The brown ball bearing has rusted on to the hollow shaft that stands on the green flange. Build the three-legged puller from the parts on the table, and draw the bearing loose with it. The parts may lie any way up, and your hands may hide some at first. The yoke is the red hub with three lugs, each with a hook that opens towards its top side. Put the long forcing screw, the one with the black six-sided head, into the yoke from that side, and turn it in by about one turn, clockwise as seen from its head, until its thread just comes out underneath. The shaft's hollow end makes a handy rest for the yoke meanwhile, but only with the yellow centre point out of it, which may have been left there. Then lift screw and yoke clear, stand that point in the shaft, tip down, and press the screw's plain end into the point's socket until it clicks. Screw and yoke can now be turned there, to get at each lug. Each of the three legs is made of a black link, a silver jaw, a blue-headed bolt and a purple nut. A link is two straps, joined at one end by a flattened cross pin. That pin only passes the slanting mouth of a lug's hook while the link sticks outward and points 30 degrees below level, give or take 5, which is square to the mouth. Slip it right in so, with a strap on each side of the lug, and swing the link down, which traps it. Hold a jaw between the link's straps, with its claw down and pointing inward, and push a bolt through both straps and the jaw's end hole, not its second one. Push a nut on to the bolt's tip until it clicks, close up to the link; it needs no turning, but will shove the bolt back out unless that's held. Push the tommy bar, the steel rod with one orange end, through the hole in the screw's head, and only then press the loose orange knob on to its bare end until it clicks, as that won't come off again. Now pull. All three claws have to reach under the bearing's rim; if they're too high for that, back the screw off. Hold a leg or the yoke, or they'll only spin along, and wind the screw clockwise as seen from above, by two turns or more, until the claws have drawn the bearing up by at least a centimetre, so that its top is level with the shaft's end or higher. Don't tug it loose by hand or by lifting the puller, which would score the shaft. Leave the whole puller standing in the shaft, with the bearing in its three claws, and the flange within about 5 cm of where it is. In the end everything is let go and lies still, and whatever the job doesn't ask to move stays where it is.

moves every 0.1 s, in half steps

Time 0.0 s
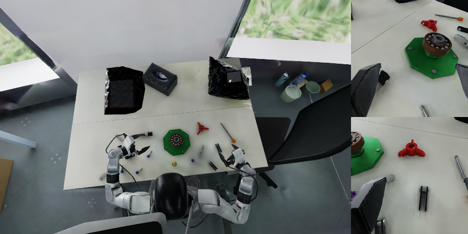C568 R563745306457544579589502546082e569732228 L455743316579532552559485421082e422736248

R470508492498488498500
R443516486498476496500
R435516484498474496500
R431518481496472496491
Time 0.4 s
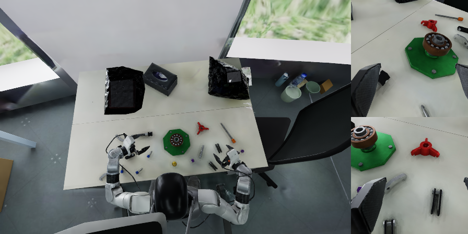C568 R556746304451545575584501555082e568732227 L455743316579532552559485420082e422736248

R425520479496470496491
R433520481496474496495
R431520481496472496494
R425522479496470496494
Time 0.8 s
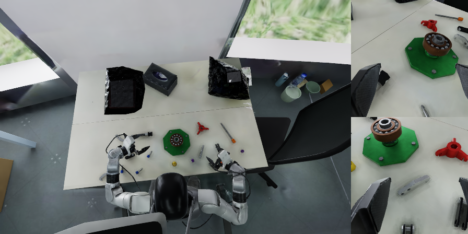C568 R543750301439548563572501569070e568733227 L455743316579532552559485420082e422736248

R433518481496472496500
R431518481496472494494
R427520481496470494495
R433522479496474496500
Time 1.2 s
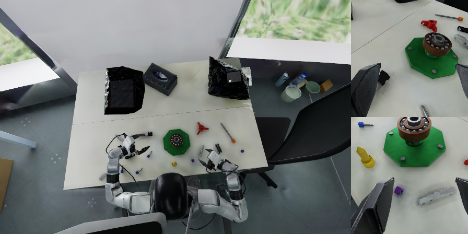C568 R531753298430550551559500581064e569733230 L455743316579532552559485420082e422736248

R431524477494472496494
R425524477494470494494
R433522477494472494500
R432524475492474495494
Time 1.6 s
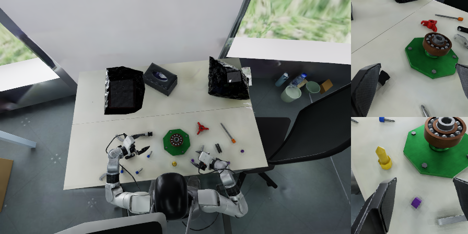C568 R519755295424553538545499589057e570734236 L455743316579532552559485420082e422736248

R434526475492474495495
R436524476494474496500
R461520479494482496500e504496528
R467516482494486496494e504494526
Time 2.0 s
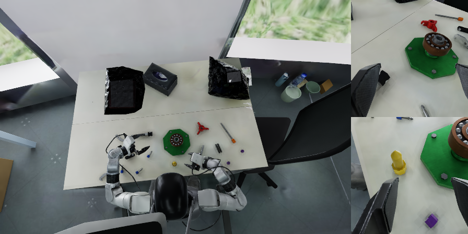C568 R511758293422556528534500594054e570735242 L455743316579532552559485420082e422736248

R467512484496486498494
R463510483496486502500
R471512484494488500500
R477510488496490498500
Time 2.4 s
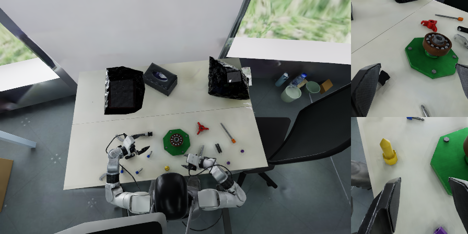C568 R506760291420556522527501596049e570735246 L455743316579532552559485420082e422736248

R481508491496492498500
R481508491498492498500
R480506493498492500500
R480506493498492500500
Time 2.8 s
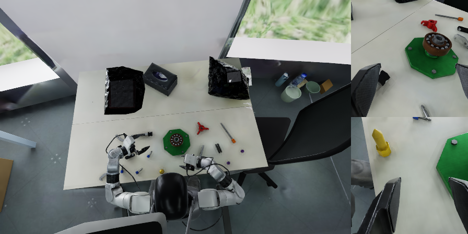C568 R502761290420557517522501598049e569736249 L455743316579532552559485420082e422736248

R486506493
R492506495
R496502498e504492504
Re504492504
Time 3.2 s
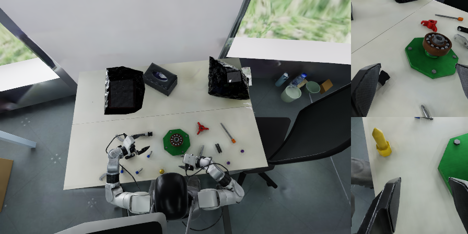C568 R502762290421559516521501598049e569736250 L455743316579532552559485420082e422736248

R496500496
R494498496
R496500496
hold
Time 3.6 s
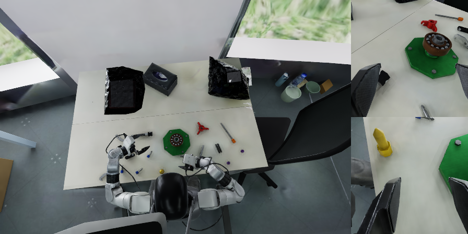C568 R501762289420558516520502598049e569736251 L455743316579532552559485420082e422736248

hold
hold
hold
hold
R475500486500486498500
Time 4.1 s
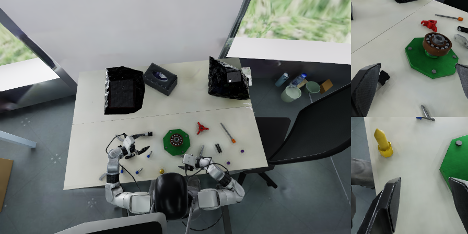C568 R500761289420558515519502598049e569736251 L455743316579532552559485420082e422736248

R448502470500474498500
R456506471500478498500
R460512467498478498500
R460510473498478498500
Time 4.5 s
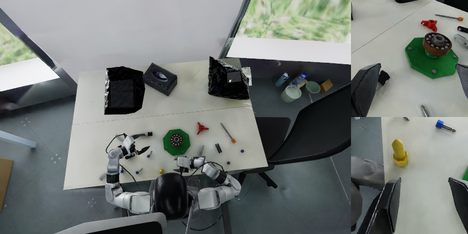C568 R492761284418557503505501600049e566738257 L455743316579532552559485420082e422736248

R456506475500476498500
R475510482498486496500
R481510485498490496500
R481508487500490498500
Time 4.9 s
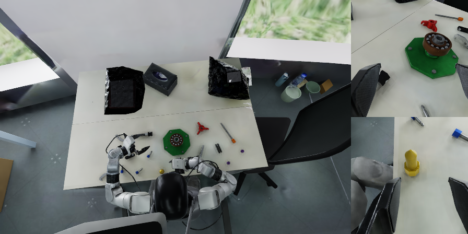C568 R486762281418557494494502600049e562740262 L455743316579532552559485420082e422736248

R479506489500488500500
R483506491500490498500
R482502493502492500500
R484502493502492498500
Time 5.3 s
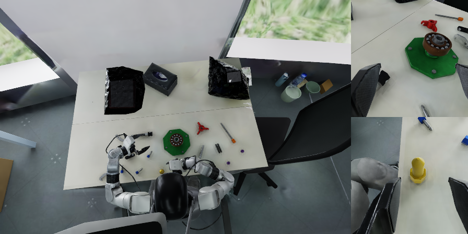C568 R483762279419557489488502599049e560740265 L455743316579532552559485420082e422736248

R486504495502494498500
R484504495500492498500
R488502497
R494502500
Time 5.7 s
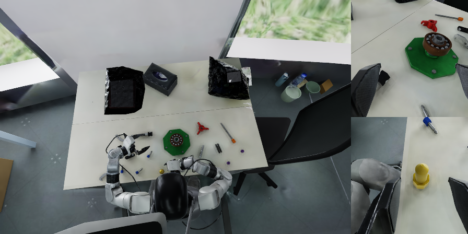C568 R481762278420558485484503599049e558741267 L455743316579532552559485420082e422736248

Re504494504
Re504494504
hold
hold
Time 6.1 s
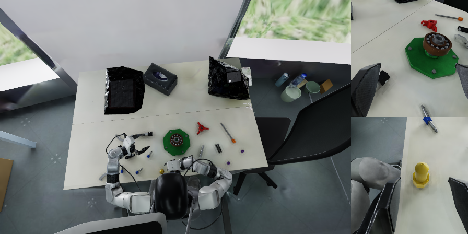C568 R481763278420558486484502599049e558740268 L455743316579532552559485420082e422736248

hold
hold
R496504502502502500487
R492508499502504500487
R488510497502504500493
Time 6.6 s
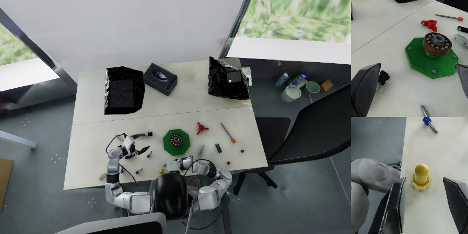C568 R480763277420558486485502599037e557741268 L455743316579532552559485420082e422736248

R488512497500504500500
R490514499500506498500
R490516499500506498500
R490516499500506498500
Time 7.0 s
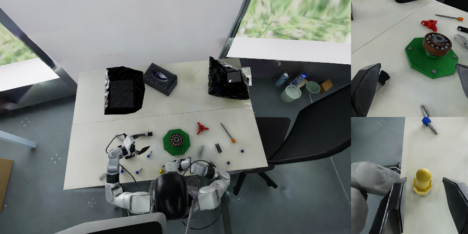C568 R478765277419558488487502599037e555743267 L455743316579532552559485420082e422736248

R494512500
R494512500
R492514499
R488514499502504500500
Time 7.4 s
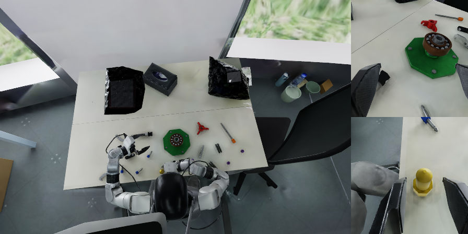C568 R476767277419558489489503599037e554744267 L455743316579532552559485421082e422736248

R486512497
R488512497
R488512499
R488514499
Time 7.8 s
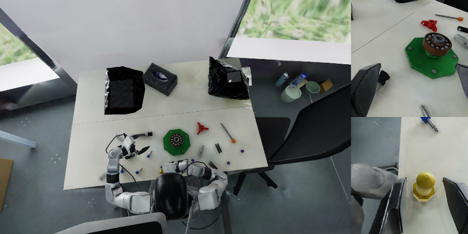C568 R474769276419558491490502599037e553745266 L455743316579532552559485421082e422736248

R490508499
R496504500
hold
hold
hold
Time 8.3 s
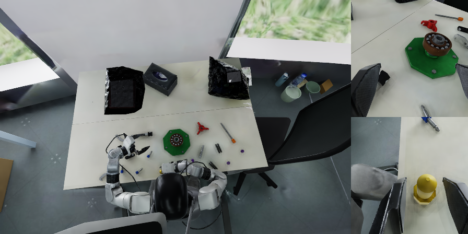C568 R473770276419558491490502599037e552745266 L455743316579532552559485421082e422736248

R498500500500500500464
R498500500500500500464
R500500500500500500479
R500500500500500498483
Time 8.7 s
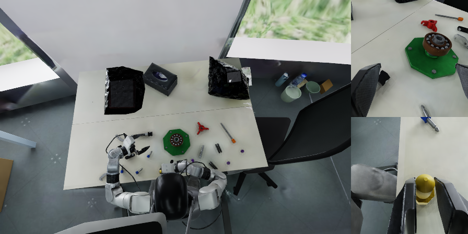C568 R473770276419558491490502600018e552746266 L455743316579532552559485421082e422736248

R500500500500500500483
R500500500500500500483
hold
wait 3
R500474500502498500490
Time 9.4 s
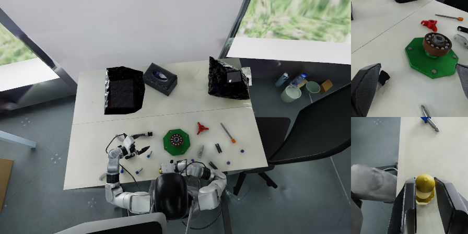C568 R473770276419558491490502600018e552745267 L455743316579532552559485421082e422736248

R500448502506498500490
R502438506516494503490
R500444506524490506490
R501456512532486508490
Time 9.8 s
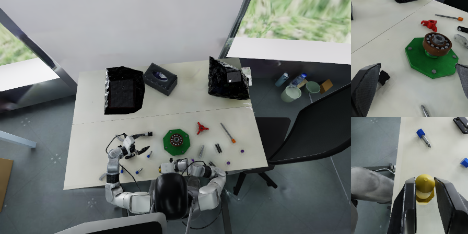C568 R473760278418557494486490599018e551743271 L455743316579532552559485421082e422736248

R501460514538486509490
R499462518541484511490
R497460518543482511490
R497460518543484511490
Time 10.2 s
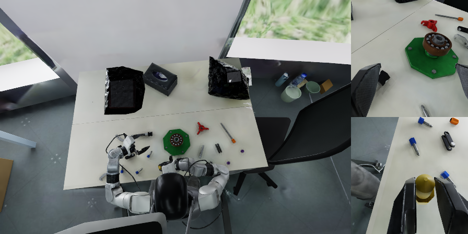C568 R473754281416554499478467592018e554738274 L455743316579532552559485421082e422736248

R497460518543484511490
R497460518543484511490
R499460520543484511490
R499462518543484511490
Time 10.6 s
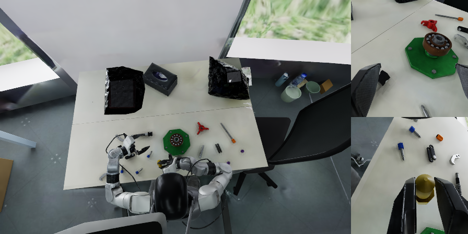C568 R473748283413549502472447580018e557735275 L455743316579532552559485421082e422736248

R501466520545484509490
R503468518545484509490
R505470518545484509490
R507472517543486511490
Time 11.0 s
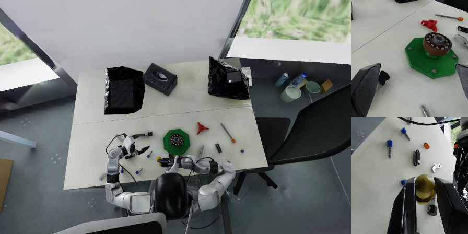C568 R474743285409542504468425558018e560731275 L455743316579532552559485421082e422736248

R507472517545486511490
R509472515545486511490
R511474515545486511490
R513478515545486511490
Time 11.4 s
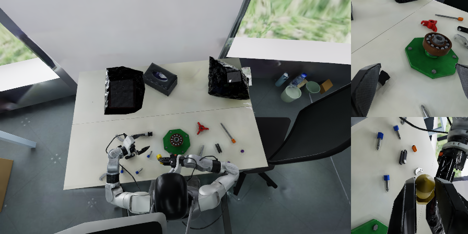C568 R475739287407536505468412536018e563728274 L455743316579532552559485421082e422736248

R515482513545484511490
R517484511543484511490
R517486509543486511490
R519488509543486511490 L515494481491506487500
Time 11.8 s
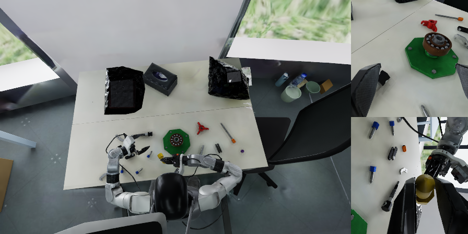C568 R478737287404528503472404506018e566725272 L455743316579532552559484421082e422736247

R522490507545486511490 L533490462484512473500
R524494508543486511490 L546484449479518462491
R526496506543486511490 L550480447479520460491
R526496506543486511490 L548480445477520460491
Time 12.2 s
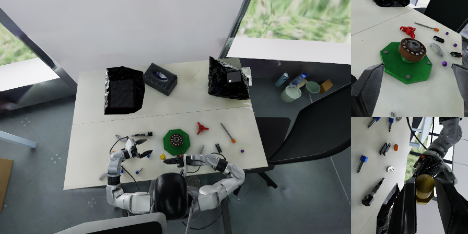C568 R482737286402522498479405478018e568724269 L462741308589521541546464419073e423738245

R528496506545488511490 L548480443477520460495
R528496506545488511490 L548480443477520460493
R528496508545486511490 L548480445477520460495
R526496508541488511490e505506484 L546482449478518464493
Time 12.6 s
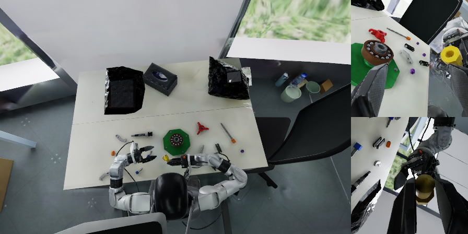C568 R486738285402516493489412453018e570723266 L470738299595504530527444421064e426742242

R524496508536490508490e505508484 L539484455480516469495
R519494509532494508490 L533486462484514475500
R511490511522496505490 L520490475489508483500
R509492511518498505490 L517492479491508485495
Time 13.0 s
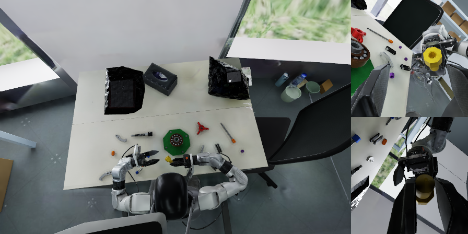C568 R489738285402515489494420440018e571724264 L475736294597494524514435425060e428744240

R509492511516498505490 L517494479491508485495
R511494511516500505490 L517494479493508485500
R509492513514500505490 L517496479493508487500
R509492513514500505490 L517496481493508487500
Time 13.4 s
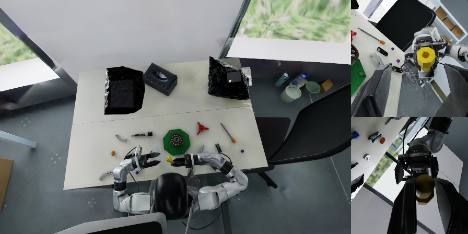C568 R490739285402514487498425434018e571724263 L477735292597488522508432427056e429745239

R509492511514500505490 L517496481491508487500
R509492513514500507490 L515496481491506487500
R507492513510502505490 L513496483493506491500
R505490512506504504490 L509498489496504494500
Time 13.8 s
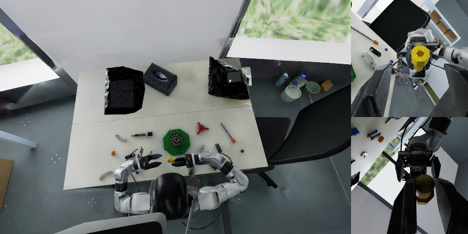C568 R491739285402513486500428430018e571724263 L479734290597484520503429429056e431746238

R503490510504504504490 L507498492
R501490510 L504500494
R501490510 L504498494
R501492508 L504500494
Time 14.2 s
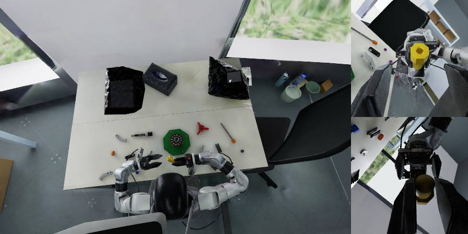C568 R491738285402513487500429430018e571724263 L479734289597483520502429429056e431746238

R502494506 L504500494
R500496504 L502498496
hold
hold
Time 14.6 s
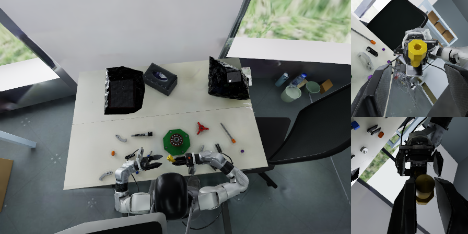C568 R491738286401512488500430429018e571724263 L479734289597482519501429430056e431746238

hold
hold
hold
L506498500500500500490
L512498503500500500490
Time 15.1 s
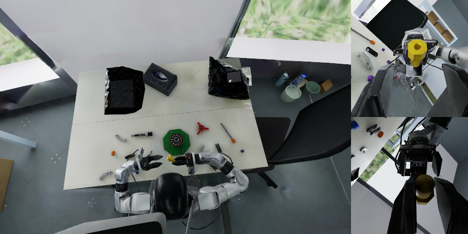C568 R491738286401512488500429429018e571724263 L480734289597482519501429430049e431746238

L516496503500498500495
L518496503
L518496503
L518498503
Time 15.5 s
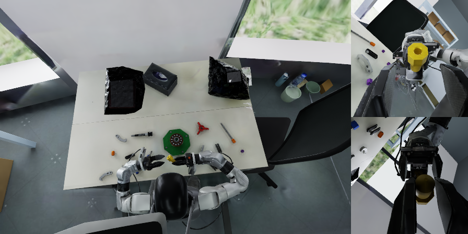C568 R491738286401512488500429429018e571724263 L482733289596482520501429430047e432747238

L518498503
L516496503
L516496503
L516496501498498500500
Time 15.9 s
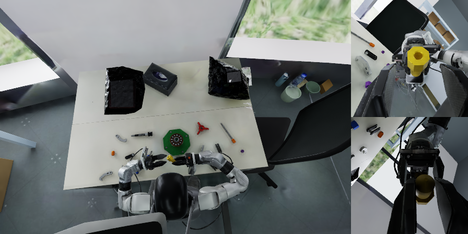C568 R491738286401512488500429429018e571724263 L485733290596482520502429430047e434749240

L518498501
L518498501
L516500503
L516498503
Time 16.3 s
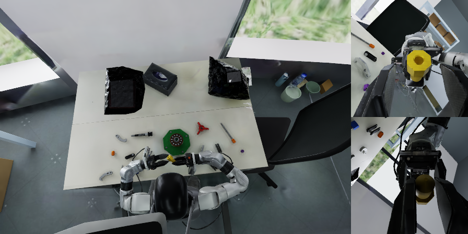C568 R491738286401512488500429429018e571724263 L488732291596482521502429430047e435750240

L518496503
L520496501
L514498501
L508500499
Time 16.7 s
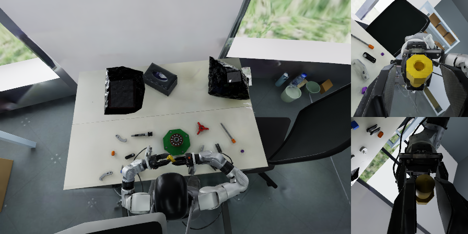C568 R491738286401512488500429429018e571724263 L490732291596482521502429430047e437750241

L504500500
hold
hold
L502502500500500500460
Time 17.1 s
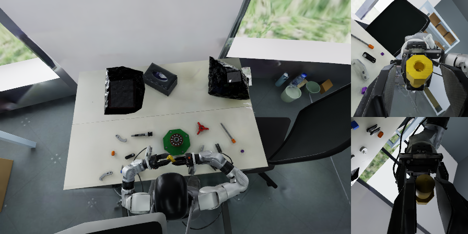C568 R491738286401512488500429429018e571724263 L490732291596482521502429430039e437750242

L502500500500500500460
L502500500500500500468
L500500498500500500474
L500500498500500500474
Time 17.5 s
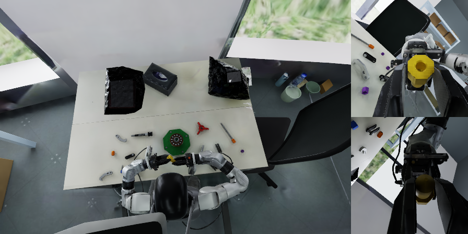C568 R491737286401512488500429429018e571724263 L490732291596483521503428430026e437750242

L500500498500500500474
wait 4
R500500500500500498514
R500500500500500500514
R500500500500500500511
hold
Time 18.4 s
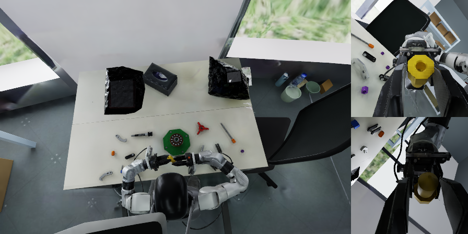C568 R491738286401512489499430429030e571724263 L491732291596483521503429430026e437750241

hold
hold
hold
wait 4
R524498502
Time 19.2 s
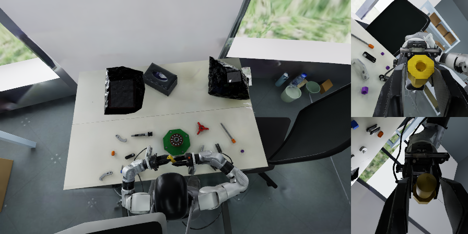C568 R492737286401512488500429429030e572724262 L491732291596483521503428430026e437750241

R546496505
R559492510
R559490512
R546502525501512490500 L507504517509500513490
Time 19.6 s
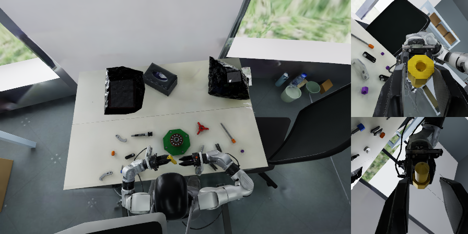C568 R501737287401513488499428431030e575718258 L491732291596483521503429430026e437750242

R531514538495526480500 L512508535518500525490
R523520544492534475500 L515516547523500538490
R521522544490536475500 L513522551523498540490
R521522544490534475500 L513524551523496540490
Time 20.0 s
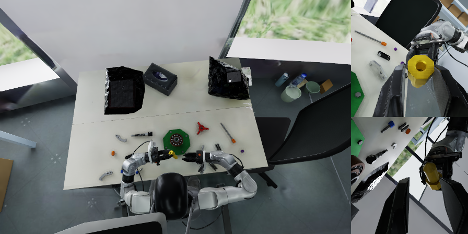C568 R506741294404527506475427437030e576713256 L493733298598499518514441420026e435747252

R521522544488534473500 L512524553523496538490
R523524544488536473500 L510522553523496538490
R525524544488536473500 L510520555523496540490
R523526542488536473500 L510518553525496540490
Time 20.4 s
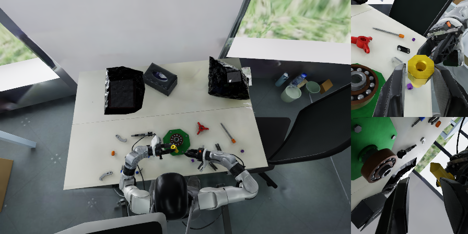C568 R510746301413544523451429450030e576710257 L496736306597518518524457413026e434742261

R523524542488536473500 L510518555525494540490
R525526542486536473500 L508520557525494540490
R525526542486536473500 L506518559527494538490
R527528542486536473505 L504516560527494538490
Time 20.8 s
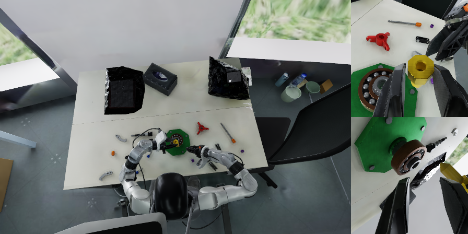C568 R514750308428560536431436467031e575711259 L499739314591536522532476408026e435737270

R527530540486536471505 L506514559529496538490
R529528542488538471500 L504524554526496536490
R529528542488538473500 L501538548524494532490
R531528544488538473500 L498526536517494519490
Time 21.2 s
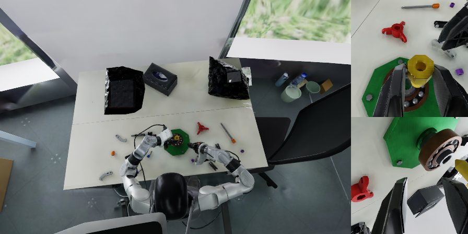C568 R518755315448573544416448488034e573714264 L500745320582550526534493406026e437733274

R531526544488538473500 L498504524512496507490
R531526542488538471500 L499488518510496503490
R533526542488540471500 L499484516510496501490
R533526542488540471500 L497486516508496501490
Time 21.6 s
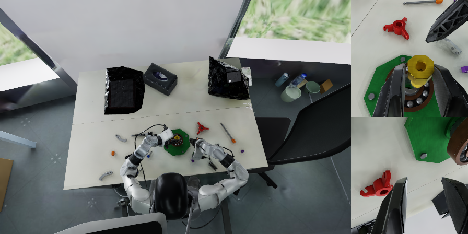C568 R522760322471584546408462510034e569718270 L500746321581551527535495406026e437733275

R533526542488540471500 L497484514508498501490
R533524542488538471500 L497486512506498500490
R535524542488538469500 L497492510
R537520543490536469500 L498496506
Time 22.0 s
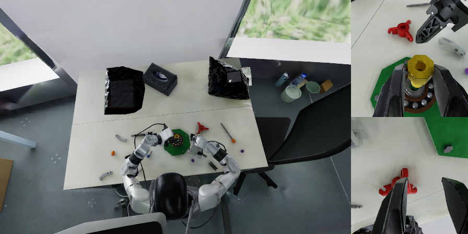C568 R525764327491590542407477530034e563721277 L500745323581551529535497407026e437733275

R533516538494532474500
R530510532498526478500
R520502523501518486500
R519500521501514488505
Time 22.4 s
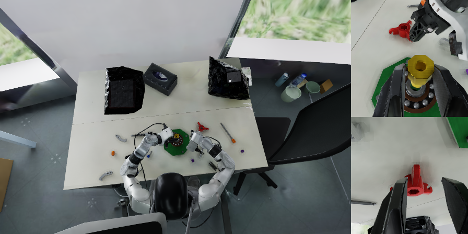C568 R529768331509592537411491545035e557723282 L500744323581551530536498407026e437733275

R515498521501512488505
R512498523501512488500
R512498523501514488500e481482519
R512498523501514488500e479480521
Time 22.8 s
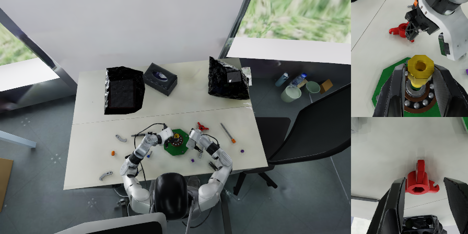C568 R531769334518592535414498551039e554722284 L500744323581551530536498407026e437733275

R513500519499512488500
R507500513500508494500
R503494510502504496500
R501490508
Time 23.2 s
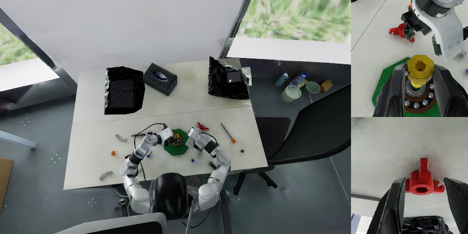C568 R532770335523592532416501554039e552721286 L500744323581551530536498407026e437733275

R499490508
R499488510
R499488510
R499490508
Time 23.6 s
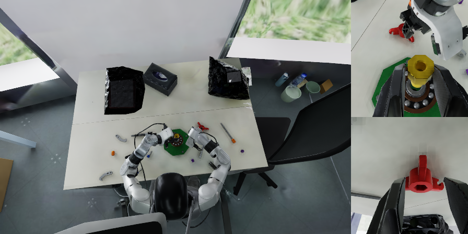C568 R532769336523592533416501555039e552721286 L500744323581551530536498407026e437733275

R500494504
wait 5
L500506500
L502512500
L502514500502500500490
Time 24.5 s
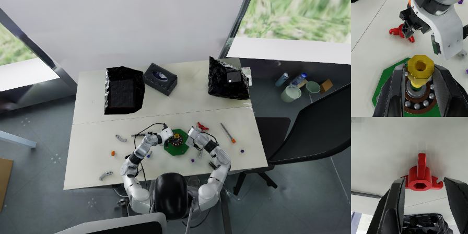C568 R532769336523591534416501555039e552721286 L500745323581550530536498407026e438733275

L500520498
L500520498
L500518498
L500518498
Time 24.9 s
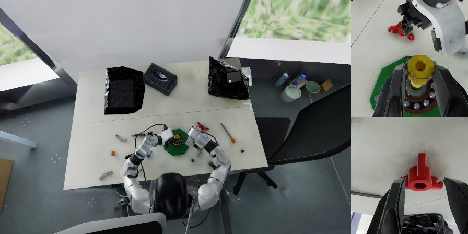C568 R532769336523591534416501555039e552721286 L500748323581550530536499407026e438734274

L498520498
L500518498
L500518500
L500518498
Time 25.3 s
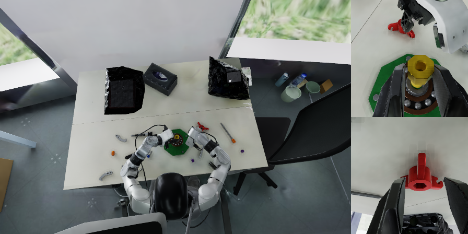C568 R532769336523591534416501555039e552721286 L500750323581550530535499407026e438735273

L500518498
L500500500500500500490
hold
hold
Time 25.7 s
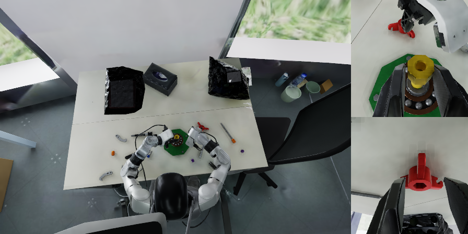C568 R532769336523591534416501555039e552721286 L500750323581550530535499406026e438735273

hold
hold
L502500496
L502502494
L500500494
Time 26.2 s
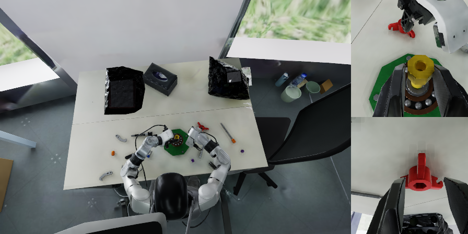C568 R532769336523591534416501555039e552721286 L500750323581550531536500407026e438735273

L498502496
L496502498
L494504502
L494504506
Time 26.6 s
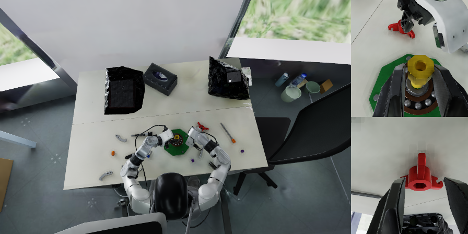C568 R532769336523591534416501555039e552721286 L500750323581550531536500407026e438735273

L495504508
L500504506
L504504504
L504504502
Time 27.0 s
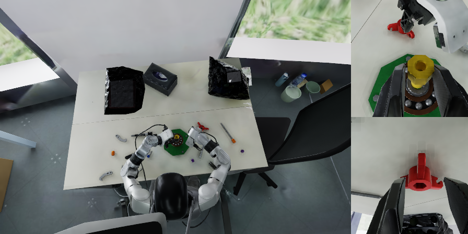C568 R532769336523591534416501555039e552721286 L500750323582550529535498406026e438735273

L506504500
L504504496
L502504494
L500504494
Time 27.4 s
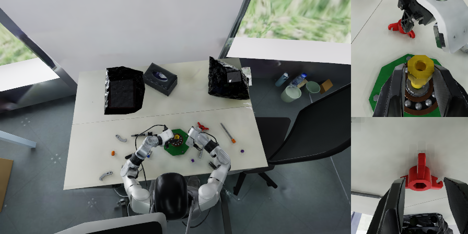C568 R532769336523591534416501555039e552721286 L500750323581550531536500407026e438735273

L500504494
L500506496
L498506500
L498506502
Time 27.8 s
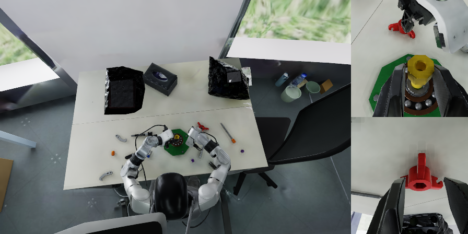C568 R532769336523591534416501555039e552721286 L500750323581550531536500407026e438735273

L500506500
L500506500
L500506498
L500506498
L500506500
L500506498
L500506500
L500512500
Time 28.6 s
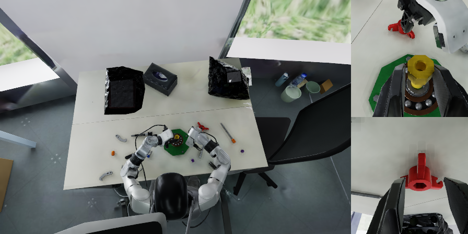C568 R532769336523591534416501555039e552721286 L500750323582549530535499406026e438735273

L500518500
L500518500
L498524500
L496530500
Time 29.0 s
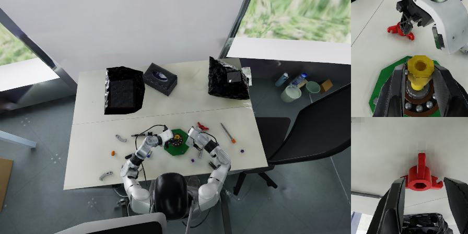C568 R532769336523591534416501555039e552721286 L501750323583547530534501406026e438736273

L500500500500500500490
L500500500500500500490
L500494498
L500494500
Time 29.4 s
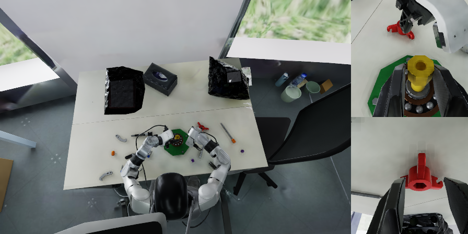C568 R532769336523591534416501555039e552721286 L501751323582548530534500406026e438736273

L498494500
L498494500502500498519
L500494500502500498519
L498496500502500500516
hold
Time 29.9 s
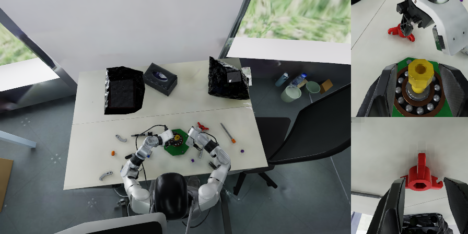C568 R532769336523591534416501555039e552721286 L501750323583547531534502406044e438736273

hold
hold
hold
hold
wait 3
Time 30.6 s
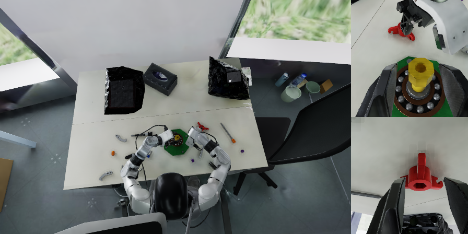C568 R532769336523591534416501555039e552721286 L501750323583547531534502406044e438736273

L500502500498500500460
L500502500498500500460
L500500502500500500470
L500500502500500500475
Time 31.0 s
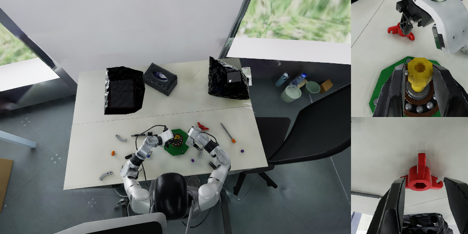C568 R532769336523591534416501555039e552721286 L501750323583547530534501406026e438736273

L500500502500500500474
L500500502500500500474
hold
hold
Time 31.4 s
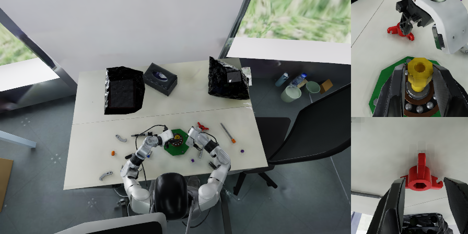C568 R532769336523591534416501555039e552721286 L501750323583547530533501406026e438736272

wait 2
L500500498500500494490
L498498498503500488490
L496496498505500484490
L496496498505500484490
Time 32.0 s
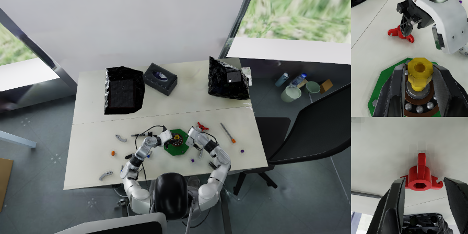C568 R532769336523591534416501555039e552721286 L500750323585543531534500406026e437737271

L496494500505500488490
L498492502504500494490
L500492500
L500494500
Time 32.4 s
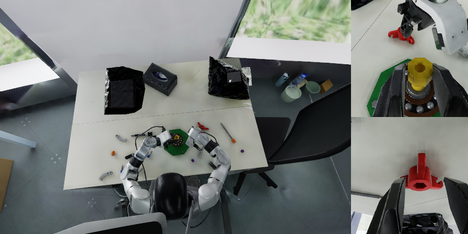C568 R532769336523591534416501555039e552721286 L500750323586539531534500406026e437739269

L500494500
L500494500
L500494500
hold
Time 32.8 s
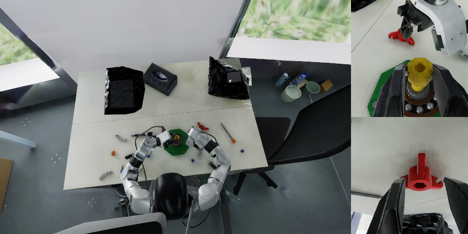C568 R532769336523591534416501555039e552721286 L500750323587539532534501406026e437739269

hold
hold
L500504500
L500510500
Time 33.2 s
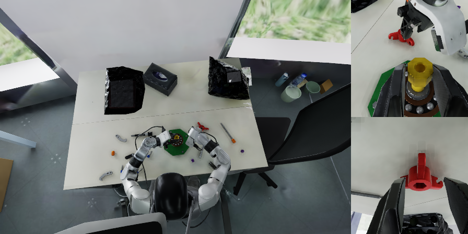C568 R532769336523591534416501555039e552721286 L500750323587538532534501406026e437739269

L500514500
L502518500
L502520500
L502520500
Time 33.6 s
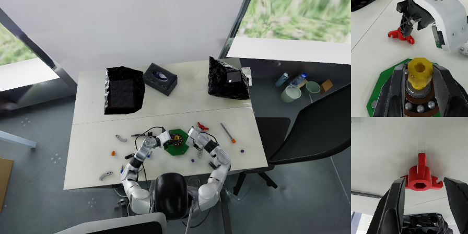C568 R532769336523591534416501555039e552721286 L500752323587538532534501406026e437740269

L502520500
L502520500
L502520500
L502518500
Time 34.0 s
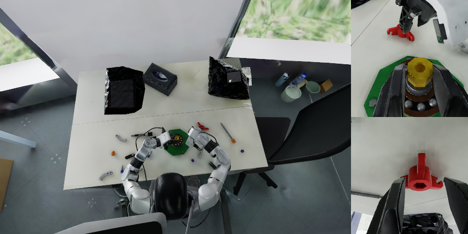C568 R532769336523591534416501555039e552721286 L500754323587538531533501406026e438740268

L502514500
L502508500
L502506500
L502506500
L502506500
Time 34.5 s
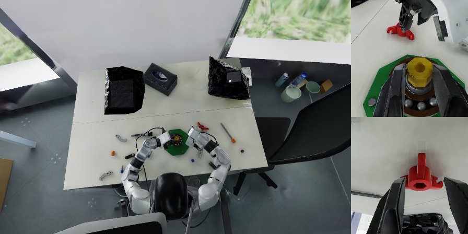C568 R532769336523591534416501555039e552721286 L500755323587538531533501406026e438741268

L502506500
hold
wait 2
L502502500498500500519
L502502500498500500519
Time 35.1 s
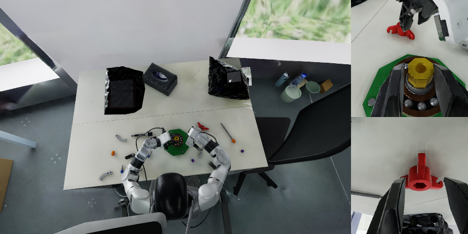C568 R532769336523591534416501555039e552721286 L500756323587538531534501406035e438741268

L500502500498500500516
hold
hold
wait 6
L478486493
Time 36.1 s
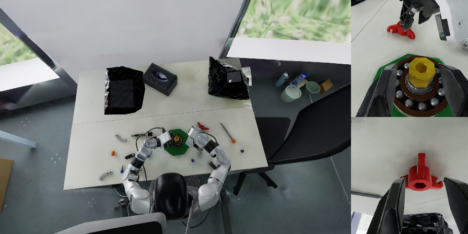C568 R532769336523591534416501555039e552721286 L499756323586539532534501406044e437740268

L459472485
L451468481500502502500
L453474483500502506500
L454492495499502520500
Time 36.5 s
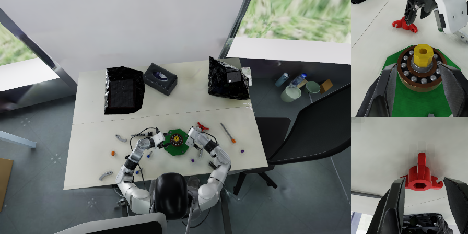C568 R532769336523591534416501555039e552721286 L490752321584543532534503406044e432737266

L456508505496502530500
L455518513495502538500
L451530515495500542500
L447534514495498544500
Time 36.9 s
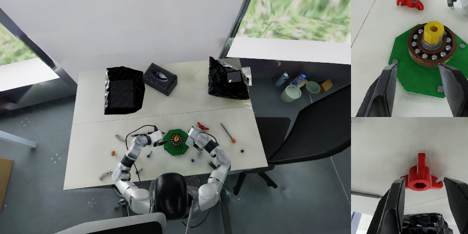C568 R532769336523591534416501555039e552721286 L483753323575558530531509405044e429731268

L447534516495498544500
L445532516495498546500
L443532518495498546500
L443532518495498546505
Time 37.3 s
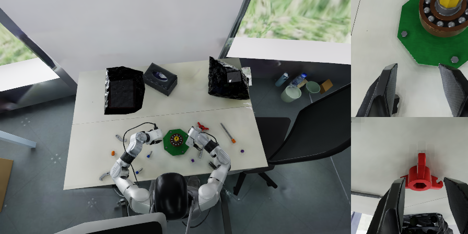C568 R532769336523591534416501555039e552721286 L474758326555579528526515405045e429725273

L443532518497498546505
L441530518497498546500
L439530518497498546500
L441526518497498542500
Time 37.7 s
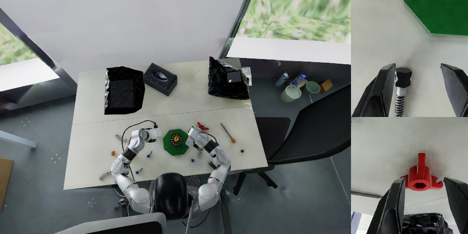C568 R532769336523591534416501555039e552721286 L465762329532591526521520404049e431720276

L451524515498498536500
L461520513498498530500
L475510510499498520500
L479508509501498516500
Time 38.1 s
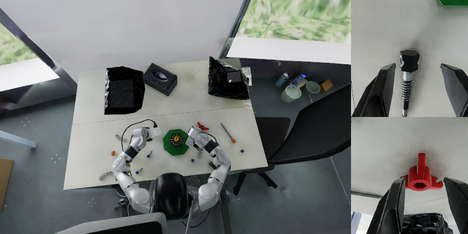C568 R532769336523591534416501555039e552721286 L459765330517595524518521404049e433719278

L479506509501500514500
L479506509501500516500
L481504511501500516500
L481506511501500514500
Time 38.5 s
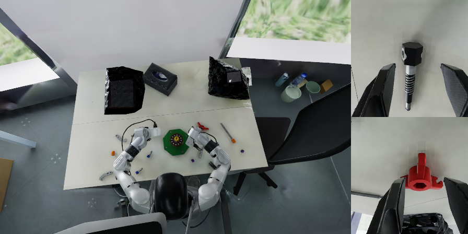C568 R532769336523591534416501555039e552721286 L457766331510596524515522404049e433718279

L479506511501498514500
L485504507501498510500
L492500505502500506500
L494498506
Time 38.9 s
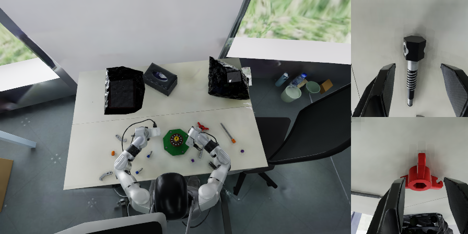C568 R532769336523591534416501555039e552721286 L455767332505597524514523404049e434718280

L496496506
L496496506
L498496506
L498498504
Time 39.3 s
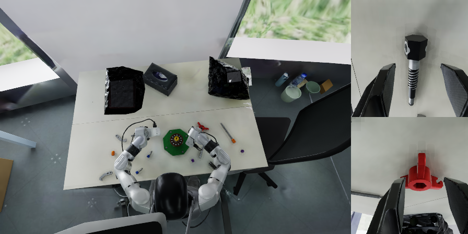C568 R532769336523591534416501555039e552721286 L455767332504597524514523404049e434718280

hold
hold
hold
R502506500500500500487 L504504502500500500489
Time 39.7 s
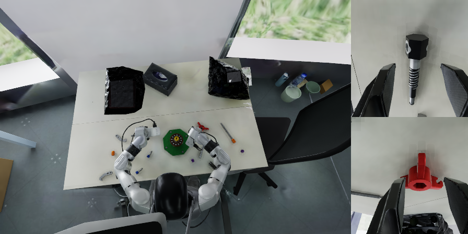C568 R532769336523591534416501555036e552721286 L454767332504597524514524404046e434718280

R502512502500500500487 L506508504500502500489
R504518502500502500493 L506512506500502500494
R506522500 L504514506
R506522500 L504518504500502502500
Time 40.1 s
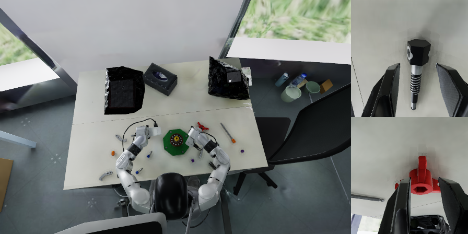C568 R532771336523591534417500555027e552721286 L456769334505597525513524404039e436719281

R508520503 L504518504
R506520502 L504520504498504502500
R506516500 L500516502
R504518500e498494504 L500516500
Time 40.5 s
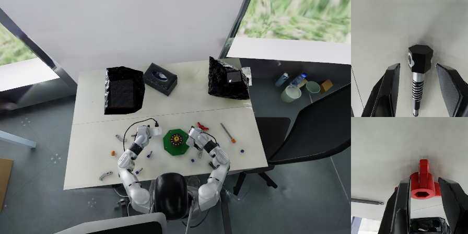C568 R533773337523591534417500555027e551722286 L457771335505597524511524403039e438720281

R504518500e498494504 L500518500
R506520500 L502522500
R508520501 L500522502
R504520502 L498522502
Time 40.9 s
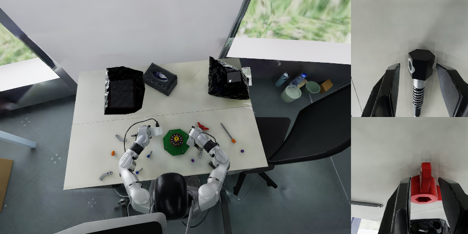C568 R534776338524591535417500556027e551722287 L457773335505597524511524403039e439721282

R504522500 L498522502
R506522500 L498522500
R504516498 L498516498
R504510498 L498512498
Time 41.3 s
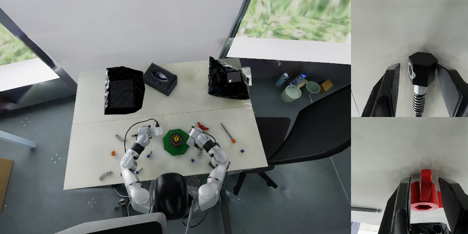C568 R534778338523591534417500556027e550722287 L457775336505597524511524404039e440722282

R502508498 L500508498
R502508498 L498508496
R502506496 L498506496
R502504496 L498506496
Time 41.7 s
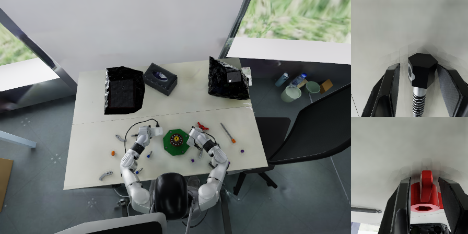C568 R534778338523591534417500556027e549722287 L457776336505597524511524403039e440722282

R502504496 L498504498
R502504498
R502504498
R502504498
R500500500
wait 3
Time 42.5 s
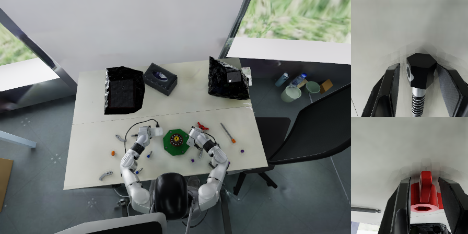C568 R534778338523591534417500555027e549722287 L457776336504597524511523403039e440722282

R498500500500500500473 L500500500500500500461
R498500500500500500473 L500500500500500500461
R502500498500500500488 L500500500500500500472
R502500500500500500492 L500500500500500500472
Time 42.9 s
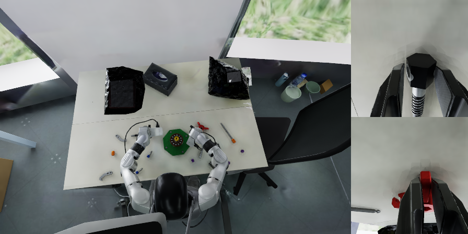C568 R534778339523591534417500555009e550722287 L457776336504597524511523403029e440722282

R502500500500500500492 L500500500500500500472
R502500500500502500492
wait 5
R498474498500500504492 L502476498
R498450496500502506492 L502450496500504500490
R487444491497504520492 L513450479498516502490
R475450488494506530492 L525464464496528502490
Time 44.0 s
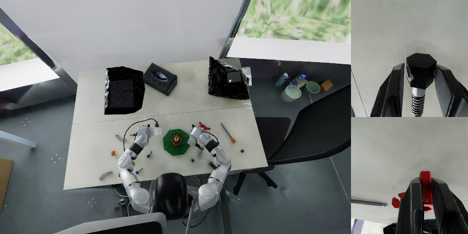C568 R535772337520593531419498558009e553720286 L457771333504597522506522403029e437720281

R475460482491508539492 L534484446494538502490
R473466480489510543492 L536492440494542504490
R473470478489510545492 L536496436494544504490
R469470478489510547492 L536496436494546504490
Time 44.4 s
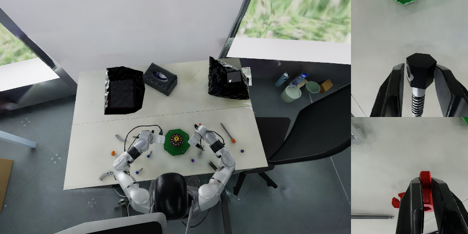C568 R533768332501597522426486565009e557718284 L462769323507598516483517403029e432718278

R471468478491512547492 L532496436494546504490
R471468480491512547492 L532498436494546504490
R471466480491512547492 L532498436494544506490
R471464480491512547492 L532498436494544506490
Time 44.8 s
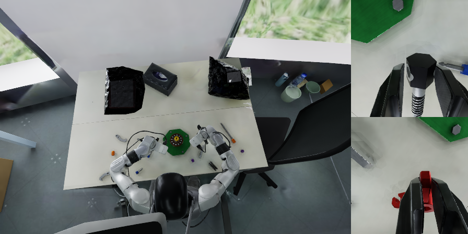C568 R531766328481597516436475573009e561718280 L467769313508599510460512409029e430717276

R471464480491512547492 L530498436494544504490
R471462480493512550492 L530498438494544504490
R473462480493514550492 L530498436492544503490e502482504
R473460480493514548492 L530498436492544505490e505480508
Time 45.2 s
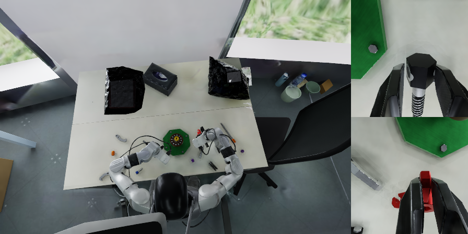C568 R528762323455589511454466582009e566719275 L472769301507600503435507424029e429716276

R473458482493512548492 L531500432490544503490
R473458482493512548492 L529504428490544503490
R475458482493514550492 L531502430490544503490
R475456482493514550492 L531498434492544503490
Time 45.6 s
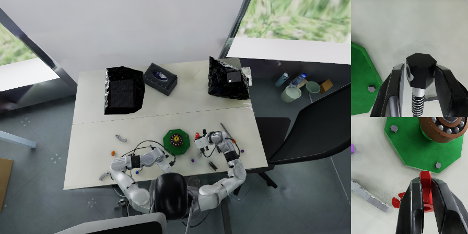C568 R525759318435575510471464588009e569720270 L478769289505600495418502443029e431715278

R475456482493514548492 L526524448494536504490e523500518
R477454482493514548492 L519548459496528502490e525510516
R479454483493514548492 L508542476498514502490
R479454485495514548492 L501522490
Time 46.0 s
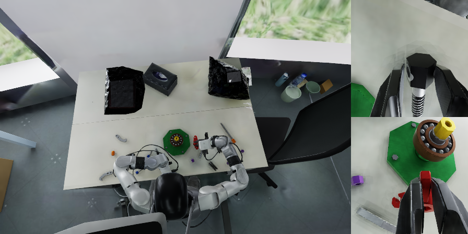C568 R522755313419557511489466593009e571722265 L480775283502600492410499456029e435716280

R479454485495514548492 L500506498
R481452483495514548492 L504502498
R483452483493514548492 L504502498
R483452483493514548492
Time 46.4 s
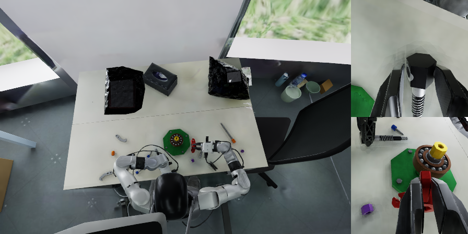C568 R519751309408536516506473596009e573724259 L480775283502600492410498456029e435716281

R483454483493516548492
R483454483493516548492
R483454481493514548492 Le504488504
R483454483495514548492 Le504488504
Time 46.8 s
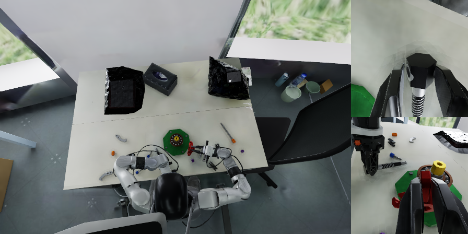C568 R516746305404514523521484596009e574726253 L480775283503600494410499456029e435716281

R487458483495514544492
R489462485495514540492 L498500494
R493466487496512532492
R494472494499506522492
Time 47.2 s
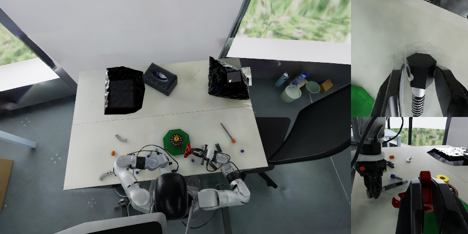C568 R515743302405496530530493595009e573729249 L480775283502600492410499456029e435715281

R496476494499506520492
R495478492497506522492
R495476488496508524492
R495476490496508526492
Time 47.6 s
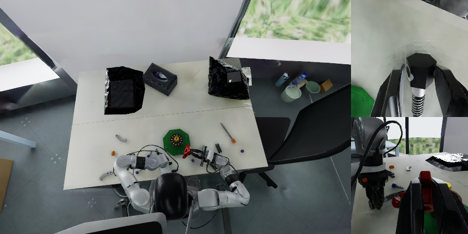C568 R514740301407487533534499594009e573730247 L480775282502600492410499456029e435715281

R497480492497506518492
R498484496499504512492
R498490498
R500492500
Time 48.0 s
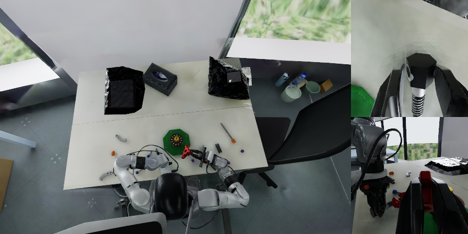C568 R513739300408483535535501593009e572731245 L480775283502600493410499456029e435715281

R498492498
R500492498
R500492498
R500496500
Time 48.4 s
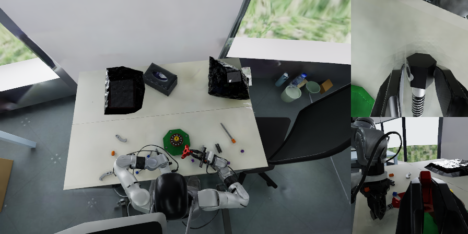C568 R513738300408481536536502593009e572731245 L480775283502600493410499456029e435715281

hold
hold
L500506500
L500510500
L500514500
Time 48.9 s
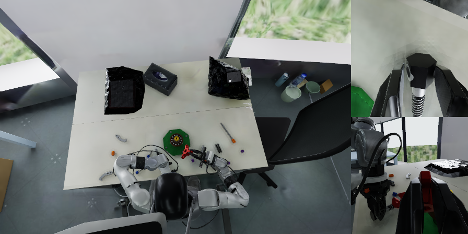C568 R513738300408481536536502593009e572731245 L480776282502600492410499456029e435715281

L502516500
L502518500
L500500500
L500500500
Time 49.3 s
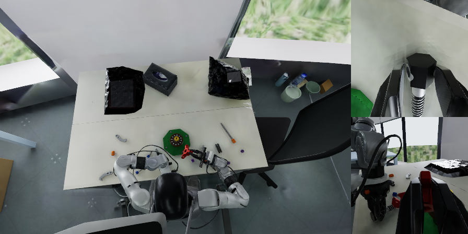C568 R513738300408481536536502593009e572731245 L480776283502600493410499457029e435715281

L502500498
hold
L500500500500500500516
L500500500500500500516
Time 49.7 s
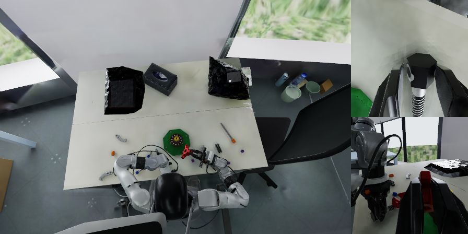C568 R513738300408481536536502593009e572731245 L480776283502600493410499457037e435715281

L500500500500500500514
hold
hold
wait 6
L500474502
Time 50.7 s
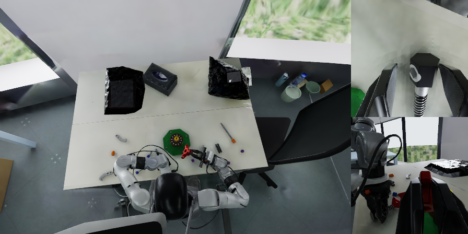C568 R513738300408481536536502593009e572731245 L480776283503600493410499456045e435715281

L500448502498498500500
L500446500493490491500
L502462496485482483500
L504474496482478477500
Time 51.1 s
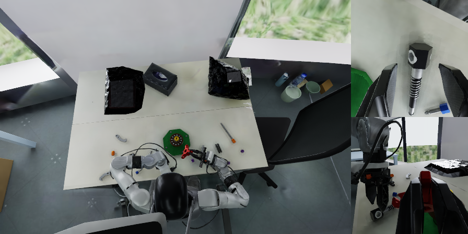C568 R513738300408481536536502593009e572731245 L479769283507599490413501451045e432712279

L506478496480476475500
L508480499480474473500
L508482499478474472500
L508482501478474470500
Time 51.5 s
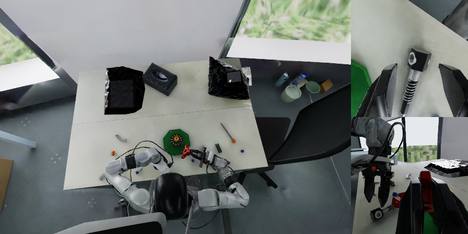C568 R513738300408481536536502593009e572731245 L480766283526594479424506435045e426712274

L508482501478472470500
L508484501480470471500
L508484503478470470500
R471500490 L508484503480474473500
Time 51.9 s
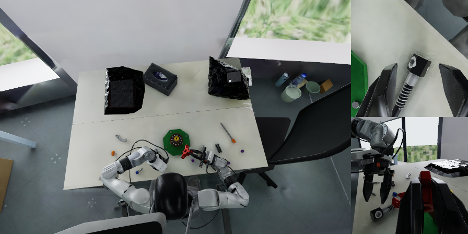C568 R513738300409481537537502593009e572732245 L480764282545585473438508422045e422713268

R443502482 L508484505482476473500
R430504473 L506486502486480477500
R426506471 L506486504485480479500
R426506473 L506486504487480479500
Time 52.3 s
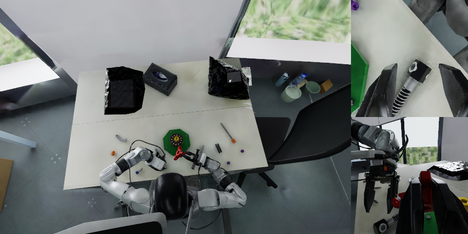C568 R502738297409480537537503593009e570735245 L480763283559576472450507414045e420714265

R428508473 L506488504487480479500
R451508479 L504490502491486485500
R475508486 L504488504487482481500
R491506491 L504486504484476477500
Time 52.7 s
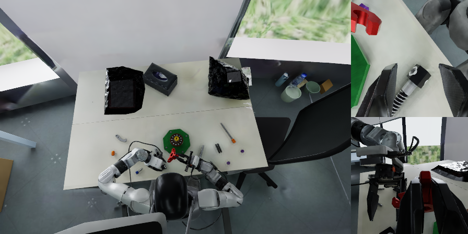C568 R495738295409481537537502593009e568738246 L481762282567569473458506410045e419714263

R494502494 L504482504480470471500
R496502494 L506480506478468470500
R496502494 L504480506478468468496
R496502494 L503480508478468468500
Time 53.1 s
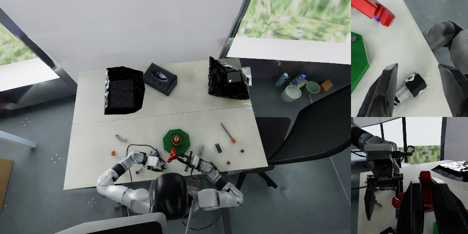C568 R494738295409481536537502593009e568738246 L481760282583552479478497403042e417716258

R496502496 L501480508480468469500
R498502496 L503480510480468471500
L501482508480468471500
L501482508478468470500
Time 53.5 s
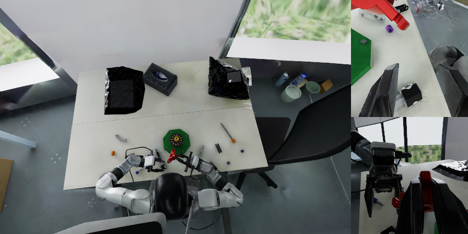C568 R494739294409481536536502593009e568738246 L481758283593534490495487401041e416718255

L499482508478468470500
L499484508478468470500
L497484508478466470500
L497484508476466470500
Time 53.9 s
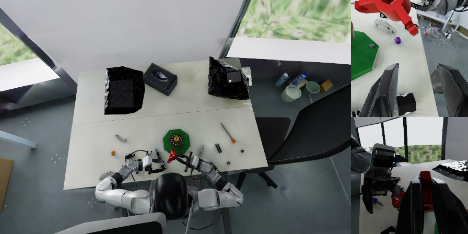C568 R494739294409481536536502593009e568738246 L481756284598518506511473404041e416720251

L498484506476468470500
L500484504478468468500
L500486504478468468500
L500484504476470468500
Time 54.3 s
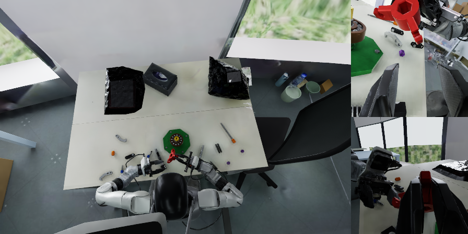C568 R494739294409481536536502593009e568738246 L481754284598504522521460411041e416722248

L500484504476470470500
L500486502476470470500
L500488502476468470500
L500488502476468470500
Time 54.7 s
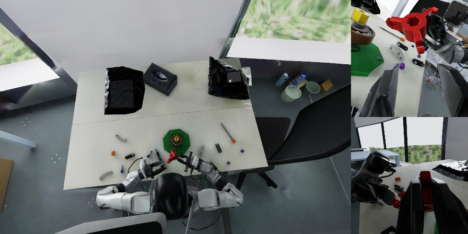C568 R494739294409481536536502593009e568738246 L481751285590491542530442424041e416725244

L500488502476470468495
L498488500476470468495
L498492498483480481500e506516474
L500496496491492491500e503508482
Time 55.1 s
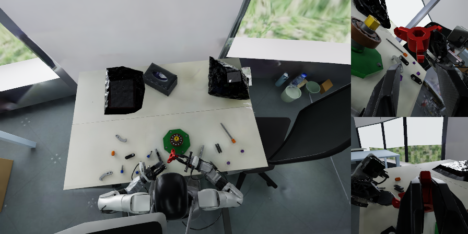C568 R494739294409481536536502593009e568738246 L480750286580484557532430436037e417728240

L502498496
L506498494
L505500492
L505502490
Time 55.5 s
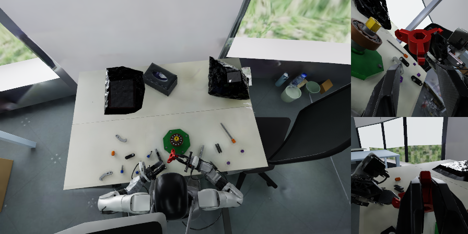C568 R494739294409481536536502593009e568738246 L480750286580484558532430436037e417728239

L505502492
L504500494
L502500496
hold
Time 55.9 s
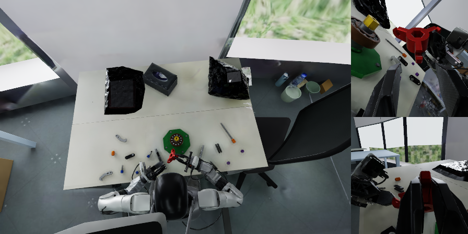C568 R494739294409481536536502593009e568738246 L481749285580484557531429436037e417728239

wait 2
L506500502500500500490
L510498507498500500490
L513496509498500500495
L513494511
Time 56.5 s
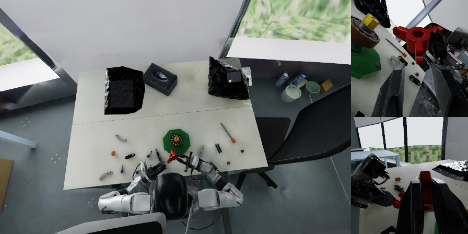C568 R494739294409481536536502593009e568738246 L482749286580484557531428437028e418729240

L515494509500502498500
L515494511
L515494511498500498500
L509494509
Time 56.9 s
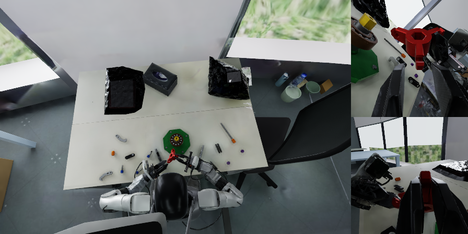C568 R494739294409481536536502593009e568738246 L485749288581484557530428438028e418730241

L510494507
L511494509
L515494511
L515494511
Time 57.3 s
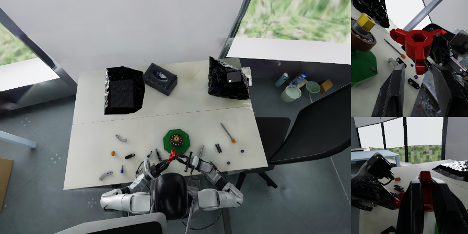C568 R494739294409481536536502593009e568738246 L487749289581484557530427438028e419731242

L509494509
L509494509
L511492511
L515492511
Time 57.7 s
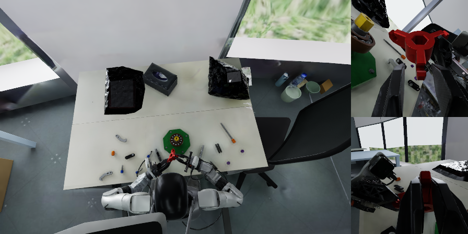C568 R494739294409481536536502593009e568738246 L489748290581485557530427438028e419733243

L509494509
L504494504
L502496504
L500494504
L500494504
L500494504
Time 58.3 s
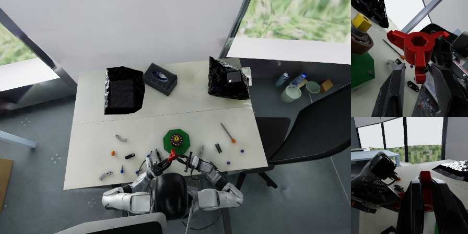C568 R494739294409481536536502593009e568738246 L490748291581484557529427438028e420733243

L500496504
hold
hold
hold
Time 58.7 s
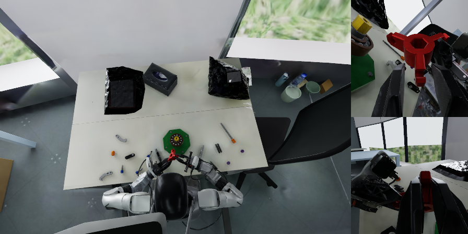C568 R494739294409481536536502593009e568738246 L490748291581484557530427438028e420733244

L500500500500502500472
L500500500500502500472
L500500500498502500487
L500502500498500498491
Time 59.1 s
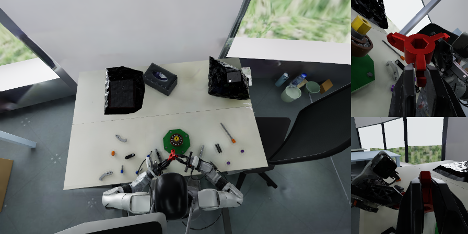C568 R494738294409481536536502593009e568738246 L490747291581484556529428437009e420733244

L500502500498500498491
L500500500498500498491
hold
hold
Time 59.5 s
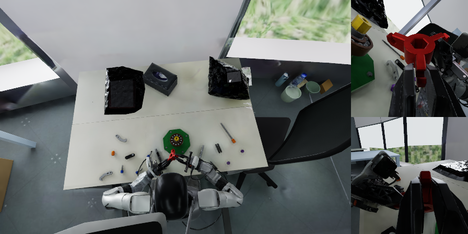C568 R494739294409481536536502593009e568738246 L490748291581484556529427438009e420733244

hold
hold
R500500502500500500514
R500500502500500500514
R500500500500500500511
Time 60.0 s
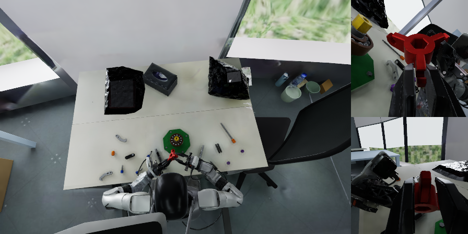C568 R494739294409481536536502593021e568738246 L489748291581484557529427439009e420733244

hold
hold
hold
hold
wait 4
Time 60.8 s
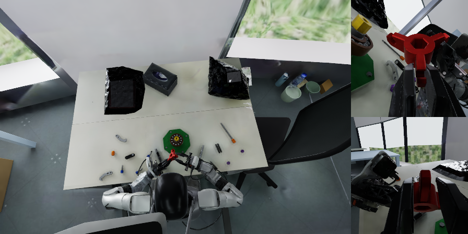C568 R494739294409481536536502593022e568738245 L490747291581484557529427438009e419732244

R520498493 L473502510503496516491
R541496485 L446502522504492530491
R555492482 L430498533505488538491
R557486484 L429494539506486536491
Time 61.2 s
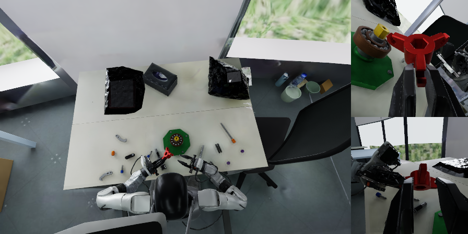C568 R501739291408483536536502593022e571734242 L480748294580497560544435438009e416723244

R539488493 L427496539506486536491
R520492499 L425496541506486536491
R506496504 L423496541505486538491
R504502502 L423496541505486538491
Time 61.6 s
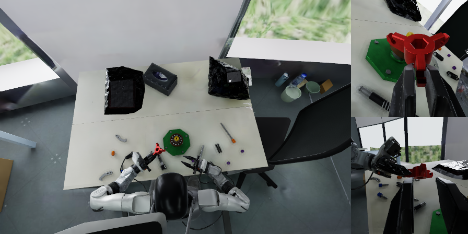C568 R504738290408481535536501593022e572731240 L468748300575514565562450439009e414711243

R504502504 L419498543505486538491
R504502504 L417498542505484538491
L415498544507484541491
L415496544507484543491
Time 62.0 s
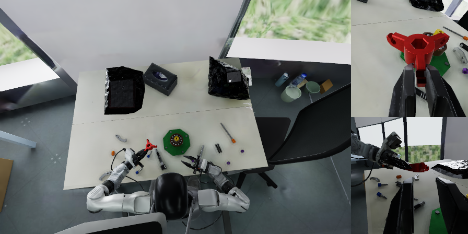C568 R504738290409481536536502593022e572731241 L455748306566528570575467443009e414704243

L417496544507484541491
L425494539506486534491
L436494532506488530491
L454492523507492520491
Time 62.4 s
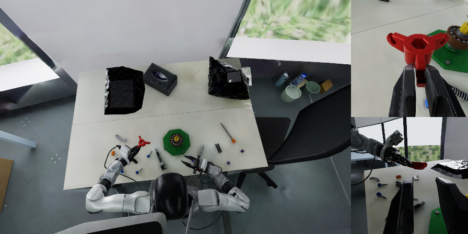C568 R504738291409481536536502593022e572731241 L446749310556538574582482446009e415700243

L460490521507492519491
L460488523507492517491
L460488523505492516491
L462488521505492516491
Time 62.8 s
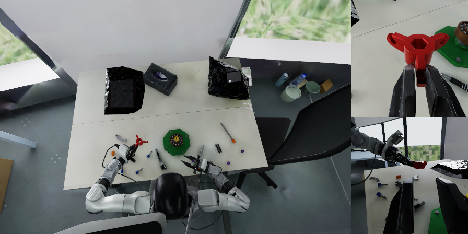C568 R505738291409481536536502593022e572731241 L442749312552541575584488448009e415700243

L465488520505492514491
L465488520507492515491
L465486520507492515491
L467486520507494515491
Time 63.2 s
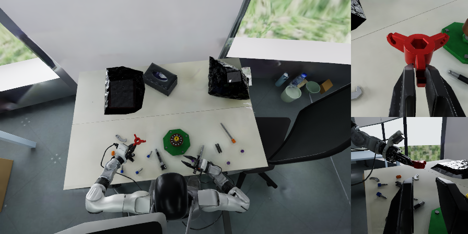C568 R505738291409481536536502593022e572731241 L439749312549543575585493448009e415699243

L473486518505494510491
L477484516506494506491
L481486513506494504491
L481484513506494504491
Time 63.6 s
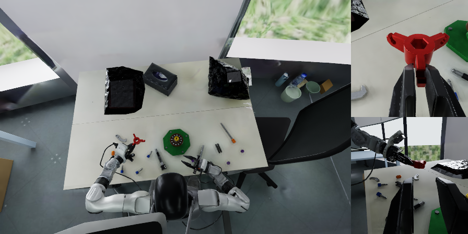C568 R505738291409481536536502593022e572731241 L438749313548544576586495449009e415699243

L481484513506494504491
L483486513506496504491
L485488511504496502491
L491492507
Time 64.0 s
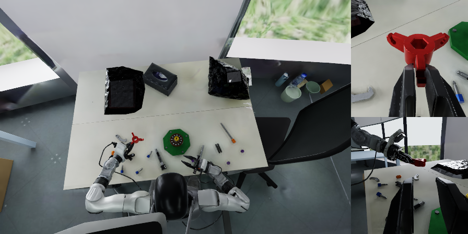C568 R505738291409481536536502593022e572731241 L437748314546544577587498450009e415699243

L496496504
L498496502
hold
hold
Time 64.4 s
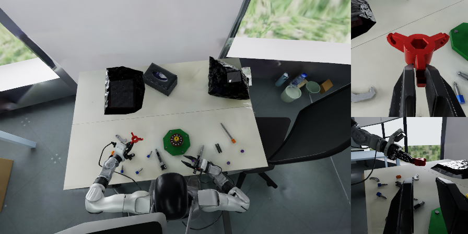C568 R505738291409481536536502593022e572731241 L436747315545544578587498451009e415699243

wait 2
R492506497509490491500
R486512495517480483500
R483520491524474476500
R483528489524472474500
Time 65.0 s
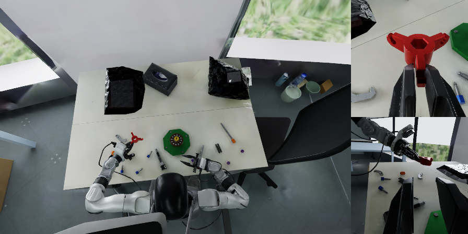C568 R502738290404485523525488596022e572732245 L436747315545544578587497451009e415699243

R485528489524472474506
R485528491524472474506
R485528491522472473505
R483528491522472473500
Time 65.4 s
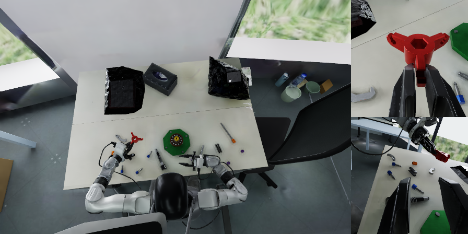C568 R500742289400498504504471596028e571732251 L436747315545544578587497451009e415699243

R485528491524472474500
R484528493524474474500
R484528493524474476505
R484526493524474476505
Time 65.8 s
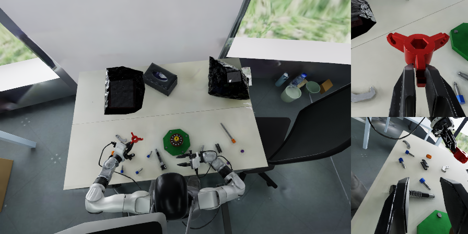C568 R497746287402514487483457589032e569732258 L436747315545544578587498451009e415699243

R486526495524472474505
R486526495524472474500
R486526497524474474500
R486526495524474476500
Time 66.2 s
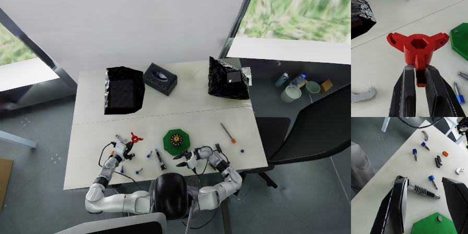C568 R494749286409531474461448576035e566732265 L436747315545544578587498451009e415699243

R486524497524474476500
R486524497524474476500
R488524499526474474506
R488524499526472474506
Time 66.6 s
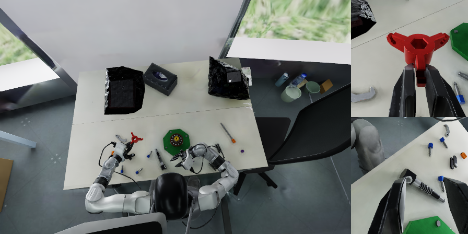C568 R492752285420548464441445559039e563732271 L436747315545544578587498451009e415699243

R486524499526472474506
R486524499526474474500
R488522499526474476500
R488522499526474476500
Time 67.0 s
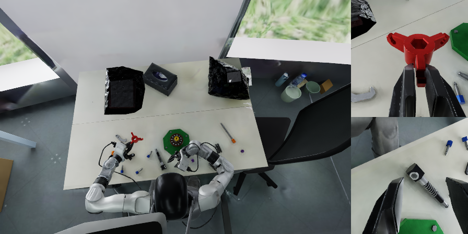C568 R490756284435564460424447539043e557730278 L436747315545544578587498451009e415699243

R486520499528474476500
R486522503528474476500
R486520501528474476506
R486520503528474476506e461468537
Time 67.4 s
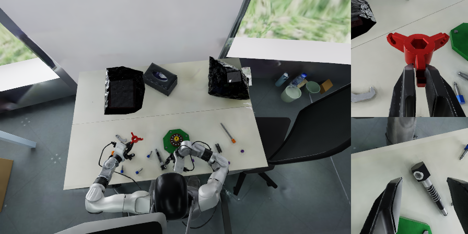C568 R487759283452579461412454516047e551729283 L436747315545544578587498451009e415699243

R488520503528474474506e461460537
R488520501526474474500
R486522499524474476500
R488520505526474476500
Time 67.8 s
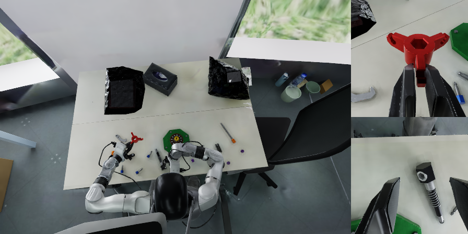C568 R485762282471590467406467493051e543723289 L436747315545544578587498451009e415699243

R485518507530474476500e448460525
R485518509530476476500e446454524
R488518505526478478506
R488518503521480481506
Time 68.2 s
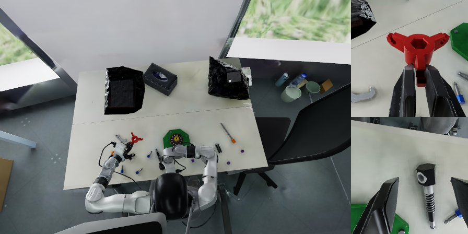C568 R483765282489597477405483473055e534717293 L436747315545544578587498451009e415699243

R491512509521484485500
R489510511521484485500e455462507
R487508511523484484500e450454505
R487510507521484483500
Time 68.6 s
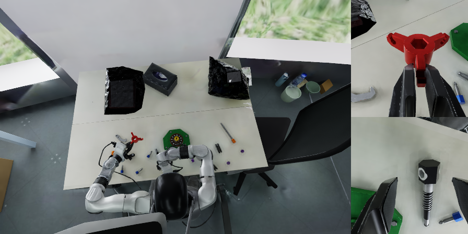C568 R482767283501599489409496460056e527713294 L436747315545544578587498451009e415699243

R492508501509494491500
R495502508
R495496510
R493494510
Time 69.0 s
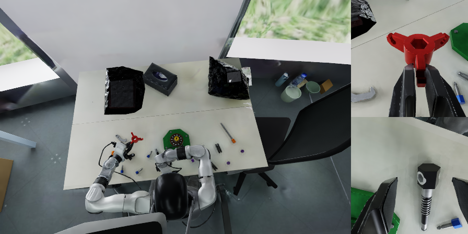C568 R482768282504599491409499458056e524712293 L436747315545544578587498451009e415699243

R493494508
R493494508
R494496506
R494498504
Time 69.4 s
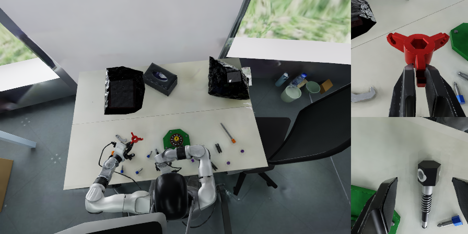C568 R481768283504600492409500458056e524712293 L436747315545544578587498451009e415699243

R496498502
hold
hold
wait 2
R498506500500498500490
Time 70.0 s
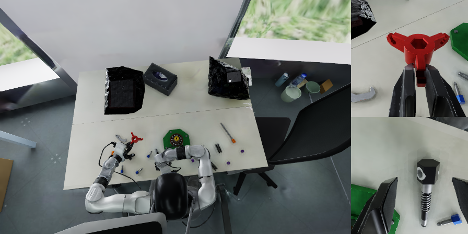C568 R481768283503600492409500459055e523712293 L436747315545544578587498451009e415699243

R496512500500498500490
R496516500502500500494
R498520500e490492499
R498520500e490488499
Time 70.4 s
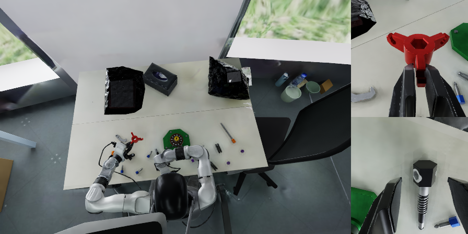C568 R480770283502600492409499458047e522712293 L436747315545544578587498451009e415699243

R500520500
R500522496496500498500
R500516498
R502516500
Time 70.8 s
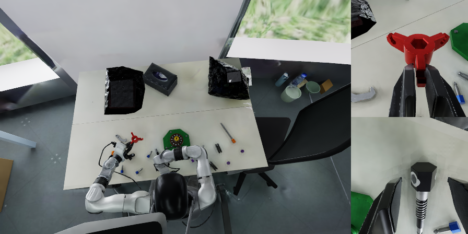C568 R479772283503600492410499457047e520712293 L436747315545544578587498451009e415699243

R502516500
R502520498
R502520500
R502522500
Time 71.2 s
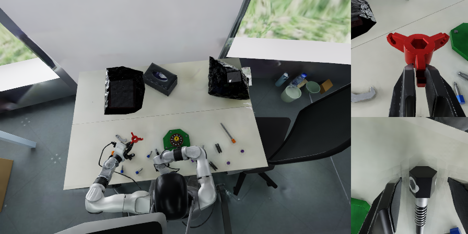C568 R479775282503600492409499458047e520713293 L436747315545544578587498451009e415699243

R502522500
R504522500
R504516500
R504510500
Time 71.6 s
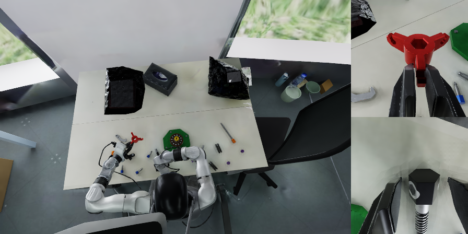C568 R479778283503600492409499458047e519715292 L436747315545544578587498451009e415699243

R504506500
R504504500
R504504500
R504504500
hold
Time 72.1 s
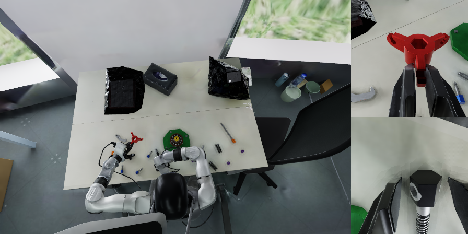C568 R479778283503600492409500458047e519715292 L436747315545544578587498451009e415699243

hold
hold
R500500500500500500460
R500500500500500500460
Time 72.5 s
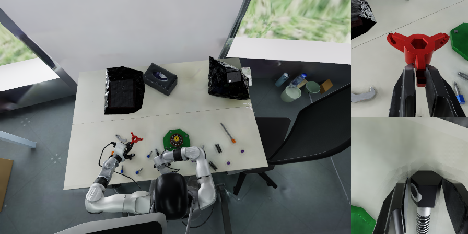C568 R479778283503600492409500458031e519715292 L436747315545544578587498451009e415699243

R500500500500500500468
R500500500500500500472
R500500500500500500472
R500500500500500500472
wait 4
L502502500e500502500
L512504501500506500491e498506502
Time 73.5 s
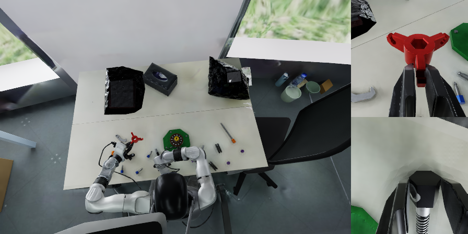C568 R479778283503600492409500458029e519715292 L436747315545543578587497451009e415699243

L526506500498510498491e498514504
L542510501498516496491e496520506
L552510500498520496491e496526506
L558510498498524496491e494532506
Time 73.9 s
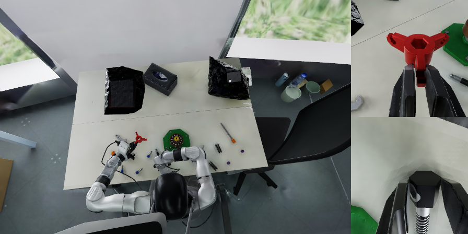C568 R479778283503600492409500458029e519715292 L442749315552543573583494444009e414703244

L558504498498524498491e496536504
L558498500502524498491e496540502
L550492501504522498491e496542498
L540488503506516500491e498544496
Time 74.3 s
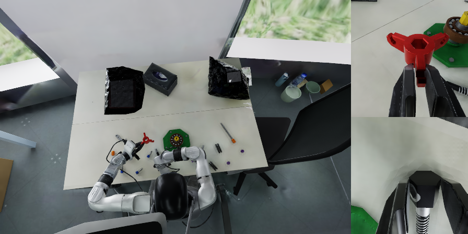C568 R479778283503600492409500458029e519715292 L451750315562542566575492434009e414710244

L524486504506510502491e501544490
L512482507508506503491e503544486
L495482510510500505491e503544484
L479484509508494507491e505542480
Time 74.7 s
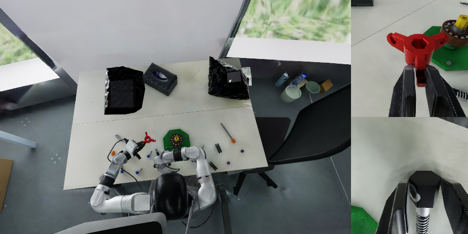C568 R479778283503600492409500458029e519715292 L453749315563541566574493433009e414718241

L465486508506488506491e508540476
L454486505506484506491e508536474
L446488502504480506491e510532473
L444490500504480506491e510528475
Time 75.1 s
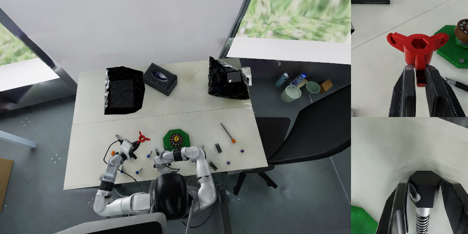C568 R479778283503600492409500458029e519715292 L444748316555542573581496442009e416724236

L444492496502480506491e510524477
L450496495500482506491e509518479
L460498493500484506491e507514484
L476496494502490504491e505508488
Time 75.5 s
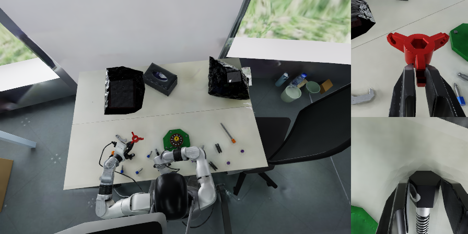C568 R479778283503600492409500458029e519715292 L436748315545543578587497451009e417727233

L490498495e502504494
hold
hold
hold
hold
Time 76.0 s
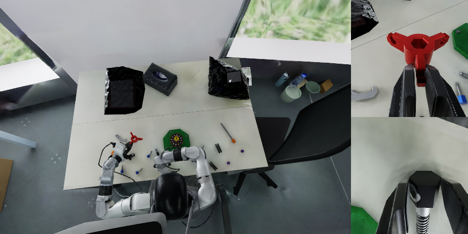C568 R479778283503600492409500458029e519715292 L435747315544543579588498452009e417727232

hold
hold
hold
hold
L526478524501514492491
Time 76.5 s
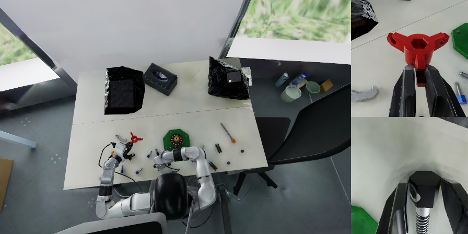C568 R479778283503600492409500458029e519715292 L436747315545542579587499451009e417727234

L551456548503528484491
L565454553501536480491
L561472540495534482491
L545490523493524487491
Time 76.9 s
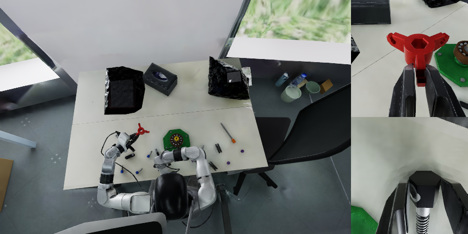C568 R479778283503600492409500458029e519715292 L445738324562534571577495436009e417727246

L549494515497528488491
L559494512499534486491
L566490508503540488491
L564498500503542490491
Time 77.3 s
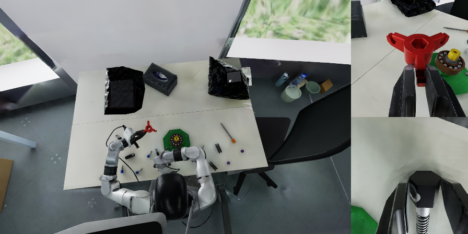C568 R479778283503600492409500458029e519715292 L457735327579527555559489420009e420728256

L561506490502542494491
L559508484504544496491
L554512474504544498491
L552516469506544500491
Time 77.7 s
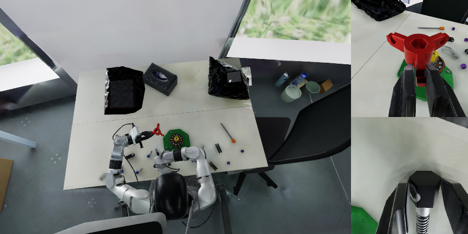C568 R479778283503600492409500458029e519715292 L468737324592523533536489407009e424730262

L545520461506544502491
L541524459506544504491
L536534448506544506491
L532540442507544509491
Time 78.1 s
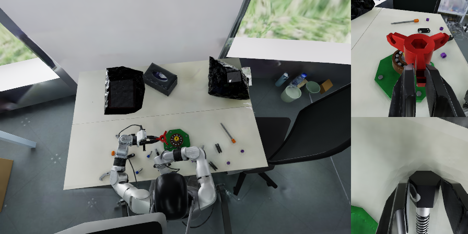C568 R479778283503600492409500458029e519715292 L474742316597525509511493401009e426732265

L522546437507542509491
L516550439505536510491
L512546447505530508491e496498496
L509538455504526506491e494494498
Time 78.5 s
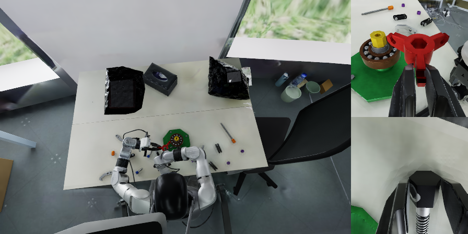C568 R479778283503600492409500458029e519715292 L477751306595531490491496401009e427734264

L509528461502522504491
L506520470502516502491
L504516476502512502491
L503516480502510502491
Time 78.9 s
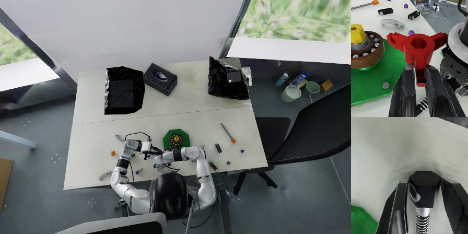C568 R479778283503600492409500458029e519715292 L477755301593532482482497402009e427734263

L503512484502510502491
L505510484500510502491e494486506
L503514482500510502491e492482505
L501512482498508502491
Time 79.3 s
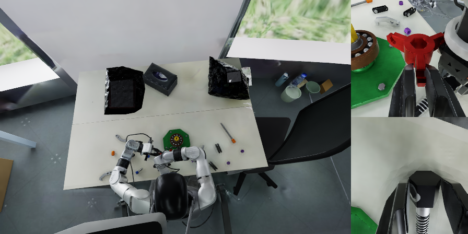C568 R479778282502600492409499458029e519715292 L478756299592534480479499402009e426732264

L499512482496508502491
L499512482496508504491
L499510484496508504491
L499510484494508504491
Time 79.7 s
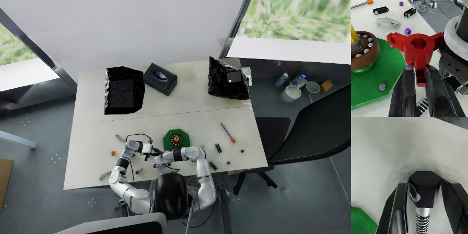C568 R479778282502600492409499458029e519715292 L478756299592533480479501402009e426732264

L499510484494508504491
L499510484494506504491
L499510484494506504491
L499510484494506504491
L499510484494508504491
L499512484494508504491
R500472500 L490510493494506504491
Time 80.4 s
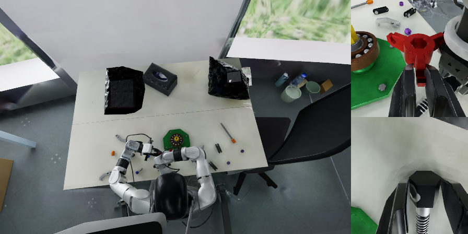C568 R479778282503600492410499457029e520715292 L478756299592533480479501402009e426732263

R502446502498502502490 L480508501494506504491
R500432504488510505490 L458506503492496503491
R499434508479518509490 L438506500492486505491
R507446509472524506490 L420500495492476505491
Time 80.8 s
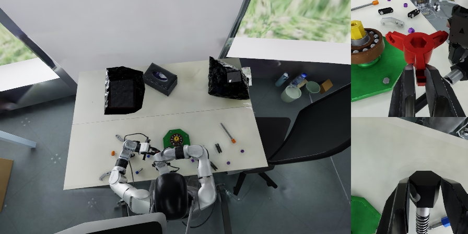C568 R479768282499599484408493462029e523711293 L472757300593534484484498401009e425731262

R517450515470528504490 L406498492491470507491e457460457
R492446503465530518490 L428482503498464496492e465462460
R500448498463524514490 L420488501496464500491
R514452507465524508490e528484502 L434502499494474506491
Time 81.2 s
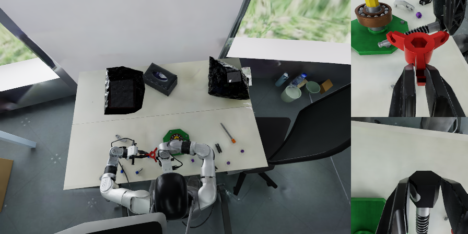C568 R481762284493595469403486479029e528710294 L458757299593536500502494400009e419726255

R488444503463528518490e524482500 L480488507500488496491
R488444499463526518490 L497488510
R490446499463528518490 L497492508
R490446501463528519490 L498494506
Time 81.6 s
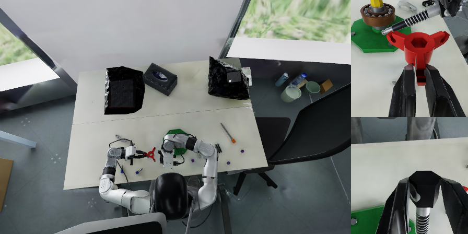C568 R481753286478585451403476502029e534708294 L456756299594535503506494400009e418725254

R488444501463528519490 L496494506
R488444503465528520490 L498496506
R490444505465530520490 L498498504
R489446507465530518490e522490496 Le498488506
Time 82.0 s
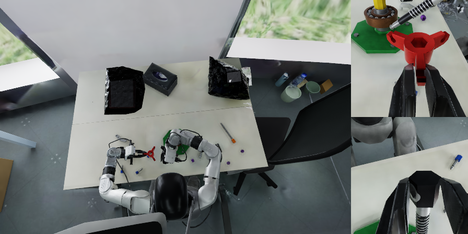C568 R481745287463571440407472524029e538709293 L456755299594534504507494400009e418725254

R487448507465530518490e520490495 Le498488506
R489450507465528518490
R489452507465530520490
R489452509465530520490
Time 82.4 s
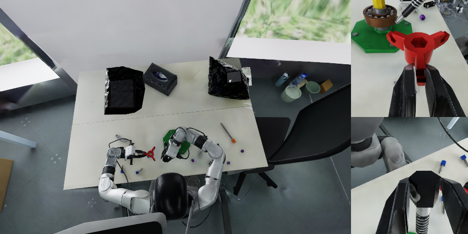C568 R481739288447555435415473546029e543709292 L456756299594535504507494400009e418723255

R489450509465530520490
R489450509465530520490
R489452511465530518490
R489454511465530518490
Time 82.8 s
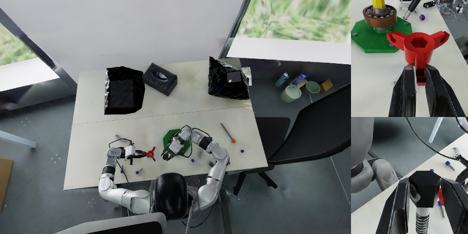C568 R481734290432537437427478565029e548710290 L456756299594534504507494400009e418723255

R491454511467530518490
R493454512467530518490
R491454511467530518490
R491458511469528518490
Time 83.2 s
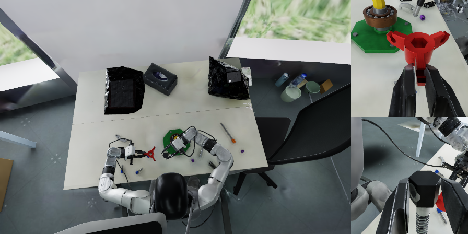C568 R481728291420520444441488580029e552711288 L456756299594534504507494400009e418723255

R493462512473524516490
R493464510477520514490 Le498488506
R493466510479518513490 Le498488506
R495468510479518513490
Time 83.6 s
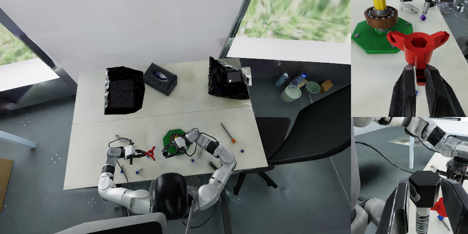C568 R481725292413508451451497587029e556711286 L456755299594535504507494400009e418722256

R497468512479520513490 L500504496
R497472510483516511490
R496478506491510507490
R494484506498506506490
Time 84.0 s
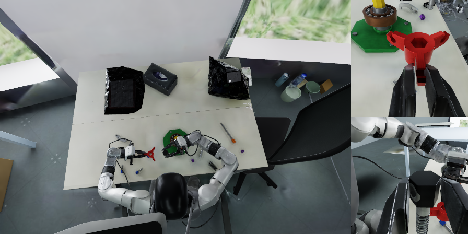C568 R481723293410502457457503590029e558712285 L456756299594535504507494400009e417722255

R496486506500504504490
R496488506
R496488506
R498490504
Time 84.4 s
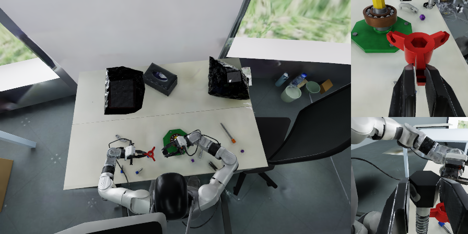C568 R481722294409501458458503591029e558712285 L456756299594535504507494400009e417722255

R498492502
R498494500
hold
hold
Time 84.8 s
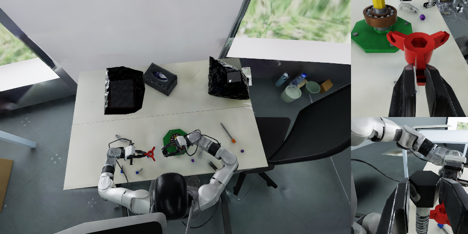C568 R480721294409500458458502591029e558711285 L456756299594535504507494400009e418722256

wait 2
L524502494502516502491
L549506487504530504491
L565512480504540506491
L566516474502540506491
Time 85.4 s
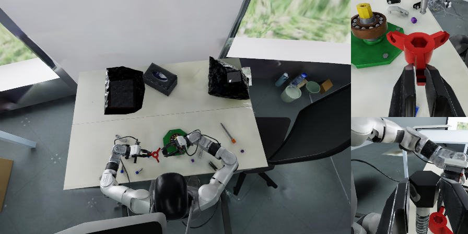C568 R480721294409500458458502591029e558711285 L464755298593536491491498400009e419723259

L543514481502528506491
L537512484500520506491
L537508488500516504491
L543506489500516502491
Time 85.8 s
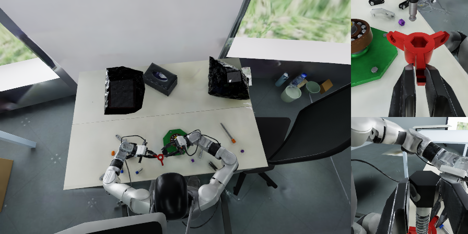C568 R480721294409500458458502591029e558711285 L471756296590538479478498402009e421724263

L528506494500512502491
L524504496500506502491
L522504498
L522502496
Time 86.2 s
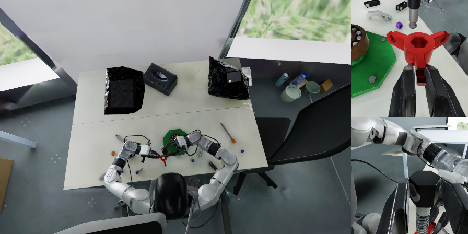C568 R480721294409500458458502591029e558711285 L475757296590538477476498403009e422724264

L520502497e503490512
L522502498e503490512
L520500495
L518500495
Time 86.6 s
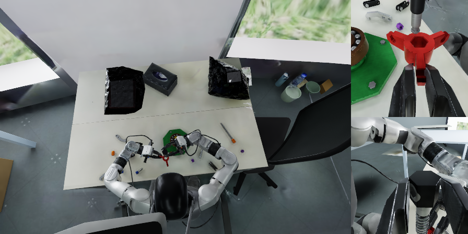C568 R480721294409500458458502591029e558711285 L478757295589539477475498403009e422723265

L512498497
L508498499
L506500498
hold
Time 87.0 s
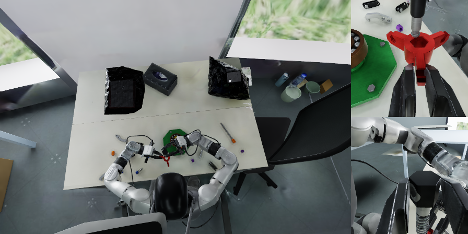C568 R480721294409500458458502591029e558711285 L479757295589539476475498403009e423723265

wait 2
R500502496 L502500500
R501504492498500502490 L502500500502502500491
R500504494
R500504496
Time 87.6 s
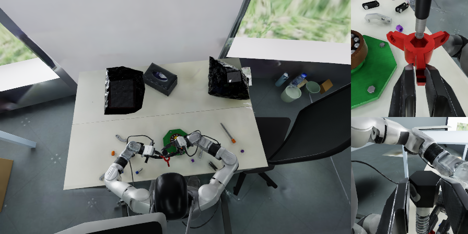C568 R480721293409499458458502591029e558712284 L479757295589539476475498403009e423723266

hold
hold
hold
hold
hold
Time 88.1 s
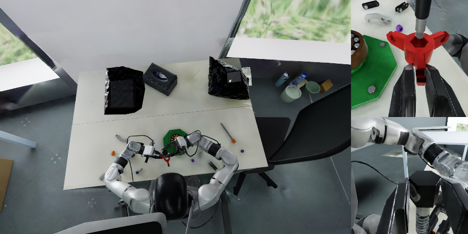C568 R480721293409499459459502591029e558712284 L479757295589539476475499403009e423723266

hold
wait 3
R500506498
R500512498
R500510498
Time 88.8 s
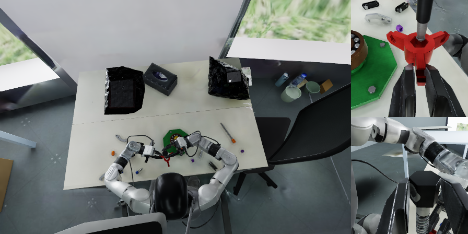C568 R481722293409499458458503591029e558713284 L479757295589539476475499403009e423723266

R500512500
R500514502
R500514502
R500514502
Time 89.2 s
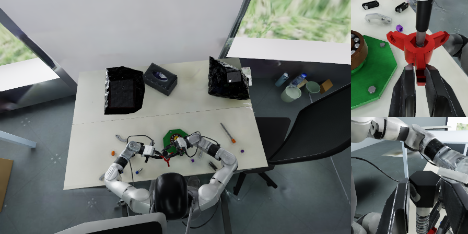C568 R480725293409499459459503591029e558714284 L479757295589539476475499403009e423723266

R500516500
R500516500
R500516500
R500516500
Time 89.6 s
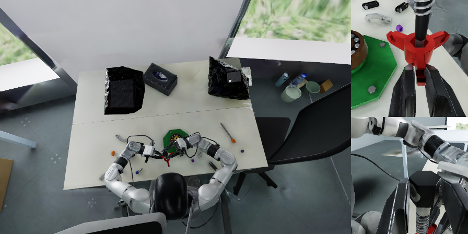C568 R480727293409499459459503591029e557716284 L479757295589539476475499403009e423723266

R500514500
R500514500
R500516500
R500516500
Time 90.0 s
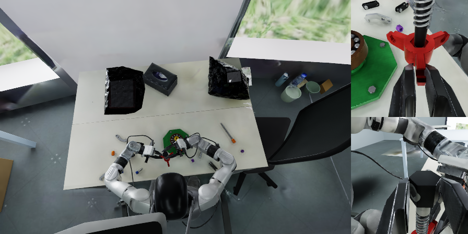C568 R480730293409499459459503591029e557717284 L479757295589539476475499403009e423723266

R500514500
R502516500
R502514500
R500516500
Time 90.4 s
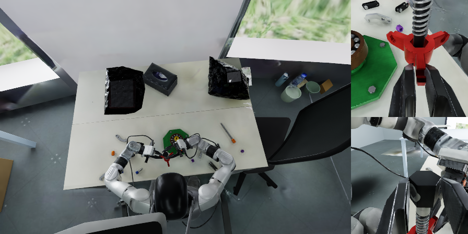C568 R481732293409499459459503591029e556719284 L479757295589539476475499403009e423723266

R500516498
R500516498
R500516498
R500516500
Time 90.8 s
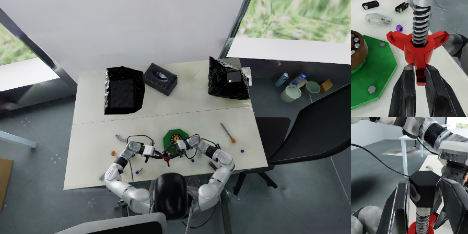C568 R480735293409499459459503591029e556720284 L479757295589539476475499403009e423723266

R500516500
R500516500
R500518500
R500518498
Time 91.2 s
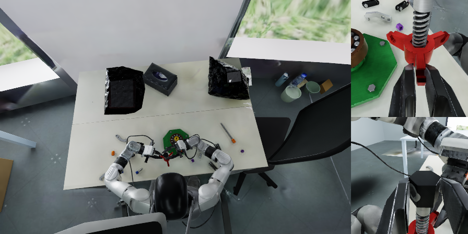C568 R481736293409498458458501591029e555722284 L479757295589540476475498403009e423723266

R500500500500500500490
R500500500 L502496500
L502496500
hold
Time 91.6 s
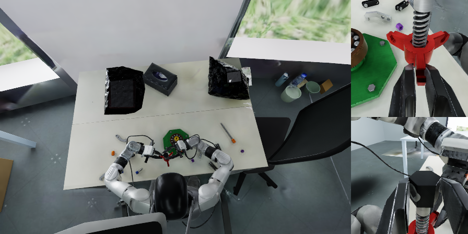C568 R481736293409497458458501591029e555722284 L479757295589540476475498403009e423723266

hold
R502504498
R506504496
R504506496
R502506496
R496508496
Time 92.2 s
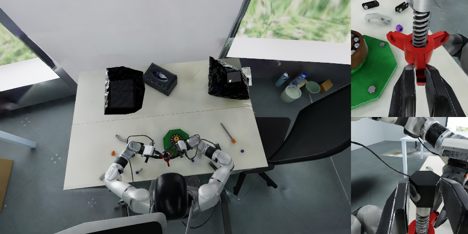C568 R481736292409497459459500591029e555722284 L479757295589539476474499403009e423723266

R492508495
R492508499
R492508501
R496508506
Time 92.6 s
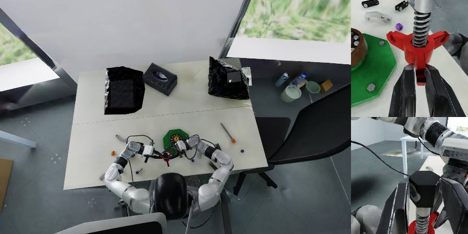C568 R480737292409497458458500591029e555722284 L478757295589539476475498403009e423723266

R499508508
R503508508 L502496498
R506508504 L502496498
R506508500 L502498496
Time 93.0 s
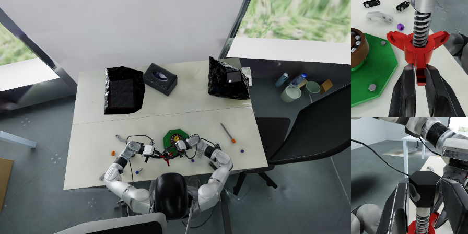C568 R481736292410497457457499590029e554722284 L479757296589539477476498403009e423723266

R506508498
R506510498
R502512498
R498506498 L494510500496498506492
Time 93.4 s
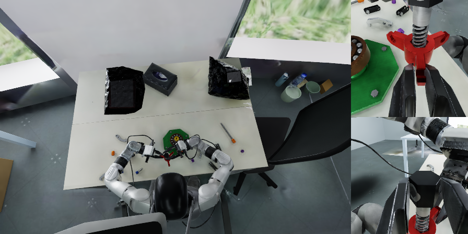C568 R481738292409498458458501591029e555723284 L480756295590537476474501403009e423723266

R494504502 L494510500496498506491
R496502502 L494510500
L496506502
L496506500
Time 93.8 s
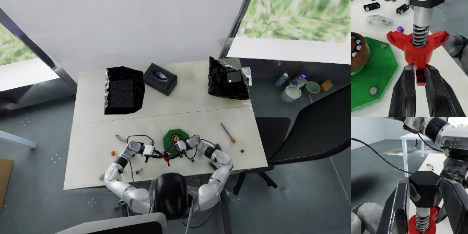C568 R481739293409499458458502591029e555723284 L479756296589538477475499403009e423723266

L496504500
hold
hold
R500506500
R500512500
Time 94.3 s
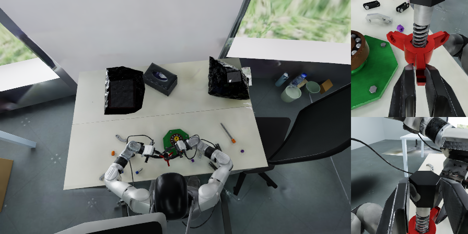C568 R481739293409498458458502591029e554723284 L479757296589539477475499403009e423723266

R500510500
R500514500
R502518500
R502518500
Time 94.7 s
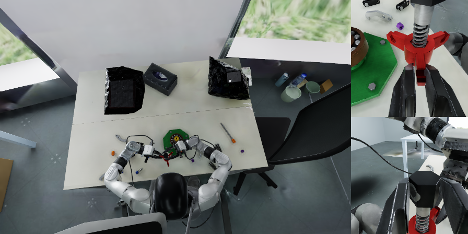C568 R480740293409496458458500591029e553724284 L478757296589540477475498403009e423723266

R500500500500500500490 L504496500
R500500500 L504496500
L504496500
L504496500
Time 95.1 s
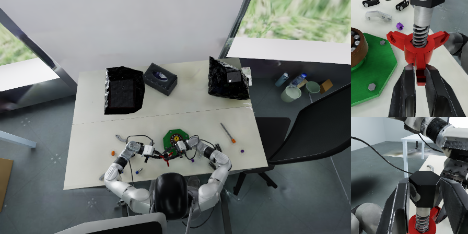C568 R480740292410496458457500591029e553725284 L478757295589540477475498403009e423723266

L504496500
R500504502500502498514 L504496500
R500504502500502498506
hold
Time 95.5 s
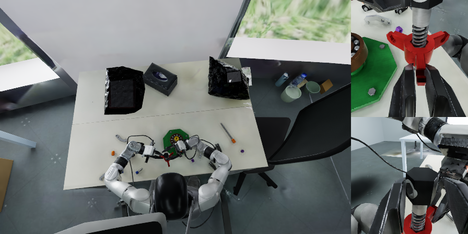C568 R480740293409497459459500591036e553725284 L479756295589538476474499403009e423723266

L496504504
L496504504
L496504504
L498504502
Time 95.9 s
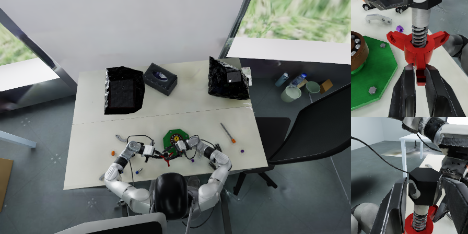C568 R480740293409497459459500591035e553725284 L479756295589539476475499403009e423723266

hold
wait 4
R502502500
hold
hold
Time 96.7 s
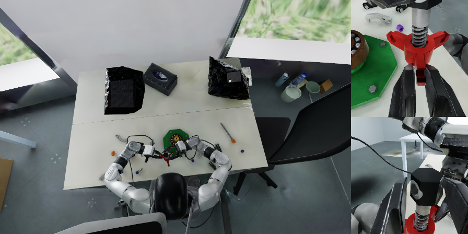C568 R480740293409497459459501591035e554725284 L479757295589539476475499403009e423723266

hold
hold
R500498500500500500465
R500500500500500500465
R500500500500500500471
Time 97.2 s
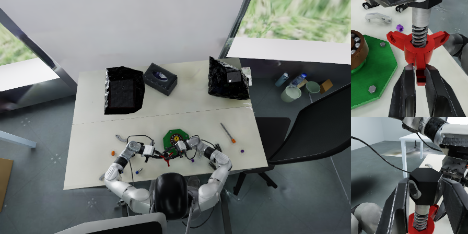C568 R481740293409497459459501591030e554725284 L479757295589539476475498403009e422723265

R500500500500500500471
R498498500500500500471
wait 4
R500500502500514500490 L498500496500484500491
R500500502502528500490 L498500494500470500491
R500500500502538502490 L499498488498462500491
R498500500502540502490 L501498488498460498491
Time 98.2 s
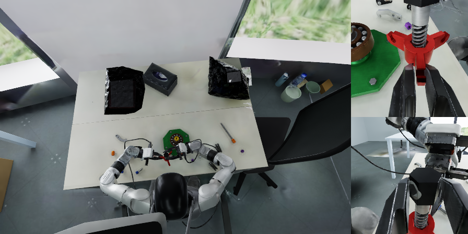C568 R481741294403498475475500597030e558724281 L478757295591540493492499400009e419720260

R498500500500540502490 L503498490498458498491
R498500500500540502490 L505496490498458498491
R500498500502542502490 L505496488498458498491
R500500500502542500490 L507496486498458496491
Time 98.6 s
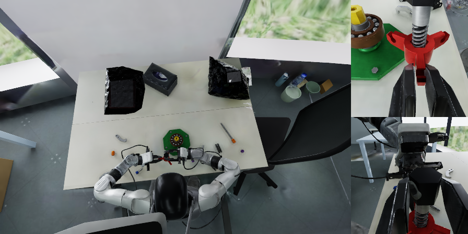C568 R480741294400498501501500600030e563724276 L478757293590541517519499402009e415715252

R500500498502542500490 L507498486498460496491
R500502500500542500490e516516471 L507498486498460498491
R500502498500540500490e512520471 L507498486498460498491
R500500498502540498490 L507498486500460498491
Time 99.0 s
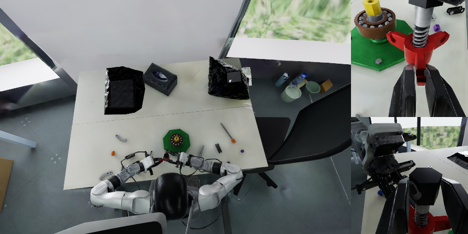C568 R480741295404498527527500596030e566726271 L478757292583541539543498410009e414712247

R500500498502540498490 L509496487500460498491
R502502496502540500490 L509496487500460498491
R500502496500540500490 L509498485500460500491
R500504496500540498490 L509498485500460500491
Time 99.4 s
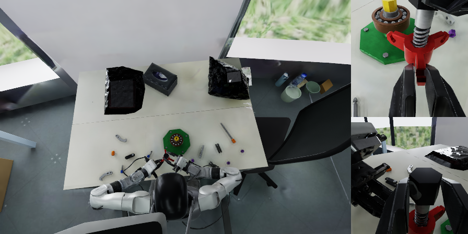C568 R481741296414498551551498586030e566729269 L479757291569541559565500424009e414712245

R500502494500526498490 L509498487500474498491
R501504492502510498490 L507498488498488498491
R501502492 L507498488
R499504492 L505500488
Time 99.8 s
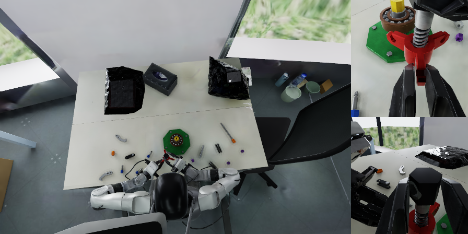C568 R481741296418498558558496582030e565732269 L479757291564540566571501430009e414713245

R499506492 L505500488
R501506492 L505500488
R500504494 L505500490
L504498494
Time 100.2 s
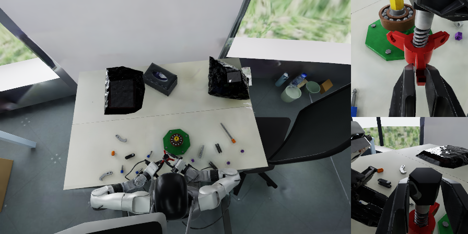C568 R481741295418498557557497582030e565732268 L479757290563541566572500430009e414713245

L504498496
L502498498
hold
L502498500
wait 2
R500502500498500500514
R500502500498500500513
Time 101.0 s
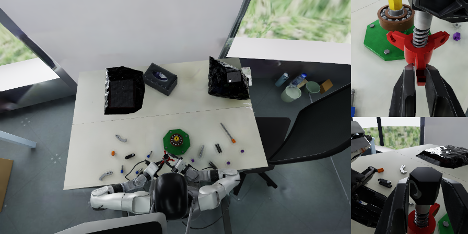C568 R481742295418499557557497582035e565732268 L480757289564540565571499430009e414713245

R500502500498500500510
L496506502
L496504502
hold
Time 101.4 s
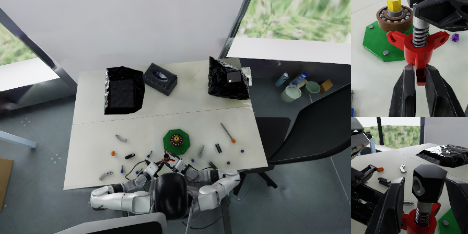C568 R481742295418499557557497582041e565732268 L480757289565540565571499430009e414713245

hold
hold
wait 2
R498498500500486500500 L498502502500516500491
R498498498500470500500 L496500504500530500491
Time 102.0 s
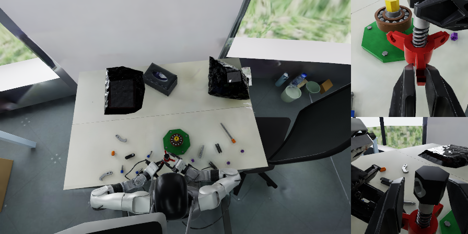C568 R481742295415499553553497585041e565731268 L480757289568540561567500426009e414713245

R500498500500462500500 L493500510500538500491
R500498500500460502500 L493500510500540500491
R498498502500458502500 L493500510500540500491
R500498502500458502500 L491502511500540500491
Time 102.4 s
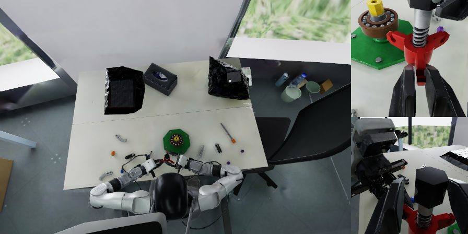C568 R480742294404499529529498596041e566726271 L479757291581541542546500411009e414711247

R502498504500460500500 L493500512500540498491
R502500504500462500500 L493500514500540498491
R502500506500462500500 L493500514500538500491
R502498506498460502500 L493498516500538500491
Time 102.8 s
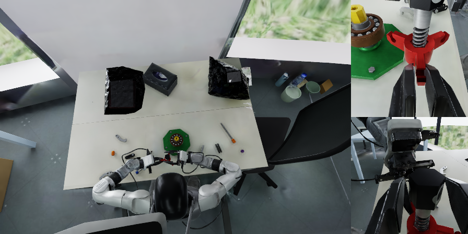C568 R480742293400499503503499600041e564725274 L480757292590540519521499402009e415715251

R502496506498460500500 L493498518500538500491
R501496508500462500500e477510520 L491500517498538500491
R503496508500462500500e473514520 L491498519500536500491
R503496510500462500500 L491498519500536500491
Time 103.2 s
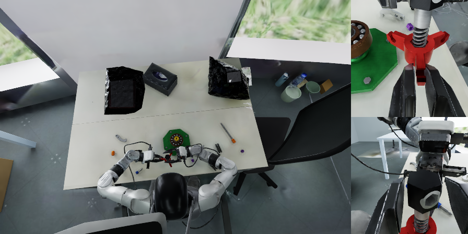C568 R480742291403498477477500597041e560726278 L480757293592539494494498400009e418719258

R503496512500462500500 L493496520502538500491
R503494512500464500500 L493496520502538500491
R503494514500478500500 L493496518502522502491
R503494514500494500500 L491496515502506502491
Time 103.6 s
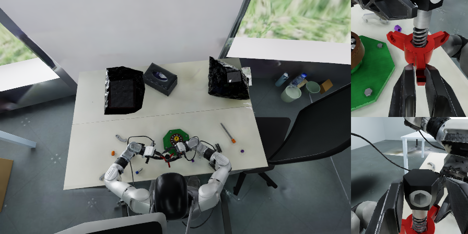C568 R480742291409498458458501591041e554728282 L480757294589539475474498403009e423723265

R501494514 L493496510
R499492512 L497494512
R499492512 L497494512
R499490510 L497492512
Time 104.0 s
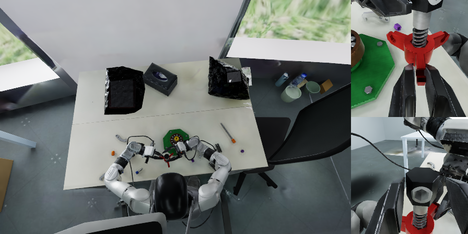C568 R481742292409498458458501591041e554728282 L479758294588540475474498403009e423723266

R499492508 L499494508
R500494504 L500494506
R500498504 L500496504
hold
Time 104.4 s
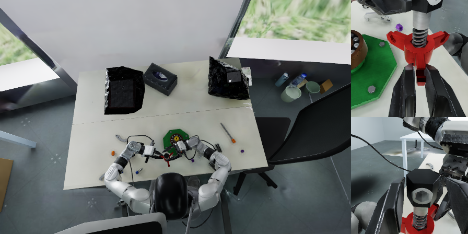C568 R481741293409497459458501591041e554727283 L479757295589540476475498403009e423723266

hold
hold
R500500498500500500460
R500500498500500500460
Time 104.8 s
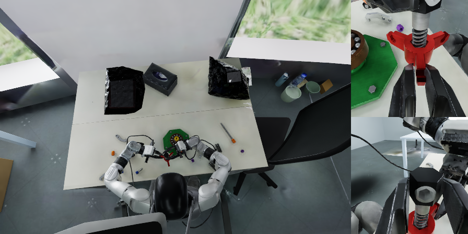C568 R481741293409497458458501591030e554727283 L479757295589539476475498403009e423723266

R498500498500500500471
R500500500500500500471
R500500500500500500471
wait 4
R500500500500514500490 L500502496500486500491
R500502502500530500490 L498502494500470500491
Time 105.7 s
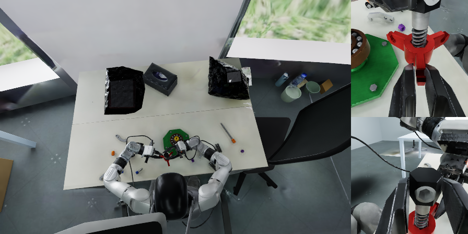C568 R481741293407497464463501593030e555727282 L479757296590540482480499402009e421722264

R498502500502538500490 L501502488500462498492
R498502496502538500490 L503500488498460498491
R500502498502540500490 L505500488498460498491
R500500498504540500490 L505500488498460500491
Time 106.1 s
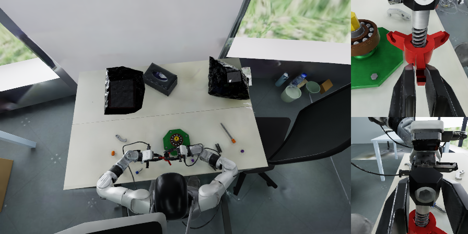C568 R480741294401497489489501599030e562726276 L478757294592540505506500400009e417717256

R500502498504540498490 L505500486498460500491
R500502498502540498490 L505500486498460500491
R500504496502540498490 L507502484498460498491
R500506496502540498490e516516467 L507504484498460498491
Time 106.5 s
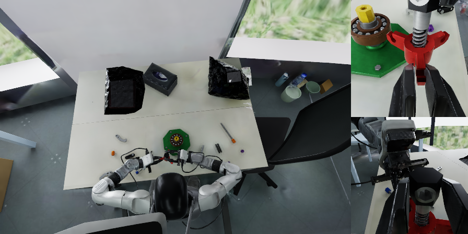C568 R480742295401498515515500599030e565726272 L478756293587540529531499405009e414713249

R500506496502540498490e512520469 L507504484498460500491
R500504498502540498490 L507502486500460500491
R500504496502538496490 L507500486500460500491
R500504494502538498490 L507502484500460500491
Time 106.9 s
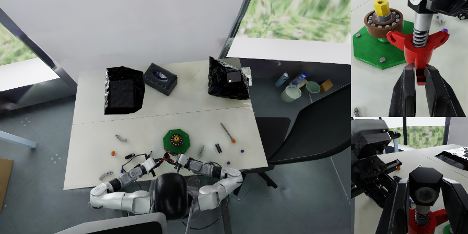C568 R481742296408498540540499592030e566730267 L479756292577540550555499416009e414711246

R501506492502538498490 L507502482500460500491
R501506492502540498490 L507504482498460500491
R501506492500526496490 L507502486498474500491
R501504490502510496490 L507502488498490500492
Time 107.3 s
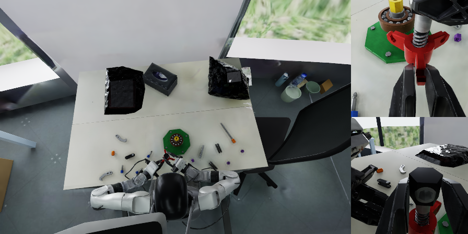C568 R481742296418499558558499582029e565734265 L480756291565540565571500429009e414713245

R499504490 L505502488
R499506490 L503504490
R499506490 L503504490
R499506490 L503504490
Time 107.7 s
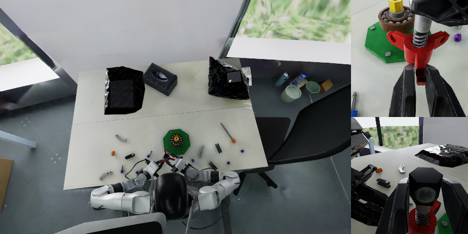C568 R481742296419499558558498581029e565734265 L480757290564541565571500429009e414713245

R499504490 L503502490
R498504494 L502500494
R498502496 L502500496
hold
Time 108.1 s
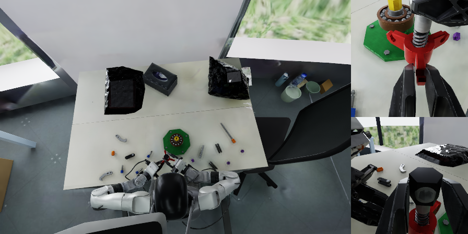C568 R481742295418499558558497581029e565734265 L480757290564541565571500430009e414713245

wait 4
R500500500500500500514
R500500500500500500513
R500500500498500500510
hold
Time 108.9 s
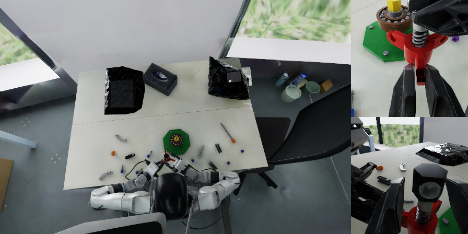C568 R481743295418500558558497582041e565734265 L480757289565540565571499430009e414713245

hold
hold
hold
hold
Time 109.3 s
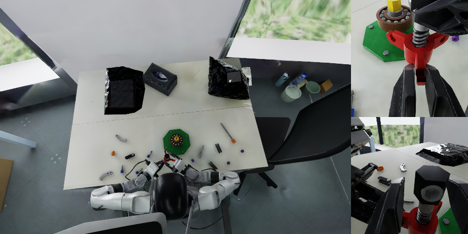C568 R481743295418500558558497582041e565734265 L480757289565541565571499430009e414713245

hold
hold
hold
R500500500502484500500 L498500502500514500491
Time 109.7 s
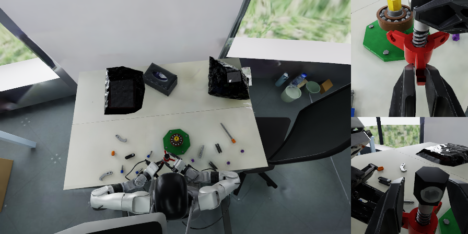C568 R481742295417499556556497583041e565734265 L480757289565541564570499429009e414713245

R500500500500470500500 L498500506500530500491
R500502502500462500500 L493498510500538500491
R498500500498460502500 L493498512500538498491
R500502500498460502500 L493498512500538498491
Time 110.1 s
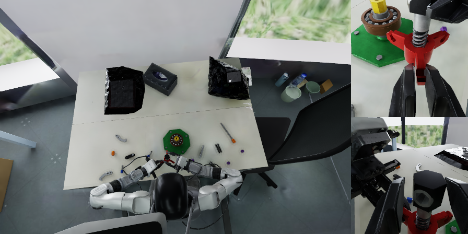C568 R480742294406499535535497593041e567729268 L480757290578541547551500414009e414711246

R502502502498460502500 L493496514500538498491
R502502504498460500500 L495496514500540498491
R502502506500462500500 L493496514498538498491
R502502504498462500500 L493496516498538498491
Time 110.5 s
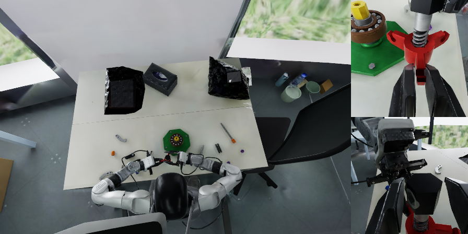C568 R480743293400499510510498600041e565727271 L479758291588541524527499404009e415714250

R502500506498462502500 L493494518500538498491
R504500506498462502500 L495494520500538498491
R503500508500462500500 L493492520500536498491
R503500510500462500500 L493492522500536498491
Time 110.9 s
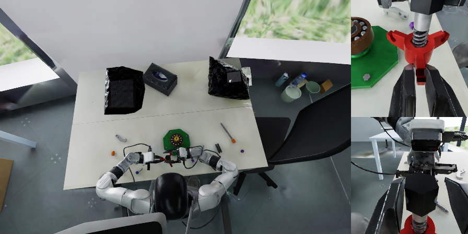C568 R480743292401498483483499599041e561728276 L480758292591540500501498400009e417718257

R503498510500462500500e464514526 L495492522502536498491
R503500510498464500500e460516523 L495492522502536498491
R505498512500464500500 L495492520502538500491
R505498514500478498500 L493492518502522500491
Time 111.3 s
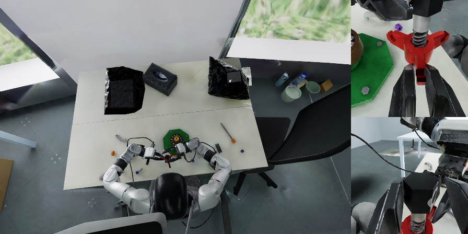C568 R480743291409497459459500591041e555730280 L480758294589540477476497403009e422723264

R503496516500494500500 L493490516502506498491
R503496512 L493490512
R499494512 L499488514
R499494510 L499488514
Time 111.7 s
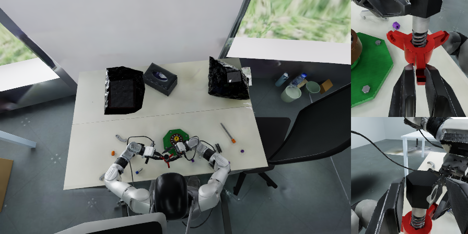C568 R480743292409498458458500591041e553730281 L479758294588540475474497403009e423723265

R499494510 L501486512
R499494508 L501488510
R500496504 L501490508
L502494504
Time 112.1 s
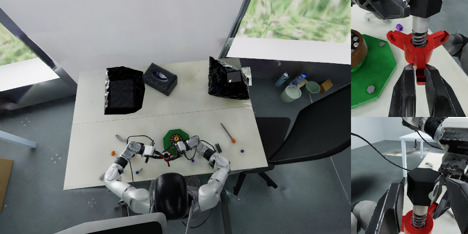C568 R480742293409497459459500591041e553730281 L479757295589539477475498403009e423723265

hold
hold
R500500500500500498460
R500500500500500500460
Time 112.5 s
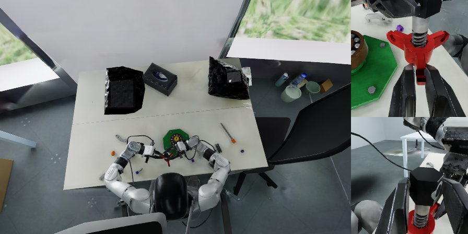C568 R481742293409497458458500591030e553730281 L479757295589539477475498403009e423723266

R498500502500500500471
R498500502500500500471
R498500502500500500471
hold
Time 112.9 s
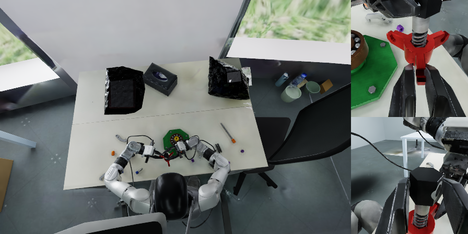C568 R480742293409497458458500591030e554730281 L479757295589539477476498403009e422723265

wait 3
R500500502500516500490 L500500496502486500491
R500500502500530500490 L498500494500472500491
R500502498500538500490 L501500488500464500492
R500502500502540500490 L501500490498460500491
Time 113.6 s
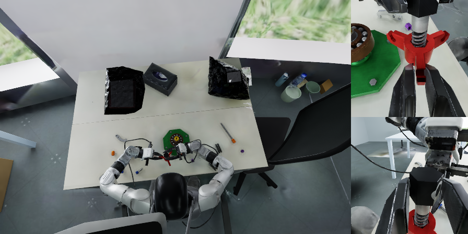C568 R480742294404497472472501596030e557730278 L479757295591540490490499401009e419721261

R500502498502540500490 L503500488498460500491
R500502496504540498490 L503500488498458498491
R500502496502540498490 L505500488498458498491
R500502496502540498490 L505500488498460498491
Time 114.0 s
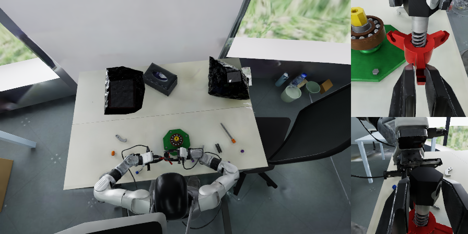C568 R480743295400498502502501600030e564729272 L478757294590540518519500402009e415715252

R500502494502538498490 L505500486498460500491
R501502492502538498490 L505500486498460498491
R503504492502538498490e512518465 L505502484498460498491
R503506490502538498490e508522464 L505504484498460500491
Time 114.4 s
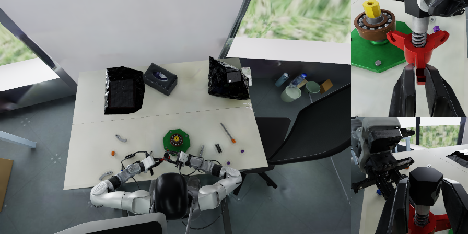C568 R480743296404498528528501596030e566731267 L479757292583540539544498410009e414712247

R501504492504538498490 L505500486500460500491
R501504492504536496490 L507500486500460500491
R501504490502536496490 L507502484500460500491
R501506488502538496490 L507502484500460502491
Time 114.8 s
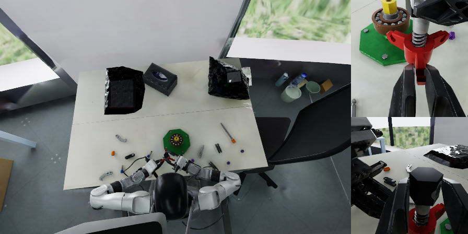C568 R481743297415498552552499585030e566735263 L480756291569540560566499425009e414712245

R499506486502524496490 L505504486500476502491
R499506486502508496490 L505502488500492500491
R499504486 L503502490
R497506486 L503504490
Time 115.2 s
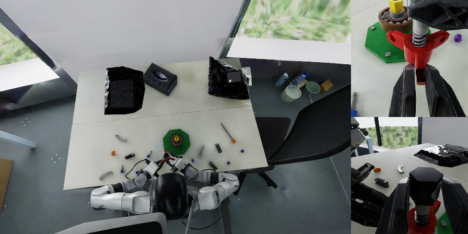C568 R481743297419498559559497581030e564737262 L480756291564541565571500430009e414714245

R497506486 L503504490
R497506486 L503504490
R499504488 L503502492
R499502490 L502500496
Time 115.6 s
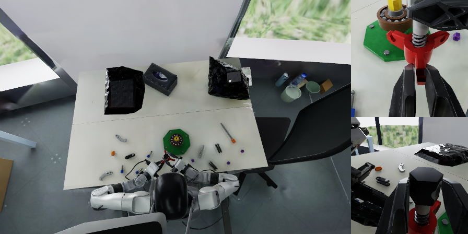C568 R481743296419499558558497581030e564737262 L480757290564541565571500430009e414714245

R500502494
hold
hold
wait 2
R498500498498498500514
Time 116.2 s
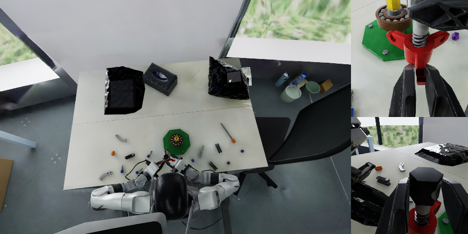C568 R481743295419499558558497581030e565737262 L480757289565541564571499429009e414714245

R498500498498498500512
R500500500498500500510
R504498506 L498504500
R502498506 L498504498
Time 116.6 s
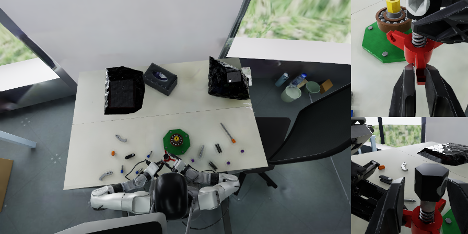C568 R480744294418500557557497582040e565737262 L480756289565540565571499429009e414714245

R502498504
R502498504
hold
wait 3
R498498498500484500500 L498502502498514502491
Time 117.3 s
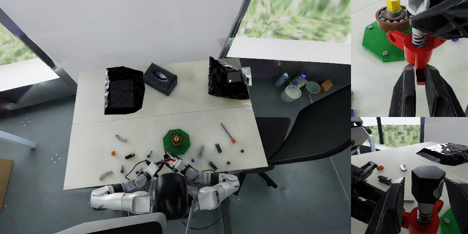C568 R480743295417500556556497583040e565736262 L480757289566541564570500428009e414713245

R498498498500470500500 L496500506500530502491
R500500500500460502500 L493500512500538500491
R500500500498460502500 L493498514498538498491
R500498500498460502500 L491498513498538498491
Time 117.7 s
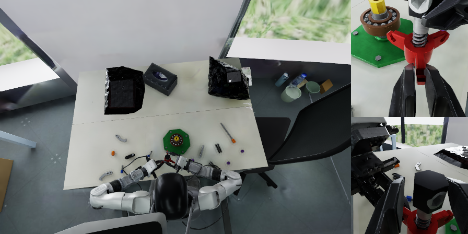C568 R480743294407500536536497593040e566732265 L480757290578541547551500414009e414711246

R500498500500460502500 L491498515500538498491
R502498502500460502500 L493498516500538498491
R504498504498460502500 L495496518500540498491
R502496504498460502500 L493496520500538498491
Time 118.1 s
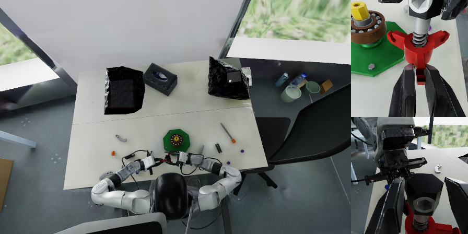C568 R480743293401500513513498599040e566730269 L480757291587541527530499405009e414713249

R502498504498460502500 L491496519500538498491
R502498504500462502500 L491496519500536500491
R504498506500462500500 L493492522500536498491
R503496508500462500500 L495492522500538498491
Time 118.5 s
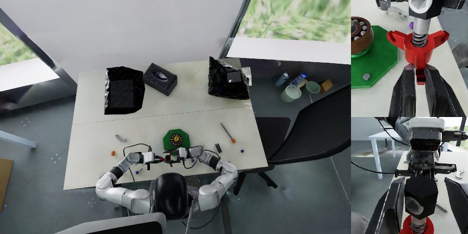C568 R480743292401499487487499599040e562730274 L480758292591541503504498400009e416718255

R505496508498462500500e464512528 L494492524502538498491
R505498508498462500500e460512527 L494492524502536500491
R505496510500462500500 L492492524502536500491
R505496514500478500500 L493492522502522500491
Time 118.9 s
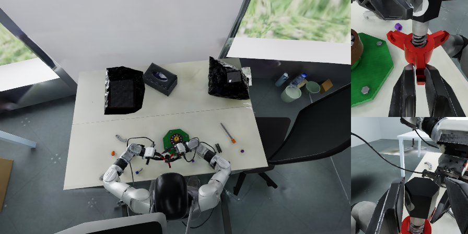C568 R480743291409498459459499591040e554732279 L480758294589540477476497403009e422723264

R505496514498494500500 L493490518504506498491
R503496510 L495488514
R499494510 L501486514
R499494510 L499488514
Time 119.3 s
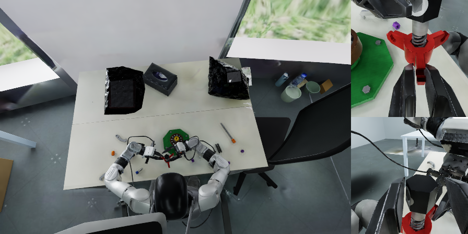C568 R480743292409498458458500591040e553732280 L479758294588541475474497404009e423723265

R499492510 L499488514
R500492506 L501488512
R500496504 L501490508
L502494504
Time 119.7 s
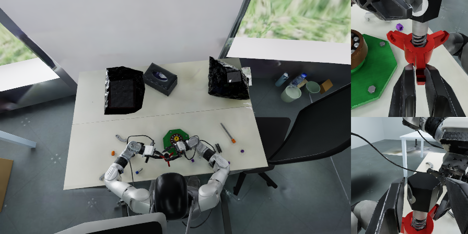C568 R480742293409498458458500591040e553731280 L479757295588540476475499403009e423723266

hold
hold
R500498500502500500460
R500500500502500500460
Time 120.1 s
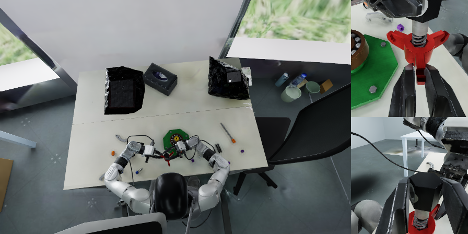C568 R480742293409498458458500591030e553731280 L479757296589540477475499403009e422723265

R500500500500500500471
R500500500500500500472
R500500500500500500472
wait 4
R500500502500516500490 L498500498500486500491
R500500502500530500490 L498500494500470500491
R500502498502538500490 L501500488498462500491
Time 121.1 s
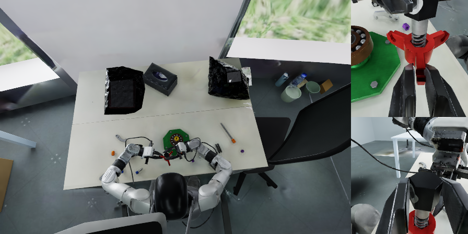C568 R480742294405498469469501595029e557731278 L479757295591540488487499401009e420721262

R498502498502538500490 L503500488498460500491
R498500500502540500490 L505500488498460498491
R500502500502540500490 L505500488500460498491
R500502498502540500490 L507498488500460498491
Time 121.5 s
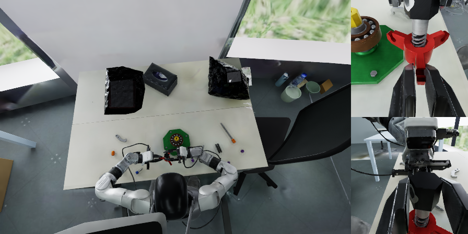C568 R480742294400498495495501600029e563731272 L478757294591541511512499401009e416716254

R500500498502540500490 L507498488500460498491
R502502498502540498490 L507500486498460498491
R502504496502540498490 L507500486498460498491
R502504496502540498490e511518463 L507500486500460498491
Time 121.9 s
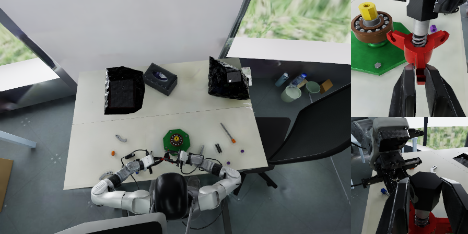C568 R480742295402497521521500598029e566732266 L479757292585541534537499407009e414712248

R500506494502540498490e507522462 L507502484500460498491
R500506494502538496490 L507502486502458500491
R500504496502538498490 L507500486502458500491
R501504492500538498490 L507500484500460500491
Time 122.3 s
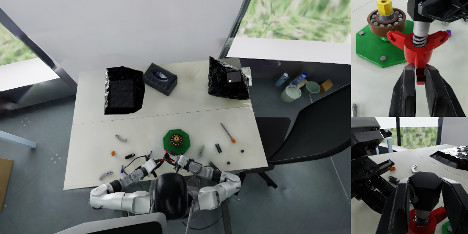C568 R481742296411498546546499589029e566735261 L479756291573540555560499420009e414712246

R499506490500540498490 L507502484500460500491
R499508490500524496490 L509502487500476500491
R499506488500508496490 L507502488500490500491
R499504486 L505500490
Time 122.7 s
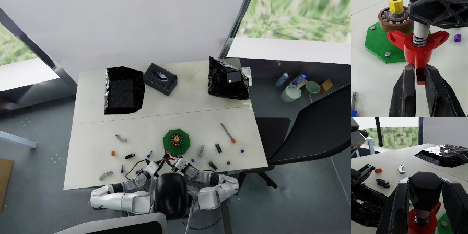C568 R481743297419498558558498581029e564739259 L480756290564540565571500430009e414714245

R497506486 L505502490
R497506486 L505504490
R497506486 L503504490
R497506488 L503502492
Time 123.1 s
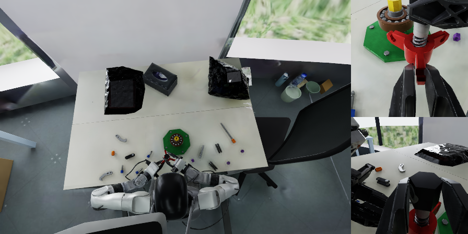C568 R481743296419499558558498581029e564739259 L480757290564541565571500430009e414714245

R498502494 L502500494
R498500496
hold
hold
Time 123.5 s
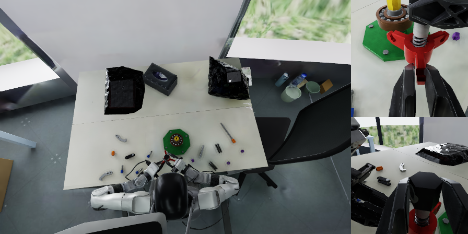C568 R481743295419499558558498581029e565739259 L480757289564541565571500430009e414714245

hold
L502498500500500498526
L502498500500500498526
L498504500498500502519
R502494504 L496508500
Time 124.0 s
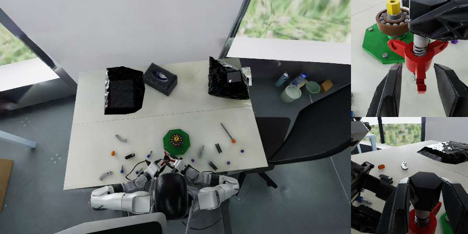C568 R480744295418501557557498582029e565739259 L481756289565539565571499430034e414714245

R502494504 L496506500
R502494502 L498504502
R500496502
hold
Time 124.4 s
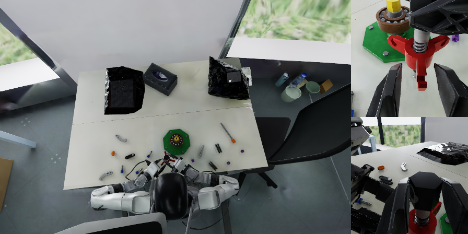C568 R480744295418500557557498582029e565739259 L480757289564540565571500430034e414714245

hold
hold
hold
R501476520502510500490 L489500487
R501454540500520500490 L476500476
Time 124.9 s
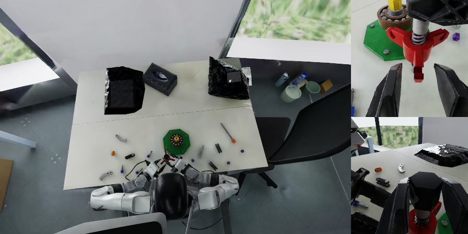C568 R480741297420498560560496580029e564739260 L479757288564541565572499431034e414713244

R502442552498526500490 L468500468
R502468534496518500490 L483498479
R504470536496518498490 L484498477
R505460546496522498490 L478500470
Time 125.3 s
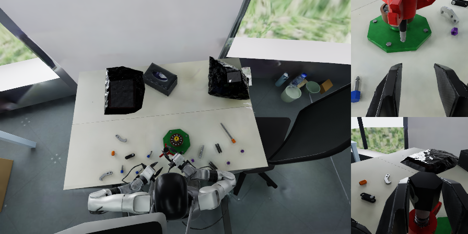C568 R481732305428497570570497572029e560739266 L475757284564541566572499431034e414709242

R504444554498526498490 L468502464
R508446557496530498490 L493500489511500493500
R514450559494534496490 L515498517519496485500
R515464549494530496490 L520500523517494485500
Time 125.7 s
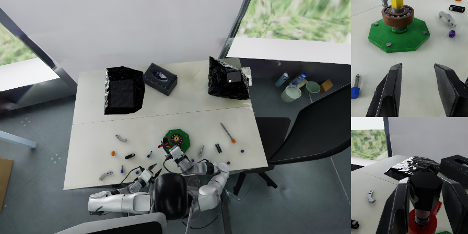C568 R481720314441497581581498559029e553736277 L474757284565532569573499432034e414712241

R523472548494534496490 L520502531521494487507
R529472552496540496490 L525502538525492484507
R539476549498544498490 L531500544527490480507
R545488541498546498490 L529500546529490480500
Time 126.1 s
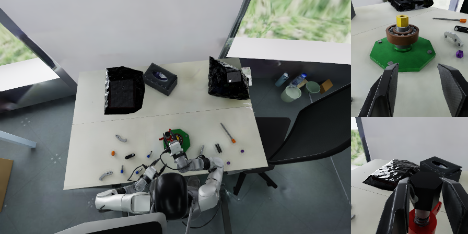C568 R485715321460498592592498540029e546734283 L480756291564514576577499436043e416725242

R550498531496546496490 L527500544527490482505
R545498523498540496490 L523502538525492486500
R539502519498532496490e476516496 L518502529521494489500
R529512514500524496490e483526487 L514500523517494491500
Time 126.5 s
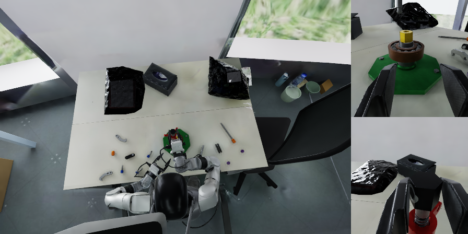C568 R492715323480500598598499520029e543735283 L485757298560497580580499440046e422737244

R523514514502518496490 L511500519513496493500
R519512513504514496490 L511498515510498495500
R513512509502510496490 L509498511510498495500
R510514507502510498490e489524481 L511498509510498495500
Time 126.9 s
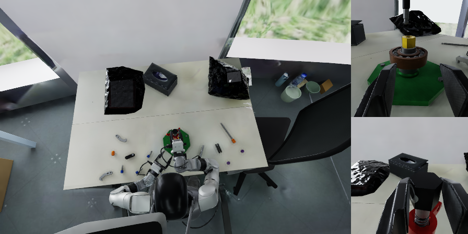C568 R495718324487500599599498513029e542739281 L487757301558490581581499442046e426741245

R510514507502508496490e485528479 L509498511510498495500
R509512509502508496490 L509498511508498495500
R511502509504508494490 L506498506506500496500
R504500504502504496490 L504498500
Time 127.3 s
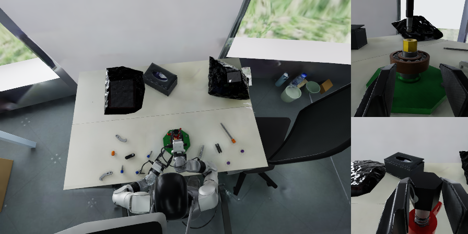C568 R496720325491499600600498509029e540742278 L487757303556485582582499443046e429744246

R500502504 L504498498
R500502504 L504496496
R500502504 L504496496
L504496496
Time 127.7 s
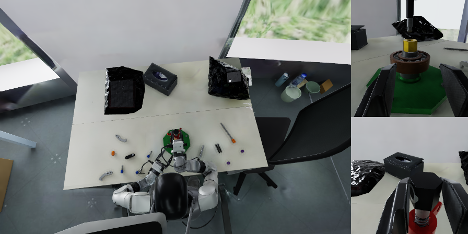C568 R496720325491499600600498509029e540742278 L487757303556485581582499443046e429744246

L504496498
L502498498
hold
hold
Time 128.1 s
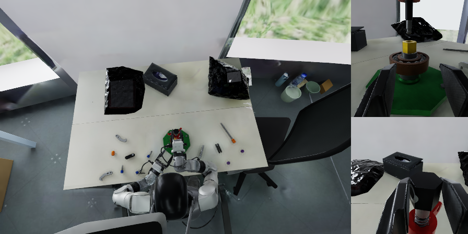C568 R496720325492499600600497508029e540742278 L488756302556484581582499443046e429744246

hold
hold
R500506500
R502512500
R502514500
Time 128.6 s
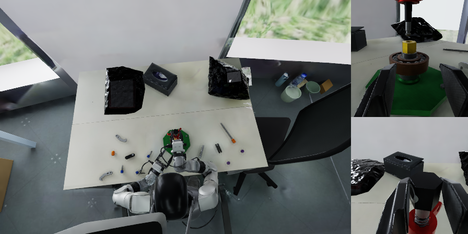C568 R496721325491499600600496509029e540743277 L488756302556484581582499443046e429744246

R502516500e493520480
R504516502e492522475
R506514502498502500490
R506508502
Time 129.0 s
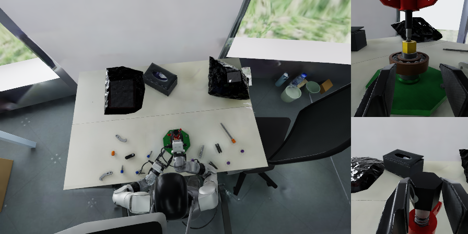C568 R496724326491500600600496509029e540746274 L488756302556484581582499443046e429744246

R502514500
R502516500
R500518498e497514480
R498518498e498516478
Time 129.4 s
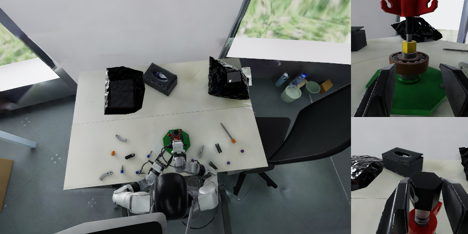C568 R496726326491500600600496509029e540747272 L488756302556484581582499443046e429744246

R500514500
R500514500
R500516498
R498516498
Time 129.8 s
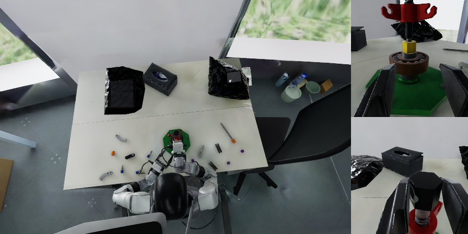C568 R497728326492500600600497508029e540748270 L488756302556484581582499443046e429744246

R498514498
R498506498
R498506498
R498506498
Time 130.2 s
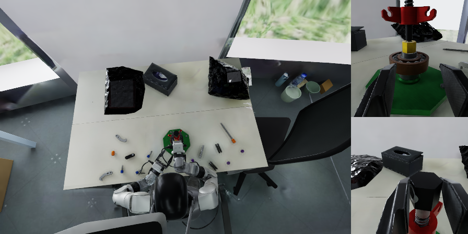C568 R496729326492499600600497508029e541748269 L488756302556484581582499443046e429744246

R500506498
R498506498
R498506498
R498506498
R500500500500500500490
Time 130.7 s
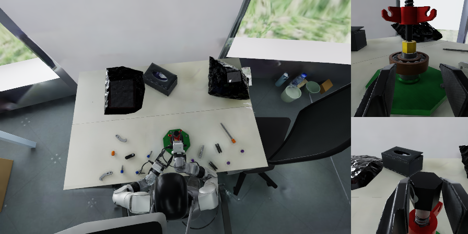C568 R497729326492499600600497508029e541749269 L488756302556484581582499443046e429744246

hold
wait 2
R502500500500500500517
R500500500500500500517
R502500500500500500514
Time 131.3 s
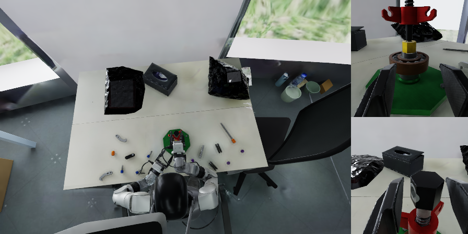C568 R496729326491499600600497509044e541749269 L488757302556484581582499443046e429744246

hold
hold
hold
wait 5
R500500500500500500460
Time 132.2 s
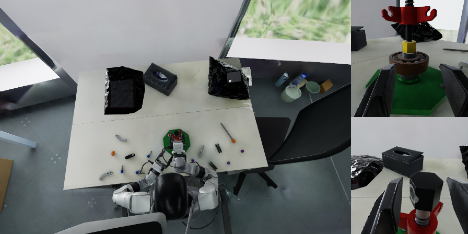C568 R497729326491499600600497509038e541748269 L488757302556484581582499443046e429744246

R500500500500500500460
R500500500500500500470
R500500500500500500472
R500500500500500500472
R500500500500500500472
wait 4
R498508500498500498490
R498514500496500498490
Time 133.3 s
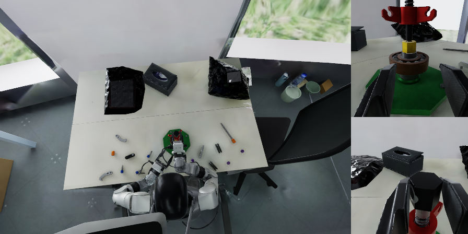C568 R497729326492499600600498508029e541749269 L488757302556484581582499443046e429744246

R498520500492500495490
R498526500490500493490
R498532500491500491490
R496536500489500491490
R496540500487498489490
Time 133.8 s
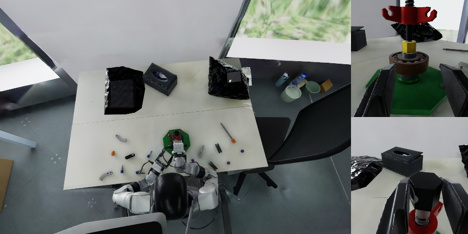C568 R497729326492499600600499508029e541749269 L488757302556484581582499443046e429744246

R496544498485498489490
R494544498485498489490
R494550498485498487490
R496556498483498485490
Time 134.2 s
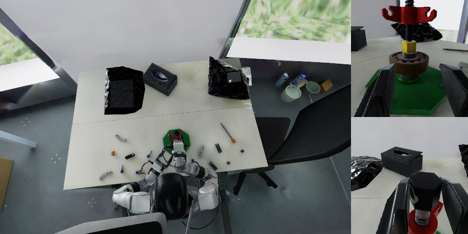C568 R497729326493499600600499507029e541749269 L488757302556484581582499443046e429744246

R494554498483498485490
R494550496485498487490e495510484
R496548496485498487490e497510484
R498548496485498485490
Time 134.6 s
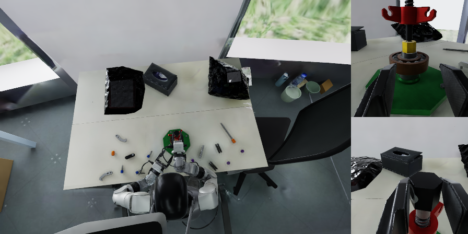C568 R497729326493499600600499507029e540749268 L488757302556484581582499443046e429744246

R494548496483496485490
R496548496483498487490
R496550496485498487490
R496548496485498487490
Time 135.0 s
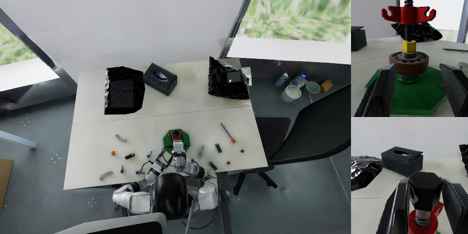C568 R497729326492499600600499508029e540749268 L488757302556484581582499443046e429744246

R496548496485498487490
R496548496485498487490
R496548496485498487490
R496548496485498487490
R496548496485498487490
R496538496489498489490
R496526496493498491490
R496514496494498494490
R498504496498498496490
R500502498500500496490
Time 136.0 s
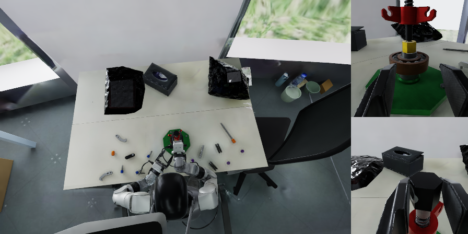C568 R496729326491499600600498509029e540749268 L488757302556484581582499443046e429744246

R498492498502500500490
R500494500
R500496500
hold
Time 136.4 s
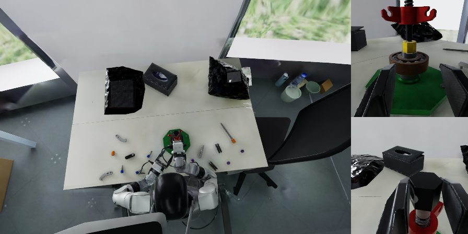C568 R496729326491500600600497509029e540749268 L488757302556484581582499443046e429744246

hold
hold
hold
hold
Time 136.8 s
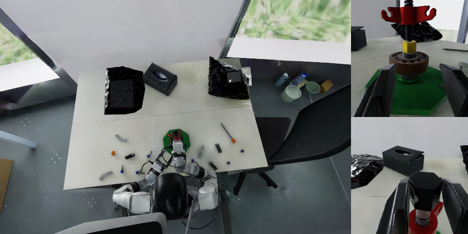C568 R496729326491500600600497509029e540749268 L488757302556484581582499443046e429744246

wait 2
R500492500
R502488500
R502490500
R502492502
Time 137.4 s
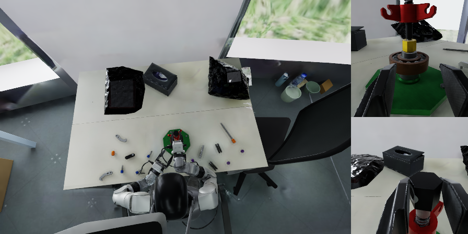C568 R496728326491500600600497509029e540749269 L488757302556484581582499443046e429744246

R502494502
R502496502
R502496502
R502496502
R502496502
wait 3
R498500500502486500490
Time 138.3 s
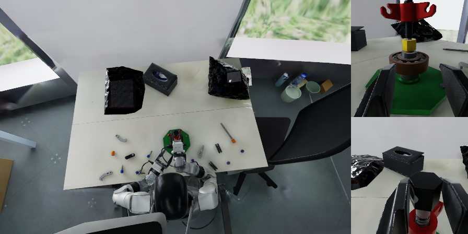C568 R496728326490500599599497510029e541748269 L488757302556484581582499443046e429744246

R496502500502470500490
R494504498500460502490
R494506498498458502490
R494506498496458502490
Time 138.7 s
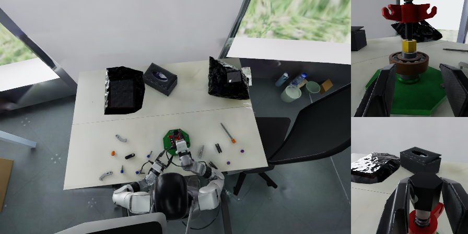C568 R495728326471499596596497529029e549746267 L488757302556484581582499443046e429744246

R494506498496458502490
R494506498496458502490
R496508500496458504490
R498506500496472504490
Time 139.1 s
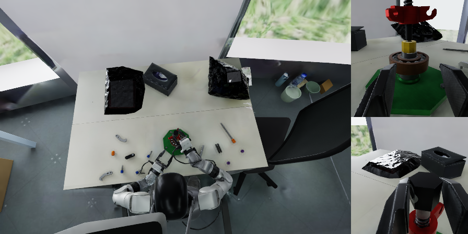C568 R494729326445500584584497555029e558742265 L488757302556484581582499443046e429744246

R500506500496488504490
R502504500
R502504500
R502504500
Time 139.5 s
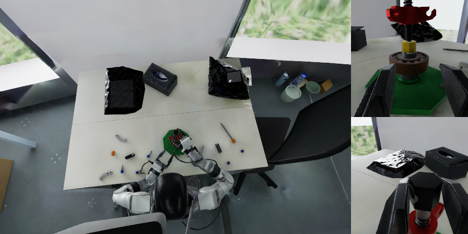C568 R494729326443500582582498557029e559741264 L488757302556484581582499443046e429744246

R502504500
R502504500
hold
hold
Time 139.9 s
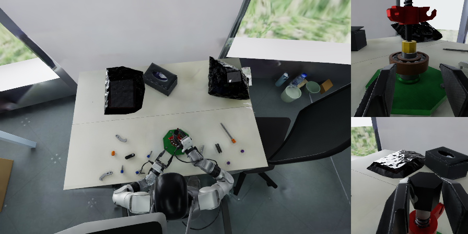C568 R495729326443500582582499557029e559741264 L488757302556484581582499443046e429744246

hold
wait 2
R500502500500500500517
R500502500500500500517
R500502500500500500514
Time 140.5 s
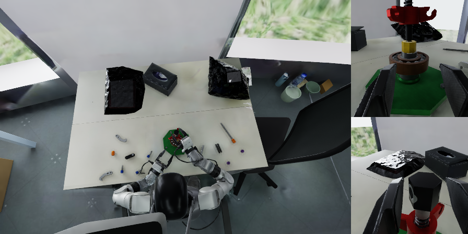C568 R495729326443500582582499557043e560741264 L488757302556484581582499443046e429744246

hold
hold
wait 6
R509508487 L479486487493502508500
R518516473 L456472475485506513500
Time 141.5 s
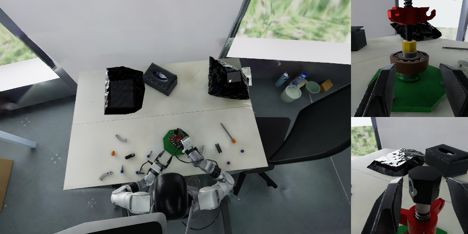C568 R495730325443501582582501557044e560741263 L487756302557486581582501442047e427743245

R522514465 L444462466479508517500
R524506468504500498500 L444460464477510514500
R528504472 L446460462477510512500
R530506474502500498500 L446462464479508513500
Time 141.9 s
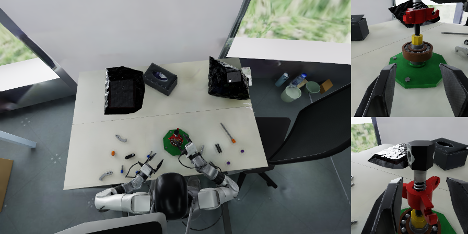C568 R501735319444503583583501556044e565740254 L473750295562506578578504437047e415720242

R543502489494504494500 L442468464479508513500
R558498502485506489500 L436478462477508514500
R554498508481504491500 L444486468481506511500
R559502512477506490500 L444500468481506511500
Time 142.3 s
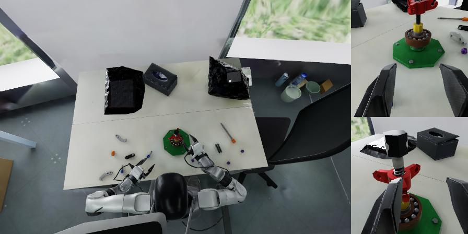C568 R510736319447513584584500554044e571732250 L463746288565522573574503433047e414702241

R567502515475506490500 L436514468481506515500
R563502516477508490500 L438520472483504517500
R563504514477508490500 L440530472483504517500
R563508512477508488500 L438542470481506517500
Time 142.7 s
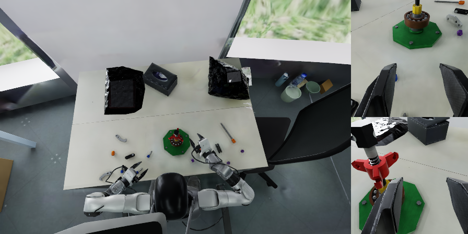C568 R521738321451530582586502551044e576722249 L454749282567534566570501429047e416696241

R565510510477508488500 L436548470481506519500
R564512508479508489500 L434552471483504521500
R564516504479508489500 L436558470483504521500
R566518502479508489500 L434562467481504521500
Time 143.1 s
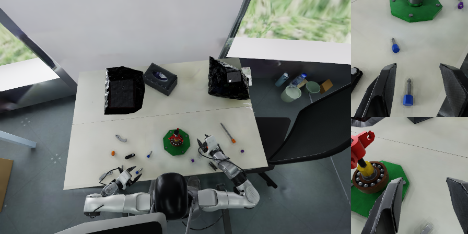C568 R532742321457545578588503547044e577714246 L445758277566546559567500426047e415698240

R564522498479508489500 L432562467481504521500
R565528492479508487500 L430562467481506521500
R563532490479508487500 L428564465480506523500
R563538486481508487500 L445544476485502517500
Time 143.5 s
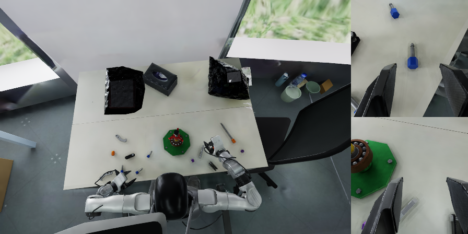C568 R542748318463559572590504543044e578711244 L436768272564557551563498423047e414703239

R565542482481508485500 L465522486491500511500
R566546478481508485500 L480508493495498508500
R564546478481508485500 L484504495498498506500
R564548478481508487500 L486504495498498506500
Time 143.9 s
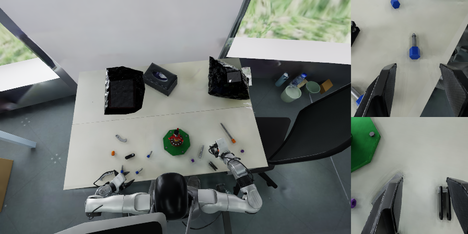C568 R551757313470570565592503539044e578710242 L435769271563559550563498423047e414703239

R562548478481506487500 L486504495496498506500
R545536483487506489500 L488502497
R539530485489504489500 L492502497
R535526486491504491500 L496500500
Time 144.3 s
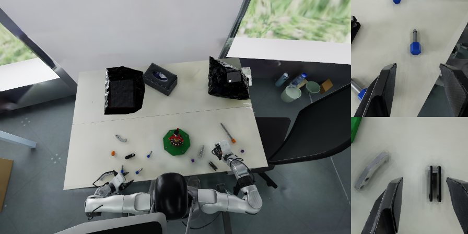C568 R558763310474576559593502537044e578710241 L433769271562561549564498423047e414703239

R537526486489504491500
R533522490491504491500
R529518492492504493500
R524514494494504494500
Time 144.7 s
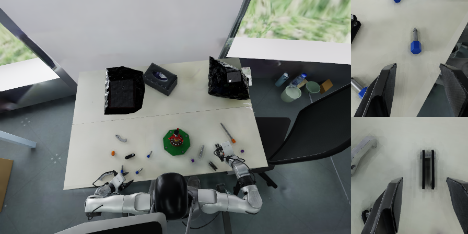C568 R561767307477580555594502535044e578710242 L433769271562562549564498423047e414703239

R522510496496502494500
R520508497496502494500
R522508498496502494500
R520508497496502494500
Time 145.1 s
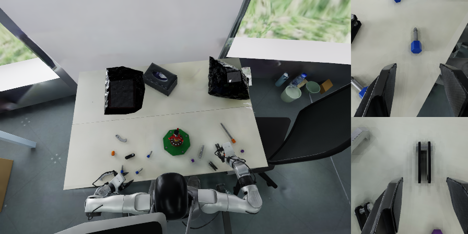C568 R564769306479582553594502534044e578711242 L433769271561562549564498423047e414703239

R518504499498502494500
R512500503
R510498505
R510498503
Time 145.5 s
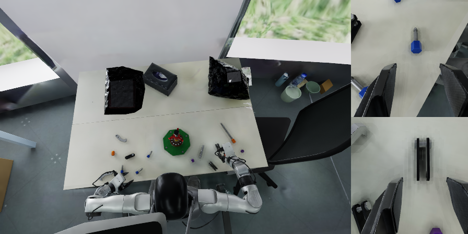C568 R564770306479583553594502534044e578711242 L433769271561562549564498423047e414703239

R510496503
R512496503
R510496505
R506498502
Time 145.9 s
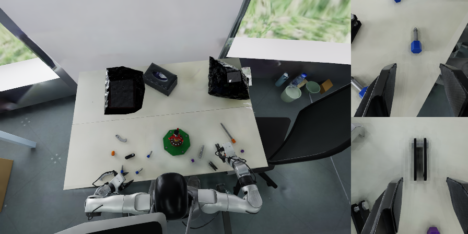C568 R565770306481583553594500534044e578710242 L433769271561562549564498423047e414703239

hold
hold
hold
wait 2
R498504502498500500490 L504504502502500500487
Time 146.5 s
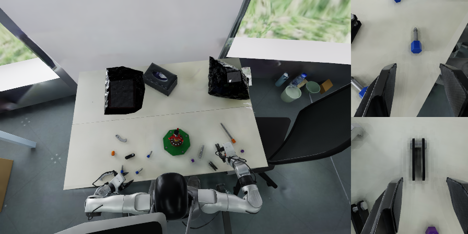C568 R565770306481583553594500534043e578710242 L433769271561562549564498423044e414703239

R496508506498500500490 L508508507502500500487
R494514506498500502494 L514510507500500498493
R494518504 L515510509
R496520504 L515510509
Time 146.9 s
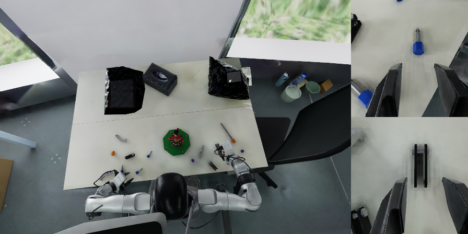C568 R564771308480582553594500535035e578711244 L434771272560562550565498424034e414703239

R496520504 L515510509
R494520502 L517510509
R496518502 L517508509
R496518502 L515508509
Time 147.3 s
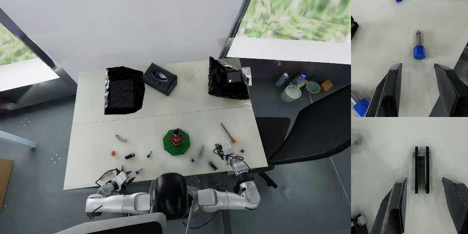C568 R563773310480582553594500535035e577714246 L436772274560562550565498424034e414704239

R496518504 L515510509
R496518504 L517510509
R496520504 L517510509
R498516502 L513508509
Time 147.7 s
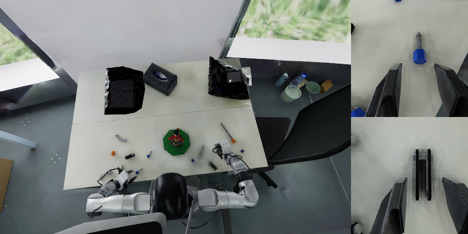C568 R563775311480583553594500534035e577716247 L437774275560562550565498424034e414706239

R498516502 L513508509
R498516502 L513508509
R494518504 L515510509
R496516502 L514508507
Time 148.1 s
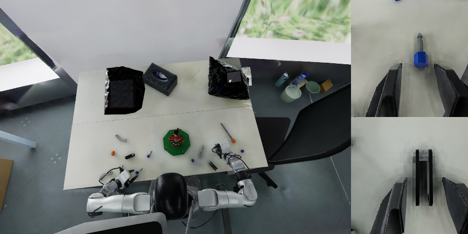C568 R562777312480583553594500534035e577718248 L438776276560562550565498424034e414707240

R498510500 L512504505
R498506498 L508500505
R496506498 L508498505
R498504498 L508498505
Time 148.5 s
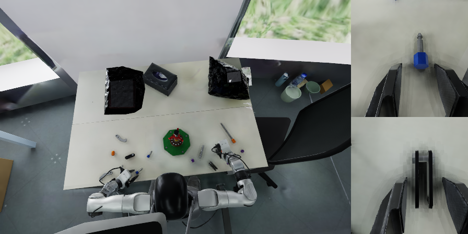C568 R562778312481583553594500534035e576719248 L439776276560562550565498424034e414707240

R496506498 L508498505
R498504496 L506498502
R500500500 L500500500
R500500500500500500500 L500500500
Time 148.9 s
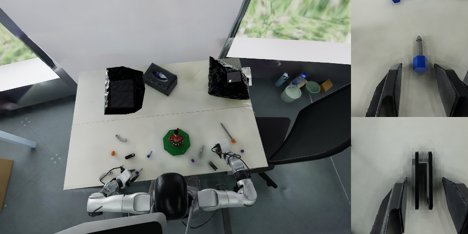C568 R562778313481583553594500534035e576719248 L440776276561562550565498424034e414708240

hold
hold
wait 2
R500498500
R500498500500500500465 L500500500500500500466
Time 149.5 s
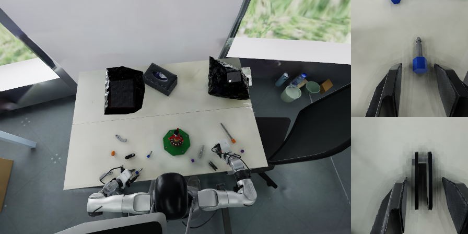C568 R563778313481583553594500534028e576719248 L440776277561561550565498424027e414708240

R500498498500500500465 L500500500500500500466
R498498500500500500481 L500500500500500500481
R498498500500500500485 L500500500500500500485
R500498502500500500485 L500500500500500500485
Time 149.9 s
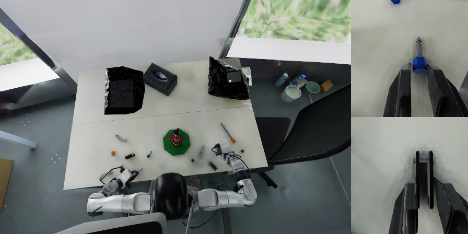C568 R563778312481583553594499534016e576719248 L440776277561561550565498424015e414708240

R500498502500500500485 L500500500500500500485
hold
hold
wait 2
R498470500 L502472502
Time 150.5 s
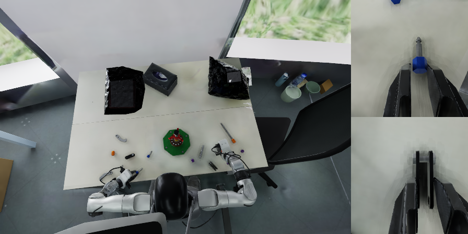C568 R563777312482583553594499534016e577718248 L440776277561562550564498424015e414707240

R496442500502498500490 L506444502502498498490
R470428500508492507490 L531440510509498491490
R446428504515486513490 L555452520513496481490
R437436506517484513490 L559464520515496479490
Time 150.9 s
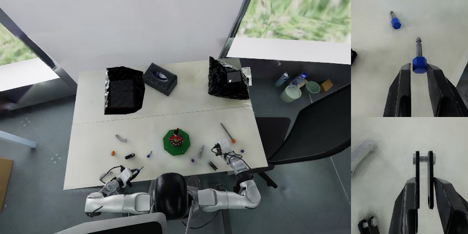C568 R558768311477581553592501539016e577712246 L444767279563556554566499424015e414702240

R433432509519482513490 L563466520517498479490
R431432507519482513490 L567466523520498477490
R432434503519482513490 L572466525522498477490
R430438501519480513490 L572464525522498477490
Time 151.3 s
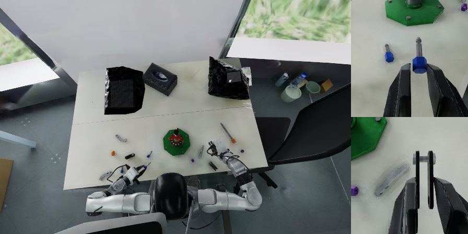C568 R547757312465574558587502549016e578710245 L455761283568540562567499426015e414705240

R428440499519480515490 L575466523522498477490
R430446497517482513490 L571466523522498477490
R428450497517480515490 L573464523522500477490
R426454495519480515490 L574462525522500477490
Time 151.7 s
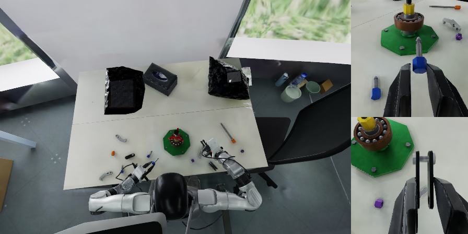C568 R535748311453564560580503560016e578710245 L467756288571522567569499428015e414713241

R430460495517480515490 L571464523521500479490
R428464493517480515490 L571464523521498479490
R428468493515480515490 L569464521521498479490
R430474493515482515490 L567464521521500479490e520568503
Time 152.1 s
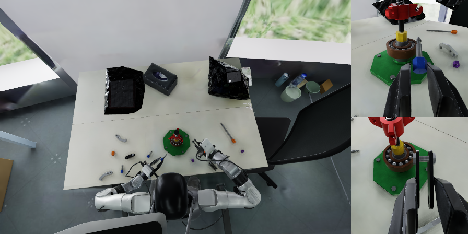C568 R522741311440553560571501570016e577711248 L480751293571505570570499429015e416723242

R454486493507488511490 L543472513515500487490e516546499
R466498496503492508490 L535476512513500491490
R470500498504494506490 L533476510513500491490
R470500500506494506490 L538474509513500487490
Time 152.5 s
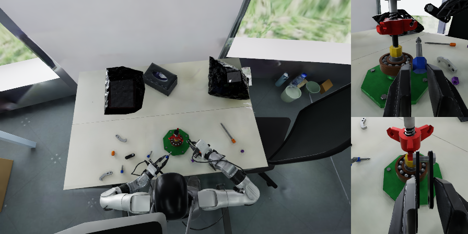C568 R515739311435548558567501574016e577712251 L486748295570495571571498430015e419731243

R474504498504494506490 L530478508513500491490
R480502501504496504490 L524480508511500493490
R482500501504496504490 L522482505508500495490
R484500501504496504490 L520482503509500493490
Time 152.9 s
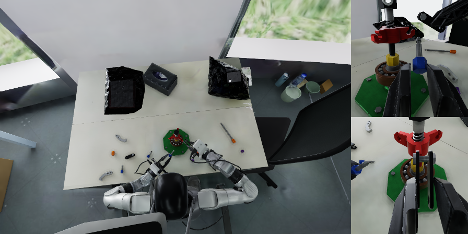C568 R512740311432546557565501576016e576715253 L490747296569490571572499430015e421735244

R486500501504496504490 L520482503509502493490
R486500501 L520482503509502493490
R488500501 L516482503508502495490
R492500499 L512484501506500496490
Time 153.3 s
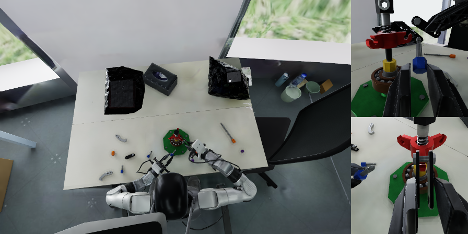C568 R510740311431544557564501577016e576716254 L492746297569486571572499430015e423737245

R496500500 L508486501
R496498500 L506486498
L506484498504502494490
L508484499504502494490
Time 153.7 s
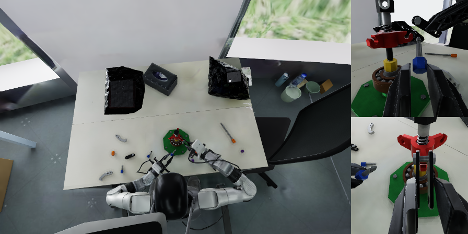C568 R510740311431544557564501577016e576717254 L492746298568486572572499431015e423738245

L506484498502502496490
L504488498
L504492498
hold
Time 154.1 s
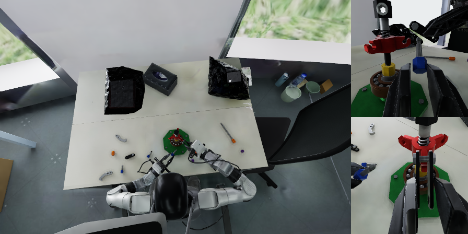C568 R510740311430544557564501577016e576717254 L493744297569485571571499430015e423738245

hold
hold
R498504504
R497508508502500498490
R497514512504502496490
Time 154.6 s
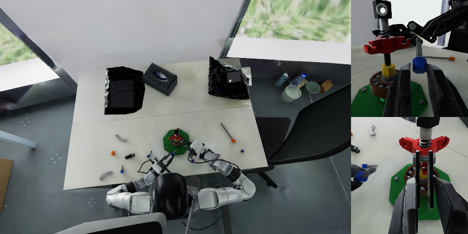C568 R509740311430543557563501577016e576718255 L493744297569485571571499430015e423738245

R501516512
R501510508
R504506504
R502502502
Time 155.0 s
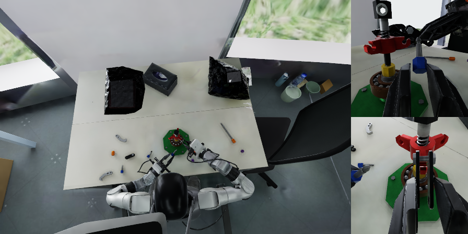C568 R508741312431544558564499577016e575719256 L493744297569485571571499430015e423738245

hold
hold
hold
hold
R500508502
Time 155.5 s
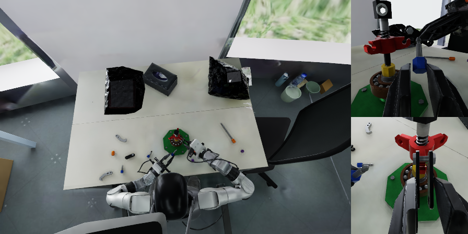C568 R509742312431544558564499577016e575720256 L493744297569485571571499430015e423738245

R498512502500502498490
R498510502
R498510504
R496512504
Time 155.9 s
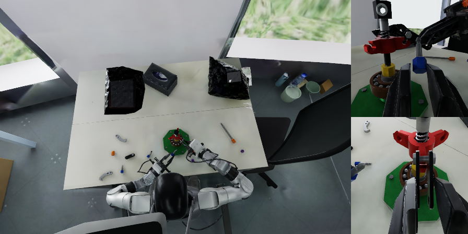C568 R508743313432544558565499576016e575721257 L493744297569485571571499430015e423738245

R496510504
R496512504
R496512504
R498510504
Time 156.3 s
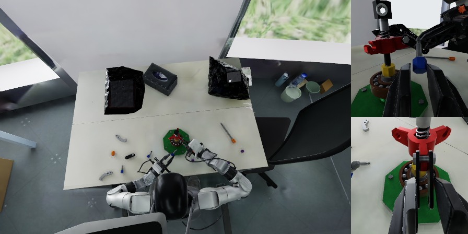C568 R507746314432544558565499576016e574723257 L493744297569485571571499430015e423738245

R496512504
R494512504
R496510504
R500506502
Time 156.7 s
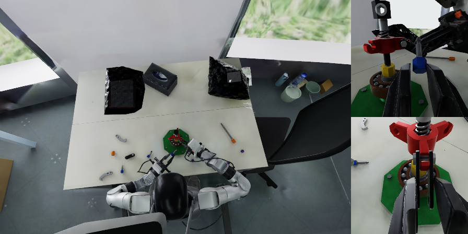C568 R507747314432544558565499576016e573725258 L493744297569485571571499430015e423738245

hold
hold
hold
R498504500505500508490 L471502508494496506490
R498504502513500515490 L441504518487494509490
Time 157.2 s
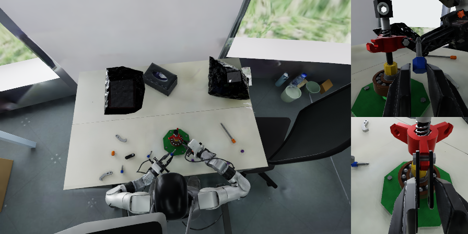C568 R506747314430541559565499576016e573726257 L490744298568488572572500431015e422735245

R498504504519500519490 L422504525481490513490
R500504502515500513490 L445500518485492507490
R500504504515500513490 L445500518485492507490
R498506504515500515490 L435502520483492509490
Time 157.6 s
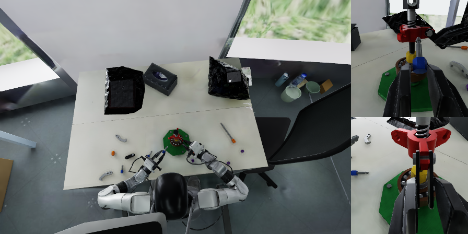C568 R506748315427527563565499576016e572731252 L479745302565500576576499435015e416725244

R498506504519500519490 L420504527479488513490
R498506502513500513490 L445500518485492507490
R498506502513500513490 L442500520485490507490
R498506502515498515490 L432500523485490511490
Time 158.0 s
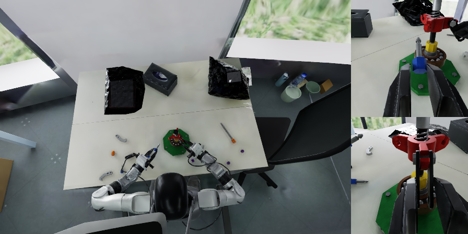C568 R505748315424513564565499576016e569736249 L468746305561512578579497439015e414715243

R498508504517500519490 L416502528481488515490
R498506502513500513490 L438500524487490509490
R496506502513500513509 L434502524487490509490
R496508502515500515500 L426504525485490513490
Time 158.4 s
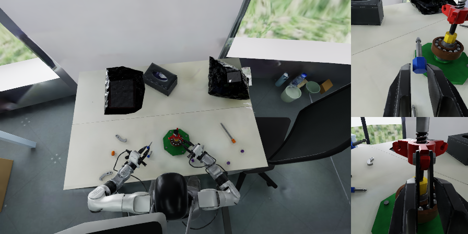C568 R505749316424498565565498576016e565742247 L457746308557523579582496443015e414707243

R496508504517500519500 L410504530483486519490
R496502500513498513500 L432502525487490513490
R496502496506506506500 L438500522489490511490
R494502494500510502500 L441500520491492511490
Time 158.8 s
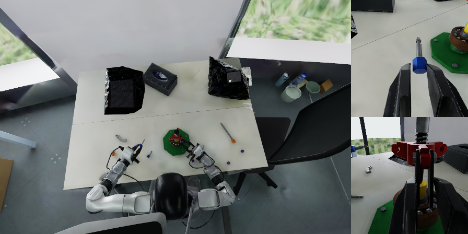C568 R505749317426488566567498575017e560746247 L447747311552534578584496446015e414701243

R492500493500514502500 L441498520491490511490
R492500493498512500500 L446498520493492512490
R492500493498510500500 L453496517493492510490
R494502494498506500500 L457496515495492510490
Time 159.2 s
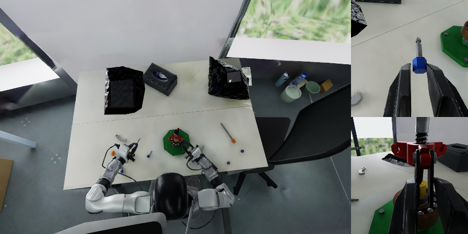C568 R504749316431488571572497569017e560746244 L441748313548541578586496449015e415700243

R494502494498506502500 L461494513497494510490
R494502494 L465492514499494508490
R494502494498504502500 L469492512499494508490
R491502491498514500500 L475492510502494506490
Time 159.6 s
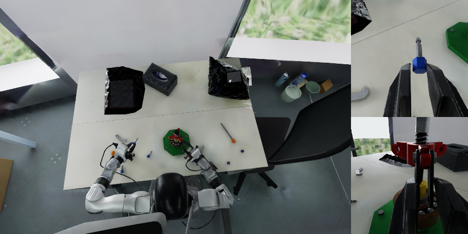C568 R504749316434488574575497566017e559747243 L438749313547544577587496450015e415699243

R487502489498526500500 L479490509504496506490
R487500489498524500500 L481490509504496504490
R491502491498512500500 L481490509504496504490
R493502491e491504489 L483490509504496504490
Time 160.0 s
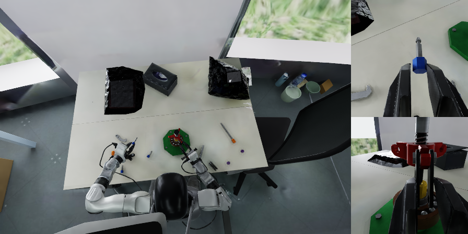C568 R503749315443488581582497557017e556749240 L437748314545544578587497451015e415699243

R494502494 L487490507
R494502494 L492494505
R494500494 L496496504
R494500494
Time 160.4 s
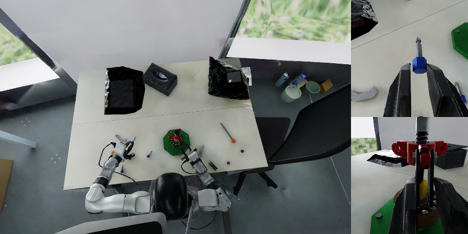C568 R503749315444489582582498557016e556749239 L436747315544543579587499452015e415699243

R494500496
R496500498
hold
R498500498500500500518
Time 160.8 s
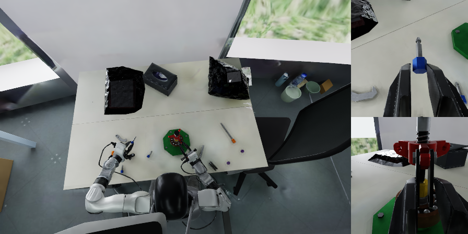C568 R502750315443489582582498557020e556749239 L436747315544543579587499452015e415699243

R500500500500500500518
R500496500502500500511
R500494500
R500494500
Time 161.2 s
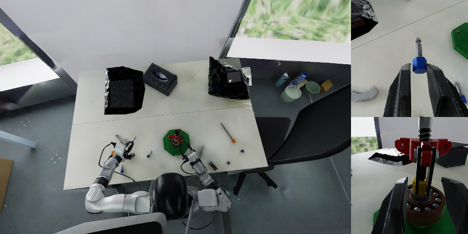C568 R502750314443490582582498557034e556749239 L436747315544543578587499452015e415699243

R500494500
hold
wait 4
R515498479
R531496458
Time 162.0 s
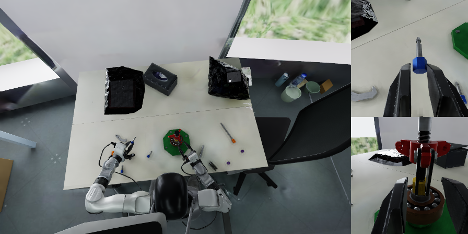C568 R503750313443489582582498557034e556749238 L436747315544543578587499452015e415699243

R535498456500492494500
R528494470505486488500
R523500486503478482500
R521506491501476478500
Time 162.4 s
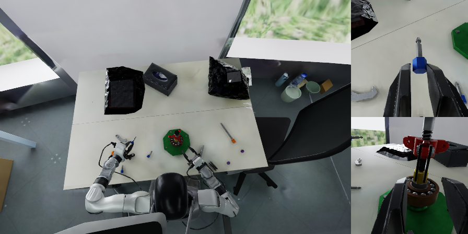C568 R508749307434493575575488565034e563742235 L436747315544543578587499452015e415699243

R522510498502472474500
R522512501502472472500
R524514506502472472500
R524514506502472472500
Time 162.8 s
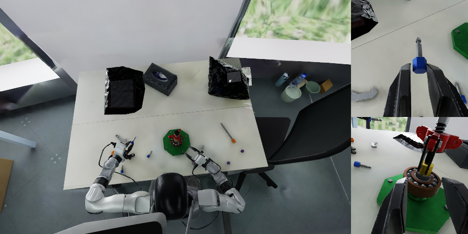C568 R511751306420505560557474578034e569736240 L436747315544543578587499452015e415699243

R526514506502472472500
R526514506502472470500
R526514508502472470500
R528514508502474470500
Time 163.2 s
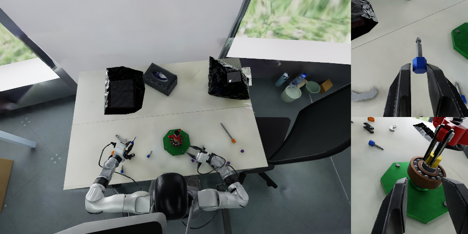C568 R513754306412519543534463587034e572732246 L436747315544543578587499452015e415699243

R528512508502474470500
R528514508502474470500
R528512508502472470500
R530514506502472470500
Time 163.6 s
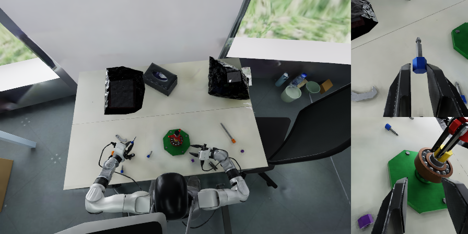C568 R516755306409534525509458590034e572729252 L436747315544543578587499452015e415699243

R532516506502472468500
R532516506502474466500
R532516508504474466500
R532514508504474466500
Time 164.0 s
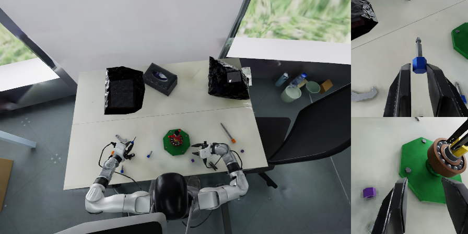C568 R519757306413548510486456589034e572728258 L436747315544543578587499452015e415699243

R532514508504474468500
R530514508502474468500
R530512508502474468500
R530512508504472468500
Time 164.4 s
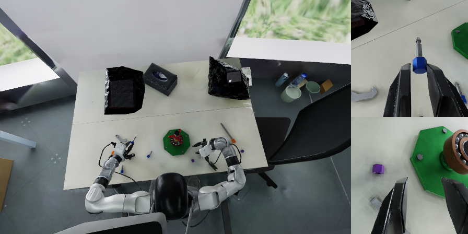C568 R523760306425566494457460581034e569726266 L436747315544543578587499452015e415699243

R530512508504472470500
R530512508504474470500
R530510508504474468500e488474535
R530508508504474468500e488470535
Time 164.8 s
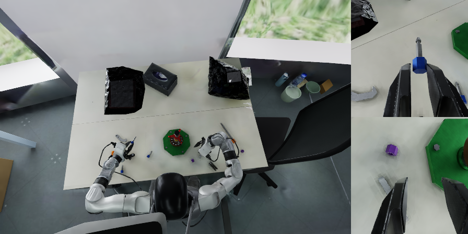C568 R527762306441579482435467568034e566724273 L436747315544543578587499452015e415699243

R530510506504474468500
R530512506502474470500
R528510508504472470505
R528508508504474470505
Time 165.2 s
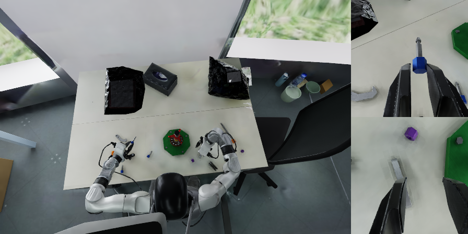C568 R531764307462589475417480553037e563720278 L436747315544543578587499452015e415699243

R526510504504476470500
R524510506504478472500
R520506507503484480500
R519504509503484480500
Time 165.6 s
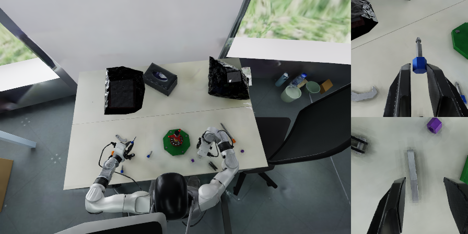C568 R534766306479594472408491539038e560717282 L436747315544543578587499452015e415699243

R519502511503482478500
R517500511505486480500
R513498509503494490500
R507496509
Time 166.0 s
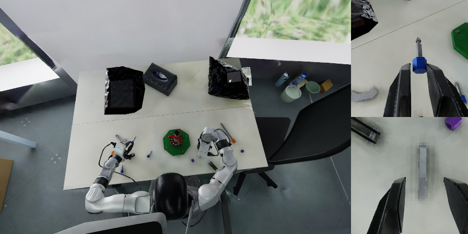C568 R536767306493595470404502528038e558715284 L436747315544543578587499452015e415699243

R503492512504506500500
R499490512504506502500
R501490514504506500500
R501492510504506500500
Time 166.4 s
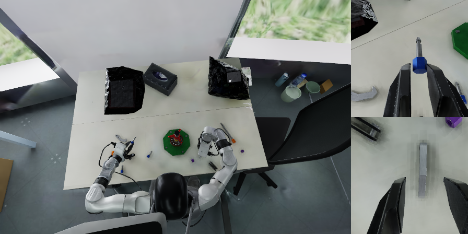C568 R537767307493596471404502529038e558714284 L436747315544543578587499452015e415699243

R498494506
R498496504
hold
hold
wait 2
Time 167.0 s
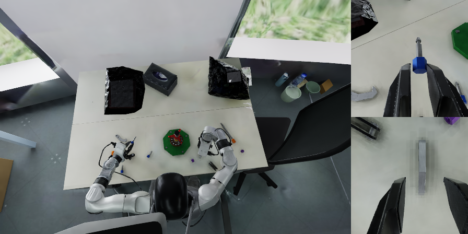C568 R537766308493596472405502530038e558714284 L436747315544543578587499452015e415699243

R498506498500500502488
R498512496500500502488
R501516492500500500493
R503518490
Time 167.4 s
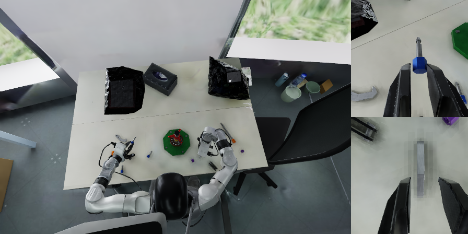C568 R536767307491596473405500531027e558715284 L436747315544543578587499452015e415699243

R503518492e500488502
R503518492e498484504
R507522488
R507520486
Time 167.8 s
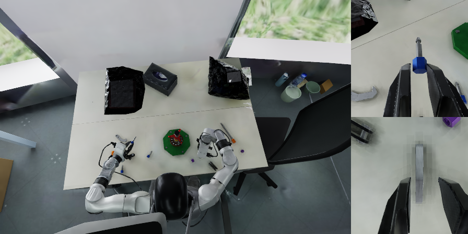C568 R535770307491596473405499531027e558713284 L436747315544543578587499452015e415699243

R507518492
R507520490
R505522490
R503522490e496496504
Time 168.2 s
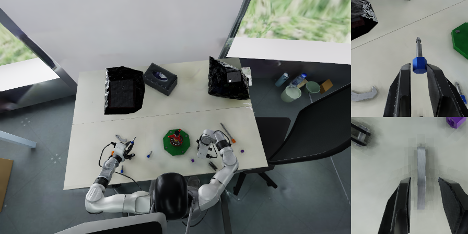C568 R535772306491596473405499531027e559714284 L436747315544543578587499452015e415699243

R504516494e496492506
R507516492
R507520490
R505520492
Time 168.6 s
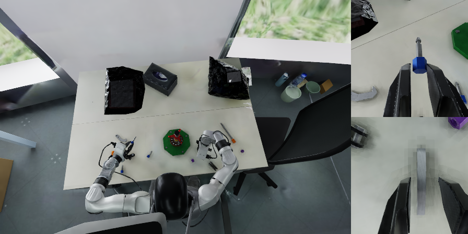C568 R535775305491596474405499531027e558713284 L436747315544543578587499452015e415699243

R505518492
R504512494
R504508496
R504506496
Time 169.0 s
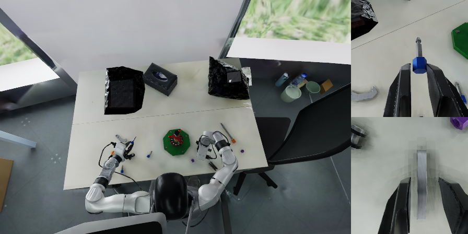C568 R535776305491596474405500531027e558713284 L436747315544543578587499452015e415699243

R504506494
R506506494
R504504496
R504502498
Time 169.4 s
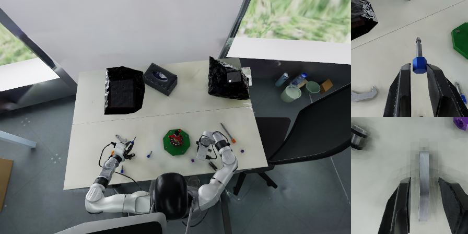C568 R535776304492596473405501530027e558714284 L436747315544543578587499452015e415699243

hold
hold
R500500500500500500473
R500500500500500500473
R500500500500500500487
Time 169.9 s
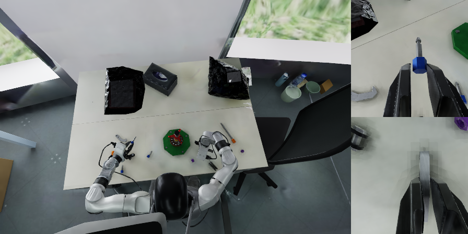C568 R536776304492596473405501530009e558713284 L436747315544543578587499452015e415699243

R500500500500500500492
R500500500500500500492
R500500500500500500492
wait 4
R498484500500502502492 L528504494498510502490
R498468500500504502492 L559508488498518502490
R494456500500506506492 L579512483498524502490
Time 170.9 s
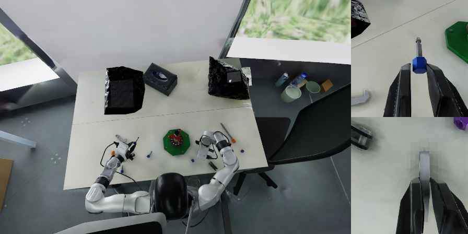C568 R536773304492596473405501532009e559712283 L441748314549544575584499447015e415699243

R486466499497512510492 L583514482498524502490
R484476499497518514492 L583514482498526504490
R482482501499522516492 L583512482496526504490
R482486503499524516492 L583514482496524504490
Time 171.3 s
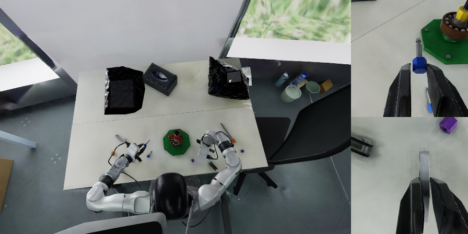C568 R535770304484595473409496541009e561710282 L455750311558546567576498435015e414703245

R478488500499526518492 L583514482496524504490
R478490502499526518492 L581514482498524504490
R480490503499526520492 L581514482498526504490
R478490502499528520492 L582514480498526504490
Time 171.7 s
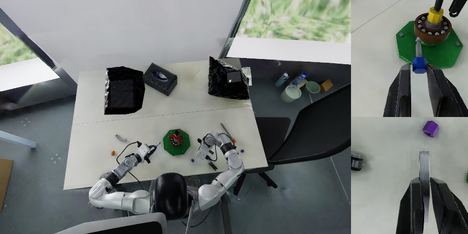C568 R533769304472593476417489555009e564710279 L470751309567547557566498425015e414709249

R480490503499528520492 L580514479498524504490
R478490502499528520492 L579514485496522504490
R478490502499528522492 L583514492496520504490
R478490502499528520492 L574514497496516506490
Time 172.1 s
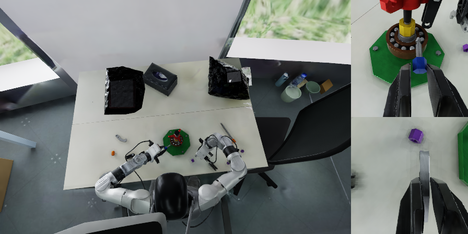C568 R530768303459589481429482568009e567709276 L485752308574548547555497417015e417717256

R476490504500532522492 L542514495498510506490
R474490504500536524492 L514510497e507518509
R474488504498540528492 L502504498
R472488504498540528492 L504498498
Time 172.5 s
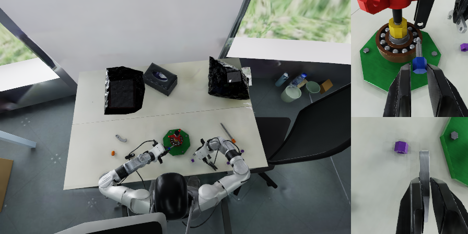C568 R527768303445583490448474581009e569709272 L488754308573551545554497416015e418720259

R472486506498540528492 L506496500
R472486506498540528492 L506498496
R474488504498542528492 L506498496
R476488504498542528492 L504498498
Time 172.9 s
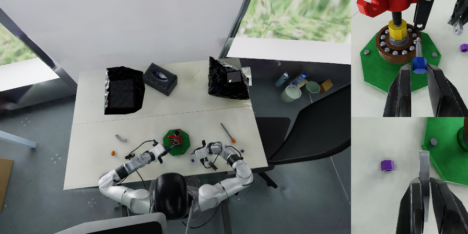C568 R523767304433574505473469591009e572708268 L488754307574550545553498415015e418721259

R476488502498540528492
R476488502498540526492
R478490502496540526492
R478490502496540526492
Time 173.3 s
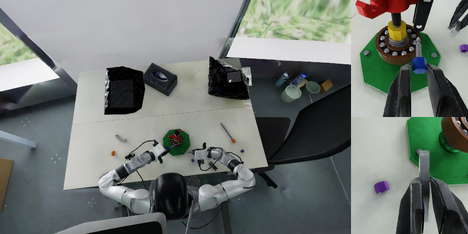C568 R520766304426563522500468595009e573708264 L488754308574550545553498415015e418721259

R480490503496542526492
R480490501496542526492
R480492501496540526492
R480492501496540526492
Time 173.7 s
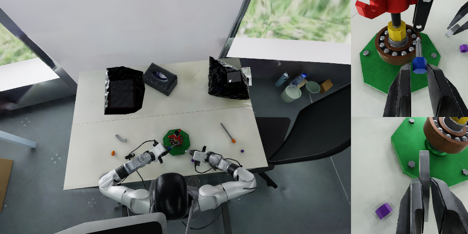C568 R516765304425553540528470591009e574709262 L488754307574550545553498415015e419721259

R482492501496540526492
R480492497496540528492
R480492497496540528492
R478490497496540528492
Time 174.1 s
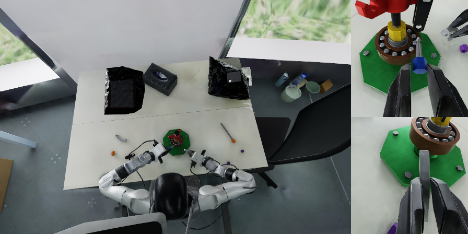C568 R514764305430543558553477581009e574712261 L488754307574550545553498415015e419721259

R478490497496538528492e499540490
R480490497496538528492e497546488
R480488503498538526492
R480482505502538524492
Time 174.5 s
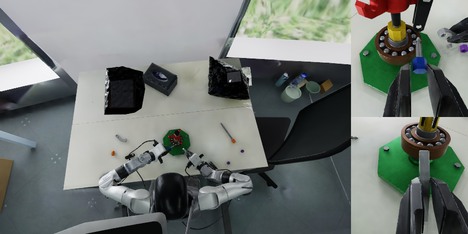C568 R510764305441534573575489566009e574720260 L488754307574550545553498415015e419721259

R482490503499528518492
R484490503499518512492
R485492507499512510492
R483494507499510510492
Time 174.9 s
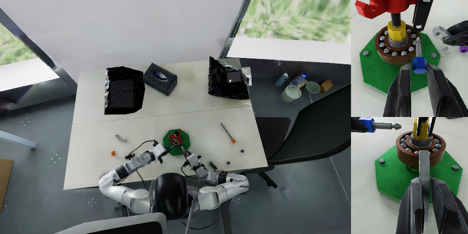C568 R508763306448530580583494556009e572725261 L488754307574550545553498415015e419721259

R483496507499510510492
R490498503500508506492
R494498500
R498498498
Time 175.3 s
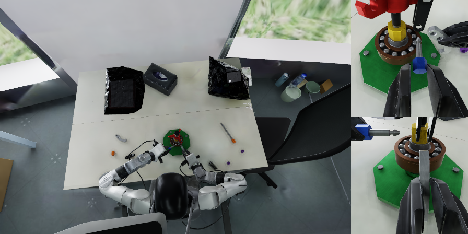C568 R507763308451528582585496552009e570728261 L488754307574550545553498415015e419721259

R496498496
R496498494
R494496494
R494496496
R496498498
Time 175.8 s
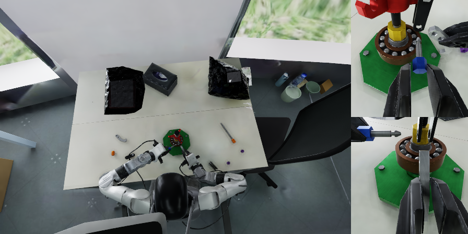C568 R506762307450528582585497552009e570728261 L488754307574550545553498415015e419721259

hold
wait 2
R498498502496500504492 L504498502498502504490
R498498506493502508492 L510496505495504508490
R495496508493504510492 L512494507493504510490
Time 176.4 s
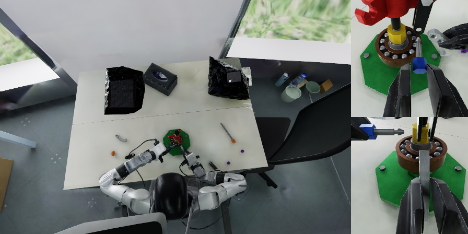C568 R506762308451529582586500552009e570728261 L489753308573552543551499414015e419720261

R495494510495504512492 L512498505491504509490
R497494508497502508492 L504502500491502507490
R500496506 L500504498494500504490
R500496504
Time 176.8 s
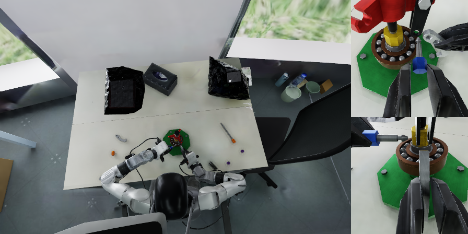C568 R505762308450529582586505551009e570729262 L491753308572556540550498413015e421720264

R502496504
R502496504
hold
hold
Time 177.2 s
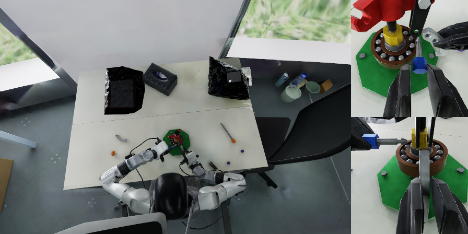C568 R505762308450528582586505551009e570729262 L491753308572556540550497413015e421720264

hold
hold
hold
R498498504
R495496510
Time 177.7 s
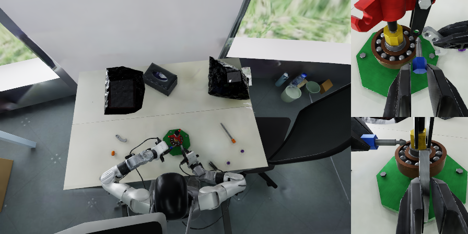C568 R505761309450528582586505550009e570728262 L491753308572557540550497413015e421720264

R495496510
R495500508
R498502504
R498502504
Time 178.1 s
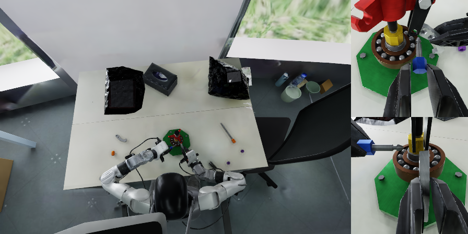C568 R505761311451528582586505550009e570728263 L491753308572557540550497413015e421720264

hold
R496500502
R494500500
R492500497
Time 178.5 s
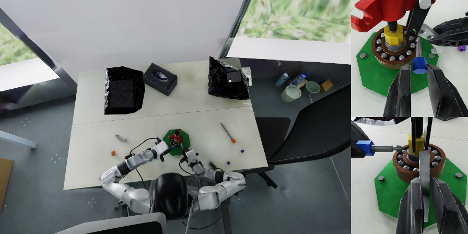C568 R505761311450528582586505550009e569728263 L491753308572557540550497413015e421720264

R492500497
R492500497
R492500497
R492500497
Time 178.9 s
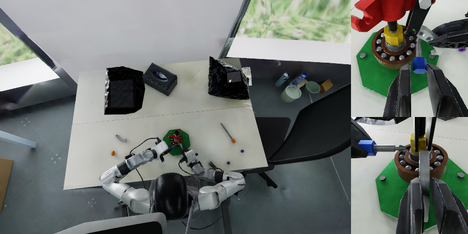C568 R504761311450528582586505550009e569729264 L491753308572557540550497413015e421720264

R494496502
R496492504
R497490508
R499490508
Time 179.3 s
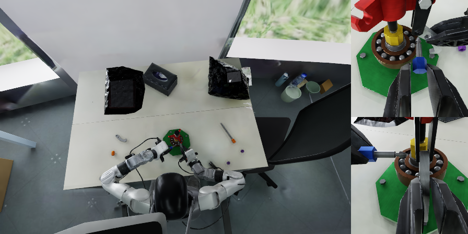C568 R504760312450528582586505550009e569728264 L491753308572557540550497413015e421720264

R498494504
R496496500
hold
hold
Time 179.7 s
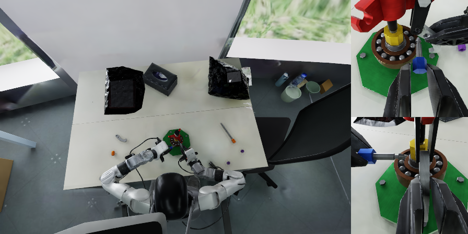C568 R503759312450529582586505550009e569728265 L491753308572557540550497413015e421720264

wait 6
R498500504
R495498508
R497498508
R502502504
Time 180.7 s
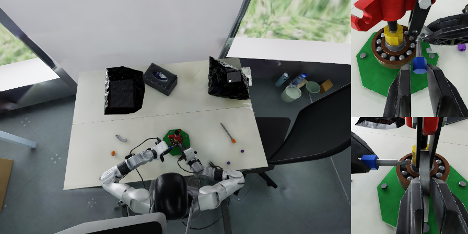C568 R502758313450528582586505551009e569728265 L491753308572557540550497413015e421720264

R502504502
R504502502
R504502500
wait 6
L502498506
L501498512502500498490
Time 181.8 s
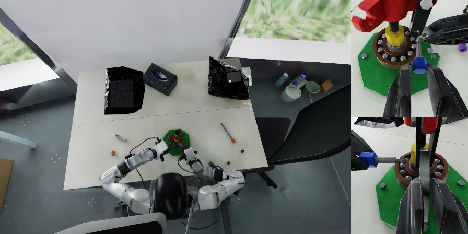C568 R503759313450528582586505551009e569728265 L490753309572557541551498414015e421720264

L501500510
L502502504
hold
hold
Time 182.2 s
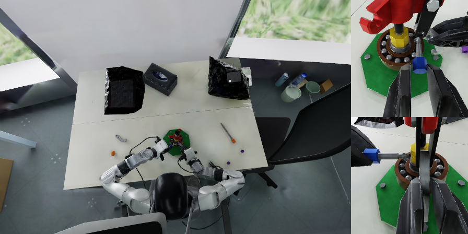C568 R503759313450528582586505551009e569728265 L490753310572556541551498414015e421720264

hold
L508502499500502500490
L512502499498502502490
L508502499
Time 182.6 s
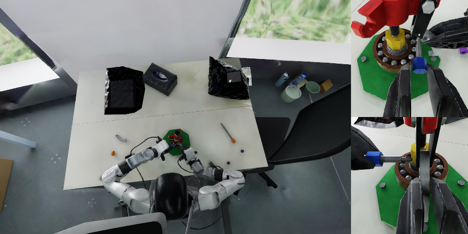C568 R503759313450528582586505551009e569728265 L492753310573556540549498413015e422720265

hold
L506502502
L512500505
L512500507
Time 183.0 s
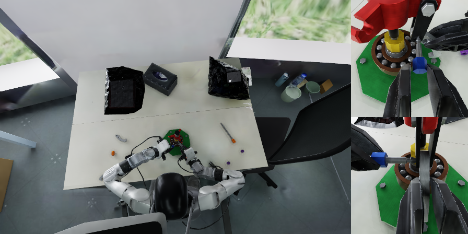C568 R503759313450528582586505551009e569728265 L493753310572557540549498413015e423721267

L512500507
L512500507
L512500505
L512500505
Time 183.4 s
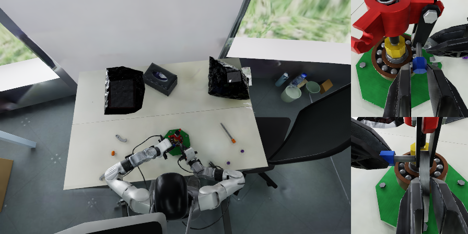C568 R503759313450528582586505550009e569728265 L495753312572557540550498413015e424722268

L514502505
L512502505
L512500505
L514500507
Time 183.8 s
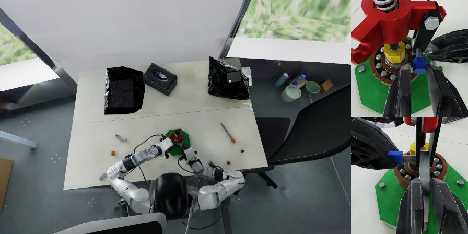C568 R503759313451529582586505550009e569728265 L497753313572557540550498413015e425722270

L512500505
L500500500
L500500500
hold
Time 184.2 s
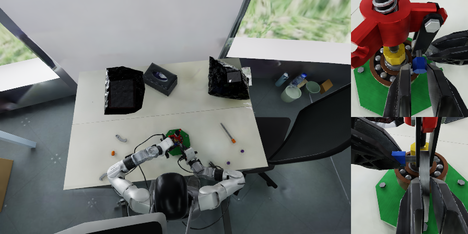C568 R503759313450529582586505550009e569728265 L497753313572557540550497413015e426722271

hold
hold
L506500504
L512500507
L510500505
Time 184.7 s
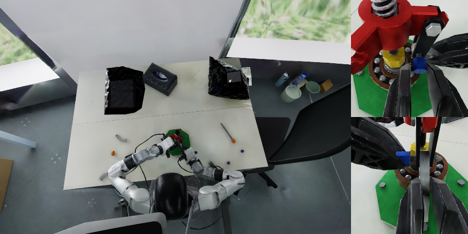C568 R503759313450529582586505550009e569728265 L498754314572557539550497413015e427723271

L510498505
L510498507
L508500507
L504500504
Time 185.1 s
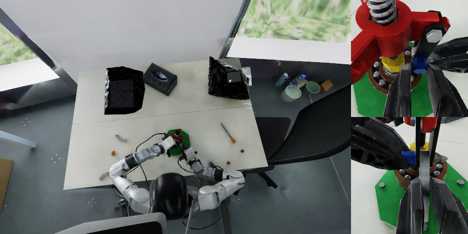C568 R503759313451529582586505550009e569728265 L499754314572557539549497413015e428723273

hold
L500500500
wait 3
R498500500500500500522
R498500500500500500522
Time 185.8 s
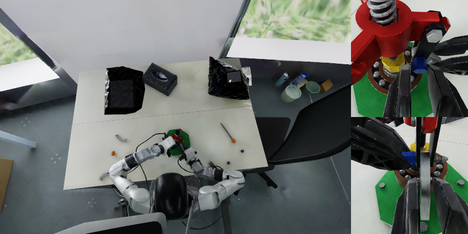C568 R503759313451528582586505550020e569728265 L500754314572557539549497413015e428723273

R500500500500500498516
hold
hold
hold
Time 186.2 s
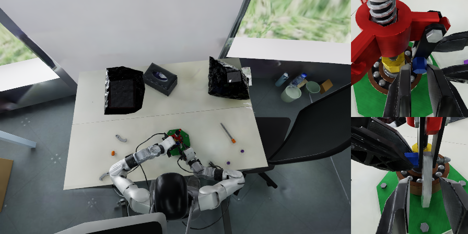C568 R503759313450529582586505551029e569727265 L500754314572557539549497413015e428723273

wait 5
R513490479
R527482458
R527478450500492500500
R519478455502484500500
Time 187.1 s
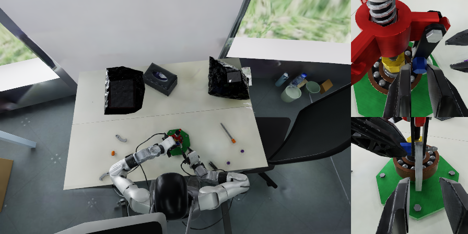C568 R508757307451531581586503551029e573722261 L500754314572557539549497413015e428723273

R516488469500474494500
R514498477499468490500
R513508483497462488500
R515518489495462486500
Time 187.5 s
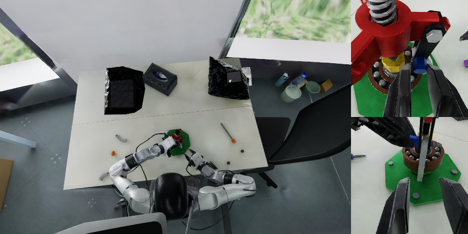C568 R511756303437535570574497567029e575713258 L500754314572557539549497413015e428723273

R517520491493460483506
R519520493493460483506
R522524494493462481505
R524524496493462481500
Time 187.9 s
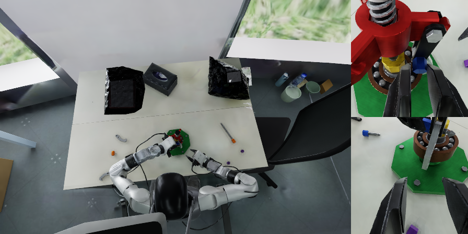C568 R514759302426544551554494584036e576708258 L500754314572557539549497413015e428723273

R524522496495462480500
R526520498495462480500
R528520498495462480500
R528522498497462480500
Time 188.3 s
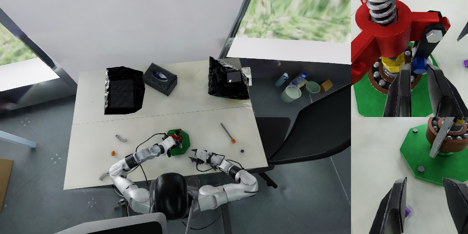C568 R517762301421553530531493595036e575707259 L500754314572557539549497413015e428723273

R526522498497460480505
R528520498498460478505
R530520500498460478505
R530520500498462478500
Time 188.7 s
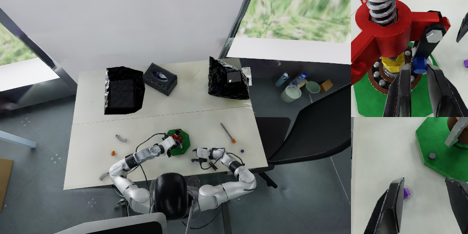C568 R520765299422562508505493600042e574709263 L500754314572557539549497413015e428723273

R528520500497462480500
R530518502497462480500e491526519
R528514502499464482500e491526519
R526510508501470484500
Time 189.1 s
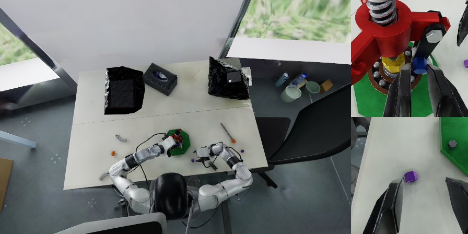C568 R524769297430570487479497598043e572713267 L500754314572557539549497413015e428723273

R521506509503476486500
R518506507501476488506
R520508505501476488505
R520508503501474488500
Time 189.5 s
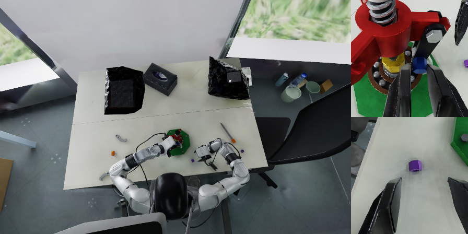C568 R527770297438575476463500593047e570715270 L500754314572557539549497413015e428723273

R516506503501484490500
R510502507500494494500
R506500506
R503498508
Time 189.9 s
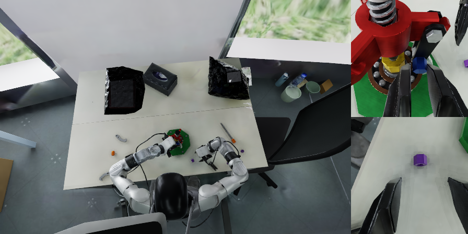C568 R528771297442577472458502591047e569715271 L500754314572557539549497413015e428723273

R501498508
R501498508
R502498506
R500498504
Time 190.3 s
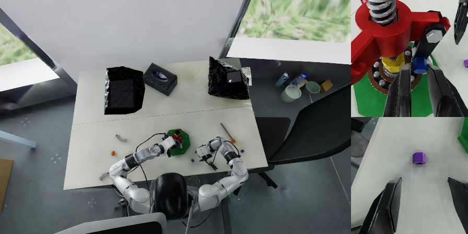C568 R528771297442577473459502591047e569715271 L500754314572557539549497413015e428723273

hold
hold
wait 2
R496502498500500502489
R492506493500498502489
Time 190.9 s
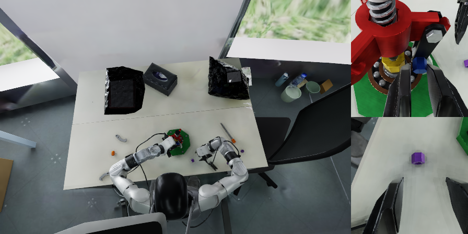C568 R528771297442577473459501591040e569715271 L500754314572557539549497413015e428723273

R489508491500498502494
R487510489
R489514487
R489514485498498498500
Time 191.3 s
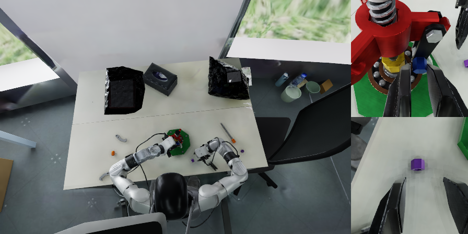C568 R526772296442576473458500591037e569716272 L500754314572557539549497413015e428723273

R491514485
R491514487498496498500
R491514487
R491516487
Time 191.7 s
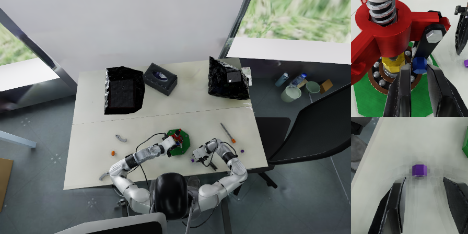C568 R524773295442577472457501590037e569717272 L500754314572557539549497413015e428723273

R493516487
R491516487
R495514490
R495514490
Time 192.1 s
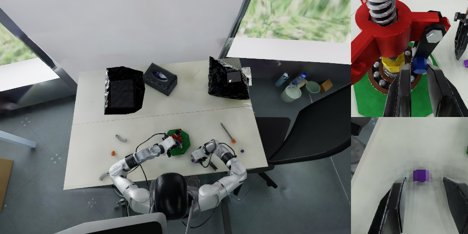C568 R522775294442577472457501590037e568718272 L500754314572557539549497413015e428723273

R495516490
R493518489
R495514492
R499510492
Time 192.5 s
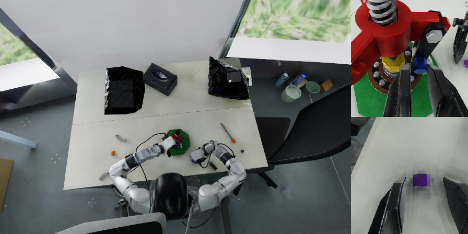C568 R521777293442577472457501590037e568719272 L500754314572557539549497413015e428723273

R500506494
R500506494
R500506494
R502504494
R502504496
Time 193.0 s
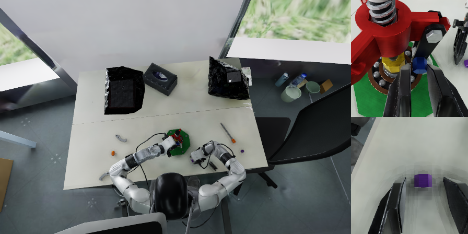C568 R521778293443577471457501590037e568719272 L500754314572557539549497413015e428723273

R500502496
hold
hold
R502500500500498500463
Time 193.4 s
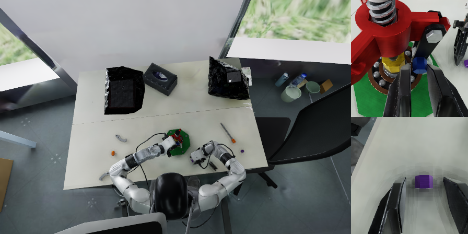C568 R521778293443577471456501590030e568719272 L500754314572557539549497413015e428723273

R502500500500498500463
R502500500500500500478
R500500500500500500484
R500500500500500500484
R500500500500500500484
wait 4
R500474502502500502490
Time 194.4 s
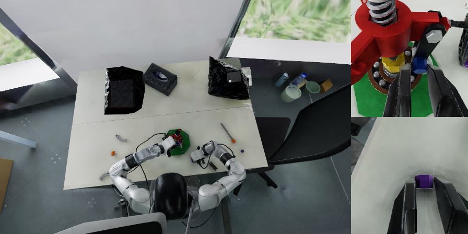C568 R521777293443577471456501590017e568718272 L500754314572557539549497413015e428723273

R500450504504500502490
R493442518515500511490
R484450527525498518490
R483464537533498522490
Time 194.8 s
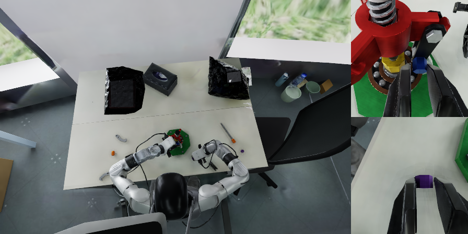C568 R521770295439576478456490589017e570715270 L500754314572557539549497413015e428723273

R483470541536498525490
R487474545541498523490
R491472547543498523490
R491472547543498523490
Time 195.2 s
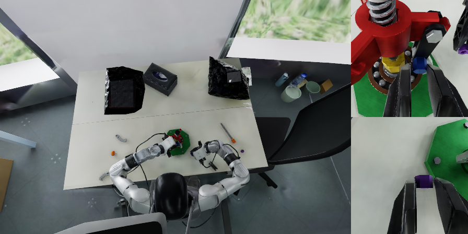C568 R519766303429571494458465584017e570716269 L500754314572557539549497413015e428723273

R491472547542498525490
R487472545542498525490
R489470545542498525490
R489470545543498523490
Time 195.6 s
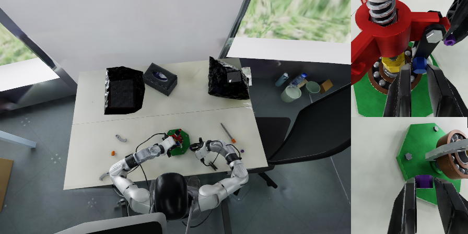C568 R517763310420560510464440571017e570718269 L500754314572557539549497413015e428723273

R489470545543498523490
R491470543541498523490e485534509
R491470543541498523490e479538511
R493470544539498523490
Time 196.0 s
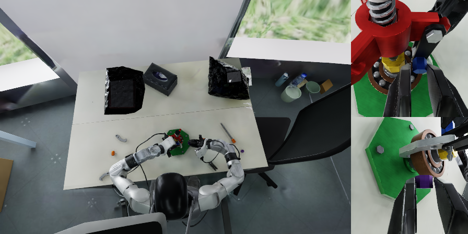C568 R514760317413545520472421555017e567724271 L500754314572557539549497413015e428723273

R497470540537498519490
R498476530529498516490
R501482518517500509490
R493484510514500507490
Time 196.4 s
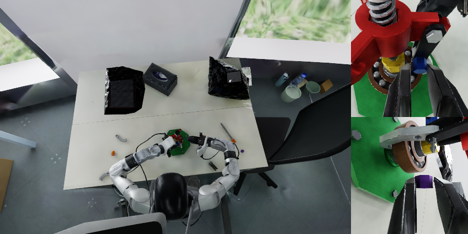C568 R514757322410535526478412542017e564727273 L500754314572557539549497413015e428723273

R487484507512500507490
R483486507512500507490
R482486505511500509490
R482484505511500509490
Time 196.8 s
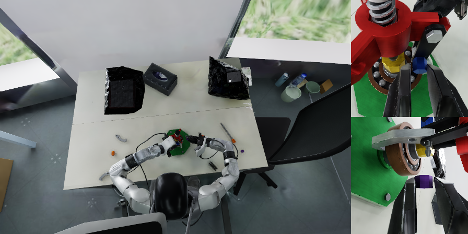C568 R512756322409530528481409537017e563728273 L500754314572557539549497413015e428723273

R484486505510500507490
R490488505508500505490
R494490504
R496490502
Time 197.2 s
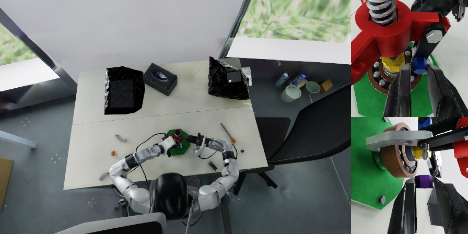C568 R510756323408529528482408534018e563729273 L500754314572557539549497413015e428723273

R496490502
R496490502
R498492502
R498494502
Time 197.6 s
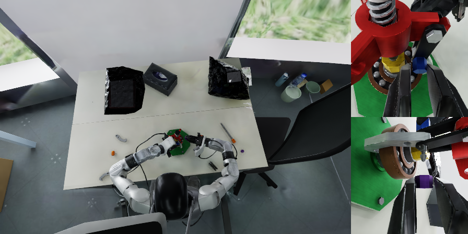C568 R510755323408528528482407533018e563729273 L500754314572557539549497413015e428723273

R500494502
hold
hold
hold
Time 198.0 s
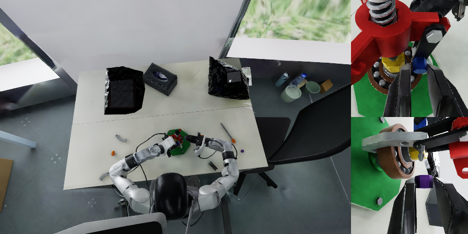C568 R510755323408527529483407533018e563729273 L500754314572557539549497413015e428723273

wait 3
R496502496
R491502491500496500490
R489502487
R489504487500496498490
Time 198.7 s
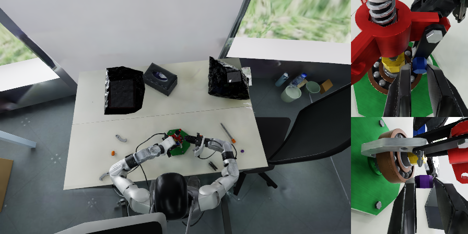C568 R508755321407526527483407533018e563729273 L500754314572557539549497413015e428723273

R491504489
R498504496
R502504498
R504504500
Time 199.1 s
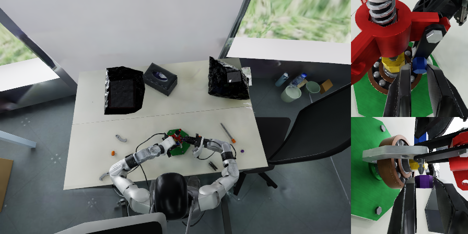C568 R507755321407526526482407532018e564729272 L500754314572557539549497413015e428723273

R504504500
R504504500
hold
hold
R500504498
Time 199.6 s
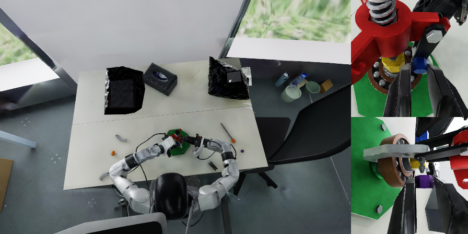C568 R508755321407527526482407532018e564729272 L500754314572557539550497413015e428723273

R498504498500502498490
R498502498
hold
R494498498
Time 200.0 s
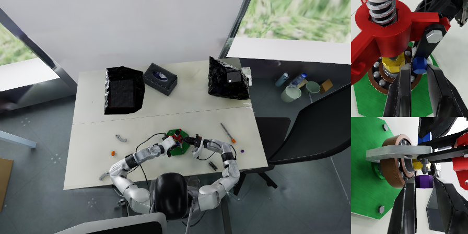C568 R508755320408528527481407533018e564729271 L500754314572557539550497413015e428723273

R488498493
R487498491
R484496493
R483498491
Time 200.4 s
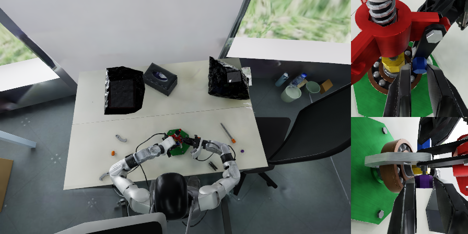C568 R506755319408528527482407532018e565730270 L500754314572557539549497413015e428723273

R483498489
R487498489 L502498500
R489498491500498502490 L502496502
R489498489500494504490 L504494502500500498490
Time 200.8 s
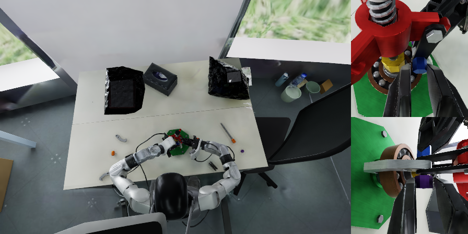C568 R504755318408528528482407532018e565730269 L500754314572557539549497413015e428723273

R487498487500494504490 L506494502
R491498489500494504490 L504494502
R491498491 L504494502
R491498489 L504494502
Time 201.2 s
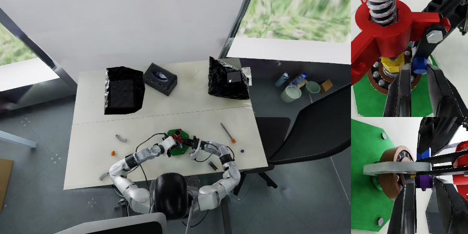C568 R504755318408527527483407532018e565730269 L500754314572557539549497413015e428723273

R491498489 L504494502
R491498489 L504494502
R491498491 L504494502
R493498491 L504494502
R493498491 L504494502
R493498491 L504494502
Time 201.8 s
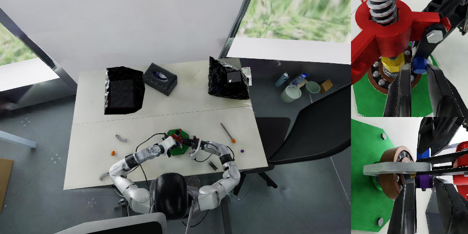C568 R504755318408527527483407532018e565730269 L500754314572557539550497413015e428723273

R493498491 L504494502
R502502500498500498490 L502496502502500498516
R510506507498504496490 L500498500500500500516
R511506509498506496490 L498498500502500500512
R515502519500510496490 L496502500
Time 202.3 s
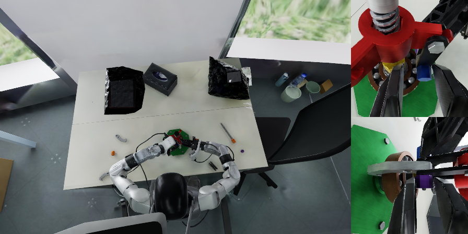C568 R503756317407527525481407532018e565730269 L500753315573556539550497413030e428723273

R513502517500510498490
R513502517500508498490
R513502515500508498490 L481490491
R513502515500508498490 L467480484
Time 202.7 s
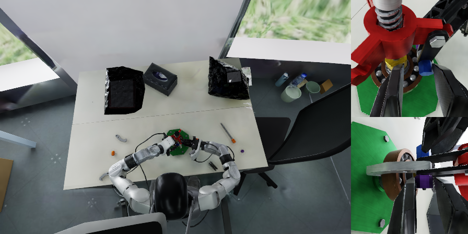C568 R504756317407528526481407532018e565730269 L498752314572557541550498414030e427722272

R509502513500506498490 L467474478
R507502509 L485484481
R506502506 L487488483
R504502504 L485490485
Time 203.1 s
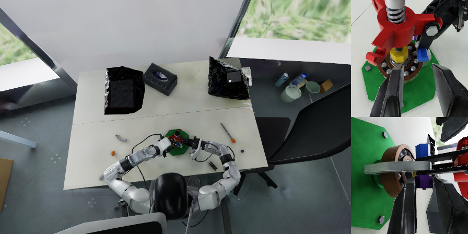C568 R504756318408528527482407533018e565730269 L494749312572556541550499414030e423719268

L481490487
L487490487
L489492489
L489492489
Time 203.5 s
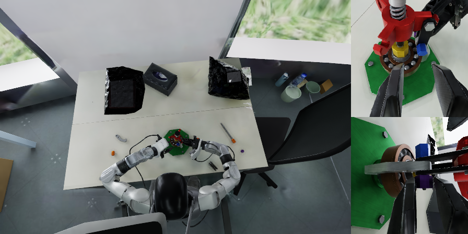C568 R505756318408528527482407532018e565730269 L491747311572556541550499413030e421717266

L489492489
L489492491
L492496493
L496500496
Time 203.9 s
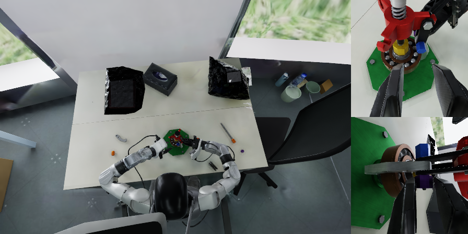C568 R505756318408528527482407532018e565730269 L490745310572556541550499413030e420715265

L498502496
L498504498
L498504498
L496504498
L498502498
hold
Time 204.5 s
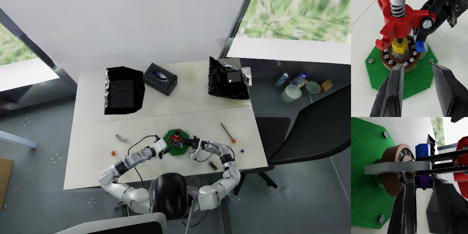C568 R505756318408528527482407532018e565730269 L489745309572556540550498413030e420715264

hold
hold
R498500496500516500490
R497500492500532500490
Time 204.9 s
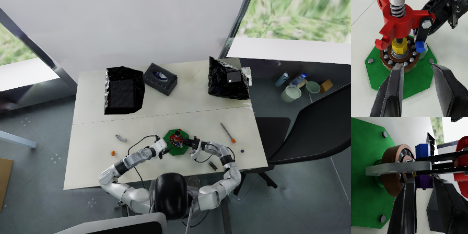C568 R505756318408527529483407533018e566730268 L490745309572556540550498413030e420715264

R493498491500542498490
R490498493502544498490
R490498493502544498490
R490496493504544496490
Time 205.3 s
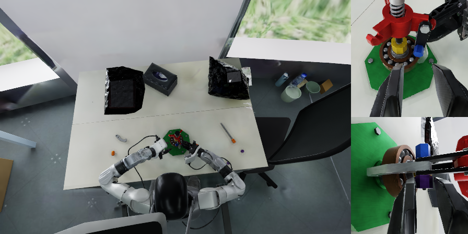C568 R503756316421527554494408538018e569733257 L490745309572557540550498413030e420715264

R490498493502544496490
R490498493502544496490
R492498493502546498490
R493498491502546498490
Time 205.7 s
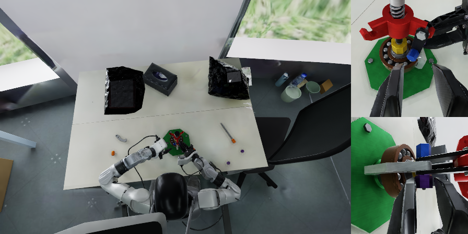C568 R501756315439528574503408538018e565740251 L490745309572557540550498413030e420715264

R497500492502530498490
R499500492502512496490
R501502492
R498500494
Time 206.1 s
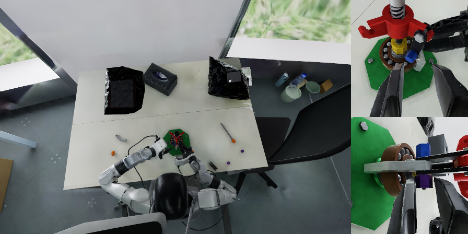C568 R501756315445528579505407537018e562744250 L490745309572557540550498413030e420715264

R498500494e493508489
R498500494e493508489
hold
hold
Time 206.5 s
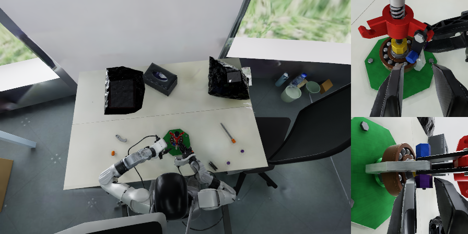C568 R501756314446529579505407537018e561745249 L490745309572557540550498413030e420715264

hold
R498500498500500502516
R498500500500500502516
R498498500500500502512
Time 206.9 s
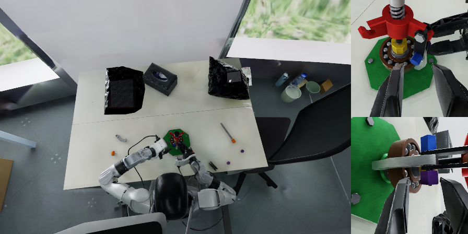C568 R502757314447531579504408539031e561745248 L490745309572557540550498413030e420715264

R494488500
R494490502
R496490502
R498494502
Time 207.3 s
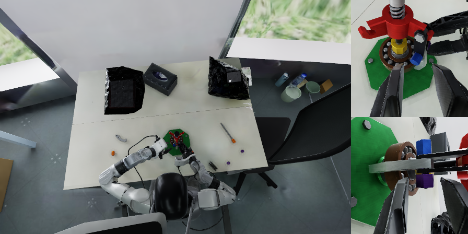C568 R501756314447530579505408538032e562745248 L490745309572557540550498413030e420715264

hold
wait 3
R521496485
R544492473
R550488473496502506500
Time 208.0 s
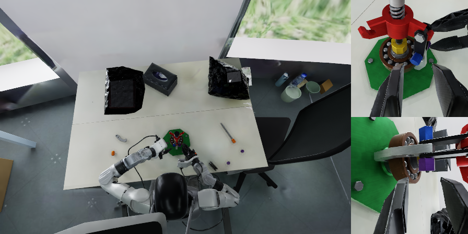C568 R507756311447530579505408538032e565741245 L490745309572557540550498413030e420715264

R543482487491504513500
R536482502484508523500
R533488510478510527500
R531490516474512530500
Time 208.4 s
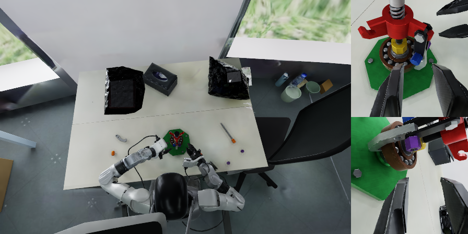C568 R513753311447531579519413546032e568737241 L490745309572557540550498413030e420715264

R531494516470512530500
R533496518468514530500e492510493
R533496518468514530500e488514495
R535498518468514530500
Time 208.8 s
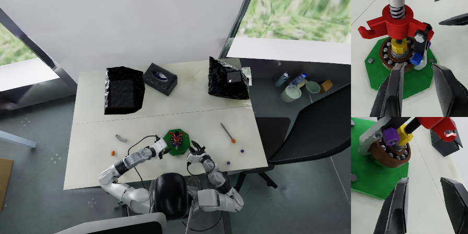C568 R516751314447534578536426557032e567738240 L490745309572557540550498413030e420715264

R537500519468514530500
R535498518468514532500
R535498518468514532500
R535498518468514530500
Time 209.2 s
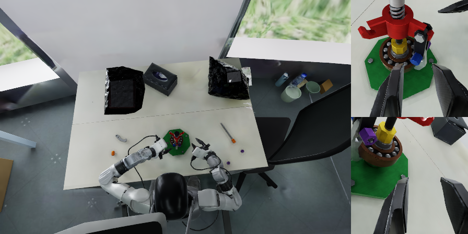C568 R522750317445537575554448566032e566740242 L490745309572557540550498413030e420715264

R537498517466514530500
R537498517466516532500
R535498516466516532500
R533500516468514530500
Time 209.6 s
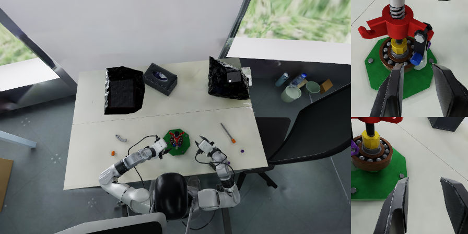C568 R526748320445540573566468568032e566741245 L490745309572557540550498413030e420715264

R529500512472512526500
R525502510476510522500
R518502505485506513500
R516502505487506511500
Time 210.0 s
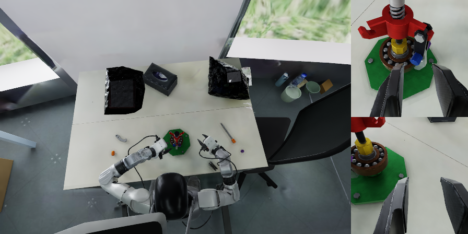C568 R530748322443542571573486567032e565741249 L490745309572557540550498413030e420715264

R516500507485506513500
R517498509483508517500
R519500509483508517500
R516500505487506511500
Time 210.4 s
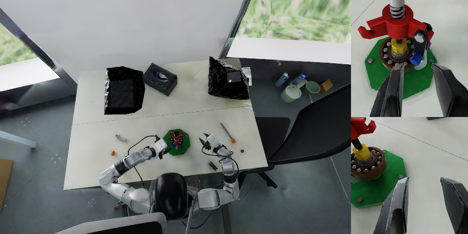C568 R532747324443543570577498564032e565741251 L490745309572557540550498413030e420715264

R510500503494502506500
R506500500
R506500500
R506500500
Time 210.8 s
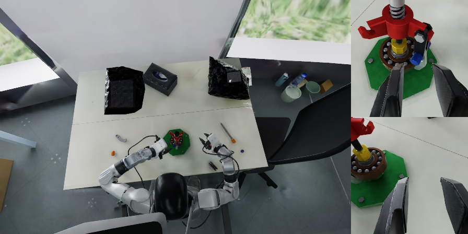C568 R533747324442543569577500564032e565741251 L490745309572557540550498413030e420715264

R506500500
hold
hold
hold
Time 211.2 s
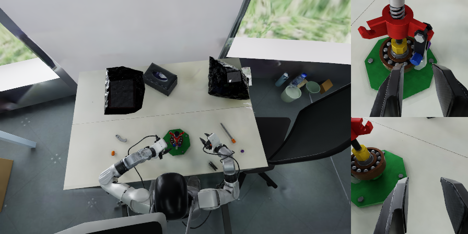C568 R533747324442544569577500564032e566740251 L490745309572557540550498413030e420715265

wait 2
R514512477494500498500 L508482503502490498500
R525526452490500493500 L516462505504480494500
R530528440491498491500 L522452503507476492500
R528522440495496490507 L524464502505474492490
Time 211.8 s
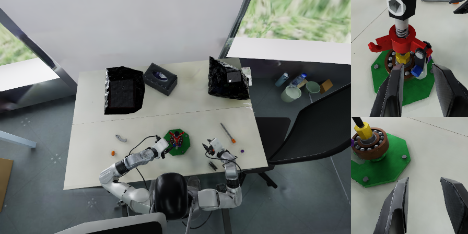C568 R538753315444550565577503564033e567739243 L492739311568553550559500420028e421715266

R532522440495496490507 L524476502507474492490
R532524440495498488500 L522484501505474492494
R536526442495498488500 L522486503507472492490
R534526442495498488500 L520490503506472494491
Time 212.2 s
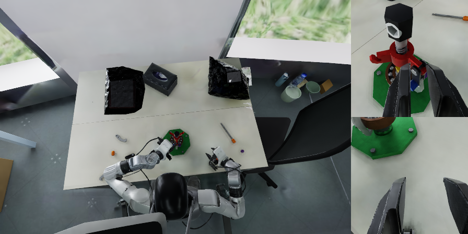C568 R543758303445557561576503565038e567736231 L496735311561547563572501430014e425718271

R536528442493498489500 L520492503506472494495
R536530440493498487506 L518494505506472494494
R536532438493500487506 L520498505507472492495
R538532438493500487500 L518498505506472494500
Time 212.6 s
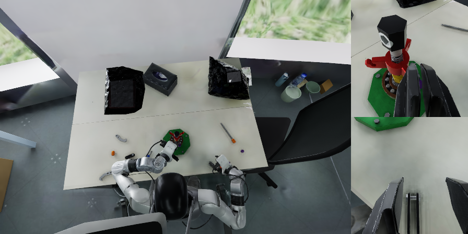C568 R549763292448563557575501566043e565732221 L501734312552542574582500443003e432724276

R538532436491498487500 L518508507510472495496
R538534436491498487500 L515522509510472497500e554556508
R538536436489500489500 L515528513510472495500
R525524458493500491500 L512544523508478499500
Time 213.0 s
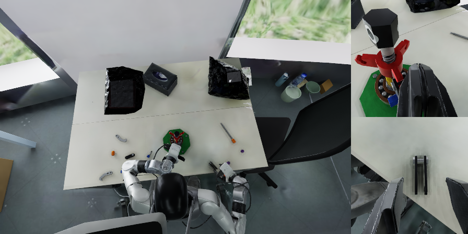C568 R555769282451569553574501567044e563730215 L504738313541537583590499456000e440732277

R513512479496500496500 L510558531506486500500
R507506492 L506544522504494500500
R505506492 L498524502
R504504494 L487524487498500506500
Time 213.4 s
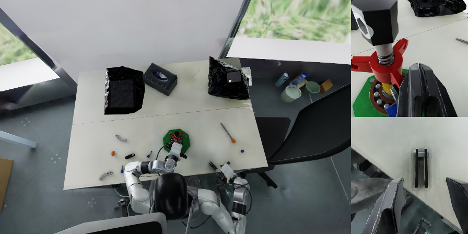C568 R556769281451569553574500568044e562729214 L506741316539532586591497460000e442736276

R504504494 L475524482497498508500
R502504494 L471524482495494508500
R502504496 L469522486495492508500
L469522488495490508500
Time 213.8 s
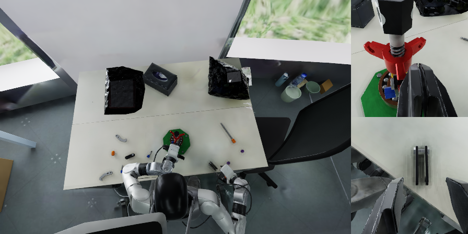C568 R556770280452570553574500567044e562729214 L502741315536532588593497462000e440736274

L468520492496490506500
L468518494496488506500
L476510496498492502500
L486502499498494498500e497512486
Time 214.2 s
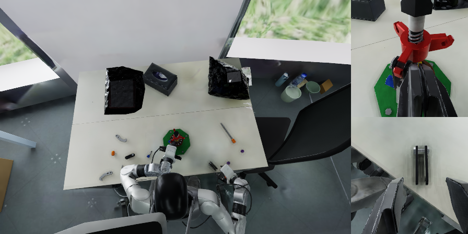C568 R556770280452570553574500567044e562729214 L496744315529535589595501469000e437737272

L486502501500494498500e499512488
L490500503500494500500
L490496505
L487498507502494500500
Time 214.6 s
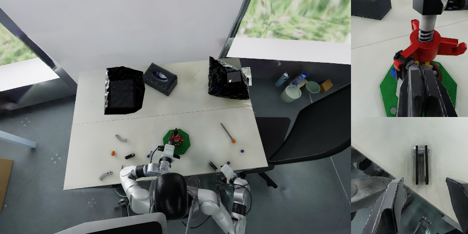C568 R556770280452570553574501567044e562729214 L493744316525536590596500473000e437738270

L494500504
hold
hold
hold
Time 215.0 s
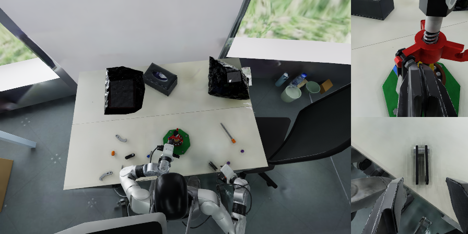C568 R556770280452570553574501567044e562729214 L492744317524535590597500475000e436737270

hold
hold
hold
hold
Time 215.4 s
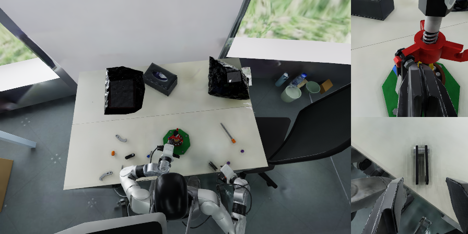C568 R556770280452570553574501567044e562729214 L492744316523535591597500475000e436738270

hold
hold
R498504502500500500491
R494508504500500500491
R494512506500500500495
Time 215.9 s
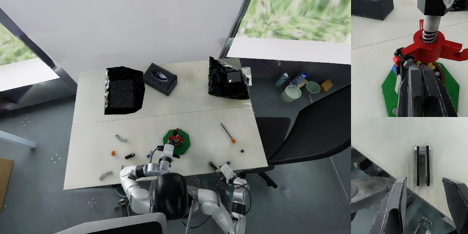C568 R555770281451570552574501568036e562730214 L493744316524535591597500475000e436738270

R493514508
R493516508
R492516505
R492514505
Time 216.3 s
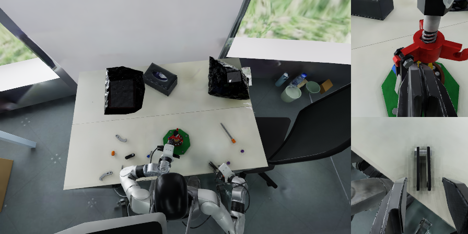C568 R554773282452570552574501568036e562731215 L493744316524535591597500475000e436738270

R492512505
R494512506500502500500
R494514506
R491514507
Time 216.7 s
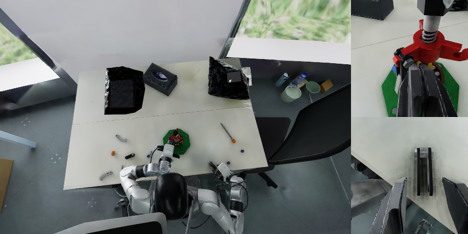C568 R553775283452570552574500567036e562732216 L493744316524535591597500475000e436738270

R491514507
R494512504
R494512504
R492512505
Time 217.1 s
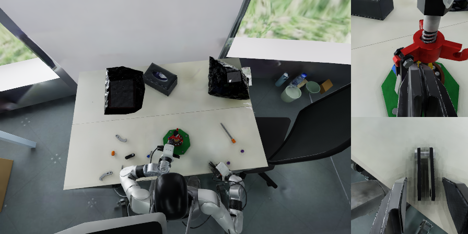C568 R552777284452571552574501567036e562733217 L493744316524535591597500475000e436738270

R489512509
R494510506
R496508502
R500500500500500500500
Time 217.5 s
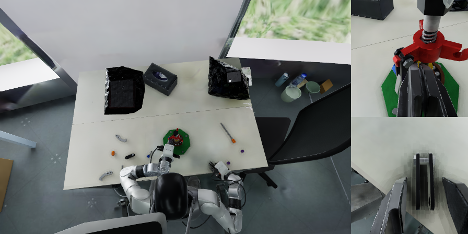C568 R551778286452570553574499568036e562734218 L493744316524535591597500475000e436738270

hold
hold
hold
R500500500500500500465
R500500500500500500465
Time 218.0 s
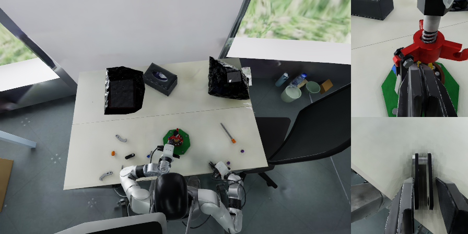C568 R552778286452570553574499567019e562734218 L493744316524535591597500475000e436738270

R500500500500500500480
R498500500500500500485
R498500500500500500485
R500500500500500500485
hold
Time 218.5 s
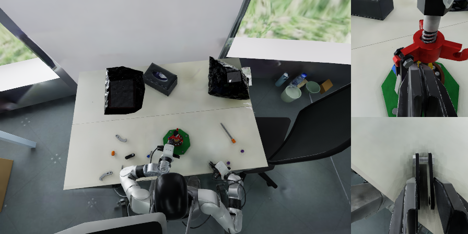C568 R552778286452570553574499567016e562734218 L493744316524535591597500475000e436737270

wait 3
R498472502 L495480488
R496442504 L490460475
R483424521506498504490 L471460478498504502500
R467424538511498509490 L455472487496508502500
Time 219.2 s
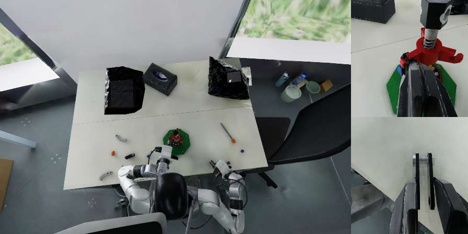C568 R550769287452570554574498568016e564732218 L489739314523535591597501475000e433734270

R463432542511498511490 L448480496496508502500
R461436541511498511490 L452488497496510498500
R461436541511498509490 L448496500496510498500
R459438543509498511490 L441498506496510498500
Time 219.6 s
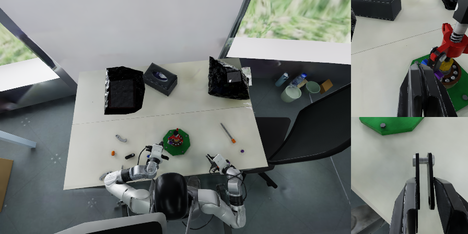C568 R544758295448563557573497569016e566734224 L478738313527538589596502471000e421726261

R472458528506498506490 L464492506498508496500
R472460526505498508490 L463500508500508496500
R466452532509498509490 L455514507498508498500
R457440541511496509490 L437520512502506502500
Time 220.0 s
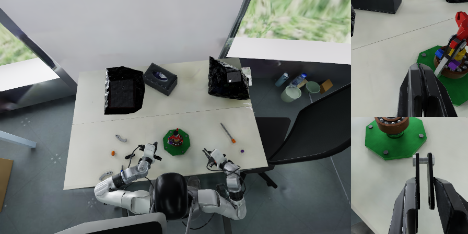C568 R539751300445558560572497570016e568735232 L471741313531541586594499466000e416719252

R452446535511496511490e512500559 L439516516504508500500e486462447
R446452530511496513490e506502557 L435522518504508500500
R444460524511494513490 L437518518506508500500
R435466518513494515490 L483502509516510497514
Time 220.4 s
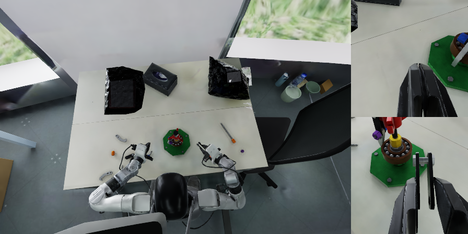C568 R529741308439548564570495571016e569737243 L460747314536541584592498461002e414714243

R427476509517494517490 L526492496523514492510
R425480505517492515490 L549490487523516488506
R423494505519492513490 L554498480521516489509
R418504504521492513490e476524496 L560498478523516488509
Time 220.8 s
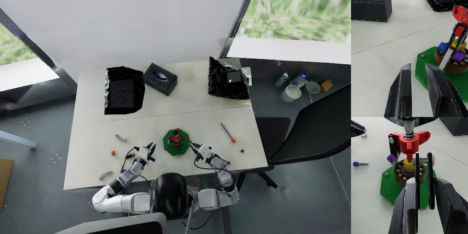C568 R516739308433535565568495573016e564742246 L468746312547526585588496453016e415721241

R427508505519494513490e481518491 L554500478521514489505
R456500505514496507490 L558502476523516490511
R480494505508498505490 L566504472525520488511
R494494504 L552504477519516491506
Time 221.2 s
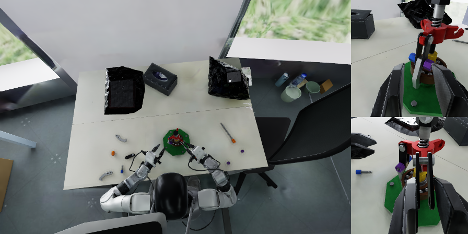C568 R509740309431529566567493574016e562744245 L480745309556508582583496444029e419733241

R496492504 L548506477517514493511
R496494502e512490503 L550504477517514491511
R496494502e514488503 L554502478517516489505
R494496500 L533504484510512495500
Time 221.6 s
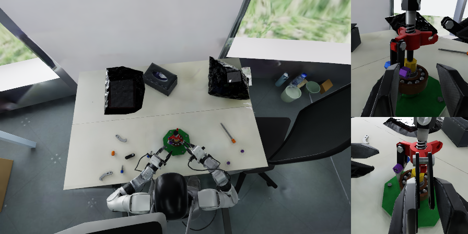C568 R509740309431528567568491573016e564743245 L488745306563496578578497437039e424740240

R496496500 L527506486508510497510
L527504486508508495510
L529502486508508495506
Re514486499 L523504488506508496500
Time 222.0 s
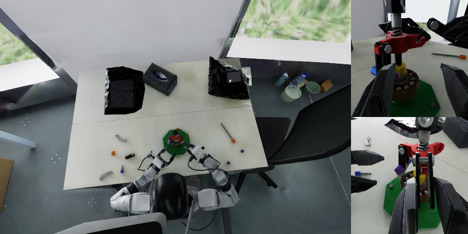C568 R509740309431528567567492573016e564743245 L493745304566490575575498434049e427743241

Re516484499 L521504487506508496500
L519504489504506496500
L519502489504506496500
L519502489504506496500
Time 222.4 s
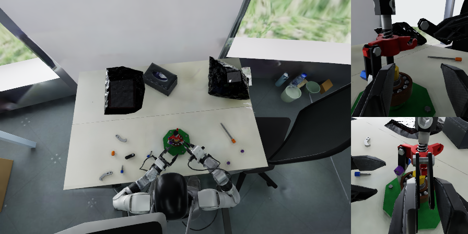C568 R509739309431528567567492574016e565741245 L496745303568486572573499432049e429745241

L517502491504506496500
Re512488499 L511502493
Re510488499 L504502494
L504502494
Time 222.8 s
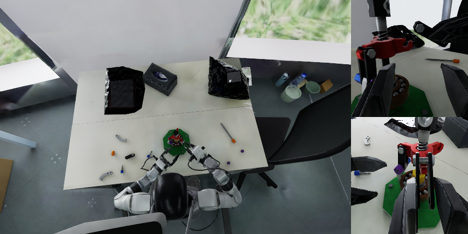C568 R509740309431528566567492574016e566740245 L497745303568483571572500431049e430746241

L502504494
L502504494
L502502496
hold
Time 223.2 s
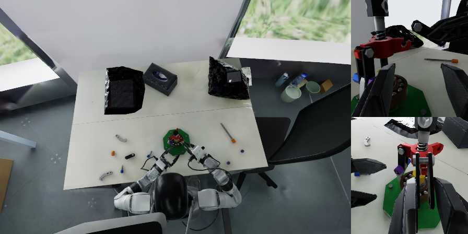C568 R509740309431528567567492573016e566740245 L497745302569483571572500430049e430746241

hold
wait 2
R498504504500498500490
R497506510500496502490
R497508514502494502490
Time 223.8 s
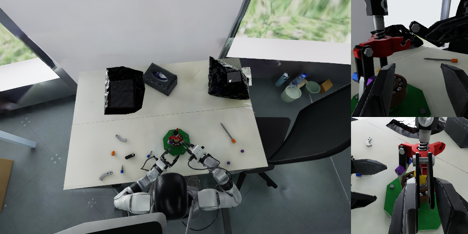C568 R508740310429528565566494575016e566740245 L497745302569484570571500430049e430746241

R497506516
R497504512502496502490
R497500508
R500500504e504494502
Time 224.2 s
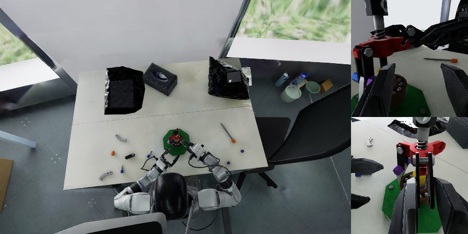C568 R508742312428527564565494576016e566740246 L497745302569484570571500430049e430746241

Re506494500
hold
hold
hold
R498502504502500500490
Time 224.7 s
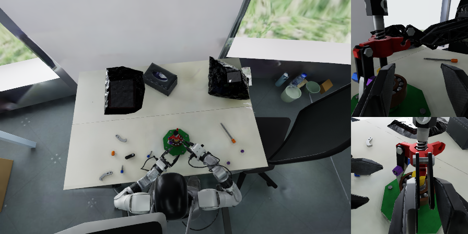C568 R508742312427526564564494576016e567740247 L497745302569484570571500430049e430746241

R497508508
R498508506
R498510506
R496510506
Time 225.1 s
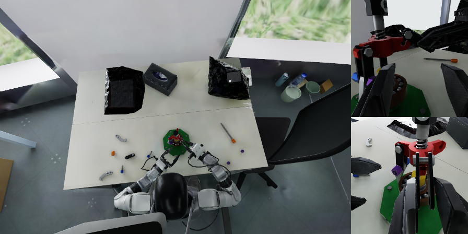C568 R507743313428526564565494576016e566740247 L497745302569484570571500430049e430746241

R498508506
R498508506
R495510508
R496508506
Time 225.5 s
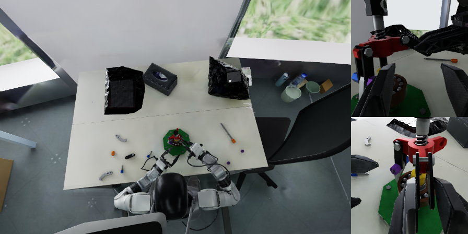C568 R507745314428526564565494576016e565741247 L497745302569484570571500430049e430746241

R496510506
R496512506
R496510506e504496502
R498504504e506494502
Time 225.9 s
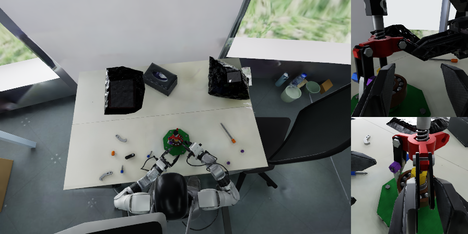C568 R506747314427526564565493576016e565742247 L497745302569484570571500430049e430746241

hold
hold
hold
R498502502511500511490 L470502506492496505500
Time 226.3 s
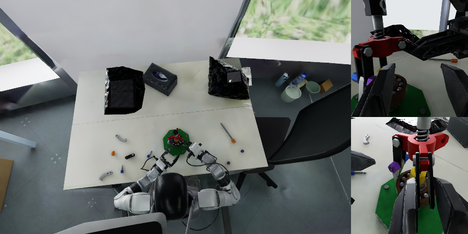C568 R506747315427525564565493576016e565741247 L497745302569485570571500430049e430745241

R498504502521498521490 L445502512487494509500
R498504502521498519490 L449498515487492507500
R498502502521498515490 L455492515492492503500
R498502502517498513490 L457496513492494503500
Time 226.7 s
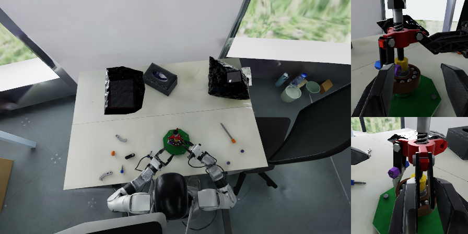C568 R506747315425508565565494576016e561745243 L488746303567494574574499432049e424739240

R496502502517498515490 L457498513492494505500
R496504500515498511490 L465494514494494504500
R496504498511498509490 L473494510496496502500
R496504500517496515509 L483496509
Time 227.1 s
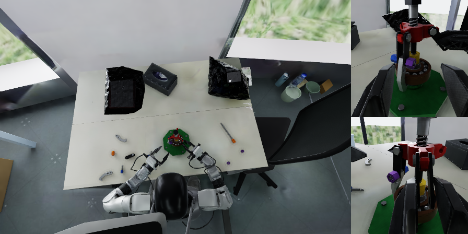C568 R505747315424498565565493576016e558748242 L483746305566499575575498434049e421735239

R494506502524496526500 L492496505
R492504497519510519500 L494496506
R491502491510524507500 L496496504
R491502491502522498500 L496496504
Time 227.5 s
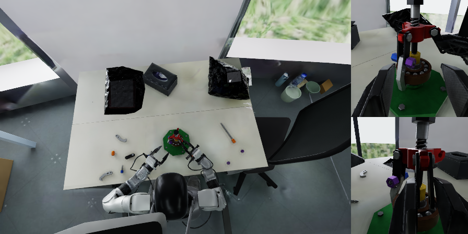C568 R505748315430482570571493570016e551752239 L482746305566499575575498434049e421735239

R489500491502522498500 L496496506
R485500491500526498500 L496498504
R487500491500522498500 L496498502
R490500493500510498500
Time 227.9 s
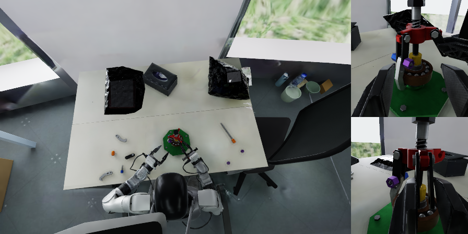C568 R503748314441482578580492559016e547752235 L482746305566499575575498434049e420734239

R492502495
R494502496
R494502496
R494502496
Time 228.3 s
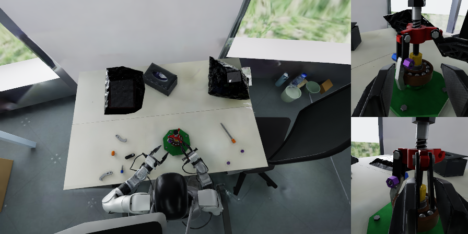C568 R503748314441482579581492558016e547753235 L482746305565499576576498435049e420734239

R494502496
R494502496
R496502498
hold
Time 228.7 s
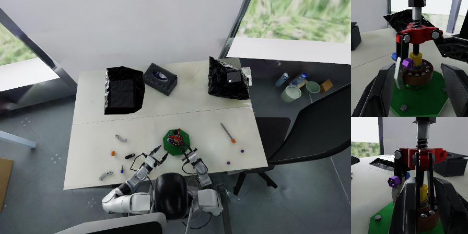C568 R503748314441482579581492558016e547753234 L482746305565499576576498435049e420734239

hold
R498500500498500500518
R498500500498500500518
R500496500502500500511
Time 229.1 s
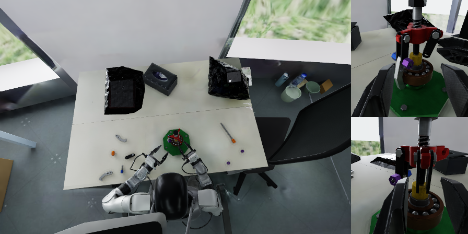C568 R502749314441484579580493559033e547753234 L482746305565499576576498435049e420734239

R500496500
hold
hold
hold
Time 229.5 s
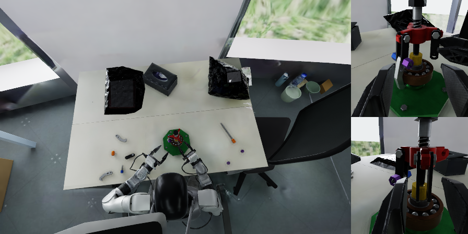C568 R503748314441483579581492559034e547753234 L482746305565499576576498435049e420733239

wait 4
L480492505499508514500
L457486509498518528500
L445476512496524534500
L445470512496524532500
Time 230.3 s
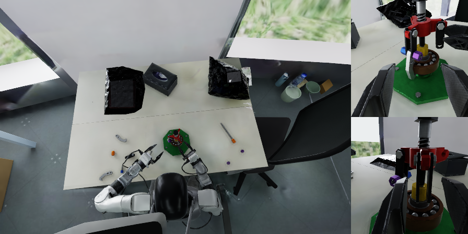C568 R502748314441483579580492559034e547753235 L474744306572513568567509426049e415721241

L443472514496522532500
L441474514498522534500
L441476514498522534500
L439480512496520536500
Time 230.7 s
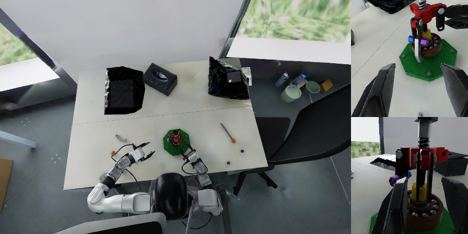C568 R502748314441483579580492559034e547753235 L464741307578532555551519416049e414707243

L437486508494518536500
L434492503493516538500
L434496501491514539500
L434500499491514541500
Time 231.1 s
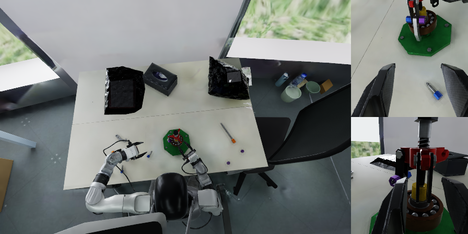C568 R502748314441483579580492559034e547753235 L455740306575552542535523409049e415700243

L434504498491514543500
L430506495489512543500
L428508493489508545500
L428508493489506545500
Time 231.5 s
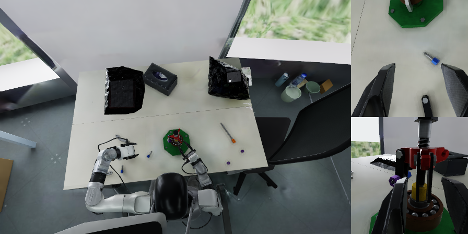C568 R502748314441483579581492559034e547753235 L445742303563572530520523405049e415699244

L428510491487506547500
L428510491487504545500
L427514487485500545495
L427514485485498545495
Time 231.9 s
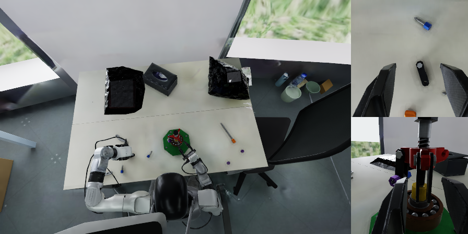C568 R503748314441483579581492559034e547753235 L434745300543588519509517402046e415699244

L429514485487498545500
L429516483487496545500
L429520479485494545500
L429520479485492545500
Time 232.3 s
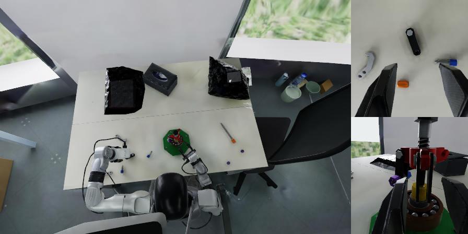C568 R503748314441483579581492559034e547753235 L424749296519598510506509401045e415699244

L428524475487488545500
L428528471489486545500
L430534463487484545500
L434538463489484545500
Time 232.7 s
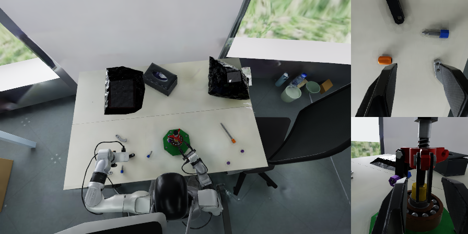C568 R503748314441483579581492559034e547753235 L414756289494600500510500400045e415697244

L451524479496488532500
L453524477498488530500
L454526475498486530500
L452530471496486530500
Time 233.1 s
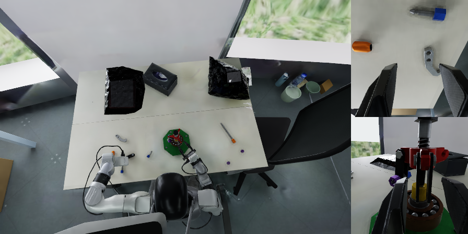C568 R503748314441483579581492559034e547753235 L407762283478597494516498401045e415698243

L465514486499490520500
L471512488499492518500
L473512488501492518500
L473516486499492518500
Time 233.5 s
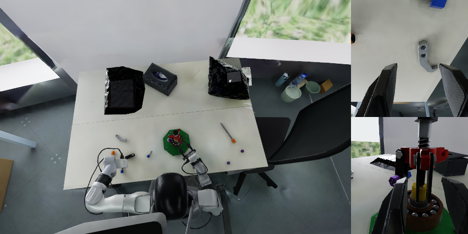C568 R503748314441483579581492559034e547753235 L404765279470595491520497402045e415699243

L475512490501492514500
L476508492501494514500
L476506492501494512500
L478506497501494512500
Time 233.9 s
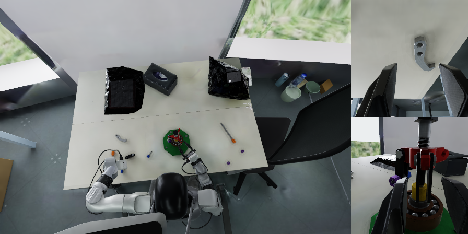C568 R503748314441483579581492559034e547753235 L402768277465593489523497403045e414701243

L480506495499494512500
L478506495499496512500
L482500497501496510500
L486498501502498506500
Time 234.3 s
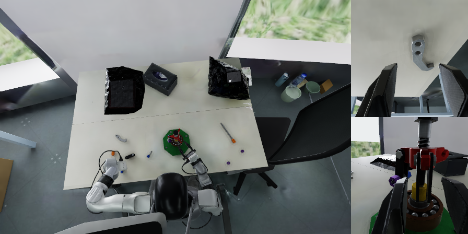C568 R503748314441483579581492559034e547753235 L400769276462592487525497403045e414703243

L488496503
L490496503
L490496503
L490496503
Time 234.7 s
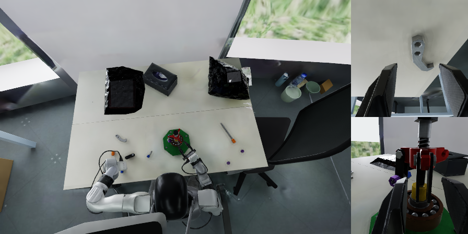C568 R503748314441483579581492559034e547753235 L400769276462592487525497403045e414703243

L492496503
L492496501
L496498502
hold
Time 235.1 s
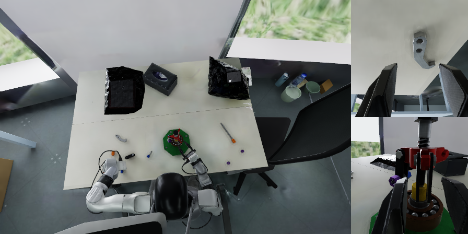C568 R503748314441483579581492559034e547753235 L399769276461591488525498403045e414703243

hold
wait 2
L498506500500500500486
L496510498500498500486
L494514496500498500493
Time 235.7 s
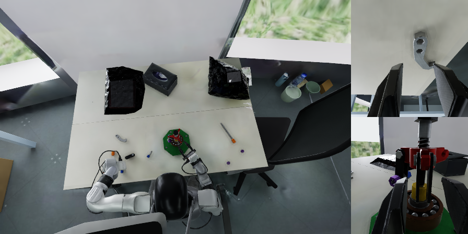C568 R503748314441483579581492559034e547753235 L399770276460591487526498403032e414704244

L494516496
L492518493
L494518494
L495516492
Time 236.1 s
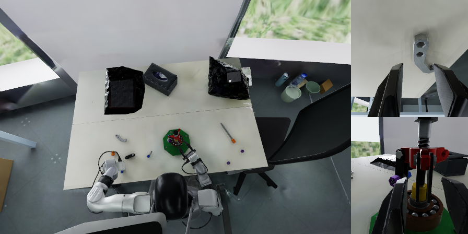C568 R503748314441483579581492559034e547753235 L398772276460591487526498404032e414705243

L494518494
L494518494
L494518496500498500500
L494516494
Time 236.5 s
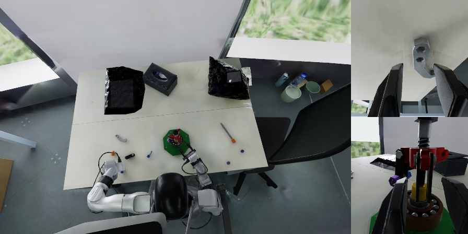C568 R503748314441483579581492559034e547753235 L397775275460591488527499404032e414707243

L494518494
L492516495
L494518496
L496512496
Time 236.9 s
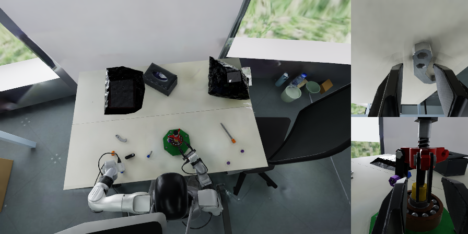C568 R503748314441483579581492559034e547753235 L396777275460591487528499404032e414709243

L498506498
L502506496
L502506494
L504506494
L504506496
L500500500500500500500
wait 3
L500498500
hold
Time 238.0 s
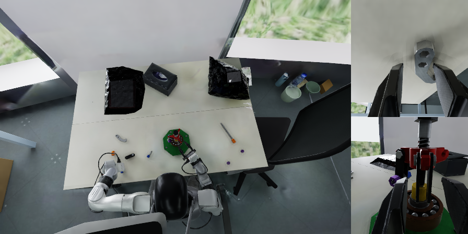C568 R503748314441483579581492559034e547753235 L395777275460591488527499404032e414709244

L500498500500500500468
L500498500500500500468
L500498500500500500483
L500498500500500500485
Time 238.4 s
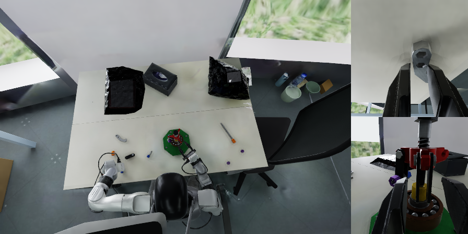C568 R503748314441483579581492559034e547752234 L395777275459591488527500404016e414708243

L500498500500500500485
L500498500500500500485
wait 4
R517498479 L502470502
R533496458 L504444504500502498490
R531490456509496493500 L527438522505514492490
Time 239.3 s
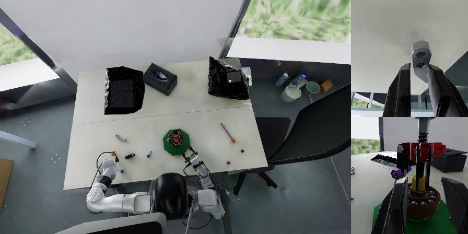C568 R506749309441484579580491559034e549751231 L394770276458590489526501403016e414703243

R520482469519490489500 L552454536507526484490
R509488485517492491500 L548474531507522486490
R507496486517490489500 L548476537509524487490
R507498488519488483500 L553470544509528485490
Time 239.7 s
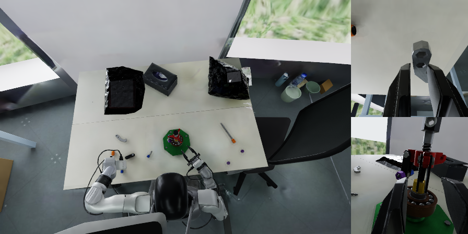C568 R507747306434480573575480563034e551749230 L402764281465593498512502401016e415697243

R507498490517490485500 L545472541509526487490
R505500490517490483500 L549472539509528487490
R503500488521488481500 L555468542509530487490
R503500490519488481500 L548472537509526489490
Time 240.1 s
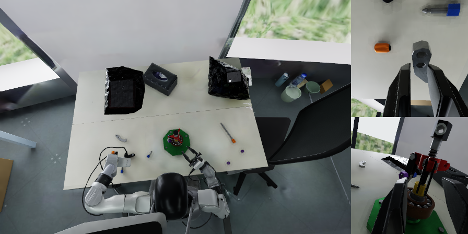C568 R508746304427478565568466565034e554749232 L410759289472596509495508400016e416695243

R505500490519488481500 L552472538509528487490
R505500490521486479500 L559472540509532485490
R504500494519490483500 L550476533509528489490
R504500494521488481500 L554476532511530489490
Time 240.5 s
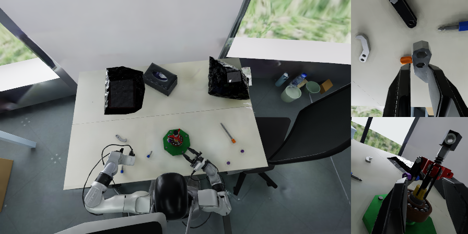C568 R507745302420479556558451565034e556748235 L419755294482597517480513403016e416696243

R505500492524486478500 L560470536511534489490
R504500494519490481500 L550474531511526491490
R504502494519490481500 L550476529511528493490
R505500492523486480500 L556472532513532493490
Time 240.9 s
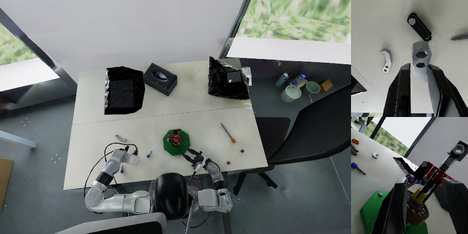C568 R507745301413482546546436562034e558747239 L428751299491597524465519408016e415699245

R506500496519490483500 L548476529513528493490
R506502494519488481500 L549476523510530495490
R506500494524486478500 L558474526513534493490
R507498492530484474500 L574468531517542491490
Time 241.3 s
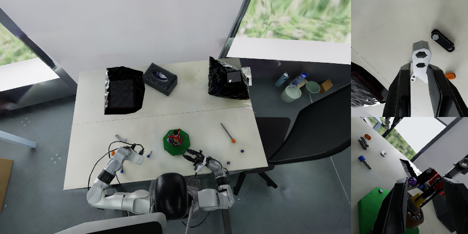C568 R507745299407487534531423556034e560746244 L439746303502595531448528419016e414704248

R507498492532484474500 L574470525517544493490
R507500492532482474500 L573472517515544493490
R507500492530482472500 L573472513515544493490
R507500492530484472500 L572472509514544495490
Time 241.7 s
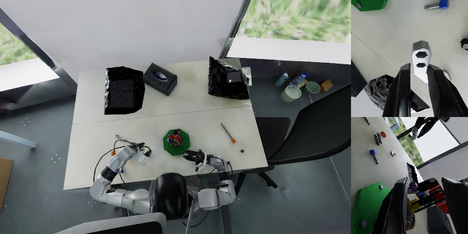C568 R507745297402495521514411544034e562745249 L450742307514592537433537435016e415709253

R509498493532484474500 L572472507514544497490
R508496495532484474500 L570476503516544497490e510498533
R508496497532484474500 L570476501516546497490e510494531
R506496496532484474500 L569480495514546499490
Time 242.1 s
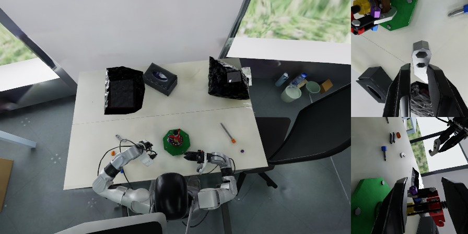C568 R507745295401508510495404527034e563742254 L461737308526587541420543459016e417709259

R506496494532482474500 L571482493514546497490
R506496494532482474500 L565484488514544499490
R506494494532482474500 L561482488516544499490
R506496498521490483500 L559484486518546501490
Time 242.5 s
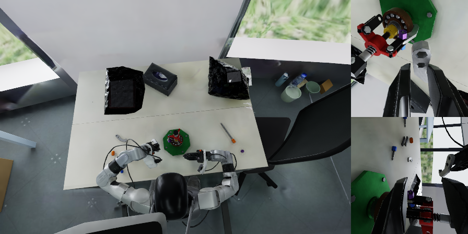C568 R507744293403524499476403504034e565739259 L474734305539584539412546489016e420710265

R506496502509498493500 L557486484518546501490e514492527
R506496506 L555488482520544503490e514490525
R505494508 L552494477518544505490
R505494508 L550504475518546505490
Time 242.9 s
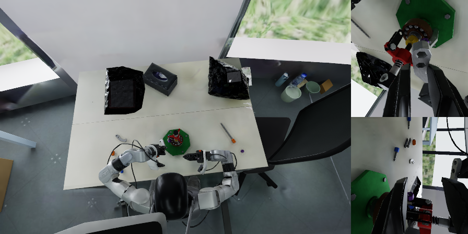C568 R507744292404526498474404502034e565738259 L483732302547581536412544517016e422710269

R505494508 L548506475518546505490
R506494506 L544510475520544507490
R504494506 L540514475522544507490
R502494504 L536522472521544509490
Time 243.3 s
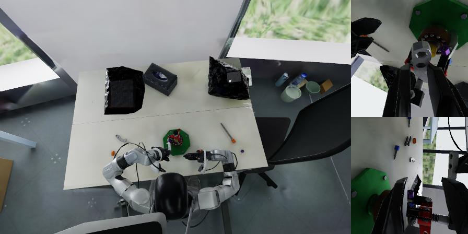C568 R508744293404526499474404502034e565738259 L489735298552579532418537543016e425712273

R502496502 L534528472521544509490
L530532472519542511490
L524530478517536509490
L519526481516530507490
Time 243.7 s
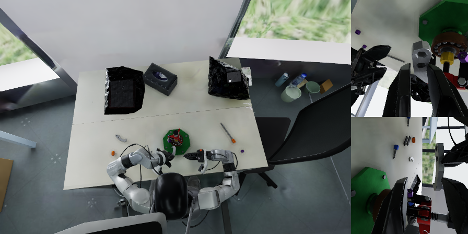C568 R508744293403526499474403502034e565738259 L493740294554579528427528562016e428715275

L515514487510520505490
L515510489508516503490
L515510489508516503490
L515510487508516503490
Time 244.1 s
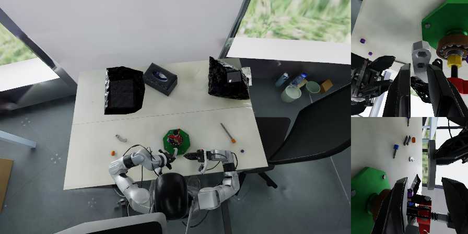C568 R508744293403526499474403502034e565738259 L494743292555579527433522571016e429717276

L515510487508516503490
L515510487508516503490
L515510487508518503490
L513506489506514502490
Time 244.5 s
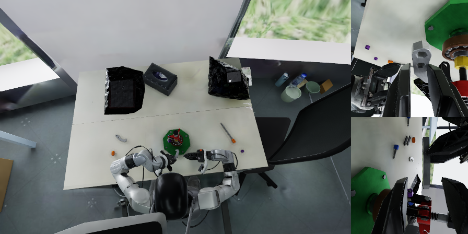C568 R508744293403526499474403502034e565738259 L496745291555579526438518577016e430719277

L511502493502508500490
L508500495
L508498497
L508498497
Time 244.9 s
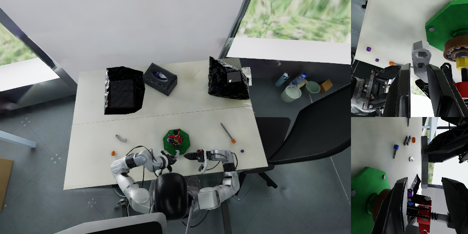C568 R508744293403526499474403502034e565738259 L496746291555580526439517577016e431719277

L508498497
L504498498
hold
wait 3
R494502500500498500494
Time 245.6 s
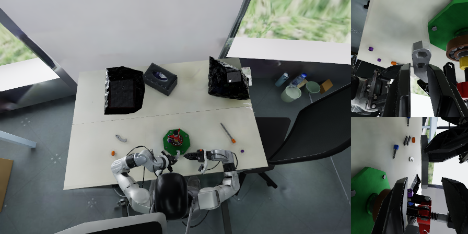C568 R508744294403526499474403502033e565738259 L497745290556579525440518578016e431719277

R488502501500498500494
R482504501
R480508499498498498500
R480510499
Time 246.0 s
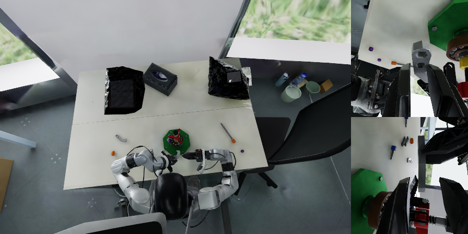C568 R505743294403525498475403502029e564739260 L497745290556579525440518578016e431719277

R480510499500496498500
R480510499
R482510501498496498500
R488510499
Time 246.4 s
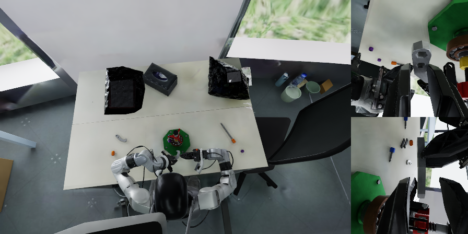C568 R502744294403525497475403501029e563740261 L497745290556579525440518578016e431719277

R486510499
R484510499
R480510499
R480508499500496496500
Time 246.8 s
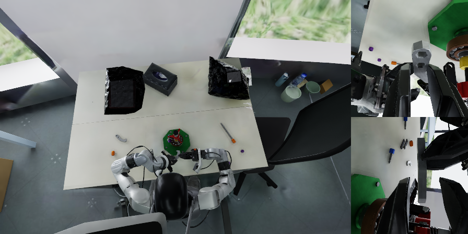C568 R500744294403525496475403502029e561741262 L497745290556579525440518578016e431719277

R480510499
R486510497
R486510497
R484510497
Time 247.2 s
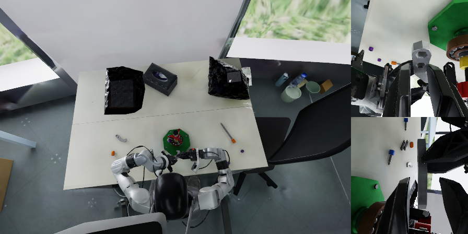C568 R498745294403525495475403501029e560741263 L497745290556579525440518578016e431719277

R480510497
R484510497e498500502
R490508497e502498502
R494506498
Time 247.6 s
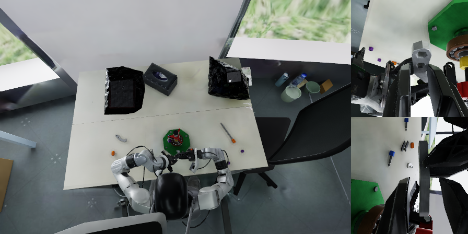C568 R496745294403526495474403502029e560742263 L497745290556579525440518578016e431719277

R496504498
R496504498
R496504498
R498502498
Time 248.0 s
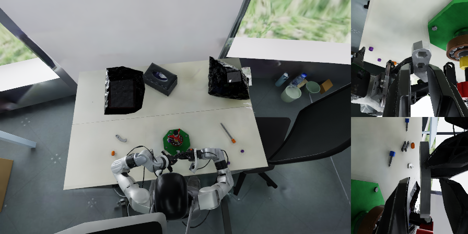C568 R496746294404526495474404501029e560742263 L497745290556579525440518578016e431719277

hold
hold
R500502500500500500471
R500502500500500500471
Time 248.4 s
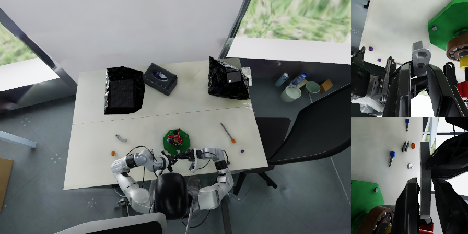C568 R496746294404526495474404501015e560742263 L497745290556579525440518578016e431719277

R500500500500500500486
R500502500500500500492
R500502500500500500492
R500502500500500500492
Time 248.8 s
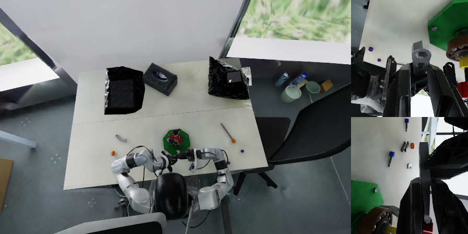C568 R495746294404526495474403501009e560742263 L497745290556579525440517578016e431719277

hold
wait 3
L502500500500500500514
L502500498500500500514
L500500498500500500511
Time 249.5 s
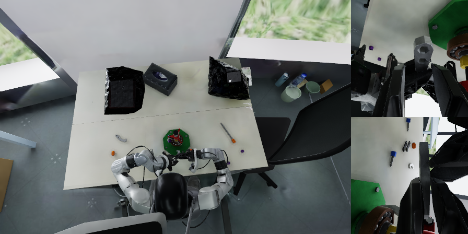C568 R496746294404527495473404501009e559742263 L497745290556579525440518578028e431719277

R500496500
R500496500
R500496500
R498496500
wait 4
L488482495
L475464488
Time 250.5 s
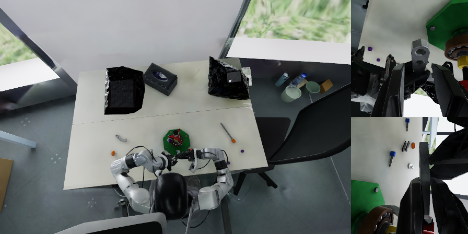C568 R496746294404526495474404501009e559742263 L495744290555579526440516578028e430718276

L469450482
L471448478
L480452477487500487500
L490458475474496476500
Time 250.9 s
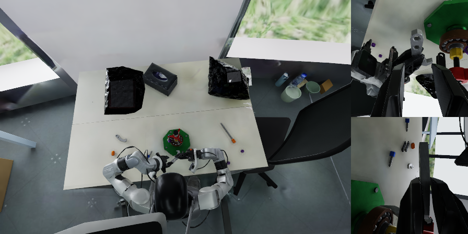C568 R495746294404526495474403501009e559742263 L490736287557579524440521577028e425711272

L494460476464492469500
L496458478464490469500
L496458478464490467500
L496458478464490467500
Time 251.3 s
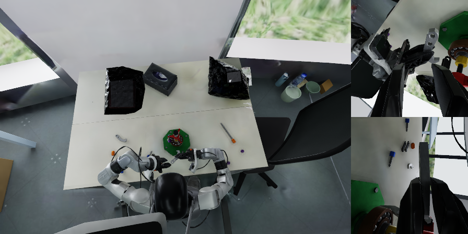C568 R495746294404526495474403501009e559742263 L488731283569572512440547565028e420711266

L495458482464490467500
L495456484466490468500
L493456487466488468500
L491458489466488468500
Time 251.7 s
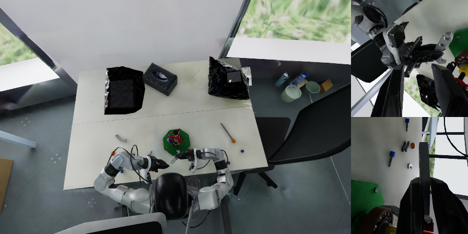C568 R495746294404526495474403501009e559742263 L486726281578562504445566551028e417711260

L490458493466486466500
L490460495466486466500
L490460501468484468500
L490460503468484468500
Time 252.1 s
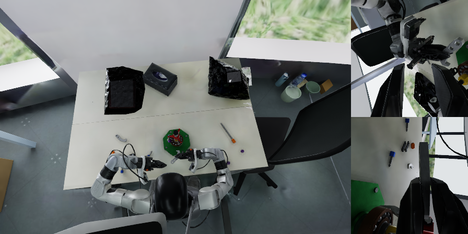C568 R495746294404526495474403501009e559742263 L484720280589546500455585527028e415710253

L489460507468482468500
L487462511468482468500
L487464515468480468500
L485464519468480470500
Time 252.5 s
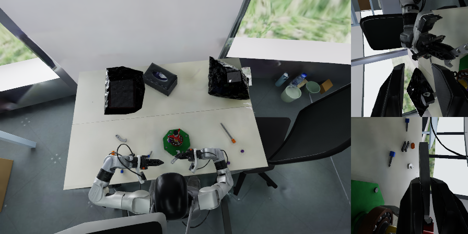C568 R495746294404526495474403501009e559742263 L481716281595531503469595503028e414709248

L483468521470478470500
L480468523470478470500
L476474522470476470500
L476474524472476470500e500494478
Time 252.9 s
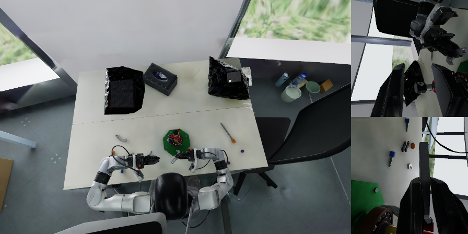C568 R495746294404526495474403501009e559742263 L477714285598518512485597479028e414706244

L472480526472476472500e500496478
L472476528474474470500
L468484530474474474507
L466484528476474474507
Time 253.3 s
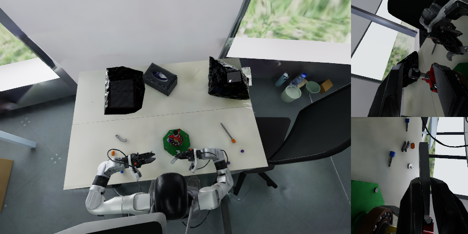C568 R495746294404526495474403501009e559742263 L472714289597508525503591459033e414705240

L464486530476472474506
L462492531474472474500
L460494533476470476505
L456502531474470476500
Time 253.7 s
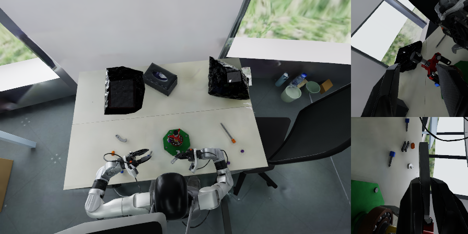C568 R495746294404526495474403501009e559742263 L467715293593502538520583447039e414705237

L452508527473470478505
L452510525473470478500
L450516523473468480500
L448518521473468480500
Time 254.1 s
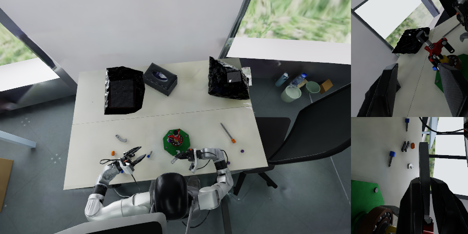C568 R495746294404526495474403501009e559742263 L457720297582500557542567438043e414707232

L449522515473468480500
L449526511471468482500
L447532506471468482500
L445534506471468484500
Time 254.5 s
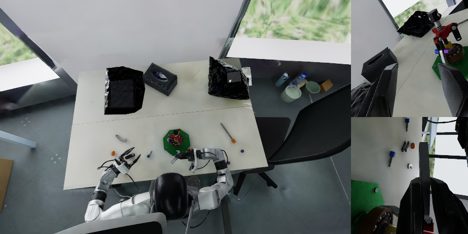C568 R495746294404526495474403501009e559742263 L448726298570504571560550438043e415707226

L444540502471466484500
L444544498471466484500
L444546492473466486500
L445548488471464486500
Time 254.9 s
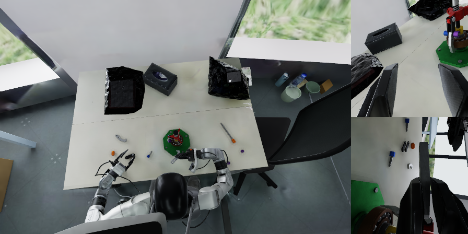C568 R495746294404526495474403501009e559742263 L439734297556513582575534444043e416706222

L447552480469464486500
L451552479471464488500
L454552473471464490500e514498467
L454556467471464490500e516496467
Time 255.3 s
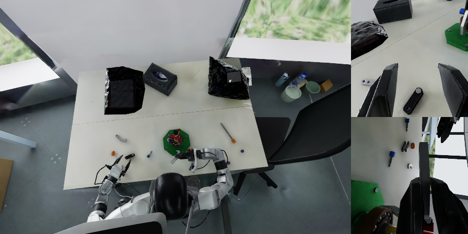C568 R495746294404526495474403501009e559742263 L431744292539525589588519456043e418705217

L457560459469464490500
L461562455469464490500
L463564447468464492500
L466562444470464492500
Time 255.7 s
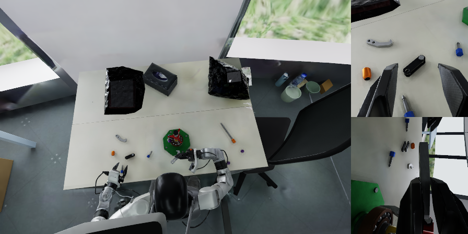C568 R495746294404526495474403501009e559742263 L424754284522540589596509473043e421704213

L477544458478476495500
L479544458478478495500
L479544458478476497500
L477544456478476497500
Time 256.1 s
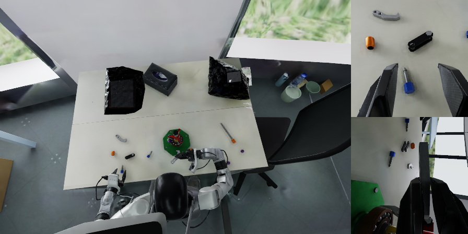C568 R495746294404526495474403501009e559742263 L420761278511549586599504485043e422703211

L486530467484482497500
L488526471486486497500
L488526471486486497500
L486526471486486497500
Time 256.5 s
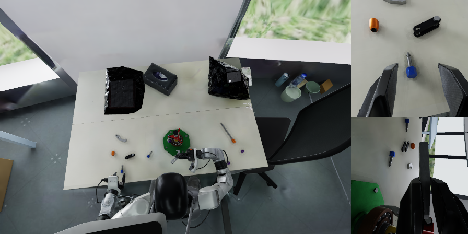C568 R495746294404526495474403501009e559742263 L419764275506554584600502491043e423703210

L488524471488486497500
L488522473488488497500
L490520475490488497500
L490520475490488497500
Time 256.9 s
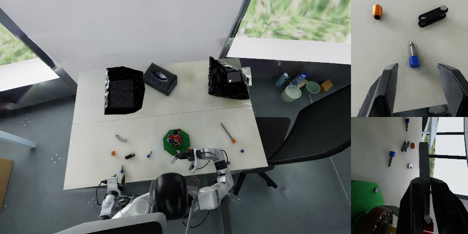C568 R495746294404526495474403501009e559742263 L418767273502558581600501497043e423703210

L490520475490490499500
L491516479490492499500
L493512483492494499500
L495508486494494500500
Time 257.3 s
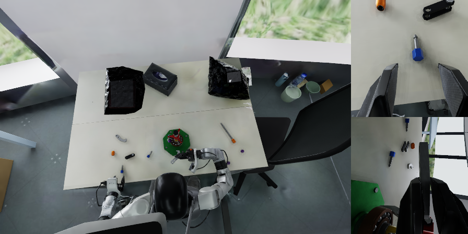C568 R495746294404526495474403501009e559742263 L417769271500560580600500500043e423703210

L497506488
L499506488
L499506488
L499504492
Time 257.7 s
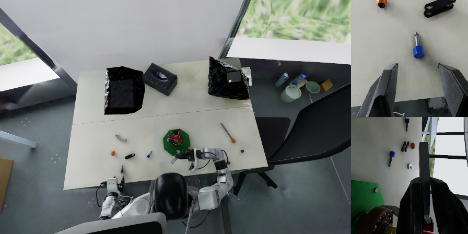C568 R495746294404526495474403501009e559742263 L416769270499561579600500501043e423703210

L498502494
L500502496
hold
hold
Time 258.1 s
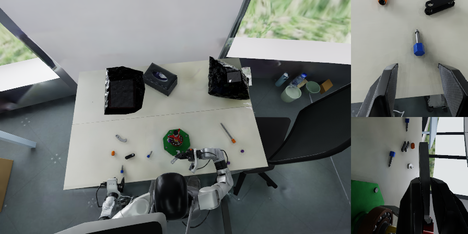C568 R495746294404526495474403501009e559742263 L416769270499562579600500502043e423703209

hold
hold
hold
L502502506502500500490
L501506510502498500490
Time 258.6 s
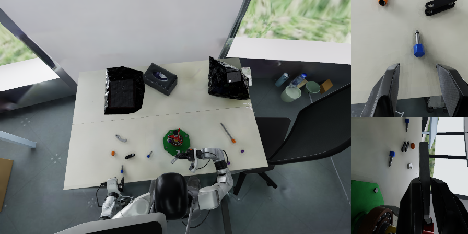C568 R495746294404526495474403501009e559742263 L416770270498561579600500502037e423703209

L501510512500496500494
L501512510
L503512510498498500500
L505510512498498500500
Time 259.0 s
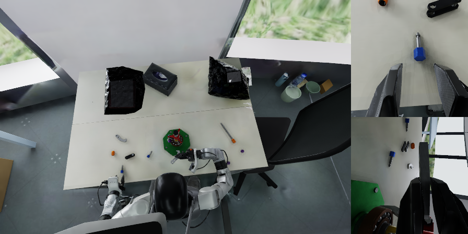C568 R495746294404526495474403501009e559742263 L416771272496561579600500505033e422706210

L505510512498496500500
L505512512
L503512514
L501512512
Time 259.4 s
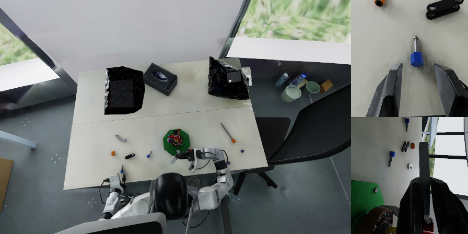C568 R495746294404526495474403501009e559742263 L417773275495561579600500506033e422708211

L499512510
L497512510
L497514512
L497514512
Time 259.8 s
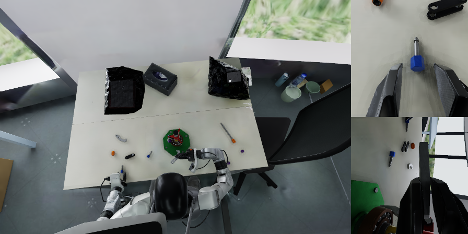C568 R495746294404526495474403501009e559742263 L417775277495561579600500506033e421710212

L498510506
L498506500
hold
hold
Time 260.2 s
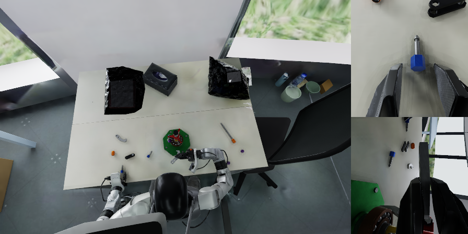C568 R495746294404526495474403501009e559742263 L417776277495562579600500506033e421711213

hold
L498498504
L500498504
hold
L500498502502498500466
L500498502500498500466
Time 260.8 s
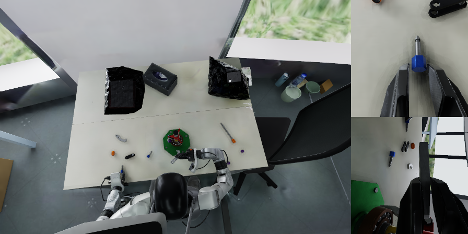C568 R495746294404526495474403501009e559742263 L417776277495562579600500507017e421711213

L500498502500500500482
L502500500500500500485
L500500500500500500485
L500500498500500500485
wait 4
R506500502487510507492
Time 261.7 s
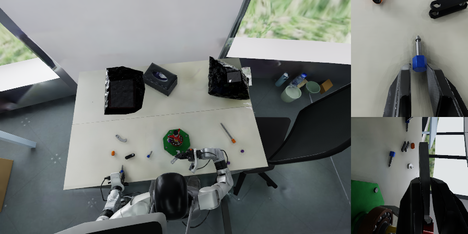C568 R496746294404526495474403502009e559742262 L417776277495562578600500507015e421711213

R510502507477518514492
R511500511468526522492
R511496513468526524492
R513498513468528524492 L504474502
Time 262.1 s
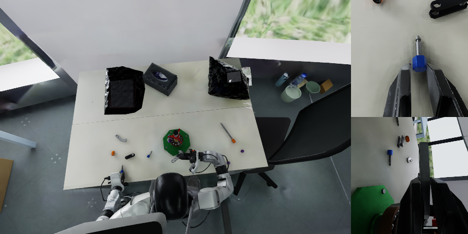C568 R497748295401515506487404524009e560744256 L417776277494562578600500507015e421710213

R513496513470526524492 L506448502500502500490
R513496511470526522492 L535444520506514496490
R513498511472524522492 L559450540512524497490
R507496509479518517492 L556468536510524497490
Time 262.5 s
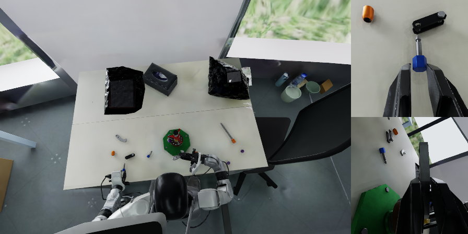C568 R500748297402505519503409541009e559746249 L423768280502560580600498499015e420704214

R507498509481516515492 L560480526506526498490
R508500507479516515492 L566484527506530498490
R508502505479516517492 L568486525506530498490
R510504507479518517492 L571488523504530498490
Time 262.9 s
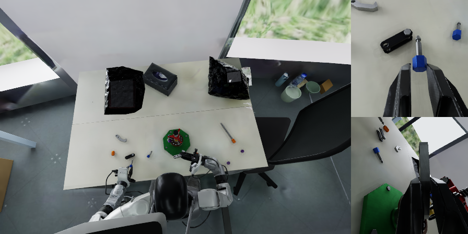C568 R501749298404500529516415551009e558747245 L433765284516557580598498482015e418704218

R510506507477518516492 L576488525504532496490
R510506505479516515492 L573490523504530496490
R508506505479516517492 L571490521504528496490e490516527
R508508505477518516492 L575490521504530498490
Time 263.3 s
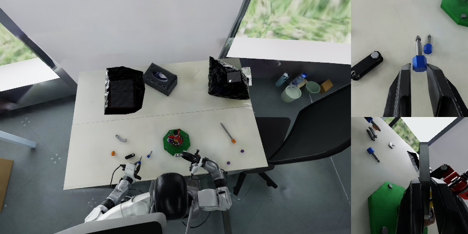C568 R503750299408495539529425559009e557748240 L446762290531553579594496465015e416706223

R508508505479516515492 L571492519504528498490
R508510505479516515492 L571494515502530498490
R508512505477518516492 L573494515500532498490
R508512503479516517492 L569496513500530498490
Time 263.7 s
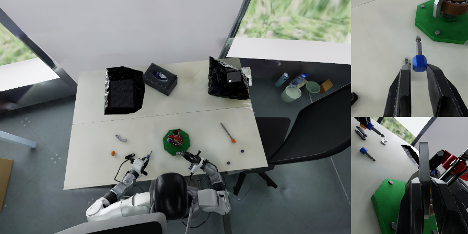C568 R505752300414493550542436564009e555749235 L458759296546548575586498449015e414711230

R506512500477516516492 L569500511498530498490
R506516500477516516492 L573500511498530498490
R504516500477514514492 L569498511498528500490
R504516502479514515492 L570502509496530500490
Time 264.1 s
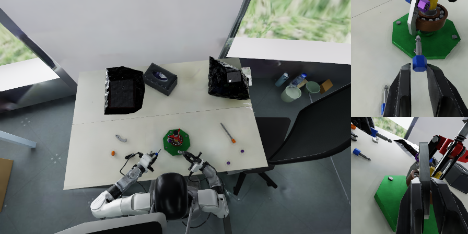C568 R506755302420493560555449566009e553749232 L471756300559545567576498435015e415720236

R506518500477516516492 L571500513498532500490
R504518500477516516492 L565498514500530500490
R504516500479514515492 L559502516500524502490
R502516500481512515492 L553502518500520502490
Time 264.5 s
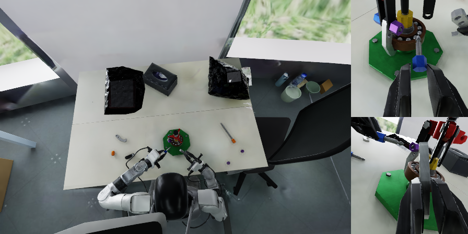C568 R508758303428495569566463566009e550749228 L484755303571542556564496423015e418728245

R500514498481512513492 L549500521502516504490
R498514496483510511492 L537500519502512504490
R496508494489504507492 L523500512502508504490
R500514496483508511492 L508500507
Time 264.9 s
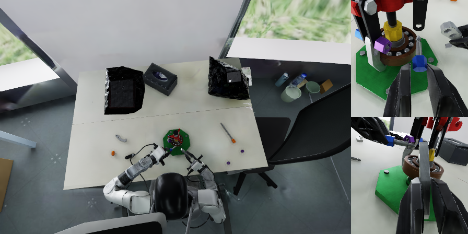C568 R509759303432496574571471564009e549749227 L490755306574543551558496419015e421732252

R502518498477514514492 L502496506
R500518498479514515492 L502492506
R494512502485508511492 L502490506
R490510503489506509492 L502490506
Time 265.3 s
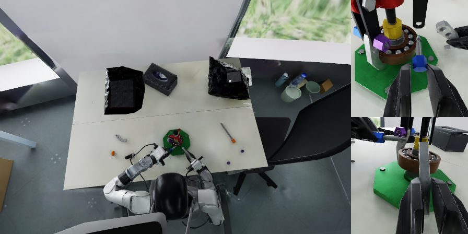C568 R511762305440500580579484559009e547749225 L490756306574544551558496419015e421732252

R488508505489506507492 L502490506
R486508505489504507492 L502492504
R485508507489504507492 L502494502
R488506501494502506492
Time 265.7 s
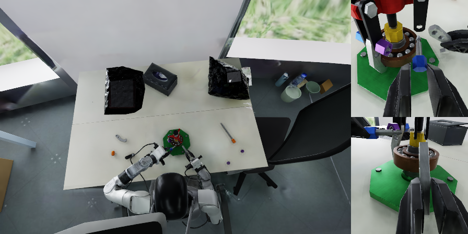C568 R510764307443503582582490556009e545750225 L490755306574543551558497418015e421732253

R488502495
R488500493
R488500493
R491500491
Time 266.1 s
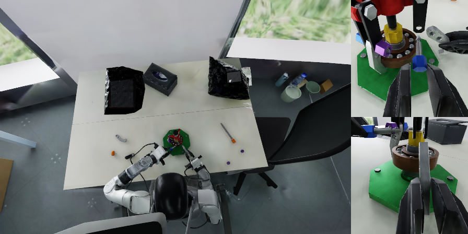C568 R510764307444503583582491556009e545750225 L490755306574543551557498418015e421732253

R491500491
R492500493
R494498496
R496498498
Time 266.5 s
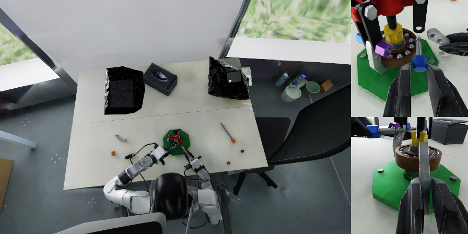C568 R509764306443503582582492557009e545750225 L490754306574543551557498418015e421732253

hold
hold
hold
R500498504498500502492 L504500502498502504490
R498494506 L510500507495504508490
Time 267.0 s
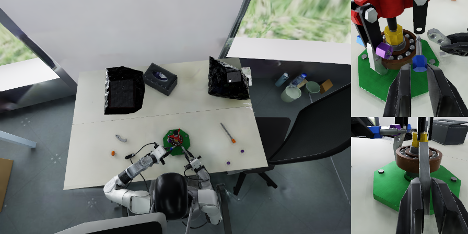C568 R509764307443503582582492557009e544750225 L491754307575543551557499418015e421732254

R497494508498500504492 L510502505493504508490
R500496506 L504510500492500505490
L498510498494498504490
L498506498
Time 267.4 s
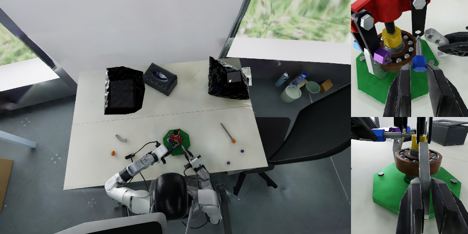C568 R508763307443502582582493557009e544750225 L492754307574547549556499417015e422732257

L498504498
hold
hold
R500498506
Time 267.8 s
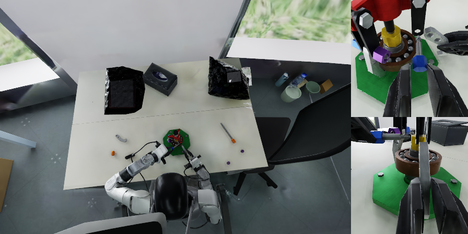C568 R508763307443502582582493557009e544751226 L492754307574547548556498417015e422732257

R497496510
R493496512
R491494511
R493496510
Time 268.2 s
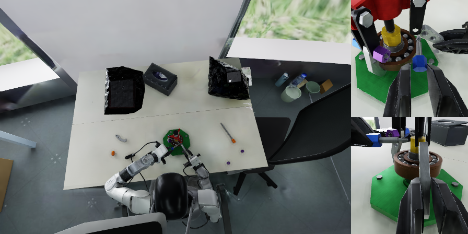C568 R507762309443503582582494557009e544751227 L492754307574547548556498417015e422732257

R495498510
R497498508
R500498506
R500502502
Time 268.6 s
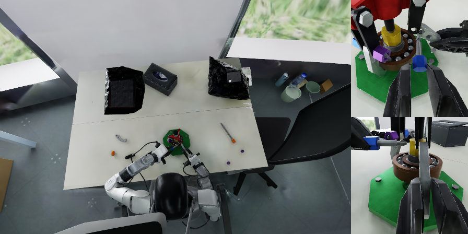C568 R507762310443502582582494557009e544752228 L492754307574547548556498417015e422732257

R498500502
R496500500
R496500500
R494500500
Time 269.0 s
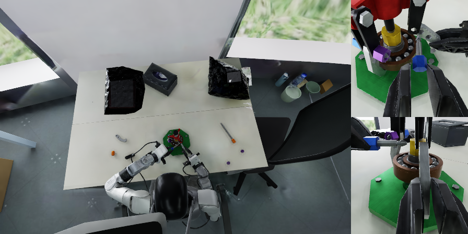C568 R506762311443502582582494557009e544752228 L492754307574547548556498417015e422732257

R494500500
R494500500
R494498500
R496496502
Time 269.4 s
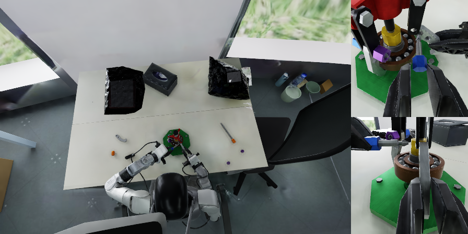C568 R506762310443503582582495557009e544752228 L492754307574547548556498417015e422732257

R498492506
R497488508
R497488510
R498492506
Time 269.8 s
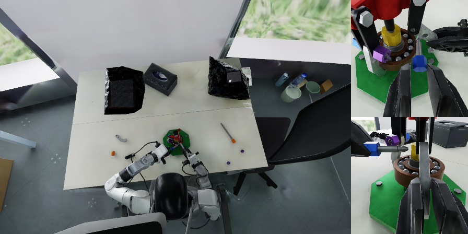C568 R505761312443503582582495557009e544752229 L492754307574547548556498417015e422732257

R498494502
hold
hold
hold
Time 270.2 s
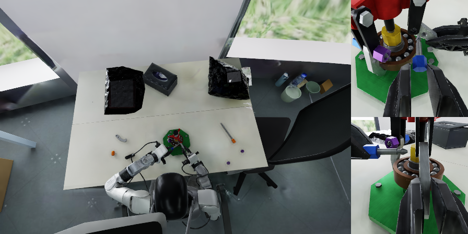C568 R505760312443502582582494557009e543752229 L492754307574547548556498417015e422732257

hold
R498500504
R496500506
R496500506
R498504502
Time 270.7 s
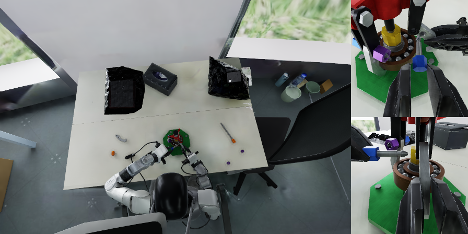C568 R505760312443502582582494557009e543752230 L492754307574547548556498417015e422732257

hold
hold
hold
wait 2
L500502506502498498490
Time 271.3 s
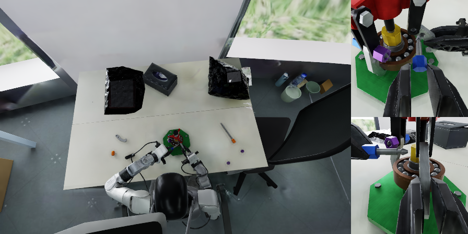C568 R505761312443503582582494557009e543752230 L492754307574547548556498417015e422732257

L499502512502496494490
L499502512502496496490
L499500508
hold
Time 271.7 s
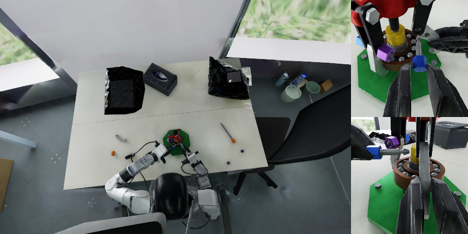C568 R505760312443503582582494557009e543752230 L491755308573546550558497418015e422732256

hold
hold
hold
hold
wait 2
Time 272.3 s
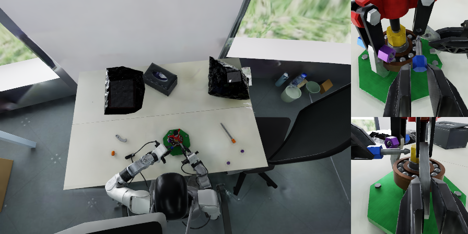C568 R505760312443503582582494557009e543752230 L491755309573546551558498419015e423733256

L504498502
L508496503
L506496502
hold
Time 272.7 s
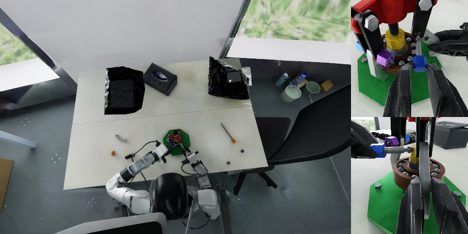C568 R505760312443503582582494557009e543752230 L492754309573545551558498418015e423733257

L506500502
L512498507
L512500507
L510502507
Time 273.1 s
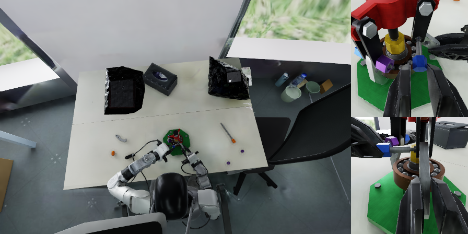C568 R505760313443503582582494557009e543752230 L494754310574545551557498418015e424734259

L512500507
L510500507
L510500507
L512500507
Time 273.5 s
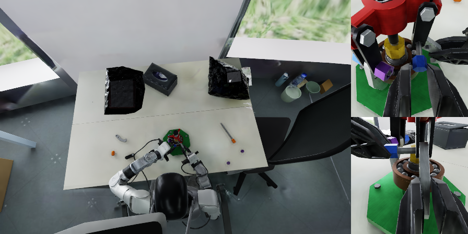C568 R505760313443502582582494557009e543753230 L496754311573545551557498418015e426734261

L512500507
L512500507
L512500507
L510500507
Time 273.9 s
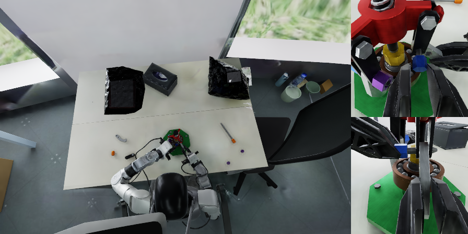C568 R505760313443502582582494557009e543753230 L498754313573545551557498418015e428735263

L512500507
L512498507
L512500507
L506500504
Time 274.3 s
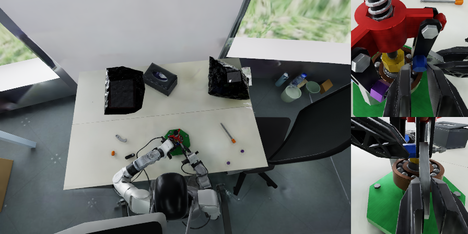C568 R505760313443502582582494557009e543753230 L500754314573545551557498418015e429736264

hold
hold
hold
R498498500500500500522
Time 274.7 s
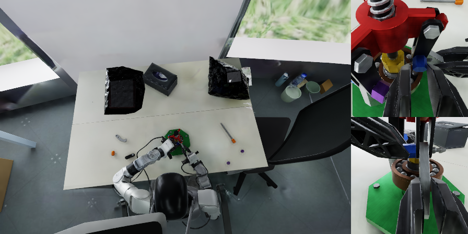C568 R505760313444503582582494557011e543753230 L500754314573545550557498418015e429736265

R498498500500500500522
R500498500500500500516
hold
hold
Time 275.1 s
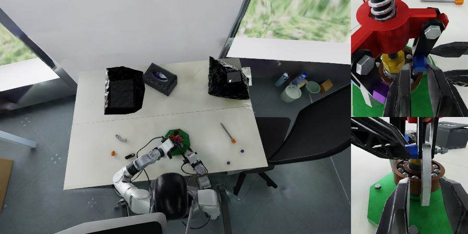C568 R505760313443502582582494557029e543752229 L500754314573546550557498418015e429736265

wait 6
R515498479
R529494460
R546490449500502498500
R553484452498502500500
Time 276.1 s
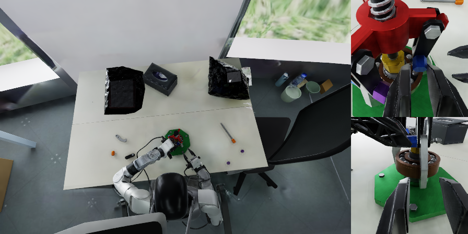C568 R510761305444506583582494556029e546749223 L500754314573546550557498418015e429736265

R567492462492504497500
R574498473486508495500
R578502479482510493500
R580508479478510493507
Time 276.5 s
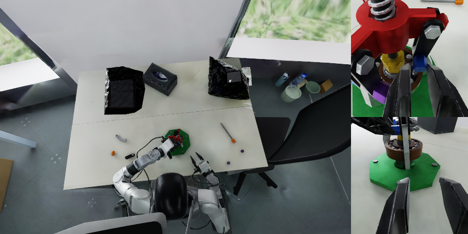C568 R522761300447515584584495554031e551742217 L500754314573546550557498418015e429736265

R584508480478510493507
R584510480478510493500
R586510480478512493500
R588510480478512493500
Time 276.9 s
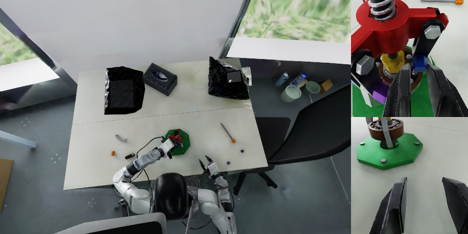C568 R536763296452529583587498550036e556735213 L500754314573546550557498418015e429736265

R588510480479512491500
R590512480479512491507
R592512478479512491507
R594510478479514491500
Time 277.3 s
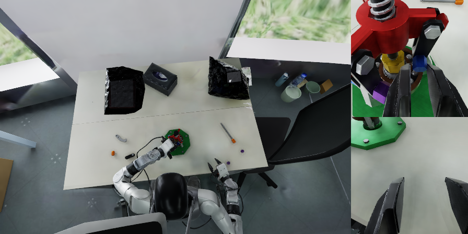C568 R549765291458542581589500546042e560729212 L500754314573546550557498418015e429736265

R596510478479514489500
R596510478479514489500
R590510478479512489500
R569504485487510491500
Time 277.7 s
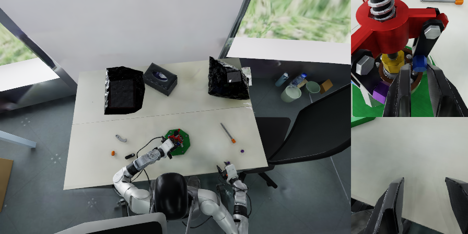C568 R562768288465554576591501541042e564724212 L500754314573546550557498418015e429736265

R561502488488510493506
R557500488490510493506
R555500488490508493500
R549500489492508493500
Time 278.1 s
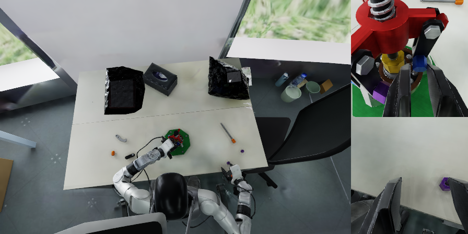C568 R568769285468559574592502539047e565722213 L500754314573546550557498418015e429736265

R545498493492508493500
R541498493494508494500
R536496494494506494500e502498502
R536496494496506494500
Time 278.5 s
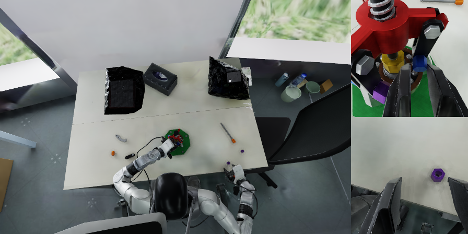C568 R571770284469562572593502537047e566722214 L500754314573546550557498418015e429736265

R536496494496506494500
R537498492494506494500
R530496496496506494500
R524494500498504494500
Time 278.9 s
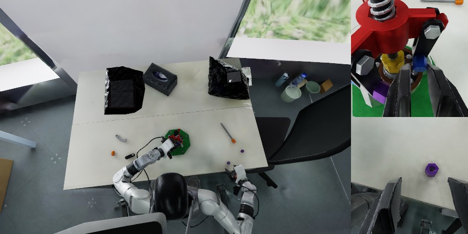C568 R574770284471564571593503536047e566722214 L500754314573546550557498418015e429736265

R522494500500504494500
R520494499500504494500
R520494499500504494500
R520492499500504494500
R516494499
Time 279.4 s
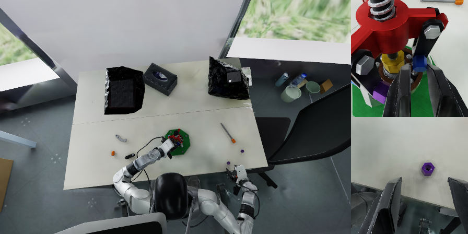C568 R575769284472564571594501535047e566721214 L500754314573546550557498418015e429736265

R510498501
R506500500
hold
hold
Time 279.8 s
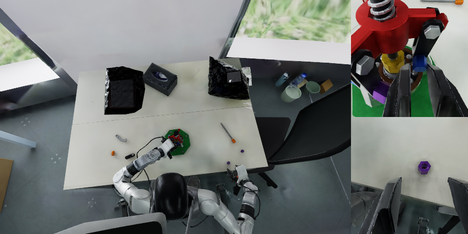C568 R576769284473565571594501534047e566721214 L500754314573546550557498418015e429736265

hold
hold
R498504506500498500489
R497508510500498500489
R497512510500498502494
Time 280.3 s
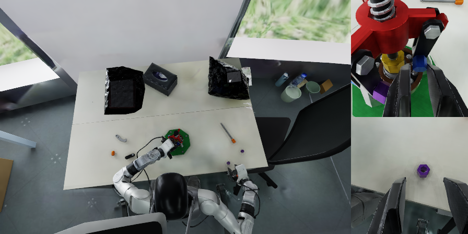C568 R576770285473564572594500535038e567722215 L500754314573546550557498418015e429736265

R497514508
R497516508
R495514510
R495514510
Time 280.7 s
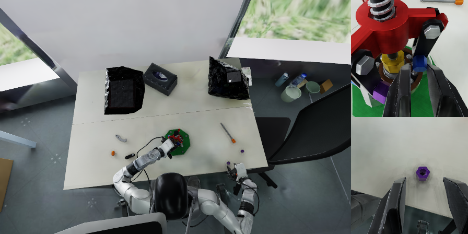C568 R576772287472564572594501535038e567724217 L500754314573546550557498418015e429736265

R495514510
R495516508
R495516508
R495516508
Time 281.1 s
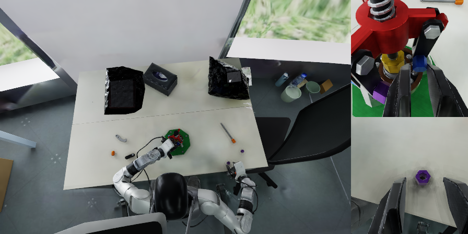C568 R575774289472564572593501535038e568726218 L500754314573546550557498418015e429736265

R495516510
R495514508
R496514506
R493514508
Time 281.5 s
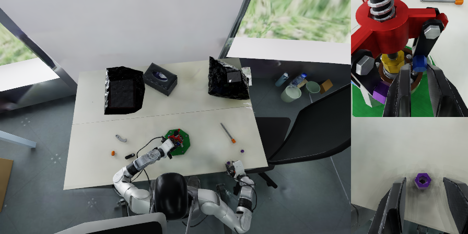C568 R575776291472564572594501535038e568727220 L500754314573546550557498418015e429736265

R493514510
R494512506
R496508502
R496504500
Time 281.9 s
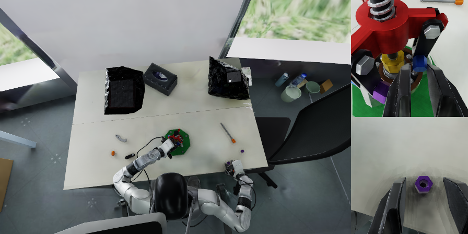C568 R575777292472564571594501535038e568728221 L500754314573546550557498418015e429736265

R496502500
hold
hold
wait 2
R500500500500498500463
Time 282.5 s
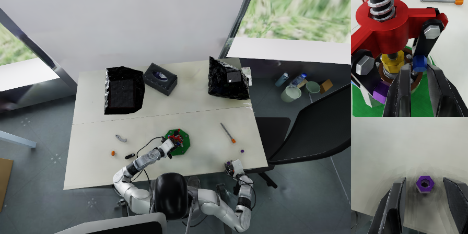C568 R574777292472565571593501536030e568728221 L500754314573546550557498418015e429736265

R500500500500498500463
R500500500500500500478
R500500500500500498484
R500500500500500500484
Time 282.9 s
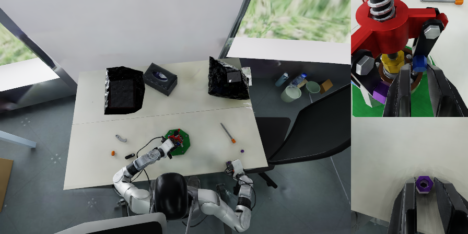C568 R574777292472564571593501536018e568728221 L500754314573546550557498418015e429736265

R500502500500500500484
hold
hold
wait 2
R498474502498500502490
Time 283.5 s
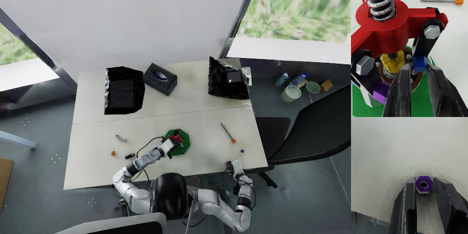C568 R574777291472565571593501536018e568728221 L500754314573546550557498418015e429736265

R494448502498498504490
R473442516495496516490
R454450533492496530490
R439466538485494539490
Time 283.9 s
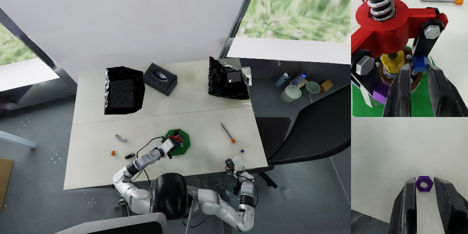C568 R570770294465566567592511538017e571724223 L500754314573546550557498418015e429736265

R436474534481494543490
R432480531479494545490
R432482529479494545490
R432482529477494545490
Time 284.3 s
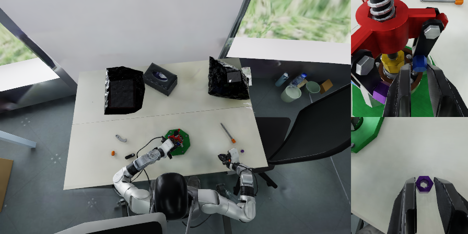C568 R558766301446562558584537540017e574724233 L500754314573546550557498418015e429736265

R432484529477492545490
R432484527475492544490
R434484528475492544490
R434484528475492544490
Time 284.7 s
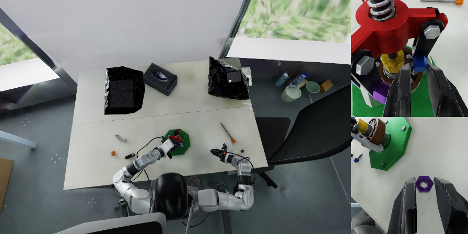C568 R547762308429552547570561538017e574726245 L500754314573546550557498418015e429736265

R434484528475492544490
R434484526475492544490
R434482528477492545490
R434480530477492545490
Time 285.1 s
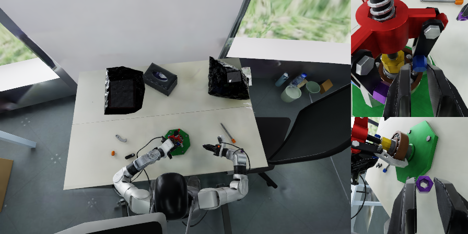C568 R537760313417540539553579532017e572729255 L500754314573546550557498418015e429736265

R434478532477492545490
R436478532477490543490
R436478532477490543490
R442480530479492539490
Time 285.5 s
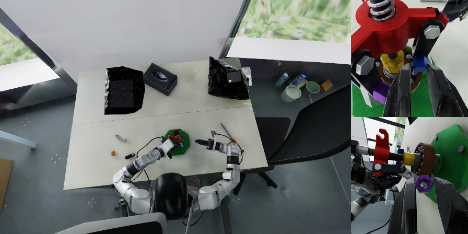C568 R525756319407520531528593523017e565732267 L500754314573546550557498418015e429736265

R450484527482494533490
R460484521486494527490
R477488514493496516490
R480490507495496510490
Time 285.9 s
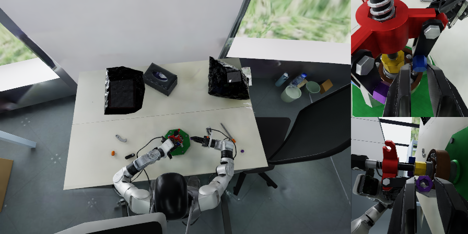C568 R518755323404507527511598513017e559733275 L500754314573546550557498418015e429736265

R474488502499496510490
R468482504499496510490
R474480506501496510490
R476478506501496512490
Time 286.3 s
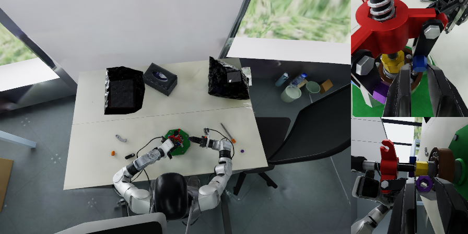C568 R514755323404504526507599510017e557734276 L500754314573546550557498418015e429736265

R476480504501496510490
R476482504501496508490
R478478504501498510490
R482478505503498508490
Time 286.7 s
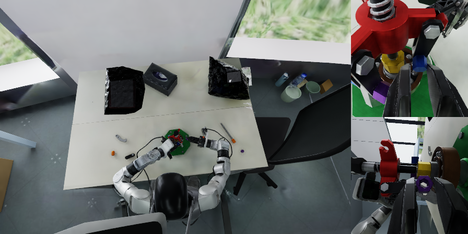C568 R512755323403502525505600508017e555735276 L500754314573546550557498418015e429736265

R488478505506498506490
R490480505506498504490
R490482503504498504490
R490482503504498506490
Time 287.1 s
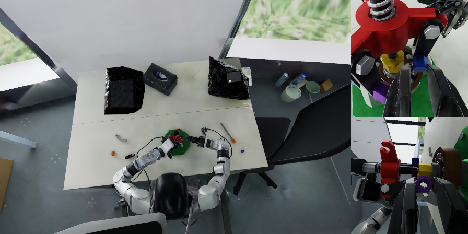C568 R511755323403501526504600509017e555735276 L500754314573546550557498418015e429736265

R490480503504496506490
R494484504504498504490
R496492502
R498496500
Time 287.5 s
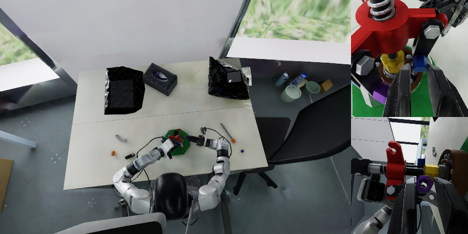C568 R510753324403499525502599510017e555735277 L500754314573546550557498418015e429736265

hold
hold
hold
R490502495498496502490
R481504489496494504490
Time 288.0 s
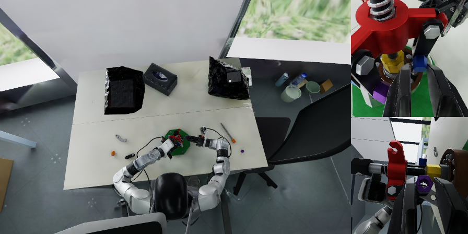C568 R509753323403498524500600510017e555735277 L500754314573546550557498418015e429736265

R485506489496496504490
R492504495
hold
R494500498
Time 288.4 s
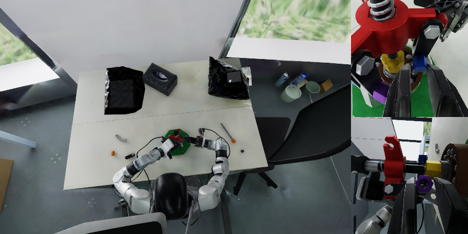C568 R507753322403497523499600508017e554736276 L500754314573546550557498418015e429736265

R490500493
R487498491
R487496491
R487498491
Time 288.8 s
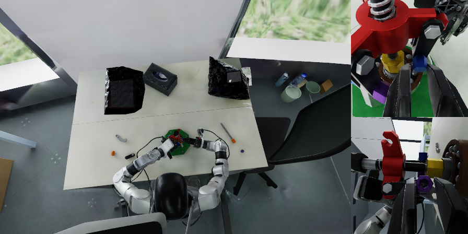C568 R506753321403497523499600508017e554738274 L500754314573546550557498418015e429736265

R487500489
R489500491 L502498500
R490500493500496500490 L502496500
R494502496 L502494500500500498490
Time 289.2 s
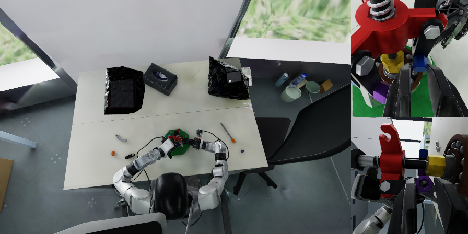C568 R504753320403497523499600509017e554739273 L500754314573546550557498418015e430735265

R492502493 L504492500
R494502494 L504494500
R494502496 L504494500
R496502496 L504494500
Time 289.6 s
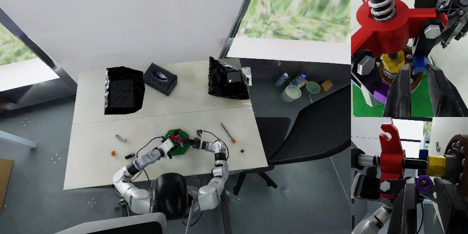C568 R504753320403497523499600509017e554740273 L500754314573546550558498418015e430735265

R494502496 L504494500
R496502496 L504494500
R496502496 L504494500
R494502496 L504494500
R496502496 L502494500
R496502496 L502496500
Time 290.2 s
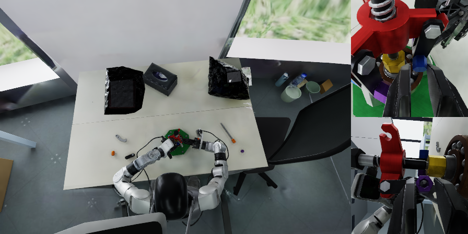C568 R504753320403497523499600510017e554740273 L500754314573546550558498418015e430735265

R496502496 L502496500
R500500498 L500500500
R502500502500500500490 L498504500500498502490
R506498504 L496508500
R508498507502502498490 L494512496498498504490
R508498507 L494512496
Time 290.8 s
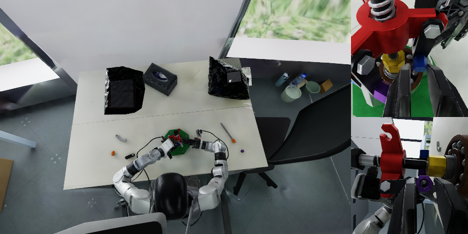C568 R504753320403496522498600509017e554739273 L500754314573546551558498419015e430736265

R508498507 L494512496
R508498507 L494512496
R508498507 L494512496
R508498505 L494512496
R506498504 L494510500
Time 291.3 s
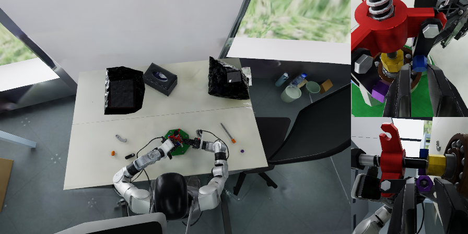C568 R504753319403497522499600509017e554739273 L500754314573546551558497419015e429736265

R504498504 L494510500
R504498504 L494510500
R504498504 L496508500
R502498502 L496508500
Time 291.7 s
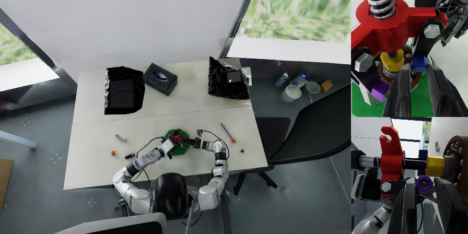C568 R505753320403498523500600509017e554739273 L500754314573546551558497419015e429736265

L496508498
L498506500
L498506500
L498506500
L498504500
R496500498 L502498500500500500490
R492500493498498502490 L504492502502502498490
R489502491496496502490 L506488502504502496490
R487502489496494504490 L510484505504502494490
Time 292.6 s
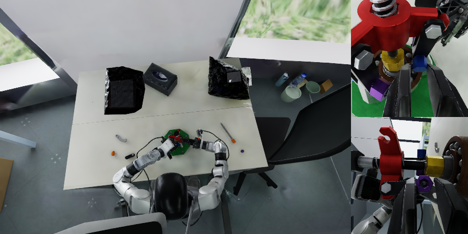C568 R504754320403498523500600509017e554739273 L500754314573546550558498419015e429736265

R485502487496492504490 L510482507506500494490
R483504485496492504490 L512478507507500492490
R487504489496494502490 L510480505506502494490
R487502489496494500490 L510480505506502494490
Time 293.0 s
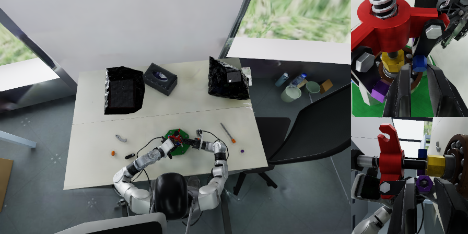C568 R504754320403497523499600509017e554739273 L500754314573546551558498419015e430736265

R487502489496494500490 L510480503504502494490
R487502489496494502490 L510480505504502494490
R489502489496494502490 L512480503504502494490
R489502489496494502490 L512480503505502492490
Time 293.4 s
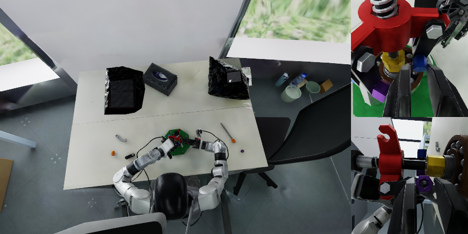C568 R504754320403497523499600509017e554740273 L500754314573546550558498418015e430736265

R489502487496494502490 L512480503507502492490
R489502489496494502490 L512480503505502492490
R489502489496494502490 L512480503505500492490
R489502489496494502490 L512480503505500492490
R493502491498496502490 L508484503504500494490
R498502496498498500490 L506486502
R502502500500500500490 L506488500502502496490
L504492500502502498490
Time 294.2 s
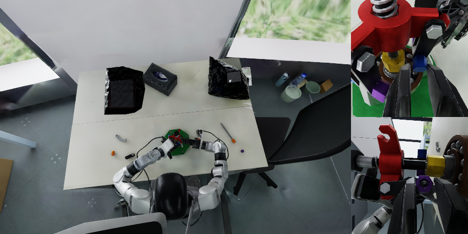C568 R504754320403497523499600509017e554740273 L500754314573546551558498418015e430736265

L500498500500500500490
hold
hold
L500496500
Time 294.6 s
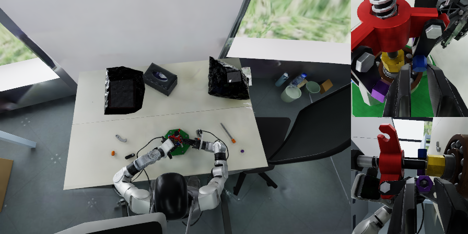C568 R504754320403497523499600509017e554740273 L500754314573546550558498418015e430736265

L500496502
L500496502
hold
L500496502
L500496502
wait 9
R502500500
R502500502
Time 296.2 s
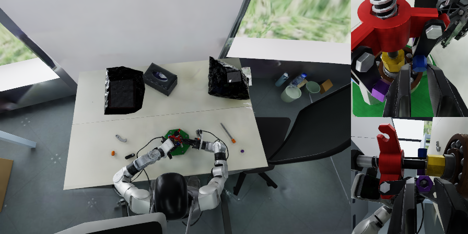C568 R504754320403497522499600509017e554739273 L500754314573547550558498418015e430736265

R504500502
R504502502
hold
hold
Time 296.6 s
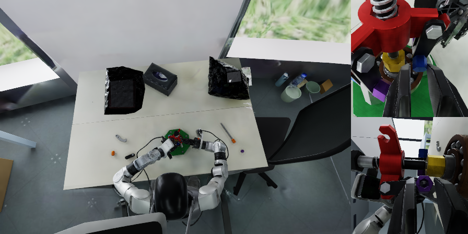C568 R504754320403496522498600509017e554739274 L500754314573547550558498418015e430736265

hold
hold
R508500505 L502498498
R513500509
R517500513
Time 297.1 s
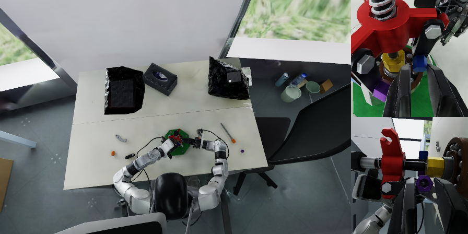C568 R505753321402497522499600509017e554738275 L500754314573546551558498419015e430736265

R515500511
R511500509
R509500509 L504500496
R509500511 L504500494
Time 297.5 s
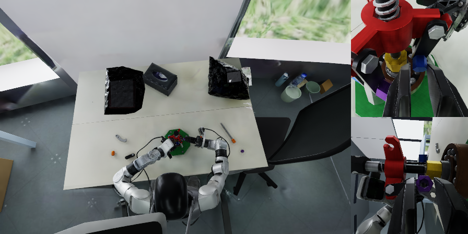C568 R508753322403497522499600508017e554736277 L499754315572547552559499419015e430736265

R509500511 L504500494
R506502506 L504500496
L504500498
hold
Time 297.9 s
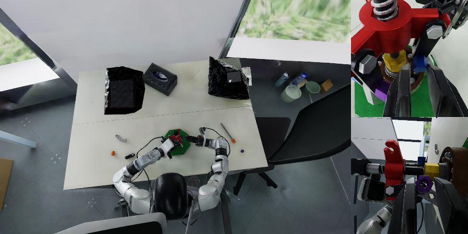C568 R509754323403497522499600508017e553734278 L499754314572547551559499419015e430736265

hold
hold
hold
hold
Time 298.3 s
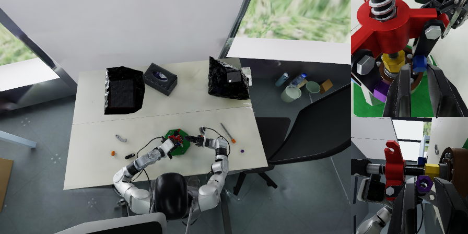C568 R509753323403497523499600508017e553734278 L500754314572546551559498419015e430736265

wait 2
R492498493500502500490
R485498489
R485488491
R490486497
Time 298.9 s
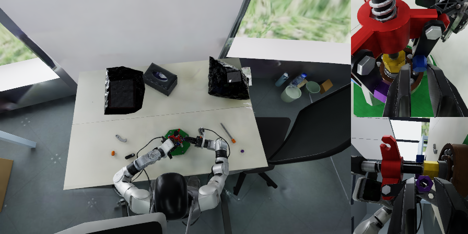C568 R507754322403499523501600509017e554737276 L500754314572546551559498419015e430736265

R492492495
R489496491
R485496489
R485496489
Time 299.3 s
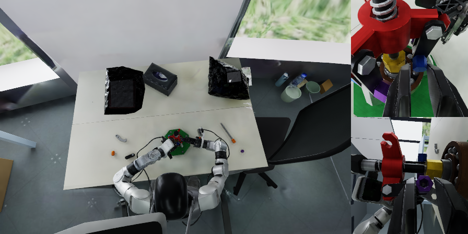C568 R505753321403498523500600509017e554738274 L500754314572547551559498419015e430736265

R485498489
R485498489
R487498489 L502496500500502498490
R491498489 L504494500502502496490
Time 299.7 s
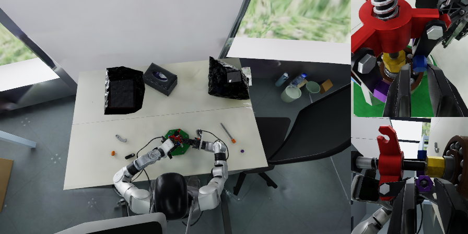C568 R504754320403498524501600509018e554740272 L500754314572547551558498419015e430736265

R489498489498496504490 L506490500
R487498487496494504490 L506488502504502494490
R487500489496494504490 L506488500504500494490
R487500489496494504490 L506488500
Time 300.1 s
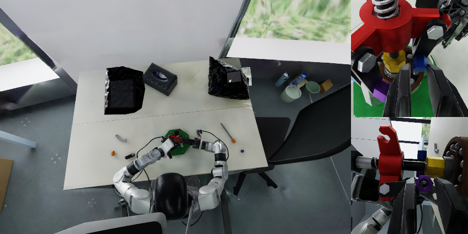C568 R504754320403498524501600510018e554740272 L500754315573546551558498419015e430736265

R487500489496494504490 L506488500
R487500489496496504490 L506488500
R487500487496496504490 L506488500
R489500487496494504490 L506488500
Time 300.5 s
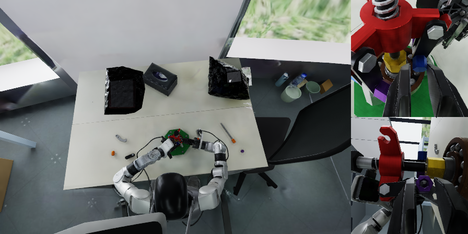C568 R504754320403498525501600510018e554740272 L500754315572546552559498419015e430736265

R489500487496494504490e502498500 L506490500
R489500487496494504490 L506490500
R487500487496494504490 L506488500
R489500489496494504490 L506488500
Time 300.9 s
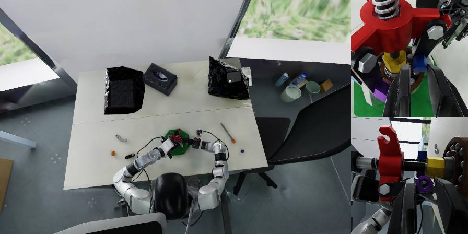C568 R504754320403498524501600510018e554740272 L500754315572546551559498419015e430736265

R489500489496494504490 L506488500
R489500487496494504490 L506488500
R489500487498496504490 L506490500
R489500487498496504490 L508488501
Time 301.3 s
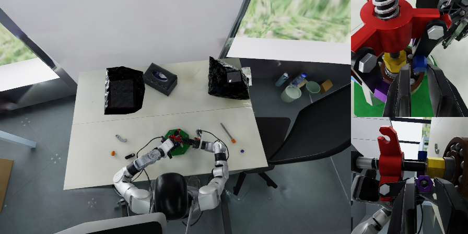C568 R504754320403498524500600510018e554740272 L500754315572546552559498419015e430736265

R493500491498496502490 L504492500502502498490
R498502496498498500490 L502496500
R502502500 L500498500500500500490
hold
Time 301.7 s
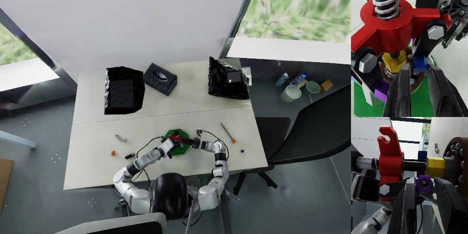C568 R504754320403498524500600510018e554739272 L500754315572546551559498419015e430736265

hold
R500502496
R500502496
hold
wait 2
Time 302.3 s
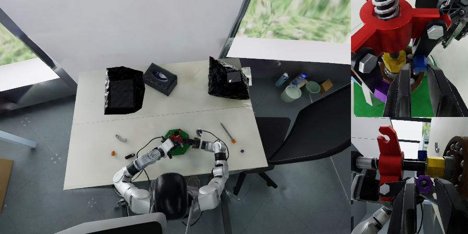C568 R504754320403498523500600509018e554739273 L500754315572546551558498419015e430736265

hold
R502502500
R502500502
R504500502
R504502502
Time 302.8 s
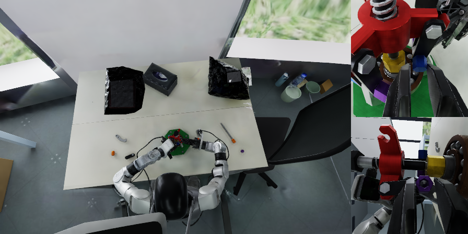C568 R504754320403498523499600508018e554739273 L500754314573546551558498419015e430736265

R500500500
hold
hold
hold
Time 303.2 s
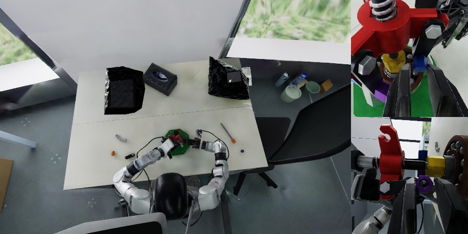C568 R504753320403498523500600509018e554739273 L500754314573546551558498419015e430736265

hold
R502500500
R504498502
hold
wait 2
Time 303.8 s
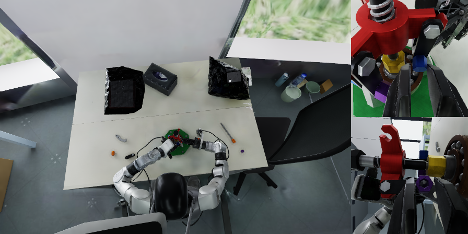C568 R504753320403498523500600508018e555739273 L500754314573546551558498419015e430736265

hold
hold
R504498502
hold
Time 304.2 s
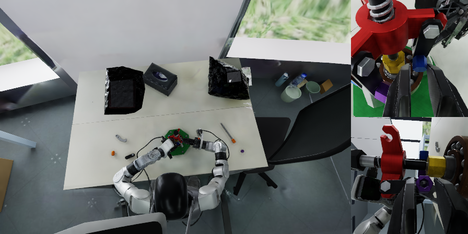C568 R504753320403498523500600508018e555739273 L500754314573546551558498419015e430736265

hold
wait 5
R500500502
R502500502
hold
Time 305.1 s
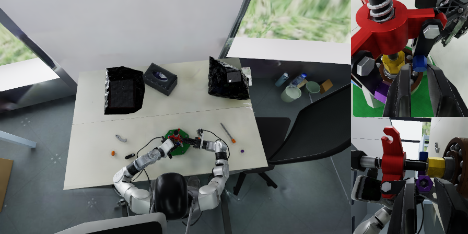C568 R505753320403498523500600508018e555738273 L500754314573546551558498419015e430736265

hold
hold
hold
R500500500
R502500502
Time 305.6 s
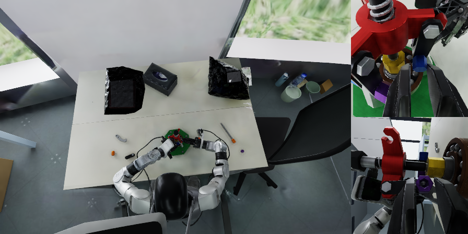C568 R505753320403498523500600509018e555738274 L500754314573546551558498419015e430736265

hold
hold
hold
hold
R506500504500500502490 L500502498
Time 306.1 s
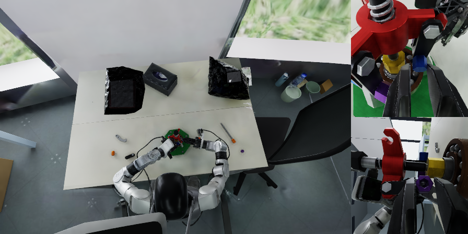C568 R505753321403498523500600508018e555738274 L500754314573546551558498419015e430736265

R511498509
R511500509 L500502496
R511500509 L500504496
R511500509500498502490 L500502496
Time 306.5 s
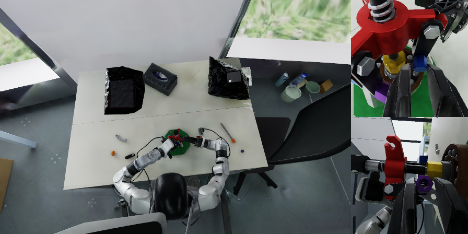C568 R507753322403497523499600509018e554736276 L500754314573546551558498419015e430736265

R511500509 L500502496
R508504505 L500504496
R504502500 L500504498
hold
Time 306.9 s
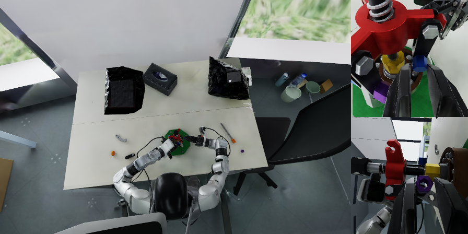C568 R509753323403497523499600508018e554734278 L500754314573545551558498419015e430736265

hold
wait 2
R492496495
R485496491
R486494493
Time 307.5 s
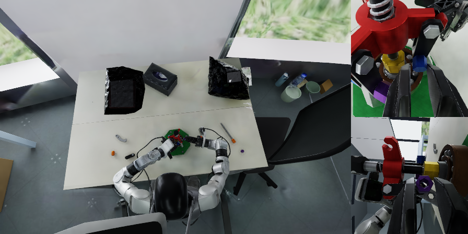C568 R508754322403499523501600508018e554735277 L500754314573545551558498419015e430736265

R492490497
R490494495
R487496491
R485496491
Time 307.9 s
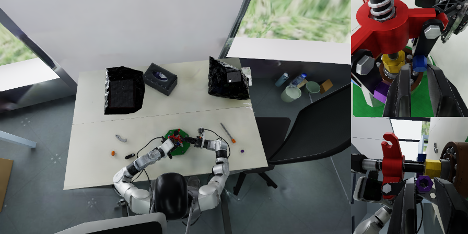C568 R506753321403499523501600508018e555737275 L500754314573545551558498419015e430736265

R483494491
R483496489
R485496489
R487496491 L502496500
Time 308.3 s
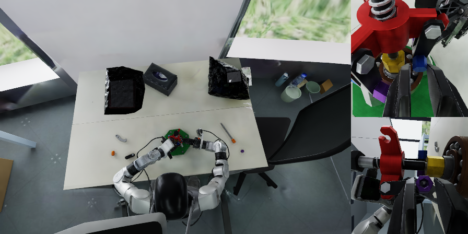C568 R504754320403498523500600509018e555739273 L500754314573546551558498419015e430736265

R489498491 L504494500500502498490
R488496493498498504490 L506492500
R487498491498496504490 L506488500502502496490
R489498491498496506490 L506488502
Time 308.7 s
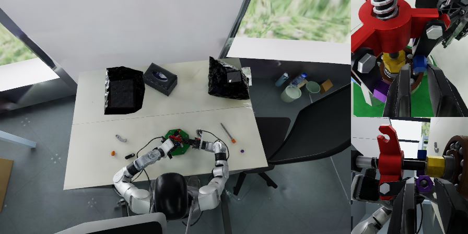C568 R504754320403499523501600509018e555739273 L500754314573546551558498419015e430736265

R489496491498496506490 L506488502
R489498491498496504490 L506490500
R489498491498496504490 L506490500
R489498491498496504490 L506490500
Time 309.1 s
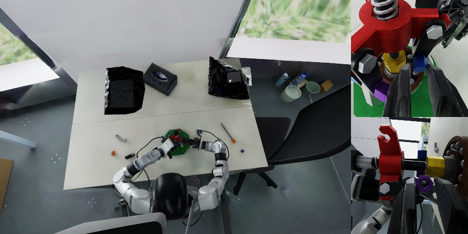C568 R504754320403499523501600510018e555739273 L500754315573546551558498419015e430736265

R491498491498496506490 L506490500
R491498491498496504490 L506490500
R491498491498496504490 L506490500
R491498491498496504490 L506490500
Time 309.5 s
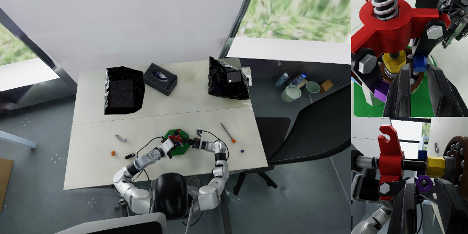C568 R504754320403498524501600510018e555739273 L500754315573546551558498419015e430736265

R491498491498496504490 L506490500
R494498494 L504494500500500498516
R496498496498498502490 L500498500500500500516
L500500500500500500512
R502500504
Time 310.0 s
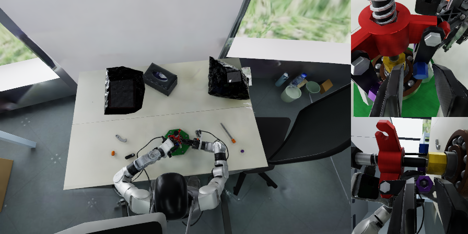C568 R503754319402498521500600508018e554739273 L500753315573545551558498419030e430736265

hold
hold
L483492489
L469484478
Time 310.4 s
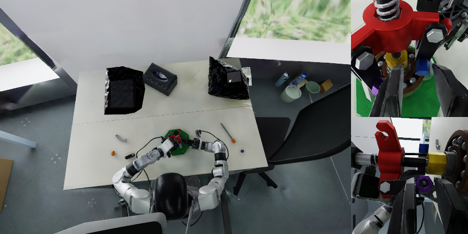C568 R503754319402498522500600508018e554739273 L498753314572546552559499419030e429735264

L468476472
L485482479
L489484483
L487488485
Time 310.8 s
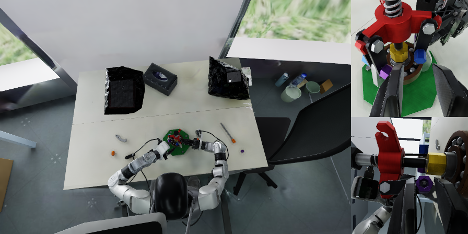C568 R503754319402498522500600508018e554739273 L494750311572545552559499419030e424733261

L483488485
L487488487
L491490487
L491490487
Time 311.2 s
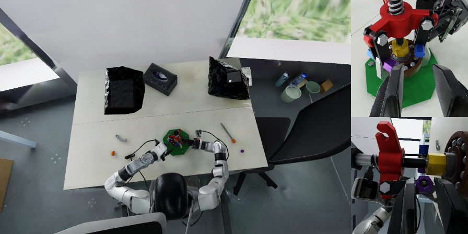C568 R503754319402498522500600508018e554739273 L491749309572546552559499419030e422731258

L489490489
L491492489
L494496494
L498498496
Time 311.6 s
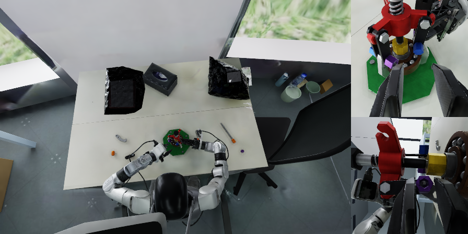C568 R503754319402498522500600508018e554739273 L490747308573545552559499419030e421729257

hold
hold
hold
hold
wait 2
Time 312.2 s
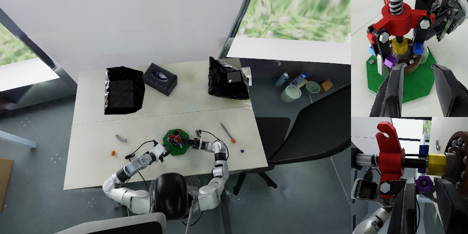C568 R503753319402498522500600508018e554740271 L490747308573545552559499419030e421729256

R498500496500516500490
R499500492500530500490
R497492492502540500490
R496490494504540498490
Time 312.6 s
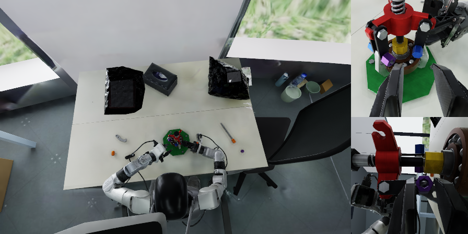C568 R502754318407497536500600507017e554747262 L490747308573545552559498419030e421729256

R496490496504542498490
R494492494504542496490e441542420
R494492494502542496490e429536425
R496496494502542494490
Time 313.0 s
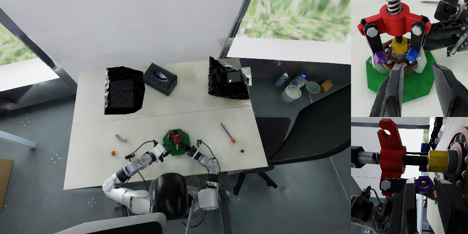C568 R501753316420496559500600507017e544754247 L490747308573545552559498419030e421729256

R498500496503526492490
R496500498503510492490
R494502496502500494490
R492502493
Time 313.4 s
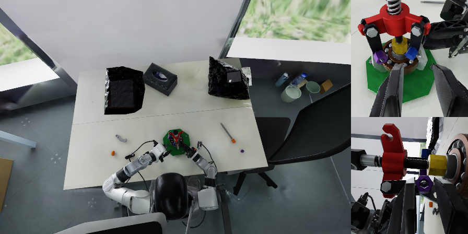C568 R502753317427497569504600508018e539756242 L490747308573545552559498419030e421729256

R490502493
R491504491
R491504491
R494502496
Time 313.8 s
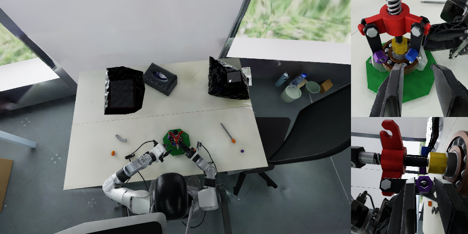C568 R501753316427498568504600508018e539756242 L490747308573545552559498419030e421729256

R496500498
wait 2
R500500500500500500516
R500500500500500500516
R500502500500500500512
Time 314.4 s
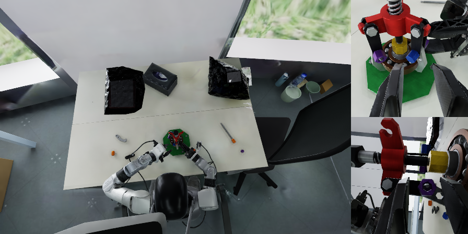C568 R501753316427497568504600509031e539756242 L490747308573545552559498419030e421729256

hold
hold
hold
hold
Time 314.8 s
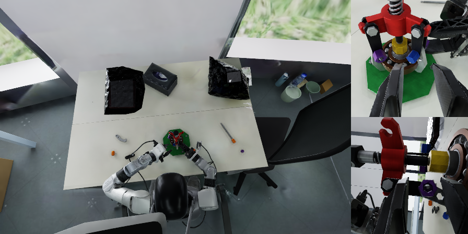C568 R501753316427497568504600509032e539756242 L490747308573545552559498419030e421729256

hold
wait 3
R519498481
R541496463
R546486465506498494500
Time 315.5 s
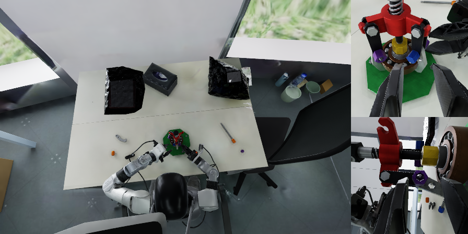C568 R505755312427500568507600507032e542755239 L490747308573545552559498419030e421729256

R542480479513496487500
R534482496518496477500
R532486506520496471500e523494518
R529490514521496463500e522494526
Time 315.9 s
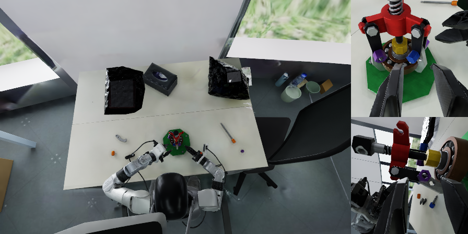C568 R510752311424503565520596518032e547753239 L490747308573545552559498419030e421729257

R529494516521496459500
R531496516521496459500 L512472505502484496500
R529494518523496459500 L525446510507470492500
R521496513516498473500 L524454504504476494500
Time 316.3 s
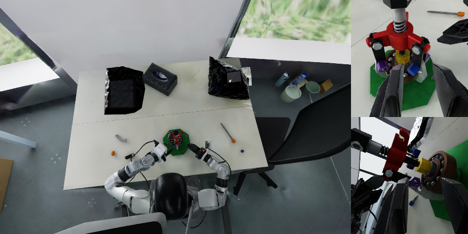C568 R514751314424513563540586531032e552751244 L492741309568542560566499425030e423731260

R521496513516498473500 L524468502502474496493
R525494516518498469500 L525470510502464496493
R531492520523496461500 L540470507502460494473
R531492520523496459500 L538486509502456498476
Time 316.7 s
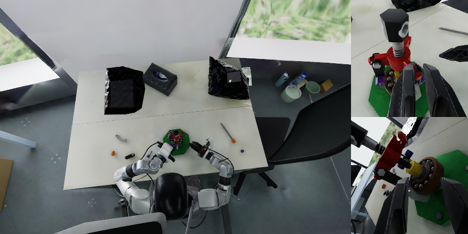C568 R518751316424521562554573541032e557748246 L498735311555537575581498441005e432735268

R533492522525498460500 L537512513502456500490
R533490522525498460500 L539532517504456502500
R532490524525498460500 L524552528506468504500
R532488524525496460500 L516562533506482504500
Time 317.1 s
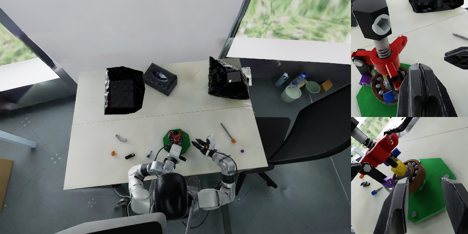C568 R521750318428530562566555550032e561745249 L505739313540536584591497458000e446742272

R532488524525498460500 L497542520506492504500
R534488524527498460500 L490514499
R525488520520500473500 L485496487504506500500
R517490515511502487500 L483492485504510498500
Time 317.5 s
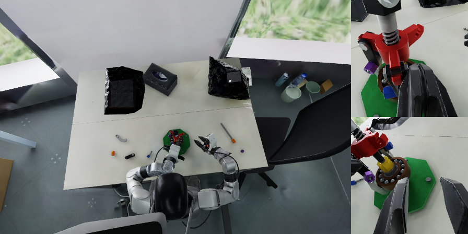C568 R525750321432537563574533559032e565741251 L501745315536536586592501461000e443743268

R511488509506502496500 L483492489502514498500
R513490509504504498500 L485494491500516496500
R513490509504504498500 L484492495500516496500
R513492509504506498500 L484492497500516496500
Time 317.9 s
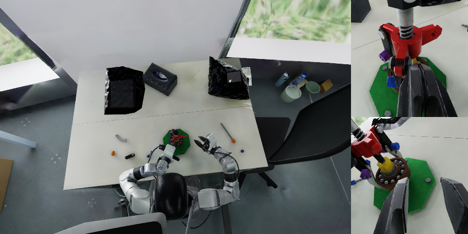C568 R525749321432537563574533559032e565741251 L497745314542537583589501454000e435740265

R511492509504504498500 L484492501502518496500
R508494507 L484494505502516498500
R504498502 L485492511502516498500
L485492515502514498500
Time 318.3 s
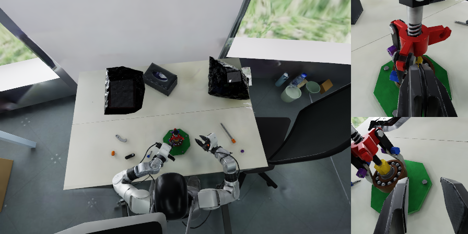C568 R526749322433537565575531559032e566740251 L493745315551537578584500445000e428736262

L489494513502508498500
L495494508
L489472491
L475452478500500502500
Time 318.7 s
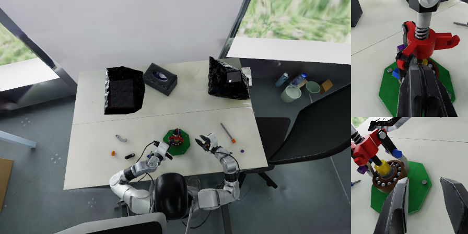C568 R527749322433537565575531559032e566740251 L490743315552536577583500444000e425732261

L458458471491506511514
L445476476483510519509
L431492483476512526511
L429498485472514526505
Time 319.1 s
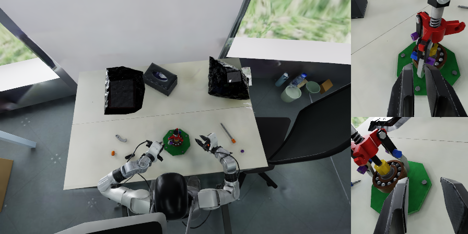C568 R527749322433537565575531559032e566740251 L479739311550551570580506440012e418719257

L454498493481508517500
L452500493481506517509
L438502494478508523509
L444502498483504519500
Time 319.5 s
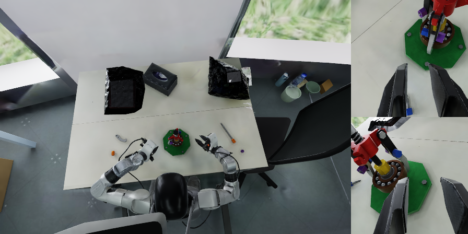C568 R527749322433537565575531559032e566740251 L471739309547564561575508434022e415710254

L444504498483506519508
L432504497480506525508
L416506500476506534512
L416514498472506534509
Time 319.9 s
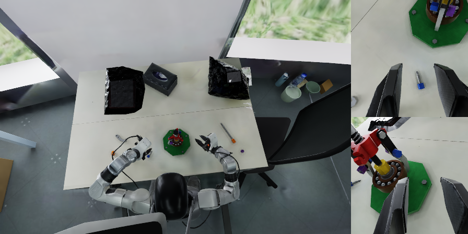C568 R527749322433537565575531559032e566740251 L460739308540579547568509427035e415705254

L418526494469506536512
L420532495471504536508
L430532497473504536500
L436536498471506536500
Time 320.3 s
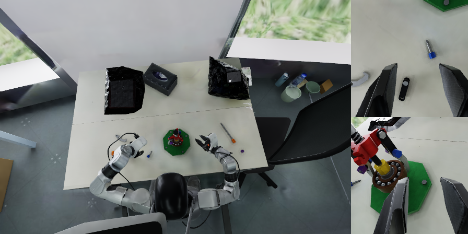C568 R527749322433537565575531559032e566740251 L449743306525592530561510421045e417703258

L444540498471506536500
L446546498471506538500
L452548497471506538500
L456548499473508538500
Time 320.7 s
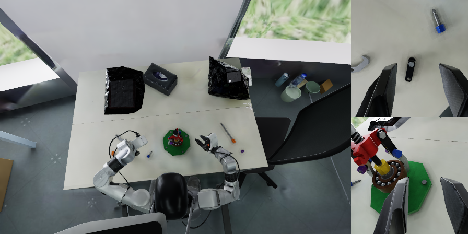C568 R527749322433537565575531559032e566740251 L442751305506599512553507416045e420702264

L460550499473508538500
L462550499475508538500
L472532502486504525500
L474526504488504523500
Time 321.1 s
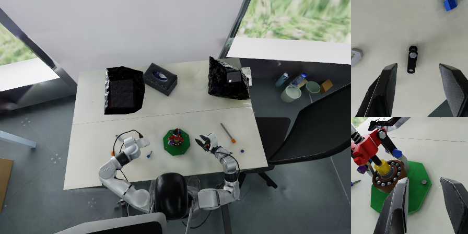C568 R527749322433537565575531559032e566740251 L438759303489599498547503412045e424703271

L478524506488504523500
L478524506486504525500
L481514507493502518500
L483510509495502514500
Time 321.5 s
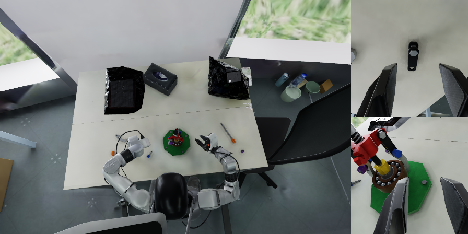C568 R527749322433537565575531559032e566740251 L436763303479597489544500410045e427704275

L485508509497504514500
L487510509497504514500
L487508509497504514500
L487508511497504514500e521494517
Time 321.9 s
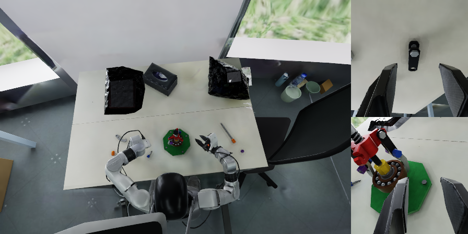C568 R527749322433537565575531559032e566740251 L435766303473595486541498409045e429705277

L485510511495504516500e521496519
L490506505497500510500
L490502505500498506500
L494496506
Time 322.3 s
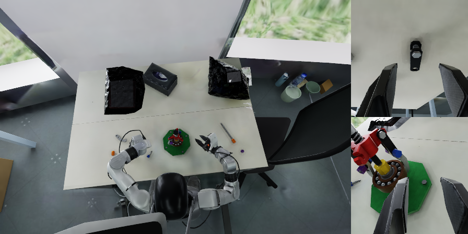C568 R527749322433537565575531559032e566740251 L434767303469593483540497408045e431705279

L493496508
L493496508
L493496508
L497496508
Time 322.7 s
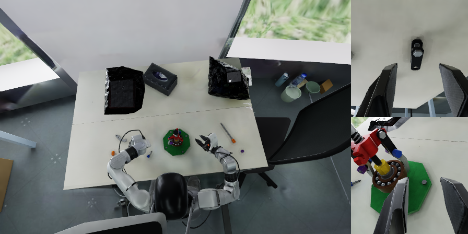C568 R527749322433537565575531559032e566740251 L434767303468593483541497409045e431705279

L498496506
L498498504
hold
hold
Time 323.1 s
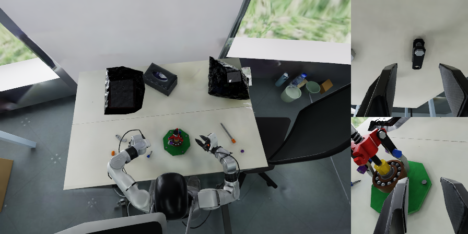C568 R527749322433537565575531559032e566740251 L433767303468593484541498409045e431704279

hold
hold
L500506500500502500489
L498510498500502500489
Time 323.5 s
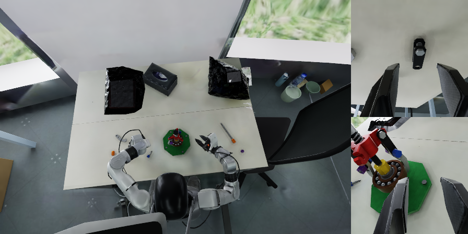C568 R527749322433537565575531559032e566740251 L433767303467593484541498409038e431705279

L496516496500500500493
L496518496
L496518496
L496516496
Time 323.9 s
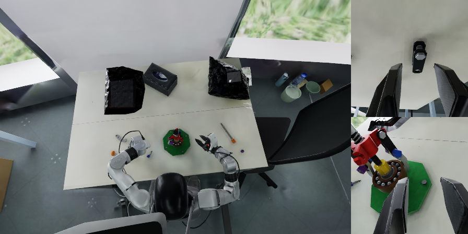C568 R527749322433537565575531559032e566740251 L432770303467593484541499409034e431706279

L498518496
L498516496
L496516496
L498516496
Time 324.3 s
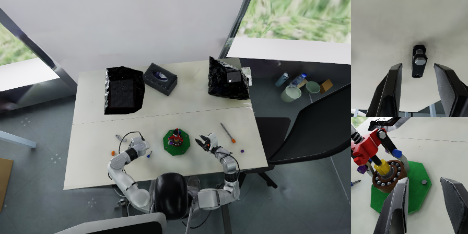C568 R527749322433537565575531559032e566740251 L432772302467593484541499409034e430708278

L496518496
L496518496
L498514498
L498514498
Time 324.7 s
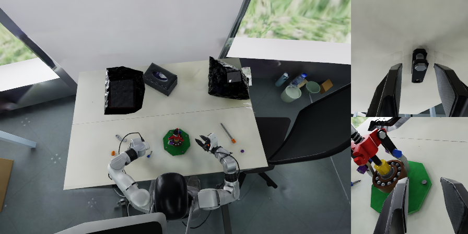C568 R527749322433537565575531559032e566740251 L431775302467593484541499409034e430710278

L498516498
L498518496
L498512498
L500508498
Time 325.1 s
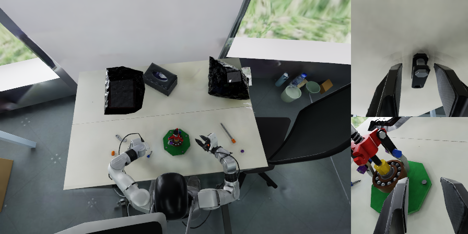C568 R527749322433537565575531559032e566740251 L430777301467593484541499409034e430711278

L500504498
L500504498
L500504498
L500504498
hold
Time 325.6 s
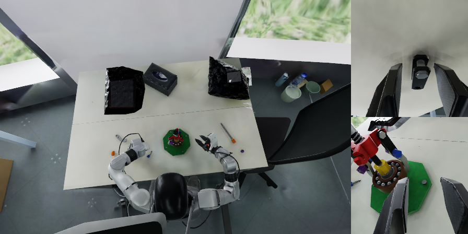C568 R527749322433537565575531559032e566740251 L430777301468593484541498409034e430711278

L500502498500502500466
L500500500500502500466
L500500500500502500482
L500500500500500500485
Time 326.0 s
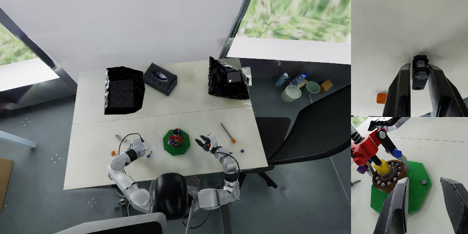C568 R527749322433537565575531559032e566740251 L430777301467593484540499409016e430711278

L500500498500500500485
L500500498500500500485
hold
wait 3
R481498485516496497500 L500474500500498498490
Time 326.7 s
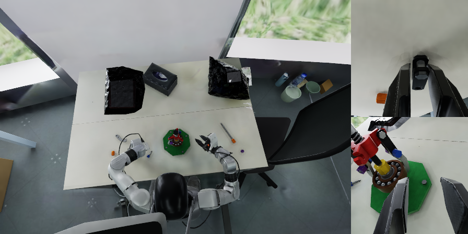C568 R526749322434536565575531559032e565741250 L430777301467593485540499408016e429711277

R460498469530490494500 L502450500502498496490
R445492460543484491500 L512448497507498484490
R440486462547484491500 L523464490510496475490
R439488460549484491505 L533476488514494465490
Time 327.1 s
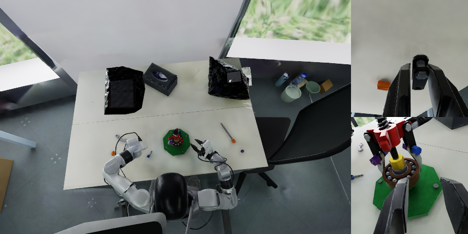C568 R520749316431527567572516568032e563744242 L430769301474596488543501410016e426706274

R437488460549482491505 L541480493519496461490
R437488458549482489500 L542482495521496459490
R437490456547482491500 L546480499523496459490
R435492451547482491500 L546478501523494457490
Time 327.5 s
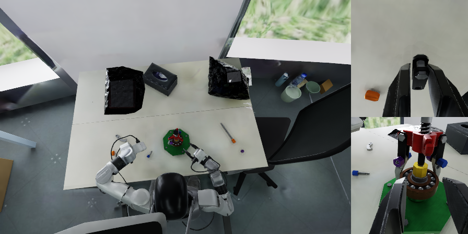C568 R510748309426513566566492575036e558746235 L434767299495600498549501413016e420705265

R435494451545482491500 L546476501523494457490
R435496451545482491505 L546474501525496456490
R435496449545482493505 L548474501525496456490
R435496449545482493500 L546474501525496456490
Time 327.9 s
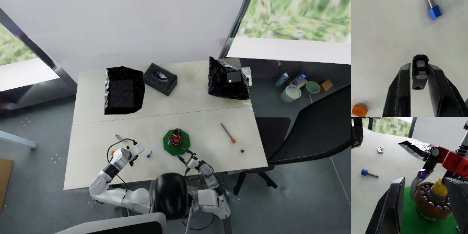C568 R499748301419499559556464575040e554748231 L440764297521597514554500416016e416703253

R433496447543482493500 L548474501525496456490
R433496447543482493500 L548472501525494456490
R434496445542482495500 L548472501525494456490
R436496445542480495500 L546472499525494456490
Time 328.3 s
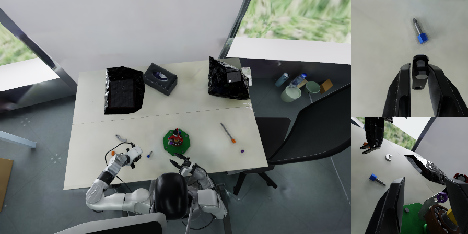C568 R489748294414490550546442567040e550750231 L446760297541587528558499419016e415698245

R436496443542480495500 L542474497523494455490
R455496461526486498500 L540474497523492455490
R474496476512492501500 L538474497523490455490
R487494487 L536474494523490455490
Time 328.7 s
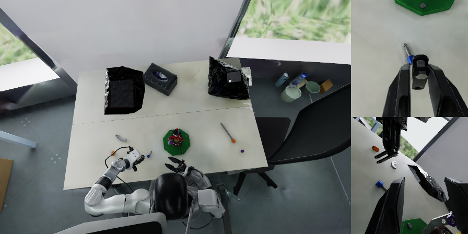C568 R483748289410486542539430560040e548751232 L452756296559569541561496421016e416696242

R491492489 L534474494523490455490
R491492491 L530474496521490455490
R491492491 L526474496521488457490
R494494494 L526476496521488457490
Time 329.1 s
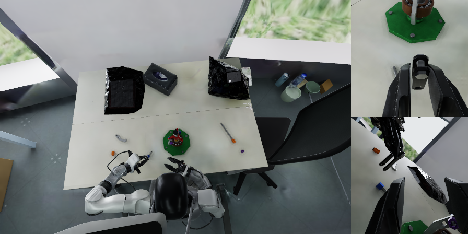C568 R482748288410485541539430560040e548751232 L458753295571547552563491423016e415698242

R496496496 L524476494521488457490
L527476492523490459490
L523478490523490459490
L523478490521490459490
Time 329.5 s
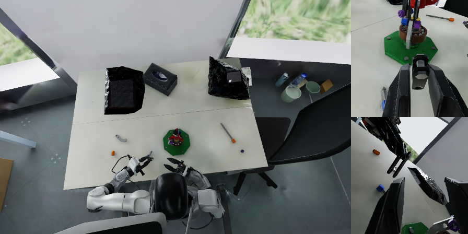C568 R482747288410485541539431560040e548751232 L463749294576520562565485425016e414706244

L523478490521490461490
L523476490521490461490
L521478487521490461490
L519480487519490463490e509566489
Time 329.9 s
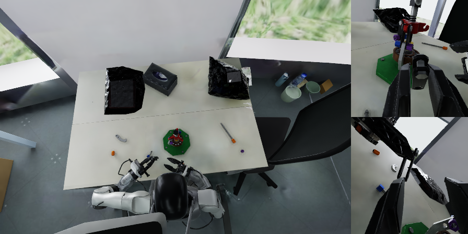C568 R482747288410485541539431560040e548751232 L467746293574494567565479427016e414717245

L515482489516492469490e511558485
L512480495516494475490
L508484497511498485490
L509490493509498487490
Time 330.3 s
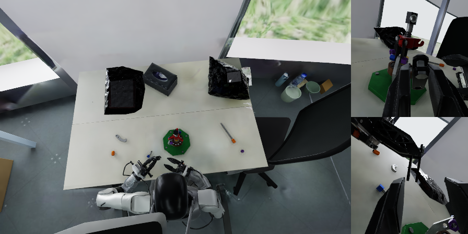C568 R482747288410485541539431560040e548751232 L470743292570479568564477427016e416726244

L509492491507496482490
L513490491509496479490
L511490491507496480490
L507494492505498486490
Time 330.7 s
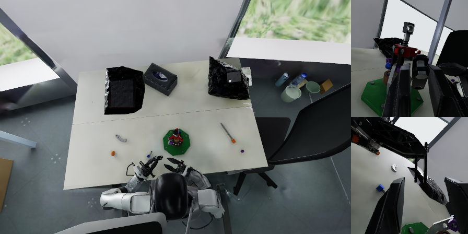C568 R482747288410485541540431560041e548751232 L472741292565468568564475427016e419731243

L503498492500498494490e505512484
L500500494e501506484
L502500494
L504496494
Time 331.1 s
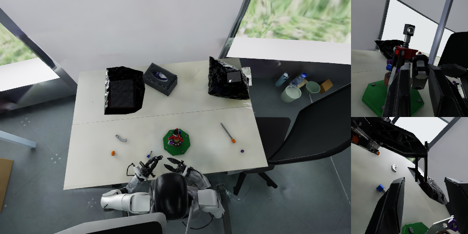C568 R482747288410485541540431560041e548751232 L471741292564467569565475428016e419732242

L505500492
L502502494
L502500496
hold
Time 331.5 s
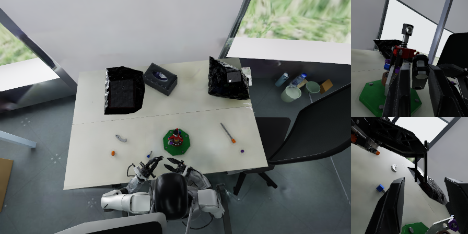C568 R482747288410485541540431560041e548751232 L472741291564467569564474427016e419732241

hold
hold
hold
R496500502500500500495
R490500505500502500495
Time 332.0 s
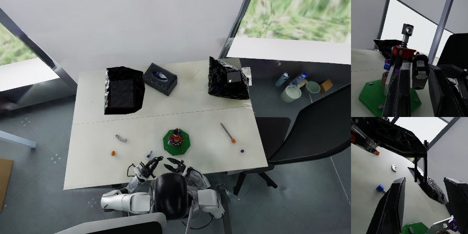C568 R482747288410484541540431561038e547752232 L472741291564467569564473428016e419732241

R485498507
R483500507
R484500505
R482500503
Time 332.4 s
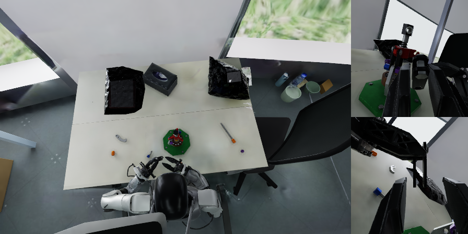C568 R479747289411484542541432560036e545753232 L472741291564467569564473428016e419732241

R482502503
R486502503500500498500
R486502503
R484502505
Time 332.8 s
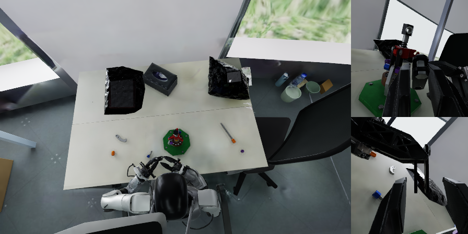C568 R477746290411484543542432560036e543753233 L472741291564467569564474428016e419732241

R482500505
R482502505
R486504503
R486504503
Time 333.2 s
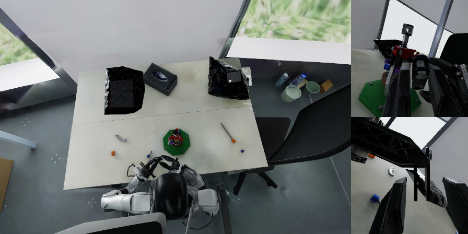C568 R474746291411484543542432560036e541754234 L472741291564467569564474428016e419732241

R486504505
R483502507
R488502503
R492504499
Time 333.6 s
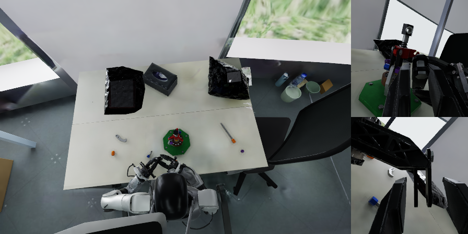C568 R473746292411484543542432560036e540755235 L472741291564467569564474428016e419732241

R496504498
R496502498
R496502498
R496502498
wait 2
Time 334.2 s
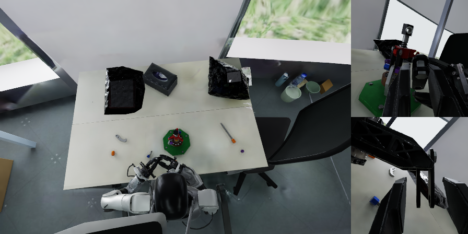C568 R472746292411484543541431560036e540755235 L472741291564467569564474428016e419732241

hold
R500500500500502500464
R500500502500502500464
R500500500500500500479
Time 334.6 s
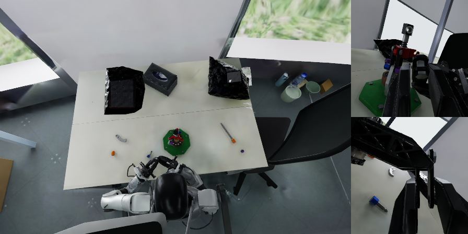C568 R472746292411484543541431560016e540755235 L472741291564467569564473428016e419732241

R500500500500500500485
R500500500500500500485
R500500500500500500485
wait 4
L500500500500500498514
L500500500500500498514
L498500500500500500511
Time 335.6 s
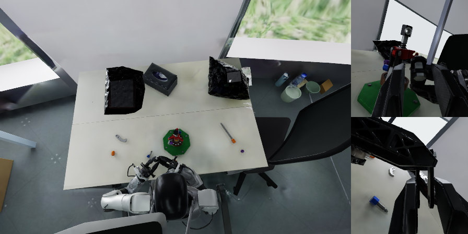C568 R472746292411485543541431560016e540755235 L472741291564466568563473427028e419732241

L498504502
hold
hold
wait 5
L489498487
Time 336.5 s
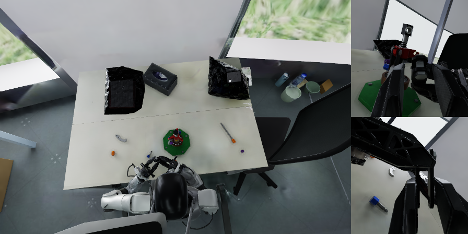C568 R472746292411485543541431560016e540755235 L472741291564466569563474427028e419732241

L479498479
L474496474
L483496483
L485498485
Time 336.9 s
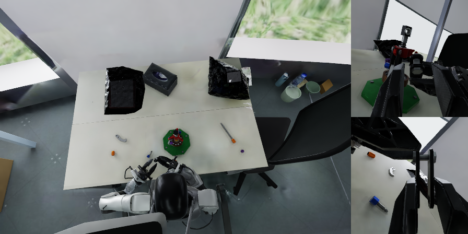C568 R472746292411485543541431560016e540755235 L469741287565466568563474427028e418730239

L487498485e498496476
L485500485e498494474
L487496489
L489492491
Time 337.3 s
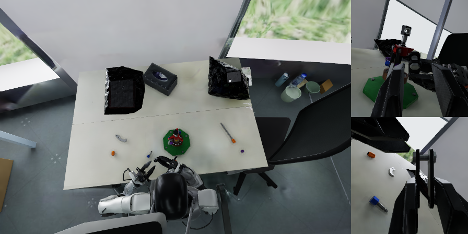C568 R472746292411485543541431560016e540755235 L467741285565467569563473427028e418729236

L487494487
L489496489
L493498491e501498482
L496500496e501500484
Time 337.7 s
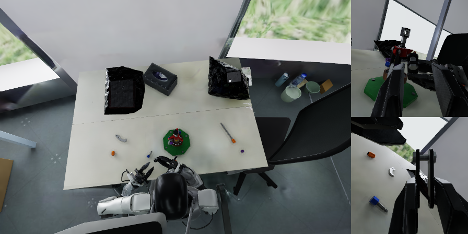C568 R472746292411485543541431560016e540755235 L465740283565467569563474427028e417728235

hold
hold
hold
hold
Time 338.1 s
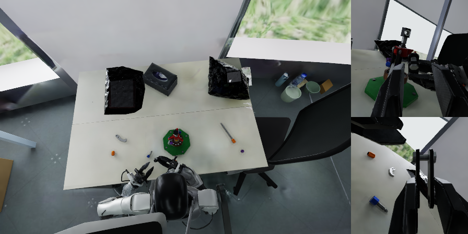C568 R472746292411485543541431560016e540755235 L465740283565466569563474427028e418728234

hold
hold
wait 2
R525488510492506503490
R551476520486512505490
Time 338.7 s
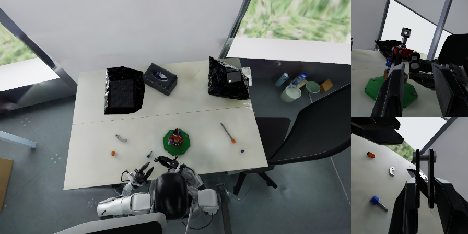C568 R474745293412485545542433561016e540754235 L465740283564466569564473427028e418728234

R570466527481516509490
R551472521485512507490
R553474524485512507490
R560474526481514507490
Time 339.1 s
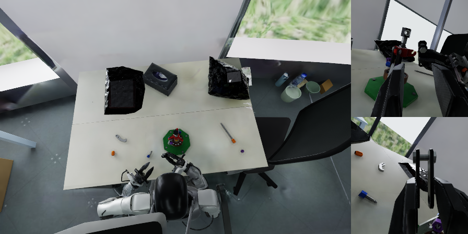C568 R482741296416485552550441563016e543753232 L465740283564466569563473427028e418728234

R574468531477518508490
R551478521486512505490
R550480525484512505490
R558482530480512507490
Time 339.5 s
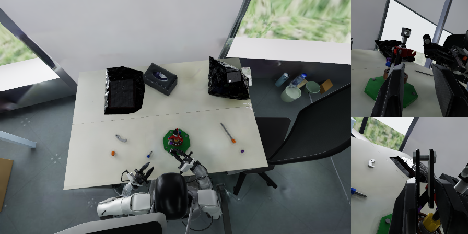C568 R492736301421488561557450565016e545752230 L465740283564466569563473427028e418728234

R564478534475514508490
R568480539471516508490
R569482543467516508490
R556488534474512504490
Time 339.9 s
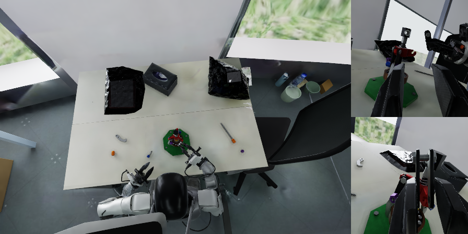C568 R504732308428494569566464566016e548752234 L465740283564466569563473427028e418728234

R552492530468510504490
R554494532462510503490
R548496527454506501490
R539502519450504497490
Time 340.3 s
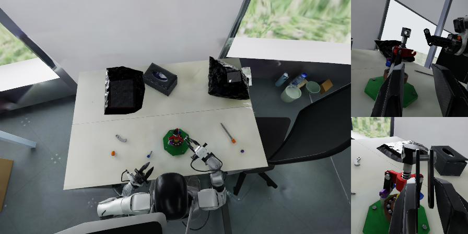C568 R512729313431509571569481570016e553751246 L465740283564466569563473427028e418728234

R524514506450500493490
R514522497451498489490
R503534490453494485490
R497538490457492481490e520458561
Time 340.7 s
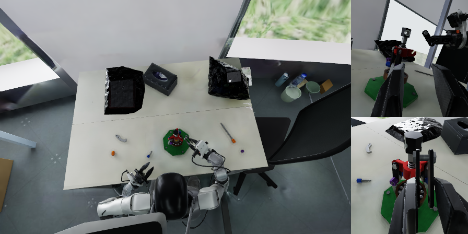C568 R512731313429531563565495576016e556745261 L465740283564466569563473427028e418728234

R500530494469496486490e520468533
R500526496479496491490
R498520500486498495490
R500516506490500495490
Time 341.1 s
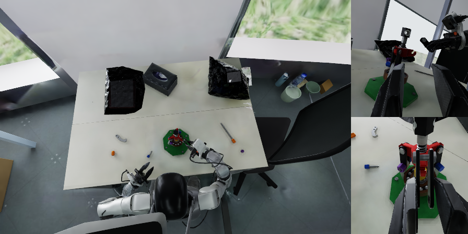C568 R510736311429544555561501579016e558742265 L465740283564466569563473427028e418728234

R499512508492500495490
R500512506492500495490
R501512508492502495490
R501510508492502495490e516484501
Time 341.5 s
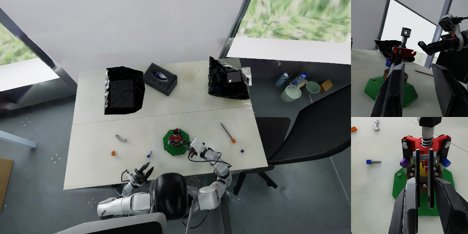C568 R509739310429549551560503580016e559741266 L465740283564466569563473427028e418728234

R503504508e516486499
R504496506
R505492508
R509492511
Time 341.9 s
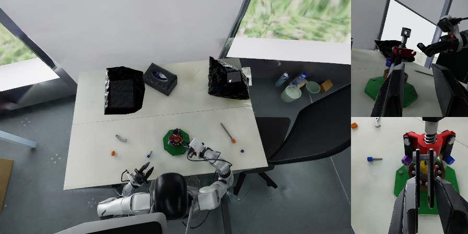C568 R508740310429550549559504580016e560740266 L465740283564466569563473427028e418728234

R509492511
R511494511
R509494509
R506496506
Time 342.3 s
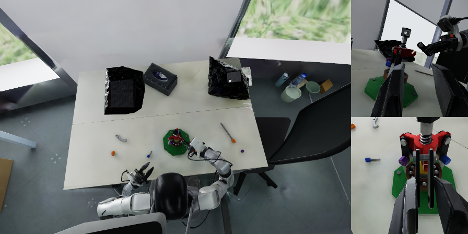C568 R509740311430550551560504580016e561739266 L465740283564466569563473427028e418728234

R502496504
hold
hold
hold
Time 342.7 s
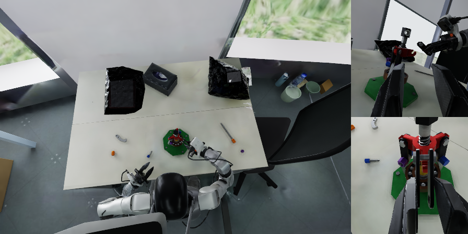C568 R509739311430550551561504579016e560739266 L465740283564466569563473427028e418728234

hold
L525502516499500510506
L552502530497500520506
L562500528500502522500
L568498531500502526506
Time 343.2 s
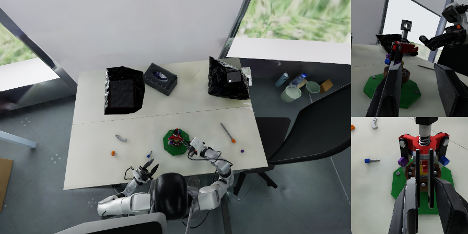C568 R509739311430550551561504579016e560739266 L472741288566474571567477429035e418728235

L570500537500500528506
L564498530500502526500
L564500532498500526506
L562500532498500524505
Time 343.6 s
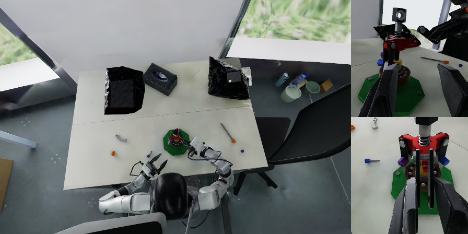C568 R509739311430550551561504579016e560739266 L483741294569486571570487429043e418730239

L560500530498500524500
L537500519499498516500
L531500516499498514506
L529498516501500512506
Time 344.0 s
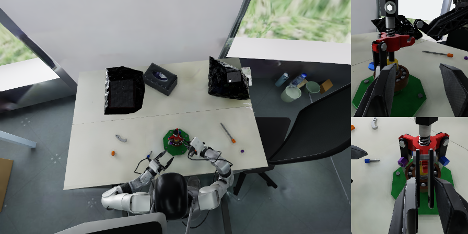C568 R509739311430550551561504579016e560739266 L490742298570494571571493430048e420733243

L531496516501500510500
L523496514501500508500e511516513
L519496511501500508500
L515492511502500506500
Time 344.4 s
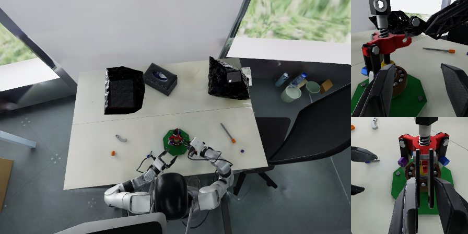C568 R509739311430550551561504579016e560739266 L494743300571499571571497429049e422735246

L515490511502500506500
L515490511
L515490511502498504500
L511492509
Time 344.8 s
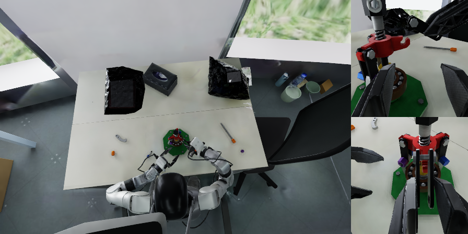C568 R509739311430550551561504579016e560739266 L497743302570502571571499430049e423736249

L506492504
L502492502
L502490502
L502488502
L502488502
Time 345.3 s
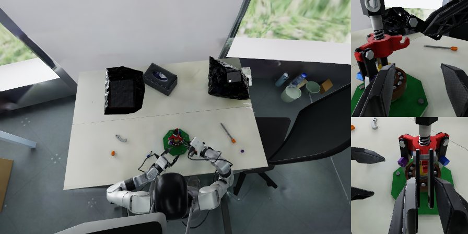C568 R509739311430550551561504579016e560739266 L497743302570502571571499430049e423737249

L502490502
L500494502
L500496502
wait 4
R502506504502498500490
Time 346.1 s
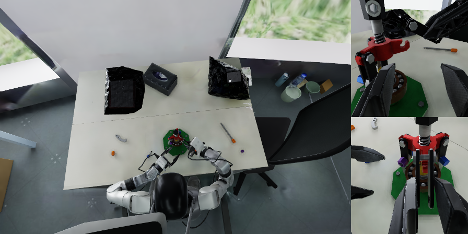C568 R509739311430550551561504579016e561739266 L497742302570501571571499430049e423737249

R501510508
R501512512504498496490
R499510512504498496490e525480486
R501510510504498496490e525478486
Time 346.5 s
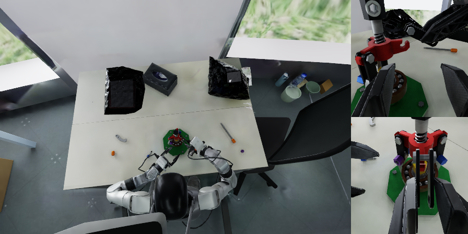C568 R510742313431551552560501580016e563738264 L497742302570501571571499430049e423737249

R500506504
R494500500
hold
hold
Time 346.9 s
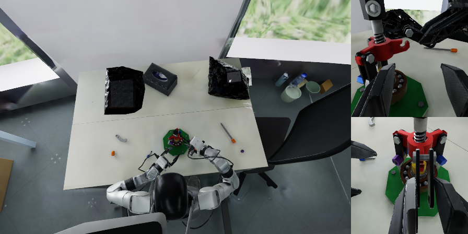C568 R509742313430550551559501580016e565736262 L497742302570501571571499430049e423737249

hold
hold
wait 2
R500502498
R498502498
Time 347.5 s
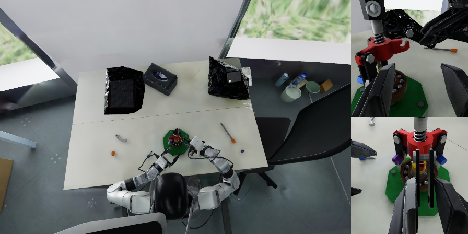C568 R509742313430550551559501580016e565736262 L497742302570501571571499430049e423737249

hold
hold
R496506502
R494510504
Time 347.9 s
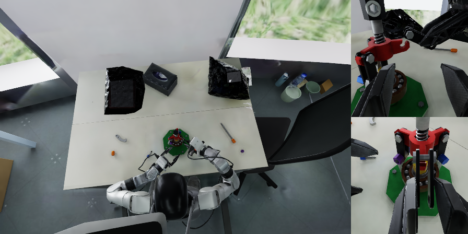C568 R509742313430550551559501581016e565736262 L497742302570501571571499430049e423737249

R494512506
R494514506
R494516506e502498496
R496514506e504498496
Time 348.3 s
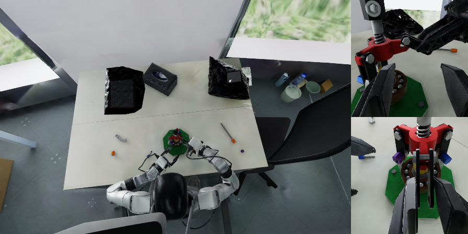C568 R508745314430550551559501581016e565737261 L497742302570501571571499430049e423737249

R496514506
R494514506
R496514506
R496508504
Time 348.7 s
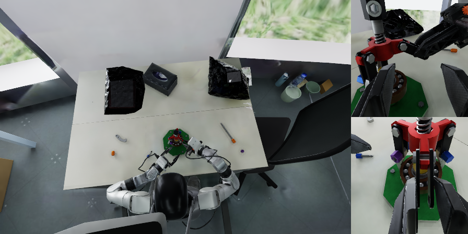C568 R507747314430550551559501581016e565737261 L497742302570501571571499430049e423737249

R500504504
hold
hold
hold
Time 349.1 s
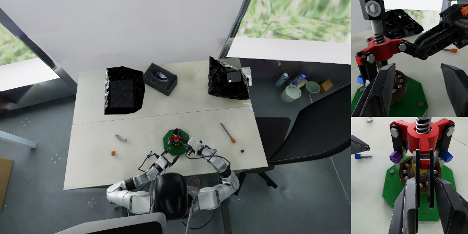C568 R507747315430550551559501581016e565737261 L497742302570501571571499430049e423737249

hold
hold
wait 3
R498502500509500513490 L472502506496498504500
R496504502518500525490 L441506514491494507500
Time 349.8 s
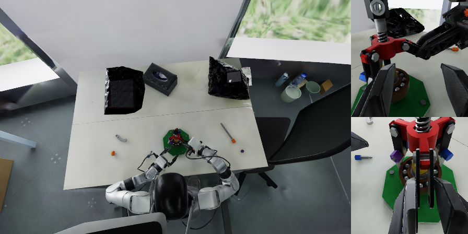C568 R507748315428545553560502580016e565739258 L494742303569504572572500431049e422735249

R496500504519500521490 L449504511492494505500
R494498506519498519490 L455498509492494503500
R494500504519498519490 L455500509492494503500
R494500504519500521490 L449504511492494505500
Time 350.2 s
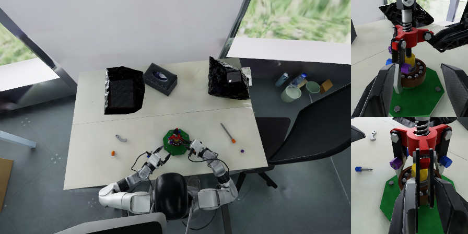C568 R506749315423529557560502580016e563743250 L485743305566510575575499434049e417727246

R496500502513500515490 L465500508494496502500
R494500502517498519490 L480502507
R492502503522498530490 L492502503
R490504503528498536490 L494504502
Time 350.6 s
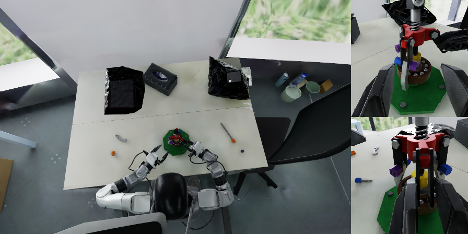C568 R505749316420510559560502580016e558747246 L482742305565511575576498435049e416724245

R490504503530500536490 L494504502
R490504503530500534509 L494504502
R490502503530500534500 L496506502
R488502497519512521500 L496504502
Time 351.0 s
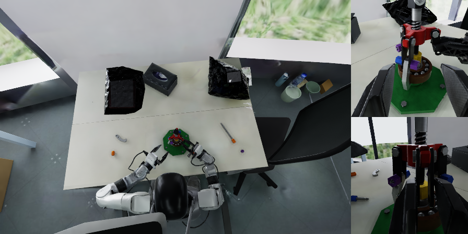C568 R504750317421485560560502580016e549753245 L482743305565511575576498435049e416724245

R491500491509524509500 L498504500
R489498487502532500500 L498502500
R487496489502532500500
R485496489502534500500
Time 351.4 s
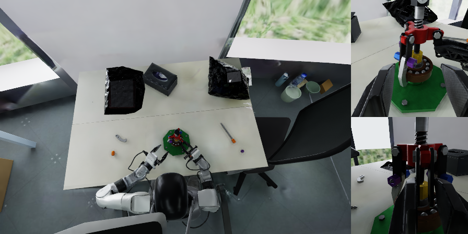C568 R503750316436479574576501565016e543754238 L482743305565512575576498435049e416724245

R483494489502534500500
R485494491500520500500
R488496493500506498500
R490496495
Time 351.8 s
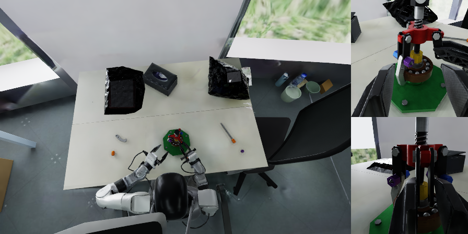C568 R502750316446480582583500555016e539754234 L482743305565512575576498435049e416724245

R490496495
R490496495
R490496495
R492496495
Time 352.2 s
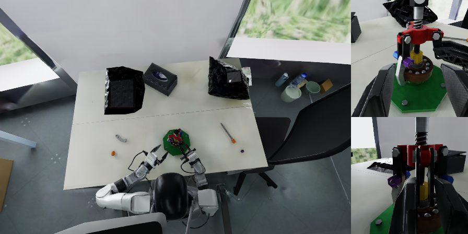C568 R502750316446480581583500556016e539754233 L482743305565512575576498435049e416724245

R494498496
R498498498
hold
R498498500500500502518
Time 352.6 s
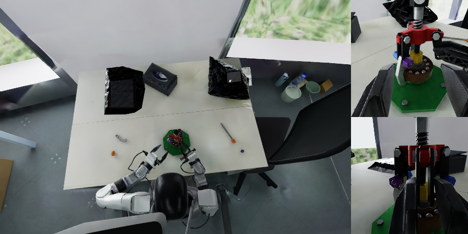C568 R502750315445480581583500556020e539754233 L482743305565512575576498435049e416724245

R500498500500500502518
R500498500500500500510
hold
hold
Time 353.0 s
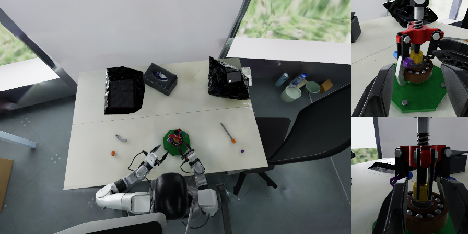C568 R501750315445480581583500556033e539754233 L482743305565512575576498435049e416723245

hold
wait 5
R516498477 L484508505497506514500
R531496456 L467514510492512530500
R535492452498496494500 L455520517489514539500
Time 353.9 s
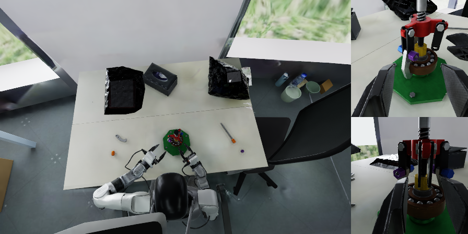C568 R504751310444483581583500556033e542752229 L478745306566521572572506431049e415718246

R535486462495492490500 L455520517487514537500
R530490474487486481500 L453522517485514537500
R527496480480484477500 L449522517485514539500
R527498486476484474500 L449522519487514539500
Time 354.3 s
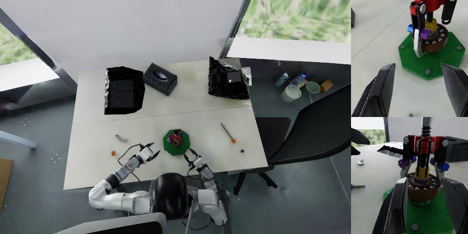C568 R509750305436498577577494564033e551747225 L470748308566543562562516423049e414709247

R527500486474484472500 L447524518487514539500
R527502486476484470505 L445524518487514541500
R529502486474484470505 L441522520489514543500
R531502486474484470500 L439522520489514545500
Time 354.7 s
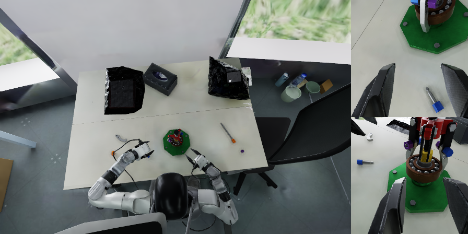C568 R513751301429522567567491574037e562740227 L462752311560562550548522415049e414707249

R531502486474484470500 L441522520489514543500
R531502488476484470500 L441522520489514543500
R531502488476484470500 L437524520489512543500
R533502488476486468500 L437522520489512543500
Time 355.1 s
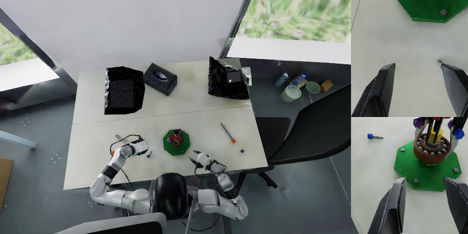C568 R518752298428545552555491583038e570732233 L454755313548579539531526409049e415708253

R535500488476486468500 L436522522491512545500
R535500490476486468506e533434544 L436520522491512545500
R535498492476486468506e529430546 L436520522491512545500
R526496500483494481500 L436518522489512543496
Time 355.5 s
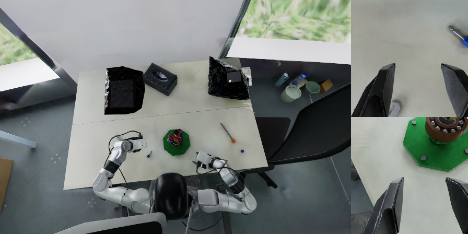C568 R522753295433565537544494590043e576722240 L446759315532590530517526405049e416709258

R516494507494502494500 L436518522489514543500
R511494511 L436516522491514543500
R511492513 L437516520491514543500
R511492513 L438514522491514543500
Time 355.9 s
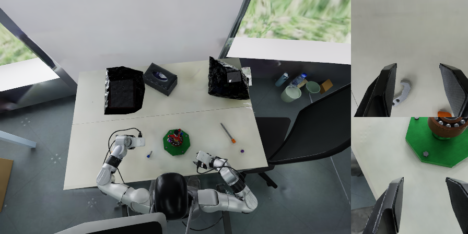C568 R522753294434568533542497591043e576720241 L436763317511597521500521402046e419711263

R509492515 L438512522491516543500
R507494511e504484500 L438512522493516546500
R506496506e504482500 L438512522493516546500
R502496504 L442510522493514542500
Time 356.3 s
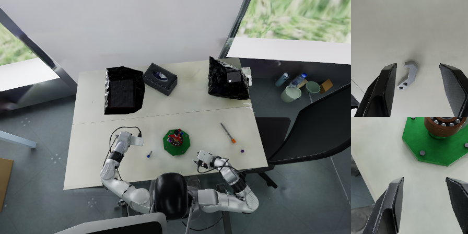C568 R524752295435568535544496590043e577718241 L426767320486598514482511402046e422712269

R500496504 L448506521494512536500
L457502517496508530500
L471496514499504518500
L477494514501504516500
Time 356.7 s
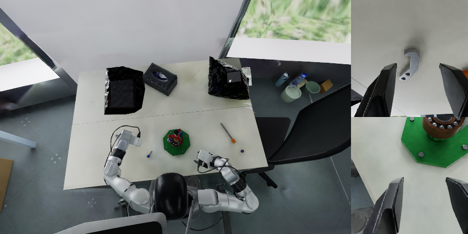C568 R524752295435567535544495590043e577718241 L420769322472595511475504403046e425713272

L481494515501504514500
L481494515501506516500
Re502486502 L479494515501504516500
Re502484502 L481494517501504516500
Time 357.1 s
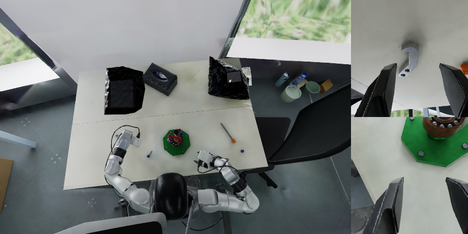C568 R524752295435568535544495590043e577717241 L418770322465593510472499404046e426713273

L481494517501504514500
R498498502 L483490515501502510500
L489488513504502506500
L495488514
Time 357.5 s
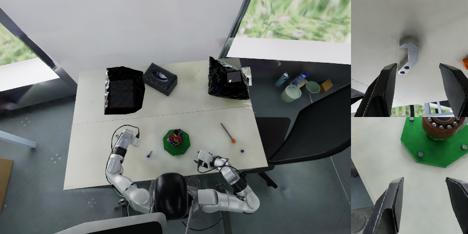C568 R524752295435567536544495590043e577716241 L416770323461592509470496405046e427714275

L497488512
L497488512
L497488512
L497492508
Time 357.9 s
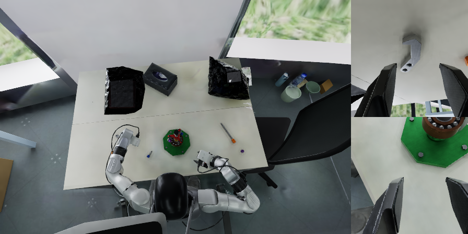C568 R524752295435567536544495590043e577716241 L415769324460591510470497405046e427714275

L498496506
L500498502
hold
hold
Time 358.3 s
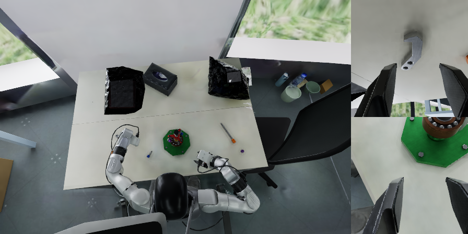C568 R524752295435567535544495590043e577716241 L415769324460591511470498405046e427713275

hold
L498504502500498500483
L496510502500498500483
L496516502500498500491
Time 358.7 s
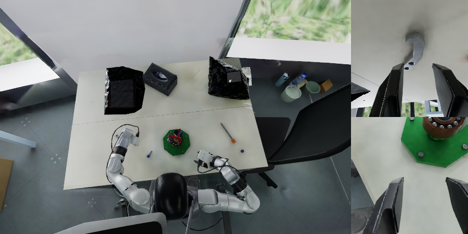C568 R524752295435567535544495590043e577716241 L415770325460591511471499404030e428714275

L496518500
L496522500
L494520500
L492520497
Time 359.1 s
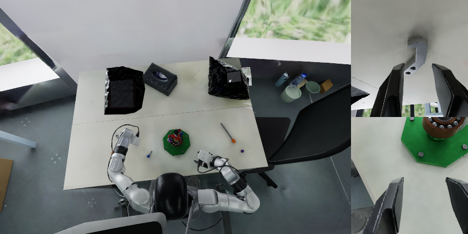C568 R524752295435567535544495590043e577716241 L415772325460591511471499404029e429715276

L492520497
L494520498
L494516496
L492516495
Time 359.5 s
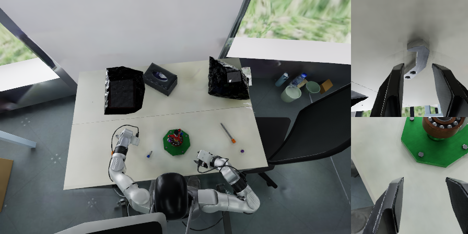C568 R524752295435567535544495590043e577716241 L414775326460591511471499404029e430716277

L494520498
L492520497
L494514496
L494508494
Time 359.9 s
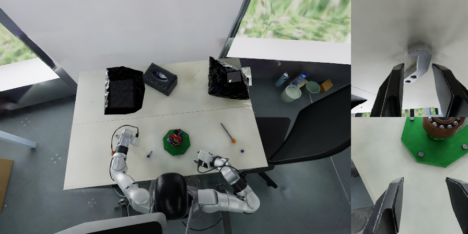C568 R524752295435567535544495590043e577716241 L413776326460591511471499404029e431718277

L498506494
L498506494
L498506494
L498506494
L498504496
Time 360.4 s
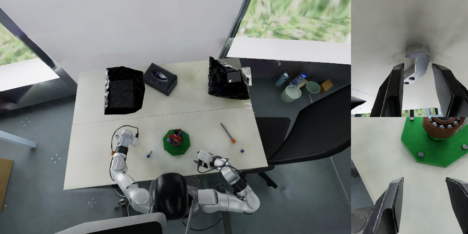C568 R524752295435567535544495590043e577716241 L413777325460591511471498404029e431718277

hold
L498502500500498500471
L500500500500500500471
L500500500500500500485
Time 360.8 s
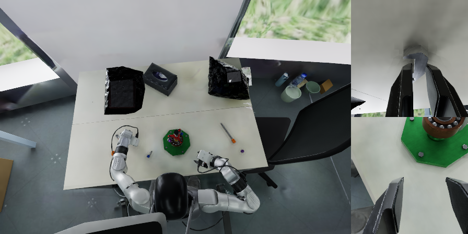C568 R524752295435567535544495590043e577716241 L413777325460591510471498404013e431718277

L502500500500500500488
L500500500500500500488
L500500500500500500488
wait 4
R508496523502508506500 L502472496
R517492545505518512500 L504446494500500496490
R520488559507524519500 L529440480507502484490
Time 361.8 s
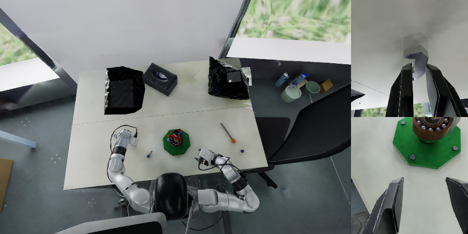C568 R525751299435565539548495588043e577717242 L411773324459591510471498404013e429715276

R520490558507526519500 L550452465514502471490
R513494541505518512500 L554472470514504473490
R507496520502510506500 L564478468514506471490
R502498506 L565474464516506467490
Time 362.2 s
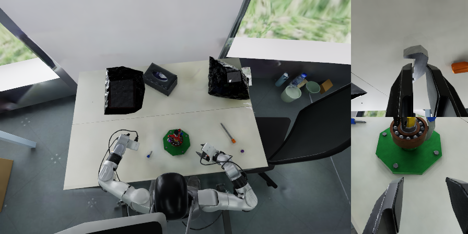C568 R528750306436559549558497581043e576720243 L418766317473595517471509405013e420710265

L556476466514504469490
L566476468514504467490
L571476463514502467490
L563476462512500469490
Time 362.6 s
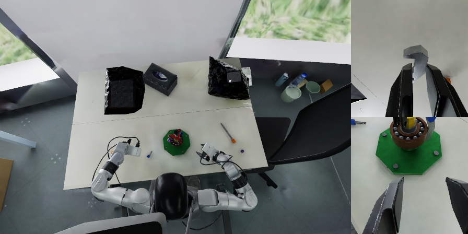C568 R528750306435559549558497581043e576720243 L427763309490597524473521406013e416705256

L573480465508502468490
L575484463504500468490
L577486459502498470490
L577490459498496476490
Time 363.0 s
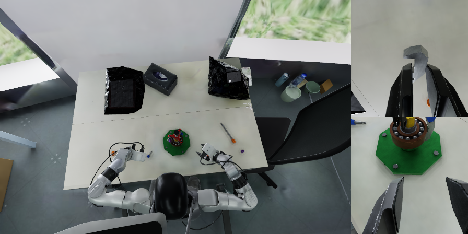C568 R528750306436559549559497581043e576720243 L439760302507596527478527406013e415702251

L579494459495496484490
L577496459491494487490
L554496474495496492490
L552500475492496503490
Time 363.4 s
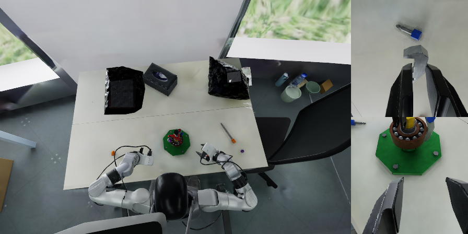C568 R528750307436559549559497581043e576720243 L451759296512597523482525405013e416703255

L560504472487496513490
L562504470487498515490
L546512475488494529490
L550520479487496537490
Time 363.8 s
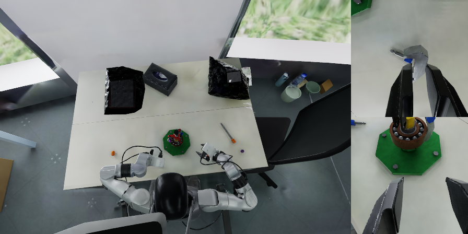C568 R528750307435559549559497581043e576720243 L464760292503599515476516404013e424708271

L545526493485504541490
L511524493494490534490
L512524497498492536490
L525530492497498540490e637442543
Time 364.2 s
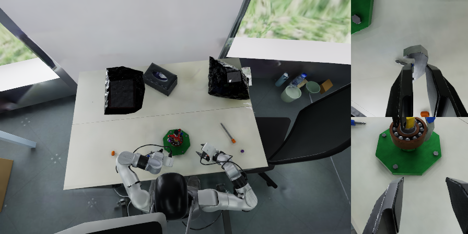C568 R528750307435559549559497581043e576720243 L471763294483597516471510405012e443705285

L535532484493502546490e652462534
L513528481490494535490
L496528496495492520490
L500526500497496510490
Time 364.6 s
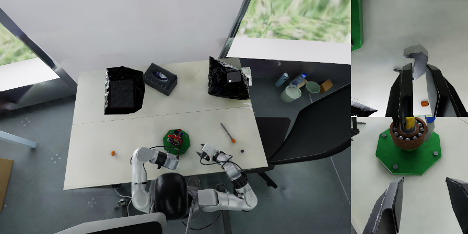C568 R528750307435559549559497581043e576720243 L474768292466593512469501405012e461701289

L506526500499500508490
L506522504e530496498
L506518504500502504490e530488496
L502518496
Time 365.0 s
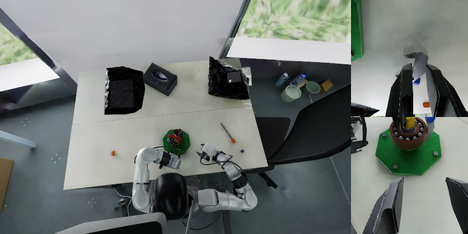C568 R528750307435559549559497581043e576720243 L476772293463592513468501405012e466701289

L502522496498500504490
L502520496498500506490
L504514498e528492494
L502506500e520486495
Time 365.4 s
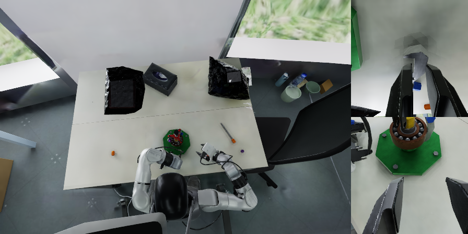C568 R528750307435559549559497581043e576720243 L476775293461591513467499406012e469702288

L498502496
L496504494
hold
hold
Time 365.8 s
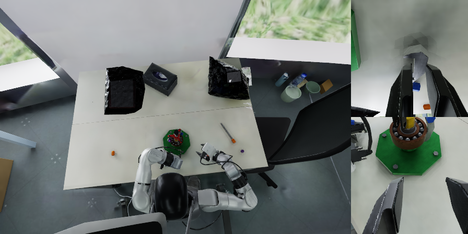C568 R528750307435559549559497581043e576720243 L476775293461591512468499405012e470701288

L500506498
L500510500
L500514498
L502516500
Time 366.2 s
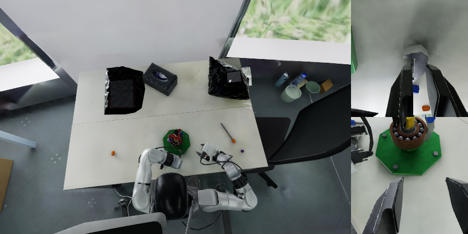C568 R528750307435559549559497581043e576720243 L476777292460591511469498405012e470702288

L502516500e514502497
L502516502e514498497
L500500500
L500500500
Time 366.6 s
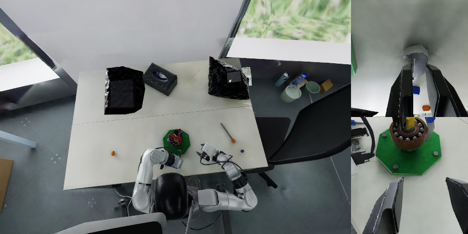C568 R528750307435559549559497581043e576720243 L476777293459591512469499405012e472701288

L500498498
hold
L502500496498500500517
L502500498500500500517
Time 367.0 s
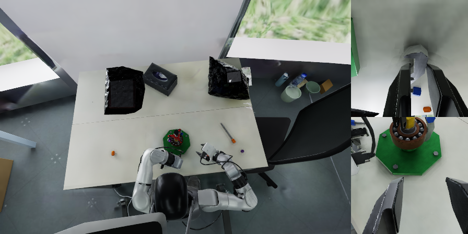C568 R528750307435559549559497581043e576720243 L476777293460591512468499405021e472701287

L500500498500500500513
hold
hold
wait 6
L508474499
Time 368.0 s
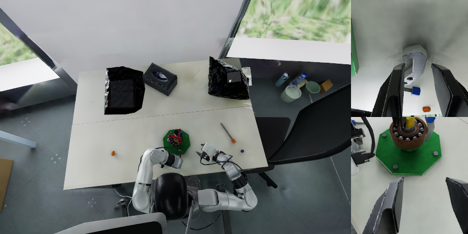C568 R528750307435559549559497581043e576720243 L476777293460591513468499405028e472700287

L514450495
L510444499503492492500
L498454502505484484500
L487464509508478474505
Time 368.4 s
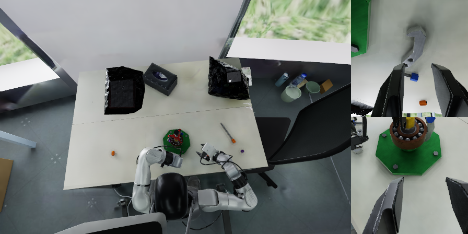C568 R528750307435559549559497581043e576720243 L477768293465593512475503403029e468694287

L485470515510476469505e426464495
L483476517512474465506e420470491
L485478517512474465500
L481478517512474467500
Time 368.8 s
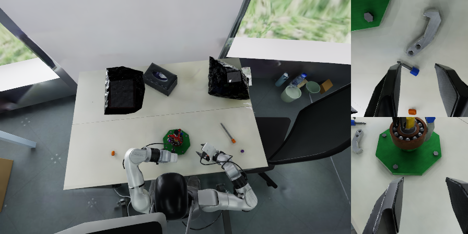C568 R528750307435559549559497581043e576720243 L472763297482597515494514401036e453689285

L485478517512476467500
L487480517512476465506
L487482515515476463506
L485486513514476465505
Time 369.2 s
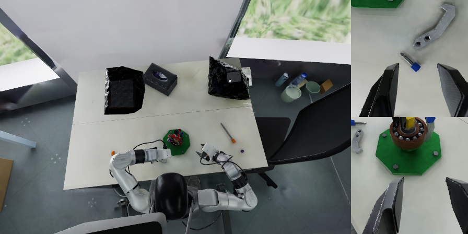C568 R528750307435559549559497581043e576720243 L467760299498598519516519403041e438688278

L487488513516476465500
L487494511516476465500
L485496509516476465500
L484500505516476467500
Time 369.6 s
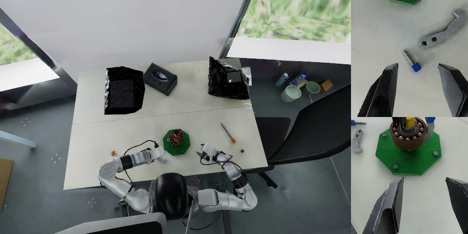C568 R528750307435559549559497581043e576720243 L463759300514595528538521410043e426691269

L484502503516476467500e448534434
L484508497518476465500e455534431
L484504501520476465500
L488506499522478465500
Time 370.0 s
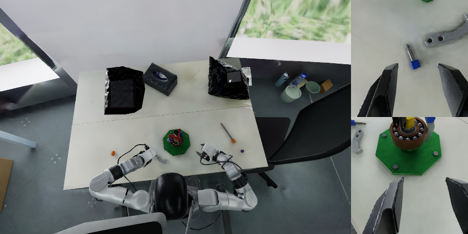C568 R528750307435559549559497581043e576720243 L458762299526588540559518421043e418696256

L485516489518478467500
L485518485518478465500
L485516487520478465500
L485516489518478467500
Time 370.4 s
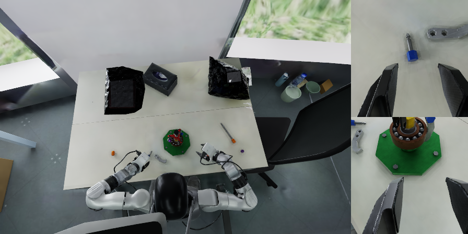C568 R528750307435559549559497581043e576720243 L454767295535578552574511434043e415698246

L487512491516480471500
L487510491514484477500
L492504493511490487500
L494504494509494489500
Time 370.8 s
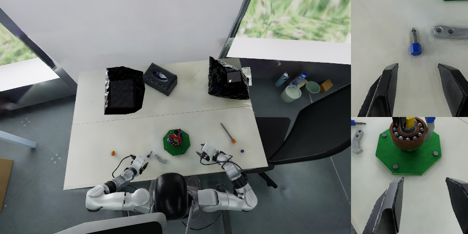C568 R528750307435559549559497581043e576720243 L451769294538569561581506442043e415700245

L497506492505494488500
L495510490505492486500
L495508490505490486500
L493508487505490486500
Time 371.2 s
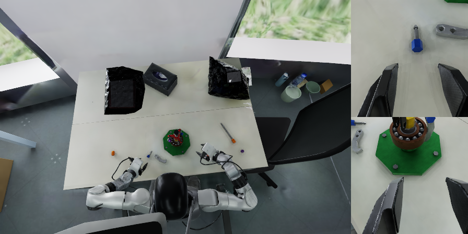C568 R528750307435559549559497581043e576720243 L450770292539565565585502447043e415702246

L495506490505492488500
L499504492502498494500
L500500494
L502502494
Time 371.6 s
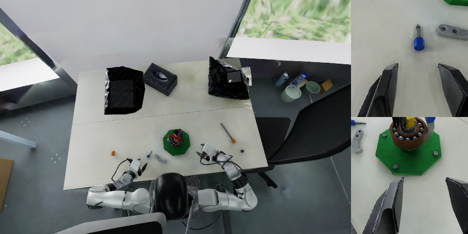C568 R528750307435559549559497581043e576720243 L449771292540562568586500449043e414703247

L501502492
L501502492
L502502494
L500500496
hold
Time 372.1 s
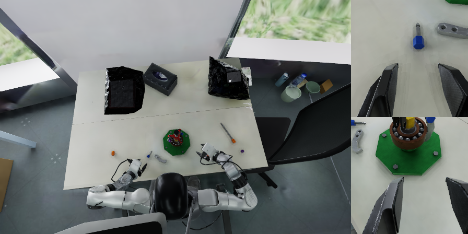C568 R528750307435559549559497581043e576720243 L449771292540562568586500449043e414703247

hold
hold
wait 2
R481510479498494496500
R461520459495490492500
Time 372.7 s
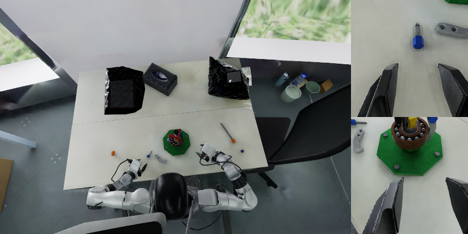C568 R526751305436559548557496582043e576720243 L449771292540562567586500449043e414703246

R448530442491488487500
R461524455491492491500
R459526457491490491500
R453530455489490489500
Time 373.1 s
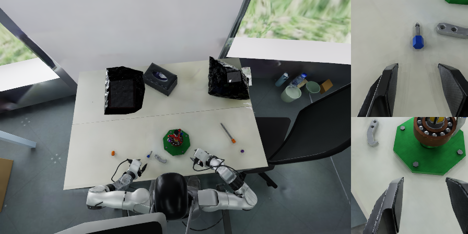C568 R518754298437564543552495585043e576721246 L449771292540562567586500449043e414703246

R442538444487486487500
R437544448483486485500
R431548453481486485500e470538586
R435550453479488485500e458544587
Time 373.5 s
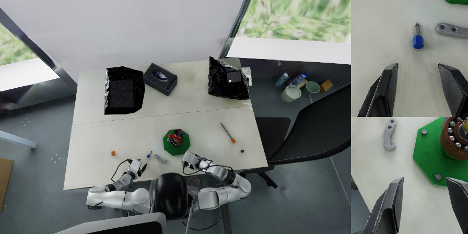C568 R505757294438569537545493589043e572726259 L449771292540562567586500449043e414703246

R439556458477488482500
R438554474479488483500
R441548484481488481500
R465540488485492483500
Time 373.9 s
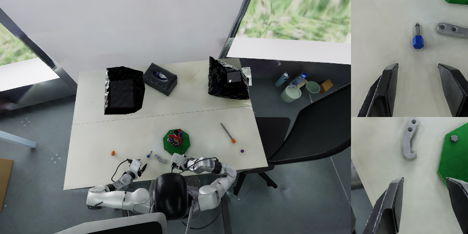C568 R493763291440576526538498592043e560733273 L449771292540562567586500449043e414703246

R473534490489494485500
R470526496493494489500
R466520498493492491500
R474518498495494492500
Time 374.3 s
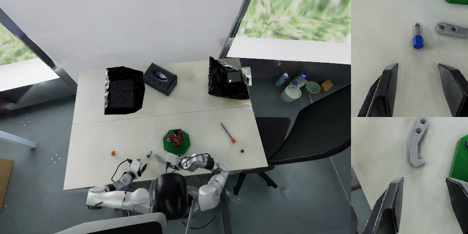C568 R487767291444580521535499594043e553735278 L449771292540562567586500449043e414703246

R478516497494496494500
R482512497496496496500e485490519
R484508497496496496500e487486517
R482506497
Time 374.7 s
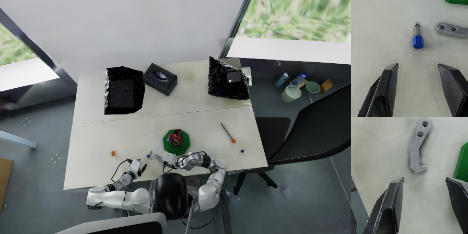C568 R484769292446582520534500594043e550734281 L449771292540562567586500449043e414703246

R482508495496496498500
R482506497498496498500
R488504499
R494502500
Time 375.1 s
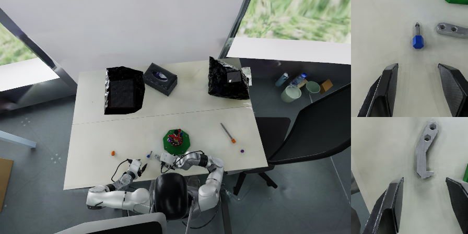C568 R482770291446583517533502594043e547734282 L449771292540562567586500449043e414703246

hold
hold
R496498500
hold
hold
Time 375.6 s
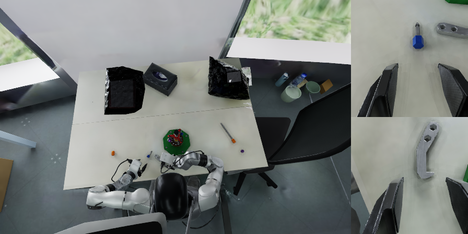C568 R482770291446583517532502595043e547734282 L449771292540562567586500449043e414703246

hold
hold
R494502502500498500489 L504502504500500500492
R490506503500500500489 L507504509500500500492
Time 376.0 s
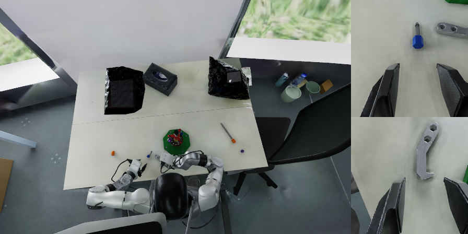C568 R481770291447583517532501595036e546734282 L450771291540562567586500449038e414703247

R488510505500500500493 L509506513500500500495
R488510505 L511506517
R487510507 L507504520
R487510507 L507504520
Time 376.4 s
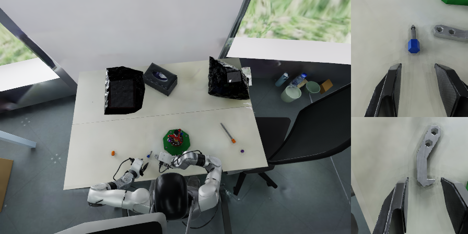C568 R479772292447583517532501595032e544735283 L452772293541562566585499448035e415704249

R488510505 L507504520
R488508505 L509506519
R490506505 L505502516
R490506505 L503504516
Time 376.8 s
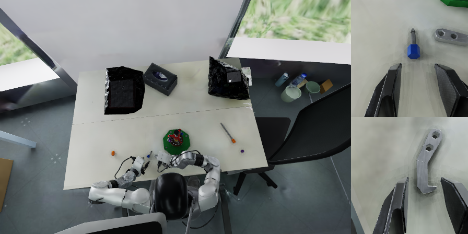C568 R478773292447583517532501595032e543735283 L453773295541563566585499448035e415706251

R490508505 L505504516
R488510505 L507506519
R490512505 L507506519
R490510505 L505506518
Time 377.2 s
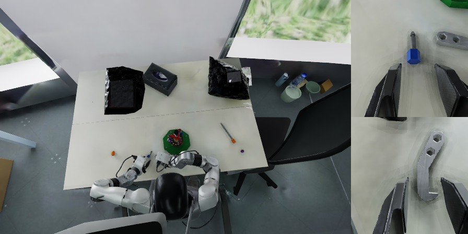C568 R476776293447583517532501595032e541736283 L455775297541563566585499448035e415708254

R490510505 L505506518
R490512503 L505508518
R490512505 L505510518
R492510503 L503506514
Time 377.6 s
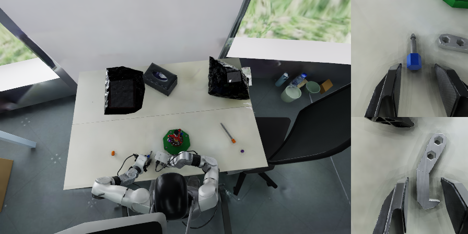C568 R474778294447583517532501595032e540737283 L456776299541563566585500448035e416709256

R496506502 L501502512
L499498508
R502504500 L499498508
R500500500 L500500500500500500500
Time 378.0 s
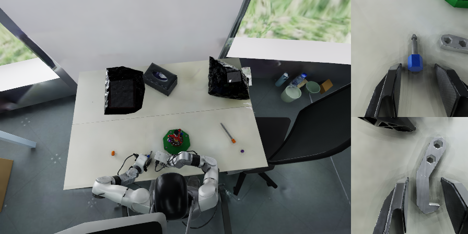C568 R473778294446582517532501595032e540737283 L456777299541563566585500448035e416710256

hold
hold
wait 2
L500498506502498498500
L499496512
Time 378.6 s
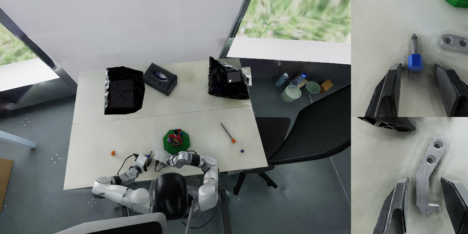C568 R473778294446583517532501595032e539737283 L456777299540563567586500448035e416710256

L499496510
L501498508
L502498506
L502498506
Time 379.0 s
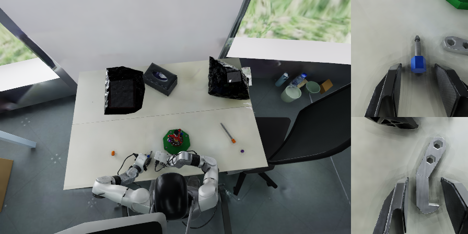C568 R473778294447583517532501595032e539737283 L455777300540562567586500449035e416710257

L502498504
L502498504
L502498504
L500498504
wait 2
R500500500500500502468 L500500500500500500465
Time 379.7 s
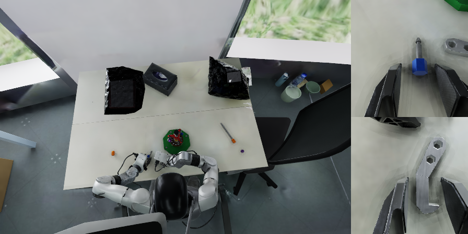C568 R473778294447583518532501595025e539737283 L455776301540562568586500449028e416710257

R500500500500500502468 L500500500500500500465
R498500498500500502483 L500500500500500500480
R498500498500500502489 L500500500500500500485
R498500498500500500489 L500500500500500500485
R498500500500500500489 L500500500500500500485
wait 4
R504472498
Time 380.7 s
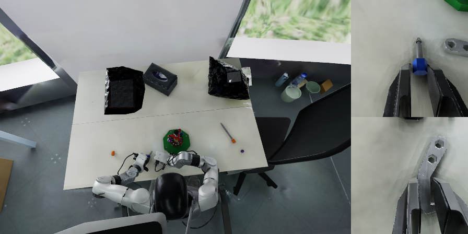C568 R473778294446582517532501595012e539737283 L455776301540562568586500449015e416710257

R506442496498500502490
R528418474487504513490
R549414455476508522490
R559426452470510528490
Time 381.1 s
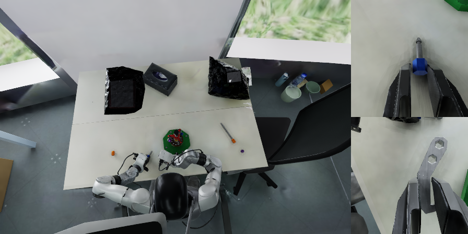C568 R480766291443581514537510592012e547735281 L455776301540562568586500449015e416710257

R551434455468508532490
R542446471468510534490
R537452481470512534490e572482451
R533458490470512534490e564480450
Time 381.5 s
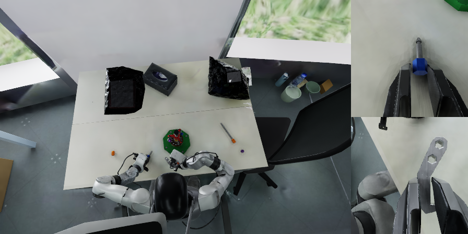C568 R490759285430571503540536584012e560733273 L455776301540562568586500449015e416710257

R532462494470512534490
R530466500470514534490
R536470508472516530490
R535472510472516530490
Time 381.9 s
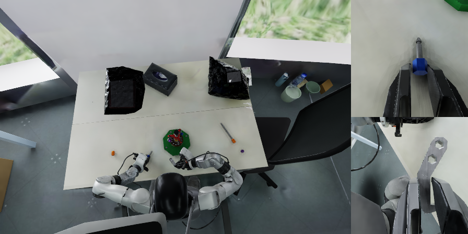C568 R496754284418557497538559571012e568731264 L455776301540562568586500449015e416710257

R537474513472516530490
R537476513470516530490
R537476513470516530490
R537480513470516528490
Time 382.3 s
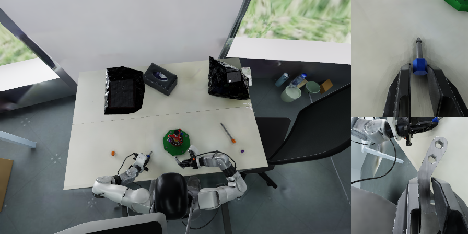C568 R502751285409540496532578554012e571731257 L455776301540562568586500449016e416710257

R537482511470514528490
R537484513470514528490
R537486515468514528490
R535492516468516528490
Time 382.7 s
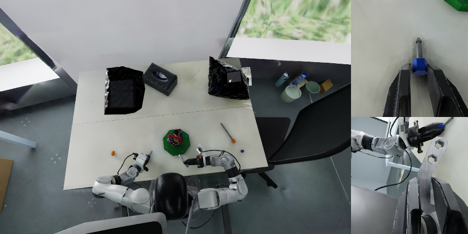C568 R507749287403525497522590537012e571731254 L455776301540562568586500449016e416710257

R533494518466516528490
R524506528466514528490
R516514535466514528490e479528521
R508514527477510518490e483524515
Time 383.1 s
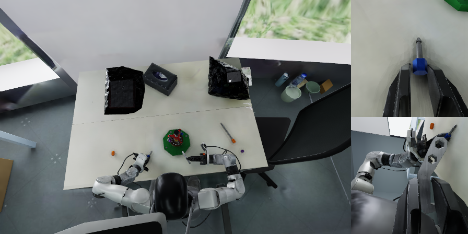C568 R511749293400507504507598516012e569734256 L455776301540562568586500449016e416710257

R504514522483506511490
R499512522489502507490
R497510522491502507490
R497510516492504505490
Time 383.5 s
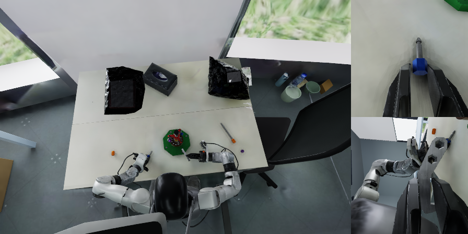C568 R510752297400502506503600510012e566736259 L455776301540562568586500449016e416710257

R499508514494504504490
R497506514494502504490
R497504516496502504490
R497506514494502506490
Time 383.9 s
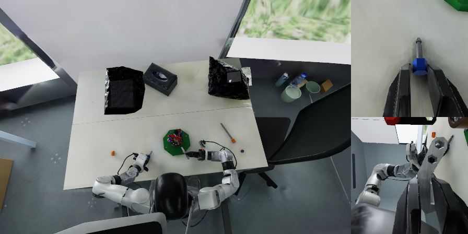C568 R509753300400500508501600506012e565737261 L455776301540562568586500449016e416710257

R499504510496502504490
R502502506
hold
hold
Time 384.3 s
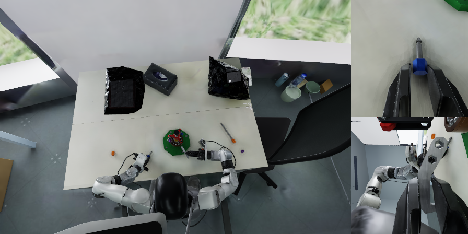C568 R509754301400500508501600505012e564738262 L455776301540562568586500449016e416710257

R500496500
R500496500
R500496500
R500496500
R500496500
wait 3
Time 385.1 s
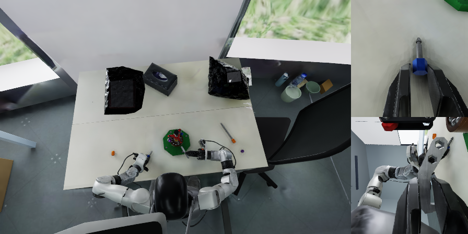C568 R509754301400499508500600505012e564738262 L455776301540562568586500449016e416710257

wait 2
L504472500
L508444501500502498490
L538436499500516494490
L566448497501530490490
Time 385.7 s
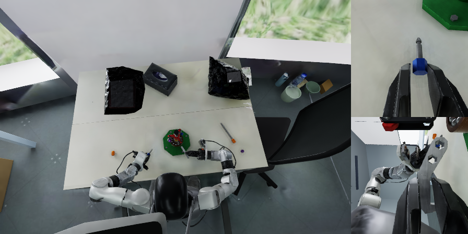C568 R509753301400499508500600505012e564738262 L459767302544560567583500445016e416704254

L580456499503536488490
L576460503503536490490
L564468502503530492490
L564468502503528492490
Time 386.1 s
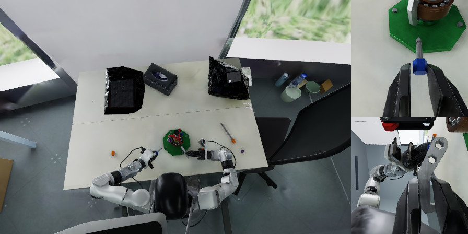C568 R509753301400499508500600505012e564737262 L471761303560556557570497429016e417703257

L562468504503528490490
L562468504503528490490
L534480504502516494490
L528486508502510496490
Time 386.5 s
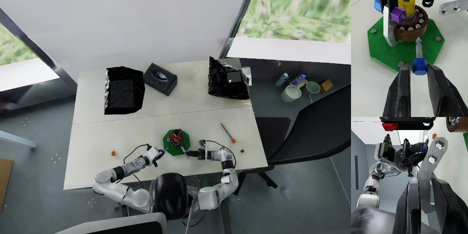C568 R509753301400499508500600505012e564737262 L480757304570552549559495420016e418703261

L527486512502508498490
L531486512502508498490
L525488512502506498490e505508512
L521488509502506496490e503510508
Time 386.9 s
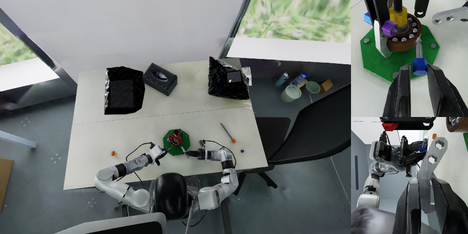C568 R509753301400499508500600505012e564737262 L484755305573551545556495417016e419704264

L519488511502504496490
L519486511504506498490
L517490509
L517488509502504498490
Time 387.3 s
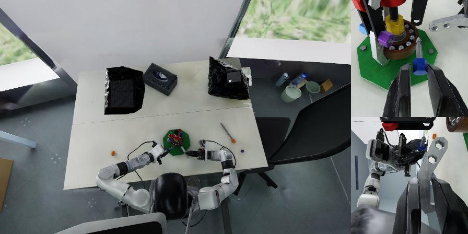C568 R509753301400499508500600505012e564737262 L487754306574551543553495415016e420704266

L514490507
L508490507
L504492506
L504492504
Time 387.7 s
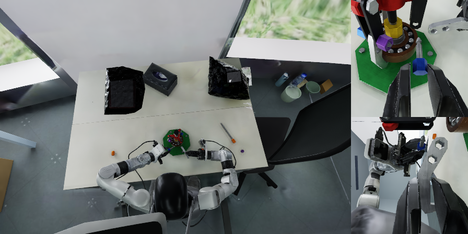C568 R509753301400499508500600505012e564737262 L488754306575550543552495415016e421704266

L504492504
L504492504
L502494504
hold
hold
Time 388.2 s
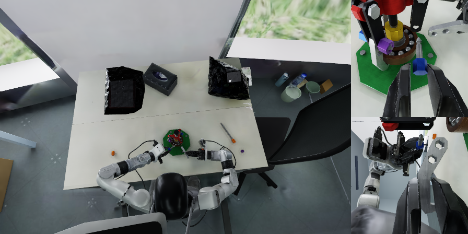C568 R509753301400499508500600505012e564737262 L488753307575550543552495415016e421704267

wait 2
R498500504500498502490 L506502502
R495498508502498502490 L510504507
R495502512504496502490 L511504511
R493504510 L509504513
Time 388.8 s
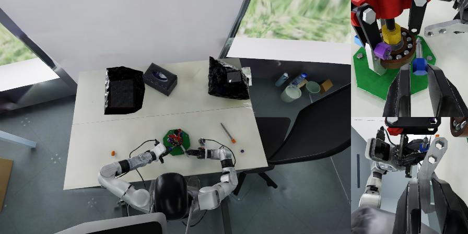C568 R509752302400497507497600507012e563737264 L491754307576549542551494414016e422705268

R493504510504496500490 L509506513
R496504506 L505504508
R496504502 L500502506
R498506500
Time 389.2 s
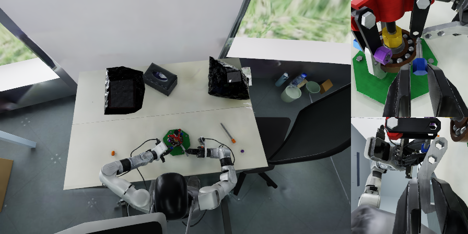C568 R509753303400497506497600508012e563737266 L492754308576549542551495414016e423706270

R496504500
R496504500
hold
hold
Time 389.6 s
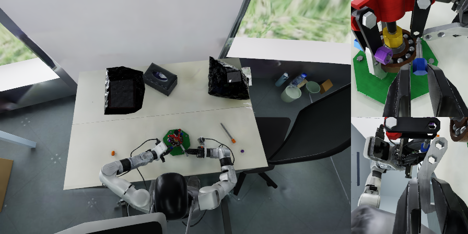C568 R508753303400497506497600508012e562737266 L492754309576550543551495414016e423706270

hold
hold
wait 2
R496498504
R491494507
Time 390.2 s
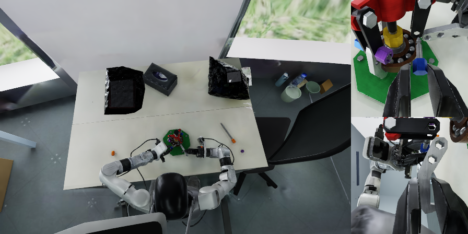C568 R508753304400497506498600508012e562737266 L492754309576550543552495414016e423706270

R491494509
R493494508
R496494506
R494494502
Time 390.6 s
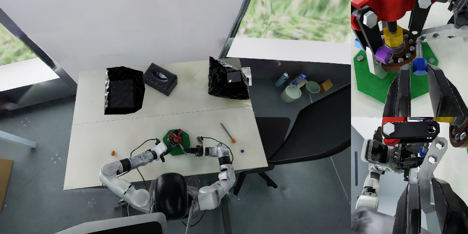C568 R507753305400498506499600508012e561737267 L491754309576550543552495415016e423706270

R496494502
R500492502
R502494502
R502494504
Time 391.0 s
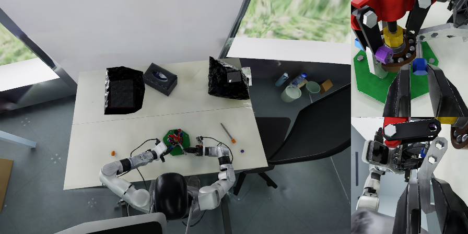C568 R506752305400497506498600508012e561737268 L491754309576550543552495415016e423706270

R504496504
R504500502
R504500500
R504500502e506488506
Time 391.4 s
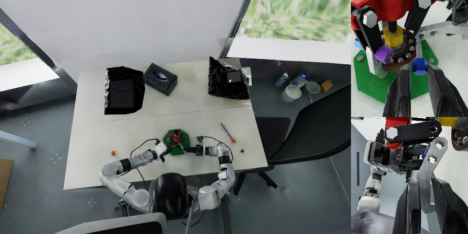C568 R507752306400497506498600508012e561737268 L491754309576550543552495415016e423706270

R500496504e506488506
R496490506
R492486503
R492486505
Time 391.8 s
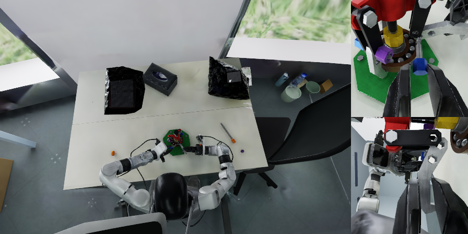C568 R506752306400498506499600508012e561736269 L491754309576550543552495415016e423706270

R496486504
R500488504
R502492502
R502494502
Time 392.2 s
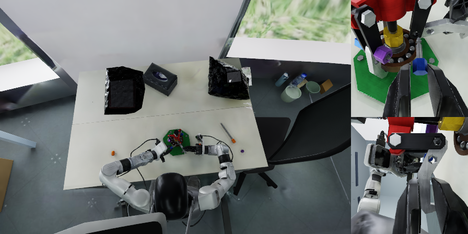C568 R506751307400498506498600508012e561736269 L491754309576550543552495415016e423706270

R502494500
R502494500
R500494500
R500494500
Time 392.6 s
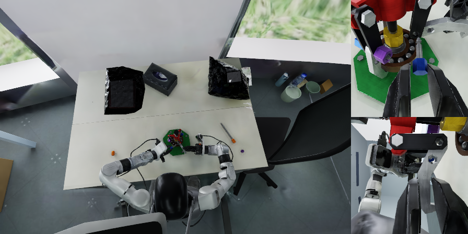C568 R506751307400497506498600508012e561735269 L491754309576550543552495415016e423706270

hold
hold
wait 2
L502500502
L504498506498502502490
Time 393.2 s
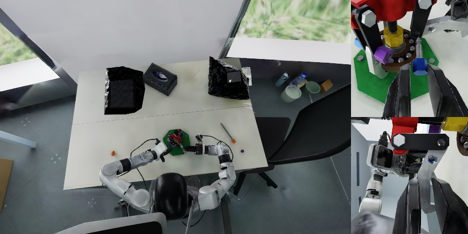C568 R506750307400497506497600508012e561735269 L491754309575550543552495415016e423706270

L504498506
L504498504
L508498503
L514498505
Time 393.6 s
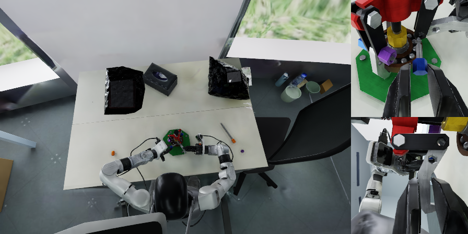C568 R506750307400497506497600508012e561735269 L492755310575551542552494415016e423705271

L516498505
L515496509
L515496509
L513498509
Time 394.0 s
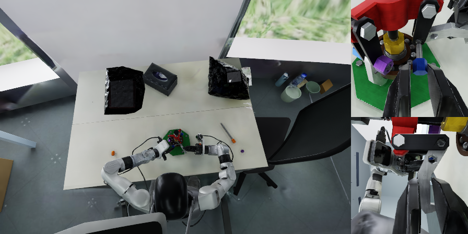C568 R506750307400497506498600508012e561735269 L494754311576551542551494414016e425706273

L513498509
L513498509
L511498509
L513498509
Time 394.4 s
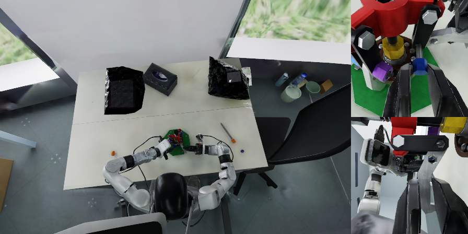C568 R506751307400497506498600508012e561735269 L496754312576551541551494414016e426706274

L517498509
L513498509
L513500509
L513500509
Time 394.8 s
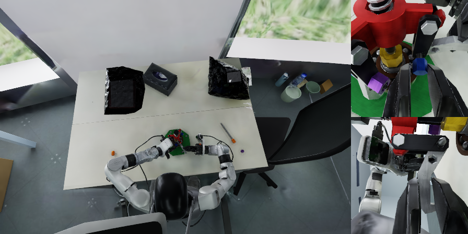C568 R506750307400497506498600508012e561735269 L499754313576550541551494414016e428707276

L513498509
L508498505
L504500502
hold
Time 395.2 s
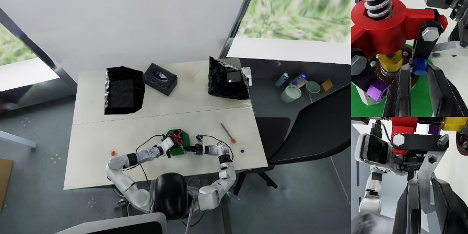C568 R506750307400497506498600508012e561735269 L500754314576550541551494414016e429707277

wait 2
R500500500500500500522
R500500500500500500522
R500502500500500500516
hold
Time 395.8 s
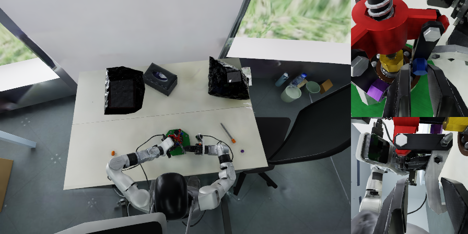C568 R506750307400496506497600508033e561735269 L500755314575551542551494414016e429707277

hold
R502504502
R502504502
hold
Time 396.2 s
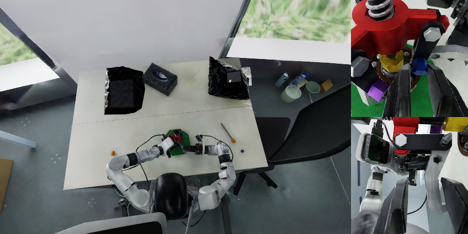C568 R506750307400496506497600508033e561735269 L500754314575551542551494414016e429707277

hold
hold
hold
hold
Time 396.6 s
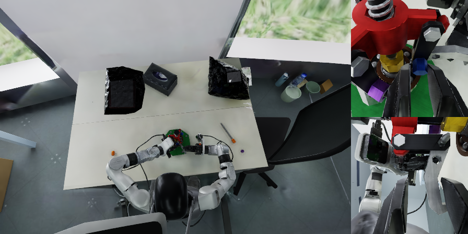C568 R506750307400497506497600508033e562735269 L500754314575551542551494414016e429707277

R528498498
R556496496
R575502495501502492500
R575504495503506486500
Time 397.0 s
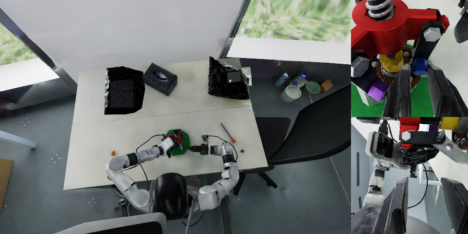C568 R515750307400498507499600509033e565732268 L500754314575551542551494414016e429707277

R573512495506512474500
R571518495508518466500
R568518497511522463500
R568510499514522465500
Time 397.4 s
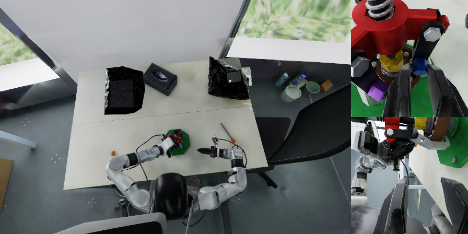C568 R528754305403519517521597511033e571726261 L500754314575551542551494414016e429707277

R568508501515522463505
R568508503517524463505
R568508505517524463500
R570506507517524463500
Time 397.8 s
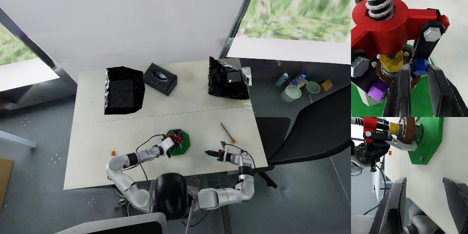C568 R541758303414540531545588512037e575720253 L500754314576551542551494414016e429707277

R572504507517522461500
R572504507517522461500
R572504509517522459500
R571502511519524459500
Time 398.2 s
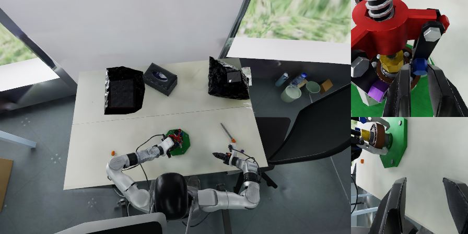C568 R553762302431557544567574510037e577714245 L500754314576551542551494414016e429707277

R573500511519522459505e501496456
R575500511519522459505e499504458
R580504509517522455500
R582510502513522453500
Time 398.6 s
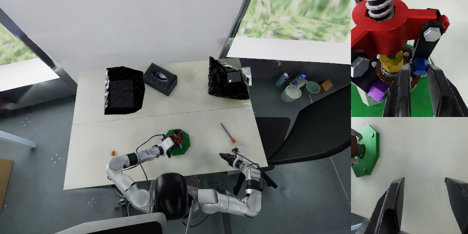C568 R565764302451566557583556506041e577714237 L500754314576551542551494414016e429707277

R582508504515522455500
R582510504515524455500
R584510500513524455505
R584512498511524455505
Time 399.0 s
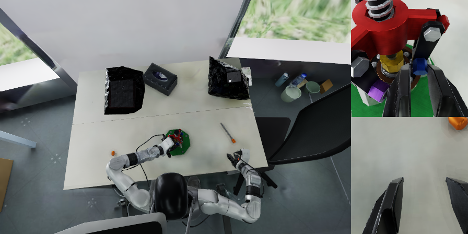C568 R578766302477570567594534497044e576716232 L500754314576551542551494414016e429707277

R580510495511522457500
R571510495509518462500
R559506494506516466500
R540504495503510478500
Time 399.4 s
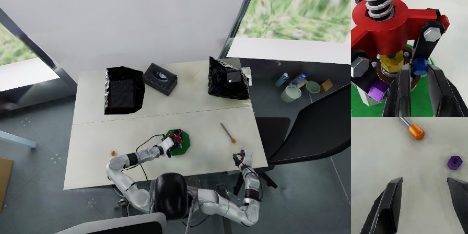C568 R588768302497568573598516489046e575718229 L500754314576551542551494414016e429707277

R533506492501508482500
R533506490501508482500
R535506490501510482500
R533504492501508484500
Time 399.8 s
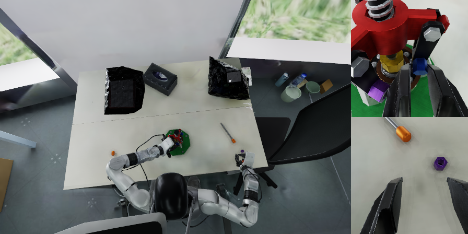C568 R591769302506567574598509485046e574720228 L500754314576551542551494414016e429707277

R529504492499506486500
R531504490499508486500
R531506490499508486500
R525504492501506488500
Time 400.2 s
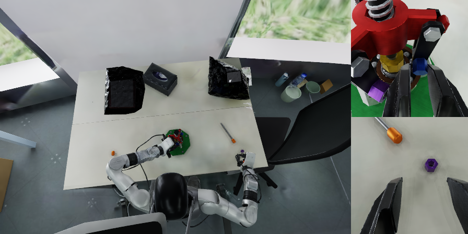C568 R594769301511565575598504482046e574721227 L500754314576551542551494414016e429707277

R519502491499504492500
R515502491498504494500
R513500491496502494500
R513500491496502494500
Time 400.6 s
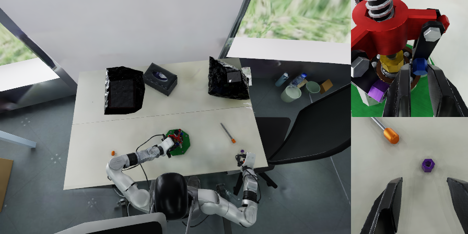C568 R595770301512565575598503482046e573721227 L500754314576551542551494414016e429707277

R513500491496502496500
R508498497
R506498496
R504500498
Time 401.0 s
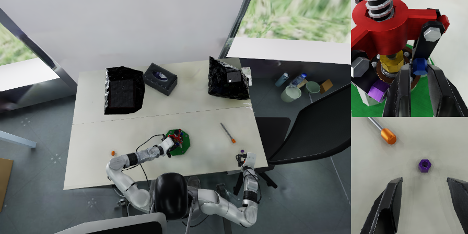C568 R596769301514565575598501481046e574721227 L500754314576551542551494414016e429707277

hold
hold
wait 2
R502504504500500500492
R503508508500500500492
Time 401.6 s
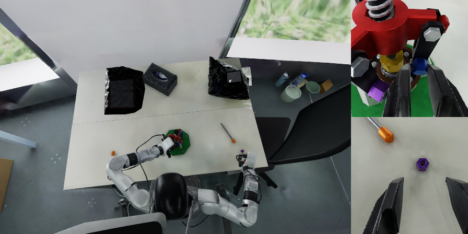C568 R597770301515565574598500480041e574721228 L500754314576551542551494414016e429707277

R503512510500500500495
R503512510
R503512510
R501512512
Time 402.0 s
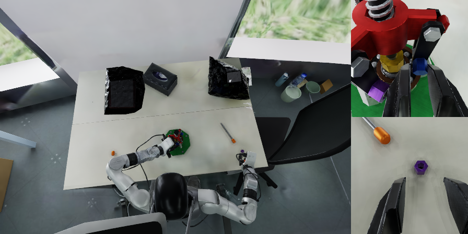C568 R598772303515565574598500480038e574723230 L500754314576551542551494414016e429707277

R501512512
R501512512
R501510508
R501510510
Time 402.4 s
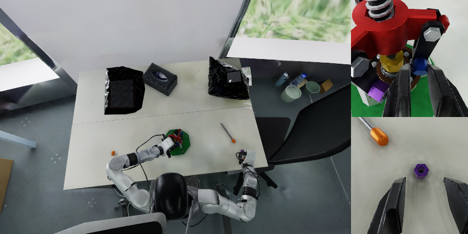C568 R598774305515566574598500480038e574724232 L500754314576551542551494414016e429707277

R501510512
R501512512
R501512512
R501512512
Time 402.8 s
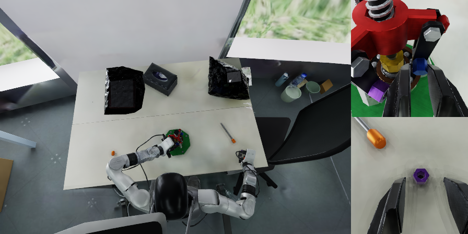C568 R599775307515565574598500480038e574726235 L500754314576551542551494414016e429707277

R499514510
R499514510
R499516512
R499514510
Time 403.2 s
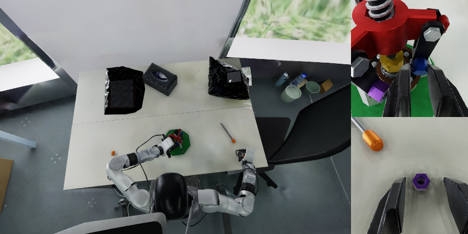C568 R599777309515565574598500480038e574727237 L500754314576551542551494414016e429707277

R498510504
R496506500
R494504500
R494504502
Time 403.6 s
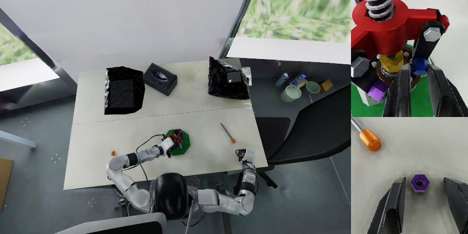C568 R600778309516565574598499480038e574728238 L500754314576551542551494414016e429707277

R494504502
R494502500
R496502500
R496502500
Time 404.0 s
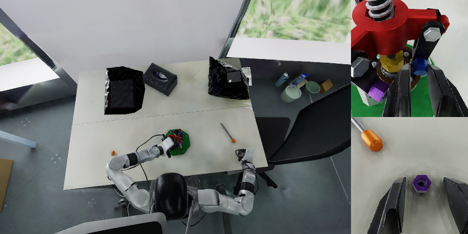C568 R599778309515565574598500480038e574728238 L500754314576551542551494414016e429707277

hold
hold
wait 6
R500500498500500500462
R500500498500500500462
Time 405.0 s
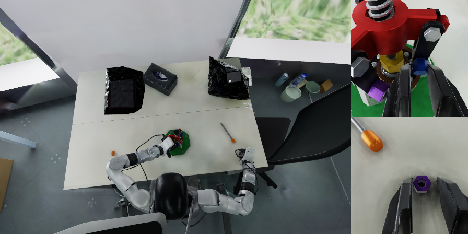C568 R599778310515565574598500480021e574728238 L500754314576551542551494414016e429707277

R500500498500500500477
R502500498500502500483
R502500498500502500483
R502500498500502500483
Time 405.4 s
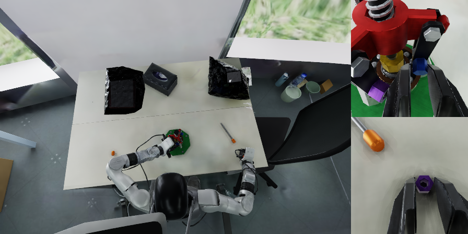C568 R599778310515565574598500480018e574727237 L500754314576551542551494414016e429707277

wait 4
R498472502500498502490
R494446502
R479432513499494516490
R466426532504488528490
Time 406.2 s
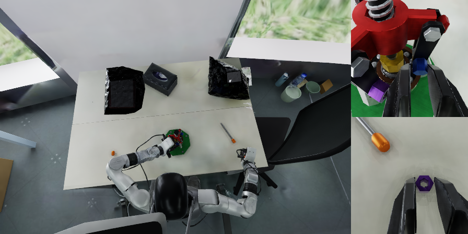C568 R597772308510569572598505482018e575722237 L500754314576551542551494414016e429707277

R456436531501486538490
R454446527499486542490
R452446527499484542490
R452448525499484544490
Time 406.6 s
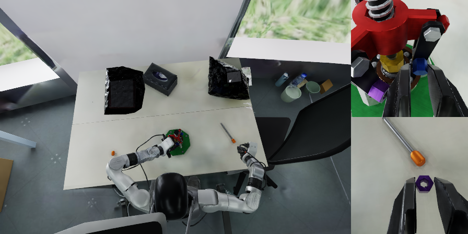C568 R589763313486570570595529490018e577717242 L500754314576551542551494414016e429707277

R450454521497484544490
R449458519495486544490
R447462516495486542490
R445466512493484542490
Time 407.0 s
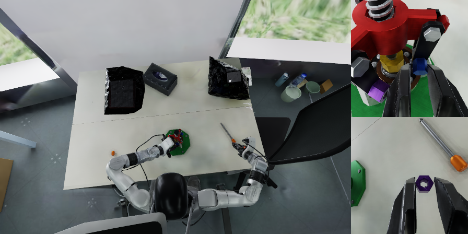C568 R578756316460564566584555498018e577715250 L500754314576551542551494414016e429707277

R439470512493484542490
R437476510491484539490
R433486507491486538490
R427490509491486538490
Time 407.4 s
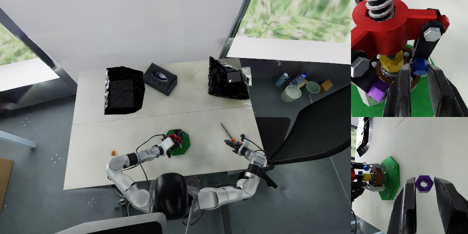C568 R565752318438553558566575502018e575716257 L500754314576551542551494414016e429707277

R449490507496490526490
R447490508498490524490
R437492510500490526490
R433488513502490526490
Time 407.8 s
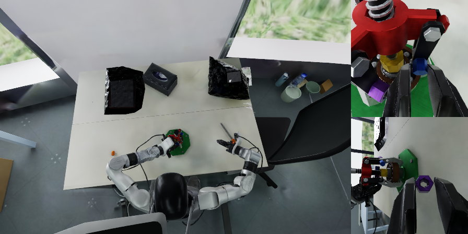C568 R554753319427544552553585502018e574720260 L500754314576551542551494414016e429707277

R431486515502490526490
R425484517502490528490
R427484517502490528490
R427484515504490528490
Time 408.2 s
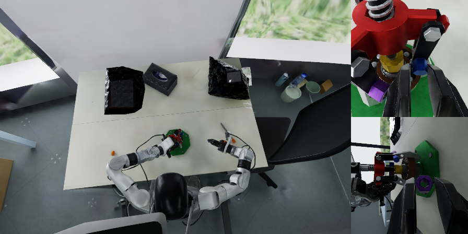C568 R543754320418534547539592502018e571725262 L500754314576551542551494414016e429707277

R423484517504490528490
R427488515502490528490
R425486515502490528490
R427488515502490528490
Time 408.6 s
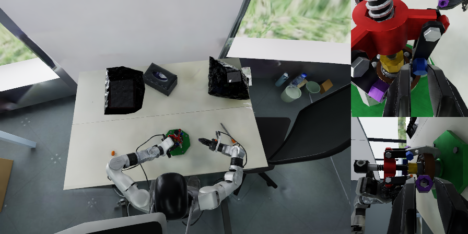C568 R528754321410517540520598502018e566732266 L500754314576551542551494414016e429707277

R431488515502490526490
R457486515505494516490
R465492510503498510490
R466492506503498508490
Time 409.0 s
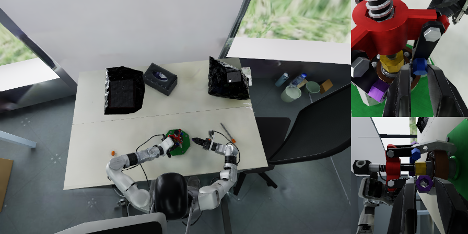C568 R520755321407509537510599501018e562735268 L500754314576551542551494414016e429707277

R462486505505498510490
R469480508507498509490
R476482506507498509490
R480482507508498507490
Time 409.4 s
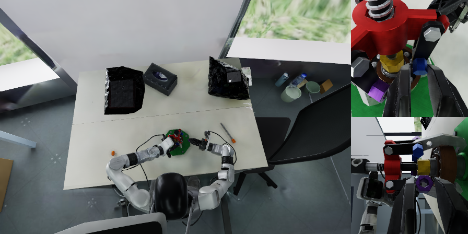C568 R514755321406505535505600500018e560738268 L500754314576551542551494414016e429707277

R480484507508498507490
R478486506506498506490
R478486506506500506490
R481486507506500504490
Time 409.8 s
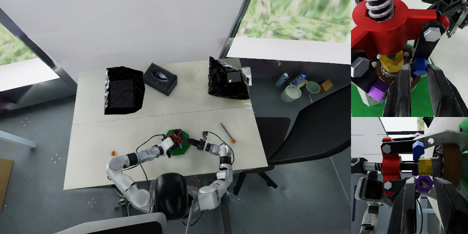C568 R511755320406502534503600500018e559739268 L500754314576551542551494414016e429707277

R489482509506500504490
R493482510508500503490
R495482510506500502490
R493482510508500503490
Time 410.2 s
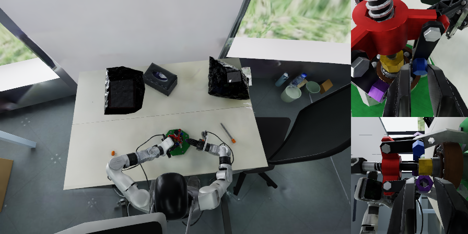C568 R511755320406502534502600500018e558740268 L500754314576551542551494414016e429707277

R493482508506500502490
R495482508506500502490
R496486506506500502490
R498492506
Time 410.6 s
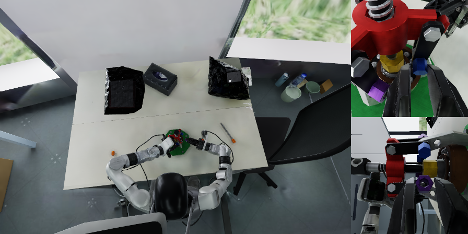C568 R510754321406500534501600502018e558739268 L500754314576551542551494414016e429707277

R500496504
R500500500
hold
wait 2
R496504498
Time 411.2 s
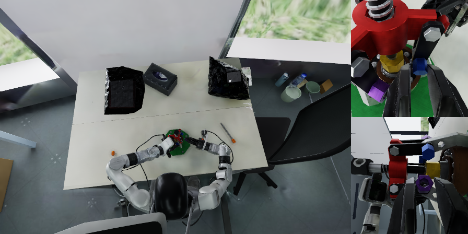C568 R510753321406500534501600503018e558739269 L500754314576551542551494414016e429707277

R490506497498498500490
R486504497
R486504499500496502490
R490502499
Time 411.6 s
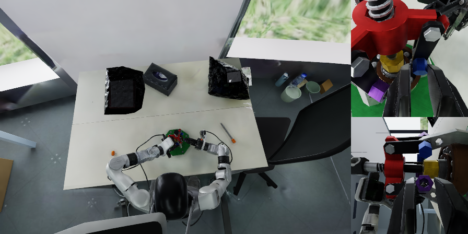C568 R508754321406500533501600502018e557740269 L500754314576551542551494414016e429707277

R496502500
hold
hold
hold
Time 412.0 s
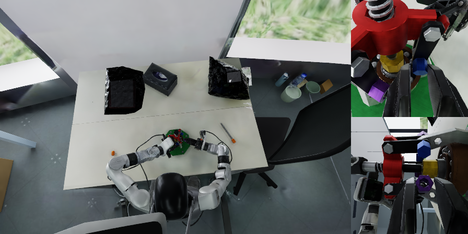C568 R508754321405500532501600502018e557740269 L500754314576551542551494414016e429707277

hold
R494498500500500502490
R490496499498498504490
R492496499
R498496500
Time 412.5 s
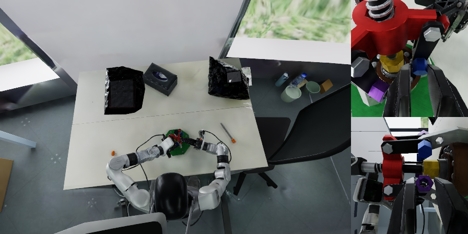C568 R507754321405499532500600502018e557740270 L500754314576551542551494414016e429707277

R494498496
R488496493
R485494491
R486494493
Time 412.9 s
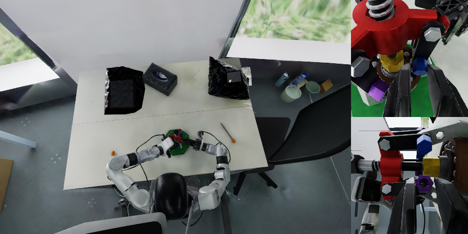C568 R505754320405499531500600501018e556741268 L500754314575551542551495414016e429707277

R487496491
R487496491e483522485
R489496491e483520489 L502496500
R493498491 L504494500502500498490
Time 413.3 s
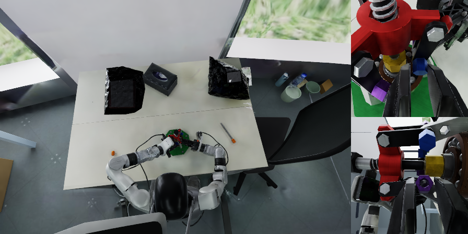C568 R503754319405498533498600502018e554744267 L499754315575551543552495415015e429707277

R495500492500496500490 L506492498
R491500489 L508492499
R493502491498494502490 L508492499
R493500491 L508492501
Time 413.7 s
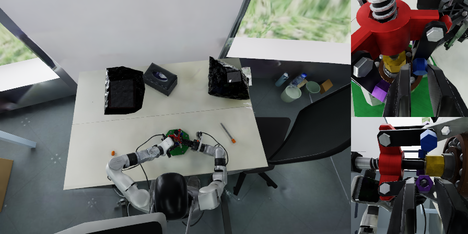C568 R503754319405498533499600502018e554744266 L499754315575551543552496415015e429707277

R493500489 L508492499
R493500489 L508492499
R493500489 L508492499
R493500491 L508492499
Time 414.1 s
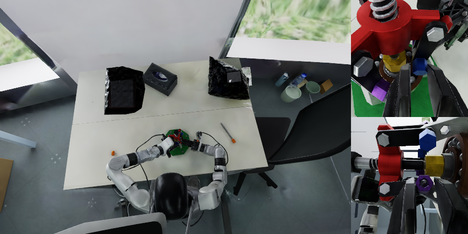C568 R503754319405498532499600502018e554744267 L499754315574551543552495415015e429707277

R495500492 L508492501
R495500492 L508492501
R495500492 L508492501
R495500492 L508492501
R496500494500498500490 L504494500502502498516
R500502498 L502498500500502498516
L502496500502500498513
R504502504
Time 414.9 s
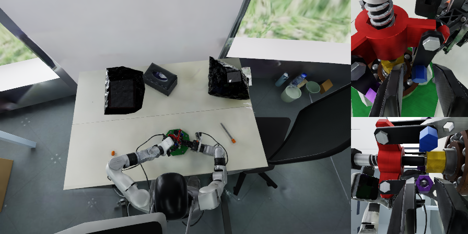C568 R502754318405498530498600501018e554744267 L500753315576550543552495415030e429707277

R506502504
R504502504 L498504500
R506502504 L483492489
R506502504 L469484482
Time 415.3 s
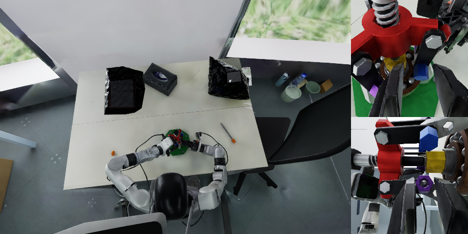C568 R502754318405498530498600501018e554744267 L498752314575549544553495415031e428706276

R504502504 L466480476
R504500502 L481492481
L485494483
L485494485
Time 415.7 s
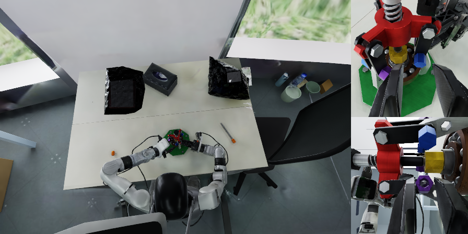C568 R502754318405498530499600501018e554744267 L494750312575549544553495415031e424704272

L481492487
L485496485
L487498487
L487498487
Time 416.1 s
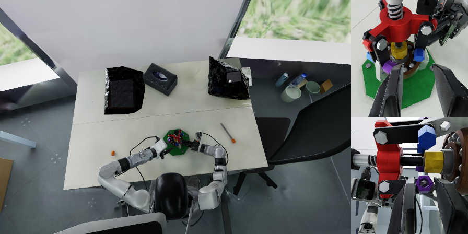C568 R503754318405499530499600501018e554744267 L491747310575549544553495415031e422702268

L487496489
L487498489
L493502491
L496504496
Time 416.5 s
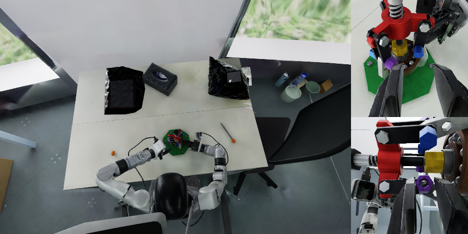C568 R503754318405498530499600501018e554744267 L490746309575549544552495415031e421701266

L498506496
L498506498
L496506498
L496506498
L498504498
L498504500
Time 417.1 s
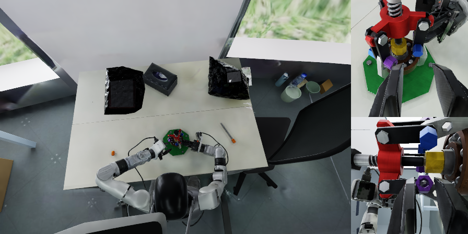C568 R503754318405498530499600501018e554744267 L489747309575550543552495415031e421701266

hold
R500500500500502500516
R500500500500502500516
R500500502500500500513
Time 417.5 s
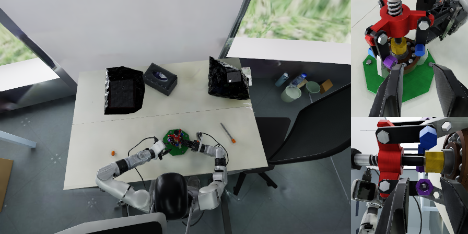C568 R503754318405498531499600502031e554744266 L489747309575550543552495415031e421701266

hold
R498504500
R498506498
R498504498
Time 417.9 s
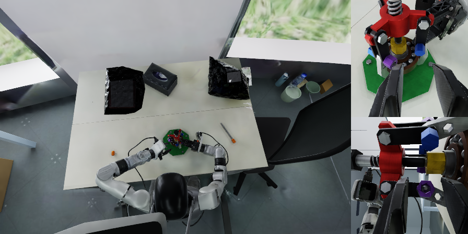C568 R503754318405498531498600502033e554744267 L489747309575550543552495415031e421701266

hold
hold
hold
hold
L497482512505514492484
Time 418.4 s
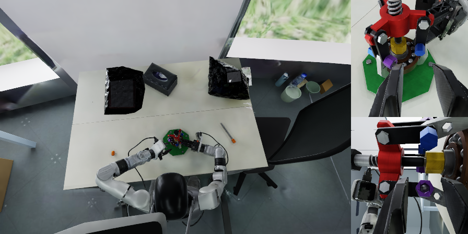C568 R503754318405498531499600501033e554744267 L490747309576550542551495414027e421701266

L497464522511526485484
L496458534517530481477
L500460536519530479484
L514492531513522485500
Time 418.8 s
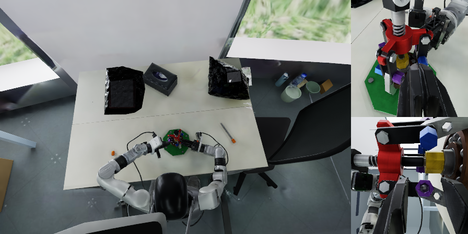C568 R503754318405498531499600501033e554744267 L489742312586540532537496407000e422702268

L520516529509510491500
L515518521506504496500
L500502522506500498500
L490492525
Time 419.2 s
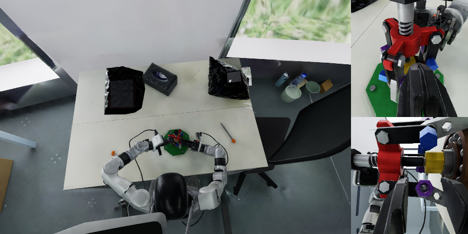C568 R503754318405498531499600501033e554744267 L491746317589536529532498405000e425706272

L490492525502496498500
L492492528502492496500
L496490528500490496500
L500490528500490496500
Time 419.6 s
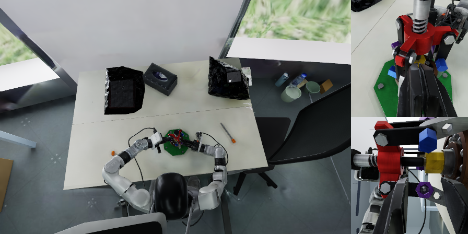C568 R503754318405498531499600501033e554744267 L490746320588536531534498406000e425707273

L500490526500490498500
L502488524502490498500
L504488524502490498500
L506486524502490496500
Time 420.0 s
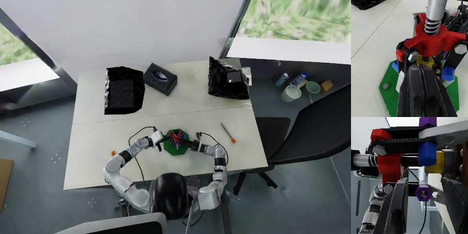C568 R503754318405498531499600501033e554744267 L490747323586537536539498408000e426707274

L505486520502492496500
L503486514502494496500
L503486508
L504486506
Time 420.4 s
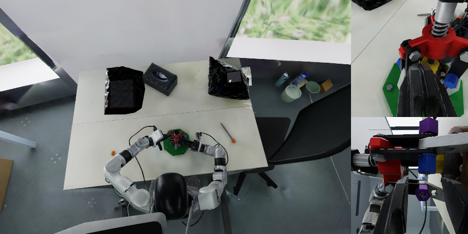C568 R503754318405498531499600501033e554744267 L490747325585536538542498409000e426708274

L504488506
L504488506
L504488504
L502492502
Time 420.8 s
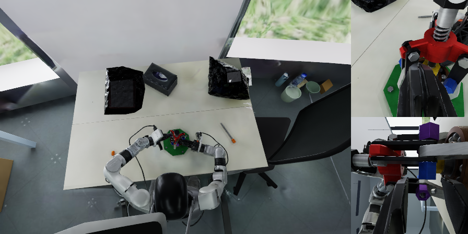C568 R503754318405498531499600501033e554744267 L490746325585536539542498409000e426707274

L502496502
hold
hold
R525498492 L484478493502502502500
R551496485 L469458486504502502500
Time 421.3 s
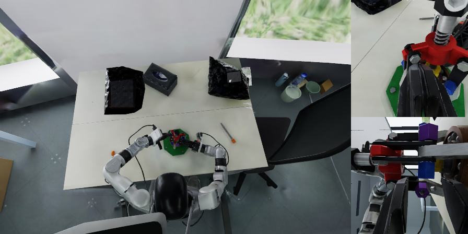C568 R505754317405498531499600501033e555743266 L488742326585535540543500410000e426706273

R567496485503500492500 L459468481515506511500
R567498489505500486500 L463492481523510516500
R565506494510498475500 L461510483532512524500
R560510500512496465500 L459518485536512527500
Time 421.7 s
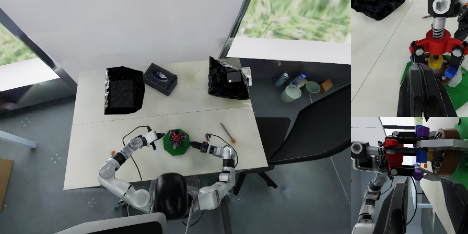C568 R517754315405508530510599505033e562738265 L481739324583536542538517409000e422703268

R560514502515494459500 L457524485536514527500
R560512504515494459500 L457524487538514527500
R562514504517494459500 L453524489538514529500
R564514504517496459500 L453524487536514529500
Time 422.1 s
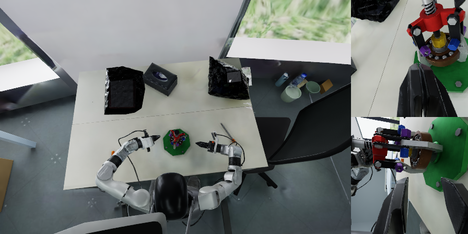C568 R527757315408529527533593514033e567731265 L475742321581539543525543413000e420703265

R566514506517496457500 L451524487534516530500
R566510508517496457500 L451526487532516530500
R566510508517496457500 L449526486532518530500
R566512506517496457500 L449526486530518532500
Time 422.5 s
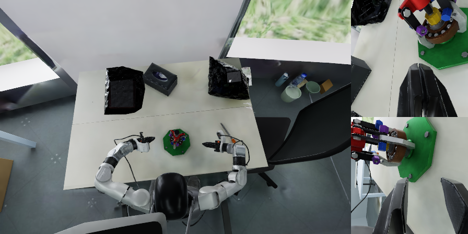C568 R538759316417549527555580523033e570725265 L467745320579543543508563423000e419704263

R568510507517496457500 L447526486530520532500
R570510509517496457500 L447524486528520532500
R570510509517496457505 L445526486526522534500
R570510509519496455505 L447526486524522536500
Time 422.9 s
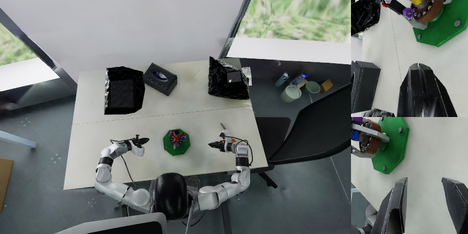C568 R547762316428563529569565531035e572721264 L460747318577549542488575435000e419704263

R572508509519496455500 L445528486520522535514
R574508509519496455500 L445530484518524535510e500514502
R575506511519496455500 L443530482514524537517e502514504
R576506509519496455500 L443524486513524539510
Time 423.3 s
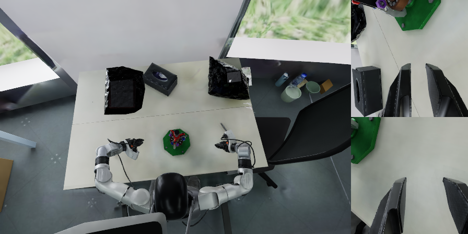C568 R559764316446578533582540540037e574718261 L450751316571560537461577450017e419706264

R575504511519496453500 L443522486511524541517
R575504511519496453500 L441526484509524541512
R577500513519496453500 L439528484505522540515
R577498513521496453500 L437530484503522542510
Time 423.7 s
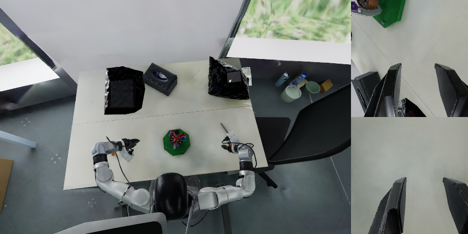C568 R570768316466586538588514546037e575716258 L442754314561573531437569464038e420706266

R577496515521496453500 L435530482499520544505
R577496515521496453500 L435530482497520546500
R579494515521496453500 L435530480493518546500
R579494513521496453500 L435532480491518547500
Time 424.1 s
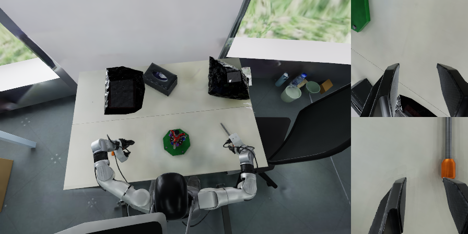C568 R580770317484588544587491549037e576715255 L433756313547584526420553473040e421704268

R557488514516498467500 L435532478489516547500
R533482512511500483500 L433532477487514547500
R521482509507502490500 L433530477485512547500
R520484505505502492500 L433530479483512549500
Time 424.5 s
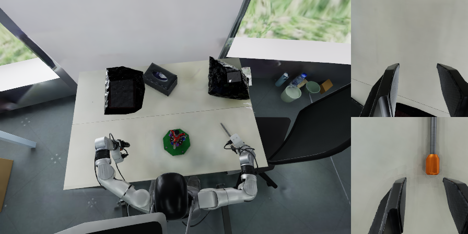C568 R584770318493587549584479550037e576715254 L425760310527595517407530479040e423702269

R520486505502502494500 L431528479481508549500
R520486505502502494500 L431526479479506549500
R514490505 L447518482484502535500
R508494501 L449514480486500533500
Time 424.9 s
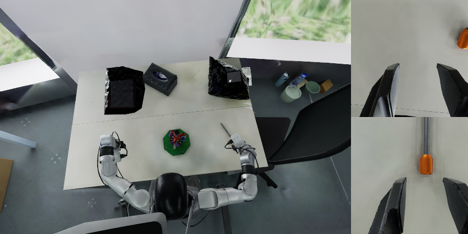C568 R586769318495586550583476550037e576715254 L416764309503600508401505484040e425703273

R504496500 L449514482486500533500
L451514483484500533500e515498515
L461512483488500523500e511496513
L463508483491498519500
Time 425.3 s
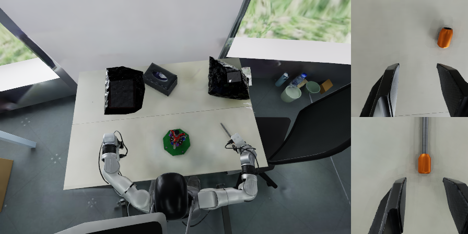C568 R586768318495586550583476550037e576714254 L412765308490599503402491485040e427702275

L467512484491498517500
L465508486489498521500
L465508488491498521500
L463508483489498521500
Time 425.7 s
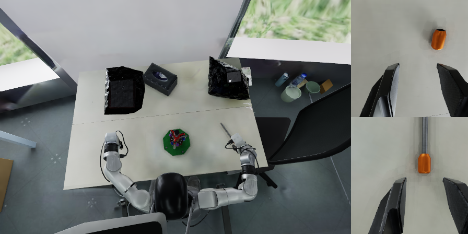C568 R586768318495586550583476550037e576714254 L409766308483599499402483486040e429703276

L459508481489498521500
L465504484491500517500
L471502484493498514500
L477502486495498510500
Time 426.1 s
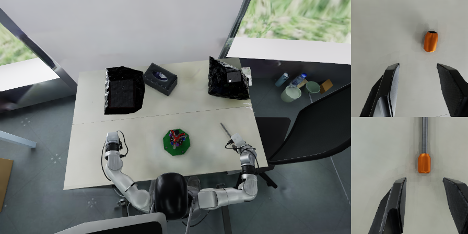C568 R586768318495586550583476550037e576714254 L407767307478598497403478487040e429704277

L479502487495498508500
L483502489496498506500
L483502489496498506500
L481500491497498508500
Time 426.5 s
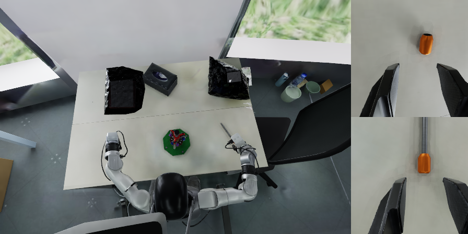C568 R586768318495586550583476550037e576714254 L406767306476597496404476487040e429704277

L488500493
L494500498
hold
hold
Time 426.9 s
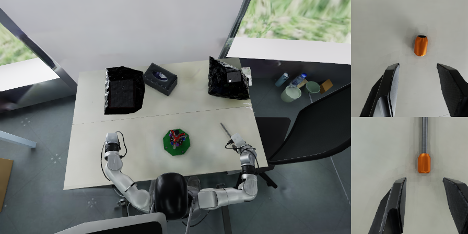C568 R586768318495586550583476550037e576714254 L404767306474597495404474487040e429704277

hold
hold
R500504504500500500492 L498506498500502500487
R501510508500500500492 L496510498500502500487
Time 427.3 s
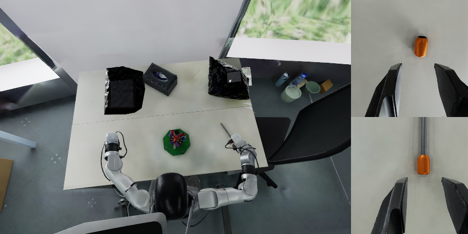C568 R586768319495586550583476550034e576714254 L404767306474596495404474487034e429704277

R501516508500502500495 L494512496500504500493
R498522506 L492512495
R498520506 L490512495
R499520508 L488512495500502502500
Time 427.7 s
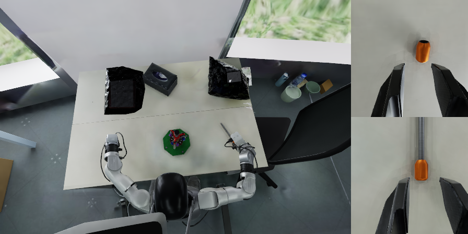C568 R587770321496586551584475548030e575717256 L404770305475597495404475488028e428706276

R500520506 L488512497
R498518506 L488508495500504502500
R496518504498500500500 L488508497
R496520506 L490510497
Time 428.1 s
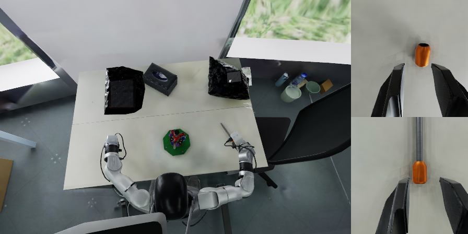C568 R587772322497586551584475547030e575719258 L403772304475597496404475490028e428707276

R496520506 L488512497
R498520506 L492512499
R496516504 L492508499
R494516506 L492508499
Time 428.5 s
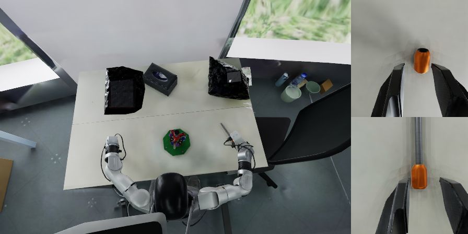C568 R588775324498586551585475547030e574721259 L402775304475597496404475490028e428708276

R494518506 L492510499
R494522506 L490514499
R496518502 L492510499
R494512500 L492502501
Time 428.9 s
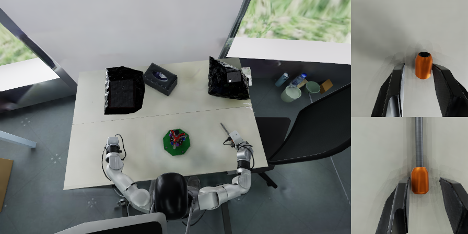C568 R588777324498586551585475547030e573722261 L402777304476597496404475490028e428710276

R492506499 L494498502
R490506501 L494498500
R490506501 L494498500
R492506501 L494498500
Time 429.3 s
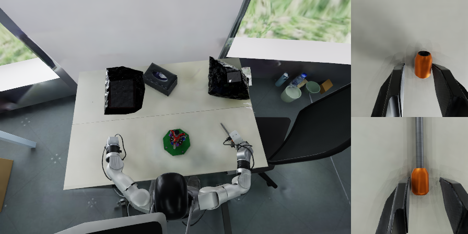C568 R587777325498586551585475547030e573722261 L402777304475597496404475490028e429710277

R494506500 L494498498
R494506498
R496506498
R496504498
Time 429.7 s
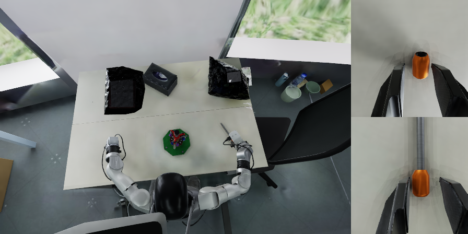C568 R587777325497586551584474547029e573722261 L401777304474597496404474490028e429710276

R496504498
R498504498498502502471 L500500500500500500472
R498504498498502502471 L502500502500500500472
R502500498500502500483 L502500500500500500483
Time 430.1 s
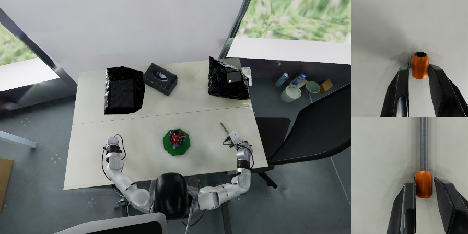C568 R586777325496586551584475548018e573723261 L401777304474597496404474490018e428710276

R502500498500502500483 L502500500500500500483
R502500498500502500483 L502500500500500500483
R504500498
R504500498
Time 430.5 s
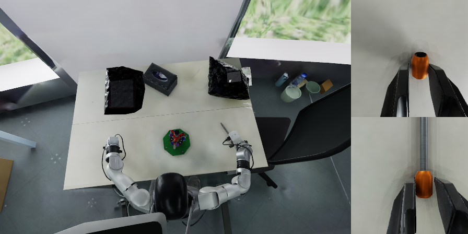C568 R586777325497586551584475548018e573722261 L401777304474596496404473491018e428709276

R504500498
R504500498
R504500498
hold
R500474498502500498490 L504474498500500498490
R498446500502498498490 L506446496500498496490
R481434507514488495490 L527446484499490486490
R466432522526478494490 L546464469494482476490
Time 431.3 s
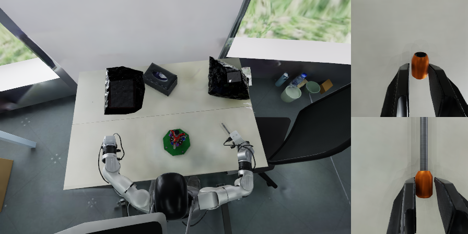C568 R587772322499586551583472549018e575719258 L402769302478597495404478486018e426704274

R456440525535470490490 L565478460492476465490
R450436533541466491490 L573480463494474464490
R450434533545466489490 L576482469497472462490
R450432535545466489490 L580482479497474460490
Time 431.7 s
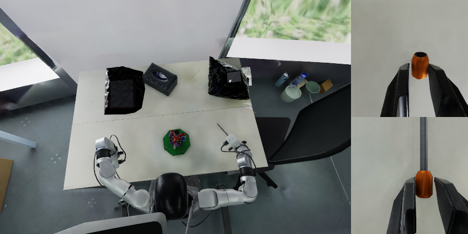C568 R581767323494577564571458556018e577716251 L413765295499599490405495469018e423702270

R447430537545464489490 L579482485495472460490
R450430533545464489490 L573480489495470460490
R452432529545464487490 L571478495497470460490
R452432527545466485490 L570478497497470460490
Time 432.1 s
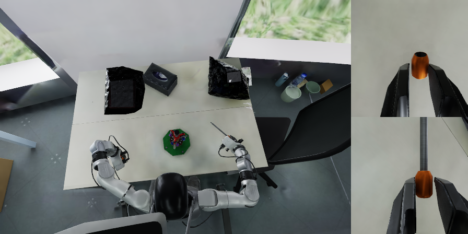C568 R574760327486562577558442558018e577715247 L424761293522597488413514453018e422701268

R450432527543466485490 L568480499497470460490
R448438521541464487490 L568482499495468460490
R449442519541464487490 L568480503495468462490
R451444517541466487490 L568480505495468462490
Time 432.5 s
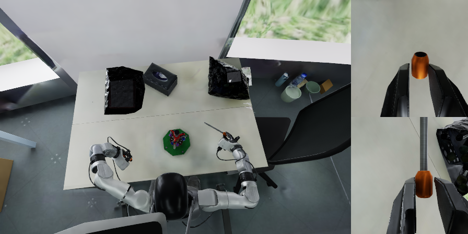C568 R566752329475547585541426553018e577716246 L435758293544589492428530438018e421698265

R453444515541468487490 L568480505495468462490
R451444513539466487490 L566480506495468462490
R451446511539466487490 L568478509495468460490
R453450509537466486490 L566478508495470462490e484510469
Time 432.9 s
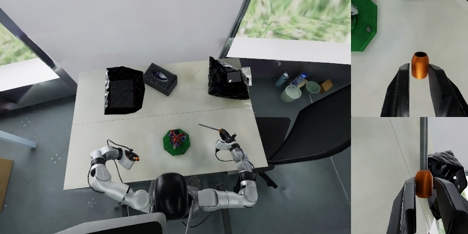C568 R559745332462531587525413542018e577718248 L445755293563578499449541424018e419697262

R453452507537466486490 L565474510495470462490e484512465
R453452507537466486490 L569470515499470460490
R452454505537466486490 L575466519501472460490
R454456503535468486490 L569470513497470460490
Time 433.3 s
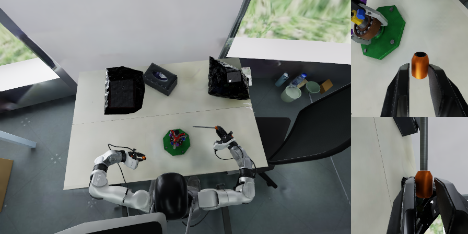C568 R552738334448517584511404526018e575721252 L455751294577562511474547416018e417699256

R454458501535468486490 L567472511497470460490
R454456501535466488490 L566472508495468462490
R444462496531470490490 L564474506495470462490
R436468492527474490490 L564474508493470461490
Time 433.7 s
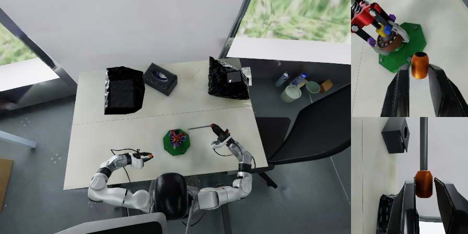C568 R544733335435506576501400509018e574723257 L465747295586545525500548413018e416699254

R453478491517482493490 L564474506493470461490
R472476496512490499490 L564474506495470462490
R488482497506496502490 L564474506495470462490
R490482497506496502490 L562476506495472462490
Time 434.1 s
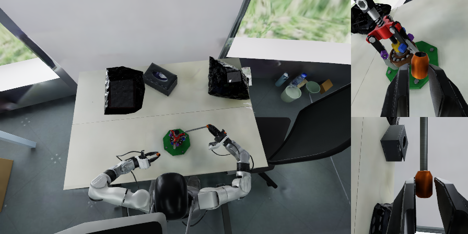C568 R540732334431505572497400505018e573724258 L475743297587527542528542414018e416701255

R492482497506496502490 L562474506495472462490
R494482498506496502490 L562472508497472462490e506534530
R496484500 L561472510497472462490e510540535
R498488500 L561466514499472462490
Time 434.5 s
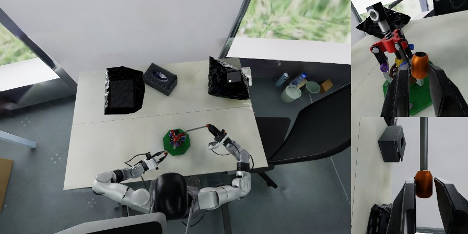C568 R539730334431504572498400503018e573724258 L485741299582510557552530420018e418707261

R498494500 L561462520499472462490
R500496500 L555466524497472462490
L548470529496472466490
L538474533496474470490
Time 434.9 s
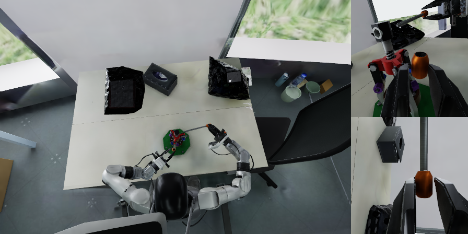C568 R539730334430503572498400502018e573724258 L495737303573496568567518428018e423715270

L530476530498478474490
L515484521499486484490
L513486517499488486490
L515486515499490486490
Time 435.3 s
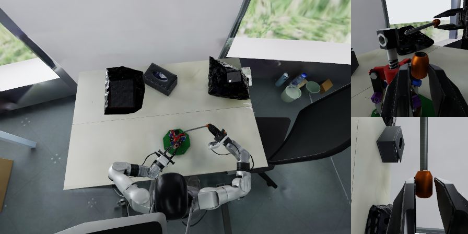C568 R539730334430503572498400502018e573724258 L499734307564489576577510437018e428720274

L519486513499492486490
L513486513499492486490
L513486509497492488490
L513486509497492488490
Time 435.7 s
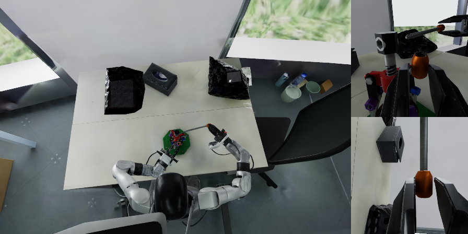C568 R539730334430503572498400502018e573724258 L501733310560486579580505440018e432723276

L513488509499494488490e516522503
L512488507499496488490e512520501
L508488503501498492490
L506488498500500494490
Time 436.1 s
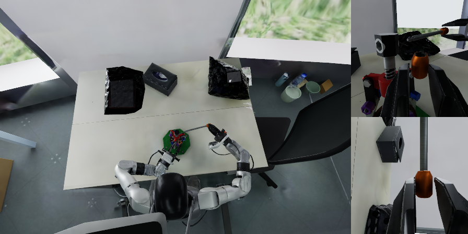C568 R539730334430503572498400502018e573724258 L502733311557485581582502443018e433725276

L504490496
L504490496
L504490496
L504494496
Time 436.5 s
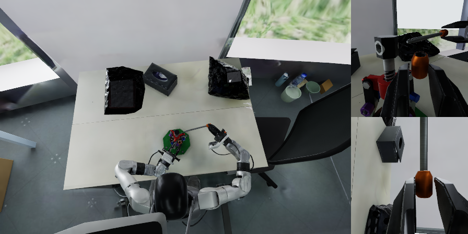C568 R539730334430503572498400502018e573724258 L502732311557484581582501443018e433725276

L504496498
hold
hold
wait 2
R494504498498502502490
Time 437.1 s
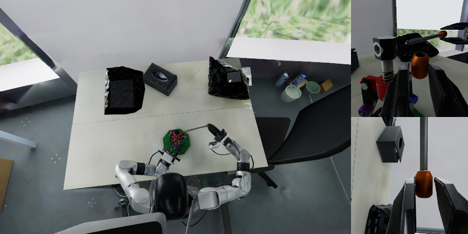C568 R539730334430503572499400503018e573724258 L503732311557484581582500443018e434726277

R490506497
R486506497500502504490
R486504499500504506490
R486508497500504506490
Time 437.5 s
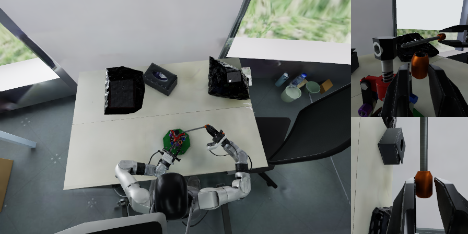C568 R537731333431503572500400504018e573725257 L503732311557484581582500443018e434726277

R492502499
R496500500
hold
hold
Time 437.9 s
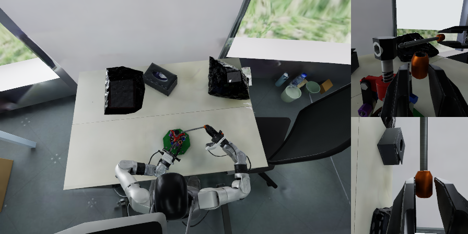C568 R536731333431502573501400504018e573726256 L503732311557484581582500443018e434726277

hold
hold
hold
hold
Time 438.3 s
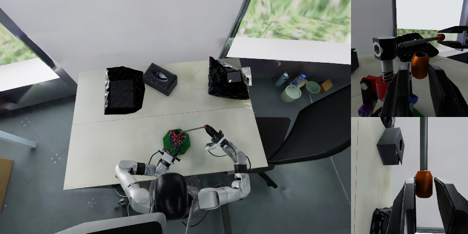C568 R536731333432501573502400504018e573726256 L503732311557484581582500443018e434726277

hold
R494502500
R488502497
R486502495
R486502495
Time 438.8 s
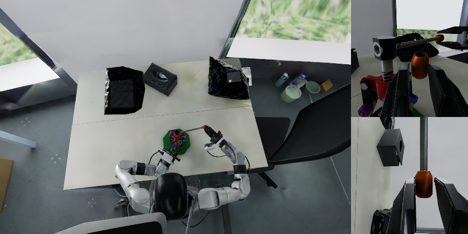C568 R534731332432501573502400503018e573726255 L503732311557484581582500443018e434726277

R484500497
R486500497
R486500497
R486502497
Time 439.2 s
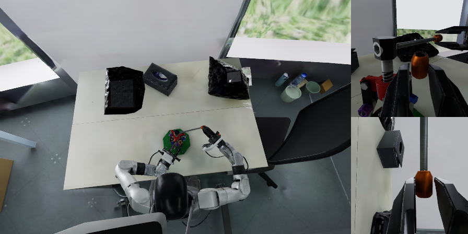C568 R532731332432501573502400503018e573727255 L503732311557484581582500443018e434726277

R484500497
R484502497
R484502497
R486502495
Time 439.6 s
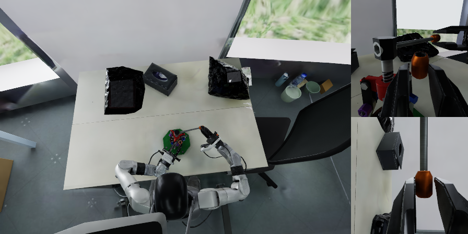C568 R529731331432501573502400503018e573728254 L503732311557484581582500443018e434726277

R484504495
R484502495
R484502497
R484504497
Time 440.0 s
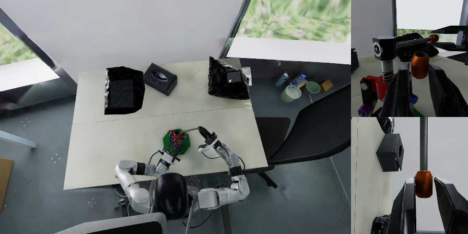C568 R527731331432501573502400503018e573729254 L503732311557484581582500443018e434726277

R482504495
R482504495
R488504495
R494504498
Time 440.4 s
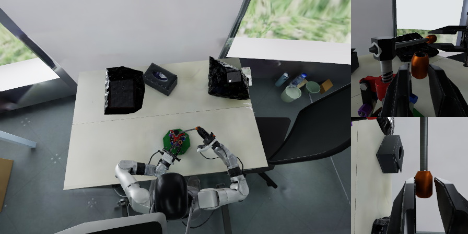C568 R525731330432501573502400503018e572729254 L503732311557484581582500443018e433725276

R496504498
R498504500
R498504500
R498504500
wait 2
R492502497 L474484498495502508490
R482502495 L448470496493502516490
R476502492 L434462494487504519490
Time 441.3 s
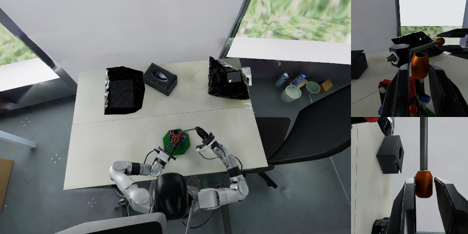C568 R523731330432501573502400503018e572730254 L496728312556488582582505444018e428718273

R482502495 L461480487487508511490
R478502495 L461482489483508515490
R472502492 L451478491480510523490
R476502492 L450480497485504521490
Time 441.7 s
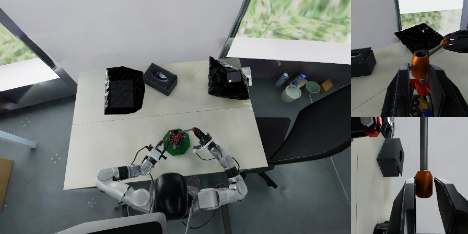C568 R519731329432501573503400504018e571732254 L486721312559500581580512441018e419704262

R472500492 L463496489476508522490
R466500492 L462500493474510530490
R461500489 L450496501473506536490
R461500487 L460506497469510538490
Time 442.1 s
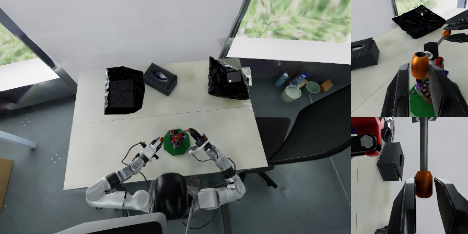C568 R514731328432501573503400504018e570734254 L479718311562520576573520435018e416695248

R475502490 L460510499467508538490
R486502495 L456508503469504540490
R494502498 L454508505471504540490
R496502498 L453506507473502538490
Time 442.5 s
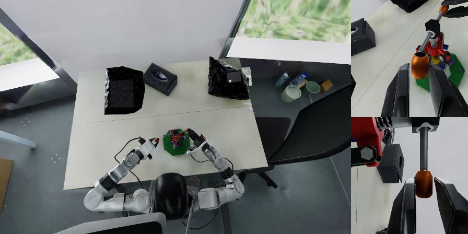C568 R512731327432501573503400504018e569735255 L474718310559543568564525428018e416693245

R496502498 L455504509473502538490
R496502498 L457500509475502538490
R496502498 L455498511475502538490
R498502498 L453498513477502541490
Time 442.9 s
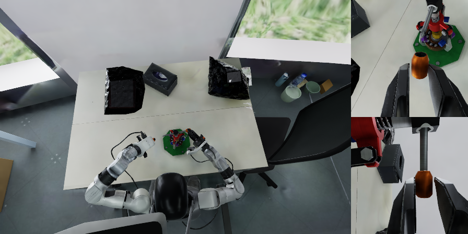C568 R511730327432501573502400504018e569735255 L468719310548569554552528419018e419689251

L455498513479502541490
L457498515481500539490
L461498515481500539490
L463502516479500539490e529480544
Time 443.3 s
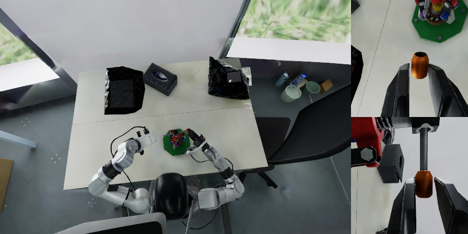C568 R511730327432501573502400504018e569735255 L463719311531585541539528412018e424684259

L469506516481500541490e533482544
L475506516483500539490
L495514518483502539490
L507528519483500539490
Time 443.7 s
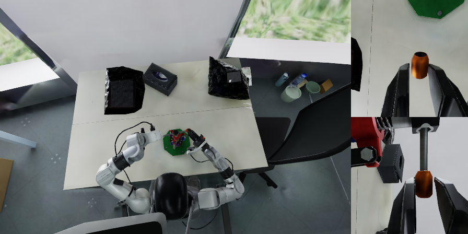C568 R511730327432501573502400504018e569735255 L463722312510595528527525407018e431680267

L505522516490498525490
L507514515495494514490
L511510515497494508490
L517510515497496508490
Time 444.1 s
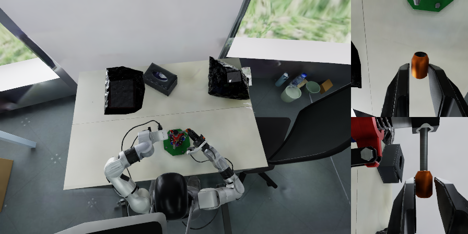C568 R511730327432501573502400504018e569735255 L467726313500597523522522405018e438679273

L513508513500496506490
L509506513500496506490
L507506511500496504490
L507504511500494504490
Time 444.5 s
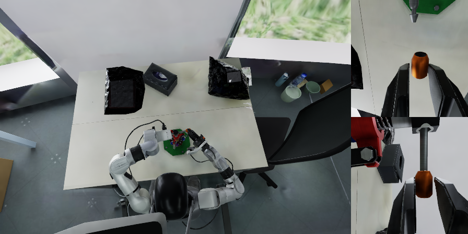C568 R511730327432501573502400504018e569735255 L470728314496598521521522405018e443679276

L507504511500494504490
L509504511
L503502510e514490499
L497498508e508488495
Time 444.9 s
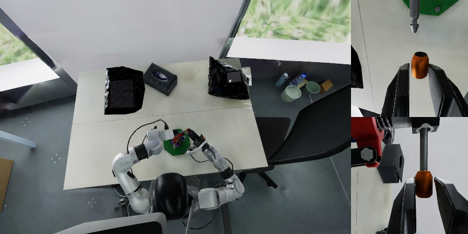C568 R511730327432501573502400504018e569735255 L471729315494598521521522405018e446679277

L496496506
L496498506
L495494508
L495494508
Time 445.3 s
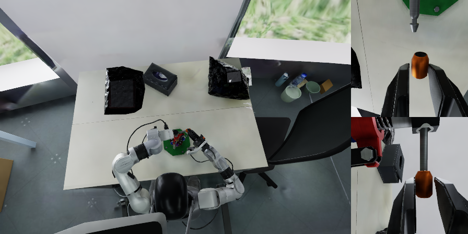C568 R511731327432501573502400504018e569735255 L471729315494598520522521405018e446678277

L498496506
L498496504
L498498502
hold
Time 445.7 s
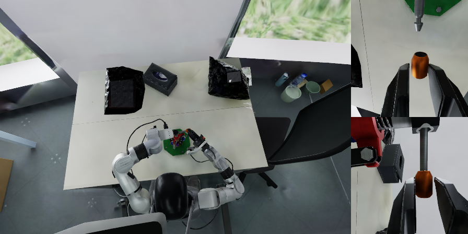C568 R511731327432501573502400504018e569735255 L471729316494598521523522405018e446678277

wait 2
L508500505498500504490
L518500507
L523498512500500506490
L521496513502500506490
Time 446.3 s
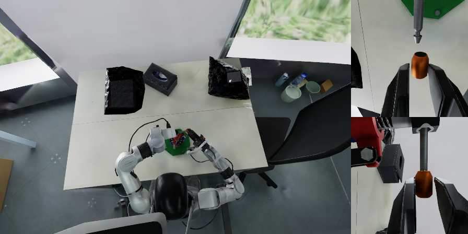C568 R511731327432501573502400504018e569735255 L474729316492598520522521405018e450678278

L513496511
L503498508
L506498506
L512498507
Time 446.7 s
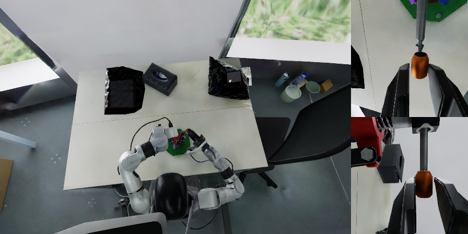C568 R511731327432501573502400504018e569735255 L476729317491598520522521405018e453678279

L516498507
L518500507
L518500507
L520500507
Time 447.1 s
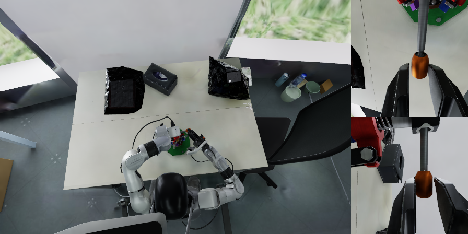C568 R511731327432501573502400504018e569735255 L478729318490597520522522405018e456678279

L514498505e518494497
L512498505e516492497
L514500503
L514500505
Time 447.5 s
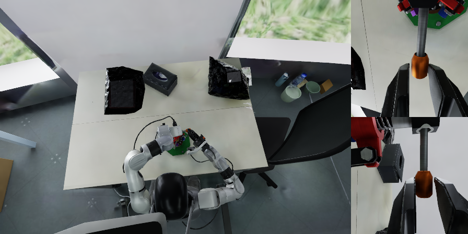C568 R512731327432501573503400504018e569735255 L480729319490597520522522405018e458677279

R496500498 L512498503
R494500496 L510498501
R492498493 L510498499500504498490
R489498491500496500490 L510498499
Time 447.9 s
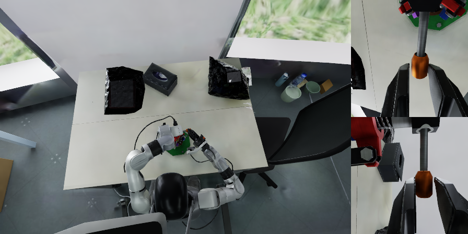C568 R512731327433501574502400504018e569735255 L481729319489597520523522405018e459678280

R488498493 L510498499
R490498493 L510496499
R490498493 L510496499
R490498493 L510498499
R490498493 L510496499
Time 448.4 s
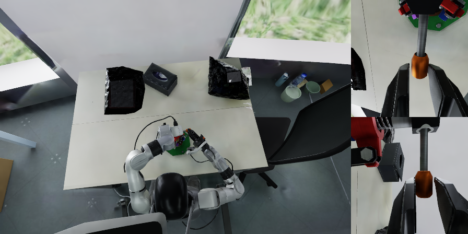C568 R512731327433501574502400504018e569735255 L482729319490597520522522405018e459678280

R490498493 L506496498
R492498495 L504498500
R492498495 L504498500
R492498495 L504498500
R494498496
R498496500502498502490 L498498502
R502494502502500502490 L494500502500498502490
R504494504 L492500501
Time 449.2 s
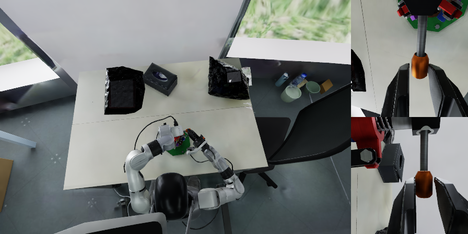C568 R511731327432501574502400504018e569735255 L482729319490598520522521405018e459678280

R508494507502504502490 L488502501
R513492511502506502490 L484504503500494504490
R515494511502508502490 L482504503500494504490
R513494511502508502490 L482504503500492504490
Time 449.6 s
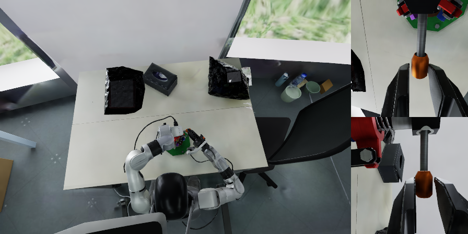C568 R512731327432501574502400504018e569735255 L482729319491598520522521405018e459677280

R513494511502506502490 L486502503500494504490
R509494509 L486502503500494504490
R509494509 L486502503500494504490
R511494509502506502490 L486504503502494504490
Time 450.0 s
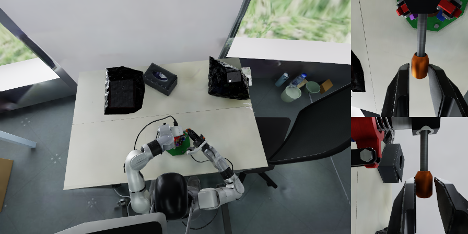C568 R512731327432501573502400503018e569735255 L482729319491598519522520405018e459677279

R511494509502506502490 L488502503502496502490
R509494509502506502490 L488502503
R510494507 L488502503
R510494507 L488502503
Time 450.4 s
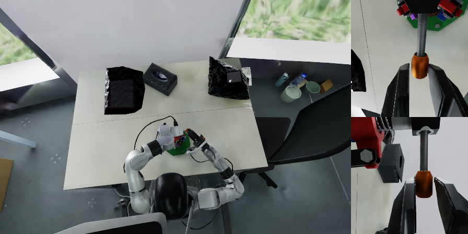C568 R511731327432501573502400504018e569735255 L482729319490598520521521405018e459677279

R510494507 L490502501
R506494504502504502518 L494502500500496502518
R504496502502502502518 L498502500500498500518
R502496502502500502514 L502502498498500500514
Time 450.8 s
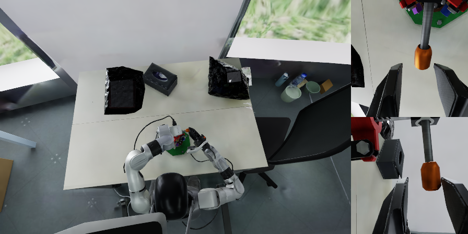C568 R513730329435501576503400504034e569735255 L480729319488597520524522406034e459677279

R494496496 L508502499
R494496496 L506502498
R494494496 L506502498
R494494496 L506502498
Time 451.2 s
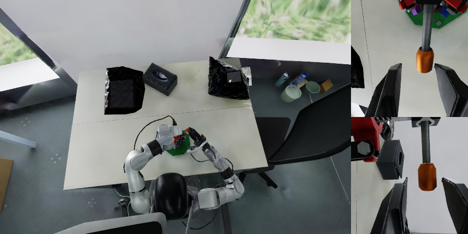C568 R513731329434501575503400504035e569735255 L480729319489597519524522405035e459677279

R494496496 L506502498
R496496498 L504502498
hold
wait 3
L502474494
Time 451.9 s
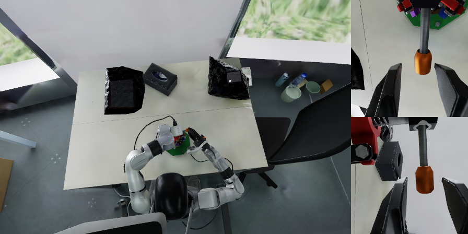C568 R512730328434500575503400503035e569735255 L481729319489598519523521405035e459677279

L505448488
L481436489509498491500
L459442487513494481500
L445458482516494471500
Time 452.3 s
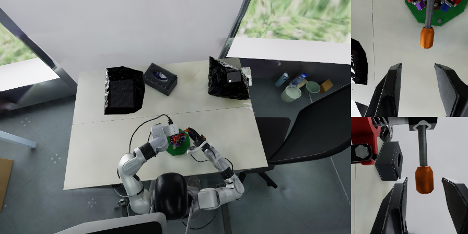C568 R512730328434500575503400503035e569735255 L476718317497597525528525407035e452673274

L449470479518496467500
L465486480520496465500
L483496481520498465500
L497506482521498463500
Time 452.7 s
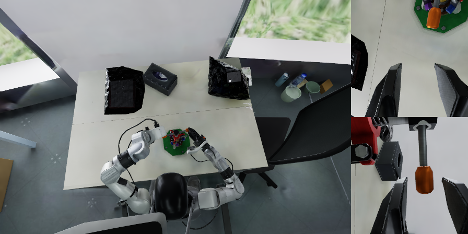C568 R512730328434500575503400503035e569735255 L468716315516591538539530413035e435676267

L503506482523498463500
L511510483523498461500
L517510483525498462500
L519510483525498462500
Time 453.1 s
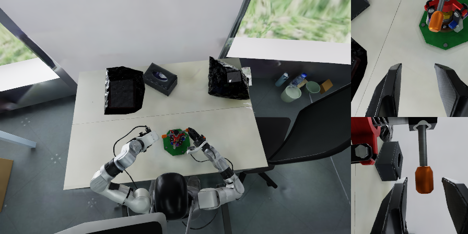C568 R512730328434500575503400503035e569735255 L466719313532579552551532420035e423684259

L523510484525500462500
L525512486525498462505
L525512486525498460505
L527514486523498459500
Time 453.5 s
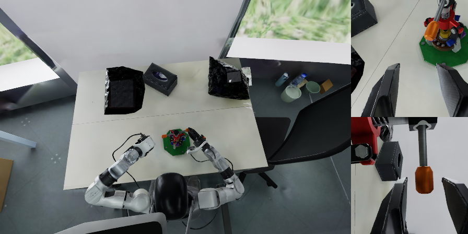C568 R512730328434500575503400503035e569735255 L468722311546561564561530427039e417691249

L525514488525498460500
L525514490527498462500
L523514490527498462500
L527514488527498460500
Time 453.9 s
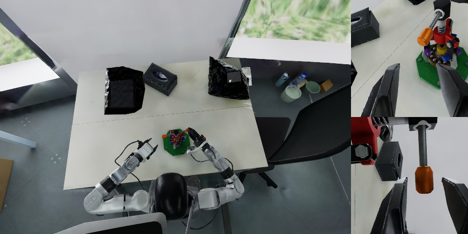C568 R512730328434500575503400503035e569735255 L470726310555540573571525434039e416695243

L525514488527496460500
L527516486527496458505
L529516484527496458505
L529518488527494458500
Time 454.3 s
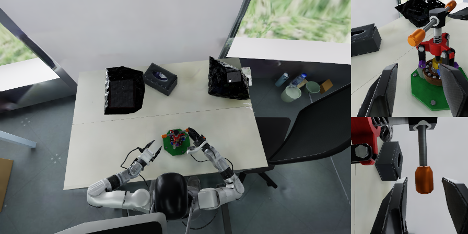C568 R512730328434500575503400503035e569735255 L474731309558519579577519439044e415699249

L529518488527494460500
L539528491527492460500
L543532493525492464500
L532520496520494473500
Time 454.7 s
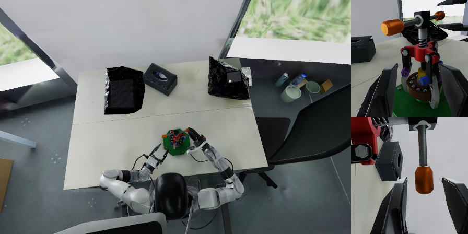C568 R512730328434500575503400503035e569735255 L483739307556492582583507444044e421718265

L522514501515494483500
L524516502511494487500
L528518498507496486500
L520514499507496488500e520544495
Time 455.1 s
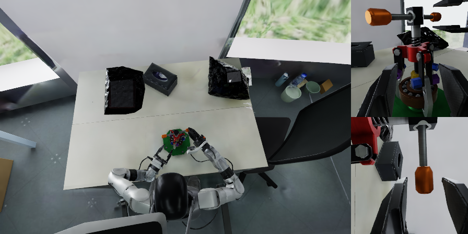C568 R512730328434500575503400503035e569735255 L488742307553482583585505447044e426728267

L516512499505498490500e517536493
L514508499503500492500
L514504499503500492500
L514506497501500492500
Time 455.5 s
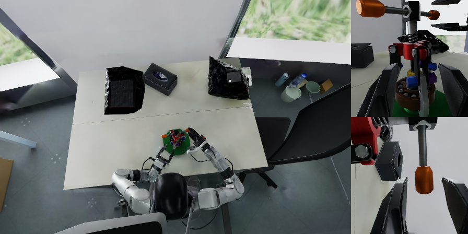C568 R512730328434500575503400503035e569735255 L490745307551477583585503448044e429733267

L514508497501500492500
L512508497501500492500
L508504497500500494500
L504500496
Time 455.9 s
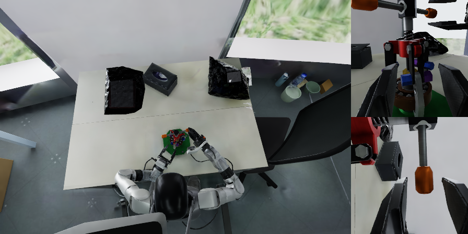C568 R512730328433500575503400503035e569735255 L492746307551475582585503448044e431736267

L502498496
L502498494
L502498494
L502498494
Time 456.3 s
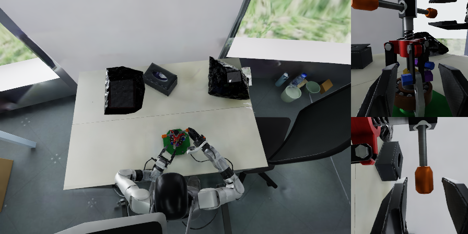C568 R512730328433500575503400503035e569735255 L492746307551475583586502448044e431736267

L502496496
L502498498
hold
hold
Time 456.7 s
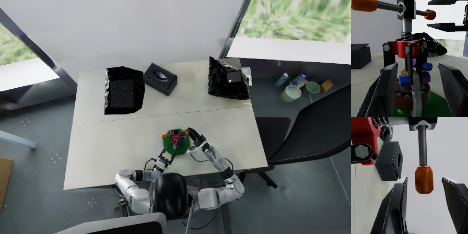C568 R512730328433500575503400503035e569735255 L492746307551475582585501448044e431736267

hold
R517498481
R535494462498500500500
R535480460486500501496
R522464471478500502500
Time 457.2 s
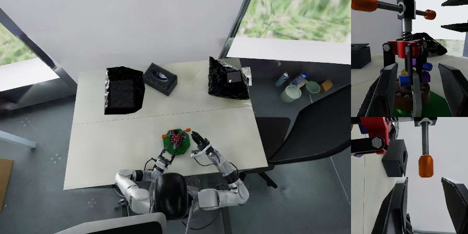C568 R517730323434506574500400508033e573730249 L492746307551475582585501448044e431736267

R511460483468502502490
R509466491460504501492
R504466494454504501489
R504468496452504503493
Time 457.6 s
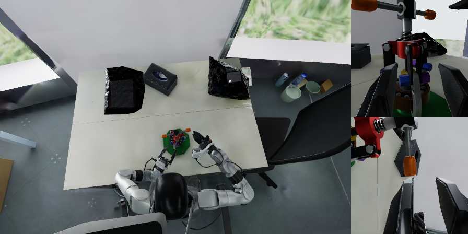C568 R518723321435524572499405531020e575722251 L492746307551475582585501448044e431736267

R504474494450504503490
R504480494448506500492
R496484494448506500492
R492492495446506500495
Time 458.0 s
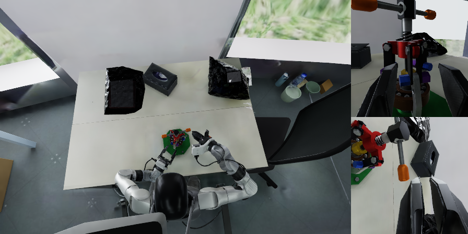C568 R516716319435543563497416554007e575712258 L492746307551475582585501448044e431736267

R486506495444508500492
R484516495442508500495
R478526493438508498500
R472532494438510496500
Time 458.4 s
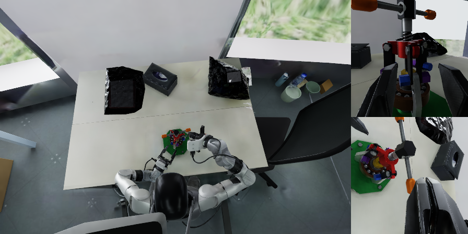C568 R510714317436560549497434575000e571705269 L492746307551475582585501448044e431736267

R464534494440510496500
R460536493440510494500
R454534495442510494500
R448532494444510494500
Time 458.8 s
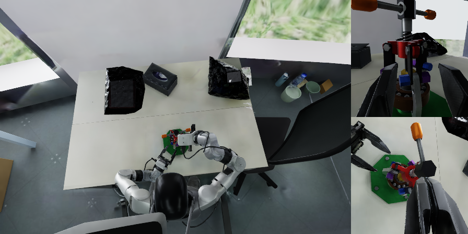C568 R501718315439574528496462592000e561702281 L492746307551475582585501448044e431736267

R448530494450510495500
R456524495458510497500
R464518498466510498500
R478508500478506499500
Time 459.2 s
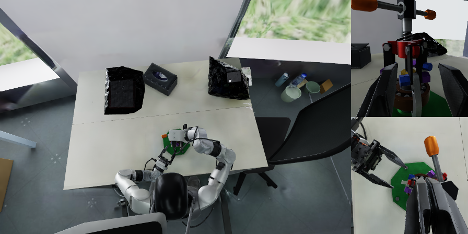C568 R493723313442580512499484599000e552700288 L492746307551475582585501448044e431736267

R480504501484504499500
R480502501486504499500
R478502499484504501500
R482502501486504501500
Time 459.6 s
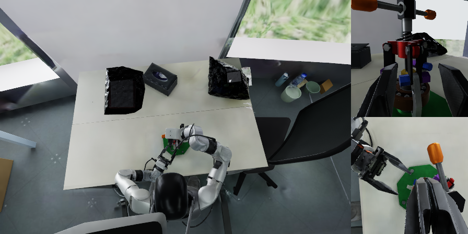C568 R490724313443582506500493600000e547700290 L492746307551475582585501448044e431736267

R482500501488502501500
R480498499490502499500
R482498499490502499500
R486500499490502499500
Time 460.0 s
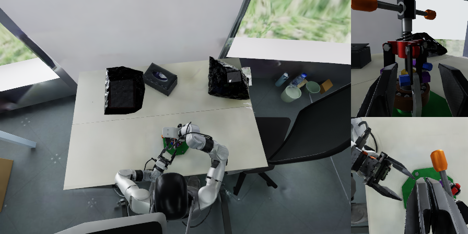C568 R487725312443582501501499600000e544699291 L492746307551475582585501448044e431736267

R490498501494502502500
R494496502
R496494502
R496494502
R496494502
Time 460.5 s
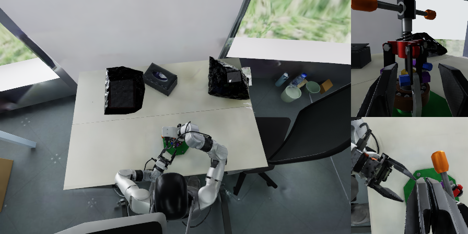C568 R486725312443582500501501600000e544699291 L492746307551475582585501448044e431736267

R496494502
R496494500
R498496500
hold
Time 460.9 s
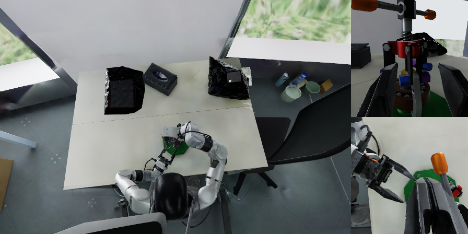C568 R486724312443582500501501600000e543699292 L492746307551475582585501448044e432736267

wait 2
L505496512
L512494525
L516490533500500500495
L516490535500500500495
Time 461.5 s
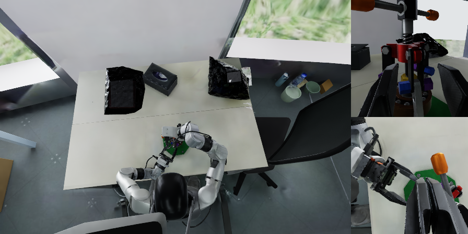C568 R486724312443582500501501600000e543699292 L494745311550475583585500448041e433736269

L516490537500498500494
L515490539
L510494527
L503496514
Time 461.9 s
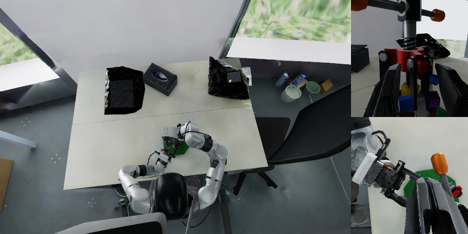C568 R486724312443582500501501600000e543699292 L496744316550475583586499448037e436735272

L500496506
L500496504
L500494504502500502463
L500494504504500502463
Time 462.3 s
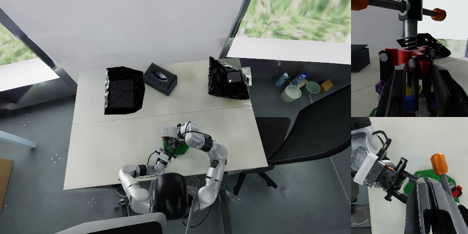C568 R486724312443582500501501600000e543699292 L496744316550475583586500449024e436735272

L500496502502500500476
L500498500502500500476
L500498502502500500476
R498530500
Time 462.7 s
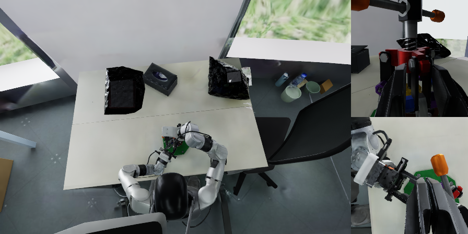C568 R486725312443582500502502600000e543700292 L496744316550475583586500448024e436735272

R498560500
R498550498
R487524515502492500500
R476514532502488500500e478490506
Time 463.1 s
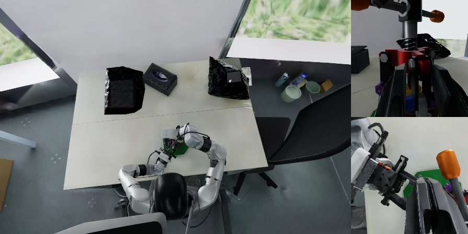C568 R485732312442582498500502600000e544705292 L497744316550475583586501448024e436735272

R478514555502484500500 L500498498
R488510565502484498500
R499506568502484498500
R509506569504486496500 L500498498
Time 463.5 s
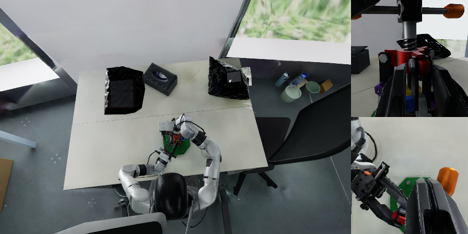C568 R480733322442581490488504599000e536702294 L496743316550475583586501448024e436735272

R515506545504492498500
R514506527
R508494497502504496500
R503488482500508496500
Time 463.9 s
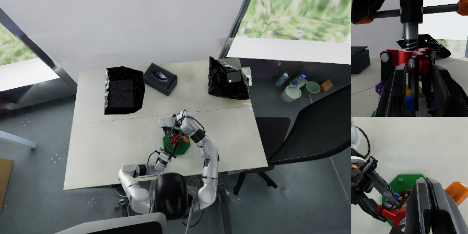C568 R482733326443581491487502599000e533701294 L496743316550475583586501448024e436735272

R499488480500506498500
R497480484
R499478490
R503476492502502500500
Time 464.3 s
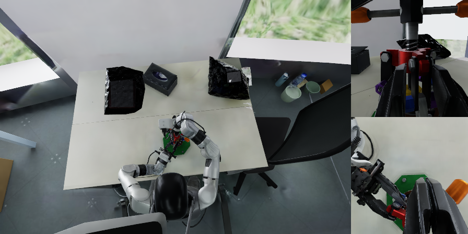C568 R481730323443582493489502599000e535700293 L496743316550475583586501448024e436735272

R502480494e506476494
R502482494500504500500e506474494
R502486494
R502490494
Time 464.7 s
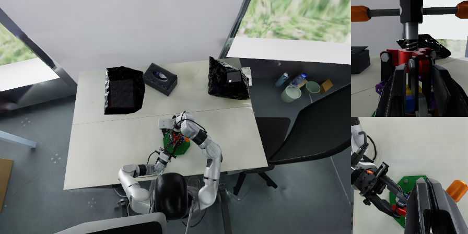C568 R481726322442582493490501600000e536696293 L496743316550475583586501448024e436735272

R502490496
R504494498
R504498500
R504498500
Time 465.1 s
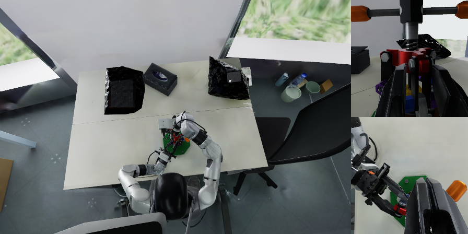C568 R481725322442582494491501600000e536695292 L496743316550475583586501448024e436735272

R504498500
hold
hold
hold
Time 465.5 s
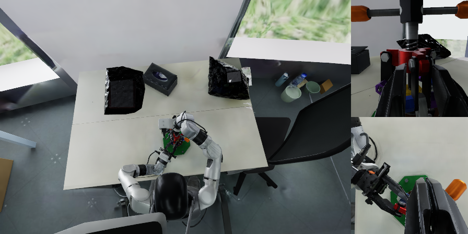C568 R482725322443582494491501600000e537695292 L496743316550475583586501448024e436735272

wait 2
R530500500500512500500
R560500500500526500500
R566502499500528500500
R563504492498526500500
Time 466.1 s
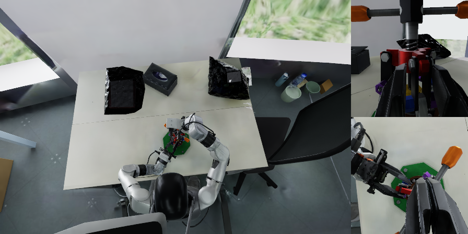C568 R492725322443582502506501600000e546695290 L496743316550475583586501448024e436735272

R567502495498528500500
R564502496500528500500
R564506496500528500500
R568512497500528502500
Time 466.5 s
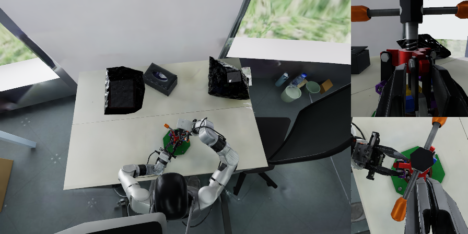C568 R505726322445583512524501597000e555696285 L496743316550475583586501448024e436735272

R552510498500522502500
R524530496500510502500
R506552496
R496544478500496500500
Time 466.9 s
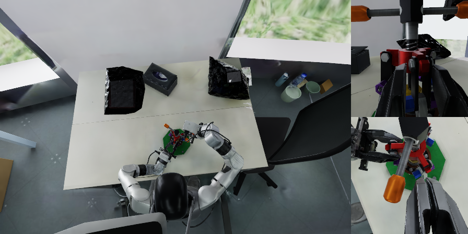C568 R511732321446583516531503595000e560700282 L496743316550475583586501448024e436735272

R483518459504488502500
R467502448502482502500
R458502445500480502500
R445502454500480500500
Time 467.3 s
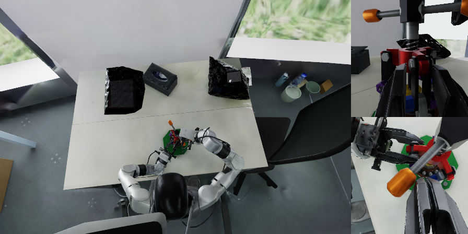C568 R506733314445582513523501597000e561702281 L496743316550475583586501448024e436735272

R438500464500480500500 L500498500
R435500482500480500500
R434500498498482502500 L502498500
R439504518498484500500
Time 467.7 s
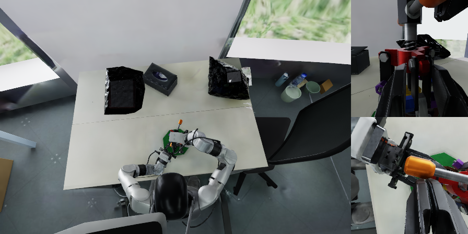C568 R493733308443582502507502600000e553702288 L496743316550475583586501448024e436735272

R442504532500484500500 L500498500
R451504549502484500500 L500498500
R456504559502484500500 L500498500
R471504568504484500500 L500498502
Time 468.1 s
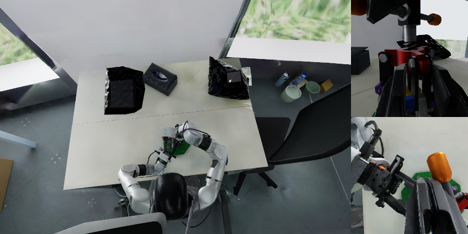C568 R483733315443582495496504600000e543700292 L496743316550474583586501449024e435734272

R483504573504484500500 L500498500
R499504572504486500500 L500498500
R507504567504486498500
R513504547504494498500
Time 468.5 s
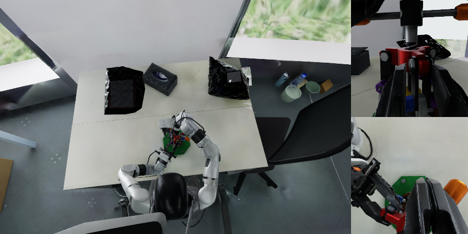C568 R481733325442581489486503599000e534700293 L496742316550474583586501448024e435734272

R512504527
R506494496504504498500
R497488480502506496500
R494488478
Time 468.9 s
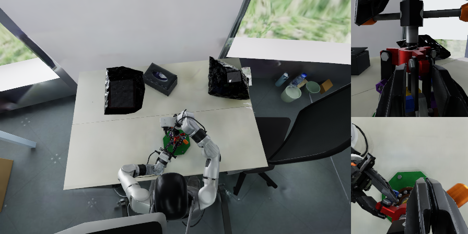C568 R483732326443582492489502599000e534699293 L496742316550474583586501448024e435734272

R491484481
R497480490500502502500
R498476494
R498480494
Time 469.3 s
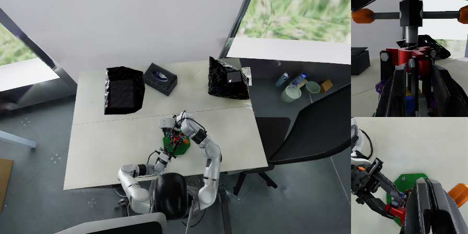C568 R482729324443582493490502599000e535697293 L496742316550474583586501448024e435734272

R498482494
R498484494500502500500
R498482494
R498486494
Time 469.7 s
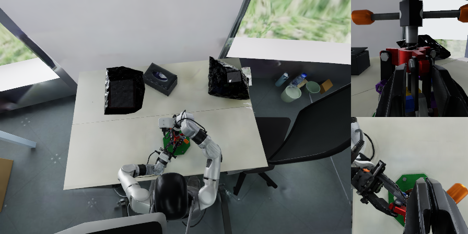C568 R482726323443582494491501600000e535695293 L496742316550474583586501448024e435734272

R498492496
Re502490496
Re502490496
hold
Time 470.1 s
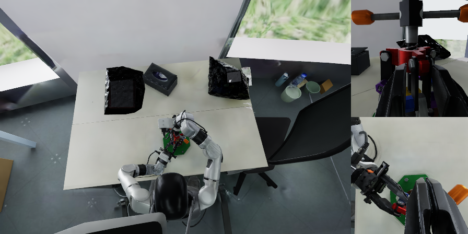C568 R482725322443582493490502600000e535693292 L496742316550474583586501448024e435734272

hold
hold
hold
hold
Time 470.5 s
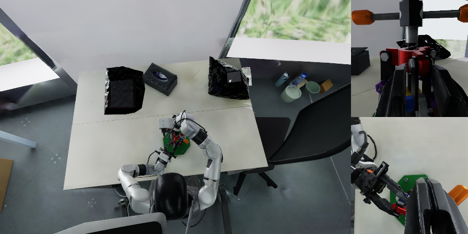C568 R482725322443582493490501599000e536694292 L496742316550474583586501448024e435734272

R530500498500514500500
R560500496500526500500
R567500491498526500500
R561500482498524500500
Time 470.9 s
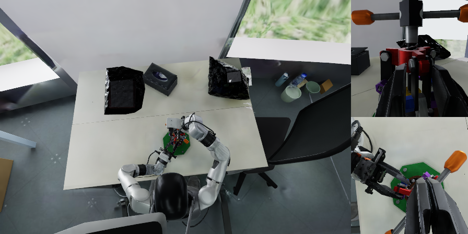C568 R492725323443582502505501600000e546694289 L496742316550474583586501448024e435734272

R567500485500526500500
R565500486500526500500
R563504486500526500500
R567510487500528502500
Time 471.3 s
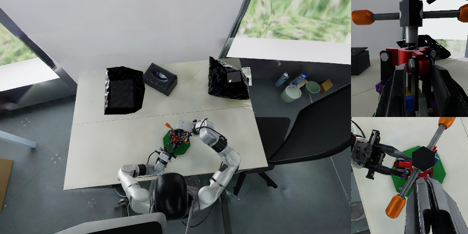C568 R505726321445582512523501597000e556694284 L496742316550474583586501448024e435734272

R549508489500520502500
R519526491500508500500
R504548494
R494542478500494500500
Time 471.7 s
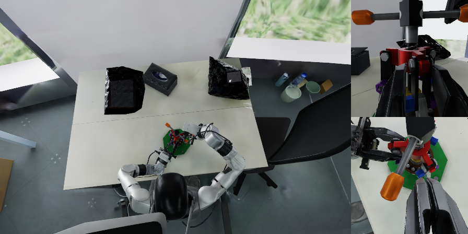C568 R511733319446583515530502595000e561698281 L496742316550474583586501448024e435734272

R479518460502486502500
R461500451502482502500 L502498500
R453500451500482502500e489514513
R445500460500482500500e476514526
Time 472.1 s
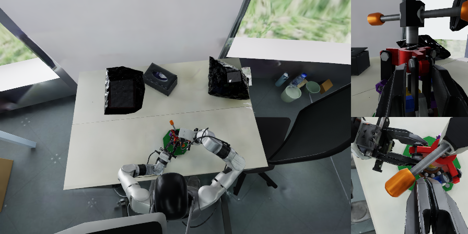C568 R504734312444582510520501598000e560699282 L497742316550474583586501448024e435734272

R438498470500480500500 L500498500
R439496488500482500500
R438496502500482502500
R442500520500484500500 L500498500
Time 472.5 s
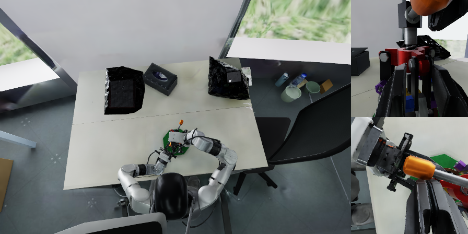C568 R492734309443582501507503600000e553700287 L497742316550474583586501448024e435734272

R446500534502484500500
R453500549504484500500 L500498500
R460500557504484500500
R474500562504482500500 L502498500
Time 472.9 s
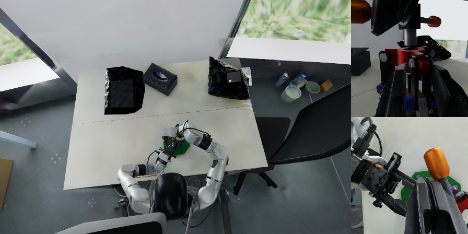C568 R484734315443582494497505600000e543699292 L496741316549474583586500449024e435734272

R481498567506482500500 L504498500
R494496566506482500500 L504498500
R509500575508490497500
R515502551506496496500
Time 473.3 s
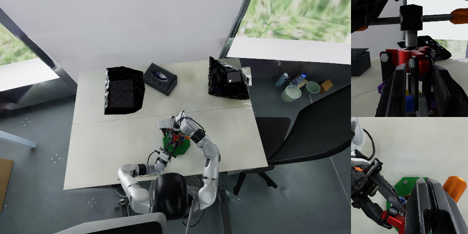C568 R480733324442580487485505599000e534699293 L496741316550474583586501449024e435734273

R516502531506502496500
R510492503506506496500
R503484484504508496500
R499486482502508498500
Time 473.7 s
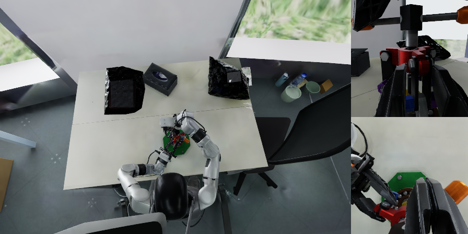C568 R483733326443582492489501599000e534698293 L497741316550474583586501448024e435734273

R495480482
R495476488
R499472492
R499476492500502500500
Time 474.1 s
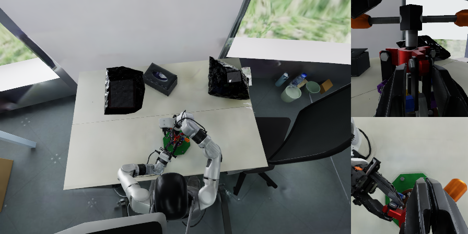C568 R482729324443582494490501600000e535696293 L497741316550474583586501448024e435734273

R499478492
R499480492
R499480492
R498482494
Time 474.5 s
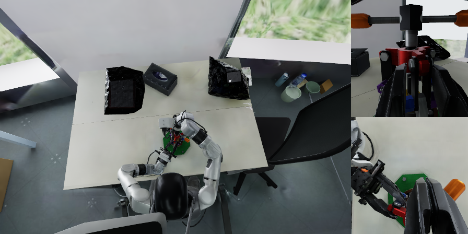C568 R482726323443582494491501600000e535695292 L497741316550474583586501448024e435734273

R498488496
R498492498
R498494498
R498494498
R498494498
R498494498
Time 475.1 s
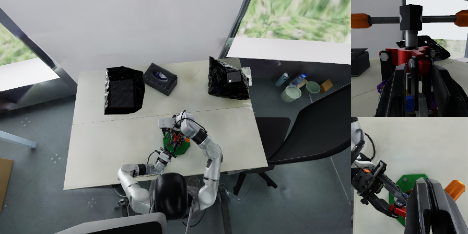C568 R482726323443582494490501600000e535694292 L497741316550474583586501448024e435734273

R498496498
hold
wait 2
R530500498500514500500
R560500498500526500500 L500498500
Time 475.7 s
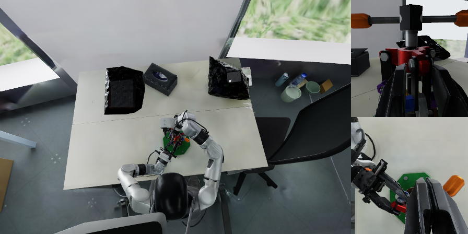C568 R485725323443582497496501600000e538694291 L497741316550474583586501448024e435734273

R567504495500528500500
R565506490498528500500
R569504491498530500500
R567504493498528500500
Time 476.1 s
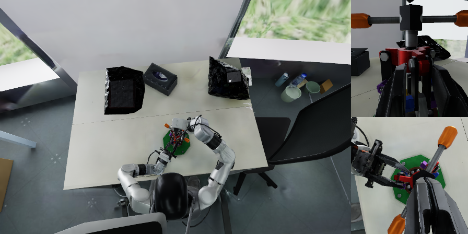C568 R499725322443582508515501599000e551694287 L497741316550475583586501448024e435734273

R565510492498526500500
R571514495500528500500
R552512496500522500500
R524532496500510500500
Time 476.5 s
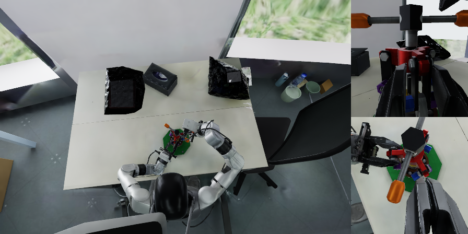C568 R510727321445582516530501595000e559696282 L497741316550475583586501448024e435733273

R506556496
R498546478500496500500
R485522459502488500500
R467506448502482500500
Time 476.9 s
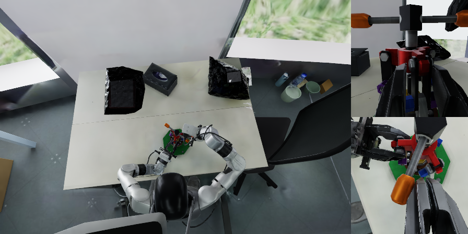C568 R509733318445582515528501596000e562699280 L497741316550475583586501449024e435733273

R458506445500482500500e493516510
R445504454498480502500e480516523 L500498500
R438502462498480502500
R437502482498480500500 L500498500
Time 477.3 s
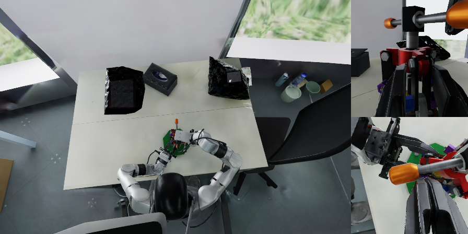C568 R499733310444582508515500599000e558701284 L497741316550474583586501448024e435733273

R434502494498480500500
R437504516498482500500
R444506534500486500500 L500498500
R451504549502486500500
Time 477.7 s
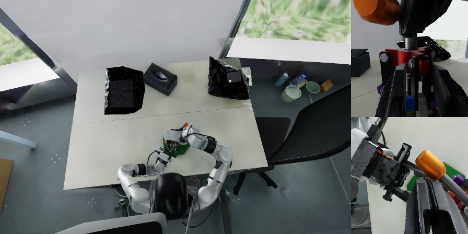C568 R488733310443582499503503600000e549700289 L496740316550474583586501449024e435733273

R458504557502484500500
R473504568504484500500 L500498498
R487506575504484500500
R503506574506486498500 L500498500
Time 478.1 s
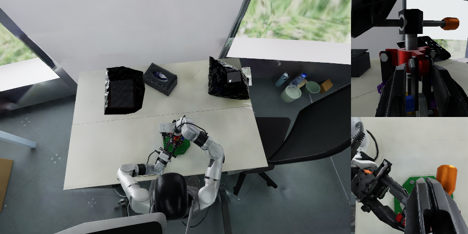C568 R481733320442581490490504599000e538699293 L496740316550474583586501449024e435733273

R511506571506488496500
R513504547506494496500
R514506529
R508496499502504496500
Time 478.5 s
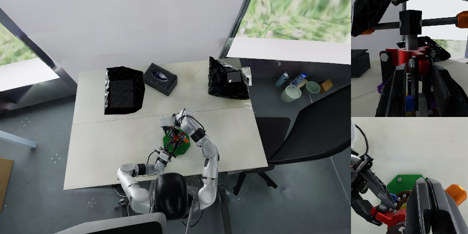C568 R482733327442581490486502599000e533699293 L497740316550474583586501448024e435733273

R501488482502506496500
R499490482500506498500
R495486484
R497482490500504500500
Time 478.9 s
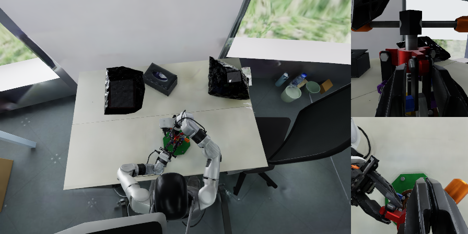C568 R482731324443582492489502599000e535697293 L497740316550474583586501448024e435733273

R501478492
R500482494
R500484496
R500486496
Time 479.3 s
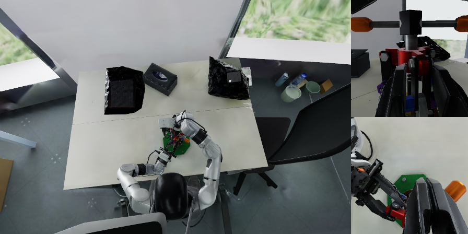C568 R482727324443582494490501600000e535695293 L497740316550474583586501448024e435733273

R500486494
R500488496500502500500
R500492498
hold
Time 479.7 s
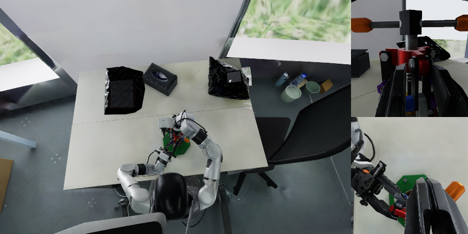C568 R482725323443582494491501600000e536694292 L497740316550474583586501448024e435733273

hold
hold
R532500500500514500500 L500498498
R560500498500526500500
R567504493498528500500 L502498498
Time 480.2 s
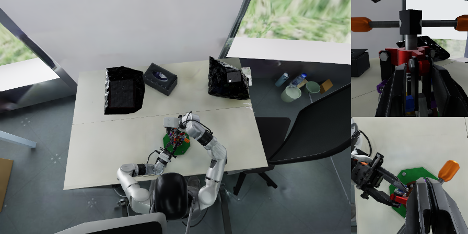C568 R489724323443582500502501600000e542694290 L497740316550475583585501448024e435733273

R565506486498526500500
R569506489498528500500
R565504490498526500500
R563510490498526500500
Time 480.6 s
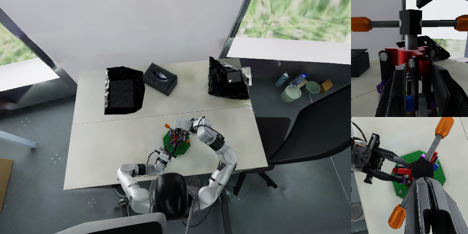C568 R502725322444582510519501598000e553695286 L497740316550475583586501448024e435733273

R569514493500528500500
R551512493500520500500
R522532494500510500500
R508554495
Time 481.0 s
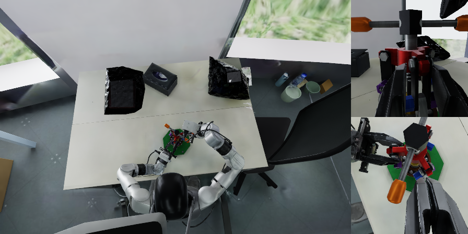C568 R510729320446582516530502595000e560697281 L497740316550475583586501448024e435733273

R498546478500496500500
R481522459502486502500
R463506449502482502500 L500498500
R455504449500482500500
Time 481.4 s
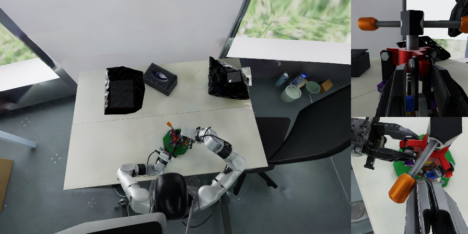C568 R507733314445582513524500597000e561700281 L497740316550475583586501449024e435733273

R445504458498480500500 L500498500
R438504466498480500500e466514532 L500498502
R437504482498480500500
R436502494498482500500 L498496502
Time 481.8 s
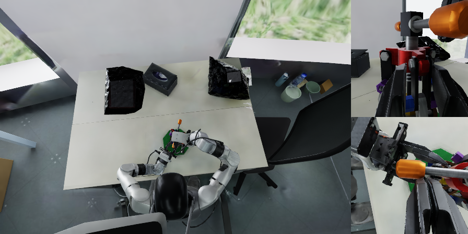C568 R497733309443582506512501599000e557701285 L497739316550475583586501448024e435732273

R439502516498482500500
R444504534500486500500
R452506551502484500500 L500498500
R460506557502484500500 L500498500
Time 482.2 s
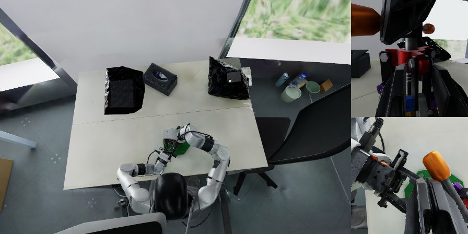C568 R485733313442582496499503600000e545700291 L497739316550474583586501449024e434732273

R475506568504484498500 L500498498
R487506571504484498500 L500498498
R501506572504486498500 L500498500
R509506567504488498500 L500498500
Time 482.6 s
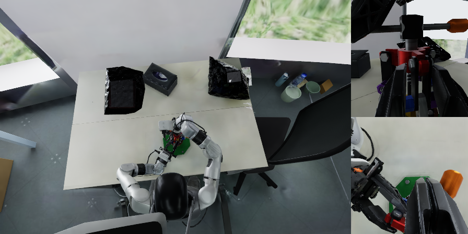C568 R481733323442581490487504599000e536699293 L497739316550475583586501449024e434732273

R513506545504494496500
R512506527
R506496496502504496500
R499488482502506496500
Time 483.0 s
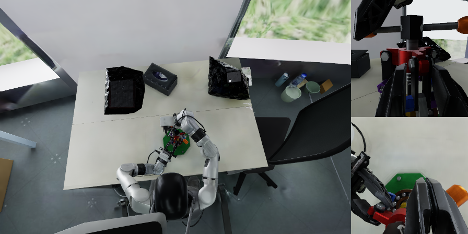C568 R483732327443582492488502599000e533699293 L497739316550475583586501449024e434732273

R497490480
R493484481
R497482490
R499480492500502500500
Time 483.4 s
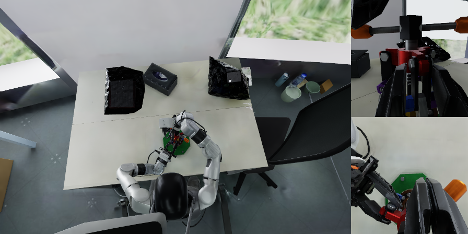C568 R482729324443582493489501599000e535697293 L497739316550475583586501449024e434732273

R500484494
R500484494
R500484494500502500500
R500484494
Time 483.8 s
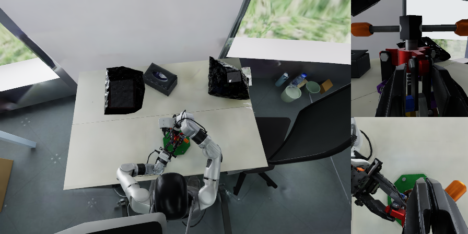C568 R482726323443582494491501600000e535695292 L497739316550475583586501449024e434732273

R498488494
R498494496
hold
hold
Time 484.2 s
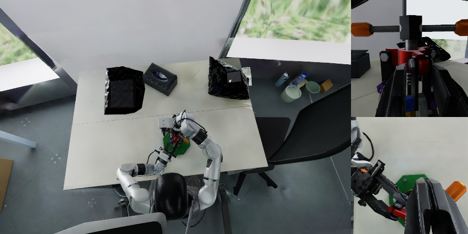C568 R482725323443582494491501600000e536694292 L497739316550475583586501449024e434732273

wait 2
R530490504 L500500500500502498517
R558480506 L500500500500500498517
R558480506 L500502502500500500513
R558482504
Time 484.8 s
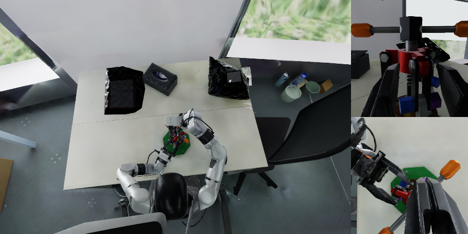C568 R490721323442581493491502600000e541693291 L496738316550474583586500448039e434732273

R564480504
R562484508
R534494506
R512502503
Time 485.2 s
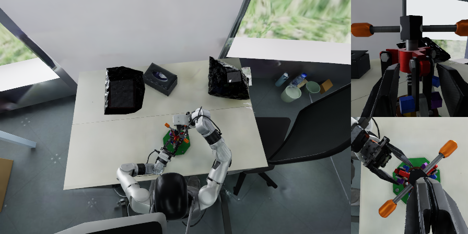C568 R498718324442581493490502600000e545692289 L497738316550474583586501448039e434732273

R504504502 L486500477
R502504502 L471500452
R502504502e500486494 L458498437
R502504502e500484494 L452496439
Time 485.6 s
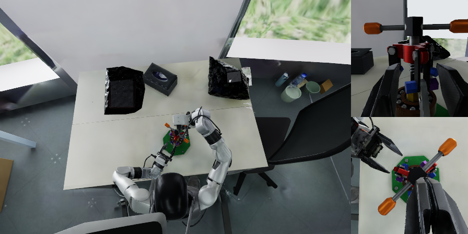C568 R499718324443582494490501599000e545691289 L491739310550475583586501449039e429731269

R500506500 L449496450
R502506502 L455496459
L462496467
L480498477
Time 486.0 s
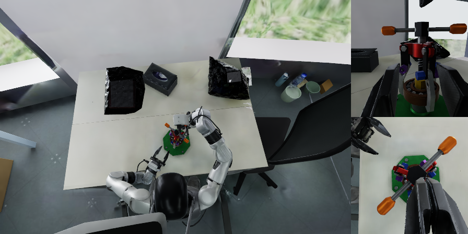C568 R499719324443582493490502600000e545690288 L483738304550474583586502449039e423728263

L483500481
L481502483
L477502482e484494475
Re500486494 L481502485e488496477
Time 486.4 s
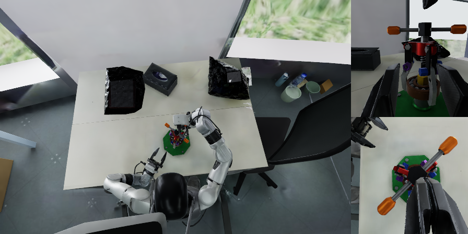C568 R499719324443582493490501600000e545690288 L479739302550475583586501449039e421727261

Re500484494 L485498487
L487496487
R502504500 L485500487
L485502487
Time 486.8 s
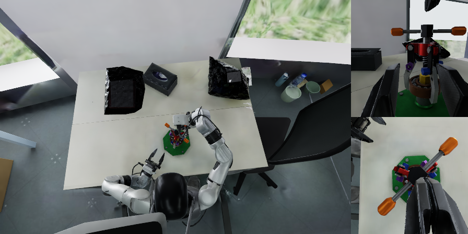C568 R499719324443582493490502599000e545688288 L476738300550474583586501449039e420726258

L491502489
L494504494
L498504496
L498504496
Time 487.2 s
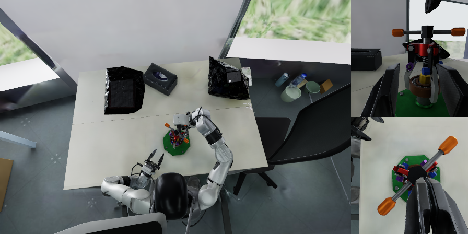C568 R499719324443582493491502600000e545688288 L476738300550473582586500448039e420725258

L498504496
L498504496
L498504496
L498504496
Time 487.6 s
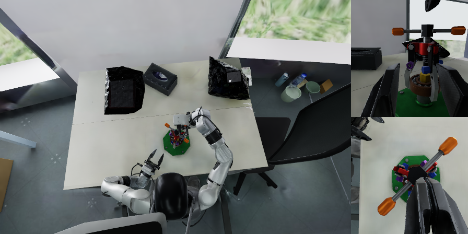C568 R499719324443582493490502600000e545688288 L476738299550474583586500448039e419725258

hold
hold
hold
hold
R516508495500514500500 L523506512506490496500
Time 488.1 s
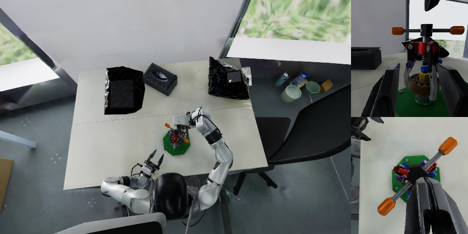C568 R499719324443582494491501600000e546688287 L476739299550474583586500449039e420727258

R531516490500528500500 L547510523512480495500
R537522484498534500500 L556510530516474495500
R525524482496528500500 L544508531516472499500
R519522483496522500500 L534506526514476499500
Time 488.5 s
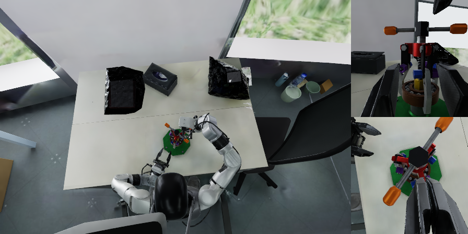C568 R506722323443582506510500599000e554688283 L486741303538466586591500460039e428737261

R511514489498514500500 L521502517510486501500e527534492
R509512493498512500500 L515502513508488501506e523530486
R510510495498512500500 L517498513508490499506
R512510495498512500500 L523494514508492497500
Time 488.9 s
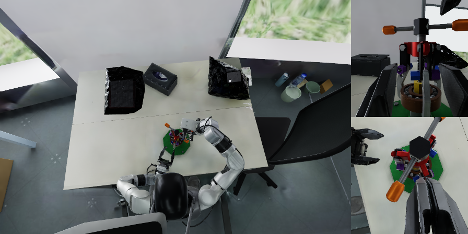C568 R508723321444582510518501598000e557688281 L489742305531463587594501466045e434743260

R510510495498510500500 L517498511506492498500
R508508495498508502500 L515498509506492498500
R508508495498508502500 L515500509506492498500e525522490
R508508495498508500500 L515500509506492498500e525522486
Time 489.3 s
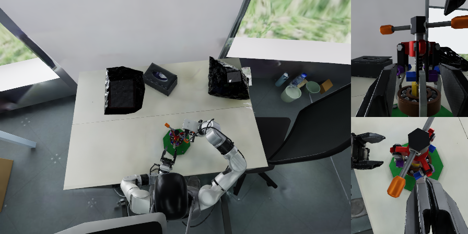C568 R510724321444582513523501597000e559689279 L491743306528461588596501470045e437745260

R506508496498508500500 L513496509506494498500
R504506498 L508494507504496498500
R500504498 L506494502
L504496502
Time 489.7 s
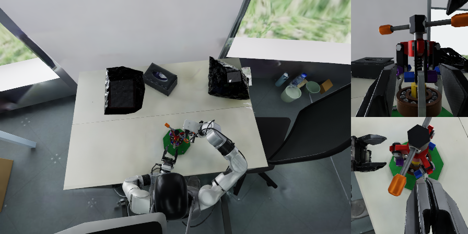C568 R510725320445582514526501596000e560689279 L492743307525459588596502473045e439747259

L504494500
L504494500
L504494500
L502496500
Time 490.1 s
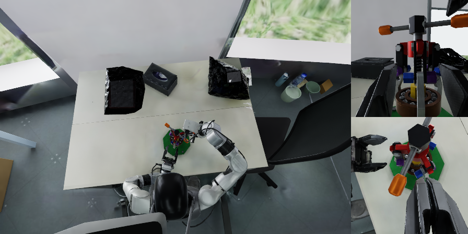C568 R510725320445582514527502596000e560689279 L493743307525459588596501473045e440747259

hold
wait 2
L505492510
L510486523500502500500
L512482531500502500494
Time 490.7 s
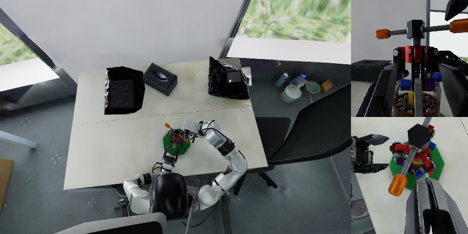C568 R510725320445582514527502596000e560689279 L494740309526457587596501472044e440747261

L510484533498502500494
L510486535498502500493
L510486535
L504492524
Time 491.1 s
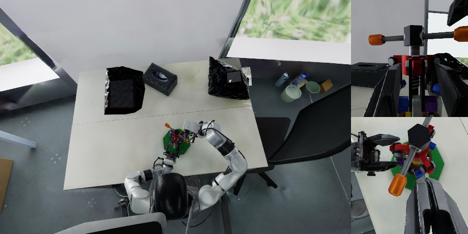C568 R510725320445582514527502596000e560689279 L496737314527457586595500470036e442746264

L499498514
L497502508
L498500506
L498500506500498502464
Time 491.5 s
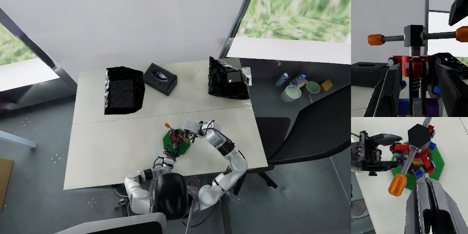C568 R510725320445582514527502596000e560689279 L496737315527458587596500471029e442745264

L498500506500498502464
L498500504500500500478
L498502504500500500478
L498502502500500500478
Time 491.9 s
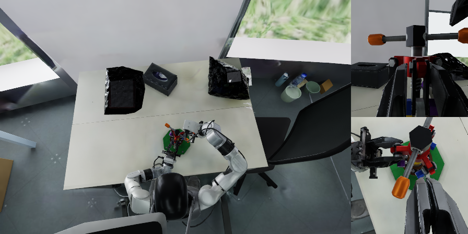C568 R510725320445582514527502596000e560689279 L496737315527458587596500470022e442745265

R502528498
R502556496
R492550477
R481524463
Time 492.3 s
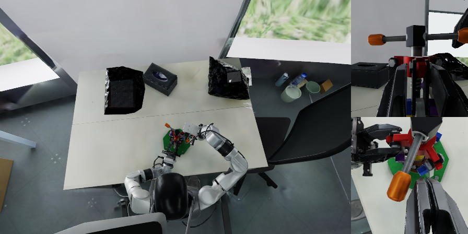C568 R510733318446583514527502596000e562692278 L496737315527458587596500470022e442745265

R465506450 L500500502
R458502445
R443500450
R437500458 L500500500
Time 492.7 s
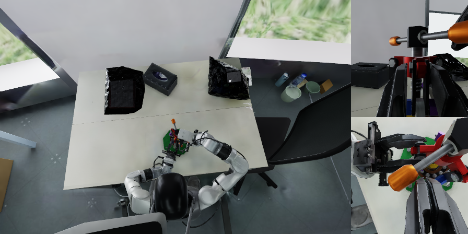C568 R503734311446582516528499596000e561692279 L496737315527457586596500471022e442745265

R430500473
R431498489 L502500500
R435496516e447512542
R440494530e443514540 L502500500
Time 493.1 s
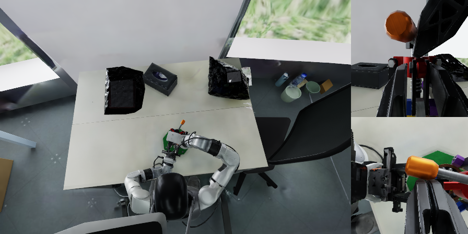C568 R490735309446583512525502597000e552692285 L496736316526457587596499471022e442745265

R447492546 L502500500
R458488563506504502500 L502498500
R473490572506504502500
R485492577506504502500
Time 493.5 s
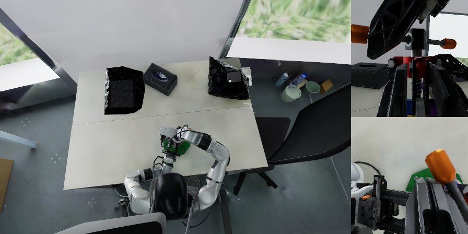C568 R483735317445583510525505597000e543693290 L496736316526458587596499471022e442745265

R499490576506502502500 L504500498
R507490577508502501500
R508490553508502501500
R513492541512506497500
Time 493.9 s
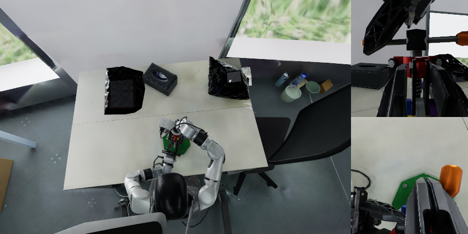C568 R481734325443582509523506597000e538693292 L496736316526458587596500471022e442745265

R513488511508506497500
R506480494506506496500
R505480490504504498500
R501476488
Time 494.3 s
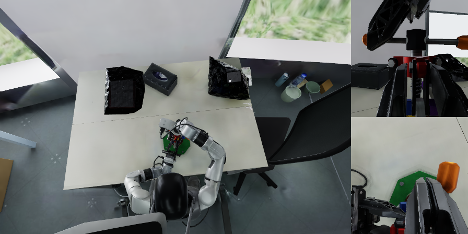C568 R482732325445583513526502597000e538692291 L496736316527458587596500471022e442745265

R499472492
R500472494
R502476496
R502476496
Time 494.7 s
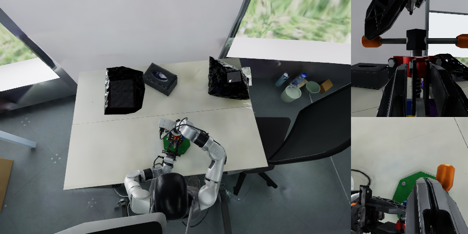C568 R482729324445583514526501597000e538690290 L496736316527458587596500471022e442745265

R502476496
R502476496
R502480498
R502486500
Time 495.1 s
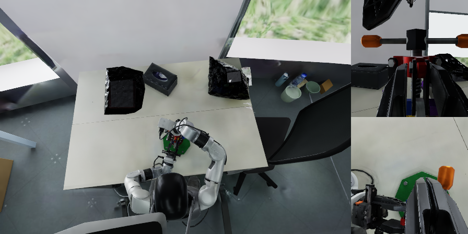C568 R482726323445583513526501597000e538688290 L496736316527458587596500471022e442745265

R502490502
R502492502
R502492502
R502496500
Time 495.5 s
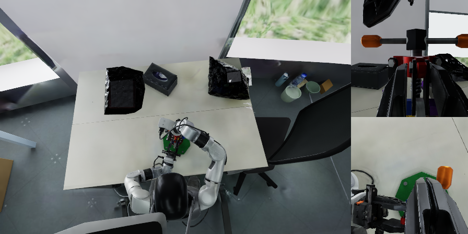C568 R482726323445582514526501597000e538688290 L496736316527458587596500471022e442745265

hold
hold
hold
hold
R528488496 L500494500500500498518
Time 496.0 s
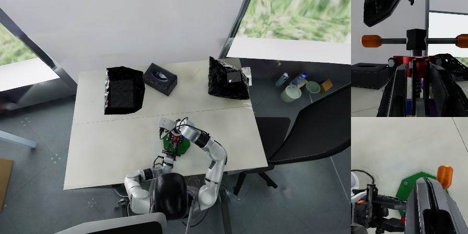C568 R483725323445582514526501596000e539688289 L497736316527458587596500471024e442745265

R555478492 L500490500502500498518
R555480490 L498486498504500496514
R555486486 L498484498504500494500
R565484486 L498486500504500494500
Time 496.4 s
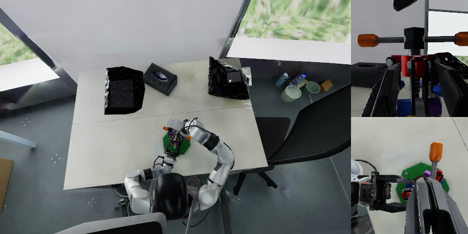C568 R493720321444581514527502596000e547686286 L497736316527459587596501470039e442745265

R559486492 L498486500504500494500
R528496494 L498488500504500494500
R508504499 L496488500
R504504502 L490490473
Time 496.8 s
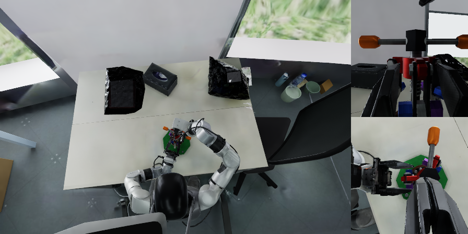C568 R498719319444582513526502597000e551685283 L496735315527457586596500470039e441745264

R504504504 L483492449
R502504504 L472496434
R502504504 L466498436
R502502502 L462496445
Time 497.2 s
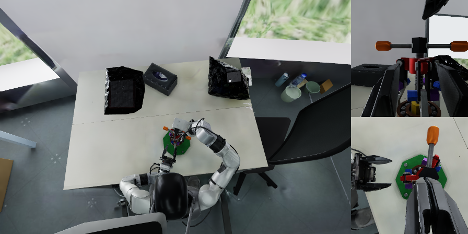C568 R498719320444582514526502596000e551685283 L491735306526456586596500471039e435744259

R502502502 L463498455
L466498466e469492460
L482498477e482498467
L483496483
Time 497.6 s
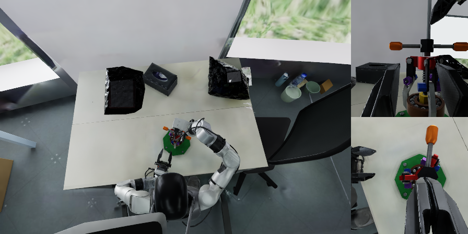C568 R498719320445582514526501596000e551685283 L485735301526456586596499471039e430743254

L485496485
L481500483
L485500485
L485502485
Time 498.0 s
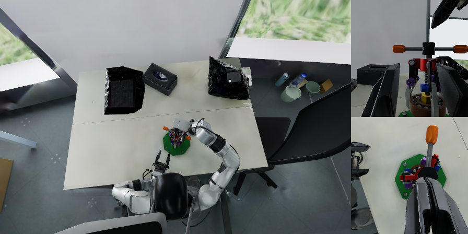C568 R498719320445582514526502596000e551685283 L483734299527456586596500470039e428742252

L485502485
L485504485e488496475
L489502487e492498475
L493502491
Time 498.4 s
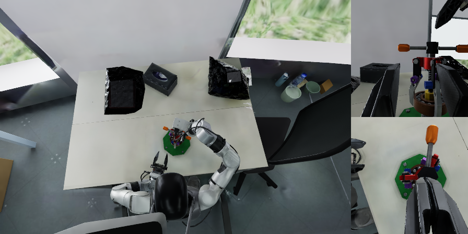C568 R498719320445582514526502596000e551685283 L480734297525456586596499471039e427741249

L498500496
L500502496
L500504496
L500504496
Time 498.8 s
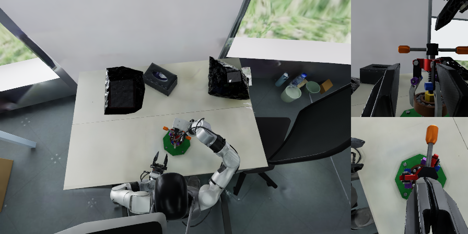C568 R498719320445582514526502596000e551685283 L480734297526455586596499471039e426741249

L500504496
L500504498
hold
hold
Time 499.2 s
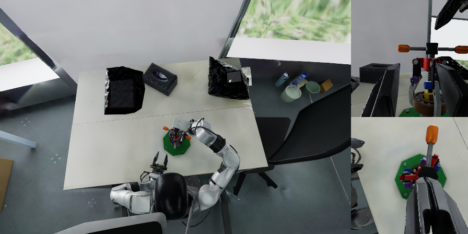C568 R498719320445582514526502596000e551685283 L480734297526456586596499471039e426741248

hold
hold
R500500500500500500540
R500500500500500500540
R500500500500500500529
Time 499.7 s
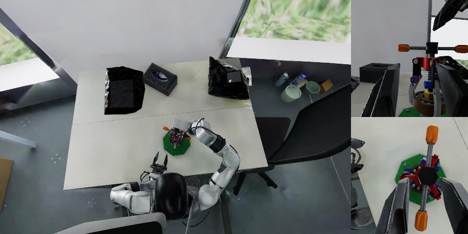C568 R498719320445582514526502596030e551685283 L480734297526456586596499471039e426741248

R500500500500500500510
hold
hold
hold
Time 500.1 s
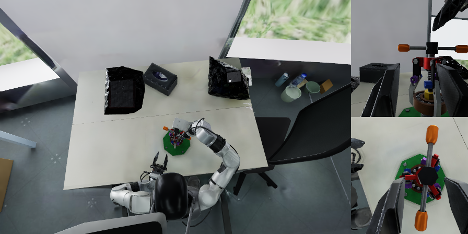C568 R498719320445582514526502596040e551685283 L480734297526456586596499471039e426741248

hold
hold
hold
hold
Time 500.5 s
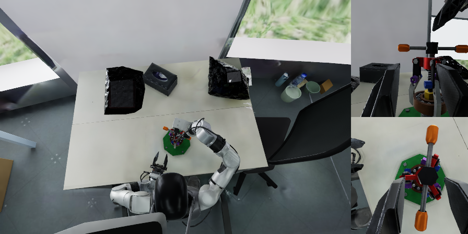C568 R498719320445582514526502596040e551685283 L480734297526456586596499471039e426741248

hold
hold
hold
hold
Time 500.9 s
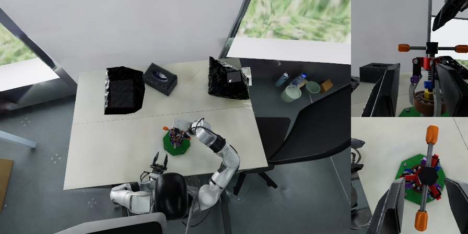C568 R498719320445582514526502596040e551685283 L480734297526456586596499471039e426741248

hold
hold
hold
hold
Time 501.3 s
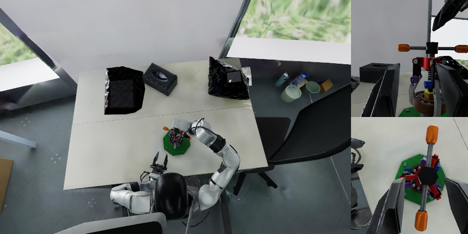C568 R498719320445582514526502596040e551685283 L480734297526456586596499471039e426741248

done
